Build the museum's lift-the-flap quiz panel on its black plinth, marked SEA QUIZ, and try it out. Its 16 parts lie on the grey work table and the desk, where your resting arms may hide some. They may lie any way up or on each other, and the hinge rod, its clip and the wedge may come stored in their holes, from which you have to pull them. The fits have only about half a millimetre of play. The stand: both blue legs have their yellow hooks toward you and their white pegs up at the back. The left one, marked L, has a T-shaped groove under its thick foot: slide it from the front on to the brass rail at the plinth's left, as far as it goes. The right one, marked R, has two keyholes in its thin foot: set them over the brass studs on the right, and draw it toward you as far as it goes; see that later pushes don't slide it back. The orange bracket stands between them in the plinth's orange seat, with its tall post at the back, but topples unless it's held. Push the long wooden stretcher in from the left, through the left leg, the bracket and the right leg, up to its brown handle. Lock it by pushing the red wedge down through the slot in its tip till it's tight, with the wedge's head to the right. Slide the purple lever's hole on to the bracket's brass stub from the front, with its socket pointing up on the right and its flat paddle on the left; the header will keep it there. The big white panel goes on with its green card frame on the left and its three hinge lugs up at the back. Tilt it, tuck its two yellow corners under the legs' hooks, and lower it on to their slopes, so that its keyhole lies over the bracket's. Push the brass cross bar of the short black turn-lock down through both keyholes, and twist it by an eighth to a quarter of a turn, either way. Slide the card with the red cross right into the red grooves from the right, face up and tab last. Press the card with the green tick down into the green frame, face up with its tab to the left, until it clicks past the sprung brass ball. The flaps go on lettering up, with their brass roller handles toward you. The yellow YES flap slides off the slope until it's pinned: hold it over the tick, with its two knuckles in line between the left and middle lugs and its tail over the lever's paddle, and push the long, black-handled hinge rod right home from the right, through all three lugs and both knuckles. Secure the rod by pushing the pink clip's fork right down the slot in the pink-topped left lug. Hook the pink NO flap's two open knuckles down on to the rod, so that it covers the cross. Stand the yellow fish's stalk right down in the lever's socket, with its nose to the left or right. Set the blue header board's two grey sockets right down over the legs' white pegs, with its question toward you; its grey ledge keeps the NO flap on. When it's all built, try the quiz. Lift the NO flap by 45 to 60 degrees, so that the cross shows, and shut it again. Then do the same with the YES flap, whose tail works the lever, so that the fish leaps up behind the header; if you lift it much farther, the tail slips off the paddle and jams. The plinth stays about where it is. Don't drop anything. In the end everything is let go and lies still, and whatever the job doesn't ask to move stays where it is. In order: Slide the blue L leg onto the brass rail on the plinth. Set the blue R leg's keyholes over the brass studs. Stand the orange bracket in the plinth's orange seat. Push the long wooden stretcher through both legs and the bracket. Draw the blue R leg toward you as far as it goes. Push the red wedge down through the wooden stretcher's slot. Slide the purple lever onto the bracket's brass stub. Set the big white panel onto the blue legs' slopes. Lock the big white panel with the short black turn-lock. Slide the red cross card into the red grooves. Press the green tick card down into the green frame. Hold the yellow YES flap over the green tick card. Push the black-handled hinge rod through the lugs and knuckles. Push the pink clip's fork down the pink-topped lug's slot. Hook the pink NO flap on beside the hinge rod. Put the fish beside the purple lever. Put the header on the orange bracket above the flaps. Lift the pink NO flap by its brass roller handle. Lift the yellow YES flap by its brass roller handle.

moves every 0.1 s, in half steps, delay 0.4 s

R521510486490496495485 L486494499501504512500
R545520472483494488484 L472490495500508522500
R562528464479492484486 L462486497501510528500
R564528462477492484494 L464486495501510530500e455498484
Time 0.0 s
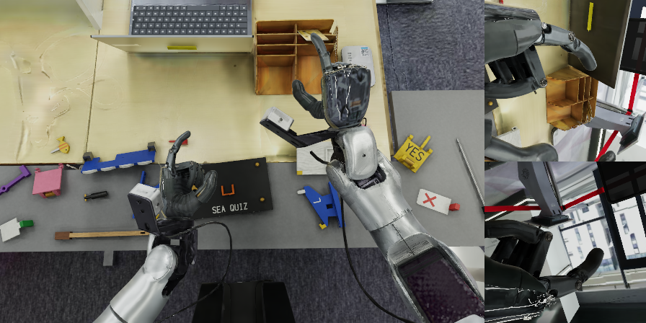C577 R529641329467538586519413546090e582653235 L483653290583470548548491412079e429662197

R555524469481494486500 L470486495502508524500e476500478
R553524469481492486494 L466492495498506522500
R557526465479492484494 L464492495500508526500
R555522469483494484500 L466490497502508524500e462494495
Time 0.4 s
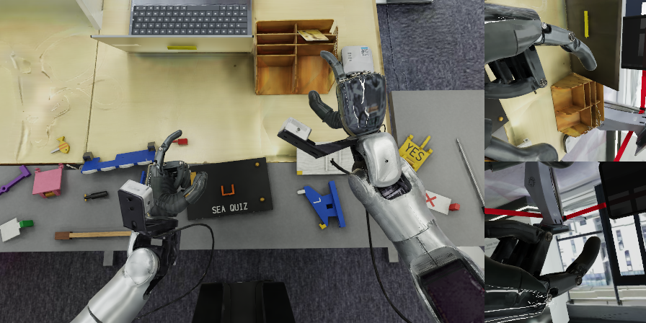C577 R539645322466553578509419559070e592653230 L477650289590487541542500409079e420661196

R553524469481492486493 L468492497502508524500e467492493
R557526465477492486493 L464496497500508526500
R553522469481494486500 L468496497500508524500
R551522469483492484494 L468494497502508524494
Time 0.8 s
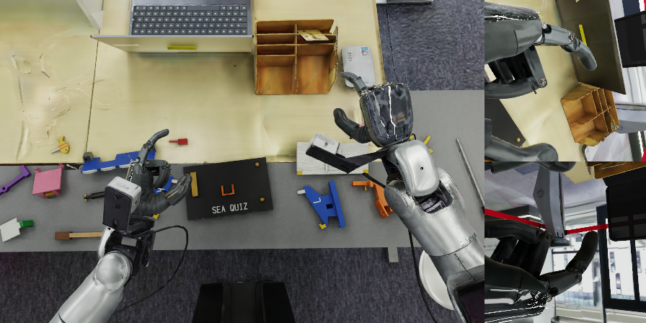C577 R549649316468566568498428569064e605650225 L471648288593502536536506407079e412660195

R555526465479490484493 L466496497501510528494
R553522471481494486500 L466496499502508524500
R553522469481494486494 L466496497502508524489
R557524465479492484494 L466498495501510528489
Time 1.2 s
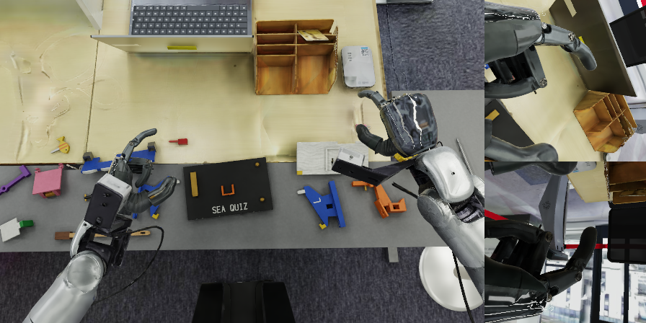C577 R559654310471577556488439578054e616645220 L466648287594519530529511405079e403657195

R553522469481492484500 L468496499502508524495
R553522469481492486494 L468496499502508524490
R557524465477492486493 L466498497500508526489
R553522469481494486500 L468496497500508524495
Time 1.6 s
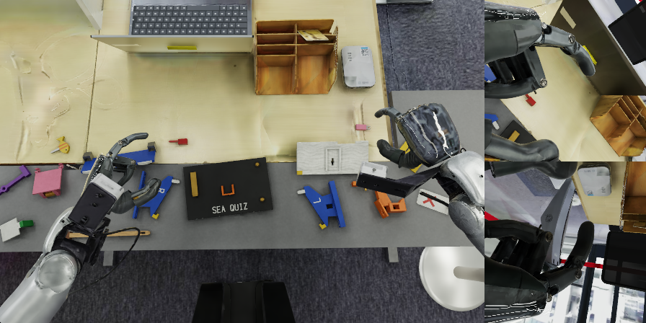C577 R570658303476587543478452585044e625637217 L459648286590536524519516403065e394652196

R553522469481494486494 L470496497502508524490
R557526465477492484494 L466496497502510526489
R553522471481492484500 L468496497502508524495
R553520471481494486493 L468496499502508524490
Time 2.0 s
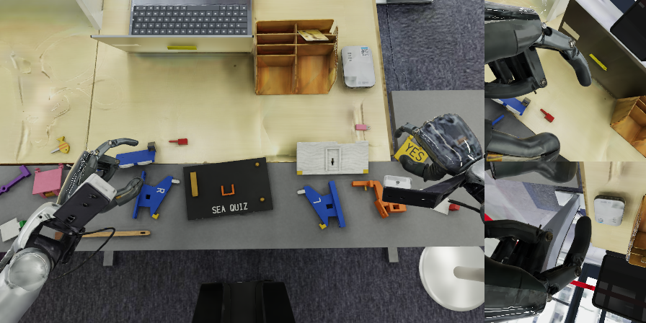C577 R580662297482594529469466589037e632629214 L453648285584551518510518402054e385646198

R557524465477492486493 L466498497501510528489
R551522469481492486500 L468496497502508524495
R547520472483494488500 L466496497501508528490
R545520470481494488500 L460498496501512534489
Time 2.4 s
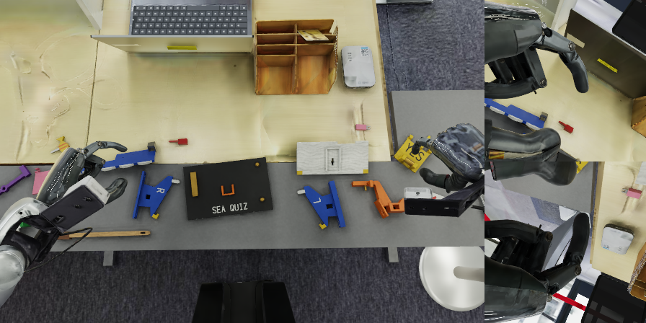C577 R590667291490598515462482591026e637621212 L447648285575565513500519402039e379640199

R530512483489498491500 L454498496500512538490
R511504495 L452500496500512538495
L454512496501514536500
L454524496501514536500
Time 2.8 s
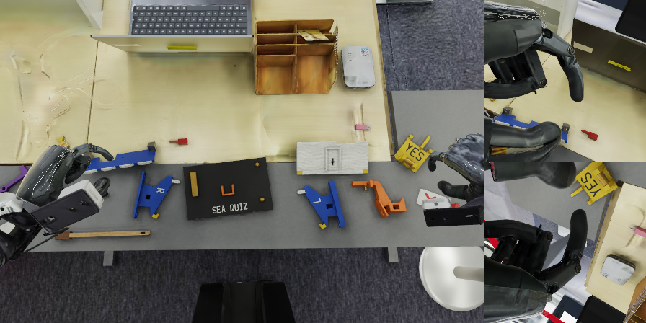C577 R600671284498600501456498590023e639616212 L440648284560579508489519402023e373633201

L454542496501512536500
L456552496501512536500
L472538495498506522500
L476534496499506516500
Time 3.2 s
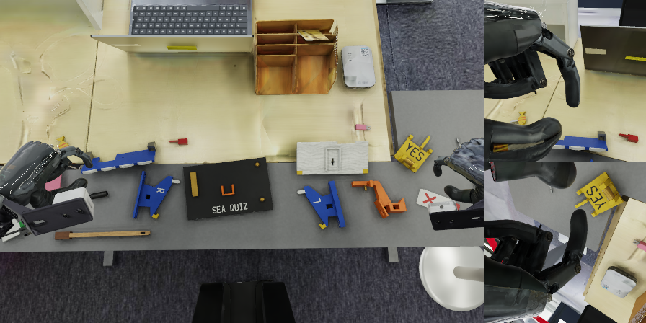C577 R601672284500600500456500590023e640614212 L431651282537593503475514404019e369626202

L474540498500508520500
L476542496498506520500
L482532496499504514500
L490520499499502508500
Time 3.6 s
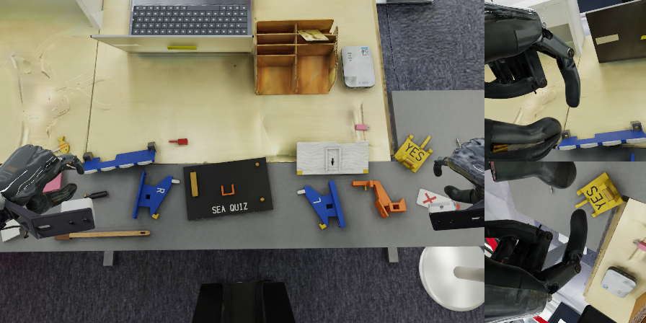C577 R601672284500600500456500590023e640614212 L425660282520598502466509406019e367624202

L492516499499502506500
L492516499501504508500
L492516499501504508500
L494512499
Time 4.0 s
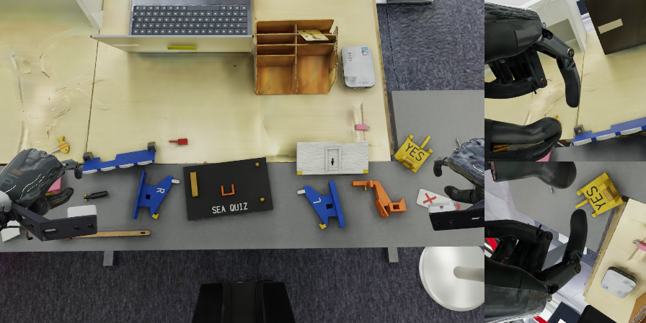C577 R601672284500600500456500590023e640614212 L421666281509600501463504407018e367624202

L494512499500502504500
Re502490504 L494512499499502506500
Re504490504 L494512499
R502496504 L496510500500502504500
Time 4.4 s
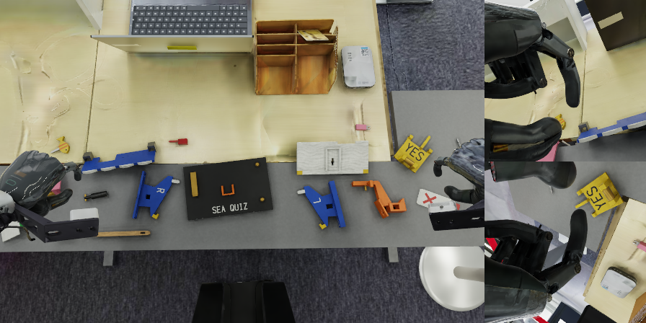C577 R601672284500600500456500590023e640614212 L419669281504600502461503408018e367624202

L498506500
hold
hold
hold
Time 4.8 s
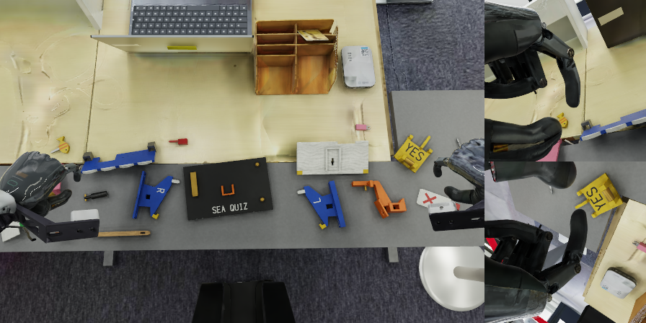C577 R601672284500600500456500590023e640613212 L418671281501600501460502409018e368624202

hold
hold
R486490503504490496500
R472482503509482493500
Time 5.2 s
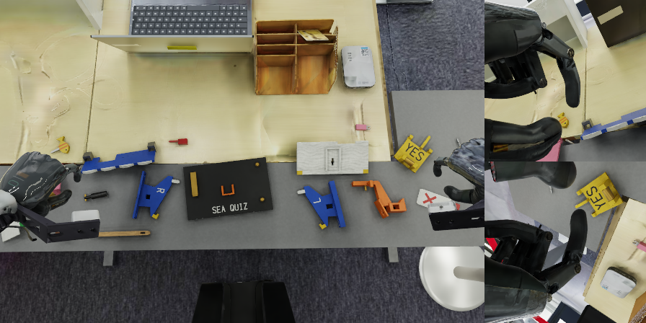C577 R601672284500600500456500590023e640613212 L418672281501600501459501409018e368624202

R453476506513474491500
R447478505515470491500
R441482507517468492500
R441488507515468491500
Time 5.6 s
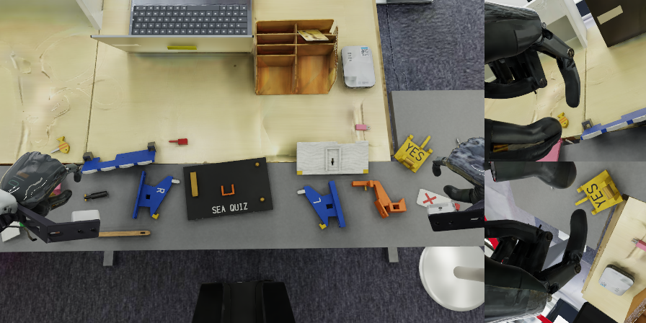C577 R599670284503600503451499587022e640614213 L418672281501600501459501409018e368624202

R439494504515468493500
R439496506515468493500
R442496503515468493500e487510533
R442494503515468493500e487502535
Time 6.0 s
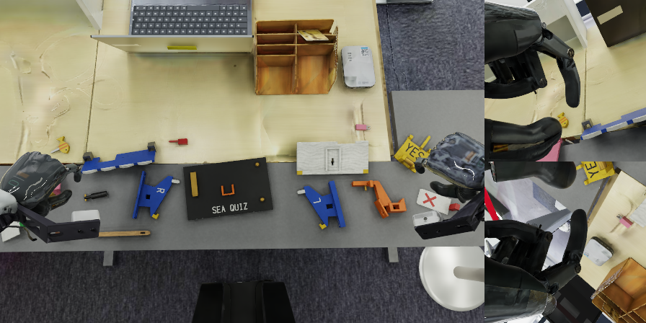C577 R588667285509599514433495574022e638616217 L418672281500600501459501409018e368624202

R447498505517468492517
R447502503515468491517
R448524499513468491509
R448540499515466493500
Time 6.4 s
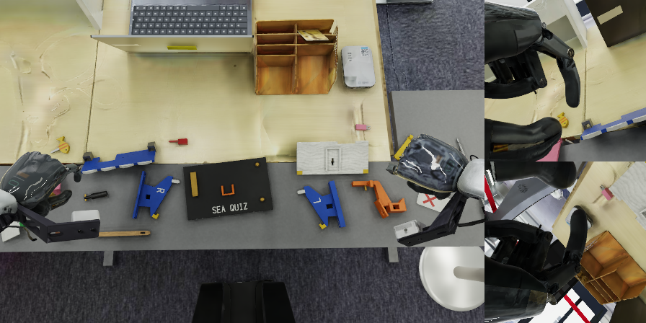C577 R577667285510596526417494556022e635620222 L418672281500600501459501409018e368624202

R456556496511470495500e477510532
R464562497509476495500e479506534
R475550506511480493500
R472552501509482495500
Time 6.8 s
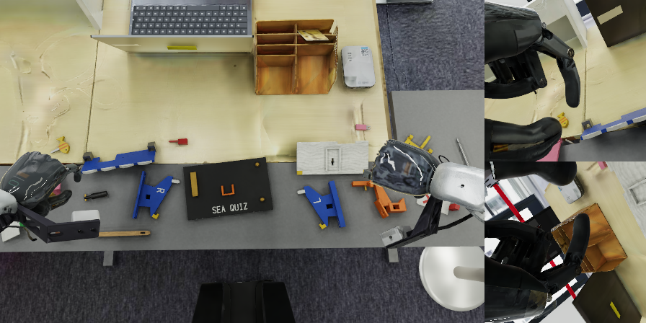C577 R567672286509592539406495534031e631623228 L418672281500600501459501409018e368624202

R474554498507482495500
R476550494504484496500e480506526
R482540494504488498500e483498527
R489520505504492498500
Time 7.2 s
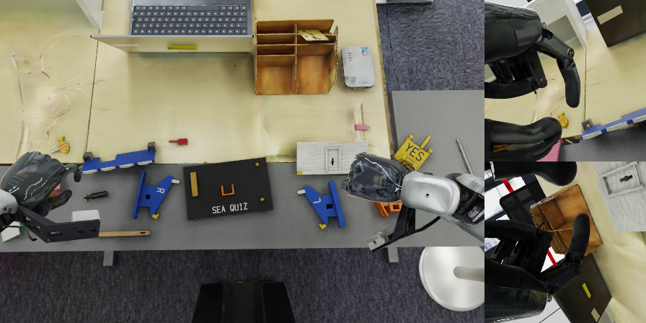C577 R562684285507588546402498519031e627626233 L418672281500600501459501409018e368624202

R490518503504494498500
R490520501502494498500
R490518499502494498500
R492516497
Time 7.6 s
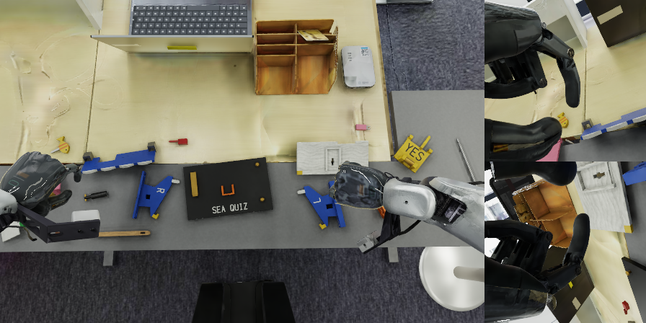C577 R559692285504587549401499510031e623628236 L418672281500600501459501409018e368624202

R492514497500496498500
R492514495500496498500e493500509
R492514497502494500500
R494510501
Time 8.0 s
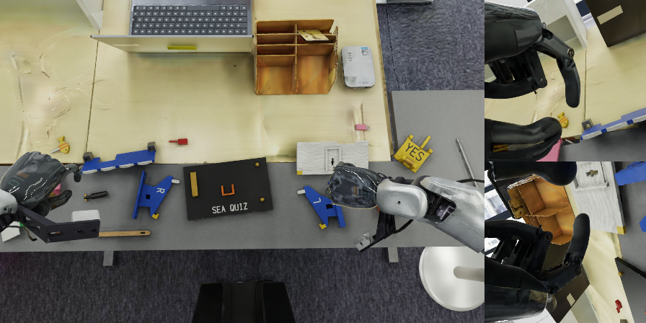C577 R557695285504586551400500507031e621630237 L418672281500600501459501409018e368624202

R496506502
R496502498
hold
hold
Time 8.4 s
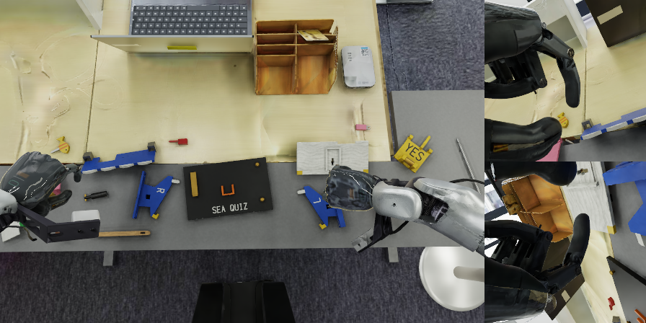C577 R556698285503585552400501504031e620630238 L418672281500600501459501409018e368624202

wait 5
R497520508
R497536512500498500500
R495532508
R495526508
R497524508
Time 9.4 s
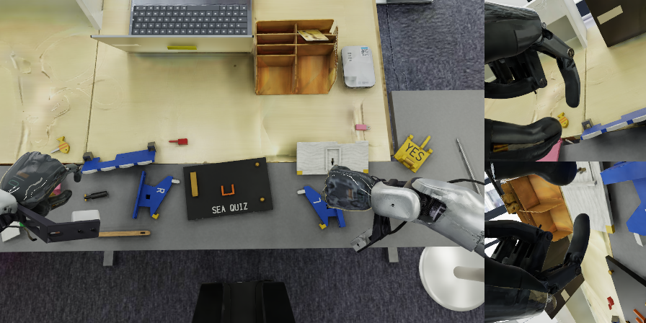C577 R556700285503585552400501504031e618631239 L418672281500600501459501409018e368624202

R497522506
R498518504
R498510502
R500510502
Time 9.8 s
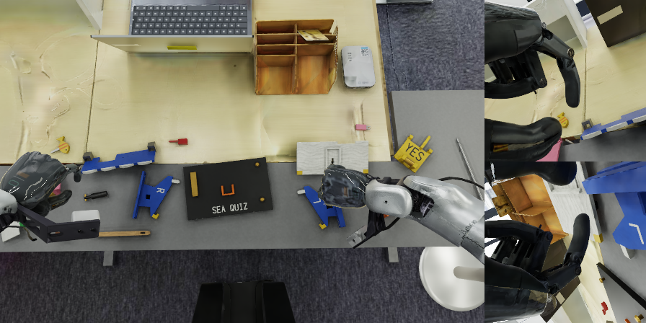C577 R555706287502585552400501503031e615634240 L418672281500600501459501409018e368624202

R502512504
R500514504
R500514504
R500510502
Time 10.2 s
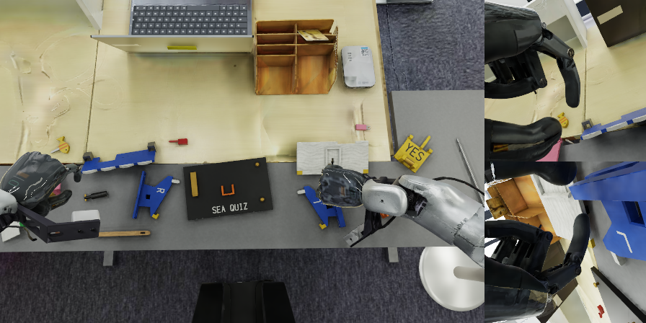C577 R555708288502585552400501503031e613635240 L418672281500600501459501409018e368624202

R500504502500500500466
R500502500500500500466
R500500500500500500490
R500500500500500500492
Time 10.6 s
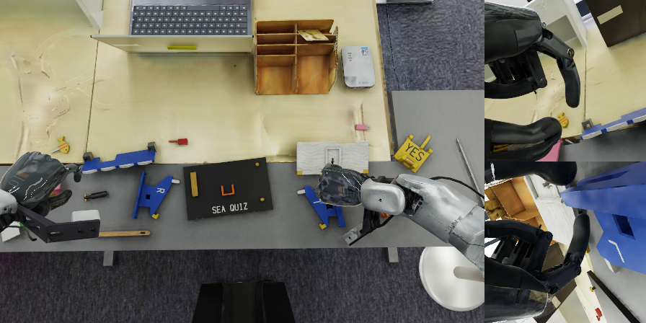C577 R555711288502585552400501503031e611636241 L418672281500600501459501409018e368624202

R500500500500500500492
R500500500500500500492
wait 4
R500478500 L514496503495494491500
R500454500 L526490506490488483500
R491434505495504508492 L531484511490486479500
R483428506493508513492 L531484511490486479500
R484438505495508514492 L529488511490490481500
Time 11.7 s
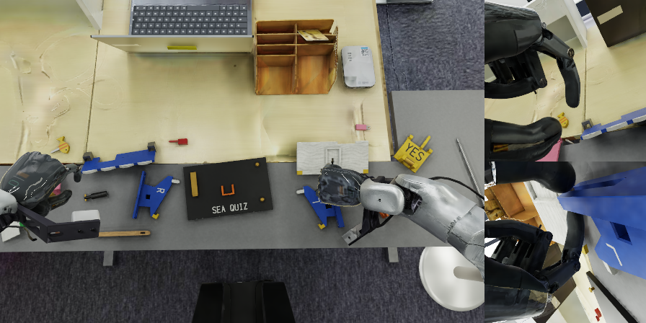C577 R555710288502586552400501503013e612636241 L419672280503600499461500408018e368625203

R482440502493508515492 L527490511490490483500
R476436502488510517492 L529490511490486481500
R474436504490510517492 L529490509492488481500
R468442501488512523492 L533492509488486477500
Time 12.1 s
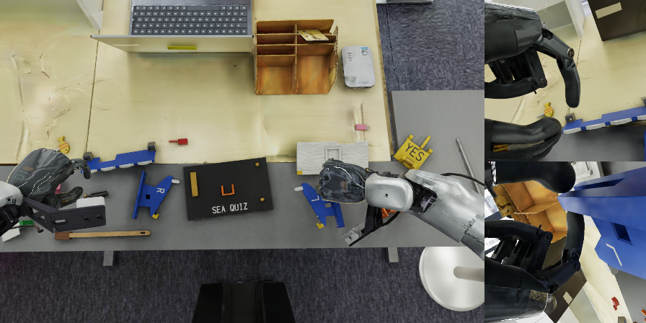C577 R552697288498588548400494507013e616632241 L425669282518598492469498405018e371628205

R462446500485516527492 L539494512484482472500
R458466500483516529492 L543496512484482472500
R456484498483516529492 L543500512484482472500
R454496496483516529492 L543500512485482470500
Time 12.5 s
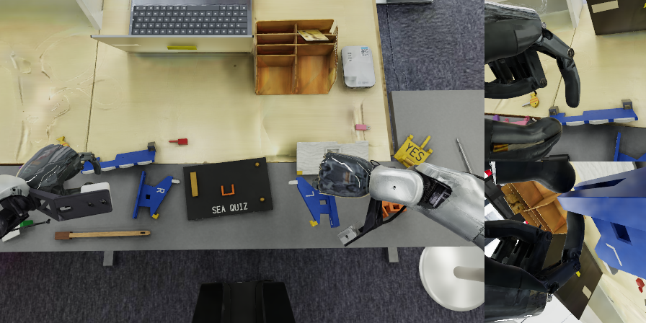C577 R546685287489591540403481516013e618630240 L431667284532594486477494403018e374632207

R454500496483516529492 L545500512483482470500
R454502496481516528492 L543502512482482472505
R452500496481516530492 L543502512484482472505
R452500496483516531492 L543502510485482470500
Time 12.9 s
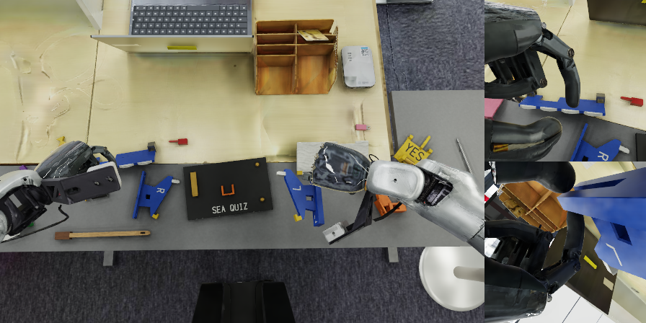C577 R537680287474591532412465530013e616633239 L440666287553583482488486402018e379637210

R454500496483516529492 L545502510483482470500e521514510
R454500496481516528492 L543502510482482472505e519510512
R452500496481516530492 L541502512484484474505
R452502496483516531492 L545500512482484472506
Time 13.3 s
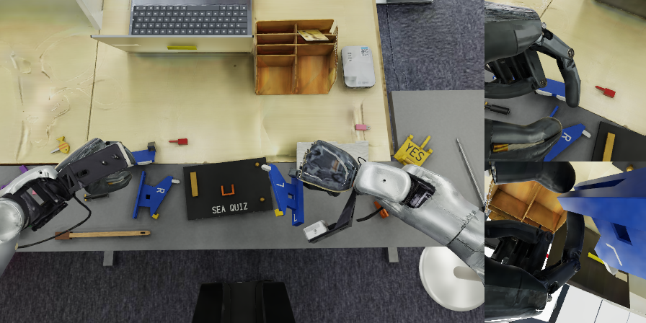C577 R528681287459588524425452545013e610639238 L449666289571568481497477403018e386642211

R452504494483518529492 L545502510483482470500
R452508494481518528492 L545502510483482470500e524512506
R452512494481516530492 L543506508483482470500e519508510
R452516496481516530492 L541506512484484472500
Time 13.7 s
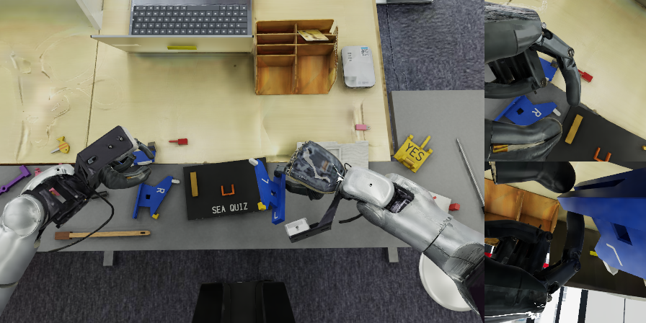C577 R519681286443580519442445560013e603646235 L458666292585550483503465406021e391645213

R452518496481516530492 L545510510482484472500
R458514494486512525492 L545516510482482472500
R466512495488510519492 L543516508484482472500e532512505
R480506498493506511492 L528512505490490483500e509500509
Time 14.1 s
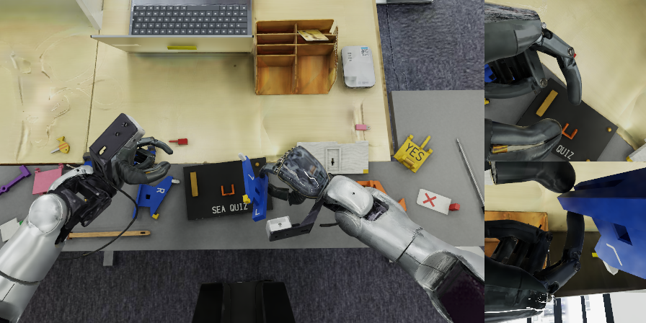C577 R510683286430569518462443573013e594652231 L467666295595529491506453412022e397649214

R490502499 L520512504491494489500
Re489506487 L519510508491490485500
R502496502e491506485 L522512504491490485500
L518512504493492487500e509500507
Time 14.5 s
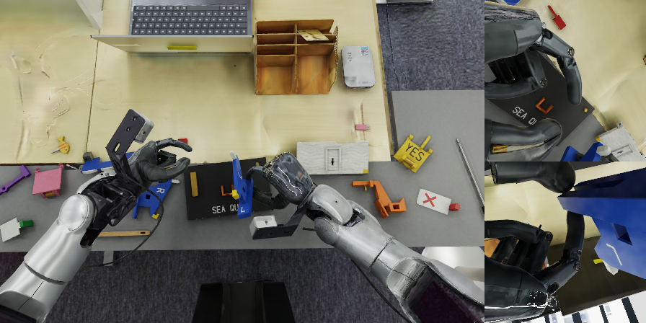C577 R504686285423561517475446580013e585656228 L475669296599512499506443418023e404652214

L510508503495496491500e499494510
L506508503496498496500
L506506505496494496500
L512506503495494493500
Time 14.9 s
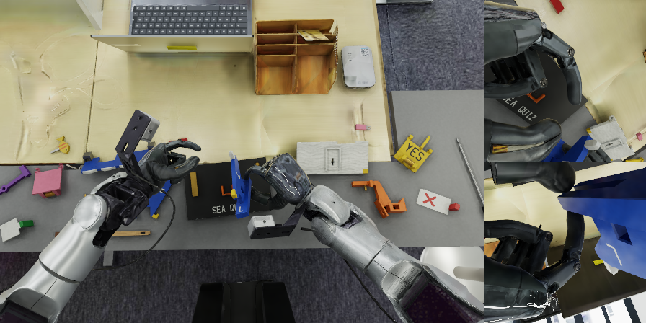C577 R504686285423561518476446580013e583657226 L479671297600502505505439421023e407653215

L512508501495496491500
L510508503495496491500e504498504
L504504500496496496500e497496506
Re493504491
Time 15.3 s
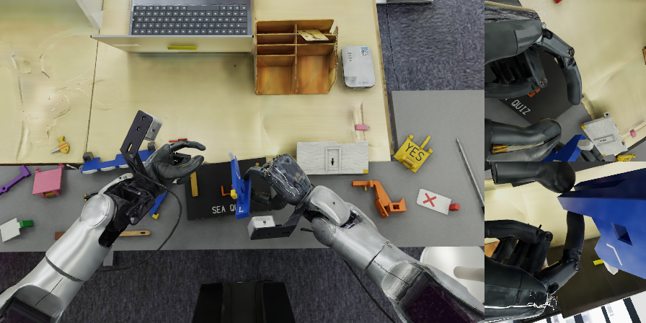C577 R504686285422561518476446580013e583657226 L480672298600499507505437423023e409653216

Re493504491
hold
hold
hold
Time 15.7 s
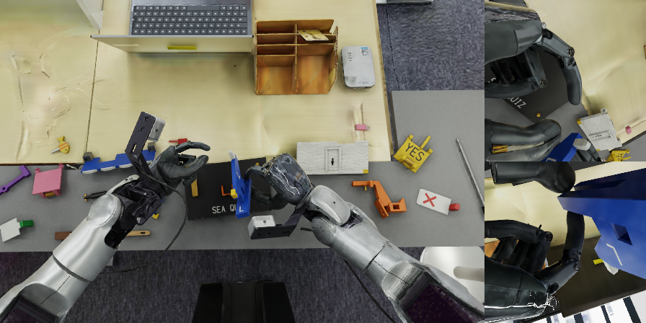C577 R504685285423561518475445580013e583657226 L482673298599495509504435424023e410653216

hold
hold
hold
hold
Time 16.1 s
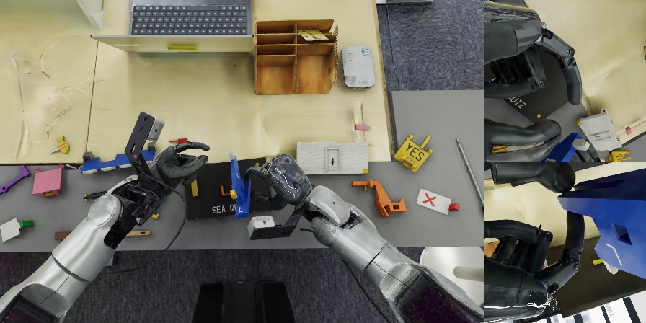C577 R503686285422560518476446580013e583657225 L482673298599495510504435424023e410653216

hold
L522500500498500500500
L538500498496500500500
L536498497
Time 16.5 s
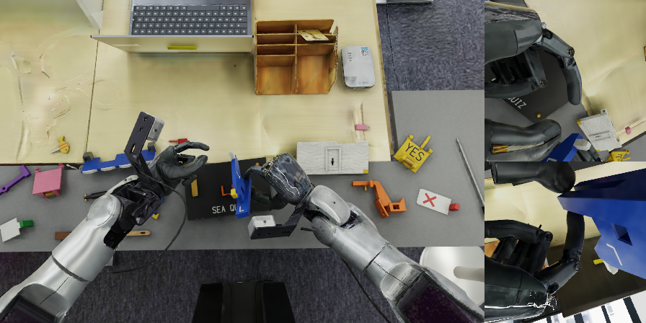C577 R504686285422561518476446580013e583657225 L481673298599495510504435424023e410653217

L526498500496500500500
L526500502
L528498501
L522500500
L516500501
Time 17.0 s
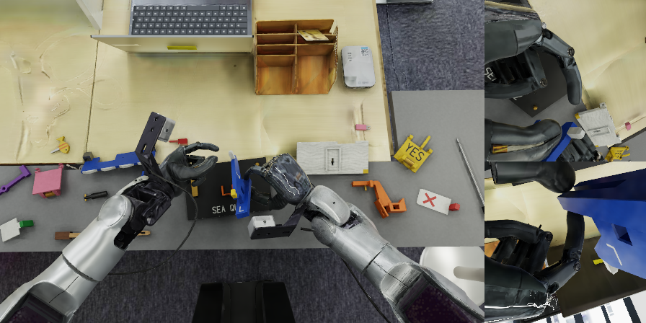C577 R504686285422561518476446580013e583657225 L487673298599495510504433426023e414654218

L514500501e503494512
L514500501e503494512
L514500503
L514500503
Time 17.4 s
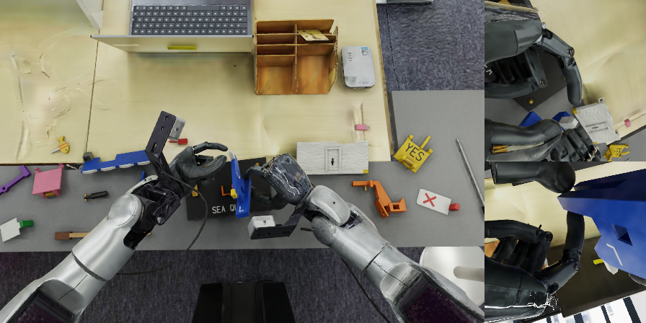C577 R504686285422561518476446580013e583657225 L492673298599495510504432427023e416654219

L512498501
L504500500500500500475
L502502502500500500475
L500502502500500500493
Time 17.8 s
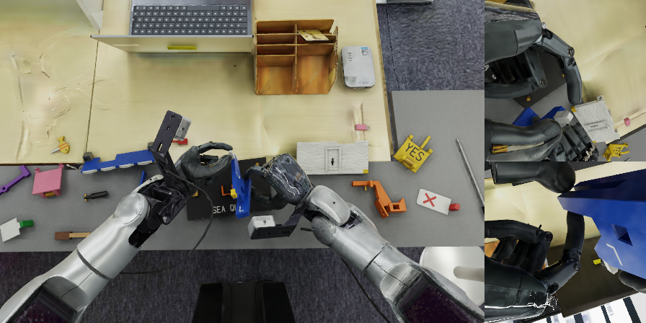C577 R504686285422561518476446580013e583657225 L494672298599495510504432427023e417653220

hold
hold
hold
hold
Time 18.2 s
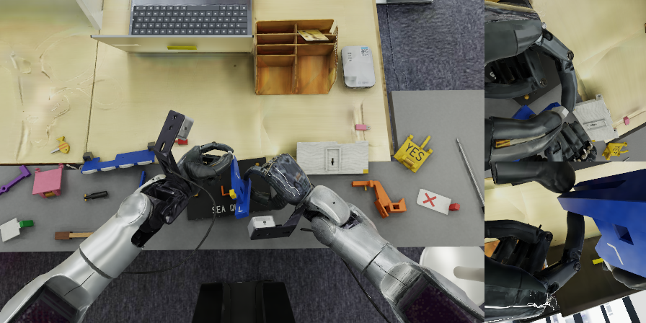C577 R503686285422561518476445580013e582657225 L495673299599495510504432427006e418653221

hold
hold
hold
R500500500500500500529
R500500500500500500529
R500502500500500500519
R500502500500500500505
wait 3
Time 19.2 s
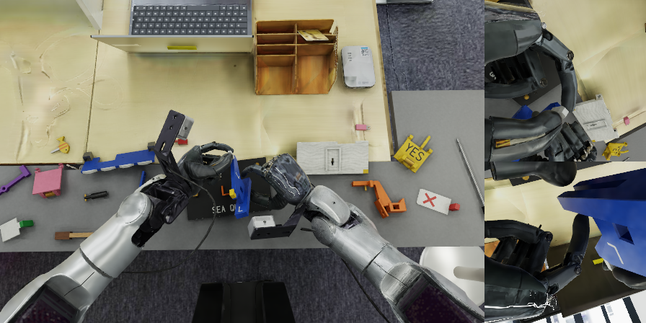C577 R504686285422561518476446580031e583657225 L495673299599495510504432427006e418653221

R518482496
R537466491
R555462489
R559460487
R539478494
R516498497
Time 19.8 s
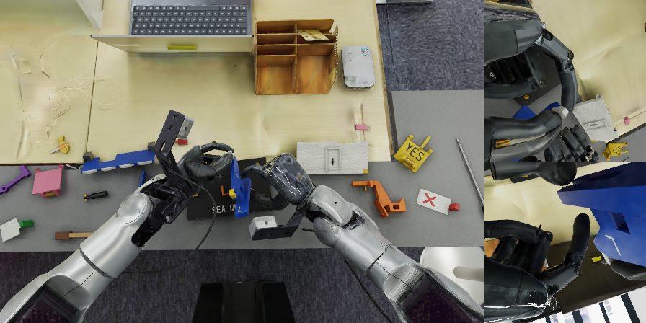C577 R506682284422560518476445580031e587657224 L495673299599495510504432427006e418653221

R502504498
hold
hold
R500512502497494494509 L472494497
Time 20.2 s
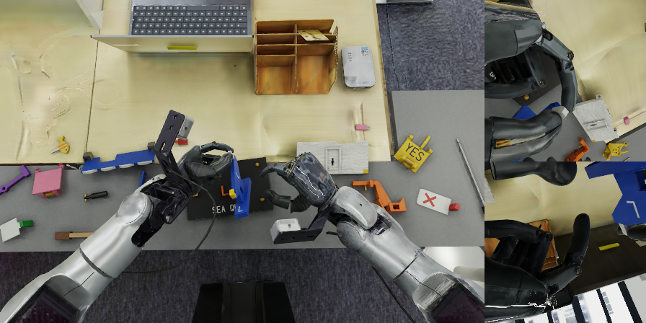C577 R513676283422560518476445580031e595655222 L495673299599495510504432427006e417653220

R500520504493490487509 L442490495
R499514506495492489506 L444496495
R499518506493488485513 L447506487506498505497
R497530506490484479513 L440510476515498509497
R501520508495488486508 L449514483511498509497
R499520508493486485513 L476520480517500512497
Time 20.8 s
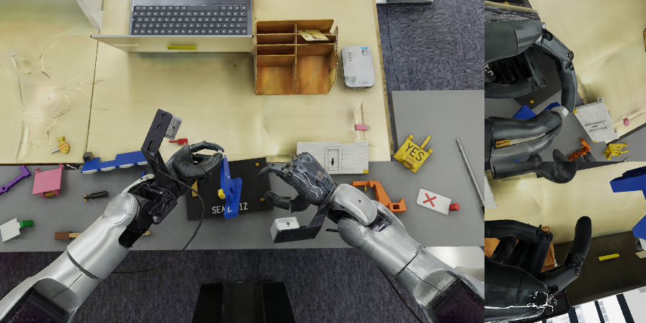C577 R513679283425565512469450581037e596655224 L487671298599495510504433426006e412653218

R497532508488482479512 L488526473527500517497
R497532512488480475517 L491538463528498521497
R495530512490480475513 L489538465530498521497
R495530512490480477516 L491536463530500519497
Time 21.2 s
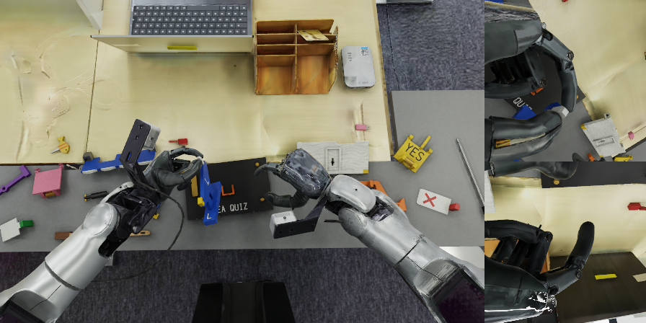C577 R513685283434575499455461580052e595652229 L479672295599501511509442419006e405653214

R493532511488480477511 L489540465528498521497
R473522487492484483506e473484536 L491536467526498519497
R457508470497490492500e480494516 L490532473521498516497
R459506464499494494500 L492528477517498514497e513514467
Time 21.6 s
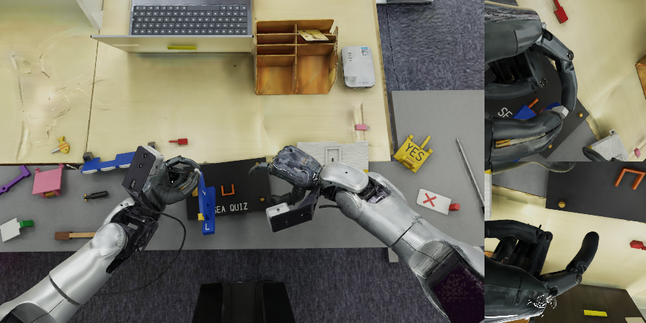C577 R513693284449585483438478575070e592649237 L477679289598512514517464408006e404654209

R476502480 L495516486509500507498e515512471
R480500480 L497516486508498505498
R480500480 L495516486513498507498
R478500476 L495520484513500509498
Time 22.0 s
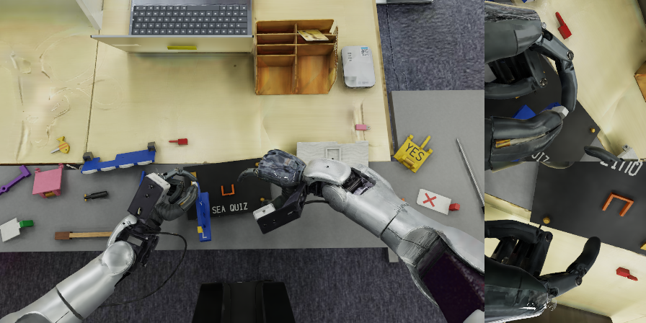C577 R507697280459588476431487571074e588648241 L475684284596522518521484404006e404656204

R482502480 L497516486509500507498
R485502485 L497512488508500505498e516510475
R491500491 L501508490e519510474
R496500496 L499510492504498502498
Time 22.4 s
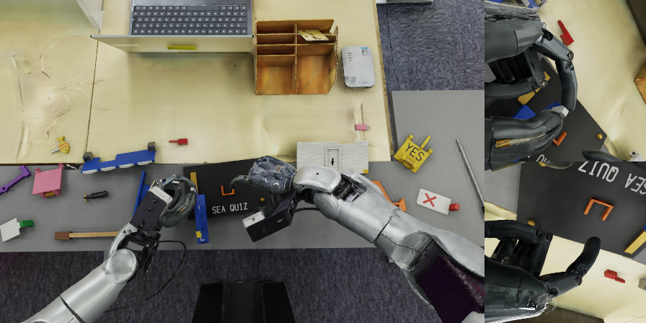C577 R504697277459588476431488571074e586649240 L474687281595525520523493403006e407658200

L497510492508498505498
L495512489509498507498
L497512488509500507498
L501510490506500505498e518508480
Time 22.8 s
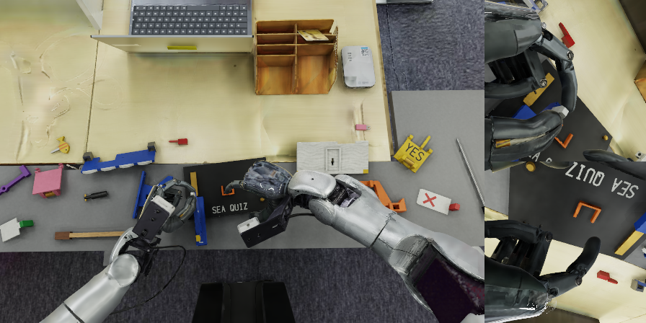C577 R502697275459588476431488571074e586649239 L474688280594526521523498403006e408659197

L501506494e516506481
L500504496
L498504498
hold
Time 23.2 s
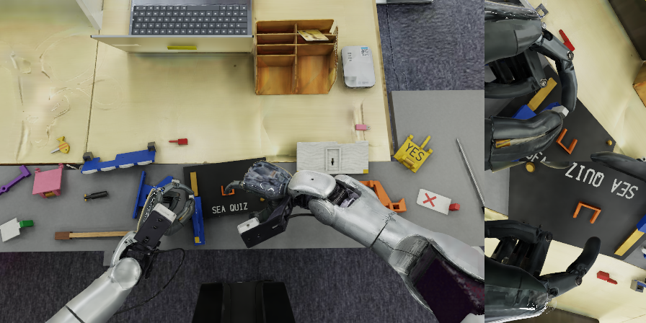C577 R502697275459588476431488571074e586650239 L474690278593529523523506403006e410659196

hold
hold
hold
hold
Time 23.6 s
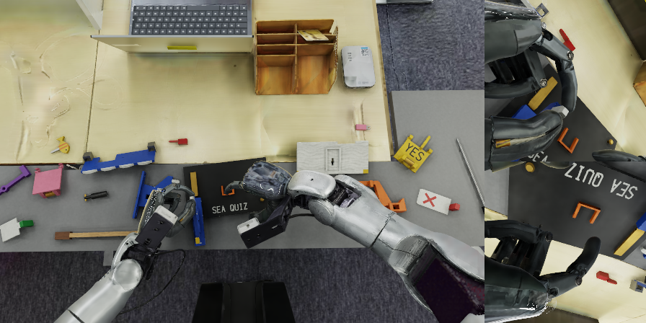C577 R502697275459588475430488571074e586650239 L474690278593529524523505403006e411660194

L498504504
L495508508
L497504512
L499500514
L499500516e514504503
L499500516e516504501
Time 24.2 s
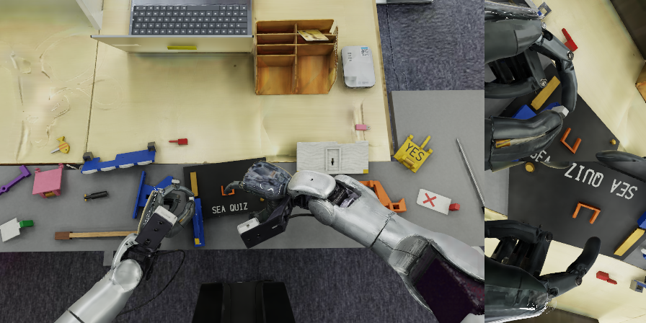C577 R502697275459588475430488571074e586650239 L473691278593529524523505403006e412660194

L499500508
L499500508
L499500512
L497500510
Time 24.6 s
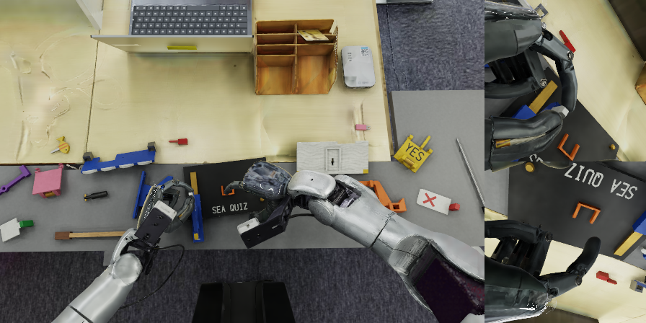C577 R502697275459588475430488571074e586650239 L473691281593529524523505403006e413660196

L497500506
L500500502
hold
hold
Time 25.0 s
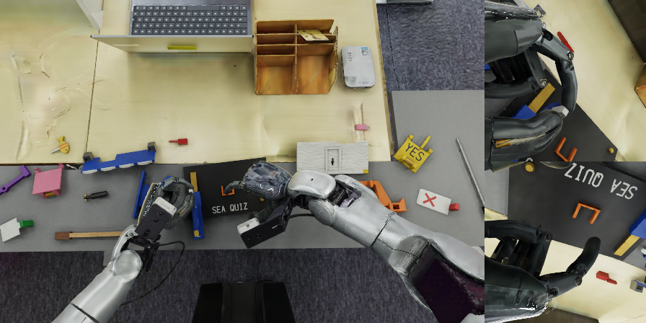C577 R502697275459588475430488571074e586650239 L473691282593529524523505403006e414660196

L500500502500500500529
L500500502500500500529
L500498500500500498518
hold
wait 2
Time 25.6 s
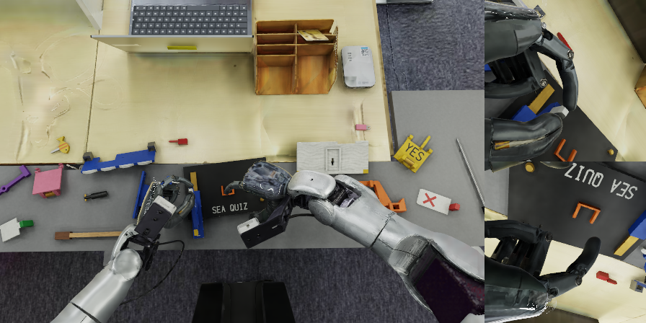C577 R502697275459588475430488571074e586650239 L473691283593529524523505403025e414660197

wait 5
L500504504496502502500
L497506510492504501500
L495502510
L495502506
L498502502
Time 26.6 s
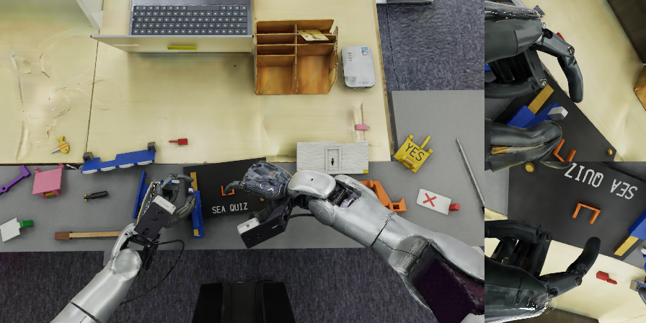C577 R502697275459588475430488571074e586650239 L473692283593529523523504403027e414660197

hold
hold
hold
L496502518
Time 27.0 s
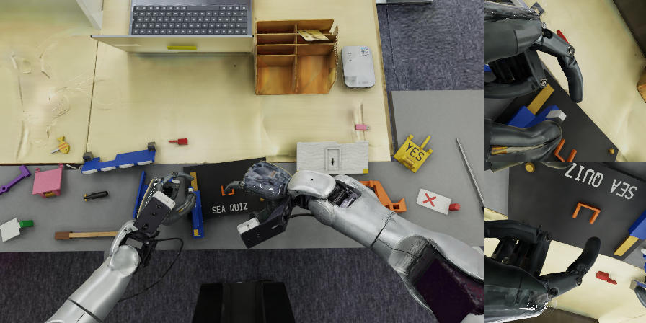C577 R502697275459588475430488571074e586650239 L472692284593529521522502402027e414660198

L495502534
L496498544
L496496542
L497496528
L498498524
L498500524
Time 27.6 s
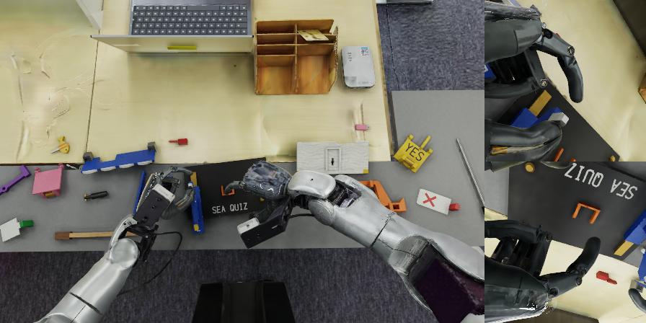C577 R502697275459588475430488571074e586650239 L472692289593530521522501402027e415660202

L496498526
L498496520
L499498516
L499498514
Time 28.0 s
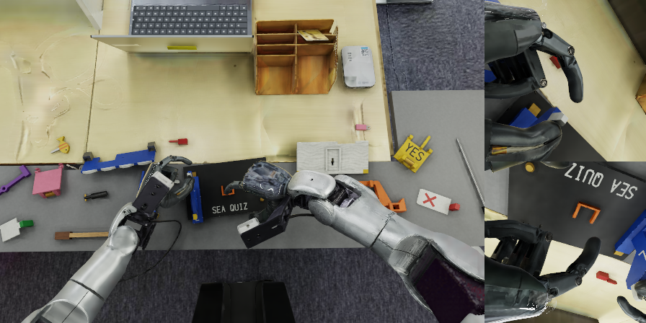C577 R502697275459588475430488571074e586650239 L471692294593530521522502402027e416659207

L499498514
L501498510
L500498504
L500498496
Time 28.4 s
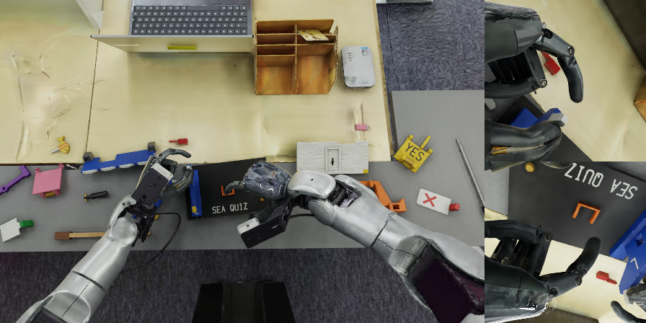C577 R502697275459588475430488571074e586650239 L470692298593530521522502402027e417658210

L500498496
hold
hold
hold
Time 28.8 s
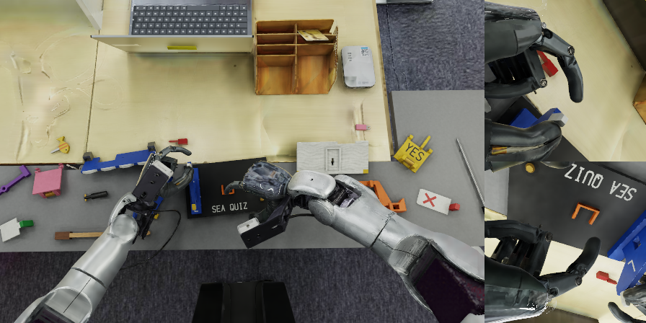C577 R502697275459588475430488571074e586650239 L471692298593530521521502402027e418658211

L490492495
L485484491
L479460486497504508500
L479438484497510514500
L502434480496518522500
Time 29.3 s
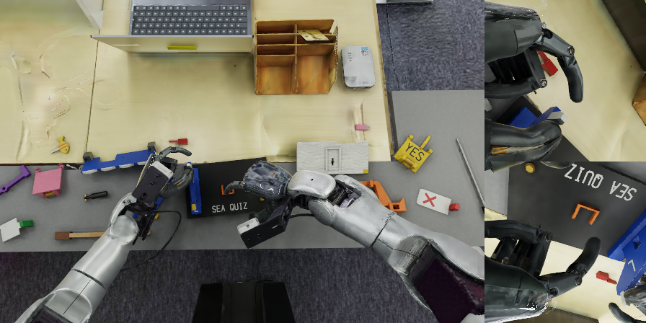C577 R502697275459588475430488571074e586650239 L470691298593529521522502402027e416658209

L526444476493524530500
L530448477495524532500
L520456478497522532500
L508470477497520532500
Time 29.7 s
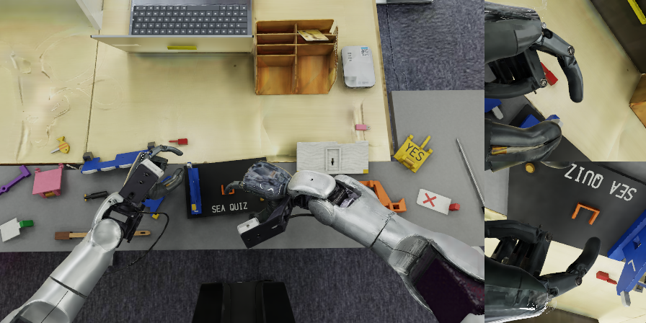C577 R502697275459588475430488571074e586650239 L467682295591539515516500401027e407656207

L500480478497518534500
L490490479497516536500
L484494480499516536500
L473496483501514536500
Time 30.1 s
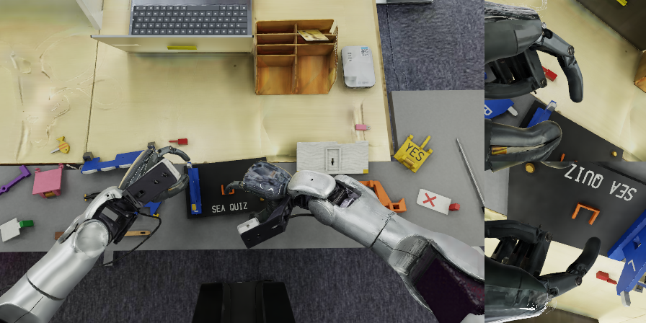C577 R502697275459588475430488571075e586650239 L472673289581559498500497400027e399651210

L471496483501510536500
L465498485502508538540
L463500487504510539540
L459512490504508539530
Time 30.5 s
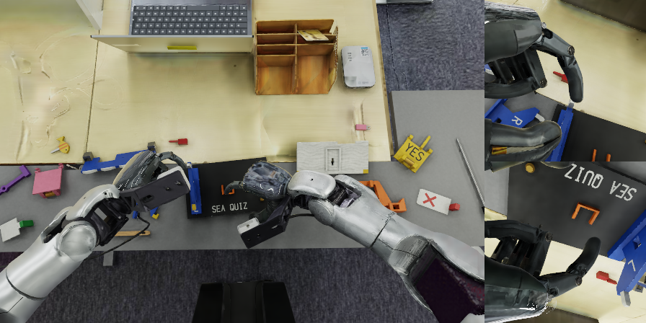C577 R502697275459588475430488571075e586650239 L469673285562578489491493401027e393647214

L457524492504502539514e582578435
L461550484501498530507e553552447
L463558491503500528500
L472548493504502522500
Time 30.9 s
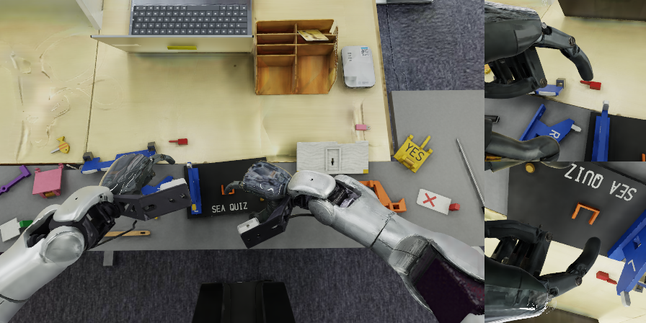C577 R502697275459588475430488571075e586650239 L461673283535593489485494401068e392646213

L472550495504502520500
L470554497504500520500e514514477
L474552496502500518500e522518474
L487542493501500512500
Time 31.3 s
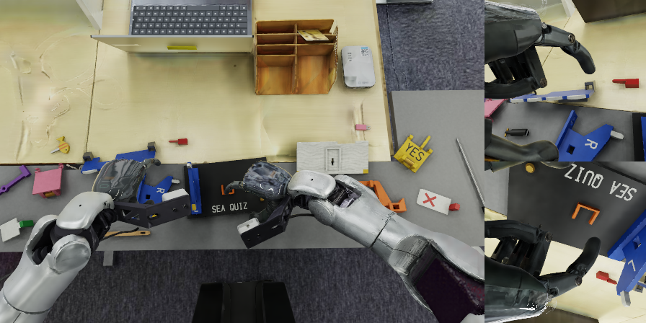C577 R502697275459588475430488571075e586650239 L453683281516599492487494401073e399653205

L490526497501500508500
L492522497499500508500
L490522497499500508500e519512486
L490522497501502506500e524514482
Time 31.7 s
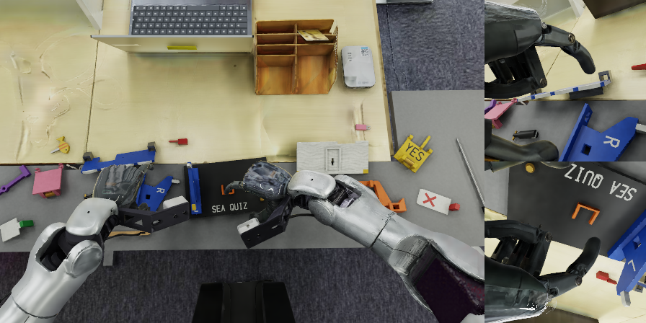C577 R502697275459588475430488571075e586650239 L447692281502600496488496401073e400655202

L496520496500500502500
L494516497500500504500
L496512500500500504500
L496514498500500504500e515508491
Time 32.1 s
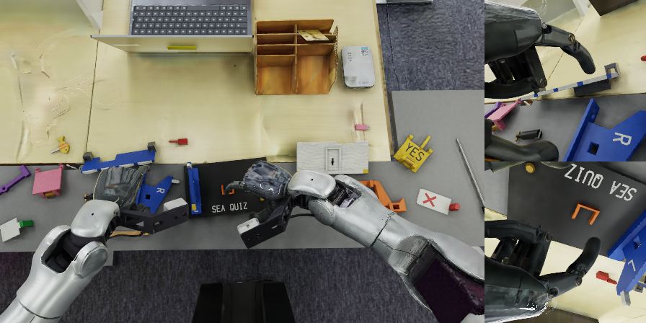C577 R502697275459588475430488571075e586650239 L445696281497600497488497401073e402656201

L496514500502500504500e519510488
L500512496
L500506498
hold
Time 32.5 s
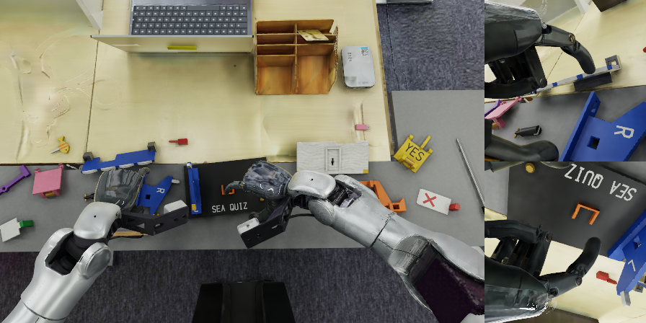C577 R502697275459588475430488571075e586650239 L443698281493600498488497401073e403657199

hold
hold
L498524498
L496540496
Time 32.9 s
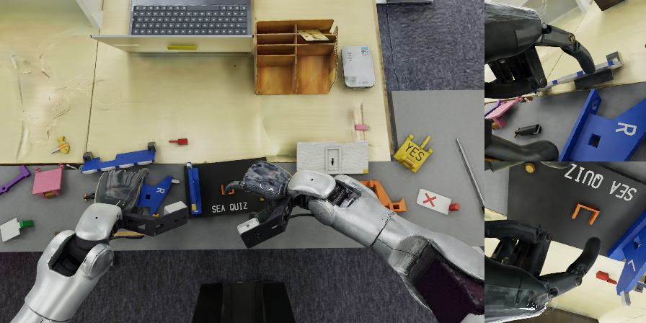C577 R502697275459588475430488571075e586650239 L443700281493600498488497401073e405658198

L499536492
L501528494500500502500
L500528496
L503528494
L502520496
L504512496
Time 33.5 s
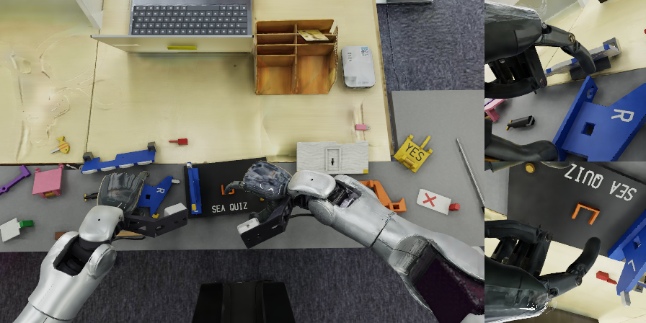C577 R502697275459588475430488571075e586650239 L442706281492600499489498401073e405658197

L502510498e513506495
L502512498e513506495
L502514498
L502510500
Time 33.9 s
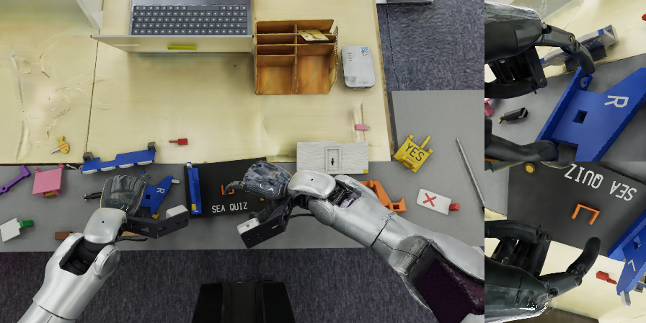C577 R502697275459588475430488571075e586650239 L442710280492600499489498401073e406658197

L502508500
L502508500
L502506500500502500460
L504502500500502500460
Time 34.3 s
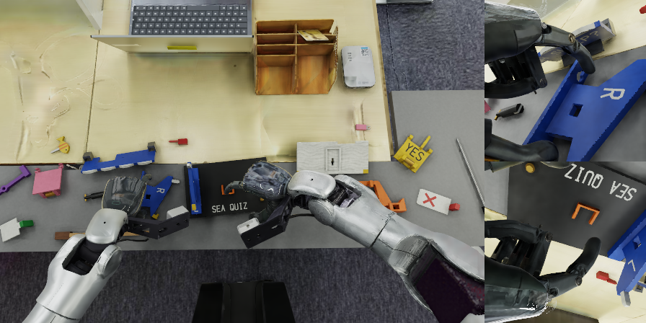C577 R502697275459588475430488571075e586650239 L442712280492600498489497401073e408659196

L502502500500500500460
L502500500500500500460
L502500500500500500460
L502500500500500500460
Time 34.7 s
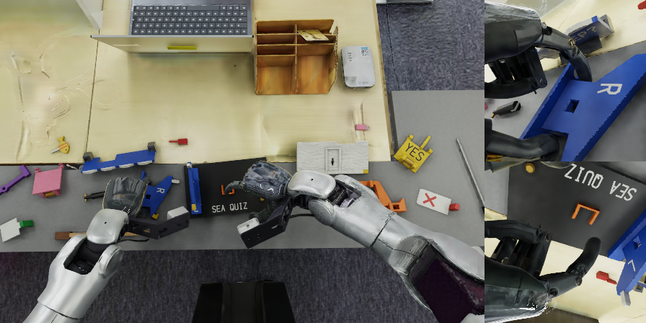C577 R502697275459588475430488571075e586650239 L442713280492600498488497401050e408659196

hold
hold
hold
hold
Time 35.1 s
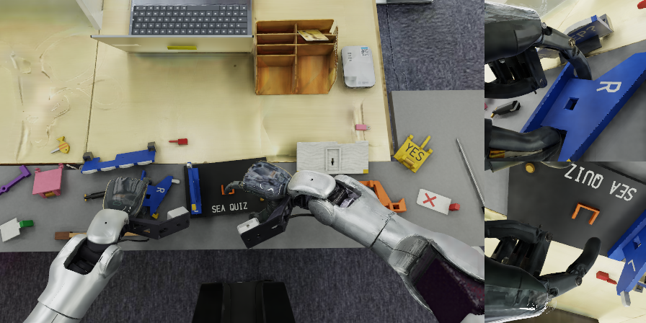C577 R502697275459588475430488571075e587649239 L442714280492600498488498401050e408659196

R528490503502502496500
R556482505503506490500
R553488509503508490500
R556488507503508492500
R564482506503508490500
R577482511505508486500
R550488507503506492500
R550488507503506492500
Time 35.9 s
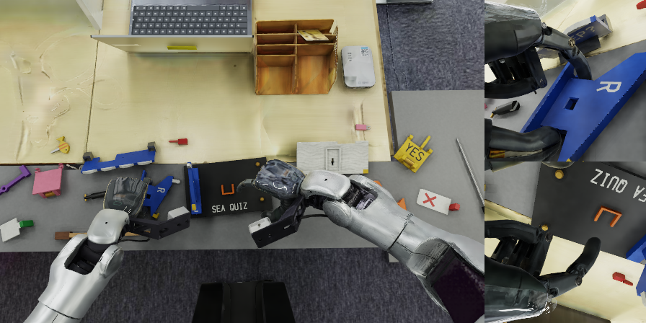C577 R511693275463591479433490573075e595648238 L442714280492600498488498401050e408659196

R562482506503508490500
R577480511505510488500
R550490507503506492500
R550488507503506490500
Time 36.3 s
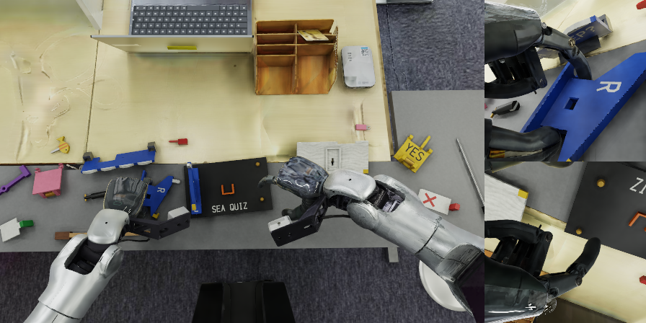C577 R522690276468593483435492576075e605644236 L442714280492600498488498401050e408659197

R560482506503508490500
R575478509505510488500
R550488505503506492500
R550488507503506490500
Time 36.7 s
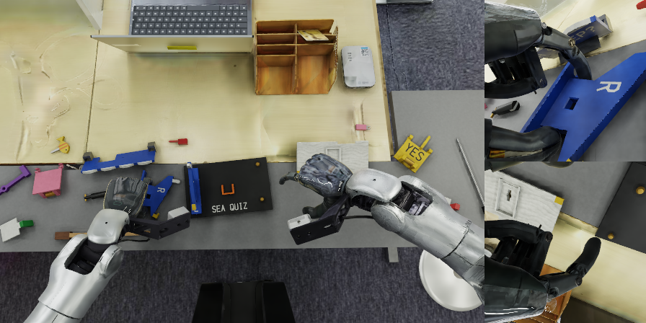C577 R533687278474595486439494579075e613640233 L442714280492600498488498401050e408659197

R562482506503508490500
R575478511505510488500
R550488507503506490500
R550488505503506490500
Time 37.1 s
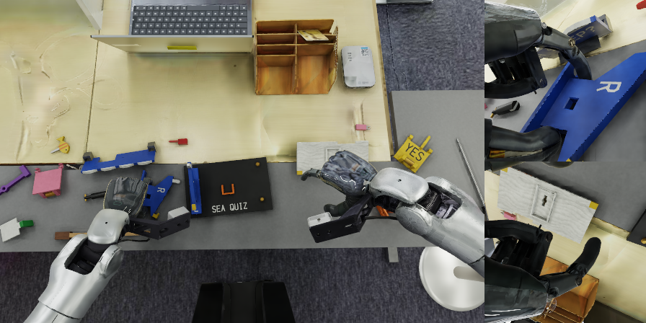C577 R544683279479597490442496581075e621635230 L442714280492600498488498401050e408659197

R560480506503508490500
R575478509503510488500
R550486507503506492500
R550486505503506492500
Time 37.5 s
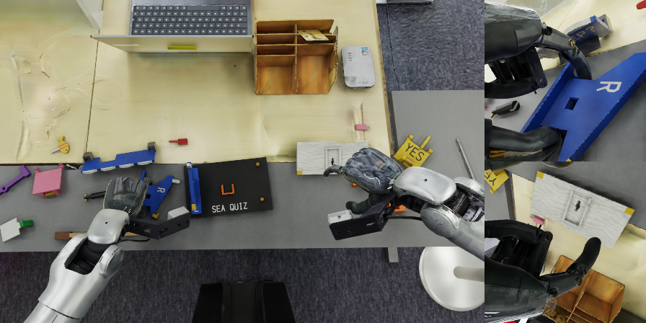C577 R555680280485599493446497584075e627630228 L442714280492600498488498401050e408659197

R554484505503506490500
R558482507503506490500
R546486504503506492500
R530490503503504494500
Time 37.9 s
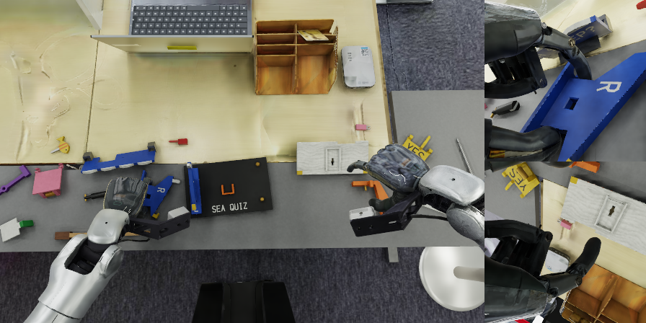C577 R566677282490599496450499587075e632623225 L442714280492600498488498401050e408659197

R524492502
R524492502502502496500
R524492502
R518494502500504496500
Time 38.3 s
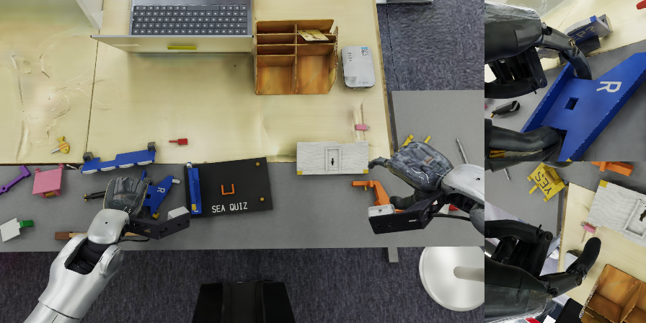C577 R575674283496600498454500589075e636618222 L442714280492600498488498401050e408659197

R516494501
R514494503
R516494503502502498500
R516496503
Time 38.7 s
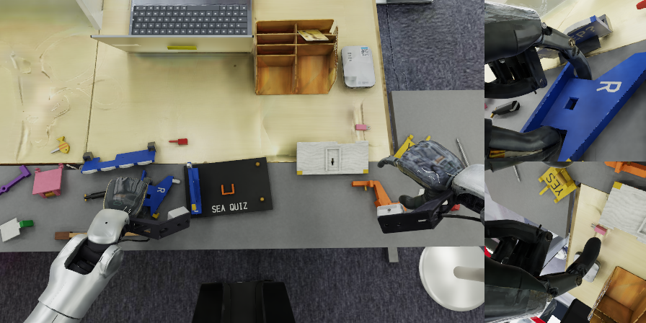C577 R579673283498600499455500589075e637616221 L442714280492600498488498401050e408659197

R512496501
R506498501
hold
hold
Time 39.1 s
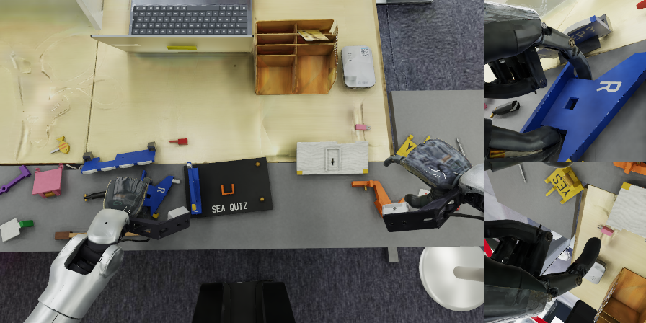C577 R582672283499600500456500590075e638614220 L442714280492600498488498401050e408659197

hold
L500480500
L500460500
L500440502
L500434500
L502424502
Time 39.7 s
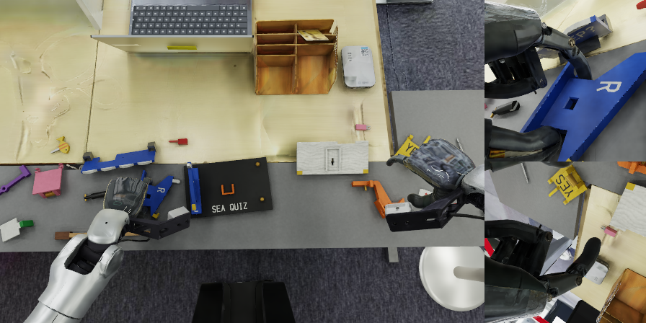C577 R582672283499600500456500590075e638614220 L443712280492600498488497401050e408659196

L500418502
L500426504
L498436504e516504503
L500464502e516506499
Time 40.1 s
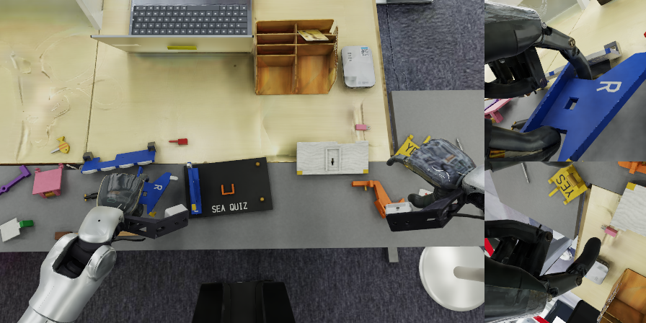C577 R582672283499600500456500590075e638614220 L443700279492600497488496401050e407658196

L504486500
hold
hold
hold
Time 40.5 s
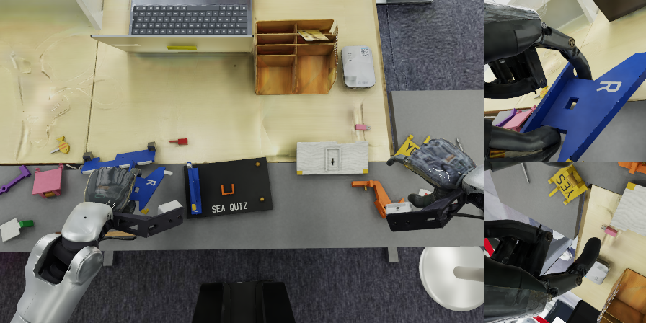C577 R582672283499600500456500590075e638614220 L443687280492600499488498401050e407658197

L508498501500502496490e500500500
L530496503503506490490e499498506
L560490508504510478490e501498514
L583486510505514468490e500496522
L602478509505516462490e500494526
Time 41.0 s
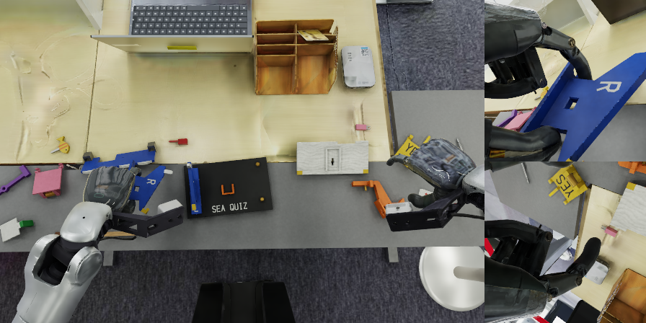C577 R582672283499600500456500590075e638614220 L443687280493600498488497401050e408659197

L612474502504516456490e499494530
L615468499501514450490e499492534
L609466492497510447490e499490536
L599466491491504449490e498488538
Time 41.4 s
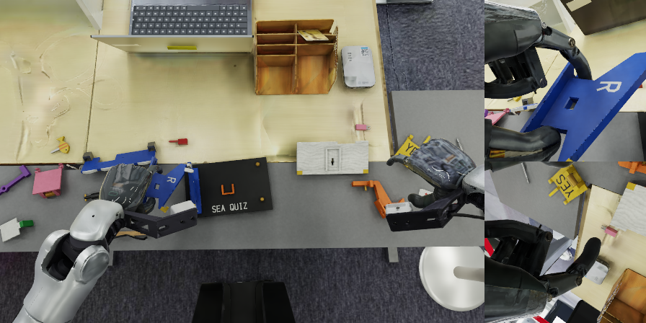C577 R582672283499600500456500590075e638614220 L460684281515599501479504402050e408658201

L585474492484500452490e498486540
L569480496482494454490e498486538
L552488501480490460490e499486536
L536500505475486468490e499484534
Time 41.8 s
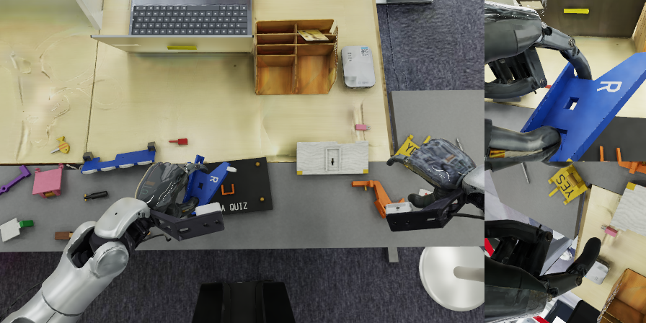C577 R582672283499600500456500590075e638614220 L484676280552585497476511404050e408656207

L521508510474482474490e499484532
L509516513476480480490e497486528
L501522514479480486490e498486526
L495524514483482490490e498488522
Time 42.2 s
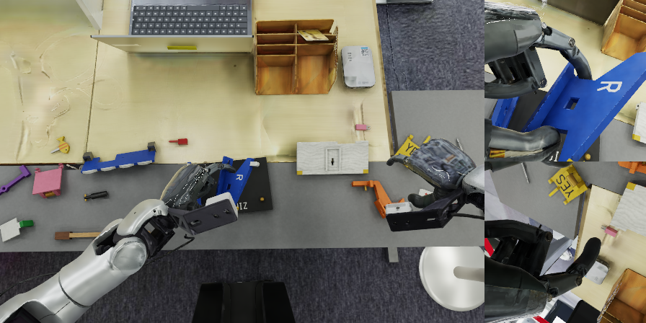C577 R582672283499600500456500590075e638614220 L495673279576564490485501401050e408654215

L493520509486488495490e499490516
L493512507492492499490e499494508
L495504506e498498504
L496502502
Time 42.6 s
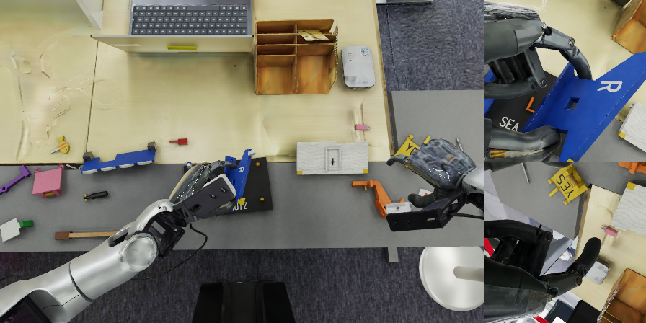C577 R582672283499600500456500590075e638614220 L496677282585552492499486401050e408651219

hold
hold
hold
R480496504497504508500
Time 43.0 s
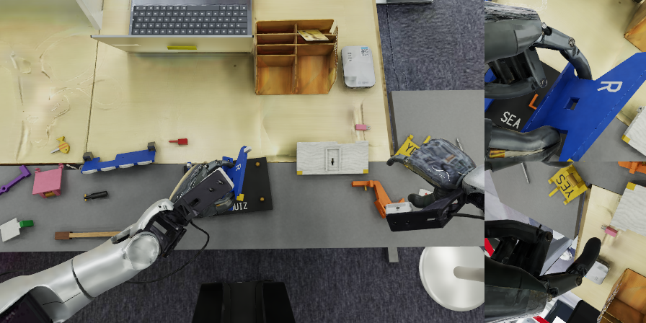C577 R582672283499600500456500590075e638614220 L496678283586551493502483402050e408650221

R459492508494508518500
R438490514494512526493
R430488518493514530493
R453492510496508520500
R455494510496508520495
R440490515493512528495
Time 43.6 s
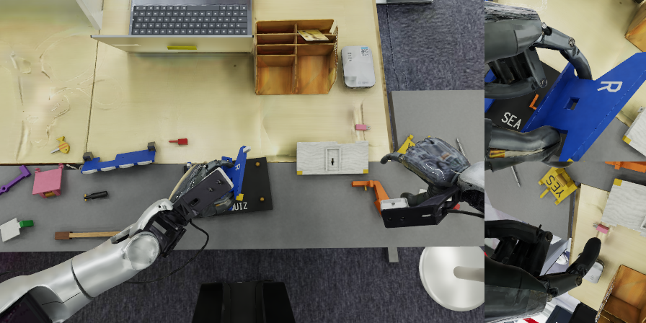C577 R576670285489599496461499592075e637617222 L495679283586551493502483402050e408650221

R455494508494508520500
R455494508494508518495
R440490515494512526495
R453494510496508520500
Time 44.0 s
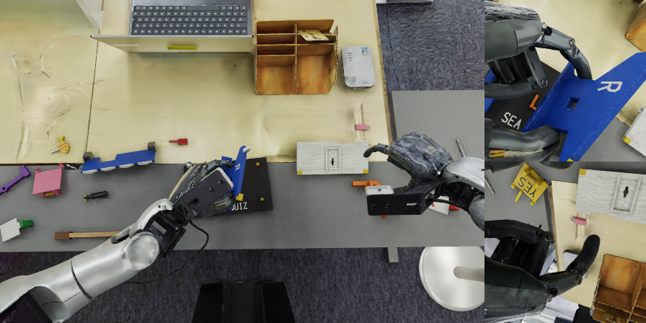C577 R565668287471595494469496595068e633623224 L495679283586551493502483402050e408650221

R453494508494508520495
R441490513493512528495
R455494508496506520500
R453496508494508520495
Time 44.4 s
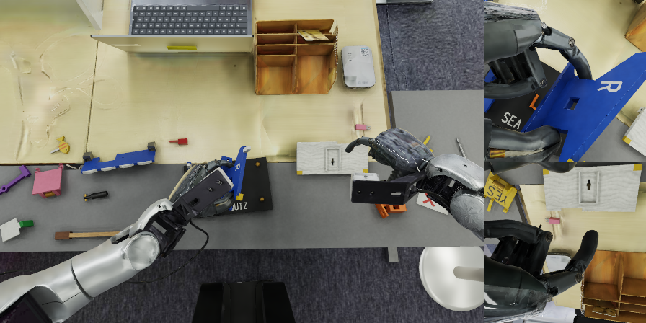C577 R555667289457590493476496597063e628629226 L495679283586551493502483402050e408650221

R441490513492512525495
R453494506494508520500
R453492508494508520495
R441490513493512528495
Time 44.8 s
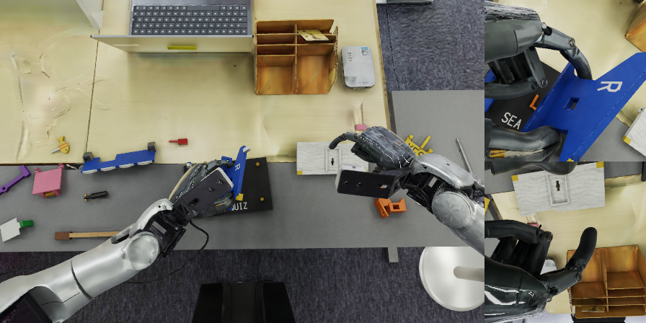C577 R547665292444583493483497599055e623635227 L495679283586551493502483402050e408650221

R453492506496506520500
R451494506494508520495
R445492513492512523495
R451494506494506520500
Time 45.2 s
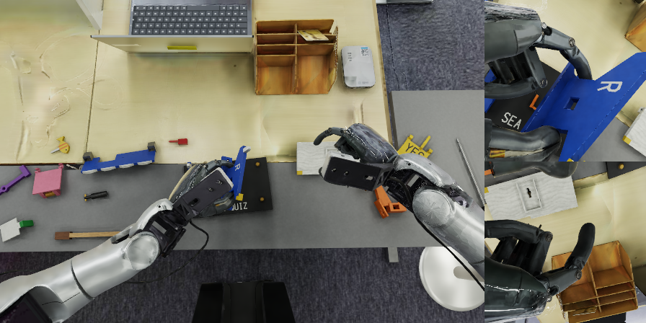C577 R536663294430571495492499600047e616641228 L495679283586551493502483402050e408650221

R461494504497506516495
R461492506494508518495
R461494506494506518500
R467496505497504514500
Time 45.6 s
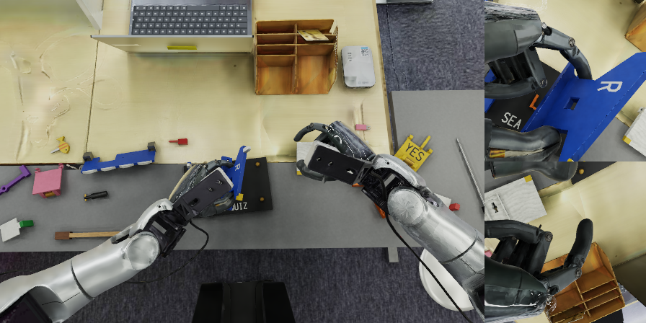C577 R527662296421561496497502600042e608646229 L495679283586551493502483402050e408650221

R478496502497504508500
R482496502497502506500
R484496503497502506500
R484496503499502508500
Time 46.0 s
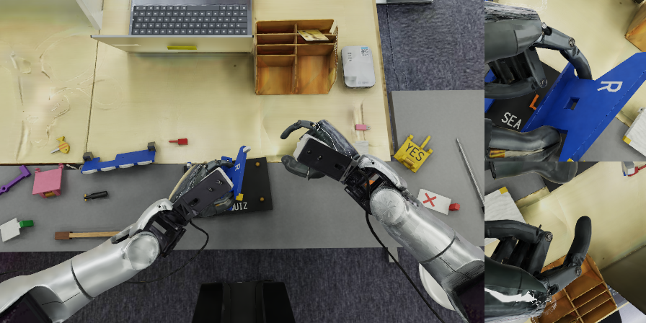C577 R521661297415552499502505600037e602650229 L495679283586551493502483402050e408650221

R484496503499502508500
R484498503497504506500
R484496503497504506500
R490498501
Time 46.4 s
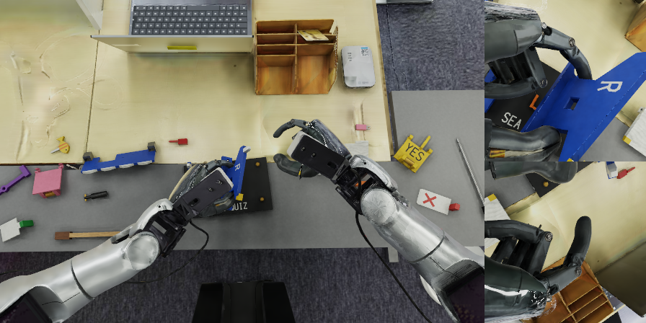C577 R517660298413548500503506600037e599651229 L495679283586551493502483402050e408650221

R496500500
hold
hold
hold
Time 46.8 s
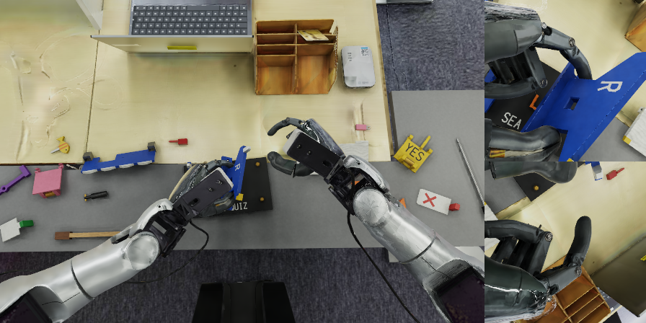C577 R515660298411545501505507600037e596652229 L495679283586551493502483402050e408650221

hold
R488506501
R478512502
R474512502
R482504500
R486504501
R486506501500500498500
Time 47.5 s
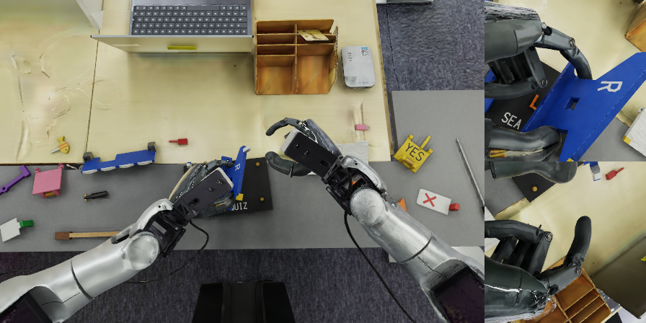C577 R513662299411545501506508600037e594653229 L495679283586551493502483402050e408650221

R486506501
R486504501
R486506501
R486504501500500500500
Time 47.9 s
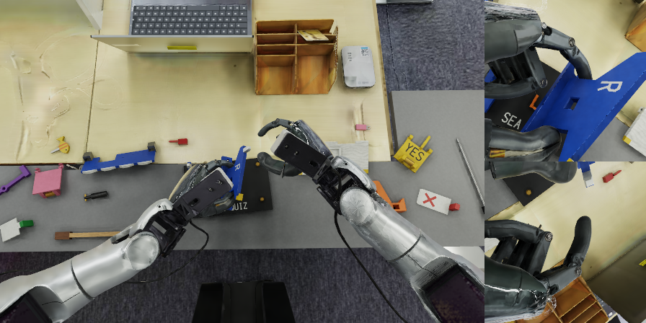C577 R510663299411546502506508600037e591653230 L495679283586551493502483402050e408650221

R492502499
R496500500
hold
hold
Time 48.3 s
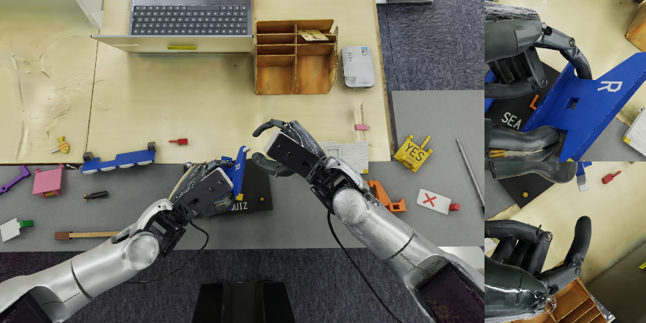C577 R508664299411546502506508600037e589654230 L495679283586551493502483402050e408650221

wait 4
R494502499
R490506501
R488506501
R488506501
R486506501
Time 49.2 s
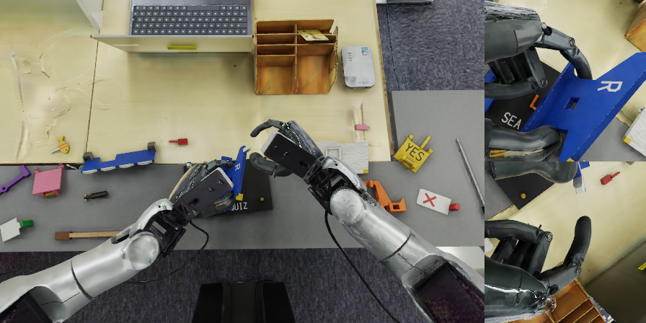C577 R507665299411546502506508600037e588654231 L495679283586551493502483402050e408650221

R490504499
R496500500
hold
hold
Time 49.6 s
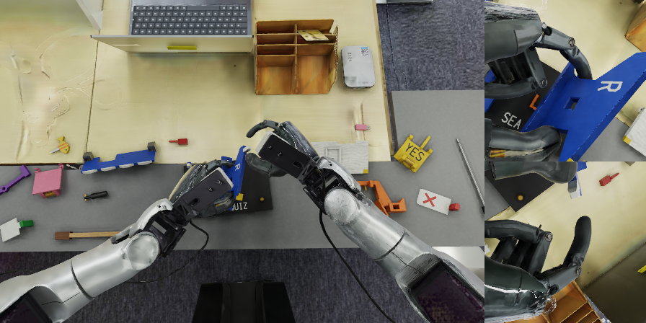C577 R504666299411546502506508600037e587654231 L495679283586551493502483402050e408650221

hold
R494502499
R490504499502498498500
R490504499
R496500502500498500467
R498500500500498500467
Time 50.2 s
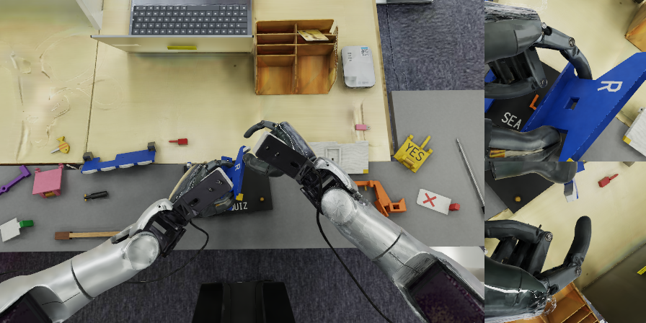C577 R504667299411546502506508600036e585654231 L495679283586551493502483402050e408650221

R500500500500500500492
hold
hold
hold
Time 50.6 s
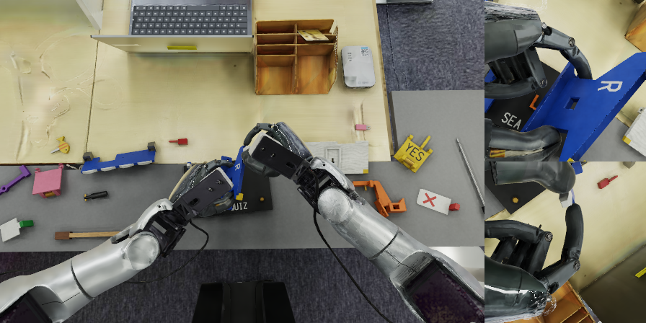C577 R502667299412547501504507600007e585654232 L495678283586551493503483402050e408650221

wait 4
L502500500500500500532
L502500500500500500532
L500500500500500500525
L500500500500500500506
hold
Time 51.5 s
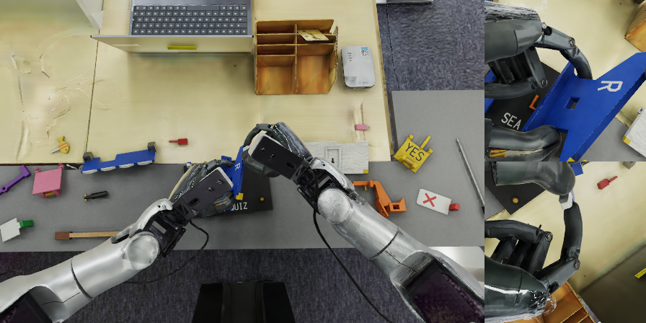C577 R502667299412547501504507600007e585654232 L495678283586551493503483402052e408650221

hold
hold
L478488504
L455474506
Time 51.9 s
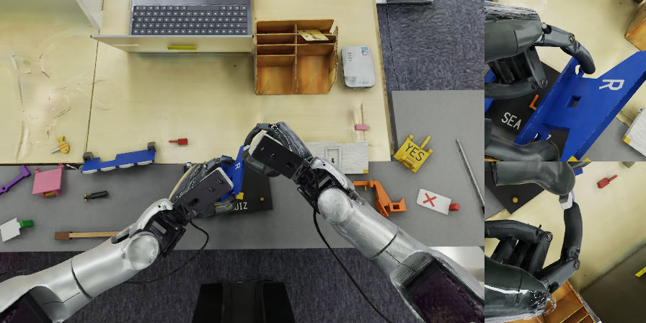C577 R502667299412547501505507600007e585654232 L495679283586551493502483402073e406650221

L439464512
L437462512e451484483
L459476508e471494485
L484494503
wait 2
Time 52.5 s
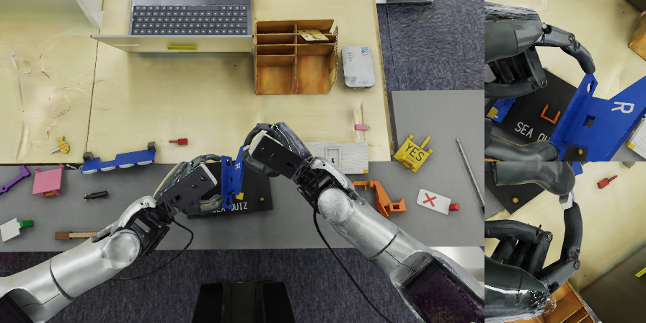C577 R502667299412547501505507600007e585654232 L486672284585551492502483402073e400648220

hold
R510476501502500498498 L490494499510504505500
R522452502502498496498 L482488498519506510500
R521484508505496484498 L476484500527510513500
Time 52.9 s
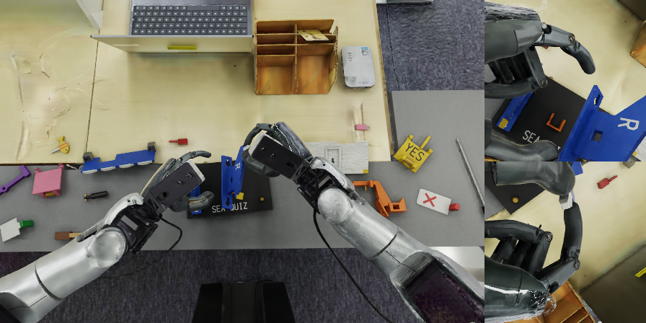C577 R502667299412547501505507600007e586654232 L484672284586551493502483402073e397647219

R517528510511494473498 L474482500531512515500
R511554509511492469498 L470482499531510517500
R509558511511492469498 L470480499531510517500
R507558511509494469498 L472480499531512517500
R505556509509494469498 L472482499531512517500
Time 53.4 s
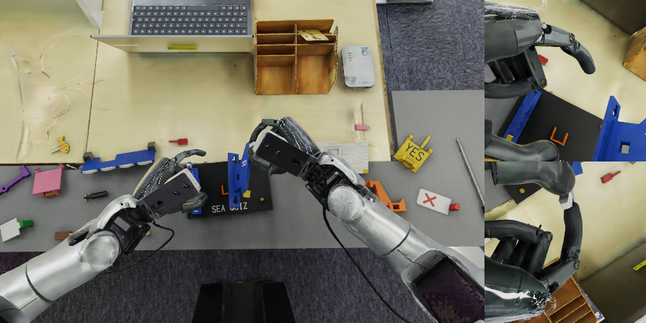C577 R506665300417556500502503600007e588652234 L479669284580559497497500400073e393644218

R503556508511492471498 L474488498528512521500e481492486
R503558508511492471498 L476494498526510522500e485496485
R503546508508494475498 L480504496522508524500
R501534506506494480498 L484510495520508528500
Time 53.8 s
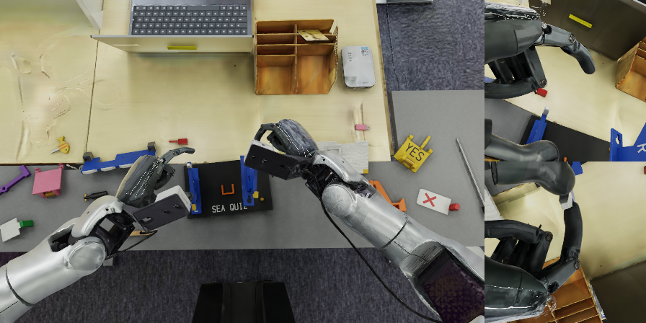C577 R508678301432573501497496600007e588650237 L474665284573568506487522403073e388641217

R500516504503496490498 L489516493517508530500
R498504502 L491520493517508532500
L497530492515508532500e507510493
L501536490515508532500e513520487
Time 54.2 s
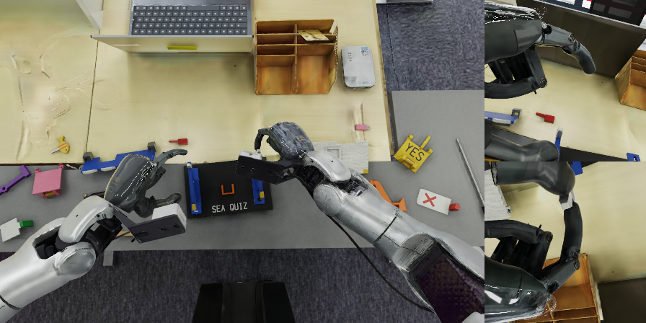C577 R509688303447585503491491599007e586649239 L470666283559579514475534409073e385639216

L512552483513508529500
L518562482511510529500
L518548484506508519500
L520546484505508514500e528532482
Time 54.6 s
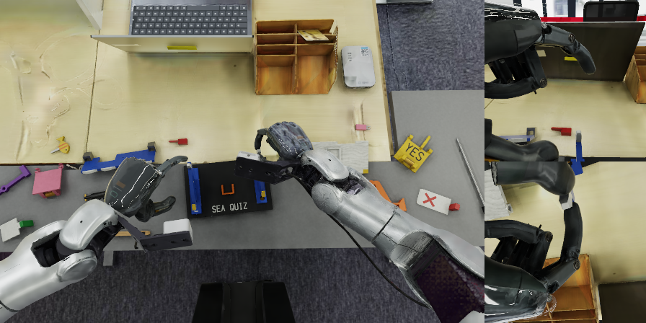C577 R509688303448585503490490599007e586649240 L469671281540589521461538416073e385639216

L522558482506508519500e536538477
L528568477504508518500
L538556481505508514500
L546544484503508512500
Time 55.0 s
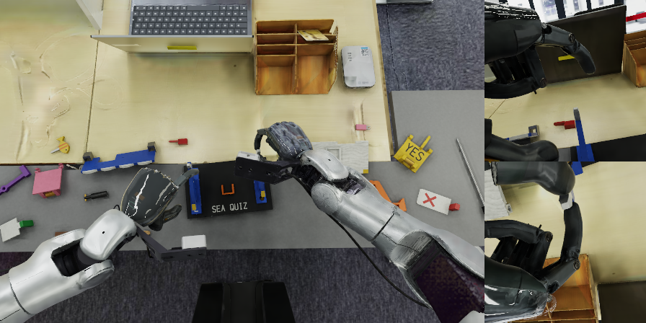C577 R509688303448585503490490599007e585649240 L472681278526593527450537422073e390644215

L543532488501506508500e547530486
L533526491501504508500e542530480
L521518492
L520506498
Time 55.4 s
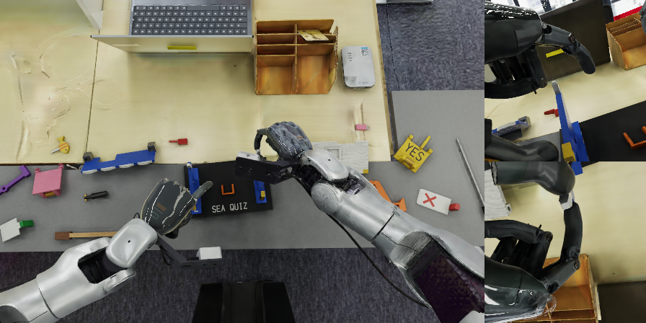C577 R509688303448585503490490599007e585649240 L478693274517594528442533426073e397649213

L520502502
L522500500
L518500500e521512490
L516500501e521512488
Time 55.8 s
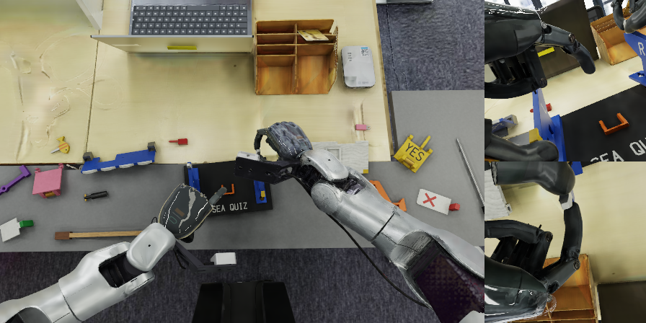C577 R509688303448585503490490599007e585649240 L483697273514595529439531427073e403653211

L514502499
L514502499
L514502499
L510502499
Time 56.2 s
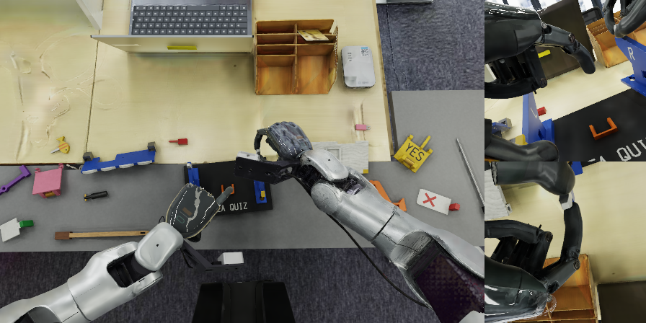C577 R509688303448585503490490599007e585649240 L487697273514595529439531427073e407655211

L506502499
hold
hold
hold
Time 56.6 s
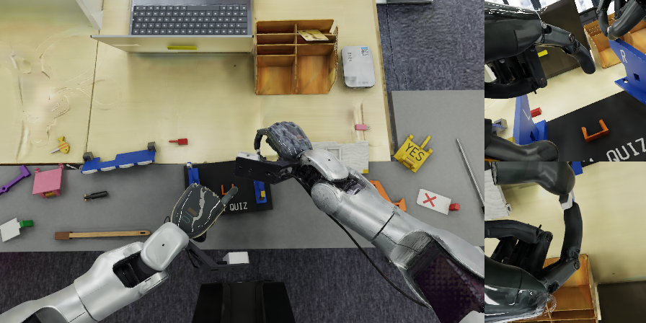C577 R509688303448585503490490599007e585649240 L489696273514595529440531427073e409656210

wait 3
R500508500502502500498
R502514500
R502514496500502498498
R502514496
R500514498
R500514498
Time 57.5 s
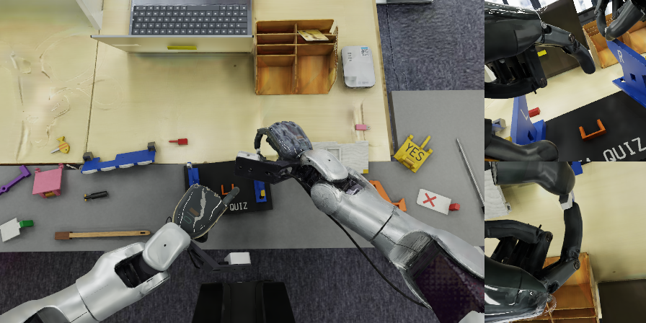C577 R509689303448585504491489599007e585649240 L490697273514595529439531427073e409656211

R502514500
R502512498
R500506498
hold
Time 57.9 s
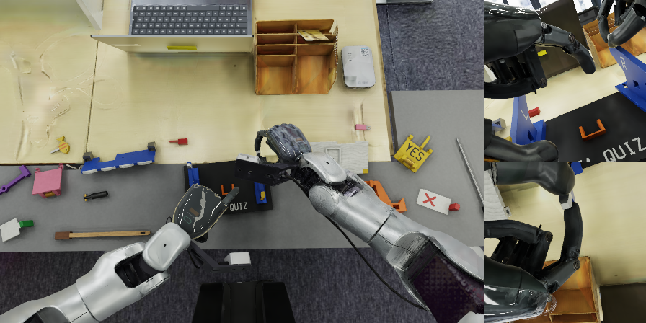C577 R509691303448585505491489599007e584649240 L490697273514595529439531427073e409656211

hold
hold
R502496498502500500498
R502488498
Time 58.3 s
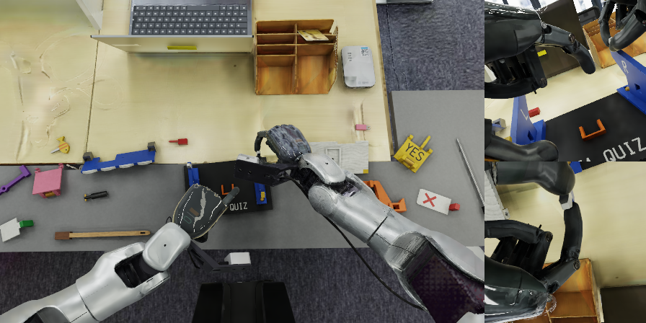C577 R509693303448586505491489599007e584650239 L490697273514595529439531427073e409656211

R502482500502500502498
R502482500504500504498
R502490502
hold
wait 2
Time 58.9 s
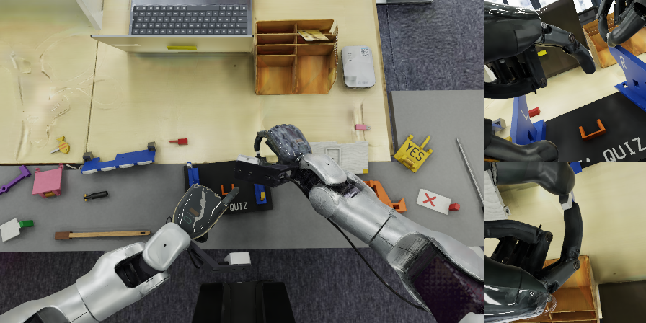C577 R509690303447585506491487599007e585650239 L490697273514595529439531427073e409656211

R504504502
R504510502
R504510500
R500508500
R500510500
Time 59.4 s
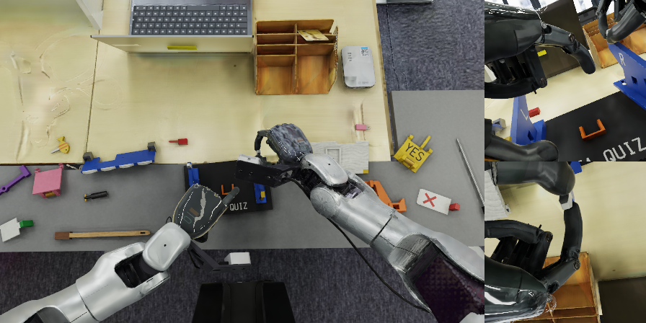C577 R509690303447584507491486599007e585650239 L490697273514595529439531427073e409656211

R500514500
R502514500
R502510498
R502504498
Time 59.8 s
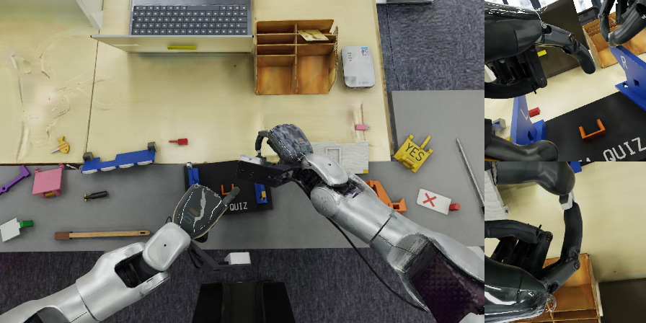C577 R509691303446584507491486599007e584650239 L490697273514595529439531427073e409656211

hold
hold
hold
hold
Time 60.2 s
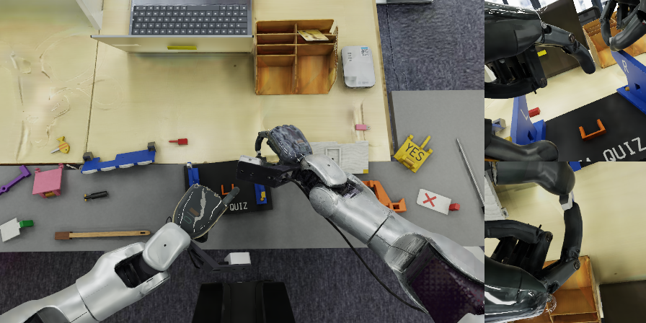C577 R509693303446584507491486599007e584650239 L490697273514595529439531427073e409656211

hold
R500496500
R500488498502500498498
R500482498506500501498
R500480500506500503498
R500490502
R500494502
R500496502
R498496502
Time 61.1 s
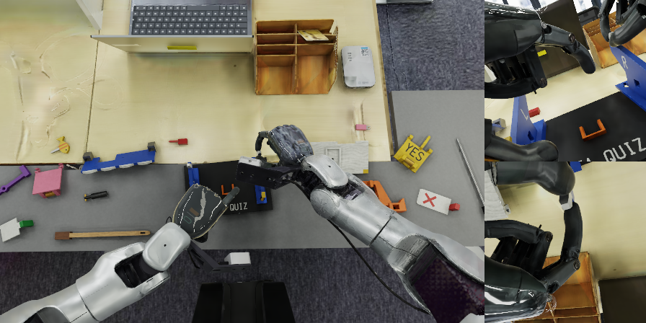C577 R509690303447584509491484598007e585650239 L490697273514595529439531427073e409656211

R498496502
R498496502
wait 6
R500506500
R502512500498500498498
R502510500
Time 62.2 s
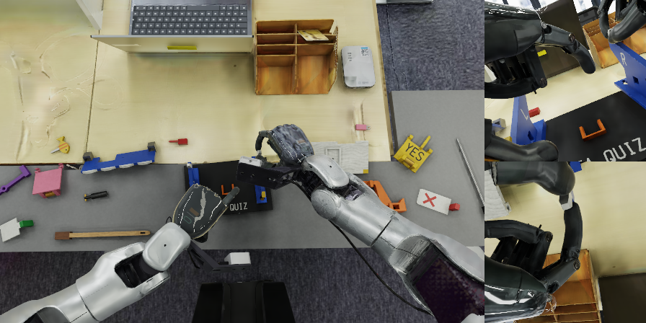C577 R509689303446584509491484598007e585650238 L490697273514595529439531427073e409656211

R500510500
R500512500
R500516498
R502516498
R502510498
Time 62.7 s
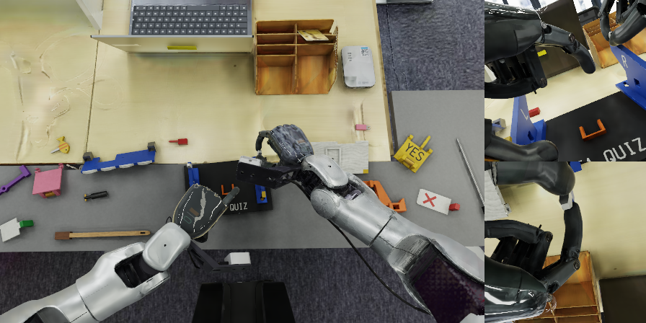C577 R509691303447584509491484598007e585650239 L490697273514595529439531427074e409656211

R502506498
R502506498
R502506498
R502504498
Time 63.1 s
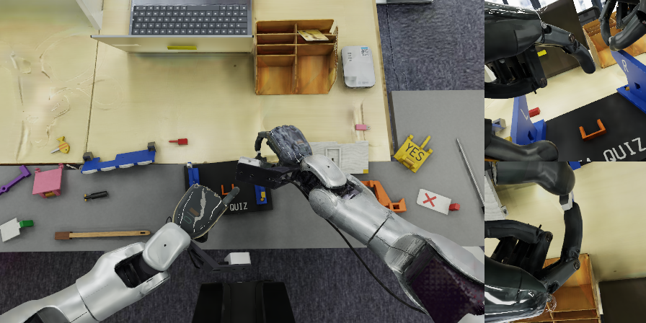C577 R509692303447584509491484598007e584650239 L490697273514595529439531427074e409656211

R502504498
R502504498
R502504498
hold
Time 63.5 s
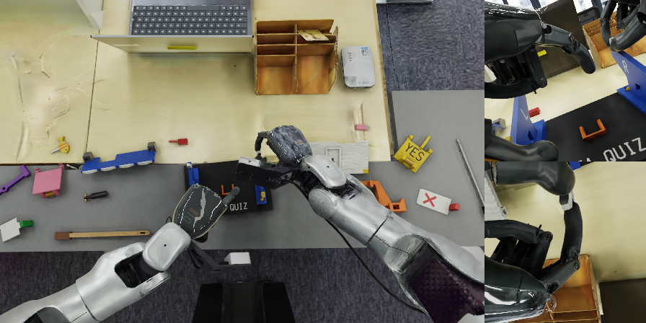C577 R509693303447584509491484598007e584650238 L490697273514595529439531427074e409656211

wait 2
R502494498
R500486498504500500498
R498480500
R498476502506502503498
R498482504
R498490502
R498494502
R498494504
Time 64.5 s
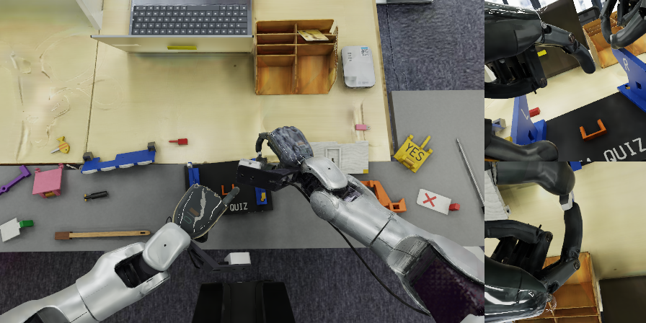C577 R510691303447584511491482598007e585650238 L490697273514595529439531427074e409656211

R498492504
R496492504
R496494502
R498496502
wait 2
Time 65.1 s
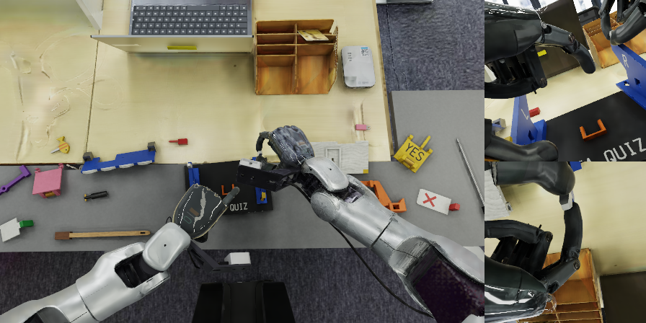C577 R510690303447584511492481598007e585650238 L490697273514595529439531427074e409656211

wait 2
R500504498
R500510496500500498498
R501512494
R501514494
R501516494500498498498
R501518492502498498498
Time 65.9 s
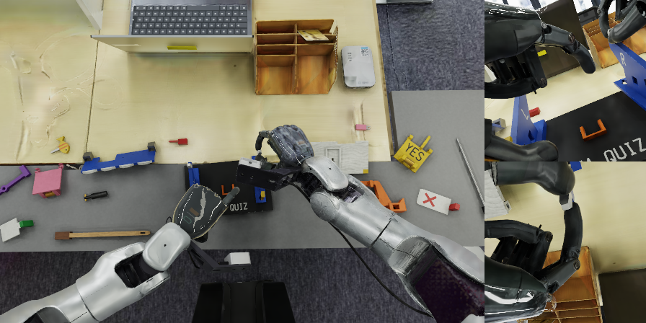C577 R509690303447584512492481598007e585650238 L490697273514595529439531427074e409656211

R503520490502498498498
R503518490
R503518490
R503518490
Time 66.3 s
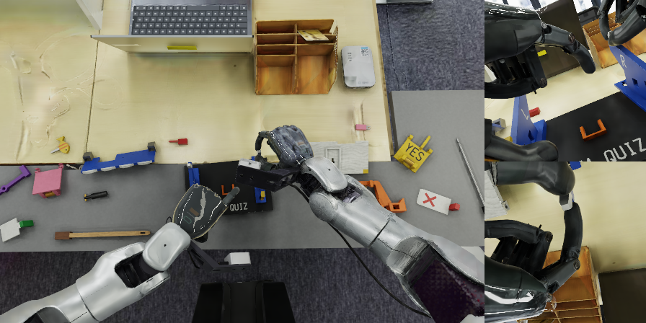C577 R509690303446583514492479597007e585651238 L490697273514595529439531427074e409656211

R505518490
R505518490
R505518490
R505518490
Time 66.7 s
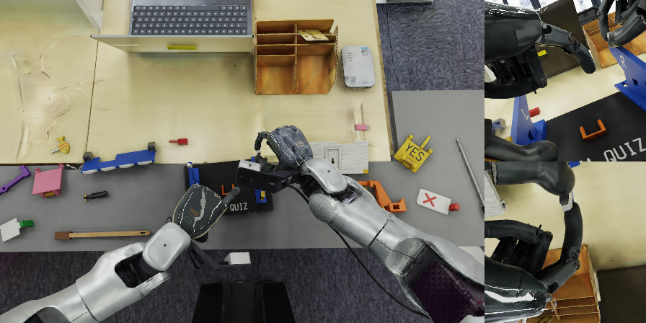C577 R509690303445582515492477597007e584651237 L490697273514595529439531427074e409656211

R505518490
R505518490
R505518490
R505518490
R505518490
R505518490
R505512492498500498498
R505506492
R505502494500502500498
R504496498
R502498498
hold
R504502498
R502502498
R502504498
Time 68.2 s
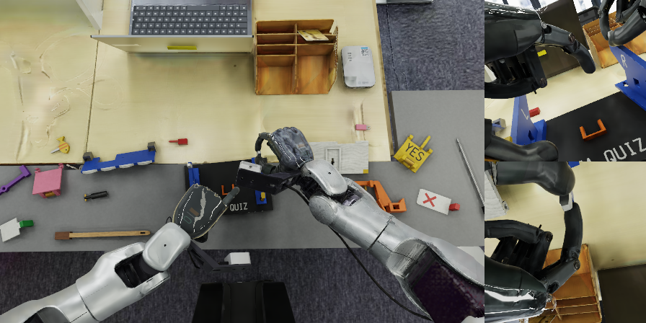C577 R509690303445582515492477597007e585651237 L490697273514595529439531427074e409656211

R502504500
hold
hold
hold
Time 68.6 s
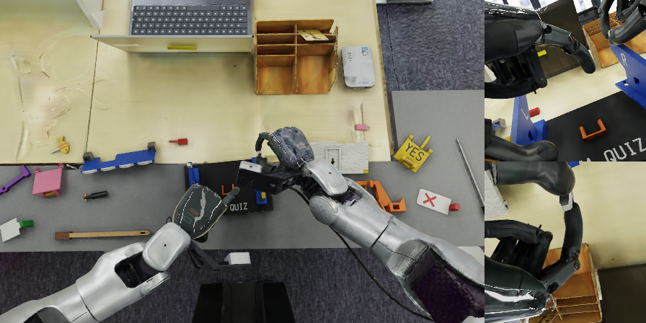C577 R509690303445582515492477597007e585651237 L490697273514595529439531427074e409656211

hold
R500504500
R498508500
R498508500
R500510500502500500498
R500510498
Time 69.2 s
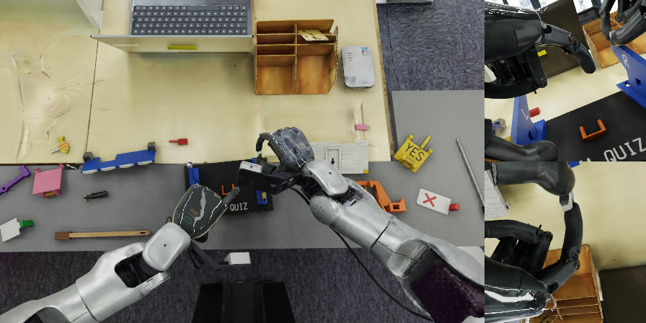C577 R510691303446583515492477597007e585651237 L490697273514595529439531427074e409656211

R500508498504502500498
R500506496506500501498
R500506496
R500504496
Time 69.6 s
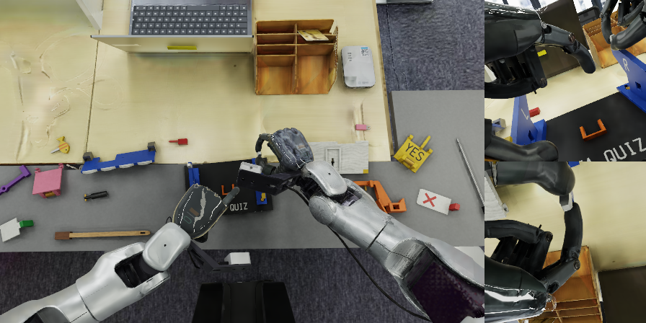C577 R510692303445582516493476597007e584651237 L490697273514595529439531427074e409656211

R500504496
R500504496
R500504498
R500504498
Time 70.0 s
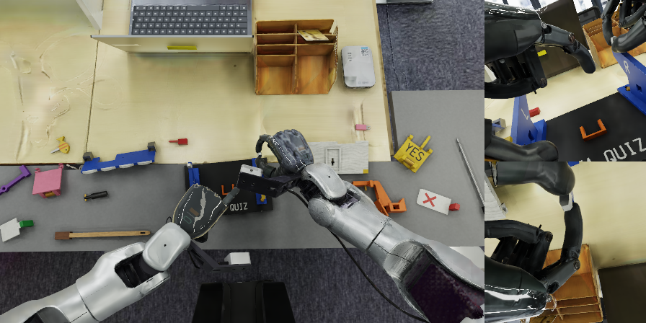C577 R510692302445581518493473596007e584652236 L490697273514595529439531427074e409656211

R500504498
R500504498
R500504498
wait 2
R500502496
R501502492
R501502488
R503502488
R501500490
R501500494498500500498
hold
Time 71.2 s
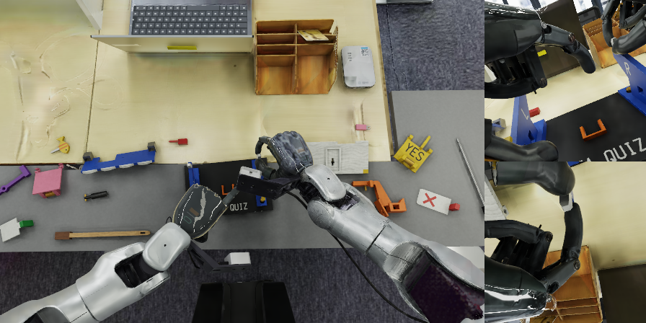C577 R510693301445582519493473596007e584652235 L490697273514595529439531427074e409656211

hold
hold
hold
R500500498500500500528
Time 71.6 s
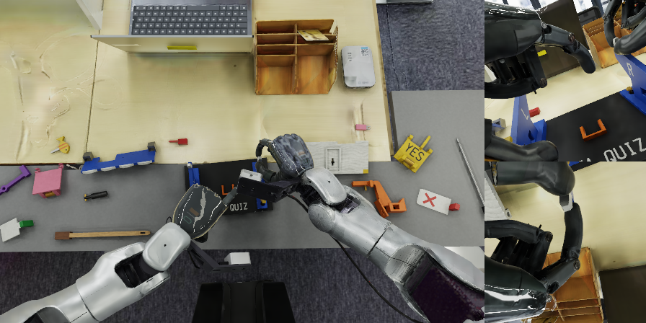C577 R510693300445582518493474596007e585652235 L490697273514595529439531427074e409656211

R500500498500500500528
R500500500500500500518
R500496504502502500505
R500494504
R500496504
R498496502
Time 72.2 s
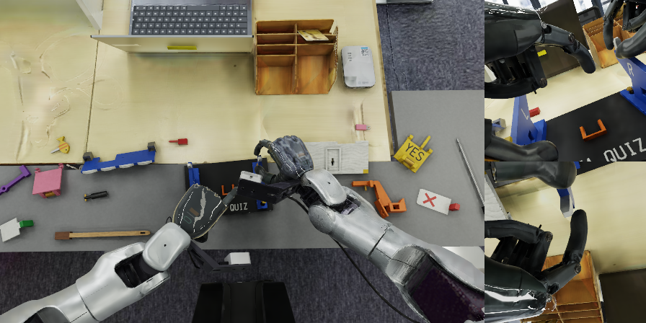C577 R510694299446582517492475596025e585653234 L490697273514595529439531427074e409656211

R504478500
R510460501
R518448502
R522442502
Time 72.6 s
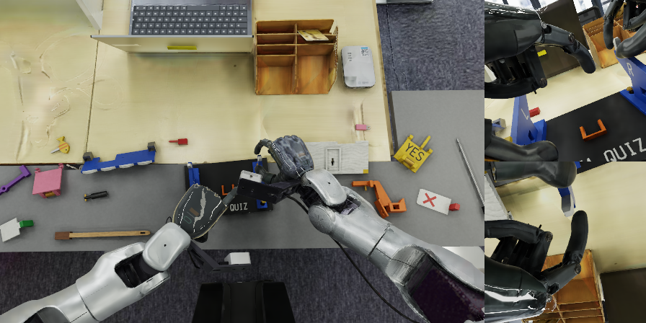C577 R510693300446582518493474596025e586652234 L490697273514595529439531427074e409656211

R514464503
R508488503
hold
hold
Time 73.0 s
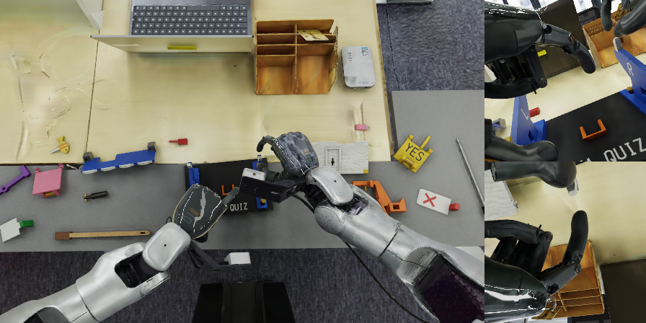C577 R512684299445582518493474596025e590651235 L490697273514595529439531427074e409656211

hold
hold
R506506497488496501510
R511512495476494502510
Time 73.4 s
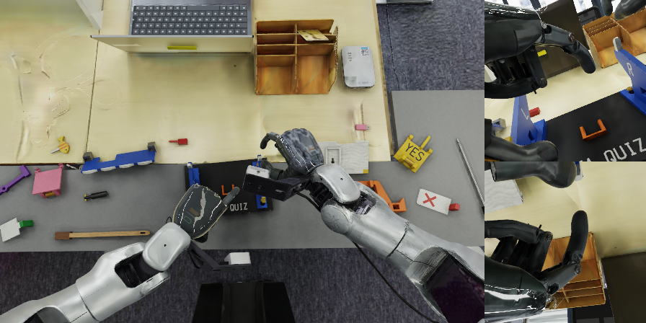C577 R513682299446582518493474596025e593650235 L490697273514595529439531427074e409656211

R514512497470492501516
R516514497466492501513
R518514498466492501518
R518514498466492501513
R518514498466492501517
R518514500466492501513
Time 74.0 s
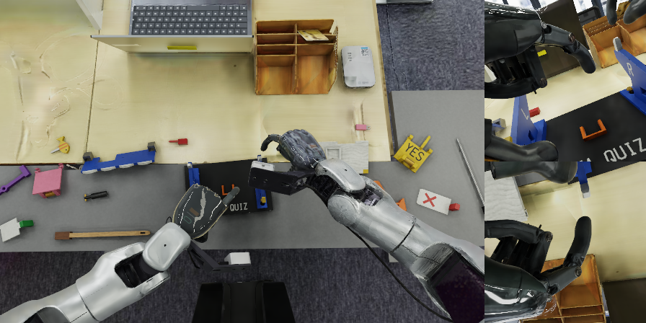C577 R515686297444583496488496599041e594649237 L490697273514595529439531427074e409656211

R516514497464490503518
R514514497464490503513
R505524492470492501511
R495532487476494502506
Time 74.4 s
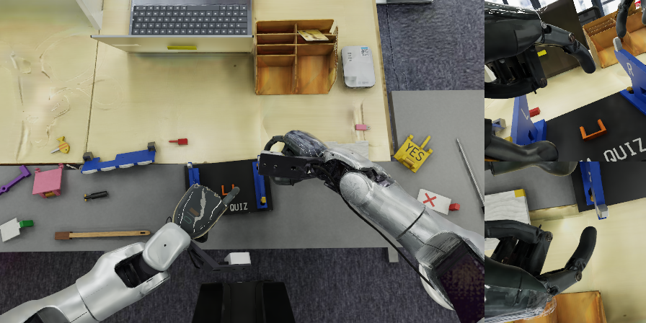C577 R519689296445578471481523596060e594646240 L490697273514595529439531427074e409656211

R489528485482496502500
R487520487492498501500
R487516489
R487518489
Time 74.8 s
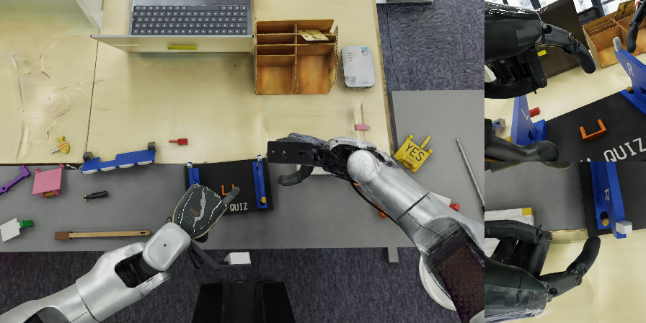C577 R521695293446568450475544586074e591644244 L490697273514595529439531427074e409656211

R489516489
R491512491
R491512491
R491512491
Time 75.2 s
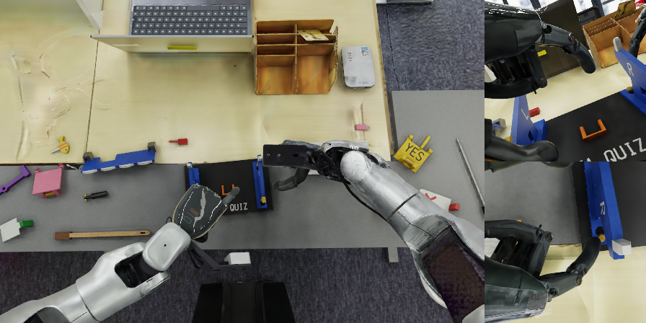C577 R519698291447566447474547585074e588645244 L490697273514595529439531427074e409656211

R491512491
R495508493
R496504496
R498502498
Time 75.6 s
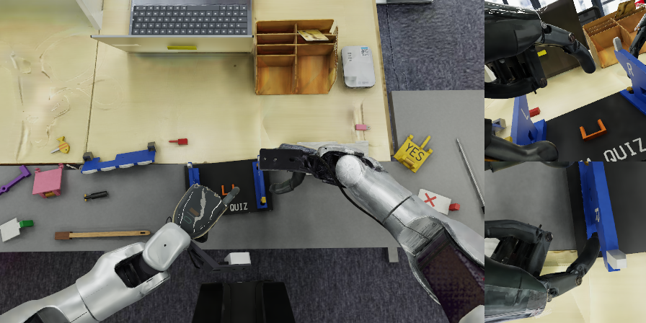C577 R517701290447566447474547585074e587646244 L490697273514595529439531427074e409656211

hold
hold
hold
hold
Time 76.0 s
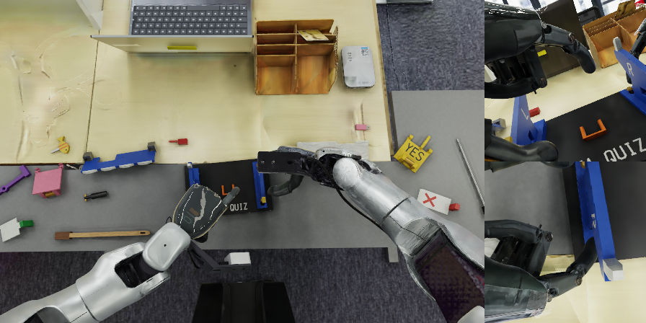C577 R516702289447566447474547585074e586647243 L490697273514595529439531427074e409656211

hold
R499502494
R499502488
R501502490
R505502492
R503500492
R502500498
R501502506
R501502506
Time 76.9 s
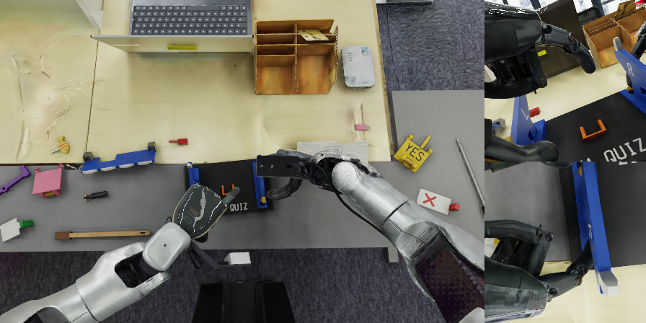C577 R516702287447566447474547585074e587647242 L490697273514595529439531427074e409656211

R500498504
hold
hold
R505498507502500496500
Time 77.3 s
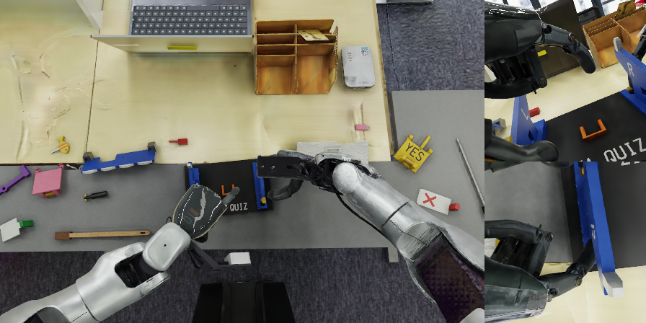C577 R516702287446566447474547585075e587647242 L490697273514595529439531427074e409656211

R511496511503500494500
R537494509509500485496
R560494506516498477500
R576496503519498474493
R578496501519500472495
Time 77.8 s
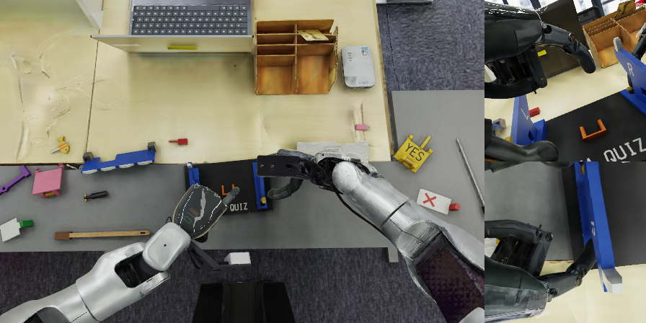C577 R517702288448567448475547585075e589647242 L490697273514595529439531427074e409656211

R554496501512500481500
R552498499510500481495
R564496500515498473494
R552496501512500481500
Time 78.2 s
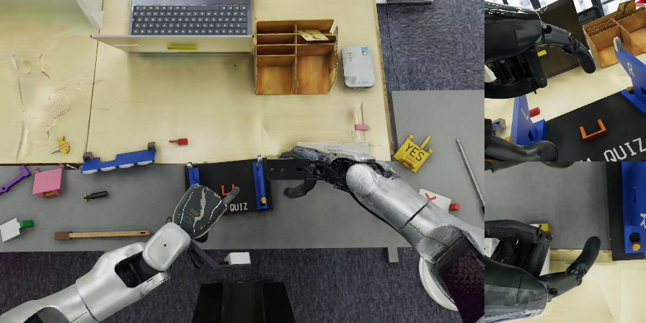C577 R530700289462582457482539590071e597645241 L490697273514595529439531427074e409656211

R554496499512500481495
R564496498516500475495
R552496501512500481500
R552496501512500481495
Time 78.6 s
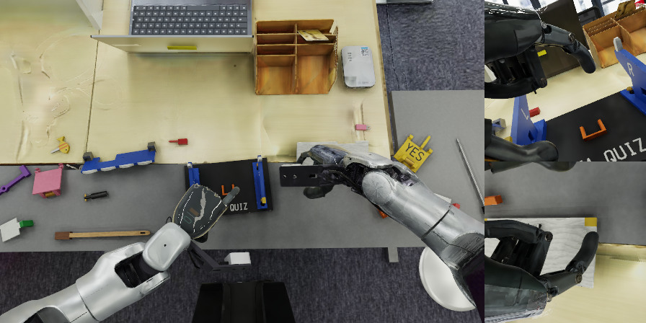C577 R540700289474589464486534593065e605642239 L490697273514595529439531427074e409656211

R564494500516498475494
R550498499512500481500
R552498499512500481495
R560494500514498477495
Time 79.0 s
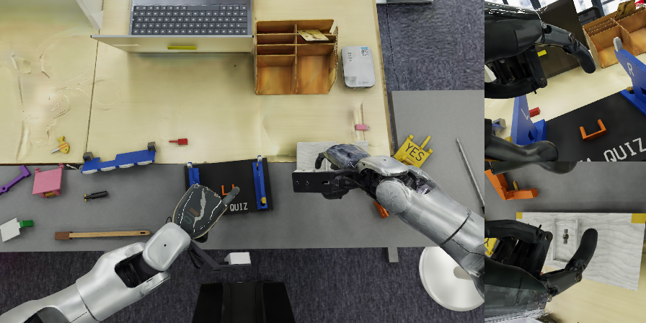C577 R550698289488595473490526596057e611640236 L490697273514595529439531427074e409656211

R552496501512500481500e520498478
R542496500510500483495e514504475
R539500496507500485494
R540498498509500487500
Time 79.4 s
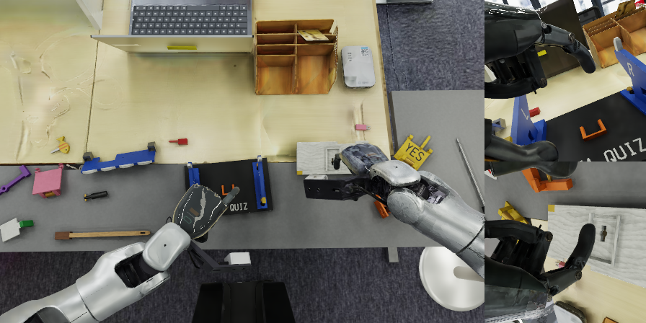C577 R562697290503598483492517598048e616637234 L490697273514595529439531427074e409656211

R536498499509500489500
R522500498505500490500
R518498498503500492500e501508484
R516498499503500494500e500512482
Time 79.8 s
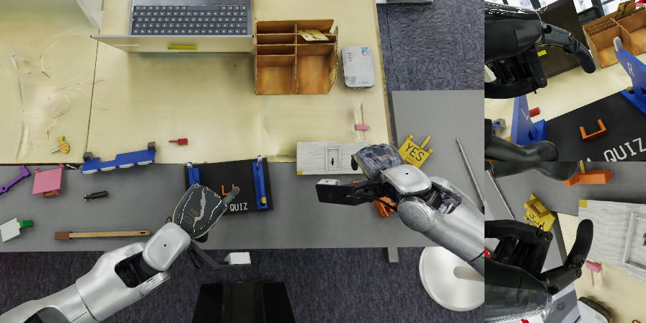C577 R569697290514599490493511599043e620637230 L490697273514595529439531427074e409656211

R513502495502502496500
R512500497503500494500
R514498499505500494500
R516498499505500494500e501508484
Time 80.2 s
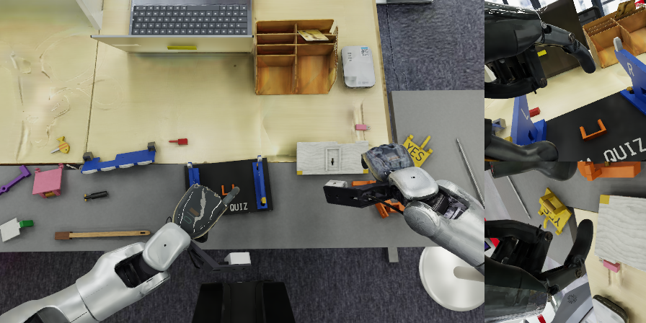C577 R574696290520598494494508599043e621636228 L490697273514595529439531427074e409656211

R512500499e498514482
R502502496
hold
hold
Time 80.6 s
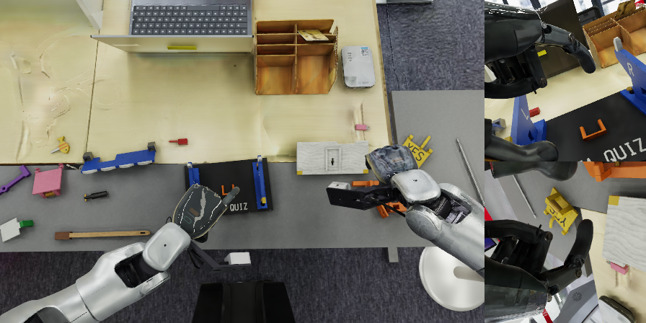C577 R577696290524597497494505600043e622637226 L490697273514595529439531427074e409656211

hold
R504520498
R508538499
R508536497500502502500
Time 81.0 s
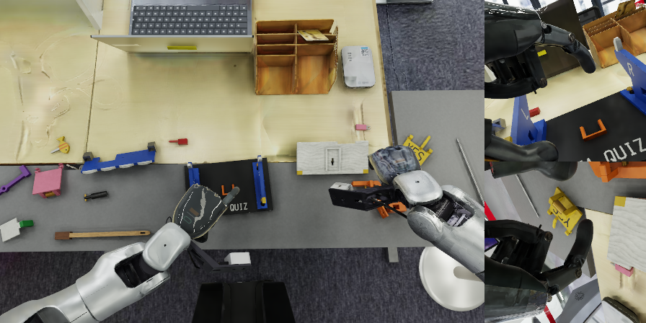C577 R577696290523597496494505600042e621638225 L490697273514595529439531427074e409656211

R504528498e487520485
R504528496e485522485
R501528492
R502522496
R502512500
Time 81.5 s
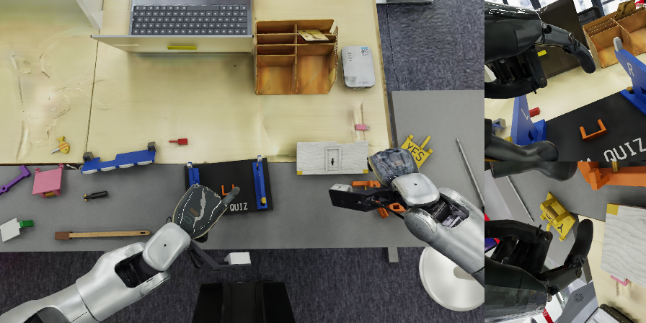C577 R579702290523597498494504600042e620640224 L490697273514595529439531427074e409656211

R500510498
R500512500e489514489
R502516500e487516487
R500518496
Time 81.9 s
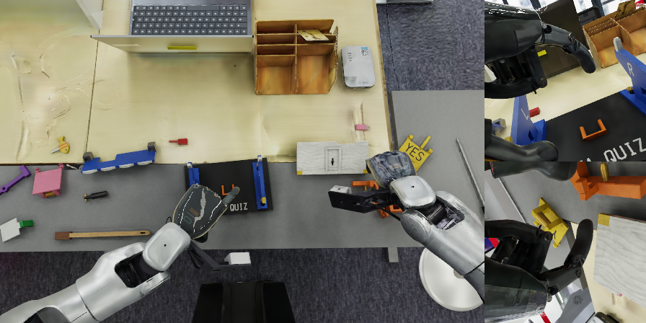C577 R579706289522597497495505600042e618643222 L490697273514595529439531427074e409656211

R500512498
R500504500500500500461
R500502500500500500461
R500502500500500500490
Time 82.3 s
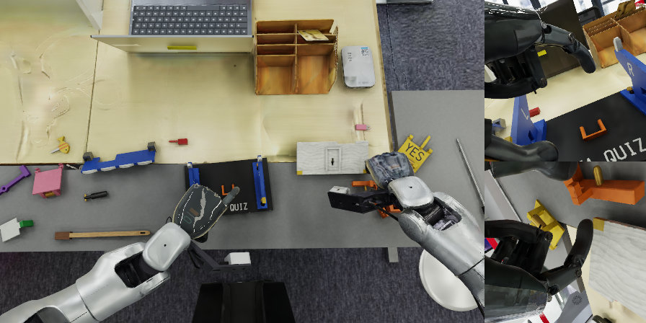C577 R579709289522597497494505600042e616644221 L490697273514595529439531427075e409656211

R500500500500500500490
R500500500500500500490
hold
hold
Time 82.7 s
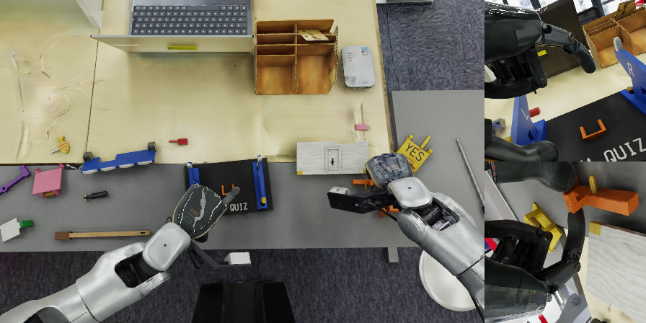C577 R579709290522597497495505600015e616645221 L490697273514595529439531427075e408655210

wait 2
R500478498 L470498501498498498500
R498456498 L440496500496498496500
R502464502 L446500501
R488460499501502510490 L476496502491494489500
R473448491500504522490 L494490503484492480500
R474450494502504520490e500510474 L493492505485492485500
R471456489500504520490e493516471 L495492506485492485500
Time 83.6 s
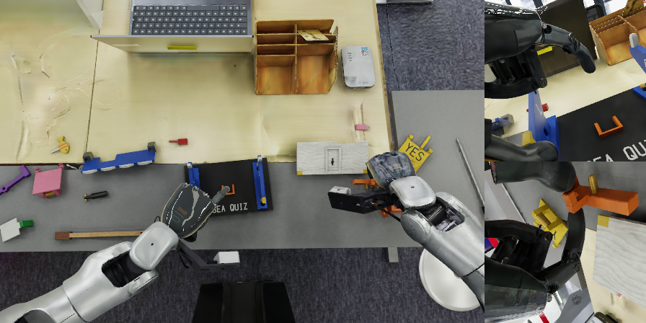C577 R579704289522597497494505600015e618644220 L482697273515595527441531426075e405655209

R455454482500504526490 L500490504484490480500
R461456486500502524490 L500490504486492483500
R465454489500504524490 L502490502486492483495
R461448488500504526490e478522474 L500490504484490482495
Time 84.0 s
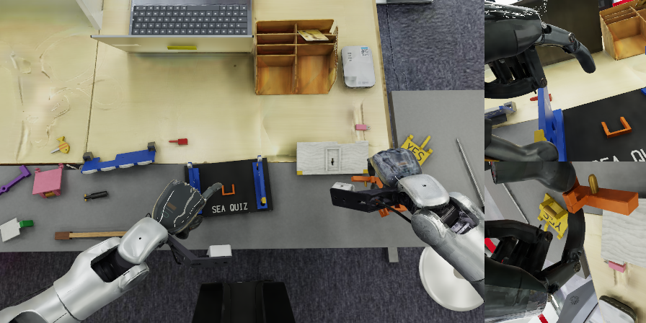C577 R573694288507600496496504600015e619644217 L481695274526595518449529419075e403654208

R463454489500504524490e472526473 L500492504485492485500
R457456486500504526490 L502490504486492483500
R455450486499504528490 L502490504484492480500
R463454489500504524490 L500492504486492483500
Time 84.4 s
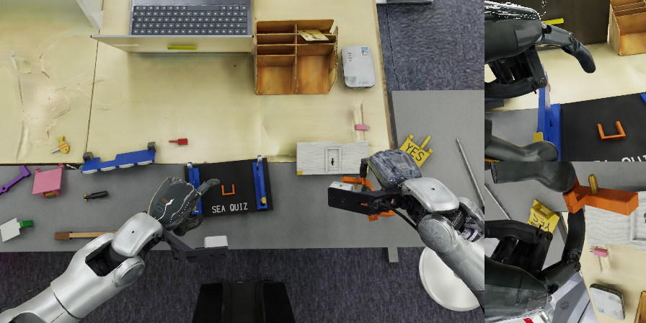C577 R565684285489599497498503600015e617646213 L481693275537592509458525413075e403655207

R463456489500504524490e460528478 L500492504484492482494
R457450488501506528490e448534475 L502492504482490480494
R457456488499506528490 L500492504485492485500
R459462492497508528490 L500492504482490482500
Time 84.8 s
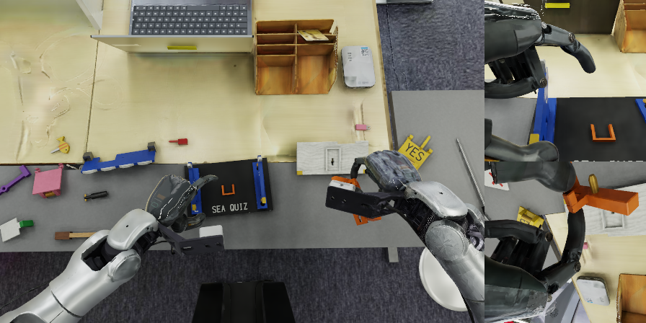C577 R556674283471596497500503600015e612651209 L481690276548588502466521408075e404656206

R454458496499510534490 L499488506478488476500
R452466502497512536490e426530479 L499488508476486474494
R457478508495514536490e416530478 L499488506476486476494
R457490512493518537490 L501488506476488476494
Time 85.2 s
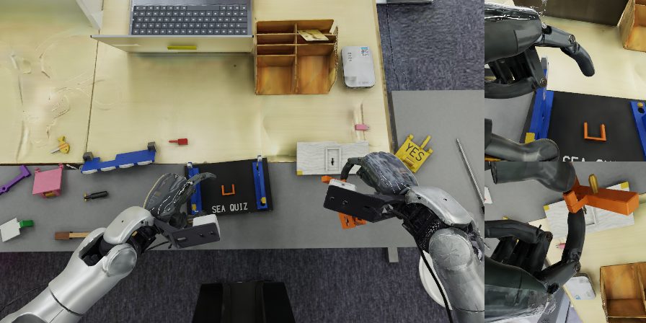C577 R548665281453588498503504600015e603656206 L481688277560580495475513404069e406656204

R461498514493518535490 L501488506476488474500
R461500514491518533490 L499488508476486474500
R462500517491518533490e423508481 L499488506476486474500
R454504522489518535490e415506488 L499488506476488474494
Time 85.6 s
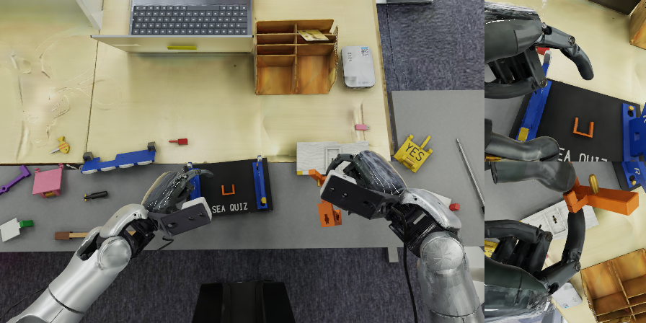C577 R539660282432574501511509599015e590660202 L482685278574566488485500401062e408658203

R447508525487518535490 L499490506476488474494
R441510531485516529490 L499490506480488478494
R437512534486514523490 L501492506482488480500
R445510531488512519490 L502492504484492482500
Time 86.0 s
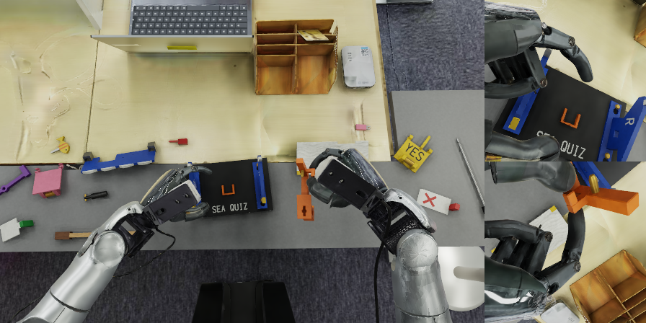C577 R531661286417556507521519596015e577662200 L482682280587548486492485401057e411659201

R445510531488510517490 L500494504485492485500e502500498
R466504519493506509490e500500524 L498498502491494491500e498500500
R462504521491506511490e503500528 L498498502491496491500
R482510516494504503490e510500523 L498498502495498493500e502502498
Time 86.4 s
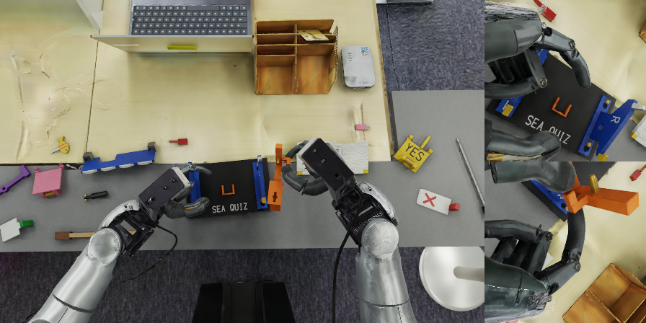C577 R520664292410542511526532591015e565661202 L482680281594532487497473404052e413660200

R472506520493504507490 L500498502493496493500
R474508520493504507490 L500498500493496493500
R468510515493504507490 L500494502489494489494
R473512512498504504490e504498520 L500492504489492487494
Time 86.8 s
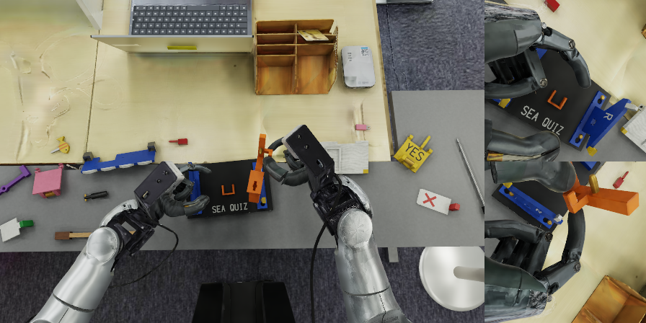C577 R512665296408536513528540587015e561661206 L482679282596525489498467406052e414660200

R475512508498502502490e514500521 L502492504491494489500
R485514507 L500494502493496491500
R487510507498500502490 L500496502495496493500
R487506505 L500498500495496493500
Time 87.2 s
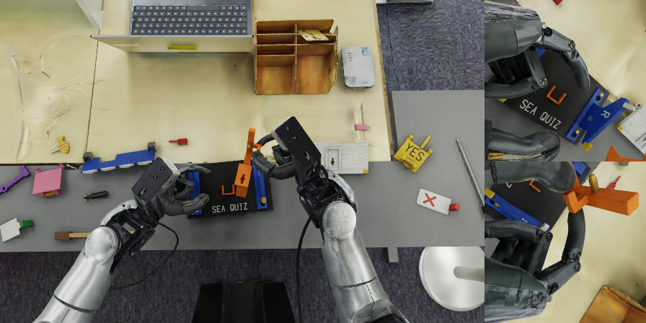C577 R506668299406532515529545585015e559660209 L482678282598517491499461408047e415660199

R494500503e517500514 L500492502489494487500
Re525502514 L499488506484490480500
R506502503 L501490506486492483500
L502492502487494487495
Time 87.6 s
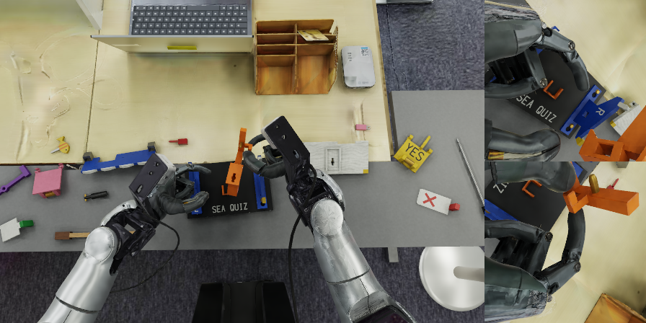C577 R503671300406532514529546584015e560660212 L482678283599512493499457410046e417661198

L500492504485492487495e498500500
Re513500507 L500494502491494489500e494500501
Re513500507
hold
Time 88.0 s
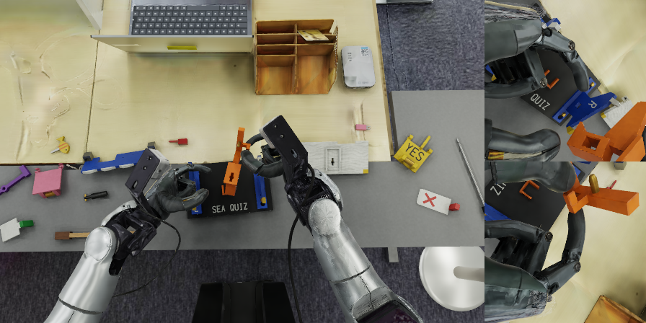C577 R503670300406532514528546584015e563660213 L482676284600500498498447415044e419661197

hold
hold
hold
L516498499
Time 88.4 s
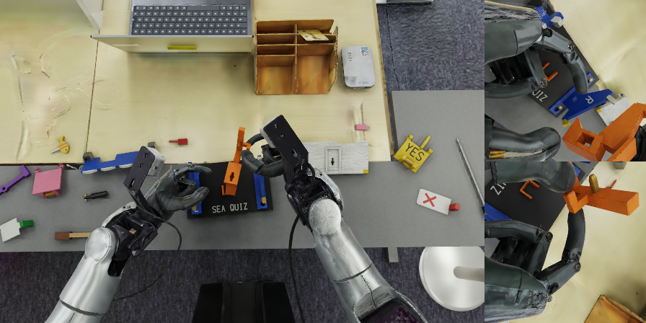C577 R503670300406532514528546584015e564660214 L482675284600495500497444417042e418661197

L532496497
L543492496500500502500
L539494496
L528492497
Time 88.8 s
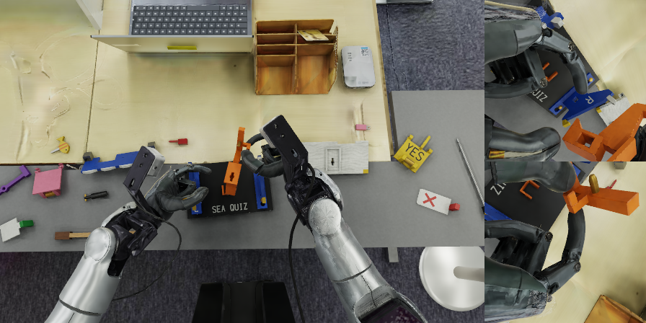C577 R503670300406532514528546584015e564660214 L483675284600495501498444417042e419661197

L522496498e497498510
L520496500e495498514
L518498500
L514500499
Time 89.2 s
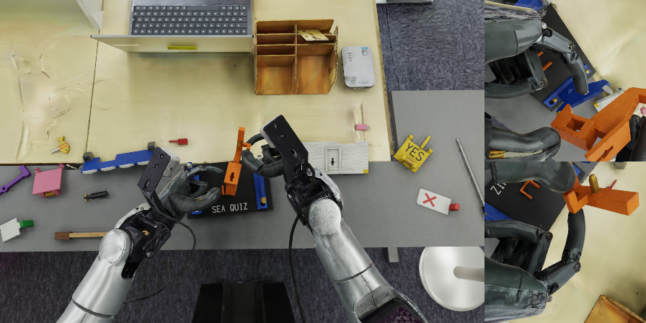C577 R503670300406532514528546584015e564660214 L490674283600496501499444417042e422662198

L514500499
L514500501
L514498501
L514498499e495498512
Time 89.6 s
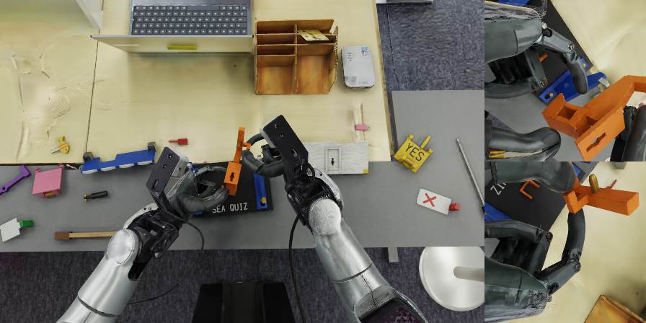C577 R503670300406532514528546584015e564660214 L493674283600496501498444417042e423661199

L510498499500498500460e493498509
L502500500500500502460
L500500500500500500485
L500500500500500500486
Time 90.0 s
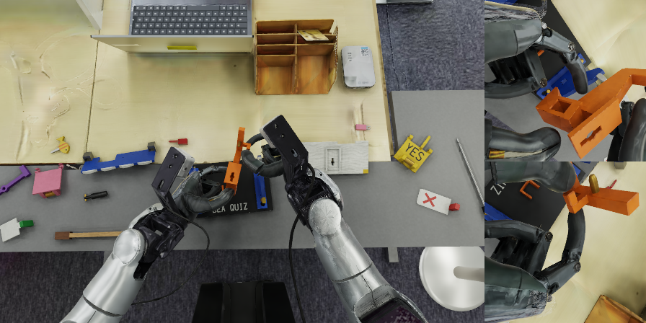C577 R503670300406532514528546584015e564660214 L496673283600496501499444417042e424661200

L500500500500500500486
L500500500500500500486
hold
hold
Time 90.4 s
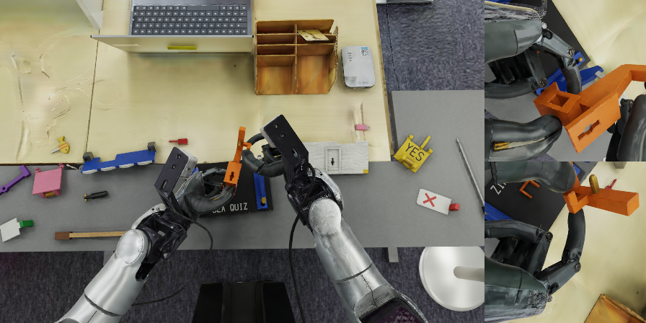C577 R503670300406532514529546584015e564660214 L496673283600496501499444417018e423661201

hold
hold
R498500500500500500534
R498500500500500500534
R500500500500500500523
R502502502500502500506
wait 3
R522492498
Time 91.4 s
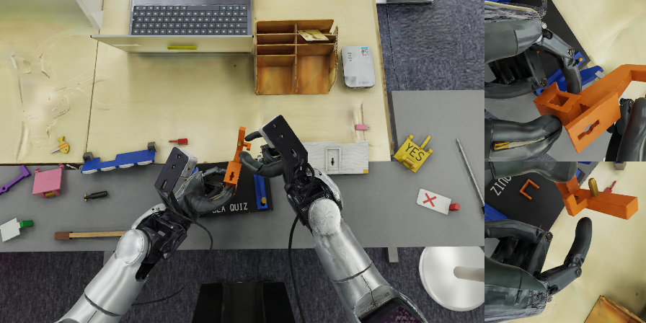C577 R503670300406532514528546584039e564660214 L496673283600496501499444417018e423661201

R539488496
R541492494
R533496493
R527496494e532502499
R524496496e530502503
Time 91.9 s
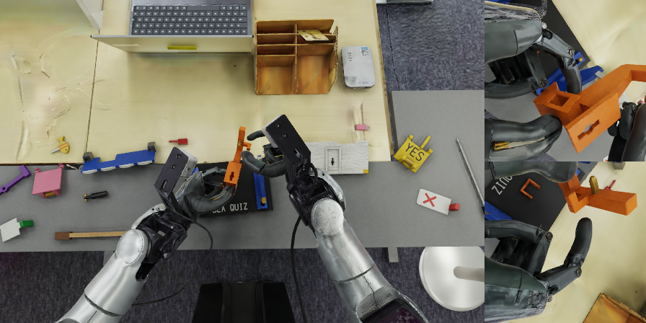C577 R506668300406531515529546584039e566660213 L496673283600496501499444417018e423661201

R520496498
R516496499
R514498497
R514498497
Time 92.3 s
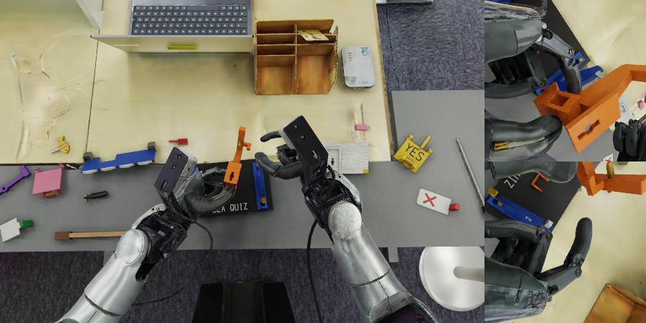C577 R512667298406532515529546584039e571661212 L496673283600496501499444417018e423661201

R514498497
R512500499
R506502499
hold
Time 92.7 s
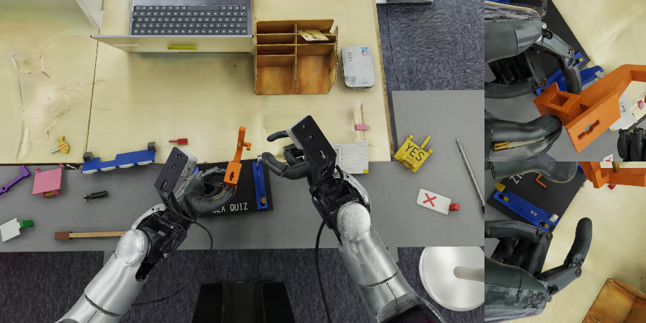C577 R515666298406532515529546584039e573661212 L496673283600496501499444417018e423661201

hold
hold
R512472497502498498500 L500500504501506506490
R520444496504496496500 L501502510503514512490
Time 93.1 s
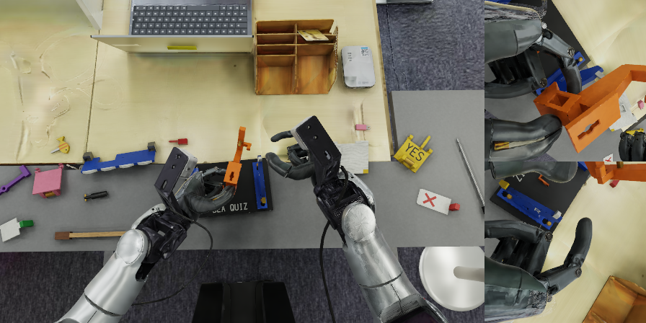C577 R516666298406532515529546584039e575661212 L496673283600496501499444417018e423661202

R518452500504496496500 L501502510505512511490
R506468499513490491500 L501502512507516515490
R499474494522482482500 L505504514506524521490e473478558
R494474495526478478500 L502502524508526525490e469470571
R492478495526478478500 L500502522510526525490
R492484495526480478500 L502502520510526523490
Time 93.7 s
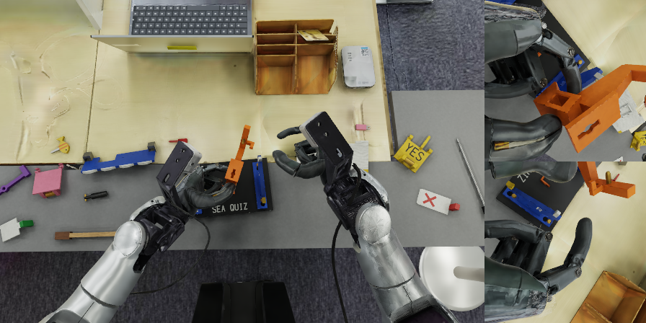C577 R519658297407534512526541587039e579660214 L497674284600504491495445416018e421659208

R492488495526480480500 L502504520508526525490
R492492495526478480500 L502502520506522521490e491462557
R492496497526478480500 L505498516507518515490e491464551
R492498497526478478505 L499500510505510511490
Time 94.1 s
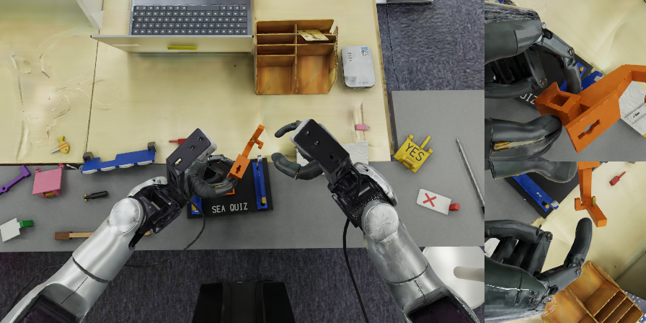C577 R517654295412547505517521596039e585659219 L498675288594522473488449415018e417654219

R492500495526478478505 L498500504
R492498495526480480506
R492500497526480480505
R492498497526478478505 Le489488511
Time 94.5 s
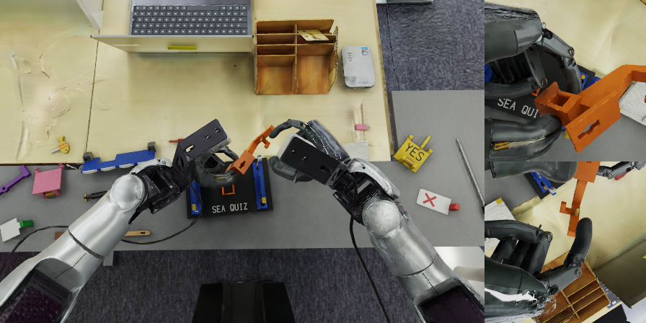C577 R515653294419558501502501600040e590656224 L498675291587533463483451415018e416648228

R492498497526478478500 Le487486513
R492498497526478480505e510486523
R492498495526478480505
R492498495526480480505
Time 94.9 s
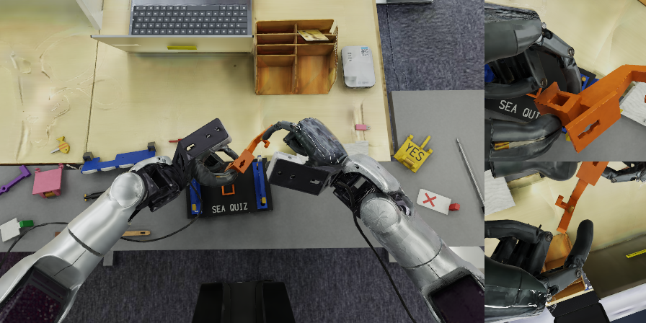C577 R513653293428569501486484598044e594653228 L498676291587533463483450415018e416647229

R492498495526480480500
R492502495526478480500 Le489486513
R492502497526478478500 Le487484515
R492506497526480478500
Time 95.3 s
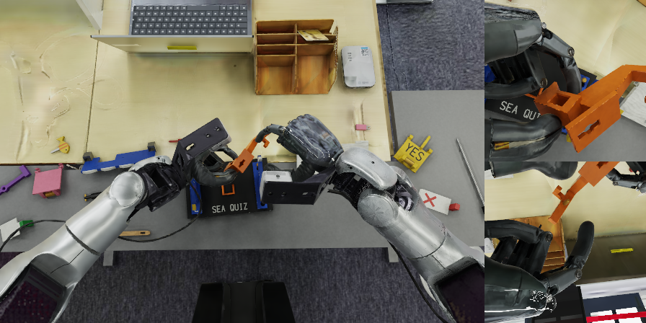C577 R511653291438578505468469589047e596650234 L498675291586534463483451415018e414646230

R492508497526480480500
R492510497522482484500
R494508499517484486500
R494510499515486487500 Le491486513
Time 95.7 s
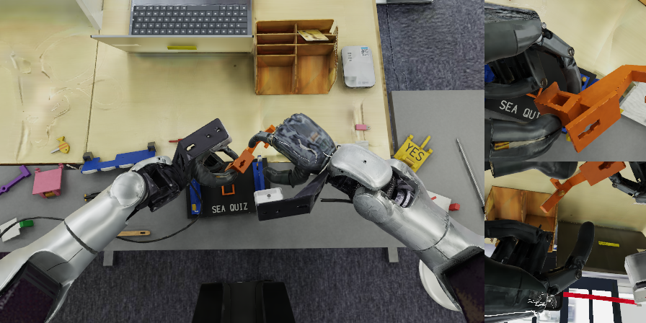C577 R509654290449585511449460576047e598646239 L498675291586534463483451415018e413645231

R498506500511492491500 Le489484513
R498506498511492491500
R496508498513488489500
R496506500511492493500
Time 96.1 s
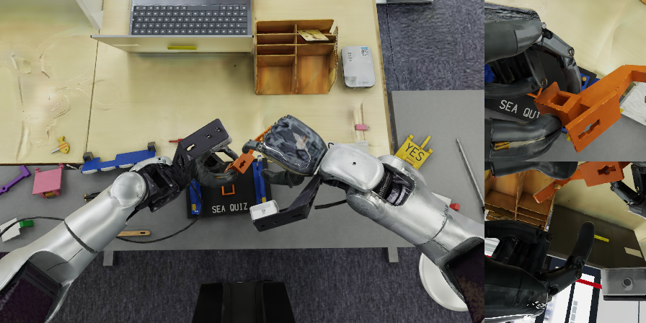C577 R508656289457589517436457564047e598643242 L498675291587533463483450415018e413644232

hold
hold
hold
hold
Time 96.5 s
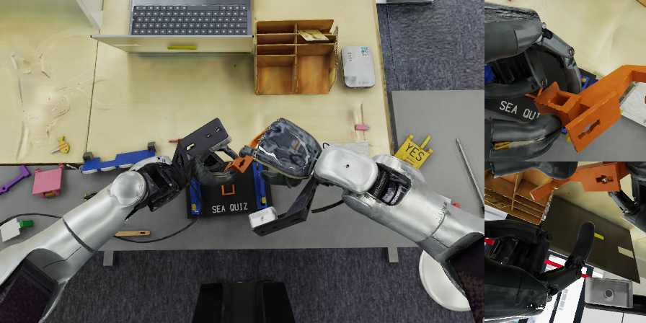C577 R507657289461590522430456556047e598642244 L498675291586534463483451415017e412643233

hold
R493514505
R487528511498502498500
R481532510
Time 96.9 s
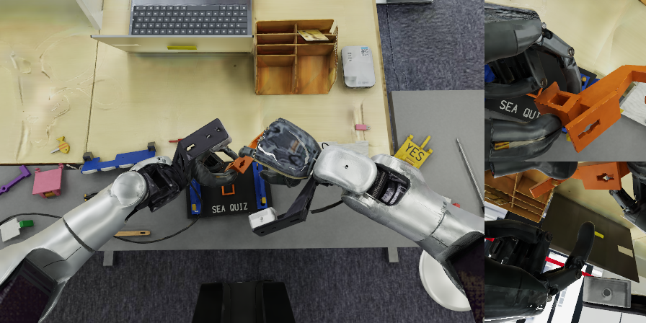C577 R507657289461590522430456556047e598641244 L498675291586534463483450415017e412643233

R481528510
R487518505500500498500
R490514503
R490514503
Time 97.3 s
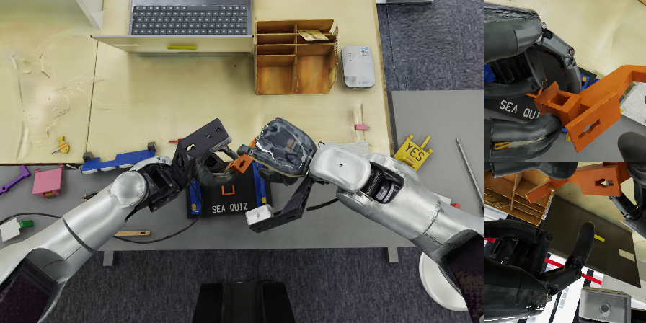C577 R506662291463590522430457557047e596642245 L498675291586534463483450415017e412643233

R490516503
R492512501
R492510499
R492510499
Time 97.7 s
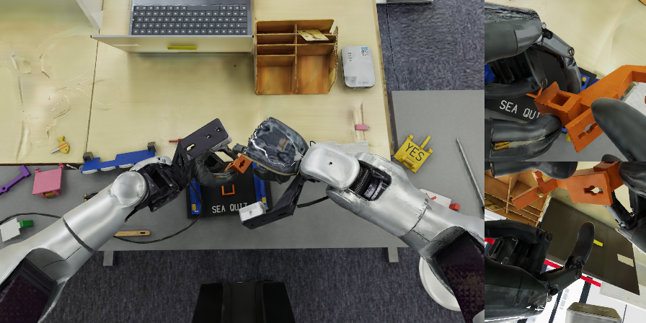C577 R504666292464590522430458558047e593643245 L498675291586534463483450415017e412643233

R492512499
R494512499
R496508498498500500460
R498504498498500500460
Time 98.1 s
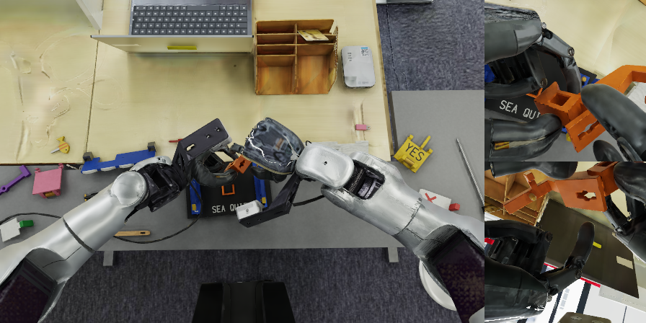C577 R502668293464590523430457557047e591643245 L498675291586534463483450415017e412643233

R498502498500500502472
R498500498500500502480
R498500498500500500480
R498500498500500500480
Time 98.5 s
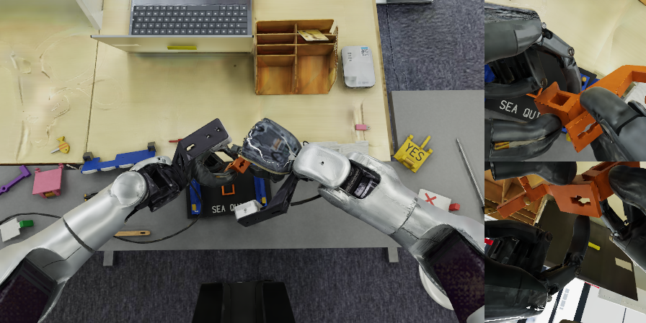C577 R502669293464591522430458558026e591644245 L498675291587534463483450415017e412643233

hold
hold
hold
hold
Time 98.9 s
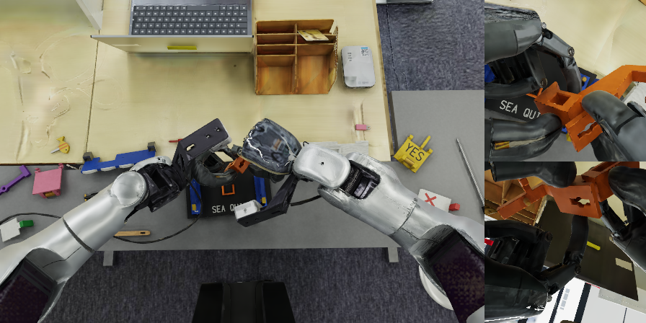C577 R502669293464590523430457558026e590644245 L498675291587534463483450415017e412643233

L500500500500500500526
L500500500500500498526
L500500500500500498517
L500500500500500500505
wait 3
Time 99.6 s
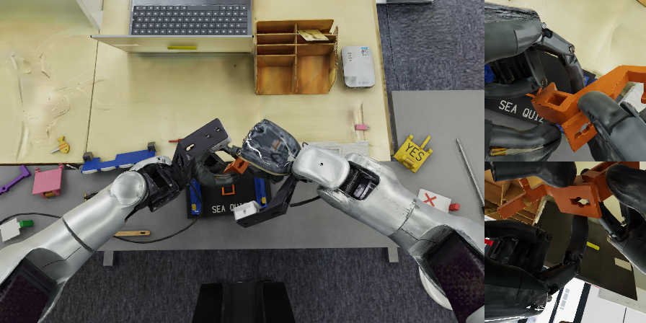C577 R502670293463590522430457558026e590644245 L498675291587534463483451415034e412643233

L481494508
L466488515
L462486521
L470488515
L475490512
L479492512
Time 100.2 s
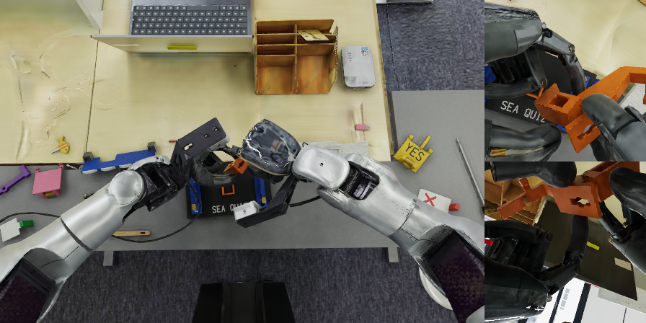C577 R502670293463590522430457558026e590644245 L495674292587533463483450415034e410642233

L483492510e485484509
L485494509e487484509
L485496509
L485496507
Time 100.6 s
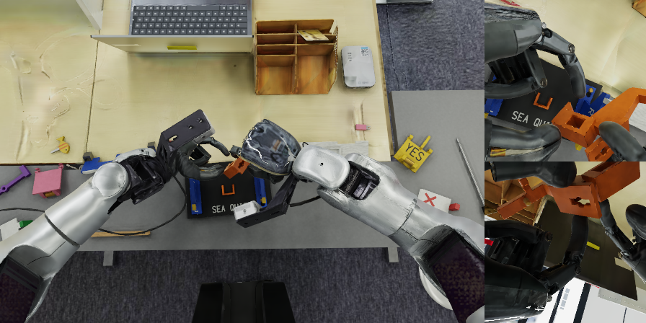C577 R502669293463590523430457558026e590644245 L490673294587533463482451415034e407640234

L485496507
L487496507
L493496505
L496498504
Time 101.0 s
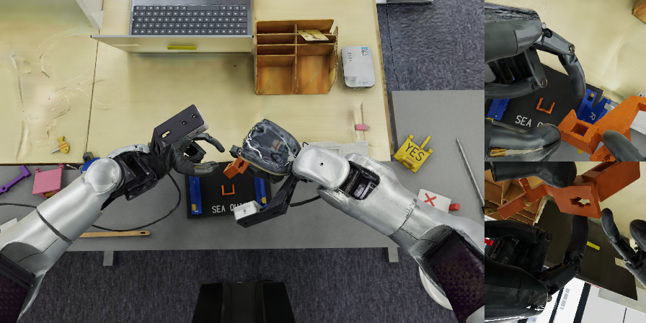C577 R502669293463590523430457558026e590644245 L488672296587533463482451415035e405638235

hold
hold
hold
hold
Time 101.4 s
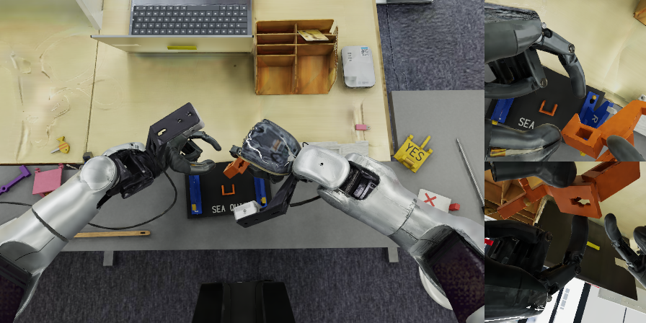C577 R502669293463590523430457558026e590644245 L486671296587534463483451415035e403638234

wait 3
L473508489503500506500
L448516477509498513500
L456518480507498511500
L458520476507500511500
L446520473511502513500
L433526468511500515500
L435524468511500513500
L437524468511500513500
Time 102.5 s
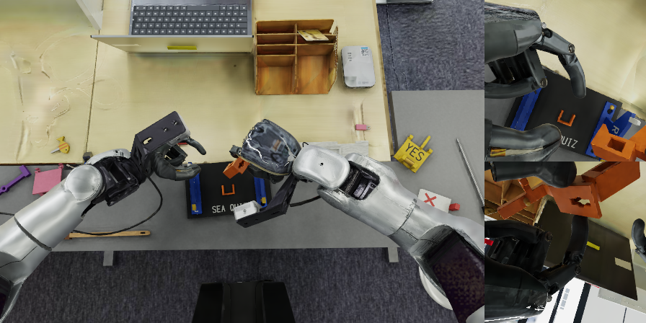C577 R502669293463590523430457558026e590644245 L477673293584542466487455412035e396637230

L434526470511498515500
L462516478505500509500
L464516479505500509500
L450518473509500513500e473498461
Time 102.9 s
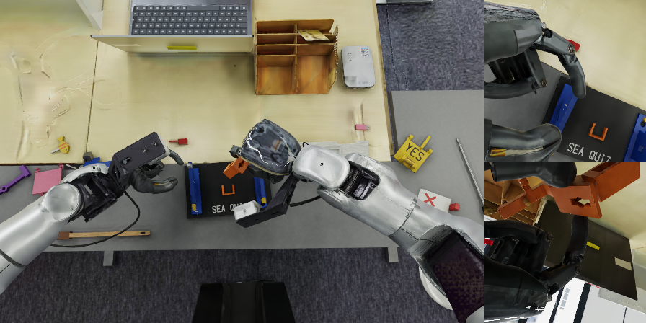C577 R502669293463590523430457558026e590644245 L464677288580553470491462408035e387635224

L435526468511500515500e466496451
L462516478505500509500
L462514478505500509500
L450516475509500511500
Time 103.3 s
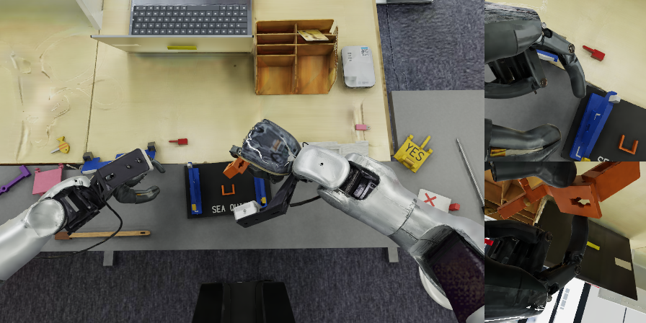C577 R502669293463590523430457558026e590644245 L454681284575561474494467406035e381633218

L434524470511498515500
L462516478505500509500
L462516476505500509500
L450520473509500513500
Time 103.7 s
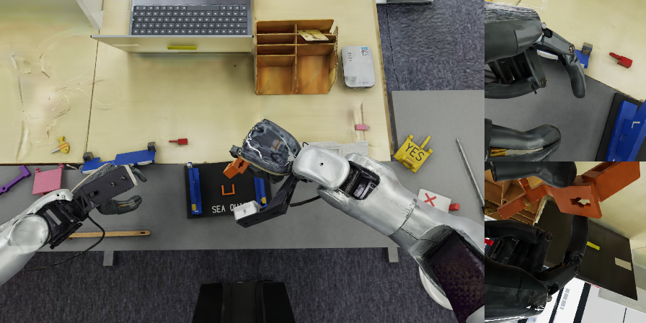C577 R502669293463590523430457558026e590644245 L444684280570568479497473404035e376632211

L435526466511500515500
L464516479505500509500
L464516479505500509500
L450518475509500511500e487492467
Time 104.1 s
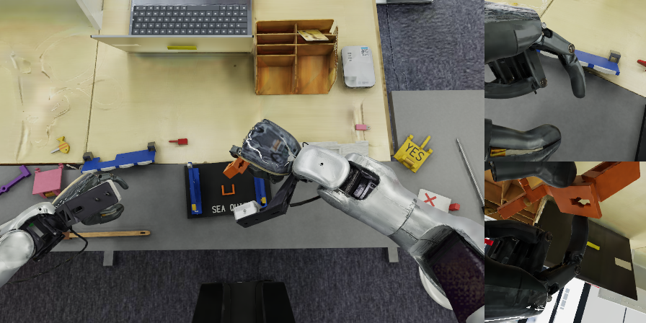C577 R502669293463590523430457558026e590644245 L434687275564575484499479402035e371629206

L435526466509500515500e486488461
L460518478505498509500
L460516480505498509500
L448518477511500513500
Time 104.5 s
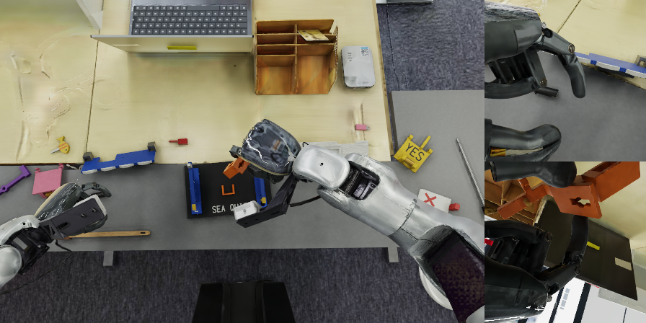C577 R502669293463590523430457558026e590644245 L424690271559580489500486401035e368626201

L433524468510500517500
L462518476503500508500
L462518478505500509500
L456516478509500511500
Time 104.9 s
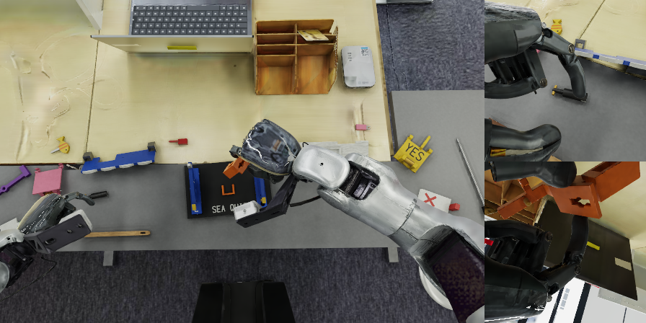C577 R502669293463590523430457558026e590644245 L414693267552585495502493400035e366624196

L450520473505500511500
L462516478505500509500
L475512484503500506500
L481512484502500504500
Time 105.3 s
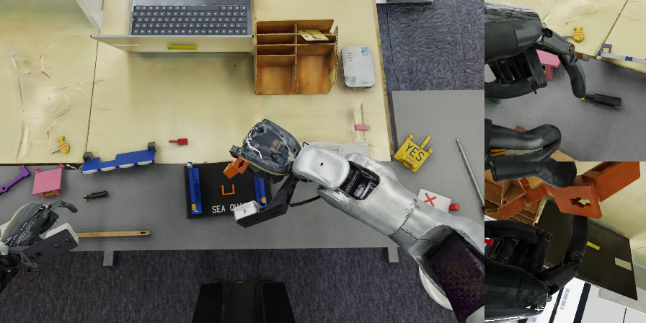C577 R502669293463590523430457558026e590644245 L404696263546589500502499400035e365622192

L481510488502500504500
L483510488502500504500
L487508489502500504500
L489508489
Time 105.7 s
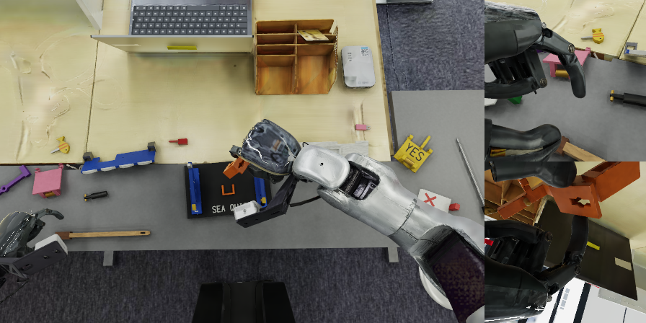C577 R502669293463590523430457558026e590644245 L398698261542591503502502400035e364620190

L489506491502500502500e503506486
L489506491504500502500e503508484
L491508489
L497506494500500502500
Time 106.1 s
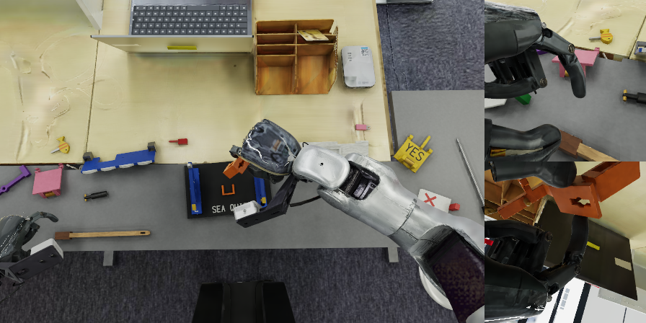C577 R502669293463590523430457558026e590644245 L395699259540592504503504400035e364620189

hold
hold
L504500498
hold
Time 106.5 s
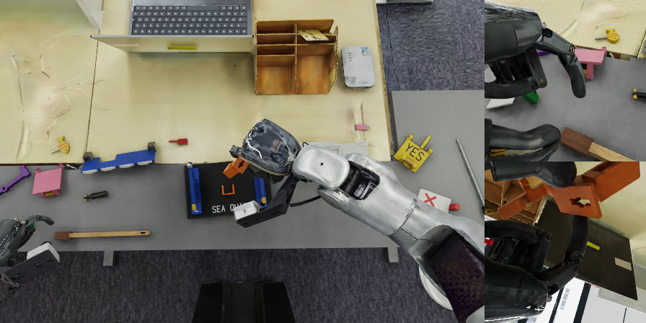C577 R502669293463590523430457558026e590644245 L393700258538592506503505400035e364621188

hold
hold
hold
L502524498
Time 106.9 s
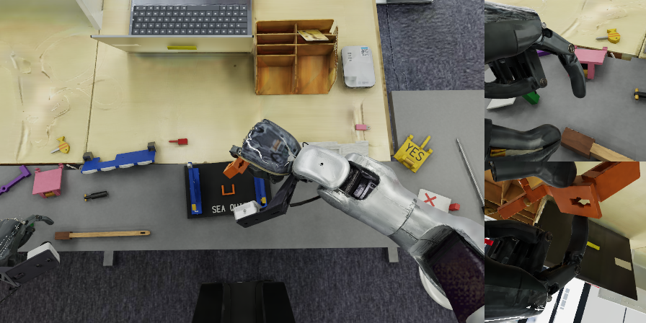C577 R502669293463590523430457558026e590644245 L393700258538592506503505400035e365622188

L504542498
L506538497498500498500
L504528498
L502526498
L504526500
L504522500
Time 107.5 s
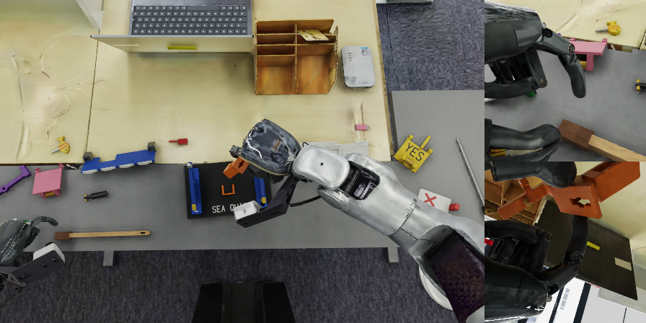C577 R502669293463590523430457558026e590644245 L394705258538592506502505400035e366625188

L504512500
L502508500e509514491
L502510502e511518491
L502514498
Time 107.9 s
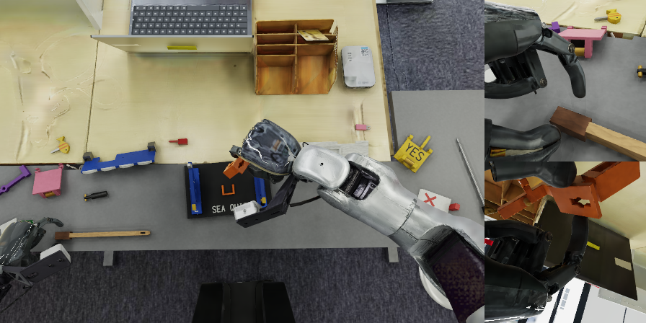C577 R502669293463590523430457558026e590644245 L394710257538592505503505400035e369629189

L502512500
L502510500
L502508502
L502504502498502500462
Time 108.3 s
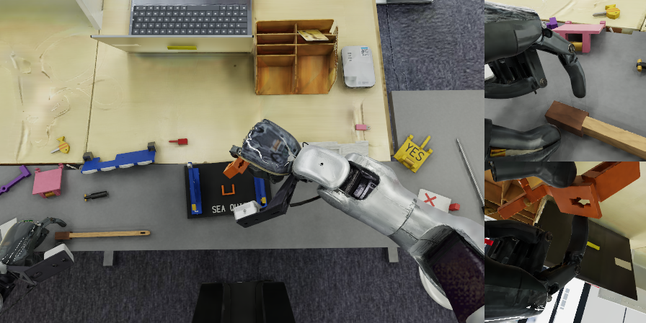C577 R502669293463590523430457558026e590644245 L395712258538592505503505400035e370632188

L500502502498500500462
L500500502500500500488
L500500500500500500489
L500500500500500500489
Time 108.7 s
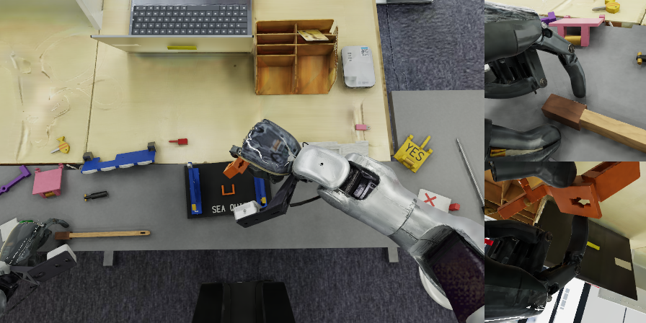C577 R502669293463590523430457558026e590644245 L395714257538592505502504400016e371633188

L500500500500500500489
hold
hold
hold
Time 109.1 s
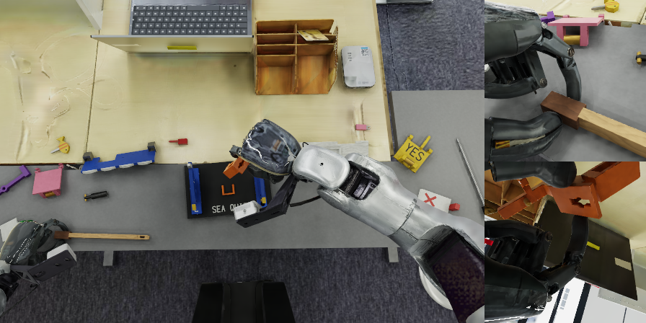C577 R502669293463590523430457558026e590644245 L395714257538592504502504400015e371632188

hold
R494520483502498496490 L502476502
R489540467503496492490 L502452504
R484552454503494492490 L520462522504496500490
R484552456505494492490 L542482540506492501490
R484550458505494492490 L558490548506492499490
R484548458503496492490 L556492549506492499490
R485544462503496492490 L554498545506494499490
R487538467503496494490 L548500541506496499490e529536511
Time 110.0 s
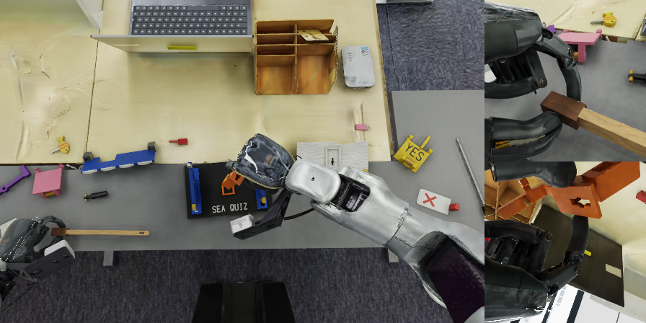C577 R500678286468591525426459554026e589646242 L399708261537592507506505400015e370630189

R490528473502496496490 L539500534506496499490e528532507
R494518481 L522500520502494500490
R495514487502500498490 L517500514502496500490
R495514487502500496490 L518498518
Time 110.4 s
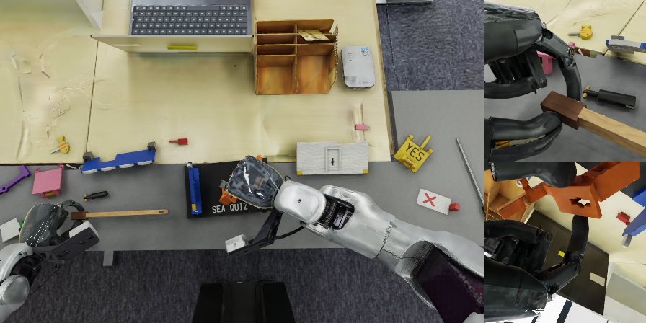C577 R497687279472592527422462550026e587649240 L409707271537592513510510401015e374636192

R493514485 L518498518502498500490
R495512489e490512483 L513500515
R495510491500498498490e492512483 L513500511502498500490
R495510489 L511500511e514514497
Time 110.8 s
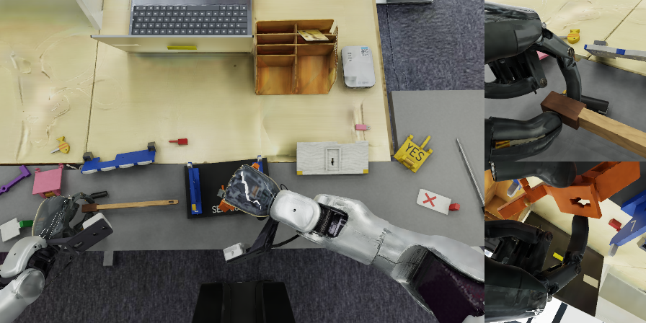C577 R496690276473592528421463548026e586650238 L414707274537592516513512401015e377640193

R497508492 L509500509
R497508492 L509502507500498498490
R497508492 L507502507
R497504494 L503500506
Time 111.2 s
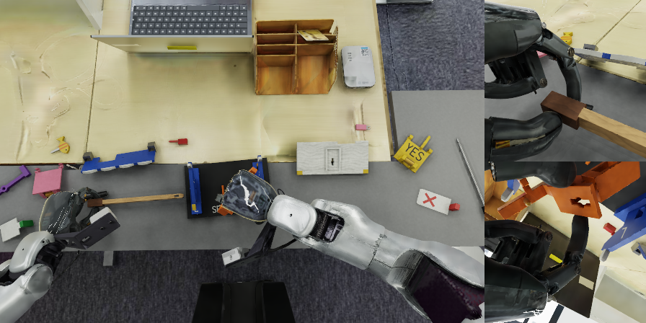C577 R495692275475593528420464548026e585652236 L416707277536592517514513402015e379641194

L500498504
hold
hold
L504498502502498500490
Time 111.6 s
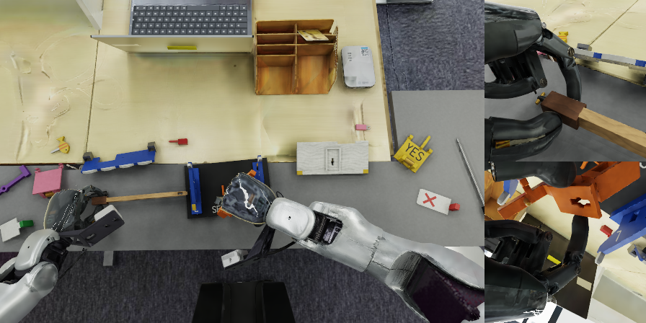C577 R495693274474593528420464548026e584652235 L418707278537591517514513402015e380643194

L510498503
L514498501
L508498499
L504500498
hold
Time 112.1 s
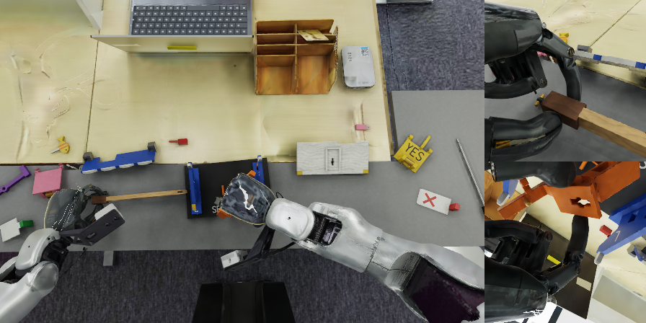C577 R495693274474593528420464548026e584652235 L418707278536591518515513402014e381643194

hold
hold
hold
L500502498
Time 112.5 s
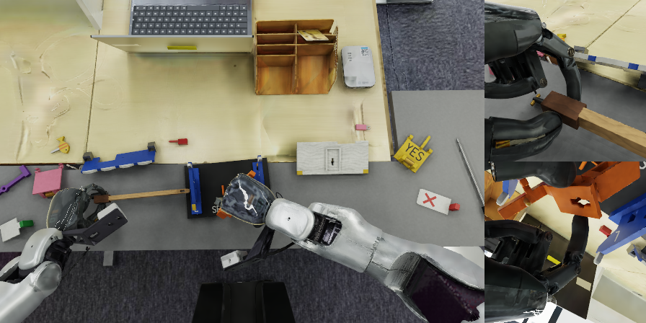C577 R495693273474593528420464548026e584652235 L419707278537591518515513402014e381644195

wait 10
L506500501
L512500501
L516500501
L516498503
L510496503
L510496503
L514498503
L516498503
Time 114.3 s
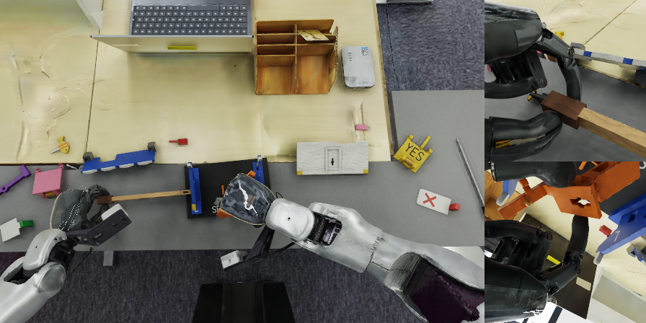C577 R495693273474593528420464548026e584652235 L421708278536591518516513402014e382645195

L512496503
L506496503e507508495
L504496504e507506495
L502498502
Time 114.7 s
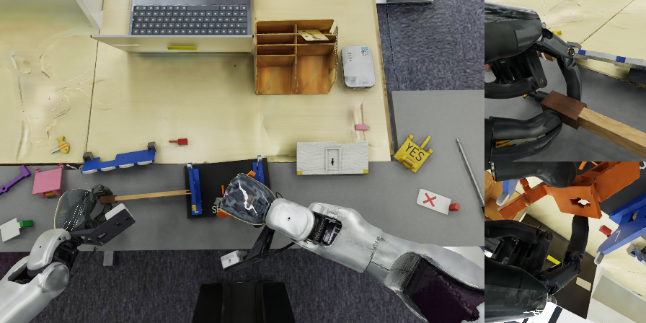C577 R495693273474593528420464548026e584652235 L424708278537591518516513402014e383645195

hold
hold
hold
hold
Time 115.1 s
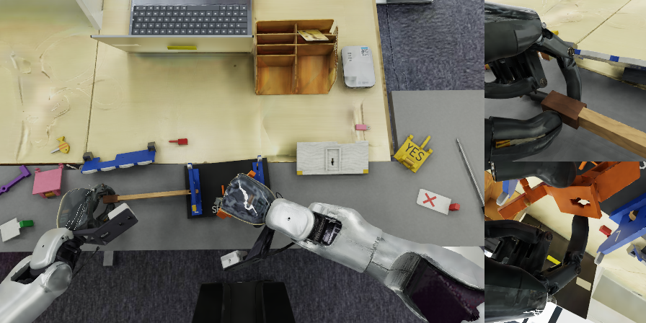C577 R495693273474593528420464548026e584652235 L424707278537591518515513402014e384646194

hold
L510500499502498500490
L520500500504496500490
L524502498
L520502500
L518500500
L520500502
L522500502
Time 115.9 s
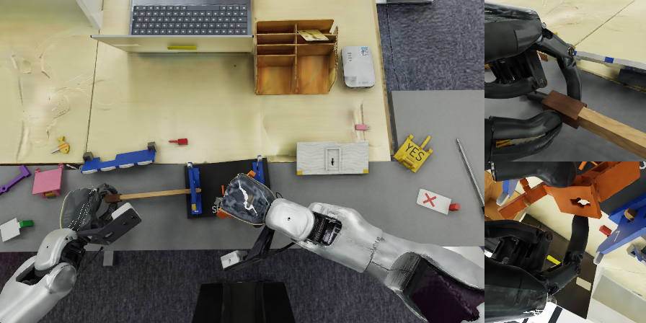C577 R495693273474593528420464548026e584652235 L427707279536591520517515403014e386647194

L522500502
L520500502
L518500500
L520500498e513510493
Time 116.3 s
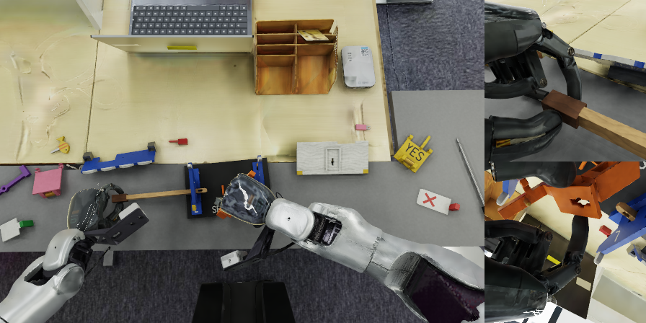C577 R495693273474593528420464548026e584652235 L430707279536591521517515403013e387649194

L520500500e515510493
L524500498
L524498498
L518500498
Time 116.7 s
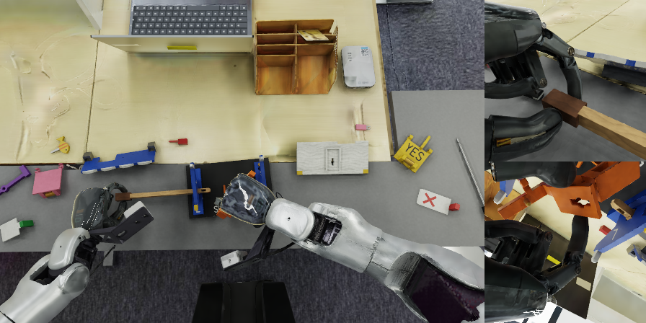C577 R495693273474593528420464548026e584652235 L432707280535591521518516403013e389650195

L514500497
L510500497
L510500497
L510500497
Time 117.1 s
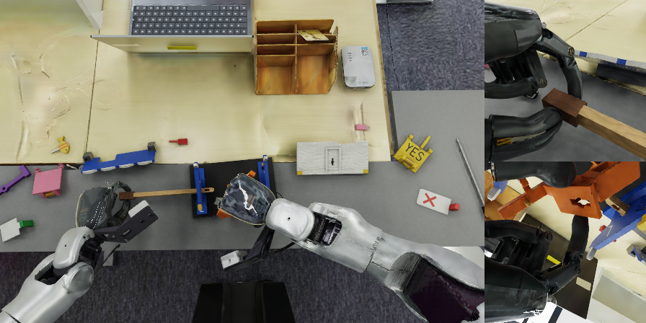C577 R495693273474593528420464548026e584652235 L434707280535591521518515403012e390651194

L510500497
L508500497
L506500499
hold
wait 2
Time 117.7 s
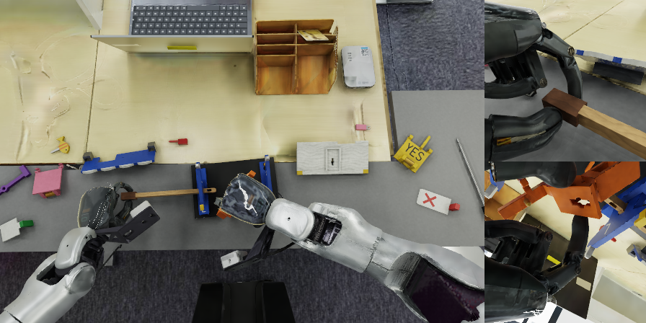C577 R495693273474593528420464548026e584652235 L435707280536591521518515403012e391651194

hold
L492500497502498500492
L486500495
L482500494504496500492
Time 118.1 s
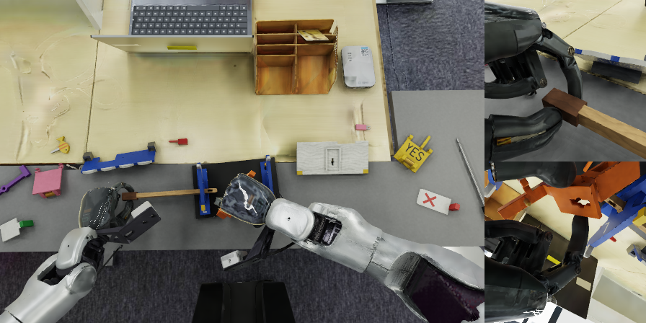C577 R495693273474593528420464548026e584652235 L436707279536591521517515403012e391651194

L482500498
L478502500502494502492
L474500500502494504493
L470500499504494504493
L468502499504492504493e502502482
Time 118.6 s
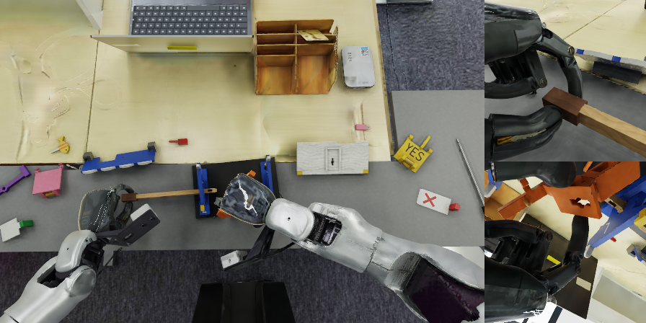C577 R495693273474593528420464548026e584652235 L435707278537590522518517403011e390651193

L472502501502494504493e503504484
L484504501
L486502503
L486502503
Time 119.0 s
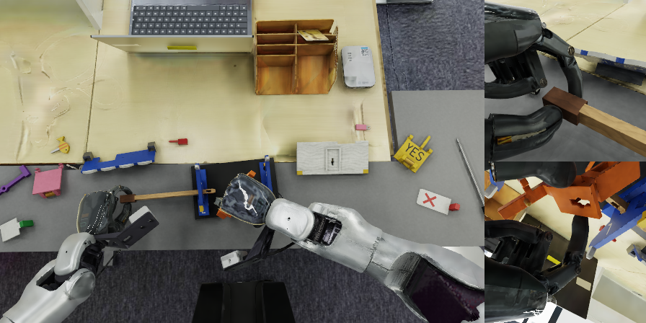C577 R495693273474593528420464548026e584652235 L433707278535590525519519404011e390651192

L486502503
L486502503
L490502501
L490502501
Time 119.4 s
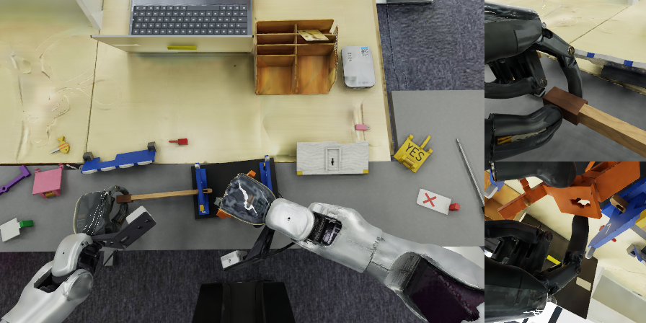C577 R495693273474593528420464548026e584652235 L433707278535590525519519404011e391651191

L492502501
L496500502
hold
hold
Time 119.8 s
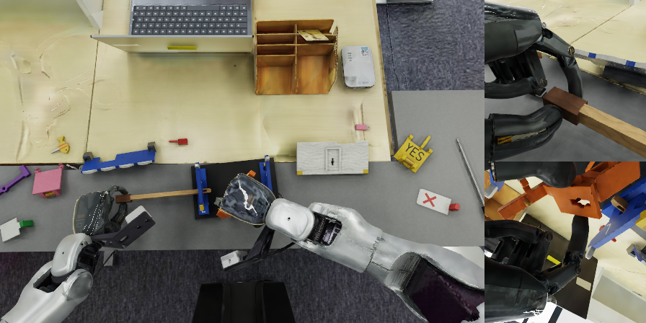C577 R495693273474593528420464548026e584652235 L432707278535590525520519404011e391651191

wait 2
L500502498502498498493
L502506496507498495493
L512506497505498494493
L518502498
L522500500
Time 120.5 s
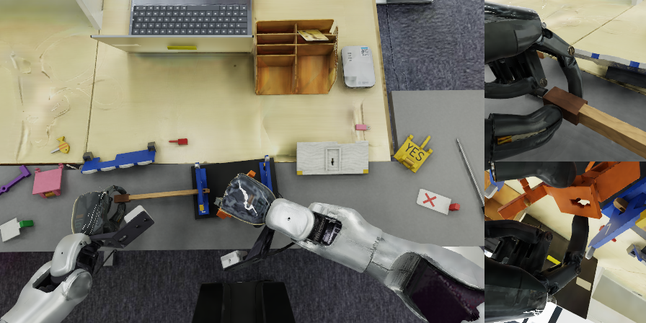C577 R495693273474593528420464548026e584652235 L431707278534590526521520404011e391652190

L526498500e523514492
L532498501e527516492
L530498499
L534498499
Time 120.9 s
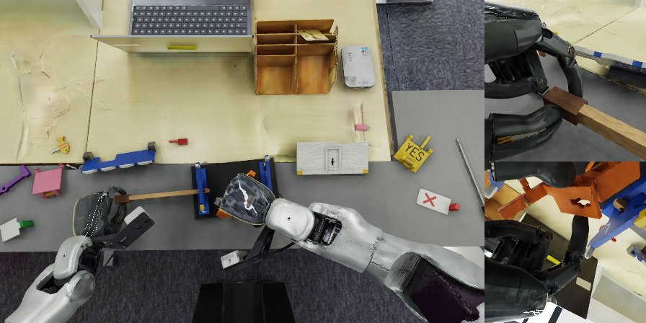C577 R495693273474593528420464548026e584652235 L432708278535589528523521405011e393653190

L528498499
L528498499502504496493
L528496499
L528498499
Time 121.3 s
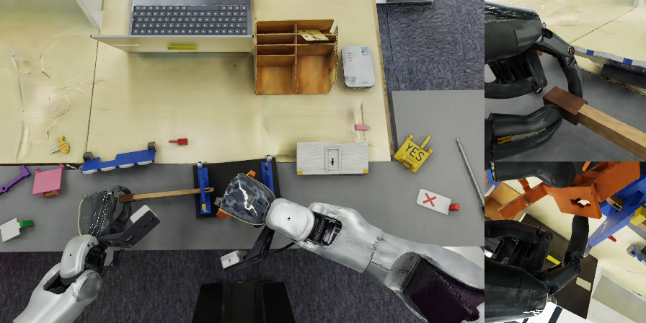C577 R495693273474593528420464548026e584652235 L434708278534590529524521405011e396654189

L524498502
L522498502e519508494
L514498499e515508493
L508500497
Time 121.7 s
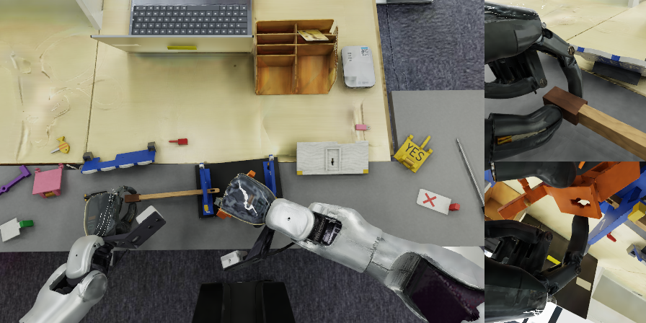C577 R495693273474593528420464548026e584652235 L438708278535589529523522405011e398655189

L508498499
L508498499
L508498499
L508498499
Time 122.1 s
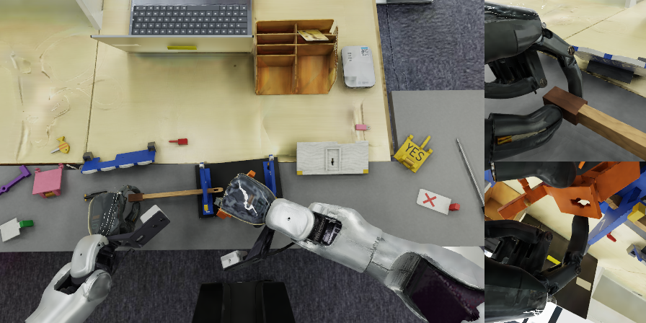C577 R495693273474593528420464548026e584652235 L439708279535589529523522405011e400656189

L506498499
L504498500
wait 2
L492498499
L484498499500500502493
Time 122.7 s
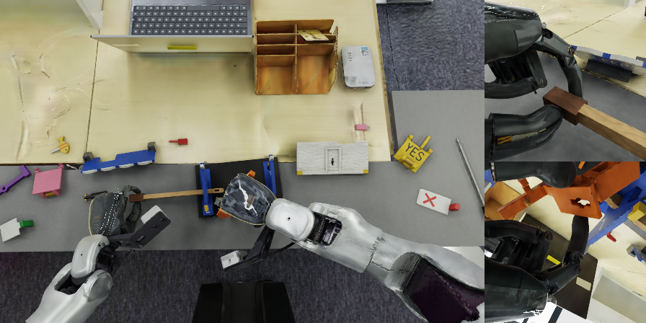C577 R495693273474593528420464548026e584652235 L440708279536589529523522405011e399656188

L476498498
L474498500500496504493
L476500500
L484502501
L484502499
L482500498
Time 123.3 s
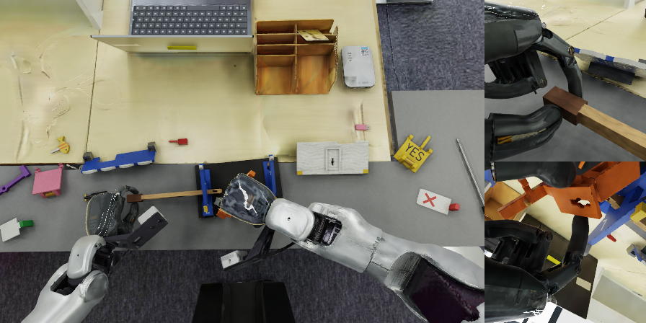C577 R495693273474593528420464548026e584652235 L438707278535589529522522405011e398656188

L478500500
L480500500498496502493
L486502499e503502492
L492502499e505502492
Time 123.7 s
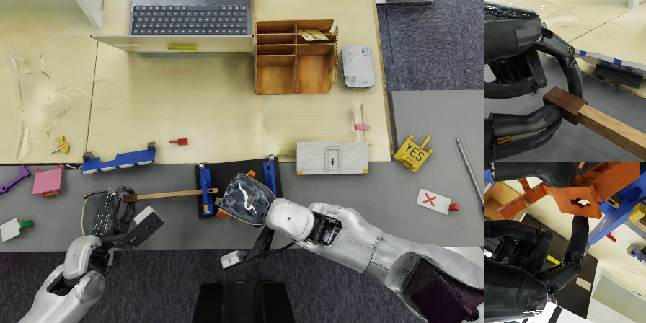C577 R495693273474593528420464548026e584652235 L436707278535589529523522405011e397655187

L496502500
L494502499
L494502499
L496502500
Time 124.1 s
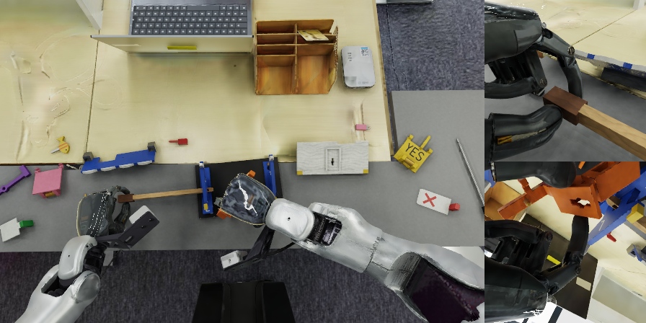C577 R495693273474593528420464548026e584652235 L434707278534590529524521405011e397655187

L496502500
L496502500
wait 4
L504502502500500498493
L510504503500502496493
L518502504
L522498504
L526498504
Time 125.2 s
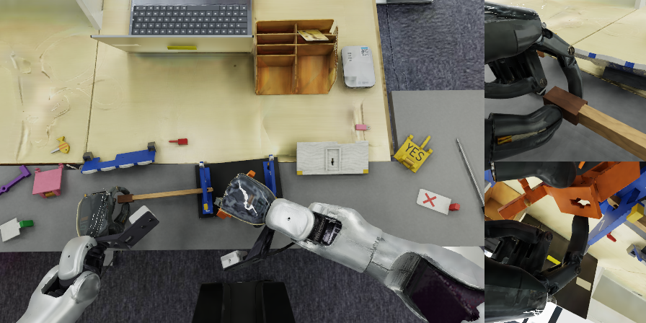C577 R495693273474593528420464548026e584652235 L433707278534590529524521405011e397655187

L528498505
L530498503
L520498502
L516498501
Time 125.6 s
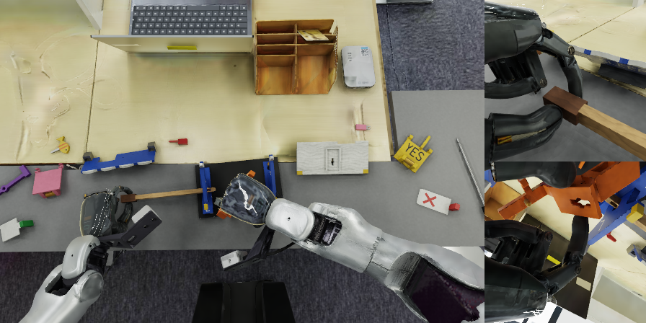C577 R495693273474593528420464548026e584652235 L435708278534589529524521405011e399656187

L518498502
L520498502
L520498504
L520498504
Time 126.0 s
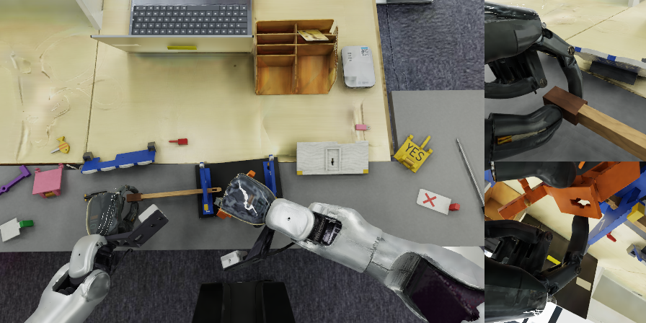C577 R495693273474593528420464548026e584652235 L439708279535589529524521405011e400657188

L514498501e514506495
L508498501e513504495
L506500499
L506498501
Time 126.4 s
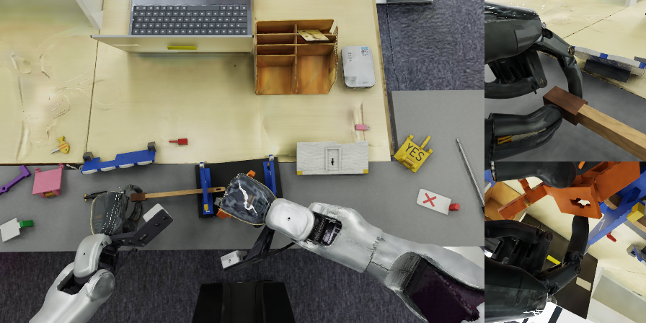C577 R495693273474593528420464548026e584652235 L441708279535589529524521405011e402657188

L506498501
L506498499
L504498500
hold
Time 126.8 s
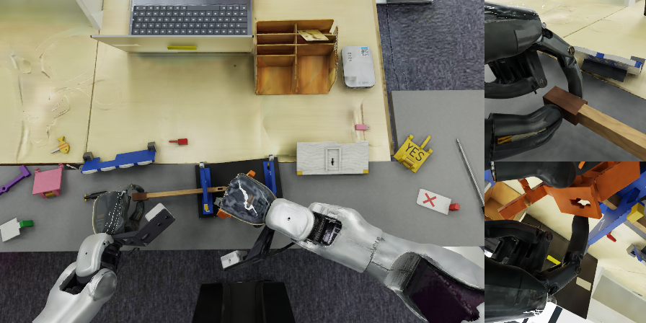C577 R495693273474593528420464548026e584652236 L442708279535589528524521405011e403658188

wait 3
R503488508507490493490
R507476515513482489490
R510472527517476486490
R511478529518474482490
R511484533520474482490
R511492533520472482490
R511498531520472482490
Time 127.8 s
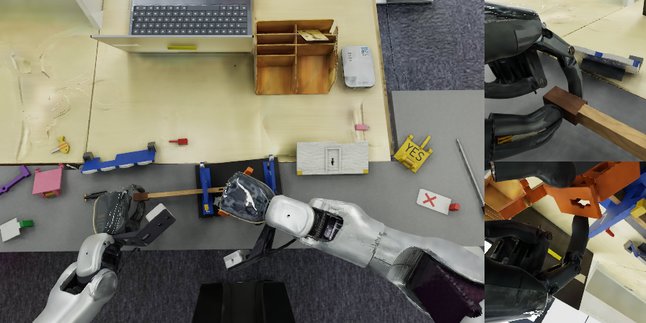C577 R496690275477592531413467536026e585649240 L442708279535589528524521405011e403658188

R511498531520472484490
R508504527517474486490
R506510525515480487490
R504510518511484489490
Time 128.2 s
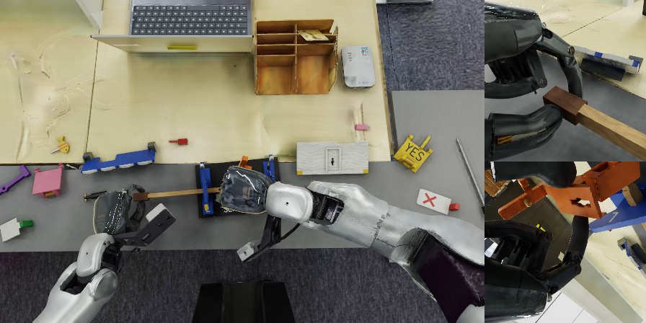C577 R498689280482590539404476513026e584643248 L442708279535589528524521405011e403658188

R503506510507490493490
R501506508506494497490
R501510506504494496490
R503512508505492494490
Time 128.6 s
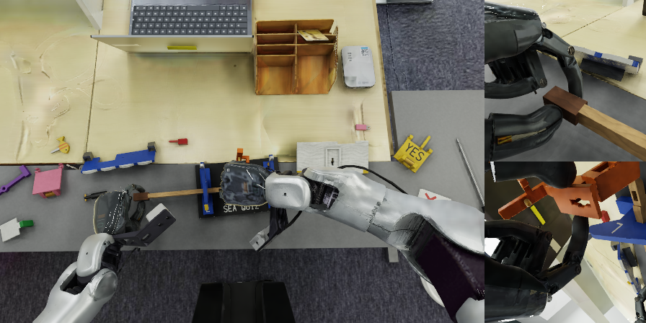C577 R499691284484588545401484496026e582639252 L442708279535589528524521405011e403658188

R503510508505492494490
R501508508504494496490
R500504504
hold
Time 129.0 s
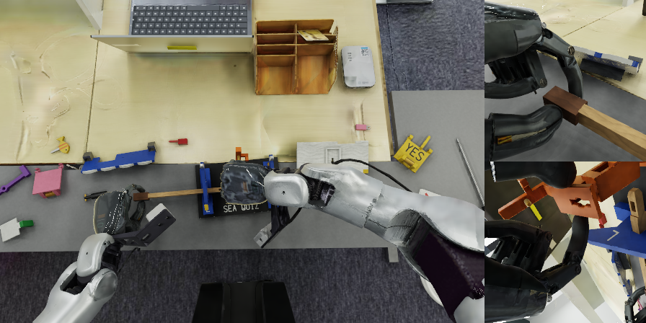C577 R500693286484587548401487490026e581638253 L442708279535589528524521405011e403658188

hold
hold
R500508502502498500490
R500516502502496502490
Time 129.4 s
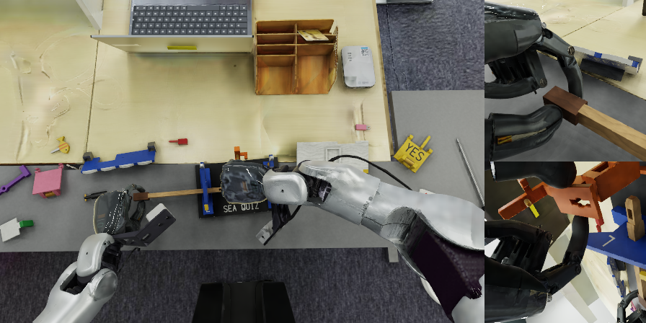C577 R500694286484586549401489488026e579638254 L442708279535589528524521405011e403658188

R498516502
R498510500500498502490
R498510498
R500514498
R500512498
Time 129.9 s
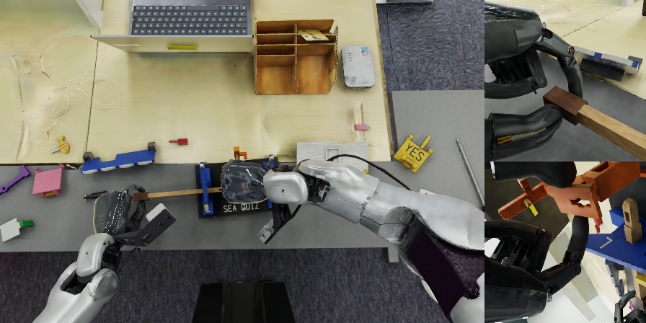C577 R500696287483585549402488486026e578638254 L442708279535589528524521405011e403658188

R500510498
R500510496
R500506496
hold
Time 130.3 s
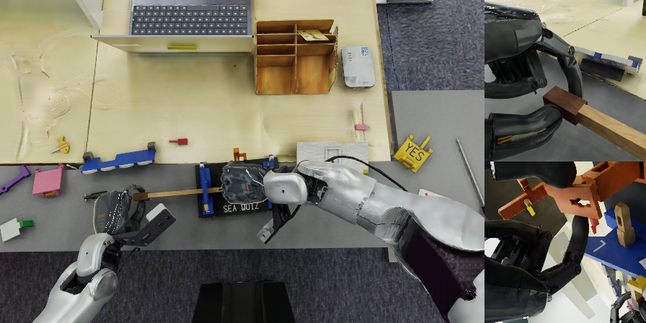C577 R499698287482585549402488485026e577639253 L442708279535589528524521405011e403658188

hold
hold
hold
hold
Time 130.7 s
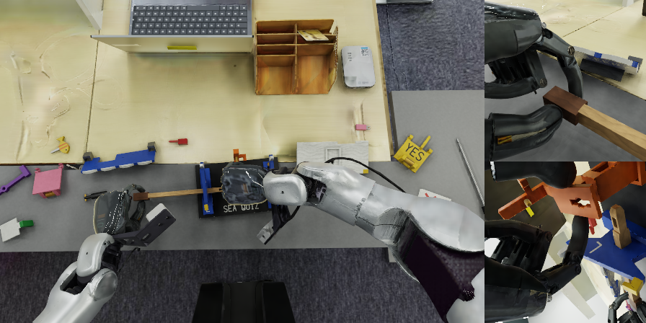C577 R499699287482585549402487485026e577639253 L442708279535589528524521405011e404658188

hold
L508500499500498502493
L516498499502496504493
L520498500
L516500499
L512500499
L512500499e523508492
L514500501e525508490
L516502499
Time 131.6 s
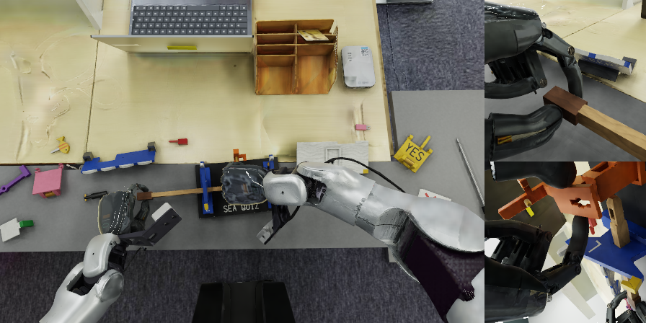C577 R499699287482585549402487485026e577639253 L445707279533589530525522406011e406659188

L510502499
L510502499
L512502499
L514502499
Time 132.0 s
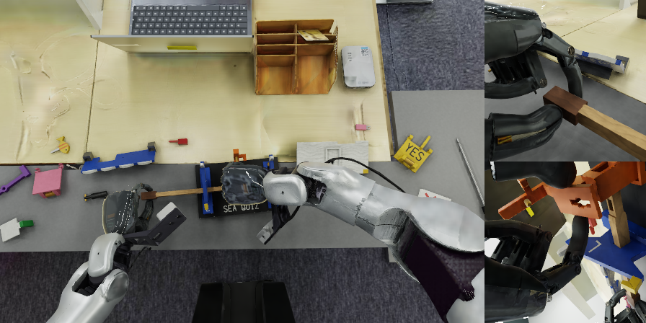C577 R499699287481585549402487485026e577639253 L448707280533589530525522406011e409660187

L508502501e519504494
Le515504493
L500504498
hold
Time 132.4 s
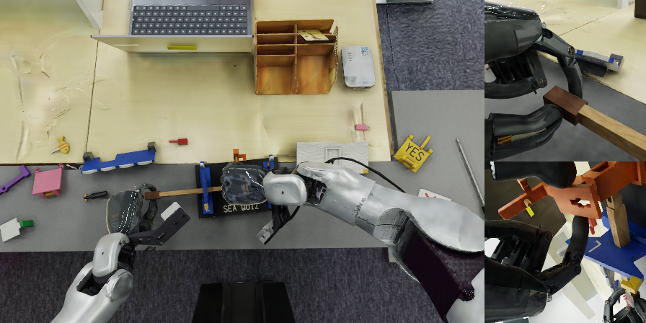C577 R499699287481585549402487485026e577639253 L450707280533589530525522406011e411660187

hold
hold
hold
L506504499498498498493
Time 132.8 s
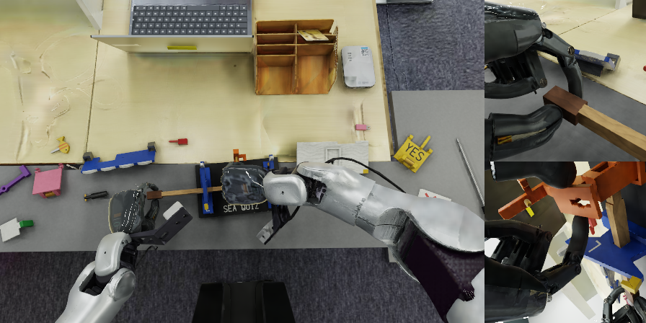C577 R499699287481585549402487485026e577639253 L450707280533589530525522406011e413661186

L514504501496498496493
L516504501
L516502501
L510500501
L510500501e518504496
L512500503e522504496
L510502501
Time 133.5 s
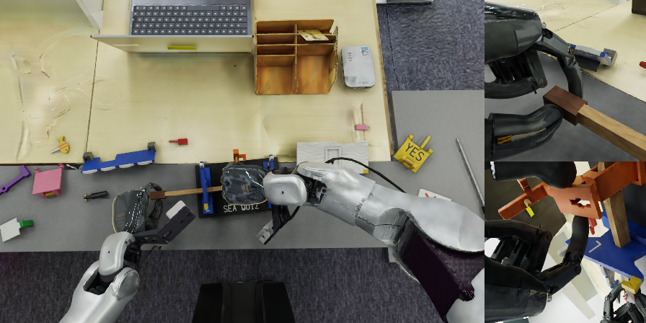C577 R499699287481585549402487485026e577639253 L453708280535589529526520406011e415661187

L510500501
L512500501
L510500501
L506500501
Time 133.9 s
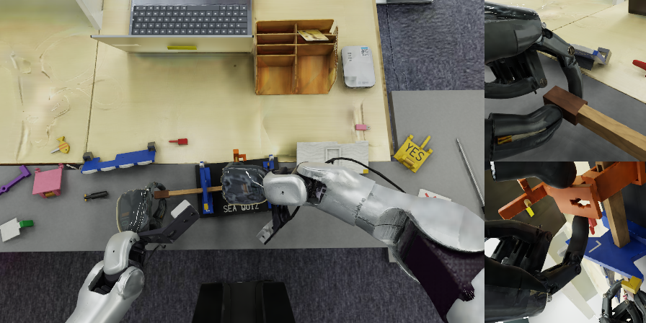C577 R499699287481585549402487485026e577639253 L455708281535589529526520406011e418662186

hold
hold
hold
hold
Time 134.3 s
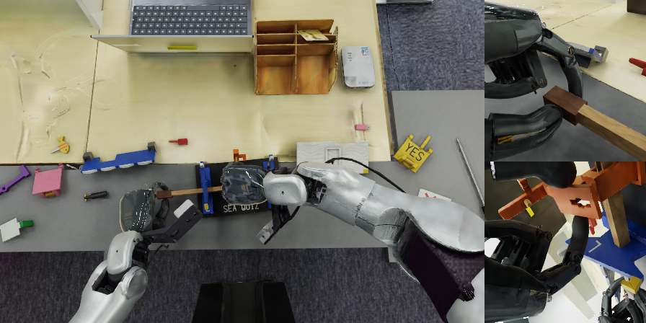C577 R499699287481585549402487485026e577639253 L456708281535589529526520406011e419662187

R500502500500500500533
R500502500500500500533
R500502500500500500522
R498496504502500500505
R498496504
R498496502
hold
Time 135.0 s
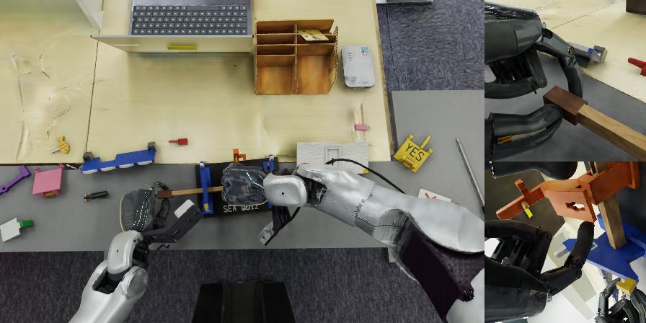C577 R500700286482585549402488485047e577639252 L456708281535589529526520406011e419662187

R502480496
R505462492
R509448491
R509442487
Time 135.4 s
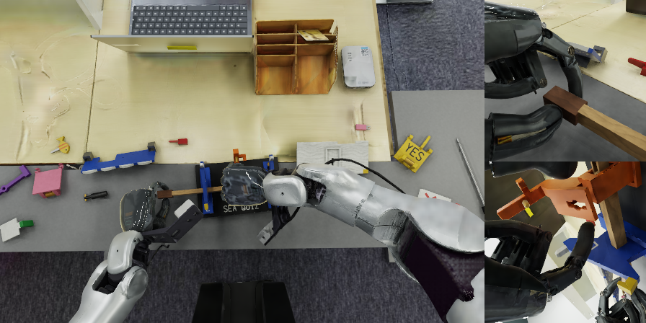C577 R499699286482585549402488485047e578639253 L456708281535589529526520406011e419662187

R507464493
R506488501
R504500502
hold
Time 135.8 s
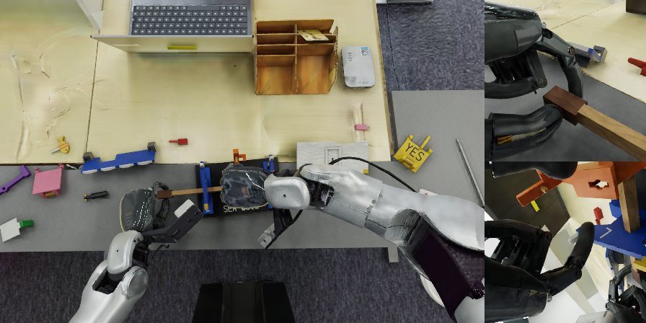C577 R500690283482585549402488485047e582637254 L456708281535589529526520406011e419662187

hold
hold
R516490501492508501500
R530482505486518503500
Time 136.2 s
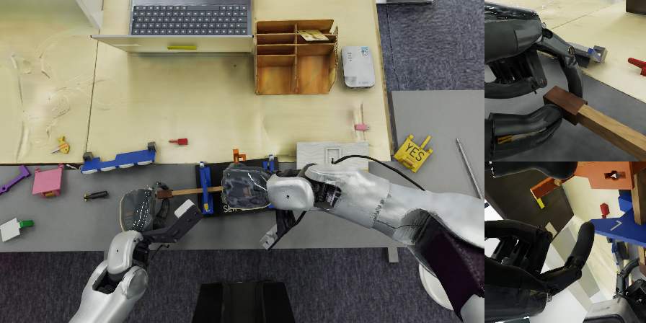C577 R501688283482585550402488485047e585636254 L456708281535589529526520406011e419662187

R545480508480524502500
R552482507478528502500
R558490507478528500500
R560496508478530502500
R562500506478530502500
R564504502480530500500
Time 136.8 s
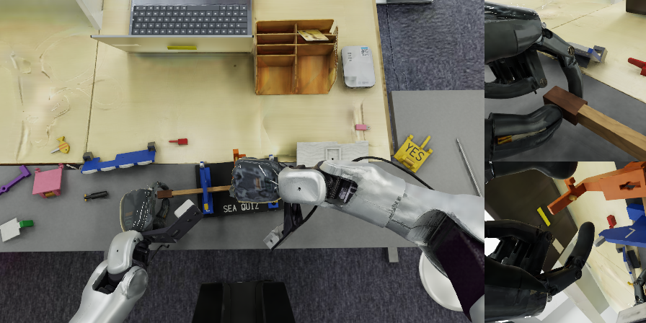C577 R508684285487591540401485502047e591636253 L456708281535589529526520406011e419662187

R566516500480530498500
R568526500478530500500
R556548497484526501512
R545564496488520499512
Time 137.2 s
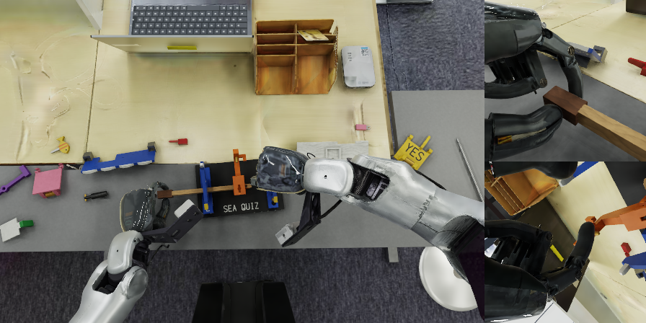C577 R520683286493596527404486525047e600636249 L456708281535589529526520406011e419662187

R537570491488516499507
R533568495490514499521
R529562495492512499521
R521552494492510499512
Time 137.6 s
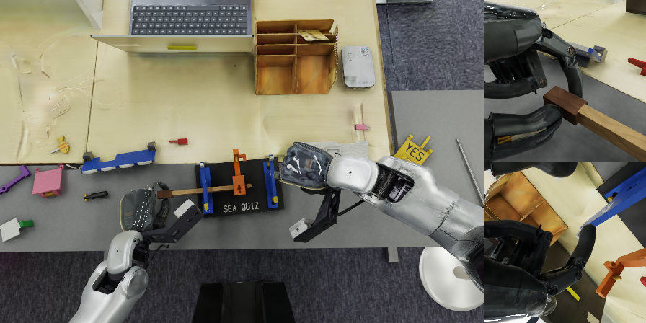C577 R531691286497599517410490543056e605638243 L456708281535589529526520406011e419662187

R516542495494508499500
R508528497496504500500
R504524496
R500522496498502500500
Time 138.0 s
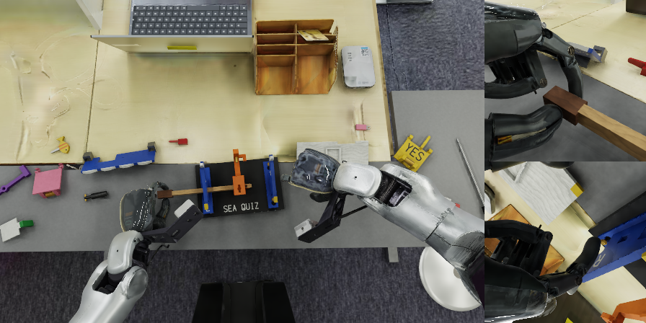C577 R537703286499599511415493552075e605641240 L456708281535589529526520406011e419662187

R502522496
R500520496
R500518496
R500516496
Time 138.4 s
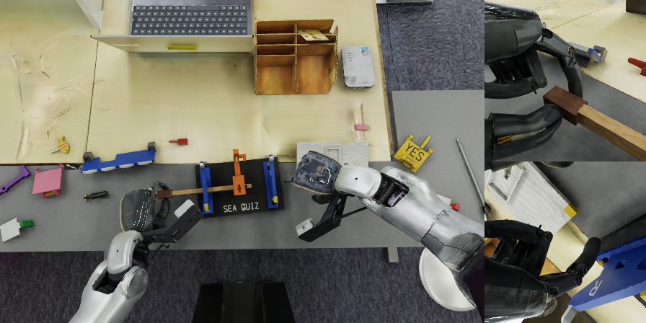C577 R538708286499600510416494554075e603643239 L456708281535589529526520406011e419662187

R500516496498502500500
R500516496
R500510496
R500508496
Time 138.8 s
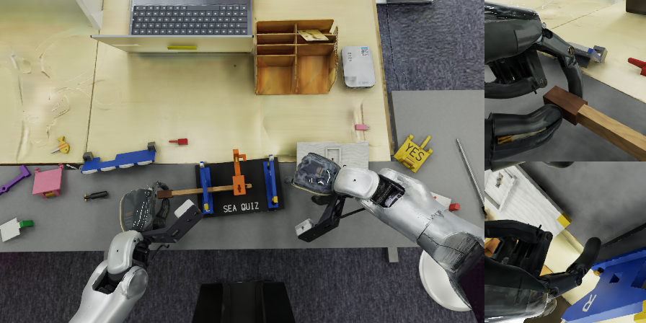C577 R539711286499600510416494554075e602644239 L456708281535589529526520406011e419662187

R500508496
R500508496
R501508494
R501508494
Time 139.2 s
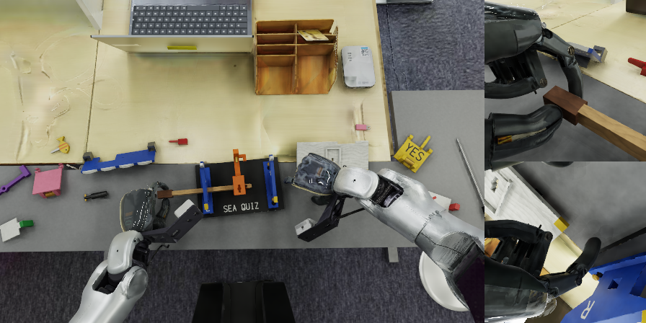C577 R539712286498600509417494555075e601644239 L456708281535589529526520406011e419662187

R501508494
R501508494
R501508494
R501508494
R501508494
R501508494
R501508494
R499510494
R495512491
R493514489
R489516489
R489516489
R491516487
R491516487
R500500500500500500500
R500500500
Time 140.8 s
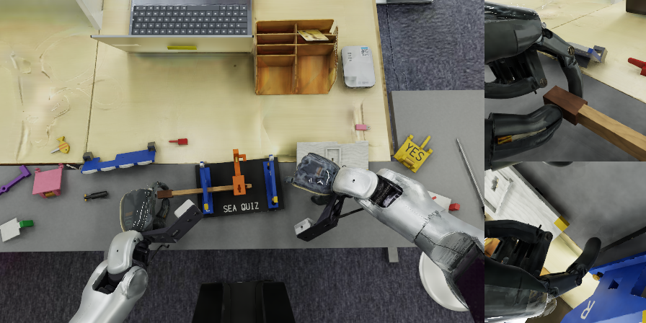C577 R539712286499600509417494555076e601644239 L456708281535589529526520406011e419662187

R508502501
R504500500
hold
hold
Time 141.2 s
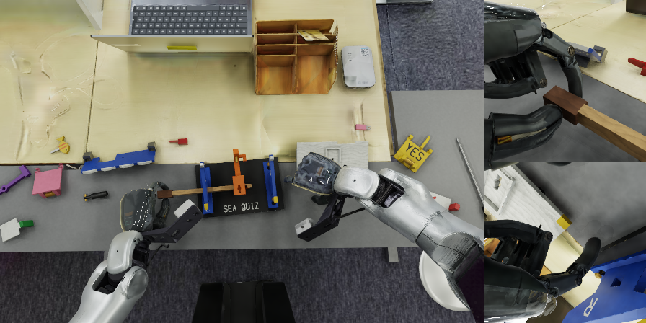C577 R539712287499600510417493556077e601644239 L456708281535589529526520406011e419662187

hold
hold
L514500501
L526502502
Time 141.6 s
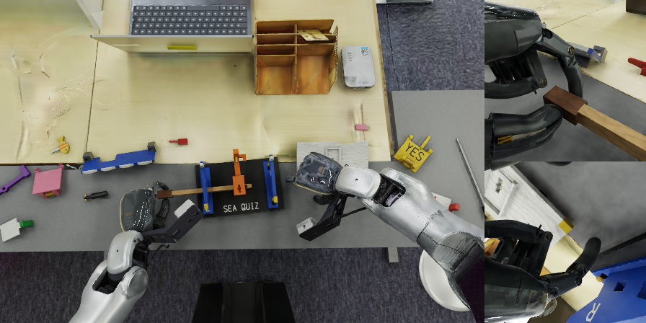C577 R540712287499600509417494555077e601644239 L456708281535589529526520406011e419662187

L522502502
L518500502
L518500502e526502496
L520500502502498500493e531502495
L512502499
L510500499
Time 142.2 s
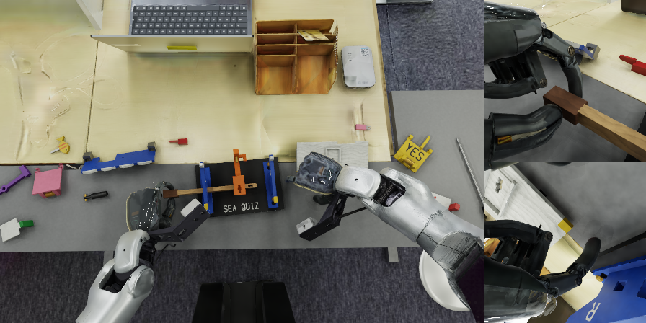C577 R540712287499600509417494555077e601644239 L460708281535589529526520406011e422662188

L512500501
L514500501
L514500501
L512502501e522500496
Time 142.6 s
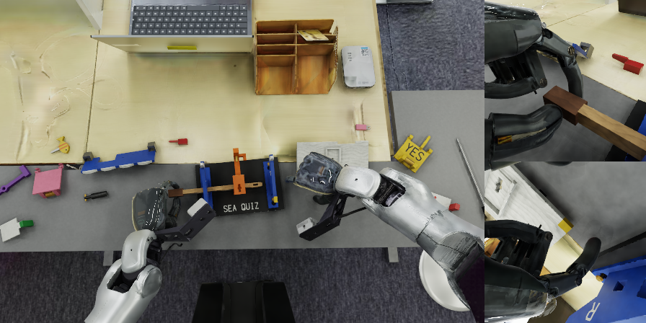C577 R540712287499600509417494555077e601644239 L463708281534589530527521406011e426663187

L508502501e518500496
hold
hold
hold
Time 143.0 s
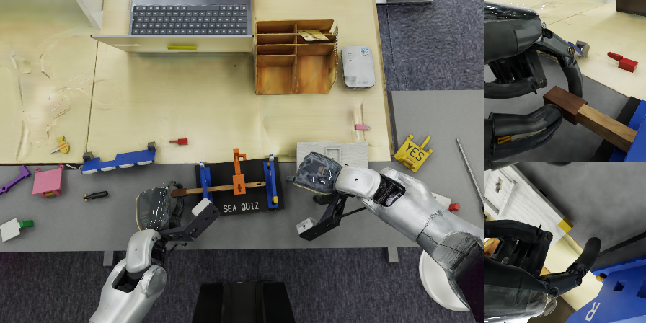C577 R540712287499600509417494555077e601644239 L466708282534589530527522406011e427663188

L506500501498500502493
L512500501
L512498501498500502493
L512500501
L512500503
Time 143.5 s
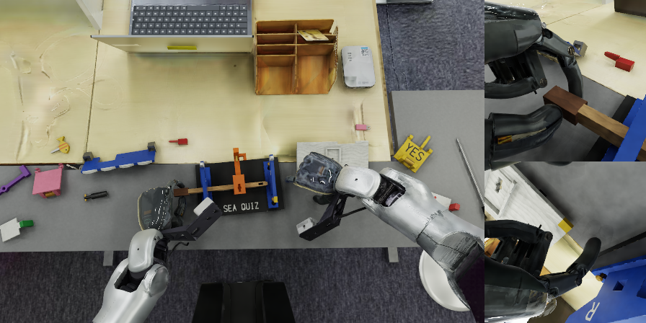C577 R540712287499600509417494555077e601644239 L466708282534589530527521406011e429663188

L510500501
L510500501
L514500501
Re502500498 L510500501e508500503
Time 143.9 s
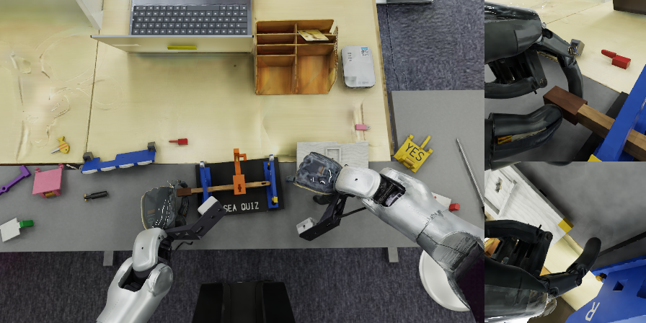C577 R540712287499600509417494555077e601644239 L468708282533590529527520406011e431663188

L506500501e506500501
L502500500
hold
hold
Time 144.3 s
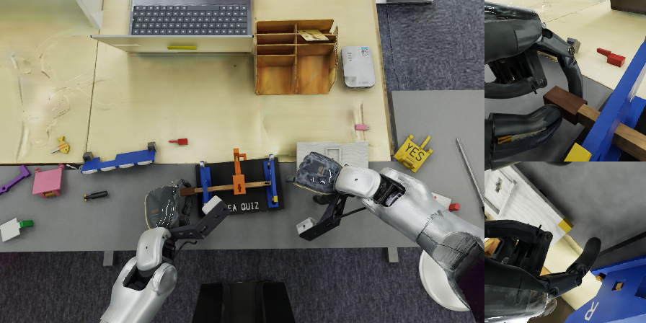C577 R540712287499600509417494555077e601644239 L470708282533590529527520406011e432663189

hold
L508500501
Re502500498 L508500501e497500506
L512500501
L506500501
Re502500498 L504498500e498500504
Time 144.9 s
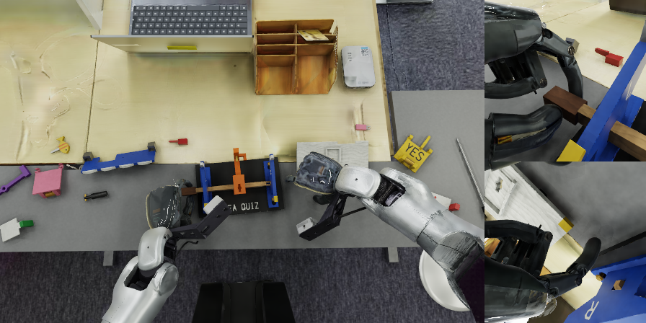C577 R540711287498600509417493555077e601644239 L471708282533590529527520406011e433663189

L508498501498500500493
L512498503
Re502500500 L508500503e499500506
L508500501
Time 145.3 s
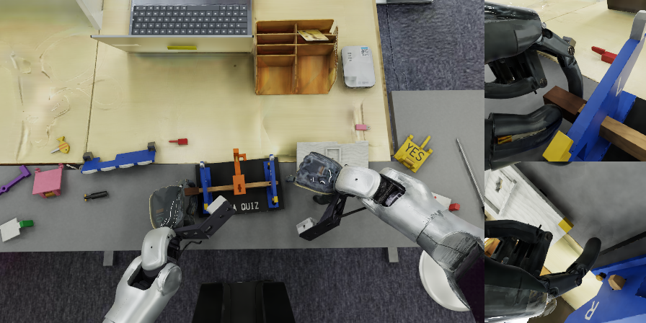C577 R540712287498600509417494555077e601644239 L473708282533590529527520406011e433663190

L508500501
Re502500500 L506498501e497500506
L510498501
L506500503
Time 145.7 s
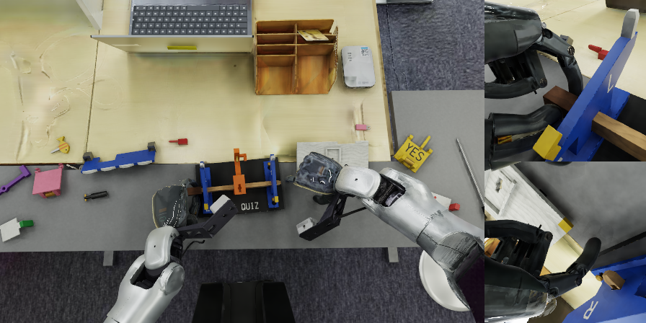C577 R540712287498600509417494555077e601644239 L474708283534590528527519406011e433662191

L502500500
L498498500
hold
hold
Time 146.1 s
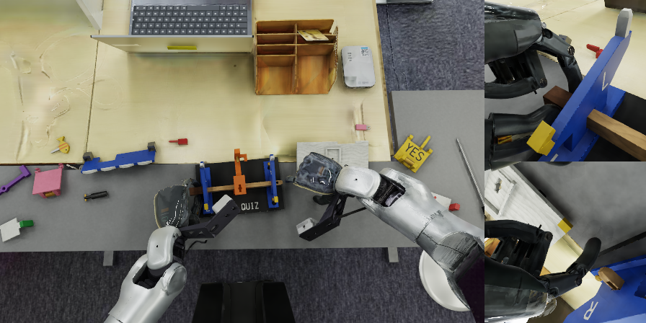C577 R540712286498600509417494555077e601644239 L475708283533590528527519406011e433662191

hold
hold
hold
hold
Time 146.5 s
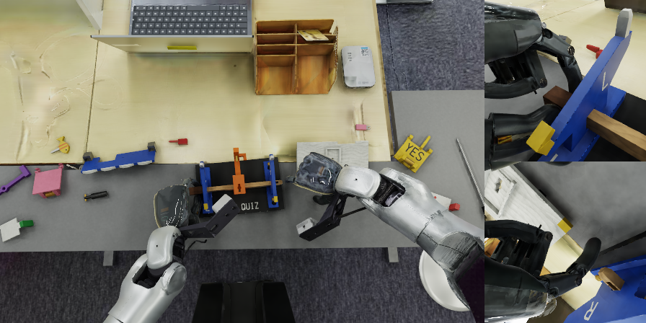C577 R540712287498600509417494555077e601644239 L475708283533590528527519406011e433662191

L502500500500502500523
L502500500500502500523
L500502500500500500514
hold
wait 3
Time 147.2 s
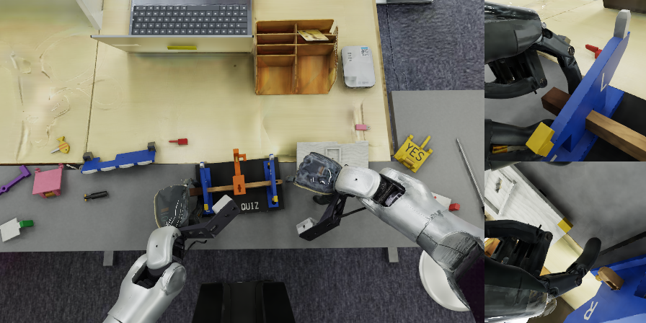C577 R540712287498600509417494555077e601644239 L475708283534590528527519406025e433662191

L496482498
L493464493
L489446493
L489442491e505500466
L493462493e512500475
L498488496
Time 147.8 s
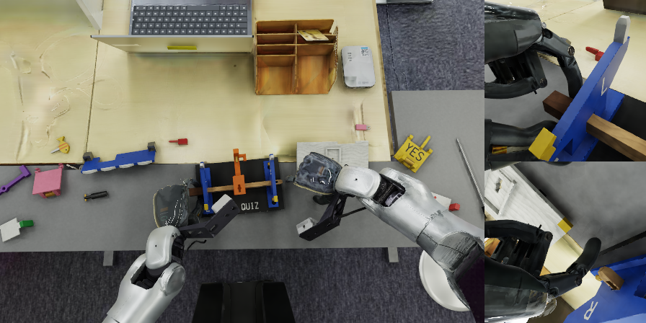C577 R540712287498600509417494555077e601644239 L475704283534590528527519406026e432663190

hold
hold
hold
R502504496500500498500 L476486500497508506500
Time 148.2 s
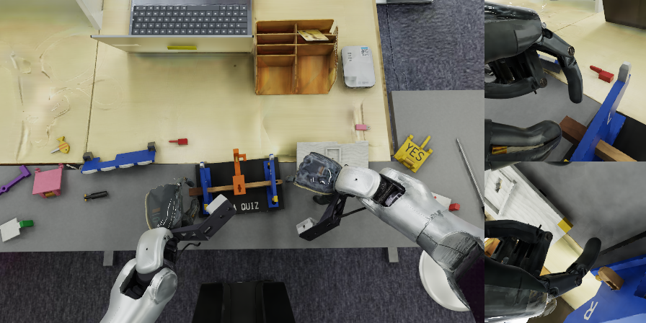C577 R540712287498600509417494555077e601644239 L473697281534590528527519405026e431663186

R505508492 L450476499497516512500
R503484492 L429468504497520514500
R501460494 L429468504497520514500e450496499
R500454500 L439470504499516514500e464496499
R495446508502502502500 L444474501497514512500
R487434511504506504500 L442472501497518512500
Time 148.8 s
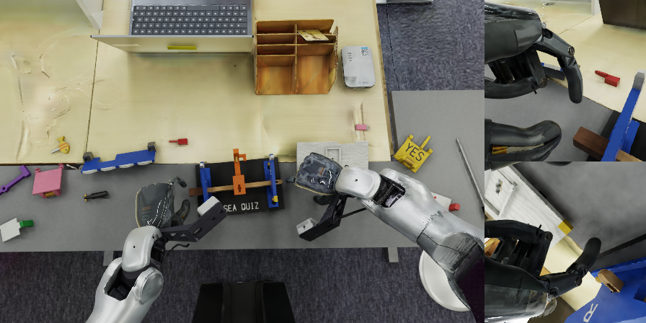C577 R540711286499600509417494555077e603644239 L466694280531593521516517403026e425662186

R485430513505506507500 L437470504499518514500
R479436514507508511500 L435470504499518514500
R472438520507510515500 L433468504497520514500
R470446517507510515500 L439470504497518514500
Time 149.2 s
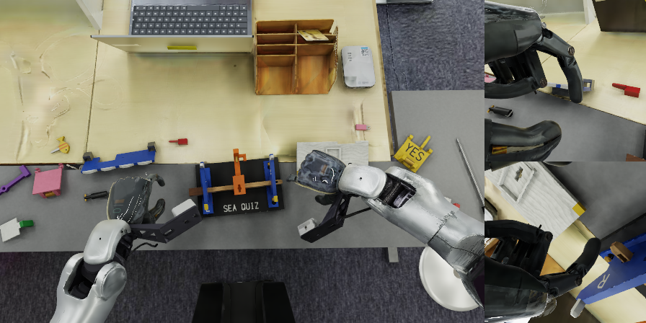C577 R538700286498599510418493557077e607641239 L454688280525596515501515401026e414661187

R468470519509512515500 L437468504499518514500
R462490521508516517500 L434468502497520514500
R466500515506514517500 L437470504499516514500
R470502515505514516500 L439470504499516514500
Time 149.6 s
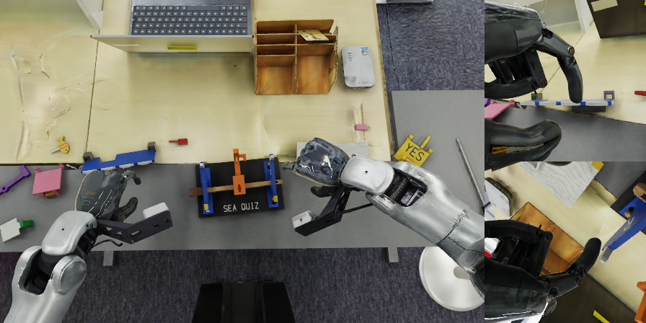C577 R534687290490598515423483562077e608641239 L442683280518598509487511402026e401657190

R472506518506518519500 L438470500497520514500
R475508514505514516500 L439472504497516514500
R479528508503514514500 L449478503497512512500
R485538511505516514500 L460480502497512508500e461462512
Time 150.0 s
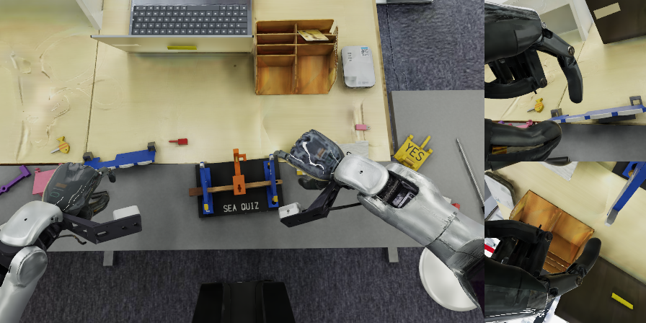C577 R528686295481596523433471568077e604644237 L430678280510599504472507404026e390650194

R486542503503514514500 L466484501497510508500e465466509
R492524501501508508500 L478492502499504506500
R492520501 L492498501
R493518505
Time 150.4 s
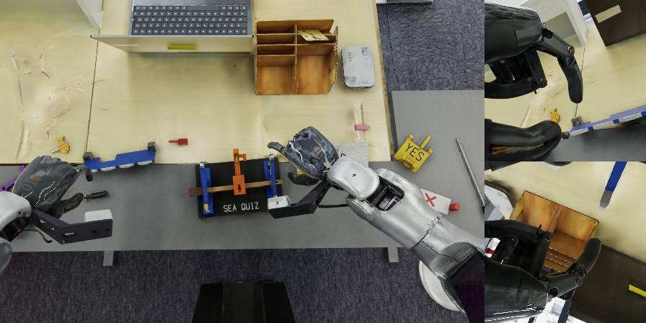C577 R524690298473592530445460574077e599648235 L420673280503600501461502408026e381644196

R492518503
R492512503
R492512501
R494510501
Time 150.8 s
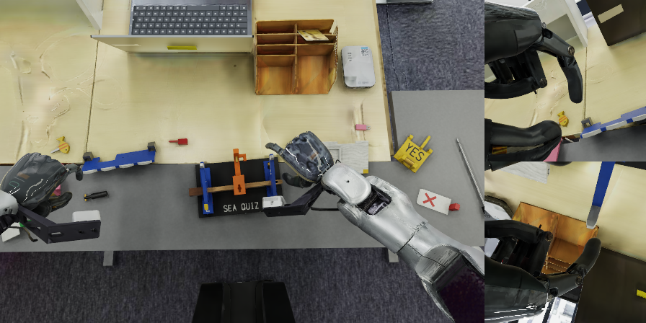C577 R523695299471591531450458575077e595650234 L418672280501600501460501408026e378640197

R494512501
R494512503
R494506501
R496500500
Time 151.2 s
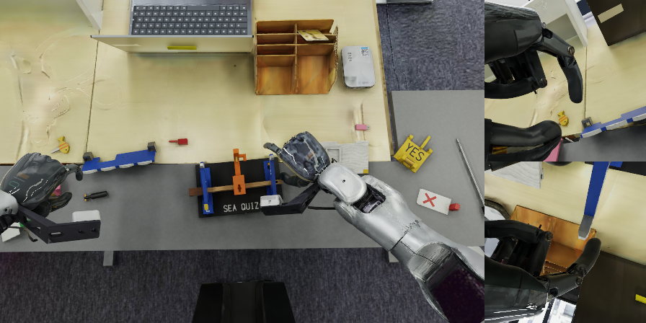C577 R522697299471591531450458576077e593651234 L418672280501600501460501408026e378640197

hold
hold
hold
hold
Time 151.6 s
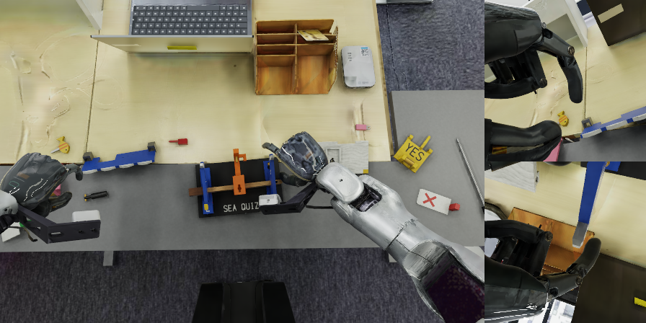C577 R521699300471590531450458575077e591651235 L418672280501600501460501408026e378640197

hold
R492500495500500502500
R485502493
R485502493
R488502495500500502500
R492502497
R492502497
R486502497
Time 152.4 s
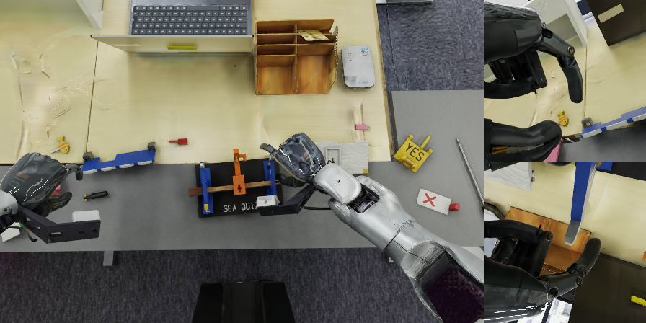C577 R519699299470590531450457575077e590651235 L418672280501600501460501408026e378640197

R480502496
R476502494
R479502492
R481502492
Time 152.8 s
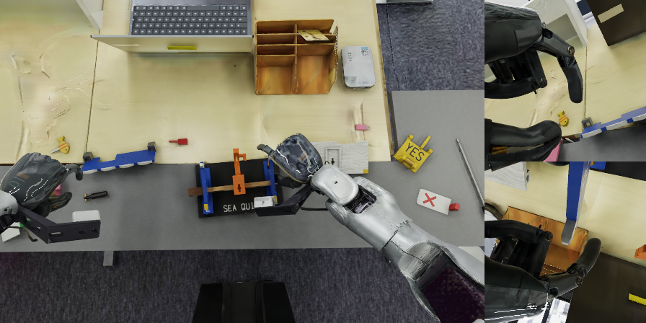C577 R518699299470590532450457575077e589652235 L418672280501600501460501408026e378640197

R480502494
R480502494
R480502494
R486502495
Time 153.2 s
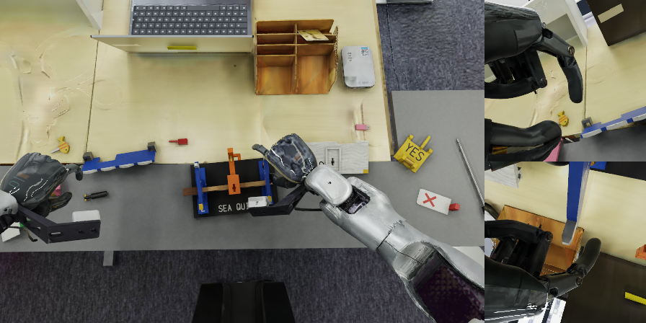C577 R515699299470590532450457575077e587652235 L418672280501600501460501408026e378640197

R491502493
R495502493
R494502495
R494502495
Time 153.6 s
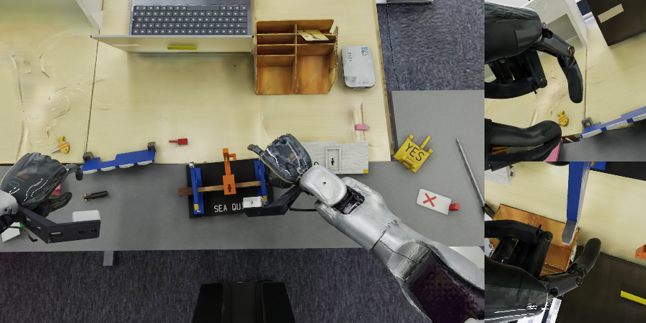C577 R512699299470590532450457575077e585652235 L418672280501600501460501408026e378640197

R495502493
R495502493
R494502495
R496502496
R495502493
R495502493
R497502494
R496502496
R496502496
R496502496 L520514518500494498500
R496502496 L539528538502488496500
R496502496 L537522530501492494500
R496502496 L535520529501490494500
R496502496 L541526540502486496500
R496502496 L554532545503486494500
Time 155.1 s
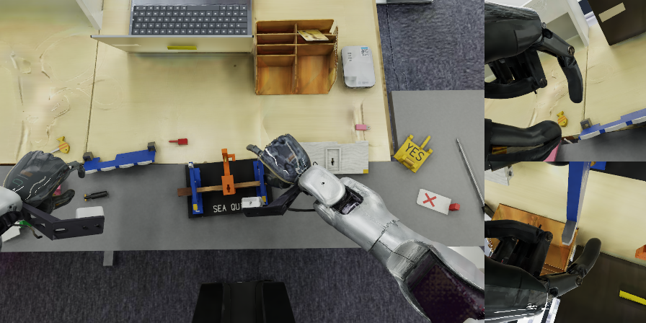C577 R512699299470590532450457575077e585652235 L421675284501600501464502407026e381643199

R496502496 L534518527500492496500
R496502496 L534520527500492496500
R496502496 L539528538503486494500
R496502496 L554532543501486492500
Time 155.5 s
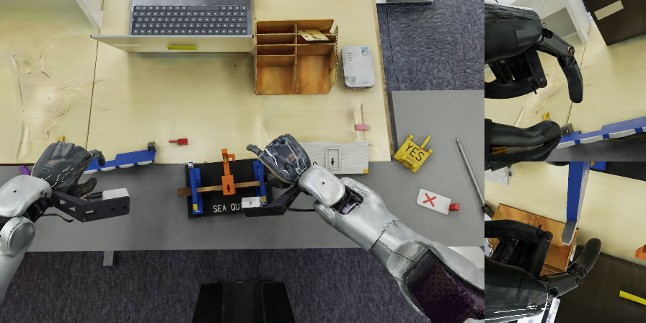C577 R512699299470590532450457575077e585652235 L428680291504600503472504404026e390648204

R496502496 L534518525500492496500
R496502496 L534518527502492496496
R496502496 L539528538502486496500
R496502496 L554532543501486494500
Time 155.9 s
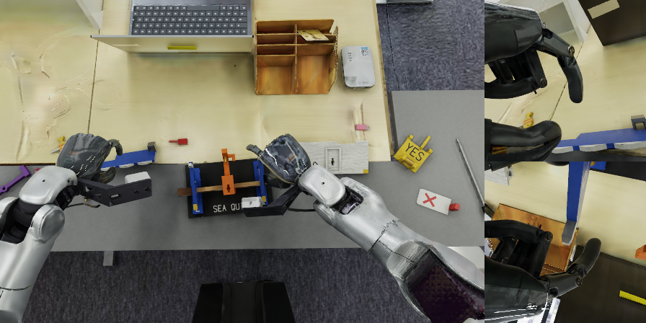C577 R512699299470590532450457575077e585652235 L436686298508600504480505402026e399652209

R496502496 L534518527500492496500
R496502496 L532518527500492496500
R496502496 L533524533500488496500
R496502496 L543522532500488496500
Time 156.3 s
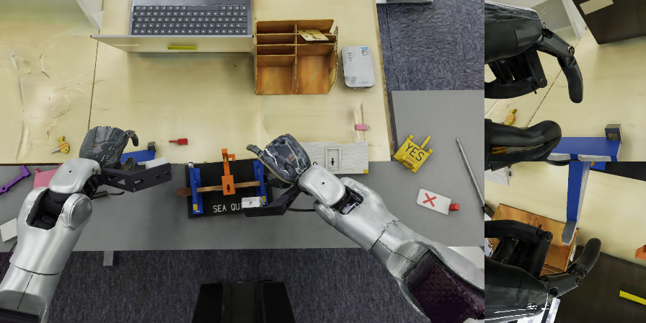C577 R512699299470590532450457575077e585652235 L443691305510599506489507401026e408654214

R496502496 L534518527500490496500
R496502496 L523510516e516494518
R496502496 L517508514500496498500
R496502496 L513510513
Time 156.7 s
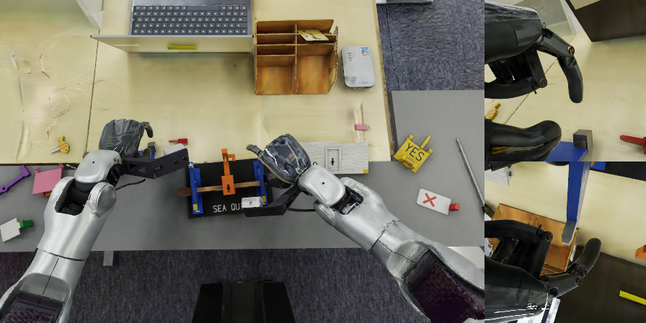C577 R512699299470590532450457575077e585652235 L449695311512599507496507400026e416654219

R496502496 L517510512500496500500
R496502496 L515506511502496500500
R496502496 L513504509
R496502496 L511504507500498498500
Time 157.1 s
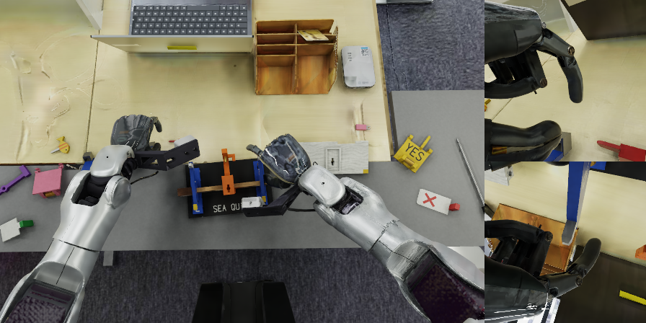C577 R512699299470590532450457575077e585652235 L452697314514599507500508400026e420652223

R496502496 L511504509
R496502496 L511504509500496498500
R496502496 L509502507
R496502496 L506502503
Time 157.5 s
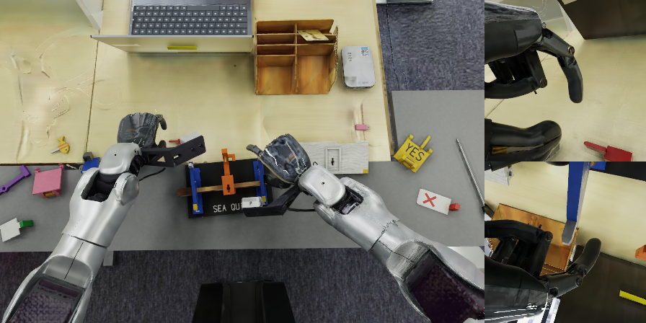C577 R512699299470590532450457575077e585652235 L455699316514599508502508400026e423652224

R496502496
R496502496
R496502496
R496502496
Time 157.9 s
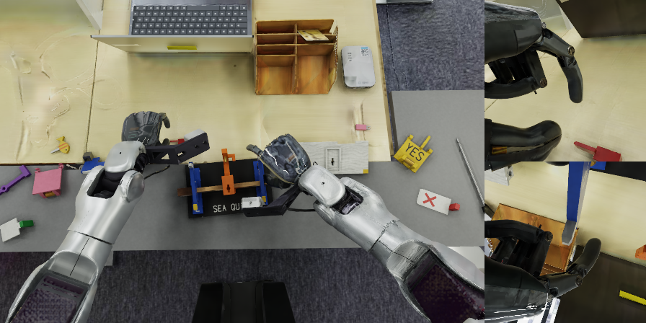C577 R512699299470590532450457575077e585652235 L456700317515599509504508400026e425651226

R496502496
R496502496
R496502496
R496502496
R496502496
R496502496
R496502496
R496502496
R496502496 L500520498
R496502496 L502538498
R496502496 L504534496
R496502496 L506526499
R496502496 L504524500
R496502496 L504524498
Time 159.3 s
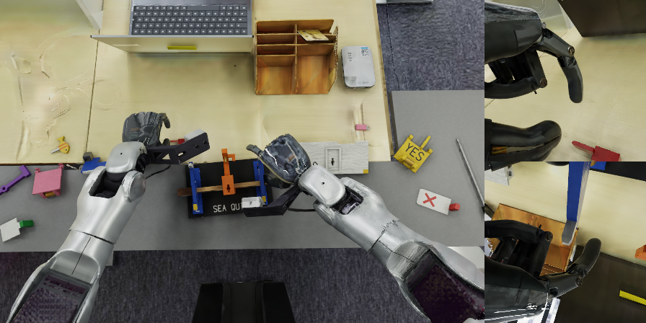C577 R512699299470590532450457575077e585652235 L456703317515599509504509400026e426651226

R496502496 L504518498
R496502496 L504510498
R496502496 L504508500
R496502496 L504510500
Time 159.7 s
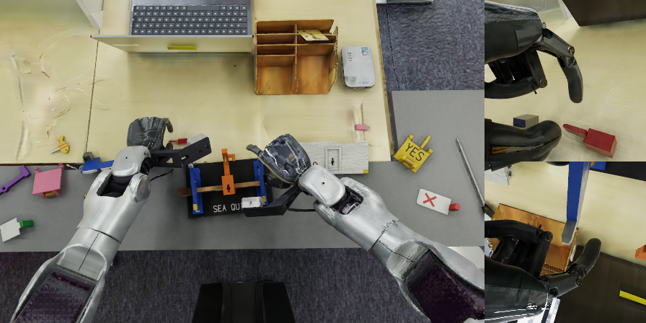C577 R512699299470590532450457575077e585652235 L456708317515599509504508400026e429649228

R496502496 L504512500
R496502496 L504512500
R496502496 L504510500
R496502496 L502506500500502500475
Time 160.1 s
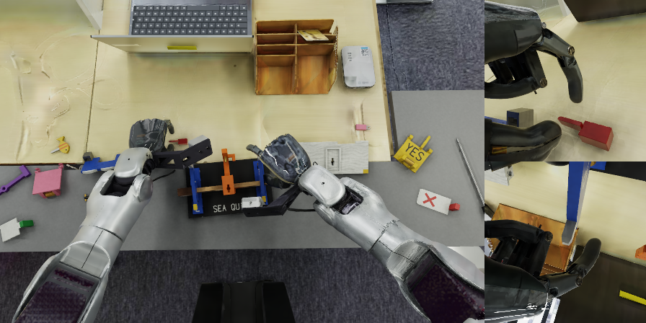C577 R512699299470590532450457575077e585652235 L457711317515599509504508400026e430648230

R496502496 L502502500500502500475
R496502496 L502500500500502500495
R496502496
R496502496
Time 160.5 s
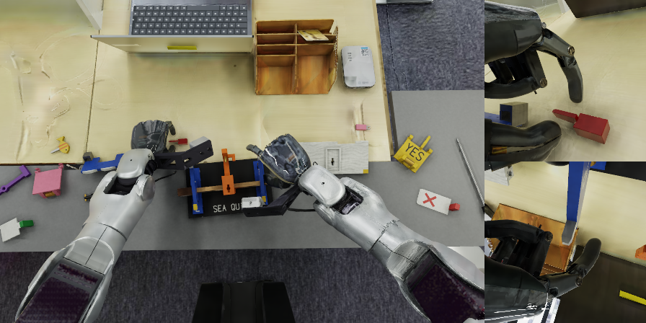C577 R512699299470590532450457575077e585652235 L457713317515599509504508400007e432647231

R496502496
R496502496
R496502496
R496502496
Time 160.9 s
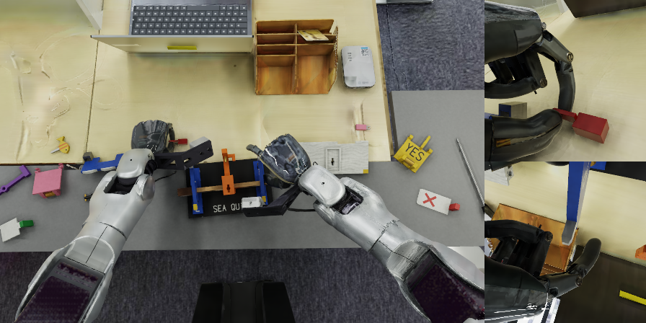C577 R512699299470590532450457575077e585652235 L457713317515599509503508400002e431647231

R496502496
R496502496
R496502496
R496502496
R496502496
R496502496
R496502496
R496502496
R496502496
R496502496
R496502496 L500480500
R496502496 L500458500
R496502496 L496452500
R496502496 L494456497
R496502496 L494474497
R496502496 L494494499
R496502496 L496504498
R496502496 L496502500
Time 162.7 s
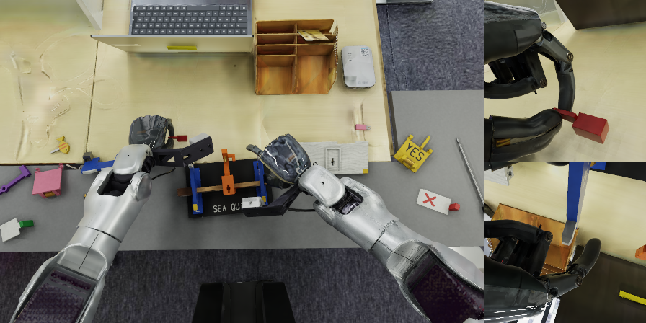C577 R512699299470590532450457575077e585652235 L458704317515599508502508400002e428650228

R496502496
R496502496
R496502496
R496502496
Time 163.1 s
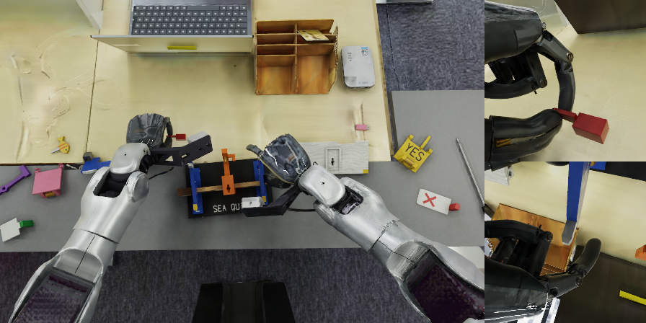C577 R512699299470590532450457575077e585652235 L457703317515599509503508400002e427650227

R496502496
R496502496
R496502496
R496502496
R496502496
R496502496 L502498500e500500500
R496502496 L510492501503500494500e498500500
R496502496 L520482502503500488500e494500499
R496502496 L528474503504500482500e492500501
R496502496 L534466503504500478500e490498501
R496502496 L540460502504500474500e488498503
R496502496 L546454500505502470500e486496503
R496502496 L551452495501502468500e484496503
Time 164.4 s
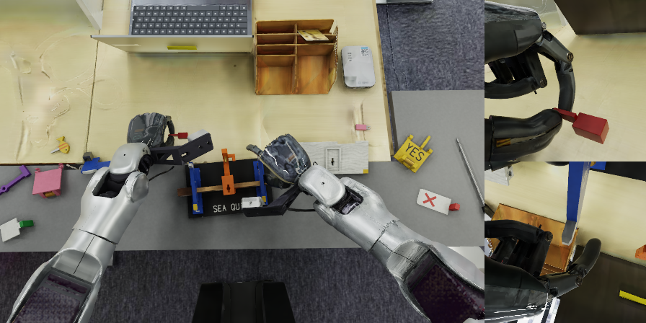C577 R512699299470590532450457575077e585652235 L461700317523597510505509401002e426651226

R496502496 L553452489499502466500e482496502
R496502496 L556452481495504463500e482496500
R496502496 L555456473491504463500e480498500
R496502496 L553458467489504463500e480496500
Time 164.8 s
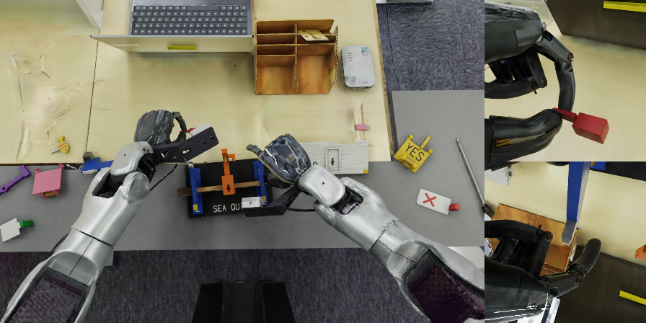C577 R512699299470590532450457575077e585652235 L470691317544589511507509401002e423650226

R496502496 L552464461485506464500e480496500
R496502496 L548468458481506466500e480496500
R496502496 L544474456479504468500e482496500
R496502496 L540480454478504472500e482496500
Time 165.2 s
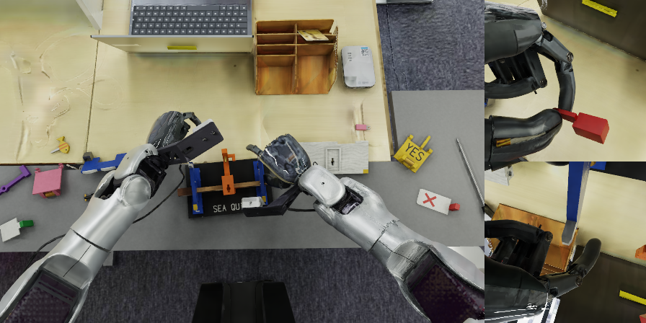C577 R512699299470590532450457575077e585652235 L481682311568573505507501400002e419650226

R496502496 L537484451478506476500e484496501
R496502496 L530488455478506480500e486496501
R496502496 L524492460479506484500e488496501
R496502496 L519494468483504486500e490496501
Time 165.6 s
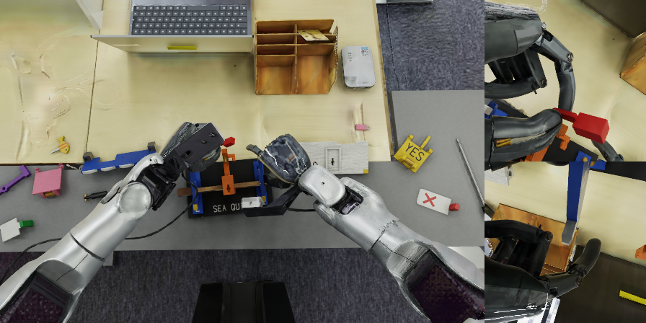C577 R512699299470590532450457575077e585652235 L491677302584554493503484401002e415649226

R496502496 L514494475489502491500e492498501
R496502496 L509496485494502495500e496498502
R496502496 L505498494e498498502
R496502496
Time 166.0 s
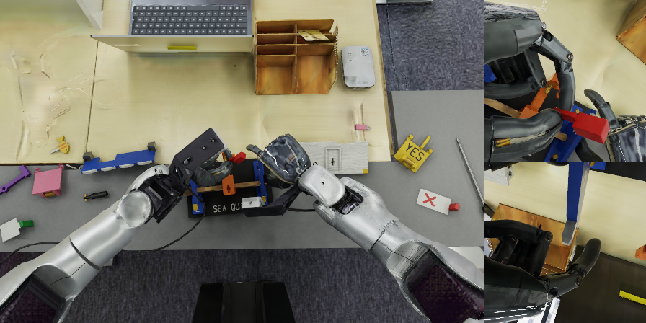C577 R512699299470590532450457575077e585652235 L496675294590540483496469405002e413649226

R496502496
R496502496
R496502496
R496502496
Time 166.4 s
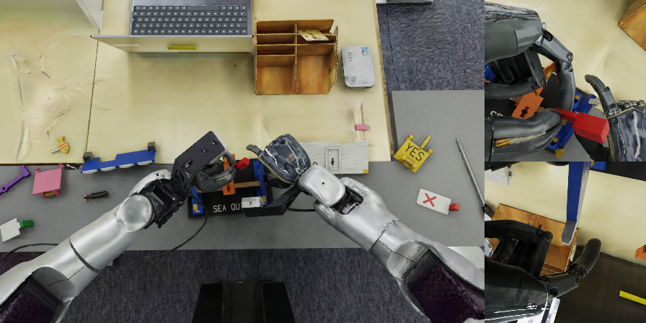C577 R512699299470590532450457575077e585652235 L497675292591538482495466406002e412648226

R496502496
R496502496
R496502496
R496502496
R496502496
R496502496
R496502496
R496502496
R504498496
R510496497
R514468495
R516442495
R516434497491508509500
R514442495482512518500
R511464495480514524496
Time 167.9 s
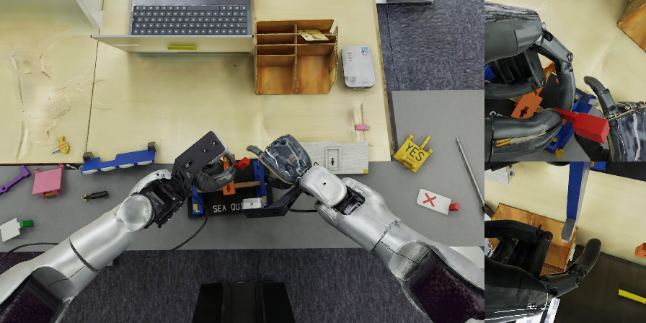C577 R513696297469590531449457575077e587652235 L497675292591538481495466406002e412648226

R508480497480514526500
R506488497478514526494
R502484496478514526500
R503484494478514526495
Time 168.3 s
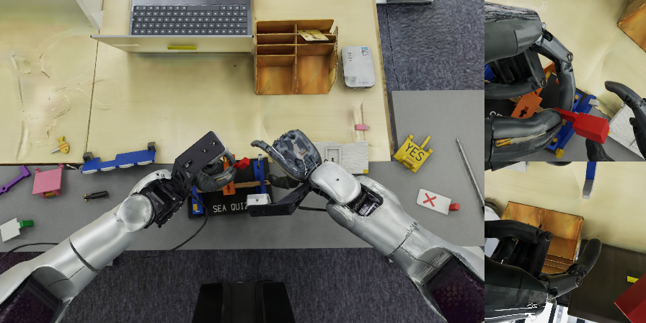C577 R514684296460589524459460582077e593652233 L497675292591538481495466406002e412648226

R503486494476514526500
R504488496476514526495
R502486496478514526500
R502486496478514526495
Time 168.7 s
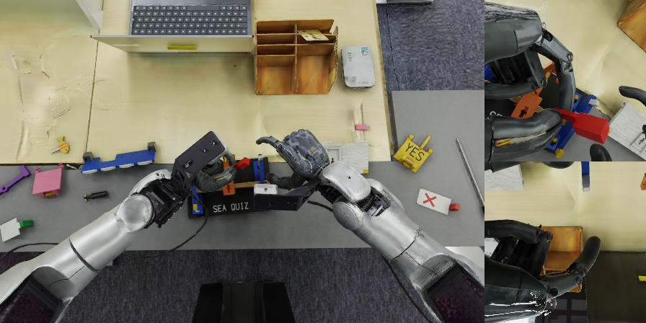C577 R515681295446583514475468591072e593653229 L497675292591538481495466406002e412648226

R503486494476514526500
R503486494476514526495
R503486494476514526500
R502486496476514524494
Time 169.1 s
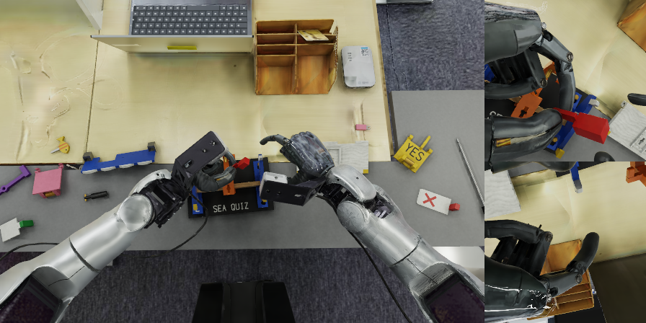C577 R515677295431572507489480597065e592655225 L497675292591538481495466406002e412648226

R502486496478514526500
R502484496478514526495
R503486494476516526500
R503486494476514526495
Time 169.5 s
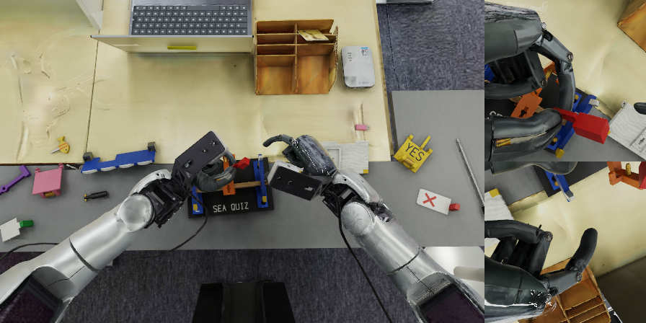C577 R515674293420559502500497600057e590657220 L497675292591538481495466406002e412648226

R503486494476514526500
R502486496478514526495
R502486496478514526500
R502490496480512522500
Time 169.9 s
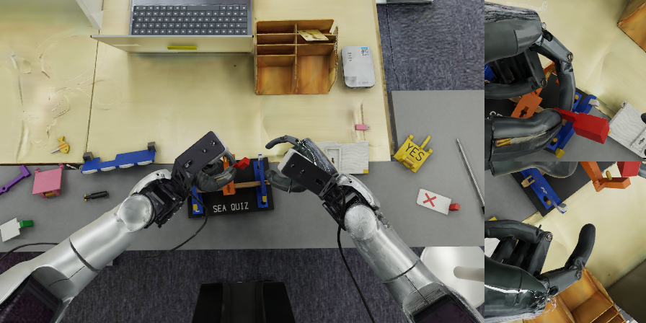C577 R515671292410543502509515599049e587659215 L497675292591538481495466406002e412648226

R502490496484510519500
R502496498491506509500
hold
R504502502
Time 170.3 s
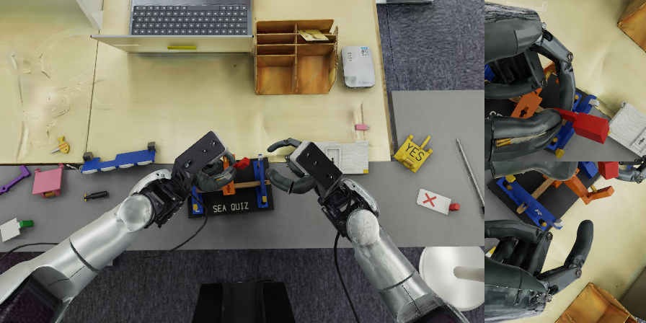C577 R515667292404527505514531594044e584661211 L497675292591538481495466406002e412648226

R504502502
R504502502
hold
hold
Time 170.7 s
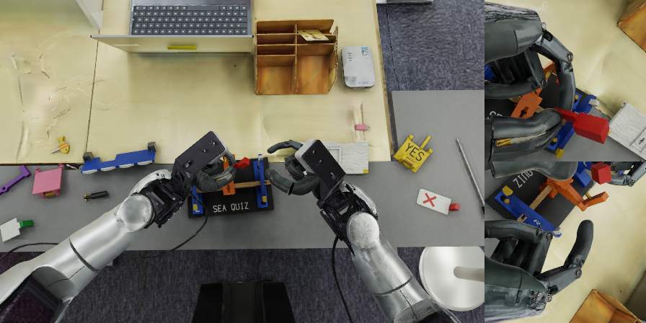C577 R515667291403523507515535592044e582661209 L497675292591538481495466406002e412648226

hold
R486504501
R474506504500500498500
R468502503500498498500
R480498502
R484498503
R484500503500498498500
R482500502
R484500501
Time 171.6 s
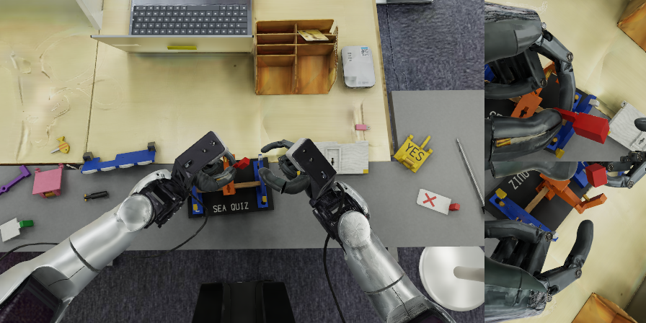C577 R511668292403524506515536592044e579661210 L497675292591538481495466406002e412648226

R484500501502500498500
R484500503
R488498501
R494496501
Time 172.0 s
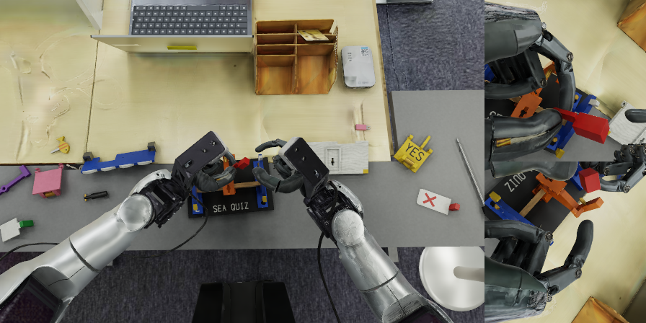C577 R508669292403525506515536592044e577661211 L497675292591538481495466406002e412648226

R496496500
R496498500
hold
hold
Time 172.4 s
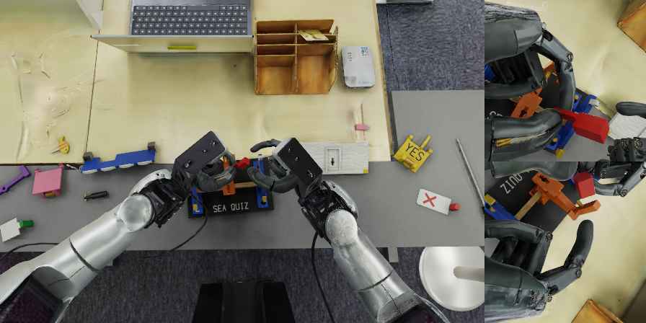C577 R507669292404526506515536592044e576661212 L497675292591538481495466406002e412648226

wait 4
R494502501
R488504503
R484504503502500498500
R490502501
R492500501
R490502501
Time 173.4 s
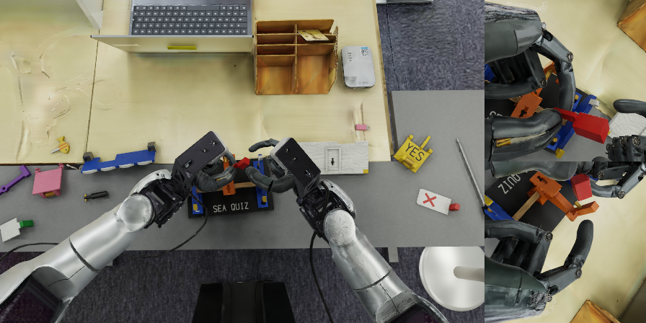C577 R505669292404526506515535592044e575661212 L497675292591538481495466406002e412648226

R486502501
R488502501
R494500499500500500460
R500500500500500500460
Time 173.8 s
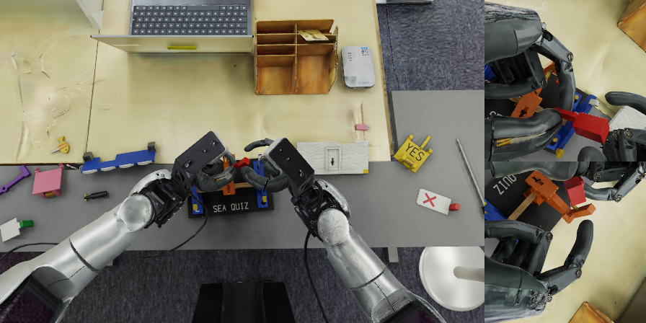C577 R503670293404527506515534593044e573661213 L497675292591538481495466406002e412648226

R502502500500500500490
R502502500498500500492
R502500500498500500492
R502500500500500500492
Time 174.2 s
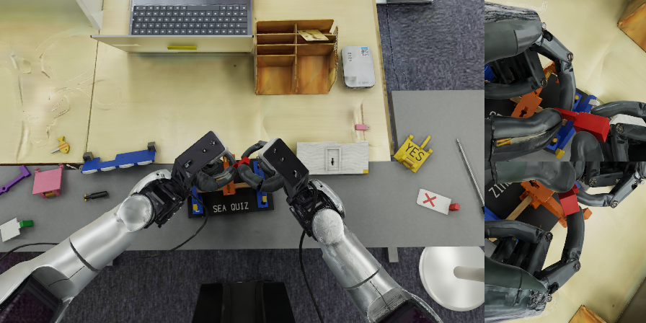C577 R501670293404527506515534593013e572661213 L497675292591538482495466406001e412648226

hold
hold
hold
hold
L500500500500500500523
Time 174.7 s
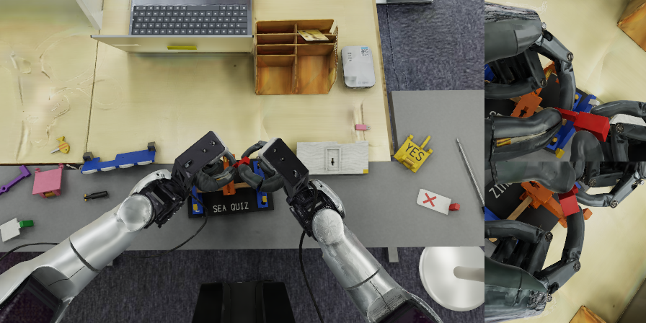C577 R501670293404526506515534593013e572661213 L497675292591538481495466406001e412648226

L500500500500500500523
L500500500500500500515
hold
hold
hold
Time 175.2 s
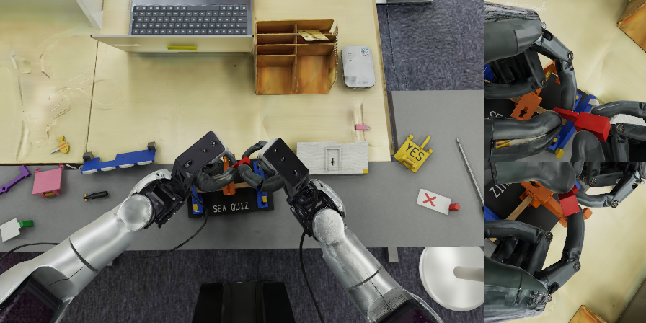C577 R502670293404527506515534593013e572661213 L497675292591538481495467406017e412648226

hold
L480492504
L463486507
L461484508
L471486505
L475488506
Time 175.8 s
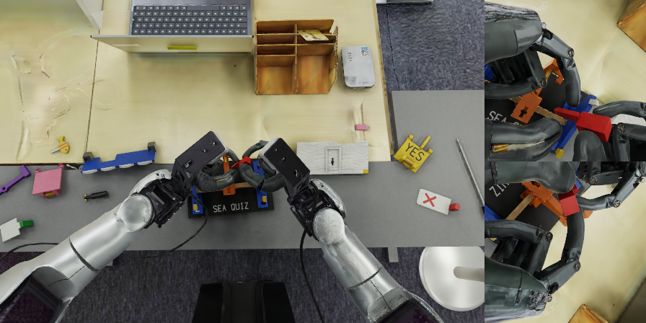C577 R502670293404527506515534593013e572661213 L496674292590538481494466406019e411648226

L479490506
L484492505e481486508
L488492503e481484510
L488492503
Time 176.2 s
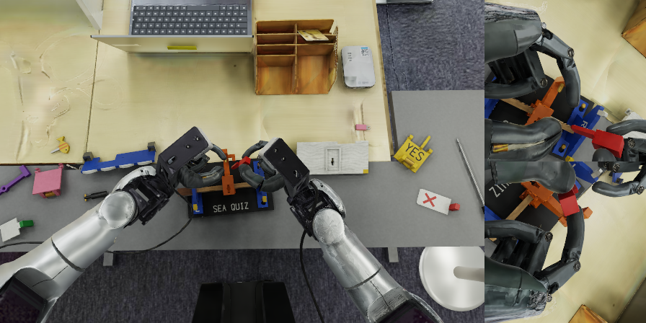C577 R502670293404527506515534593013e572661213 L489672293590538481495466406019e406646226

L490494501
L490494501
L490494501
L494494501
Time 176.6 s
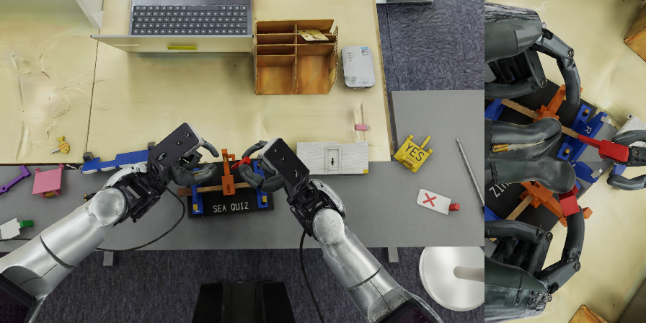C577 R502670293404527506515534593013e572661213 L486670294590538482495466406019e403644227

L500496500
L502496500
hold
hold
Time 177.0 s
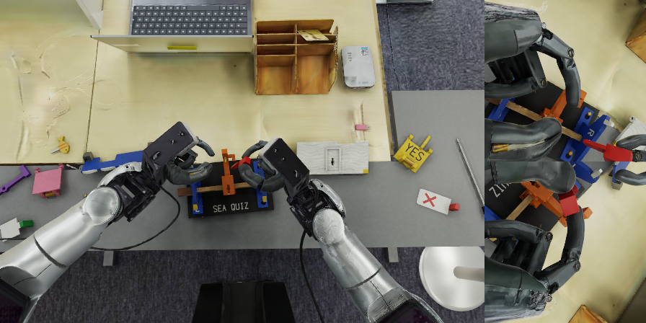C577 R502670293404527506515534593013e572661213 L484670294590539482495466406019e401644227

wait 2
R506492501505498492492 L503498484507500509500
R510482501511494485492 L507496470517500516500
R516478501518490478492 L506500454522502522500
R520478502520490474492 L507504448524502526500
R522486500520488474492 L507502444524502526500
R522492498520486474492 L509502445524502524500
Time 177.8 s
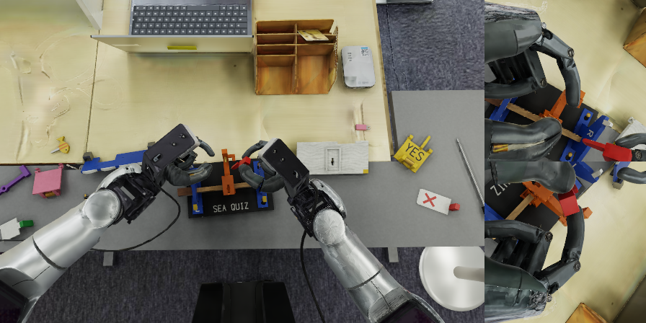C577 R502668292405531505515530594013e574661214 L485668292588544484497473404019e400644226

R524498496519486474492 L509502449524502524500
R526500496519484474492 L511502451524504524500e536568411
R530514497519484472492 L510502457526508524500e570596370
R532524497519484472492 L504514458522504524500e554566397
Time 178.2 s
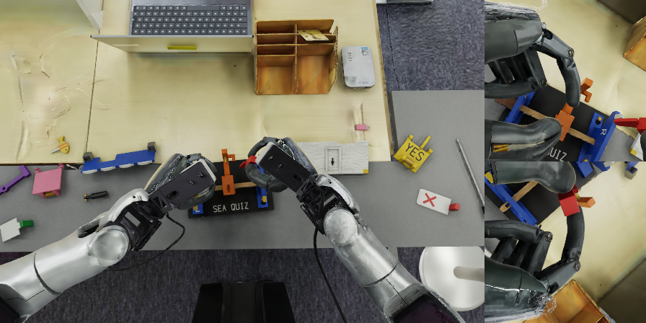C577 R506665292412547503510514599013e581660218 L487668282578562494499491400019e399646221

R531546495514486477492 L507514470516508518540
R528562497512488481492 L512508483517512516540
R526564496508490483492 L507512487515512515539
R520566498505492486492 L505528494509516513522e507506491
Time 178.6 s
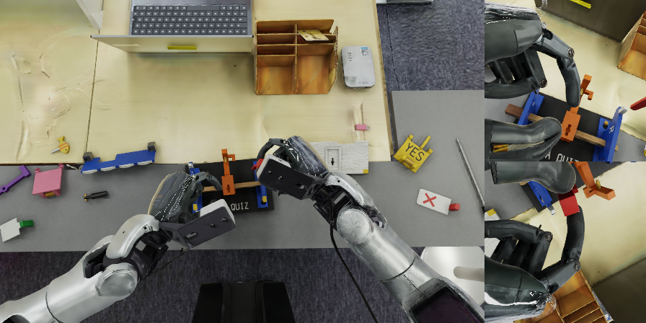C577 R511667290422563500499500600013e589658221 L489668273565576504494510401019e404654210

R516570499505494490492 L502544502505520513512e511506493
R512568499503496490492 L501548506501518512500
R506554501 L499554512497520512500
R502538502 L497554514495520510500
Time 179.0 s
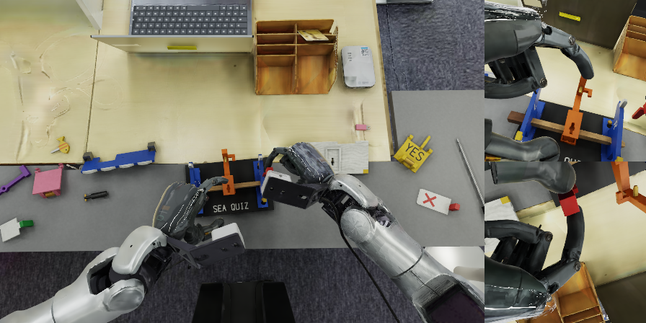C577 R515680289429571499491493599013e593656221 L491670271558581506482520404073e406656207

R500530502 L497550514495516508500
R500524502 L499540510497512506500
R500514502 L499526506498508504500
R500504502 L500522504498506502500
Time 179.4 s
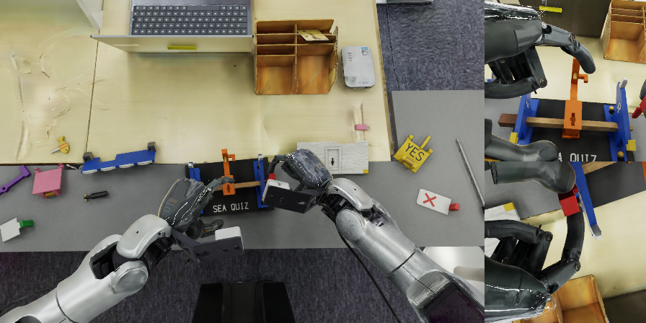C577 R517691289432574498489492599013e592657222 L491680273552585496467516407074e407655209

L500522504498506502500
L500522504498506504500
L500516504498506504500
L500514504
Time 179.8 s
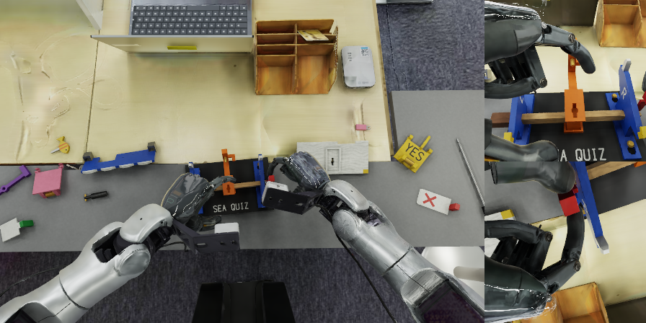C577 R517695289432574498489492599013e590657222 L491686274549587492460514410074e407654212

L500514504498504502500
L502516502
L500516502498504502500
L500510500
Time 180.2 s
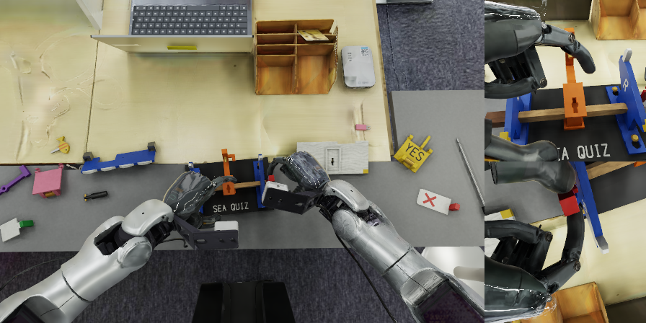C577 R517695289432574498489492599013e590657222 L491689275548587489456512411074e408654214

L500504502
hold
hold
hold
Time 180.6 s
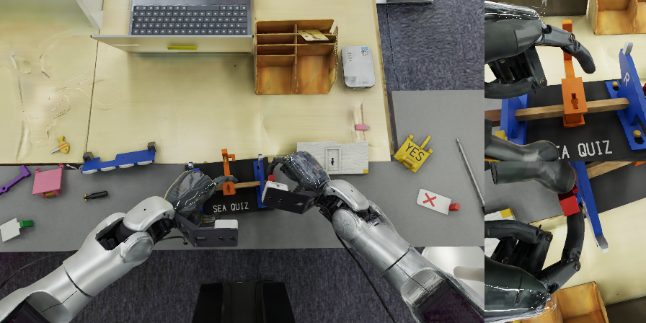C577 R517695289433574498489492599013e590657222 L490692276547587487454511412074e408653215

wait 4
R498506500502500500492
R496512500504500502492
R494512497
R496506498
hold
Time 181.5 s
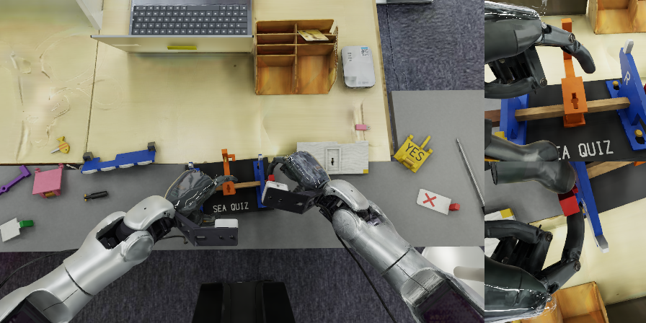C577 R517695289433574499489491599013e590657222 L491692276546588486454511412074e409653216

hold
hold
R500504500
R500508500
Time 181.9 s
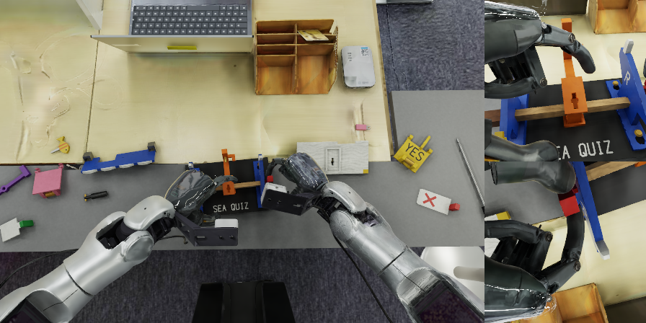C577 R516697289432573500489491599013e589657222 L491692276546588486454511412074e409653216

R500510500
R500510500
R500514500
R498516500
R498510500
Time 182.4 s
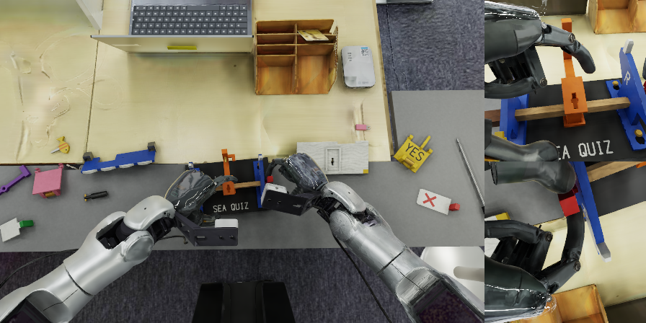C577 R516698289432573500489490599013e588657222 L491692276546588486454511412074e409653216

hold
hold
hold
hold
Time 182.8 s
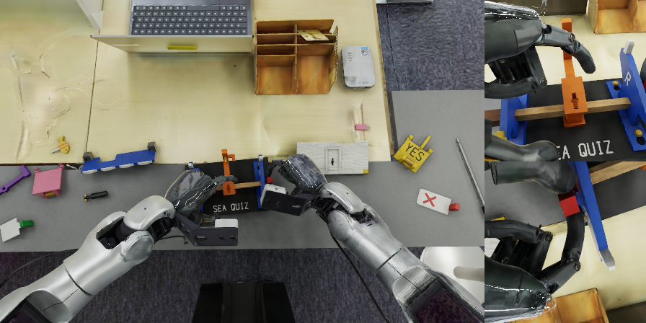C577 R516700289432573500489490599013e587657222 L491692276546588486454511412074e409653216

R500504498502502498492
R500508496504504498492
R500514496
R498516496
R498516496
R500518496
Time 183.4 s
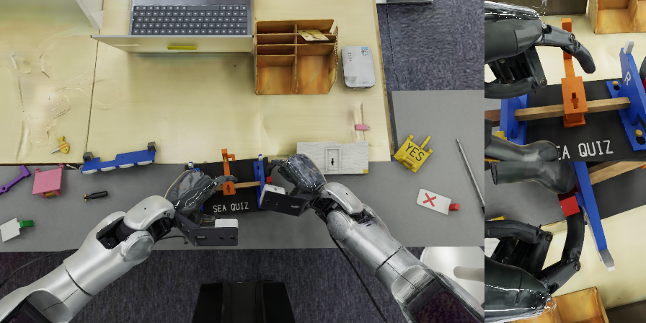C577 R516701289432573502490488599013e586658222 L491692276546588486454511412074e409653216

R500516496
R502508496
R504502496
R505502494
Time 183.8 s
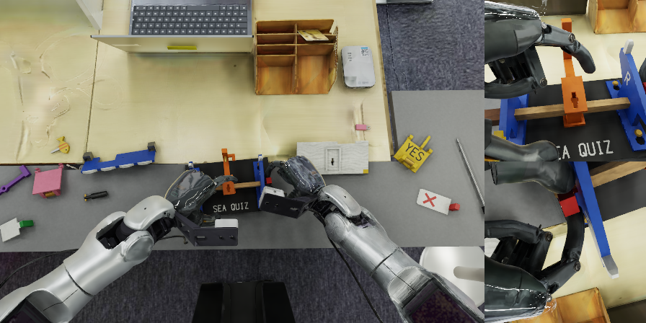C577 R515702289431573503491487599012e585658222 L491692276546588486454511412074e409653216

R502504496
R502504496
R502504498
R502504498
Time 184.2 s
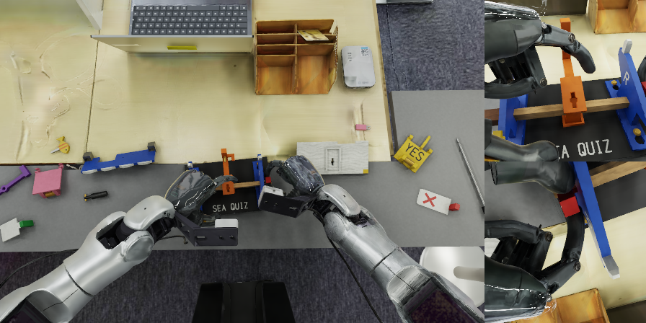C577 R515702289432573502491488599012e585658222 L491692276546588486454511412074e409653216

R502504498
R502504498
R502504498
R502504498
R502504498
R502502498
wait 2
R502502498500500498522
R500502498500500498522
R500502498500500500514
R498494504
R498494504
R498494504
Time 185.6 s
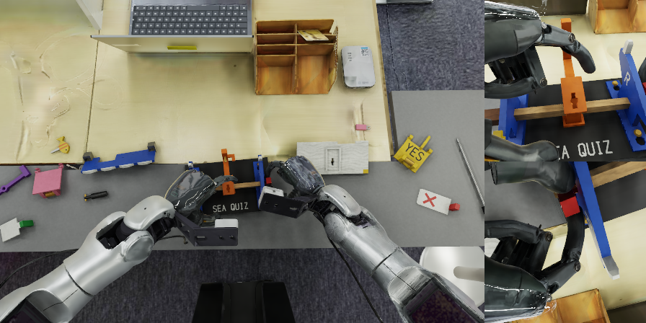C577 R516703288433574502490489599023e585658222 L491692276546588486454511412074e409653216

R498496504
R506478503
R512462501
R522452500
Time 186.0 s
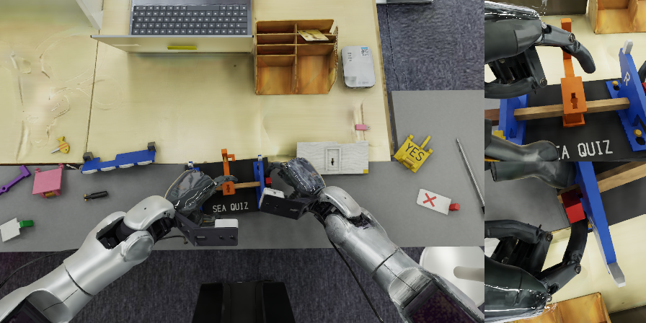C577 R516703288433574502490489599024e586658222 L491692276546588486454511412074e409653216

R526450498
R520470500
R510494499
R502504496
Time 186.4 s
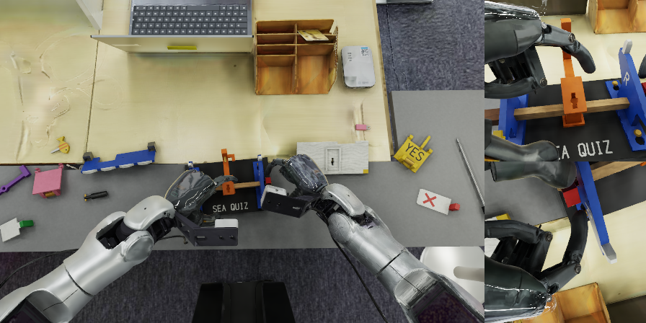C577 R517696289432573502490488599024e589657221 L491692276546588486454511412074e409653216

hold
hold
hold
hold
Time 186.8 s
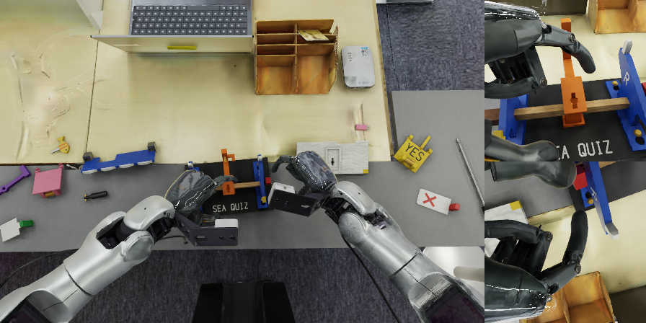C577 R520692289432574502491488599024e593657220 L491692276546588486454511412074e407653215

L470502501500492502500
L440504500500484502500
L444506501500486502500
L444506499500486504494
L436502502500484504494
L422506501500482504500
L450504501500488502500
L450504499500486502495
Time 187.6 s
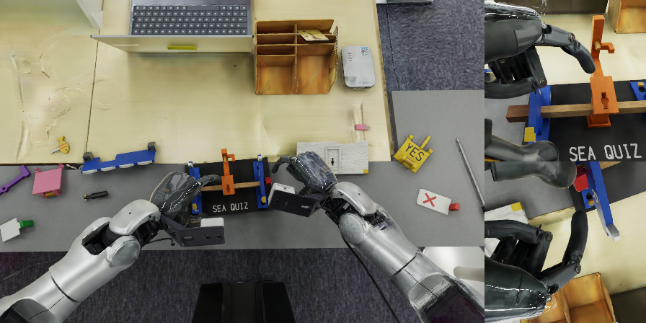C577 R520692289432574502491488599024e593657220 L481692276546588491462510408074e402653211

L438502502500482502495
L422506501498480504500
L448504499500488504500
L450504499500488504495
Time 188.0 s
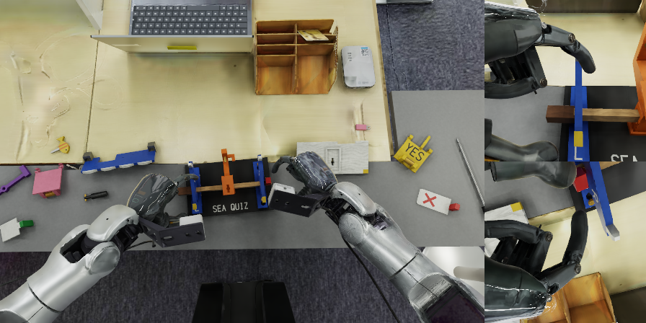C577 R520692289432574502491488599024e593657220 L469693277545589495471510405072e395651206

L438502500500484502495
L422504501500480504500
L448504499500488504500
L450504499500488504495
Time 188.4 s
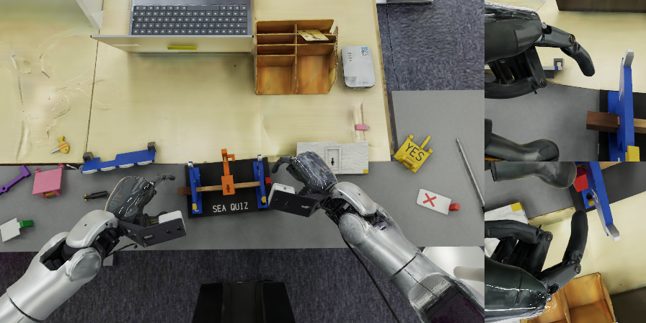C577 R520692289432574502491488599024e593657220 L457694277544590499481508402067e390649201

L438502502500484502495
L424504501500480504500
L450504499500488504500
L450504499500488502495
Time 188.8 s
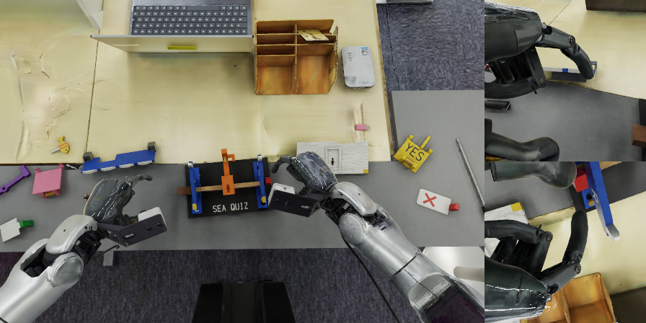C577 R520692289432574502491488599024e593657220 L446695277542591503491508401062e385647197

L436502500500484502495
L420506501499480506500
L448506499500486504500
L450506499500488504495e482482494
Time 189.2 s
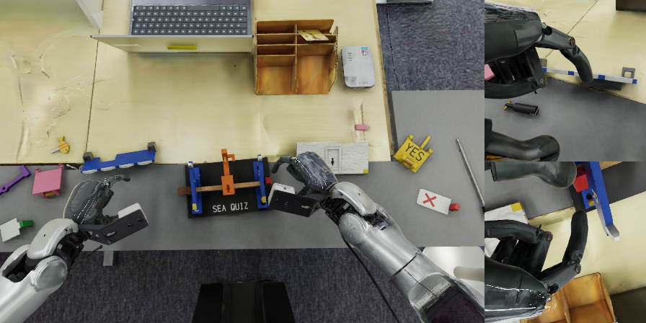C577 R520692289432574502491488599024e593657220 L434695278540591508502508400058e382644194

L436504500500484504495e479480492
L419504503499480506500
L448504499500488502500
L448504499498488504495
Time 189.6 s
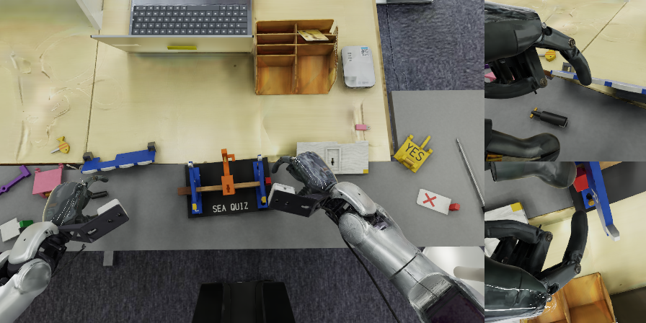C577 R520692289432574502491488599024e593657220 L422696278537592512512508401053e379642191

L436504500500484504495
L422504501500480504500
L450504499500488502500
L450502501500488504495
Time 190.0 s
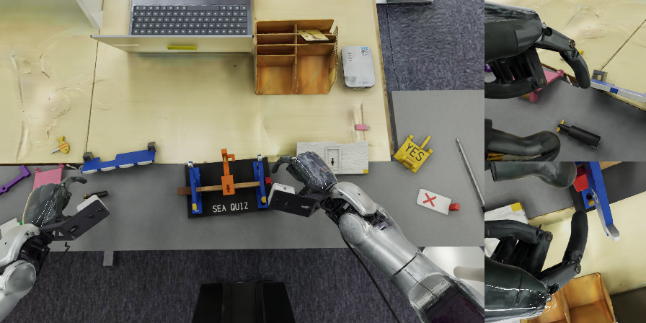C577 R520692289432574502491488599024e593657220 L411697278534593514522507403049e376639190

L436504500500484504494
L420504501499480506500
L448502499500488504500
L450502499500488502495
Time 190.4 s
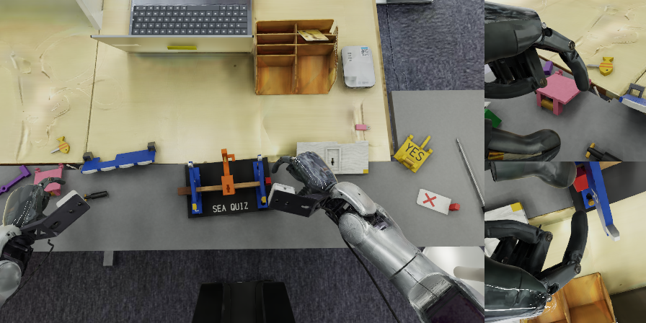C577 R520692289432574502491488599024e593657220 L399697279530594518531508405045e374637189

L436504500500484502495
L422504501499480506500
L450502501500488504500
L450500501500488502495
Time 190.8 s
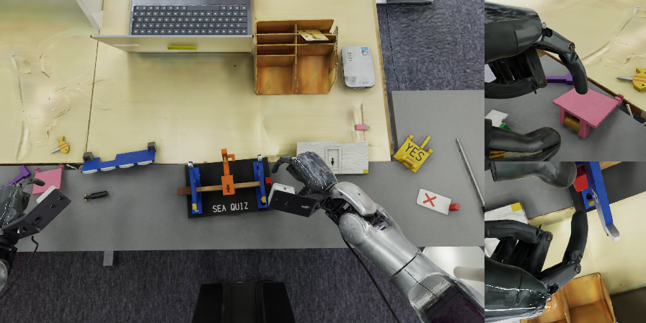C577 R520692289432574502491488599024e593657220 L387698279526594520541508409039e373635188

L436500502500484504495
L421500503499480506500
L449498503502488504500
L451498504502488502495
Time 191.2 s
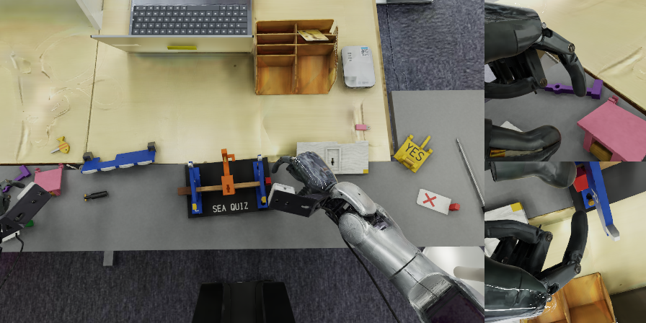C577 R520692289432574502491488599024e593657220 L375699279522595522550508414035e373635188

L444502503502486502495
L441500505502484504500
L453500504500488502500
L472498503500492500500
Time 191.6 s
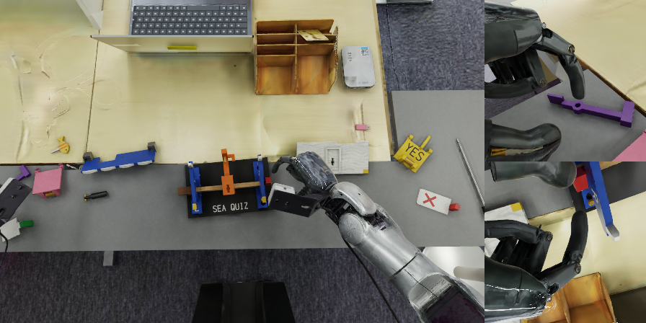C577 R520692289432574502491488599025e593657220 L363700279517596524559510420030e373635189

L476498502500494502500
L478500502500494502500
L476500502502494502500
L482500502502496500500
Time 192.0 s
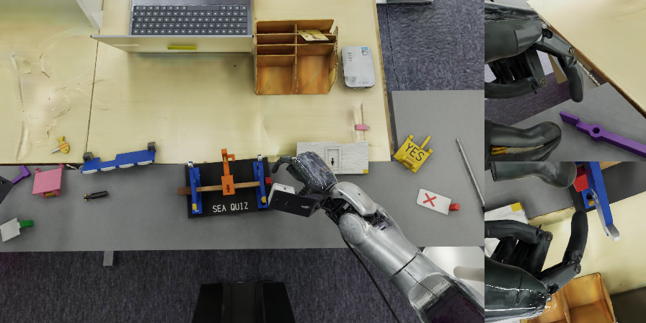C577 R520692289432574502491488599025e593657220 L353700280514596525565511425028e373635191

L484498503500496500500
L486498503500496500500
L486498501500496500500
L486500501500496500500
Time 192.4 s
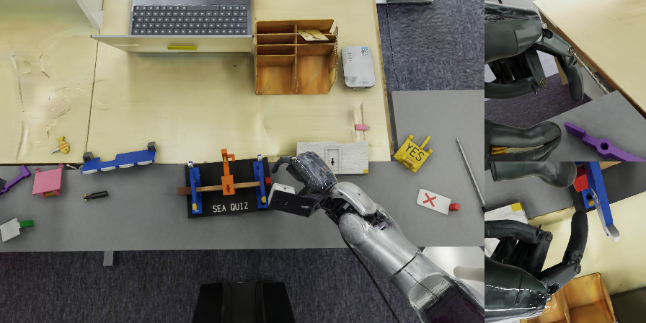C577 R520692289432574502491488599025e593657220 L349701280512596526567511427028e373635192

L488498503
L494498501
hold
hold
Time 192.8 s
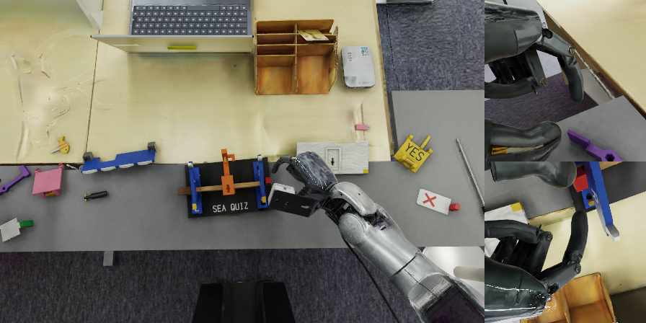C577 R520692289432574502491488599025e593657220 L347701280511596526569511429028e373635193

hold
L500520502
L502538504
L506536505
L504526504
L502524504
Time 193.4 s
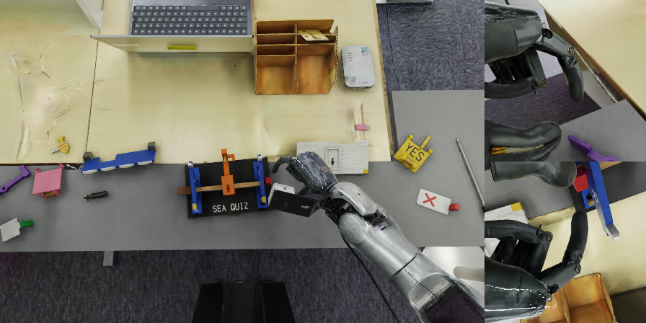C577 R520692289432574502491488599025e593657220 L345702280511596526570511429028e374636195

L502524502
L502518502
L502510502
L502508504
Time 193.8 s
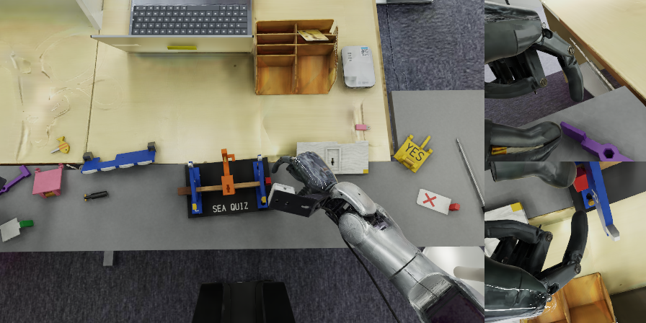C577 R520692289432574502491488599025e593657220 L346708281511596526570511429028e378640198

L502510502
L502512502
L502510502
L502508502
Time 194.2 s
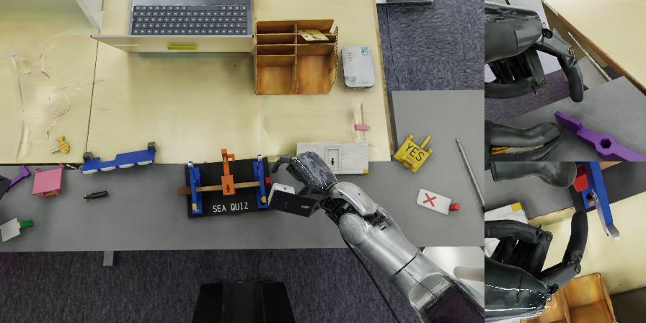C577 R520692289432574502491488599025e593657220 L346711281511596526570511429028e380642201

L502508502
L500504502500500500474
L500502502500500500474
L500500500500500500494
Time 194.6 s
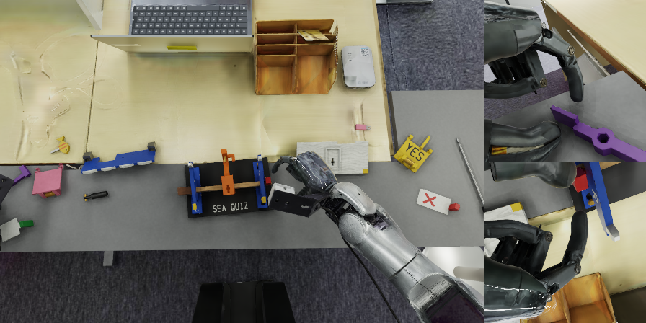C577 R520692289432574502491488599025e593657220 L346713281511596526570511429028e382642203

hold
hold
hold
hold
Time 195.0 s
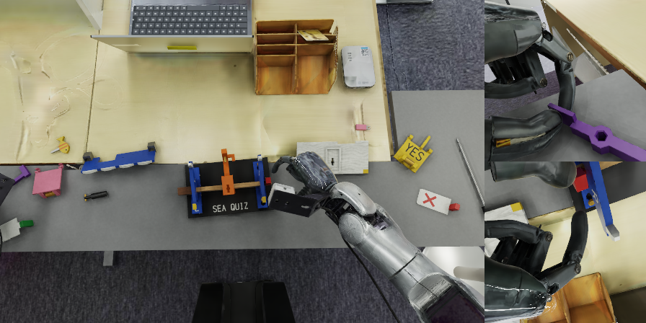C577 R520692289432574502491488599025e593657220 L346713282511596526570511429002e382643204

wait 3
L500480500
L500460500
L498450500
L498452498
L498470498
L496490500
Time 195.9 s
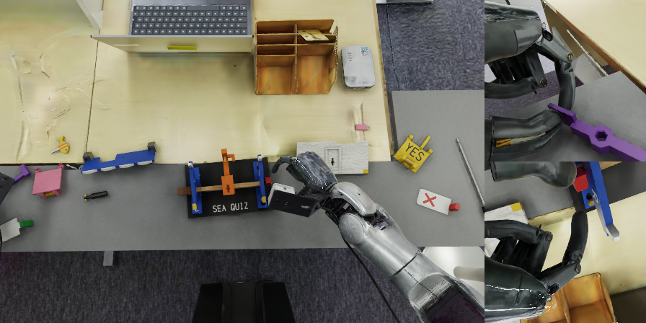C577 R520692289432574502491488599025e593657220 L347710282511596526570511429002e380641201

hold
hold
hold
hold
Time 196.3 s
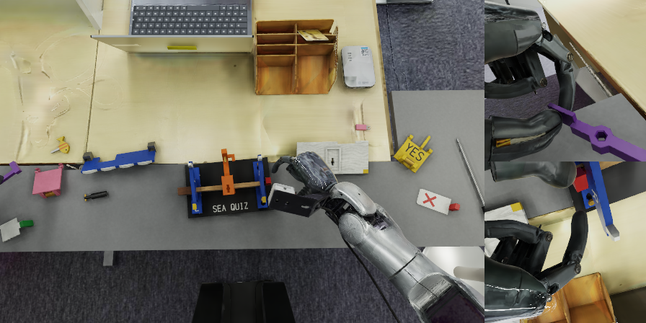C577 R520692289432574502491488599025e593657220 L347704281511596526570511429002e376638196

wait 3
R513480487490502499500 L530492503502508504500
R524462474480504496500 L558482507503516506500
R524468480486504497500 L548488502502514504500
R522470478486504499500 L544488500501514506500
R527460472480504498500 L558482503503518508500
R531452469478504496500 L570480504503522508500
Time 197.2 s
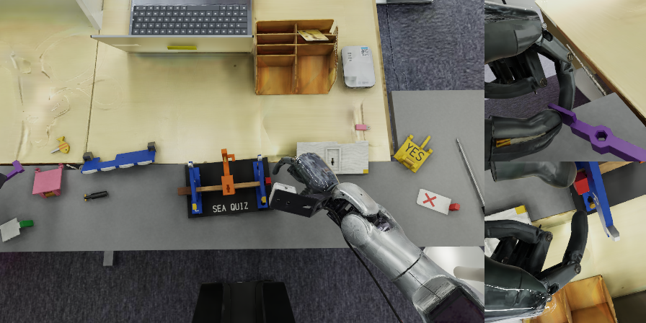C577 R522688286433574498492496600025e596656218 L352702283511596527566514426002e375637195

R522472482488502497500 L542490502502514504500
R520472480488502499500 L542490502502512504500
R525462472480504498500 L558484503503516508500
R531452471478506498500 L570480504503522508500
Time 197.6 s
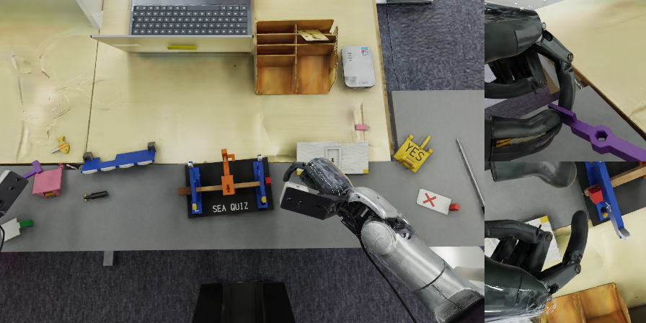C577 R526680281434575490495509599025e603654215 L364698284510596528556518419002e374636192

R520472482486504499500 L542488502502514504500
R516476483488502499500 L540488502502512504500
R518470478480504500500 L556484505501516506500
R524462476478506500500 L572480507503520508500
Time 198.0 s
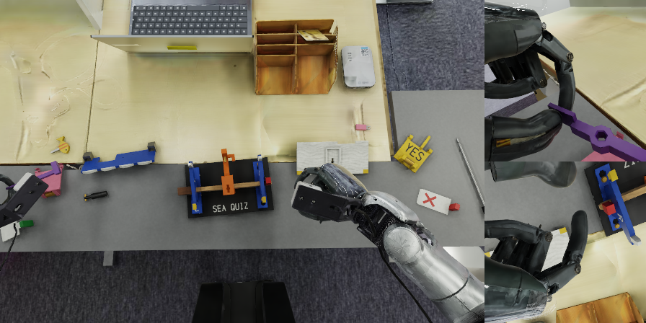C577 R531673275435573482498522597025e608652214 L375695285509595529545522414002e374636191

R541478496487508491500e592362611 L544486504504512504500
R544480506489512491500e556398567 L546488504502514504500
R528474505486510499500 L560484506501518506500
R514474495484508505500 L572476509503520506500
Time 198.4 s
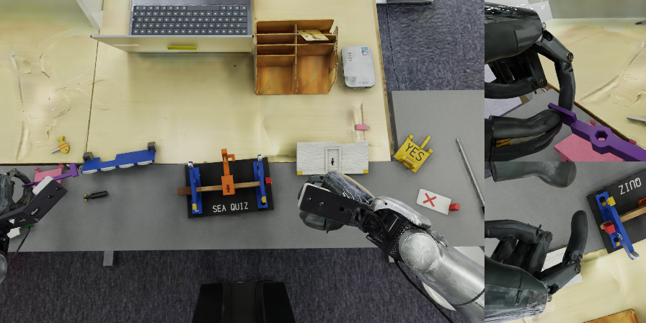C577 R530668269432568472496534594025e616643220 L385692286508595529535525410002e373636191

R508484497492506503500 L546486506504512504500
R502492498489506505505 L546486506504514504500
R498496496483508506505 L560482506503518506500
R500496498483512508500 L574476509503520506500e515518507
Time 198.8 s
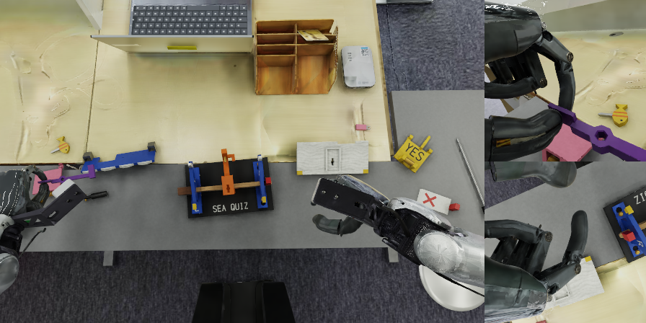C577 R536664268431565469504546589025e626627232 L396689287507595530523527407002e374636192

R500498500489508505500 L546486506502512504500e516518501
R498498500489506507505 L546486504504512502500
R496498498485510511505 L558484503503518506500
R496500498483512510500 L574478507503522506500
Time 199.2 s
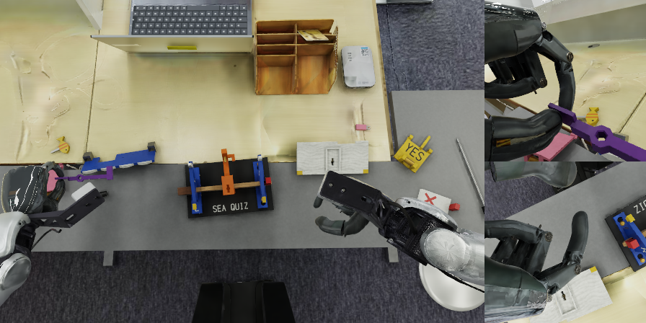C577 R537663267426559467507555583027e627625233 L407686289506595531511530405002e375637194

R498502498489506507500 L546484506504514502500
R493502505491508507500 L548484506504512502500
R491504509487512511500 L560482508503516506500e523518514
R489504509485512515500 L575476509505522507500e526522519
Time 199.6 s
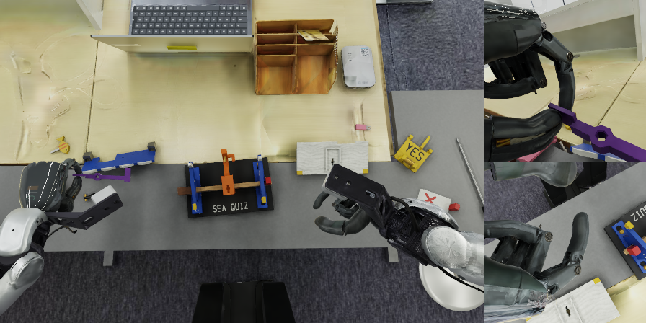C577 R536663266421551466508564577029e627626232 L418683290506595532499532405002e378640196

R493504505491506509500 L546484506504512502500
R491506509493508509500 L546484506504512502500
R486508517491512515500 L560482506503518506500
R482510520488512517500 L576476507503522506500
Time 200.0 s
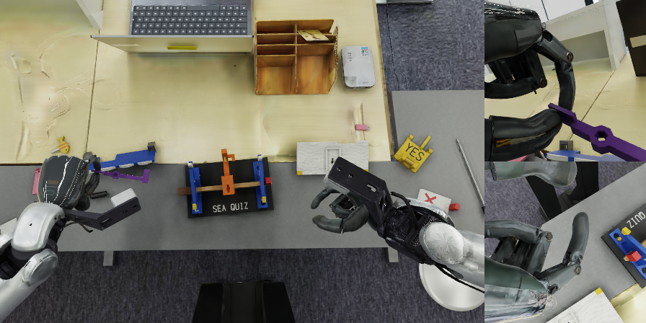C577 R535664267415542467508571570029e626628231 L429679291506594533487534407002e381642200

R489506513493508511500 L546484506504514504500
R487508515495508512500 L546482506504514504500
R484512523493512515500 L560480506503518506500e526512524
R480514526490512519500e477520506 L575474509505520507500e533512533
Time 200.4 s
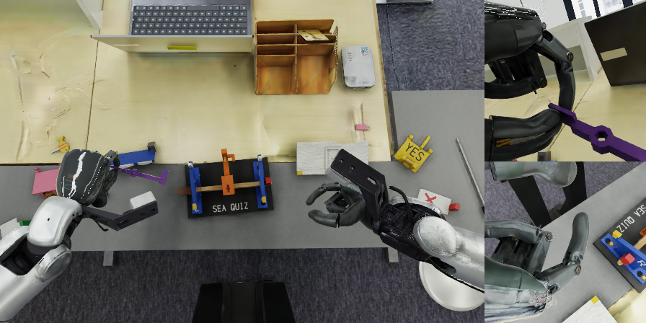C577 R533666270410533471507576565029e625631231 L440676292506594534476535409002e384644204

R484508517495508512500e485510507 L546484506504512502500
R486508517495508510500 L546484506504514502500
R482508524495510516500 L558482505503518506500
R479512528492512519500 L574476509503520506500
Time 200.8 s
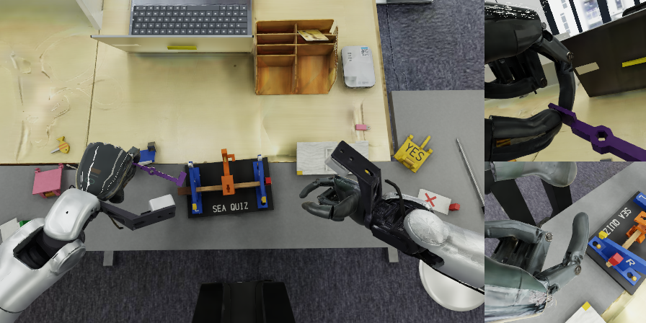C577 R530668274405521476503580560029e622634231 L451673294506593536464535413002e388645209

R484508517495508512500 L544486506502512504500
R484508517495508512500 L544486506504512504500
R482510524492512517500 L558484507503518508500
R480514526490514519500 L574476509505522507500
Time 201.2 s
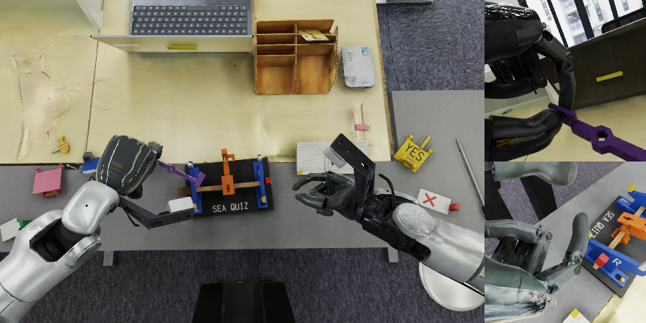C577 R527670279402511482499582557029e618638231 L462669295507593537453535419002e393646216

R487510515493508511500 L544484506504512504500
R489506511495506508500e477524484 L544486504502512504500
R491504513497506510500e476526482 L552486505503516506500
R487508509495506510500 L556480507506516505500
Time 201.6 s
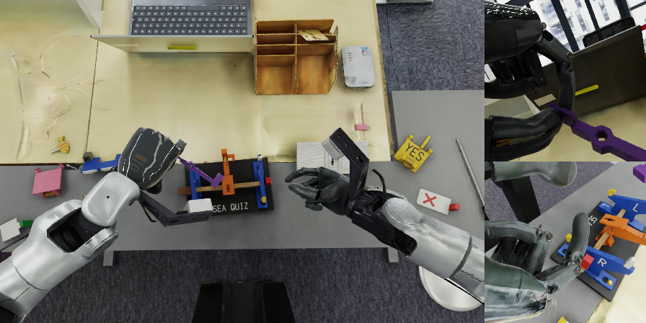C577 R524672283401501489495585553029e613642231 L473666296507592538443535426002e398645222

R491506509495506508500 L542486506504512504500
R493502507497504506500 L528492503502508504500
R496502504 L522494502502506504500
Re491510489 L522494502502506502500
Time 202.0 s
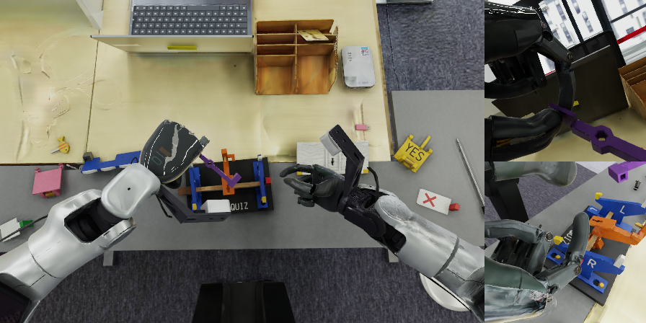C577 R522673285400495493492586551029e609646229 L482663297508592539435534432002e404643228

Re491512487 L522494502502506502500
L518496502500506502500
L514496501
L512496501502504502500
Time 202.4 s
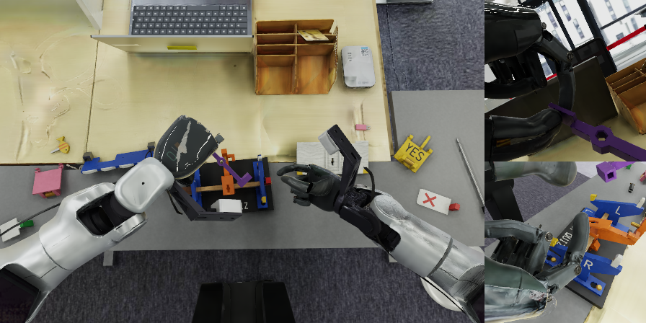C577 R521673286400493495491586550029e608647228 L487662298508592539431534436002e407642232

L514498501
L514496501502504502500
L510496501
hold
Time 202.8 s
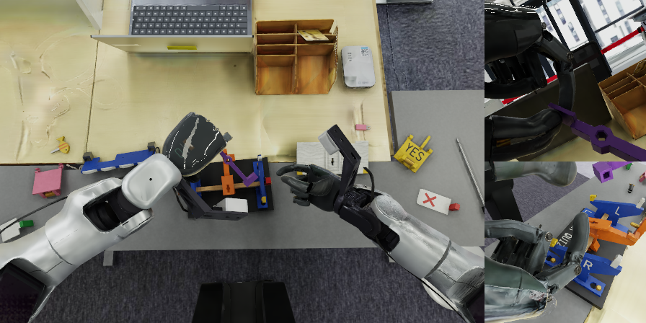C577 R521674286400492495491586550029e607648227 L490661298508592539429533438002e409641234

hold
hold
hold
R484500499
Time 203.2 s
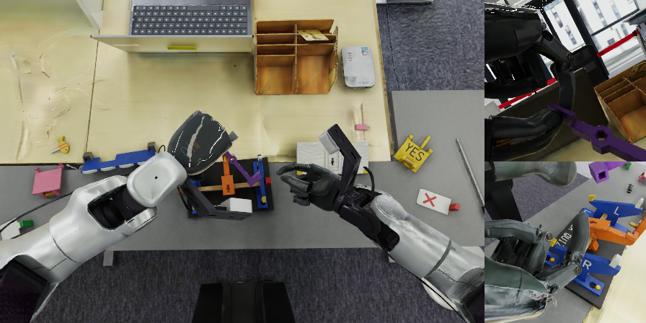C577 R521674286400492495491586550029e606649227 L492660299508591540427533440002e411640235

R468500499500498500500
R460498498
R462496498500496500500
R474498498
R480498500
R480500500
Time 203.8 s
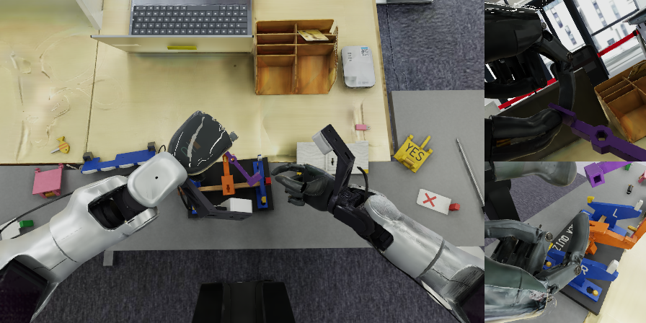C577 R517674286400492494491586550029e604650228 L492660299508591540427533440002e411640235

R480498498
R486498499
R488498499
R486498499
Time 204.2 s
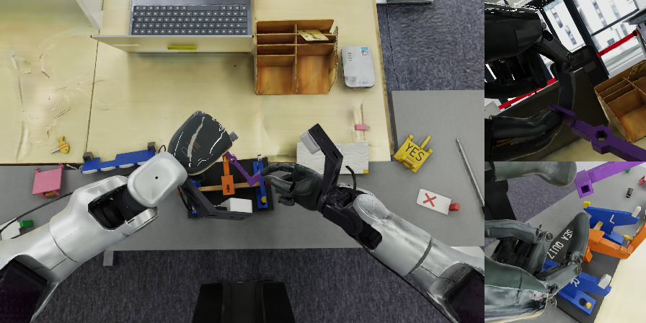C577 R512674286401492493490586550029e600650229 L492660299508591540427533440002e411640235

R484498499
R486498499
R492500499500500498469
R498500500500500498469
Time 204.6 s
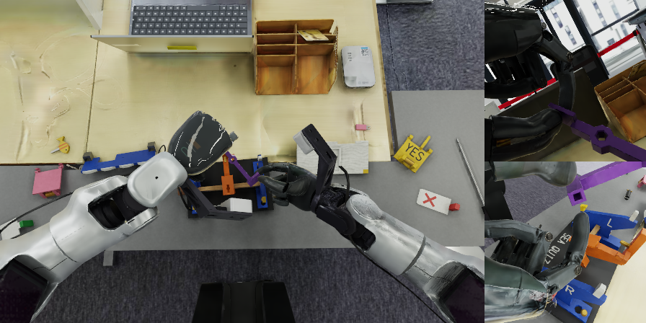C577 R509673286401492493490586549029e598651230 L492660299508591540427533440002e411640235

R500500500500500500491
R500500500500500500495
R500498500502498500495
R500498500502500500495
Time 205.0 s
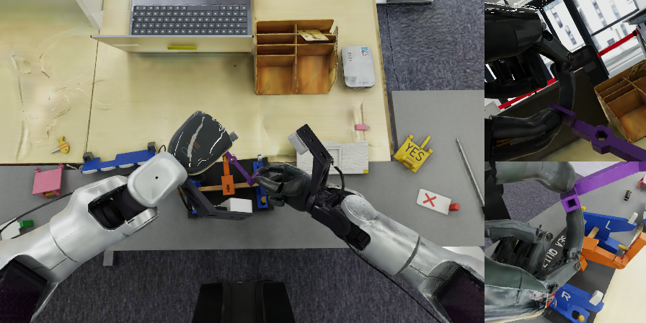C577 R508673285400493493491586549010e597651230 L492660299508591540427533440002e411640235

hold
hold
hold
hold
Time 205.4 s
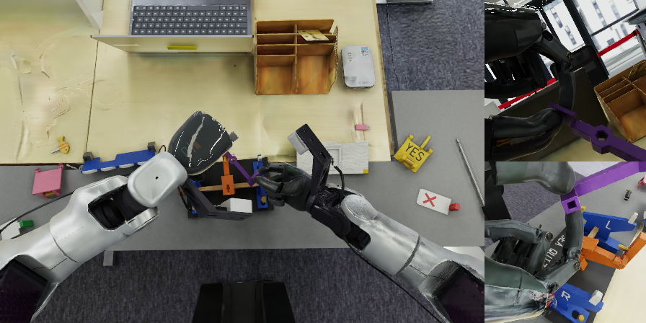C577 R508673285400493493490586550010e597651230 L492660299508591540427533440002e411640235

L500502500500500500523
L500502500500500500523
L500502500500500500514
hold
hold
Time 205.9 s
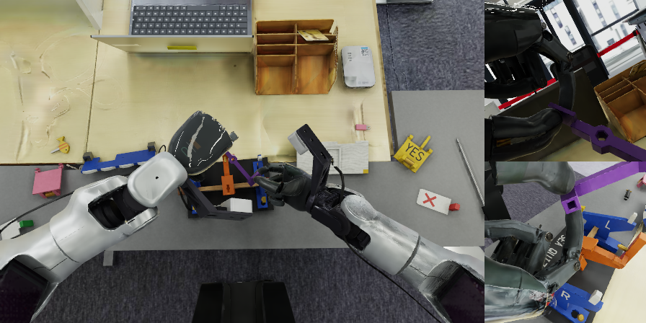C577 R508673286400493493491586550010e597651230 L492660299508591540427533440006e411640235

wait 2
L499476488
L498452480
L496434476
L494430477
L497456488
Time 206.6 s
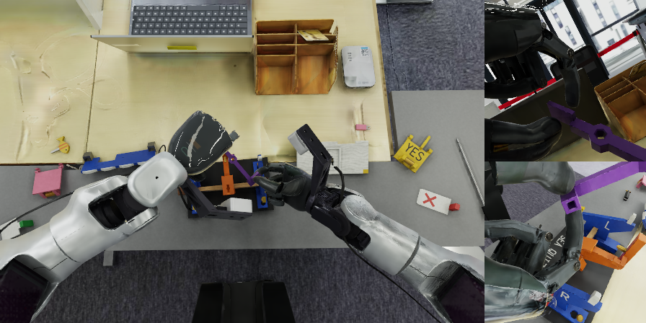C577 R508673285400493493490586550010e597651230 L492659298507592539427532440018e410640235

L498482498
hold
hold
R510502501505494494495 L490468501502504498500
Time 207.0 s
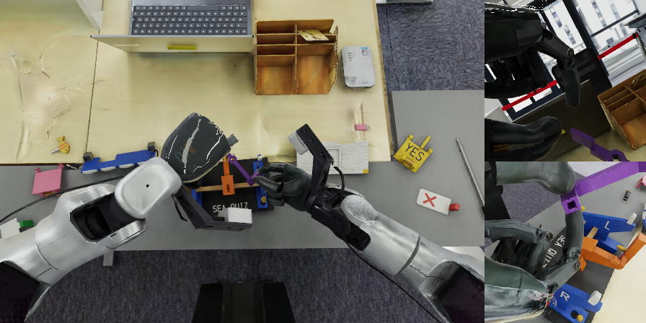C577 R508673285400493493490586550010e597651230 L492648293508591540427533440018e409639236

R520502500511488487495 L482440502504508498500
R520500504511492489495 L486450505504504500500
R520498504513490489495 L476458504508510501500
R524500500515486485495 L462450502512518499500
R526498502513488485495 L457450508512514499500
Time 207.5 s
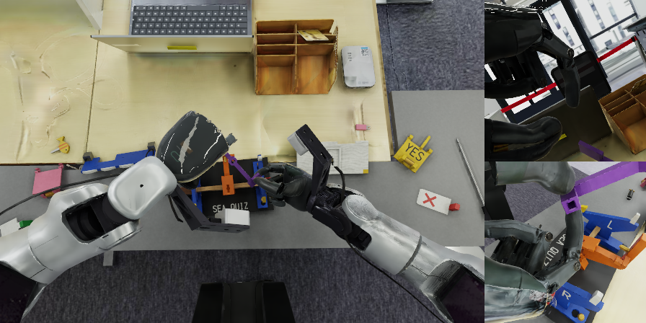C577 R509674285401498489492585553010e599650231 L490643293510591540426534442018e407636237

R528498503518486484495 L451486508514518497540
R534500503522482480495 L441512507516528497540
R536500505520484480495 L445552509510516503540
R530498505518488484495e528466521 L469570505504506502523
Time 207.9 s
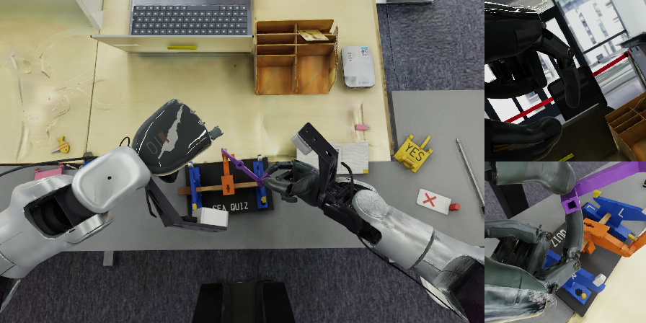C577 R514674285402508481495580560010e603647234 L484634294514588545421537451018e399631237

R526498502515488485495e524470518 L486576497500506500512
R528496505515488485495 L488574499502504500500
R526498502515486485495 L492576499
R524500502515486485495 L494576497498502502500
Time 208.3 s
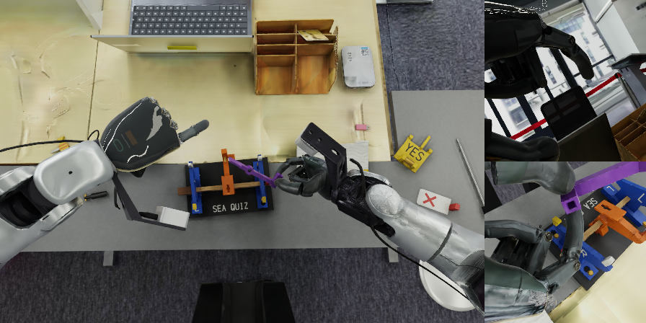C577 R520675285407524472497572569010e608642236 L476640295522584550416542466073e391630233

R526498504515488485495 L494576497500504500500
R526498502516488483495 L496576500
R526498502515488485495 L496576498e511514493
R526498502515488485495 L498574498500504500500e514514495
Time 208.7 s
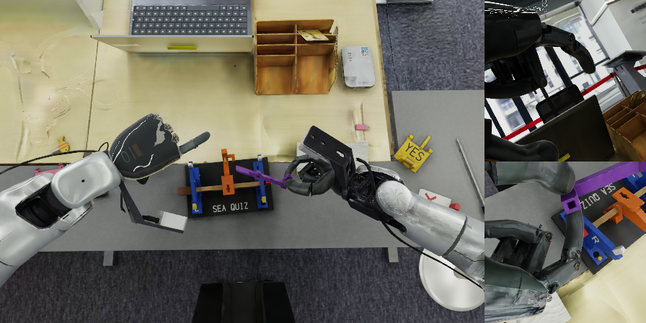C577 R525675285413536467497564577010e612637238 L474655295523583551415542469073e391635229

R526500502517488486495 L496574500
R524498502515488485495 L496574498
R524500502520486484495 L498570496500502500500
R524500504524484480495e511496493 L498566498
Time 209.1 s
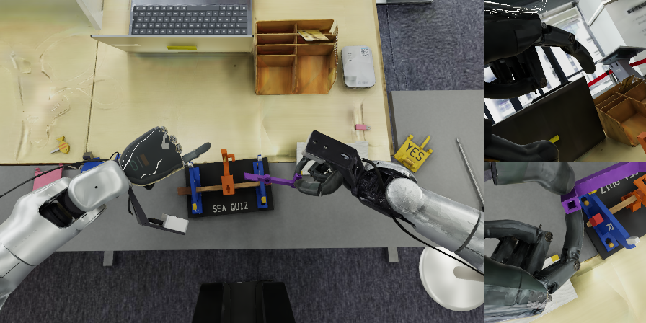C577 R530675285421549464497556583010e616633239 L473669295524582552415543471073e394639227

R518502506526484480495e505502492 L500540498
R512506505526486482495 L502514498
R508508505528486482495
R503504508530486483495
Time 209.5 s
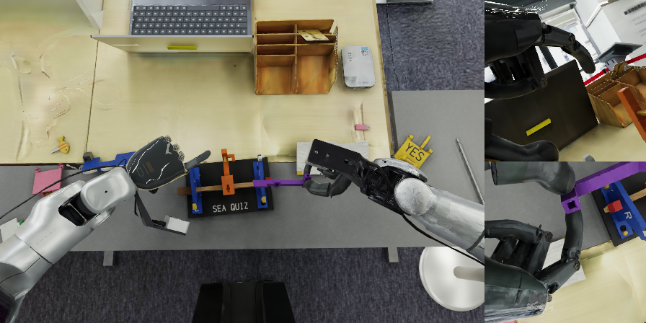C577 R535675286432565465494543590010e618631240 L472683295525582552414543473073e397642226

R501504510530486485495
R499504510530486485495e493514493
R499504510530486483495e493518489
R498510504528488484495
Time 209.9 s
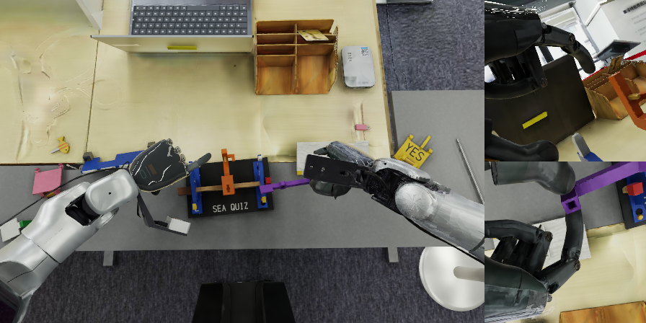C577 R537678287446580473490525596010e618631239 L472685295525582552414543472073e399643226

R477512510529492491495
R455512514530494497495
R435512512517502510495
R427510511502508520495e441554490
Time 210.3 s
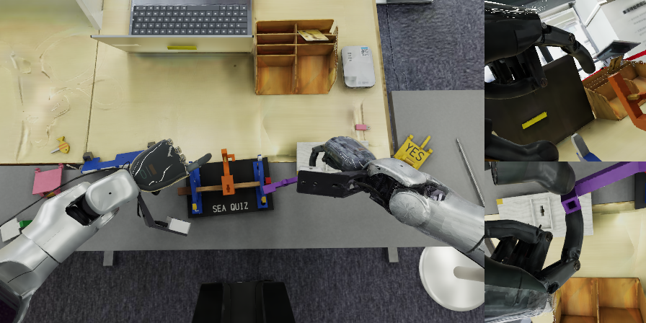C577 R538679290459590488482505598010e616633239 L472685295525582552414543472073e399643226

R427508509500510522495e437554486
R427512503498510522495
R435510504496510520495
R443506507496508518495
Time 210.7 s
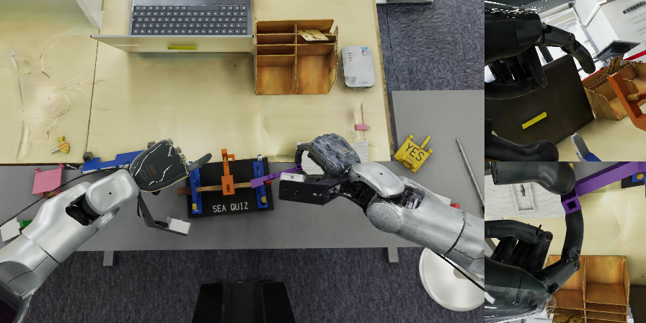C577 R527681294455589501484490598010e609639239 L472685295525582551414543472074e399643226

R453504506499506516495
R472502501499504510495
R482508500
R484512503
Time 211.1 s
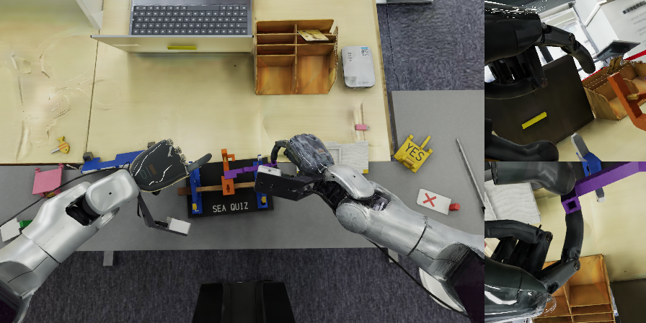C577 R515683295444583504492490599010e598646238 L472685295525582551414543472074e399643226

R482512500
R484508499500500504495
R488508501
R488508501
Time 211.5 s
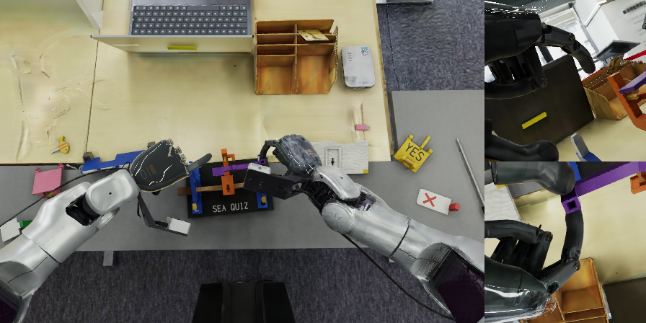C577 R511685296441580505495491599010e593648238 L472685295525582551414543472074e399643226

R488508501
R488506499
R492504499
R494500499
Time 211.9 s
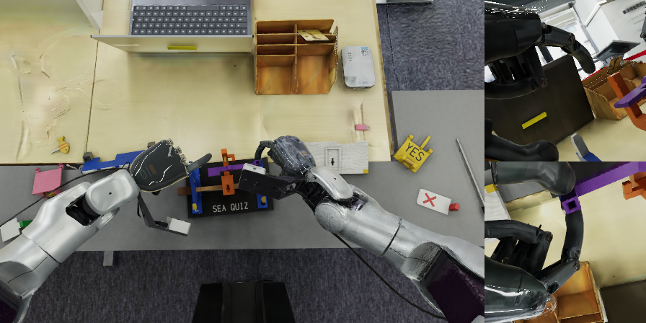C577 R509687296440580504495491599010e590649238 L472685295525582551414543472074e399643226

hold
hold
hold
hold
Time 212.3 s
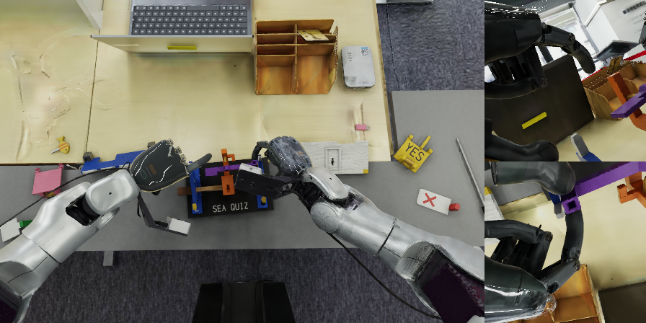C577 R507688296439579504495491599010e589650238 L472685295525582551414543472074e399643226

R498500500502502500495
R498500502
R500502502500502498495
hold
R498498502502502496495
R498498504
R498498502
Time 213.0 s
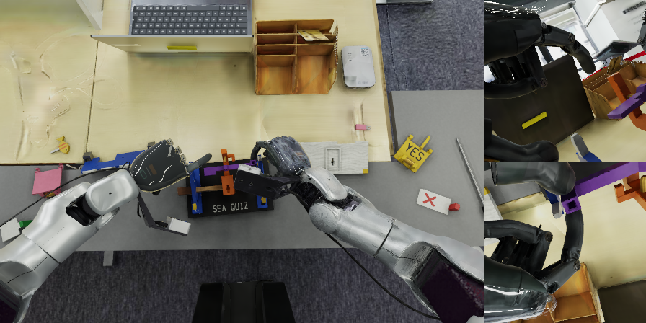C577 R507688296440579505496490599010e588650238 L472685295525582551414543472074e399643226

R500500502
hold
hold
hold
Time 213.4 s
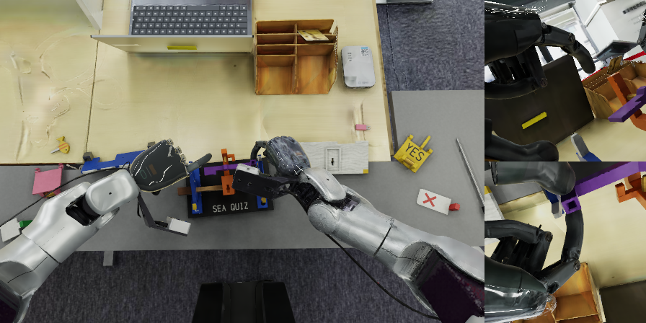C577 R507688297441580506497490599010e588650238 L472685295525582551414543472074e399643226

hold
hold
hold
hold
hold
R502500500
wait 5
R499500506
R499500510
R499500512
R497498514
R497498514
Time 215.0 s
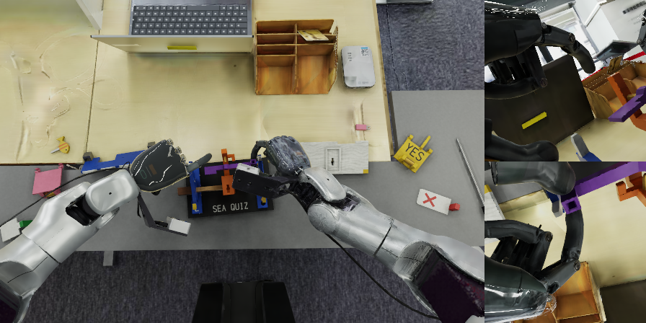C577 R507688297441581507497489599010e588650238 L472685295525582551414543472074e399643226

R497498514
R499500512
R499500512
R497500508
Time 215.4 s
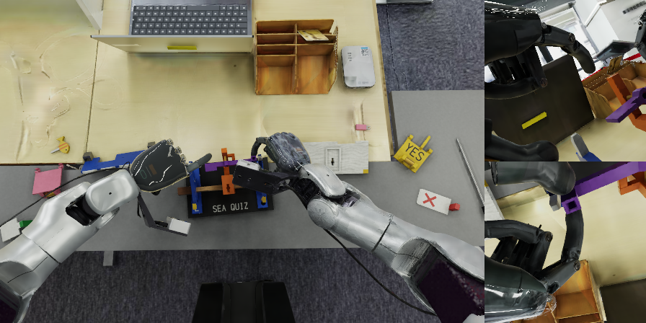C577 R507688299441581507497489599010e587649239 L472685295525582551414543472074e399643226

hold
hold
hold
hold
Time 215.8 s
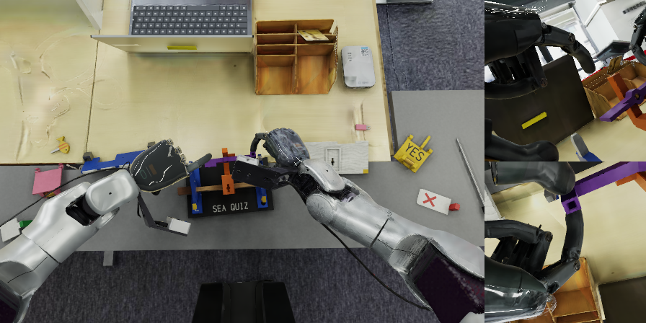C577 R507689301441580507497489599010e586649240 L472685295525582551414543472074e399643226

R500500500500502500530
R500500500500502500530
R500500500500500500519
R500500498500500500505
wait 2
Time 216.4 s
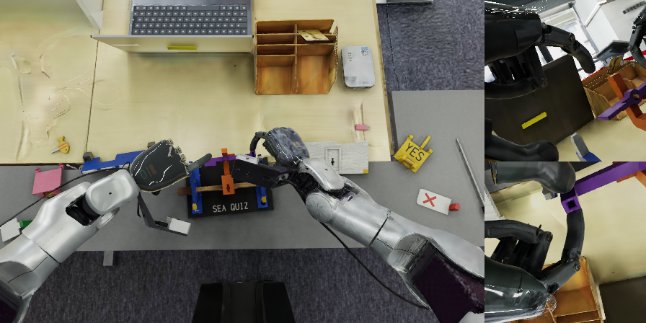C577 R506688302441581507497489599027e585649240 L472685295525582551414543472074e399643226

hold
R506482501
R512464499
R520448500
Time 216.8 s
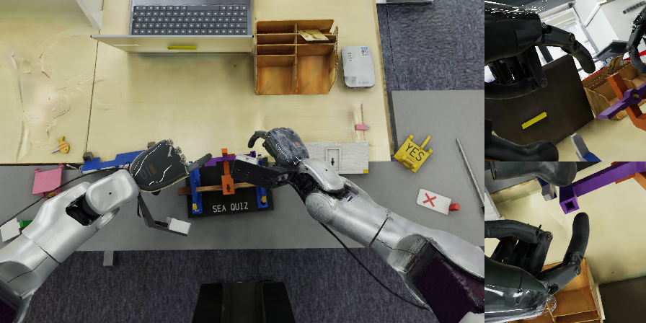C577 R506688301441580507497489599029e586649240 L472685295525582551414543472074e399643226

R524442500
R516464503
R506488503
hold
hold
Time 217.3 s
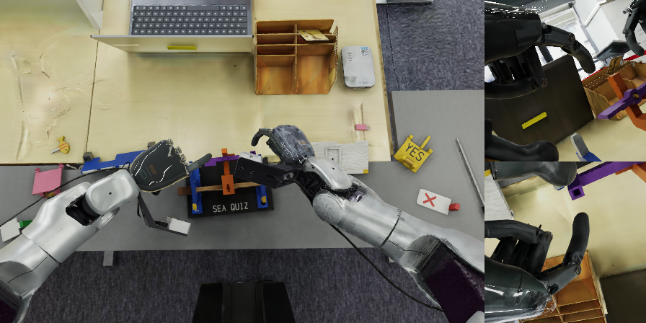C577 R509679301441580507497490599029e590647241 L472685295525582551414543472074e399643226

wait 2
R530508503497498492509
R558516503494494483509
R556514505495496486506
R556512505495496487511
R564514502494494483511
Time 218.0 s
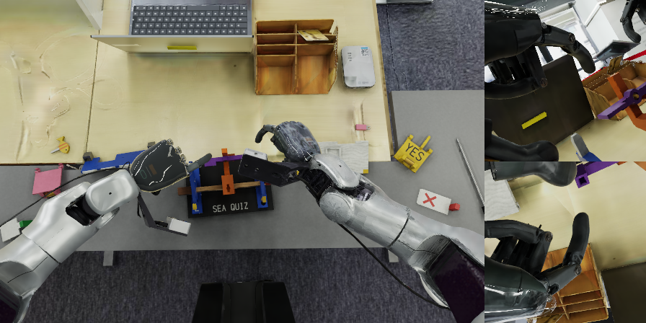C577 R511678301442582506496491599032e594646241 L472685295525582551414543472074e399643226

R576518507494494479507
R550510505497496488500
R550510505497496488512
R560516502494492483512
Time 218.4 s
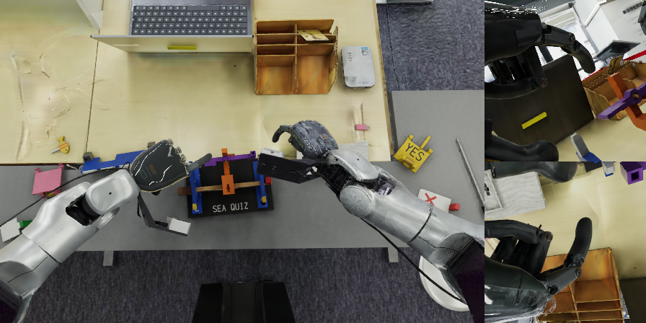C577 R524682301452588500492496600043e601642242 L472685295525582551414543472074e399643226

R574518507494494481507
R552512507495498487500
R550512505495496487511
R560516504494492483511
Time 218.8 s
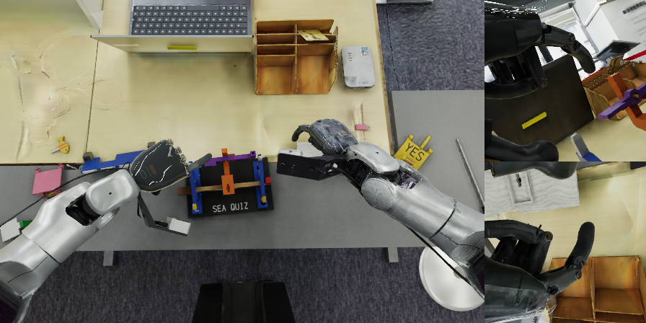C577 R535685302462592494487501599052e607638242 L472685295525582551414543472074e399643226

R576518507494494481507
R552510507497498488500e514492495
R550512505495496487512
R554516501493494485512
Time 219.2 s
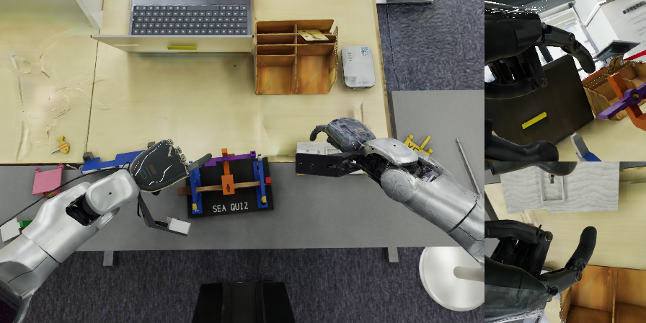C577 R547688302473595488483507598059e612634242 L472685295525582551414543472074e399643226

R560514506495496484507
R548510504497496488500
R530506503497498492500
R524506502497498494508
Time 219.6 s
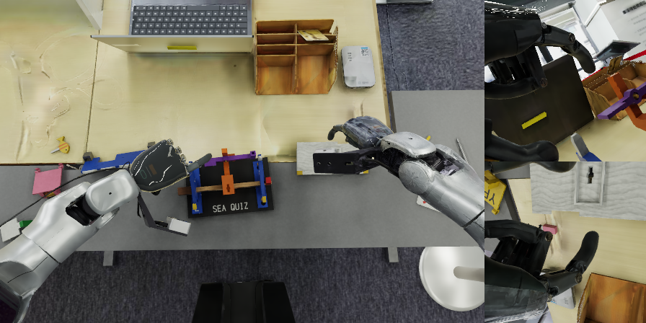C577 R558691303483597484481513597068e615632242 L472685295525582551414543472074e399643226

R524506502499498494508
R524506502499498494505
R518504502
R516504501498498496500
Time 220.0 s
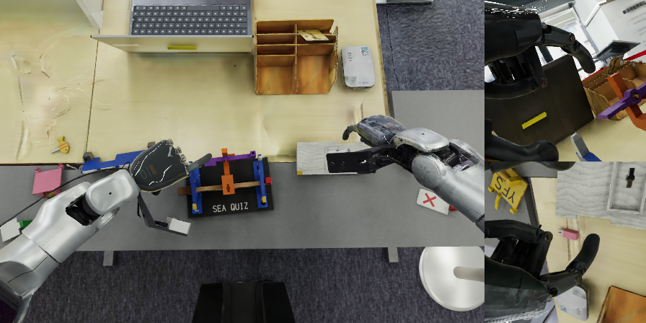C577 R565692304490598481480517597071e617629242 L472685295525582551414543472074e399643226

R516504501
R514504501498498496500e498506496
R514504501e498508496
R506506497
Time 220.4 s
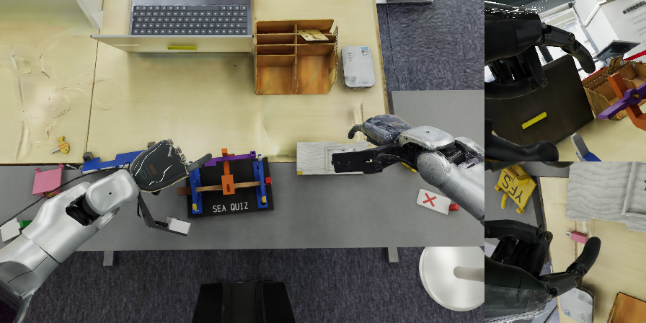C577 R569693304494598480480518596074e618629242 L472685295525582551414543472074e399643226

R502504496
hold
hold
hold
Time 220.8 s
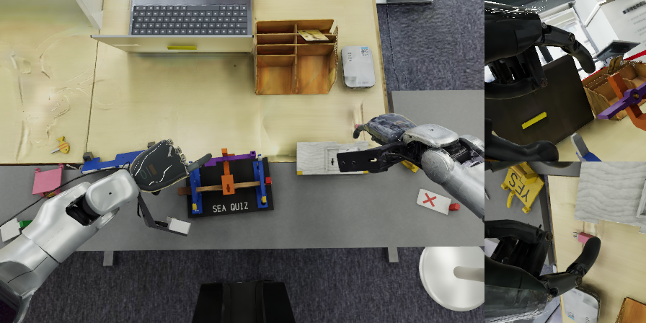C577 R572694304496598479479519596074e618629242 L472685295525582551414543472074e399643226

R502522502
R502544502
R498548498
R496542496
R499528494
R501518490
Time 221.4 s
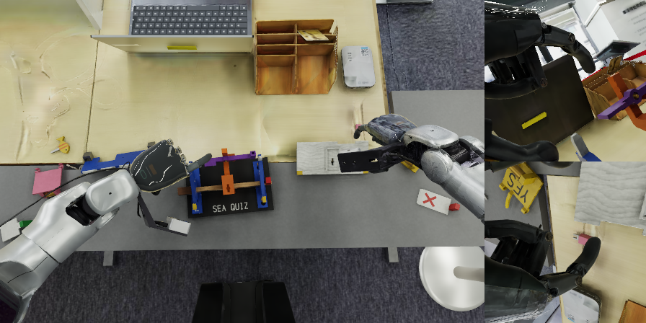C577 R573698305496598480479519596074e616630242 L472685295525582551414543472074e399643226

R505510488
R508506483
R509504471
R510504461
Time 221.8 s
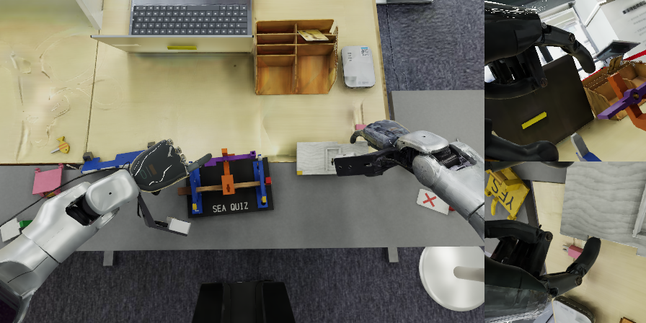C577 R573703304495598480479519596074e614633242 L472685295525582551414543472074e399643226

R510504455
R510502453
R510502453
R512502455
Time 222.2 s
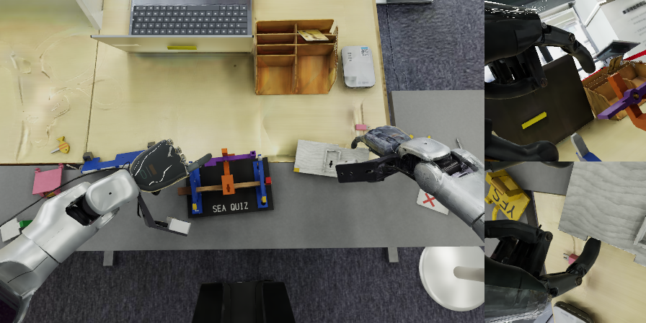C577 R574704299495598480479519596074e617632239 L472685295525582551414543472074e399643226

R512504455
R512504455e521500466
R510502453
R511504449
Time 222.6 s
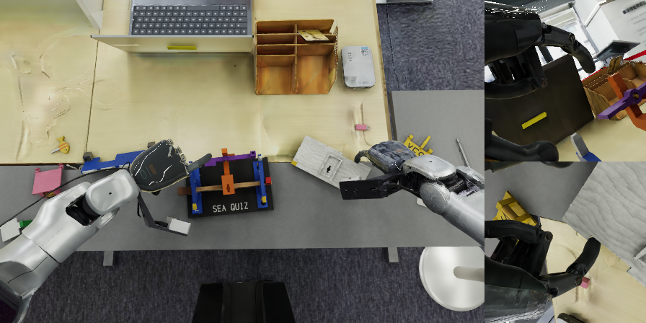C577 R575704290495598480479519596074e622632233 L472685295525582551414543473074e399643226

R511504451
R510504453
R510504453
R510504453
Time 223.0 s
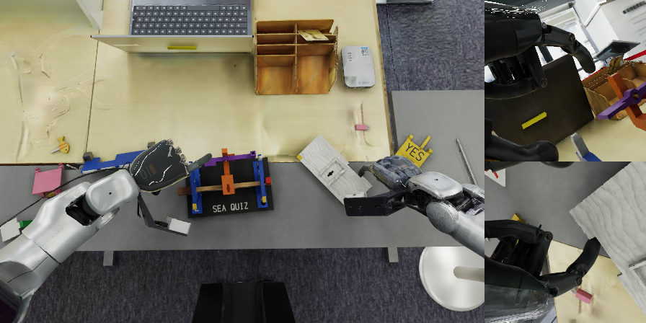C577 R577704281495598480479519596075e627630227 L472685295525582551414543473074e399643226

R510502457
R510502459
R509504467
R507504470
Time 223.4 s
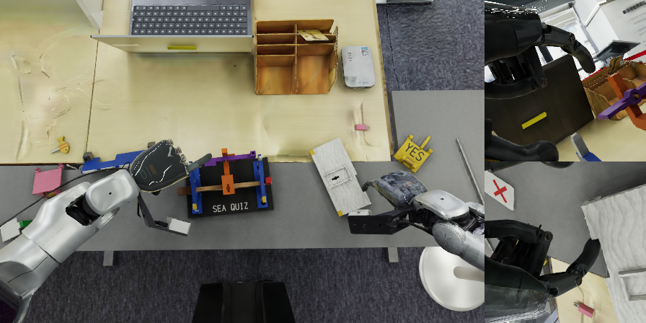C577 R578704273495598480479519596075e630628222 L472685295525582551414543473074e399643226

R506500478
R506498482
R507478495
R506458501
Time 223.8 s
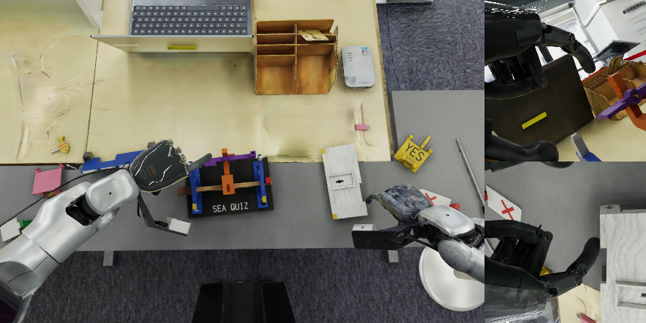C577 R580704266495598480479519596075e633626219 L472685295525582551414543472074e399643226

R505440507
R504436504
R504460504
R504488502
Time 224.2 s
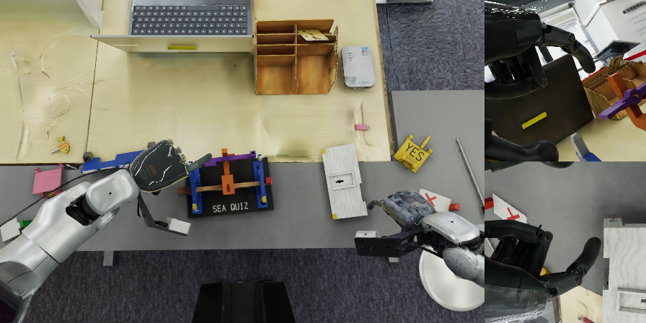C577 R580700264495598479479520596075e635623218 L472685295525582551414543473074e399643226

hold
hold
hold
R501502512492510501500
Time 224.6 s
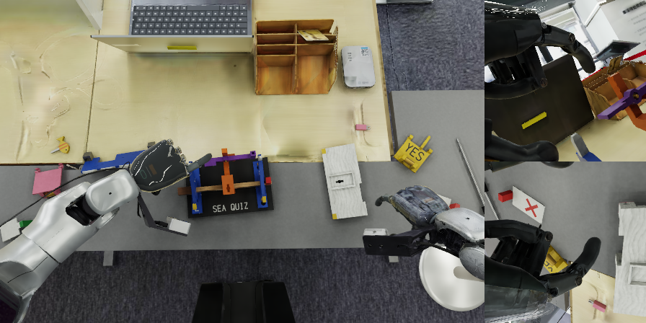C577 R581692265495598479479519596075e637618217 L472685295525582551414543473074e399643226

R500504522486518505500
R499506536481524506493
R498508540479528508493
R496506544479528510492
R496506542479528510494
R496506542479528508493
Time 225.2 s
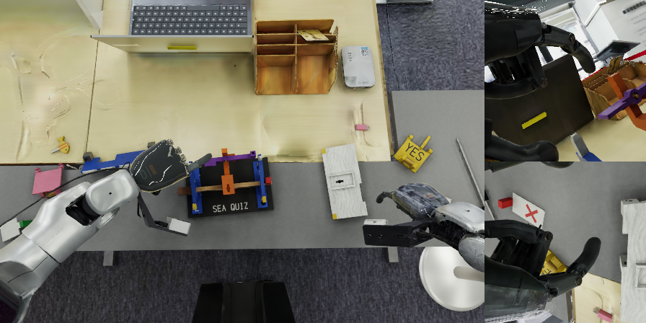C577 R582693268490595470489529595075e636620219 L472685295525582551414543473074e399643226

R496508542477528508495
R496508542477528510492
R496506542479530510495
R496506542479530508493
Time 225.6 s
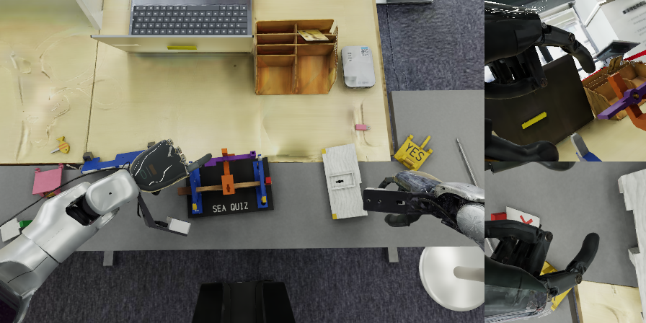C577 R582695275477588458507544589065e632624224 L472685295525582551414543473074e399643226

R494506542479528510495
R494506542479528510492
R496506542477528510495
R494506542477528510493e468498547
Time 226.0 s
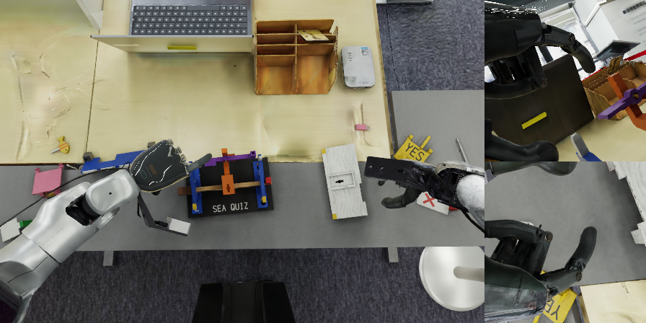C577 R582697283462578450522560577054e627629229 L472685295525582551414543473074e399643226

R494506544479528510495e467492549
R500504544481526506493
R497502538481524506495
R493502528487518505500
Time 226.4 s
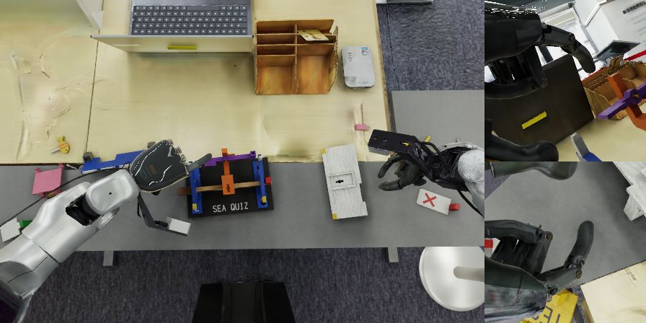C577 R581699290445565447531574559043e621631236 L472685295525582551414543473074e399643226

R496506522494508501500
R497512510496504502500
R495514506
R495512506498504502500
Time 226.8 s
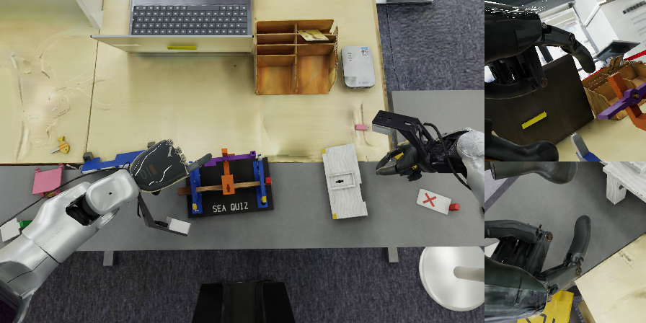C577 R582700297434556450537582543035e615630244 L472685295525582551414543473074e399643226

R495512506
R495512506498504502500
R498510504
R496506504
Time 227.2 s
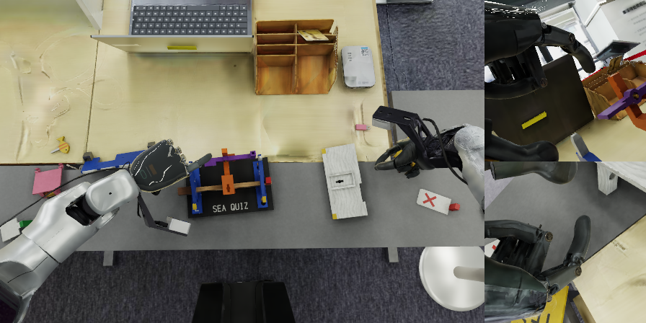C577 R582702298432554451538583540035e611630246 L472685295525582551414543473074e399643226

R496502502
hold
hold
hold
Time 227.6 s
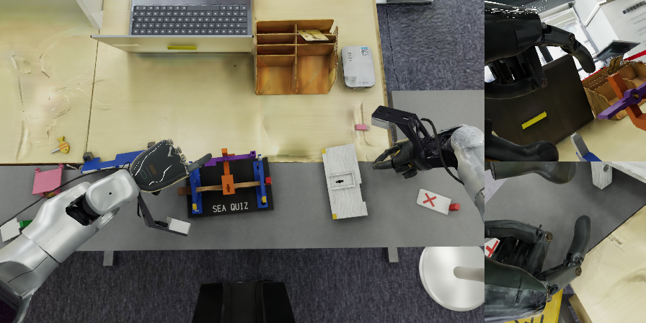C577 R581704299431553452538584538035e609631247 L472685295525582551414543473074e399643226

hold
R480504504498500502500
R463506507
R461504504
R470504503498498500500
R474506504
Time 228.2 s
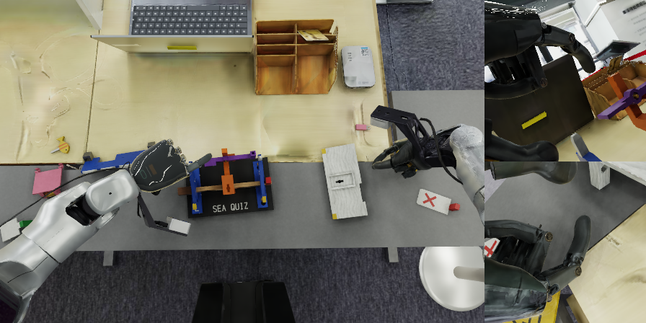C577 R580705299430553452538584538035e607632248 L472685295525582551414543473075e399643226

R473506506
R480504504
R488502503
R492502501
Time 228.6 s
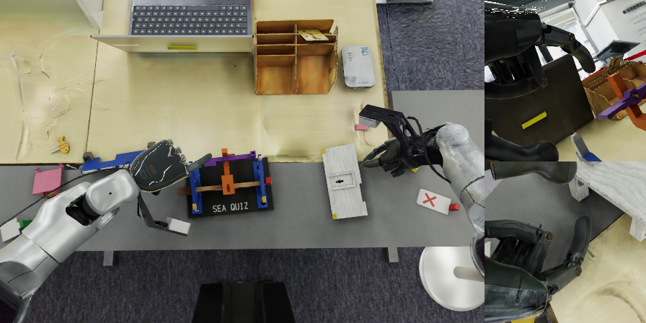C577 R574706300431552450537585537035e604633250 L472685295525582551414543473075e399643226

R490504503
R486504503
R490502503
R494502501
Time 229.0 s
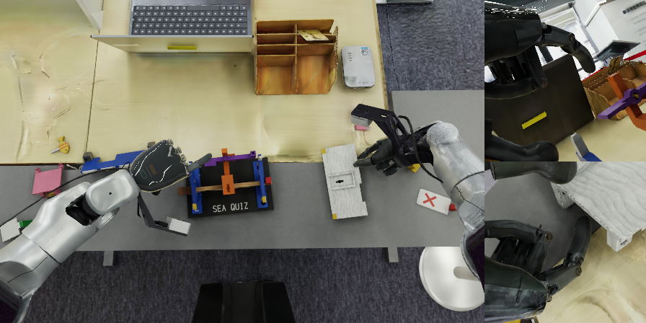C577 R571707301431552450537585537035e601634251 L472685295525582551414543473075e399643226

R492502501
R494502501500498500469
R498500502500500500469
R498498502500500500493
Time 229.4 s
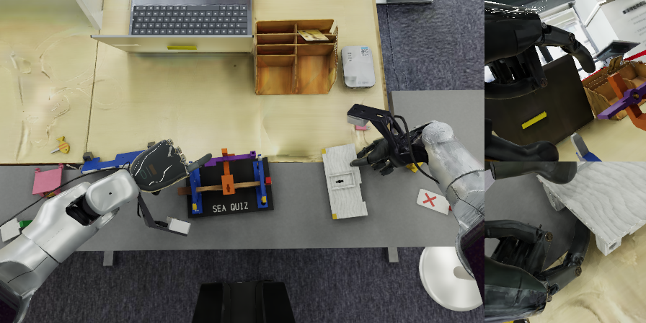C577 R569707301431552450537585537035e599634251 L472685295525582551414543473075e399643226

hold
hold
hold
hold
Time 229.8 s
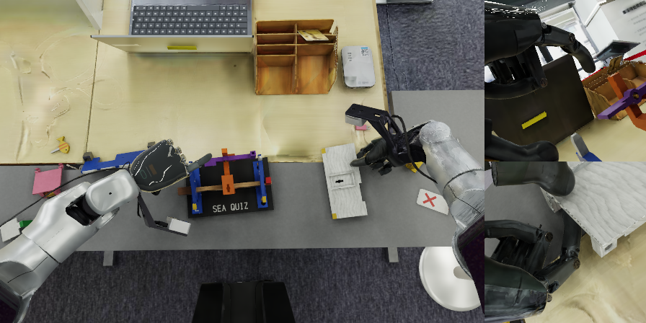C577 R568707302431552450537585538004e598634252 L472685295525582551414543473075e399643226

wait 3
R500492500
R500484500
R502472500
R506464501
R510458505
R508460505
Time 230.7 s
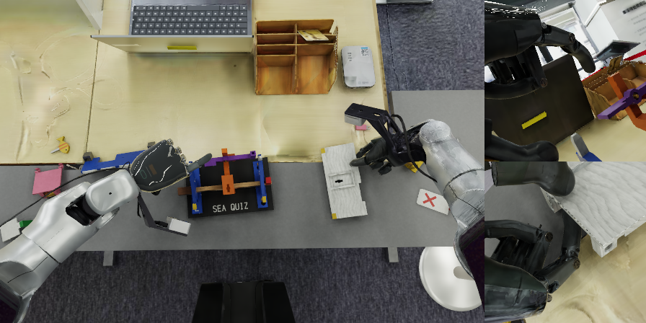C577 R568706301431552450537585537004e601632252 L472685295525582551414543473075e399643226

R506476505
R504490502
hold
hold
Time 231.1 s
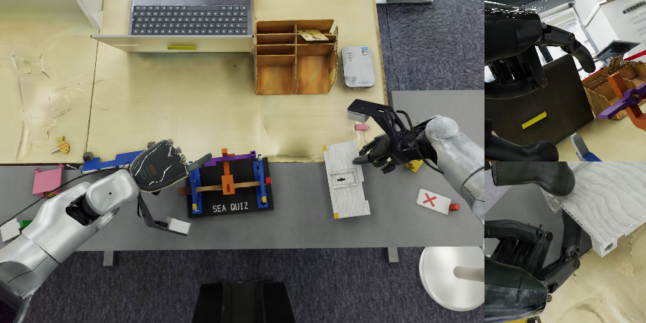C577 R568699301431552450536585537004e606627253 L472685295525582551414543473075e399643226

hold
R490486499499506508500 L500482500491500493500
R478470500500512518500 L502464498481498486500
R472458501502516524500 L502446504478496482500
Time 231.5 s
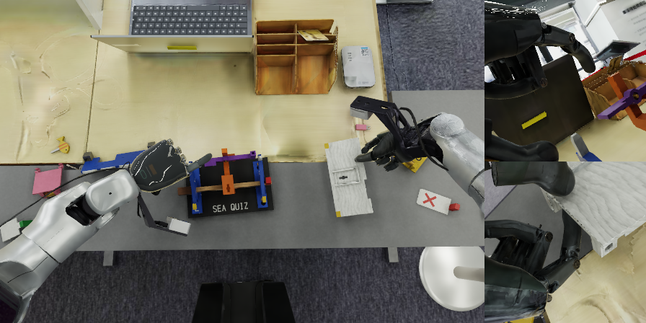C577 R568697302431552450536585538004e608624253 L472685295525582551414543473075e399643226

R470454503501518528500 L502442504474494480500
R468452501501518530500 L502438504472494479500
R466452501501520530500e521522466 L502438502472494479500
R466452499501520530500e517528463 L502442504472494479500
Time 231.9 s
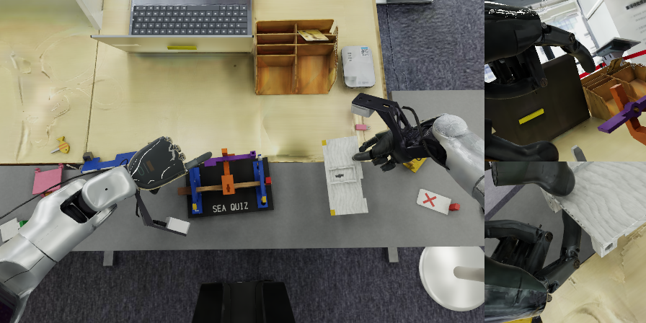C577 R564692302422544456530589536004e611624251 L473680294532585541418547466075e398642226

R467460493499518532500 L502446502472494477500e487480511
R464458495501518530500 L504458502472494477500e489484511
R464454499501520530500 L502470502474496481500
R464454499501518530500 L504482502472494479500
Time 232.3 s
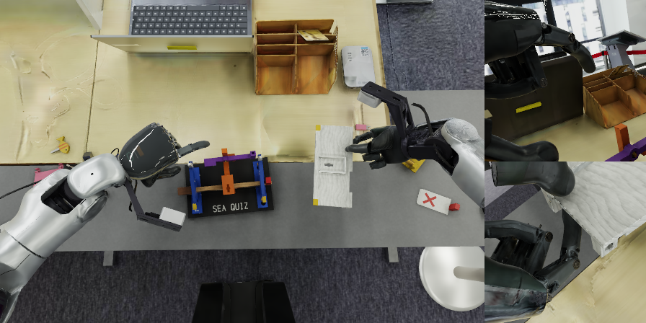C577 R556681303409526468514593534004e615626246 L474668294544587524428549451075e395640227

R464458499501518530500 L504488504472494477500
R458466494499520532500 L504500500470494479496
R453476488495520532500 L504502500470494479500
R449486485493520530500 L506500501470494477493
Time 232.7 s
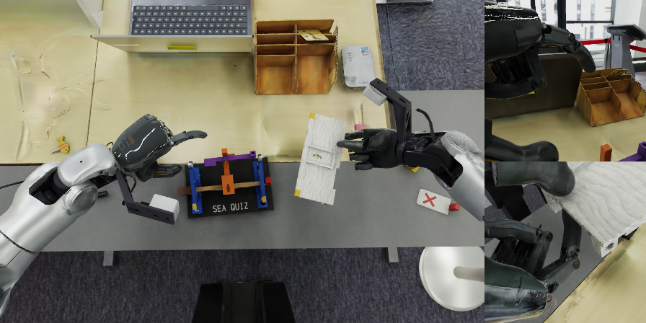C577 R549671304402505481498594534004e617630241 L475661295557582508438549438075e395638228

R445492485493520530500 L506500501470494477494
R441500483493520531500 L506502501470494477492
R440502480493520531500 L504502500470494479495
R434506480491518529500 L504502500470494479493e508506499
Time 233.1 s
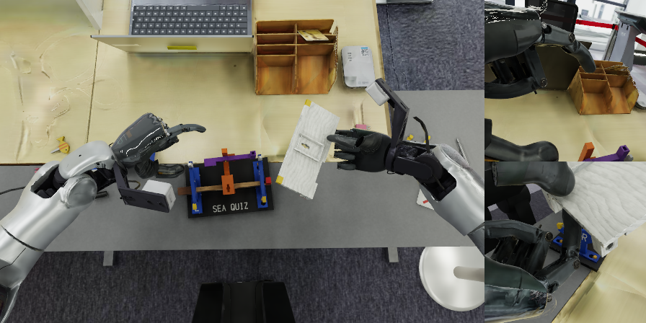C577 R540664303401484496483592535004e613639235 L476660295569572494449543426074e397640228

R428504479493518528500e416560452 L504500502472494479495
R445502485496512520500e426550457 L502504500483496488500
R442506481494506520500 L504502500485498489495
R435504486496506518500 L502500500481496486495
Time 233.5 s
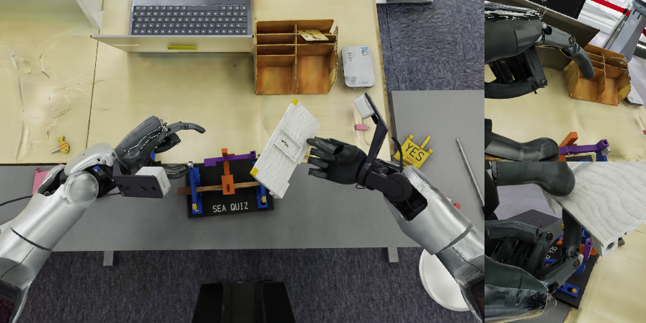C577 R529664301407464511470589535004e604649228 L477660295581557482458533415063e400642227

R425502485496506518500e416526472 L504500500479496486500
R431502486497504516500e416522472 L504502500477496484495
R441504487497502514500 L504502502477496484495
R457502490499502508500 L502502500481496486500
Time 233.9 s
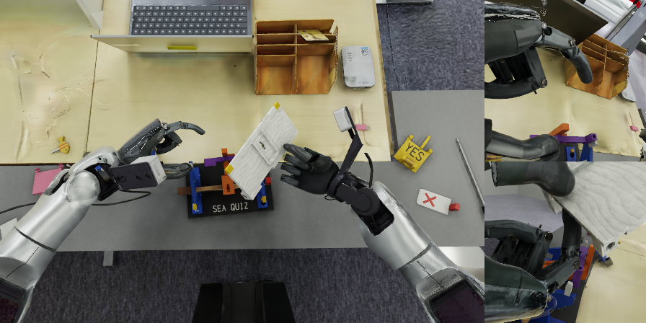C577 R517664298414453519461585535004e590656222 L477660295586546478463525410056e401644226

R478500496 L504500500477496484495
R492498497e477504488 L504502500472494479495
Re481504486 L506502501470494479492
L506502499470494479495
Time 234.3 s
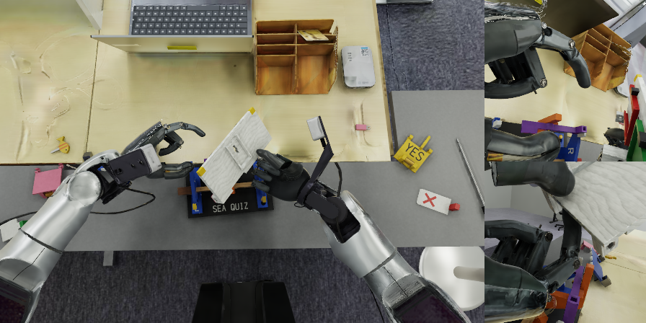C577 R506665296418446521455582535004e579660219 L478660295591532474468515406052e403646225

L504502500470494477493
L504502500470494477495
L506502501470494479500
L506502499470494479500
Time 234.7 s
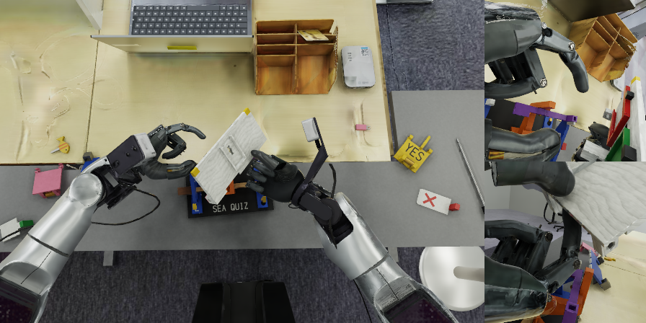C577 R505665296419446521455582535004e576660217 L479660295596513473473499404043e406648223

L506504497470496477500
L506504499470496477500
L506508501470494477500
L506510501470494477500
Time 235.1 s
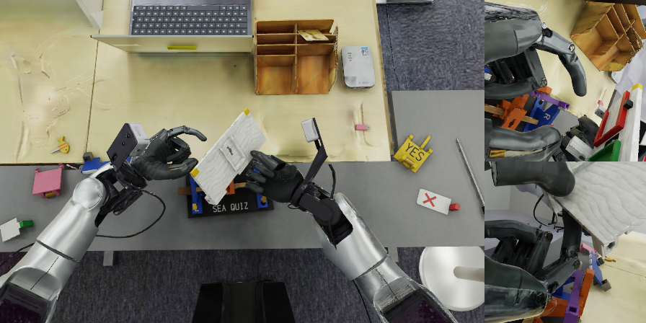C577 R505665296419446521455582535004e575660217 L480661296597492477476482405038e409651220

L506514499468494479500
L504514500470494479500
L502508498483496486500
L504508500483496486500
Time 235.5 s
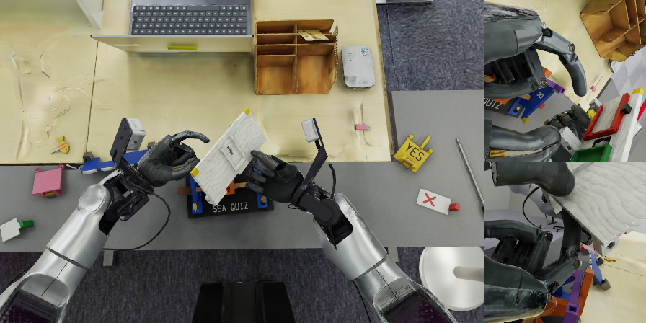C577 R505665296419446521455582535004e575660217 L481662296594471484475466410038e412653217

L504510502474494481500
L504508500481496488500
L502506498487498491500
L502504500485498487500
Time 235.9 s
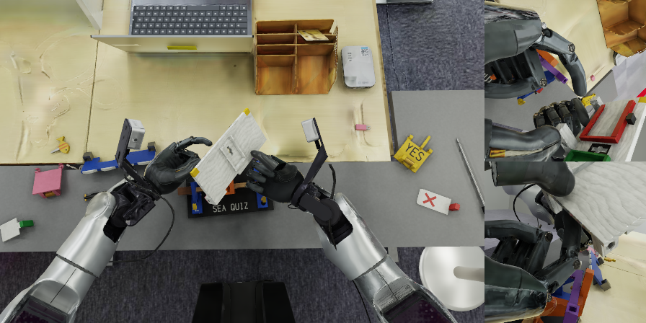C577 R505665296419446521455582535004e575660217 L482664296590458493473455415038e415655214

L502504500489498491500
hold
hold
hold
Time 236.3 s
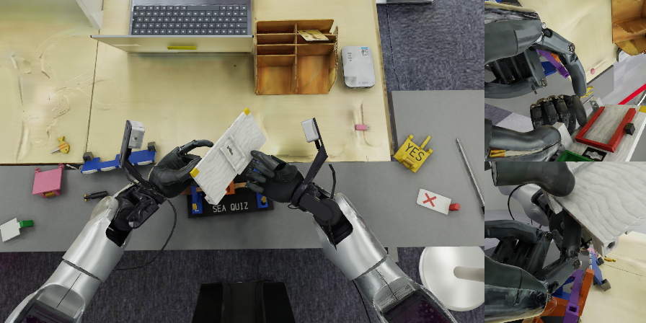C577 R505665296419446521455582535004e575660217 L482665296586449501470446421038e417657213

hold
L515500493
L531500487502502500500
L542500480
L536500483
L525502488
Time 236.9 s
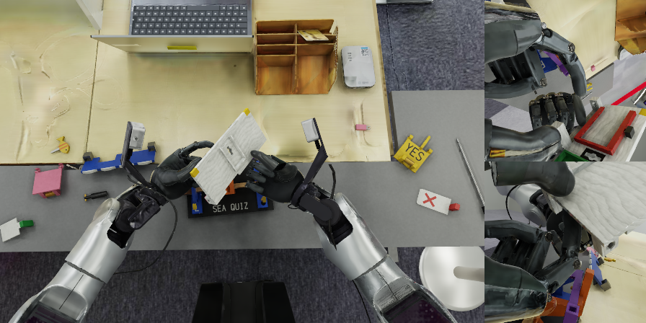C577 R505665296419446521455582535004e575660217 L483666296586448503470445422038e418657212

L519502490
L519502490
L519502490
L515500493
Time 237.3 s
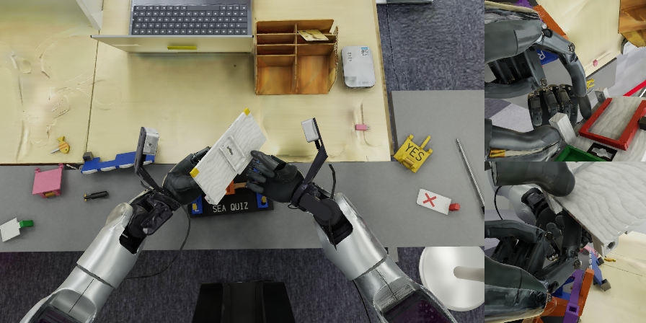C577 R505665296419446521455582535004e575660217 L490666293585448502469446422038e421658211

L513500493
L513500493
L515502493
L513502493
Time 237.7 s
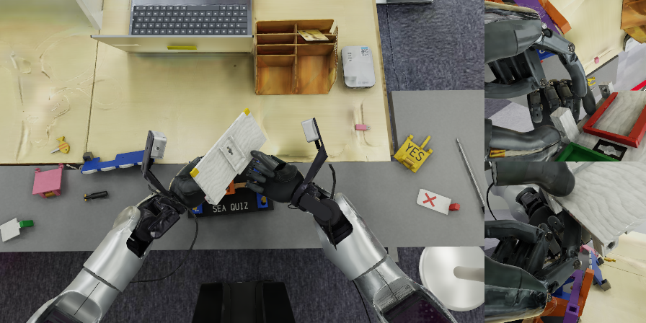C577 R505665296419446521455582535004e575660217 L493666291586448502469446422038e423658210

L509502495
L504502498500502500464
L502500500500502500464
L500500500500500500490
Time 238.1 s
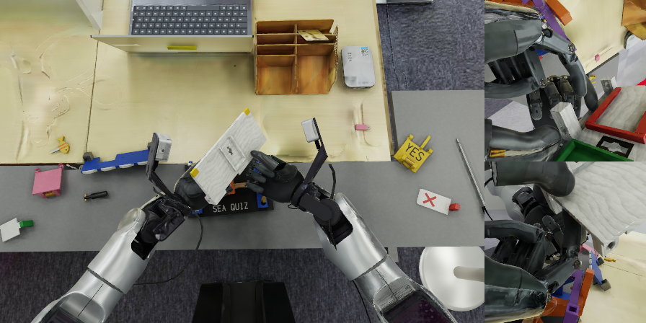C577 R505665296419446521455582535004e575660217 L495666290585448502469446422038e424659210

L500502500500500502493
L500502500500500502494
L500502500500500500494
hold
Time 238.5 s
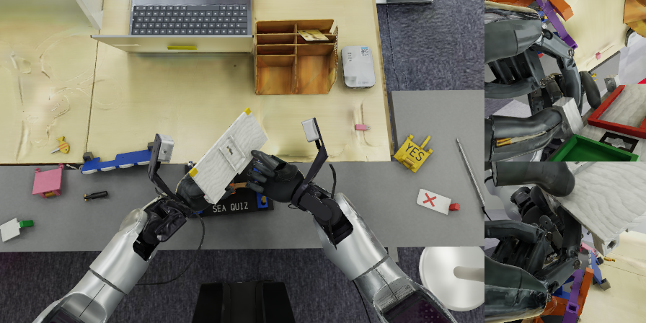C577 R505665296419446522455582536004e575660217 L496666290585448501468446422010e424659210

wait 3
R498500500500500502529
R498500500500500502529
R500500502500500500518
R504502502498500498505 L500496500
R504502502
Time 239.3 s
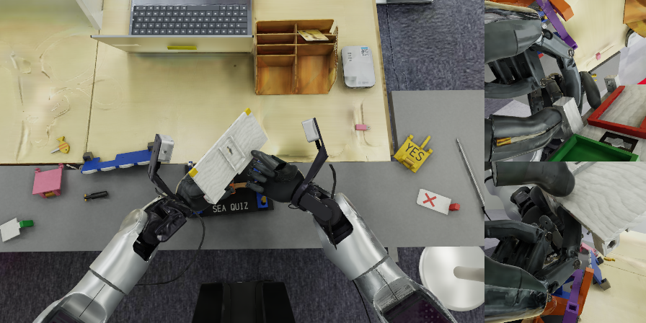C577 R505665296419445521454582535008e575660217 L495666290585448502468446422010e424659210

hold
hold
R520512498
R533522493
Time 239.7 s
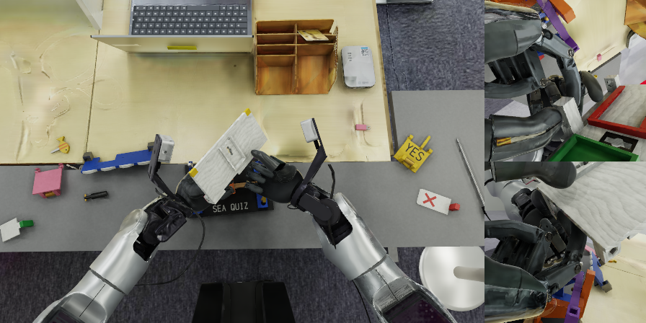C577 R504665296419446521454582535024e576660217 L495667290586448502469445422010e424659210

R535528489
R527522490
R523518492
R519514494
R517512494e499502486
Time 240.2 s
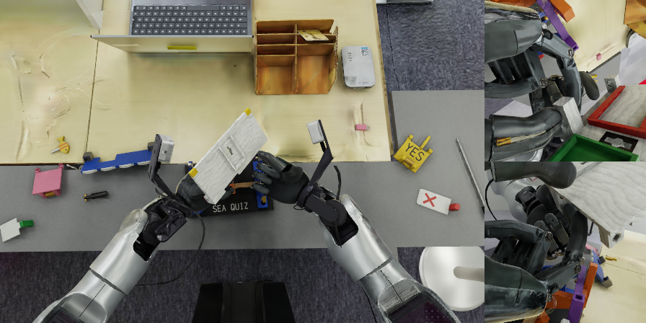C577 R509667295419445521454582535024e578660216 L496666290585448501468446422010e424659210

R514512495e497502488
R511510495
R509510495
R511510495
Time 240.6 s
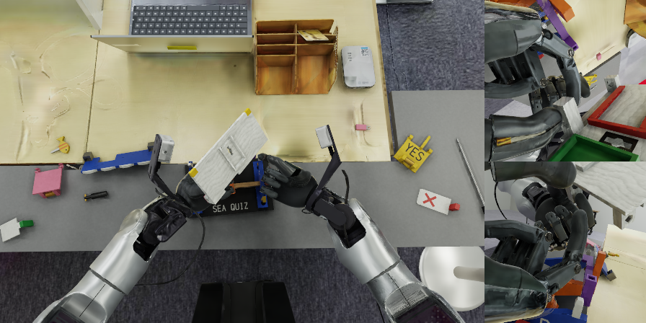C577 R513670294419446521454582535024e580660214 L496666290585448501468446422010e424659210

R508508497
R506504499
hold
hold
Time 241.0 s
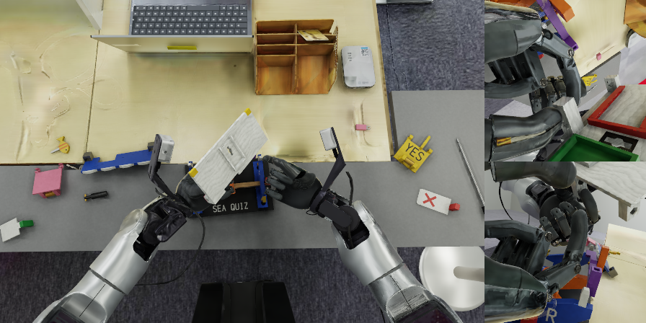C577 R515671293419445521454582535024e581661213 L496666290585448501468446422010e424659210

hold
hold
hold
hold
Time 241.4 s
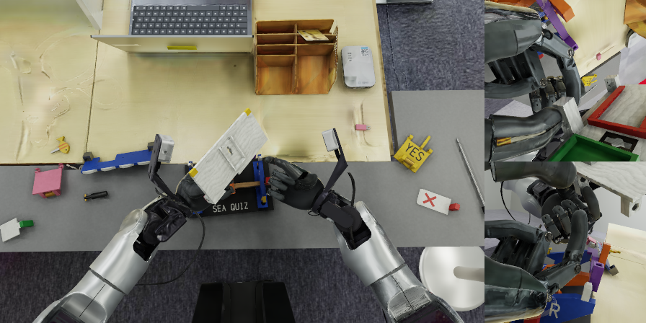C577 R516672293419446521454582535024e582661212 L495666290585448501468446422010e423658210

R501508486509496493508 L500482500509502507494
R505516472519494486508 L500464500521504512494
R507526463524490480514 L498450500529506517494
R508530457526488478511 L498444502531506517494
R510532455528488477515 L496440502532506519494
R510532455526488476511 L498442500532506519494
R510530455526488476515 L498444500532506519494
R508528455528488477512 L498446502532506519494
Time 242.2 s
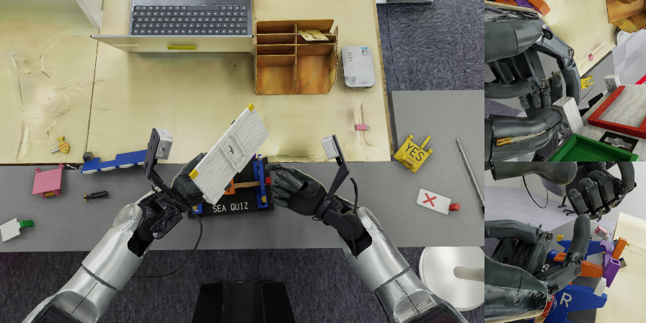C577 R517675286412454507462580546036e586660210 L495656290590457490470458414010e420657213

R508528455528488477515 L496456502532506519494
R510528455528488477511 L496464502532506519494
R510528455528486477515 L498476502532506519494
R508528455528486477511 L498484502532508519494
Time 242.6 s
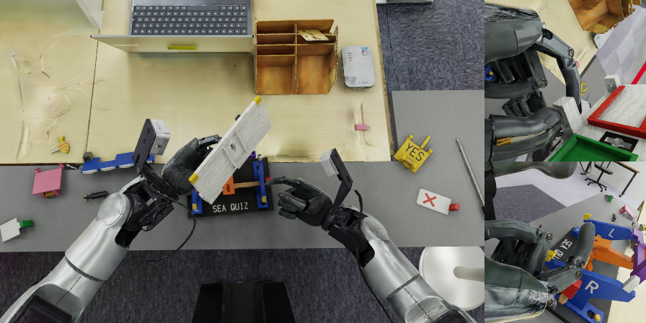C577 R519681277405470491471575559052e591659208 L495644290594474477471475408010e415654218

R508524461524490480512 L498496502532508519494
R507520469518492484509 L496502504532506519494
R504510482509496491505 L498504502532506519494
R501502494 L496504502532506519494
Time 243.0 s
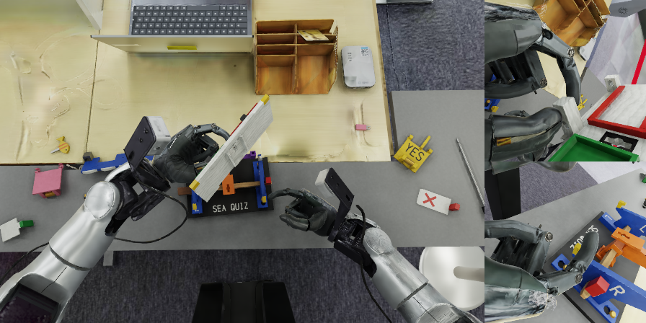C577 R521687268403490478477565572068e596658206 L495638290595493468468493406010e411650223

L496504502532506519494
L496504504530504519494
L498504504530506519494
L498504504532506519494
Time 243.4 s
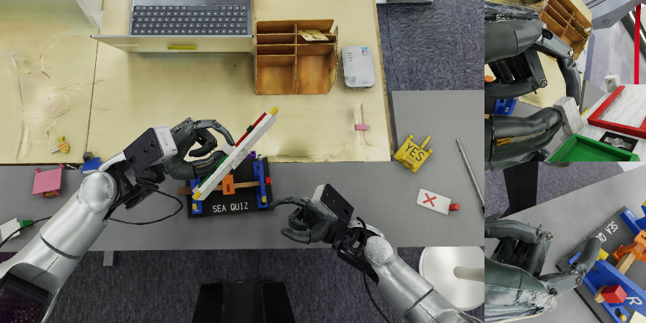C577 R522689264403499474479561576075e599658204 L494638290593513465463512408010e409646227

L496502504532506519494
L496502504532506519494
L496502504532506519494
L496502504533504517494
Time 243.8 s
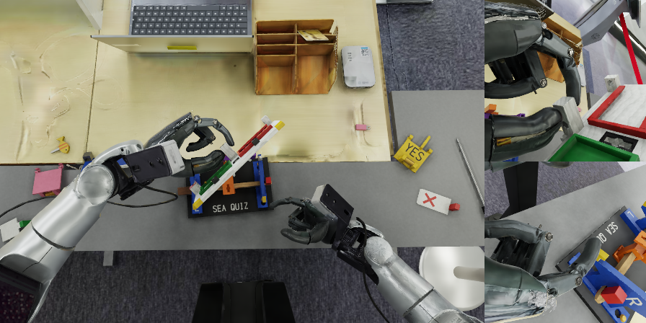C577 R521689264403499474479561576075e599658204 L494638290588534466456527414010e407642231

L496502504533504517494
L498502500532506519494
L498500502532508519494
L496500502533508517494
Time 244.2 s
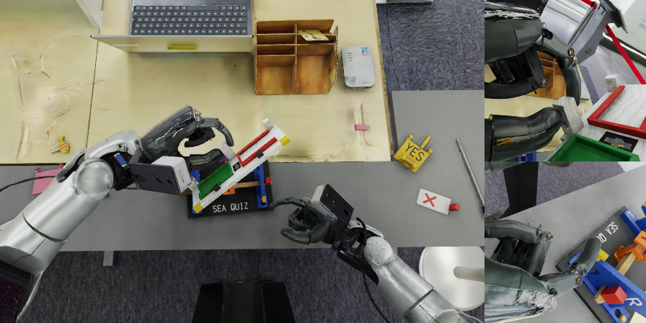C577 R521689264403499474479561576075e599658204 L493638290581552473449540424010e405638235

L496500502533506517494
L496502502532506519494
L498500502532506519494
L498500502533506517494
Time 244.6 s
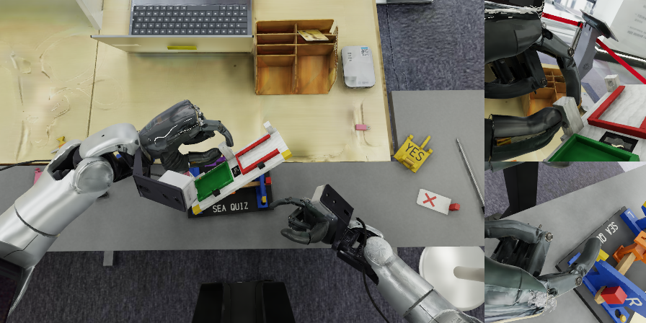C577 R521689264403499474479561576075e599658204 L493639290572568483439549438010e403634237

L498500500533506517494
L496502500532506519494
L496514500532506519494
L498526502533508517494
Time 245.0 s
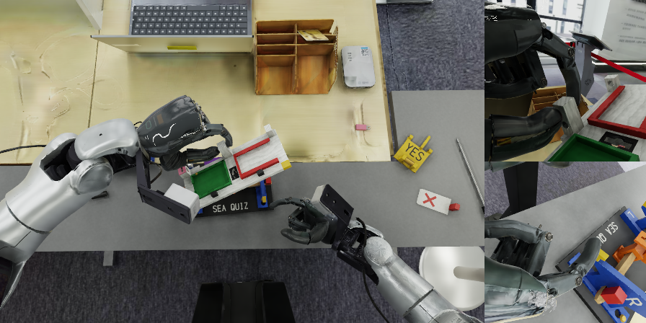C577 R521689264403499474479561576075e599658204 L493639290562579498430553453010e401631239

L498548500531508517494
L496562502530506519494
L498572500529506517494
L498576498527506515494
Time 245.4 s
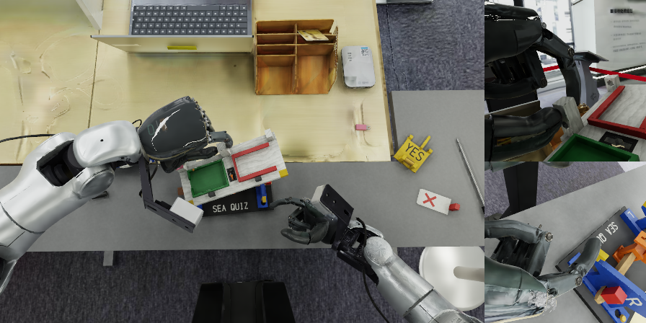C577 R521689264403499474479561576075e599658204 L492641290551585515421553470010e400628241

L500562496519504512494
L500562498517504512494
L500568500523504514494
L500562498517504512494e518532484
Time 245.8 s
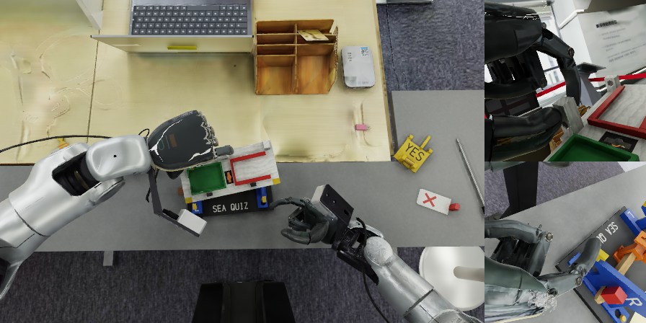C577 R521689264403499474479561576075e599658204 L492654291542585532414548485010e401630240

L500556496517504510494e520534482
L500554498517502510494
L500552498515502509494
L502540498511504507494
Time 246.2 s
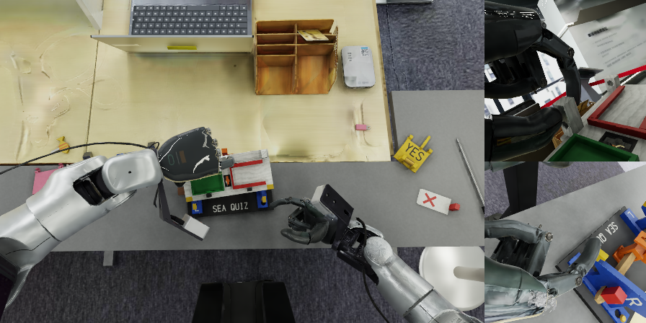C577 R521689264403499474479561576075e599658204 L491666291535583543409541494010e403633238

L502534498506502505494
L502528500504500502494e515516491
L502526498e515516489
L502520498502502500494
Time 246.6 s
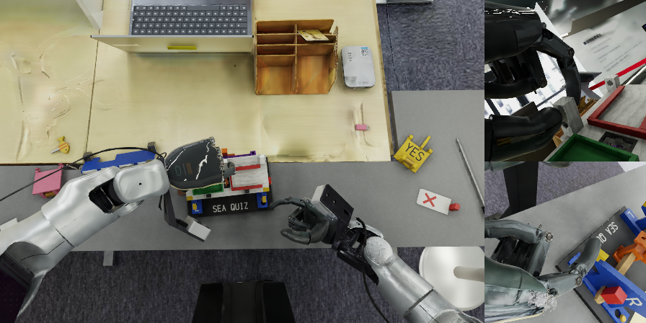C577 R521689264403499474479561576075e599658204 L491675291531580552407536500010e406637236

L502518500
L502518500
L502518496502500502494
L500518496
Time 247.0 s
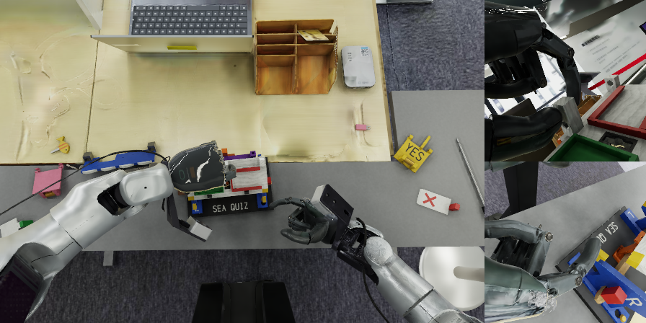C577 R521689264403499474479561576075e599658204 L491680291530579554406535502010e408639235

L500514498
L502508498
L502504498
L500504498
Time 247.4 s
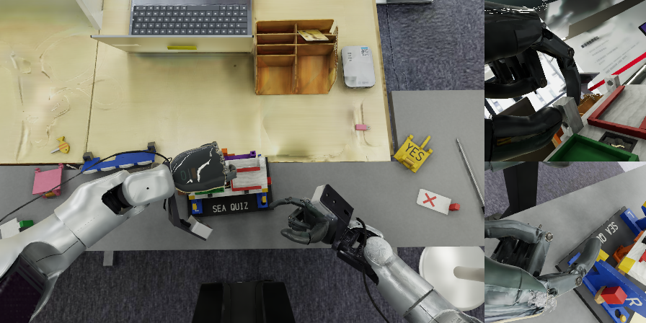C577 R521689264403499474479561576075e599658204 L491682292530578555406534502010e410640235

L500504498
L500504498
L500504498
hold
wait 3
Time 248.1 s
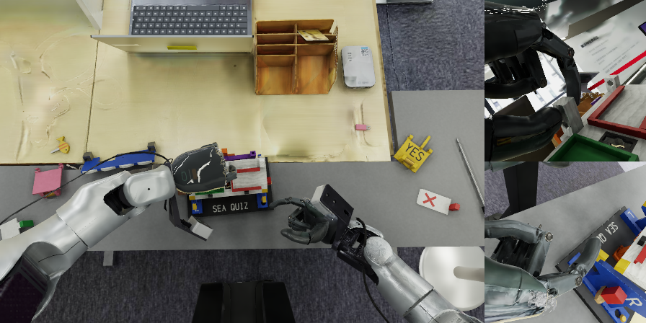C577 R521689264403499474479561576075e599658204 L491683292530578555406534502010e410640235

L500508498
L500518498498500500494
L500522496496498500494
L501518494496498498494
L500510496
L501508494496500500494
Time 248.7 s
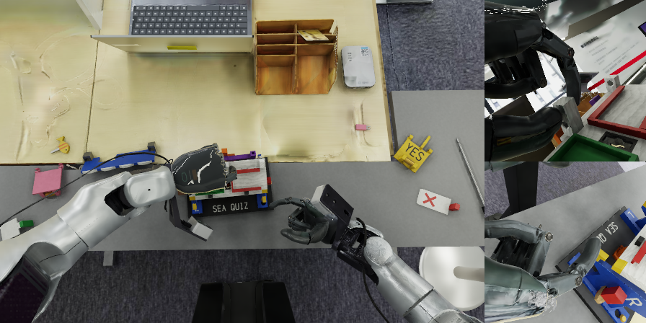C577 R521689264403499474479561576075e599658204 L491685292530578555406534502010e411641235

L501506490
L501506492
L498504496496500500494
L498504500
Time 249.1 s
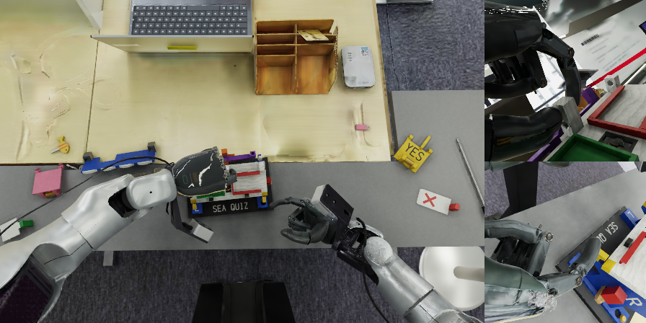C577 R521689264403499474479561576075e599658204 L492687291530579553406535501009e412642234

L498504502494500499494
L498504502494500499494
L498504502494500501494
L498504502
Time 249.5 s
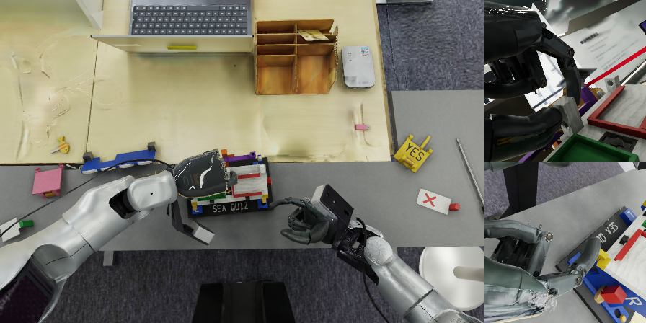C577 R521689264403499474479561576075e599658204 L492688290531580552407536500009e412642234

L498502502494500501494
L498504502494500499494
L500504504496502500494
L500502504496500500495
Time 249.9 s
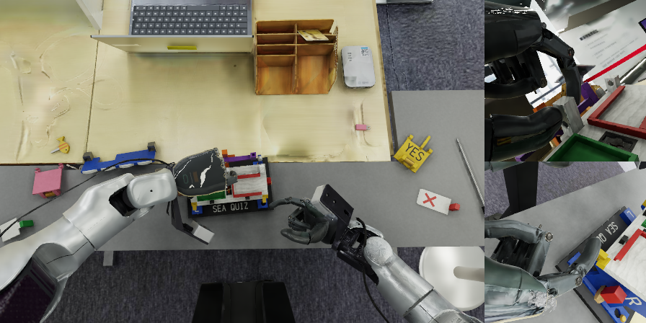C577 R521689264403499474479561576075e599658204 L492689290531582549407536499009e413642234

L498502502494500501495
L498502502494500501495
L500502504494500499495
L500502504
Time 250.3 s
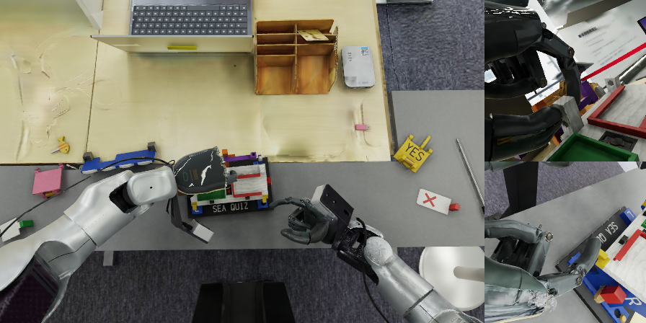C577 R521689264403499474479561576075e599658204 L492689290531583546407536498009e414642235

hold
hold
hold
hold
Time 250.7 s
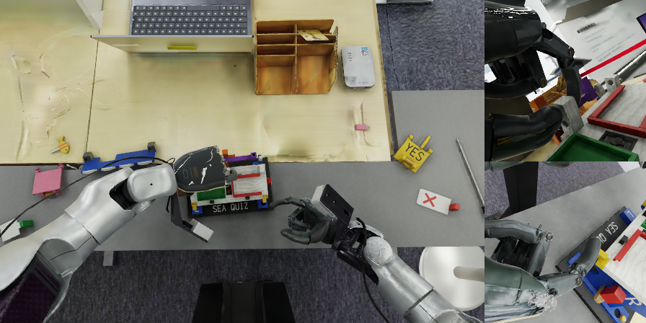C577 R521689264403499474479561576075e599658204 L492690291531585543407537496009e415642235

L498500502498500500529
L498500500498500500529
L500500500500500500516
hold
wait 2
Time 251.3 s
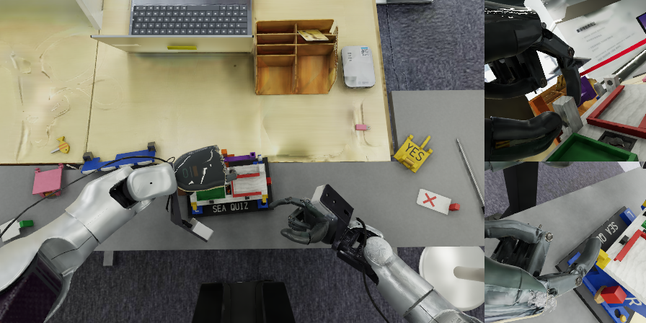C577 R521689264403499474479561576075e599658204 L491690291531585542407536496027e415642235

hold
L496480496
L495462491
L489448491
L487442489
L490464495
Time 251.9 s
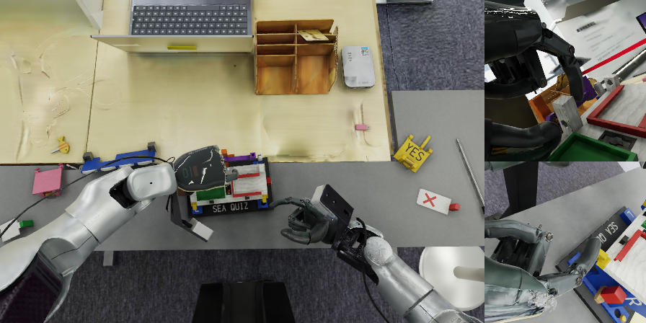C577 R521689264403499474479561576075e599658204 L492689290532585542407536496028e413641235

L494488499
hold
hold
hold
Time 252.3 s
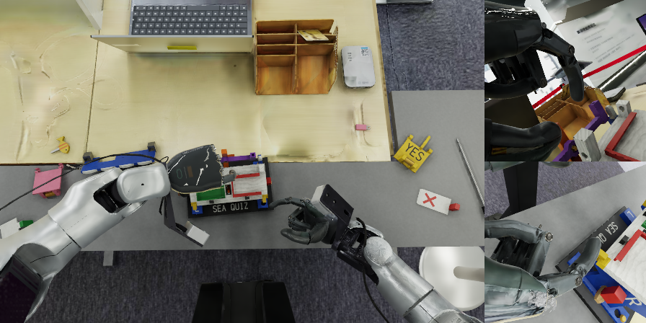C577 R521689264403499474479561576075e599658204 L490679288532585542407537496028e407639235

hold
L482506498496490498500
L464510497490480495500
L448518493486472495500
L442518493485468493500
L439520490485468491500
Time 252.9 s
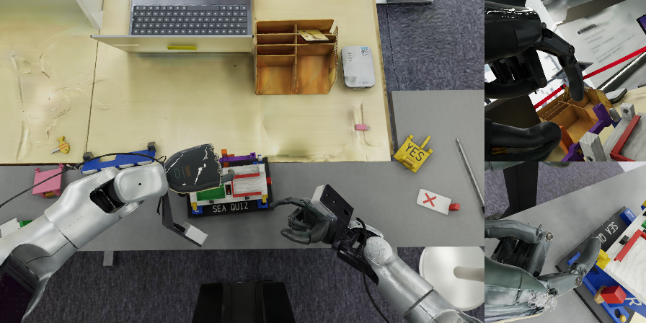C577 R521689264403499474479561576075e599658204 L489679289531585543407537493028e405640233

L439520490485468491500
L441520490485468493500
L441520490485468493500
L441520490485466493500
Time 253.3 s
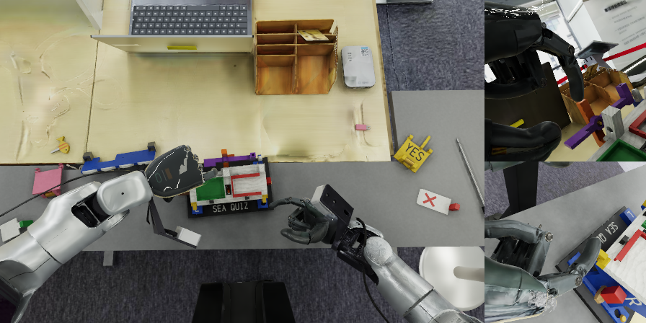C577 R521689264403499474479561576075e599658204 L478681288527587540414541470028e398642226

L441520490485466493500
L441518490485468491500
L441520490485468491500
L440520492485468493500
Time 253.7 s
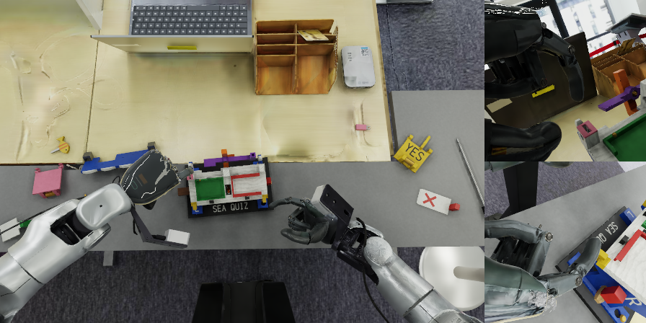C577 R521689264403499474479561576075e599658204 L466685287523590537427541446029e391643217

L441518490485468493500
L441518490485468491500
L441520490485468491500
L442518493485466493500
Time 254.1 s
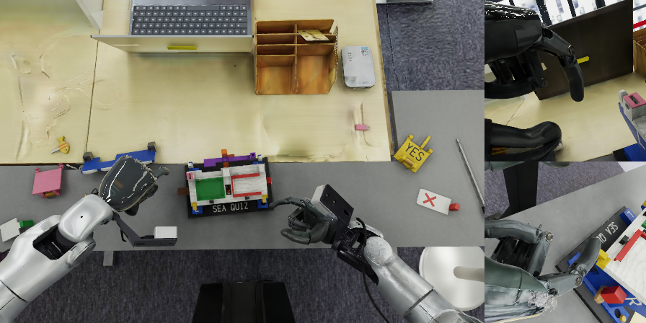C577 R521689264403499474479561576075e599658204 L454688286521592532445538426029e386644210

L442516493485466493500
L443516491485468491500
L441518490485468491500
L443518491487468493500
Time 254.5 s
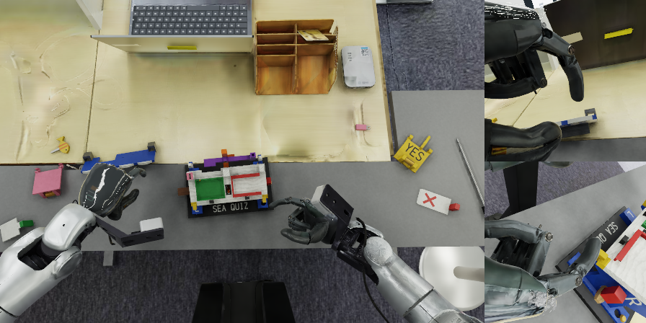C577 R521689264403499474479561576075e599658204 L441691285519594527467532411029e383643203

L442516493487468493500
L442516493485468491500
L444516493487470493500
L464512495492480495500
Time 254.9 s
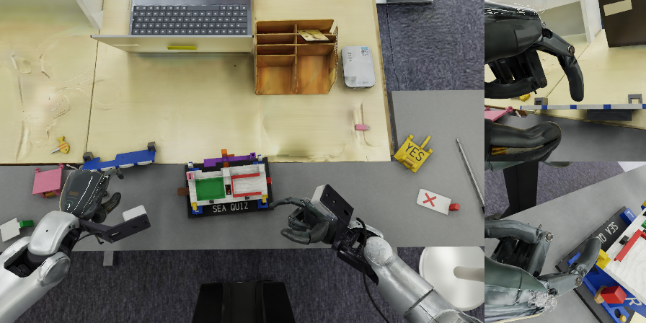C577 R521689264403499474479561576075e599658204 L429695284520596522491524403029e381643199

L470510495492484495500
L468510495492482495500e505508484
L468510495492484497500e508510483
L478510494492486497500
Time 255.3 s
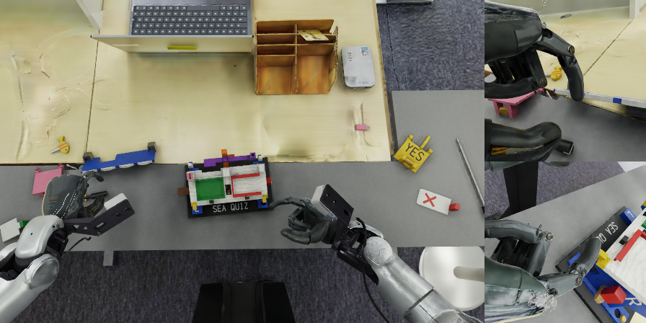C577 R521689264403499474479561576075e599658204 L419697283521596518511515402029e380642195

L486508497496492498500
L490506497498494498500
L488506499496492498500
L488506499496492498500
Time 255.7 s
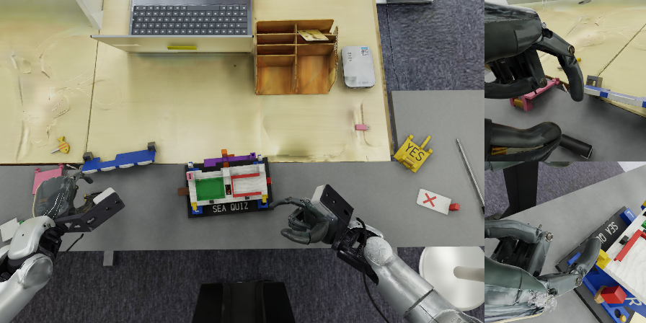C577 R521689264403499474479561576075e599658204 L413699283522596515523510403029e380643193

L488506499496492498500
L488506497496492498500e511510489
L490506497496494498500e511512489
L496506496
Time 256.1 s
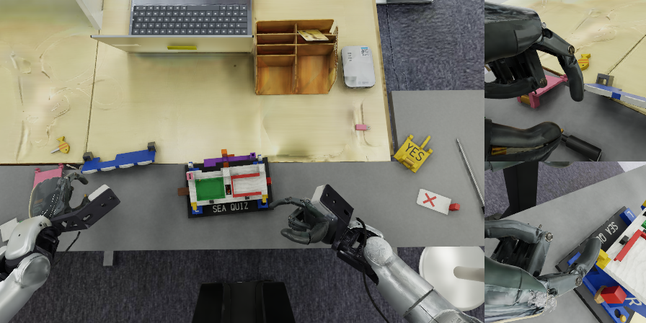C577 R521689264403499474479561576075e599658204 L411699282522596514527508404029e381644192

L498504498
hold
hold
L504524498
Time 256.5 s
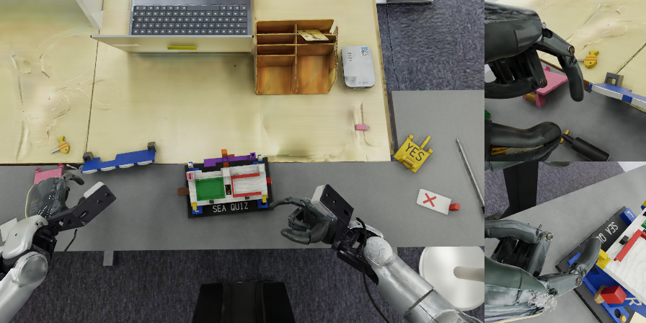C577 R521689264403499474479561576075e599658204 L409700282523596513532506405029e382645191

L506540497
L508536497500502500500
L506528499
L506526501
L506522501
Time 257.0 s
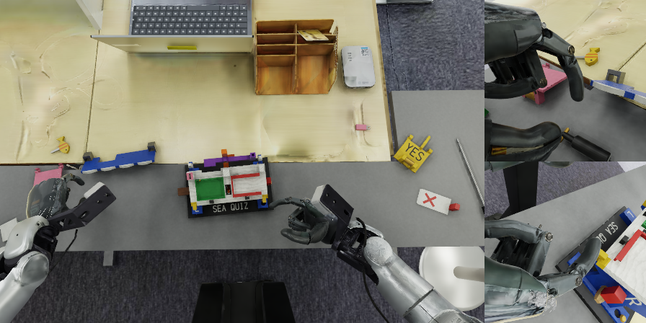C577 R521689264403499474479561576075e599658204 L409704282523596513532505405029e383646192

L506518503
L504510502
L504508502
L502510502
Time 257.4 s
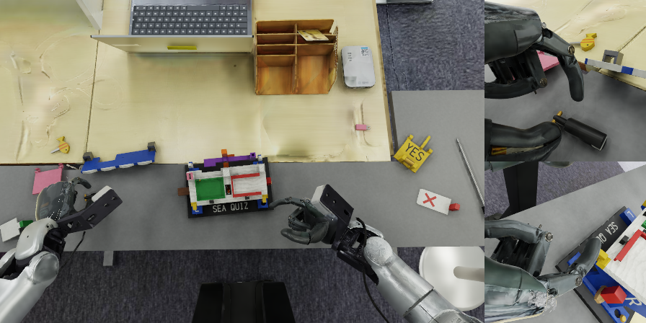C577 R521689264403499474479561576075e599658204 L410709281523596513531505405029e386648192

L504514502e516512499
L504510500e514510497
L504510498
L502510498
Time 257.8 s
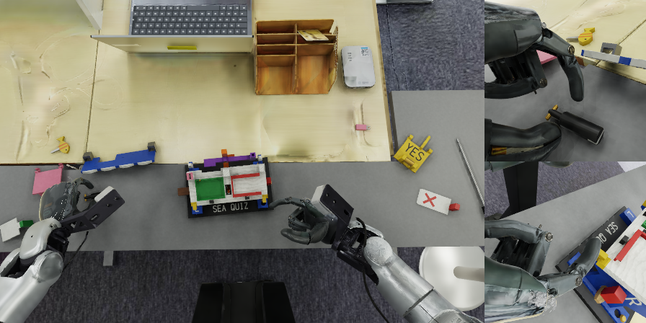C577 R521689264403499474479561576075e599658204 L410711282523596513531505405029e387649193

L502506500500502500469
L502502500500502500469
L500500502500500500490
L500500500500500500494
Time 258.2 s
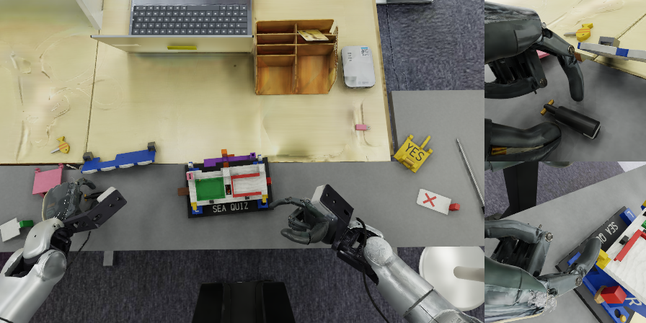C577 R521689264403499474479561576075e599658204 L411713282523596513531505405029e389650193

L500500500500500500494
L500500500500500500494
hold
hold
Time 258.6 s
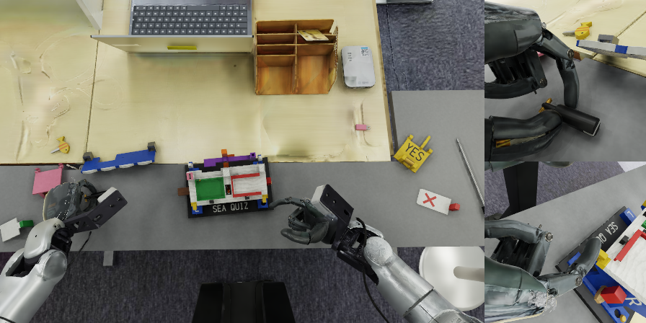C577 R521689264403499474479561576075e599658204 L411713282523596513530505405009e389650193

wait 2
L500486500
L500472500
L500464500
L498466500
L498480500
L498494498
hold
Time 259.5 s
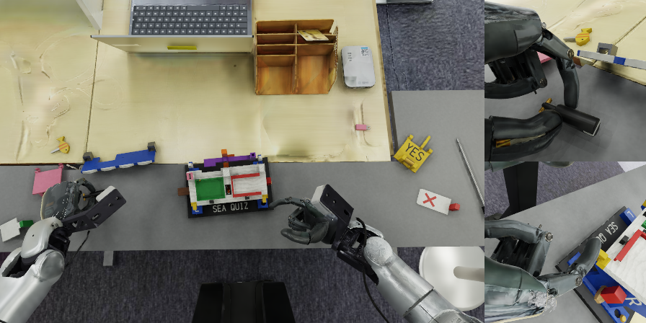C577 R521689264403499474479561576075e599658204 L411709282523596513530505405009e388649192

hold
hold
hold
R494492499511496495500 L518490496495506491495
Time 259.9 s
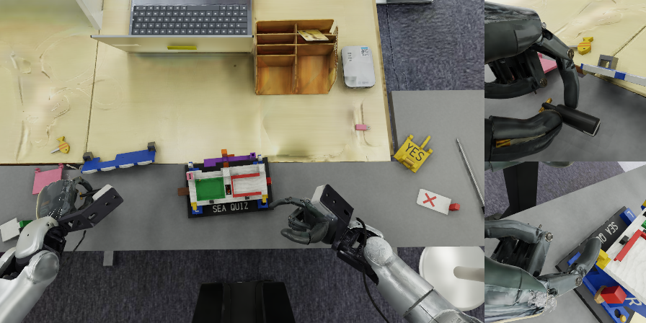C577 R521689264403499474479561576075e599658204 L411706282523596513530505405009e386648192

R486484501519492490500 L541480492492510481495
R482474502525490488496 L555468493490514475495
R480472504529488487500 L559464491489516471495
R488482503519492490500 L536474497494510481495
R487480505519492490500 L539476496494510483495
R482476502525490486500 L555470491488514475495
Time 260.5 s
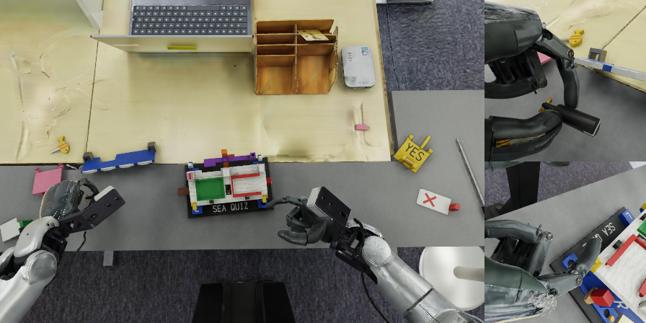C577 R519687264405508470479553582075e599657206 L418704280535593505525496403009e385647192

R488480503519494492500 L540474498494510481495
R488482503519492490494 L540476498494510481495
R484478503525490486494 L557470491490514473495
R487478505519494492500 L542474498496510482495
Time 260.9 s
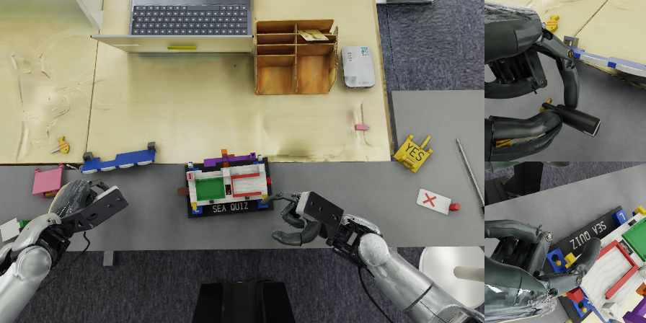C577 R515682264408522466477541588075e600657208 L428698278550586494514485402009e385647193

R488480503519492490500 L540476498494510481495
R482478502528490484500 L557470491488514473495
R486480505521492492500 L542476498494510481495
R486480503519492492493 L540478498494510481495
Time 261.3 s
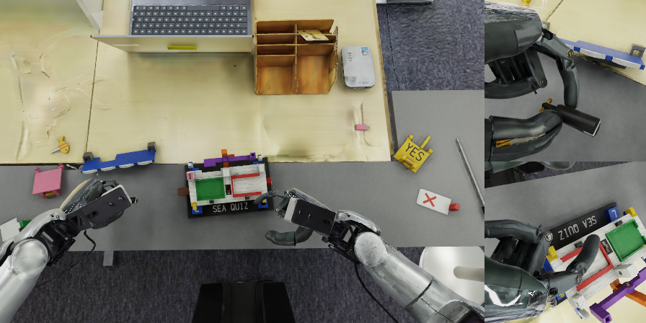C577 R512678264412532466475530592070e600656211 L437694276561578486505479402009e385647195

R482478502525490486493 L555472491488514475495
R488480503519494490500 L543478494492510481495
R488480503519492490500 L543480496492510481495
R482476500525490486500 L555474491488514475495
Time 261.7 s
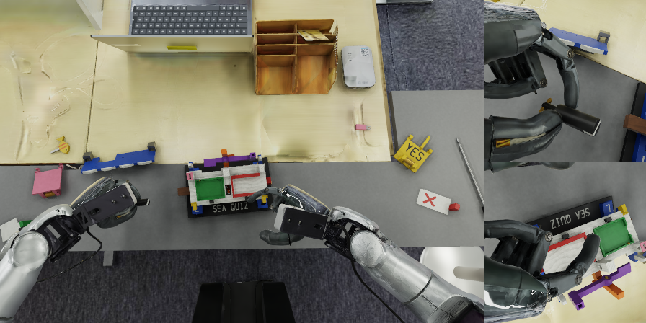C577 R509675264417545466471518594066e600656215 L446689274570567475493472404009e387648198

R486478505519492492500 L543478496494510481495
R486480503519492492493 L543478494494510481495
R482476502527490486493 L555472489488514473495
R484478503521492492500 L545478494492512479495
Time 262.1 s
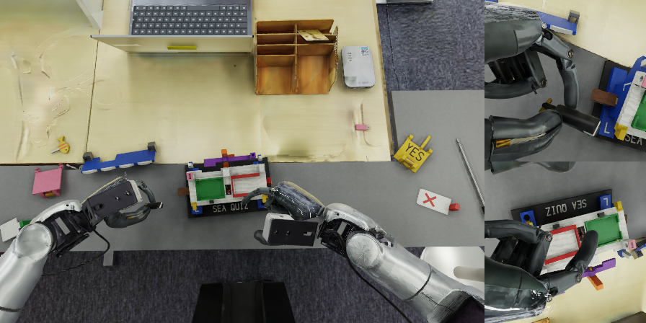C577 R506671265424557470466505594063e599655218 L456684272577552464479466408009e390649201

R484478503519492492500 L543480496492510481495
R482476502525490486500 L557472491488514475495
R486478503519492492500 L545478494492510481495
R486478503521492492493 L543478496494510481495
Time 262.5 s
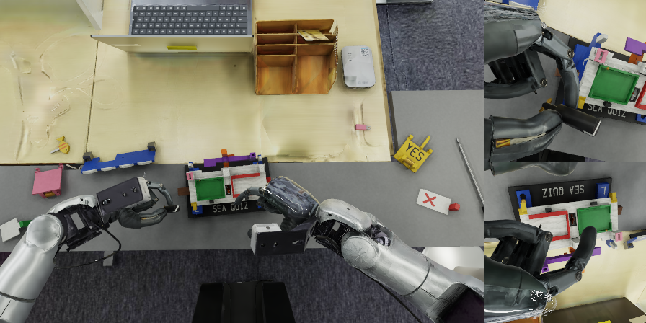C577 R503667265429566474461494592056e598654223 L465679271581538455467465412009e395651204

R482478502525492486493 L551476491490512477495
R484478503519494490500 L547478492492510479495
R484478503519492492500 L537482495494508483495
R484478503523490488500 L533484495493508485495
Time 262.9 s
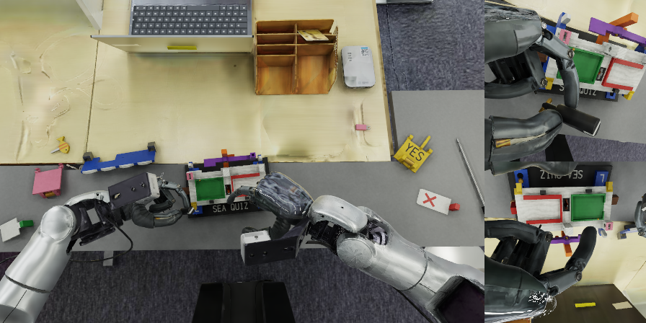C577 R500663265437575481455484588052e596653228 L473675269581523447456465418009e399653208

R484478503521492492500 L528486497495508487495
R486478503519494492494 L514492499499504494495
R488482501517494492494 L506496501
R488480503517494494500
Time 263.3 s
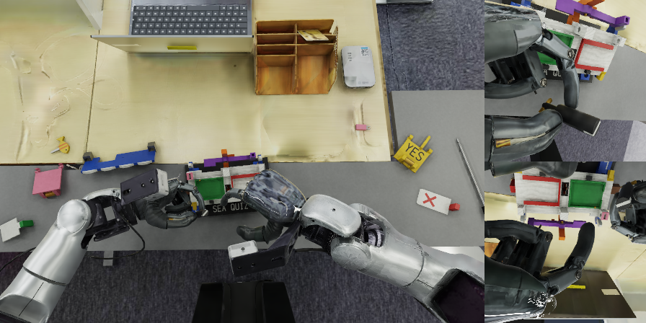C577 R497659265444582489448475582049e594651232 L482671267580509440446466423009e404654211

R490486503515494493500
R492490501509496495500e488502503
R494490501508498497500e488504501
R492490499508496497500
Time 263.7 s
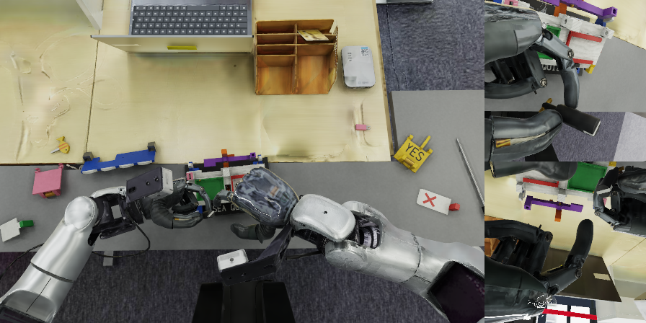C577 R494656265449586497443469576043e592650236 L483670267579507439444467424009e406654212

R492490499511494495500
R492488501511496495500
R496494500506498499500
R498498502
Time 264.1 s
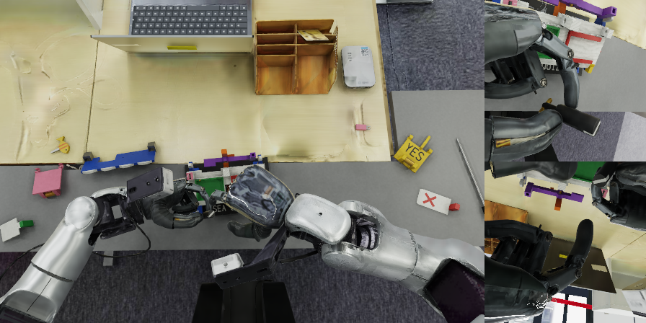C577 R493654265452588501440466572043e590649238 L483670267579506439444467424009e406654212

hold
hold
hold
hold
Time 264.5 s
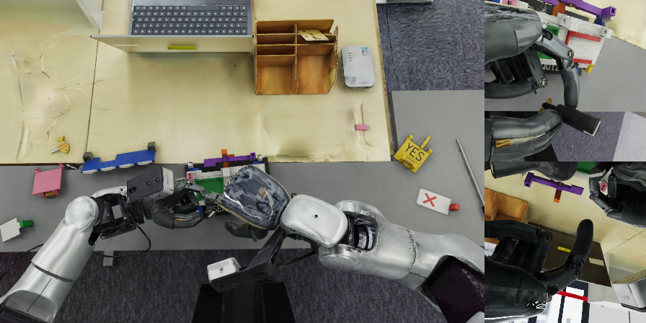C577 R492653265453588505438464569043e589648240 L483670267579506439444467424009e406654212

R492518501
R484534503502498502500
R486528501
R490524501500498502500
R488522501
R490524499500498500500
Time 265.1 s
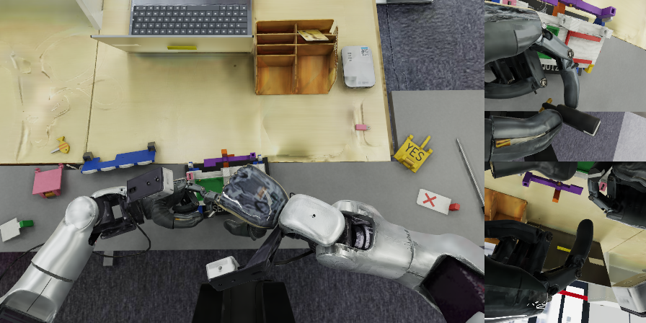C577 R490656266453588505438462569043e588649239 L483670267579506439444467424009e406654212

R490518499
R492514499
R492512497
R492512499
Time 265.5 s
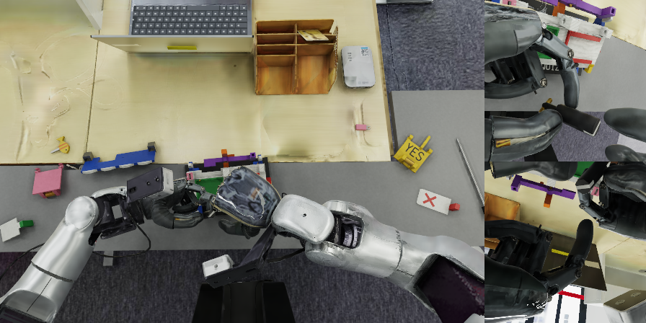C577 R488660266452587505437462568043e587650239 L483670267579506439444467424009e406654212

R492512499
R492512499
R496508498500500502461
R498502498500500502461
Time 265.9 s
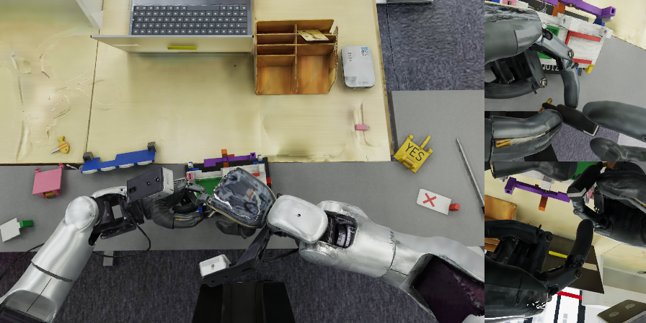C577 R487663267452588505437462568043e586650238 L483670267579506439444467424009e406654212

R500500500500500500490
R500500500500500500493
R500500500500500500493
R500500500500500500493
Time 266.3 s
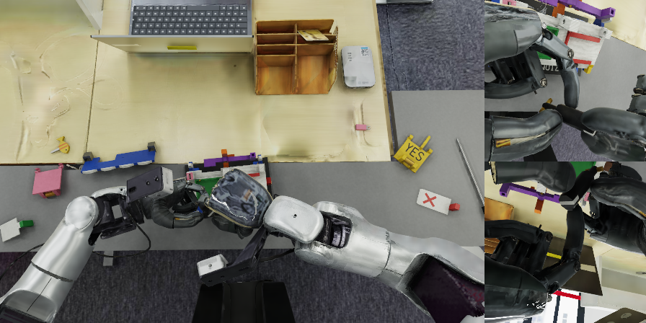C577 R486665267451587505437461568012e585650238 L483669267579506439444468424009e406654212

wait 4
L500502500500500500528
L500502500500500500528
L500500500500500500517
hold
hold
hold
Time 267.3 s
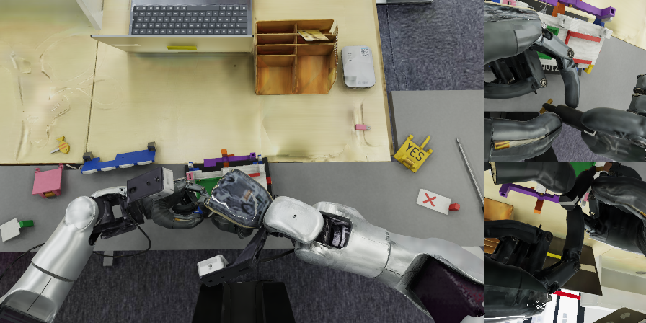C577 R486665266451587505437461567012e585650238 L484670267579507438443468424026e406654212

hold
L481498514
L468496525
L465496529
L474496524
L478496518
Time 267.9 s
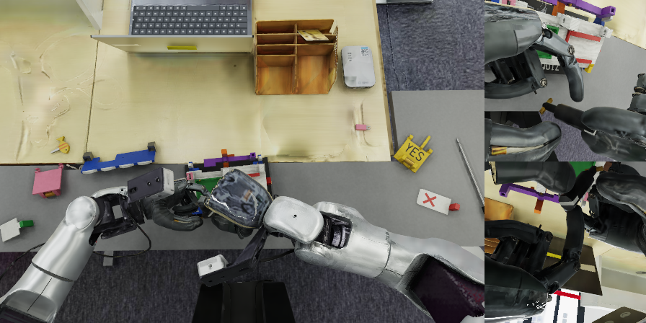C577 R486665266451587505437461567012e585650238 L483670267578506438443467424028e406654213

L480496516
L483496512
L485498511
L487498509
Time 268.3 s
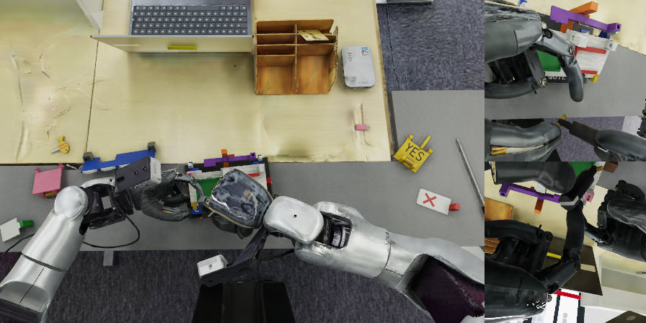C577 R486665266451587505437461567012e585650238 L477669272579507439444467424028e404652215

L487498511
L487498511
L489498509
L494498503
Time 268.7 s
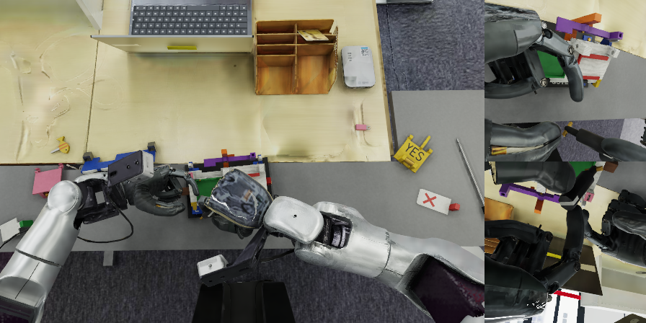C577 R486665266451587505437461567012e585650238 L475669274579507439444467424028e403651217

L496498502
hold
hold
hold
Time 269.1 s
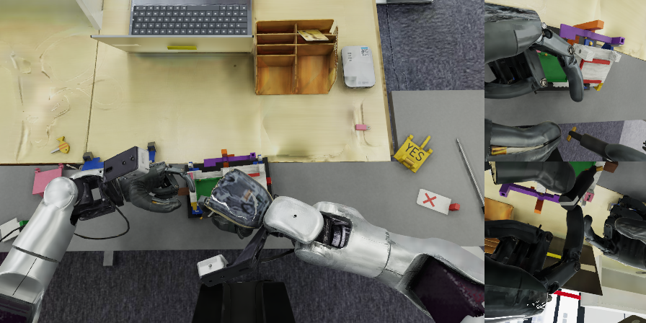C577 R486665267451587505437461567012e585650238 L473669275579507439444467424028e403650218

R504508504505492494493 L492514497503498506512
R507516509511482489493 L488528495507494515512
R511522515518474484493 L483542490510490521522
R512524517520472482493 L479550488512490523517
R514524519520472480493 L477554486512492523523
R514524519520472480493 L477552486512492523517
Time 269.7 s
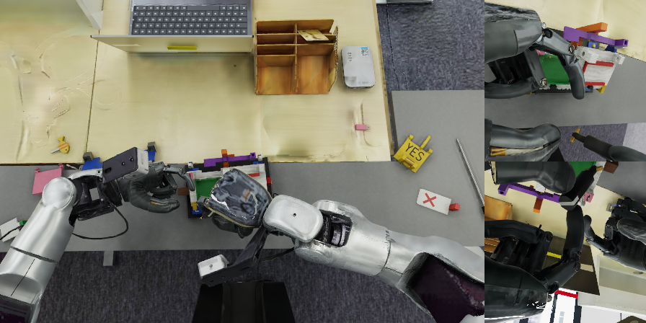C577 R486666267454588505432461562012e585649240 L472671275580512441447467422037e402650216

R512524521520472482493e490480523 L483542486510492519518
R512524519518470482493e486486519 L487534489507494515511
R509524515516470481493 L495518491503498508507
R508522517520472482493 L498506496
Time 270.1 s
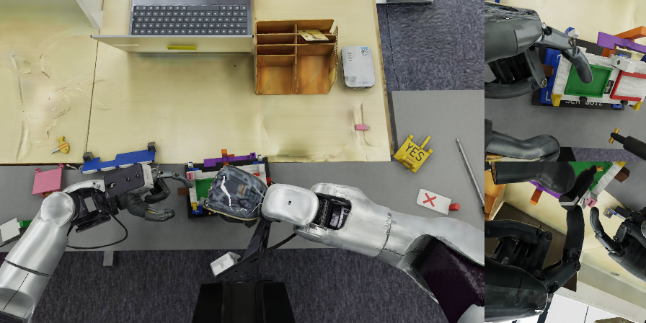C577 R489671270465593509416464541012e585643247 L467681274580531448458466416065e399651211

R510522519520472482493
R510520517518472484493 L500504498
R505512513511482489493e485492509 L500504498
R503510508509486491493e486498505
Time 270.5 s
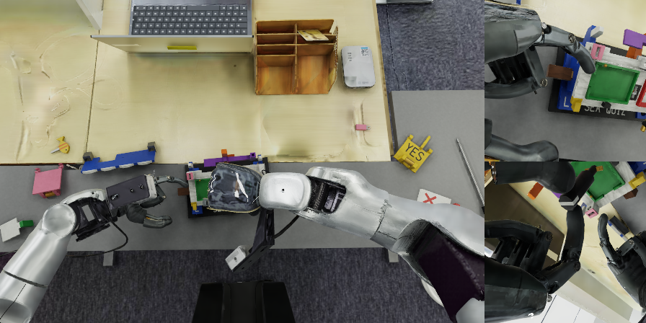C577 R491677273474595516406472517012e583639252 L465685273579538451463467413074e397651209

R504514504509486491493
R505514507509486491493
R505510507507486491493
R504504502505492494493
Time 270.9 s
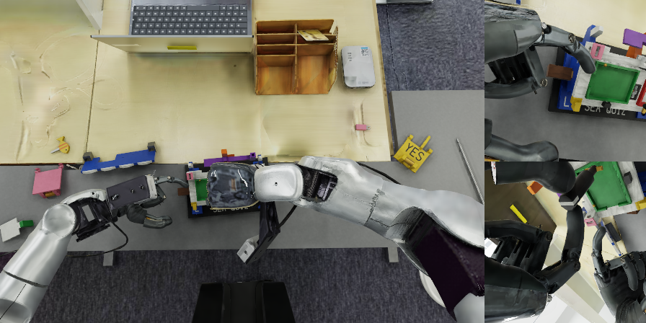C577 R492680276480596521402480501012e580636255 L465685272579538451463467413074e397651208

R502504504505492494493
R504510504507490493493
R505510507509488493493
R504506502504492496493
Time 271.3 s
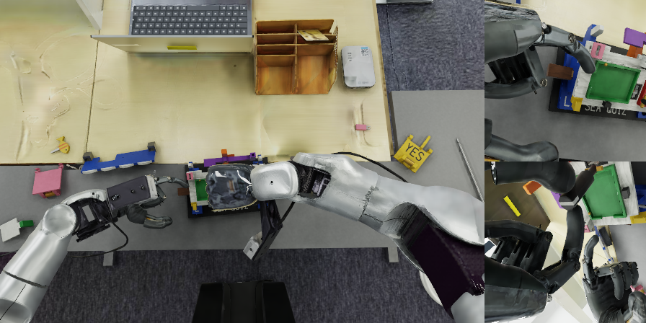C577 R493682277484595525401485492012e577634257 L465685272579538451463466413074e397651208

hold
hold
hold
hold
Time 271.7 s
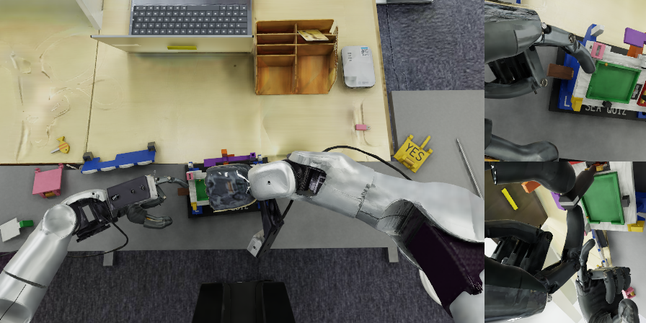C577 R494684278485595528402489485012e576633258 L465686272579538451463466413074e397651208

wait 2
R498502502
R496504502502498502493
R496506502504498504493
R498508502504498504493
R498506500
hold
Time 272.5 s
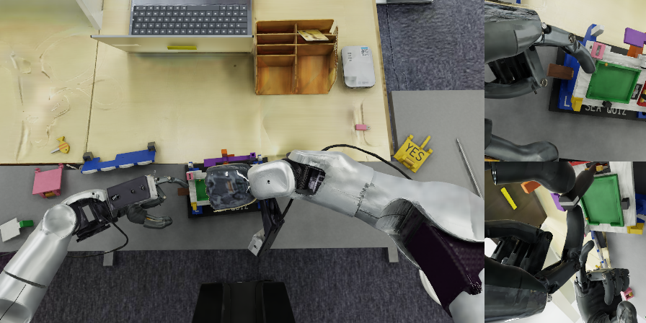C577 R494684278485595528402489484012e576633258 L465686272579538451463466413074e397651208

hold
hold
hold
R502502500
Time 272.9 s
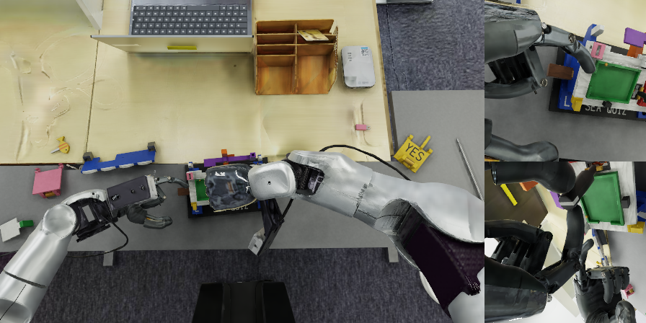C577 R493685278483594530402488482012e575633257 L465686272579538451463466413074e397651208

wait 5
R500504502
R500506502
R500508502
R498508502
R498510502
R498510502
R498512502
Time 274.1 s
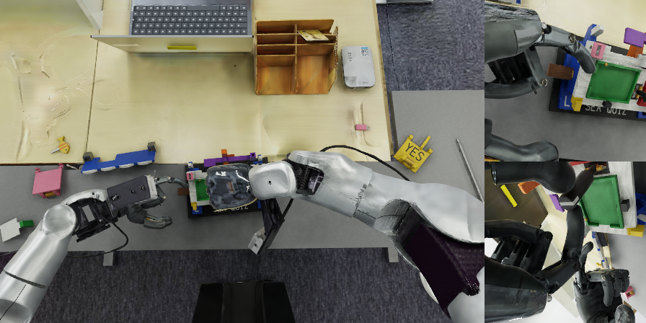C577 R494686279483594530402487483012e575634257 L465686272579538451463466413074e397651208

R498512502
R498512502
R498510502
R498506500
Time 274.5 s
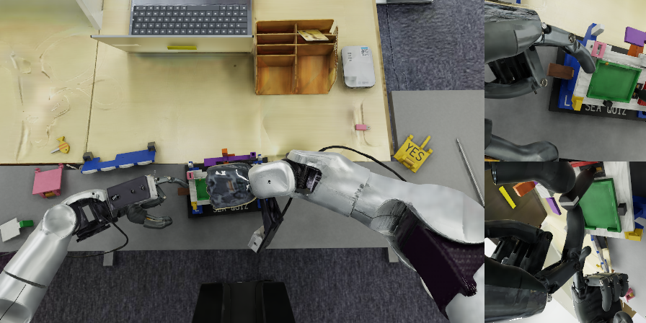C577 R493688280483594530402487483012e574634257 L465686272579538451463466413074e397651208

hold
hold
hold
R500500498500502500493
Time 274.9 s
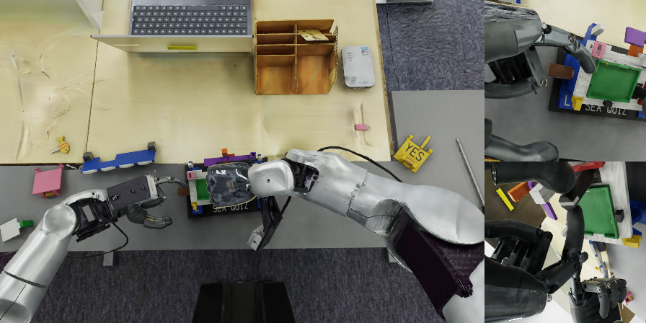C577 R493690281483594530402487483012e573635256 L465686272579538451463466413074e397651208

R500500498500504502493
R500500500500506502493
R500500500500508502493
R500500500500510504493
R502500500500508504493
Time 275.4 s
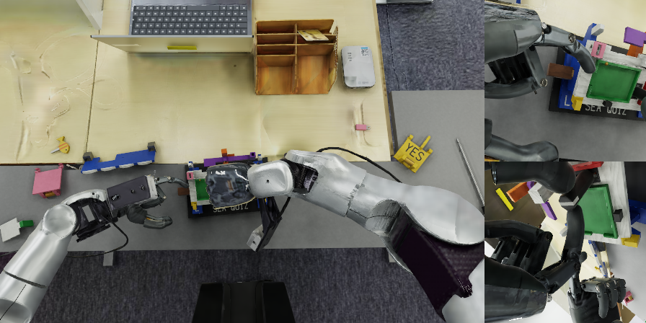C577 R493690280483594530402487484012e573635256 L465686272579538451463466413074e397651208

R502500500498508502493
R502500500498508502493
R500498500500508504493
R502498500500508504493
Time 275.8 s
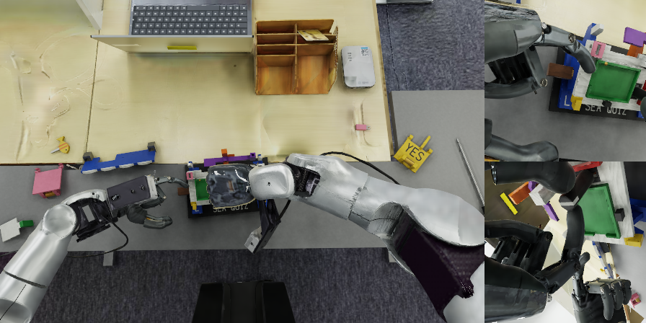C577 R493690280482593531402485489012e574636255 L465686272579538451463466413074e397651208

R502500500500508504493
R500500500500510502493
R500498500500510502493
R502498500500508504493
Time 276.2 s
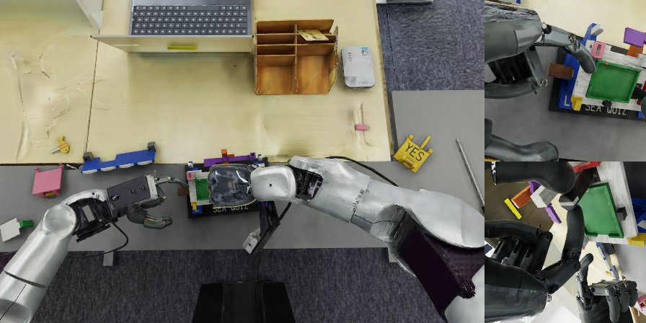C577 R493690280482593531402483493012e575637255 L465686272579538451463466413074e397651208

R502498500500508504493
R500500502500508502493
R500500502500508502493
R500498500500508504493
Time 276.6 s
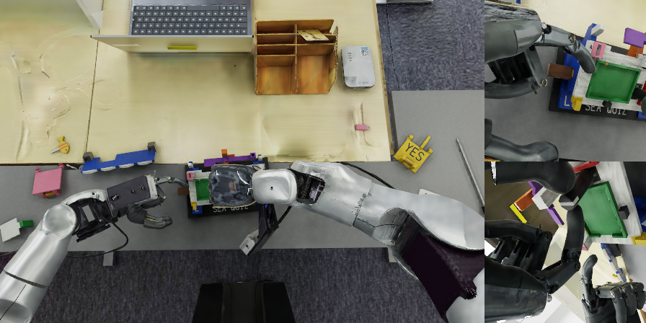C577 R493690280482593532402482499012e577638254 L465686272579538451463466413074e397651208

R502498500499512506493
R502498500499516506493
R500500500499520506493
R500500500497520508493e508524475
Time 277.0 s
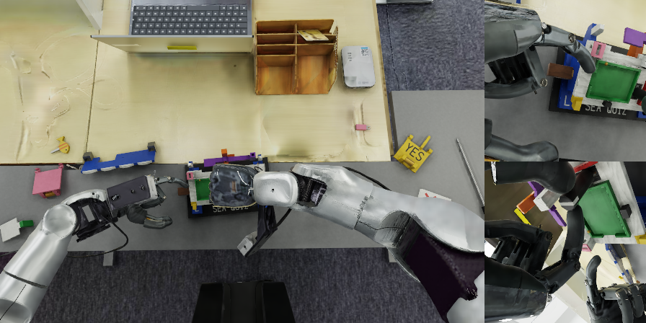C577 R493690280482593533402480503012e578639252 L465686272579538451463466413074e397651208

R500500498497520508493e507526472
R500500498497520508493
R500500498499518508493
R500500500499518506493
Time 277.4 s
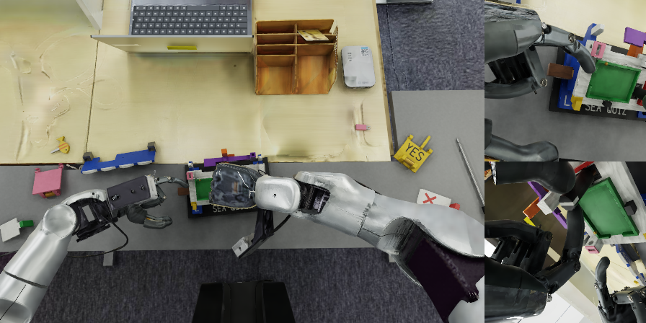C577 R493690281482592535404475515012e579642249 L465686272579538451463466413074e397651208

R502500498499520506493
R500498498499520508493
R500500498499522508493
R500500500497524508493
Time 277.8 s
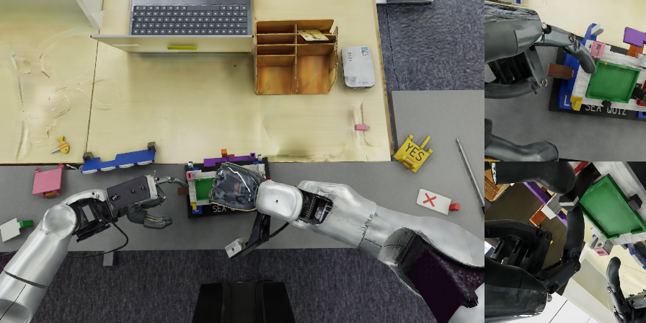C577 R493690280482591536408471528012e580646245 L465686272579538451463466413074e397651208

R500498498497524510493
R500498498499524510493
R498500498499524510493
R498498498497526510493
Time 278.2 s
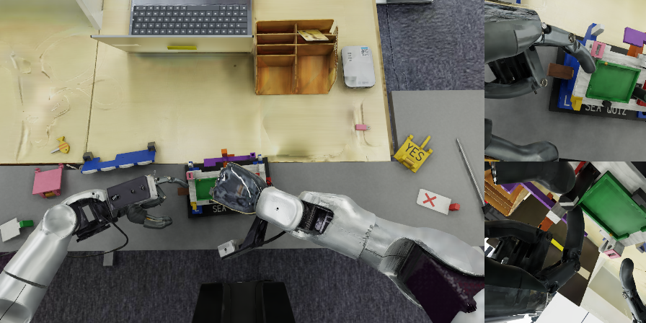C577 R493690280483591538415467542012e581649240 L465686272579538451463466413074e397651208

R498498498497526510493
R498498498497524510493e493508485
R498498498499524508493e493506489
R498498500499524508493
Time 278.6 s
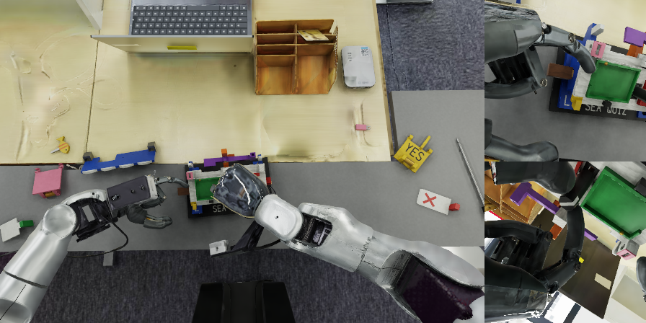C577 R493690281484590541427462556012e580653236 L465686272579538451463466413074e397651208

R498498498499524510493
R498498498497522508493
R498498498498512504493
hold
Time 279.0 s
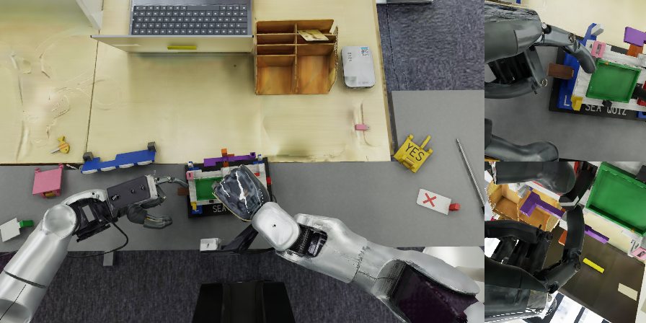C577 R493690281486589543440458568012e578655232 L465686272579538451463466413074e397651208

hold
hold
R500498500500500500530
R500498500500500500530
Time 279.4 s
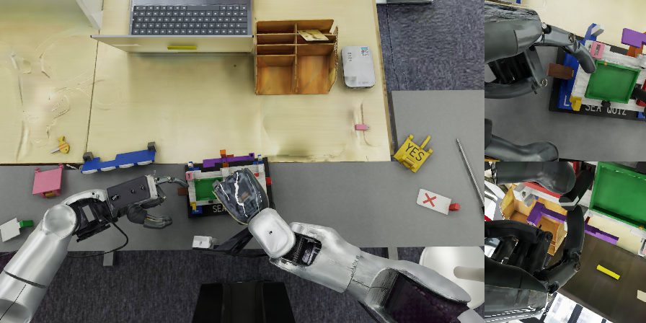C577 R492690280487589543448457574012e576656229 L465686272579538451463466413074e397651208

R500498500500500500519
R502500500500500500505
hold
hold
hold
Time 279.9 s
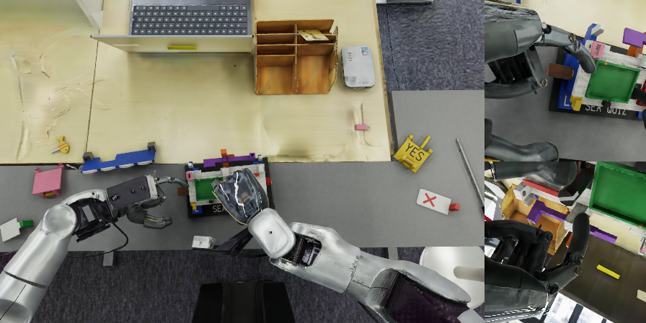C577 R492690280487589543448457574031e576656229 L465686272579538451463466413074e397651208

R502482496
R503464492
R505448490
R505442488
R505464494
R502488500
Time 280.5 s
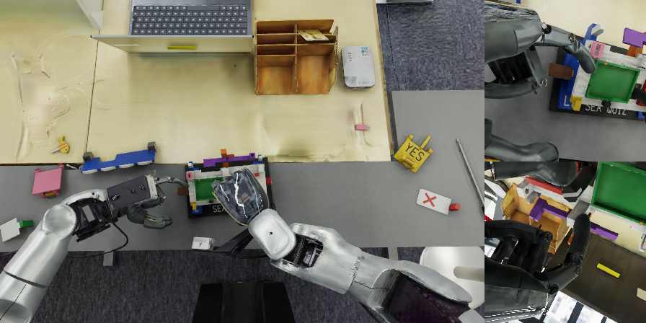C577 R492686279486589543448457574032e577656229 L465686272579538451463466413074e397651208

Re497504492
Re497504492
hold
hold
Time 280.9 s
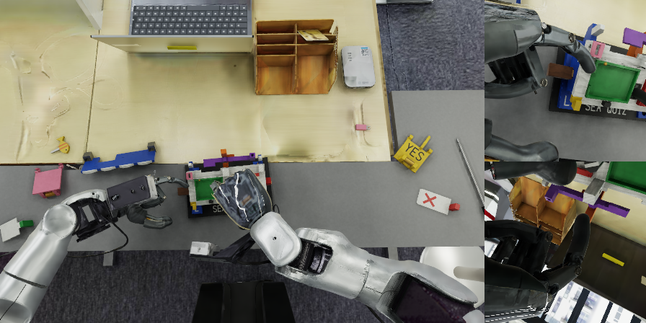C577 R493679277486589543448457574032e579656229 L465686272579538451463466413074e397651208

hold
hold
R530504501498506502500
R560508500495512506500
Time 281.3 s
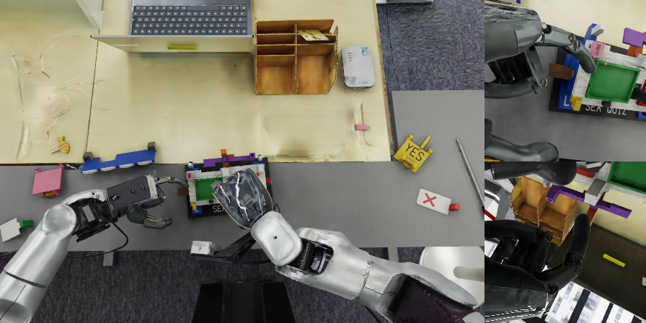C577 R493679278486589543448457574032e579657227 L465686272579538451463466413074e397651208

R552512499496510504500
R553514497496510502500
R564510498494512503500
R579516497492514503500e549504452
R579516497494514503500e545504448
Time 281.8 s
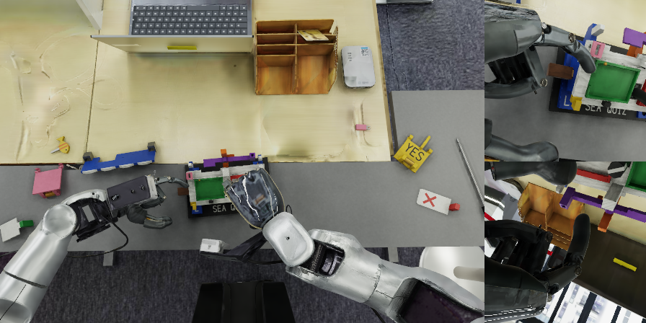C577 R501679278486590542453457577032e584657224 L465686272579538451463466413074e397651208

R575520493493512505500
R575518495492512503500
R577516495492512503500
R577514495494514503500e539492451
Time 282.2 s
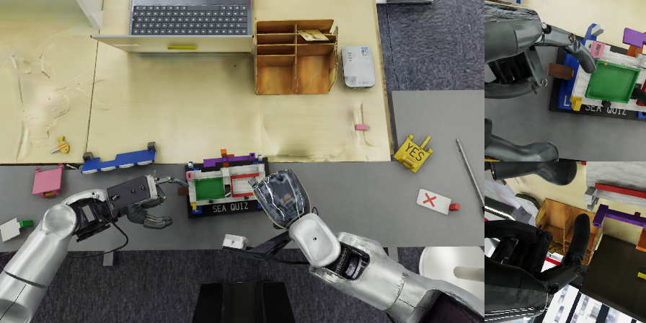C577 R514681278487591540462458582032e593657218 L465686272579538451463466413074e397651208

R579516495494514503500e535492447
R575518493491514505500
R577516493492512503500
R577514495494512503500
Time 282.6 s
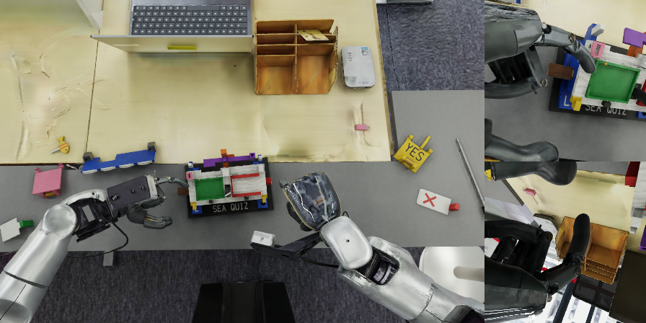C577 R529683278487592537471461587032e602655211 L465686272579538451463466413074e397651208

R577514495494512503500
R575516493494512503500e530482463
R575516495494512503500e525482464
R575518493492514503500
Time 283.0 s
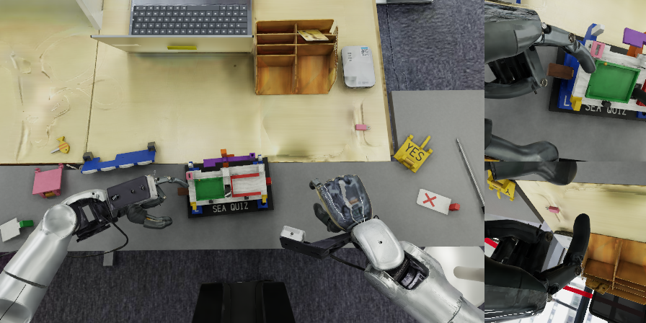C577 R544685277486593534481464591032e609653203 L465686272579538451463466413074e397651208

R577516493492514503500
R577514493492512503500
R577514495492512503500
R577514495494512503500
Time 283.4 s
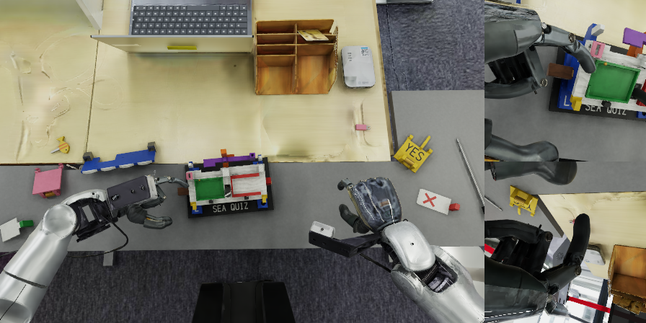C577 R558687277485594532491467594032e615649197 L465686272579538451463466413074e397651208

R577514495494512503500
R577514495492512503500
R575514495494514503500
R575514495494514503500
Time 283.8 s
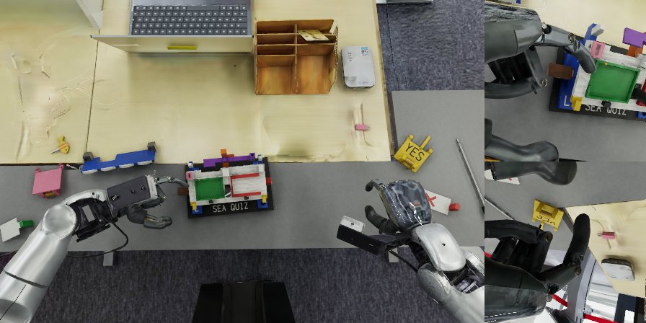C577 R573689277484595528501471596032e621643193 L465686272579538451463466413074e397651208

R575514495492512503500
R577512497494512503500
R577512495494512503500
R577512495494512503500
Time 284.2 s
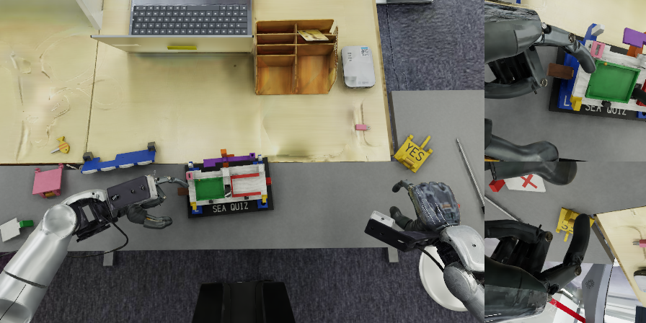C577 R588692276483595526512476596032e626639191 L465686272579538451463466413074e397651208

R577512497494514503500
R575512497494514503500
R573510497494512503500
R567508496494510503500
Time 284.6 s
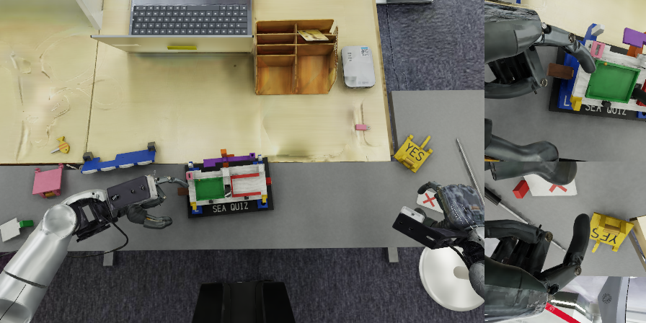C577 R603694276481596523521481596032e629635190 L465686272579538451463466413074e397651208

R556508497494510501500
R546506498496508502500
R528504499
R524502500498504500500
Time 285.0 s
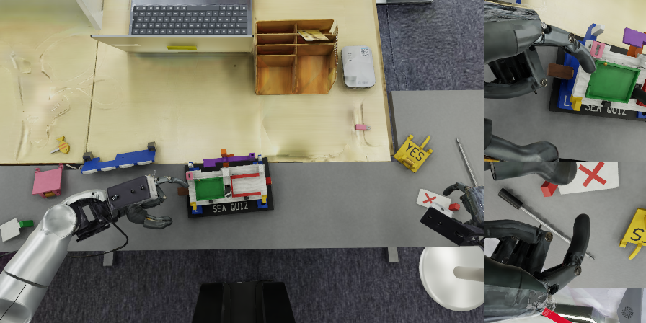C577 R617696275480596521530486594032e630633190 L465686272579538451463466413074e397651208

R524502500
R522500502500504502500
R518500502
R516502499498502500500
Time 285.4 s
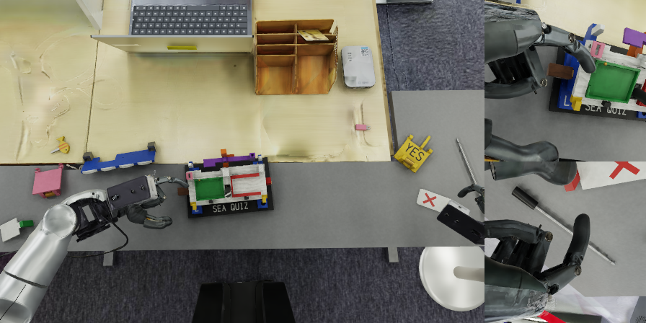C577 R624697275480596519534489593032e631632191 L465686272579538451463466413074e397651208

R516502499
R516500501500502500500
R516500501500504502500
R510500501
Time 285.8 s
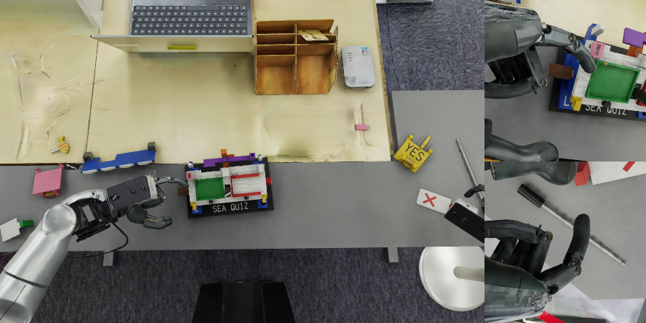C577 R627697275479596518536490593032e631632191 L465686272579538451463466413074e397651208

R504498500
hold
hold
hold
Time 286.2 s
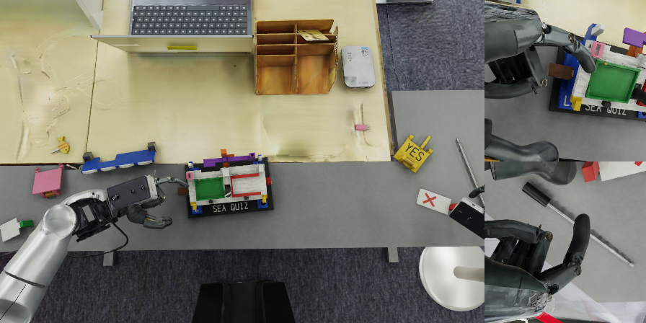C577 R630698275479596518538491592032e631632192 L465686272579538451463466413075e397651208

hold
R500522500
R498540502
R494534503502498500500
R495526506
R498526504
R496524504
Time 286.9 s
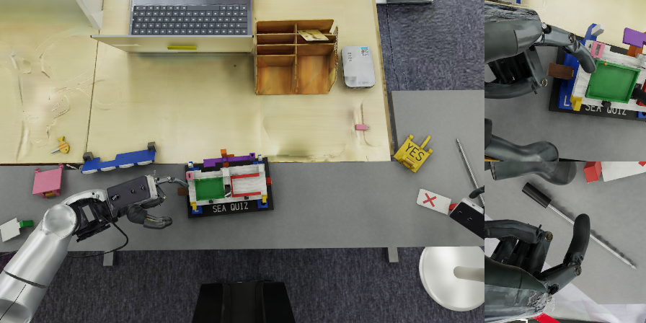C577 R630702274479596518538491592032e630634193 L465686272579538451463466413075e397651208

R496518504
R496510502
R496510502
R498512502
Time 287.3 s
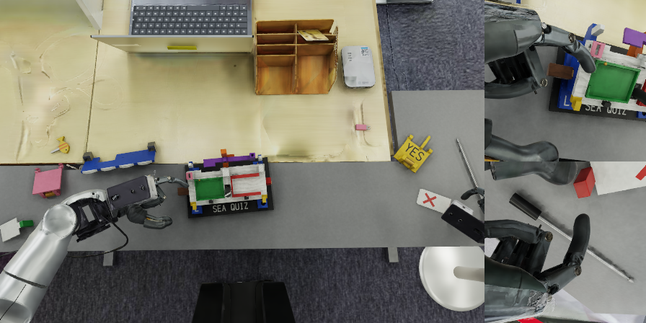C577 R630707275479596519537490592032e627638195 L465686272579538451463466413075e397651208

R496514504
R496514504
R496512504
R498506502500500500466
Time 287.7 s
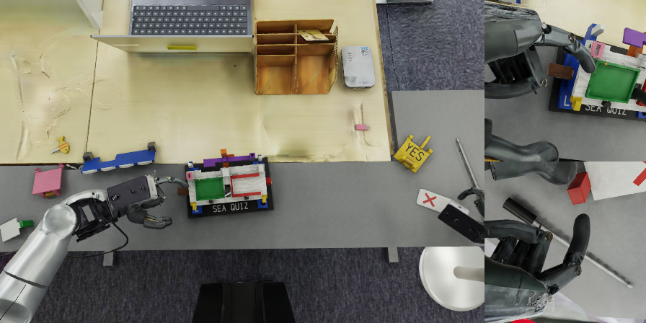C577 R630709275479596519537490592032e626640196 L465686272579538451463466413075e397651208

R498502502500500500466
R498502500500500500489
R498502500500500500492
R500502500500500500492
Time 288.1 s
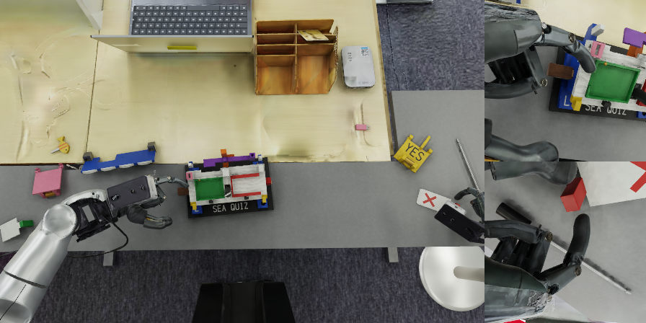C577 R629711276479596519537490592014e625641197 L465686272579538451463466413075e397651208

R500502500500500500492
hold
hold
hold
hold
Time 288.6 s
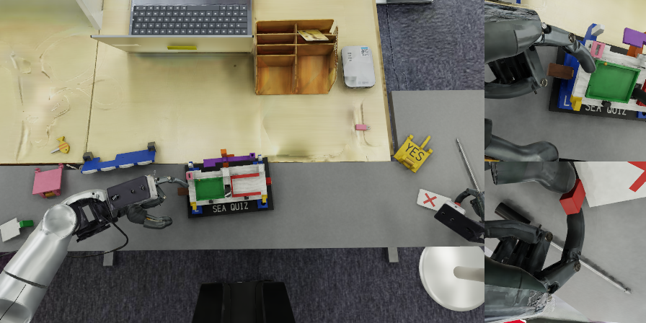C577 R629711276479596519537490592013e625640197 L465686272579538451463466413075e397651208

R498478500 L504494500510504505500
R496454500 L510488503521506508500
R474454504504496498492 L512482503525508508500
R447470503506492499492 L512482503525510508500
R441478505508492499492 L510484503523508508500
R439484506508492499492 L510486503521508508500
R433488508508492499492 L510488503521508508500
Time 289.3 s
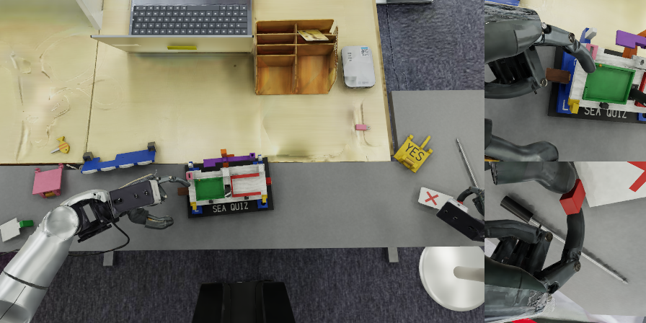C577 R626705276479596519537489592013e626639195 L467684272575547454461474411075e397651208

R429488508508492501492 L510488503523508508500
R455492506506494501492 L506492503514504505500
R455490508506494501492 L506494503514504505500
R441486511508494499492 L508494503519506508500
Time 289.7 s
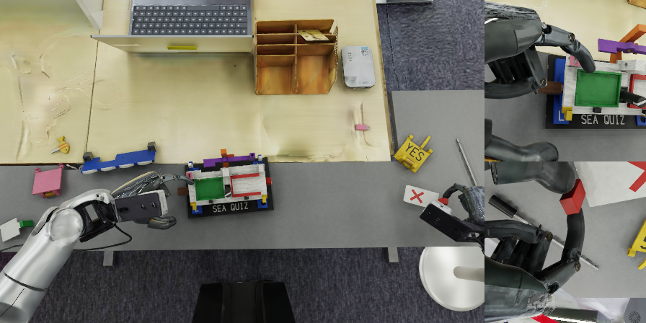C577 R614702278479595523531484594013e626639192 L469682273569559458457486411075e396650209

R427486511508492501492 L512492501523508508500
R455490508506494501492 L508494503514506503500
R455490510506494501492 L506496503514506503500
R441488511508494499492 L508500503519506508500
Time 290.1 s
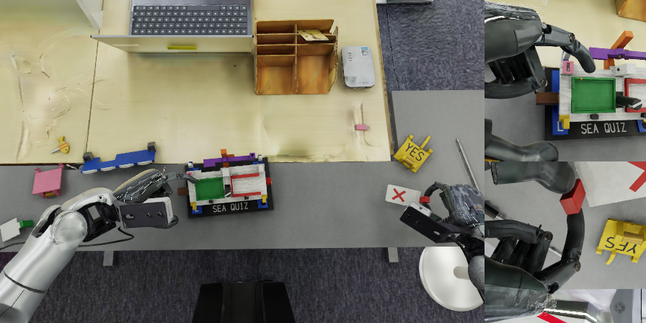C577 R602700279479594526526480594013e624641192 L470681273564567463455495411075e396650210

R426484513510492501492 L510498501521508510500
R455488510506496501492 L508496501514506505500
R455488510506496501492 L506496503516506503500
R441488509508492499492 L508498503520506506500
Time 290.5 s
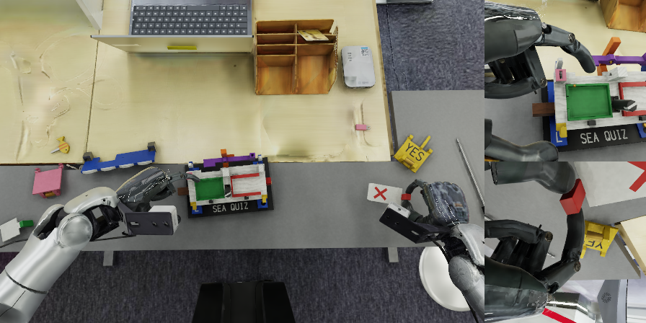C577 R591699280478593529521475595013e621644192 L472681274560574469451504413075e395650210

R427486511508490501492 L510496503521508508500
R455490510506496501492 L508496501514506505500
R455488510506496501492 L508496503514506505500
R441488511508494499492 L510498503519506508500
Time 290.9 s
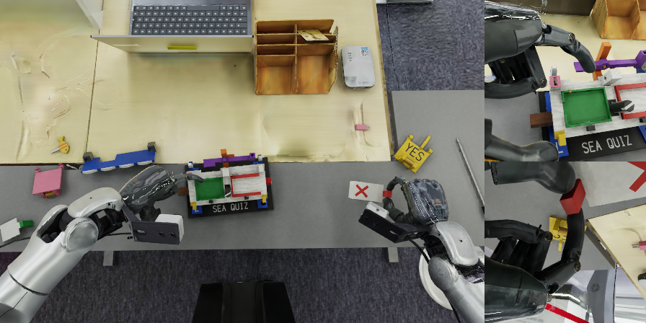C577 R580697281478592532516471594013e617647193 L473681274555580476447512416075e395649211

R426484513508492501492 L512496503523508508500
R455488510506494501492 L508496501514506503500
R455486510506494501492 L508496501514506503500
R441488511508494499492 L510498503519506508500
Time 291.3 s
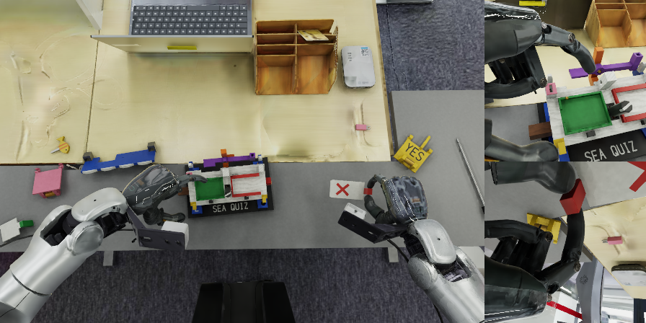C577 R569696283477591535511467594013e613650195 L474681274550585484443519420075e395649212

R427484511510492501492 L512496501523508508500
R455488510506494503492 L510496501514506505500
R457490510504496500492 L510496501514506505500
R441490511506494499492 L510496503520506506500
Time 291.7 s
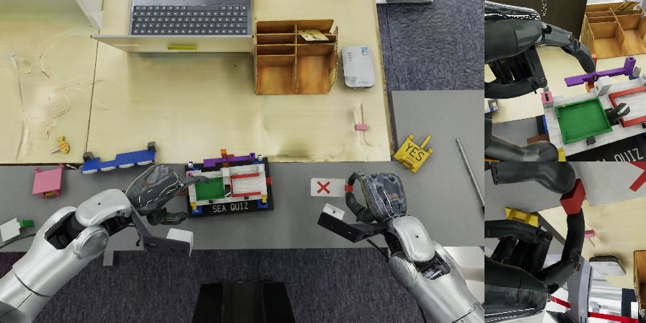C577 R557694284476590538506463593013e608654198 L476681275545589493438525426075e395649212

R427484511508492501492 L514496501522508506500
R457488510506496501492 L510496501514506505500
R463490509506496501492 L512496501518508506500
R459492508506496501492 L512496503523508508500
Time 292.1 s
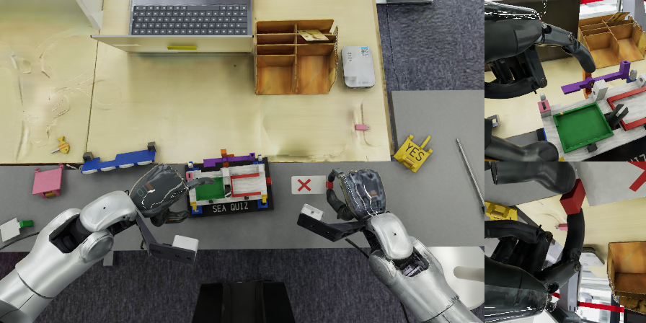C577 R546692285475588540501459591013e602656201 L477681275541591503434531432075e396649213

R457490508504496500492 L512498501519508508500
R479492506 L514498503525508508500
R496496504 L518500504531512511500
L518506502533512513500
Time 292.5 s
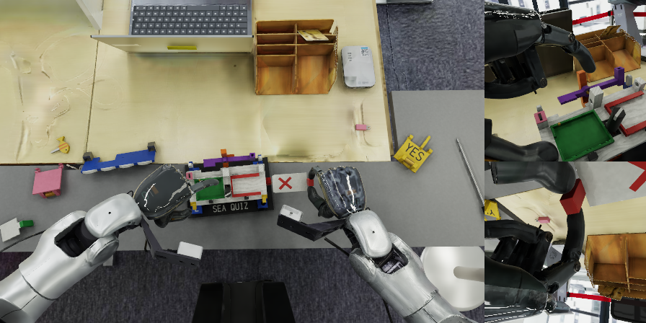C577 R536691286473587542497455589013e597658203 L479681275536592513429536440075e396648214

L516510503533512511500
L510508501518506506500
L508506503514504505500
L510506505517506508500
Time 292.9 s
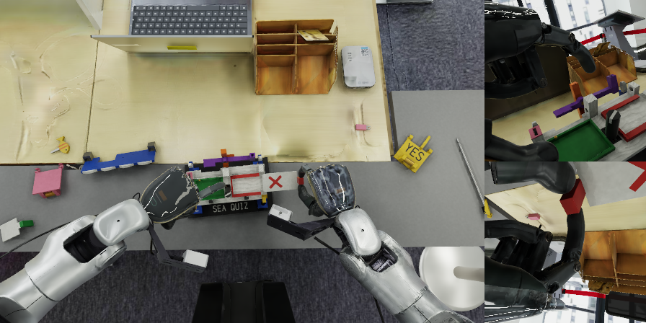C577 R533690287473586542496455589013e594659205 L482681276530591530422541453075e397648215

L512508503519508508500
L508506503516506505500
L508508503514504505500
L510508503516504505500e503494514
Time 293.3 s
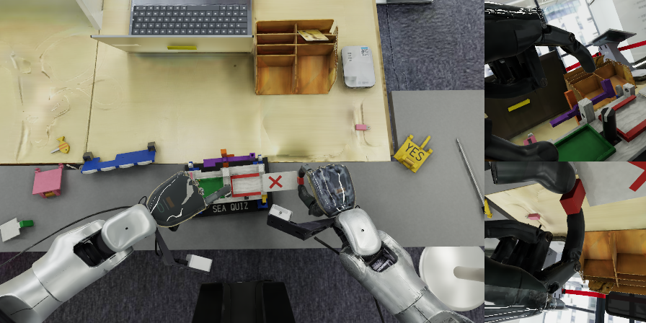C577 R533690287473586543496455589013e594659205 L483683276527587541417543463075e398649215

L508504501512504503500e501492514
L502500502506504503500
hold
hold
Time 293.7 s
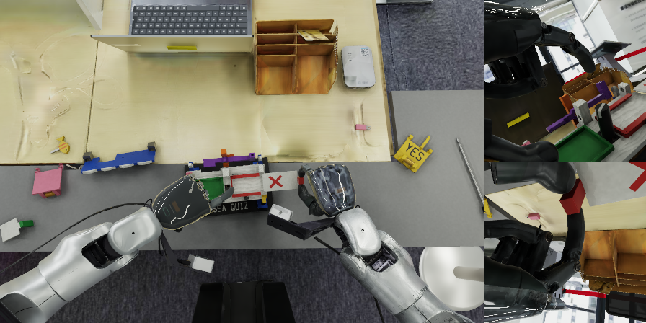C577 R533690287473586543496455589013e594659205 L485685276525583549415543471075e399649217

hold
hold
R500502500504500500492
R500506498506500501492
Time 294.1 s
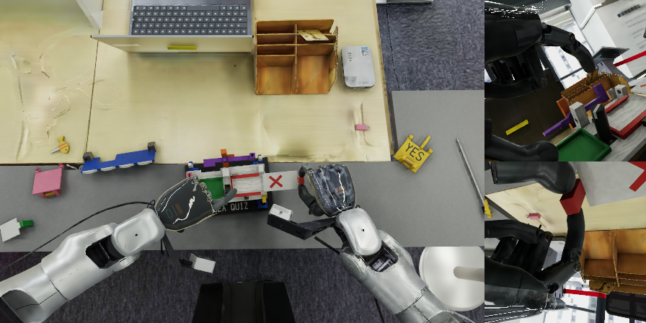C577 R533690287473586543497455589013e594659205 L485685276525582551414543473075e399648218

R496512496
R492512497
R488508497
R486502499
R484502499
R486502499
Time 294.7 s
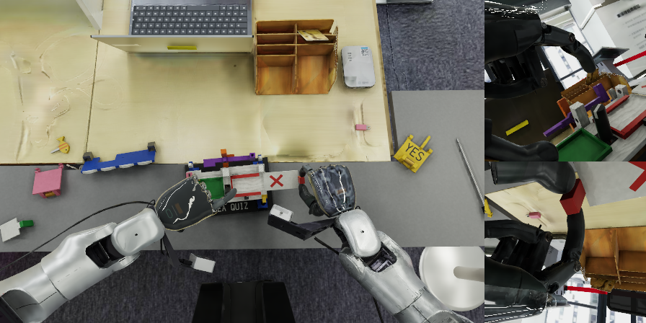C577 R534691287473585545497453588013e594659205 L485685276525582551414543473075e399648218

R484502497
R484502497502498502492
R488502499
R488500499
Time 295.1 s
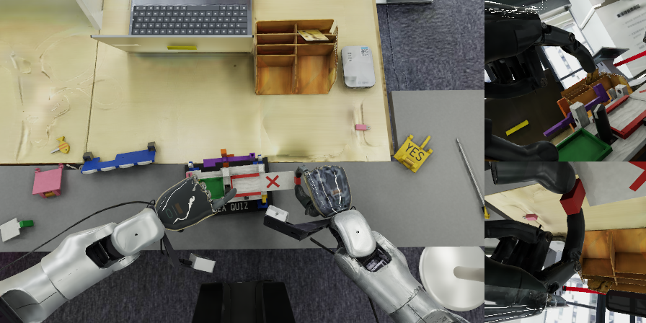C577 R531692287473585545497453588013e592660205 L485685276525582551414543473075e399648218

R484500497
R486502497
R492502499
R496500500
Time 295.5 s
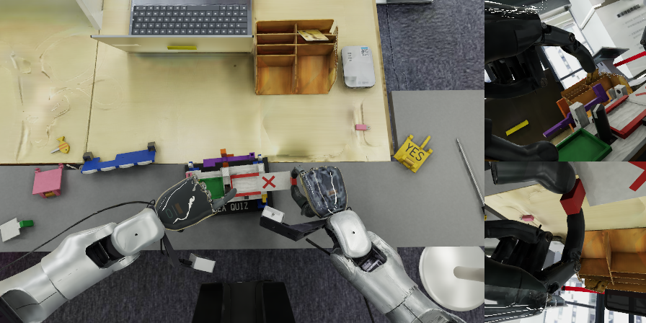C577 R529692287472585545497452588012e591660205 L485685276525582551414543473075e399648218

hold
hold
hold
R490500499500498502492
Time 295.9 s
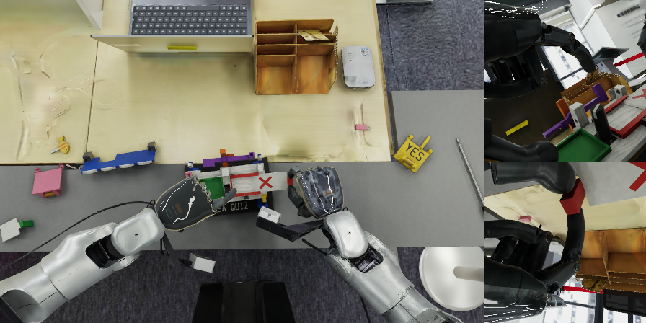C577 R528692287472585545497452588012e589660205 L485685276525582551414543473075e399648218

R482500498
R478500498
R482500498
R486500501500498502492
R486500501
R484500499
R484500499500498502492
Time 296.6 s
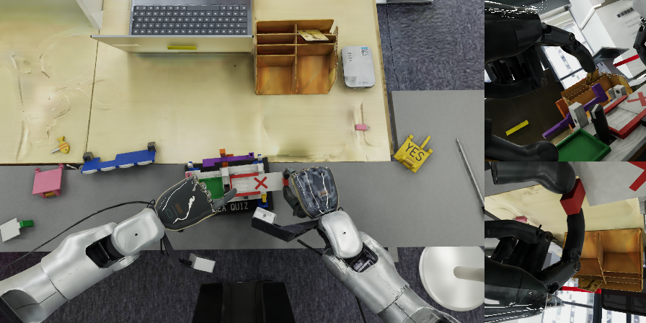C577 R524692287471584545496452588012e587661206 L485685276525582551414543473075e399648218

R490500499
R496500500
hold
hold
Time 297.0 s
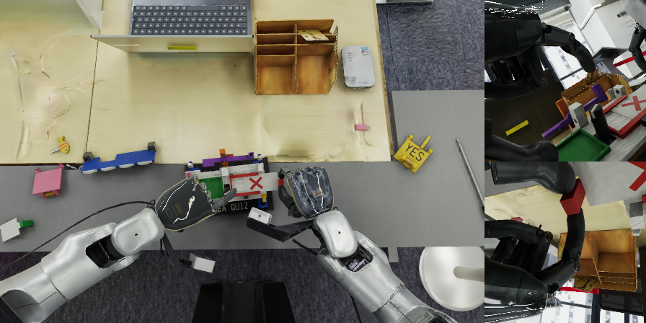C577 R522692287470584545496452588012e586661206 L485685276525582551414543473075e399648218

R498500500502500500530
R498500500502500500530
R500500500500500500519
R500500500500500500505
hold
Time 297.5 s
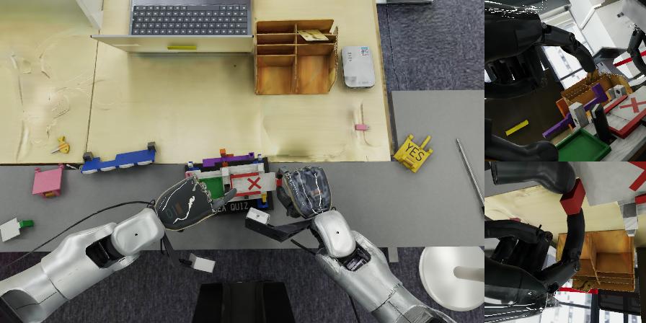C577 R521692287469584545496452587015e585661207 L485685276525582551414543473075e399648218

hold
hold
hold
hold
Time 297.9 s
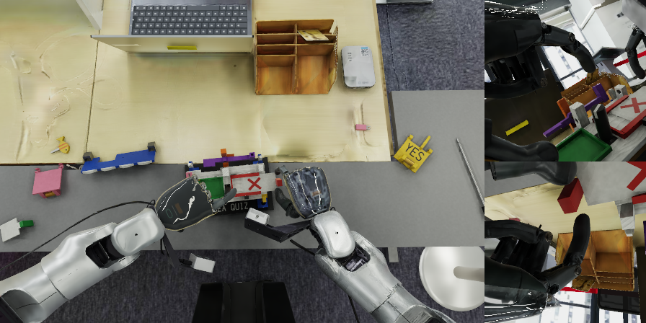C577 R521692287469584545496452587032e586661207 L485685276525582551414543473075e399648218

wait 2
R518500504
R530500507
R535500507
R522500502
R509500509498498500485
R501498514498498500485
R502496518500500500493
R501496514
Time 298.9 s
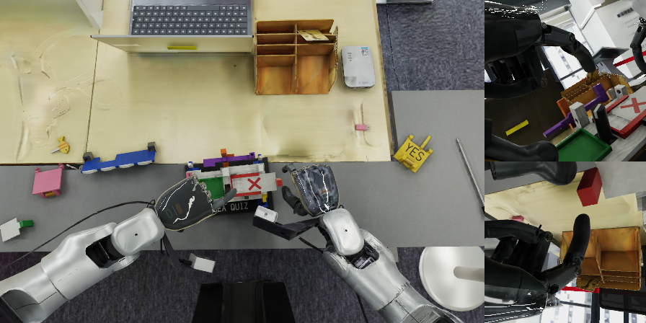C577 R526692288469584545496451587032e588660207 L485685276525582551414543473075e399648218

R501496514
R501496514
R501496514
R499498508
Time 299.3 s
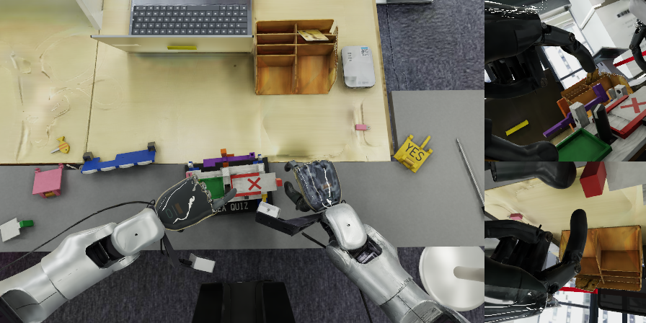C577 R526692290469584544495452588022e589660209 L485685276525582551414543473075e399648218

hold
hold
hold
R492502497
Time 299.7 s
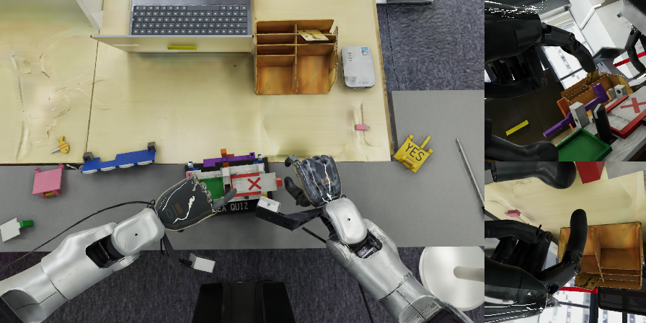C577 R526691293469584544495452588022e588660210 L485685276525582551414543473075e399648218

R484502497
R480500496
R480500498
R480500498
R482500496
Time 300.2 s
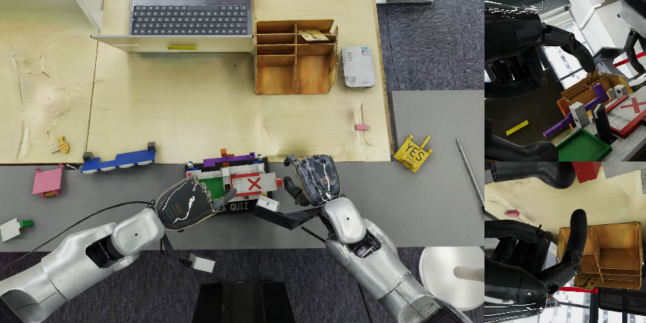C577 R525691292468584544495452588022e587660211 L485685276525582551414543473075e399648218

R488500497
R490502499
R488500499
R488500499
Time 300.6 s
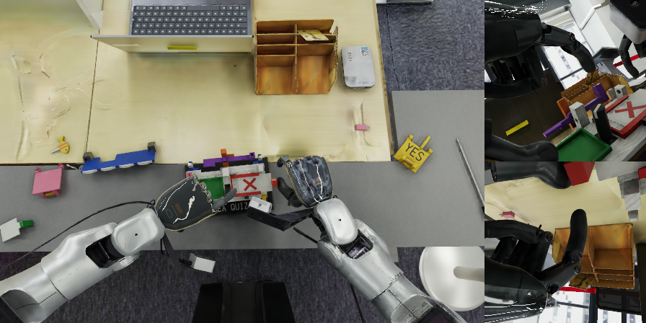C577 R521691292468584544495452588022e585661211 L485685276525582551414543473075e399648218

R498500500
R508500501
R508500501
R506500499
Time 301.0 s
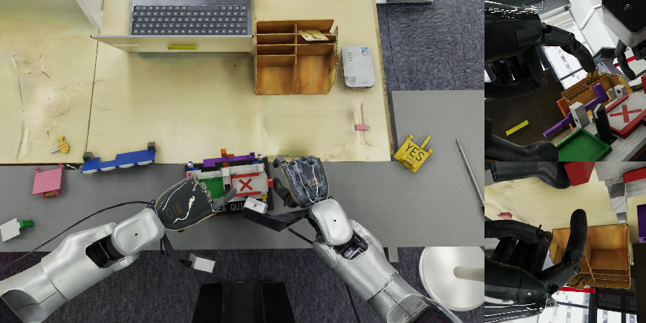C577 R519691292468584544495452588022e583661211 L485685276525582551414543473075e399648218

hold
hold
hold
hold
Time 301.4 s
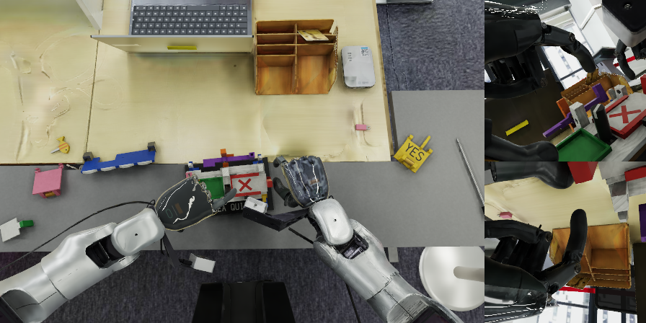C577 R520691292468584544495452588022e584661211 L485685276525582551414543473075e399648218

L482502502496488504500
L464504503493478507500
L448502499489472507500
L440504498487468509500
L438504500487466509500
L440502500487466509500
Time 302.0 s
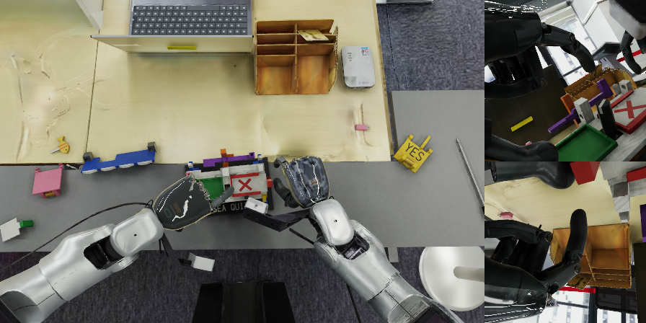C577 R520691292468584544495452588022e584661211 L481686277519584551415540466075e397648216

L438502500487468509500e475488488
L438504500487468509500e477488490
L438504502487468511500
L440502502487466511500
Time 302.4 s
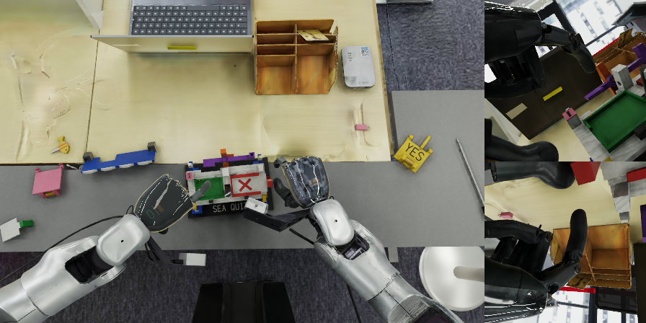C577 R520691292468584544495452588022e584661211 L469687278501589545423530443075e392647212

L440502500487466509500
L440502500487466509500
L436504496487466509500
L436502492489466507500
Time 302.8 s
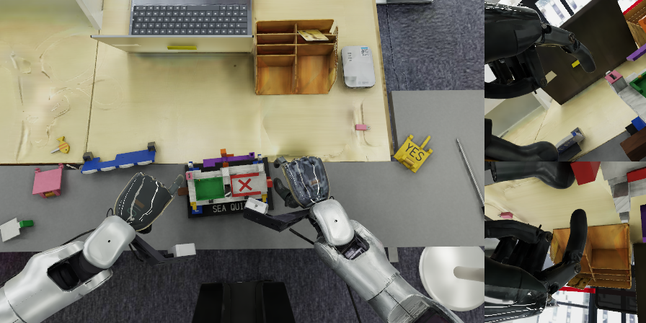C577 R520691292468584544495452588022e584661211 L455688279484592535438518424075e388645209

L433502486490466503500
L432502480492464501500e507518448
L457502484494478501500e514522455
L464504477494478497473
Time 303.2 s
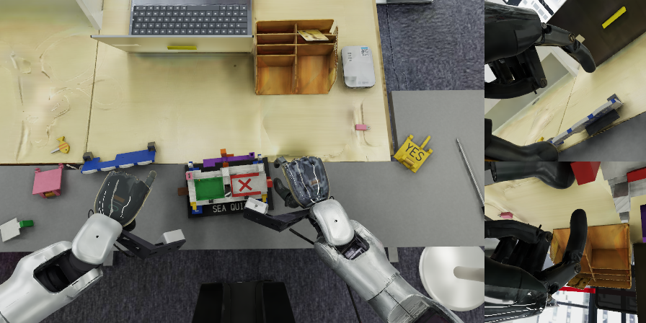C577 R520691292468584544495452588022e584661211 L442688278471593521458507410075e387646205

L448500475496472496473
L456502478496478498487
L454502478496478500477e518518453
L444500473496470498477e527522444
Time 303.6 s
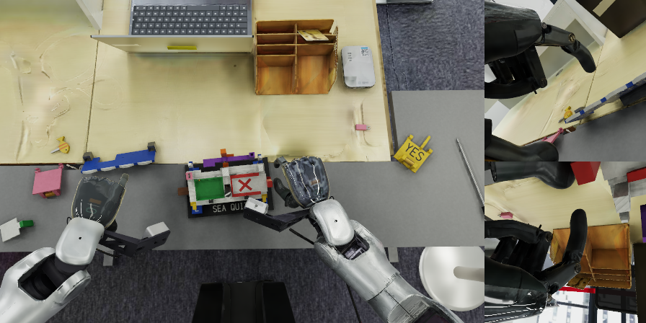C577 R520691292468584544495452588022e584661211 L431688276467594511477503403066e388649197

L458504474496476496490
L456506480500480496500
L442508481504476496500e515506451
L440510480504476498500e523510450
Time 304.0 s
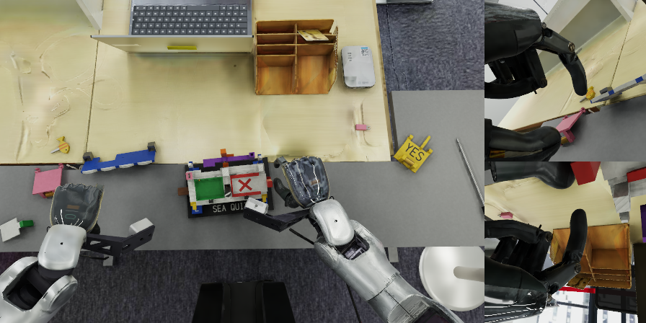C577 R520691292468584544495452588022e584661211 L420689271467594502495501400028e389650189

L443516483509478495500
L437518486517478494500
L439520484514482497500
L437522486514484497500e524504458
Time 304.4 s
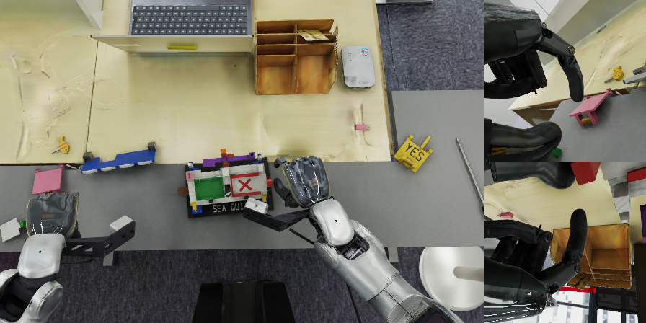C577 R520691292468584544495452588022e584661211 L409689268468595499511503401028e391651180

L433522490518482496500e534510459
L445524487516482495500
L449520489514486495500
L451518491514488495500
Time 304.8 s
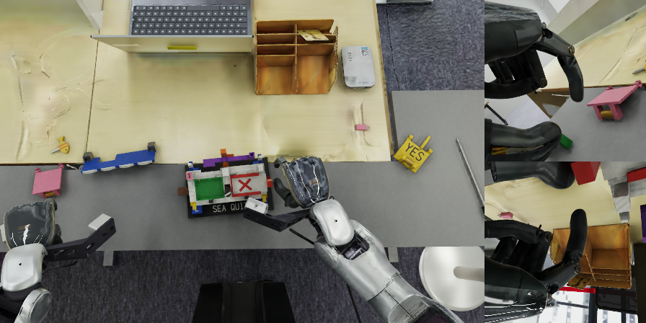C577 R520691292468584544495452588022e584661211 L396692267471595508523515404028e393651172

L455518492512488497500e523508488
L467516493510490497500e527512492
L478510494506492497500
L482508494504494498500
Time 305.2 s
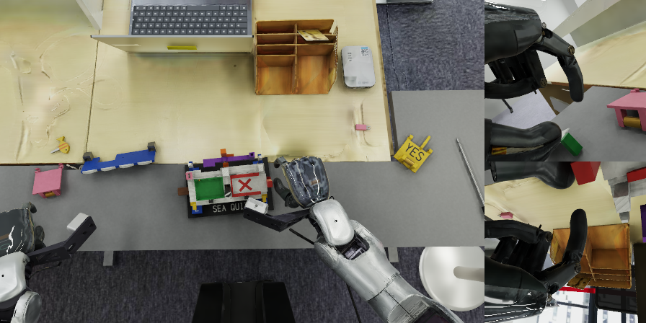C577 R520691292468584544495452588022e584661211 L385695265472595517534526410028e397652168

L482506496506494499500
L484508495504494498500
L486508495502496498500
L488506497504496498500
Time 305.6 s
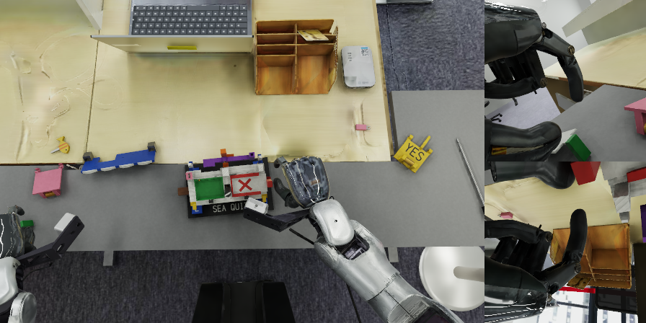C577 R520691292468584544495452588022e584661211 L380697265473594522539531413028e399653167

L488506497504496498500
L488506497504496498500
L490504497
L494502499
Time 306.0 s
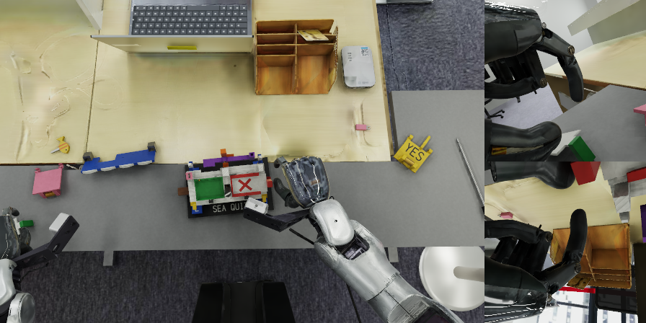C577 R520691292468584544495452588022e584661211 L377698264472593524541534415028e400653167

hold
hold
hold
hold
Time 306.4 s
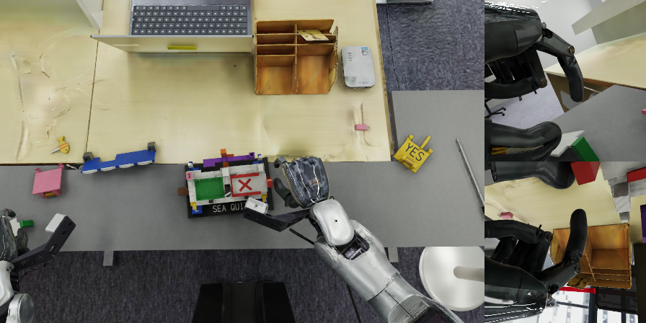C577 R520691292468584544495452588022e584661211 L375699264472593525543535417028e400653167

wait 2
L496522500
L492538499
L494534499
L496526502
L498526504
L500524502498500502500
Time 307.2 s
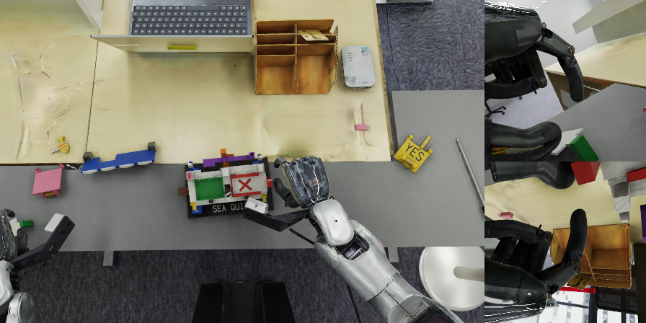C577 R520691292468584544495452588022e584661211 L373703264473593525543535417028e400654168

L500518502
L500510502
L500510502
L502512502
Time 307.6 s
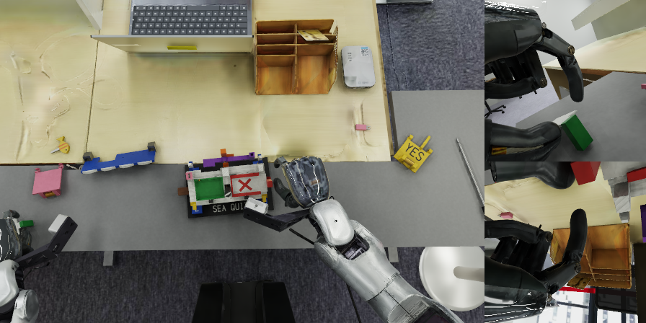C577 R520691292468584544495452588022e584661211 L372708264472593525543535417028e401655170

L502514502
L502510502e491498505
L502508502e489496505
L498508500
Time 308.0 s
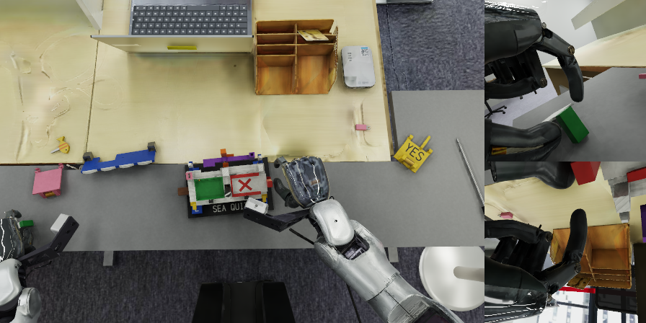C577 R520691292468584544495452588022e584661211 L372710265472593524543535417028e401655172

L498504500500500500473
L500502500500500500473
L500500500500500500491
L500500500500500500494
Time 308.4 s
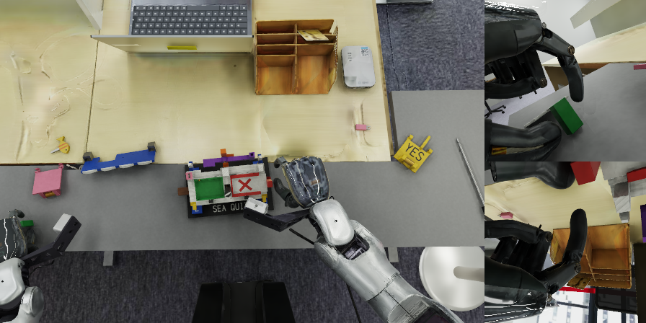C577 R520691292468584544495452588022e584661211 L372712265472593525543535417028e401655173

L502500500500500500494
L502500500500500500494
hold
hold
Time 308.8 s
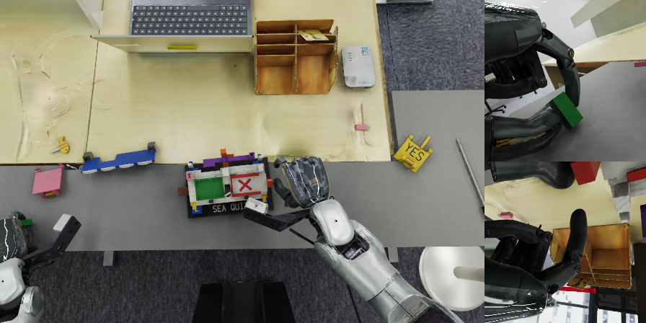C577 R520691292468584544495452588022e584661211 L372712265472593525543535417010e400655173

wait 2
L500478500
L500456500
L496432500
L496422498
L496412498
L496410498
L496418498
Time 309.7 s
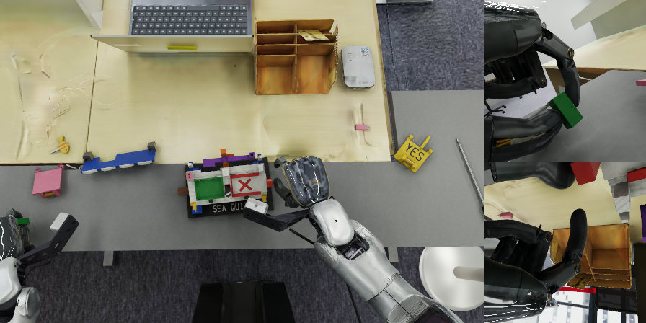C577 R520691292468584544495452588022e584661211 L373704265472593524544535417010e399654170

L496430498e499494488
L496462498e507502495
L498488500
hold
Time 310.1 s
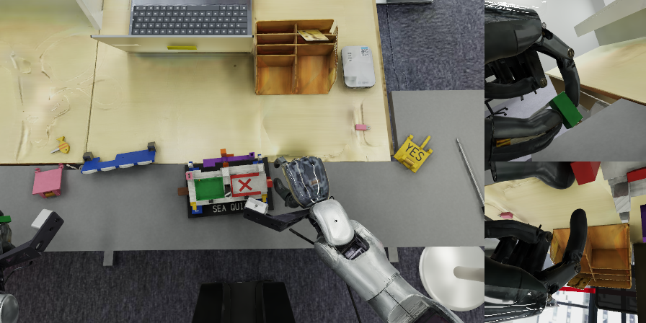C577 R520691292468584544495452588022e584661211 L372687265472593525543535417010e395650166

hold
hold
L502502500500502498494e500500500
L512506505501502494494e502502504
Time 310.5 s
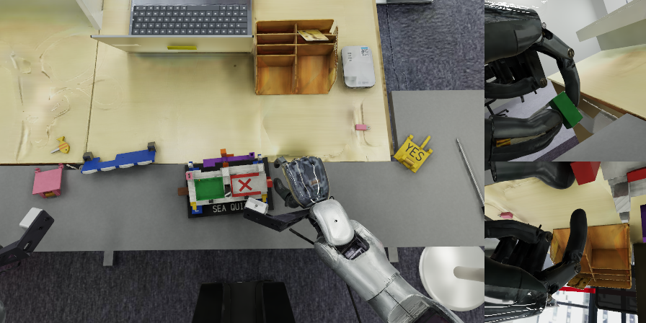C577 R520691292468584544495452588022e584661211 L372682265472593525543535417010e395650165

L525512512501502486494e503506510
L540518520502502476494e506510517
L554520527503504470494e508512521
L567522532503506464494e510514527
L579520537504506458494e511514531
L590518543504508454494e513516535
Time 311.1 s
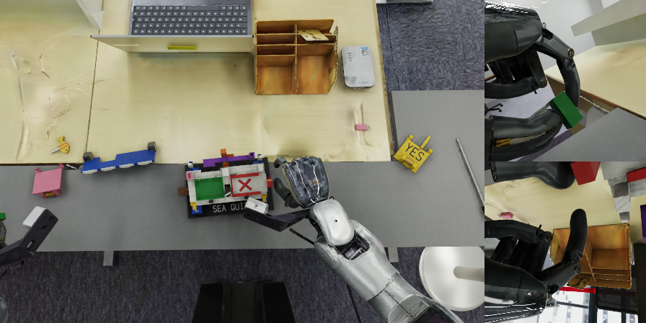C577 R520691292468584544495452588022e584661211 L377684267482595526545531416010e396651166

L600512545505510450494e514516539
L612504547503510446494e516516544
L618496549503512444494e518516548
L624486548503512442494e519514550
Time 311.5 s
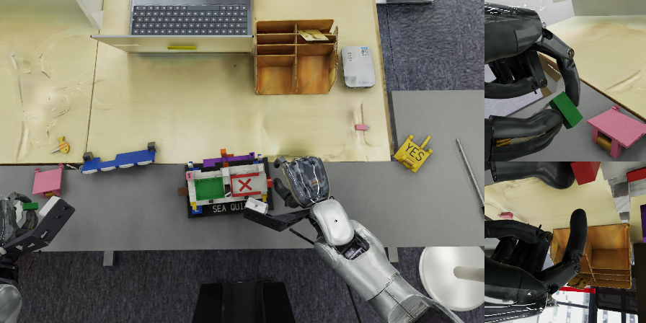C577 R520691292468584544495452588022e584661211 L393689274512595528549519415010e398654172

L628476546501514442494e519512552
L631468542499516442494e519510556
L627458540497516442494e519508558
L625450534495516441494e521504558
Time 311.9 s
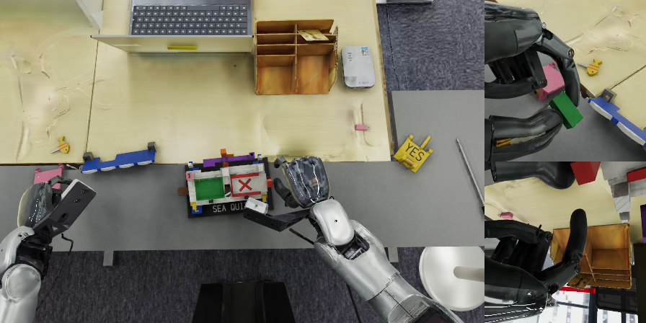C577 R520691292468584544495452588022e584661211 L417688283551581527546501411010e401657181

L622444529495518443494e521502558
L616440525493520445494e521500558
L608436522493520449494e521496558
L601434517490518451494e519494556
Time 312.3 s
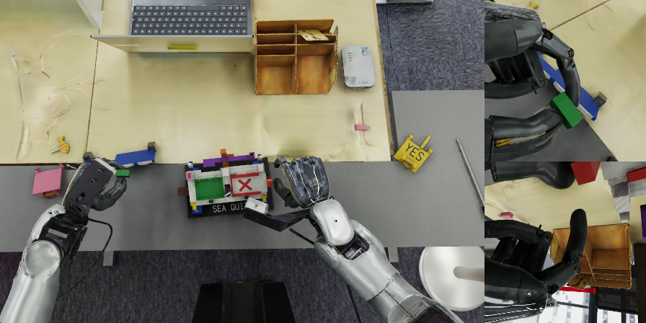C577 R520691292468584544495452588022e584661211 L444680291584552518531482407010e405658192

L593436511488518455494e519492554
L586438508488520459494e519490552
L576440507487518463494e517488550
L568444504489516467494e516488546
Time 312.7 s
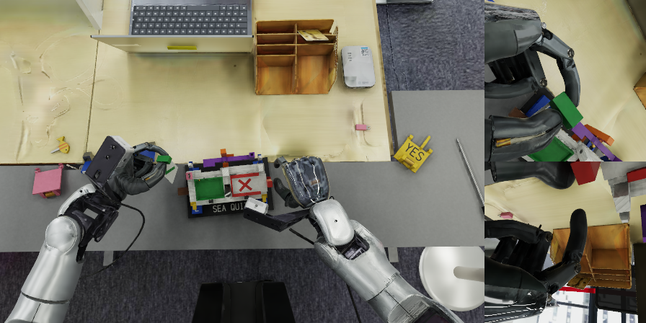C577 R520691292468584544495452588022e584661211 L467667294599516503508468406010e409658203

L560450502489516471494e514488539
L552456501488516475494e515488538
L542460500490512481494e511488531
L536468499489510485494e510490527
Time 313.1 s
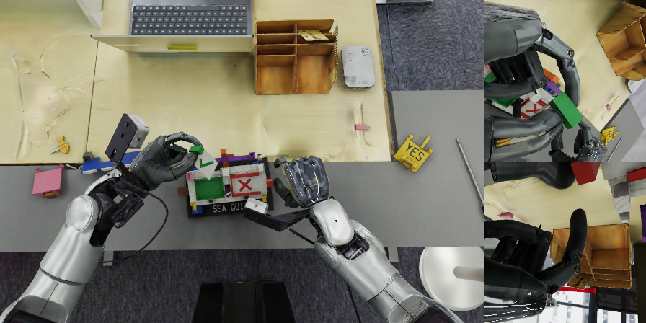C577 R520691292468584544495452588022e584661211 L483655295599487490485460410010e413656212

L528476501491510487494e508490521
L520484502495506491494e506492517
L510490501496504496494e503496508
L504496500e502498504
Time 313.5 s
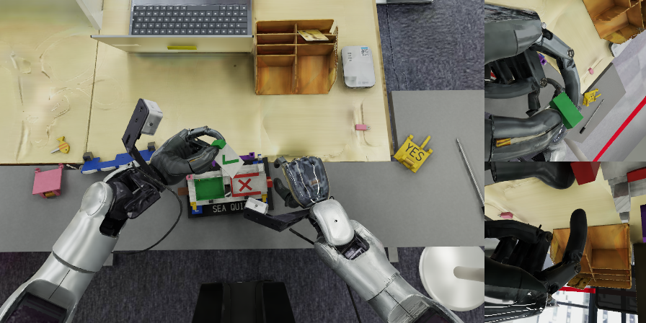C577 R520691292468584544495452588022e584661211 L492646295594471482470456415010e415654219

hold
hold
hold
hold
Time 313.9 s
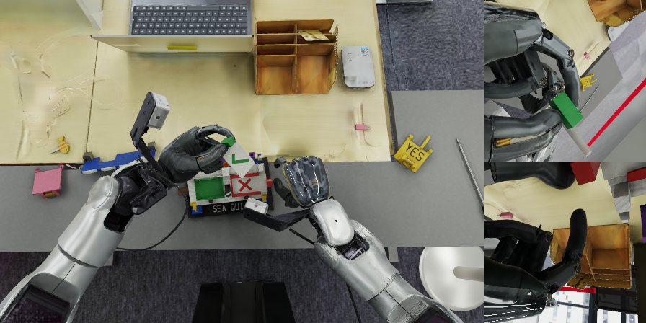C577 R520691292468584544495452588022e584661211 L495644295592466480465455418010e416653221

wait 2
L500518500
L500530500
L502532498
L502522498
L500518498
L500518498
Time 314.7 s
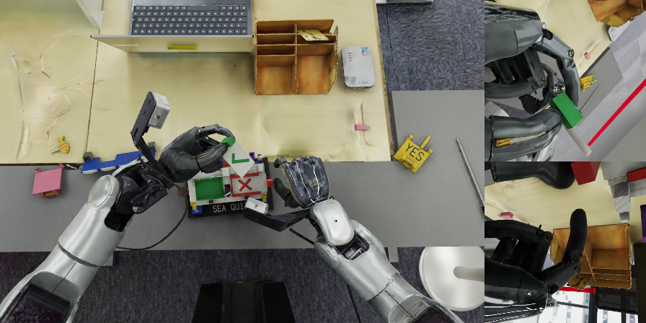C577 R520691292468584544495452588022e584661211 L494647295592466480466455418010e417653221

L502518498
L502516498
L500514498
L500514498
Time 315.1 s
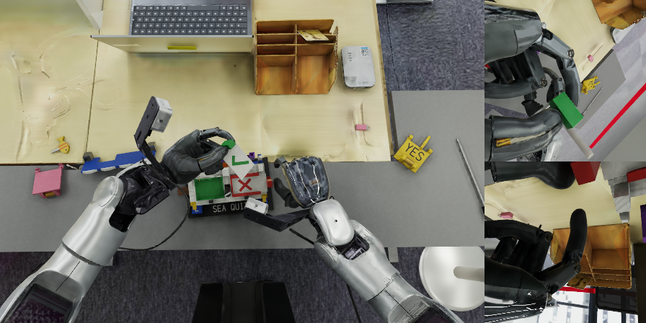C577 R520691292468584544495452588022e584661211 L494651295592466480466455418010e417653221

L502512496
L502508496
L502504498
hold
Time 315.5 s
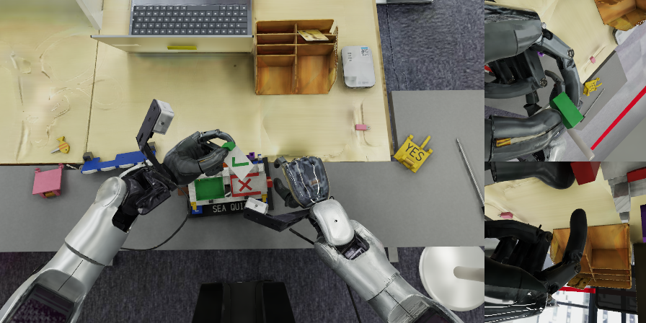C577 R520691292468584544495452588022e584661211 L494653295592466480466455418010e418653221

hold
hold
hold
R506490501
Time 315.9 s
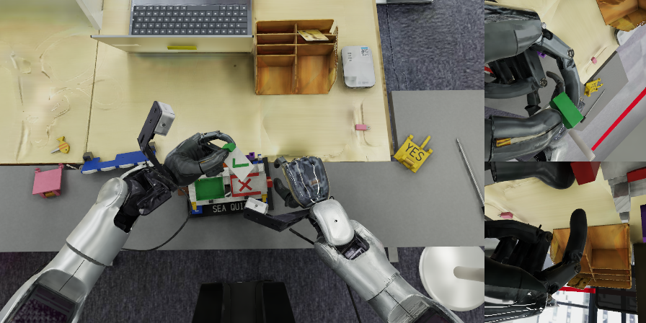C577 R520691292468584544495452588022e584661211 L495654295592466480466455418010e418653221

R512482499
R513456487495494506500
R513436473489492509500
R511446465485488515500
R508466459480484520500
R508476457476482522500
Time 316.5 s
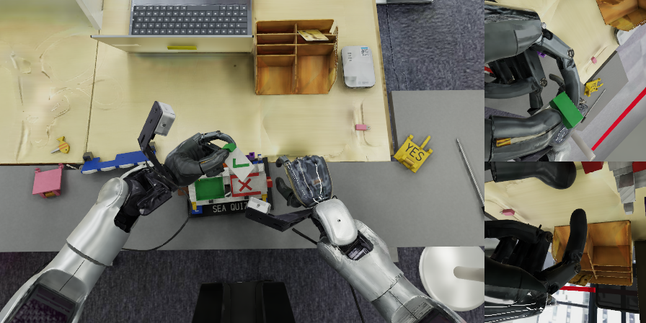C577 R522687290466584542495454589022e587660210 L495654295592466480466455418010e418653221

R508474457476482522500
R510474457478482522500
R508474457478482522500
R508476457476482522500
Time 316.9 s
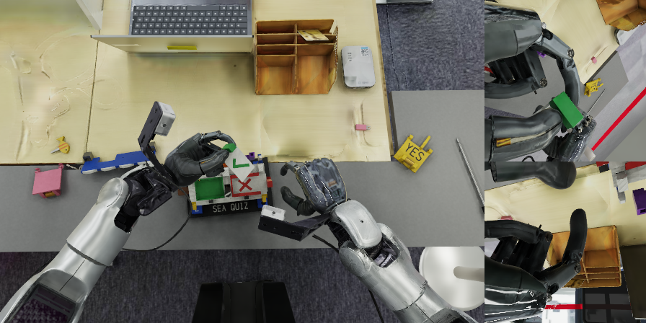C577 R523678282451583525490466594022e594659207 L495654295592466480466455418010e418653221

R508474459478484522500
R507474463478484522500
R505474462476484522500
R507474472474490522500
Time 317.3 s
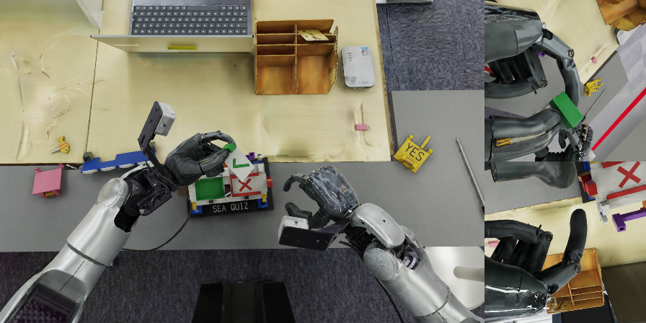C577 R524672273435576503482481596022e600657204 L495654295592466480466455418010e418653221

R504474478472492522500
R503474488472496522500
R500474496472500523500
R498474500472502523500
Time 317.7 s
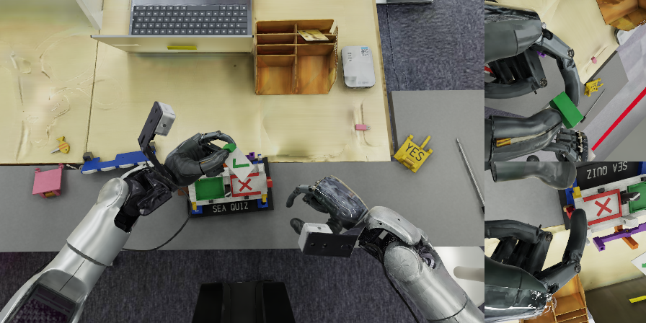C577 R525666266424563483474494597022e603656202 L495654295592466480466455418010e418653221

R498476500470502521500
R500474500470502521500
R500474500470500521500
R498474500470500521500
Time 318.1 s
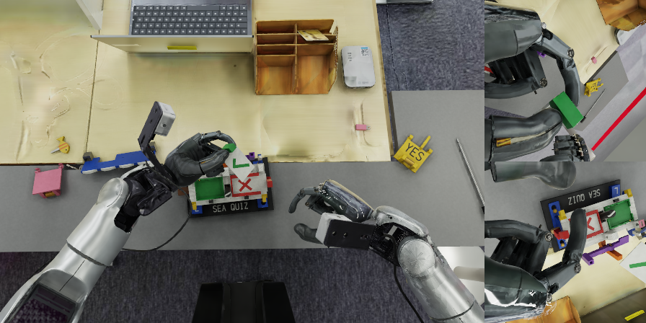C577 R525661264415544471472510596022e603656201 L495654295592466480466455418010e418653221

R498474502472502522500
R498478504470504521500
R497482506470504521500
R497492512468504519500
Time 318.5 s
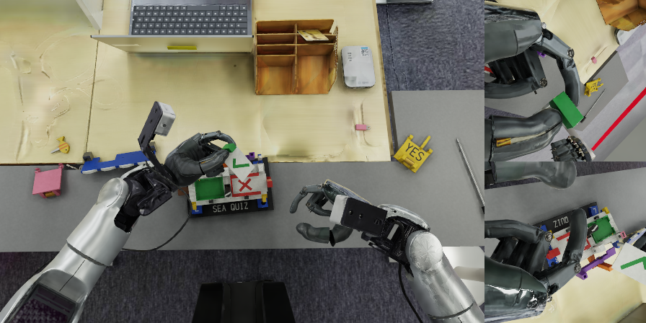C577 R525655264410523463470527591022e600657200 L495654295592466480466455418010e418653221

R497502516466506517500e501500508
R494512524466508515500e503500514
R492520525467506513500
R491522529467508511500
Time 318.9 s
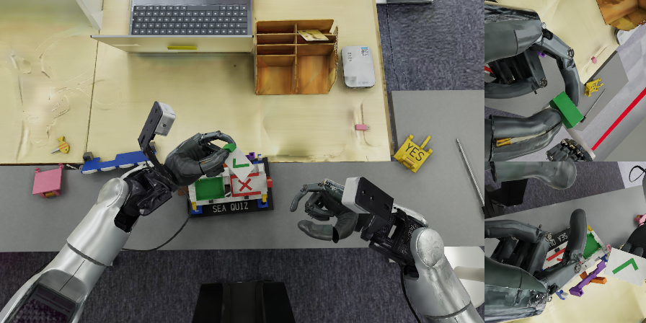C577 R525652265407500463466543584022e599658200 L495654295592466480466455418010e418653221

R489520529467508513500
R489520529467508513500e502498524
R489522529467508513500e511496529
R495524530467508509500
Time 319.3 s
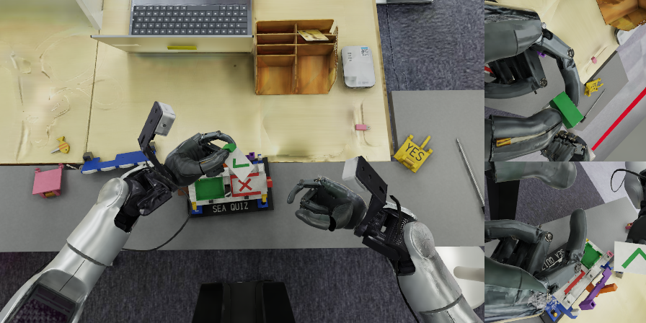C577 R523655270406482471466559573022e598658202 L495654295592466480466455418010e418653221

R493522530467508511500
R489520529467508513500
R491520531467508513500e501496530
R491520531467508513500e507494533
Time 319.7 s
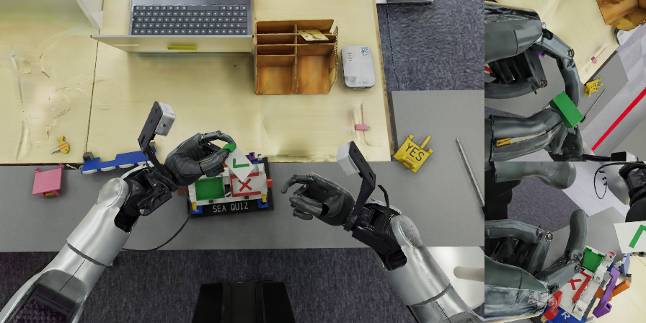C577 R522660276407468483464573559022e596658206 L495654295592466480466455418010e418653221

R495522532467508509500
R491520529467508511500
R490518525471506511500
R492510519481504508500
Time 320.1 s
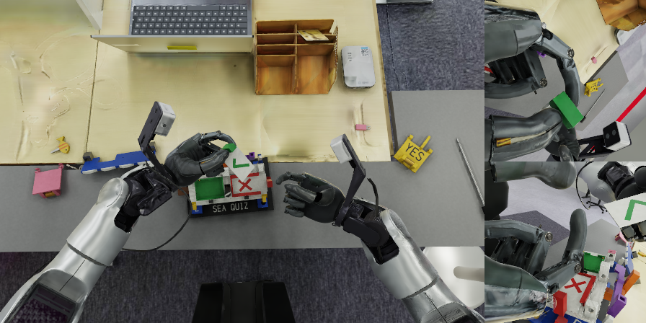C577 R520664282410456498460582541022e593659209 L495654295592466480466455418010e418653221

R491508511491504505500
R489510507496502502500e495500510
R489510505496502502500e497500510
R491510505
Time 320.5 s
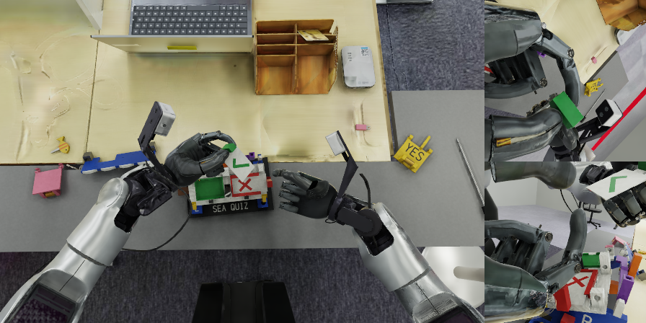C577 R519668286413451511455586526022e591659212 L495654295592466480466455418009e418653221

R489510505496500502500
R487508505
R490506503496500502500
R494504501
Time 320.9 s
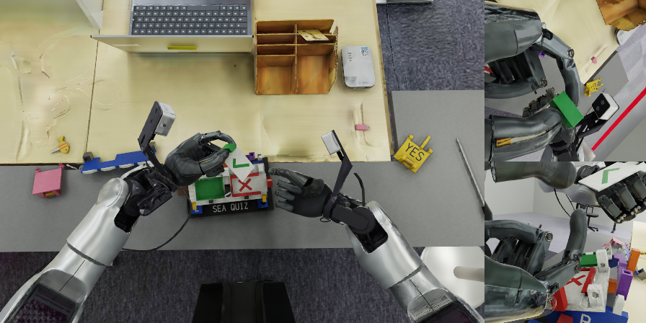C577 R517670287414451514455586524022e589659213 L495654295592466480466455418009e418653221

hold
hold
hold
hold
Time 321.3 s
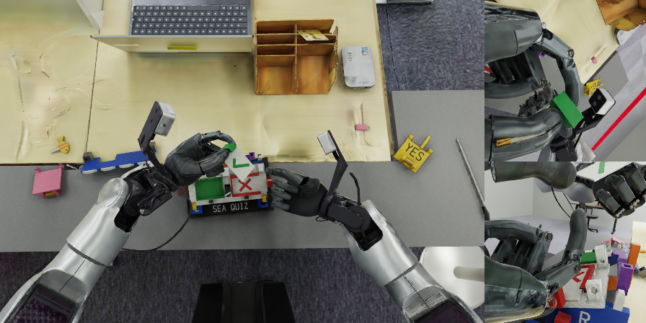C577 R516672288414451515454586522022e588659214 L495654295592466480466455418009e418653221

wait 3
R484492503
R469486505
R463478507502498498500
R467480507
R478486504
R482488502
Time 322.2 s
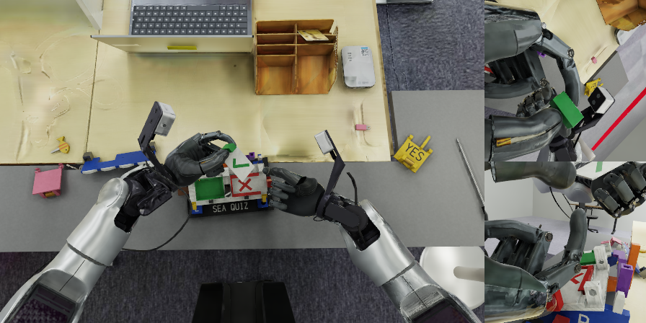C577 R513671288414451515454586521022e586659215 L495654295592466480466455418009e418653221

R484490505
R484488505
R488492503
R490492503
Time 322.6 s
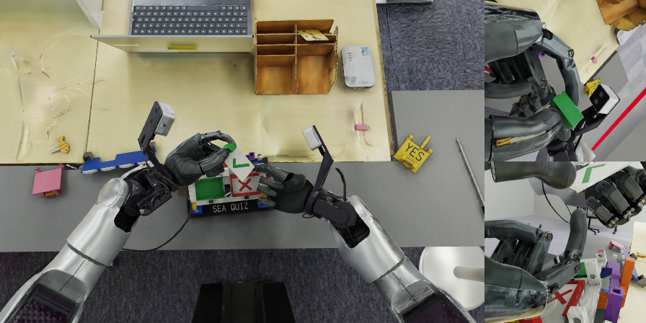C577 R508668289414451515455587521022e583660217 L495654295592466480466455418009e418653221

R490492503
R488492503
R490492503
R496496502500500500481
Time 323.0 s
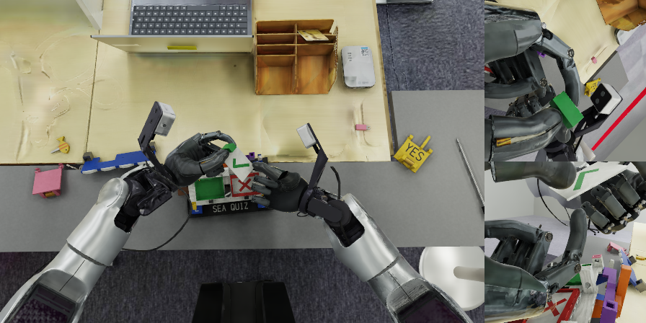C577 R505667290414451514455587521022e581660218 L495654295592466480466455418009e418653221

R500498502500500498481
hold
hold
hold
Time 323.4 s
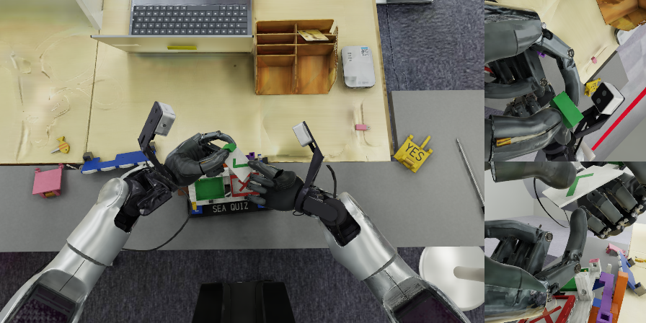C577 R503666290414451514455587521005e580660218 L495654295592466480466455418009e418653221

hold
hold
hold
hold
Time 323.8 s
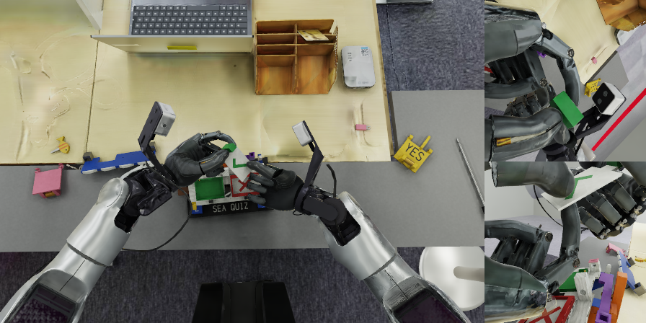C577 R503665290413452514455587521001e580659219 L495654295592466480466455418009e418653221

hold
L500498500500500500529
L500498500500500500529
L498500500500500500517
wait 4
L480508504
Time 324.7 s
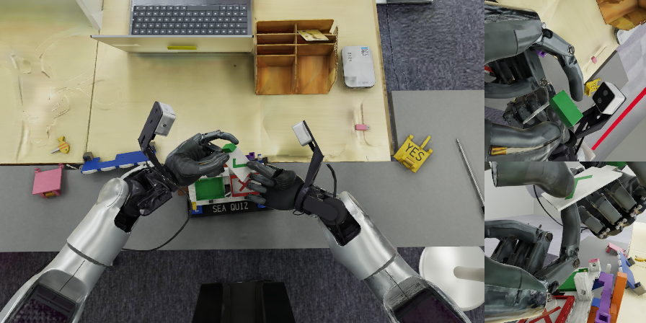C577 R503665290413452514455587521001e580659219 L495654295592466480465455418029e418653221

L463514507
L461516510
L469512509
L475508508
L477506508
L481504506
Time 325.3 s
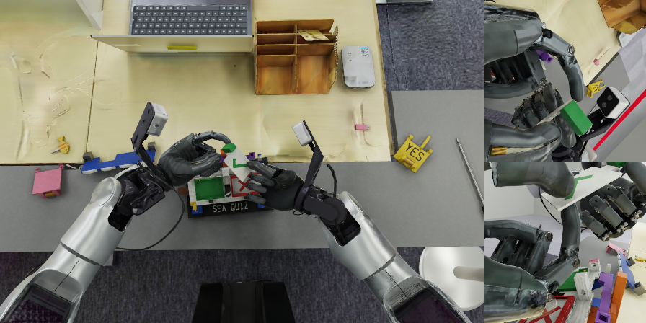C577 R503665290413452514455587521001e580659219 L490656296592466480465455418029e416653220

L483504506
L486504505
L487502505
L487502505
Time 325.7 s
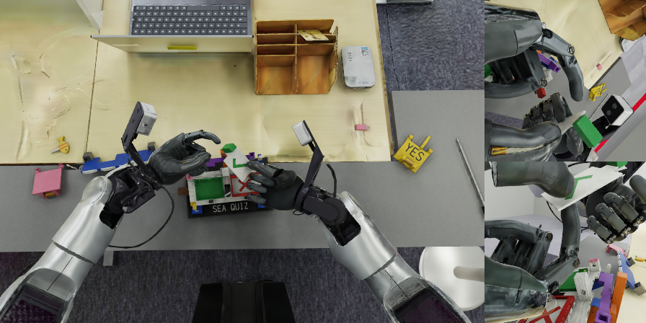C577 R503665290413452514455587521001e580659219 L485658297592466480465455418029e414652220

L487502505
L491502505
L498500504
hold
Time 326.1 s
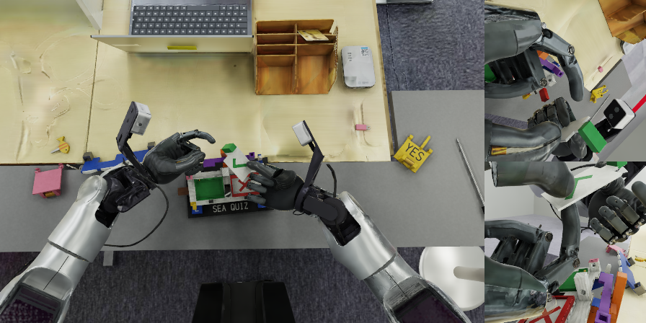C577 R503665290413452514455587521001e580659219 L483659297592466480465455418029e413652221

hold
hold
hold
hold
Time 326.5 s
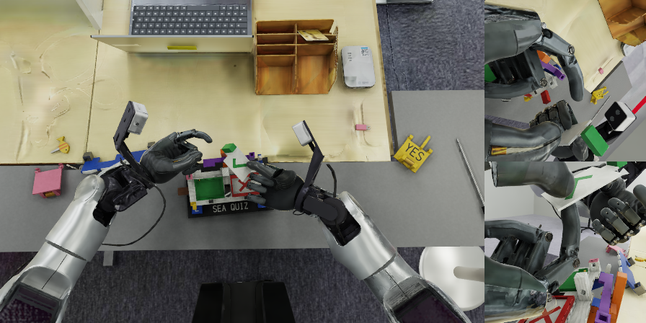C577 R503665290413452514455587521001e580659219 L482659297592466480465455418029e411652221

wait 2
R493502489503492494500 L496496496510502505500
R486504479505484486500 L493492489519504512500
R481504470508478481500 L487488485526508519500
R479504468510474477500 L486488483530510521500
R479506468510472475500e530480545 L486488483532508521500
R479504468510472475500e531476553 L488488481530508519500
R484504472512474475500 L488488481530510519500
R482502472510472477500 L486488483530510521500
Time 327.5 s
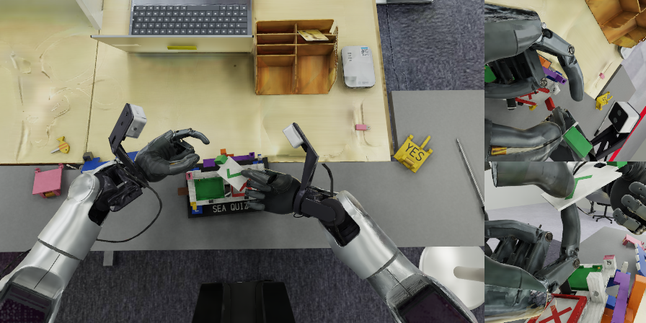C577 R499667284407463499464591519001e583658223 L480657295594481471466466412029e408650221

R486502477512474477500e519464560 L486486483530508521500
R491500485516474475500 L486486481532508521500
R502498498520476476500 L486488481532510521500
R508496503520478476500 L486488483530510521500
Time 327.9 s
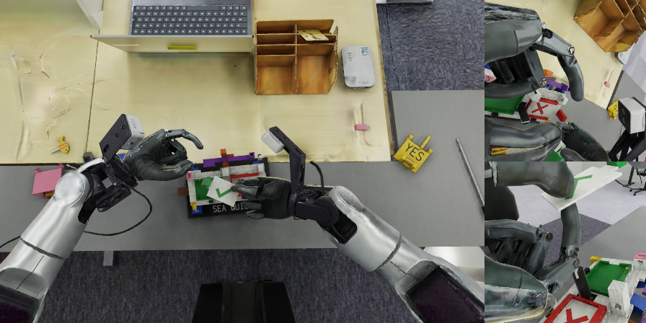C577 R495669277404481479477595519001e587653232 L478655292593502464465481408029e403648221

R515496511522478476500e518442564 L488490483530508521500
R518494520524478478500 L488490483530508521500
R523498536528480482500 L490494483530510521500
R526502549530482485500 L491496485530510521500
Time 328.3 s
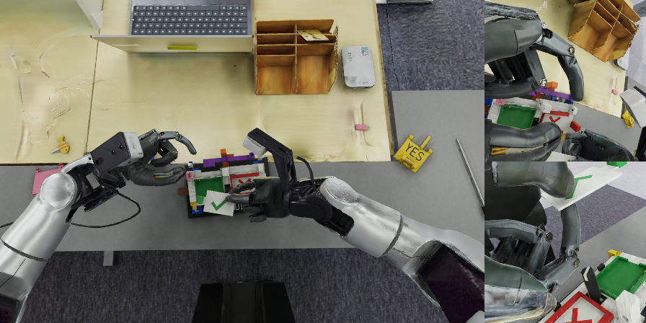C577 R494670274408500461489596527001e590645243 L475652288589524461460497408029e397645222

R529508561529484491500 L495500489526508520500
R528508569529486495500 L499504494524508520500
R523508556520492496500 L501504494519506516500
R517506550518492498500 L501506494519506516500
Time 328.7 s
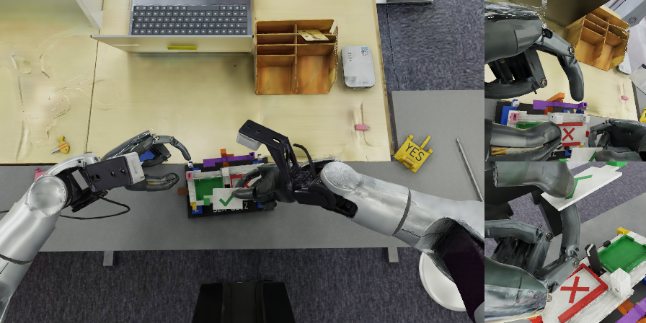C577 R499671280416520450496590543001e592636252 L473651285581546463454510412029e393642222

R517508550520490500500 L501510494524508520500
R511504533512494499500 L501510494528510525500
R503500510e494508495 L503510494528510525500
Re497512492 L503510494528510523500
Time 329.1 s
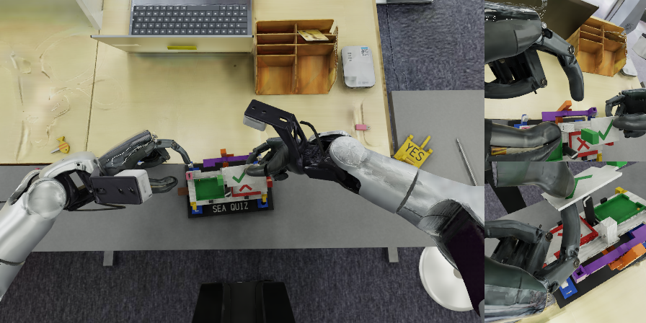C577 R504672292421531448494582557001e591632256 L473652284573561468448517416029e391639223

R498504496 L503510492528510523500
R498504496 L501510492528510523496
L501510494528510525500
L505510494528510523500
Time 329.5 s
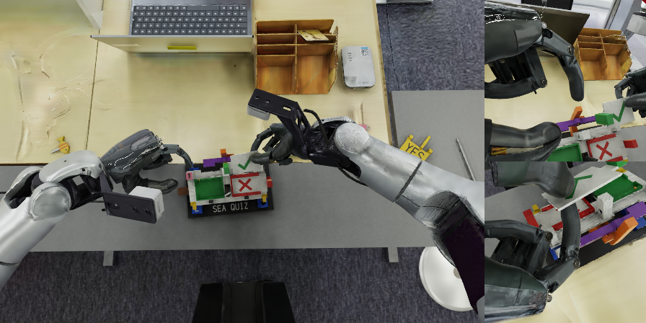C577 R505673297422534448493578562001e590631257 L474654283559578478439524424029e389637225

L507510493528510523500
L513510493528512521500
L516506495530514519500
L523504494531516517500
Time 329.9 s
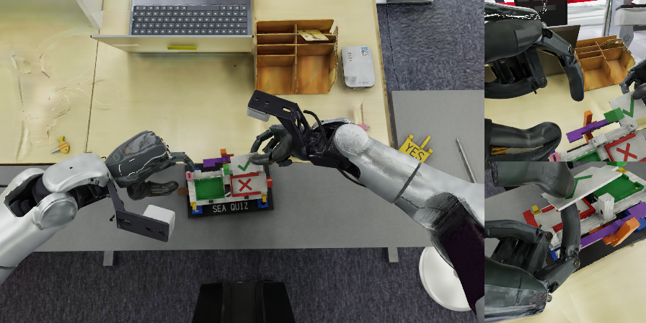C577 R505673296422534448493579561001e590632256 L474657282543590492430527434029e389635227

L527504492531516515500
L531504493531516515500
L531504493531516515500
L531502495531516515500
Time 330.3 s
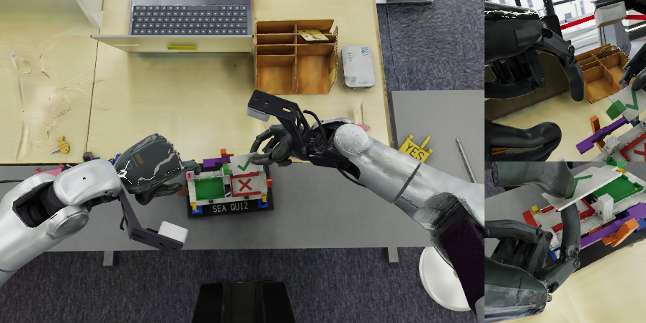C577 R505673296422534448493579561001e590632256 L477659281529595509420529447029e389633229

L531502495529516515500
L533502495529516515500e526514506
L531502493529516513500e526520502
L521504492516510505500
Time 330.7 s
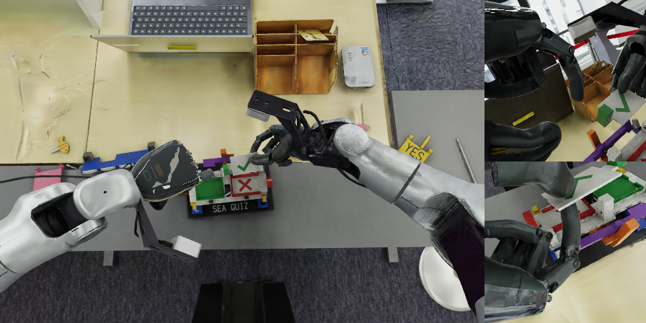C577 R505673296422534448493579561001e590632256 L482660281520594528412530463029e392633232

L515504493513508507500
L514504495515508509500
L516502495515510507500e516514497
L514500495514508505500e515518493
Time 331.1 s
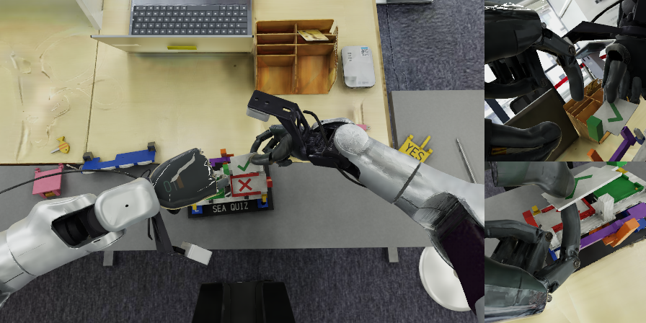C577 R505673296422534448493579561001e590632256 L488660280516589543407528477029e396634234

L514504495512506505500
L514502495513506507500
L513502495512508505500
L508500497506504503500
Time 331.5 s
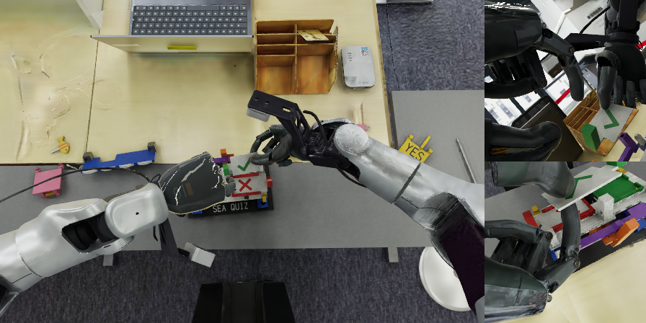C577 R505673296422534448493579561001e590632256 L490661280513584552404524485029e398635234

hold
hold
hold
hold
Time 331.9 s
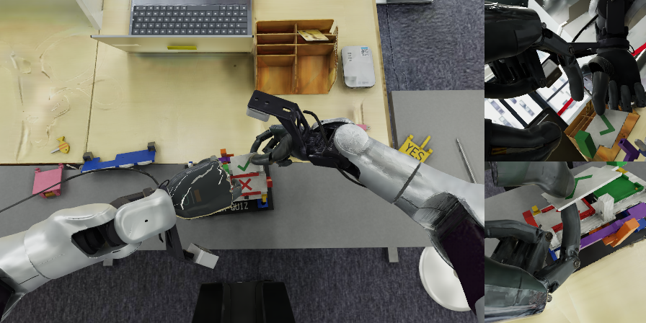C577 R505673296422534448493579561001e590632256 L492661280513581558403522491029e400635235

L501512512
L502522524
L503528530498502500500
L504524526
L503516516
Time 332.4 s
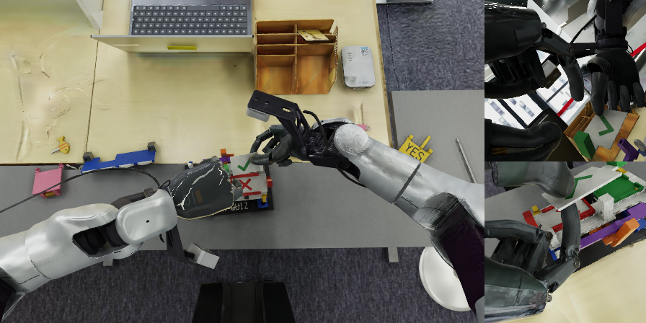C577 R505673296422534448493579561001e590632256 L492662280513581558403522491029e401635235

L503514512
L503516510
L501516510
L501512506
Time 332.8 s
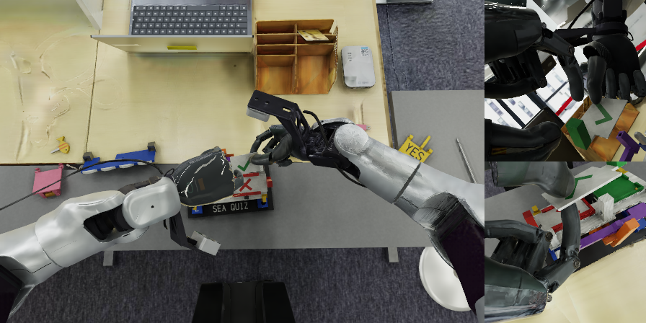C577 R505673296422534448493579561001e590632256 L493666286513581557403522491029e403636236

L501510506
L503512506
L503512506
L502512504
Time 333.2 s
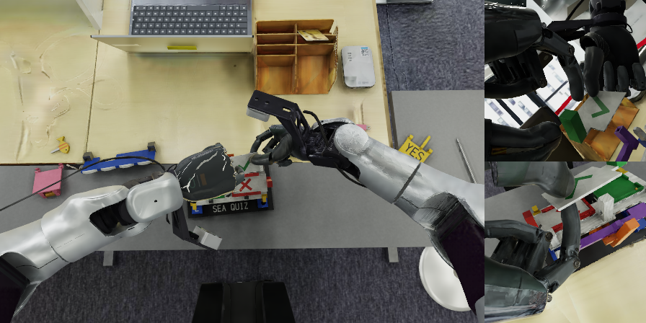C577 R505673296422534448493579561001e590632256 L493669288513581557403522491029e405636237

L500508502500500498472
L500506498500500500472
L502502498500500500494
L502500498500500500495
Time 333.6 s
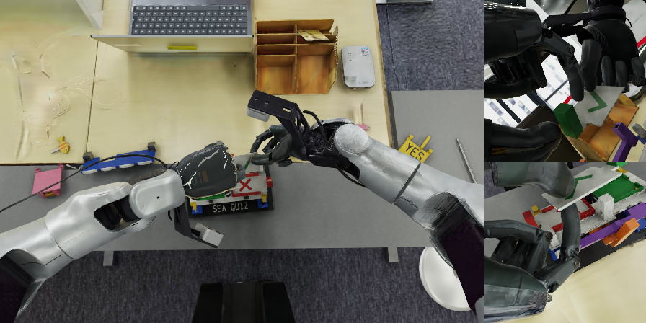C577 R505673296422534448493579561001e590632256 L494671289513581557403522491029e406636237

L502500496500500500495
L502500496500500500495
hold
hold
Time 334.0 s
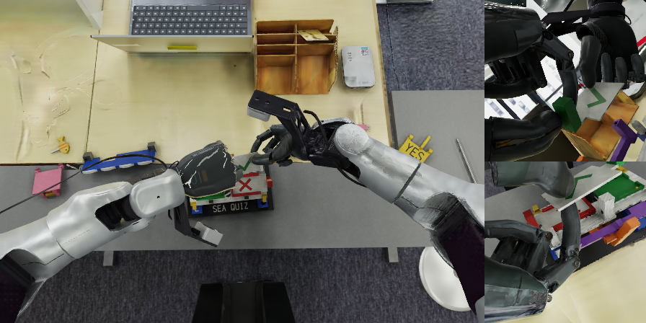C577 R505673296422534448493579561001e590632256 L493671290513581557403522491009e406636237

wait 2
R498498500500500500524
R498498500500500500524
R500500500500500500515
R504502502 L498502504
R504502502 L498502504
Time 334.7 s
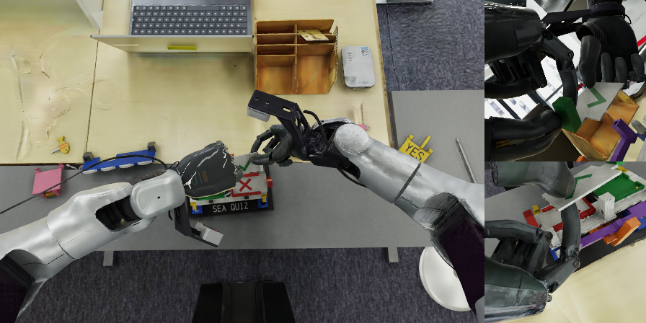C577 R505673296422534447493579561006e590632256 L494671289513581558403522491008e406637237

R504502502 L498502502
hold
R519492514
R532486521
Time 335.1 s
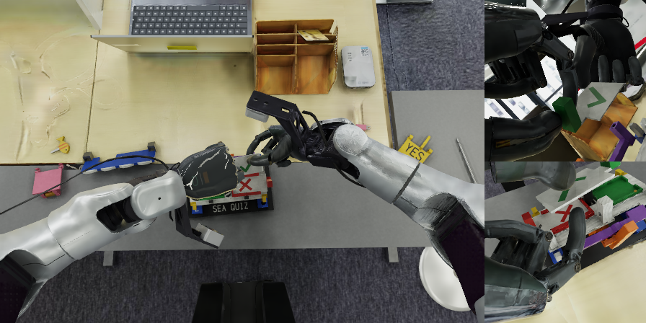C577 R505673296422534447493579561018e590632256 L494671289513581557403522491008e406637237

R534486525
R526490519
R521490516
R519490514
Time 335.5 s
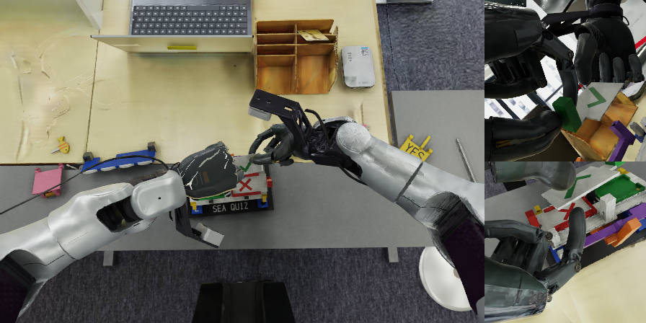C577 R508672298422534447493579561018e591631257 L494671289513581557403522491008e406637237

R515492511
R513494509
R511496509
R511496509
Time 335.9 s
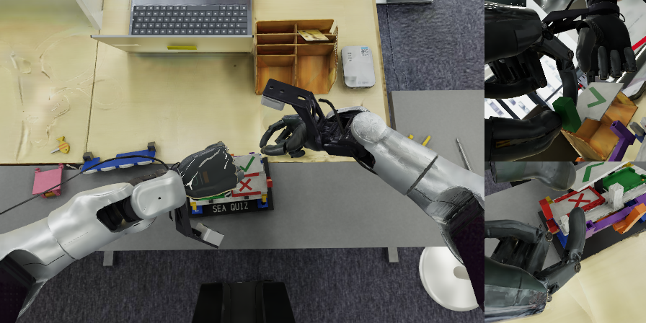C577 R512670301422534447493579561018e593629257 L494671289513581557403522491008e406637237

R511494509
R509494507
R506496505
R502500500
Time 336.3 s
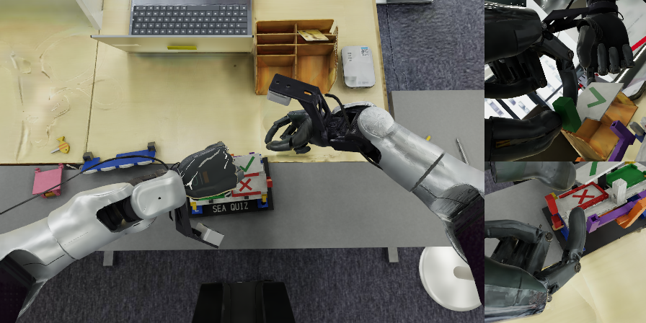C577 R515669303422534447493579561018e594628257 L494671289513581557403522491008e406637237

hold
hold
R493474485499506506500 L475506488496504498495
R487448471497512510500 L450514475494506497495
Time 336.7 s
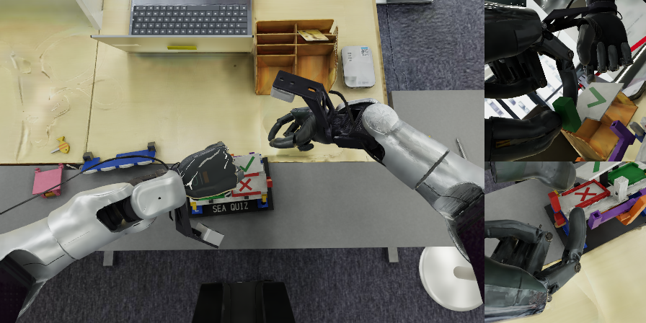C577 R516668303422534448493579561018e596628257 L494671289513581557403522491008e405637236

R492462473497508508500 L458512480
R493472467497510510500 L458510478494504497495
R486466457497516514500 L449512469492508497495
R483460448497514516500e530504481 L436518470492506499496
R481474444495516516500e524512478 L448532475494506497496
R481486442497520516500 L454548480494504497496
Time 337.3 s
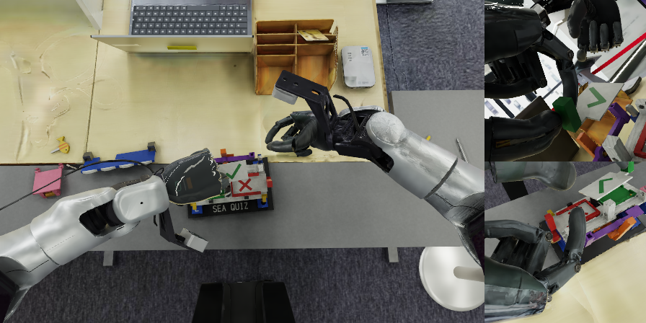C577 R513660298416528454493579561018e600628255 L486674285517582554403523494008e398636232

R483494446495516516500 L461548484494502499496
R479506442494516518500 L480548494
R476512436494522520500 L498552504
R479514442495514516500 L506540503
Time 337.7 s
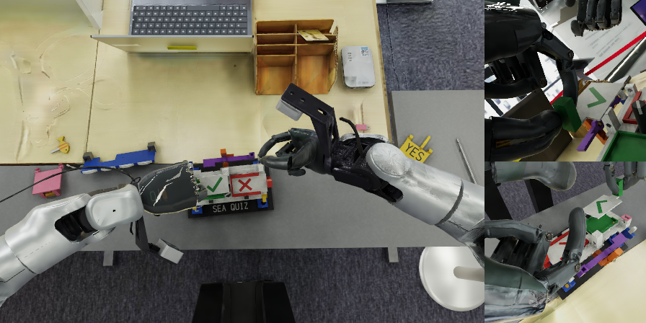C577 R509653288408517465492579560018e604632250 L475680280520584550403525497008e392636228

R481530450495510512500 L506514501
R482548456495514514500
R479556448493512513500e473566421
R486564461495510510523e471560419 Le505508494
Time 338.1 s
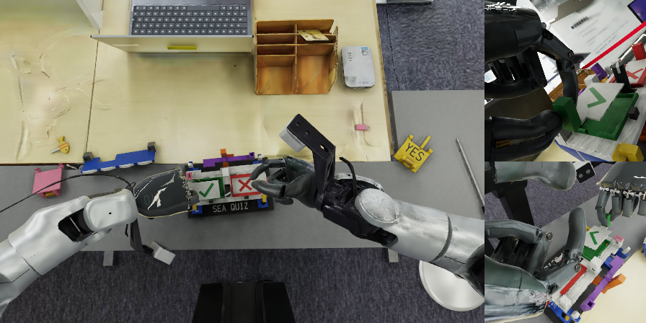C577 R505654277403505477490580559018e604640242 L472689279520585548403524497008e392638226

R487574467493508507523 Le505508494
R491576471493508505513
R490570475495506506540
R490566477497504506539e472526451
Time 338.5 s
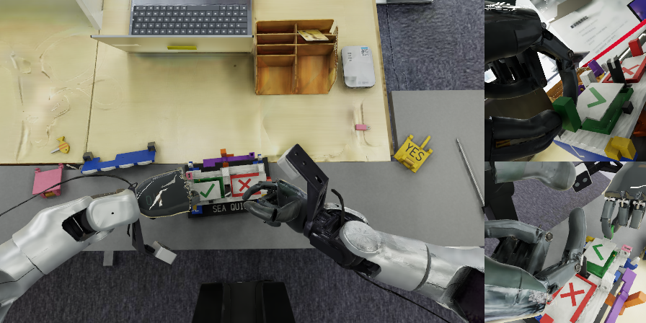C577 R502664270401496486488579560028e600649231 L472689279520585548403524497008e393639226

R492554481498504504521e472522455
R494544483496504504500
R495528489
R492522495
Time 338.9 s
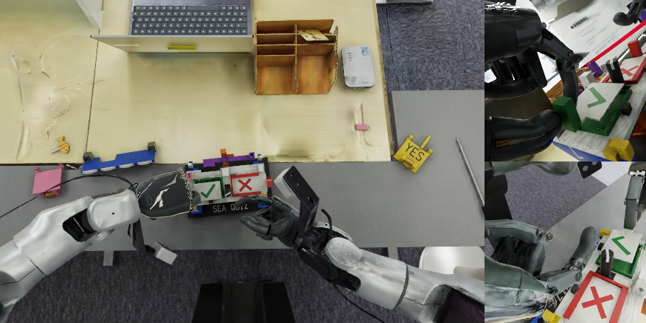C577 R501678266401492490488580559073e596655222 L472690279520585548403524497008e393640225

R490520495500502502500
R490518495
R493516493
R492512495
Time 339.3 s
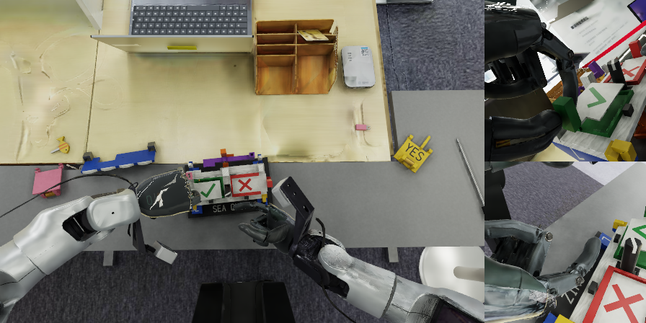C577 R500685264401491492488581558075e593658217 L472689279520585548403524497008e393640225

R492512495
R492512495
R494512495
R494508495
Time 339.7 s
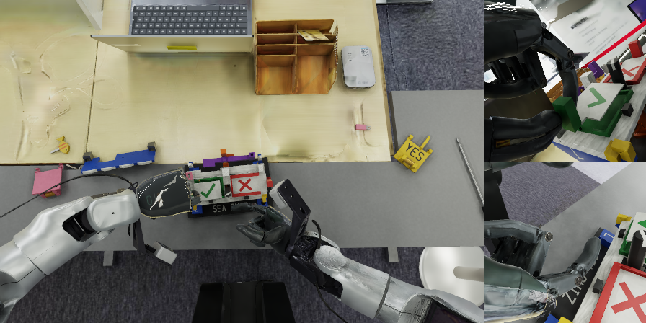C577 R499688264401490493488581558075e590658216 L472689279520585548403524497008e393640225

R496502498
R496500498
hold
hold
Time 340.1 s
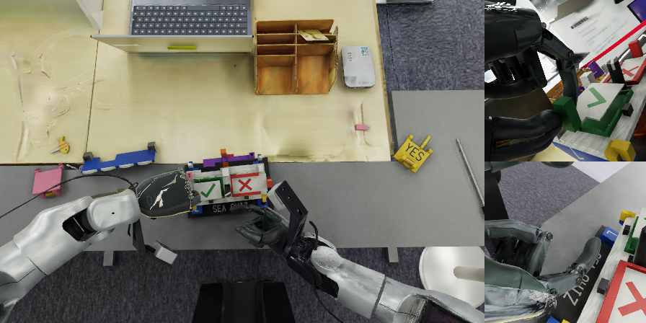C577 R498690264401490493488581558075e589659216 L472689279520585548403524497008e394640225

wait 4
L502506504500502498496
L501512508502504496496
L501514510
L501514506
L502508502
L500508502
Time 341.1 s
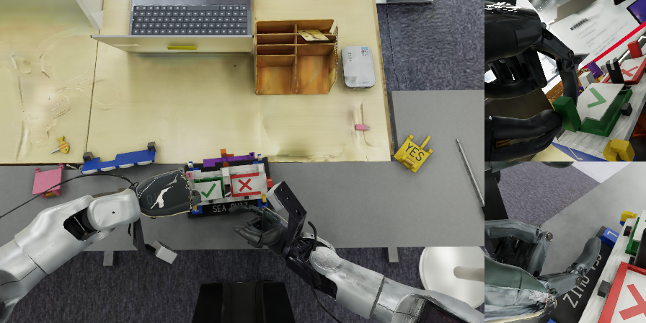C577 R498690263401490493488581558075e589659216 L473690280522585549403526499008e394640225

L498510502498500498496
L498508500
L500504500496500500496
hold
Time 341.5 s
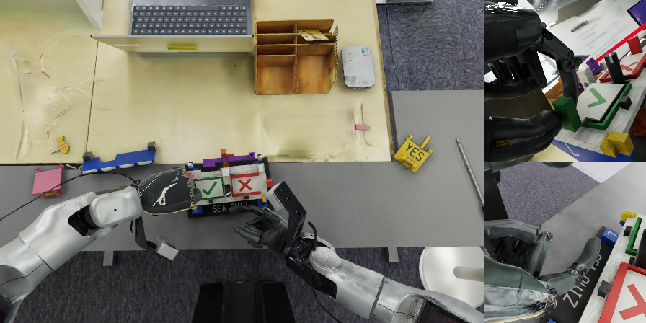C577 R498690263401490493488581558075e589659216 L473692281522584549404526499008e396641226

L498502502496500500496
L498502502494500499496
hold
L498502502496500500496
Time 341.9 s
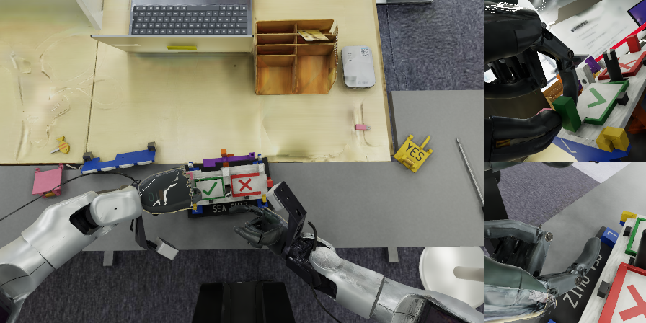C577 R498690263401490493488581558075e589659216 L473693281523585547404527499008e397641226

L498502502494500499496
L500502502494500499496
L500502502
L498502502494500499496
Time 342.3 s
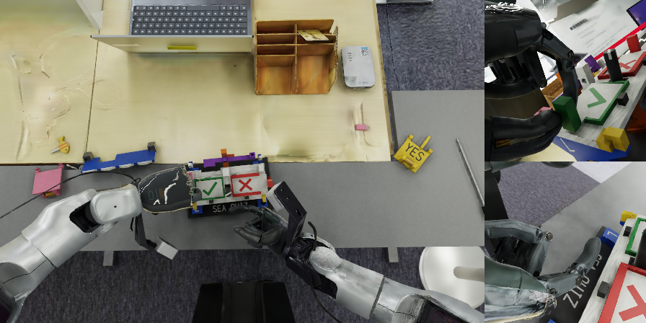C577 R498690263401490493488581558075e589659216 L473693281524586545404528498008e397641227

L498502502492500499496
L498502502494500501496
hold
L500502502494500499496
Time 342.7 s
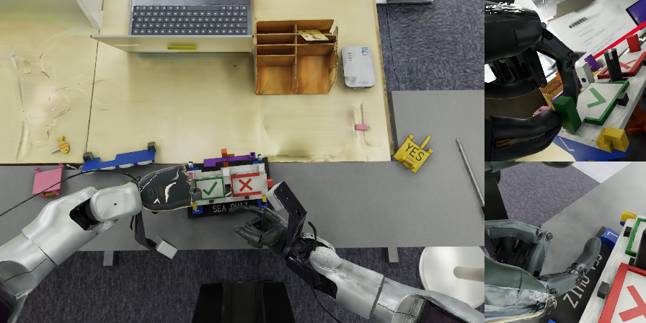C577 R498690263401490493488581558075e589659216 L473693282524587543404528498008e398641227

L500502502494500499496
L498502502494500499496
L498502502494500499496
hold
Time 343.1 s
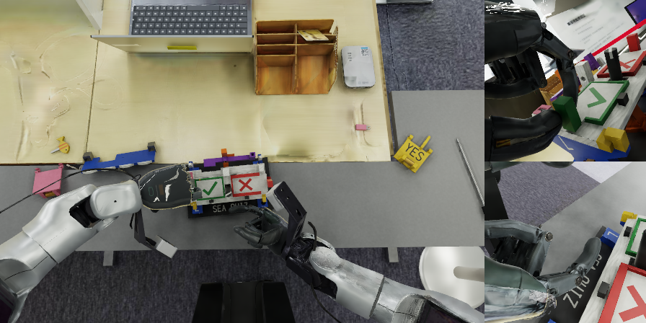C577 R498690263401490493488581558075e589659216 L473693282524588540404528497008e398641228

L498502502494500499496
L498502502494500499496
L500502502494500499496
hold
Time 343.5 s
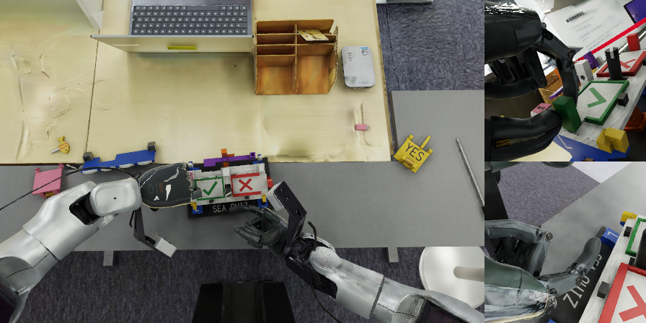C577 R498690263401490493488581558075e589659216 L473693282525589538404528497008e399641229

hold
hold
hold
L498502500498498500525
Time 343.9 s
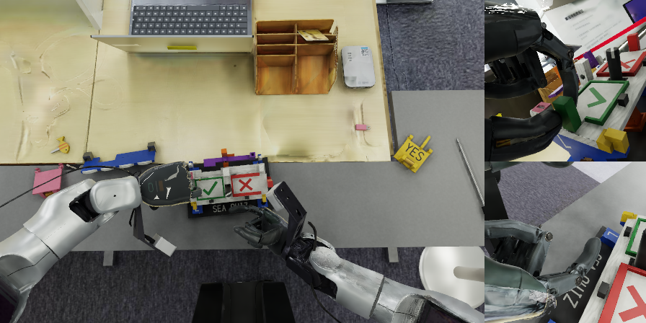C577 R498690263401490493488581558075e589659216 L473693282525590535404528496008e399641229

L498502500498498500525
L500502500498500500515
hold
L504496498
L502496500
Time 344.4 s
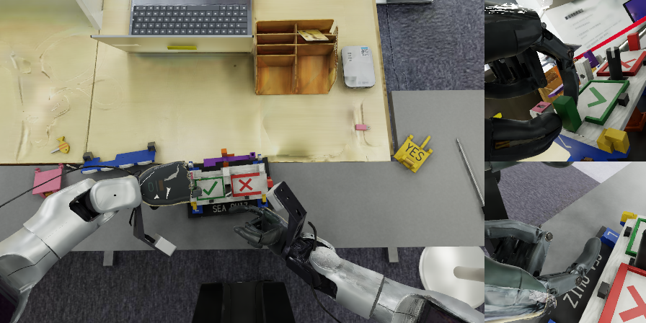C577 R498690263401490493488581558075e589659216 L472694282524590535404528495023e400641229

hold
L498478496
L497462494
L491446493
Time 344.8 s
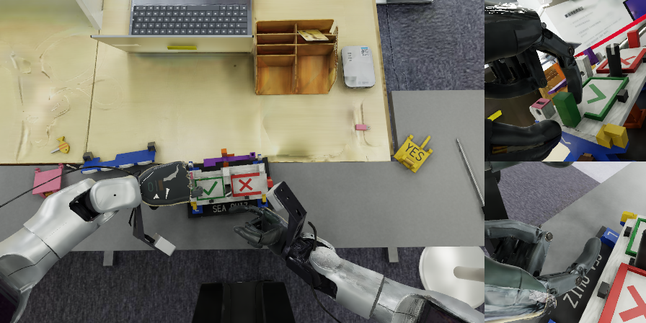C577 R498690263401490493488581558075e589659216 L472694282525591535404528495024e399640229

L489440493
L490462497
L496488502
hold
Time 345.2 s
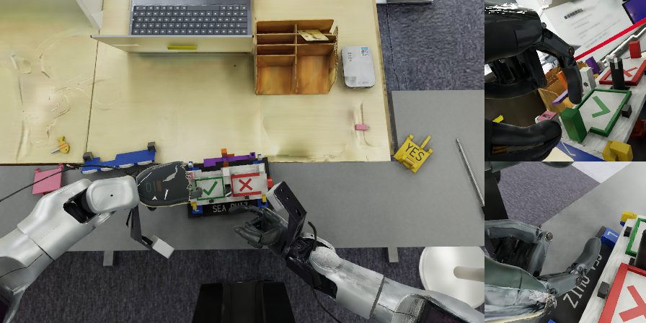C577 R498690263401490493488581558075e589659216 L472688280525591534404528496024e396639229

hold
hold
R526478498
R550456499500500496500
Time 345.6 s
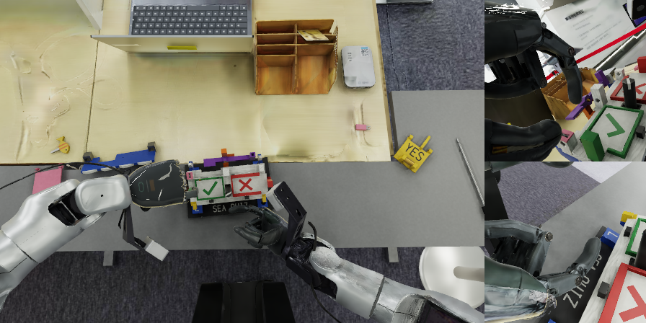C577 R498690263401490493488581558075e591658216 L471683280525590535404528496024e393637228

R571464494501496484500
R573474489502492476500
R563482490504494478500
R561482490504492476500e557474489
R568484484503490472500e559468487
R557488487502494478500
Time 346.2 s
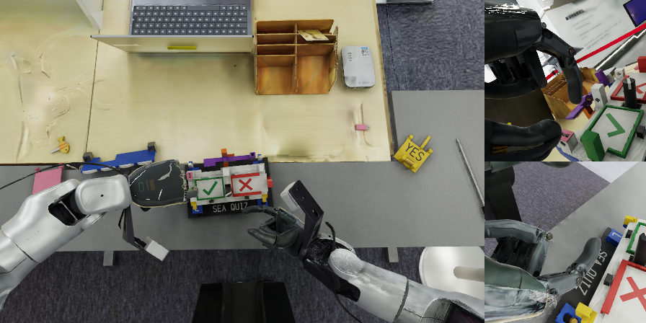C577 R509683261401498490493581558075e601655216 L471683280525590535404528496024e393637228

R557488487504494476500
R564484486505492472500
R555486491504492478500
R557486493504492476500
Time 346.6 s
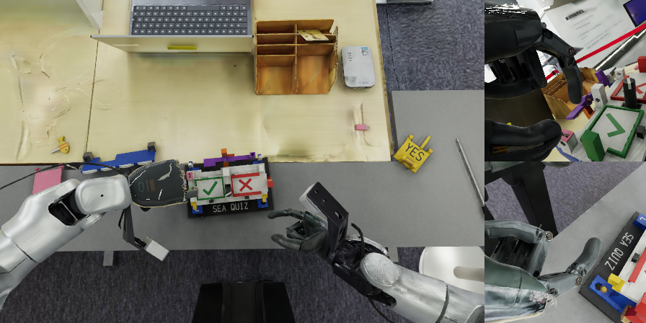C577 R520680259402515484502580560075e613648215 L471683280525590535404528496024e393637228

R565486490505492472500
R557486495506494476500e538460498
R558490503506496476500
R568492508508496475500
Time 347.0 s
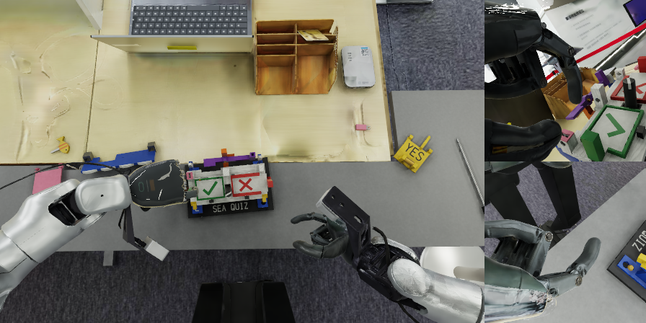C577 R531677256407531479512578562075e622641216 L471683280525590535404528496024e393637228

R561492510508498477500
R561494518510500479493
R566496526514500477493
R564496526514500477500
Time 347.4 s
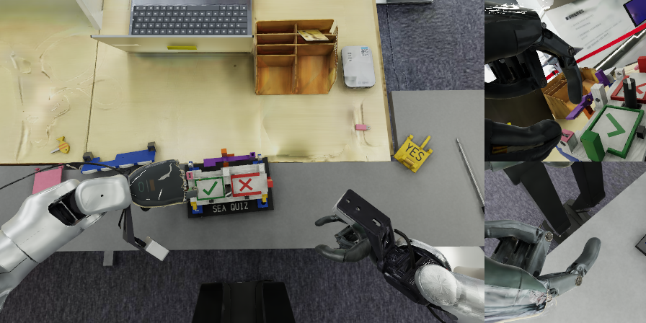C577 R543675255415548477522572566075e629632216 L471683280525590535404528496024e393637228

R562496528512500477462
R566498530514500477463
R565498532514500479486
R565502532514502479500
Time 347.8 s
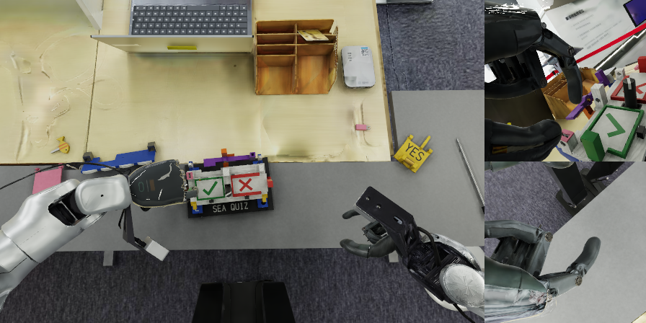C577 R555674259424562481532562572074e635623216 L471683280525590535404528496024e393637228

R567504536516502477500
R561506534516502479500
R559512538518504482500
R559518540518506482500
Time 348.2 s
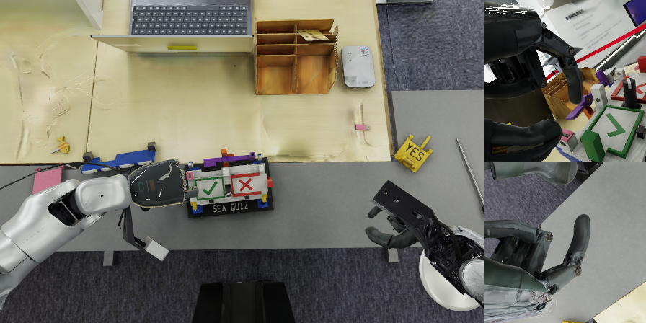C577 R568674265434574487541549577033e639616215 L471683280525590535404528496024e393637228

R555520535516508483500
R551526537517508486500
R548532541519508488500
R542534540519508490500
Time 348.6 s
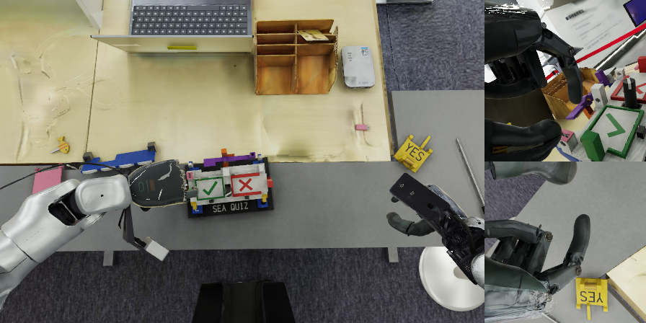C577 R580677272445583499548533581033e640614215 L471683280525590535404528496024e393637228

R541536540519510490500
R542538540519510488500
R541536540519510490500
R539534540519508490500e475554486
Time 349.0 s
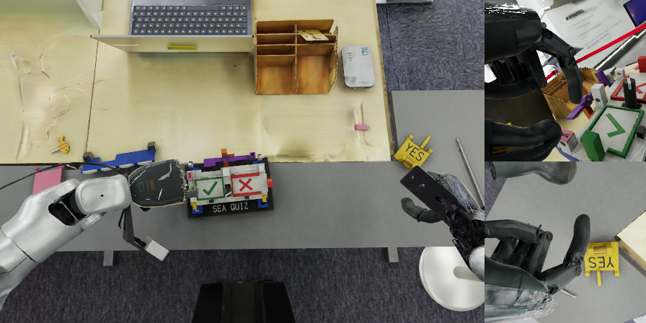C577 R590682281454587514555517582033e639617215 L471683280525590535404528496024e393637228

R535532537517508490500e474556481
R530538521511508493500
R522528518511506495500
R515512515508504497500
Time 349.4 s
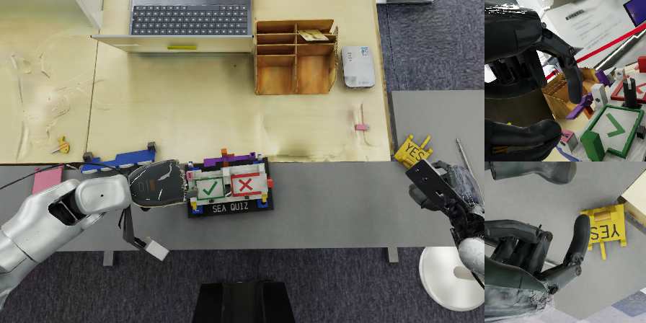C577 R599688291463588530561498579033e635624215 L471683280525590535404528496024e393637228

R511508515506504499500e481530486
R512506517506504499500e480532482
R511516507504504498500
R507512507
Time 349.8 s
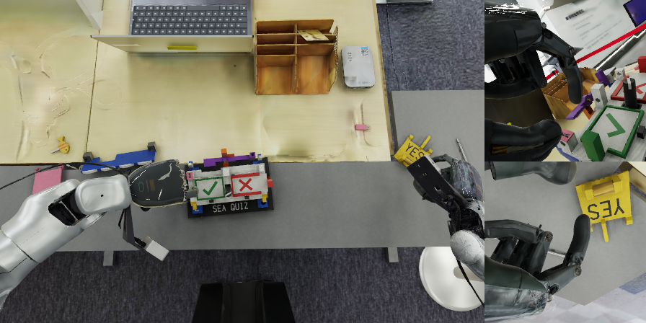C577 R604695294468587537564491576033e631632213 L471683280525590535404528496024e393637228

R507506509504502498500
R509504513506504499500e481526486
R509504513506504499500e477530484
R506512503
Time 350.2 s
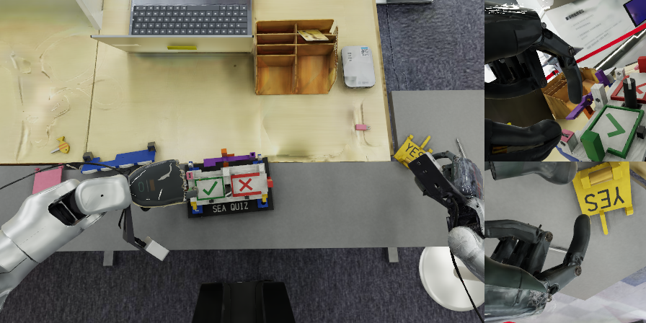C577 R607697296470586541565487575033e627637211 L471683280525590535404528496024e393637228

R502506500
hold
R502498502
R502498502
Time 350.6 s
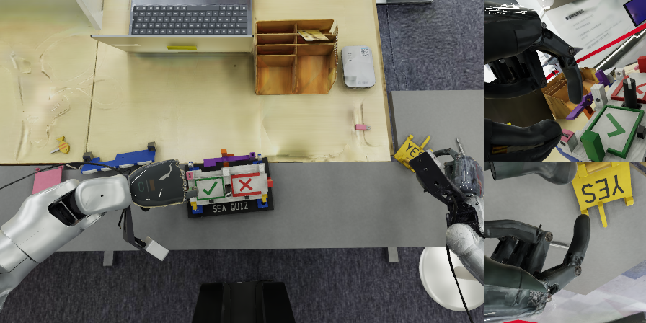C577 R608698298472585544566484573033e625640210 L471683280525590535404528496024e393637228

R502498502
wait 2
R497520506500500498500
R495538510
R491534507
R493526507500502498500e464530499
R495526506e462532497
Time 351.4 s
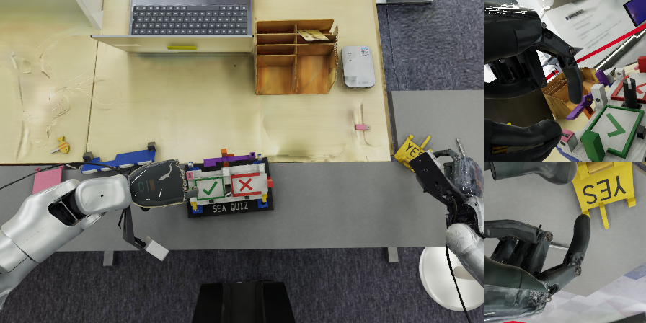C577 R609699299473585544566483573033e623642211 L471683280525590535404528496024e393637228

R492530499
R494524501
R496510504
R496508504
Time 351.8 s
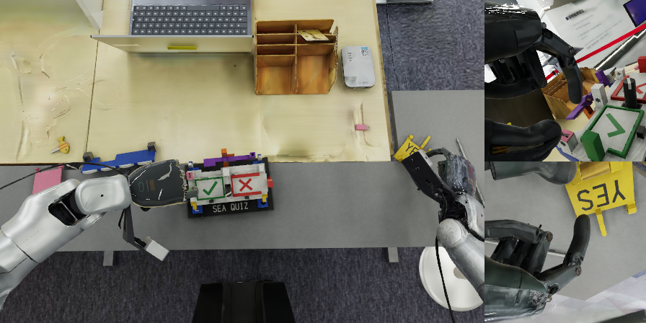C577 R608705301474586545566482573033e618646212 L471683280525590535404528496024e393637228

R498512502e478516498
R498514504e474518498
R496516500
R496514500
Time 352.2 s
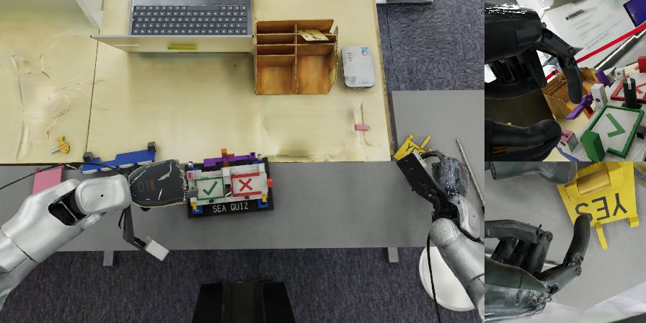C577 R607709301474586545567483573033e613649212 L471683280525590535404528496025e393637228

R498506504500500500467
R498500502500500500467
R498498502500500500493
R500500500500500500494
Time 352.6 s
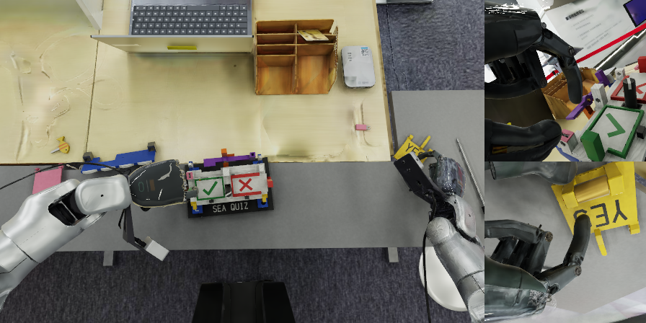C577 R607711301474586544566483573033e610651213 L471683280525590535404528496025e393637228

R500502498500500500494
hold
hold
hold
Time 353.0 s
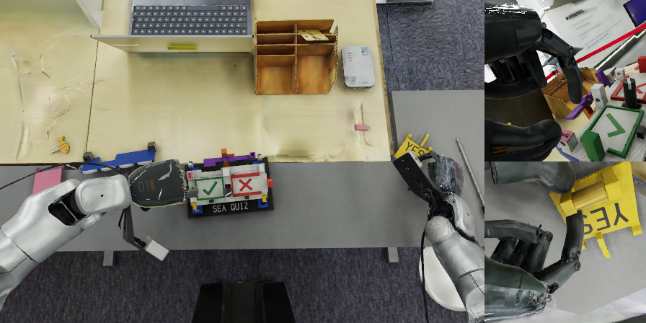C577 R607711302474586545567483572011e610651213 L471683280525590535404528496025e393637228

hold
R498478500 L513482511494494497500
R498454500 L528464525487488493500
R478452496500490498494 L541448534487486489496
R455462490500484496494 L543448534485486489500
R451472487500484496494e504500478 L535456529489488491500
R447476489502484498494e498504480 L533458529489488493500
R439480486502484498494 L533458529487488493500
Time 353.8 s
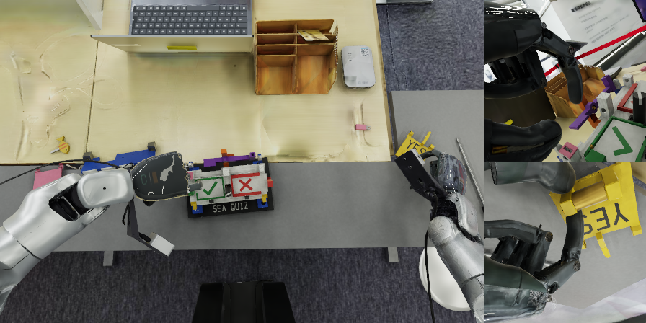C577 R604704302473585544565483574011e613650210 L476677284526592529406531486025e395636231

R431480486500480498494 L537454532487488491500
R433480488500480498494 L530464525491490491500e518484524
R435478490502480498494 L524470520493492493500e512482521
R433478490502480498494 L518478518492494497500
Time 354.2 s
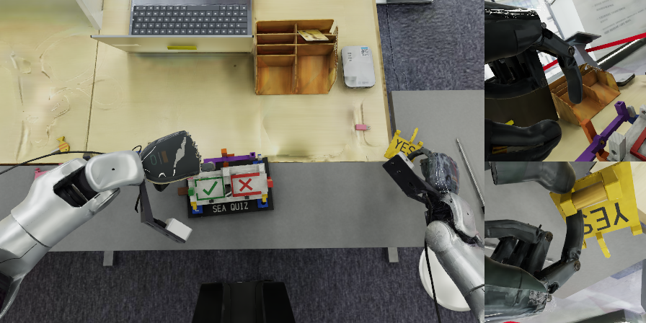C577 R593699299469585542555480581011e615649207 L483668290529593522410535474025e400635235

R433476490502480496494 L513486509
R432476492502480496494 L506494505
R432476492502482498494
R430474492502482498494
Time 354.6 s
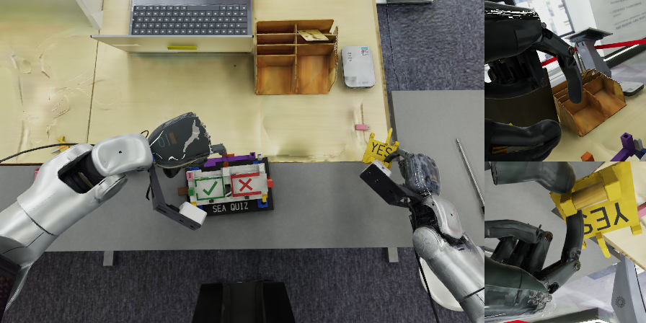C577 R579695297465586537542479588011e615649207 L488662294533593518413537466025e403633239

R430474492502480498494
R430474492504480498494
R430474492504480498494e477512508
R430474492502480498494e475514510
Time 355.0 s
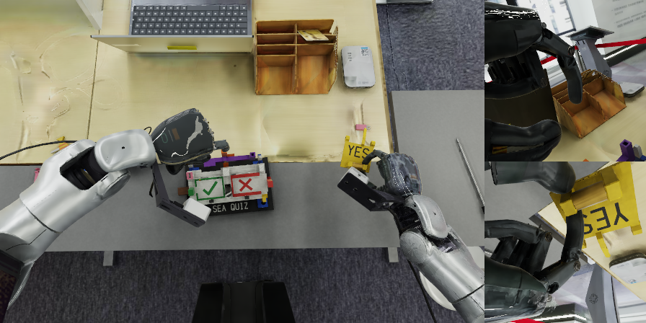C577 R565691294462586533529477593011e613650208 L488661295533593517414537466025e404632240

R430474492502482500494
R430474492504482500494
R428474493504480498494
R430474494502480498494
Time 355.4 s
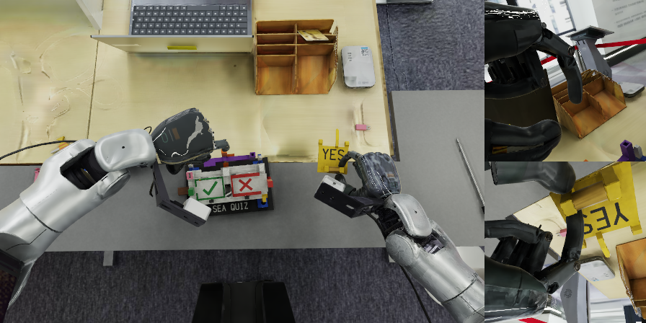C577 R551686292459587528515476596011e610651211 L488661295533593517414537466025e404632240

R430472494502480498494
R430472494504480498494
R428470493504482498494
R430472492504482498494e460512520
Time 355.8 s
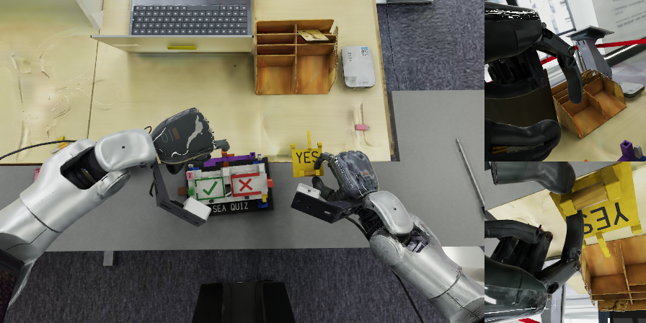C577 R537682290456587523501474597011e606653214 L488661295533593517414537466025e404632240

R436474494504482500494e460510518
R446478495502486500494
R458482496502488500494
R472488497502492500494
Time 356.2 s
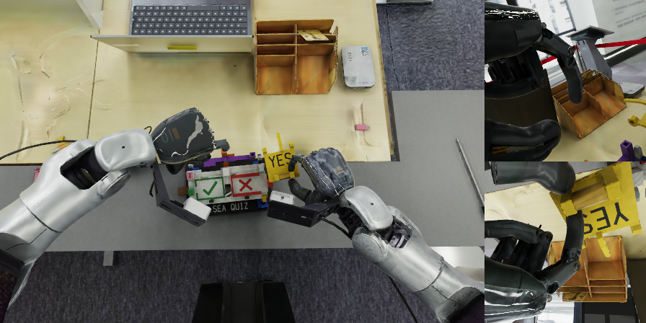C577 R523677287455587519487473595011e600654219 L488661295533593517414537466025e404632240

R478492498500494500494
R478492498500494498494
R480492500
R484492501502496500494
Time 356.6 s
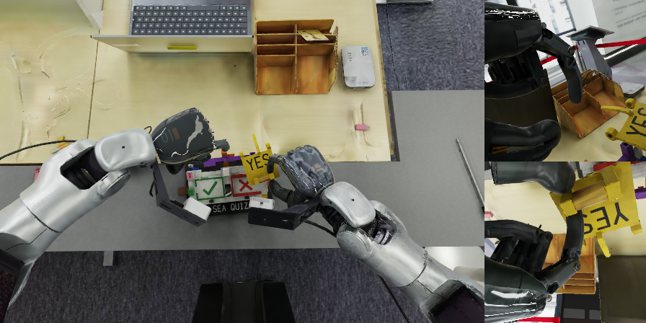C577 R514674286453587516479472594011e595655222 L488661295533593517414537466025e404632240

R486494499
R486494499500496498494
R488496499
R488494501500496500494
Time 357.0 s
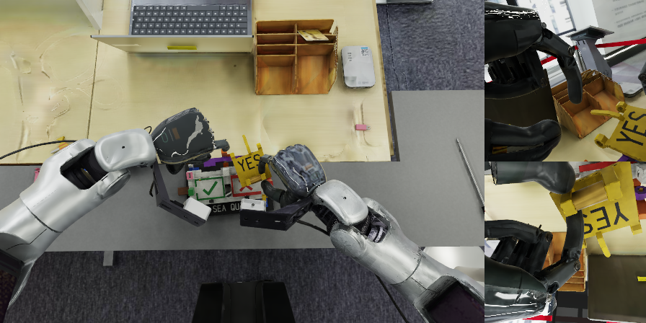C577 R510673286453587514476472593011e593655224 L488661295533593517414537466025e404632240

R492498499
R496498502e490504495
Re493504493
hold
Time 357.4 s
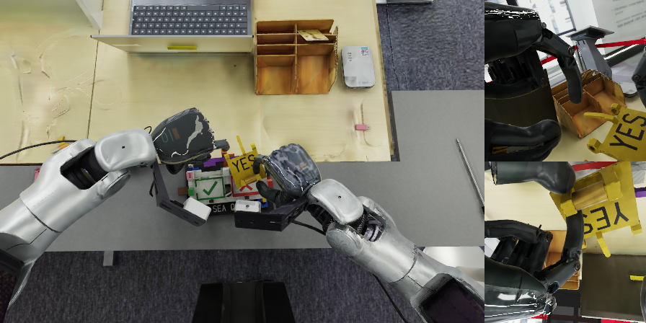C577 R508672285454588513473472592011e591656225 L488661295533593517414537466024e404632240

hold
hold
L506520503498498500500
L510536505496498500500
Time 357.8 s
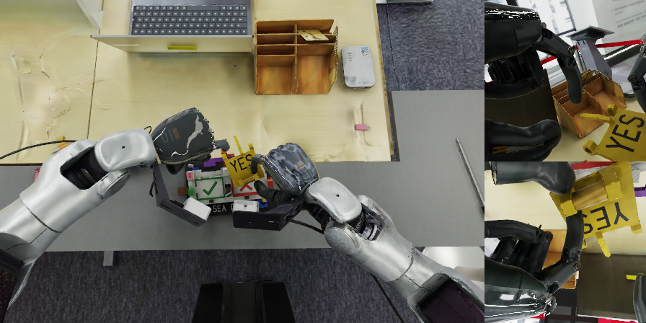C577 R507672285453587513473472592011e590656225 L488661295533593517414537466024e405632240

L508534501
L508528501
L508528501498500500500
L508528499
L506522499
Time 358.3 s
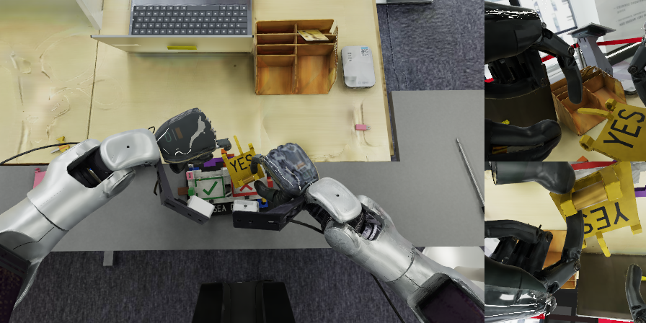C577 R507672285453588513473472592011e590656225 L490665296533593516414537464024e407633240

L506518499
L506518499
L506518499
L504516496
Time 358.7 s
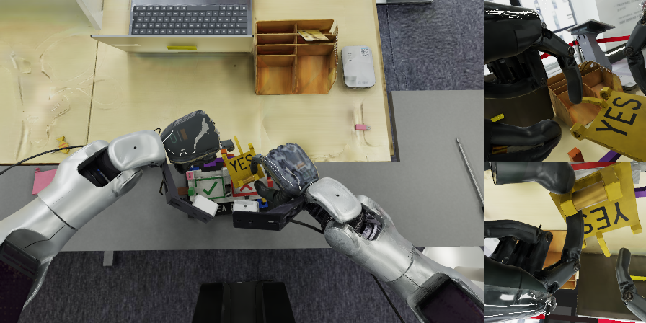C577 R507672285453588513472472592011e590656225 L491670297533593516415537463024e410635240

L504516496
L502512496
L502508496498502500477
L500506498498502500477
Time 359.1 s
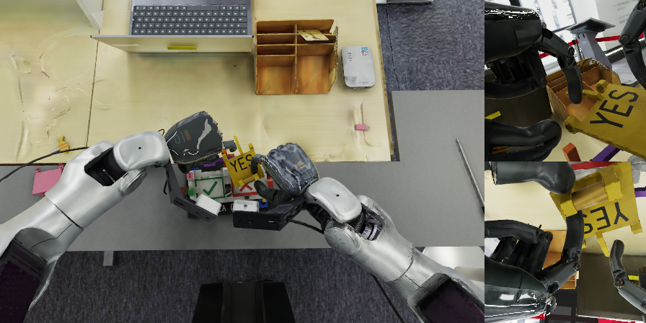C577 R507672285453588513473472592011e590656225 L492672297533593516415537463024e411635240

L500504498498500500495
hold
hold
hold
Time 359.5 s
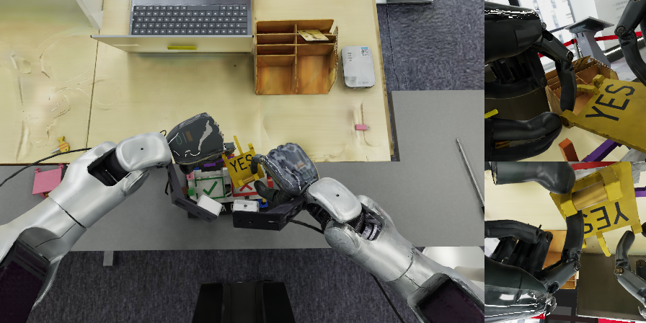C577 R508672285454588513473472592011e590656225 L492674297533593515414537464006e412636240

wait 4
L502500498500500500517
L502500498500500500517
L500500498500502500509
hold
hold
L500498504
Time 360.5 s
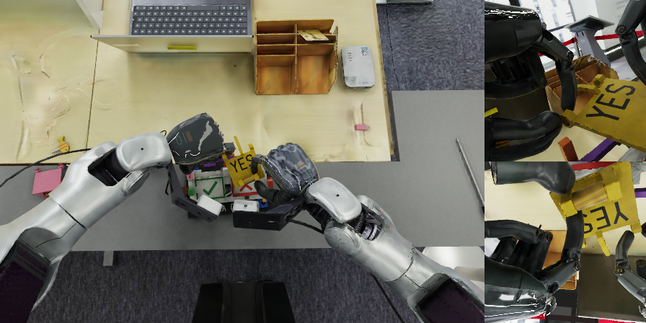C577 R507672285453588513473472592011e590656225 L492674297533593515414537463014e412636240

hold
hold
hold
hold
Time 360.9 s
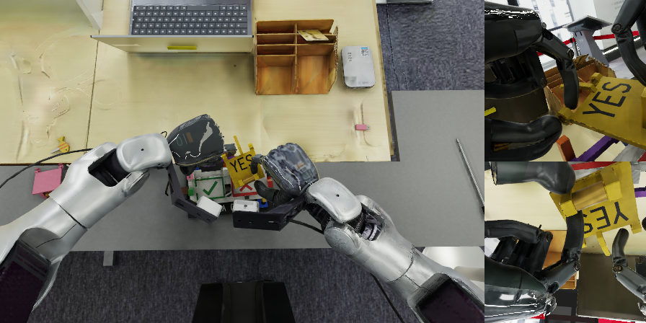C577 R507672285453588513473472592011e590656225 L492674297533593514414536464014e412636240

L502502500
L502504500496500498500
L500502500496500498483
L500500500500500498483
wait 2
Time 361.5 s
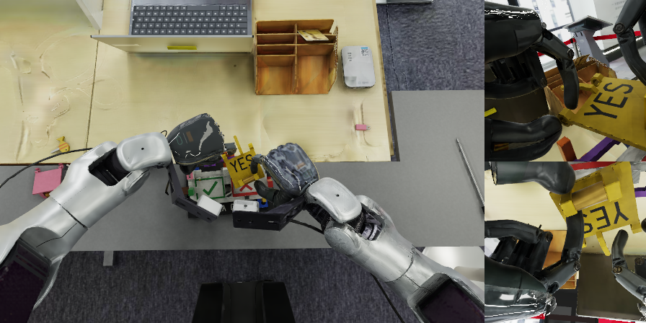C577 R507672285453588513473472592011e590656225 L492674297534593514414536464014e413636240

hold
hold
hold
hold
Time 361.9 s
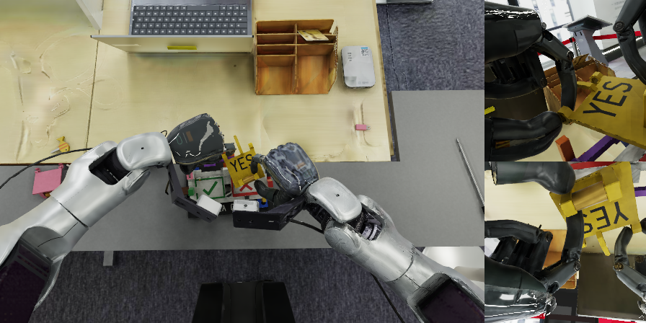C577 R507672286453587513473472592011e590656225 L492674297534593513414537464007e413636240

hold
R500500500500500500527
R500500500500500500527
R500500500500500500517
R500500500500500500505
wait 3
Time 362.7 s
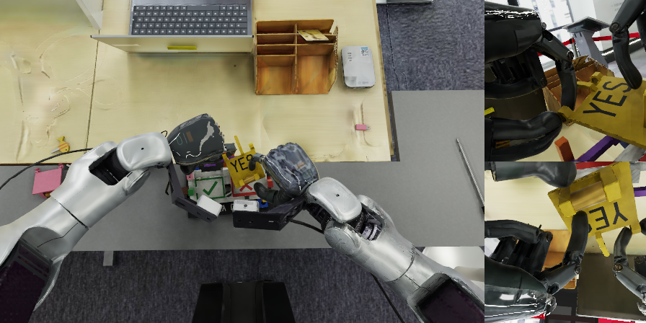C577 R507672285453588513473472592027e590656225 L493674297535593514415538464007e413636240

R510476497
R522454496
R532440501
R534438501
R522460502
R510486503e500502496
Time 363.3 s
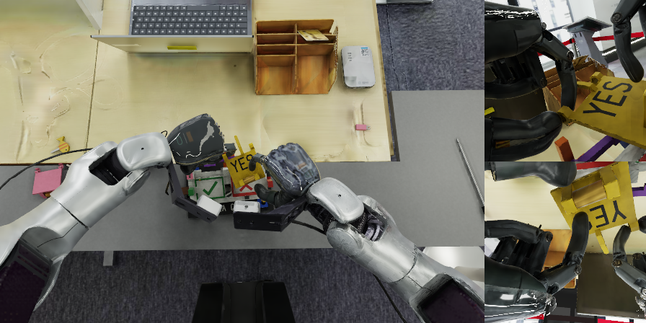C577 R509667284453587512472472592028e591655225 L493674297535593514415537464007e413636240

Re495504493
hold
hold
hold
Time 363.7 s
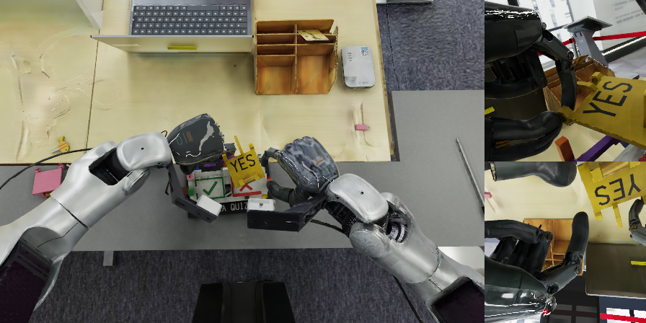C577 R513660285454588513472472592028e594654226 L493674297535593514415537464007e413636240

R530504501501500494500 L474502494496490504497
R560510500499498488500 L449502487493480507497
R550512501497498490500 L455502490495486506497
R550512501497498490500 L457502490495486506497
R562512498497498488500 L449500487493480505497
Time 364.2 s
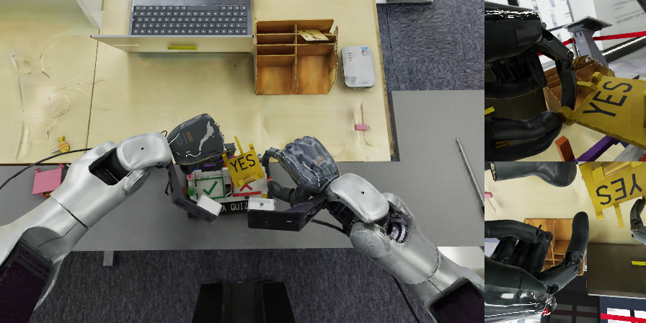C577 R515659284454588513472472592028e596654225 L491674296533593513415536461007e411636239

R576514501497498484500 L435502484491478507497
R576516499495498484500e549478486 L435506482491478507497
R576514499495498484500e548476484 L435506482493478507497
R575516497495498486500 L436508480493478507497
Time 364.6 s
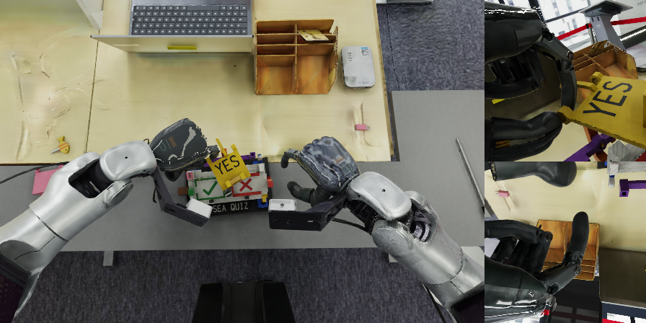C577 R526661284461591510468476592028e604651224 L481675294527595513420530449007e402637234

R574514499497498484500 L434512478495476506497
R574516499497498484500 L432518476495476506497
R574514499495498484500 L432522474493476505497
R548510500497500490500 L459512484496486502497
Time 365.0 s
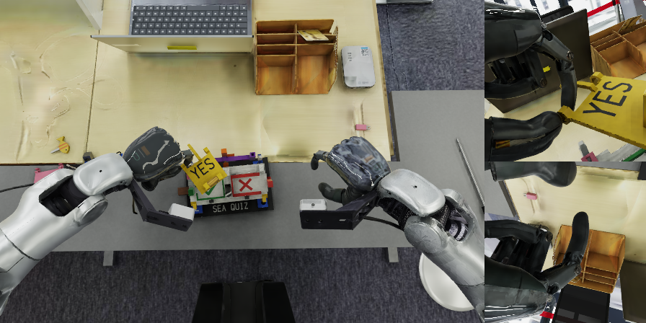C577 R541664284470595507464482592028e614646221 L468676291520597512428522435007e392637227

R548510500497500490500 L461514484498488502497
R560512500497498488500 L450518481500482502497
R574514501497498486500 L434528474498478502497
R548510500497498490500 L460518480498486500497
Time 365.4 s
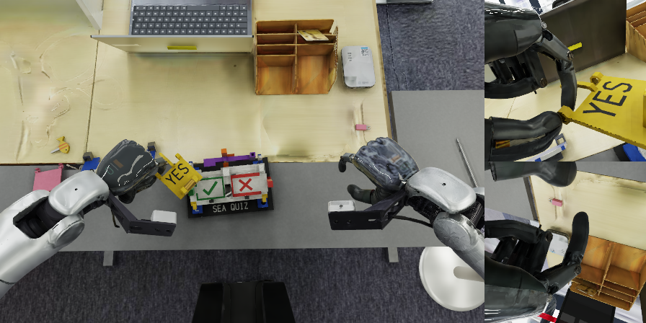C577 R554666284480598505461488591028e623639219 L456680287514598511438518424007e384637218

R550510501497500490500 L459518482498486502497
R560510500497498488500 L450520479498482502497
R574512499497498484500 L436530472498478502497
R548508500497500490500 L461518482500486500497
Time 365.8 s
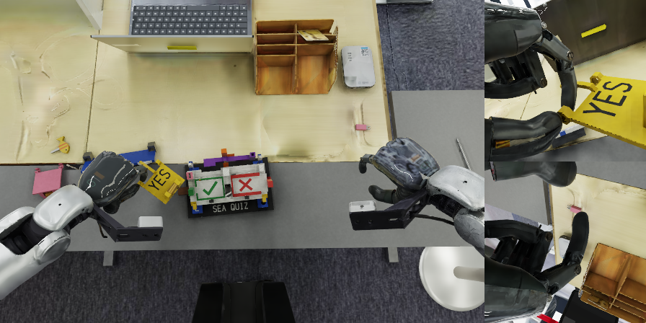C577 R565668284487599502459492591028e628633218 L446684283512599512447516416007e379636211

R538506500499500492500 L464524481500488500497
R538506500499498492500 L454530478502484498497
R546508500497500490500 L440544470500482500497
R528506501499500494500 L464528481500488500497
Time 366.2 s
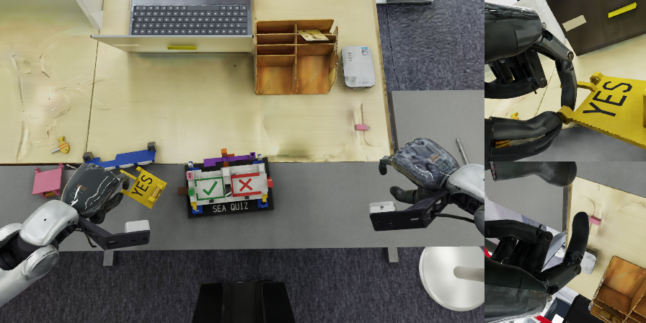C577 R576670284495600500457497590028e633627216 L436689280509599512458515410007e376635204

R512502499 L470530481502490500497
L468536481506490497497
L462544476504488496497
L472534479504490498497
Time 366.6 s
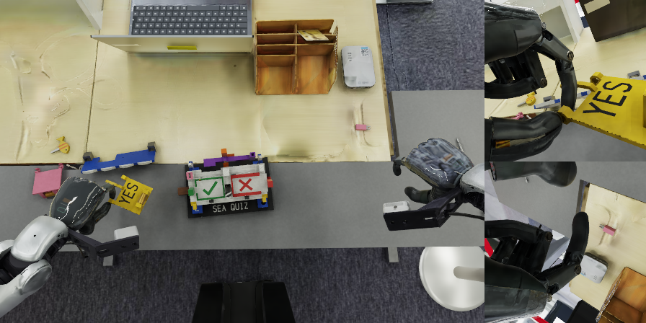C577 R582671284500600499456500590028e635624216 L427695275509599514468516407007e374635199

L483520486
L491516491502498498497
L491516493504498496497
L491518491
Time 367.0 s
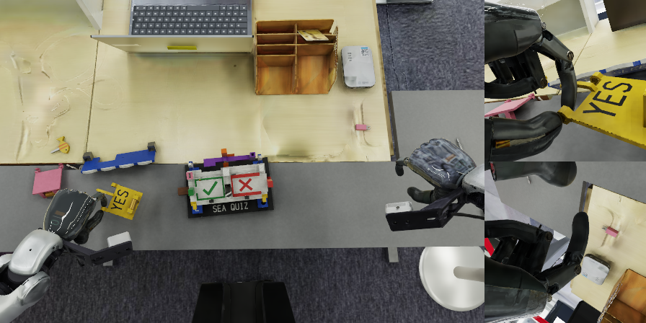C577 R582671283500600499456500590028e635624215 L421701272510598519475521405007e374636195

L495514491502498498497
L497510494
L496510496502498498497
L494510495
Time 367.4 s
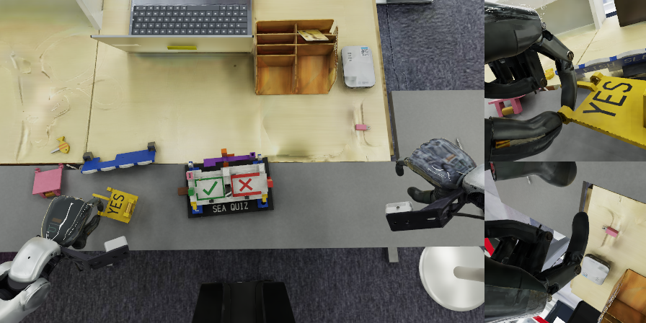C577 R583671283500600499456500590028e635624215 L419705270511597521477523405007e375637193

L496510496502498498497
L498508496
L500504498
hold
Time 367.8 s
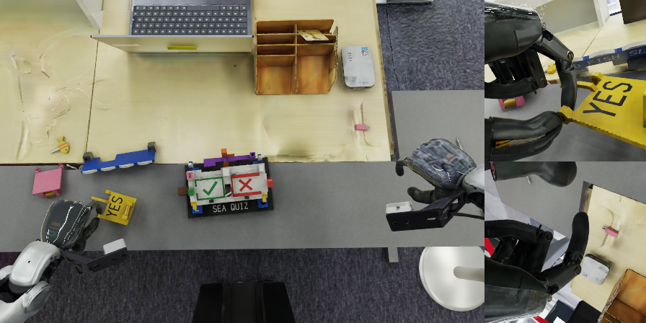C577 R583671283500600499456500590028e635624215 L417707269511597522479524405007e376638192

hold
hold
L502508500
L502514500
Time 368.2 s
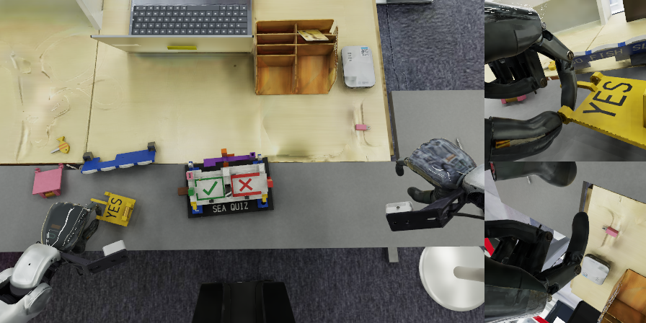C577 R583671283500600499456500590028e635624215 L417708269511597523479525405007e376639192

L502516500
L502514498
L502510498
L502510498
L502512500e515516491
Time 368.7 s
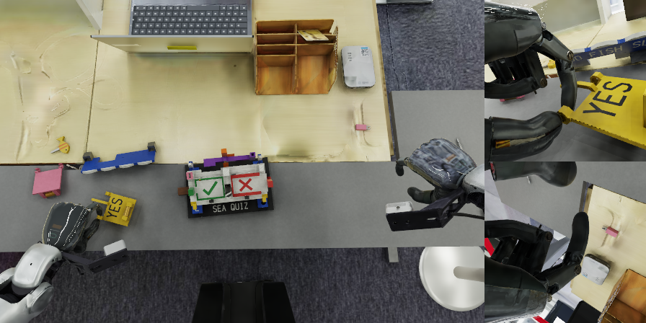C577 R583671283500600499456500590028e635624215 L417710269511597523480525405007e377640192

L502514500e515516489
L500508498
hold
hold
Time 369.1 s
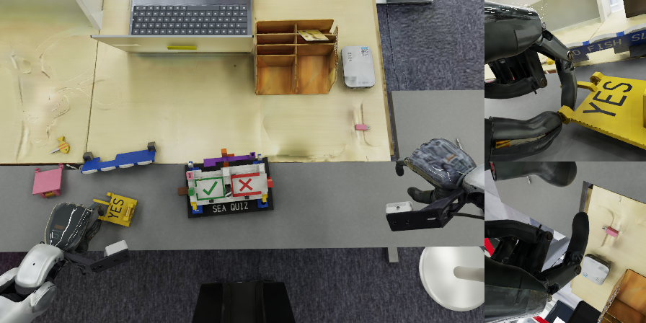C577 R583671283500600499456500590028e635624215 L417712269511597523479525406007e379641192

hold
L502500500500500500516
L502500500500500500516
L500500500500500500509
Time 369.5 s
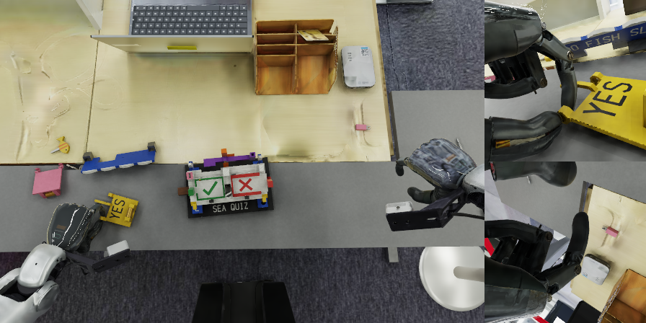C577 R583671283500600499456500590028e635624215 L417713269511597523480525405007e380643191

hold
hold
hold
hold
L500488498
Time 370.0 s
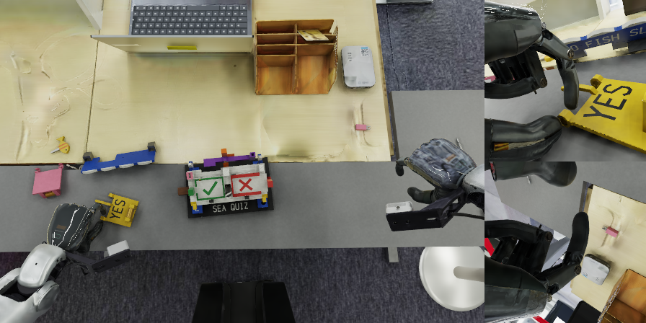C577 R583671283500600499456500590028e635624215 L417713269511597523479525405014e380643191

L498476498
L494458495
L493446493
L495446493
L495454493
L496476496
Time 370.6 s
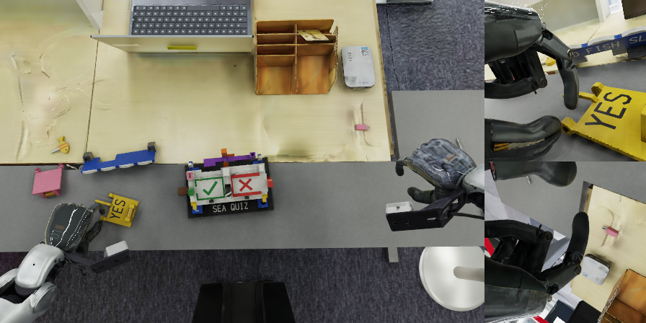C577 R583671283500600499456500590028e635624215 L417709268512597523479525405014e377640190

L496494498
hold
hold
hold
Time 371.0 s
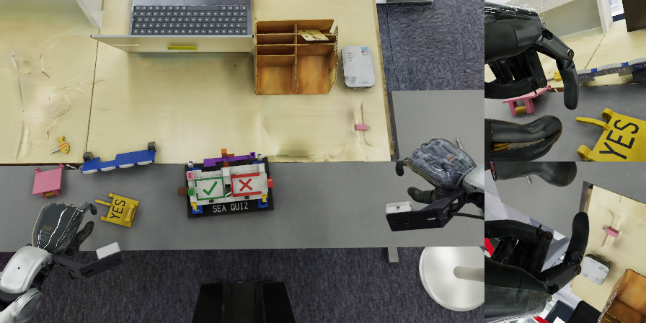C577 R583671283500600499456500590028e635624215 L416700268512597523479525406014e373635188

L522496504495498506516
L543492508489498513516
L559486511489502513529
L553486513493502511523
L545490512493500509513
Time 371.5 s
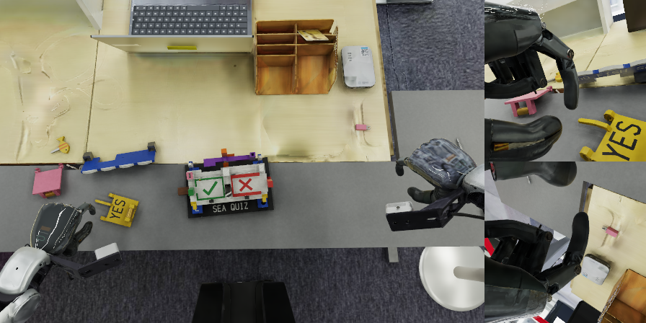C577 R583671283500600499456500590028e635624215 L417700267509597521480522405021e373635189

L537492509495500508500
L527492509498500504500
L522494506498500504513e520520498
L518496506496500504513e521522494
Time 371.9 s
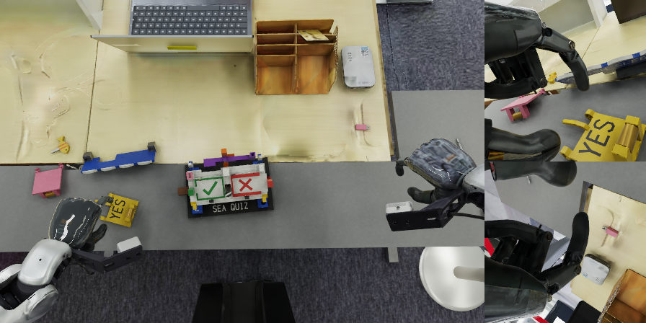C577 R583671283500600499456500590028e635624215 L427699269499599513479512403048e376638192

L520496502496500502508
L518496504
L516496505500500502500
L516496505498500504500
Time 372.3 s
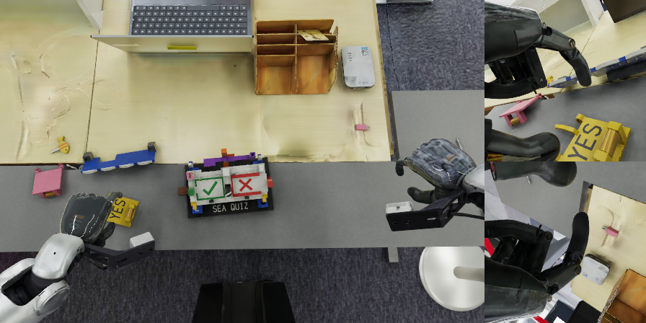C577 R583671283500600499456500590028e635624215 L431698270495599510479509403058e379641194

L514496505e523522492
L510496503e519520488
L506500499
hold
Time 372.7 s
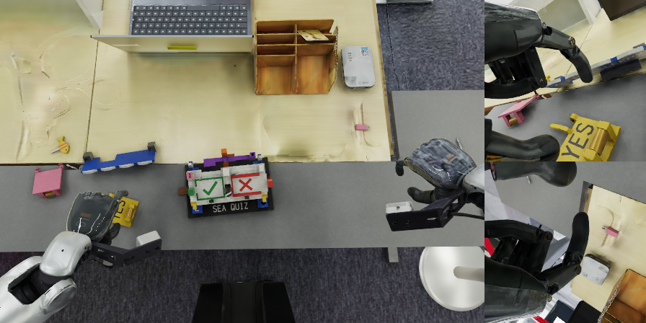C577 R583671283500600499456500590028e635624215 L433697270493599508479506402059e381644194

hold
hold
hold
hold
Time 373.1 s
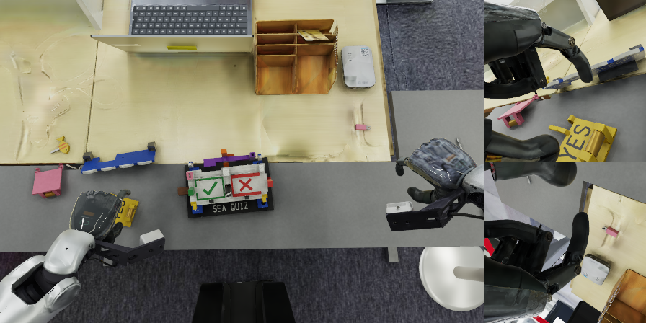C577 R583671283500600499456500590028e635624215 L434697271493599508478506403059e384646193

hold
L498522498
L494542497500502502500
L495540493
L496532496
L498530496e517516488
L499530494e519516486
L498524496
L498514500
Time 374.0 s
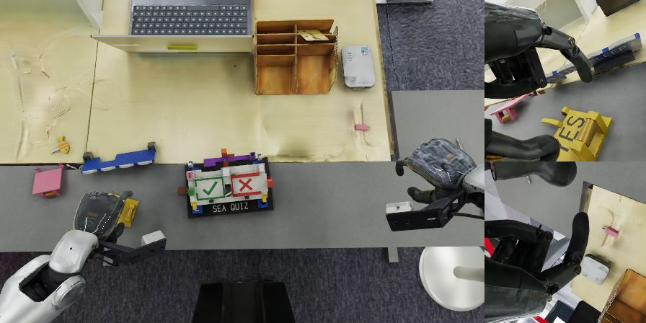C577 R583671283500600499456500590028e635624215 L433703271492599508478507403059e385647193

L498512500
L500512500
L500514498
L500514498
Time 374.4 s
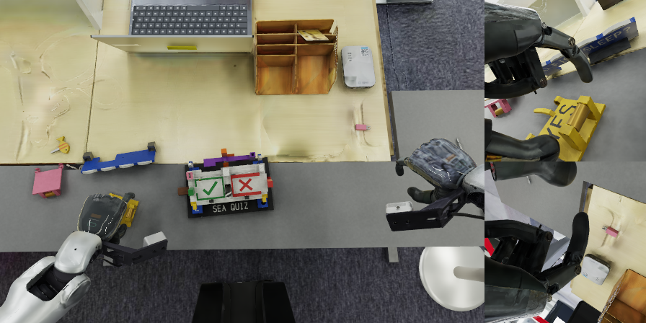C577 R583671283500600499456500590028e635624215 L433708270492599508478506403059e388649192

L500516498
L500510500e511508493
L502504500500502500460e509506493
L500504498500500500460
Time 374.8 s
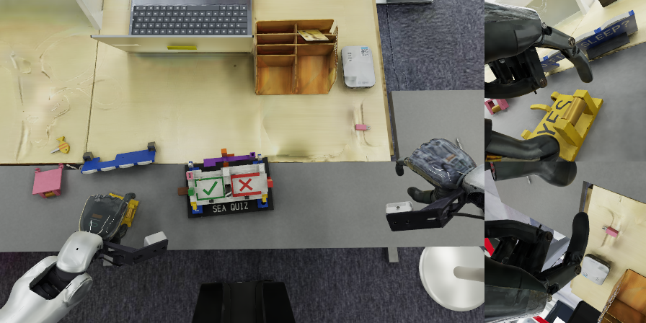C577 R583671283500600499456500590028e635624215 L433710270492599508478506403059e389650191

L498504498500500500460
L498504498500498500467
L498504498500498500467
L498502498500500500467
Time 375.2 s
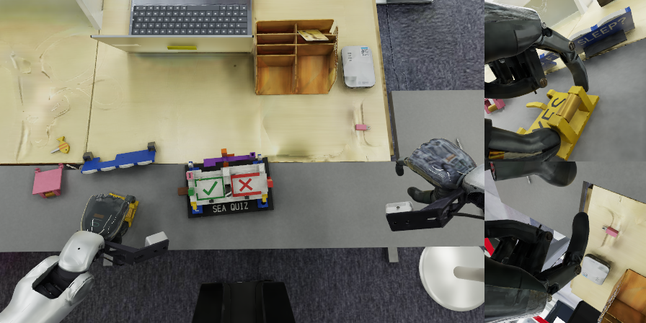C577 R583671283500600499456500590028e635624215 L433711271492599508477506403038e390651191

L498502498
hold
hold
hold
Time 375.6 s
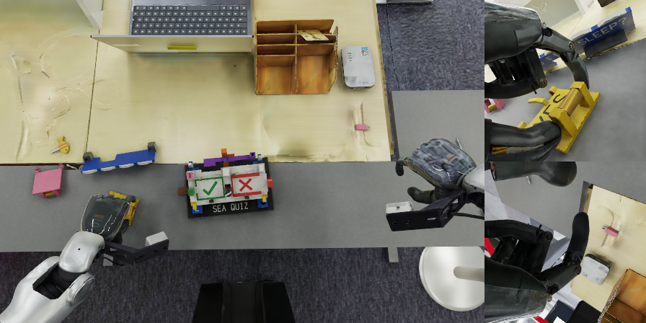C577 R583671283500600499456500590028e636623215 L433711271493599509477507403038e390651191

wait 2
R521496508502512498500
R543492514506522497500
R561490516509530495500
R567490514509534495500
R545496508505522494500
R543496508503520494500
R557490515507530495500
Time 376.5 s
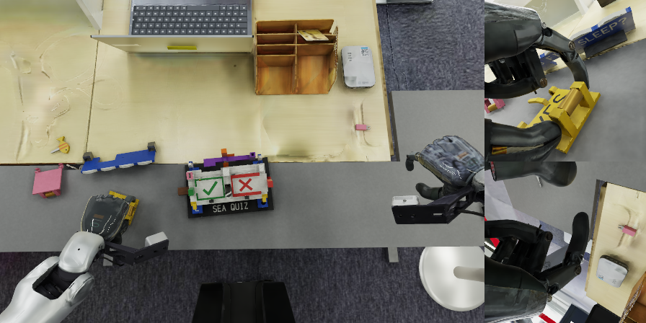C577 R590669286501600504469497595029e637621213 L433711271493599509477507403037e390651191

R545494510506522497500
R543496508504522496500
R559492515507530495500
R545494510506522497500
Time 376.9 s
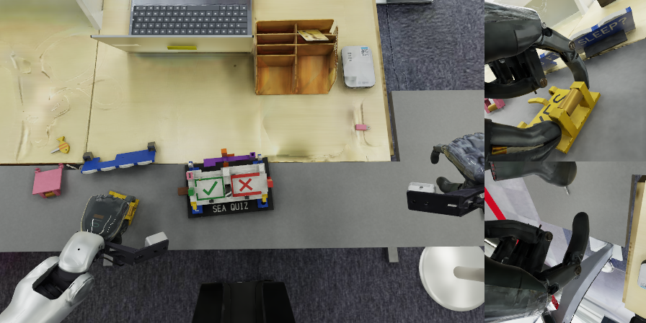C577 R601667290506599508489493599029e639618210 L433711271493599509477507403037e390651191

R543494508504522496500
R559490515507530495500
R543492512506522497500
R544496506506522497500
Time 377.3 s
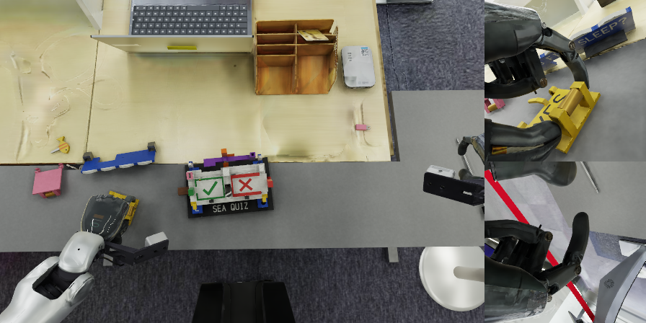C577 R610666292510599511505488599029e640616208 L433711271493599509477507403037e390651191

R560494506506532497500
R542496502502522498500
R539498490502522500500
R556496481504532500500e495520471
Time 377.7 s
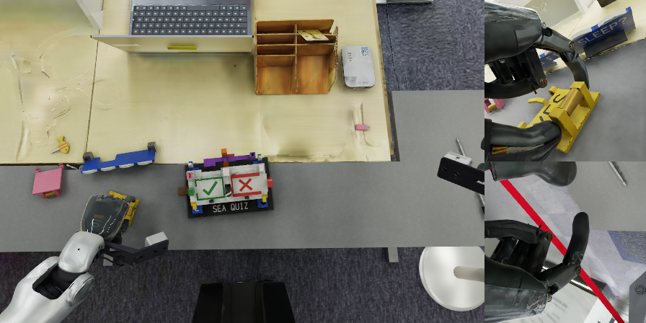C577 R620664295515598514522483596029e640615207 L433711271493599509477507403037e390651191

R540502482500522500500e490528475
R533510471498522504500
R548504462500530504500
R539506467498524502500
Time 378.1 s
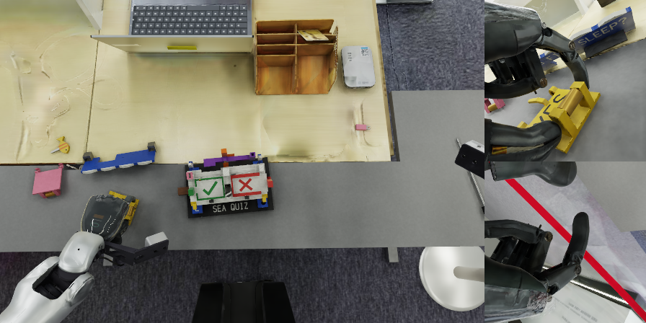C577 R631661294520597514540479589029e640616204 L433711271493599509477507403037e390651191

R538510463498522504500e475550466
R548504458500530504500e444596459
R535508465501526508500
R533508469503526510500
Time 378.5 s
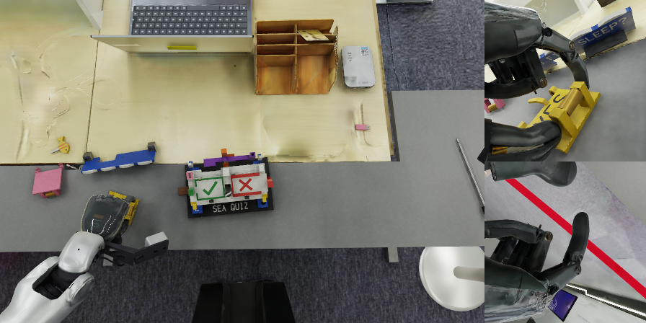C577 R639662288520598510555481581029e638622198 L433711271493599509477507403037e390651191

R548508462501532506500e438576494
R533510471501526506500e444566501
R516532479505522514500
R520550474506528517500
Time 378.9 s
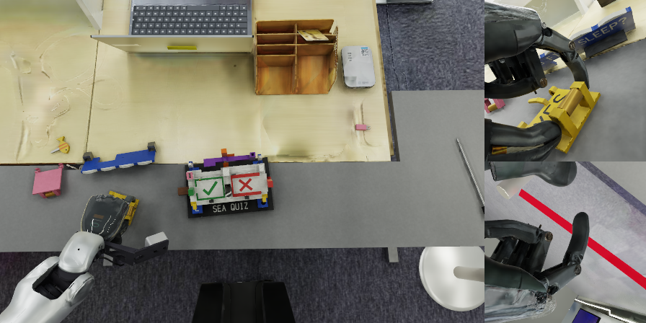C577 R648662281519598506569482570029e630633193 L433711271493599509477507403037e390651191

R514542477503522512500e453542504
R499546488505514513500e449544509
R488560497510514517500
R487576491508516519500
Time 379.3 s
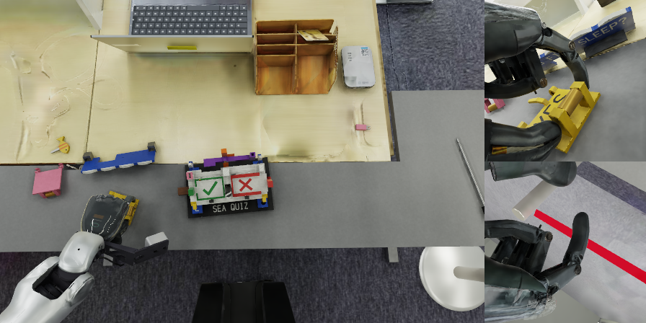C577 R655668275513599505582486555029e621643192 L433711271493599509477507403037e390651191

R490548495505510513500
R488548497505508513500e452530516
R488554499507510513500e446532521
R480562498506510517500
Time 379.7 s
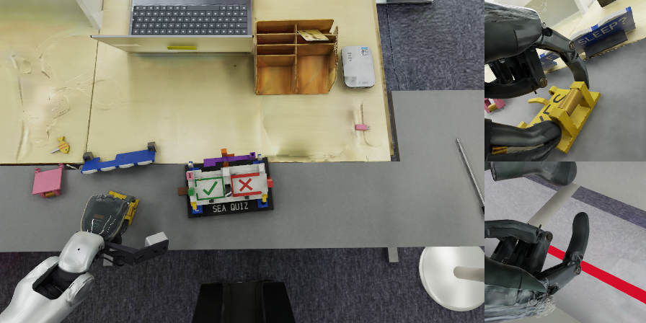C577 R655679272505600508589492545029e612650193 L433711271493599509477507403037e390651191

R488548499507508513500
R494530497503506506500
R494524499503504506500e473512514
R494522501503504506500e472514518
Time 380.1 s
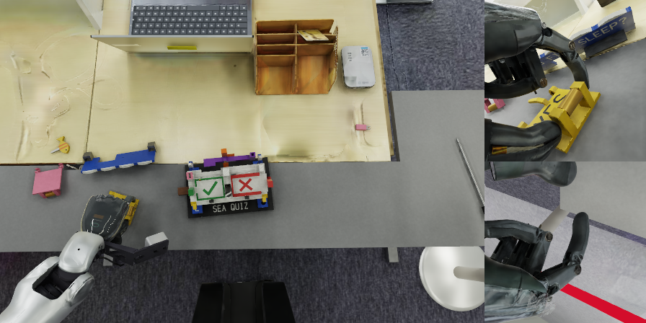C577 R653689272497599512592498539029e605655194 L433711271493599509477507403037e390651191

R490524501503504508500
R494518501502504504500
R496516500502504504500
R494514501
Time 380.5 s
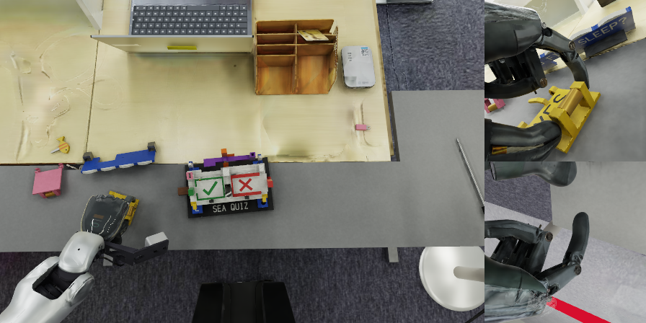C577 R652695271493599514593501536029e601656196 L433711271493599509477507403037e390651191

R496514500502502504500
R496514500504502504500e483506510
R496510502e483506512
R494506503
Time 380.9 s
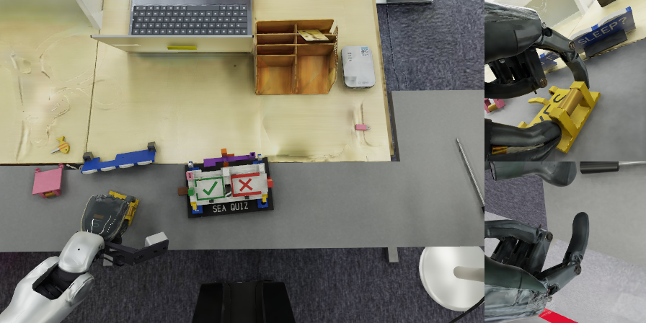C577 R651698271491598516594504534029e599658197 L433711270493599509477507403037e390651191

R498502502
R498500502
hold
hold
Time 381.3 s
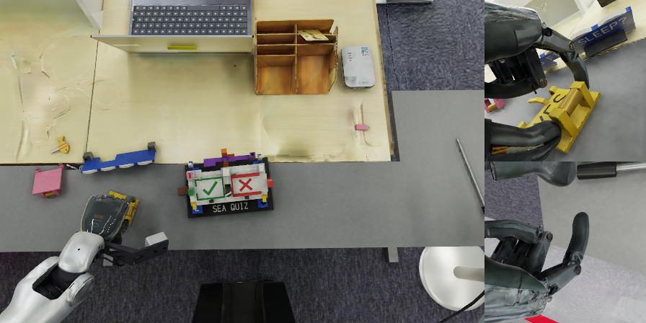C577 R651700271489598517594505533029e597658198 L433711270493599509477507403037e390651191

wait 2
R500522498
R498538498
R496536498
R496528500
R498526502
R498522502
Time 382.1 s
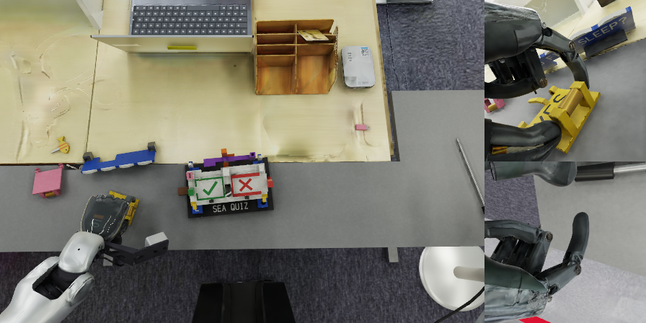C577 R651704270489598517594505533029e597658199 L433711270493599509477507403037e390651191

R498518502
R500510502
R500508502
R500510502
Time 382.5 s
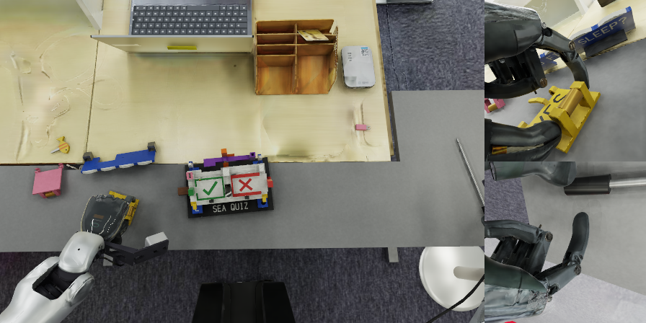C577 R650710270489598517594505533029e596658200 L433711270493599509477507403037e390651191

R500514502
R500508502
R500504504
R500506504
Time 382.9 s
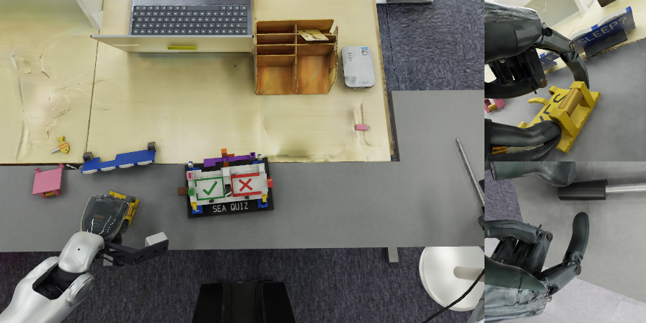C577 R650712270489598517594505533029e597658200 L433711270493599509477507403037e390651191

R500504502502500500469
R498504500500500500469
R498502500500500500492
R500502500500500500492
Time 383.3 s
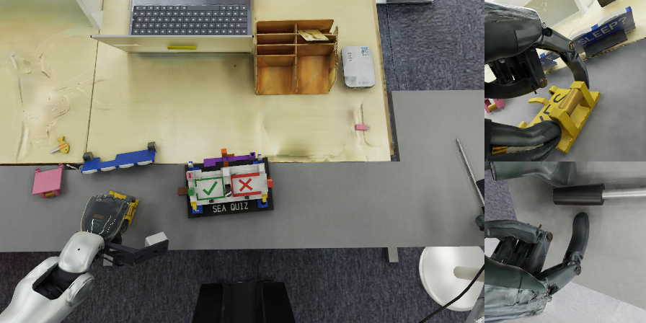C577 R650713271489598518594505533029e597658201 L433711270493599509477507403037e390651191

R500502500500500500492
hold
hold
hold
hold
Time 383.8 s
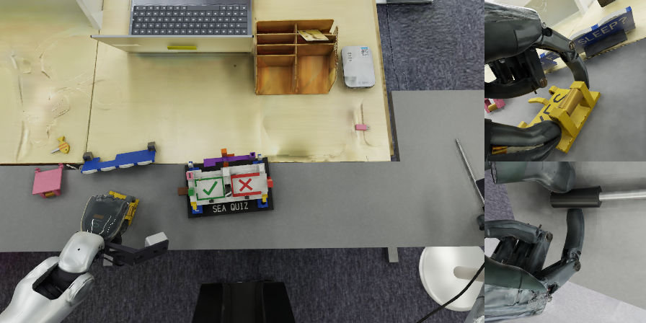C577 R650714271489598518594504533013e597658201 L433711270493599509477507403037e389650191

R498478500 L502468502498502500490
R498456500 L503436506
R483456506500490500492 L510416527503508494490
R465472511500482500492 L512416539503512492490
R455480514500478500492 L510416545503514494490
R446482519498474502492 L525426538506522497490
R438484522498470502492 L537436532508528497490
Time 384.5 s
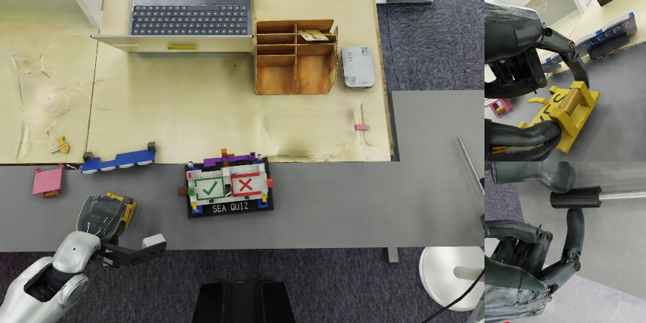C577 R649708272488598517593505535013e596659200 L433704270493600504474502403037e387648192

R452488518500478500492 L534454519508522497490
R454488516498478500492 L537460517510522499490
R442486521496472502492 L545466512510530501490
R454488518498476502492 L539468512510524499490
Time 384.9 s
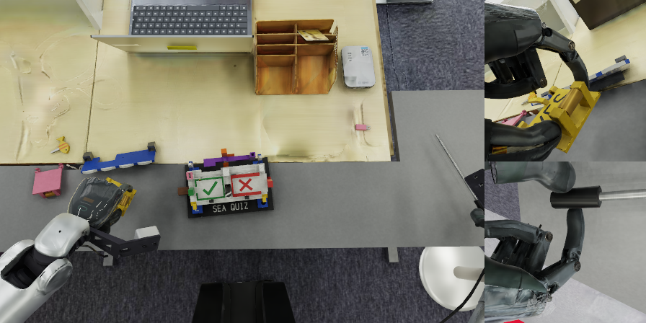C577 R637704275484598513585507552013e596659197 L437692275495600505460502408037e384645198

R456488518500476500492 L541468512510524499490
R444484521498472500492 L549464511510528499490
R454486518498478500492 L541466512508522497490
R456486520500478502492 L541470510510524499490
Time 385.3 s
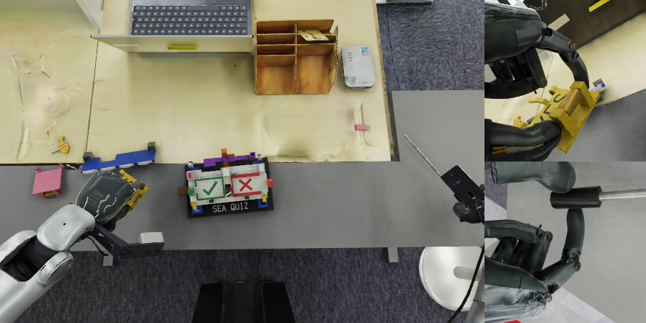C577 R627703279481598507575510565013e596658197 L443688276495599509446505416037e384644203

R443484525500472502492 L549470511512530499490
R454484522500476500492 L541472510510522499490
R454484522500476500492 L541476508510522499490
R444484523498472502492 L550480503510530499490
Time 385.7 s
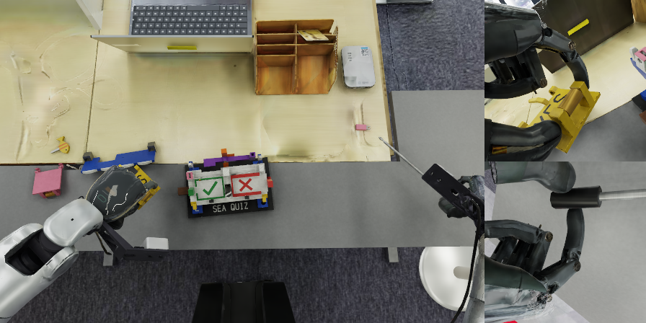C577 R617701282479598502563512577013e597658198 L450685276495599513432506427037e384643208

R454486522500478502492 L544480506510524499490
R456484524500478500492 L544486504510522501490
R443484525498472500492 L552492501512528501490
R454484522500478502492 L544490500510524499490
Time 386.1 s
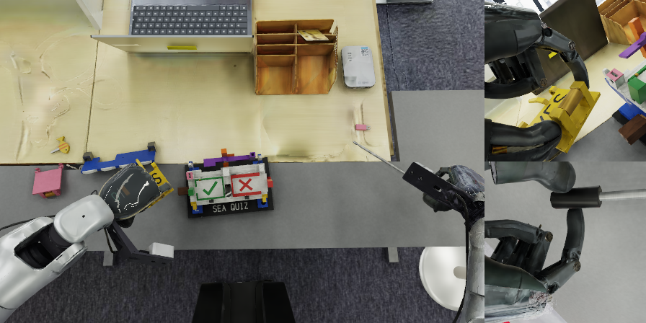C577 R605699286478597495546515587013e599658201 L458683276497598518420509441037e386642213

R456484522500478502492 L544492500512522499490
R444486523500470502492 L553498497514528499490
R454486522500476500492 L547496496510524499490
R456484524500478500492 L544496498510524499490
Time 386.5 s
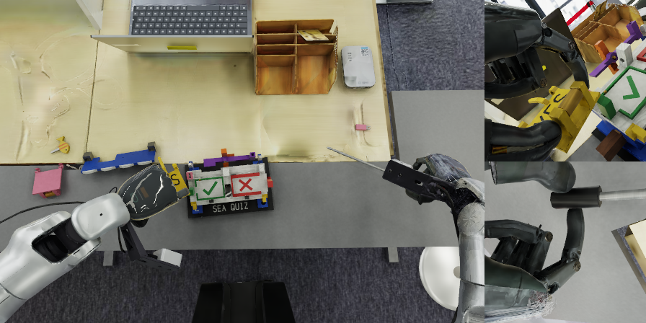C577 R595697290478597490531516594013e600657206 L465683275498597523411509454037e390642218

R443484527500472502492 L553496497512528499490
R454484524500478502492 L546494498510522499490e519490532
R462486521500482500492 L534492501508516499490e514488527
R460488518500480502492 L526492502508514499490
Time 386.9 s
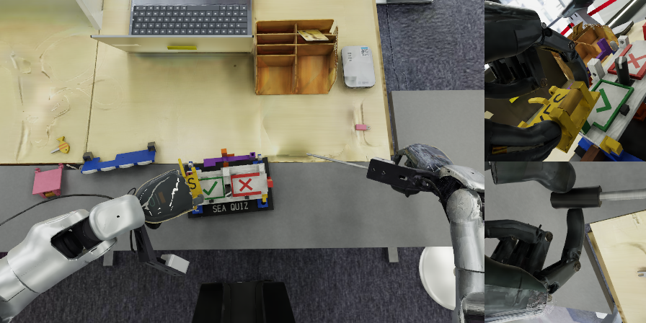C577 R584696293479597484514519597013e601656213 L472685274501596529405510470037e393642222

R464486519500482502492 L528490501508514499490
R472488518500486500492 L524488500506510499490
R481490512500492500492 L520488502504508496490
R485492509500492500492 L514488503504504496490
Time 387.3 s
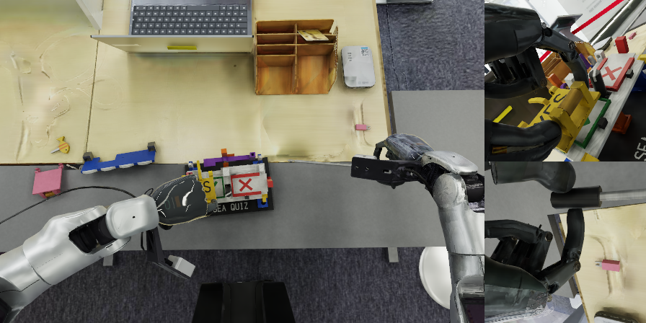C577 R574694296480596480497520598013e601654219 L478687273503595532402509483037e396641226

R485494507502492500492 L510486505
R487492509502494500492 L510486503
R489494509500494502492 L510486503
R487494507500494502492 L510486503
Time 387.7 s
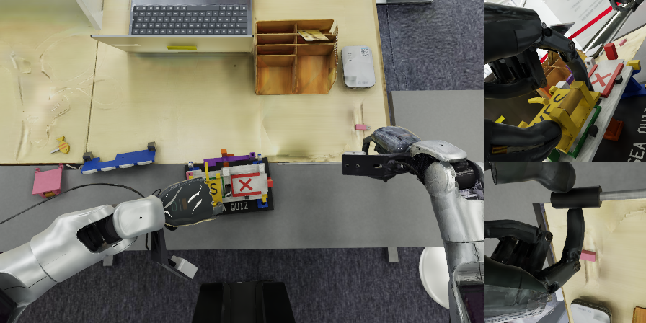C577 R570693298482596477490521597013e600653224 L480688272504594534401509487037e398641227

R487494507502494500492 L508488503
R487494507502494500492 L506492503
R491494505 L502496502
R498494504 L502498500
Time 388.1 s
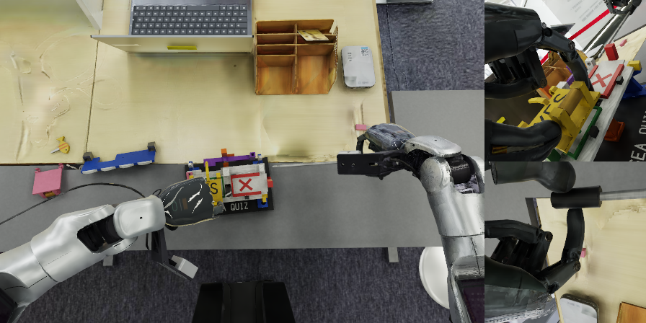C577 R567692300482595476485521597013e600652227 L481687272504594534401509487037e398641227

R498496502e508494503
R498496502
R504496504
R502496504
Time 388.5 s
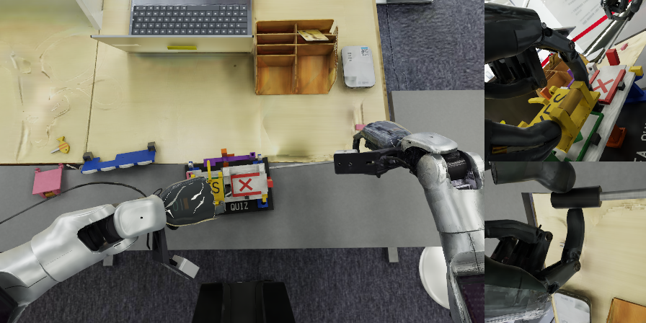C577 R566692300483596476483521596013e600651228 L482686273505594535401510488037e398641228

hold
hold
hold
hold
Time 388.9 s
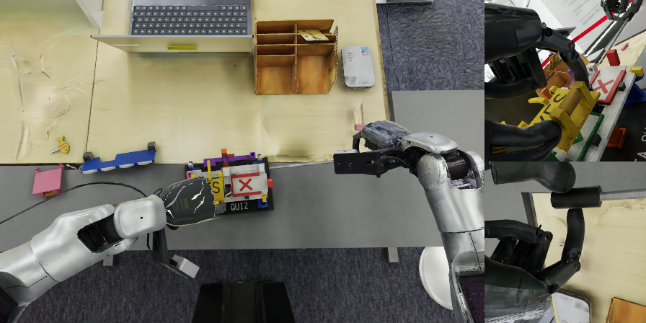C577 R566691300483596476483521596013e601651228 L482686273505593535401510488037e398641228

hold
R498500500
R496502500502500502492
R494502499
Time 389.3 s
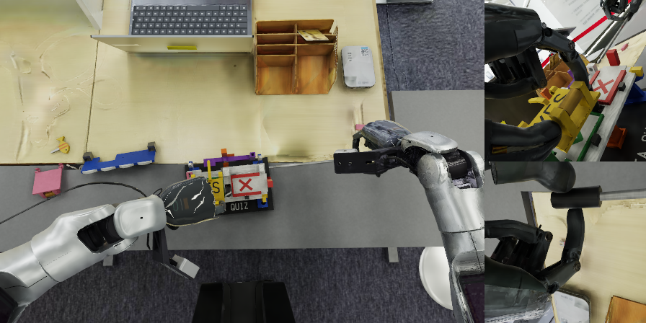C577 R566691300483596476483521596013e601651228 L482686273505593535401510488037e398641228

R494502497504500502492
R492502497
R494504495502500502492
R494502497504500502492
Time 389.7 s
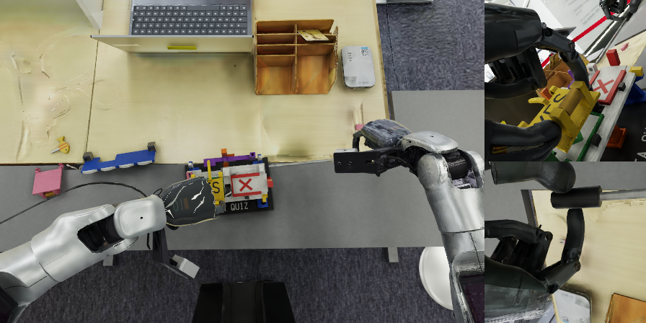C577 R565691301482596478483519597013e601651228 L482686273505593535401510488037e398641228

R494502497
R496502498
hold
hold
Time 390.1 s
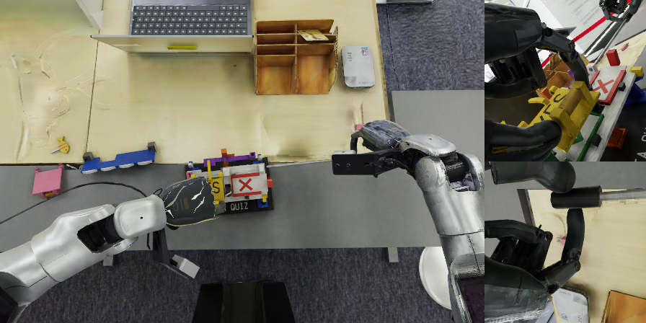C577 R564691301481596481482516597013e601651227 L482686273505593535401510488037e398641228

hold
R496502500502500502492
R494502499
R492502497504500500492
R492500497
R492502497504500500492
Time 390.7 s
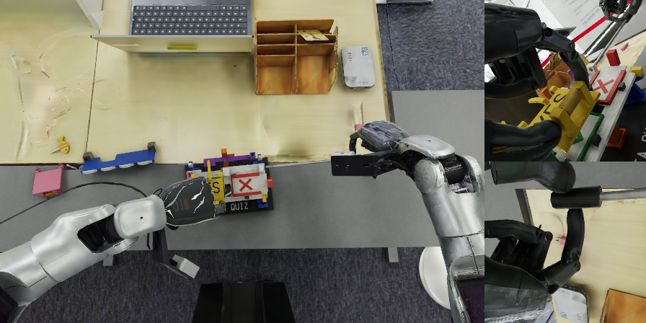C577 R564691301480596482482515597013e600652226 L482686273505593535401510488037e398641228

R492500497
R492502497502500500492
R492502497504502500492
R488500499
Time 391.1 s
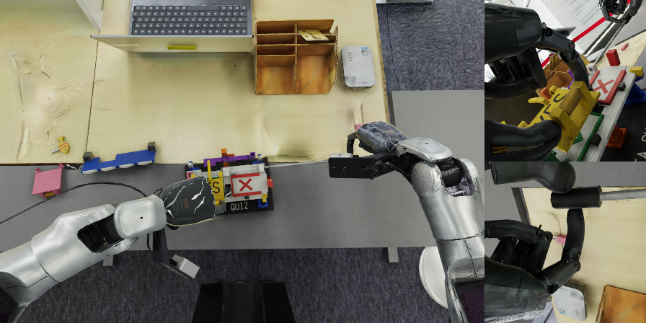C577 R562691300480597484482512598013e600653225 L482686273505593535401510488037e398641228

R486500497
R486500499
R490502499
R496502500
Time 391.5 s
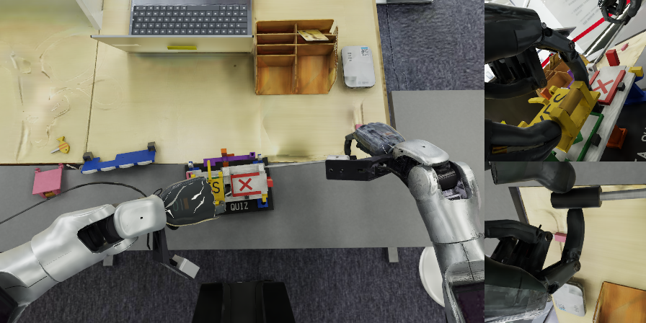C577 R560691300479597487483510598013e599653224 L482686273505593535401510488037e398641228

R500500500
R500500500
hold
R480500498
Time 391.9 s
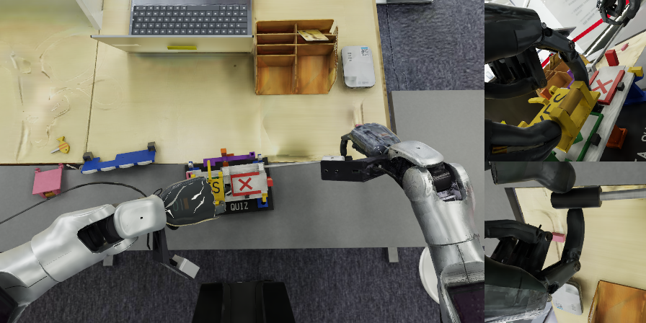C577 R558691300479597487483510598013e597654224 L482686273505593535401510488037e398641228

R462500497
R468498497
R472498499
R472498499
R468498499
R480498500
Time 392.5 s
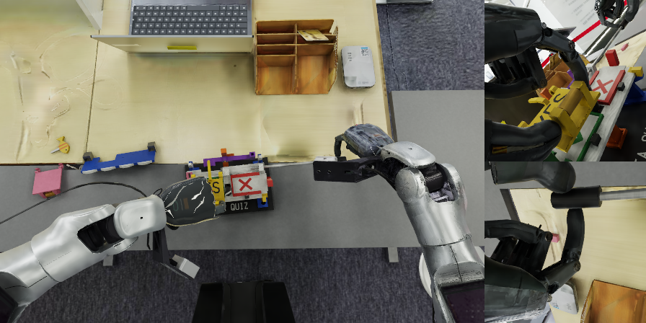C577 R554692299480597486483510598013e594655224 L482686273505593535401510488037e398641228

R484498501
R484498499
R482498498502498500492
R484498501
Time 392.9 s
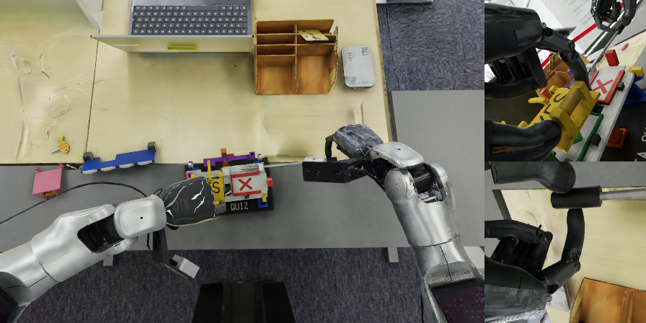C577 R549692299480597486483510598013e591656224 L482686273505593535401510488037e398641228

R484498501
R484498501
R490498499
R496498500
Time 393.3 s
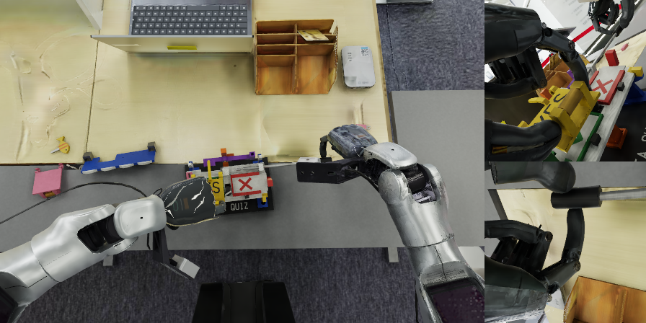C577 R546691299480597487482510598013e590656224 L482686273505593535401510488037e398641228

hold
hold
hold
R496498500
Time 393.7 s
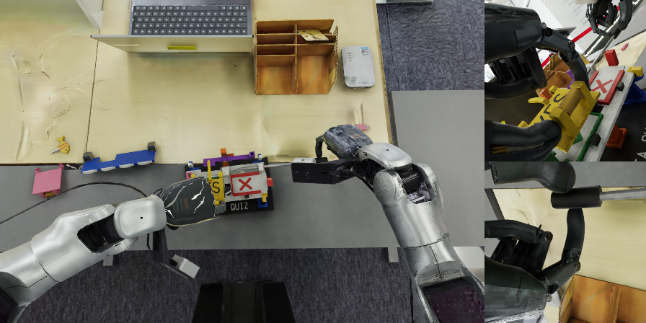C577 R545691299480597487482509598013e589656224 L482686273505593535401510488037e398641228

R496498500502500498492
R496498500
R496498500504502500492
R494498497
R492498497
R490500499
R488500499
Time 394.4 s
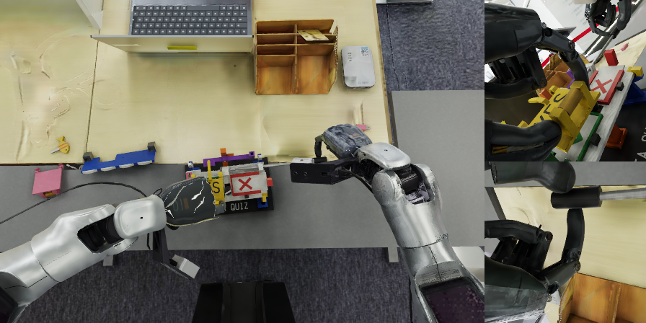C577 R544691299481597489483508598013e588657224 L482686273505593535401510488037e398641228

R488500499
R488498499
R486498499
R484498497
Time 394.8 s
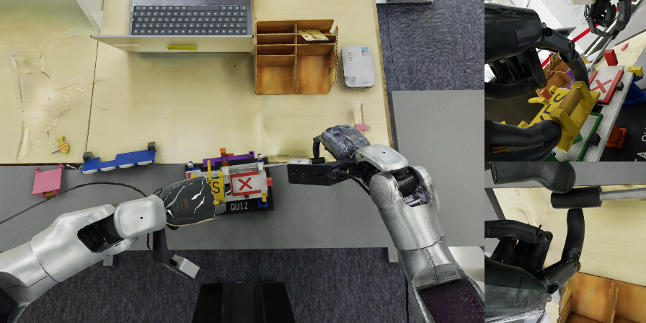C577 R542691299480597489483507598013e587657224 L482686273505593535401510488037e398641228

R486498497
R494500499
hold
hold
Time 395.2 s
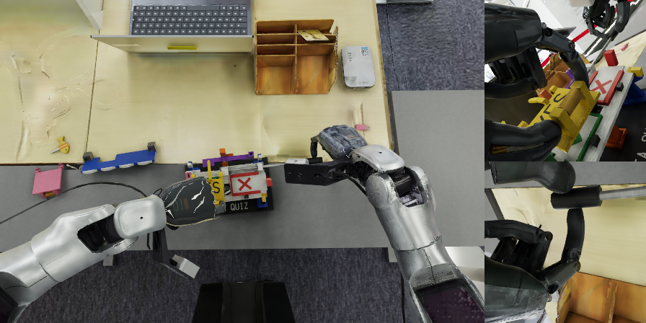C577 R540691298480598490484507598013e586657224 L482686273505593535401510488037e398641228

hold
hold
R504500496
R509500495
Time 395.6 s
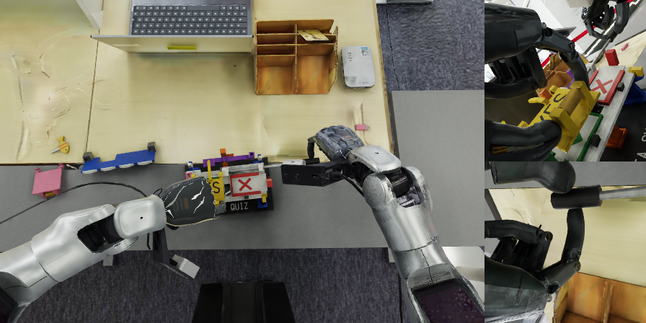C577 R540691298480597490483507598013e585657223 L482686273505593535401510488037e398641228

R506500497
R504500498
R504500500
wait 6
L498502500
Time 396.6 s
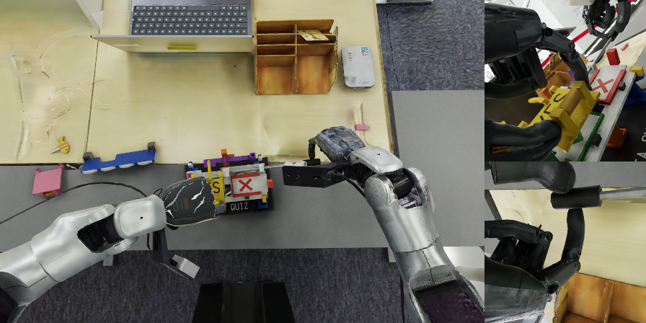C577 R541691298480597489483507598013e586657223 L482686273505593535401510488037e398641228

L496504500504500500490
L496508500
L494510497504498500490
L496508500
L496504498
hold
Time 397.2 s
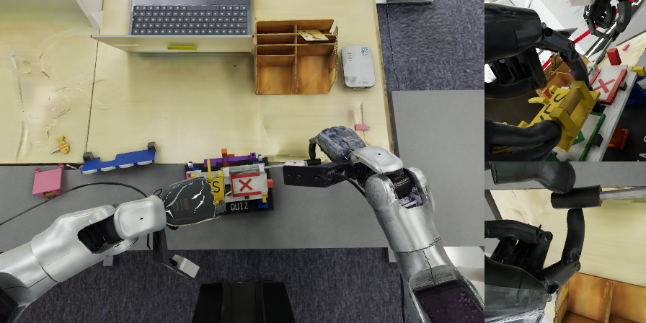C577 R541691298480597489483507598013e586657223 L482686273505593537401511488037e398641227

hold
hold
hold
hold
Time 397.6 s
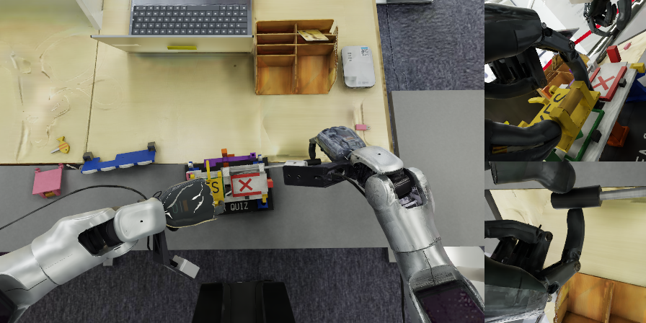C577 R541691298480597489483507598013e586657223 L481687273505592538401511487037e398641227

L500508502
L500514504
L504514504
L510508503
L506508505
L501510506
L500510504
L502510502
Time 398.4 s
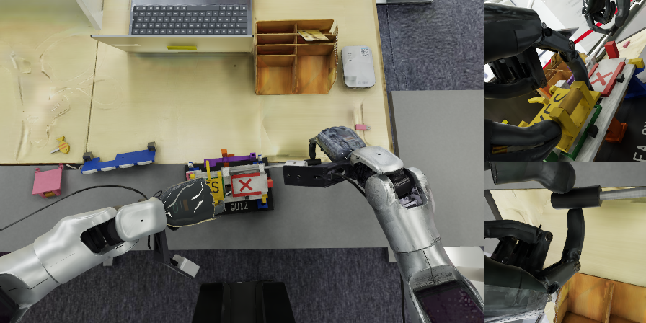C577 R541691298480597489483507598013e586657223 L481689273505592538401511487037e398642227

L500512502
L500508502
L500508502
L500512504
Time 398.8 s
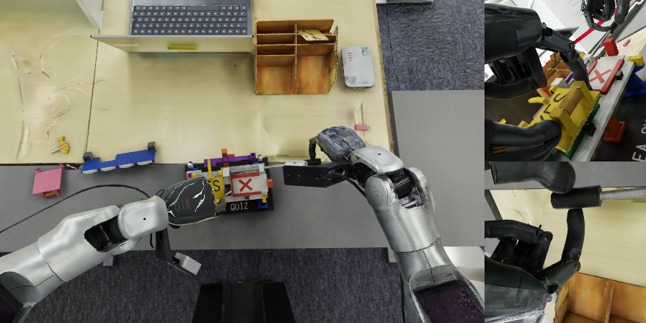C577 R541691298480597489483507598013e586657223 L482691274505592538401511487037e399642227

L500510502
L500504500
hold
hold
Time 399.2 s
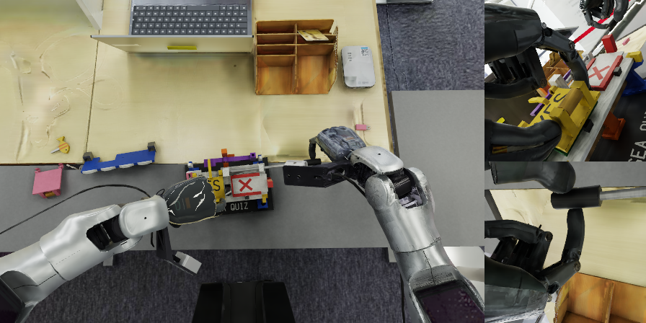C577 R541691298480597489483507598013e586657223 L481692275505592538401511487037e400643227

hold
L500502498
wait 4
R496500498
R490498497
R486498497
R482498496
R478498494
R478498494
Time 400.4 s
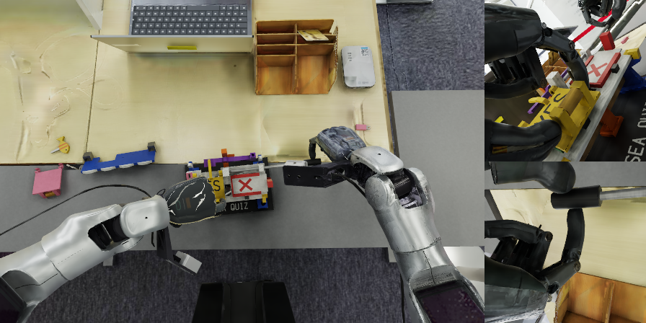C577 R541690298480598490484507598013e586657223 L481693275505592538401511487037e400643227

R476498494
R478498494
R482498494
R484498495
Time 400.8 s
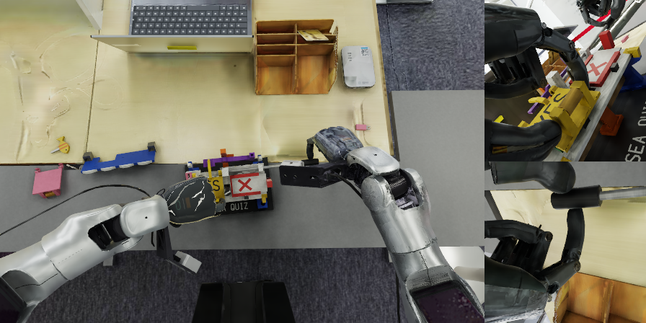C577 R539690298481598490485507599013e584658223 L481693275504592538401510487037e400643227

R484498495
R484498495
R484498495
R484498495
R484498495
R484498495
R484498495
R486498495
R486498497
R486498497
R492498497
R500498498500500502492
R508498501
R512498503
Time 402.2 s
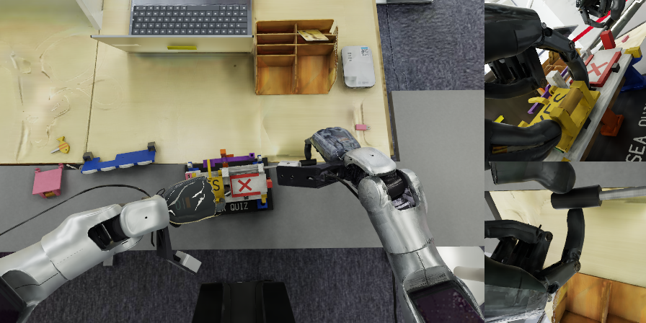C577 R538691297481598490485507599013e584658223 L481693275505592538401510487037e400643227

R516498505
R520498506
R517498508 L496502502
R515498507 L496502504
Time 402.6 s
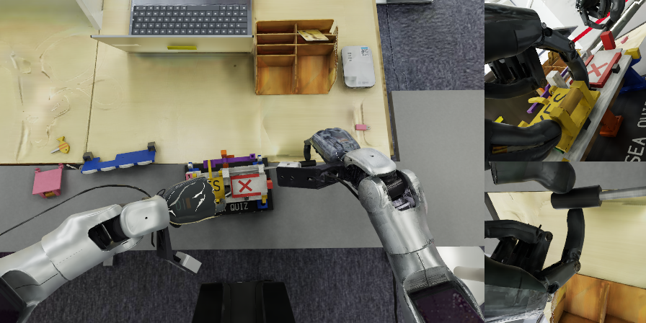C577 R538691297480597489484508598013e584658223 L482693275505592538401511487037e400643227

R513498507 L496502504
R513498509 L496502504
R513498509 L496502504
R513498509 L496502504
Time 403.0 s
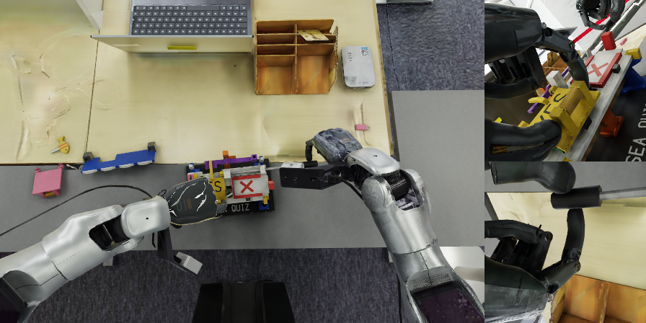C577 R539691297479597488483508598013e585658223 L482693274505592538401511488037e400643227

R513498509500504496492 L496502502
R513498509 L496502502
R513498509 L496500502
R513498509 L496500502
R513498509 L496502502
R513498509 L496502502
R513498509 L496500502
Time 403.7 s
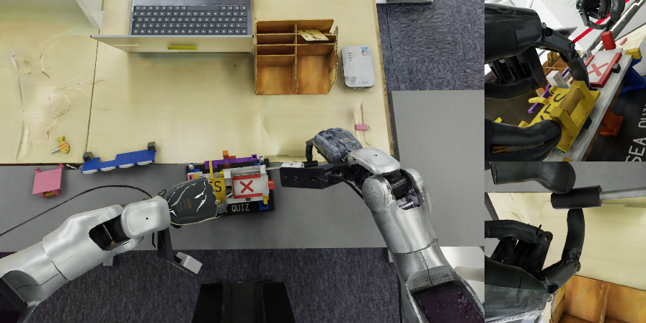C577 R539691297480597488483509598013e585658223 L482693274506592538401511488037e400643227

R513498509 L496500502
R511498507 L496502502
R510498505 L496502502
R504498504 L496502502
R500498504 L496500502
R500498504
hold
R502500504
R502500504
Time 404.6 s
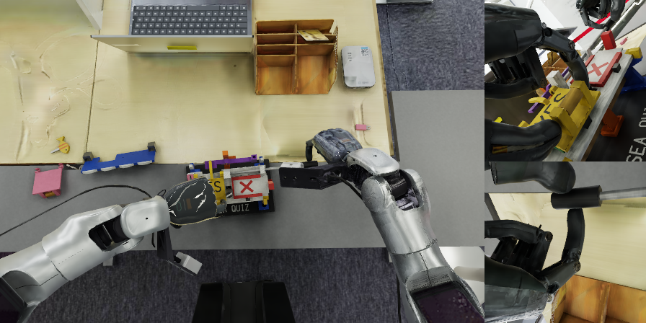C577 R539690297480597488484509598013e585658223 L482693274505592538401511487037e400643227

R504500504
R504500502
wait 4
R510500503
R516498505502502498492
R520498506
R522500506
R525500508
R522500506500502498492
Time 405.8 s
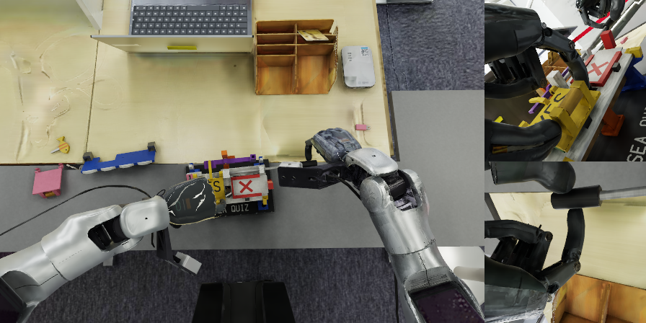C577 R539690297480597489484508598013e585658222 L482693274505592538401511487037e400643227

R514500503
R510500503
R506500501
hold
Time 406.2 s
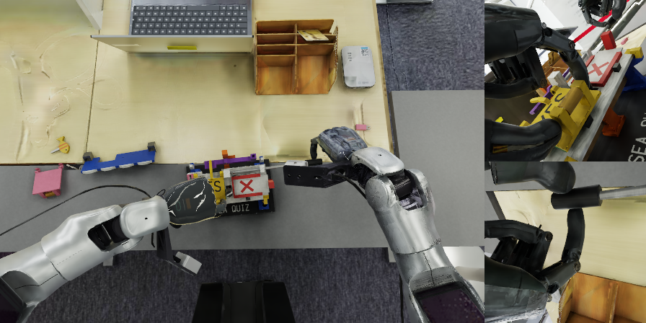C577 R542690298481598490485507599013e586658223 L482693274505592538401511487037e400643227

hold
hold
L500502500
hold
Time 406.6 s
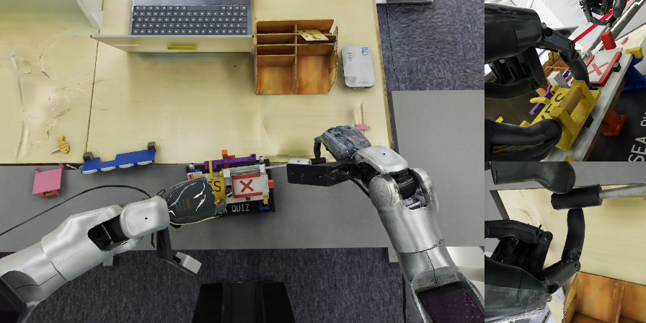C577 R543690298482598490486507599013e587657223 L482693274505592538401511487037e400643227

L502502500
hold
hold
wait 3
R494500497
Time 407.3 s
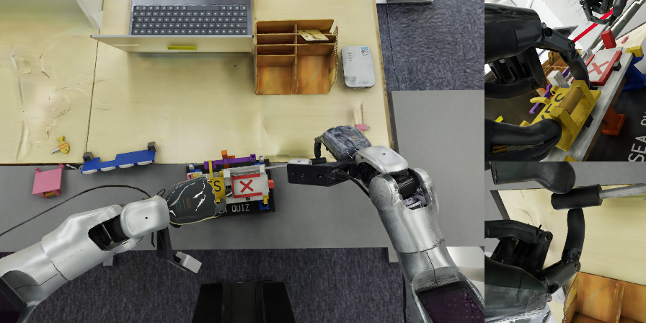C577 R543690298482598490486507599013e587657222 L482693275505592538401511487037e400643227

R490502497500502500492
R488502497
R486502495500502502492
R484500495
R482500494
R484500497500502502492
R484502495
R484500497
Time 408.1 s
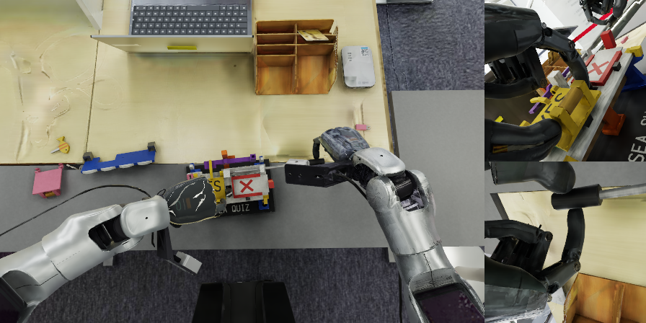C577 R542691298482598490488508599013e585658222 L482693275505592538401511487037e400643227

R482500496498500502492
R480500496
R480500496
R482498498
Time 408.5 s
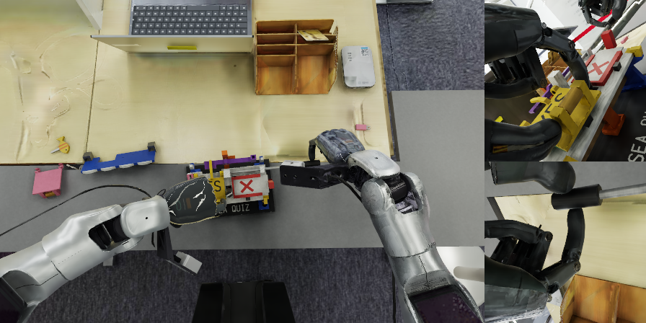C577 R540691297481598490489508599013e583658221 L482693275505592538401511487037e400643227

R488498499
R494498499
R496498500
R496498500
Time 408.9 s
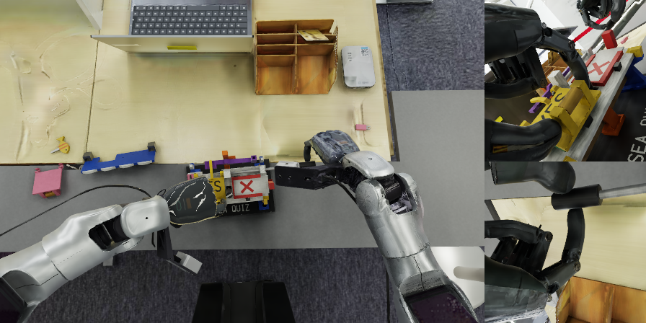C577 R537691296480597489489509599013e582659221 L482693275505592538401511487037e400643227

R496498500
R496498500
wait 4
R484500499
R468500495
R460502494
R464502495
R476502496
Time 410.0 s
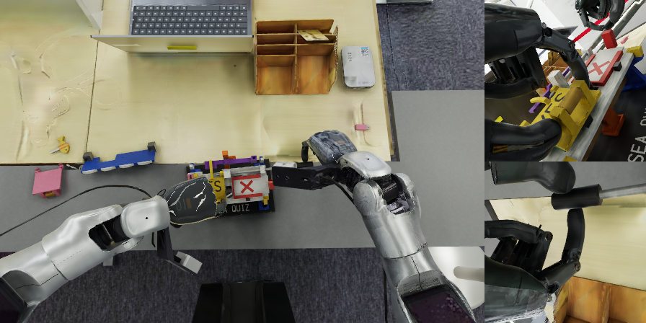C577 R535691296480597489489509599013e580659221 L482693275505592538401511487036e400643227

R484502497
R484502497
R482502496
R484502497
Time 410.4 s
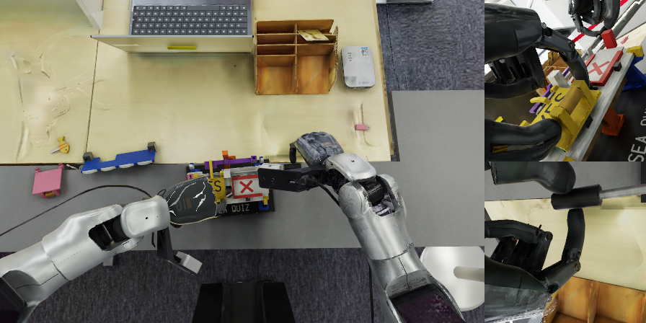C577 R529691295480597489489508599013e576659221 L482693275505592538401511487036e400643227

R484502497
R484500497
R488500497
R488502497
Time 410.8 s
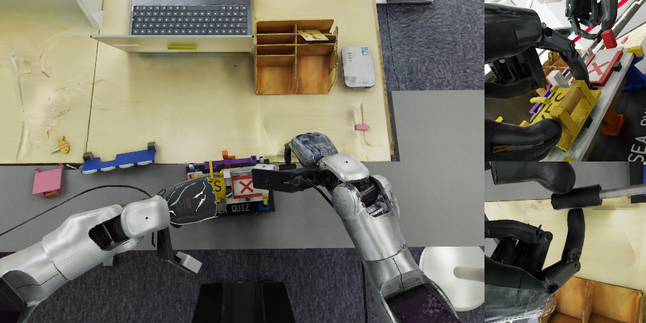C577 R526691295480597490489508599013e574659221 L482693275505592538401511487036e400643227

R484502497
R486500497
R494500499
hold
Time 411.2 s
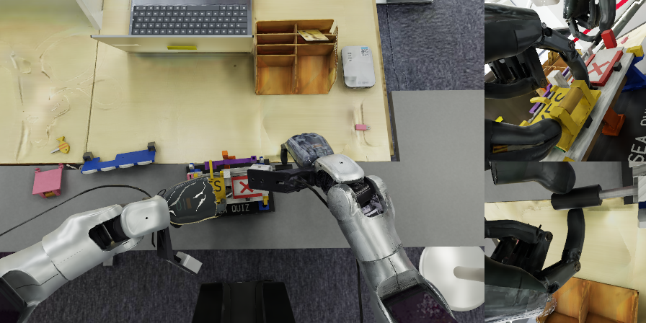C577 R524691295480598490489508599013e572659221 L482693275505592538401511487036e400643227

hold
hold
hold
R490500497
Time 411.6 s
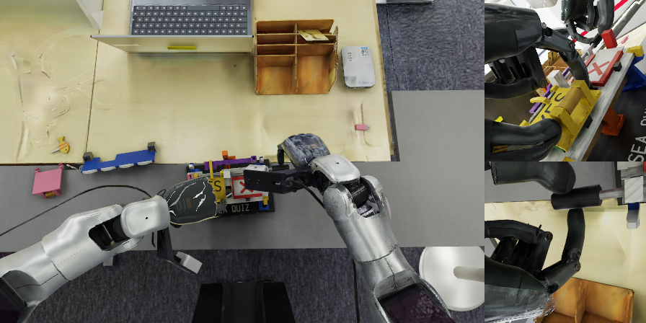C577 R523691294480597489489509599013e571659221 L482693275505592538401511487036e400643227

R486500497
R488500497
R488500497
R486500497
R488500497
R488500497
R488500497
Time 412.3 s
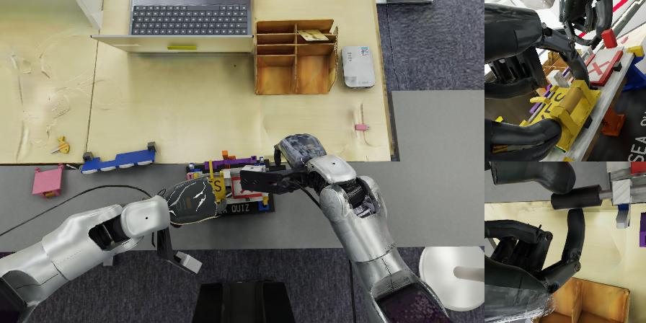C577 R521691294480597489489509599013e570659221 L482693275505592538401511487036e400643227

R492500497
hold
Re511498507
Re511498507
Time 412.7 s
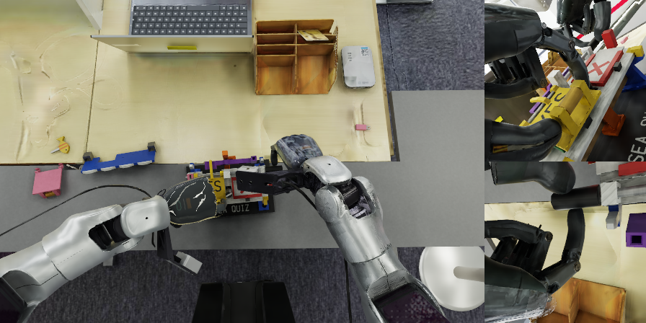C577 R519691294480597489489509599013e569659221 L482693275505592538401511487036e400643227

hold
hold
hold
L500500498500498500532
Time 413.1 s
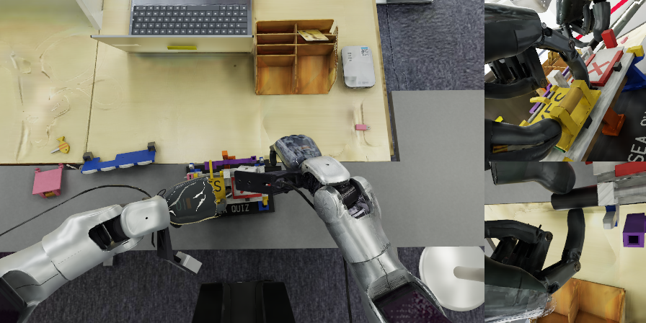C577 R519691294481598490489508599013e569659221 L482693275505592538401511487036e400643227

L500500498500498500532
L500500498500500500524
L502498500500500498505
hold
hold
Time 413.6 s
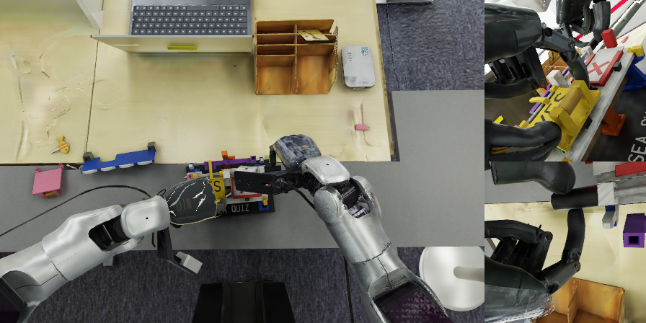C577 R518691294481598490489508599013e570659222 L481694274504592538402510486057e400643227

hold
L500480496
L499462492
L499444492
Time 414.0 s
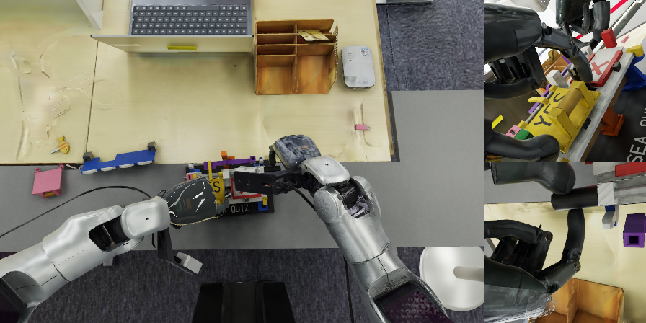C577 R518691294480597489489509599013e570659222 L482693274505592538402511486059e400643227

L499438492
L500460496
L500486500
hold
hold
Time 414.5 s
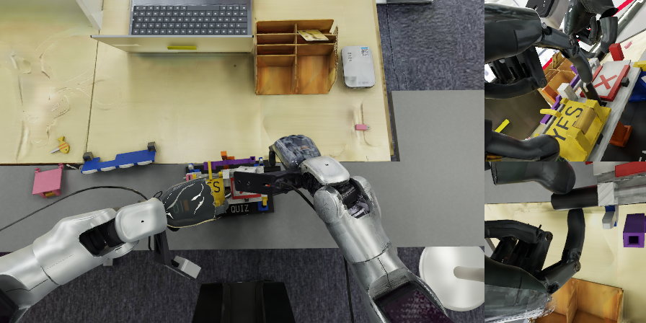C577 R518691294480597489489509599013e570659222 L482684272505593538402511486059e398641227

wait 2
R502500502500500500515
R502500500500500500515
R500500500500502500512
R506502505
R506502503
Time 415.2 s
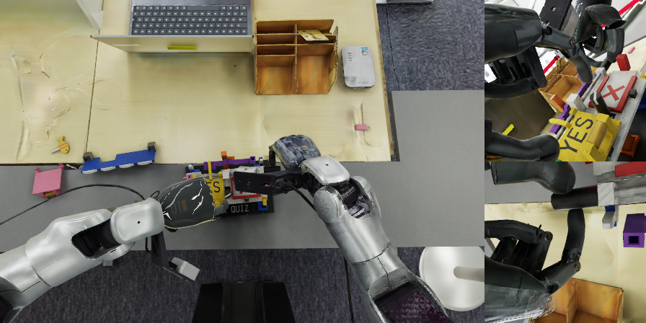C577 R518691294480597489489509599013e570659222 L482682272505592538402511486059e396640227

R506502503
R504502502
R504482502
R506462503
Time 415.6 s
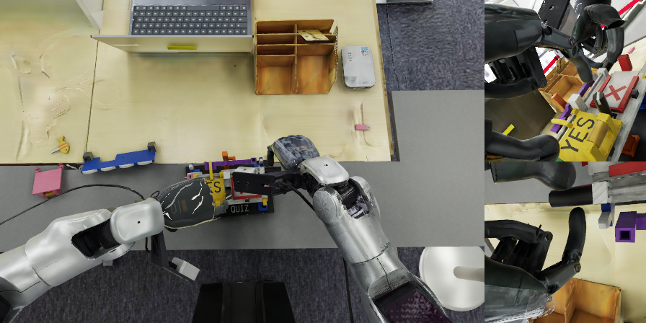C577 R518690293480597489489508599018e570659222 L482682272505592538402511486059e396640227

R504444504
R503438506
R499460506
R498484504
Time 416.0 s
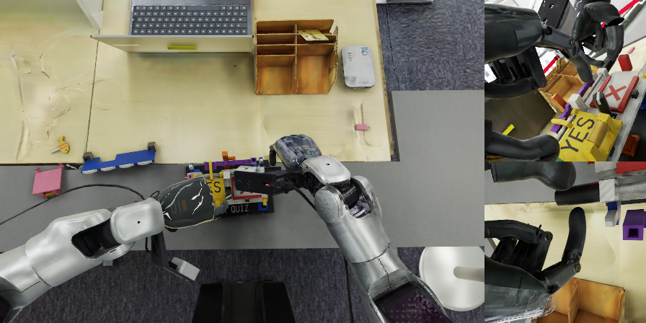C577 R519687293480597489489509599018e569659222 L482682272505592538402511486059e396640227

hold
hold
L478498502496492500500
L455494506492482497500
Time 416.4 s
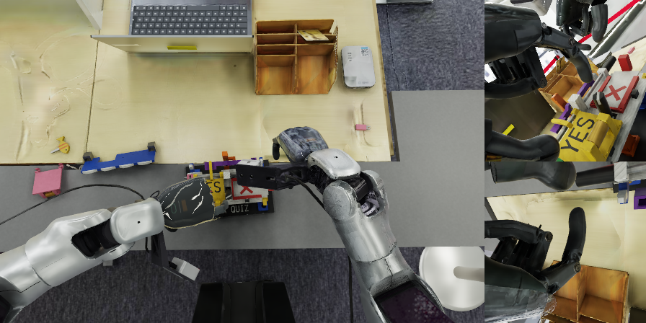C577 R519680294480597489489509599018e568658223 L482682272505592538402511486059e396640227

L437492508490472495500
L431492508488470495500
L453498504492480497500
L453496504492480497500
L441492505490474495500
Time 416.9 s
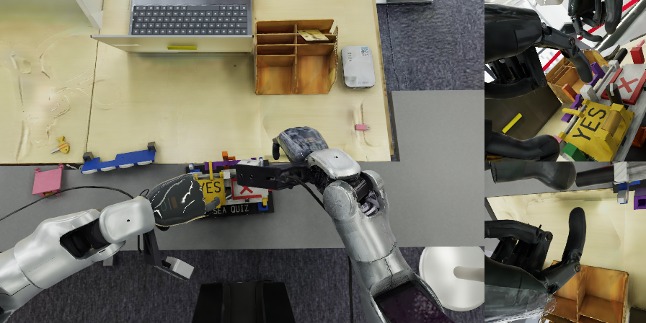C577 R519680294480597489489509599018e568658223 L474680274503594534404512474059e392639224

L451496506494480499500
L453496504492480499500
L441492505488474495500
L451496506492480497500
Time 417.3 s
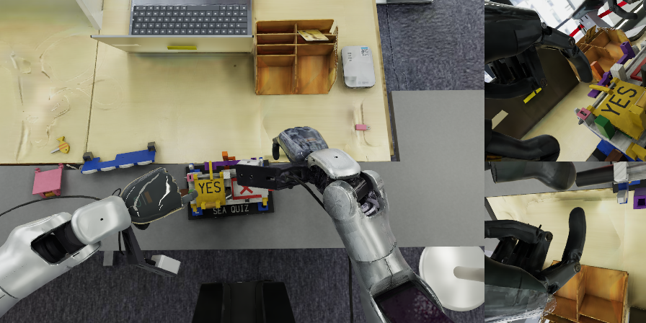C577 R519680294480597489489509599018e568658223 L463679275500596528410513458059e386638218

L451496504492480497500
L441492505490474495500
L451496506494480499500
L453496504492480497500
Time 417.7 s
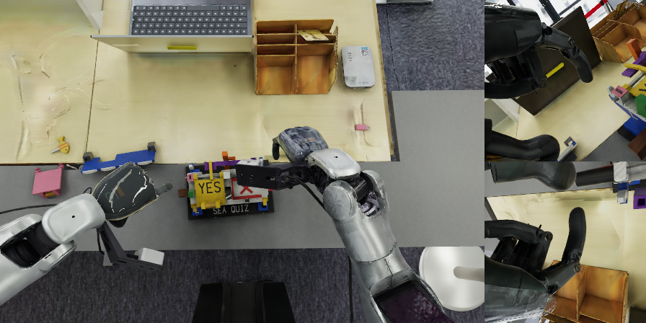C577 R519680294480597489489509599018e568658223 L453677276498597522418511444060e380636213

L441492505488474495500
L451496506492480499500
L453496504494480497500
L445494505490474495500
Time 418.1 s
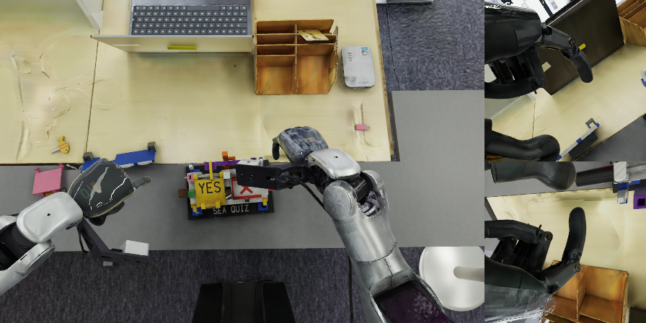C577 R519680294480597489489509599018e568658223 L444675277499599516427510432060e376634209

L451496506492480499500
L459498504494484499500
L459498504494482497500
L459498504494482499500
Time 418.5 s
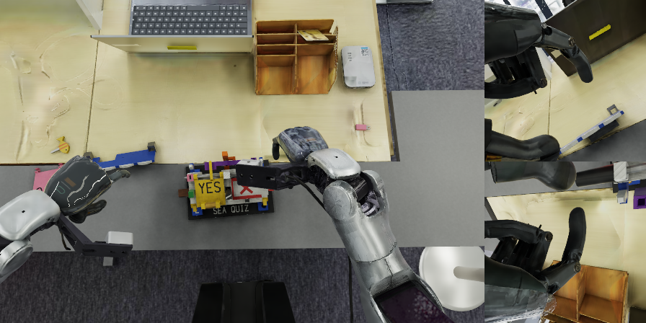C577 R519680294480597489489509599018e568658223 L432674279499600510440507420060e373631205

L468500503494486499500
L478502502496492500500
L480502500496492500500
L482502500496492500500
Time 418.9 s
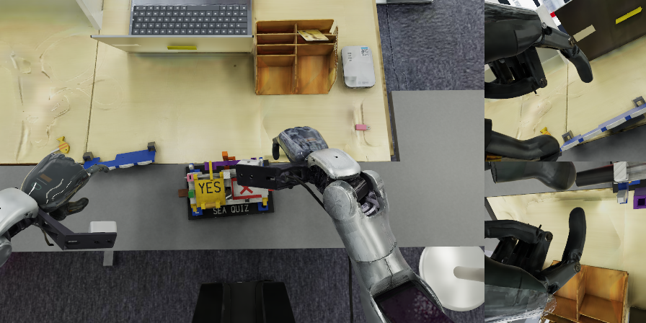C577 R519680294480597489489509599018e568658223 L425672280499600506450505414060e371629203

L482502500498492500500
L484502501498494500500
L486502501496494500500
L486502503496494500500
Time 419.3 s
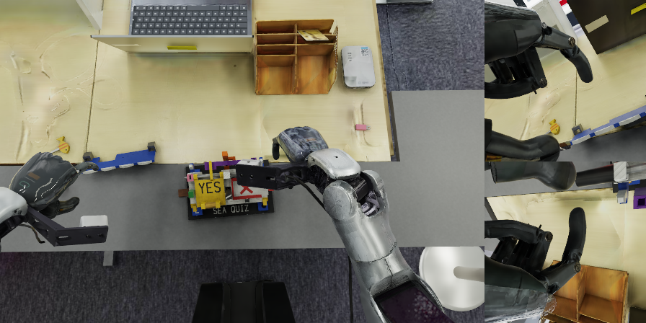C577 R519680294480597489489509599018e568658223 L421672280500600503455503411060e370628202

L486500503498494500500
L490500501
L496502500
hold
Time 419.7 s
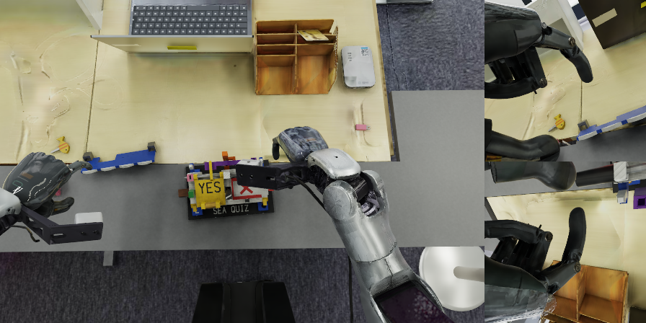C577 R519680294480597489489509599019e568658223 L419672280501600501458501409060e369627201

hold
hold
hold
hold
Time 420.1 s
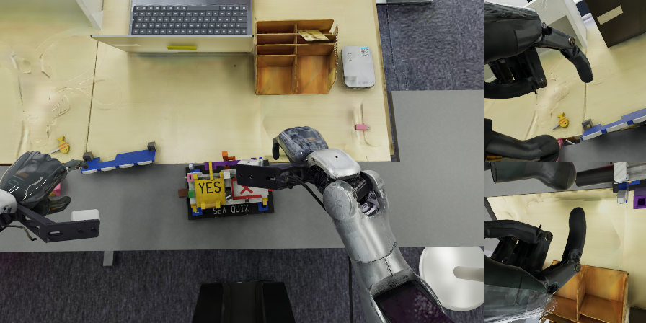C577 R519680294480597489489509599019e568658223 L418672281500600501459501409060e369627201

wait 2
R483502488502490496521
R466504479507480495521
R451508469509472493539
R447512465509470491531
R466508479505482494516
R475514484505486494515
R472520481507484495514
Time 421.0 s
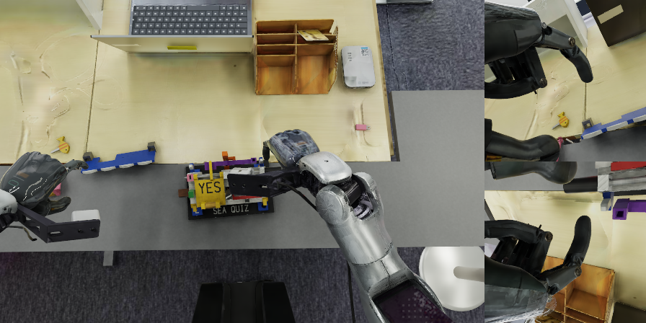C577 R513680290484598491478505597050e568658224 L418672281500600501459501409060e369627201

R470522479505484494508
R479516488502488496500
R489516493502494498500e509496511
R496518498
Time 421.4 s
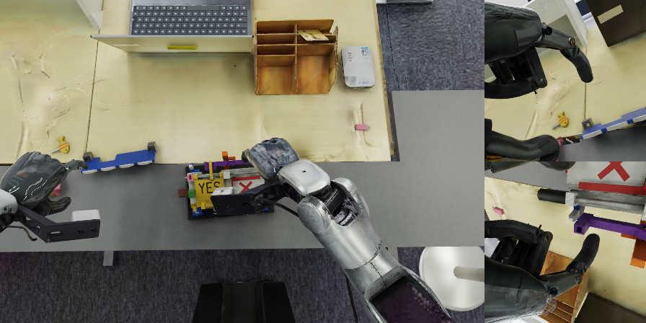C577 R505683286489599493465502594074e569657225 L418672281500600501459501409060e369627201

R502522500
R500518498
R498516498
R498516496
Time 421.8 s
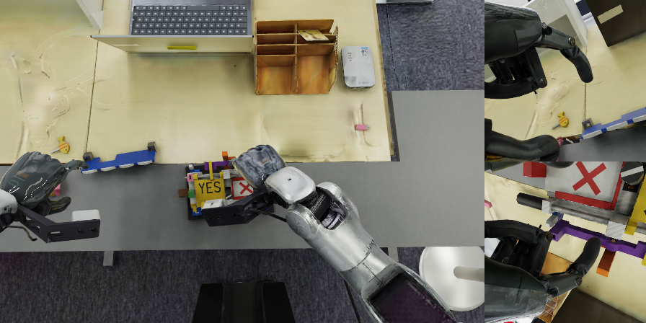C577 R502686284491599494460501592075e569657226 L418672281500600501459501409060e369627201

R500518496
R500514496
R500510496
R500506498
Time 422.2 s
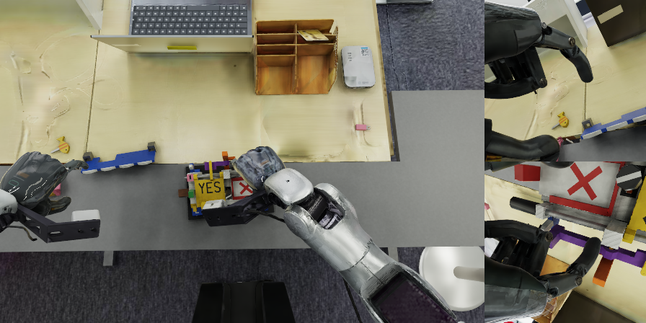C577 R502689284491599495461501592075e570657226 L418672281500600501459501409060e369627201

R500504498
hold
hold
hold
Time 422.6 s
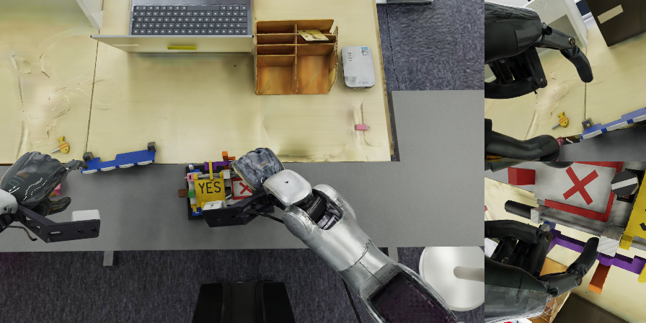C577 R502690284491599495461501592075e570657226 L418672281500600501459501409060e369627201

R500500504
R499500508
R497498514
R497498514
R497496506
R500496498
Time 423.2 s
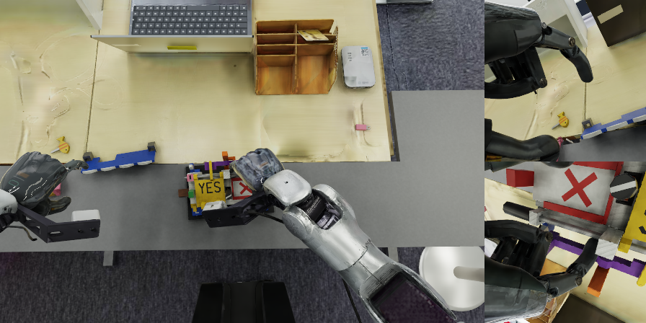C577 R502691284492599494460502592075e570657226 L418672281500600501459501409060e369627201

R500498496
hold
hold
hold
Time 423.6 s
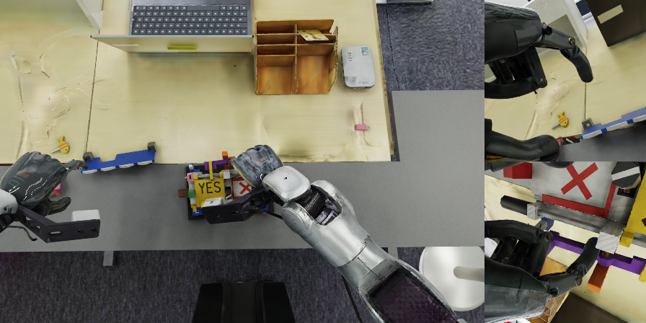C577 R501690285491599495460501592075e569657227 L418672281500600501459501409060e369627201

hold
R502490496
R503480492
R517454508502500496500
R534432525503502492500
R548442543507506491500
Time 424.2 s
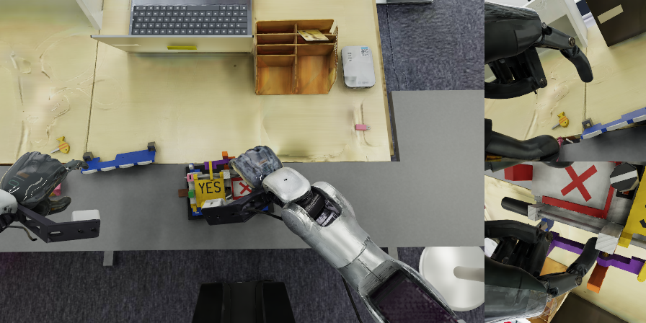C577 R502690285491599495460502592075e569657227 L418672281500600501459501409060e369627201

R552466547509508489500
R558480546507508487500
R537486532505506492500
R539492532505506492500
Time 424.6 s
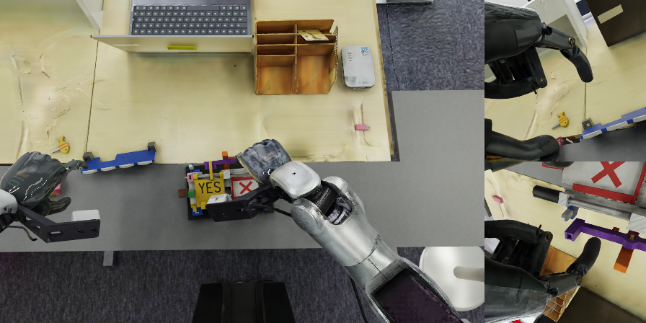C577 R508680288496600496462502592075e571656229 L418672281500600501459501409060e369627201

R551496537505508490500
R564496544507510489500
R540498528505506492500
R542498528505508492500
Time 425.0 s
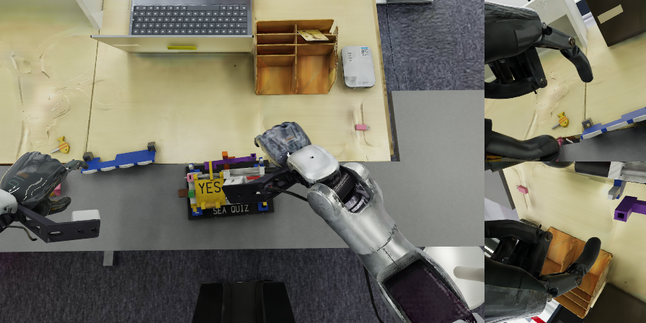C577 R516677295503600500466501594075e575654233 L418672281500600501459501409060e369627201

R553498533505510492500
R567498540507512491500
R542500528505506494500
R542500526503506494460
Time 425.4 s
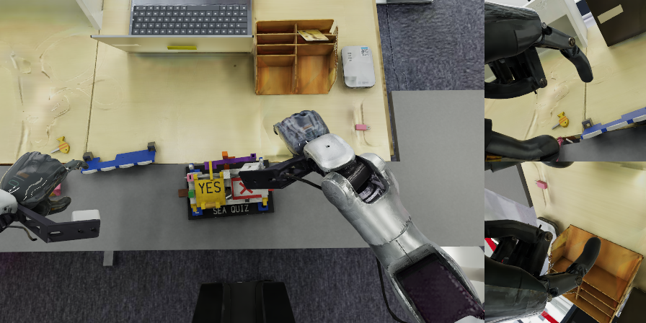C577 R526677301509600503472500596075e580653236 L418672281500600501459501409060e369627201

R553500531505510492460
R567500538507512491475
R544500524505508494500e527488511
R544508522505508494500
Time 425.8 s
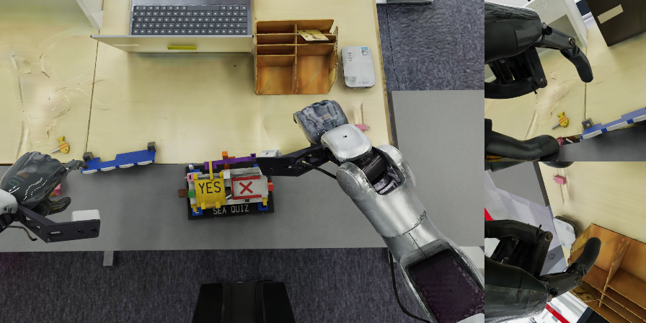C577 R536677307514599505477498597059e584651237 L418672281500600501459501409060e369627201

R554518529505510492500
R565524532505512490500
R540514520505506494500
R537522515503506494500
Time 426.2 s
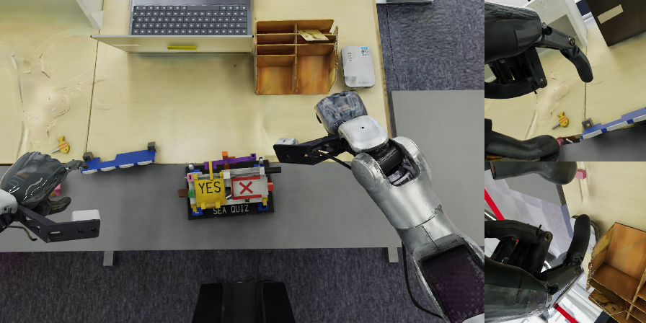C577 R546678313519598508484495599033e589649239 L418672281500600501459501409060e369627201

R544536520505508494500
R554544523505510494500
R535530513502506496500
R535532511502506496500
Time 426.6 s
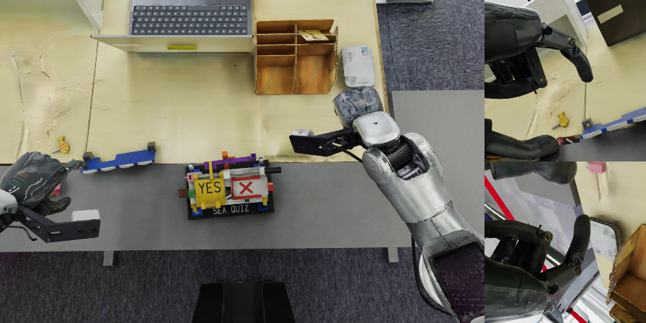C577 R556682318524597510490493599033e593648239 L418672281500600501459501409060e369627201

R539536516502506496500
R541538514501508494500
R531528513502506496500
R517518510
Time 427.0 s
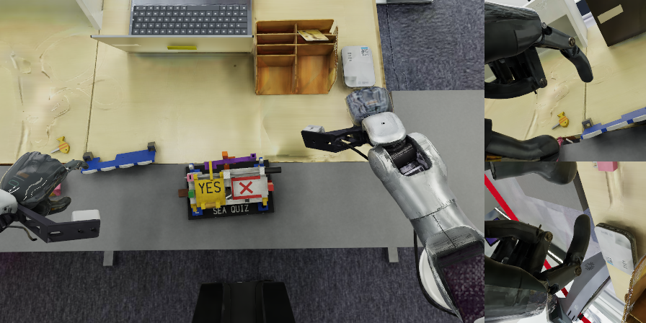C577 R565689322527595512495489599033e594647239 L418672281500600501459501409060e369627201

R513514507502502498500
R513512507
R511514507500502498500
R509510507
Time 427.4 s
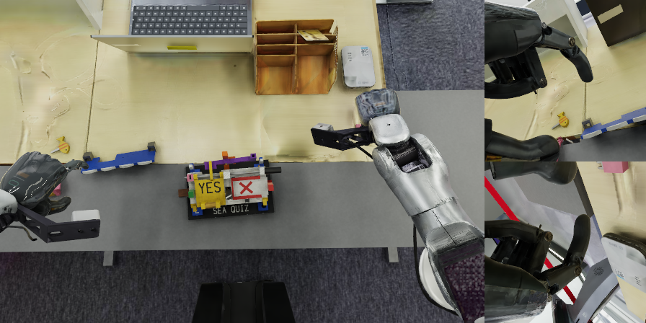C577 R572695324531595511500488599033e594647239 L418672281500600501459501409060e369627201

R505508507502502498500
R508508505
R506508505
R508508505500502500500
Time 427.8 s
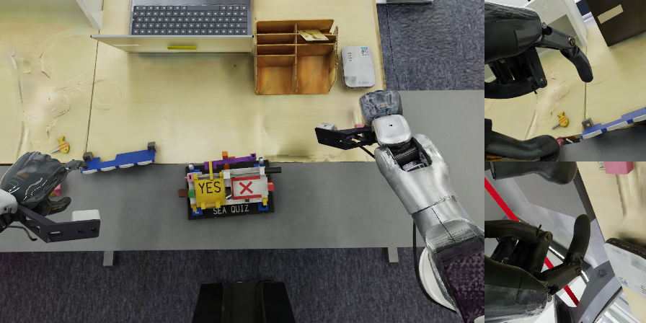C577 R575698325532594511501488599033e594647240 L418672281500600501459501409060e369627201

R504504504
hold
hold
hold
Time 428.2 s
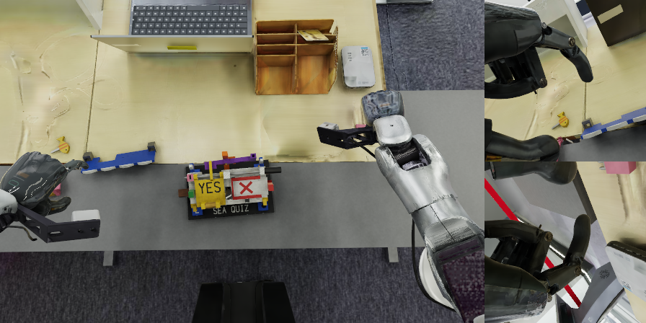C577 R577700326533594512502487599033e593647241 L418672281500600501459501409060e369627201

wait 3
R506520501500500498500
R510538501500502496500
R506534499
R502526500
R504524502
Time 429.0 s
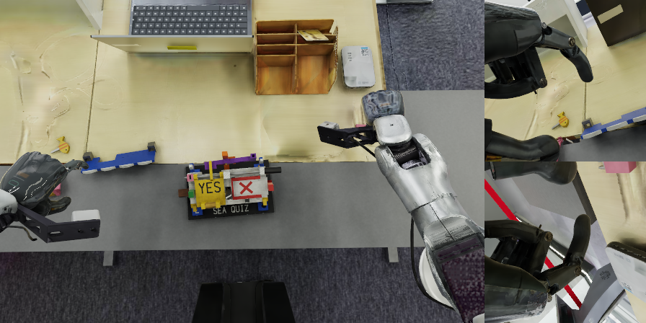C577 R578701327533593512503486599033e592646241 L418672281500600501459501409060e369627201

R504524500
R502518502
R500510500
R498508500
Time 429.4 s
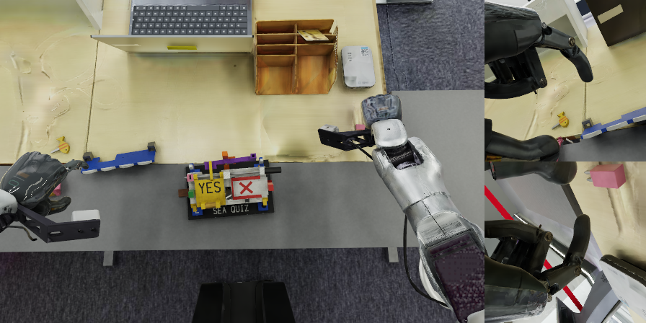C577 R579708327535593512504486599033e589646243 L418672281500600501459501409060e369627201

R500512500
R500514500
R498508502
R500500500
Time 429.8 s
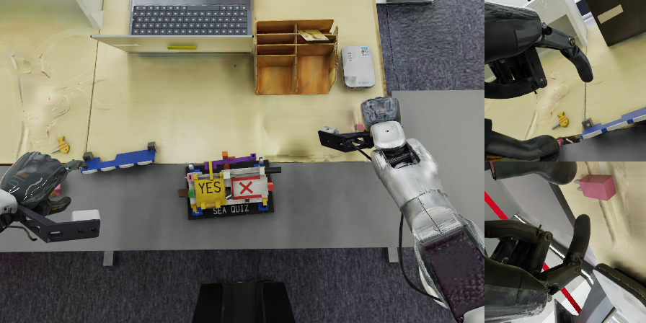C577 R580710327535593512504486599033e587645244 L418672281500600501459501409060e369627201

R500500500
R498496500
hold
hold
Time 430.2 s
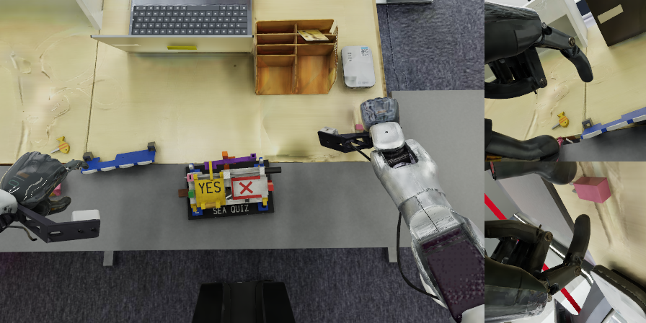C577 R580712327535593512504486599033e586645245 L418672281500600501459501409060e369627201

hold
hold
R502504498
R502506498
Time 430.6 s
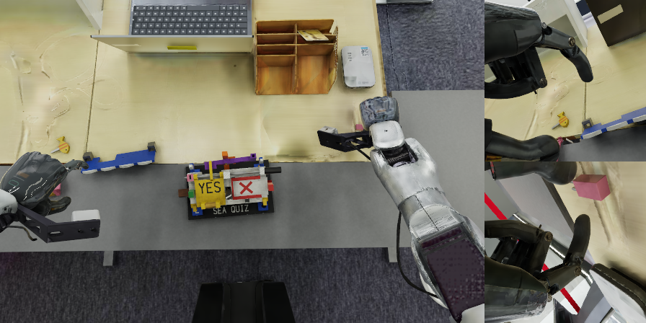C577 R580711327535593512503486599033e586645245 L418672281500600501459501409060e369627201

R502508500502500500500
R500506500
R498506498500500498470
R498506496498500498470
R496502500500500500494
hold
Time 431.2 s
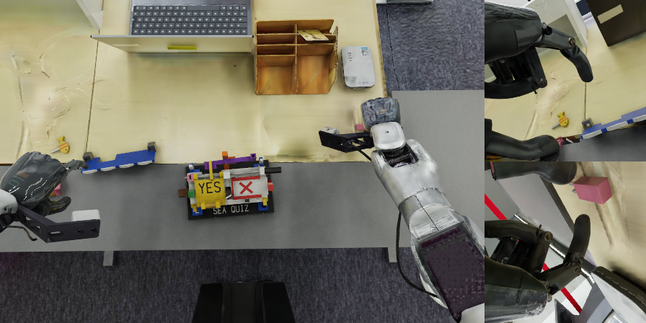C577 R581712328535593513504485599033e586645246 L418672281500600501459501409060e369627201

hold
hold
hold
hold
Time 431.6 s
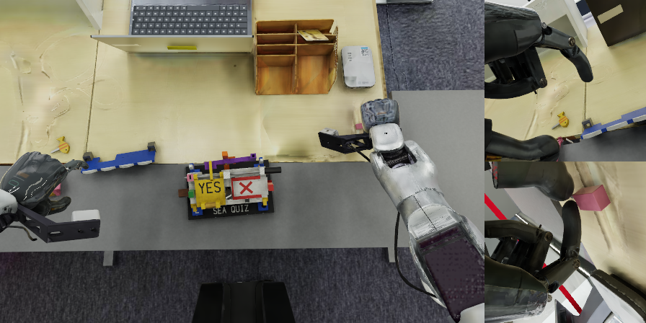C577 R581713327535593512504485599000e585645246 L418672281500600501459501409060e369627201

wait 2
R500500500500500500530
R500500500500500500530
R500500500500500500520
R500504496498500500506
R500504496
R500504496
R500504496
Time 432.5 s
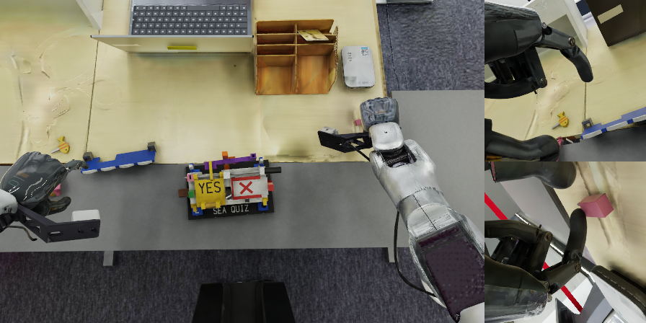C577 R580712328535593513504484599023e585645246 L418672281500600501459501409060e369627201

R497478494
R491452491
R495442493
R497446494
R500468498
R502490500
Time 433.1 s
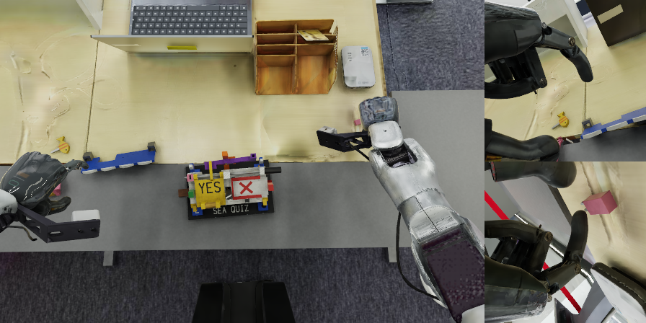C577 R578707327535593512504486599025e588646244 L418672281500600501459501409060e369627201

hold
hold
hold
R504504496496496498511
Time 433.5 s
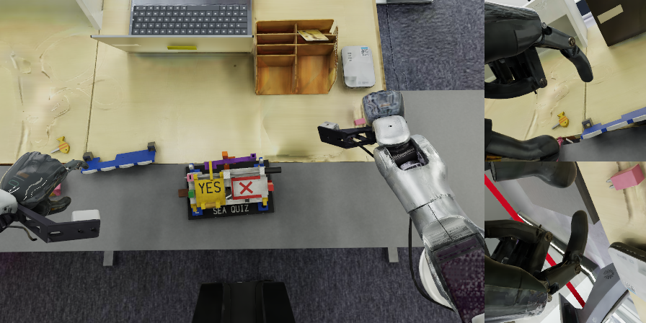C577 R578700326535593512503485599025e593647241 L418672281500600501459501409060e369627201

R507508495494492495511
R506510497494490495515
R506508499494488495512
R506508499494488495516
R508508499495490493512
R506508497493490493515
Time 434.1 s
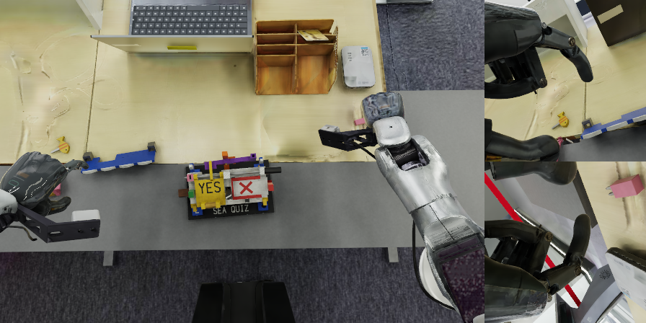C577 R578702325536593511499489599037e593646241 L418672281500600501459501409060e369627201

R504508496492488495511
R506508499494488495515
R508506499494490495512
R506506499494490495515
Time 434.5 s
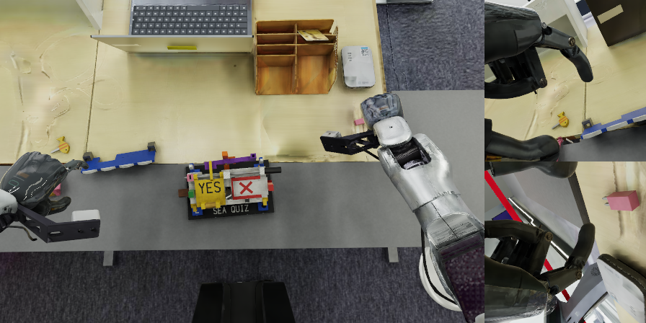C577 R579704324539592509491494599054e594645242 L418672281500600501459501409060e369627201

R506506499495490493511
R504504500496494496507
Re507490509
Re508492505
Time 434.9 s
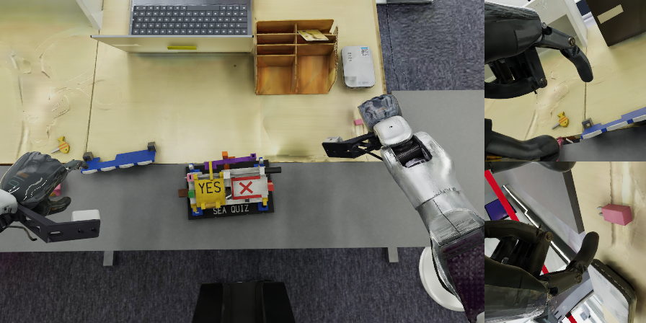C577 R580706323541591508483499599070e595643244 L418672281500600501459501409060e369627201

R504496504
R502496502
hold
hold
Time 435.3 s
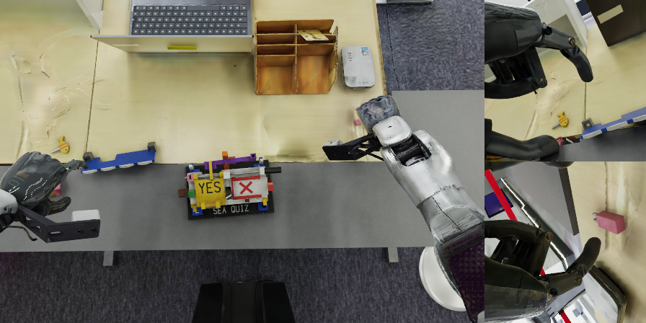C577 R580707323542590507480502598075e595642245 L418672281500600501459501409060e369627201

hold
hold
R500510502
R496520502
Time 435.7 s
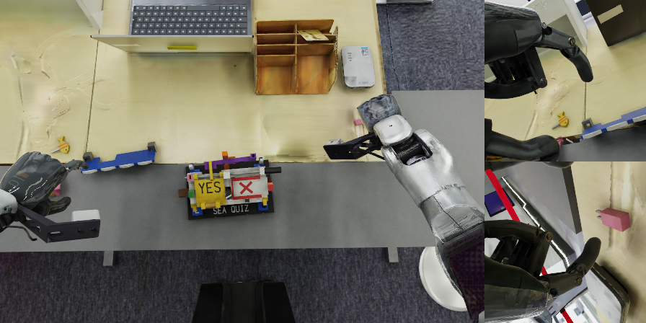C577 R581707323542590507480501598075e595642245 L418672281500600501459501409060e369627201

R492522501
R492518501
R496514502
R496510500
R497504494
R499504486
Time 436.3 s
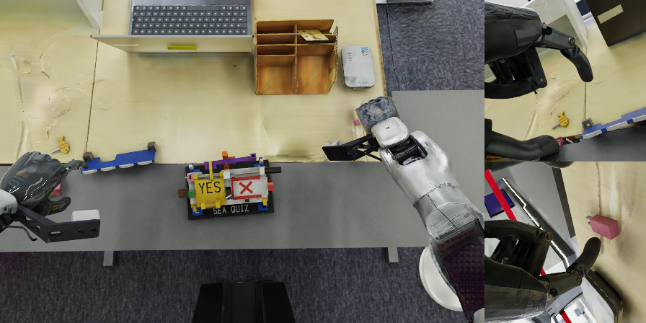C577 R581711324543590507481501598075e592642246 L418672281500600501459501409060e369627201

R504504476
R509506471
R511506467
R511506465
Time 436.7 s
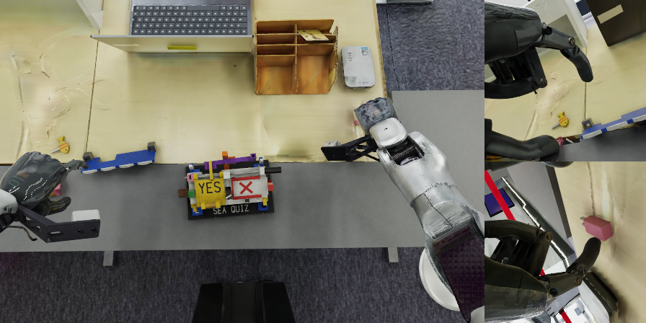C577 R580711323542590508480501598075e592643246 L418672281500600501459501409060e369627201

R510506477
R508506479
R508504477
R508506477
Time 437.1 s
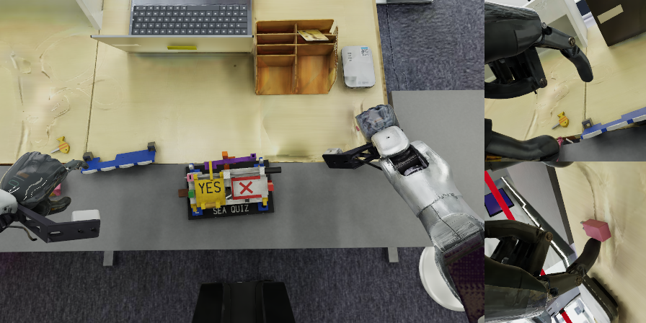C577 R581711318542590508480500598075e597644241 L418672281500600501459501409060e369627201

R507506485
R505506486
R506504482
R506506480
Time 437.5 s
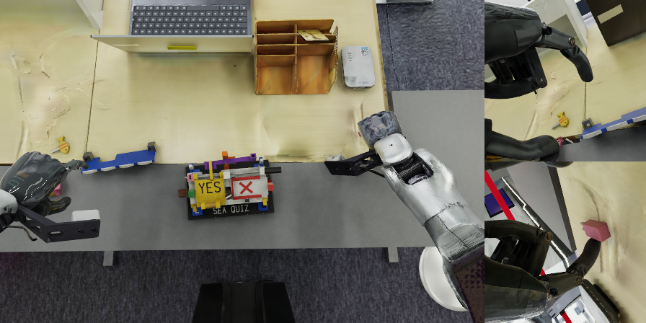C577 R582711315542590508480500598075e600645238 L418672281500600501459501409060e369627201

R508506481
R505506484
R505506490
R503504494
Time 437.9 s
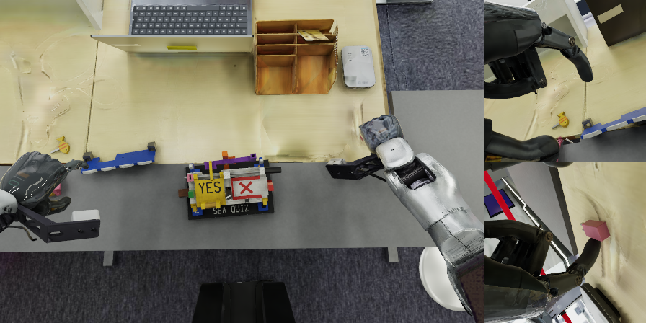C577 R583711312542590508480500598075e602646236 L418672281500600501459501409060e369627201

R503504494
R503506494
R503504494
R503504494
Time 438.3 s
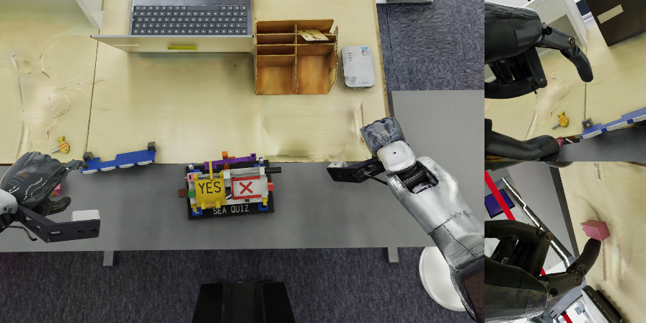C577 R583711311542590508480500598075e603646235 L418672281500600501459501409060e369627201

R502504496
R502504496
R502504496
R502504496
R502504496
R502504496
R502504496
R502504496
R502504502500496498500
R501504508500490496500
R500500500500500500500
R500500500
R496498502
R496500496
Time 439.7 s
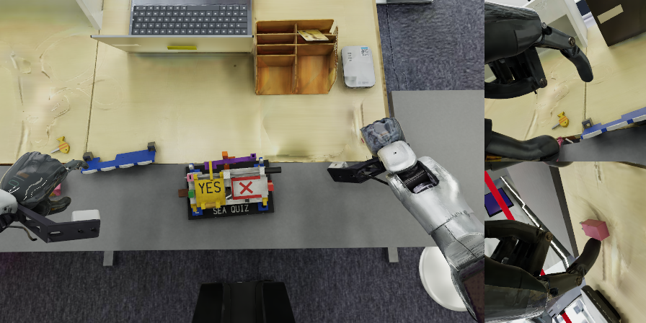C577 R583711311542590508479501598076e603646235 L418672281500600501459501409061e369627201

R494498495
R496498498
hold
hold
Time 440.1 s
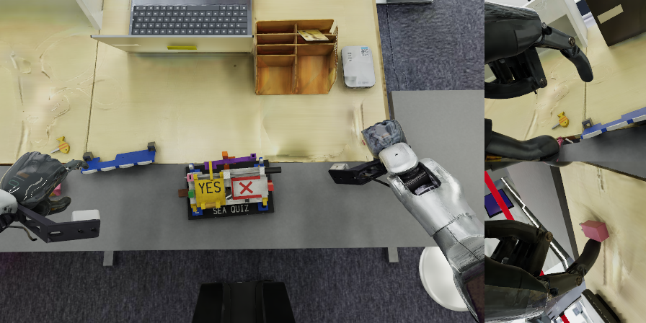C577 R583711310542590508479501598076e604646234 L418672281500600501459501409061e369627201

R500490502498498500500
R500480502
R499482516502494502495
R498490526501488506495
R499494528501486506493
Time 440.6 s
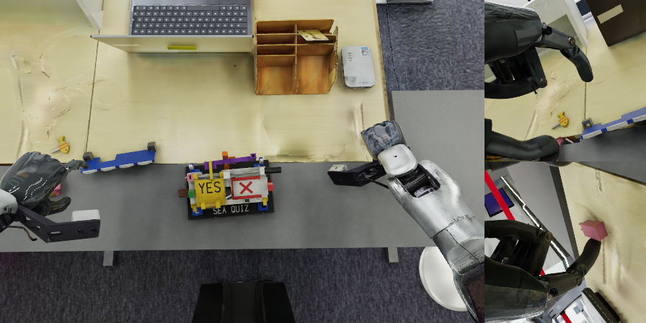C577 R583711309542590507479502598076e605646234 L418672281500600501459501409061e369627201

R501492530502488504494
R501496528502488504495
R497496528502488504500
R496496518502494502500
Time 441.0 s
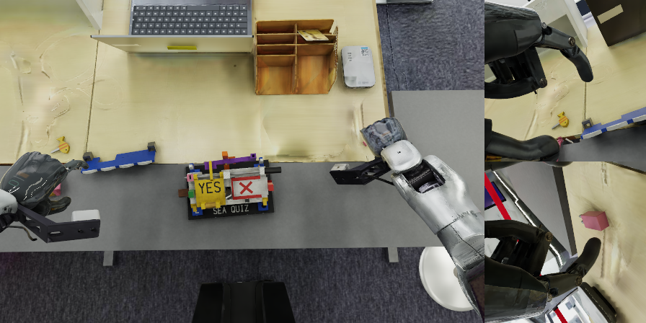C577 R583710312539592509472502596074e605644236 L418672281500600501459501409061e369627201

R494494518502494502485
R494498518502492504485
R496496518502494502494
R496496518502494502487
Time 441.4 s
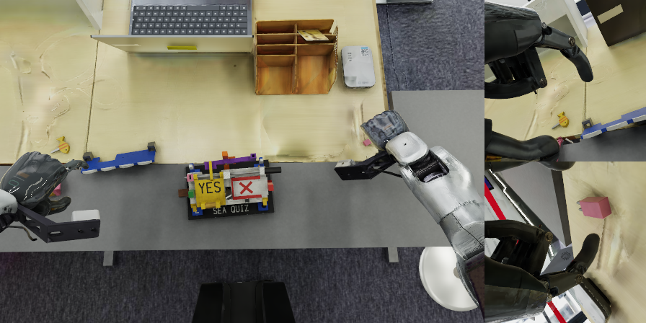C577 R584710315536593511466502594068e604643239 L418672281500600501459501409061e369627201

R494498518502492504487
R497496516502492504495
R495494512
R495494508
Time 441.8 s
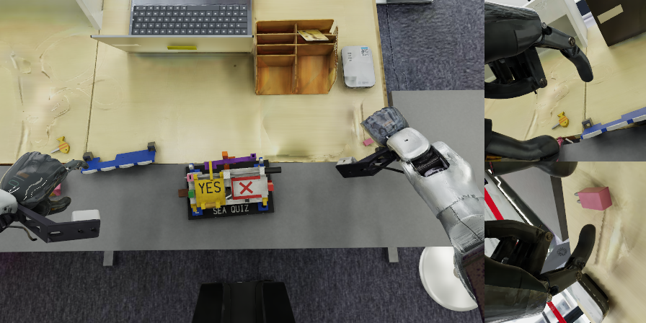C577 R584711318534593513462501592045e602642242 L418672281500600501459501409061e369627201

R495496506
R495496506
R495496506
R498496504
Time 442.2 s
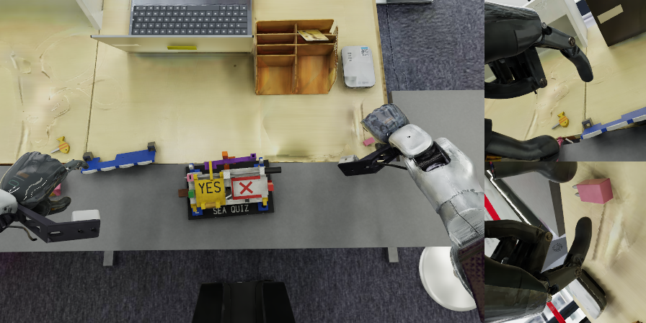C577 R584711319532594514459500591038e600641244 L418672281500600501459501409061e369627201

hold
hold
hold
hold
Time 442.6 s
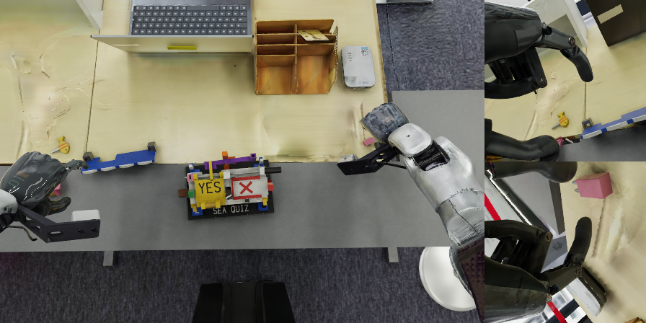C577 R583711320532594514459500591038e600641244 L418672281500600501459501409061e369627201

R500504498
R501510494
R501512494
R499512494
R498508498
R500508498
R500508500
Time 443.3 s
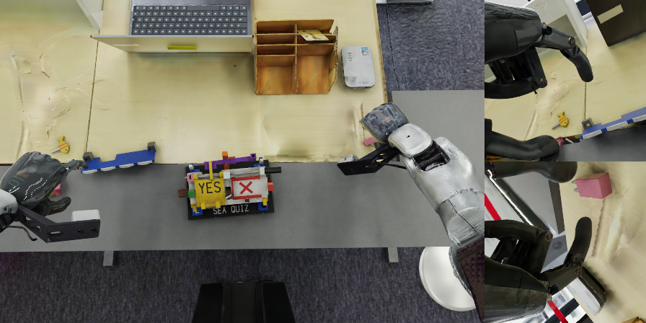C577 R583712319532594515458500591038e600641244 L418672281500600501459501409061e369627201

R498508498
R500500500
R500500500500500500500
R494494501
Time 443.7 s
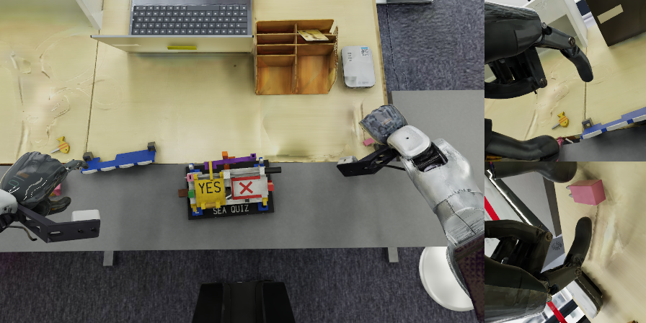C577 R584712319531594515458499591038e599641244 L418672281500600501459501409061e369627201

R498496500
hold
hold
hold
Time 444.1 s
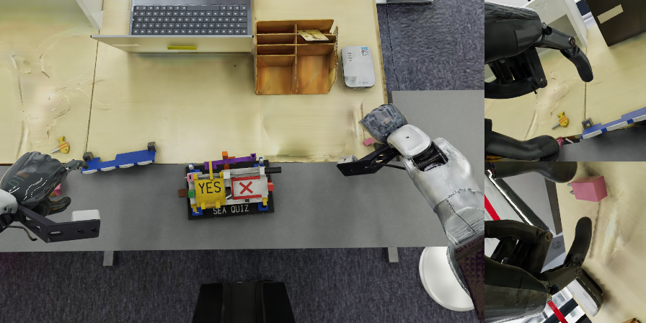C577 R583711320531594516458499591038e599641244 L418672281500600501459501409061e369627201

R505502494
R509502493
R509502493
R506504497
R502504498
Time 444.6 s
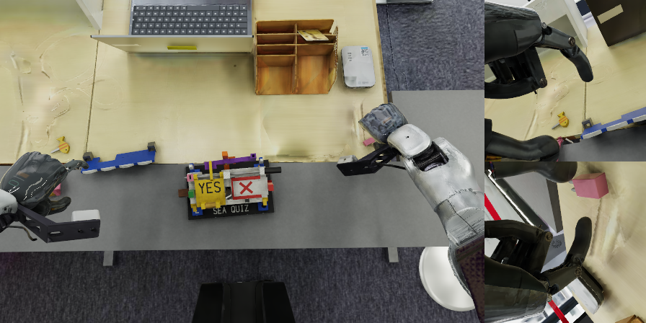C577 R583711319531594516457499590038e600641244 L418672281500600501459501409061e369627201

R500506498
R498506500
R498506500
hold
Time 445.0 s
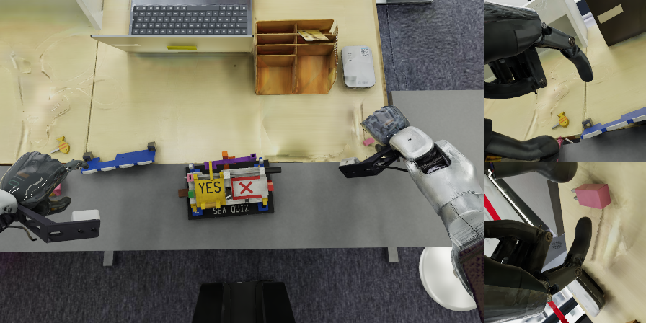C577 R585712318532594515458499591038e601641243 L418672281500600501459501409061e369627201

hold
R500500500
R500500500
hold
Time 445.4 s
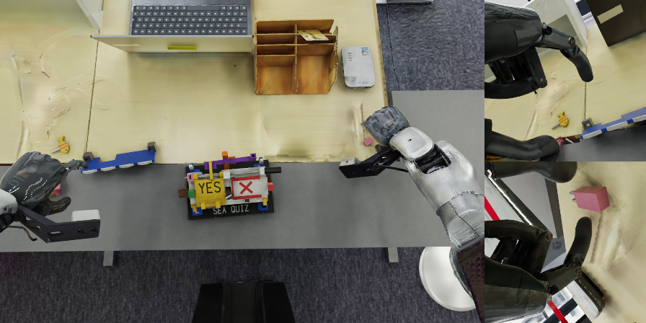C577 R584712318531594516457499590038e601641243 L418672281500600501459501409061e369627201

hold
hold
hold
hold
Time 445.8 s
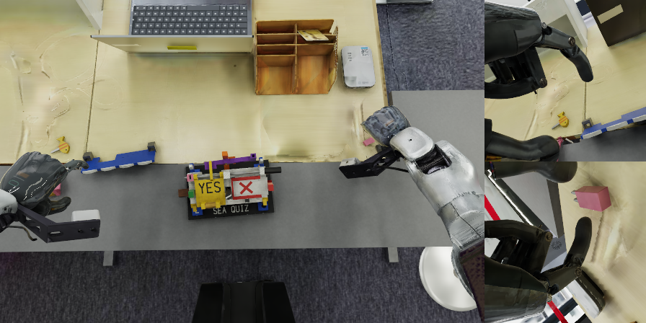C577 R585712318531594515458499591038e601641243 L418672281500600501459501409061e369627201

R500500500498500500500
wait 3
R498500500498500498500
hold
hold
R500500500498500500500
hold
hold
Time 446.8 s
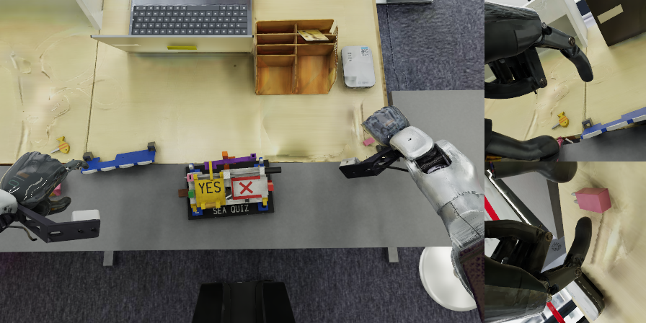C577 R584712318532594514458501591038e601641243 L418672281500600501459501409061e369627201

R500502500498500498500
R500502500498500498495
R500500500498500500495
hold
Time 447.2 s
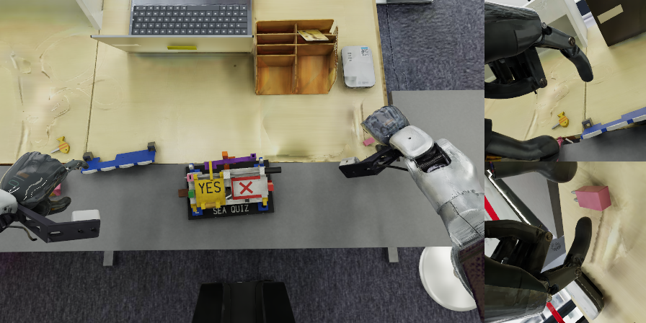C577 R584712318532594514458501591038e601641243 L418672281500600501459501409061e369627201

hold
R500502500498500498500
hold
hold
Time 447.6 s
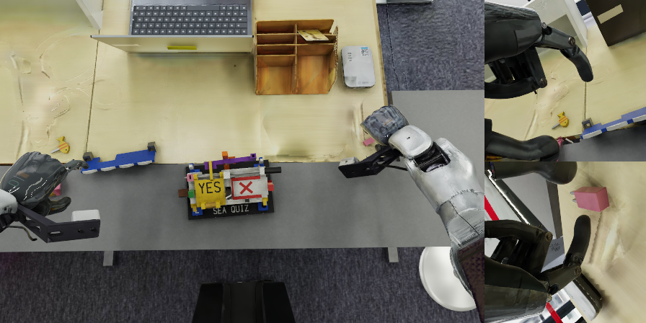C577 R584712318532594513458502591034e600641244 L418672281500600501459501409061e369627201

R500500500498500500500
hold
hold
R500502500498500498500
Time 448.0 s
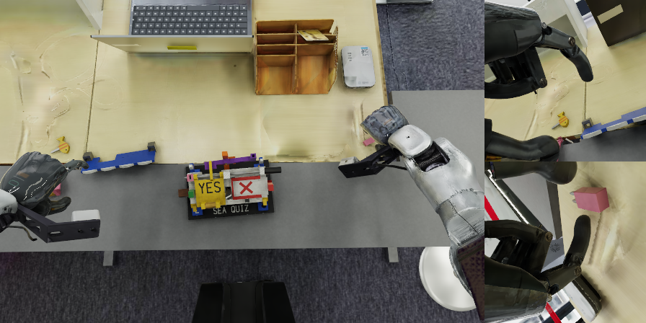C577 R584712318533594512458503591034e600641244 L418672281500600501459501409061e369627201

hold
R498500500498500500500
hold
hold
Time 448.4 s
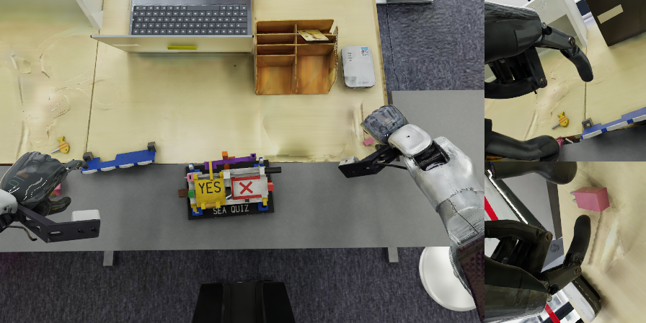C577 R584712318534593511458504591034e600641244 L418672281500600501459501409061e369627201

R500500500498500500500
hold
R500500500498500498500
hold
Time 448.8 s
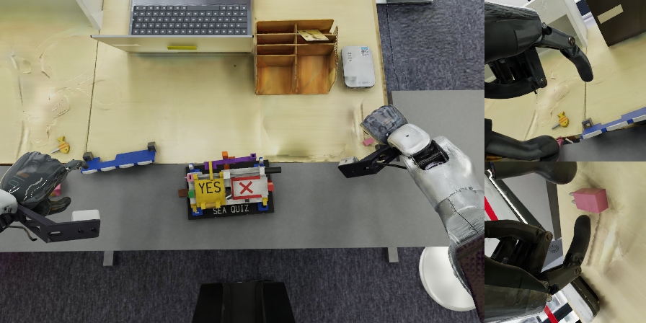C577 R584712318534593511458505591034e600640245 L418672281500600501459501409061e369627201

hold
R500500500498500500500
hold
R500500500498500498495
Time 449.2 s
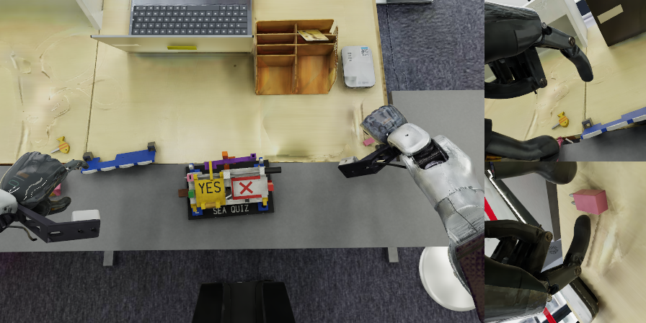C577 R584712318534593510458506591034e599640245 L418672281500600501459501409061e369627201

R500502500498500498495
hold
hold
hold
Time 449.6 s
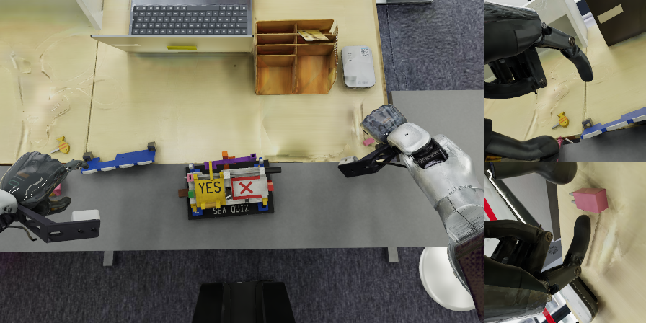C577 R584713318535593509458507591032e599640245 L418672281500600501459501409061e369627201

hold
hold
hold
R498502500498500500500
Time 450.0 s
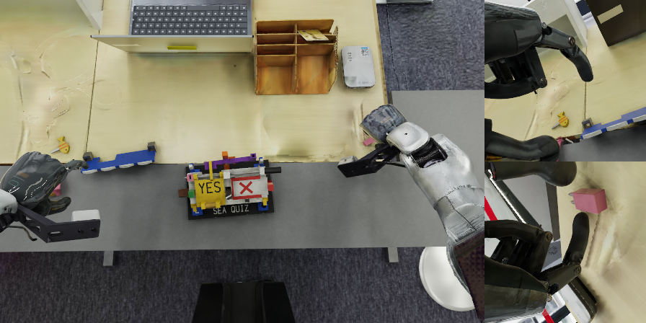C577 R584713318535593509458507590029e599640246 L418672281500600501459501409061e369627201

hold
R498500502498500500495
R500500502498500500495
R500500502
R498502502
R498502500498500498500
R498502502
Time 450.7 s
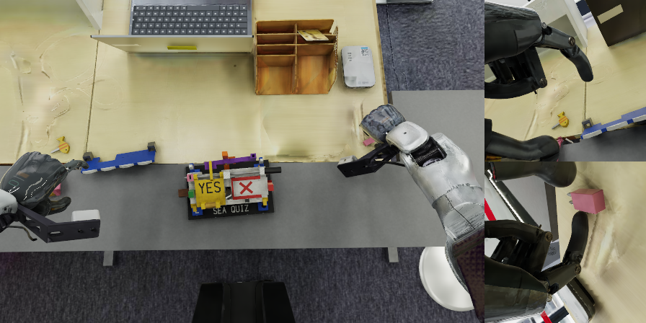C577 R584713318535593507458509590024e598640246 L418672281500600501459501409061e369627201

R500500502498500500495
R500500502498500500495
R500502502
hold
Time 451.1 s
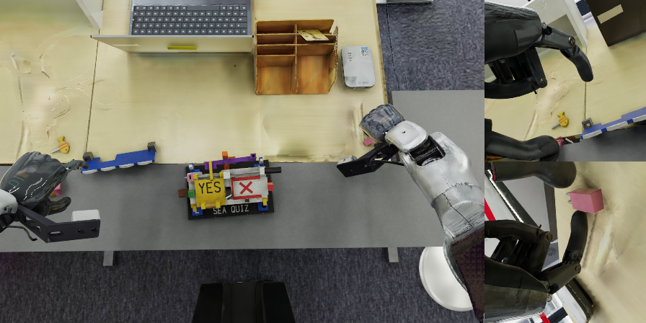C577 R584713318536593507458510590024e597640247 L418672281500600501459501409061e369627201

R498502500498500500485
R498502500498500500485
R500502502498500500493
R500500500498500500493
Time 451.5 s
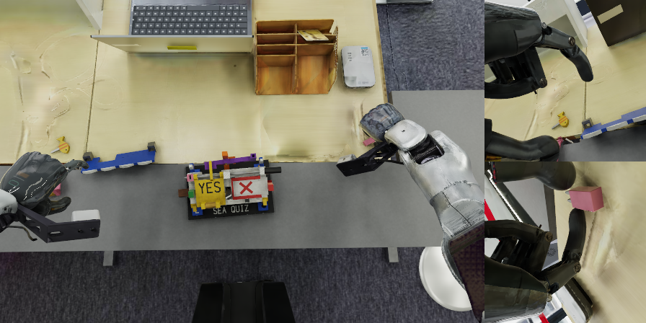C577 R584713319536593506458510590018e596639247 L418672281500600501459501409061e369627201

R500500500500500498493
hold
R502502498
hold
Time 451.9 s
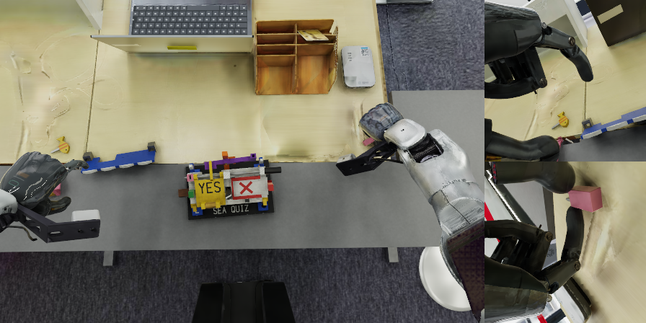C577 R583713319536593505458511590012e596639248 L418672281500600501459501409061e369627201

hold
hold
R500496500
R500492498
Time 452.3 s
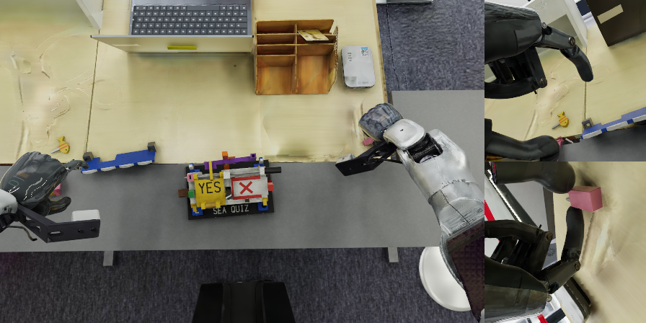C577 R583713319537593506458511590012e596639248 L418672281500600501459501409061e369627201

R502486496
R502482496
R503478494
R503476494
R504486496
R502496500
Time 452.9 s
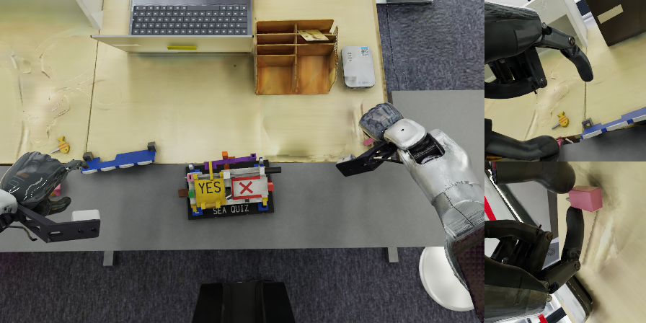C577 R583711318537593505458511590011e599639246 L418672281500600501459501409061e369627201

hold
hold
hold
R476488494497500512493 L526494502506508499500
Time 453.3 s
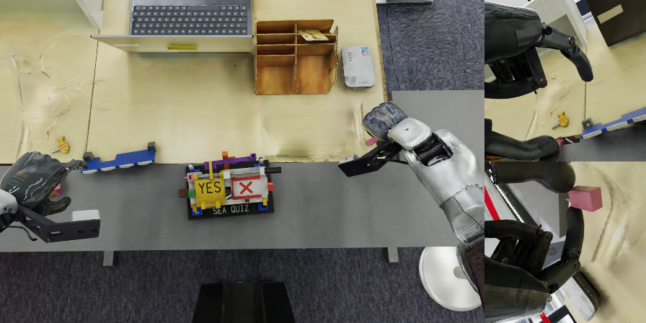C577 R584708317537593506458511590011e602639244 L418672281500600501459501409061e369627201

R453476486494500524493 L552488503512518497500
R444470481493500528493 L572482503516524497493
R444472481491502527493 L574482505516522497493
R451478483494500524493 L564484504512518497500
R451476483494500524493 L562484504512520497494
R444474481492500525493 L568482504516522497494
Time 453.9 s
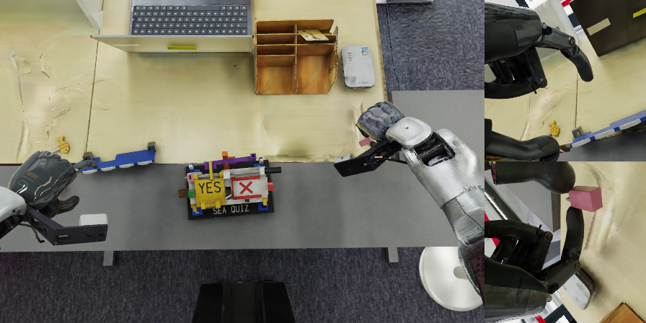C577 R576704315524597502457509590011e603640243 L426670281501600508451507413061e371629203

R449476483494500522493 L562484504514520497500
R447476483494500524493 L562484502512520497495
R444474481493500528493 L568482504514522497495
R449478483494500524493 L562484504514520497500
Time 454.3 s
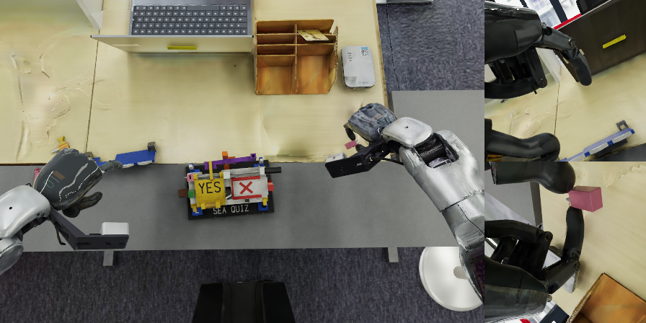C577 R565699312507600497457506590011e604641241 L439667282504598517439516422053e374632207

R450478481494500524494 L562484504514518497495
R442472481493500528494 L566484504514520499494
R447476483494500524494 L560484504512520497500
R447478483494500524494 L560484506514518497495
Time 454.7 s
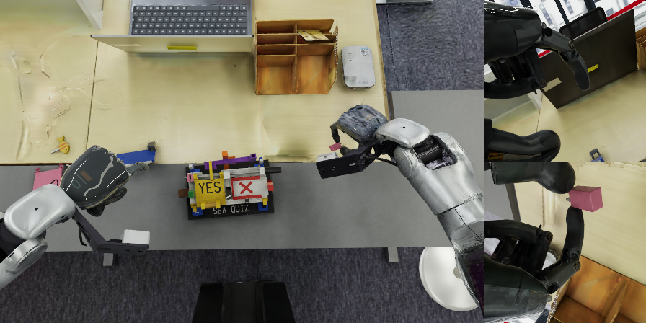C577 R555694308490599492457502590011e603643239 L452664282509596526429525434049e379635212

R443474483494502526494 L566484506516520499495
R447476483494500524494 L562484504512520497500
R447476483494500524494 L560484504512520497495
R442472481491500527494 L566484504516520499494
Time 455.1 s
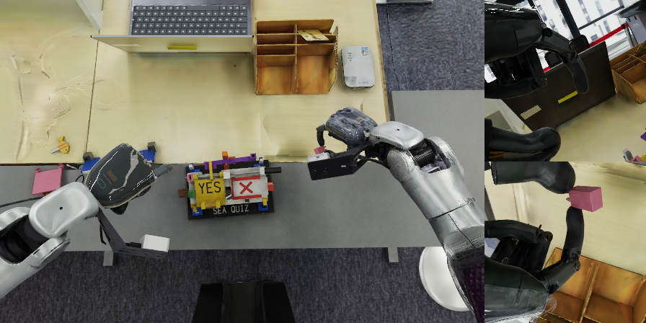C577 R544689305472595488457499590011e600646238 L463661283514593533422531446041e384637218

R448476481494500524494 L560486504514518499500
R447476483494500524494 L560486504512520497495
R441474483493502528494 L566484506514522497495
R447476483494502524494 L560484504514518499500
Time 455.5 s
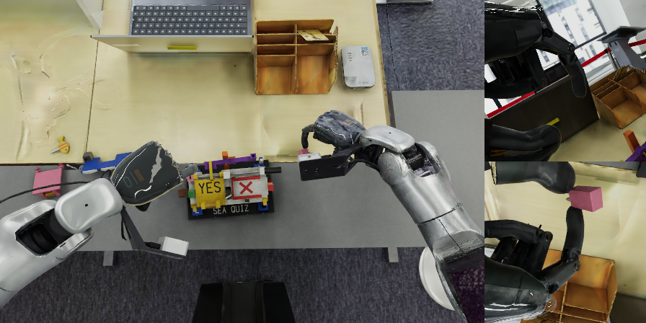C577 R533683302455588484458496591011e596649236 L477658283521589540415537462034e391639224

R446476481494500524494e476510494 L548486502510514499500
R440470480493500528494e472510493 L544490502510514499500
R447476483494500522494 L536492503508512499500
R453480486494500522494 L518496502504506500500e509490515
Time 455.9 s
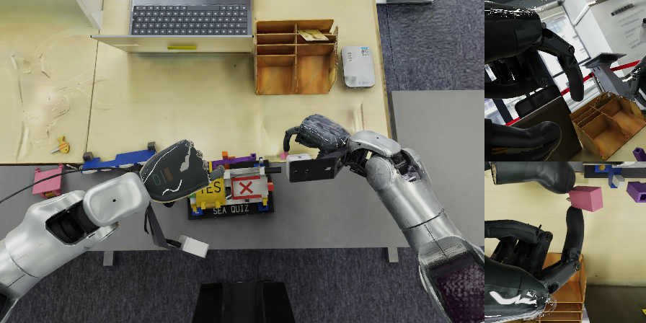C577 R523679298441578480460493591011e591652234 L489655284528585545412541477029e398639230

R457478488494500522494 L504498502
R459480486494500520494
R467484489497500516494
R479490492497500510494
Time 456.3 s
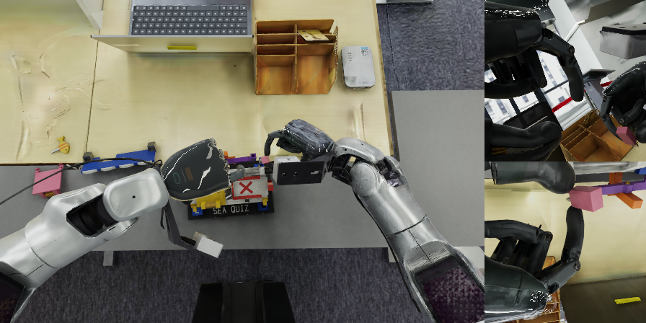C577 R512673295429567478462490592011e586654232 L496654284532582547411543486028e402638233

R482492494497500508494
R484490495499502508494
R484492495499500508494
R486492495497500506494
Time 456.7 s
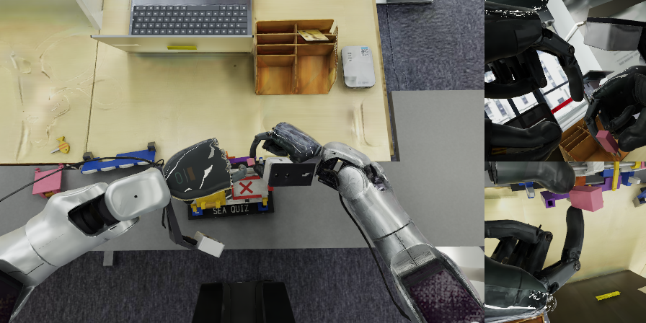C577 R506671293422558475463489592011e581655231 L496654284532582547410542486028e402637234

R486492497497500506494
R486492497499500506494
R488494497499500506494
R490494497
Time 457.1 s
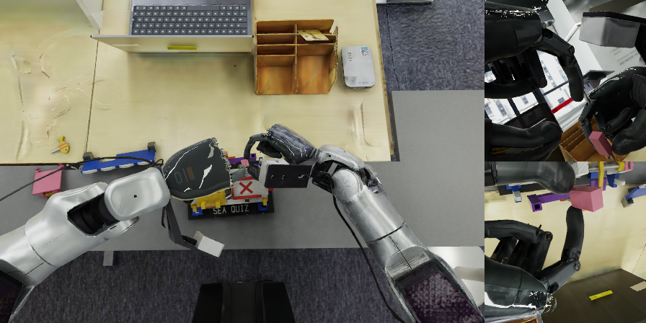C577 R503669292420554475464489593011e579655230 L496654284531582547410542486028e402637234

R496496498
hold
hold
hold
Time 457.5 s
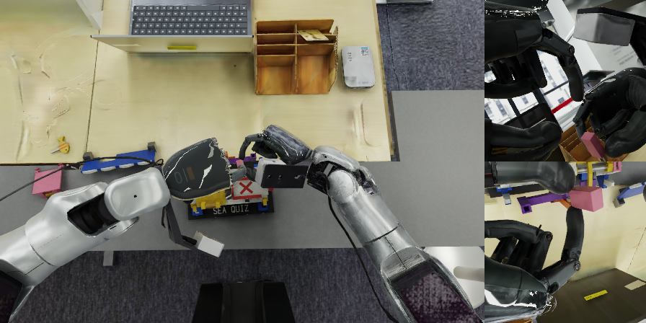C577 R501668292418551475464488593011e578656230 L496654284531582547410542486028e402637234

hold
L507516509500500502500
L513530515502500504500
L513522509
L513518509
L511518511
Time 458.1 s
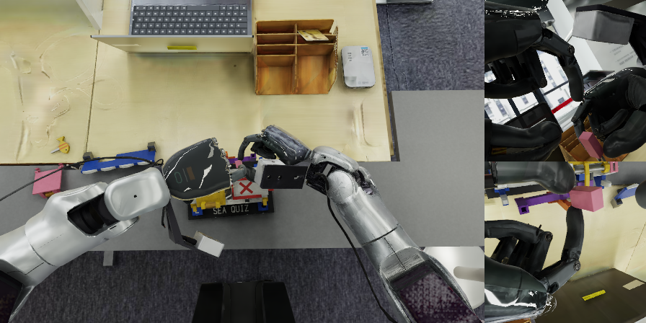C577 R501668291418551475464488593011e577656230 L496655285531582547410542486028e403638234

L511518507500500502500
L510514505
L508512505
L506510505
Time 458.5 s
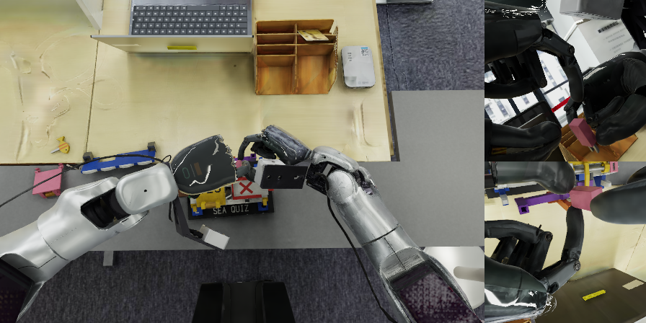C577 R501668291418551475464488593011e577656230 L498660288530583548410541486028e406638235

L506510503
L508512503
L508512503
L506508501500502500474
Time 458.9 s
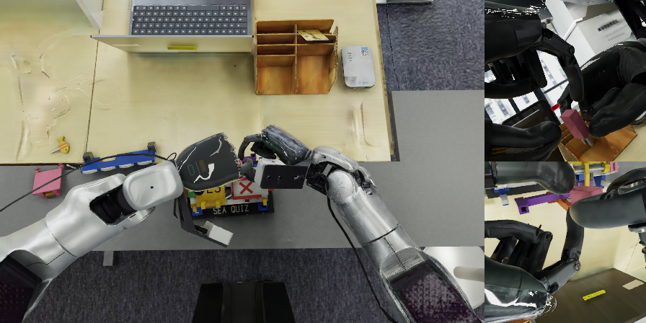C577 R501668291418551475464488593011e577656230 L499662290529583548410540485028e408639236

L504504498500502500474
L502502496500500502494
L502500496
L502500496
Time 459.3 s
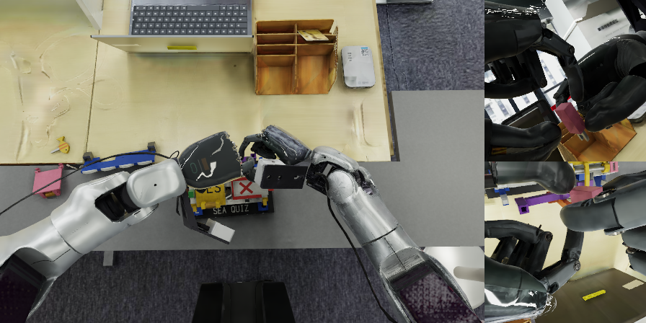C577 R501668291418551475464488593011e577656230 L499664291529583548410540486009e409639236

L502500496
L502500496
hold
hold
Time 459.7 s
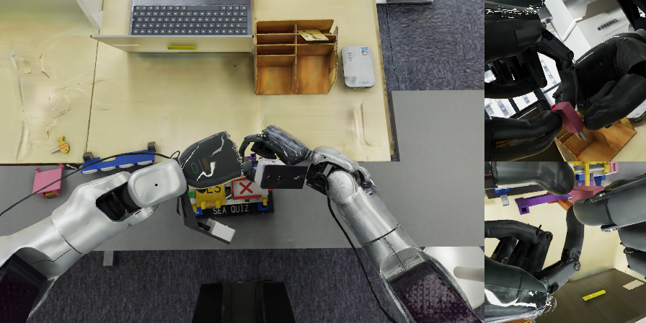C577 R501668291418551475464488593010e577656230 L499664291528583548409540485007e409639236

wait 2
R498500502500500502526
R498500502500500502526
R498500500500500500517
R498498498500500500505
hold
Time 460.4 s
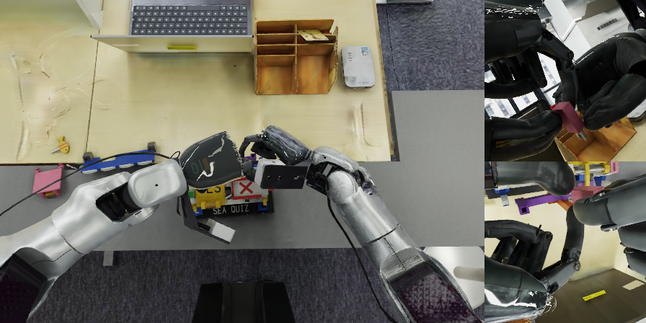C577 R501668291418551475464488593011e577656230 L499664290528583548409539485007e409639236

hold
hold
R518490504
R533482509
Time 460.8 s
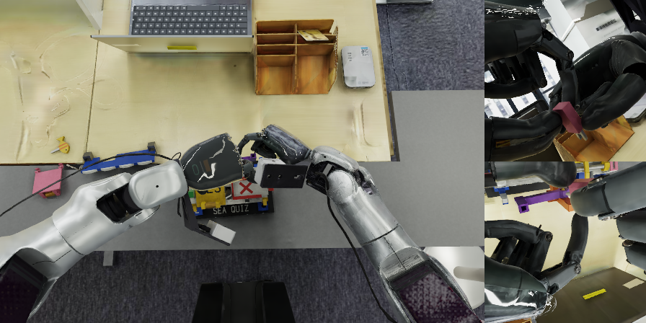C577 R501668292418551475465488593026e578656230 L500664290529583548409539486007e410639236

R539484512
R531486509
R525488508
R521490508
R517492508
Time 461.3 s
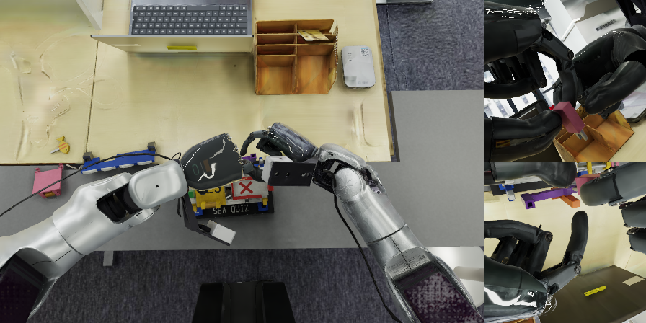C577 R505665293417550475464488593026e580656230 L500664290529583548409539486007e410639236

R516492505
R516492505
R516494505
R516494505
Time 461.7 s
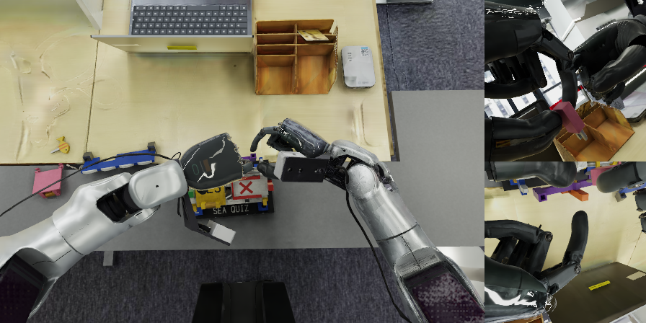C577 R509663293417550475464488593026e583655230 L500664290528583548409539486007e410639236

R512494505
R506496505
R502498504
hold
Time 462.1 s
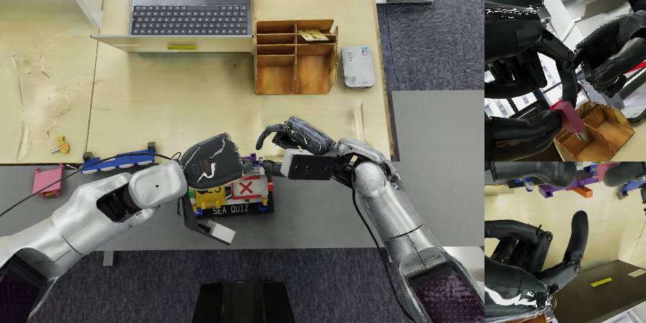C577 R511662294417550475464488593026e584655230 L500664290528583548409539486007e410639236

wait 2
R522506498503500490500 L478516498504504504496
R541512494506500478500 L454530494505506511496
R553518493509500473500 L437544490507506515496
R553518491509500473500 L439544486507508515496
R547516492506500476500 L447540487505506513496
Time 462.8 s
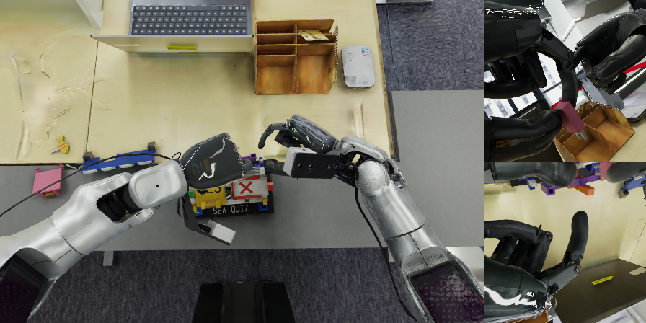C577 R513661294419553475464488593026e587654230 L499664290529582549409540488007e408639235

R545516490508498477500 L447538487505506513496
R549516490508500475500 L441542485505508514496
R545516492506500476500 L447540487505506513497
R543520488510498475500 L453536490505504511497
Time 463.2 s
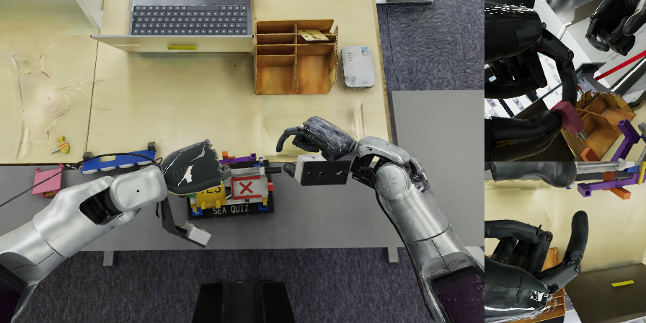C577 R523664293430568478462490592026e594653229 L487672289523582552405531493007e401638233

R546524484517498469500 L455536488503506512497
R536530479521496470500 L471524491501504508497
R522530476524494474500 L490510495
R505532472526492478529 L500504496
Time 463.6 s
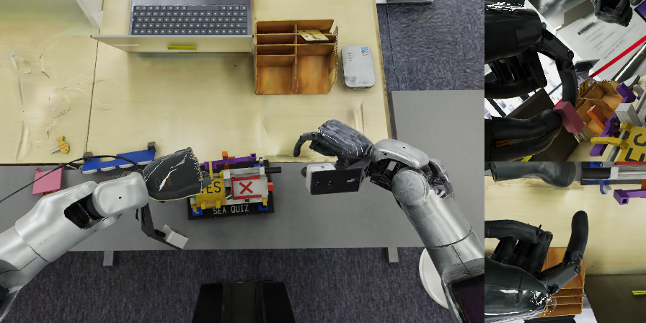C577 R532667291442580483460490591026e602651227 L477679287519581555403524498007e396637230

R493532471528492480529 L498504496
R485532468530490483538 L498504496
R483532470530490485526 L498504496
R469532469529490491514
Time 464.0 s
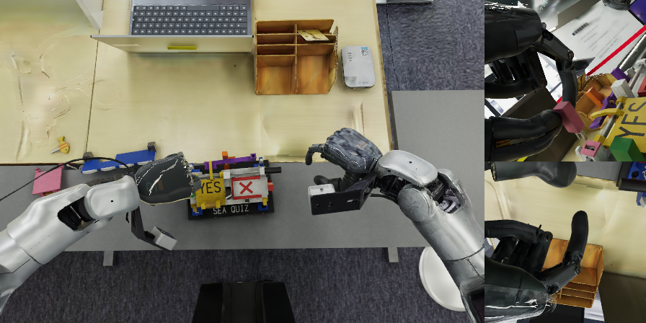C577 R537673288460591498454482587039e607649223 L473681286517581555402521500007e394637229

R453530470530488497500
R436524472526486504500
R430520477519486510500
R433514482515488511500
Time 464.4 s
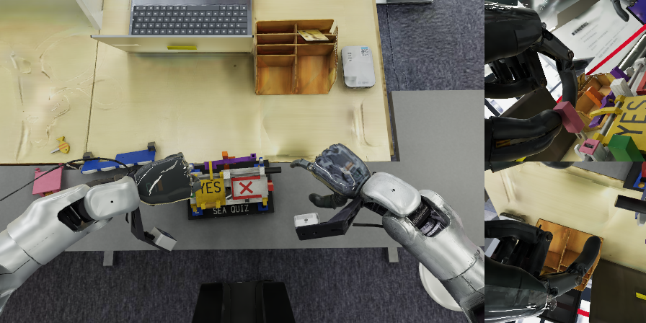C577 R533679283469594517446468578074e607651220 L473682286517582555402520500007e394637229

R435510484515488511500
R439506488513488511500
R447506489511490511500
R457504492509492509500
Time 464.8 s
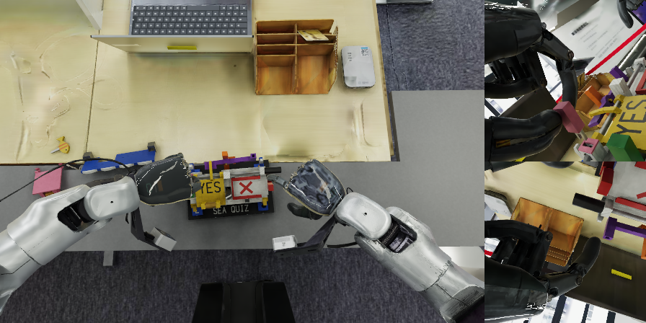C577 R520683278463588529442454567074e602654218 L473682286517582555402520500007e393637229

R470504493505494507500
R476500496504496504500
R476502496504496504500
R476502494504494504500e491498515
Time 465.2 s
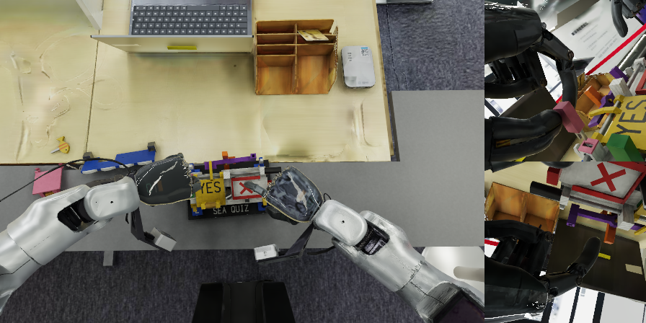C577 R510684276455583534441444558074e595656219 L473682286517582555402520500007e393637229

R482502494504496504500e495496516
R488500501504498502500
R488502499504498502500
R484500497
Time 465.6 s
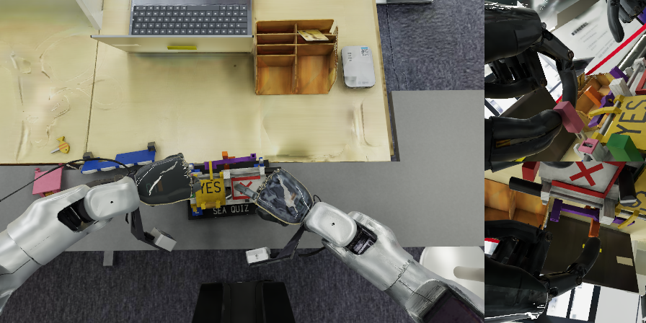C577 R505685275451580534442441555074e592657220 L473682286517582555402520500007e393637229

R484502495504496502500
R490500497
R496500498
hold
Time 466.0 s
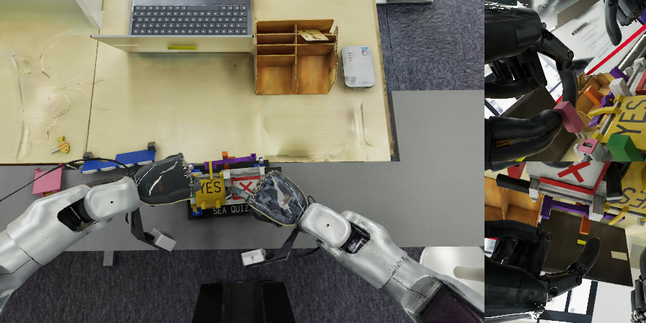C577 R503685275449578536442438553074e591657222 L473682286517582555402520500007e393637229

hold
hold
L500502502
L500506502502500498497
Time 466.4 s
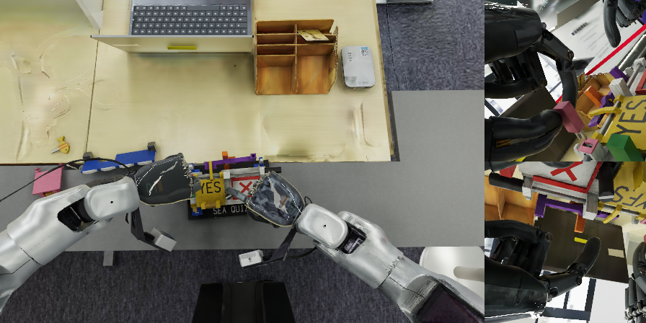C577 R502685275448577536442437552074e590657222 L473682286517582555402520500007e393637229

L500508502502502496497
L502508502502502496497
L502504502
hold
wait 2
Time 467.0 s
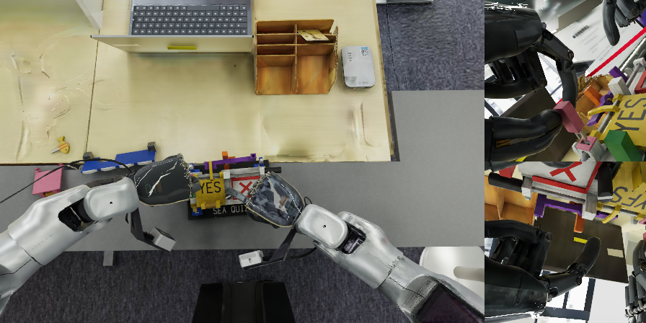C577 R502685275448577536442437552074e590657222 L473683286519580556402522502007e394637229

hold
L502500502
hold
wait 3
L500502502
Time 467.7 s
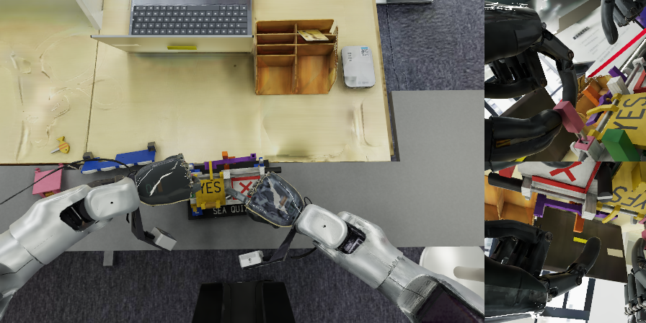C577 R502685275448577536442437551074e590657222 L473683286519580556403522502007e394637229

L500504504
L502506504
L502508502
L500510502
L498514504
L496514502
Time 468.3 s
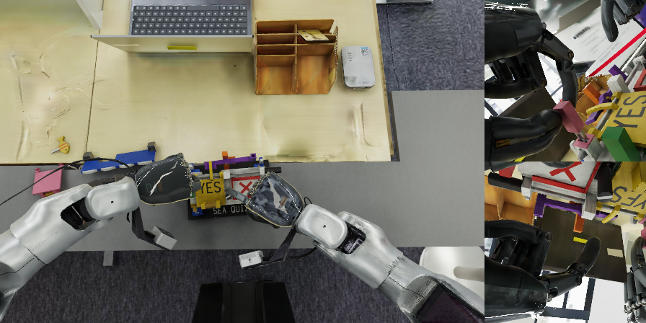C577 R502685275448577536442437551075e590657222 L473684287520580556403523502007e395638229

L498506500
hold
hold
L500504500500500498497
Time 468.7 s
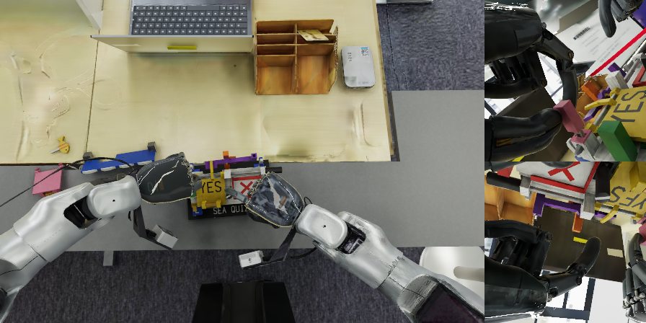C577 R502685275448577536442437551075e590657222 L473685287519580557403522501006e396638229

L500506500
L500506502500500496497
L500504502
L500504502500502496497
L502504504
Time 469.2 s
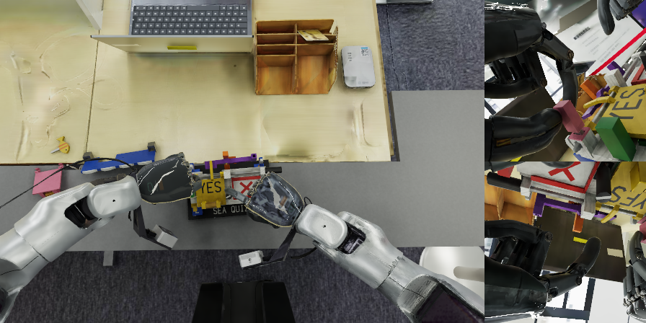C577 R502685275448577536442437551075e590657222 L473686287520580557403523501006e396638229

L500502502500500496497
hold
hold
hold
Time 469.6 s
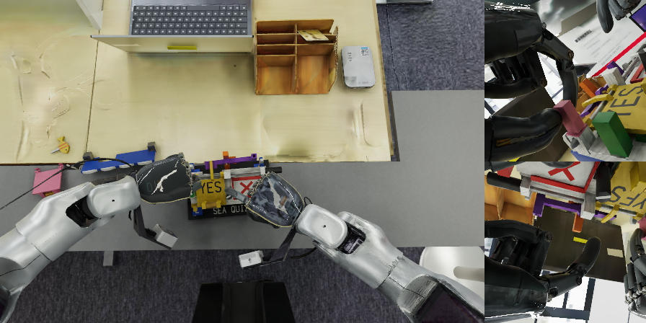C577 R502685275448577536442437551075e590657222 L473686288523579557403526503006e396639229

hold
hold
L498500500500500500527
L498500500500500500527
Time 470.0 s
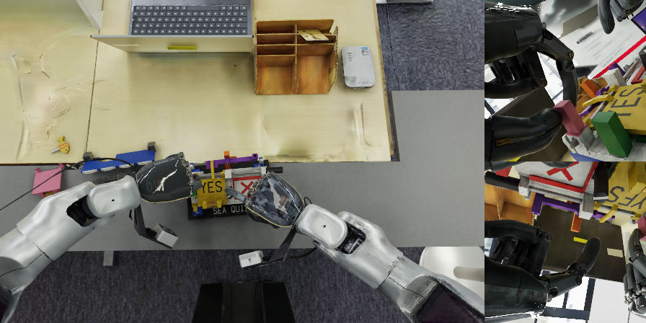C577 R502685275448577536442437551075e590657222 L473686288524579557404527503006e397639229

L500500500500500500516
hold
hold
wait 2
L499480494
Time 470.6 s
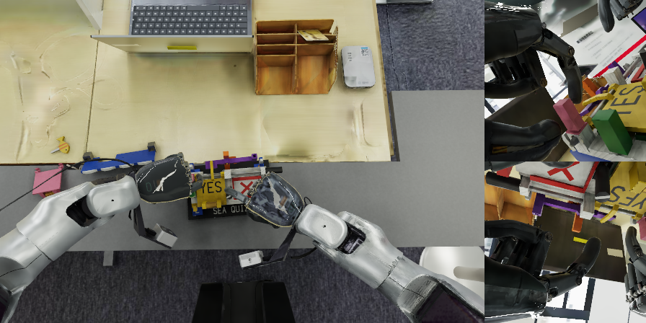C577 R502685275448577536442437551075e590657222 L473687288523579557404527503025e396639229

L497462490
L491446487
L491440485
L493462491
L496486498
hold
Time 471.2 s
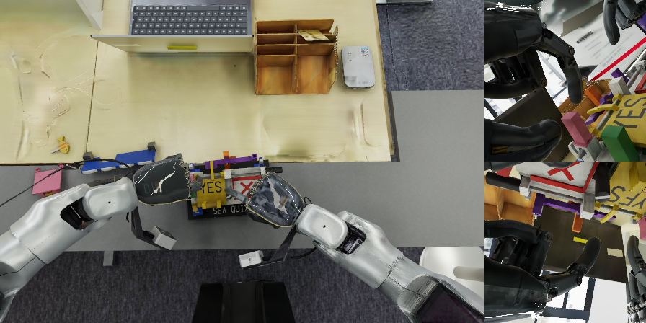C577 R502685275448577536442437551075e590657222 L473681286523579557404527503025e393637228

hold
hold
L482492502496490500500
L466488503492480501500
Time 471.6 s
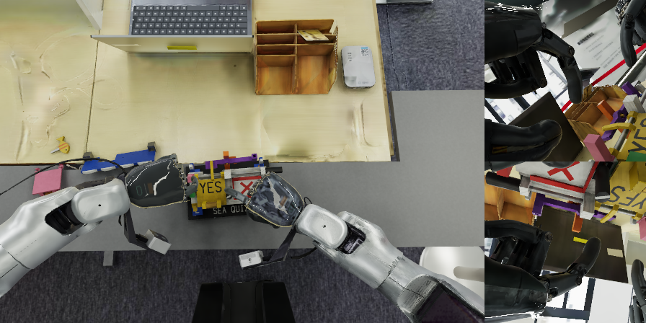C577 R502685275448577536442437551075e590657222 L472676284523579557404527503025e389635226

L451486504488472501500
L445484503486468501500
L441484505486466501500
L442486503488466501500
L442490503488466503500
L442494503486466503500
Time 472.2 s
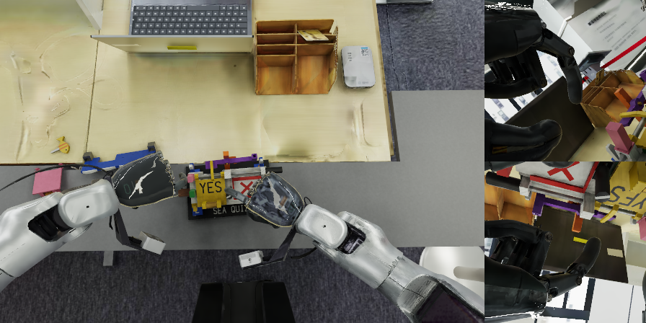C577 R502685275448577536442437551075e590657222 L463673286512584553405525483025e384633223

L444496503486466501507
L444498503486466501506
L444500503486466501513
L441500505488466501511
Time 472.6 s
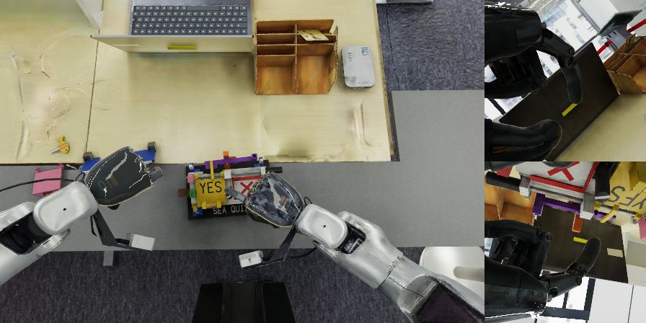C577 R502685275448577536442437551075e590657222 L451671287498589546412521457025e379631218

L442500503488466503515
L444500503486466503511
L445498505486466501515
L443498505488466501511
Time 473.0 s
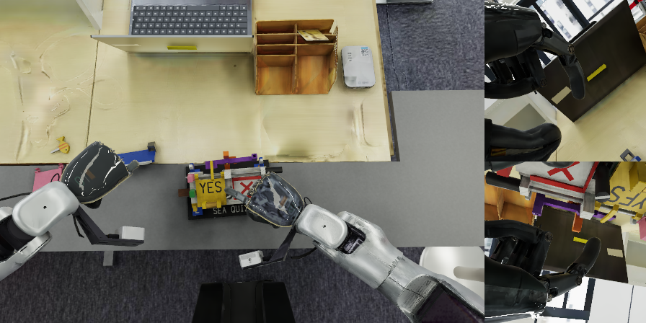C577 R502685275448577536442437551075e590657222 L439671288488593535426515435036e375629214

L443500505488466501515
L444500503486466501511
L441500505486466503515
L439500506488466503511
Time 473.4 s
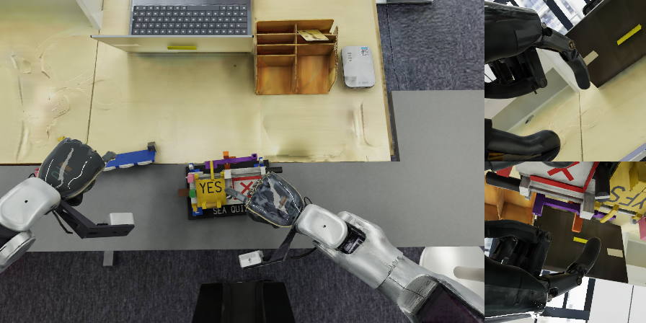C577 R502685275448577536442437551075e590657222 L427671289479596521444506417053e373628211

L441504507488464501510
L441506505486464501507
L445520505486466501505
L445532505486466501500
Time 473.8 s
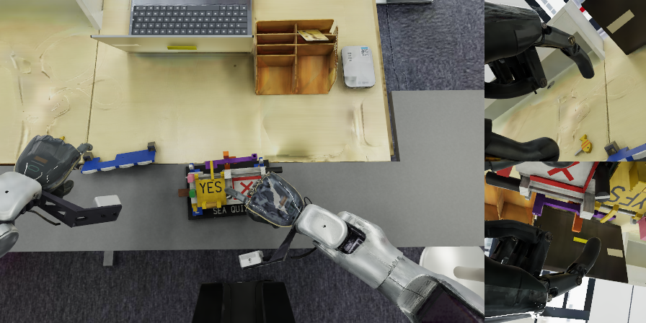C577 R502685275448577536442437551075e590657222 L416671289475597506466497406069e373628210

L449548503486468501500
L453554504488472501500
L468548503492478501500
L470546503492480501500e528532503
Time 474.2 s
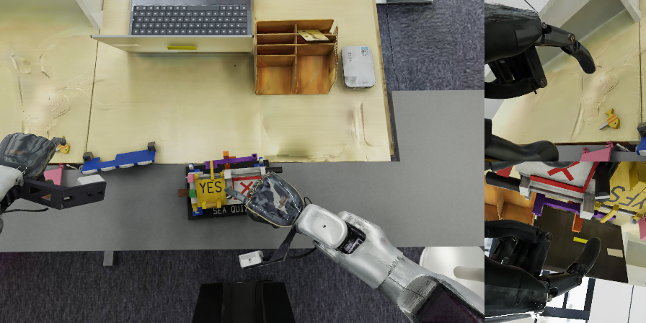C577 R502685275448577536442437551075e590657222 L403674290475596489491487401074e374629211

L472548503492480499500e530534503
L478550498492482497500
L482538500494486499500
L486524501496492500500
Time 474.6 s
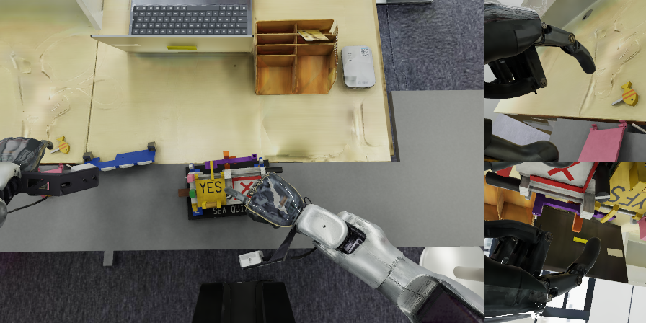C577 R502685275448577536442437551075e590657222 L394684292475595479508480402074e377633212

L490518503498494500500
L490518503498492502500e520518502
L492518503498492502500e524522502
L498518500498494498500
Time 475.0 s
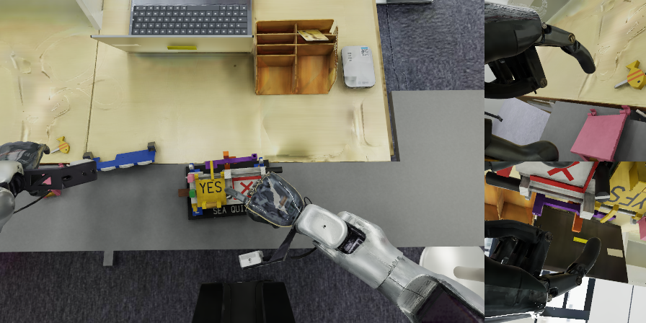C577 R502685275448577536442437551075e590657222 L390692291479594472518475405074e381637213

L494514499
L494512499498496500500
L494514499
L496512502498496500500e518514504
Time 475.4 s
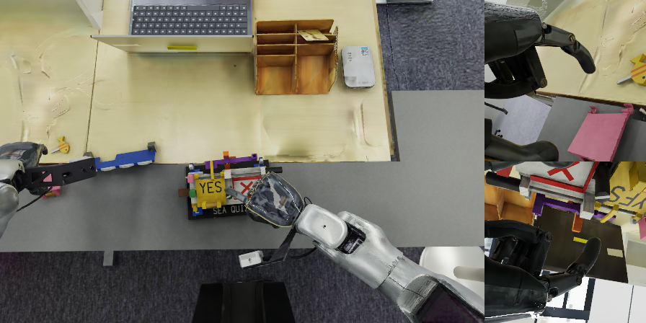C577 R502685275448577536442437551075e590657222 L388695292480593470522474406074e384640213

L496508502e518516502
L504506498
L502504498
hold
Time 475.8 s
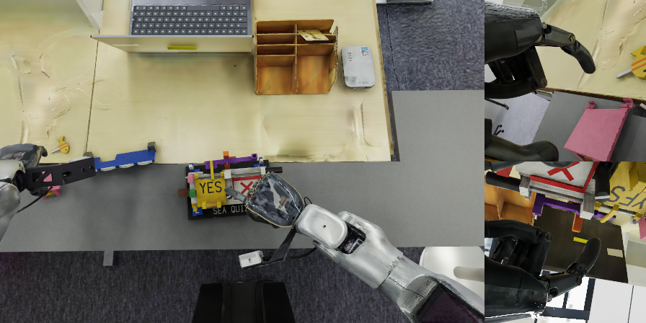C577 R502685275448577536442437551075e590657222 L386697292480593469525474407074e385640214

hold
hold
hold
L497522494
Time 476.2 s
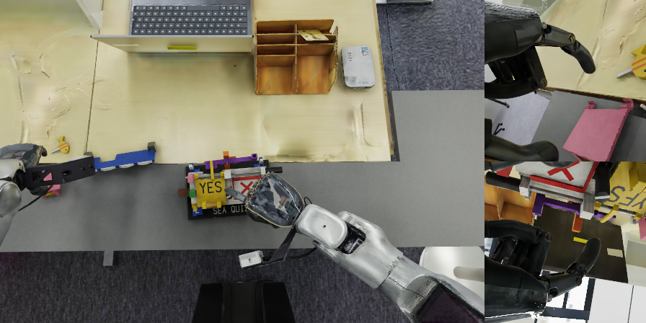C577 R502685275448577536442437551075e590657222 L387697292481593468525473407074e387642214

L493538489
L495536487
L497528492
L499526494
L499526492
L501522494
L500512496
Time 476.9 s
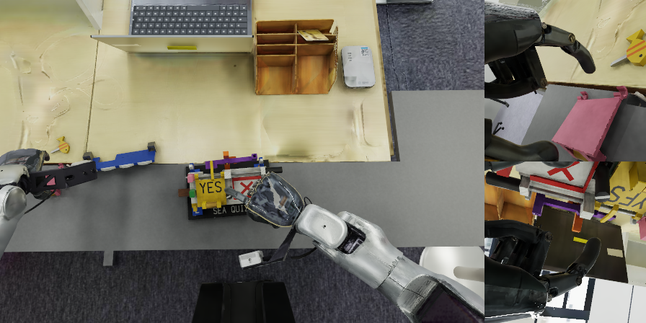C577 R502685275448577536442437551075e590657222 L385703290481593468525474407074e387643213

L500510498
L500512498e510510497
L500514498e512512497
L502514496
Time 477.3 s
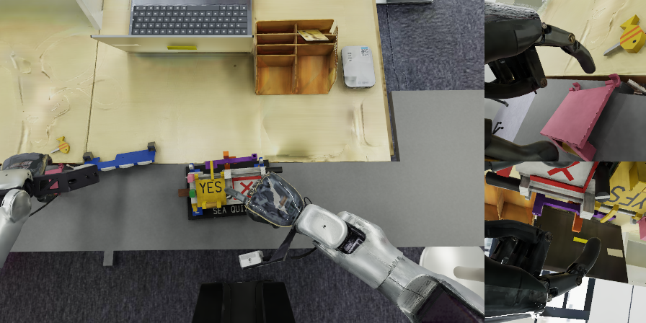C577 R502685275448577536442437551075e590657222 L385708289481593468525473407074e388644213

L500512498
L500508498500500500460
L502504498500500500460
L502502500500500500460
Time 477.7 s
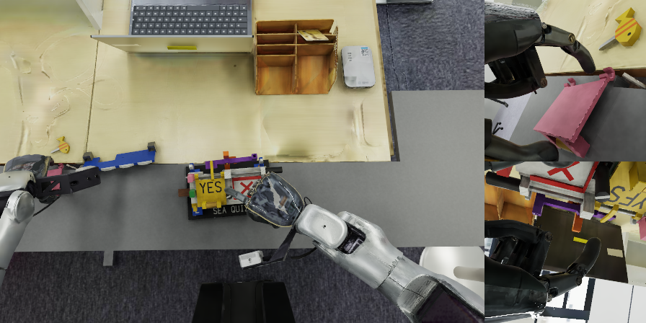C577 R502685275448577536442437551075e590657222 L385710289481593468525473407074e390645212

L502502498500500500460
L502502498500500500460
L502502498500500500460
hold
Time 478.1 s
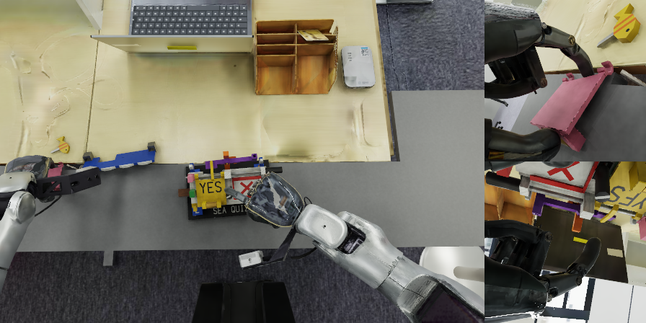C577 R502685275448577536442437551075e590657222 L385711289481593468525474407057e390645212

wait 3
R515472491496500502500 L502478500
R530444481494502501500 L502454500
R532450483486504505500 L513440515505504492490
R523468486477504510500 L530440523509508487490
R515478491479504508500 L534446525509508487490
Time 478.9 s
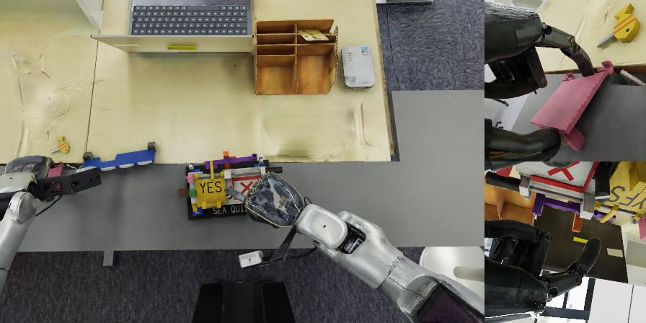C577 R502682274447577535442437552075e591657221 L386710288481593467525472407057e390645212

R511482493479504508500 L536450527509508485490
R511482495477506508500 L543450530510510483490
R511482495477506508500 L547446532510510481490
R506488497487504505500 L530464525507506489490
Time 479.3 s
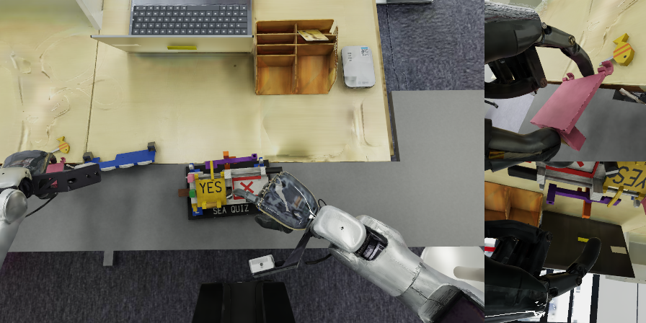C577 R506674271444578526447441561075e597656219 L392700290487595471519474405056e388644211

R508488497487504505500 L528464525509506489490
R509484495481504508500 L542456526510508483490
R511482495477504510500 L551446533512510481490
R508490497486502505500 L530464523507506489490
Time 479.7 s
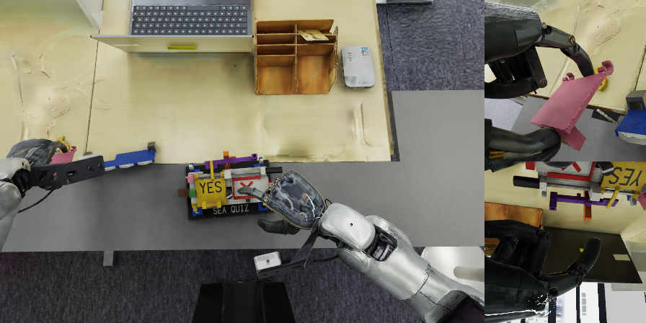C577 R508670270440578517452448570075e598656217 L400692295496597476510476403056e388644213

R508490497487504505500 L530464523507506489490
R509484495481504508500 L540454528510508483490
R509482493477504508500 L551446533512510481490
R506490497486504505500 L530464523507506489490
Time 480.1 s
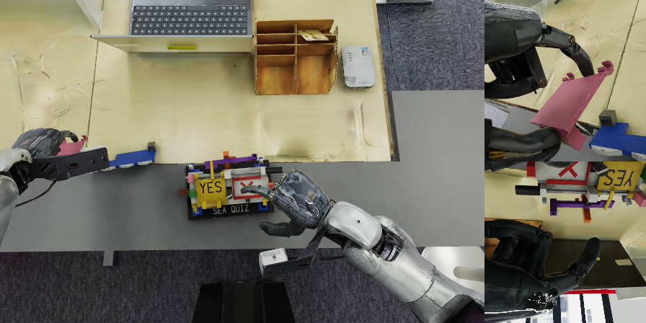C577 R509667269436576508456454577075e599656216 L408685299506598480502480402056e390643216

R506490497487504505500 L530464521507508489490
R509484495481504508500 L540456526508508483490
R511480495477504510500 L549448533510510481490
R506490497486504505500 L530464523507506489490
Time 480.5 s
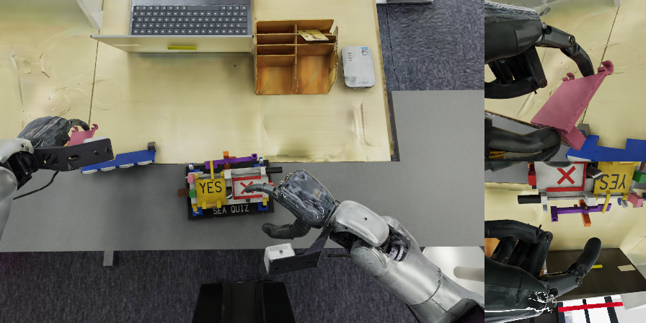C577 R510664268432573501460462584075e600656214 L417678303515598484495485401056e391643219

R506492499487504505500 L530466521507504487490
R506488501481506508500 L544460522508506481490
R508486501479508510500 L554450527510508477490
R506492499487504507500 L530466519505504486490
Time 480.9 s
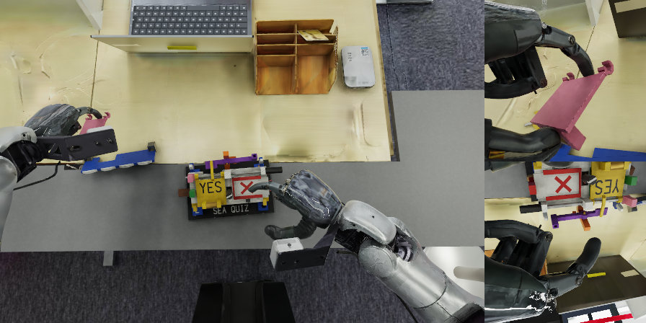C577 R512660267428569494464471589075e600656212 L425671307525596487487490401056e394642223

R506496505487506509500 L533472515503502484490
R507494511481510512500 L549466515504500478490
R507496509481512510500 L553464513504500476490
R509500513481514512486 L556470507500498474490e524508506
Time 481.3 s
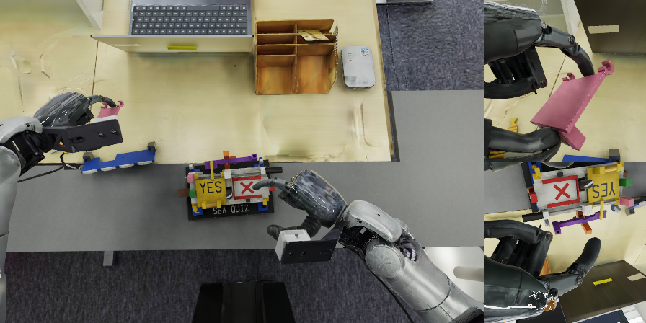C577 R513658267424564489469480593075e599657211 L434665310536592489482495402056e397642226

R510500519478518516486 L562474502499496470490e528514503
R506504517483514510493 L546484500498498478490
R507504515483514510476 L546482500498496478490
R510502521478518516476 L556478501497494472490
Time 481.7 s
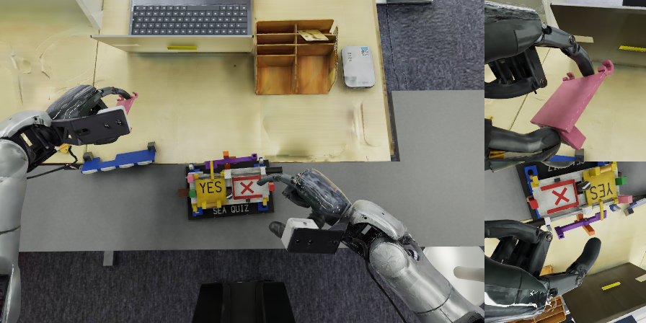C577 R514657269418555487478489597074e598658208 L444659312552585489481499402056e402643228

R507502515485512513491 L546482498498496478490
R505504516483512510500 L544482498498494476490
R508502523477518514500 L556480497495492469490
R505502514485514511500 L545486496496496478490
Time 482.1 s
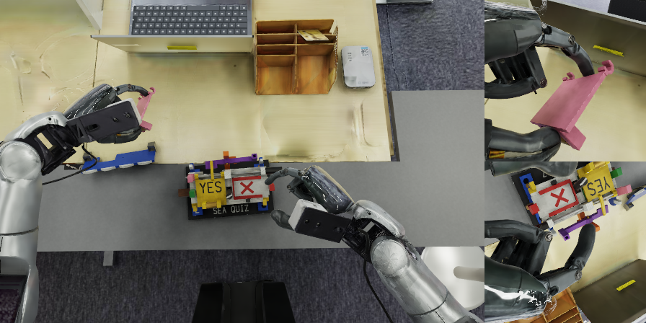C577 R516657273411545490490501599040e595659205 L456656311567574488483499401056e408646227

R503504514485514513500 L537488493494494479490
R504504522476518516500 L543486492488490473490
R500504526470520515500 L550492483483490470490
R495504528470520515500 L540494482478488472490
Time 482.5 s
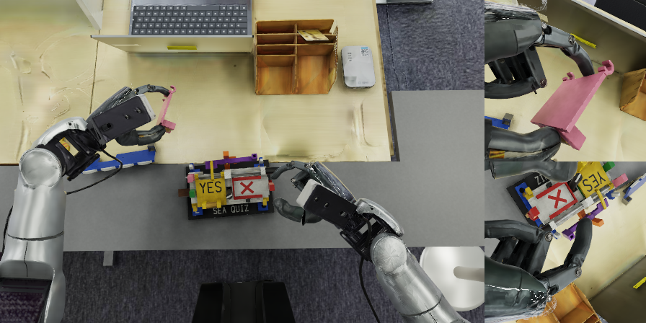C577 R517657277407537494498512599040e590660203 L466654310578561488486498401056e417650225

R493504528472520518500 L534498481476486474490
R495502528472520518500 L532500479476486476490
R496502522475516514500 L530500477476486476490e521514470
R494500520481514510500 L530500479476486476490e511514469
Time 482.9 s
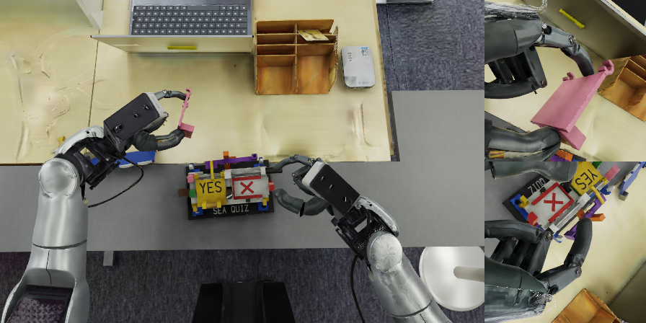C577 R517658282403526501509531595040e584661202 L475653307589543487492488401056e425654221

R497500512489508505500e495500508 L530506477476488478490
R500498504e509500509 L532504477476488476490
L532500477476486476490e455506486
L530504477474488478490e432504496
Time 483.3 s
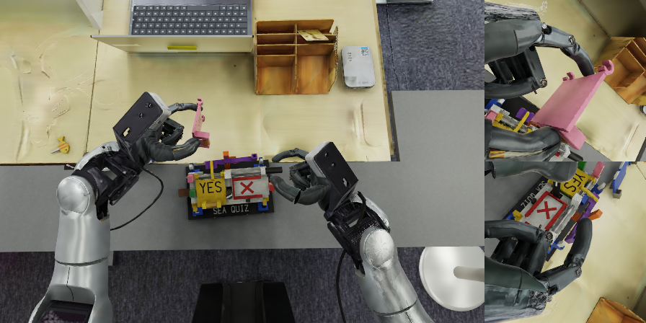C577 R516658286402517509517548586040e578662202 L481653302597524491498471404056e432657215

L524512476477490484490
L524502480482490482490
L519500486485494487490e488500497
L515504493493498493490e481496506
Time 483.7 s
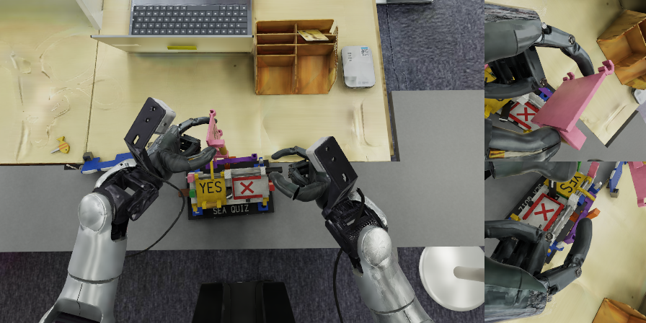C577 R516658287402517510517549585040e577662202 L488654297600504498500453412056e430659210

Re515498507 L510506499498498498490
Re517498510 L510508501
L508506501498498498490e485494513
L508506501e478494516
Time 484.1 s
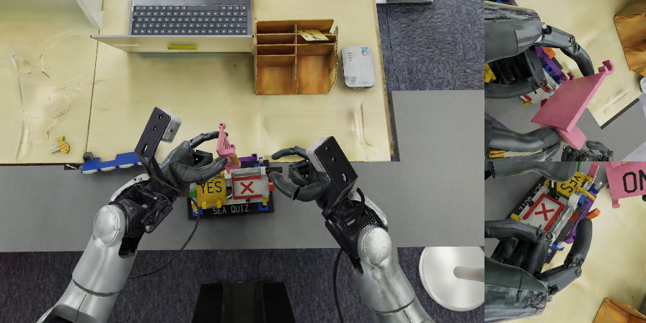C577 R516658287402517510517550585040e578662203 L493655294600494502499443418056e427659209

L504508502500498502490
L506506503498498500490
L504502502
Re513498507 Le483494514
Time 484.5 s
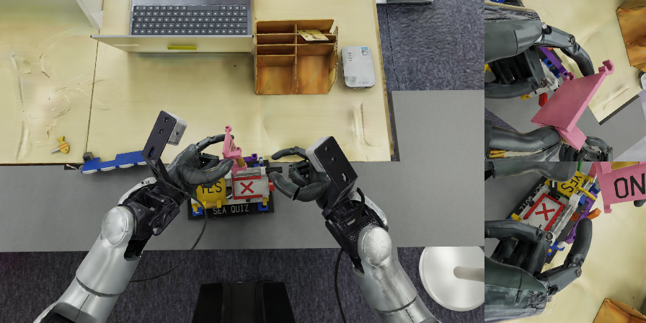C577 R516658287402517510517550585040e579662204 L495657293600492503498442419056e425659210

Re513498507 Le481494514
L495500506
L497498506
L495498506
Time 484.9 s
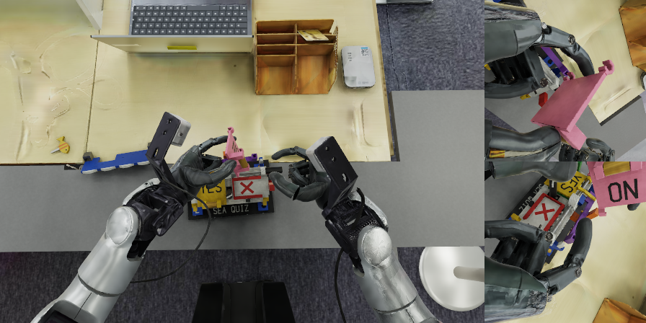C577 R516658287402516510517550585040e580662204 L497658293600491504498440420056e424658211

L498496504
hold
hold
hold
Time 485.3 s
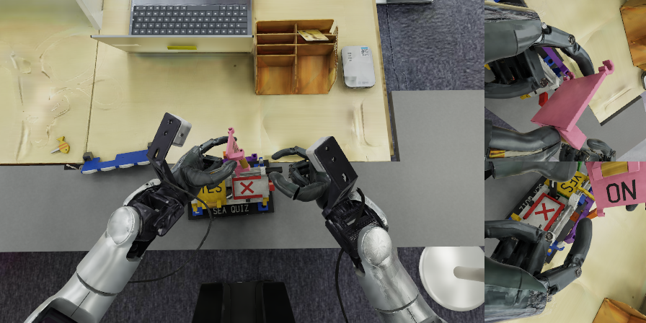C577 R516658287402517510517549585040e581662204 L496658293600492504499441419056e423658212

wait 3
R482506502
R465510505502502498500
R455510504
R459508504502502500500
R474506504
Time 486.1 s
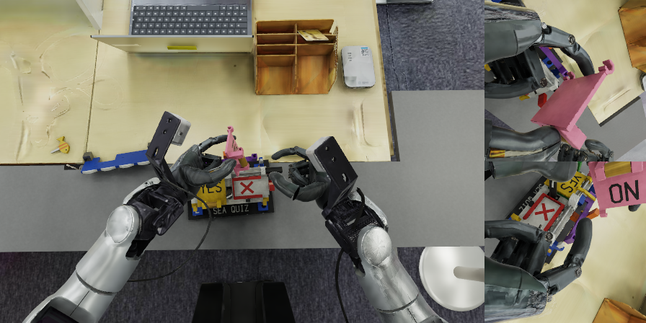C577 R515658287402517510517549585040e580662205 L496658294600492504499441419056e422658212

R478504502
R478504504
R480504502
R486502503
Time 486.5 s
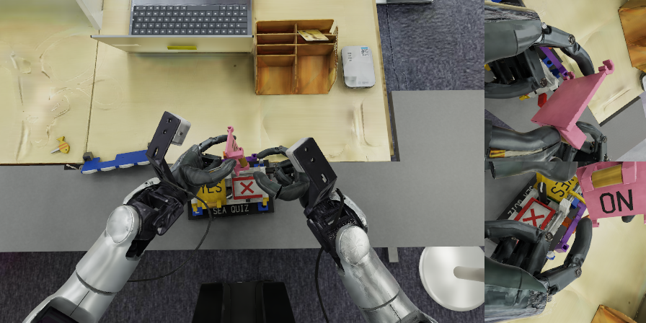C577 R508660288402517512519548586040e575662206 L496658293600492504499441419056e422658212

R486502503e501498512
R486502503e501498514
R488504503
R488504501
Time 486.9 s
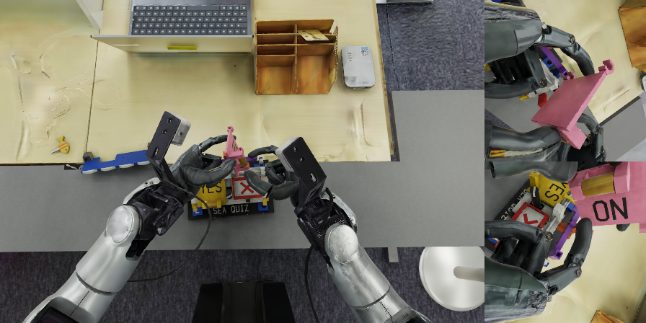C577 R504661288402518512519548586040e573662207 L496658293600492504499441419056e422658212

R490502501
R496500500500502500462
R498500500500502500462
R500502500498500500490e506500505
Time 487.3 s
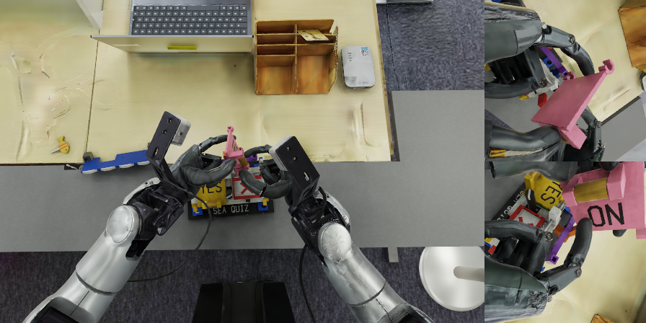C577 R502661289402518512519548586040e572662209 L496658293600492504499441419056e422658212

R500504500498500500494e507500507
R502504500500500498494
R502502500500500498494
hold
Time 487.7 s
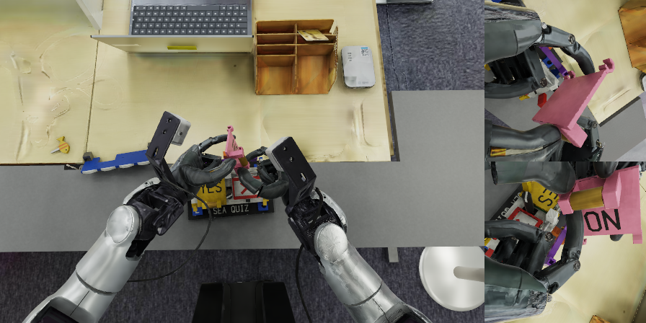C577 R501661289402517512519548586011e571661209 L496658294600492504499441419055e422658212

hold
hold
hold
hold
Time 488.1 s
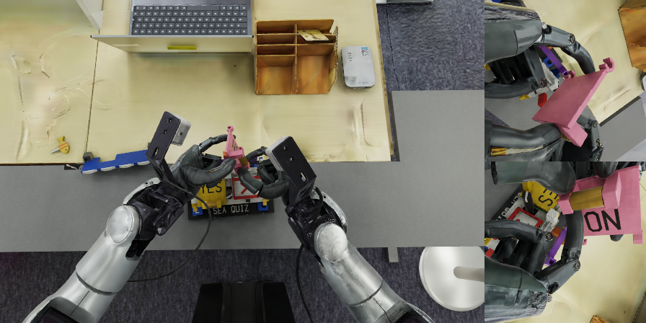C577 R501661289402518512519548586011e572661210 L496658293600492504499441419054e422658212

L500500500500500500528
L500500500500500500528
L500500500500500498521
L500500500500500500505
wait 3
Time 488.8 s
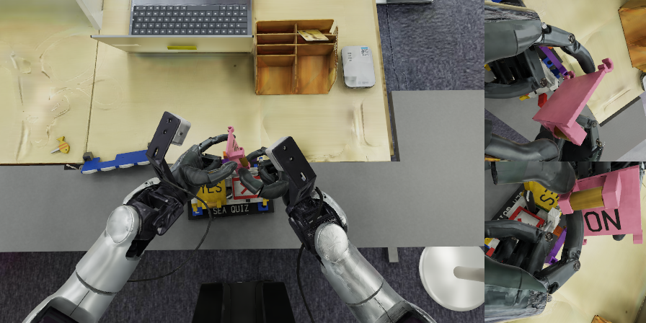C577 R501662289402518512520548586011e572661210 L496658294600492504499442419073e422658212

L478504498
L460506498
L458508500
L466504499e453490506
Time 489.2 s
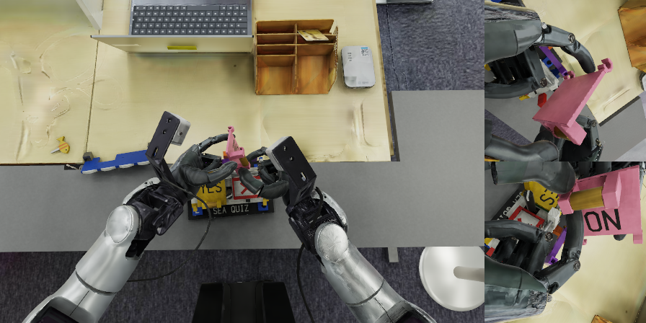C577 R501662289402518512520548586011e572661210 L496658294600492504499441419074e421658212

L472504499e451486510
L474504502
L482502500
L484500499
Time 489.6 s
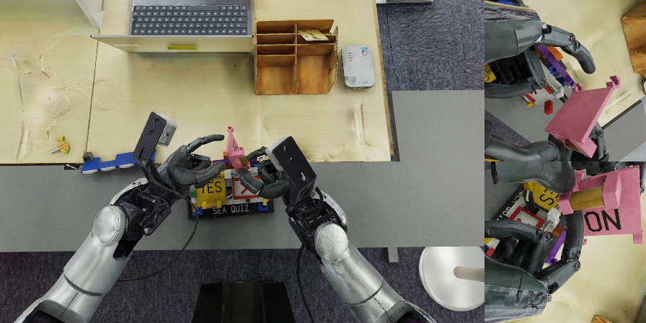C577 R501662289402518512520548586011e572661210 L489659293600491504498441419074e417657211

L484500501e471488509
L486502501e467484511
L484502501
L488500499
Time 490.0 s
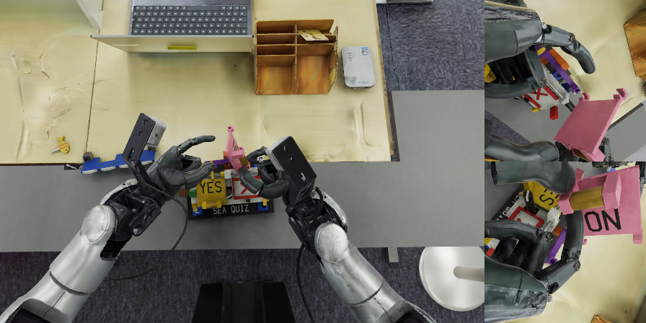C577 R501662289402518512520548586011e572661210 L485659293600493504499441419074e410655212

L494500499
Le491494505
Le491494505
hold
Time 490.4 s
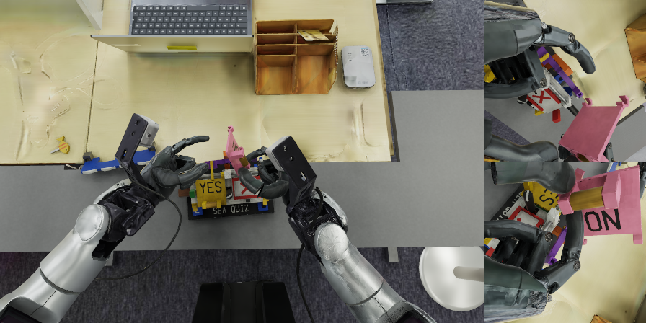C577 R501661289402518512520548586011e572661210 L483659293600493504499441419074e407654213

hold
hold
hold
hold
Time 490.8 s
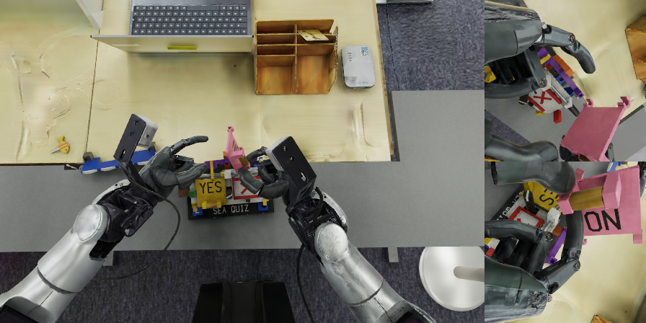C577 R501661289402518512520548586011e573661211 L482659293600493504499441419074e405653214

R516502526501502490494 L486496497505504509500
R531502551502502478494 L470490495510510517500
R526498543502502482494 L476490498509508515500
R526496543504502480494 L476490498509508515500e458470518
R533502553502502474494 L472488493510510519500e448460521
R535498557504504474494 L464488499512508521500
R535496551507502470494 L462488495514512525500
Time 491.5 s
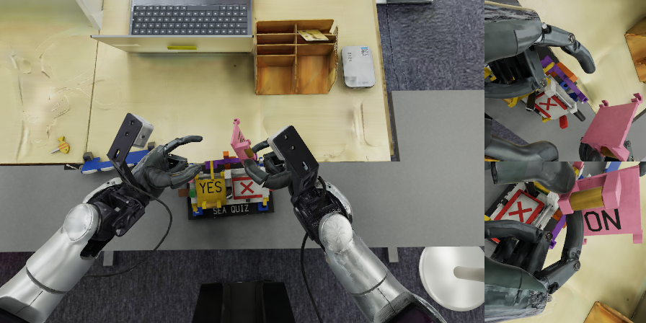C577 R505662295405527513525545586011e574660216 L479658292600500500500445416074e400650215

R536498547509498465494 L457488492517516530500
R527498529507498465494 L448488495519516532500e442442515
R512502503505496470494e443498485 L450494493517516532500e444438515
R511500493511492469494 L448494495517516532500
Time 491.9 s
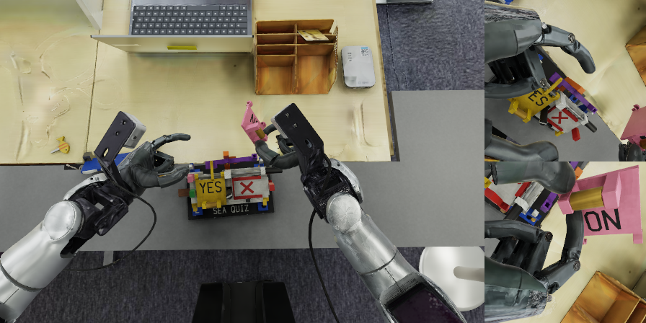C577 R512662305412545516533536587011e573659221 L473656291599515492500452412074e391643218

R513500489513492467494 L450498493517516532500
R511504485515490465494 L450500493517516532500
R508506481515488467494 L451498491517516532500
R503514472517486467494e512508479 L450498493517516532500e466450497
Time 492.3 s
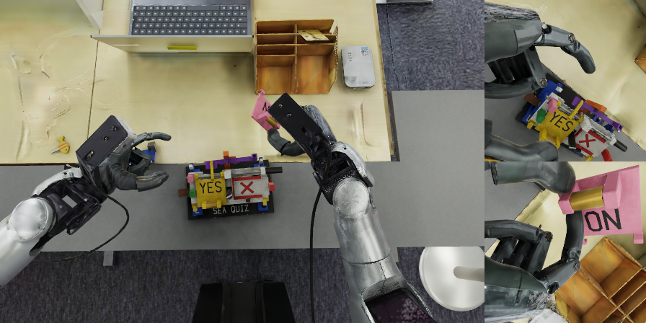C577 R517662308426565517538520591011e564659220 L463655289591538484499463407074e381633219

R495520465519486470494e507508467 L450498493517516530500e468450497
R482532454520484474494 L448498493519516532500
R481536450522484474494 L451498491517516532500
R481542446522482474494e520508454 L453498492517516530500
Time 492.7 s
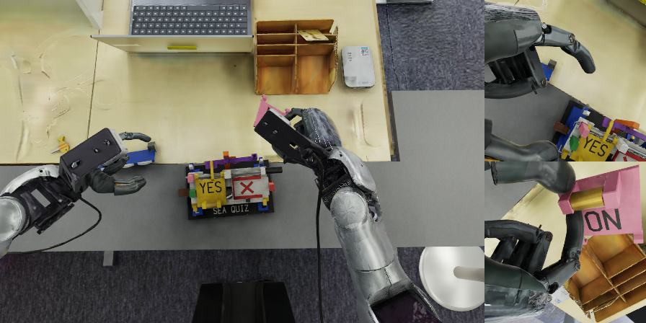C577 R519663305442579521532499595011e567659218 L454655287578559480495474404074e375625218

R479542444522482476494e516506453 L452498494517516530500
R475544441522482478494 L451500491517516532500
R477544444522482476494 L451498491517516532500
R481548444520482476494 L455506492516516528500
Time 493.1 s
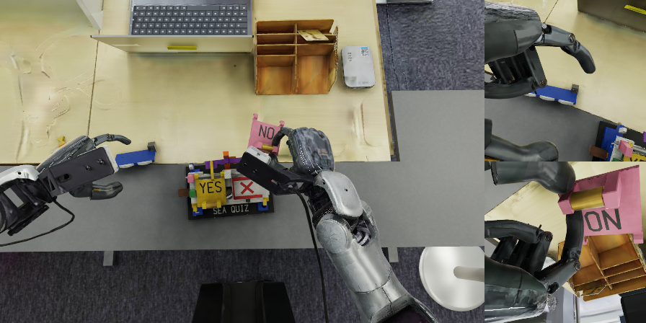C577 R515669296455585529519477596011e571661211 L444655285560578480487485402074e370617217

R481548442520484478494 L456512494516516528500e490498479
R490536457513490485494 L470512495510510519500e495506484
R496540457505494492494 L470524493510510519500
R498544456 L463536491514514525500
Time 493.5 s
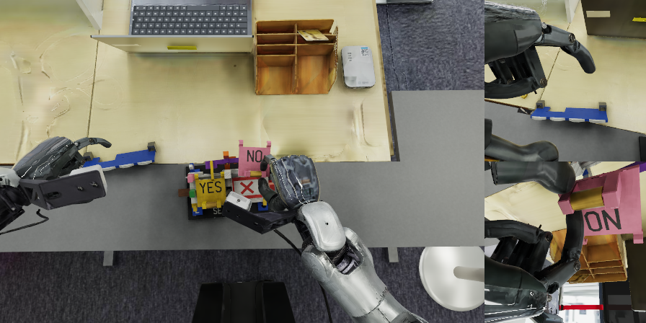C577 R510676285465585539502459591011e575662204 L434655284539591485478493403074e367613214

R499536464 L471530491506508517500
R501516486 L477528492505506513500
R502504498e511500509 L474532496509508515500
Re511500511 L474534494507508515500
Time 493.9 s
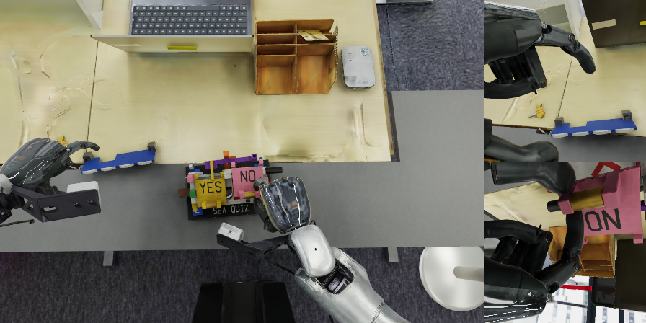C577 R508684276469585543494453588011e578662200 L427660283521597492469499405074e365613211

L478528494505506513500e501516486
L486518497503504508500e501516488
L490516497502502504500
L492514497503502506500
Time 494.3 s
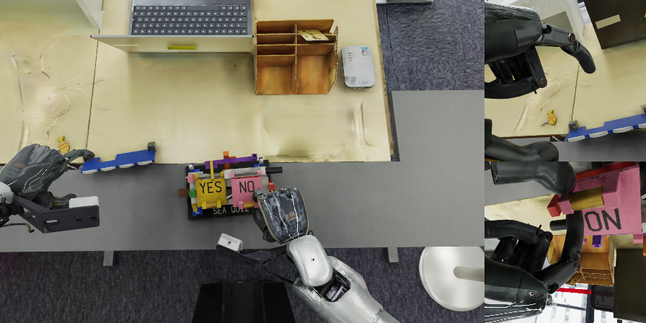C577 R508686274469585542494454589011e579662199 L422665282511599496464500407074e365613208

L490514497503502506500
L492514497502504504500
L492512497502504504500
L490512497503502506500
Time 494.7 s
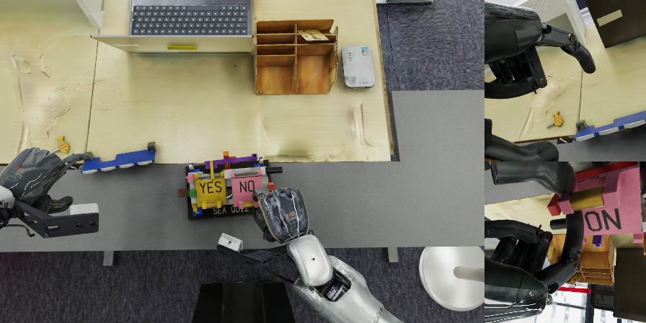C577 R508686274469585542494454588011e579662199 L420668281505600499462501408074e365615207

L490512497503502506500
L494508497
L498504498
hold
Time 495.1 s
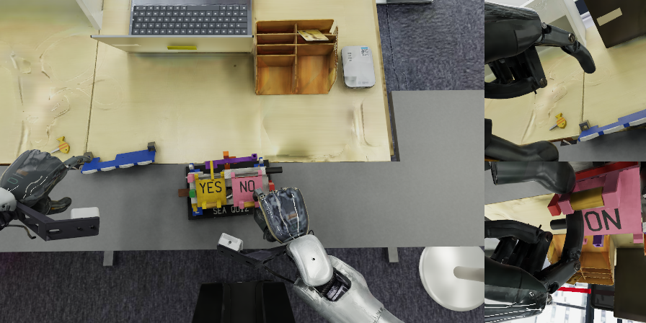C577 R508686274469585542494454588011e579662199 L418671281502600501460502409074e365615207

hold
hold
hold
hold
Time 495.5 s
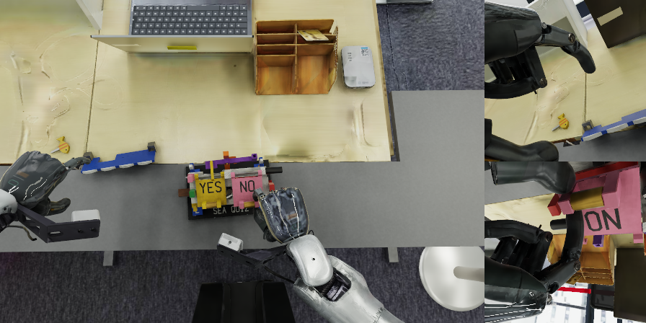C577 R508686274469585542494454588011e579662200 L418671281500600502459501409074e365615206

hold
R500508502
R502514504
R499516506
R497514506
R495512506
R493508505
R495508506
R497510506
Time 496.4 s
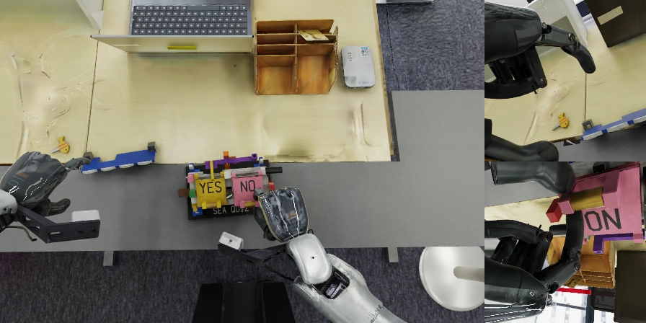C577 R508689275469585542494454589011e579662200 L418672281500600502459501409074e365615206

R500508504
R500508504
R500510504
R498506504
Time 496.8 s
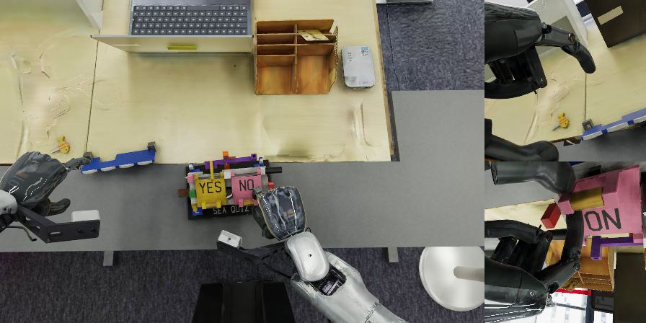C577 R508692276469585542494454589011e578662201 L418672281500600502459501409074e365615206

hold
hold
hold
hold
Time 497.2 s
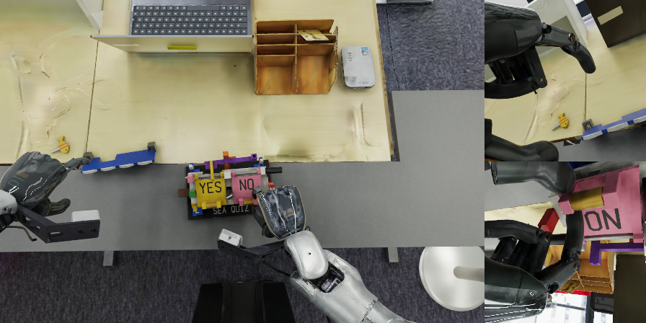C577 R508693276469585543494454588011e577662202 L418672281500600502459501409074e365615206

R500500500500500500529
R500500500500500500529
R500500500500500500518
R500500500500500500505
hold
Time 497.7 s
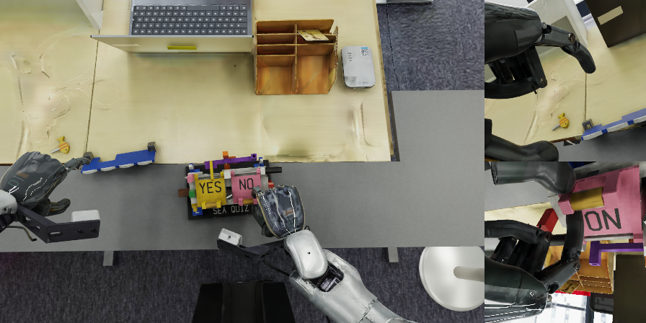C577 R508693277469585542494454588014e577662202 L418672281500600502459501409074e365615206

hold
hold
R503482494
R507464491
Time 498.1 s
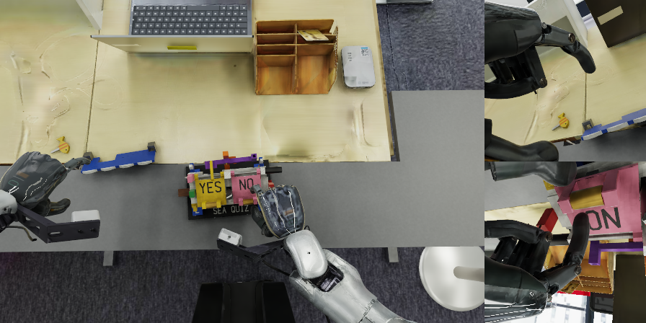C577 R508693277469585542494454588030e578662202 L418672281500600502459501409074e365615206

R511450489
R513444487
R509464491
R504490496
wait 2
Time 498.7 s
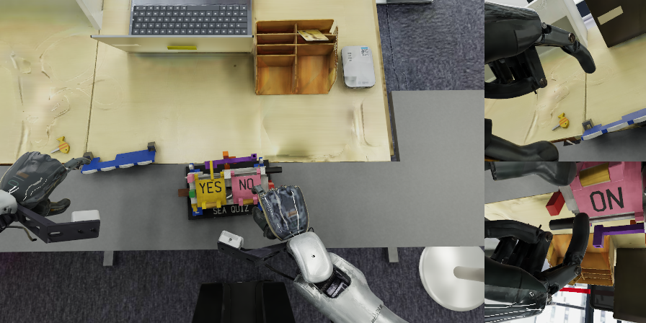C577 R509684275469585542494454588030e579662200 L418672281500600502459501409074e365615206

hold
L487492511499490492500
L476484522499482486500
L463474533502474482500
L460472537504470480500
L458476540502468480500
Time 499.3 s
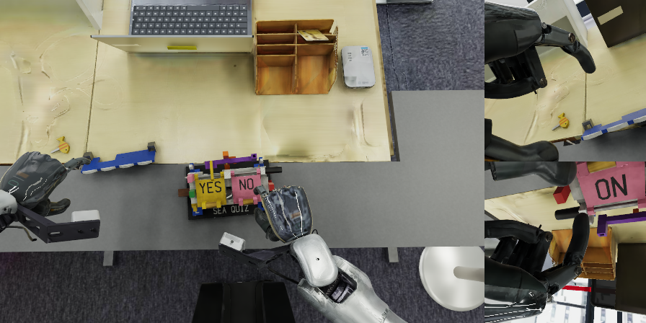C577 R509682274469585543494454588030e581662199 L417671281502600501461502408074e364615206

L460482539500470480500
L464490539502470482500
L470498537502468482500
L475508534500468482486
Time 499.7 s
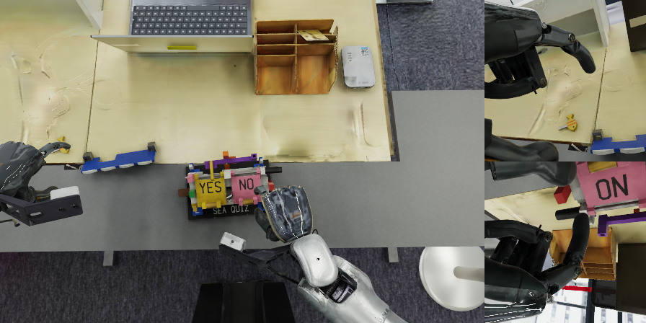C577 R509682274469585543494454588030e581662199 L409666288516599504481507402074e364614205

L475514534498468482486
L477518534498468482473
L479518536498470482480
L481524532498468482492
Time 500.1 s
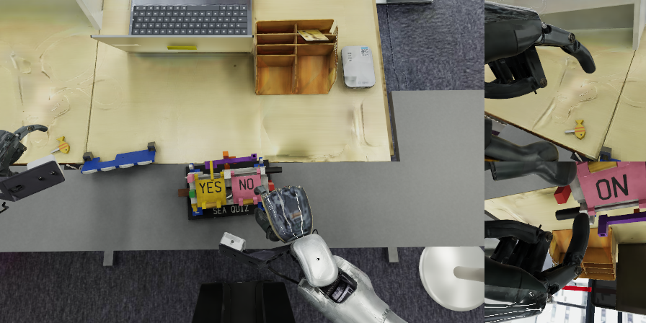C577 R509682274469585543494454588030e581662199 L402665296527596509505508400073e365616206

L481528530497466484500
L484538525495466487500
L486544521495466489500
L491554515495466491500
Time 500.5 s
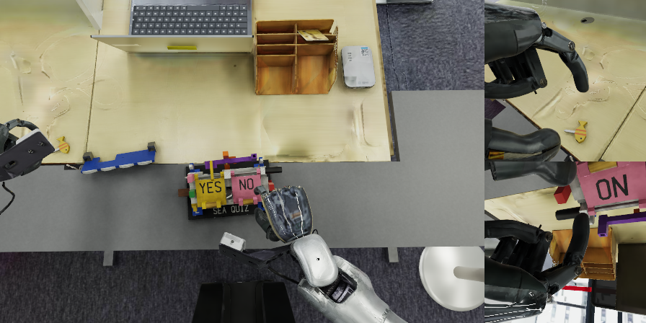C577 R509682274469585543494454588030e581662199 L396669303536592515529505404045e368621209

L491562511493466493500
L493564511493466493500
L491562511493464493500
L493564509493464493500
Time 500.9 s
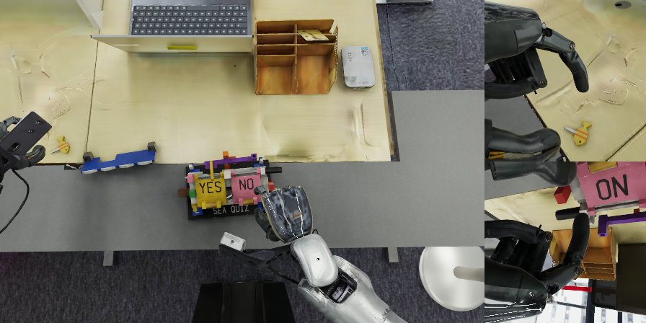C577 R509682274469585543494454588030e581662199 L392678307538590522552499415045e373627212

L495562510493468493500
L501538506494480495500
L501530506496486496500
L495532508498486496500
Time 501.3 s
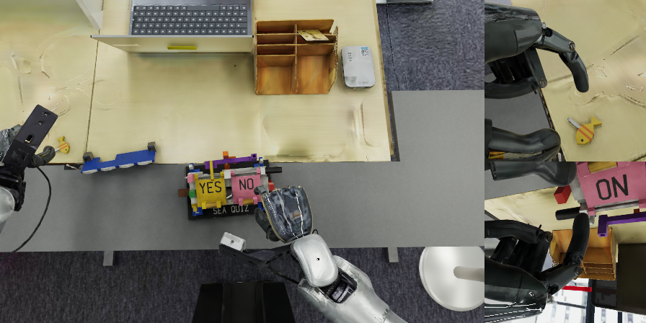C577 R509682274469585543494454588030e581662199 L388691309534590527572493431045e380634216

L499532508498488496500
L501524506498490498500
L503512506498492498500
L505508507
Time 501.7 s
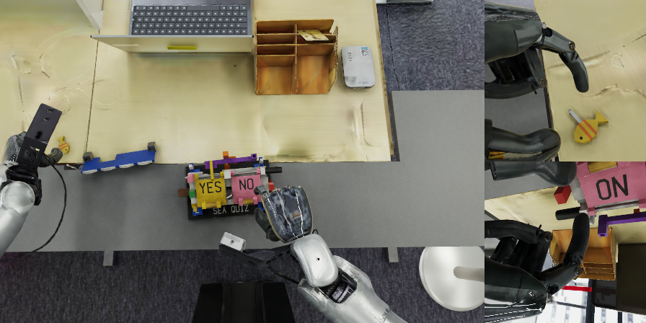C577 R509682274469585543494454588030e581662199 L387700310533590528581489442045e386638219

L503508506
L504510504
L504510504
L504510504
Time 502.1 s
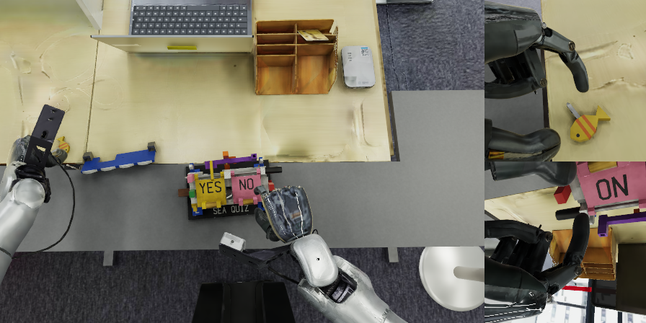C577 R509682274469585543494454588030e581662199 L386704310532590528583487446045e390640222

L504510504
L504506504
L506502503
L506498505
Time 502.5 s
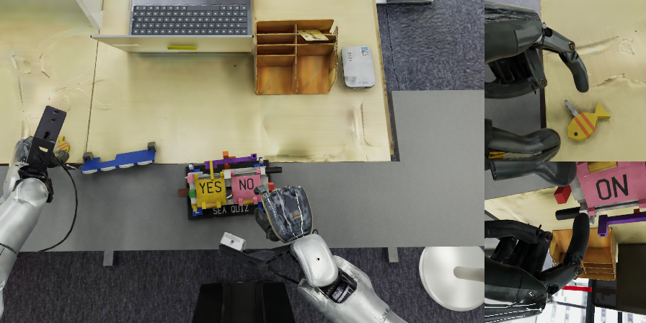C577 R509682274469585543494454588030e581662199 L386707310532590529583488446045e392641223

L504498504
L504496504
L504496504
L504498502
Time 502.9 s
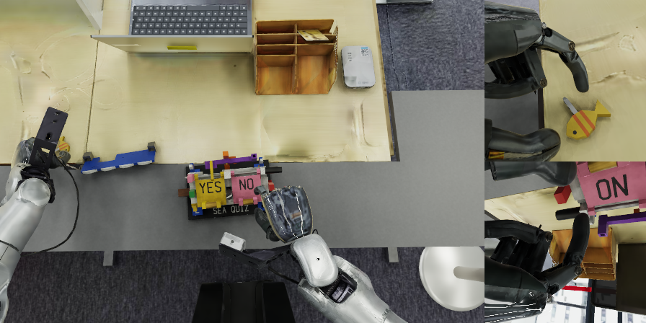C577 R509682274469585543494454588030e581662199 L386708310532590529583488446045e393641223

hold
hold
hold
L504508498
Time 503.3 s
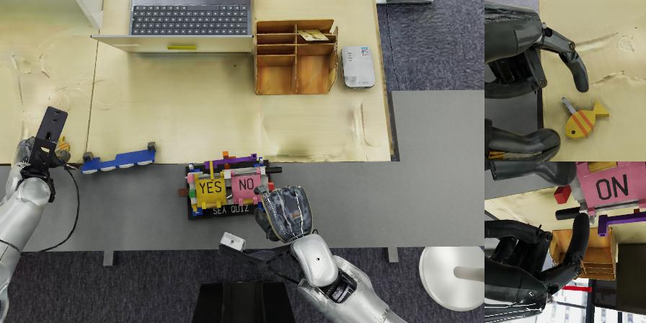C577 R509682274469585543494454588030e581662199 L387708311532590529583487446045e394641223

L504516496
L500514496
L499514494
L500516496
L500514496
L500510498
L500508498
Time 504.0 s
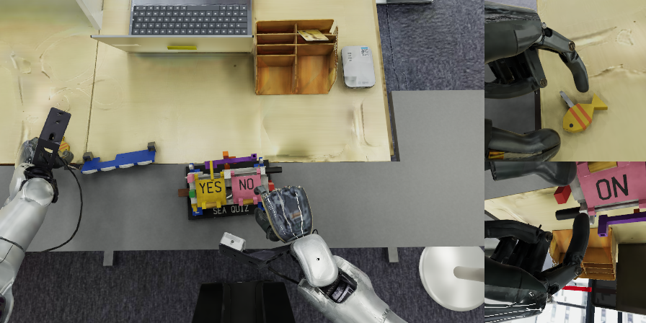C577 R509682274469585543494454588030e581662199 L387710311533590529583487446045e395642224

L500506498
L500504500502498502500
hold
hold
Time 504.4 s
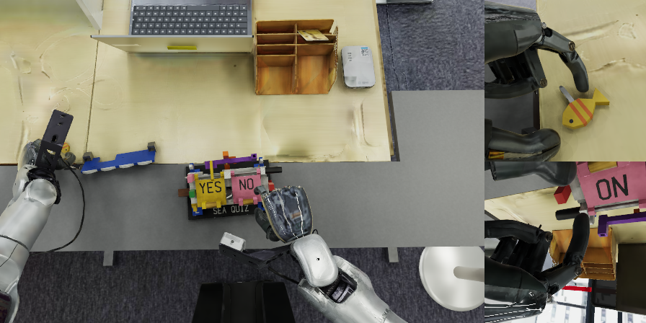C577 R509682274469585542494454588030e581662199 L388712310533590529583487446045e397643225

L498502498502498502500
L498502500
L500504498502500502500
L500502500
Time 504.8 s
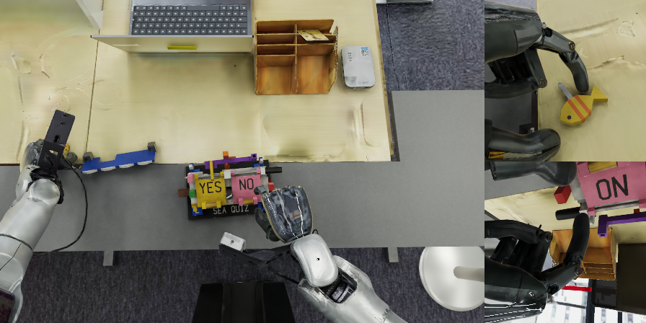C577 R509682274469585542494454588030e581662199 L388712310532590530584488447045e398643225

L500502500502498504500
L502502500
L504502500
L500502500502498502500
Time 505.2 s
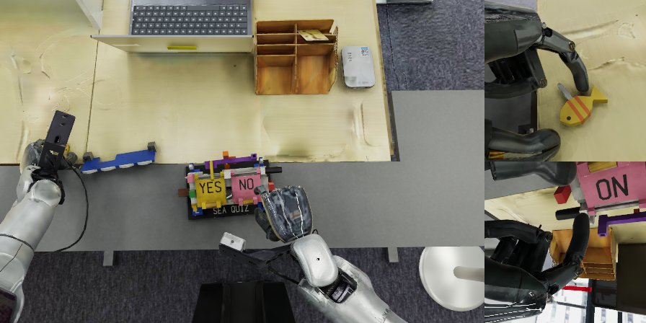C577 R509682274469585542494454588030e581662199 L388712310531590531584489447045e398643225

Le513510495
Le513510495
L502504498502496500500
L502502502
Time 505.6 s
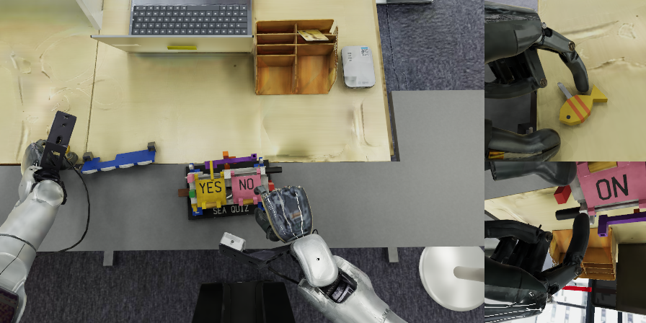C577 R509682274469585542494454588030e581662199 L388713311529590532585491448045e399644225

hold
L502500502502498502500
hold
hold
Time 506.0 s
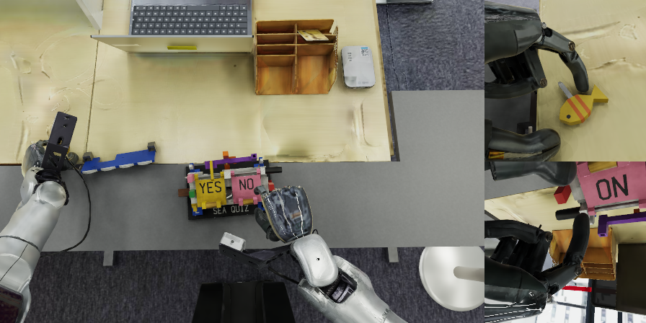C577 R509682274469585542494454588030e581662199 L389713310528590533586492449045e401645224

hold
hold
hold
hold
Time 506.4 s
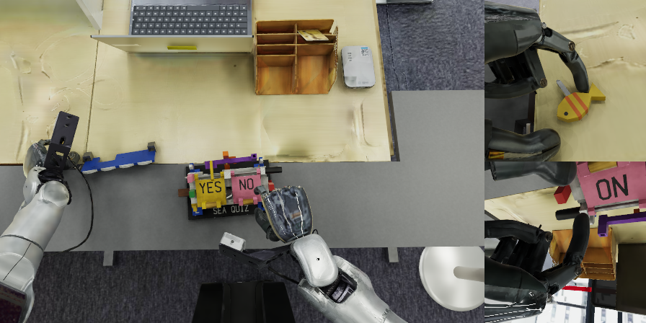C577 R509682274469585542494454588030e581662199 L389713311527590534586493449045e402645225

hold
hold
hold
L500500500502500502500
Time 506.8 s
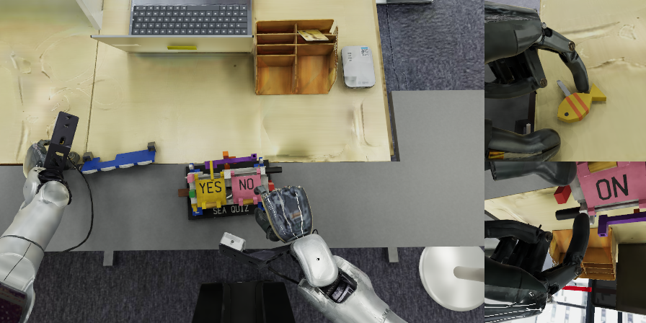C577 R509682274469585542494454588030e581662199 L389713311527590534586493449045e402645225

hold
hold
L500500502502500502500
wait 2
L502500502502498502500
Le512508497
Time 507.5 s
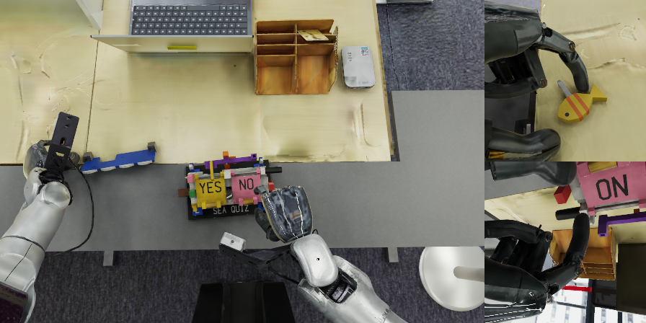C577 R509682274469585542494454588030e581662199 L389713311526590535586495450045e402645225

L500500502502498502495e513508495
L498504496500496500495
hold
hold
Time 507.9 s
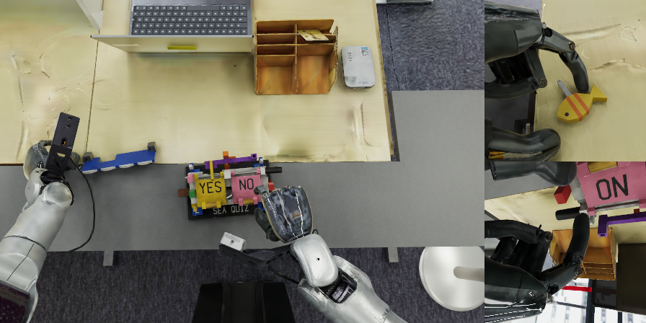C577 R509682274469585542494454588030e581662199 L389713311524590536586497449045e403646225

L500500500
L502502500502500502500
L502502500502500502495
L500502500502498502495
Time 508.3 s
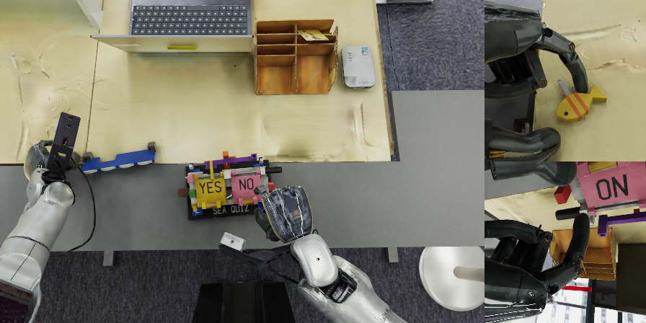C577 R509682274469585542494454588030e581662199 L389713311524590536587496451042e404647224

L498500500502498502495
L500500500
L500502500e514508497
Le516510497
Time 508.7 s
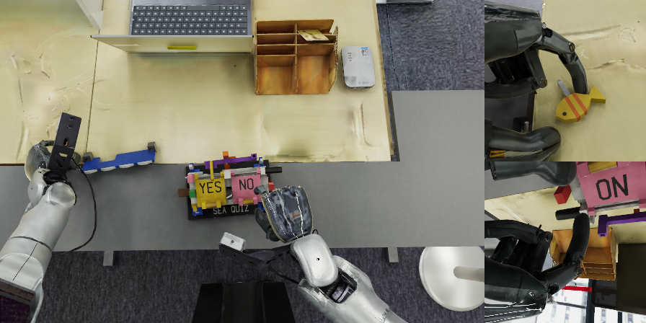C577 R509682274469585542494454588030e581662199 L389714311523590537587498451037e405647224

L502504498500498498467
L500502500502500502467
L498502498500500502482
L498504498500498502483
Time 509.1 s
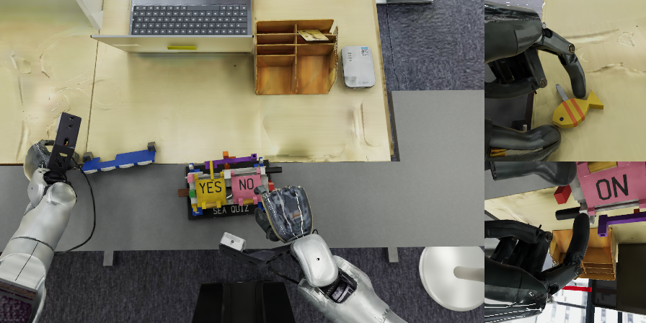C577 R509682274469585542494454588030e581662199 L389714311523590538587498451035e406647224

L498504498500498500483
hold
hold
hold
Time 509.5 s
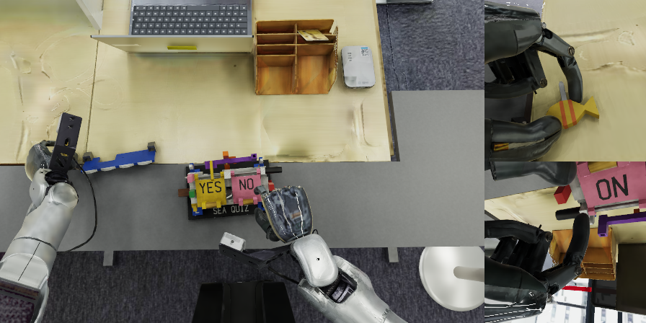C577 R509682274469585542494454588030e581662199 L389713311522590539588500452021e407648224

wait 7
L500498498
L500494498
L500490498
L498484500
L498478502
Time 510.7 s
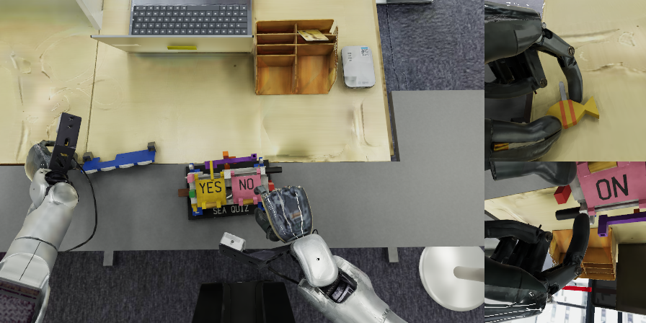C577 R509682274469585542494454588030e581662199 L389713311522590539588499452021e407648224

L498476500
L498484502
L498492502e507506493
L498494504e510506497
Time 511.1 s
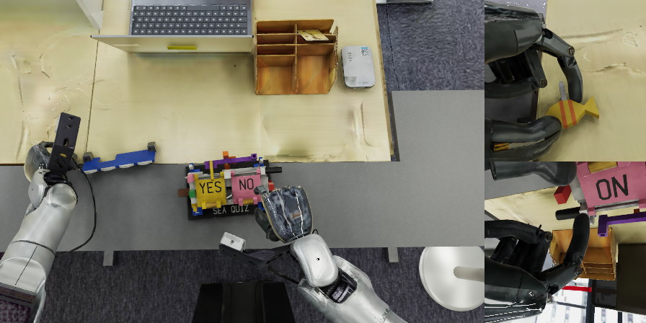C577 R509682274469585542494454588030e581662199 L389711310522590538588498452021e405649222

L502496504
L501494506
L502494504
L500496504
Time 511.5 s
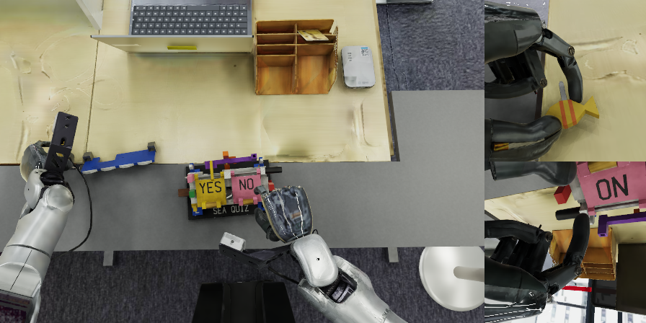C577 R509682274469585542494454588030e581662199 L389710310522590537588499452021e404649220

L500496504
hold
hold
hold
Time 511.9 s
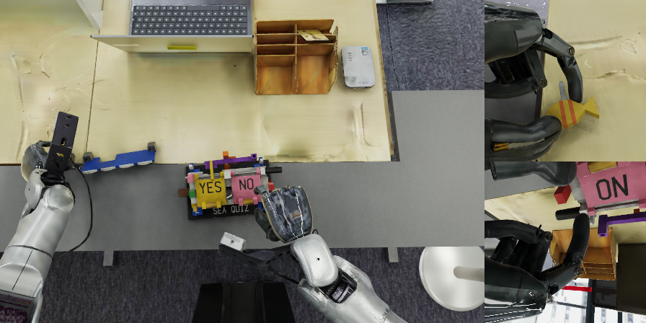C577 R509682274469585542494454588031e581662199 L389710310522590538588499452021e404650220

R499488506502490498500 L493470505502506500490
R499476512504480498500 L487442511504512498490
R501476514506484499500 L479450508504510498490
R501474516506484499500 L479452506504510498490
R499470516506478499500 L483440508506514499490
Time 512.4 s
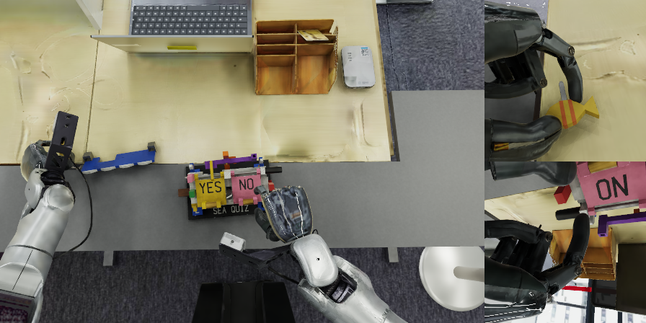C577 R509682274468585541491454588031e582662200 L390707311523589538587499450021e403649219

R500466522508478499500 L477430510508514499490
R503478516506486499500 L486456505504510500490
R501476516506484499496e524490540 L489454507504510498490
R499472516506478499500e528486547 L495440512505516494490e479488492
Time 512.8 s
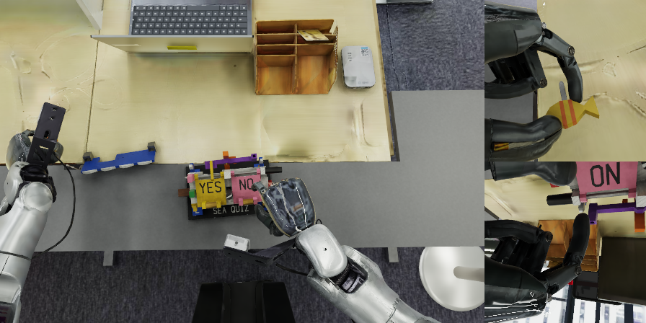C577 R509677276463584539479451585031e585661206 L386695314528587540582500443021e396647216

R500464522510476499500 L489424515507518495490e474482494
R501476514506486499500 L491452509504510498490
R500470518506480499500 L521458510505514490490
R496456522508468499500 L555454513504526480490
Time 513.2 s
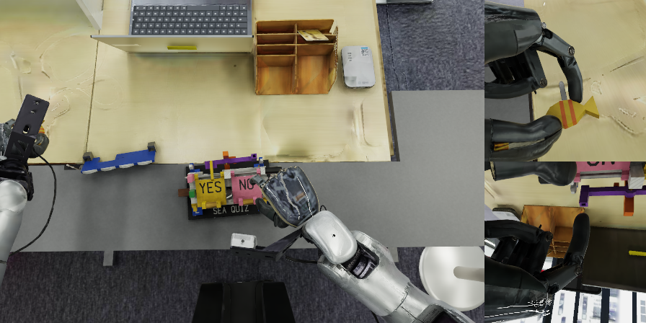C577 R508672279458583537467448579031e590659213 L385684316533586540576500435021e390644214

R501452532512468497500 L567462512502524478490
R501458528510472497500 L566484508500518480490
R502464524508476499500 L570498504498518480490
R500470520508482499495 L570498504498518480490
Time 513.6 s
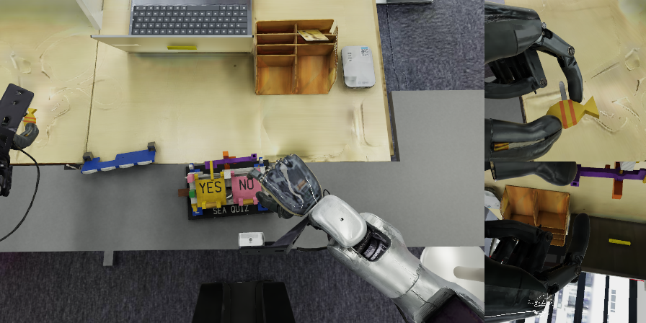C577 R507665282452582532454445570031e593656221 L390674318546581537567496426020e387642215

R500474518506484499495 L572500505498518480490
R499478514506484499500 L572500505498516480490
R499486510504492500500 L572500499496516482490
R500494504 L573500493496518482490
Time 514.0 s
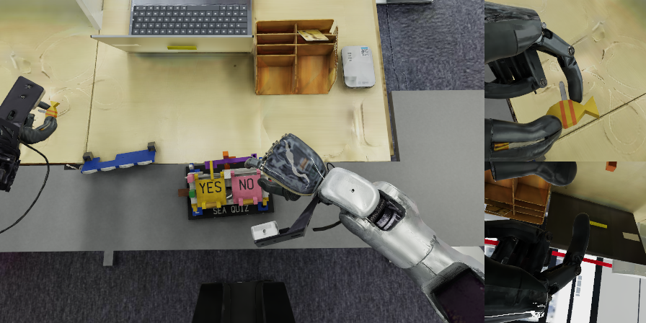C577 R507659286448581528442442557030e595652231 L403672319561573530556487418020e389642217

L575498491496518482490
L549498494499512490490
L549498490497512492490e499496506
L562496484495516487490e500498504
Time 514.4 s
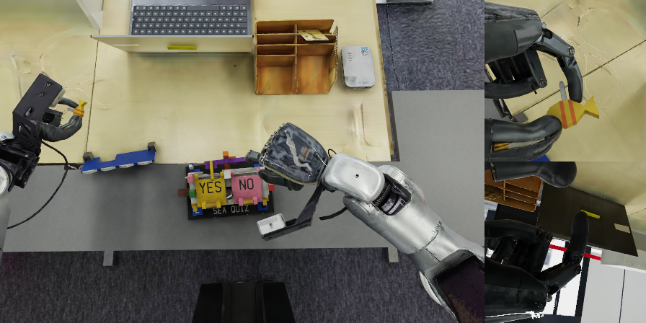C577 R507656287446580526438441552027e595649235 L418672319574565520543478413020e393643219

L568496480495518486490
L548498484497512490490
L550498483495512491490
L561498475493514489490
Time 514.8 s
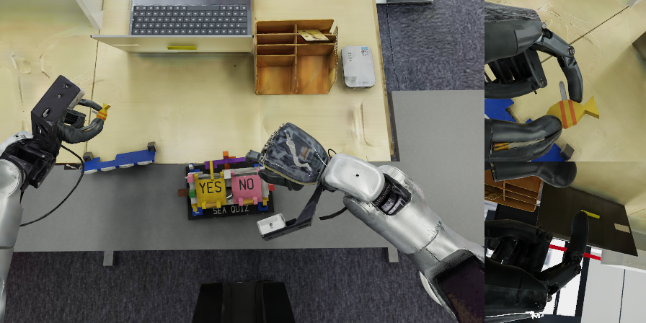C577 R507656287446580526438441552027e595649235 L429671317581558511532472410020e395644220

L573496473493518487490
L548500480495512491490e500498504
L548498480495512491490e499496506
L556494477495514489490
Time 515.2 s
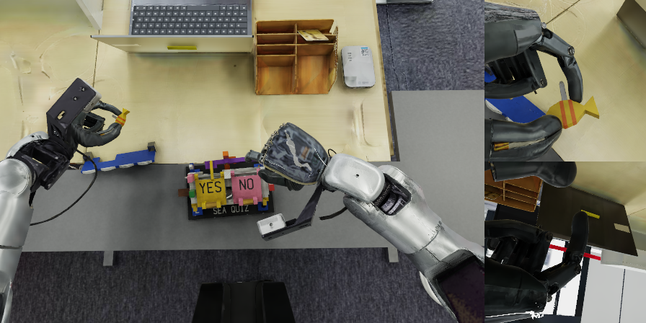C577 R507656287446580526438441552027e595649235 L440670314586552502522467408020e396645221

L571494472495518487490
L550498481497512492490
L548498480495512489490
L561498475493516487490e509496513
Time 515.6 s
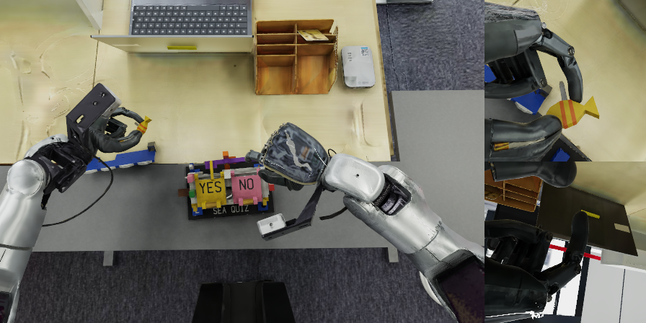C577 R507656287446580526438441552027e595649235 L452669309589545492510462408020e398645222

L571498472493518487490e513496515
L544498484497510494490
L546498482497512492490
L560496477495516487490
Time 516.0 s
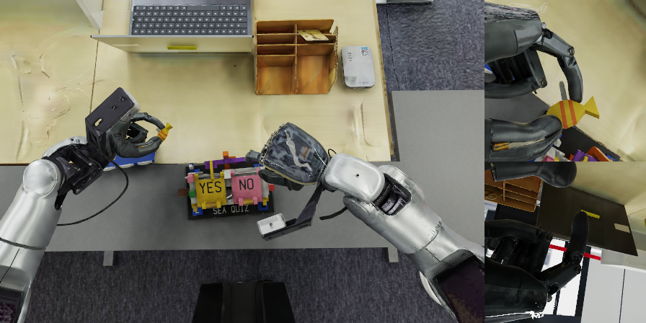C577 R507656287446580526438441552027e595649235 L464669305591537481498459409020e402646223

L573494473493518485490
L548496482495510491490e511494515
L546498482495510491490e510492517
L550498481495514491490
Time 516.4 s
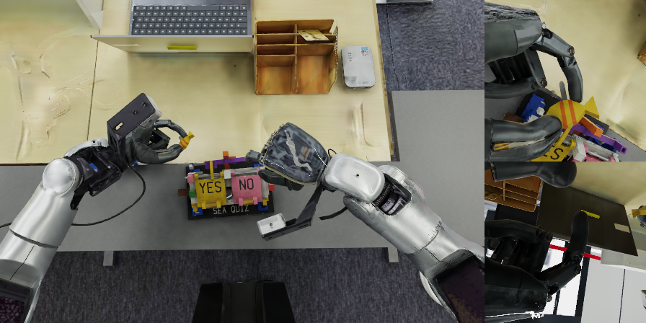C577 R507656288446580526438441552027e595649235 L474668301591530472486457411020e405646226

L556498477495514489490
L546496482497512492490
L527498488497508494490
L523498492498506496490
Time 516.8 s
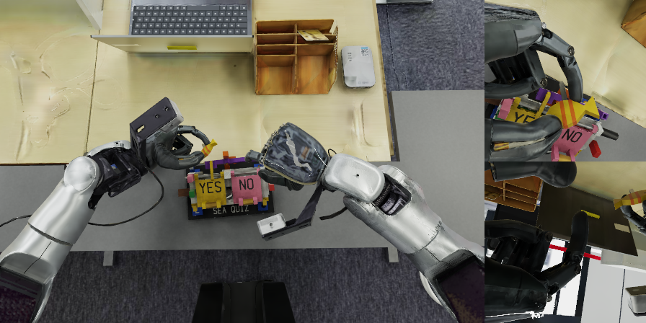C577 R507656288446580526438441552027e595649235 L485667297590522463476455414020e409646228

L523500492498506496490
L523498490498506496490
L519498492498504496490e501492510
L515500493e499492510
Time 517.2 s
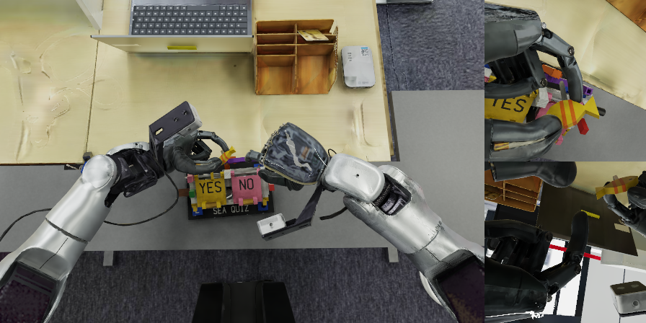C577 R507656288446580526438441552027e595649235 L492666294589517457469454417020e413646230

L508502497498504500490
L509502495
L515500493498504498490
L513500493
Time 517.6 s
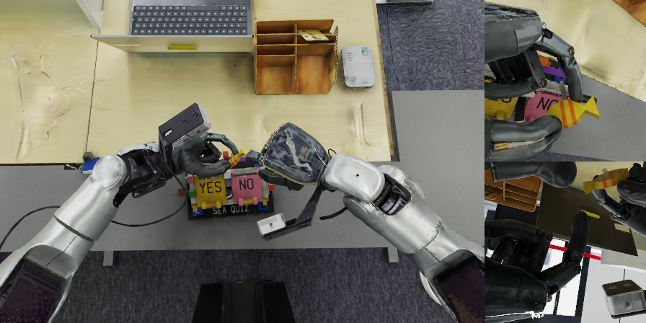C577 R507656288446580526438441552027e595649235 L496666293588514454465455418020e415645231

L506500497
hold
hold
hold
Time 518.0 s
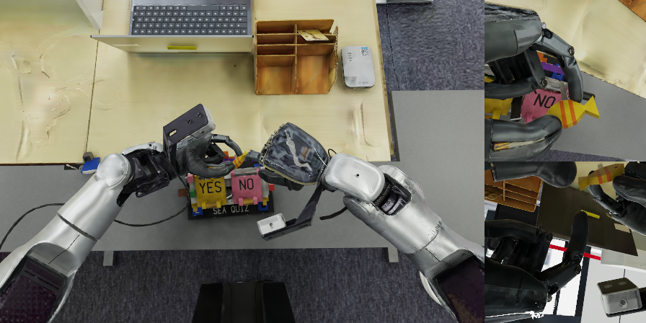C577 R507656288446580526438441552027e595649235 L498666292587513452463454419020e416645232

R491512507502498500500
R481524512504498500500
R475528512506498501500
R477524510
R483518506502498502500
R486514505
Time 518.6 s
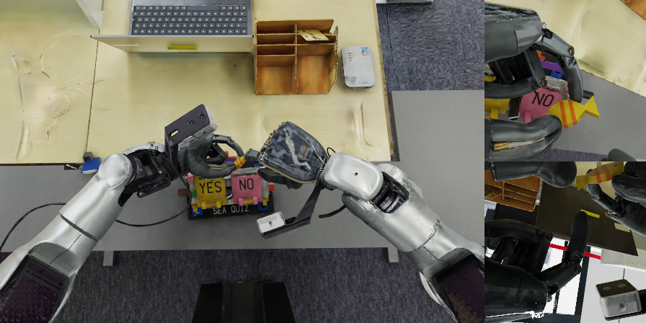C577 R506658289446579527438440551027e594650235 L498666292587513452462454419020e416645232

R487514505
R488514503e495494512
R490510501e499492512
R493510505
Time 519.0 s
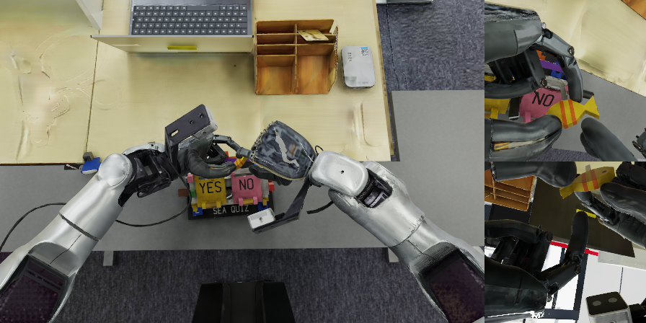C577 R503662291444578528438438549027e590650237 L498666292587513452462454420020e416645232

R493510505
R492512503
R492510501
R494504499502498498477
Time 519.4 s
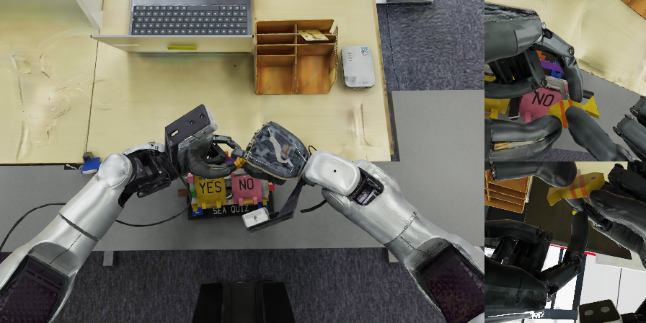C577 R501664292444578528438438549027e589650238 L498666292587513452462454420020e416645232

R496500498502498500477
hold
L500504498
hold
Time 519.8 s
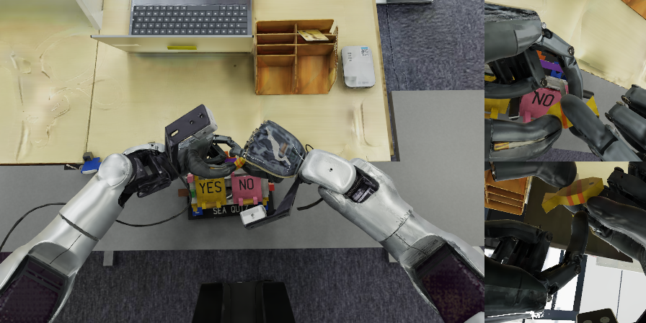C577 R500666292445579528437439548007e587650239 L498665292587512452462454419020e416645232

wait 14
L500502498500500500520
L500502498500500500520
L500504498500500500515
R502504500
R504504502
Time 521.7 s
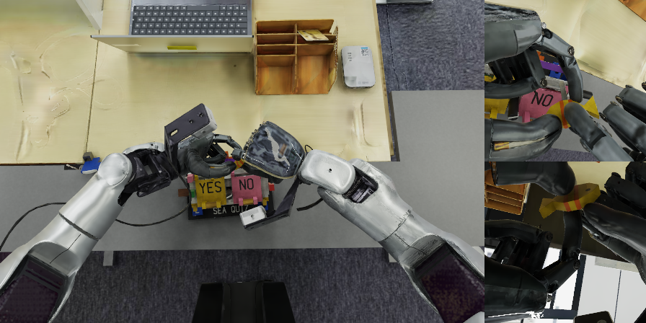C577 R500666292445578528438438548007e587650239 L498665292587512452462454419020e416645232

R504504502
R502504500
R502504500 L481494514
R502504500 L464492521
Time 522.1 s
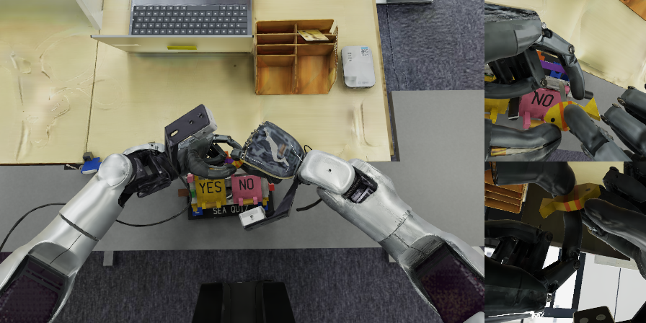C577 R499666292444578529438438548007e587650239 L498666292587513452462454419031e416645232

R502504500 L459490526
R502504500 L466490523
L474488520
L478488516
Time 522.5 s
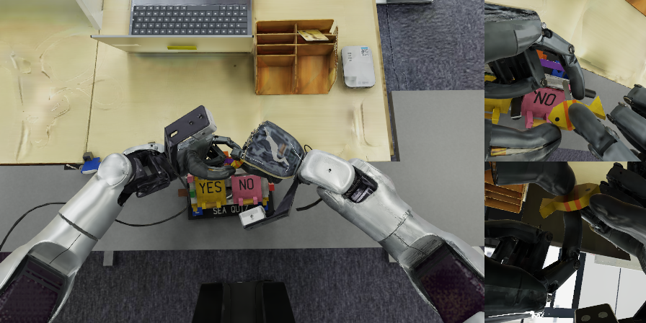C577 R499666292444578529438438547007e587650239 L496666293586512451462454420032e415644233

L483490514
L485490513
L485490513
L485490511
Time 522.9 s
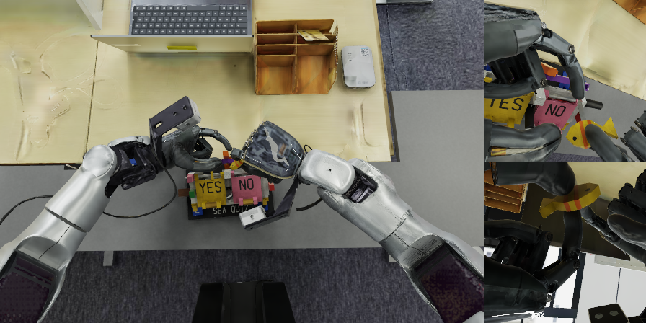C577 R499666292444578529438438547007e587650239 L490666296587513452462454420032e413642234

L485490513
L487490511
L491490509
L495492506
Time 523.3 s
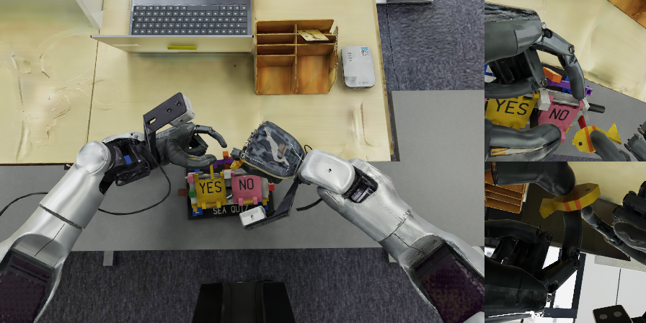C577 R499666292444578529438438548007e587650239 L488665297587513452462454420032e412641235

L497492506
L497492506
L498492504
L498494502
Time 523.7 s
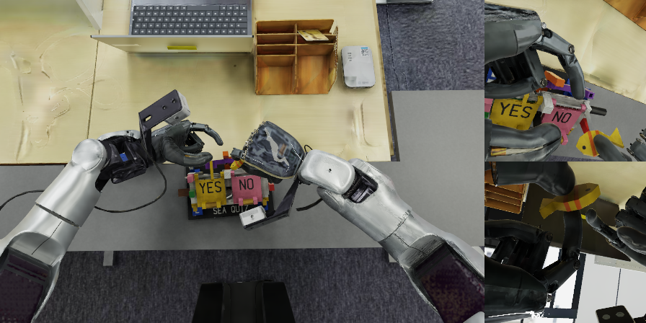C577 R499666292444578529438438548007e587650239 L487665298587513452462454420032e412641235

hold
hold
hold
R504504504492508501498 L492508495495504506515
R507506507484514503498 L485518489491506511515
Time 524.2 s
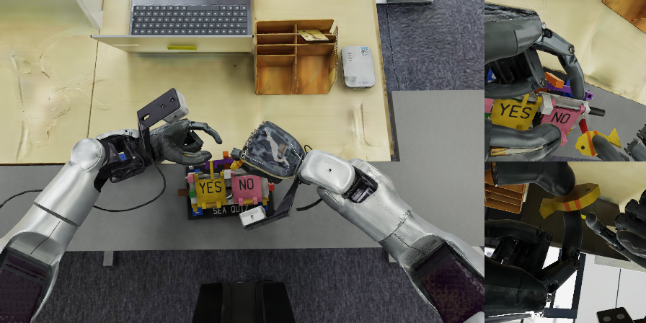C577 R499666292444578529438438548006e587650239 L486664298587513452462454420032e411641235

R509506507480518504498 L477528484486508517528
R509508507475522506498 L474534480484512519522
R509510507473524506498 L477528484486510517522
R507510507475522506498 L481522488489506513514
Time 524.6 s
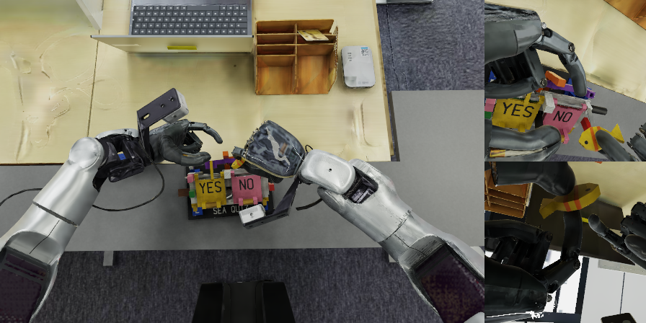C577 R500667293445579527441441554006e587650237 L485665297585514450462451422044e411640235

R507510509475522506498 L491512493493504507508e487482511
R507510509475522508498 L496506498e487482511
R507508507475522508498 L496504502
R509510507473524506498
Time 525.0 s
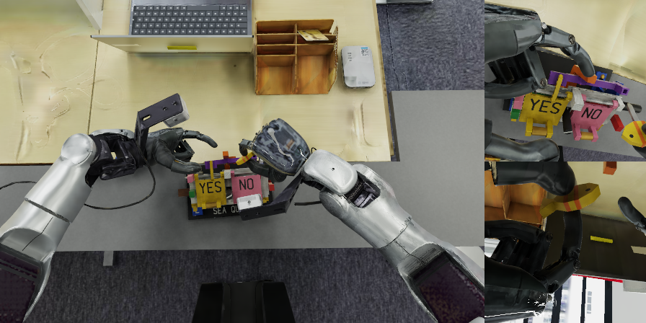C577 R503670295447582522453451573006e586652234 L481671294580518443463439430073e409638237

R509508509473524506498
R505508507477520506498
R502502504487512505498 Le491488507
R502502502487510505498 Le489486507
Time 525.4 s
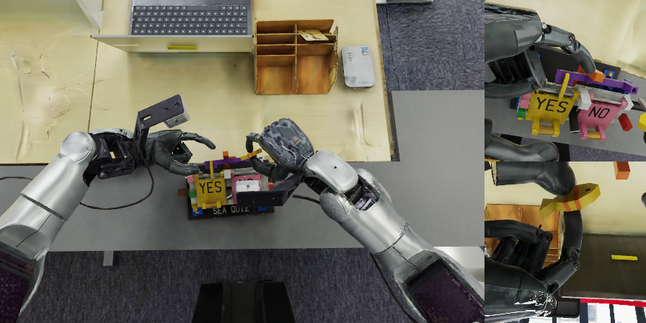C577 R506672298448584515469465588006e584655231 L480671294579518442464438430074e408636238

R504502504486514505498
R503504506486514505498
R500502502490508503498
R502502504490510503498
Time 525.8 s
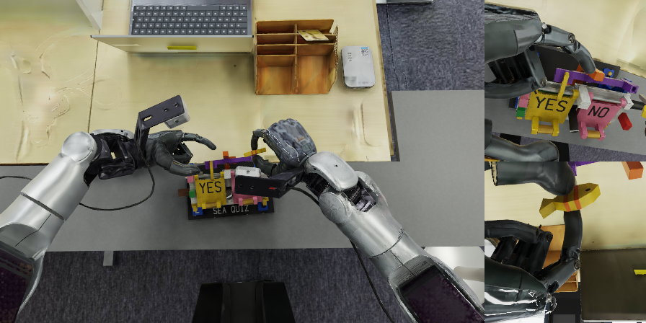C577 R507674299447584511480476595006e582656228 L480672294579519442464438431074e407635238

R504502504487512505498
R500500502492508503498
hold
R498496500
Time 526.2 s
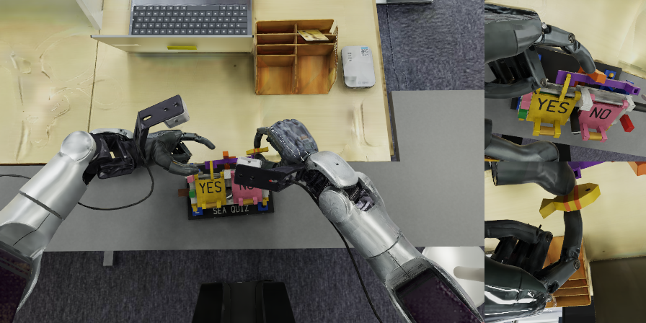C577 R509675300446584508489484598006e580657227 L480672293579518442464438431074e407635239

hold
hold
hold
hold
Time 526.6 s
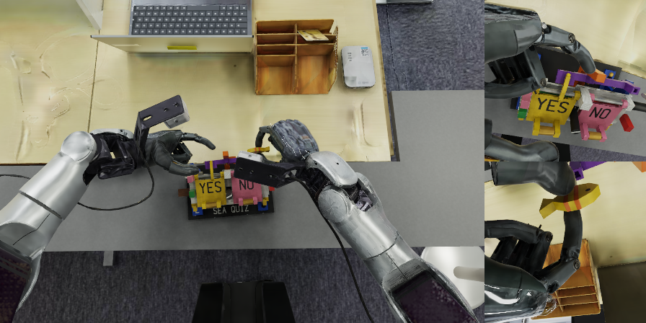C577 R509675300446584507493488599006e578657227 L480672294579518442464438431074e407635239

R498504500
R496508502498500500498
R496510502496500500498
R496508502496500500498
R498504500
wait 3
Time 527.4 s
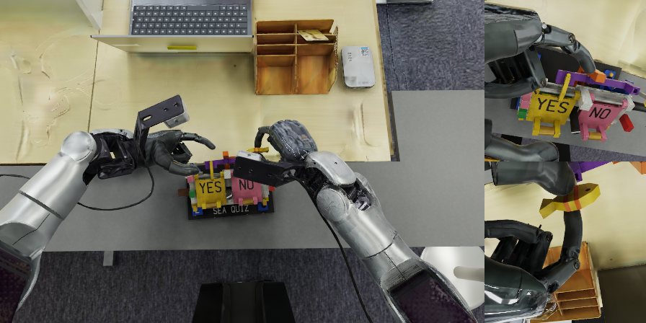C577 R508677300446584505493490599006e578657227 L480672294579518442464438431074e407634239

R498504502
R498508502
R498510502
R498510500
R498510500
R498512500
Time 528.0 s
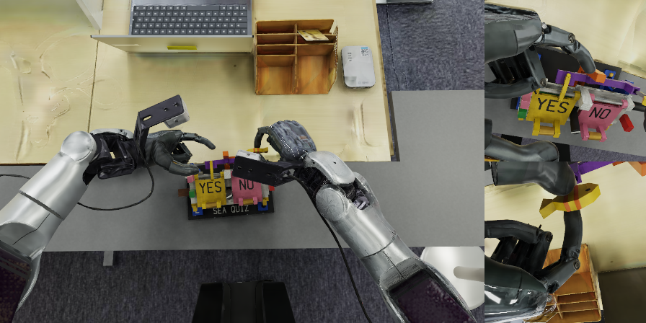C577 R508678301446584505493490599006e577657227 L480672294579518442464438431074e407634239

R498510500
R498510498
R498512498
R500508498
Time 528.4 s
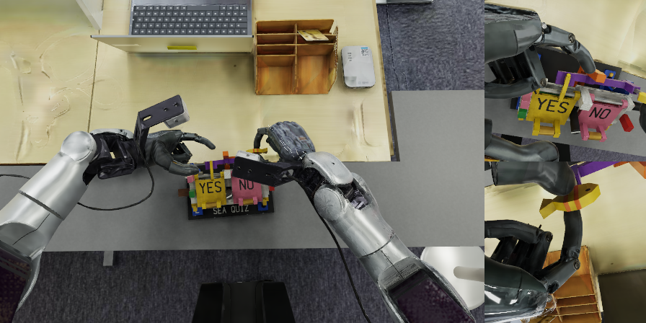C577 R508680301446584505493490599006e577657227 L480672294579518442464438431074e407634239

R500504498
hold
hold
hold
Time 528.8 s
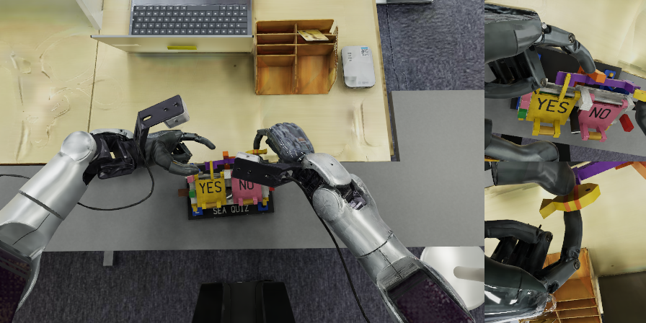C577 R508682301446584505493490599006e577657227 L480672294579518442464438431074e407634239

R498502500
R498504500500498498498
R500504500502496498498
R500504502
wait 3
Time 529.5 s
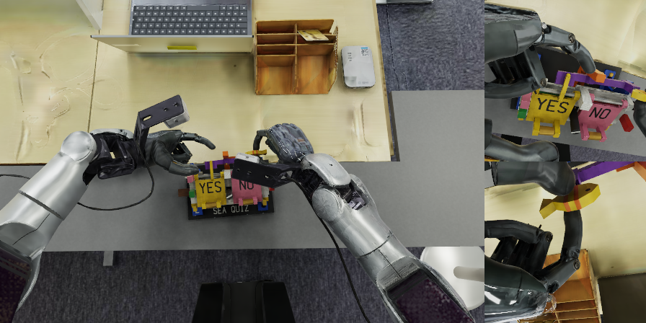C577 R508682301446584504492489599006e577657227 L480672294579518442464438431074e407634239

hold
R500502500500500500529
R500500500500500500529
R500500498500498500518
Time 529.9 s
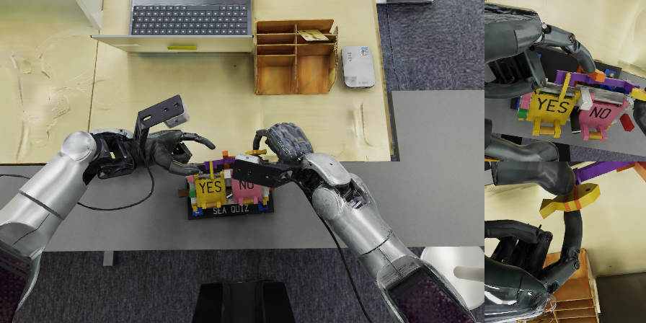C577 R508683301446584505491489599006e577657227 L480672294579518442464438431074e407634239

R500498500500500500505
hold
hold
hold
R504480500
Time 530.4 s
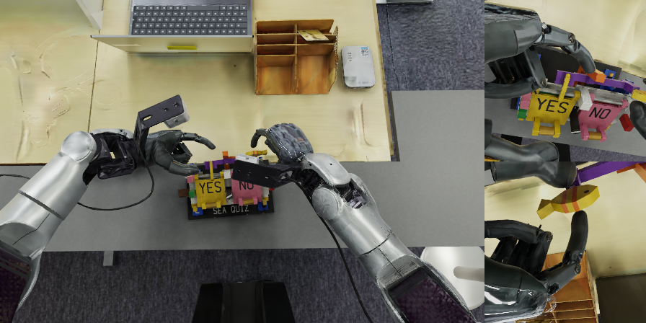C577 R508683301446584504491489599025e577657227 L480672294579518442464438431074e407634239

R510462499
R518450500
R520446500
R514466501
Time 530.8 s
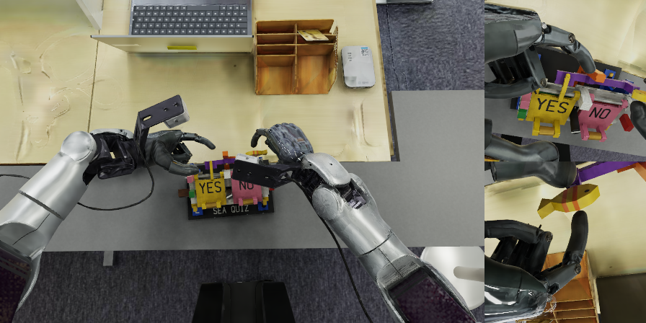C577 R508681301446584504491489599025e578657227 L480672294579518442464438431074e407634239

R506490501
hold
hold
hold
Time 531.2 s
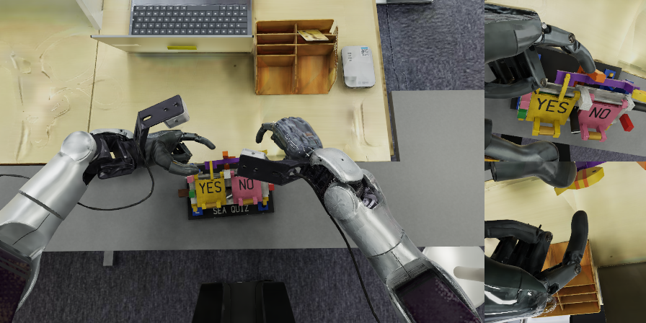C577 R511672300446584504491489599025e580657227 L480672294579518442464438431074e406634239

L476508502503500510500
L451516506504500520500
L435522510506502527496
L435522510506502527500
L447518507504502522500
L445520507506502523500
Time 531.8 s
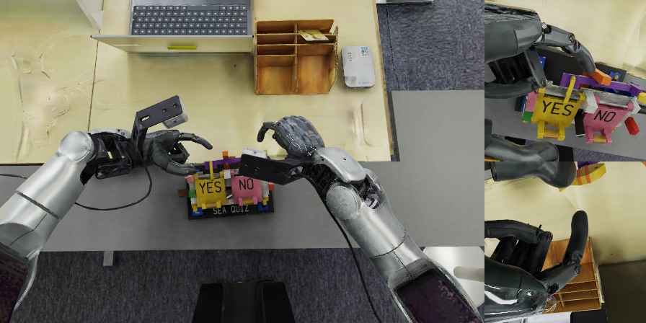C577 R511672300446584505491489599025e580656228 L475673294578525443468436430074e404633239

L439522508506502527500
L445518507504502522500
L447516507504502522495
L439522508506502527495
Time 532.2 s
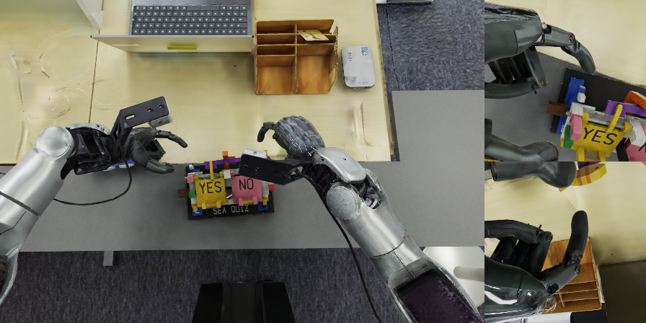C577 R511672300446584504491489599025e580656227 L464678296572540443478435427074e400630239

L445518507504500522500
L445518507504500522500
L437522508506502527500
L445520507504502522500
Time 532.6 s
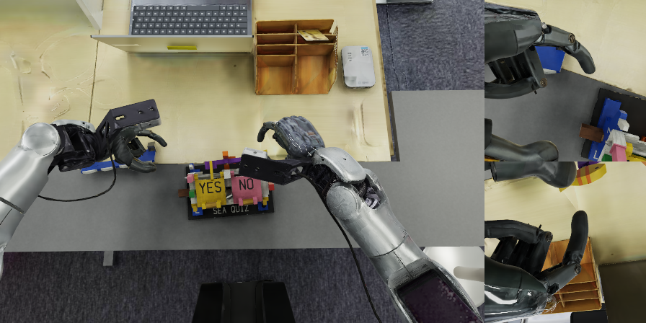C577 R511672300446584504491489599025e580656227 L452682298563554444489434425071e396627239

L447520507504502522493
L439522508504502526493
L445518507504500522500
L453516506504500518500e499506494
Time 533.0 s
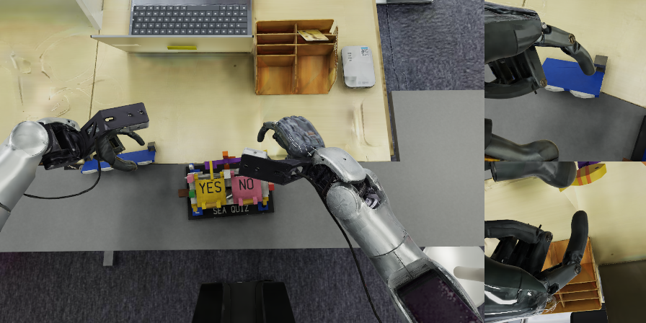C577 R511672300446584504491489599025e580656227 L440686299553565445500436423071e394625239

L455516506504502518500e501510494
L462516502501500516500
L470512501501500512500
L482508500501502508500
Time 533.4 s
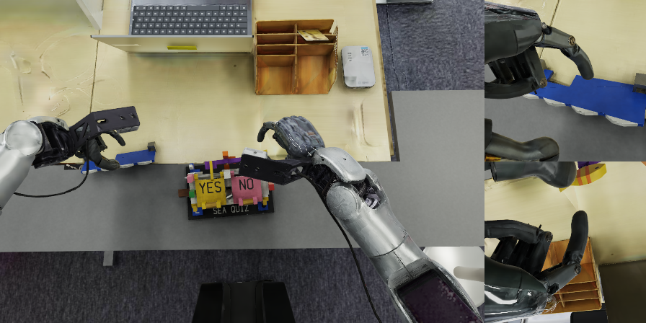C577 R511672300446584504491489599025e580656227 L429690301541575448509440421064e393624239

L484506503501502508494
L484506503501500508494
L486506503501500506500
L486506503501500506500
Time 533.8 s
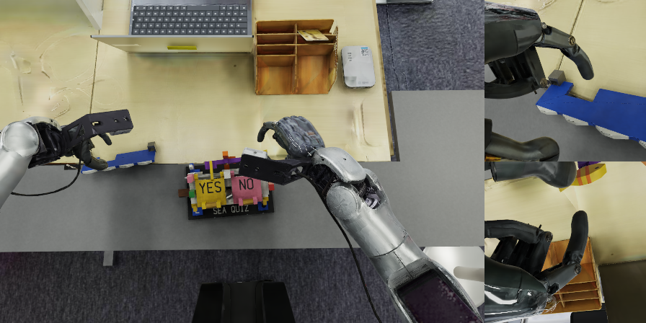C577 R511672300446584504491489599025e580656227 L423692302534579448514441420064e393624238

L486506503e504512496
L488504501501500506500e504512496
L494508497
L498504500
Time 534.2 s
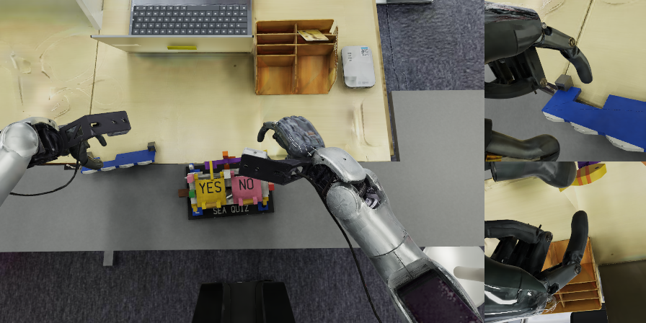C577 R511672300446584504491489599025e580656227 L419693302530581449517443420059e393624238

hold
hold
hold
hold
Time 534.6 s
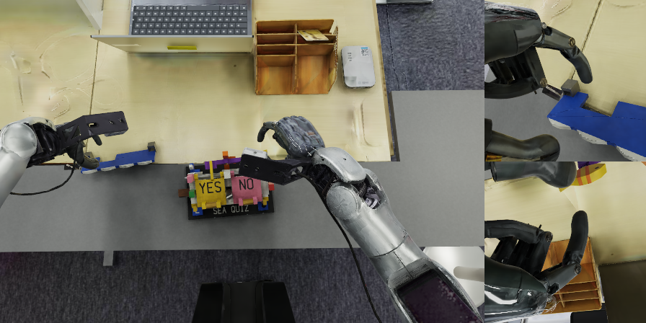C577 R511672300446584504491489599025e580656227 L417694303528582450519444419058e393625238

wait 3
L501522490
L503538484500500502500
L503536484
L505528488
L503526490
L503524490
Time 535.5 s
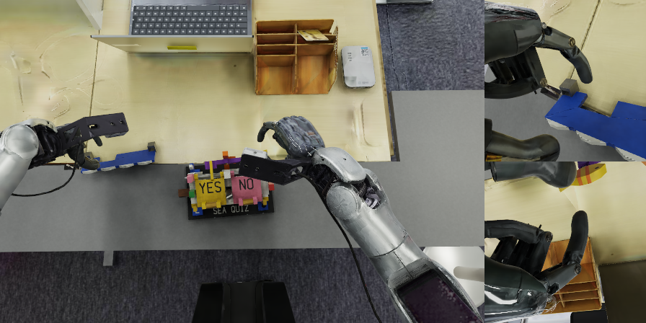C577 R511672300446584504491489599026e580656227 L417698301527582450519444419058e393627237

L503518492
L502512496
L500512496
L502512496e507514493
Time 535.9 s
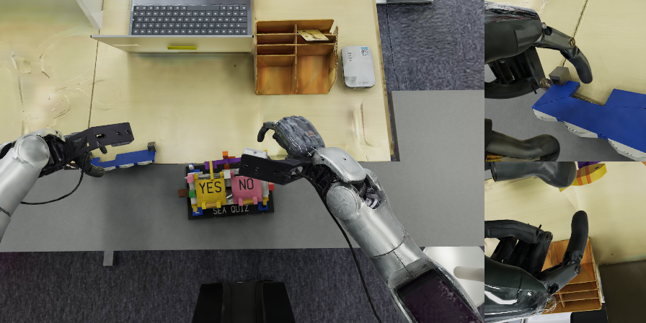C577 R511672300446584504491489599026e580656227 L418703299527582450519444419058e395629237

L502514496e507516493
L505514494
L502512496
L502506498500500500460
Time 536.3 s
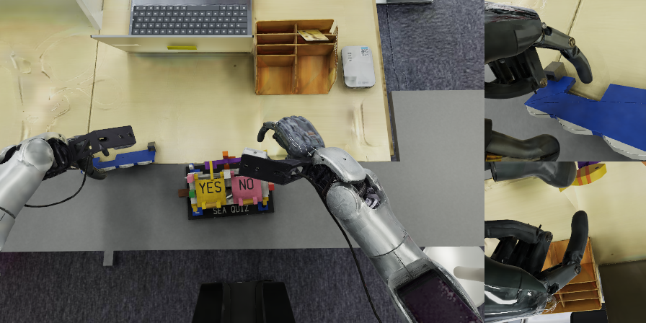C577 R511672300446584504491489599026e580656227 L418705299526582450519445419058e396630236

L502502500500500500460
L500500500502500500467
L500502500500500500473
L498502498500500500473
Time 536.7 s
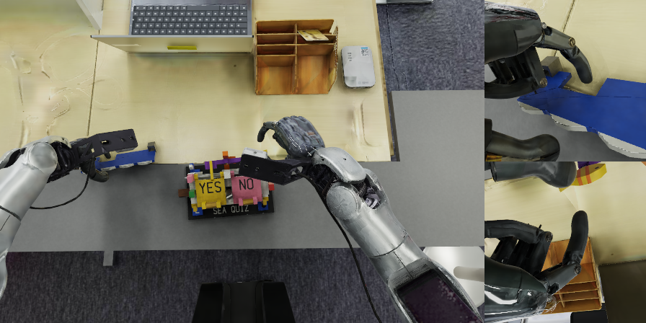C577 R511672300446584504491489599026e580656227 L419707298527582449519444419035e397632236

L498502498500500500473
hold
hold
hold
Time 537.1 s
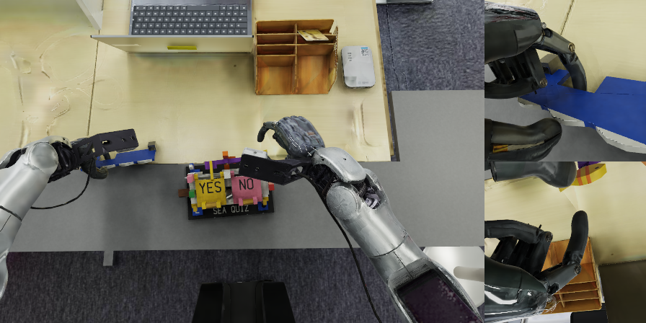C577 R511672300446584504491489599026e580656227 L419707298527582450518444419030e397632236

hold
L498500498500500500530
L498500498500500500530
L500500500500500500522
L504496504
L504496504
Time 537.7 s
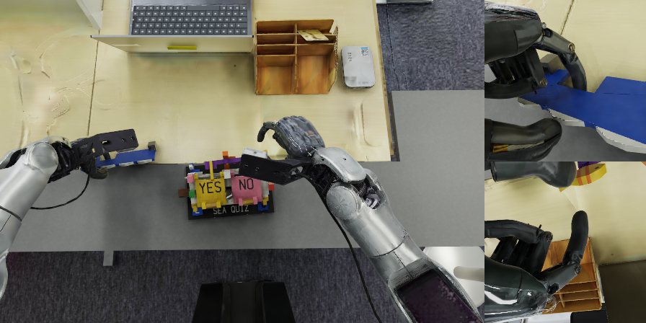C577 R511672300446584504491489599026e580656227 L419707298527582450518445419032e397632235

L502498504
hold
hold
hold
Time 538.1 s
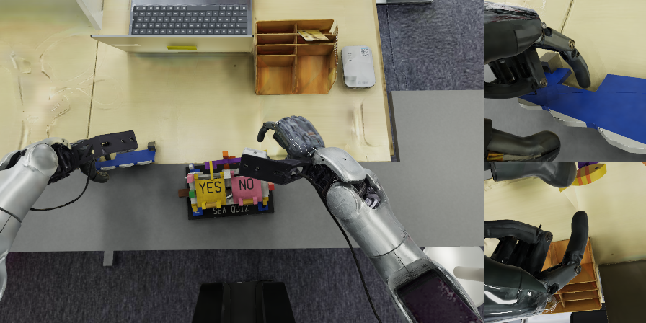C577 R511672300446584504491489599026e580656227 L419707298527582450518444419051e396632235

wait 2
L500498502
L500498504500502500500
L500498502500502500460
L500498500500502500460
L500500500500500500468
L500502498498500502473
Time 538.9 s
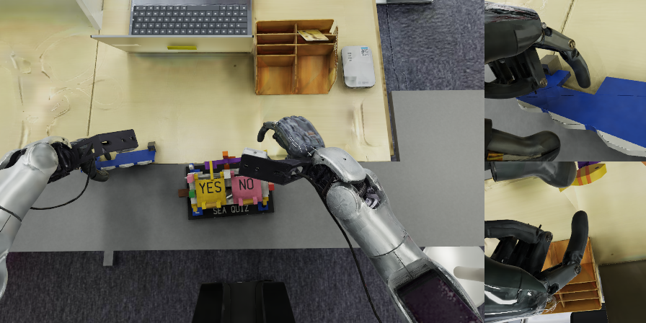C577 R511672300446584504491489599026e580656227 L419707298526582450518445419051e397632236

L500502498498500502474
L500502498500500500474
hold
hold
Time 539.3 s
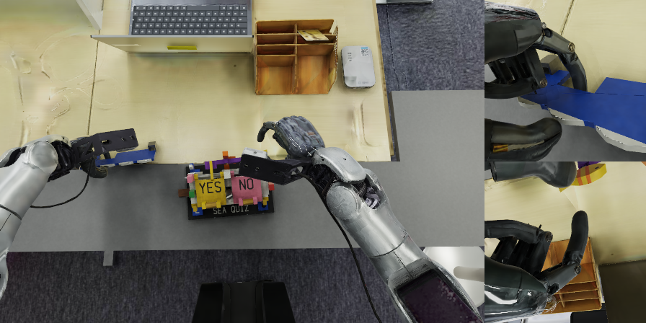C577 R511672300446584504491489599026e580656227 L419707299526582450517445419030e397632236

hold
hold
R525486494501496494500 L500478498
R549474488501492486500 L502456498
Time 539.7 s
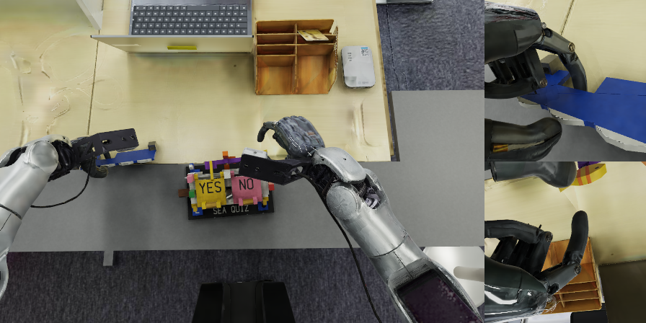C577 R511672300446584504491489599026e582656228 L419707299526582450517445418030e396632236

R568486486502490480500 L521448510505496492490
R572504485502488480500 L543454518507494485490
R574512483502488478500 L552460519510496481490
R547508490503494486500 L533476513507498489490
R537504491503492488500 L539476514505496486490
R539502486503486484500 L557470517508492481490
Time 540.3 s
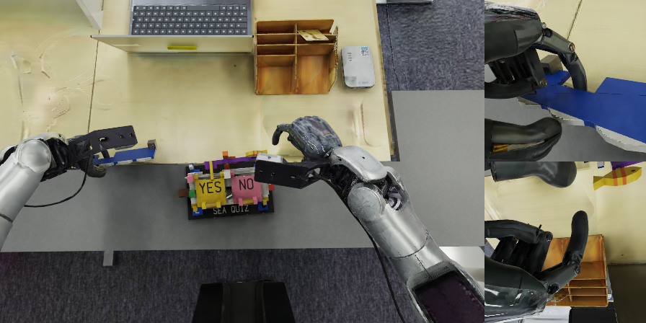C577 R522669297456590501482490598026e589655228 L423699299531582451517445418030e393631234

R550502484506486478500 L573464519510494475490
R531500493505492486500 L543478512507496485490e499492506
R514496495505490488500 L543478512505496484490e499490508
R509490493507484487500 L551468515508494483490
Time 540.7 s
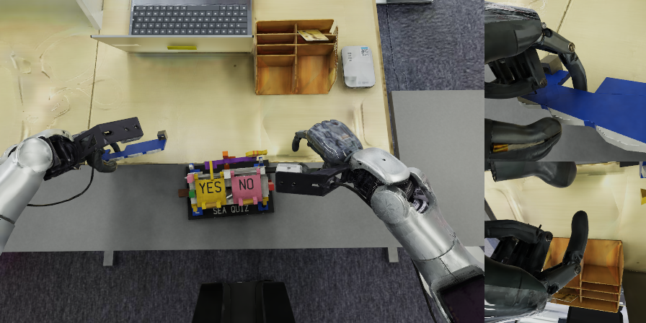C577 R531671294466594500474491596026e598652227 L432694301541580456514447417030e394631234

R513484493509482485500 L569460516508492477490
R507482495509480485500 L569460510506492474490
R496480496509478485500 L568460508504490474490
R494478497511480487500 L564462506502490476490e505496507
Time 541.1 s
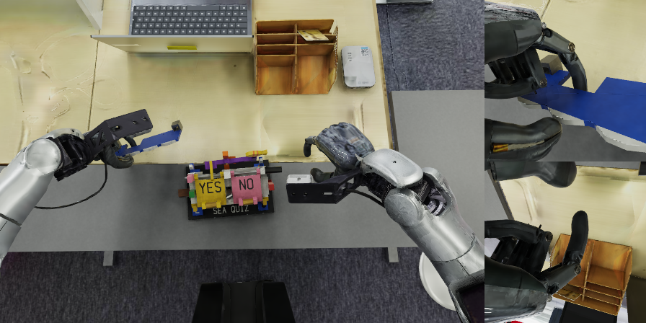C577 R536670292476597501465490593026e604649229 L442690303552576461511448415030e395632234

R494476497511480487500 L564458502502490476490e503492508
R492476497511480485500 L562454502502492476490
R492476499511482487500 L554460501500492478490
R492476497511480487500 L558460497496490478490
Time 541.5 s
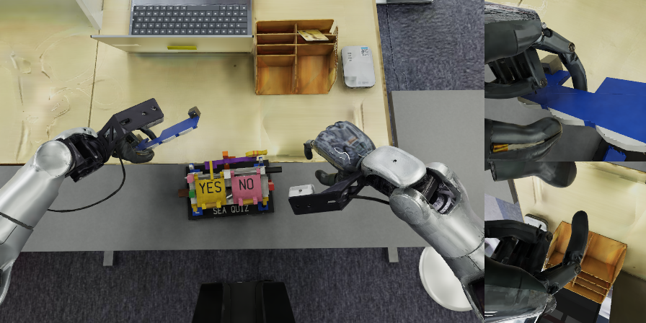C577 R536667291486599505451489587026e607645233 L455684304568566467508448415030e397634234

R492476495511478485500 L561456494494488473490e505494509
R494478497509482487500 L553460493496492478490e501486512
R486474499511480487500 L547462490494492481490
R478470500513474485500 L553456487490488477490
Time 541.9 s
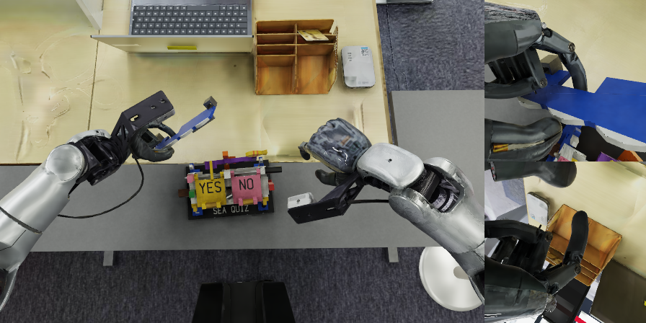C577 R535663290495599510438489578026e608641238 L466676304579554471507446416030e398634235

R480472502511480491500 L547464486492492481490
R463464505513478491500 L544464482488490481490e501490510
R446456501515472489500 L549456474482486476490e499486512
R433448506515470491500 L543454470482490480490
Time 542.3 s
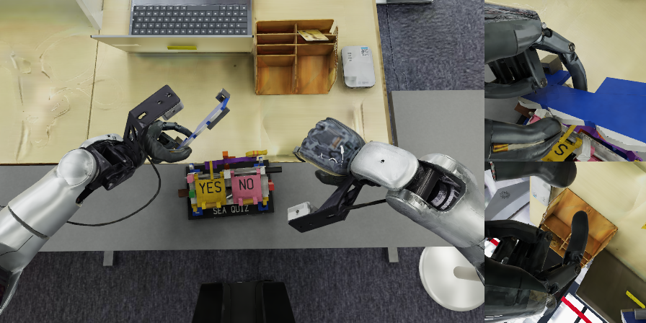C577 R532659288503599517426491566026e607636244 L477669301589539475504440420030e399634235

R435452508513474493500 L533460471482492482490
R439456506513478495500 L528464475483494484490
R439458506513478495500 L524468474483494488490e495486510
R443462505511478495500 L518470476485494491490
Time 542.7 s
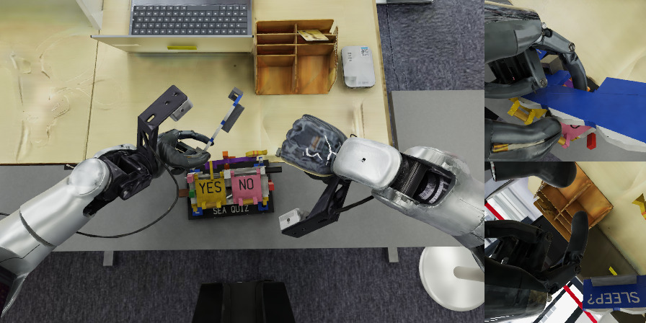C577 R523652289506596526415491552026e602630253 L486663296595523479501429429030e400634236

R451466506510482497500 L514472479489496491490
R461472504508486497500 L512476483491496493490
R474482502504490498500 L507482491494498495490
R478484502504492498500 L512492497
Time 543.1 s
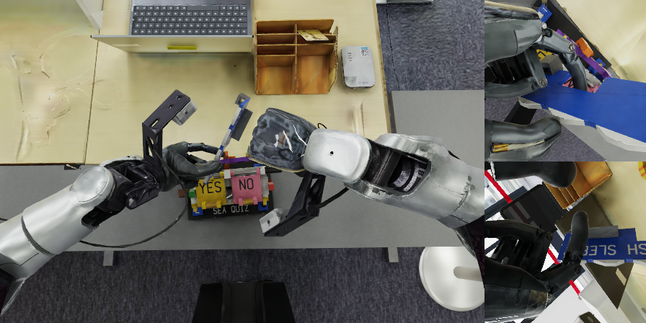C577 R512644290505594534408492537026e593623261 L491658290598511482498420440030e400634236

R480488502504492498500 L514502499498498498490
R480486502504492498500 L518504498
R486490501502494498500 L514502497
R486490501 L512500499500500498490
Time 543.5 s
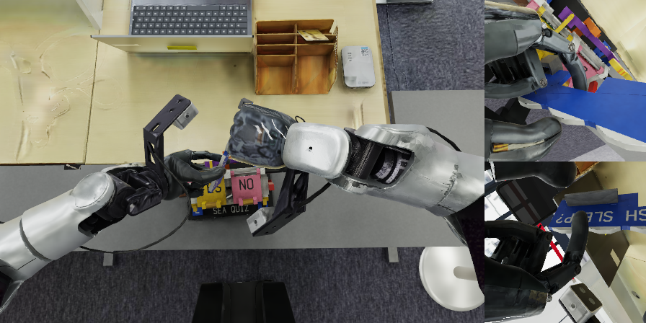C577 R506640290504593537405492530026e588618264 L493656287598507483496417444030e400633237

R488492501502496500500e493480509 L512500501498498498490
R488492501504494498500e495478510 L512500501
R489490505504496498500 L512500499
R490494501 L508498501
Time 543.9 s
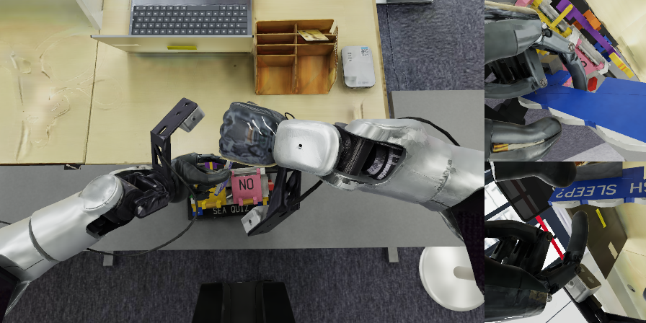C577 R503638291503592539404492526026e586616266 L495657286598506483496416445030e402634237

R494498499 L504496502
L502494504
L502494504
L502494504
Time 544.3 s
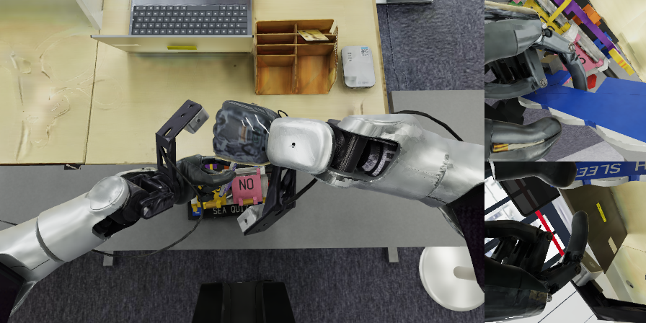C577 R501637291502591540403492524026e584613267 L497658286598506484496416446030e404635237

L502494504
L500496502
L500496502
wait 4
R499514508
R499528516500502496500
R498536518498504496500
R497532514
R497522510498500498500
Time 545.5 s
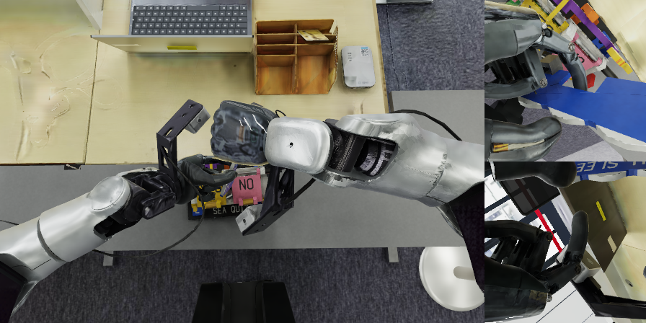C577 R500638292502591541403492523026e584613267 L497658286599505484496416446030e404635237

R499518506
R499516506
R501518506
R502514504
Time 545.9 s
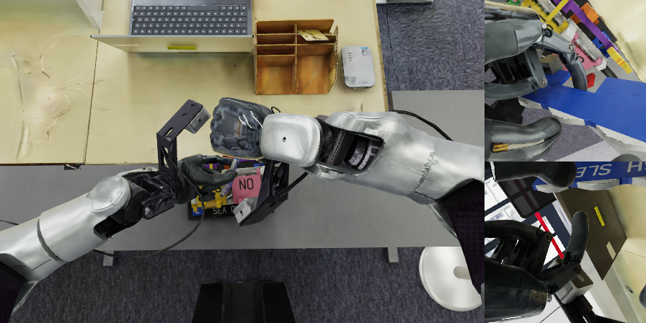C577 R500644295505591540403494525026e583614267 L497658286599505484496416446030e404635237

R500514504
R500514504
R502516504
R502512504
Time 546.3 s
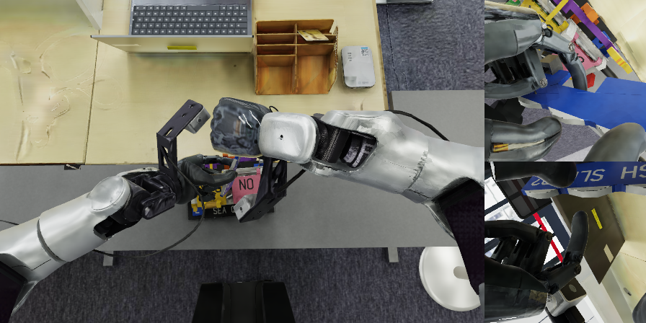C577 R500646296505591540403495524026e582615267 L497658286599505484496416446030e404635237

R502508502500502500472
R500504500500502500472
R500502498500500500493
hold
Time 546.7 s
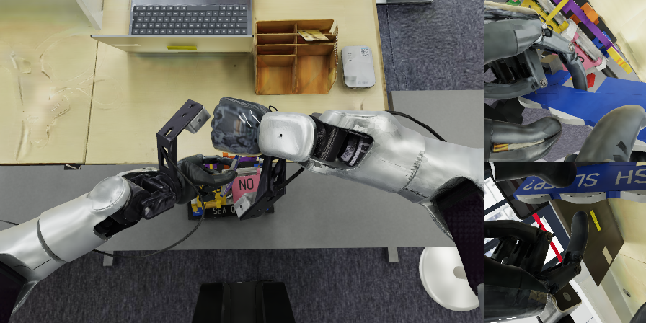C577 R500649297505591540403495524026e582616266 L497658286599505484496416446030e404635237

hold
hold
hold
hold
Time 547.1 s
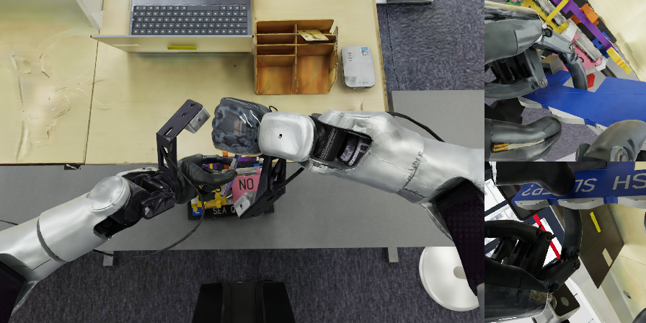C577 R500649297505591541403495525006e582616266 L497658286599505484496416446030e404635237

hold
hold
L500500500498500498530
L500500500500500498530
L500500502500500498522
L500504500498500500505
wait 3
L478500504
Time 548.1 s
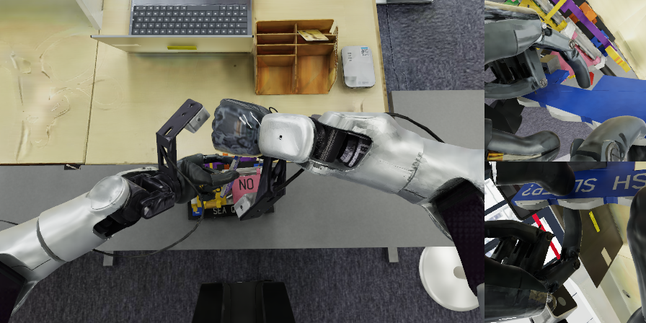C577 R500649297505591540403495525006e582616266 L497658286599505484495416446051e404635237

L461500506
L457500506
L468500503
L474498504
L476498504
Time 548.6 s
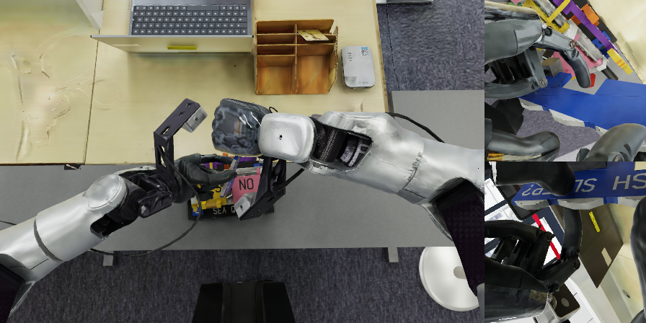C577 R500649297505591540403495525006e582616266 L494658287599504484495416446052e402635236

L482498502
L484500503
L486500501
L486500501
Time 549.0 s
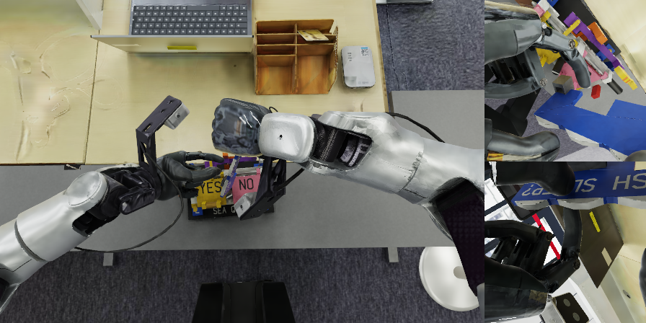C577 R500649297505591540403495525006e582616266 L488658288599504484495416446052e397634235

L486500501
L488498501
L494498499
hold
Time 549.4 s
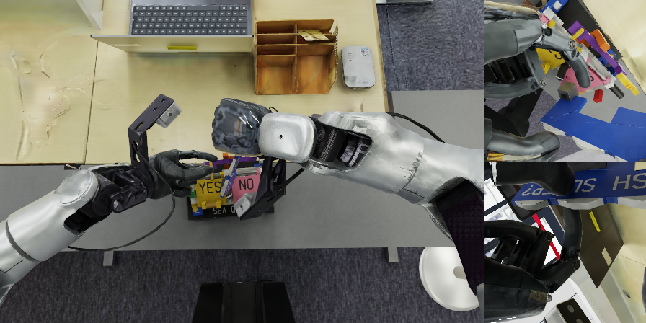C577 R500649297505591540403495525006e582616266 L485658288599504484495416446052e395633234

hold
hold
hold
R502478500496510504499 L492490501508508501500
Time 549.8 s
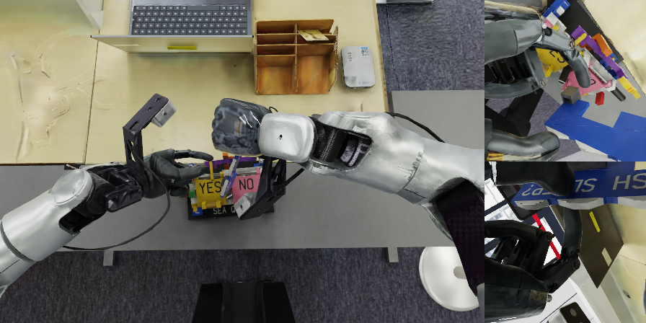C577 R500649297505591540403495525006e582616266 L484657288599504484495416446052e394632233

R504458498493518509499 L486482505514518499500
R504446496493524515499 L479480512520522500500
R508450497490530517499 L477482514524524500500
R506462497490530517499 L475486512524526500500
R505474492490530517499 L475492512524526502500
R505488490488528517499 L477498514524526502516
R503498490488528519499 L477500512524528500516
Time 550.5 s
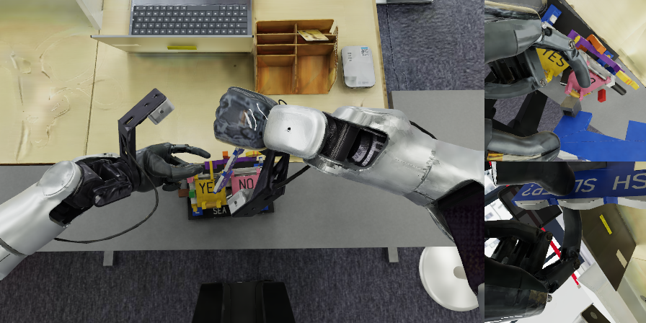C577 R502639297504594534410488542006e582619265 L481653289595506469484424437052e392630234

R505504492488530517499 L479504512524528500518
R503506490488530517499e481550468 L479504512524526500512
R501504490488528519499e479546468 L481520510522526500507
R505504492490528517499 L481536510522528500500
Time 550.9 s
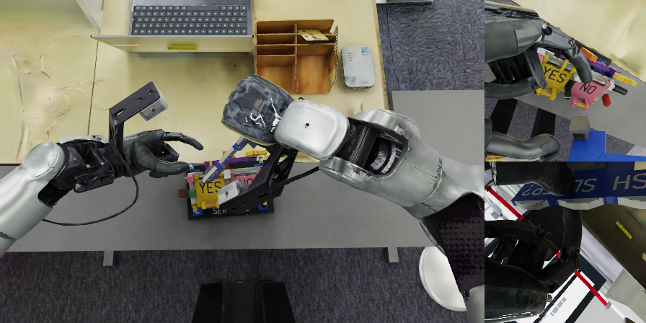C577 R503635297499596528423481561006e580627261 L476652290586513451471435430064e391626236

R503506490491526515499 L485556509520524500500
R501508490491522515499 L487564509516520499500
R499506492491518513499 L492564503512516501500
R503524492491522515499 L494562501510514501500e555526509
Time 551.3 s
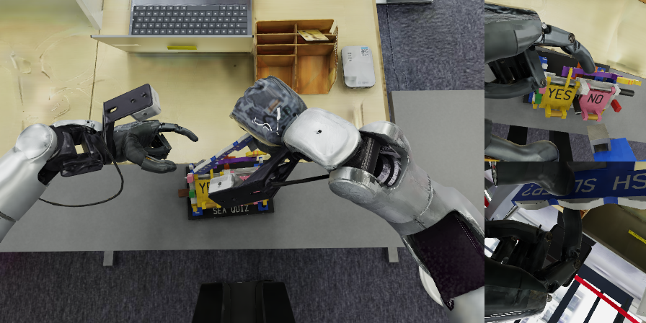C577 R505635296493597522441478578006e575637254 L472656292575523438456448427074e395625239

R503542492490528517499 L494564501508514499500e567524512
R505566492489526515499e481552428 L502538502502506496500
R503576492489522513499e485546426 L506510501
R501576488489518511499
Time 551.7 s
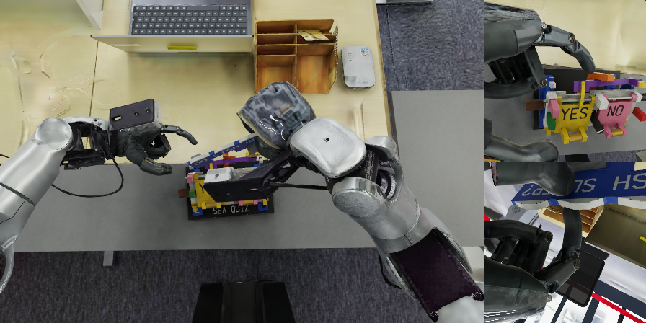C577 R505637295486597519457477587006e570645246 L469669293566532432446456428074e403627243

R501572492493514507499
R500566496495510506499
R502560496496508504499e496518459
R502548496496506502499e487514463
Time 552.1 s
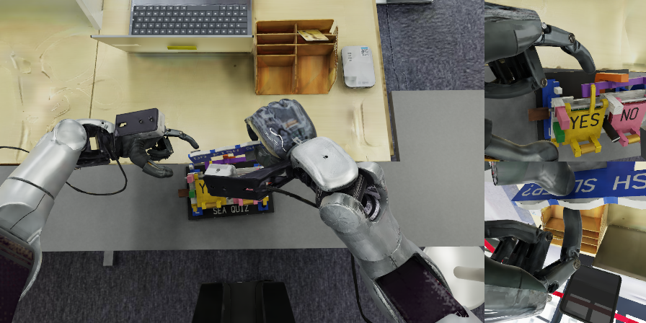C577 R506650295480597516475479595006e567653235 L469673293565531430444458429074e410630244

R497532494496502504499
R498524498
R500522500
R500524498
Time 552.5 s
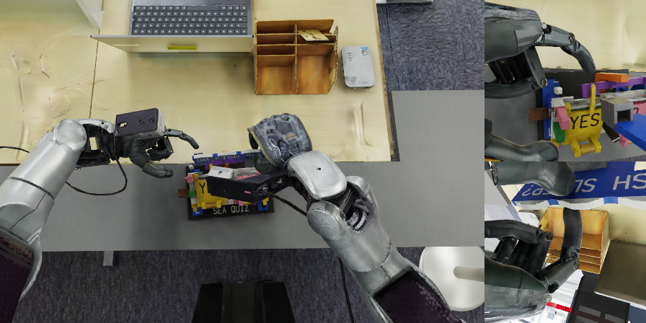C577 R506661295478596515481481596006e568656228 L469673293565531430444458429074e410630244

R500518500e493504487
R500516500e491504487
R498514498
R500514498
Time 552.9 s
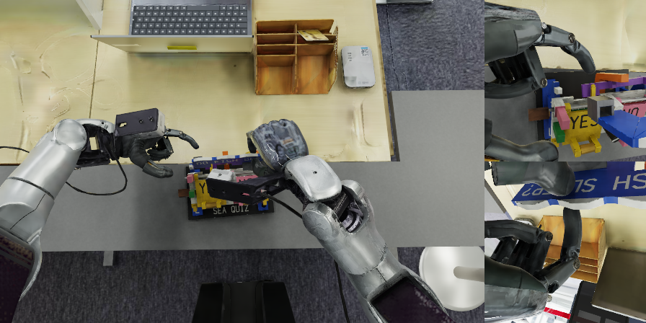C577 R506665295477596515482481596006e567657225 L469673293565531430444458429074e410630244

R500514500
R500512500
R500506498
hold
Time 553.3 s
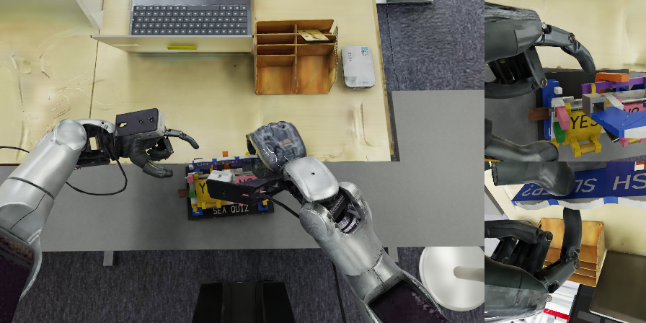C577 R506668295477596515482481596006e567658224 L469674293565531430444458429074e410630244

hold
hold
hold
R500510502
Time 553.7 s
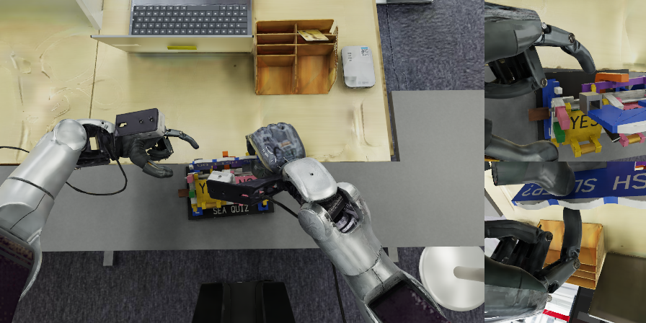C577 R506669295477596514481481596006e567658224 L469674293565531430444458429074e410630244

R499518506
R500518504
R500514504500500498499
R498512504
R500512504
R500508504
R500510504
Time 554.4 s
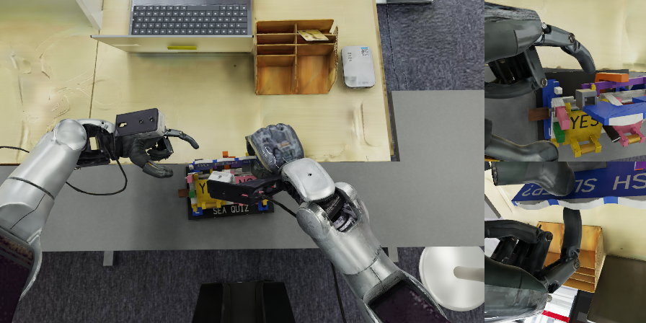C577 R505672295478596515481481596006e568658223 L469674293565531430444458429074e410630244

R497512506
R498508504
hold
hold
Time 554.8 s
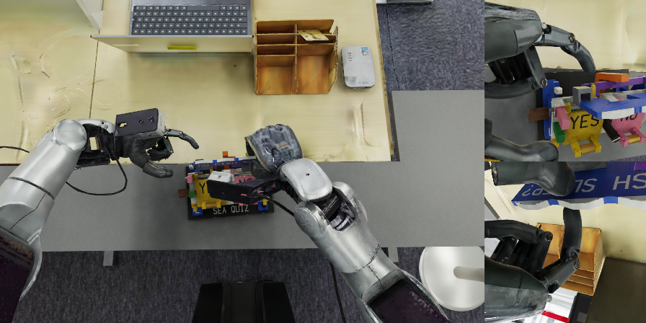C577 R505674296478596515481481596006e568658224 L469674293565531430444458429074e410630244

hold
hold
hold
hold
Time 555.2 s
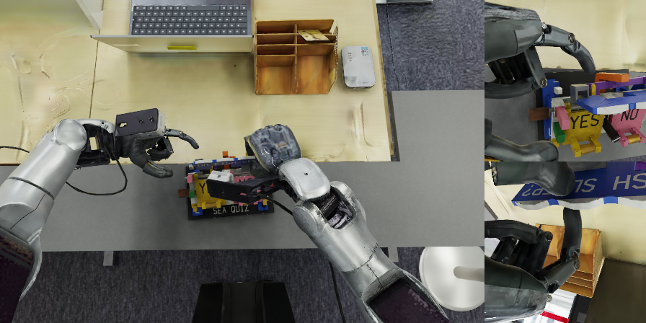C577 R505676296478596515481481596006e567658224 L469674293565531430444458429074e410630244

R492500499
R486500499
R484500499
R486500499
R486500499
R490500499
R490500501
R490500501
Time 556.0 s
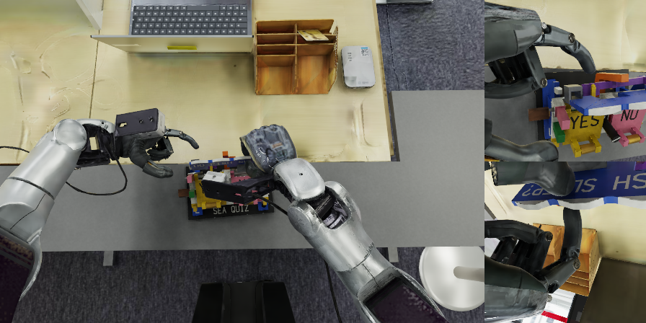C577 R502676296478596515481481596006e566657224 L469674293565531430444458429074e410630244

R490498501
R496498502
hold
hold
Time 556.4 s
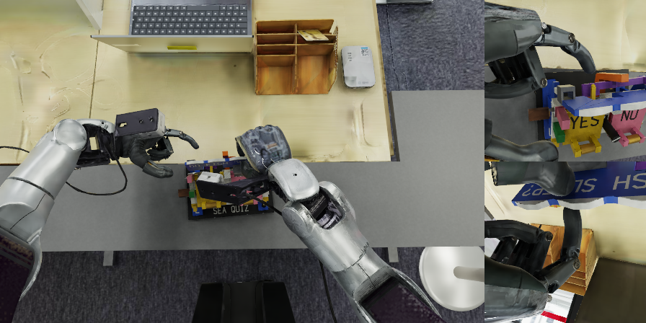C577 R500676296478596515481481596006e564657224 L469674293565531430444458429074e410630244

hold
R500506500
R500510500
R500512500
R500514500
R500516498
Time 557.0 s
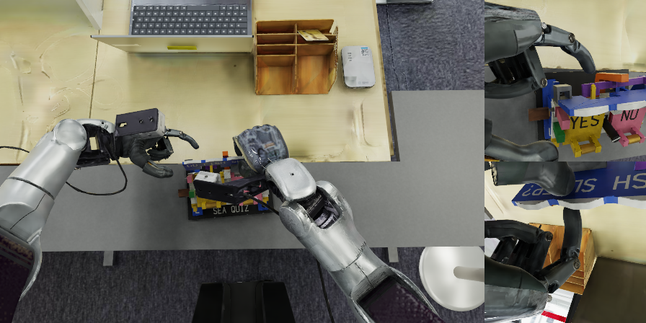C577 R499676296478596515481481596006e564657225 L469674293565531430444458429074e410630244

R500516498
R502516498
R502518496
R500516496
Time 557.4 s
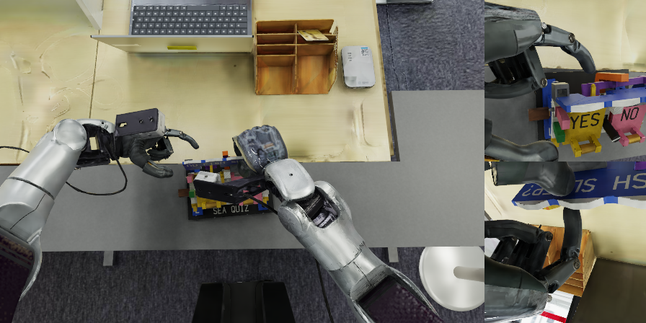C577 R499678297477596515482480596006e564657225 L469674293565531430444458429074e410630244

R500512496
R500508496
R500506496
R500506496
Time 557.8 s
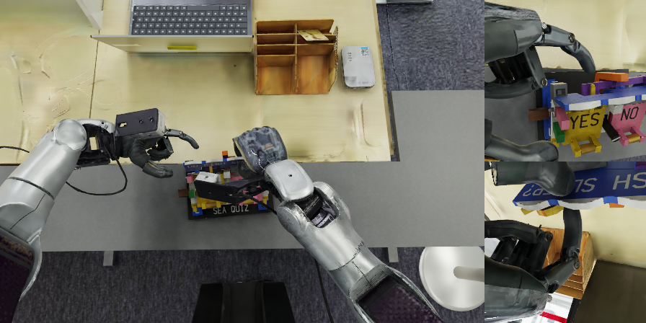C577 R499680297478596515482480596006e564657224 L469674293565531430444458429074e410630244

R500506496
R500506496
R500506496
R502506496
R502504496
R502504498
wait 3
R500502500500502500527
R500502500500502498527
R500500500500502500517
R498490504502500502505
R498492504
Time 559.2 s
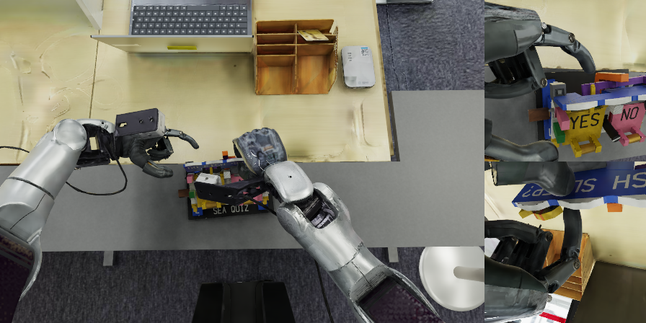C577 R499681296478596515482481596009e564657224 L469674293565531430444458429074e410630244

R500494504
R500496502
R502478500
R504460498
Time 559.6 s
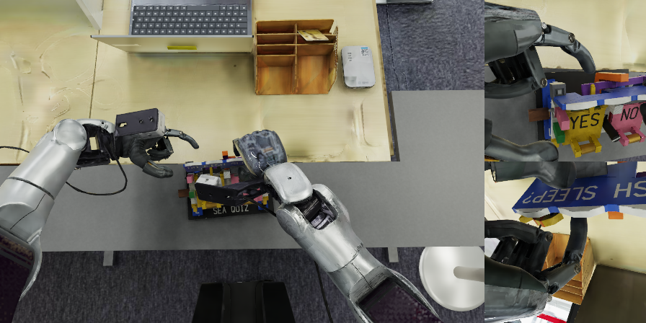C577 R499682296479597514482482597023e564657224 L469674293565531430444458429074e410630244

R506446497
R506440497
R504462498
R500486502
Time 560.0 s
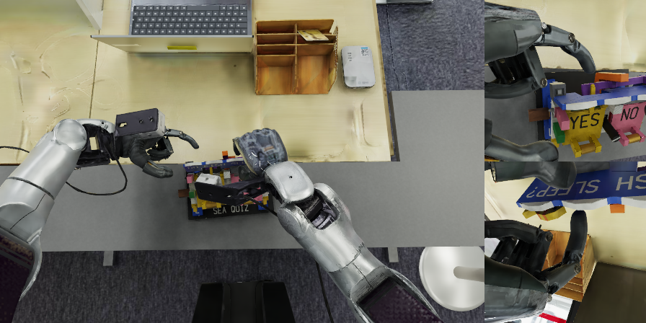C577 R500677296478597514482481597023e564657224 L469674293565531430444458429074e410630244

hold
hold
hold
hold
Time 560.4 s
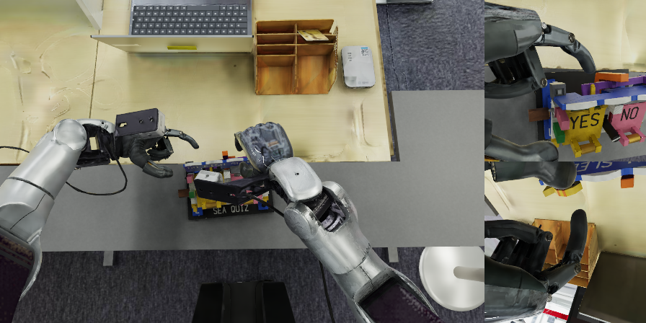C577 R500670295478596515482481596023e563657224 L469674293565531430444458429074e410630244

R503508486502496500516
R507514472504492502516
R509524467504490502530
R509526471502492502524
R506522476502492500513
R503514484
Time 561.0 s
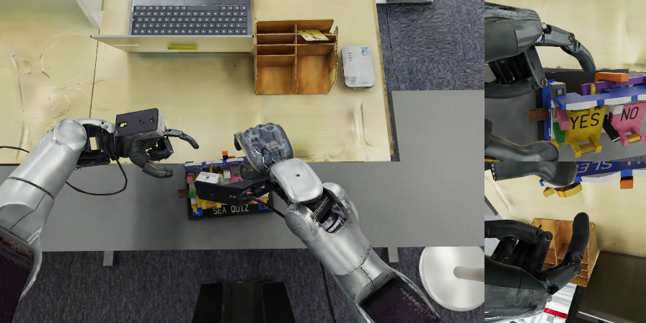C577 R501670293476596516479479596035e565658223 L469674293565531430444458429074e410630244

R503512488502496500521
R503512486502496502521
R503512486500496500512
R503512486500496500500
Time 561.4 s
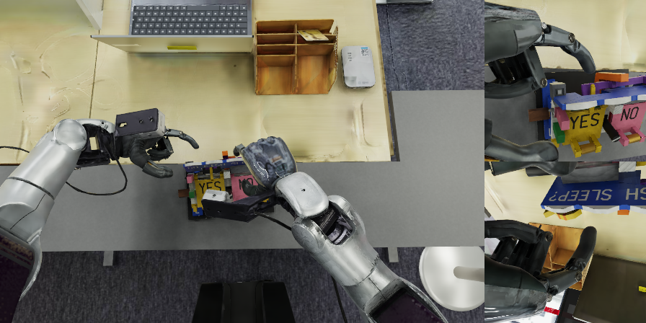C577 R502674289475595516475478594056e570659220 L469674293565531430444458429074e410630244

R501510486502496502500
R503512486
R503508490
R500504496
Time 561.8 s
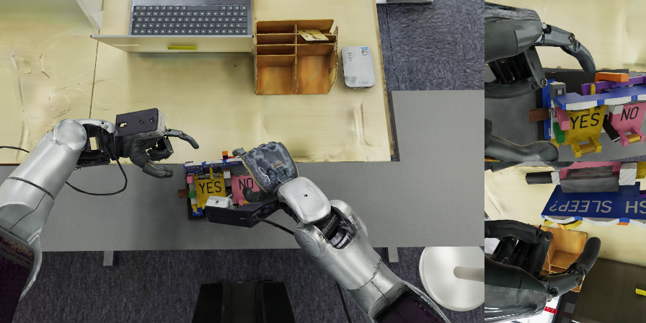C577 R502676287473595516473477593075e572660218 L469674293565531430444458429074e410630244

hold
hold
hold
hold
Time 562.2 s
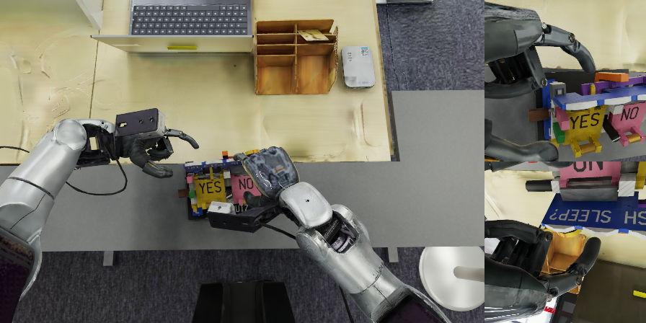C577 R503677285472595516473476593075e573660217 L469674293565531430444458429074e410630244

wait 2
R500506500
R500512500
R500514500
R500514498
R500504498
R502496496
R502498498
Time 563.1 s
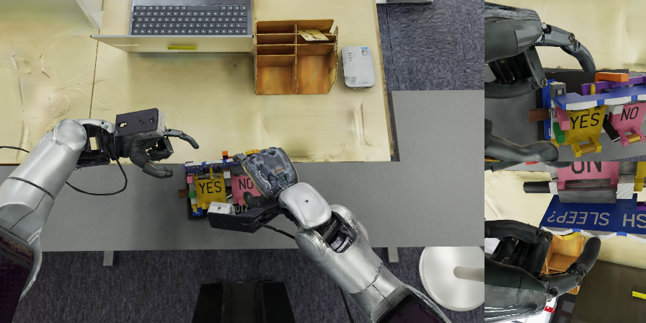C577 R502679285472594517473475593075e573660217 L469674293565531430444458429074e410630244

hold
hold
hold
hold
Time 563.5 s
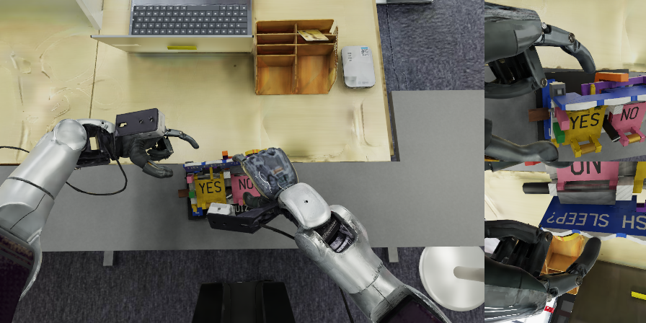C577 R502678285472595517472476593075e573660217 L469674293565531430444458429074e409630244

R502496496504498500500 L497492488510498503500
R503492492508498501500 L496482476522496504500
R506502476520496502485 L487482463528494503500
R509514465530496503485 L488484457532496503500
R512526453532494503476 L486490453534496505500
R512524453534494503484 L488494455536494505500
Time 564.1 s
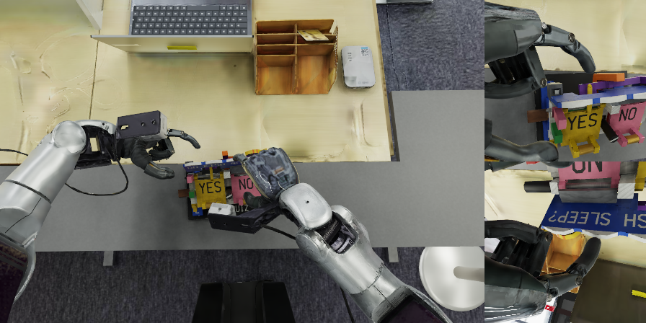C577 R503678285472594519472473592075e575660215 L469671292565538434445463425074e404631240

R512524459528496501484e549496486 L488498453534494505476
R511522465522496500491e546494502 L488502453534496505476
R509512485512496499500 L488504455534496505467
R505506494 L490504455534494503479
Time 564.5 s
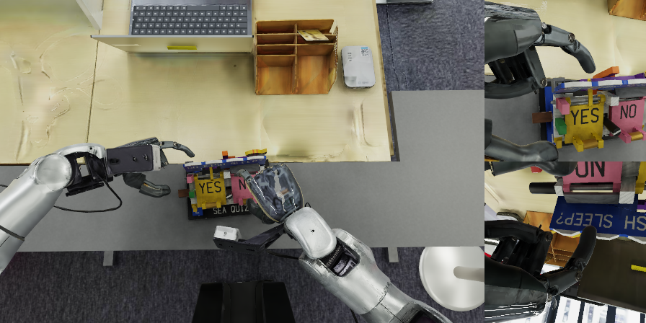C577 R504679278468585541471450581047e582661210 L468668283566555448449482416074e390633229

L492516453534494505490
Re510496517 L490528451532496505500
Re510496519 L492544455528496505500
R502498504 L493548463522496504500
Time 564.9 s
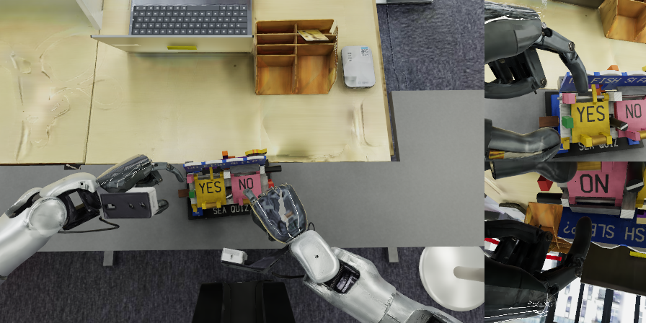C577 R506682274467581548470442576038e588660209 L466668275565569468453503412033e383635218

L497544470516498503500
L496534480510498501500
L495530484506498501500
L497526488506500503500
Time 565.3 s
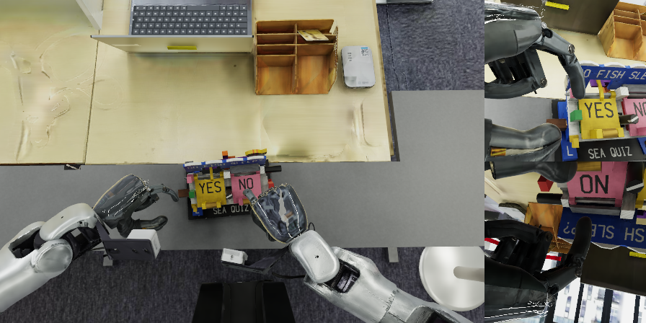C577 R506682274467581548469442576038e589660210 L465675267563576486456521413033e380637210

L499522488506500503500
L499518492e510514483
L499518492502500500500e510514483
Re505498511 L499516494504498500500
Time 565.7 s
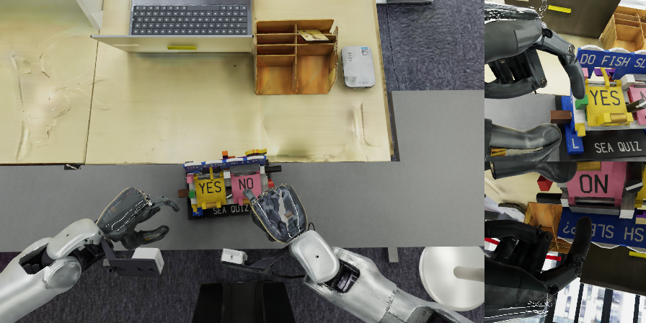C577 R506682274467581548469442576038e589660211 L464680264562578492456527414033e380640206

Re505498511 L499514494
L499514494502500500500
L499510494
L500506496
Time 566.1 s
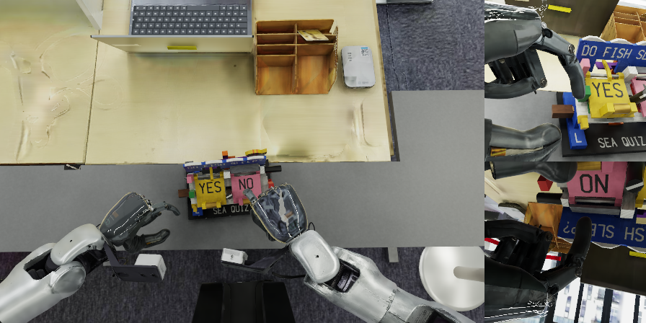C577 R506682273467581548470443576038e589660211 L464683263562578495456530415033e381642203

L500504498
L500504498
L500504498
L500502498
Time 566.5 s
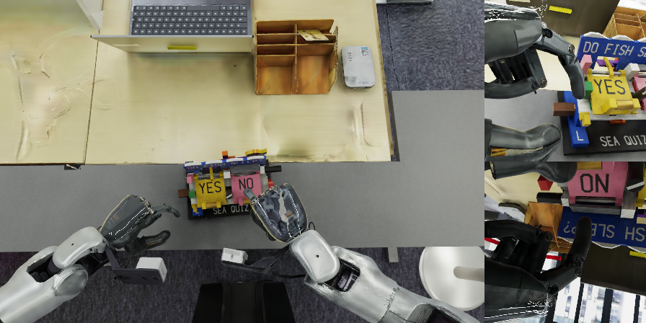C577 R506682274467581548469442576038e589659212 L464685263562578496456531415033e382642203

L500502498
hold
R496516502
R493530505
R494526503
R494518503
R494518503
R494516503
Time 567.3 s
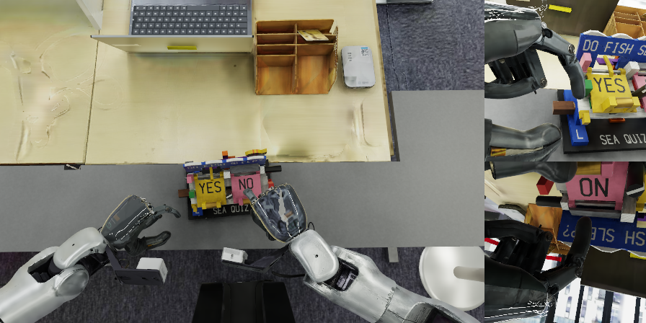C577 R506686274467581548470443576038e589660212 L464685262562578496456530415033e382643203

R494512503
R494510503
R494510503
R494510501
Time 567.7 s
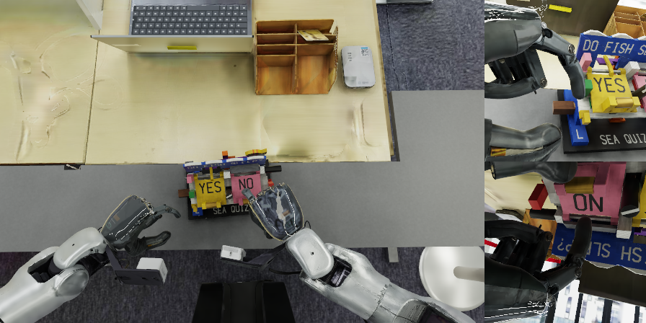C577 R505689275467581548470443576038e587660213 L464685262562578496456530415033e382643203

R494510501
R496504500500500500465e499498512
R496500500500500500465e503498510
R500498502502500500492
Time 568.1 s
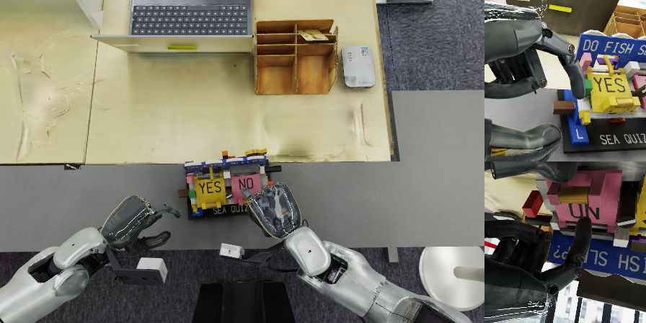C577 R505692276467581548470443576038e585660214 L464685262562578496456530415033e382643203

R500500500500500500493
R500500500500500500493
R500500500500500500493
hold
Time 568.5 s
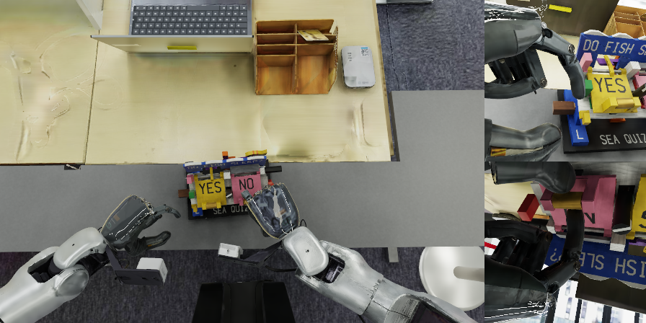C577 R504692276467581548470442576012e585660215 L464685262562578496456530415033e382643203

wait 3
R500490500492500499493
R498480502482500498493
R498472504480500498493
R499470506482500500493
R499472510480500500493
R499474512480500498493
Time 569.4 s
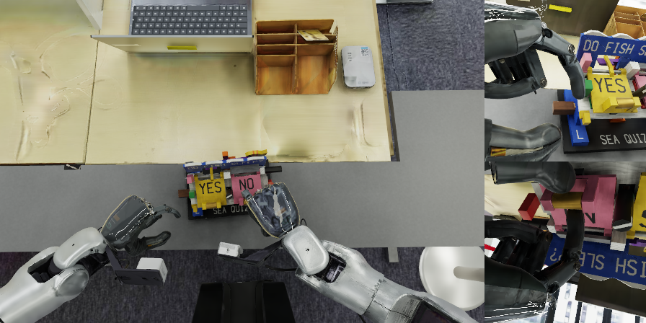C577 R504691276468585543470448580012e585660215 L464685262562578496456530415033e382643203

R497470514482500498493
R497472516480500498493e481502506
R496472518480500498493e475502506
R496474518480500500493
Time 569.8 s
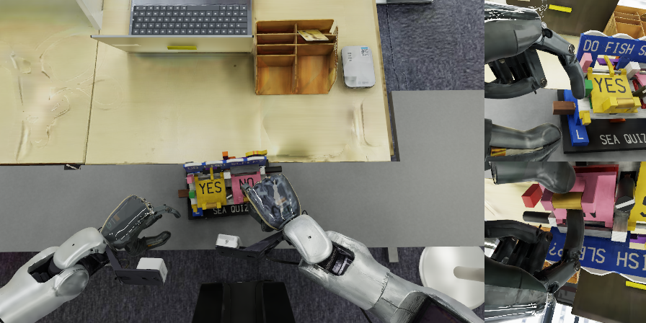C577 R504686277469591529469461587012e585659217 L464685262562578496456530415033e382643203

R496476518482500500493
R496476520484500501493
R497486514490500499493
R497492508
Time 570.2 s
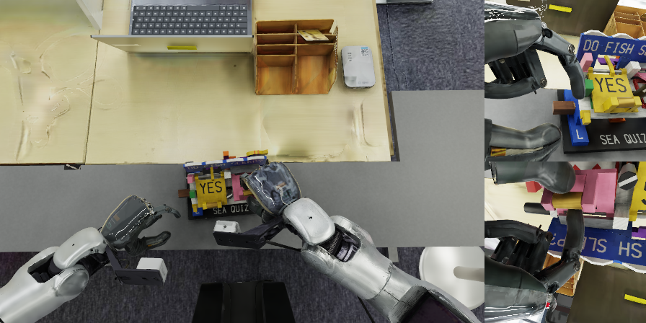C577 R504682280471595515468476592012e583659220 L464685262562578496456530415033e382643203

hold
hold
hold
R499504494508502503493
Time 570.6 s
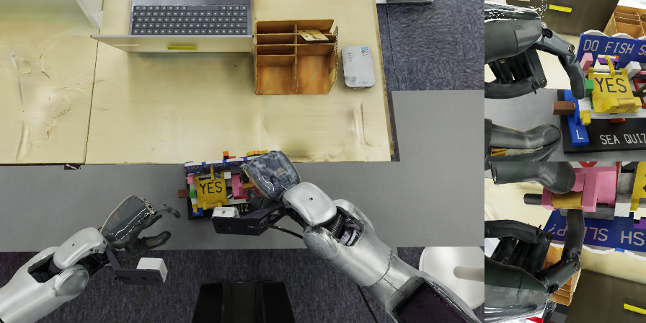C577 R503679282472596508468483593012e580658223 L464685262562578496456530415033e382643203

R499512486516500503493
R502522476518498502493
R502524478518500502493
R502526480518500502493
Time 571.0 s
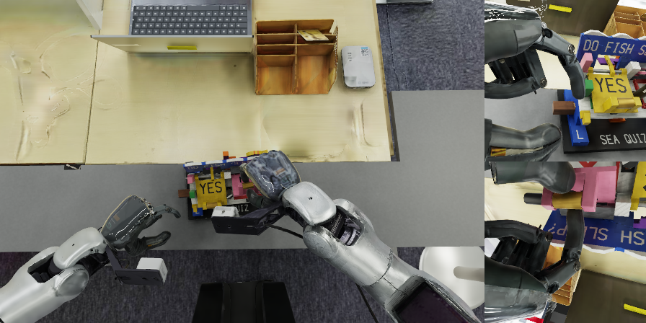C577 R503679283471595511469480593012e581658222 L464685262562578496456530415033e382643203

R502528480518498502493
R504528482518498500493
R503530484518500500493e502506474
R503528488518500502493e500504478
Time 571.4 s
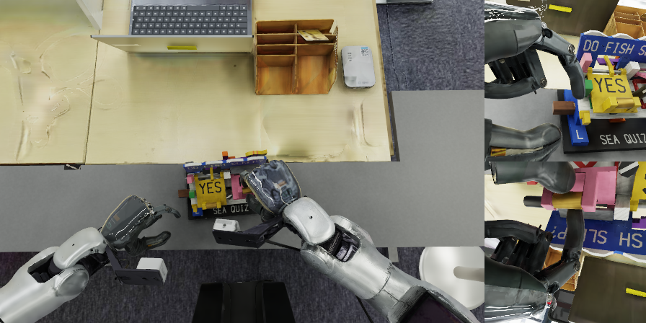C577 R503682280469592525470466589012e583659218 L464685262562578496456530415033e382643203

R501526490514500501493
R501520492510500501493
R501516494510500501493
R500516496510498501493
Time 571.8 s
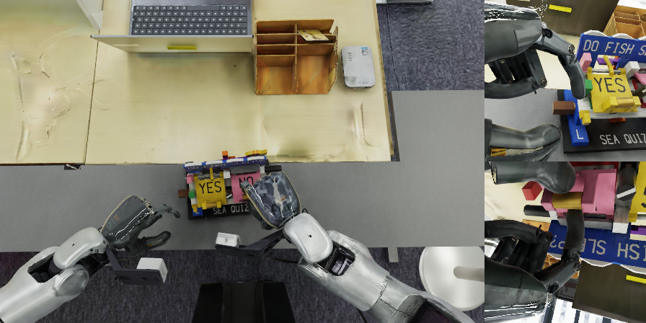C577 R504687277468587537470453583012e584660214 L464685262562578496456530415033e382643203

R500514496508500499493e503498508
R500512498506500499493e505498511
R500510500508498501493
R500510500508500501493
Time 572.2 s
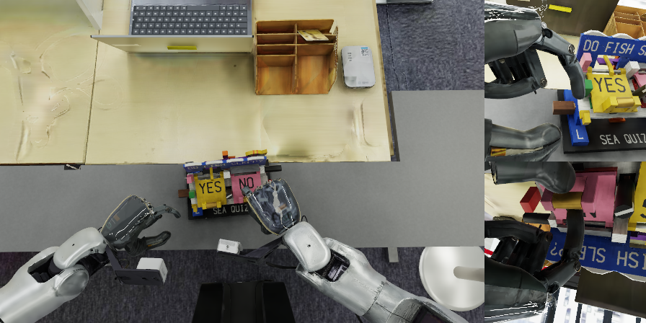C577 R504690276467583544470446579012e584660213 L464685262562578496456530415033e382643203

R500506498
hold
hold
hold
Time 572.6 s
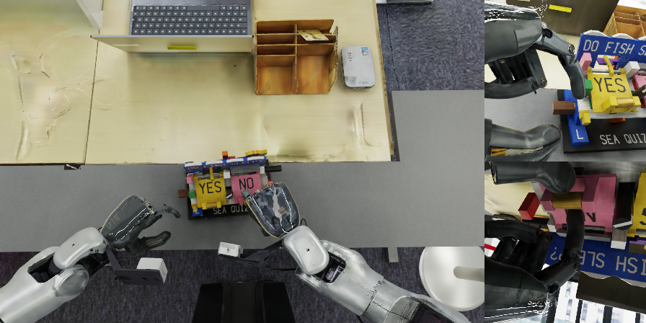C577 R504692276467581549470442576012e584660214 L464685262562578496456530415033e382643203

R500500498500498500528
R500500498500498500528
R500500500500500500518
R500500500500500500505
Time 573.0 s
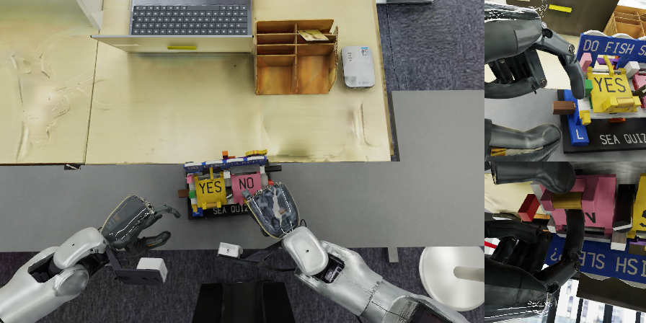C577 R504693276467581549471442576012e584660214 L464685262562578496456530415033e382643203

hold
hold
hold
R503482494
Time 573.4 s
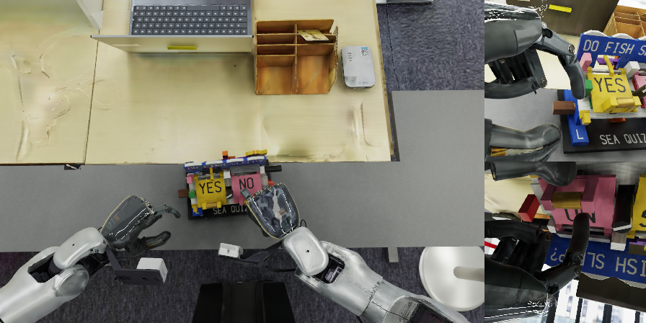C577 R504693276467581549470442576030e585660213 L464685262562578496456530415033e382643203

R507464491
R511452487
R515446485
R511466491
R506492499
R504502502
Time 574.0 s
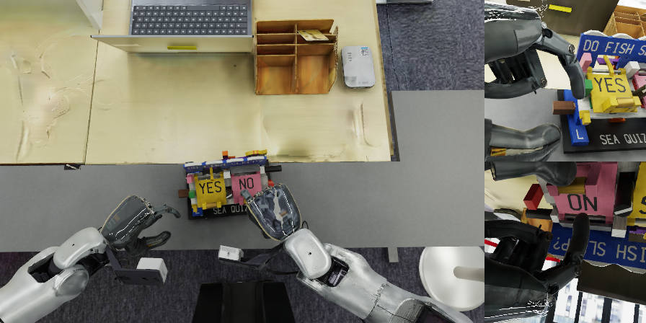C577 R504686274467581549470442575030e587660213 L464685262562578496456530415033e382643203

hold
hold
R527496494494492499500
R551492489486484501500
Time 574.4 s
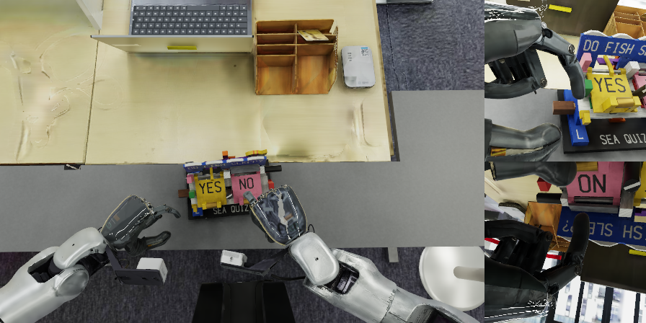C577 R506682273466580549470442575030e592659212 L464685262562578496456530415033e382643203

R571490489486480499505
R576490487486478499505
R561494490488482499500
R561494490488482499500
R568488486486478499500
R561490492490482497500
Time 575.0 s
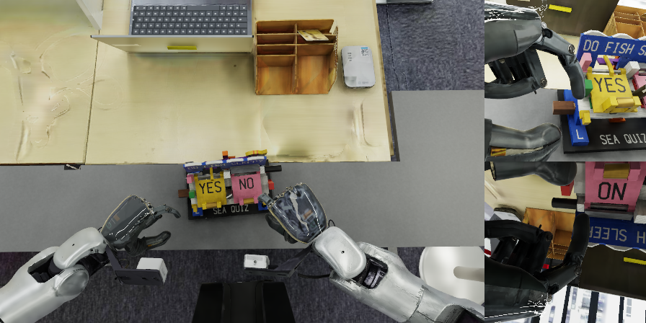C577 R517680270459584534460449577032e603655213 L464685262562578496456530415033e382643203

R555492495490484499500
R549492492490484501500
R549492496492488497500
R539494496494490497500
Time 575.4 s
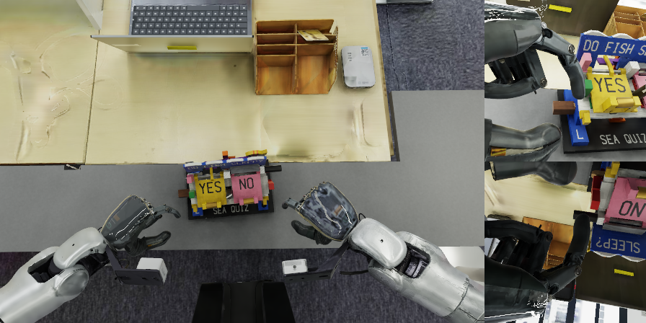C577 R529678267455587520450457575032e615647214 L464685262562578496456530415033e382643203

R524496498496492500500
R520498498496494500505
R518496498496494500505
R518496500
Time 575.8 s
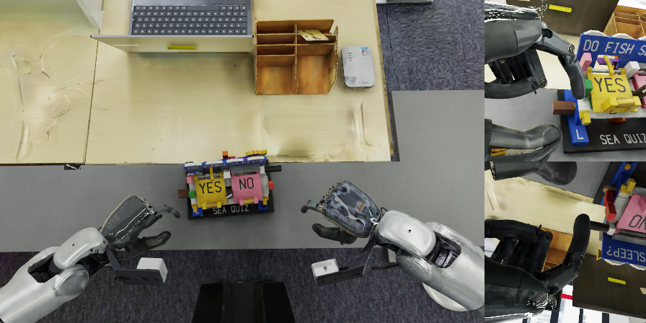C577 R537676265454588510442462572032e622641215 L464685262562578496456530415033e382643203

R516498499498496500500
R514498499498494500500
R514496499498496500500
R514496499498496500500
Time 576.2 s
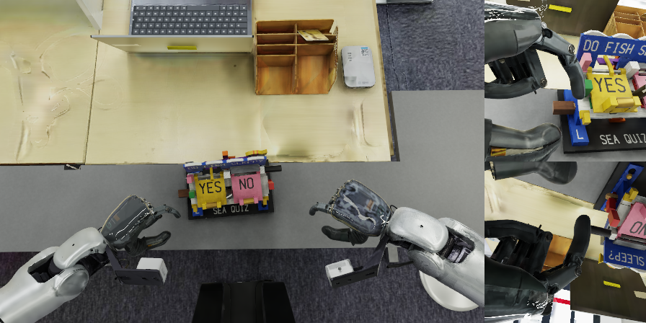C577 R541676265453588505440464571034e625638215 L464685262562578496456530415033e382643203

R510498499
R504500502
hold
hold
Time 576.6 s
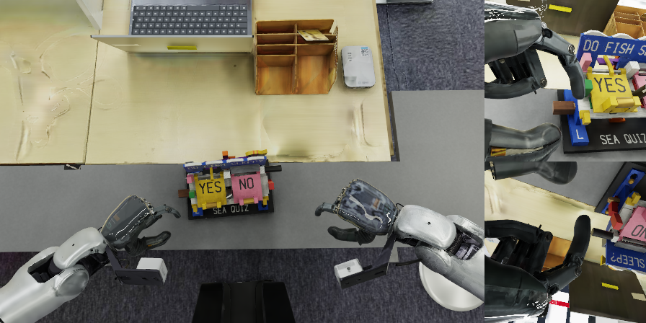C577 R543675264453588502437465569034e627636215 L464685262562578496456530415033e382643203

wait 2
L511498507504492504500
L523494514509484509500
L539488516511480509500
L545488518511478511500
L549486519513476511500
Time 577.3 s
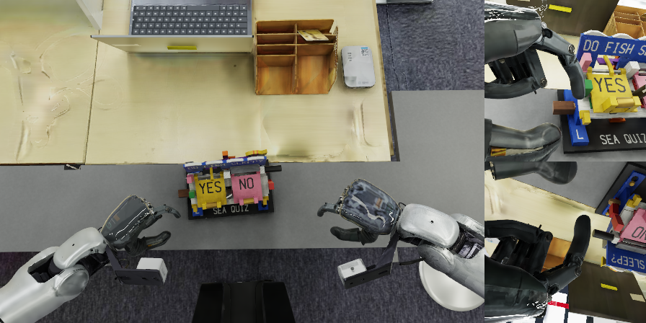C577 R544675264453588502437465569034e627636215 L465686263560580499458530415033e383644203

L545488518511478511500
L531492509505488507500
L525492508506490505500e533524489
L521494510507486507500e538526483
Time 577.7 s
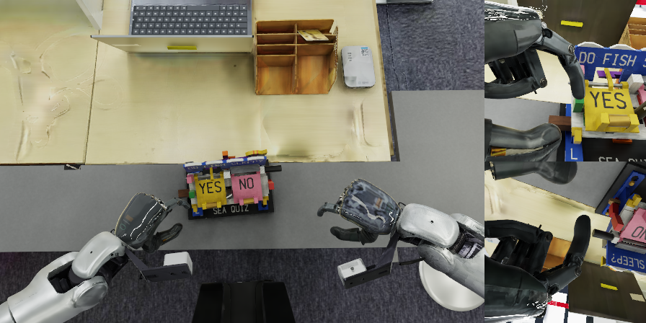C577 R544675264453588502437465569034e627636216 L472684268551584516470535411033e388647203

L523492508506486505500
L519494508504490504500
L513494507502494502500
L512496505502496502500e530520475
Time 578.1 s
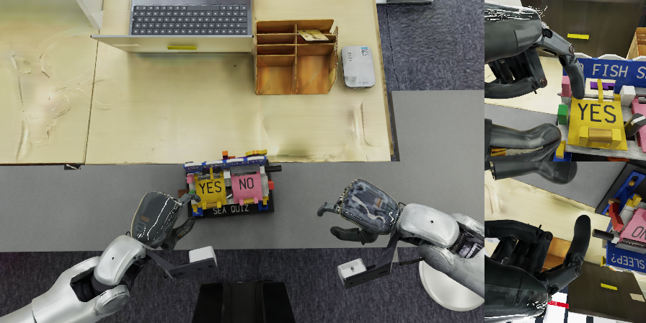C577 R544675264453588502437465569034e627636216 L478683270545586525477538411032e395652203

L510498505504494504500e537522467
L512500503502492502500
L509500507502492502500
L507498507502494502500
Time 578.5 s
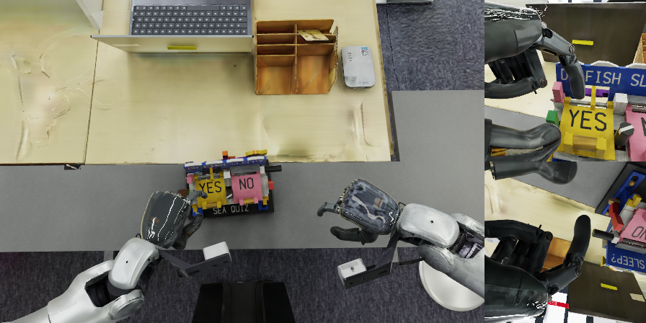C577 R544675264453588502437465569034e627636216 L480681272540586530480540411032e401655201

L504500502e524510478
Le518510478
hold
hold
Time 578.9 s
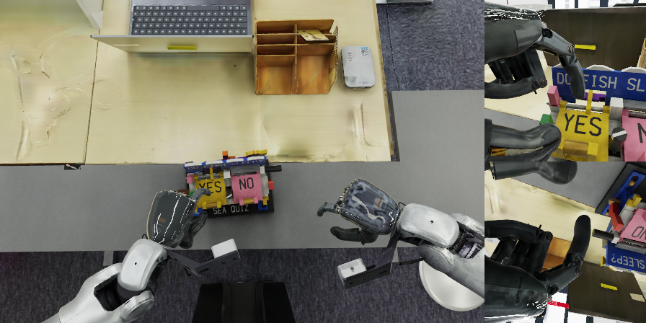C577 R544675264453588502437465569034e627636216 L483681273538586533484542411032e406658198

hold
hold
hold
L500518502
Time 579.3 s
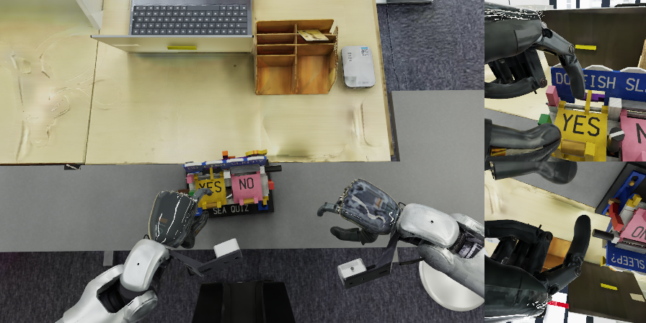C577 R544675264453588502437465569034e627636216 L483681273537587533484541410032e408659196

L502532502502500500500
L504528500
L508524499e524508480
L508520499e528510478
L506520499
L502514500
L504512502
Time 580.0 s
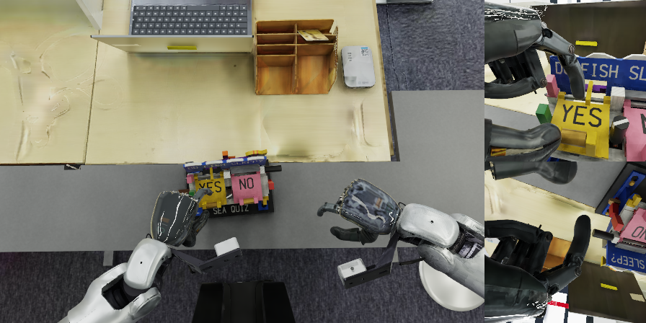C577 R544675264453588502437465569034e627636216 L483686274537586535483543411032e410660195

L504512502
L504512502
L504510502e517504492
L504504502e515504491
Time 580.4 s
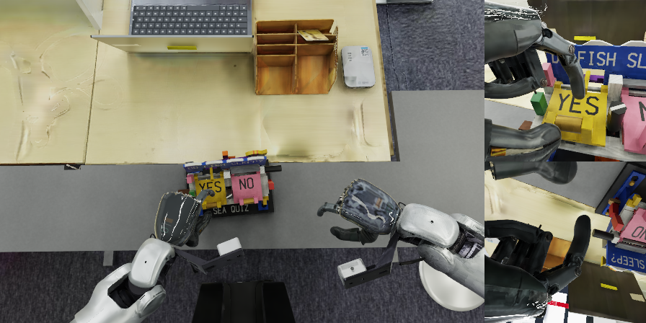C577 R544675264453588502437465569034e627636216 L484690274537586534484542411032e413661193

L502502498500500498469
L502502498500500500469
L502502498500500500491
L502500498500500500491
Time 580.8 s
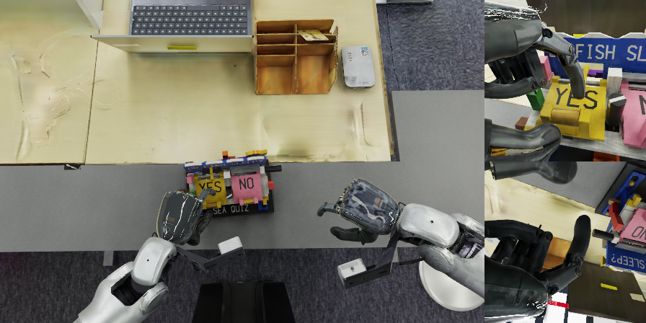C577 R544675264453588502437465569034e627636216 L484692274537586534484542411032e415661193

L502500498500502500491
hold
hold
hold
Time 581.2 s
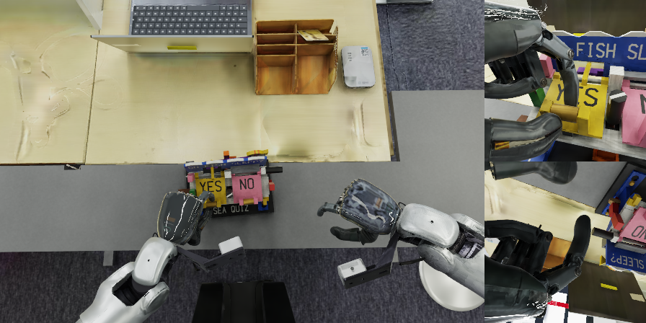C577 R544675264453588502437465569034e627636216 L484692274537586534484543411012e416661192

hold
L500484500492500499492
L500468502484500499492
L499460508482500498492
L499460514482500498492
L498460520484500497492
L498460524484498497492e521502516
L498464526484498499492e529502517
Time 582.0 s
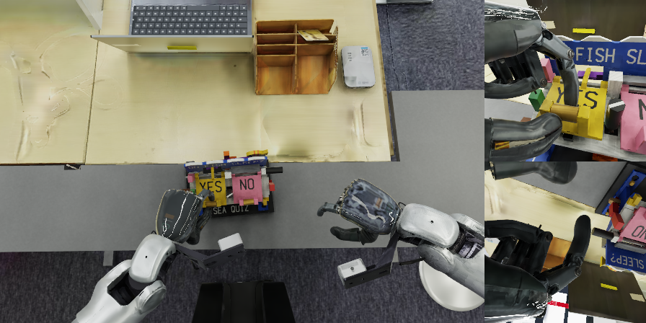C577 R544675264453588502437465569034e627636216 L484688275538589525484533407012e415661194

L497466528484498497492
L498476520492498497492
L499486512
L500496504
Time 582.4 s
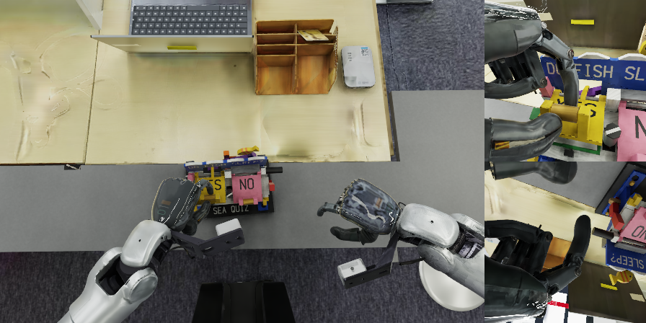C577 R544675264453588502437465569034e627636216 L484682278539591513483520404012e417661197

L500496504
L500496504
L500496504
L500496504
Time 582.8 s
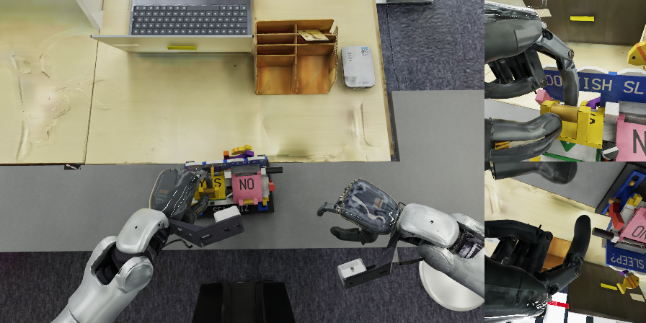C577 R544675264453588502437465569034e627636216 L484679280539591509484517403012e419661199

hold
hold
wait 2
L501510490508500501492
L500522480516500501492
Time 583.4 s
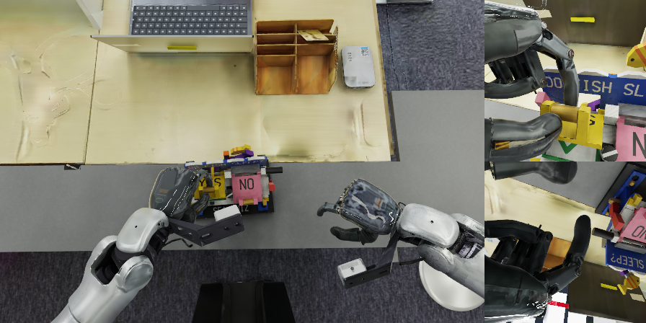C577 R544675264453588502437465569034e627636216 L484679280539591510484517403012e419661199

L501538468516502503492
L501542470516502503492
L502530480508502503492e505504472
L501528486506502503492e508504477
L501524490510500501492
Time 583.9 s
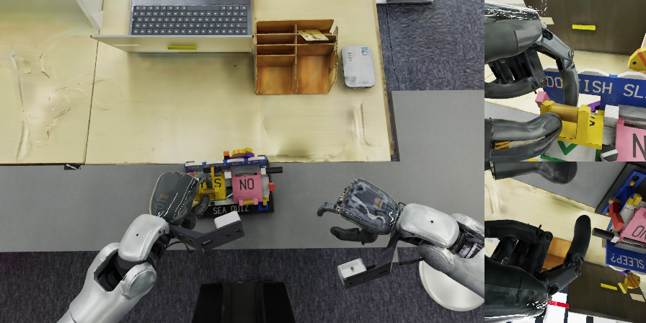C577 R544675264453588502437465569034e627636216 L484681278539590519485527405012e418661196

L499528488510500503492
L499520490506500503492
L499518492504502502492
L499520494506502503492
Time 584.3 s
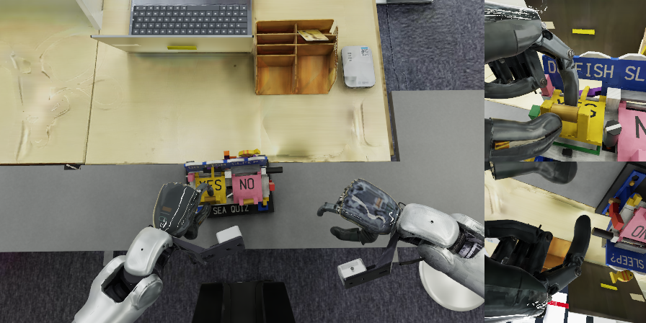C577 R544675264453588502437465569035e627636216 L484686276539588527484535408012e418662191

L499522494
L501516494504500502492
L500514496
L500518496504500502492
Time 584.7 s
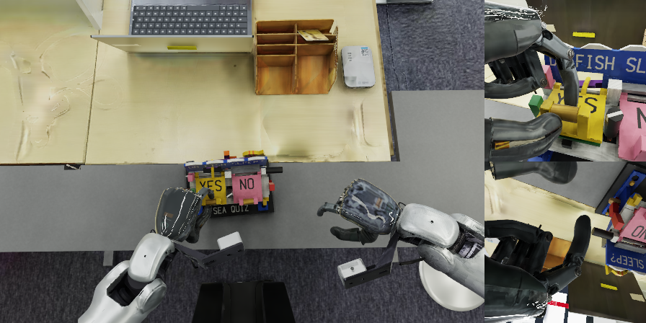C577 R544675264453588502437465569035e627636216 L484688275538587531484540410012e418662190

L500514496
L500508496
L500504496
L500504496
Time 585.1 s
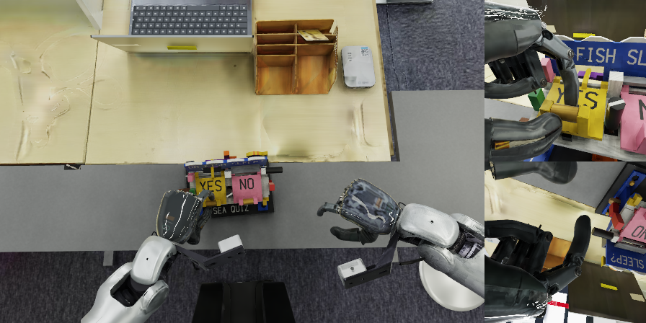C577 R544675264453588502437465569035e627636216 L484691275538586534484542411012e419662189

L500504498
L500502498
hold
hold
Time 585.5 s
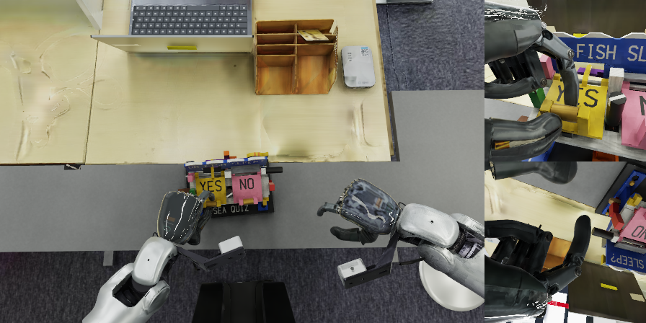C577 R544675264453588502437465569035e627636216 L484692275537586534484543411012e419662189

hold
L500500500500500500523
L500500500500500500523
L500500500500500500514
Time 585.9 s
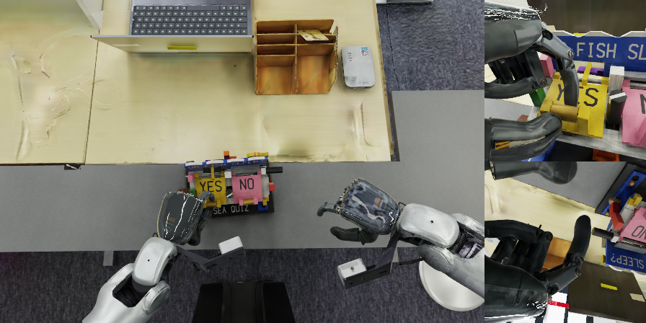C577 R544675264453588502437465569035e627636216 L484692274537586534484542411012e419662189

hold
hold
hold
hold
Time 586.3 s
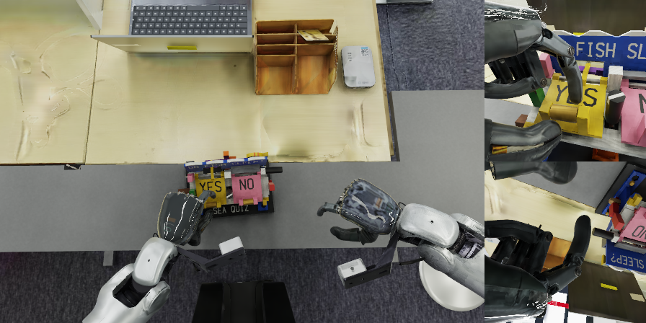C577 R544675264453588502437465569035e627636216 L484692274537586534484542411026e419662189

L496482498
L493466493
L473452485
L458446478
L446466473
L448488473
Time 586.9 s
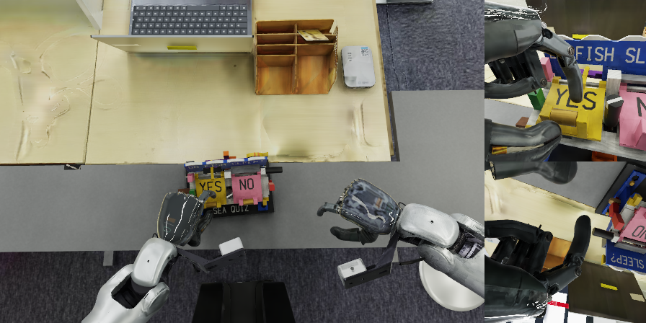C577 R544675264453588502437465569035e627636216 L484688274537586534483542411026e417662188

L454500476
L463500483
L477500490
L483500492
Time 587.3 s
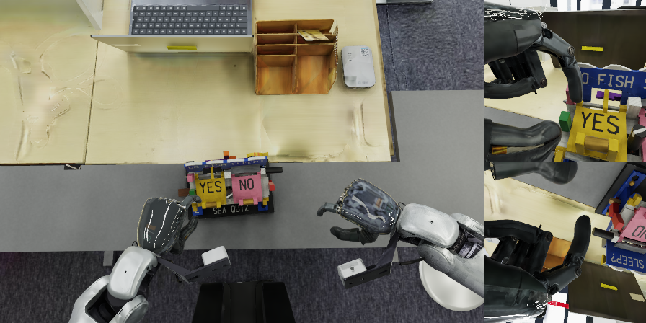C577 R544675264453588502437465569035e627636216 L475681269537586534484542411026e410660183

L483498492
L481500492
L485500493
L487500493
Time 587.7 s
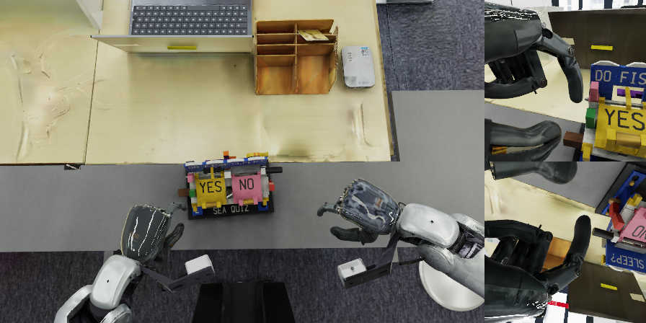C577 R544675264453588502437465569035e627636216 L470681266537586534483542411026e404658179

L486498495
L486498495
L488500495
L492500497
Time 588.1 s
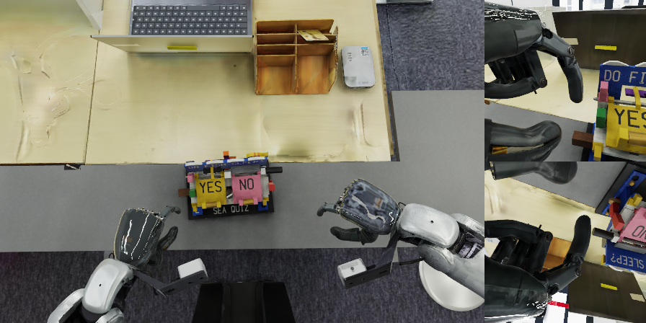C577 R544675264453588502437465569035e627636216 L467681264537586534483542411026e402657178

hold
hold
hold
hold
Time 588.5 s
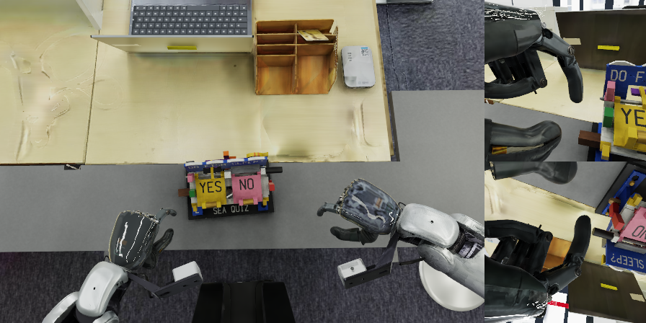C577 R544675264453588502437465569035e627636216 L465681263537586534483542411026e400656177

hold
hold
hold
hold
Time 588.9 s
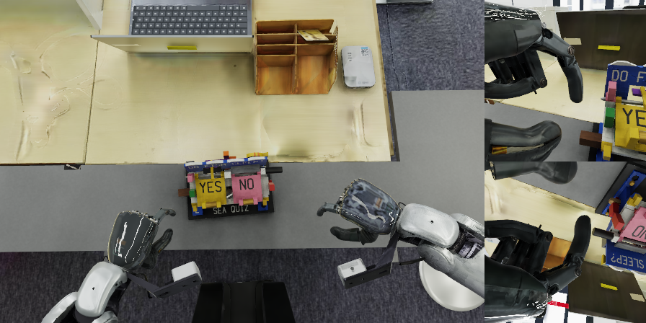C577 R544675264453588502437465569035e627636216 L465681263537586534484542411026e400656177

hold
hold
hold
hold
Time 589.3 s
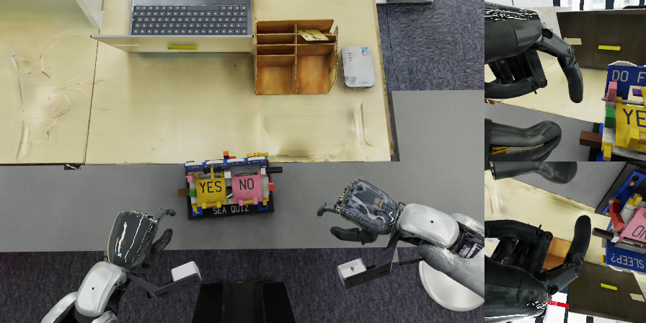C577 R544675264453588502437465569035e627636216 L465681263537586534484542411026e400656177

hold
hold
hold
hold
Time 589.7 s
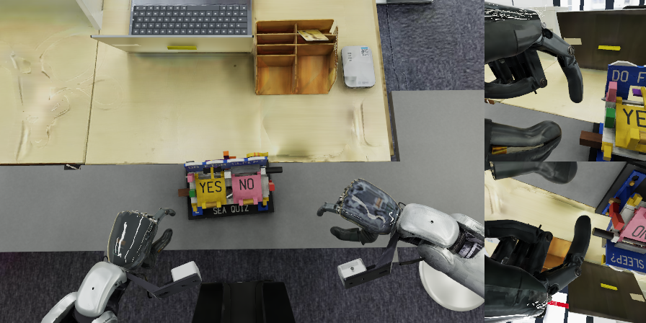C577 R544675264453588502437465569035e627636216 L465681263537586534484542411026e400656177

done
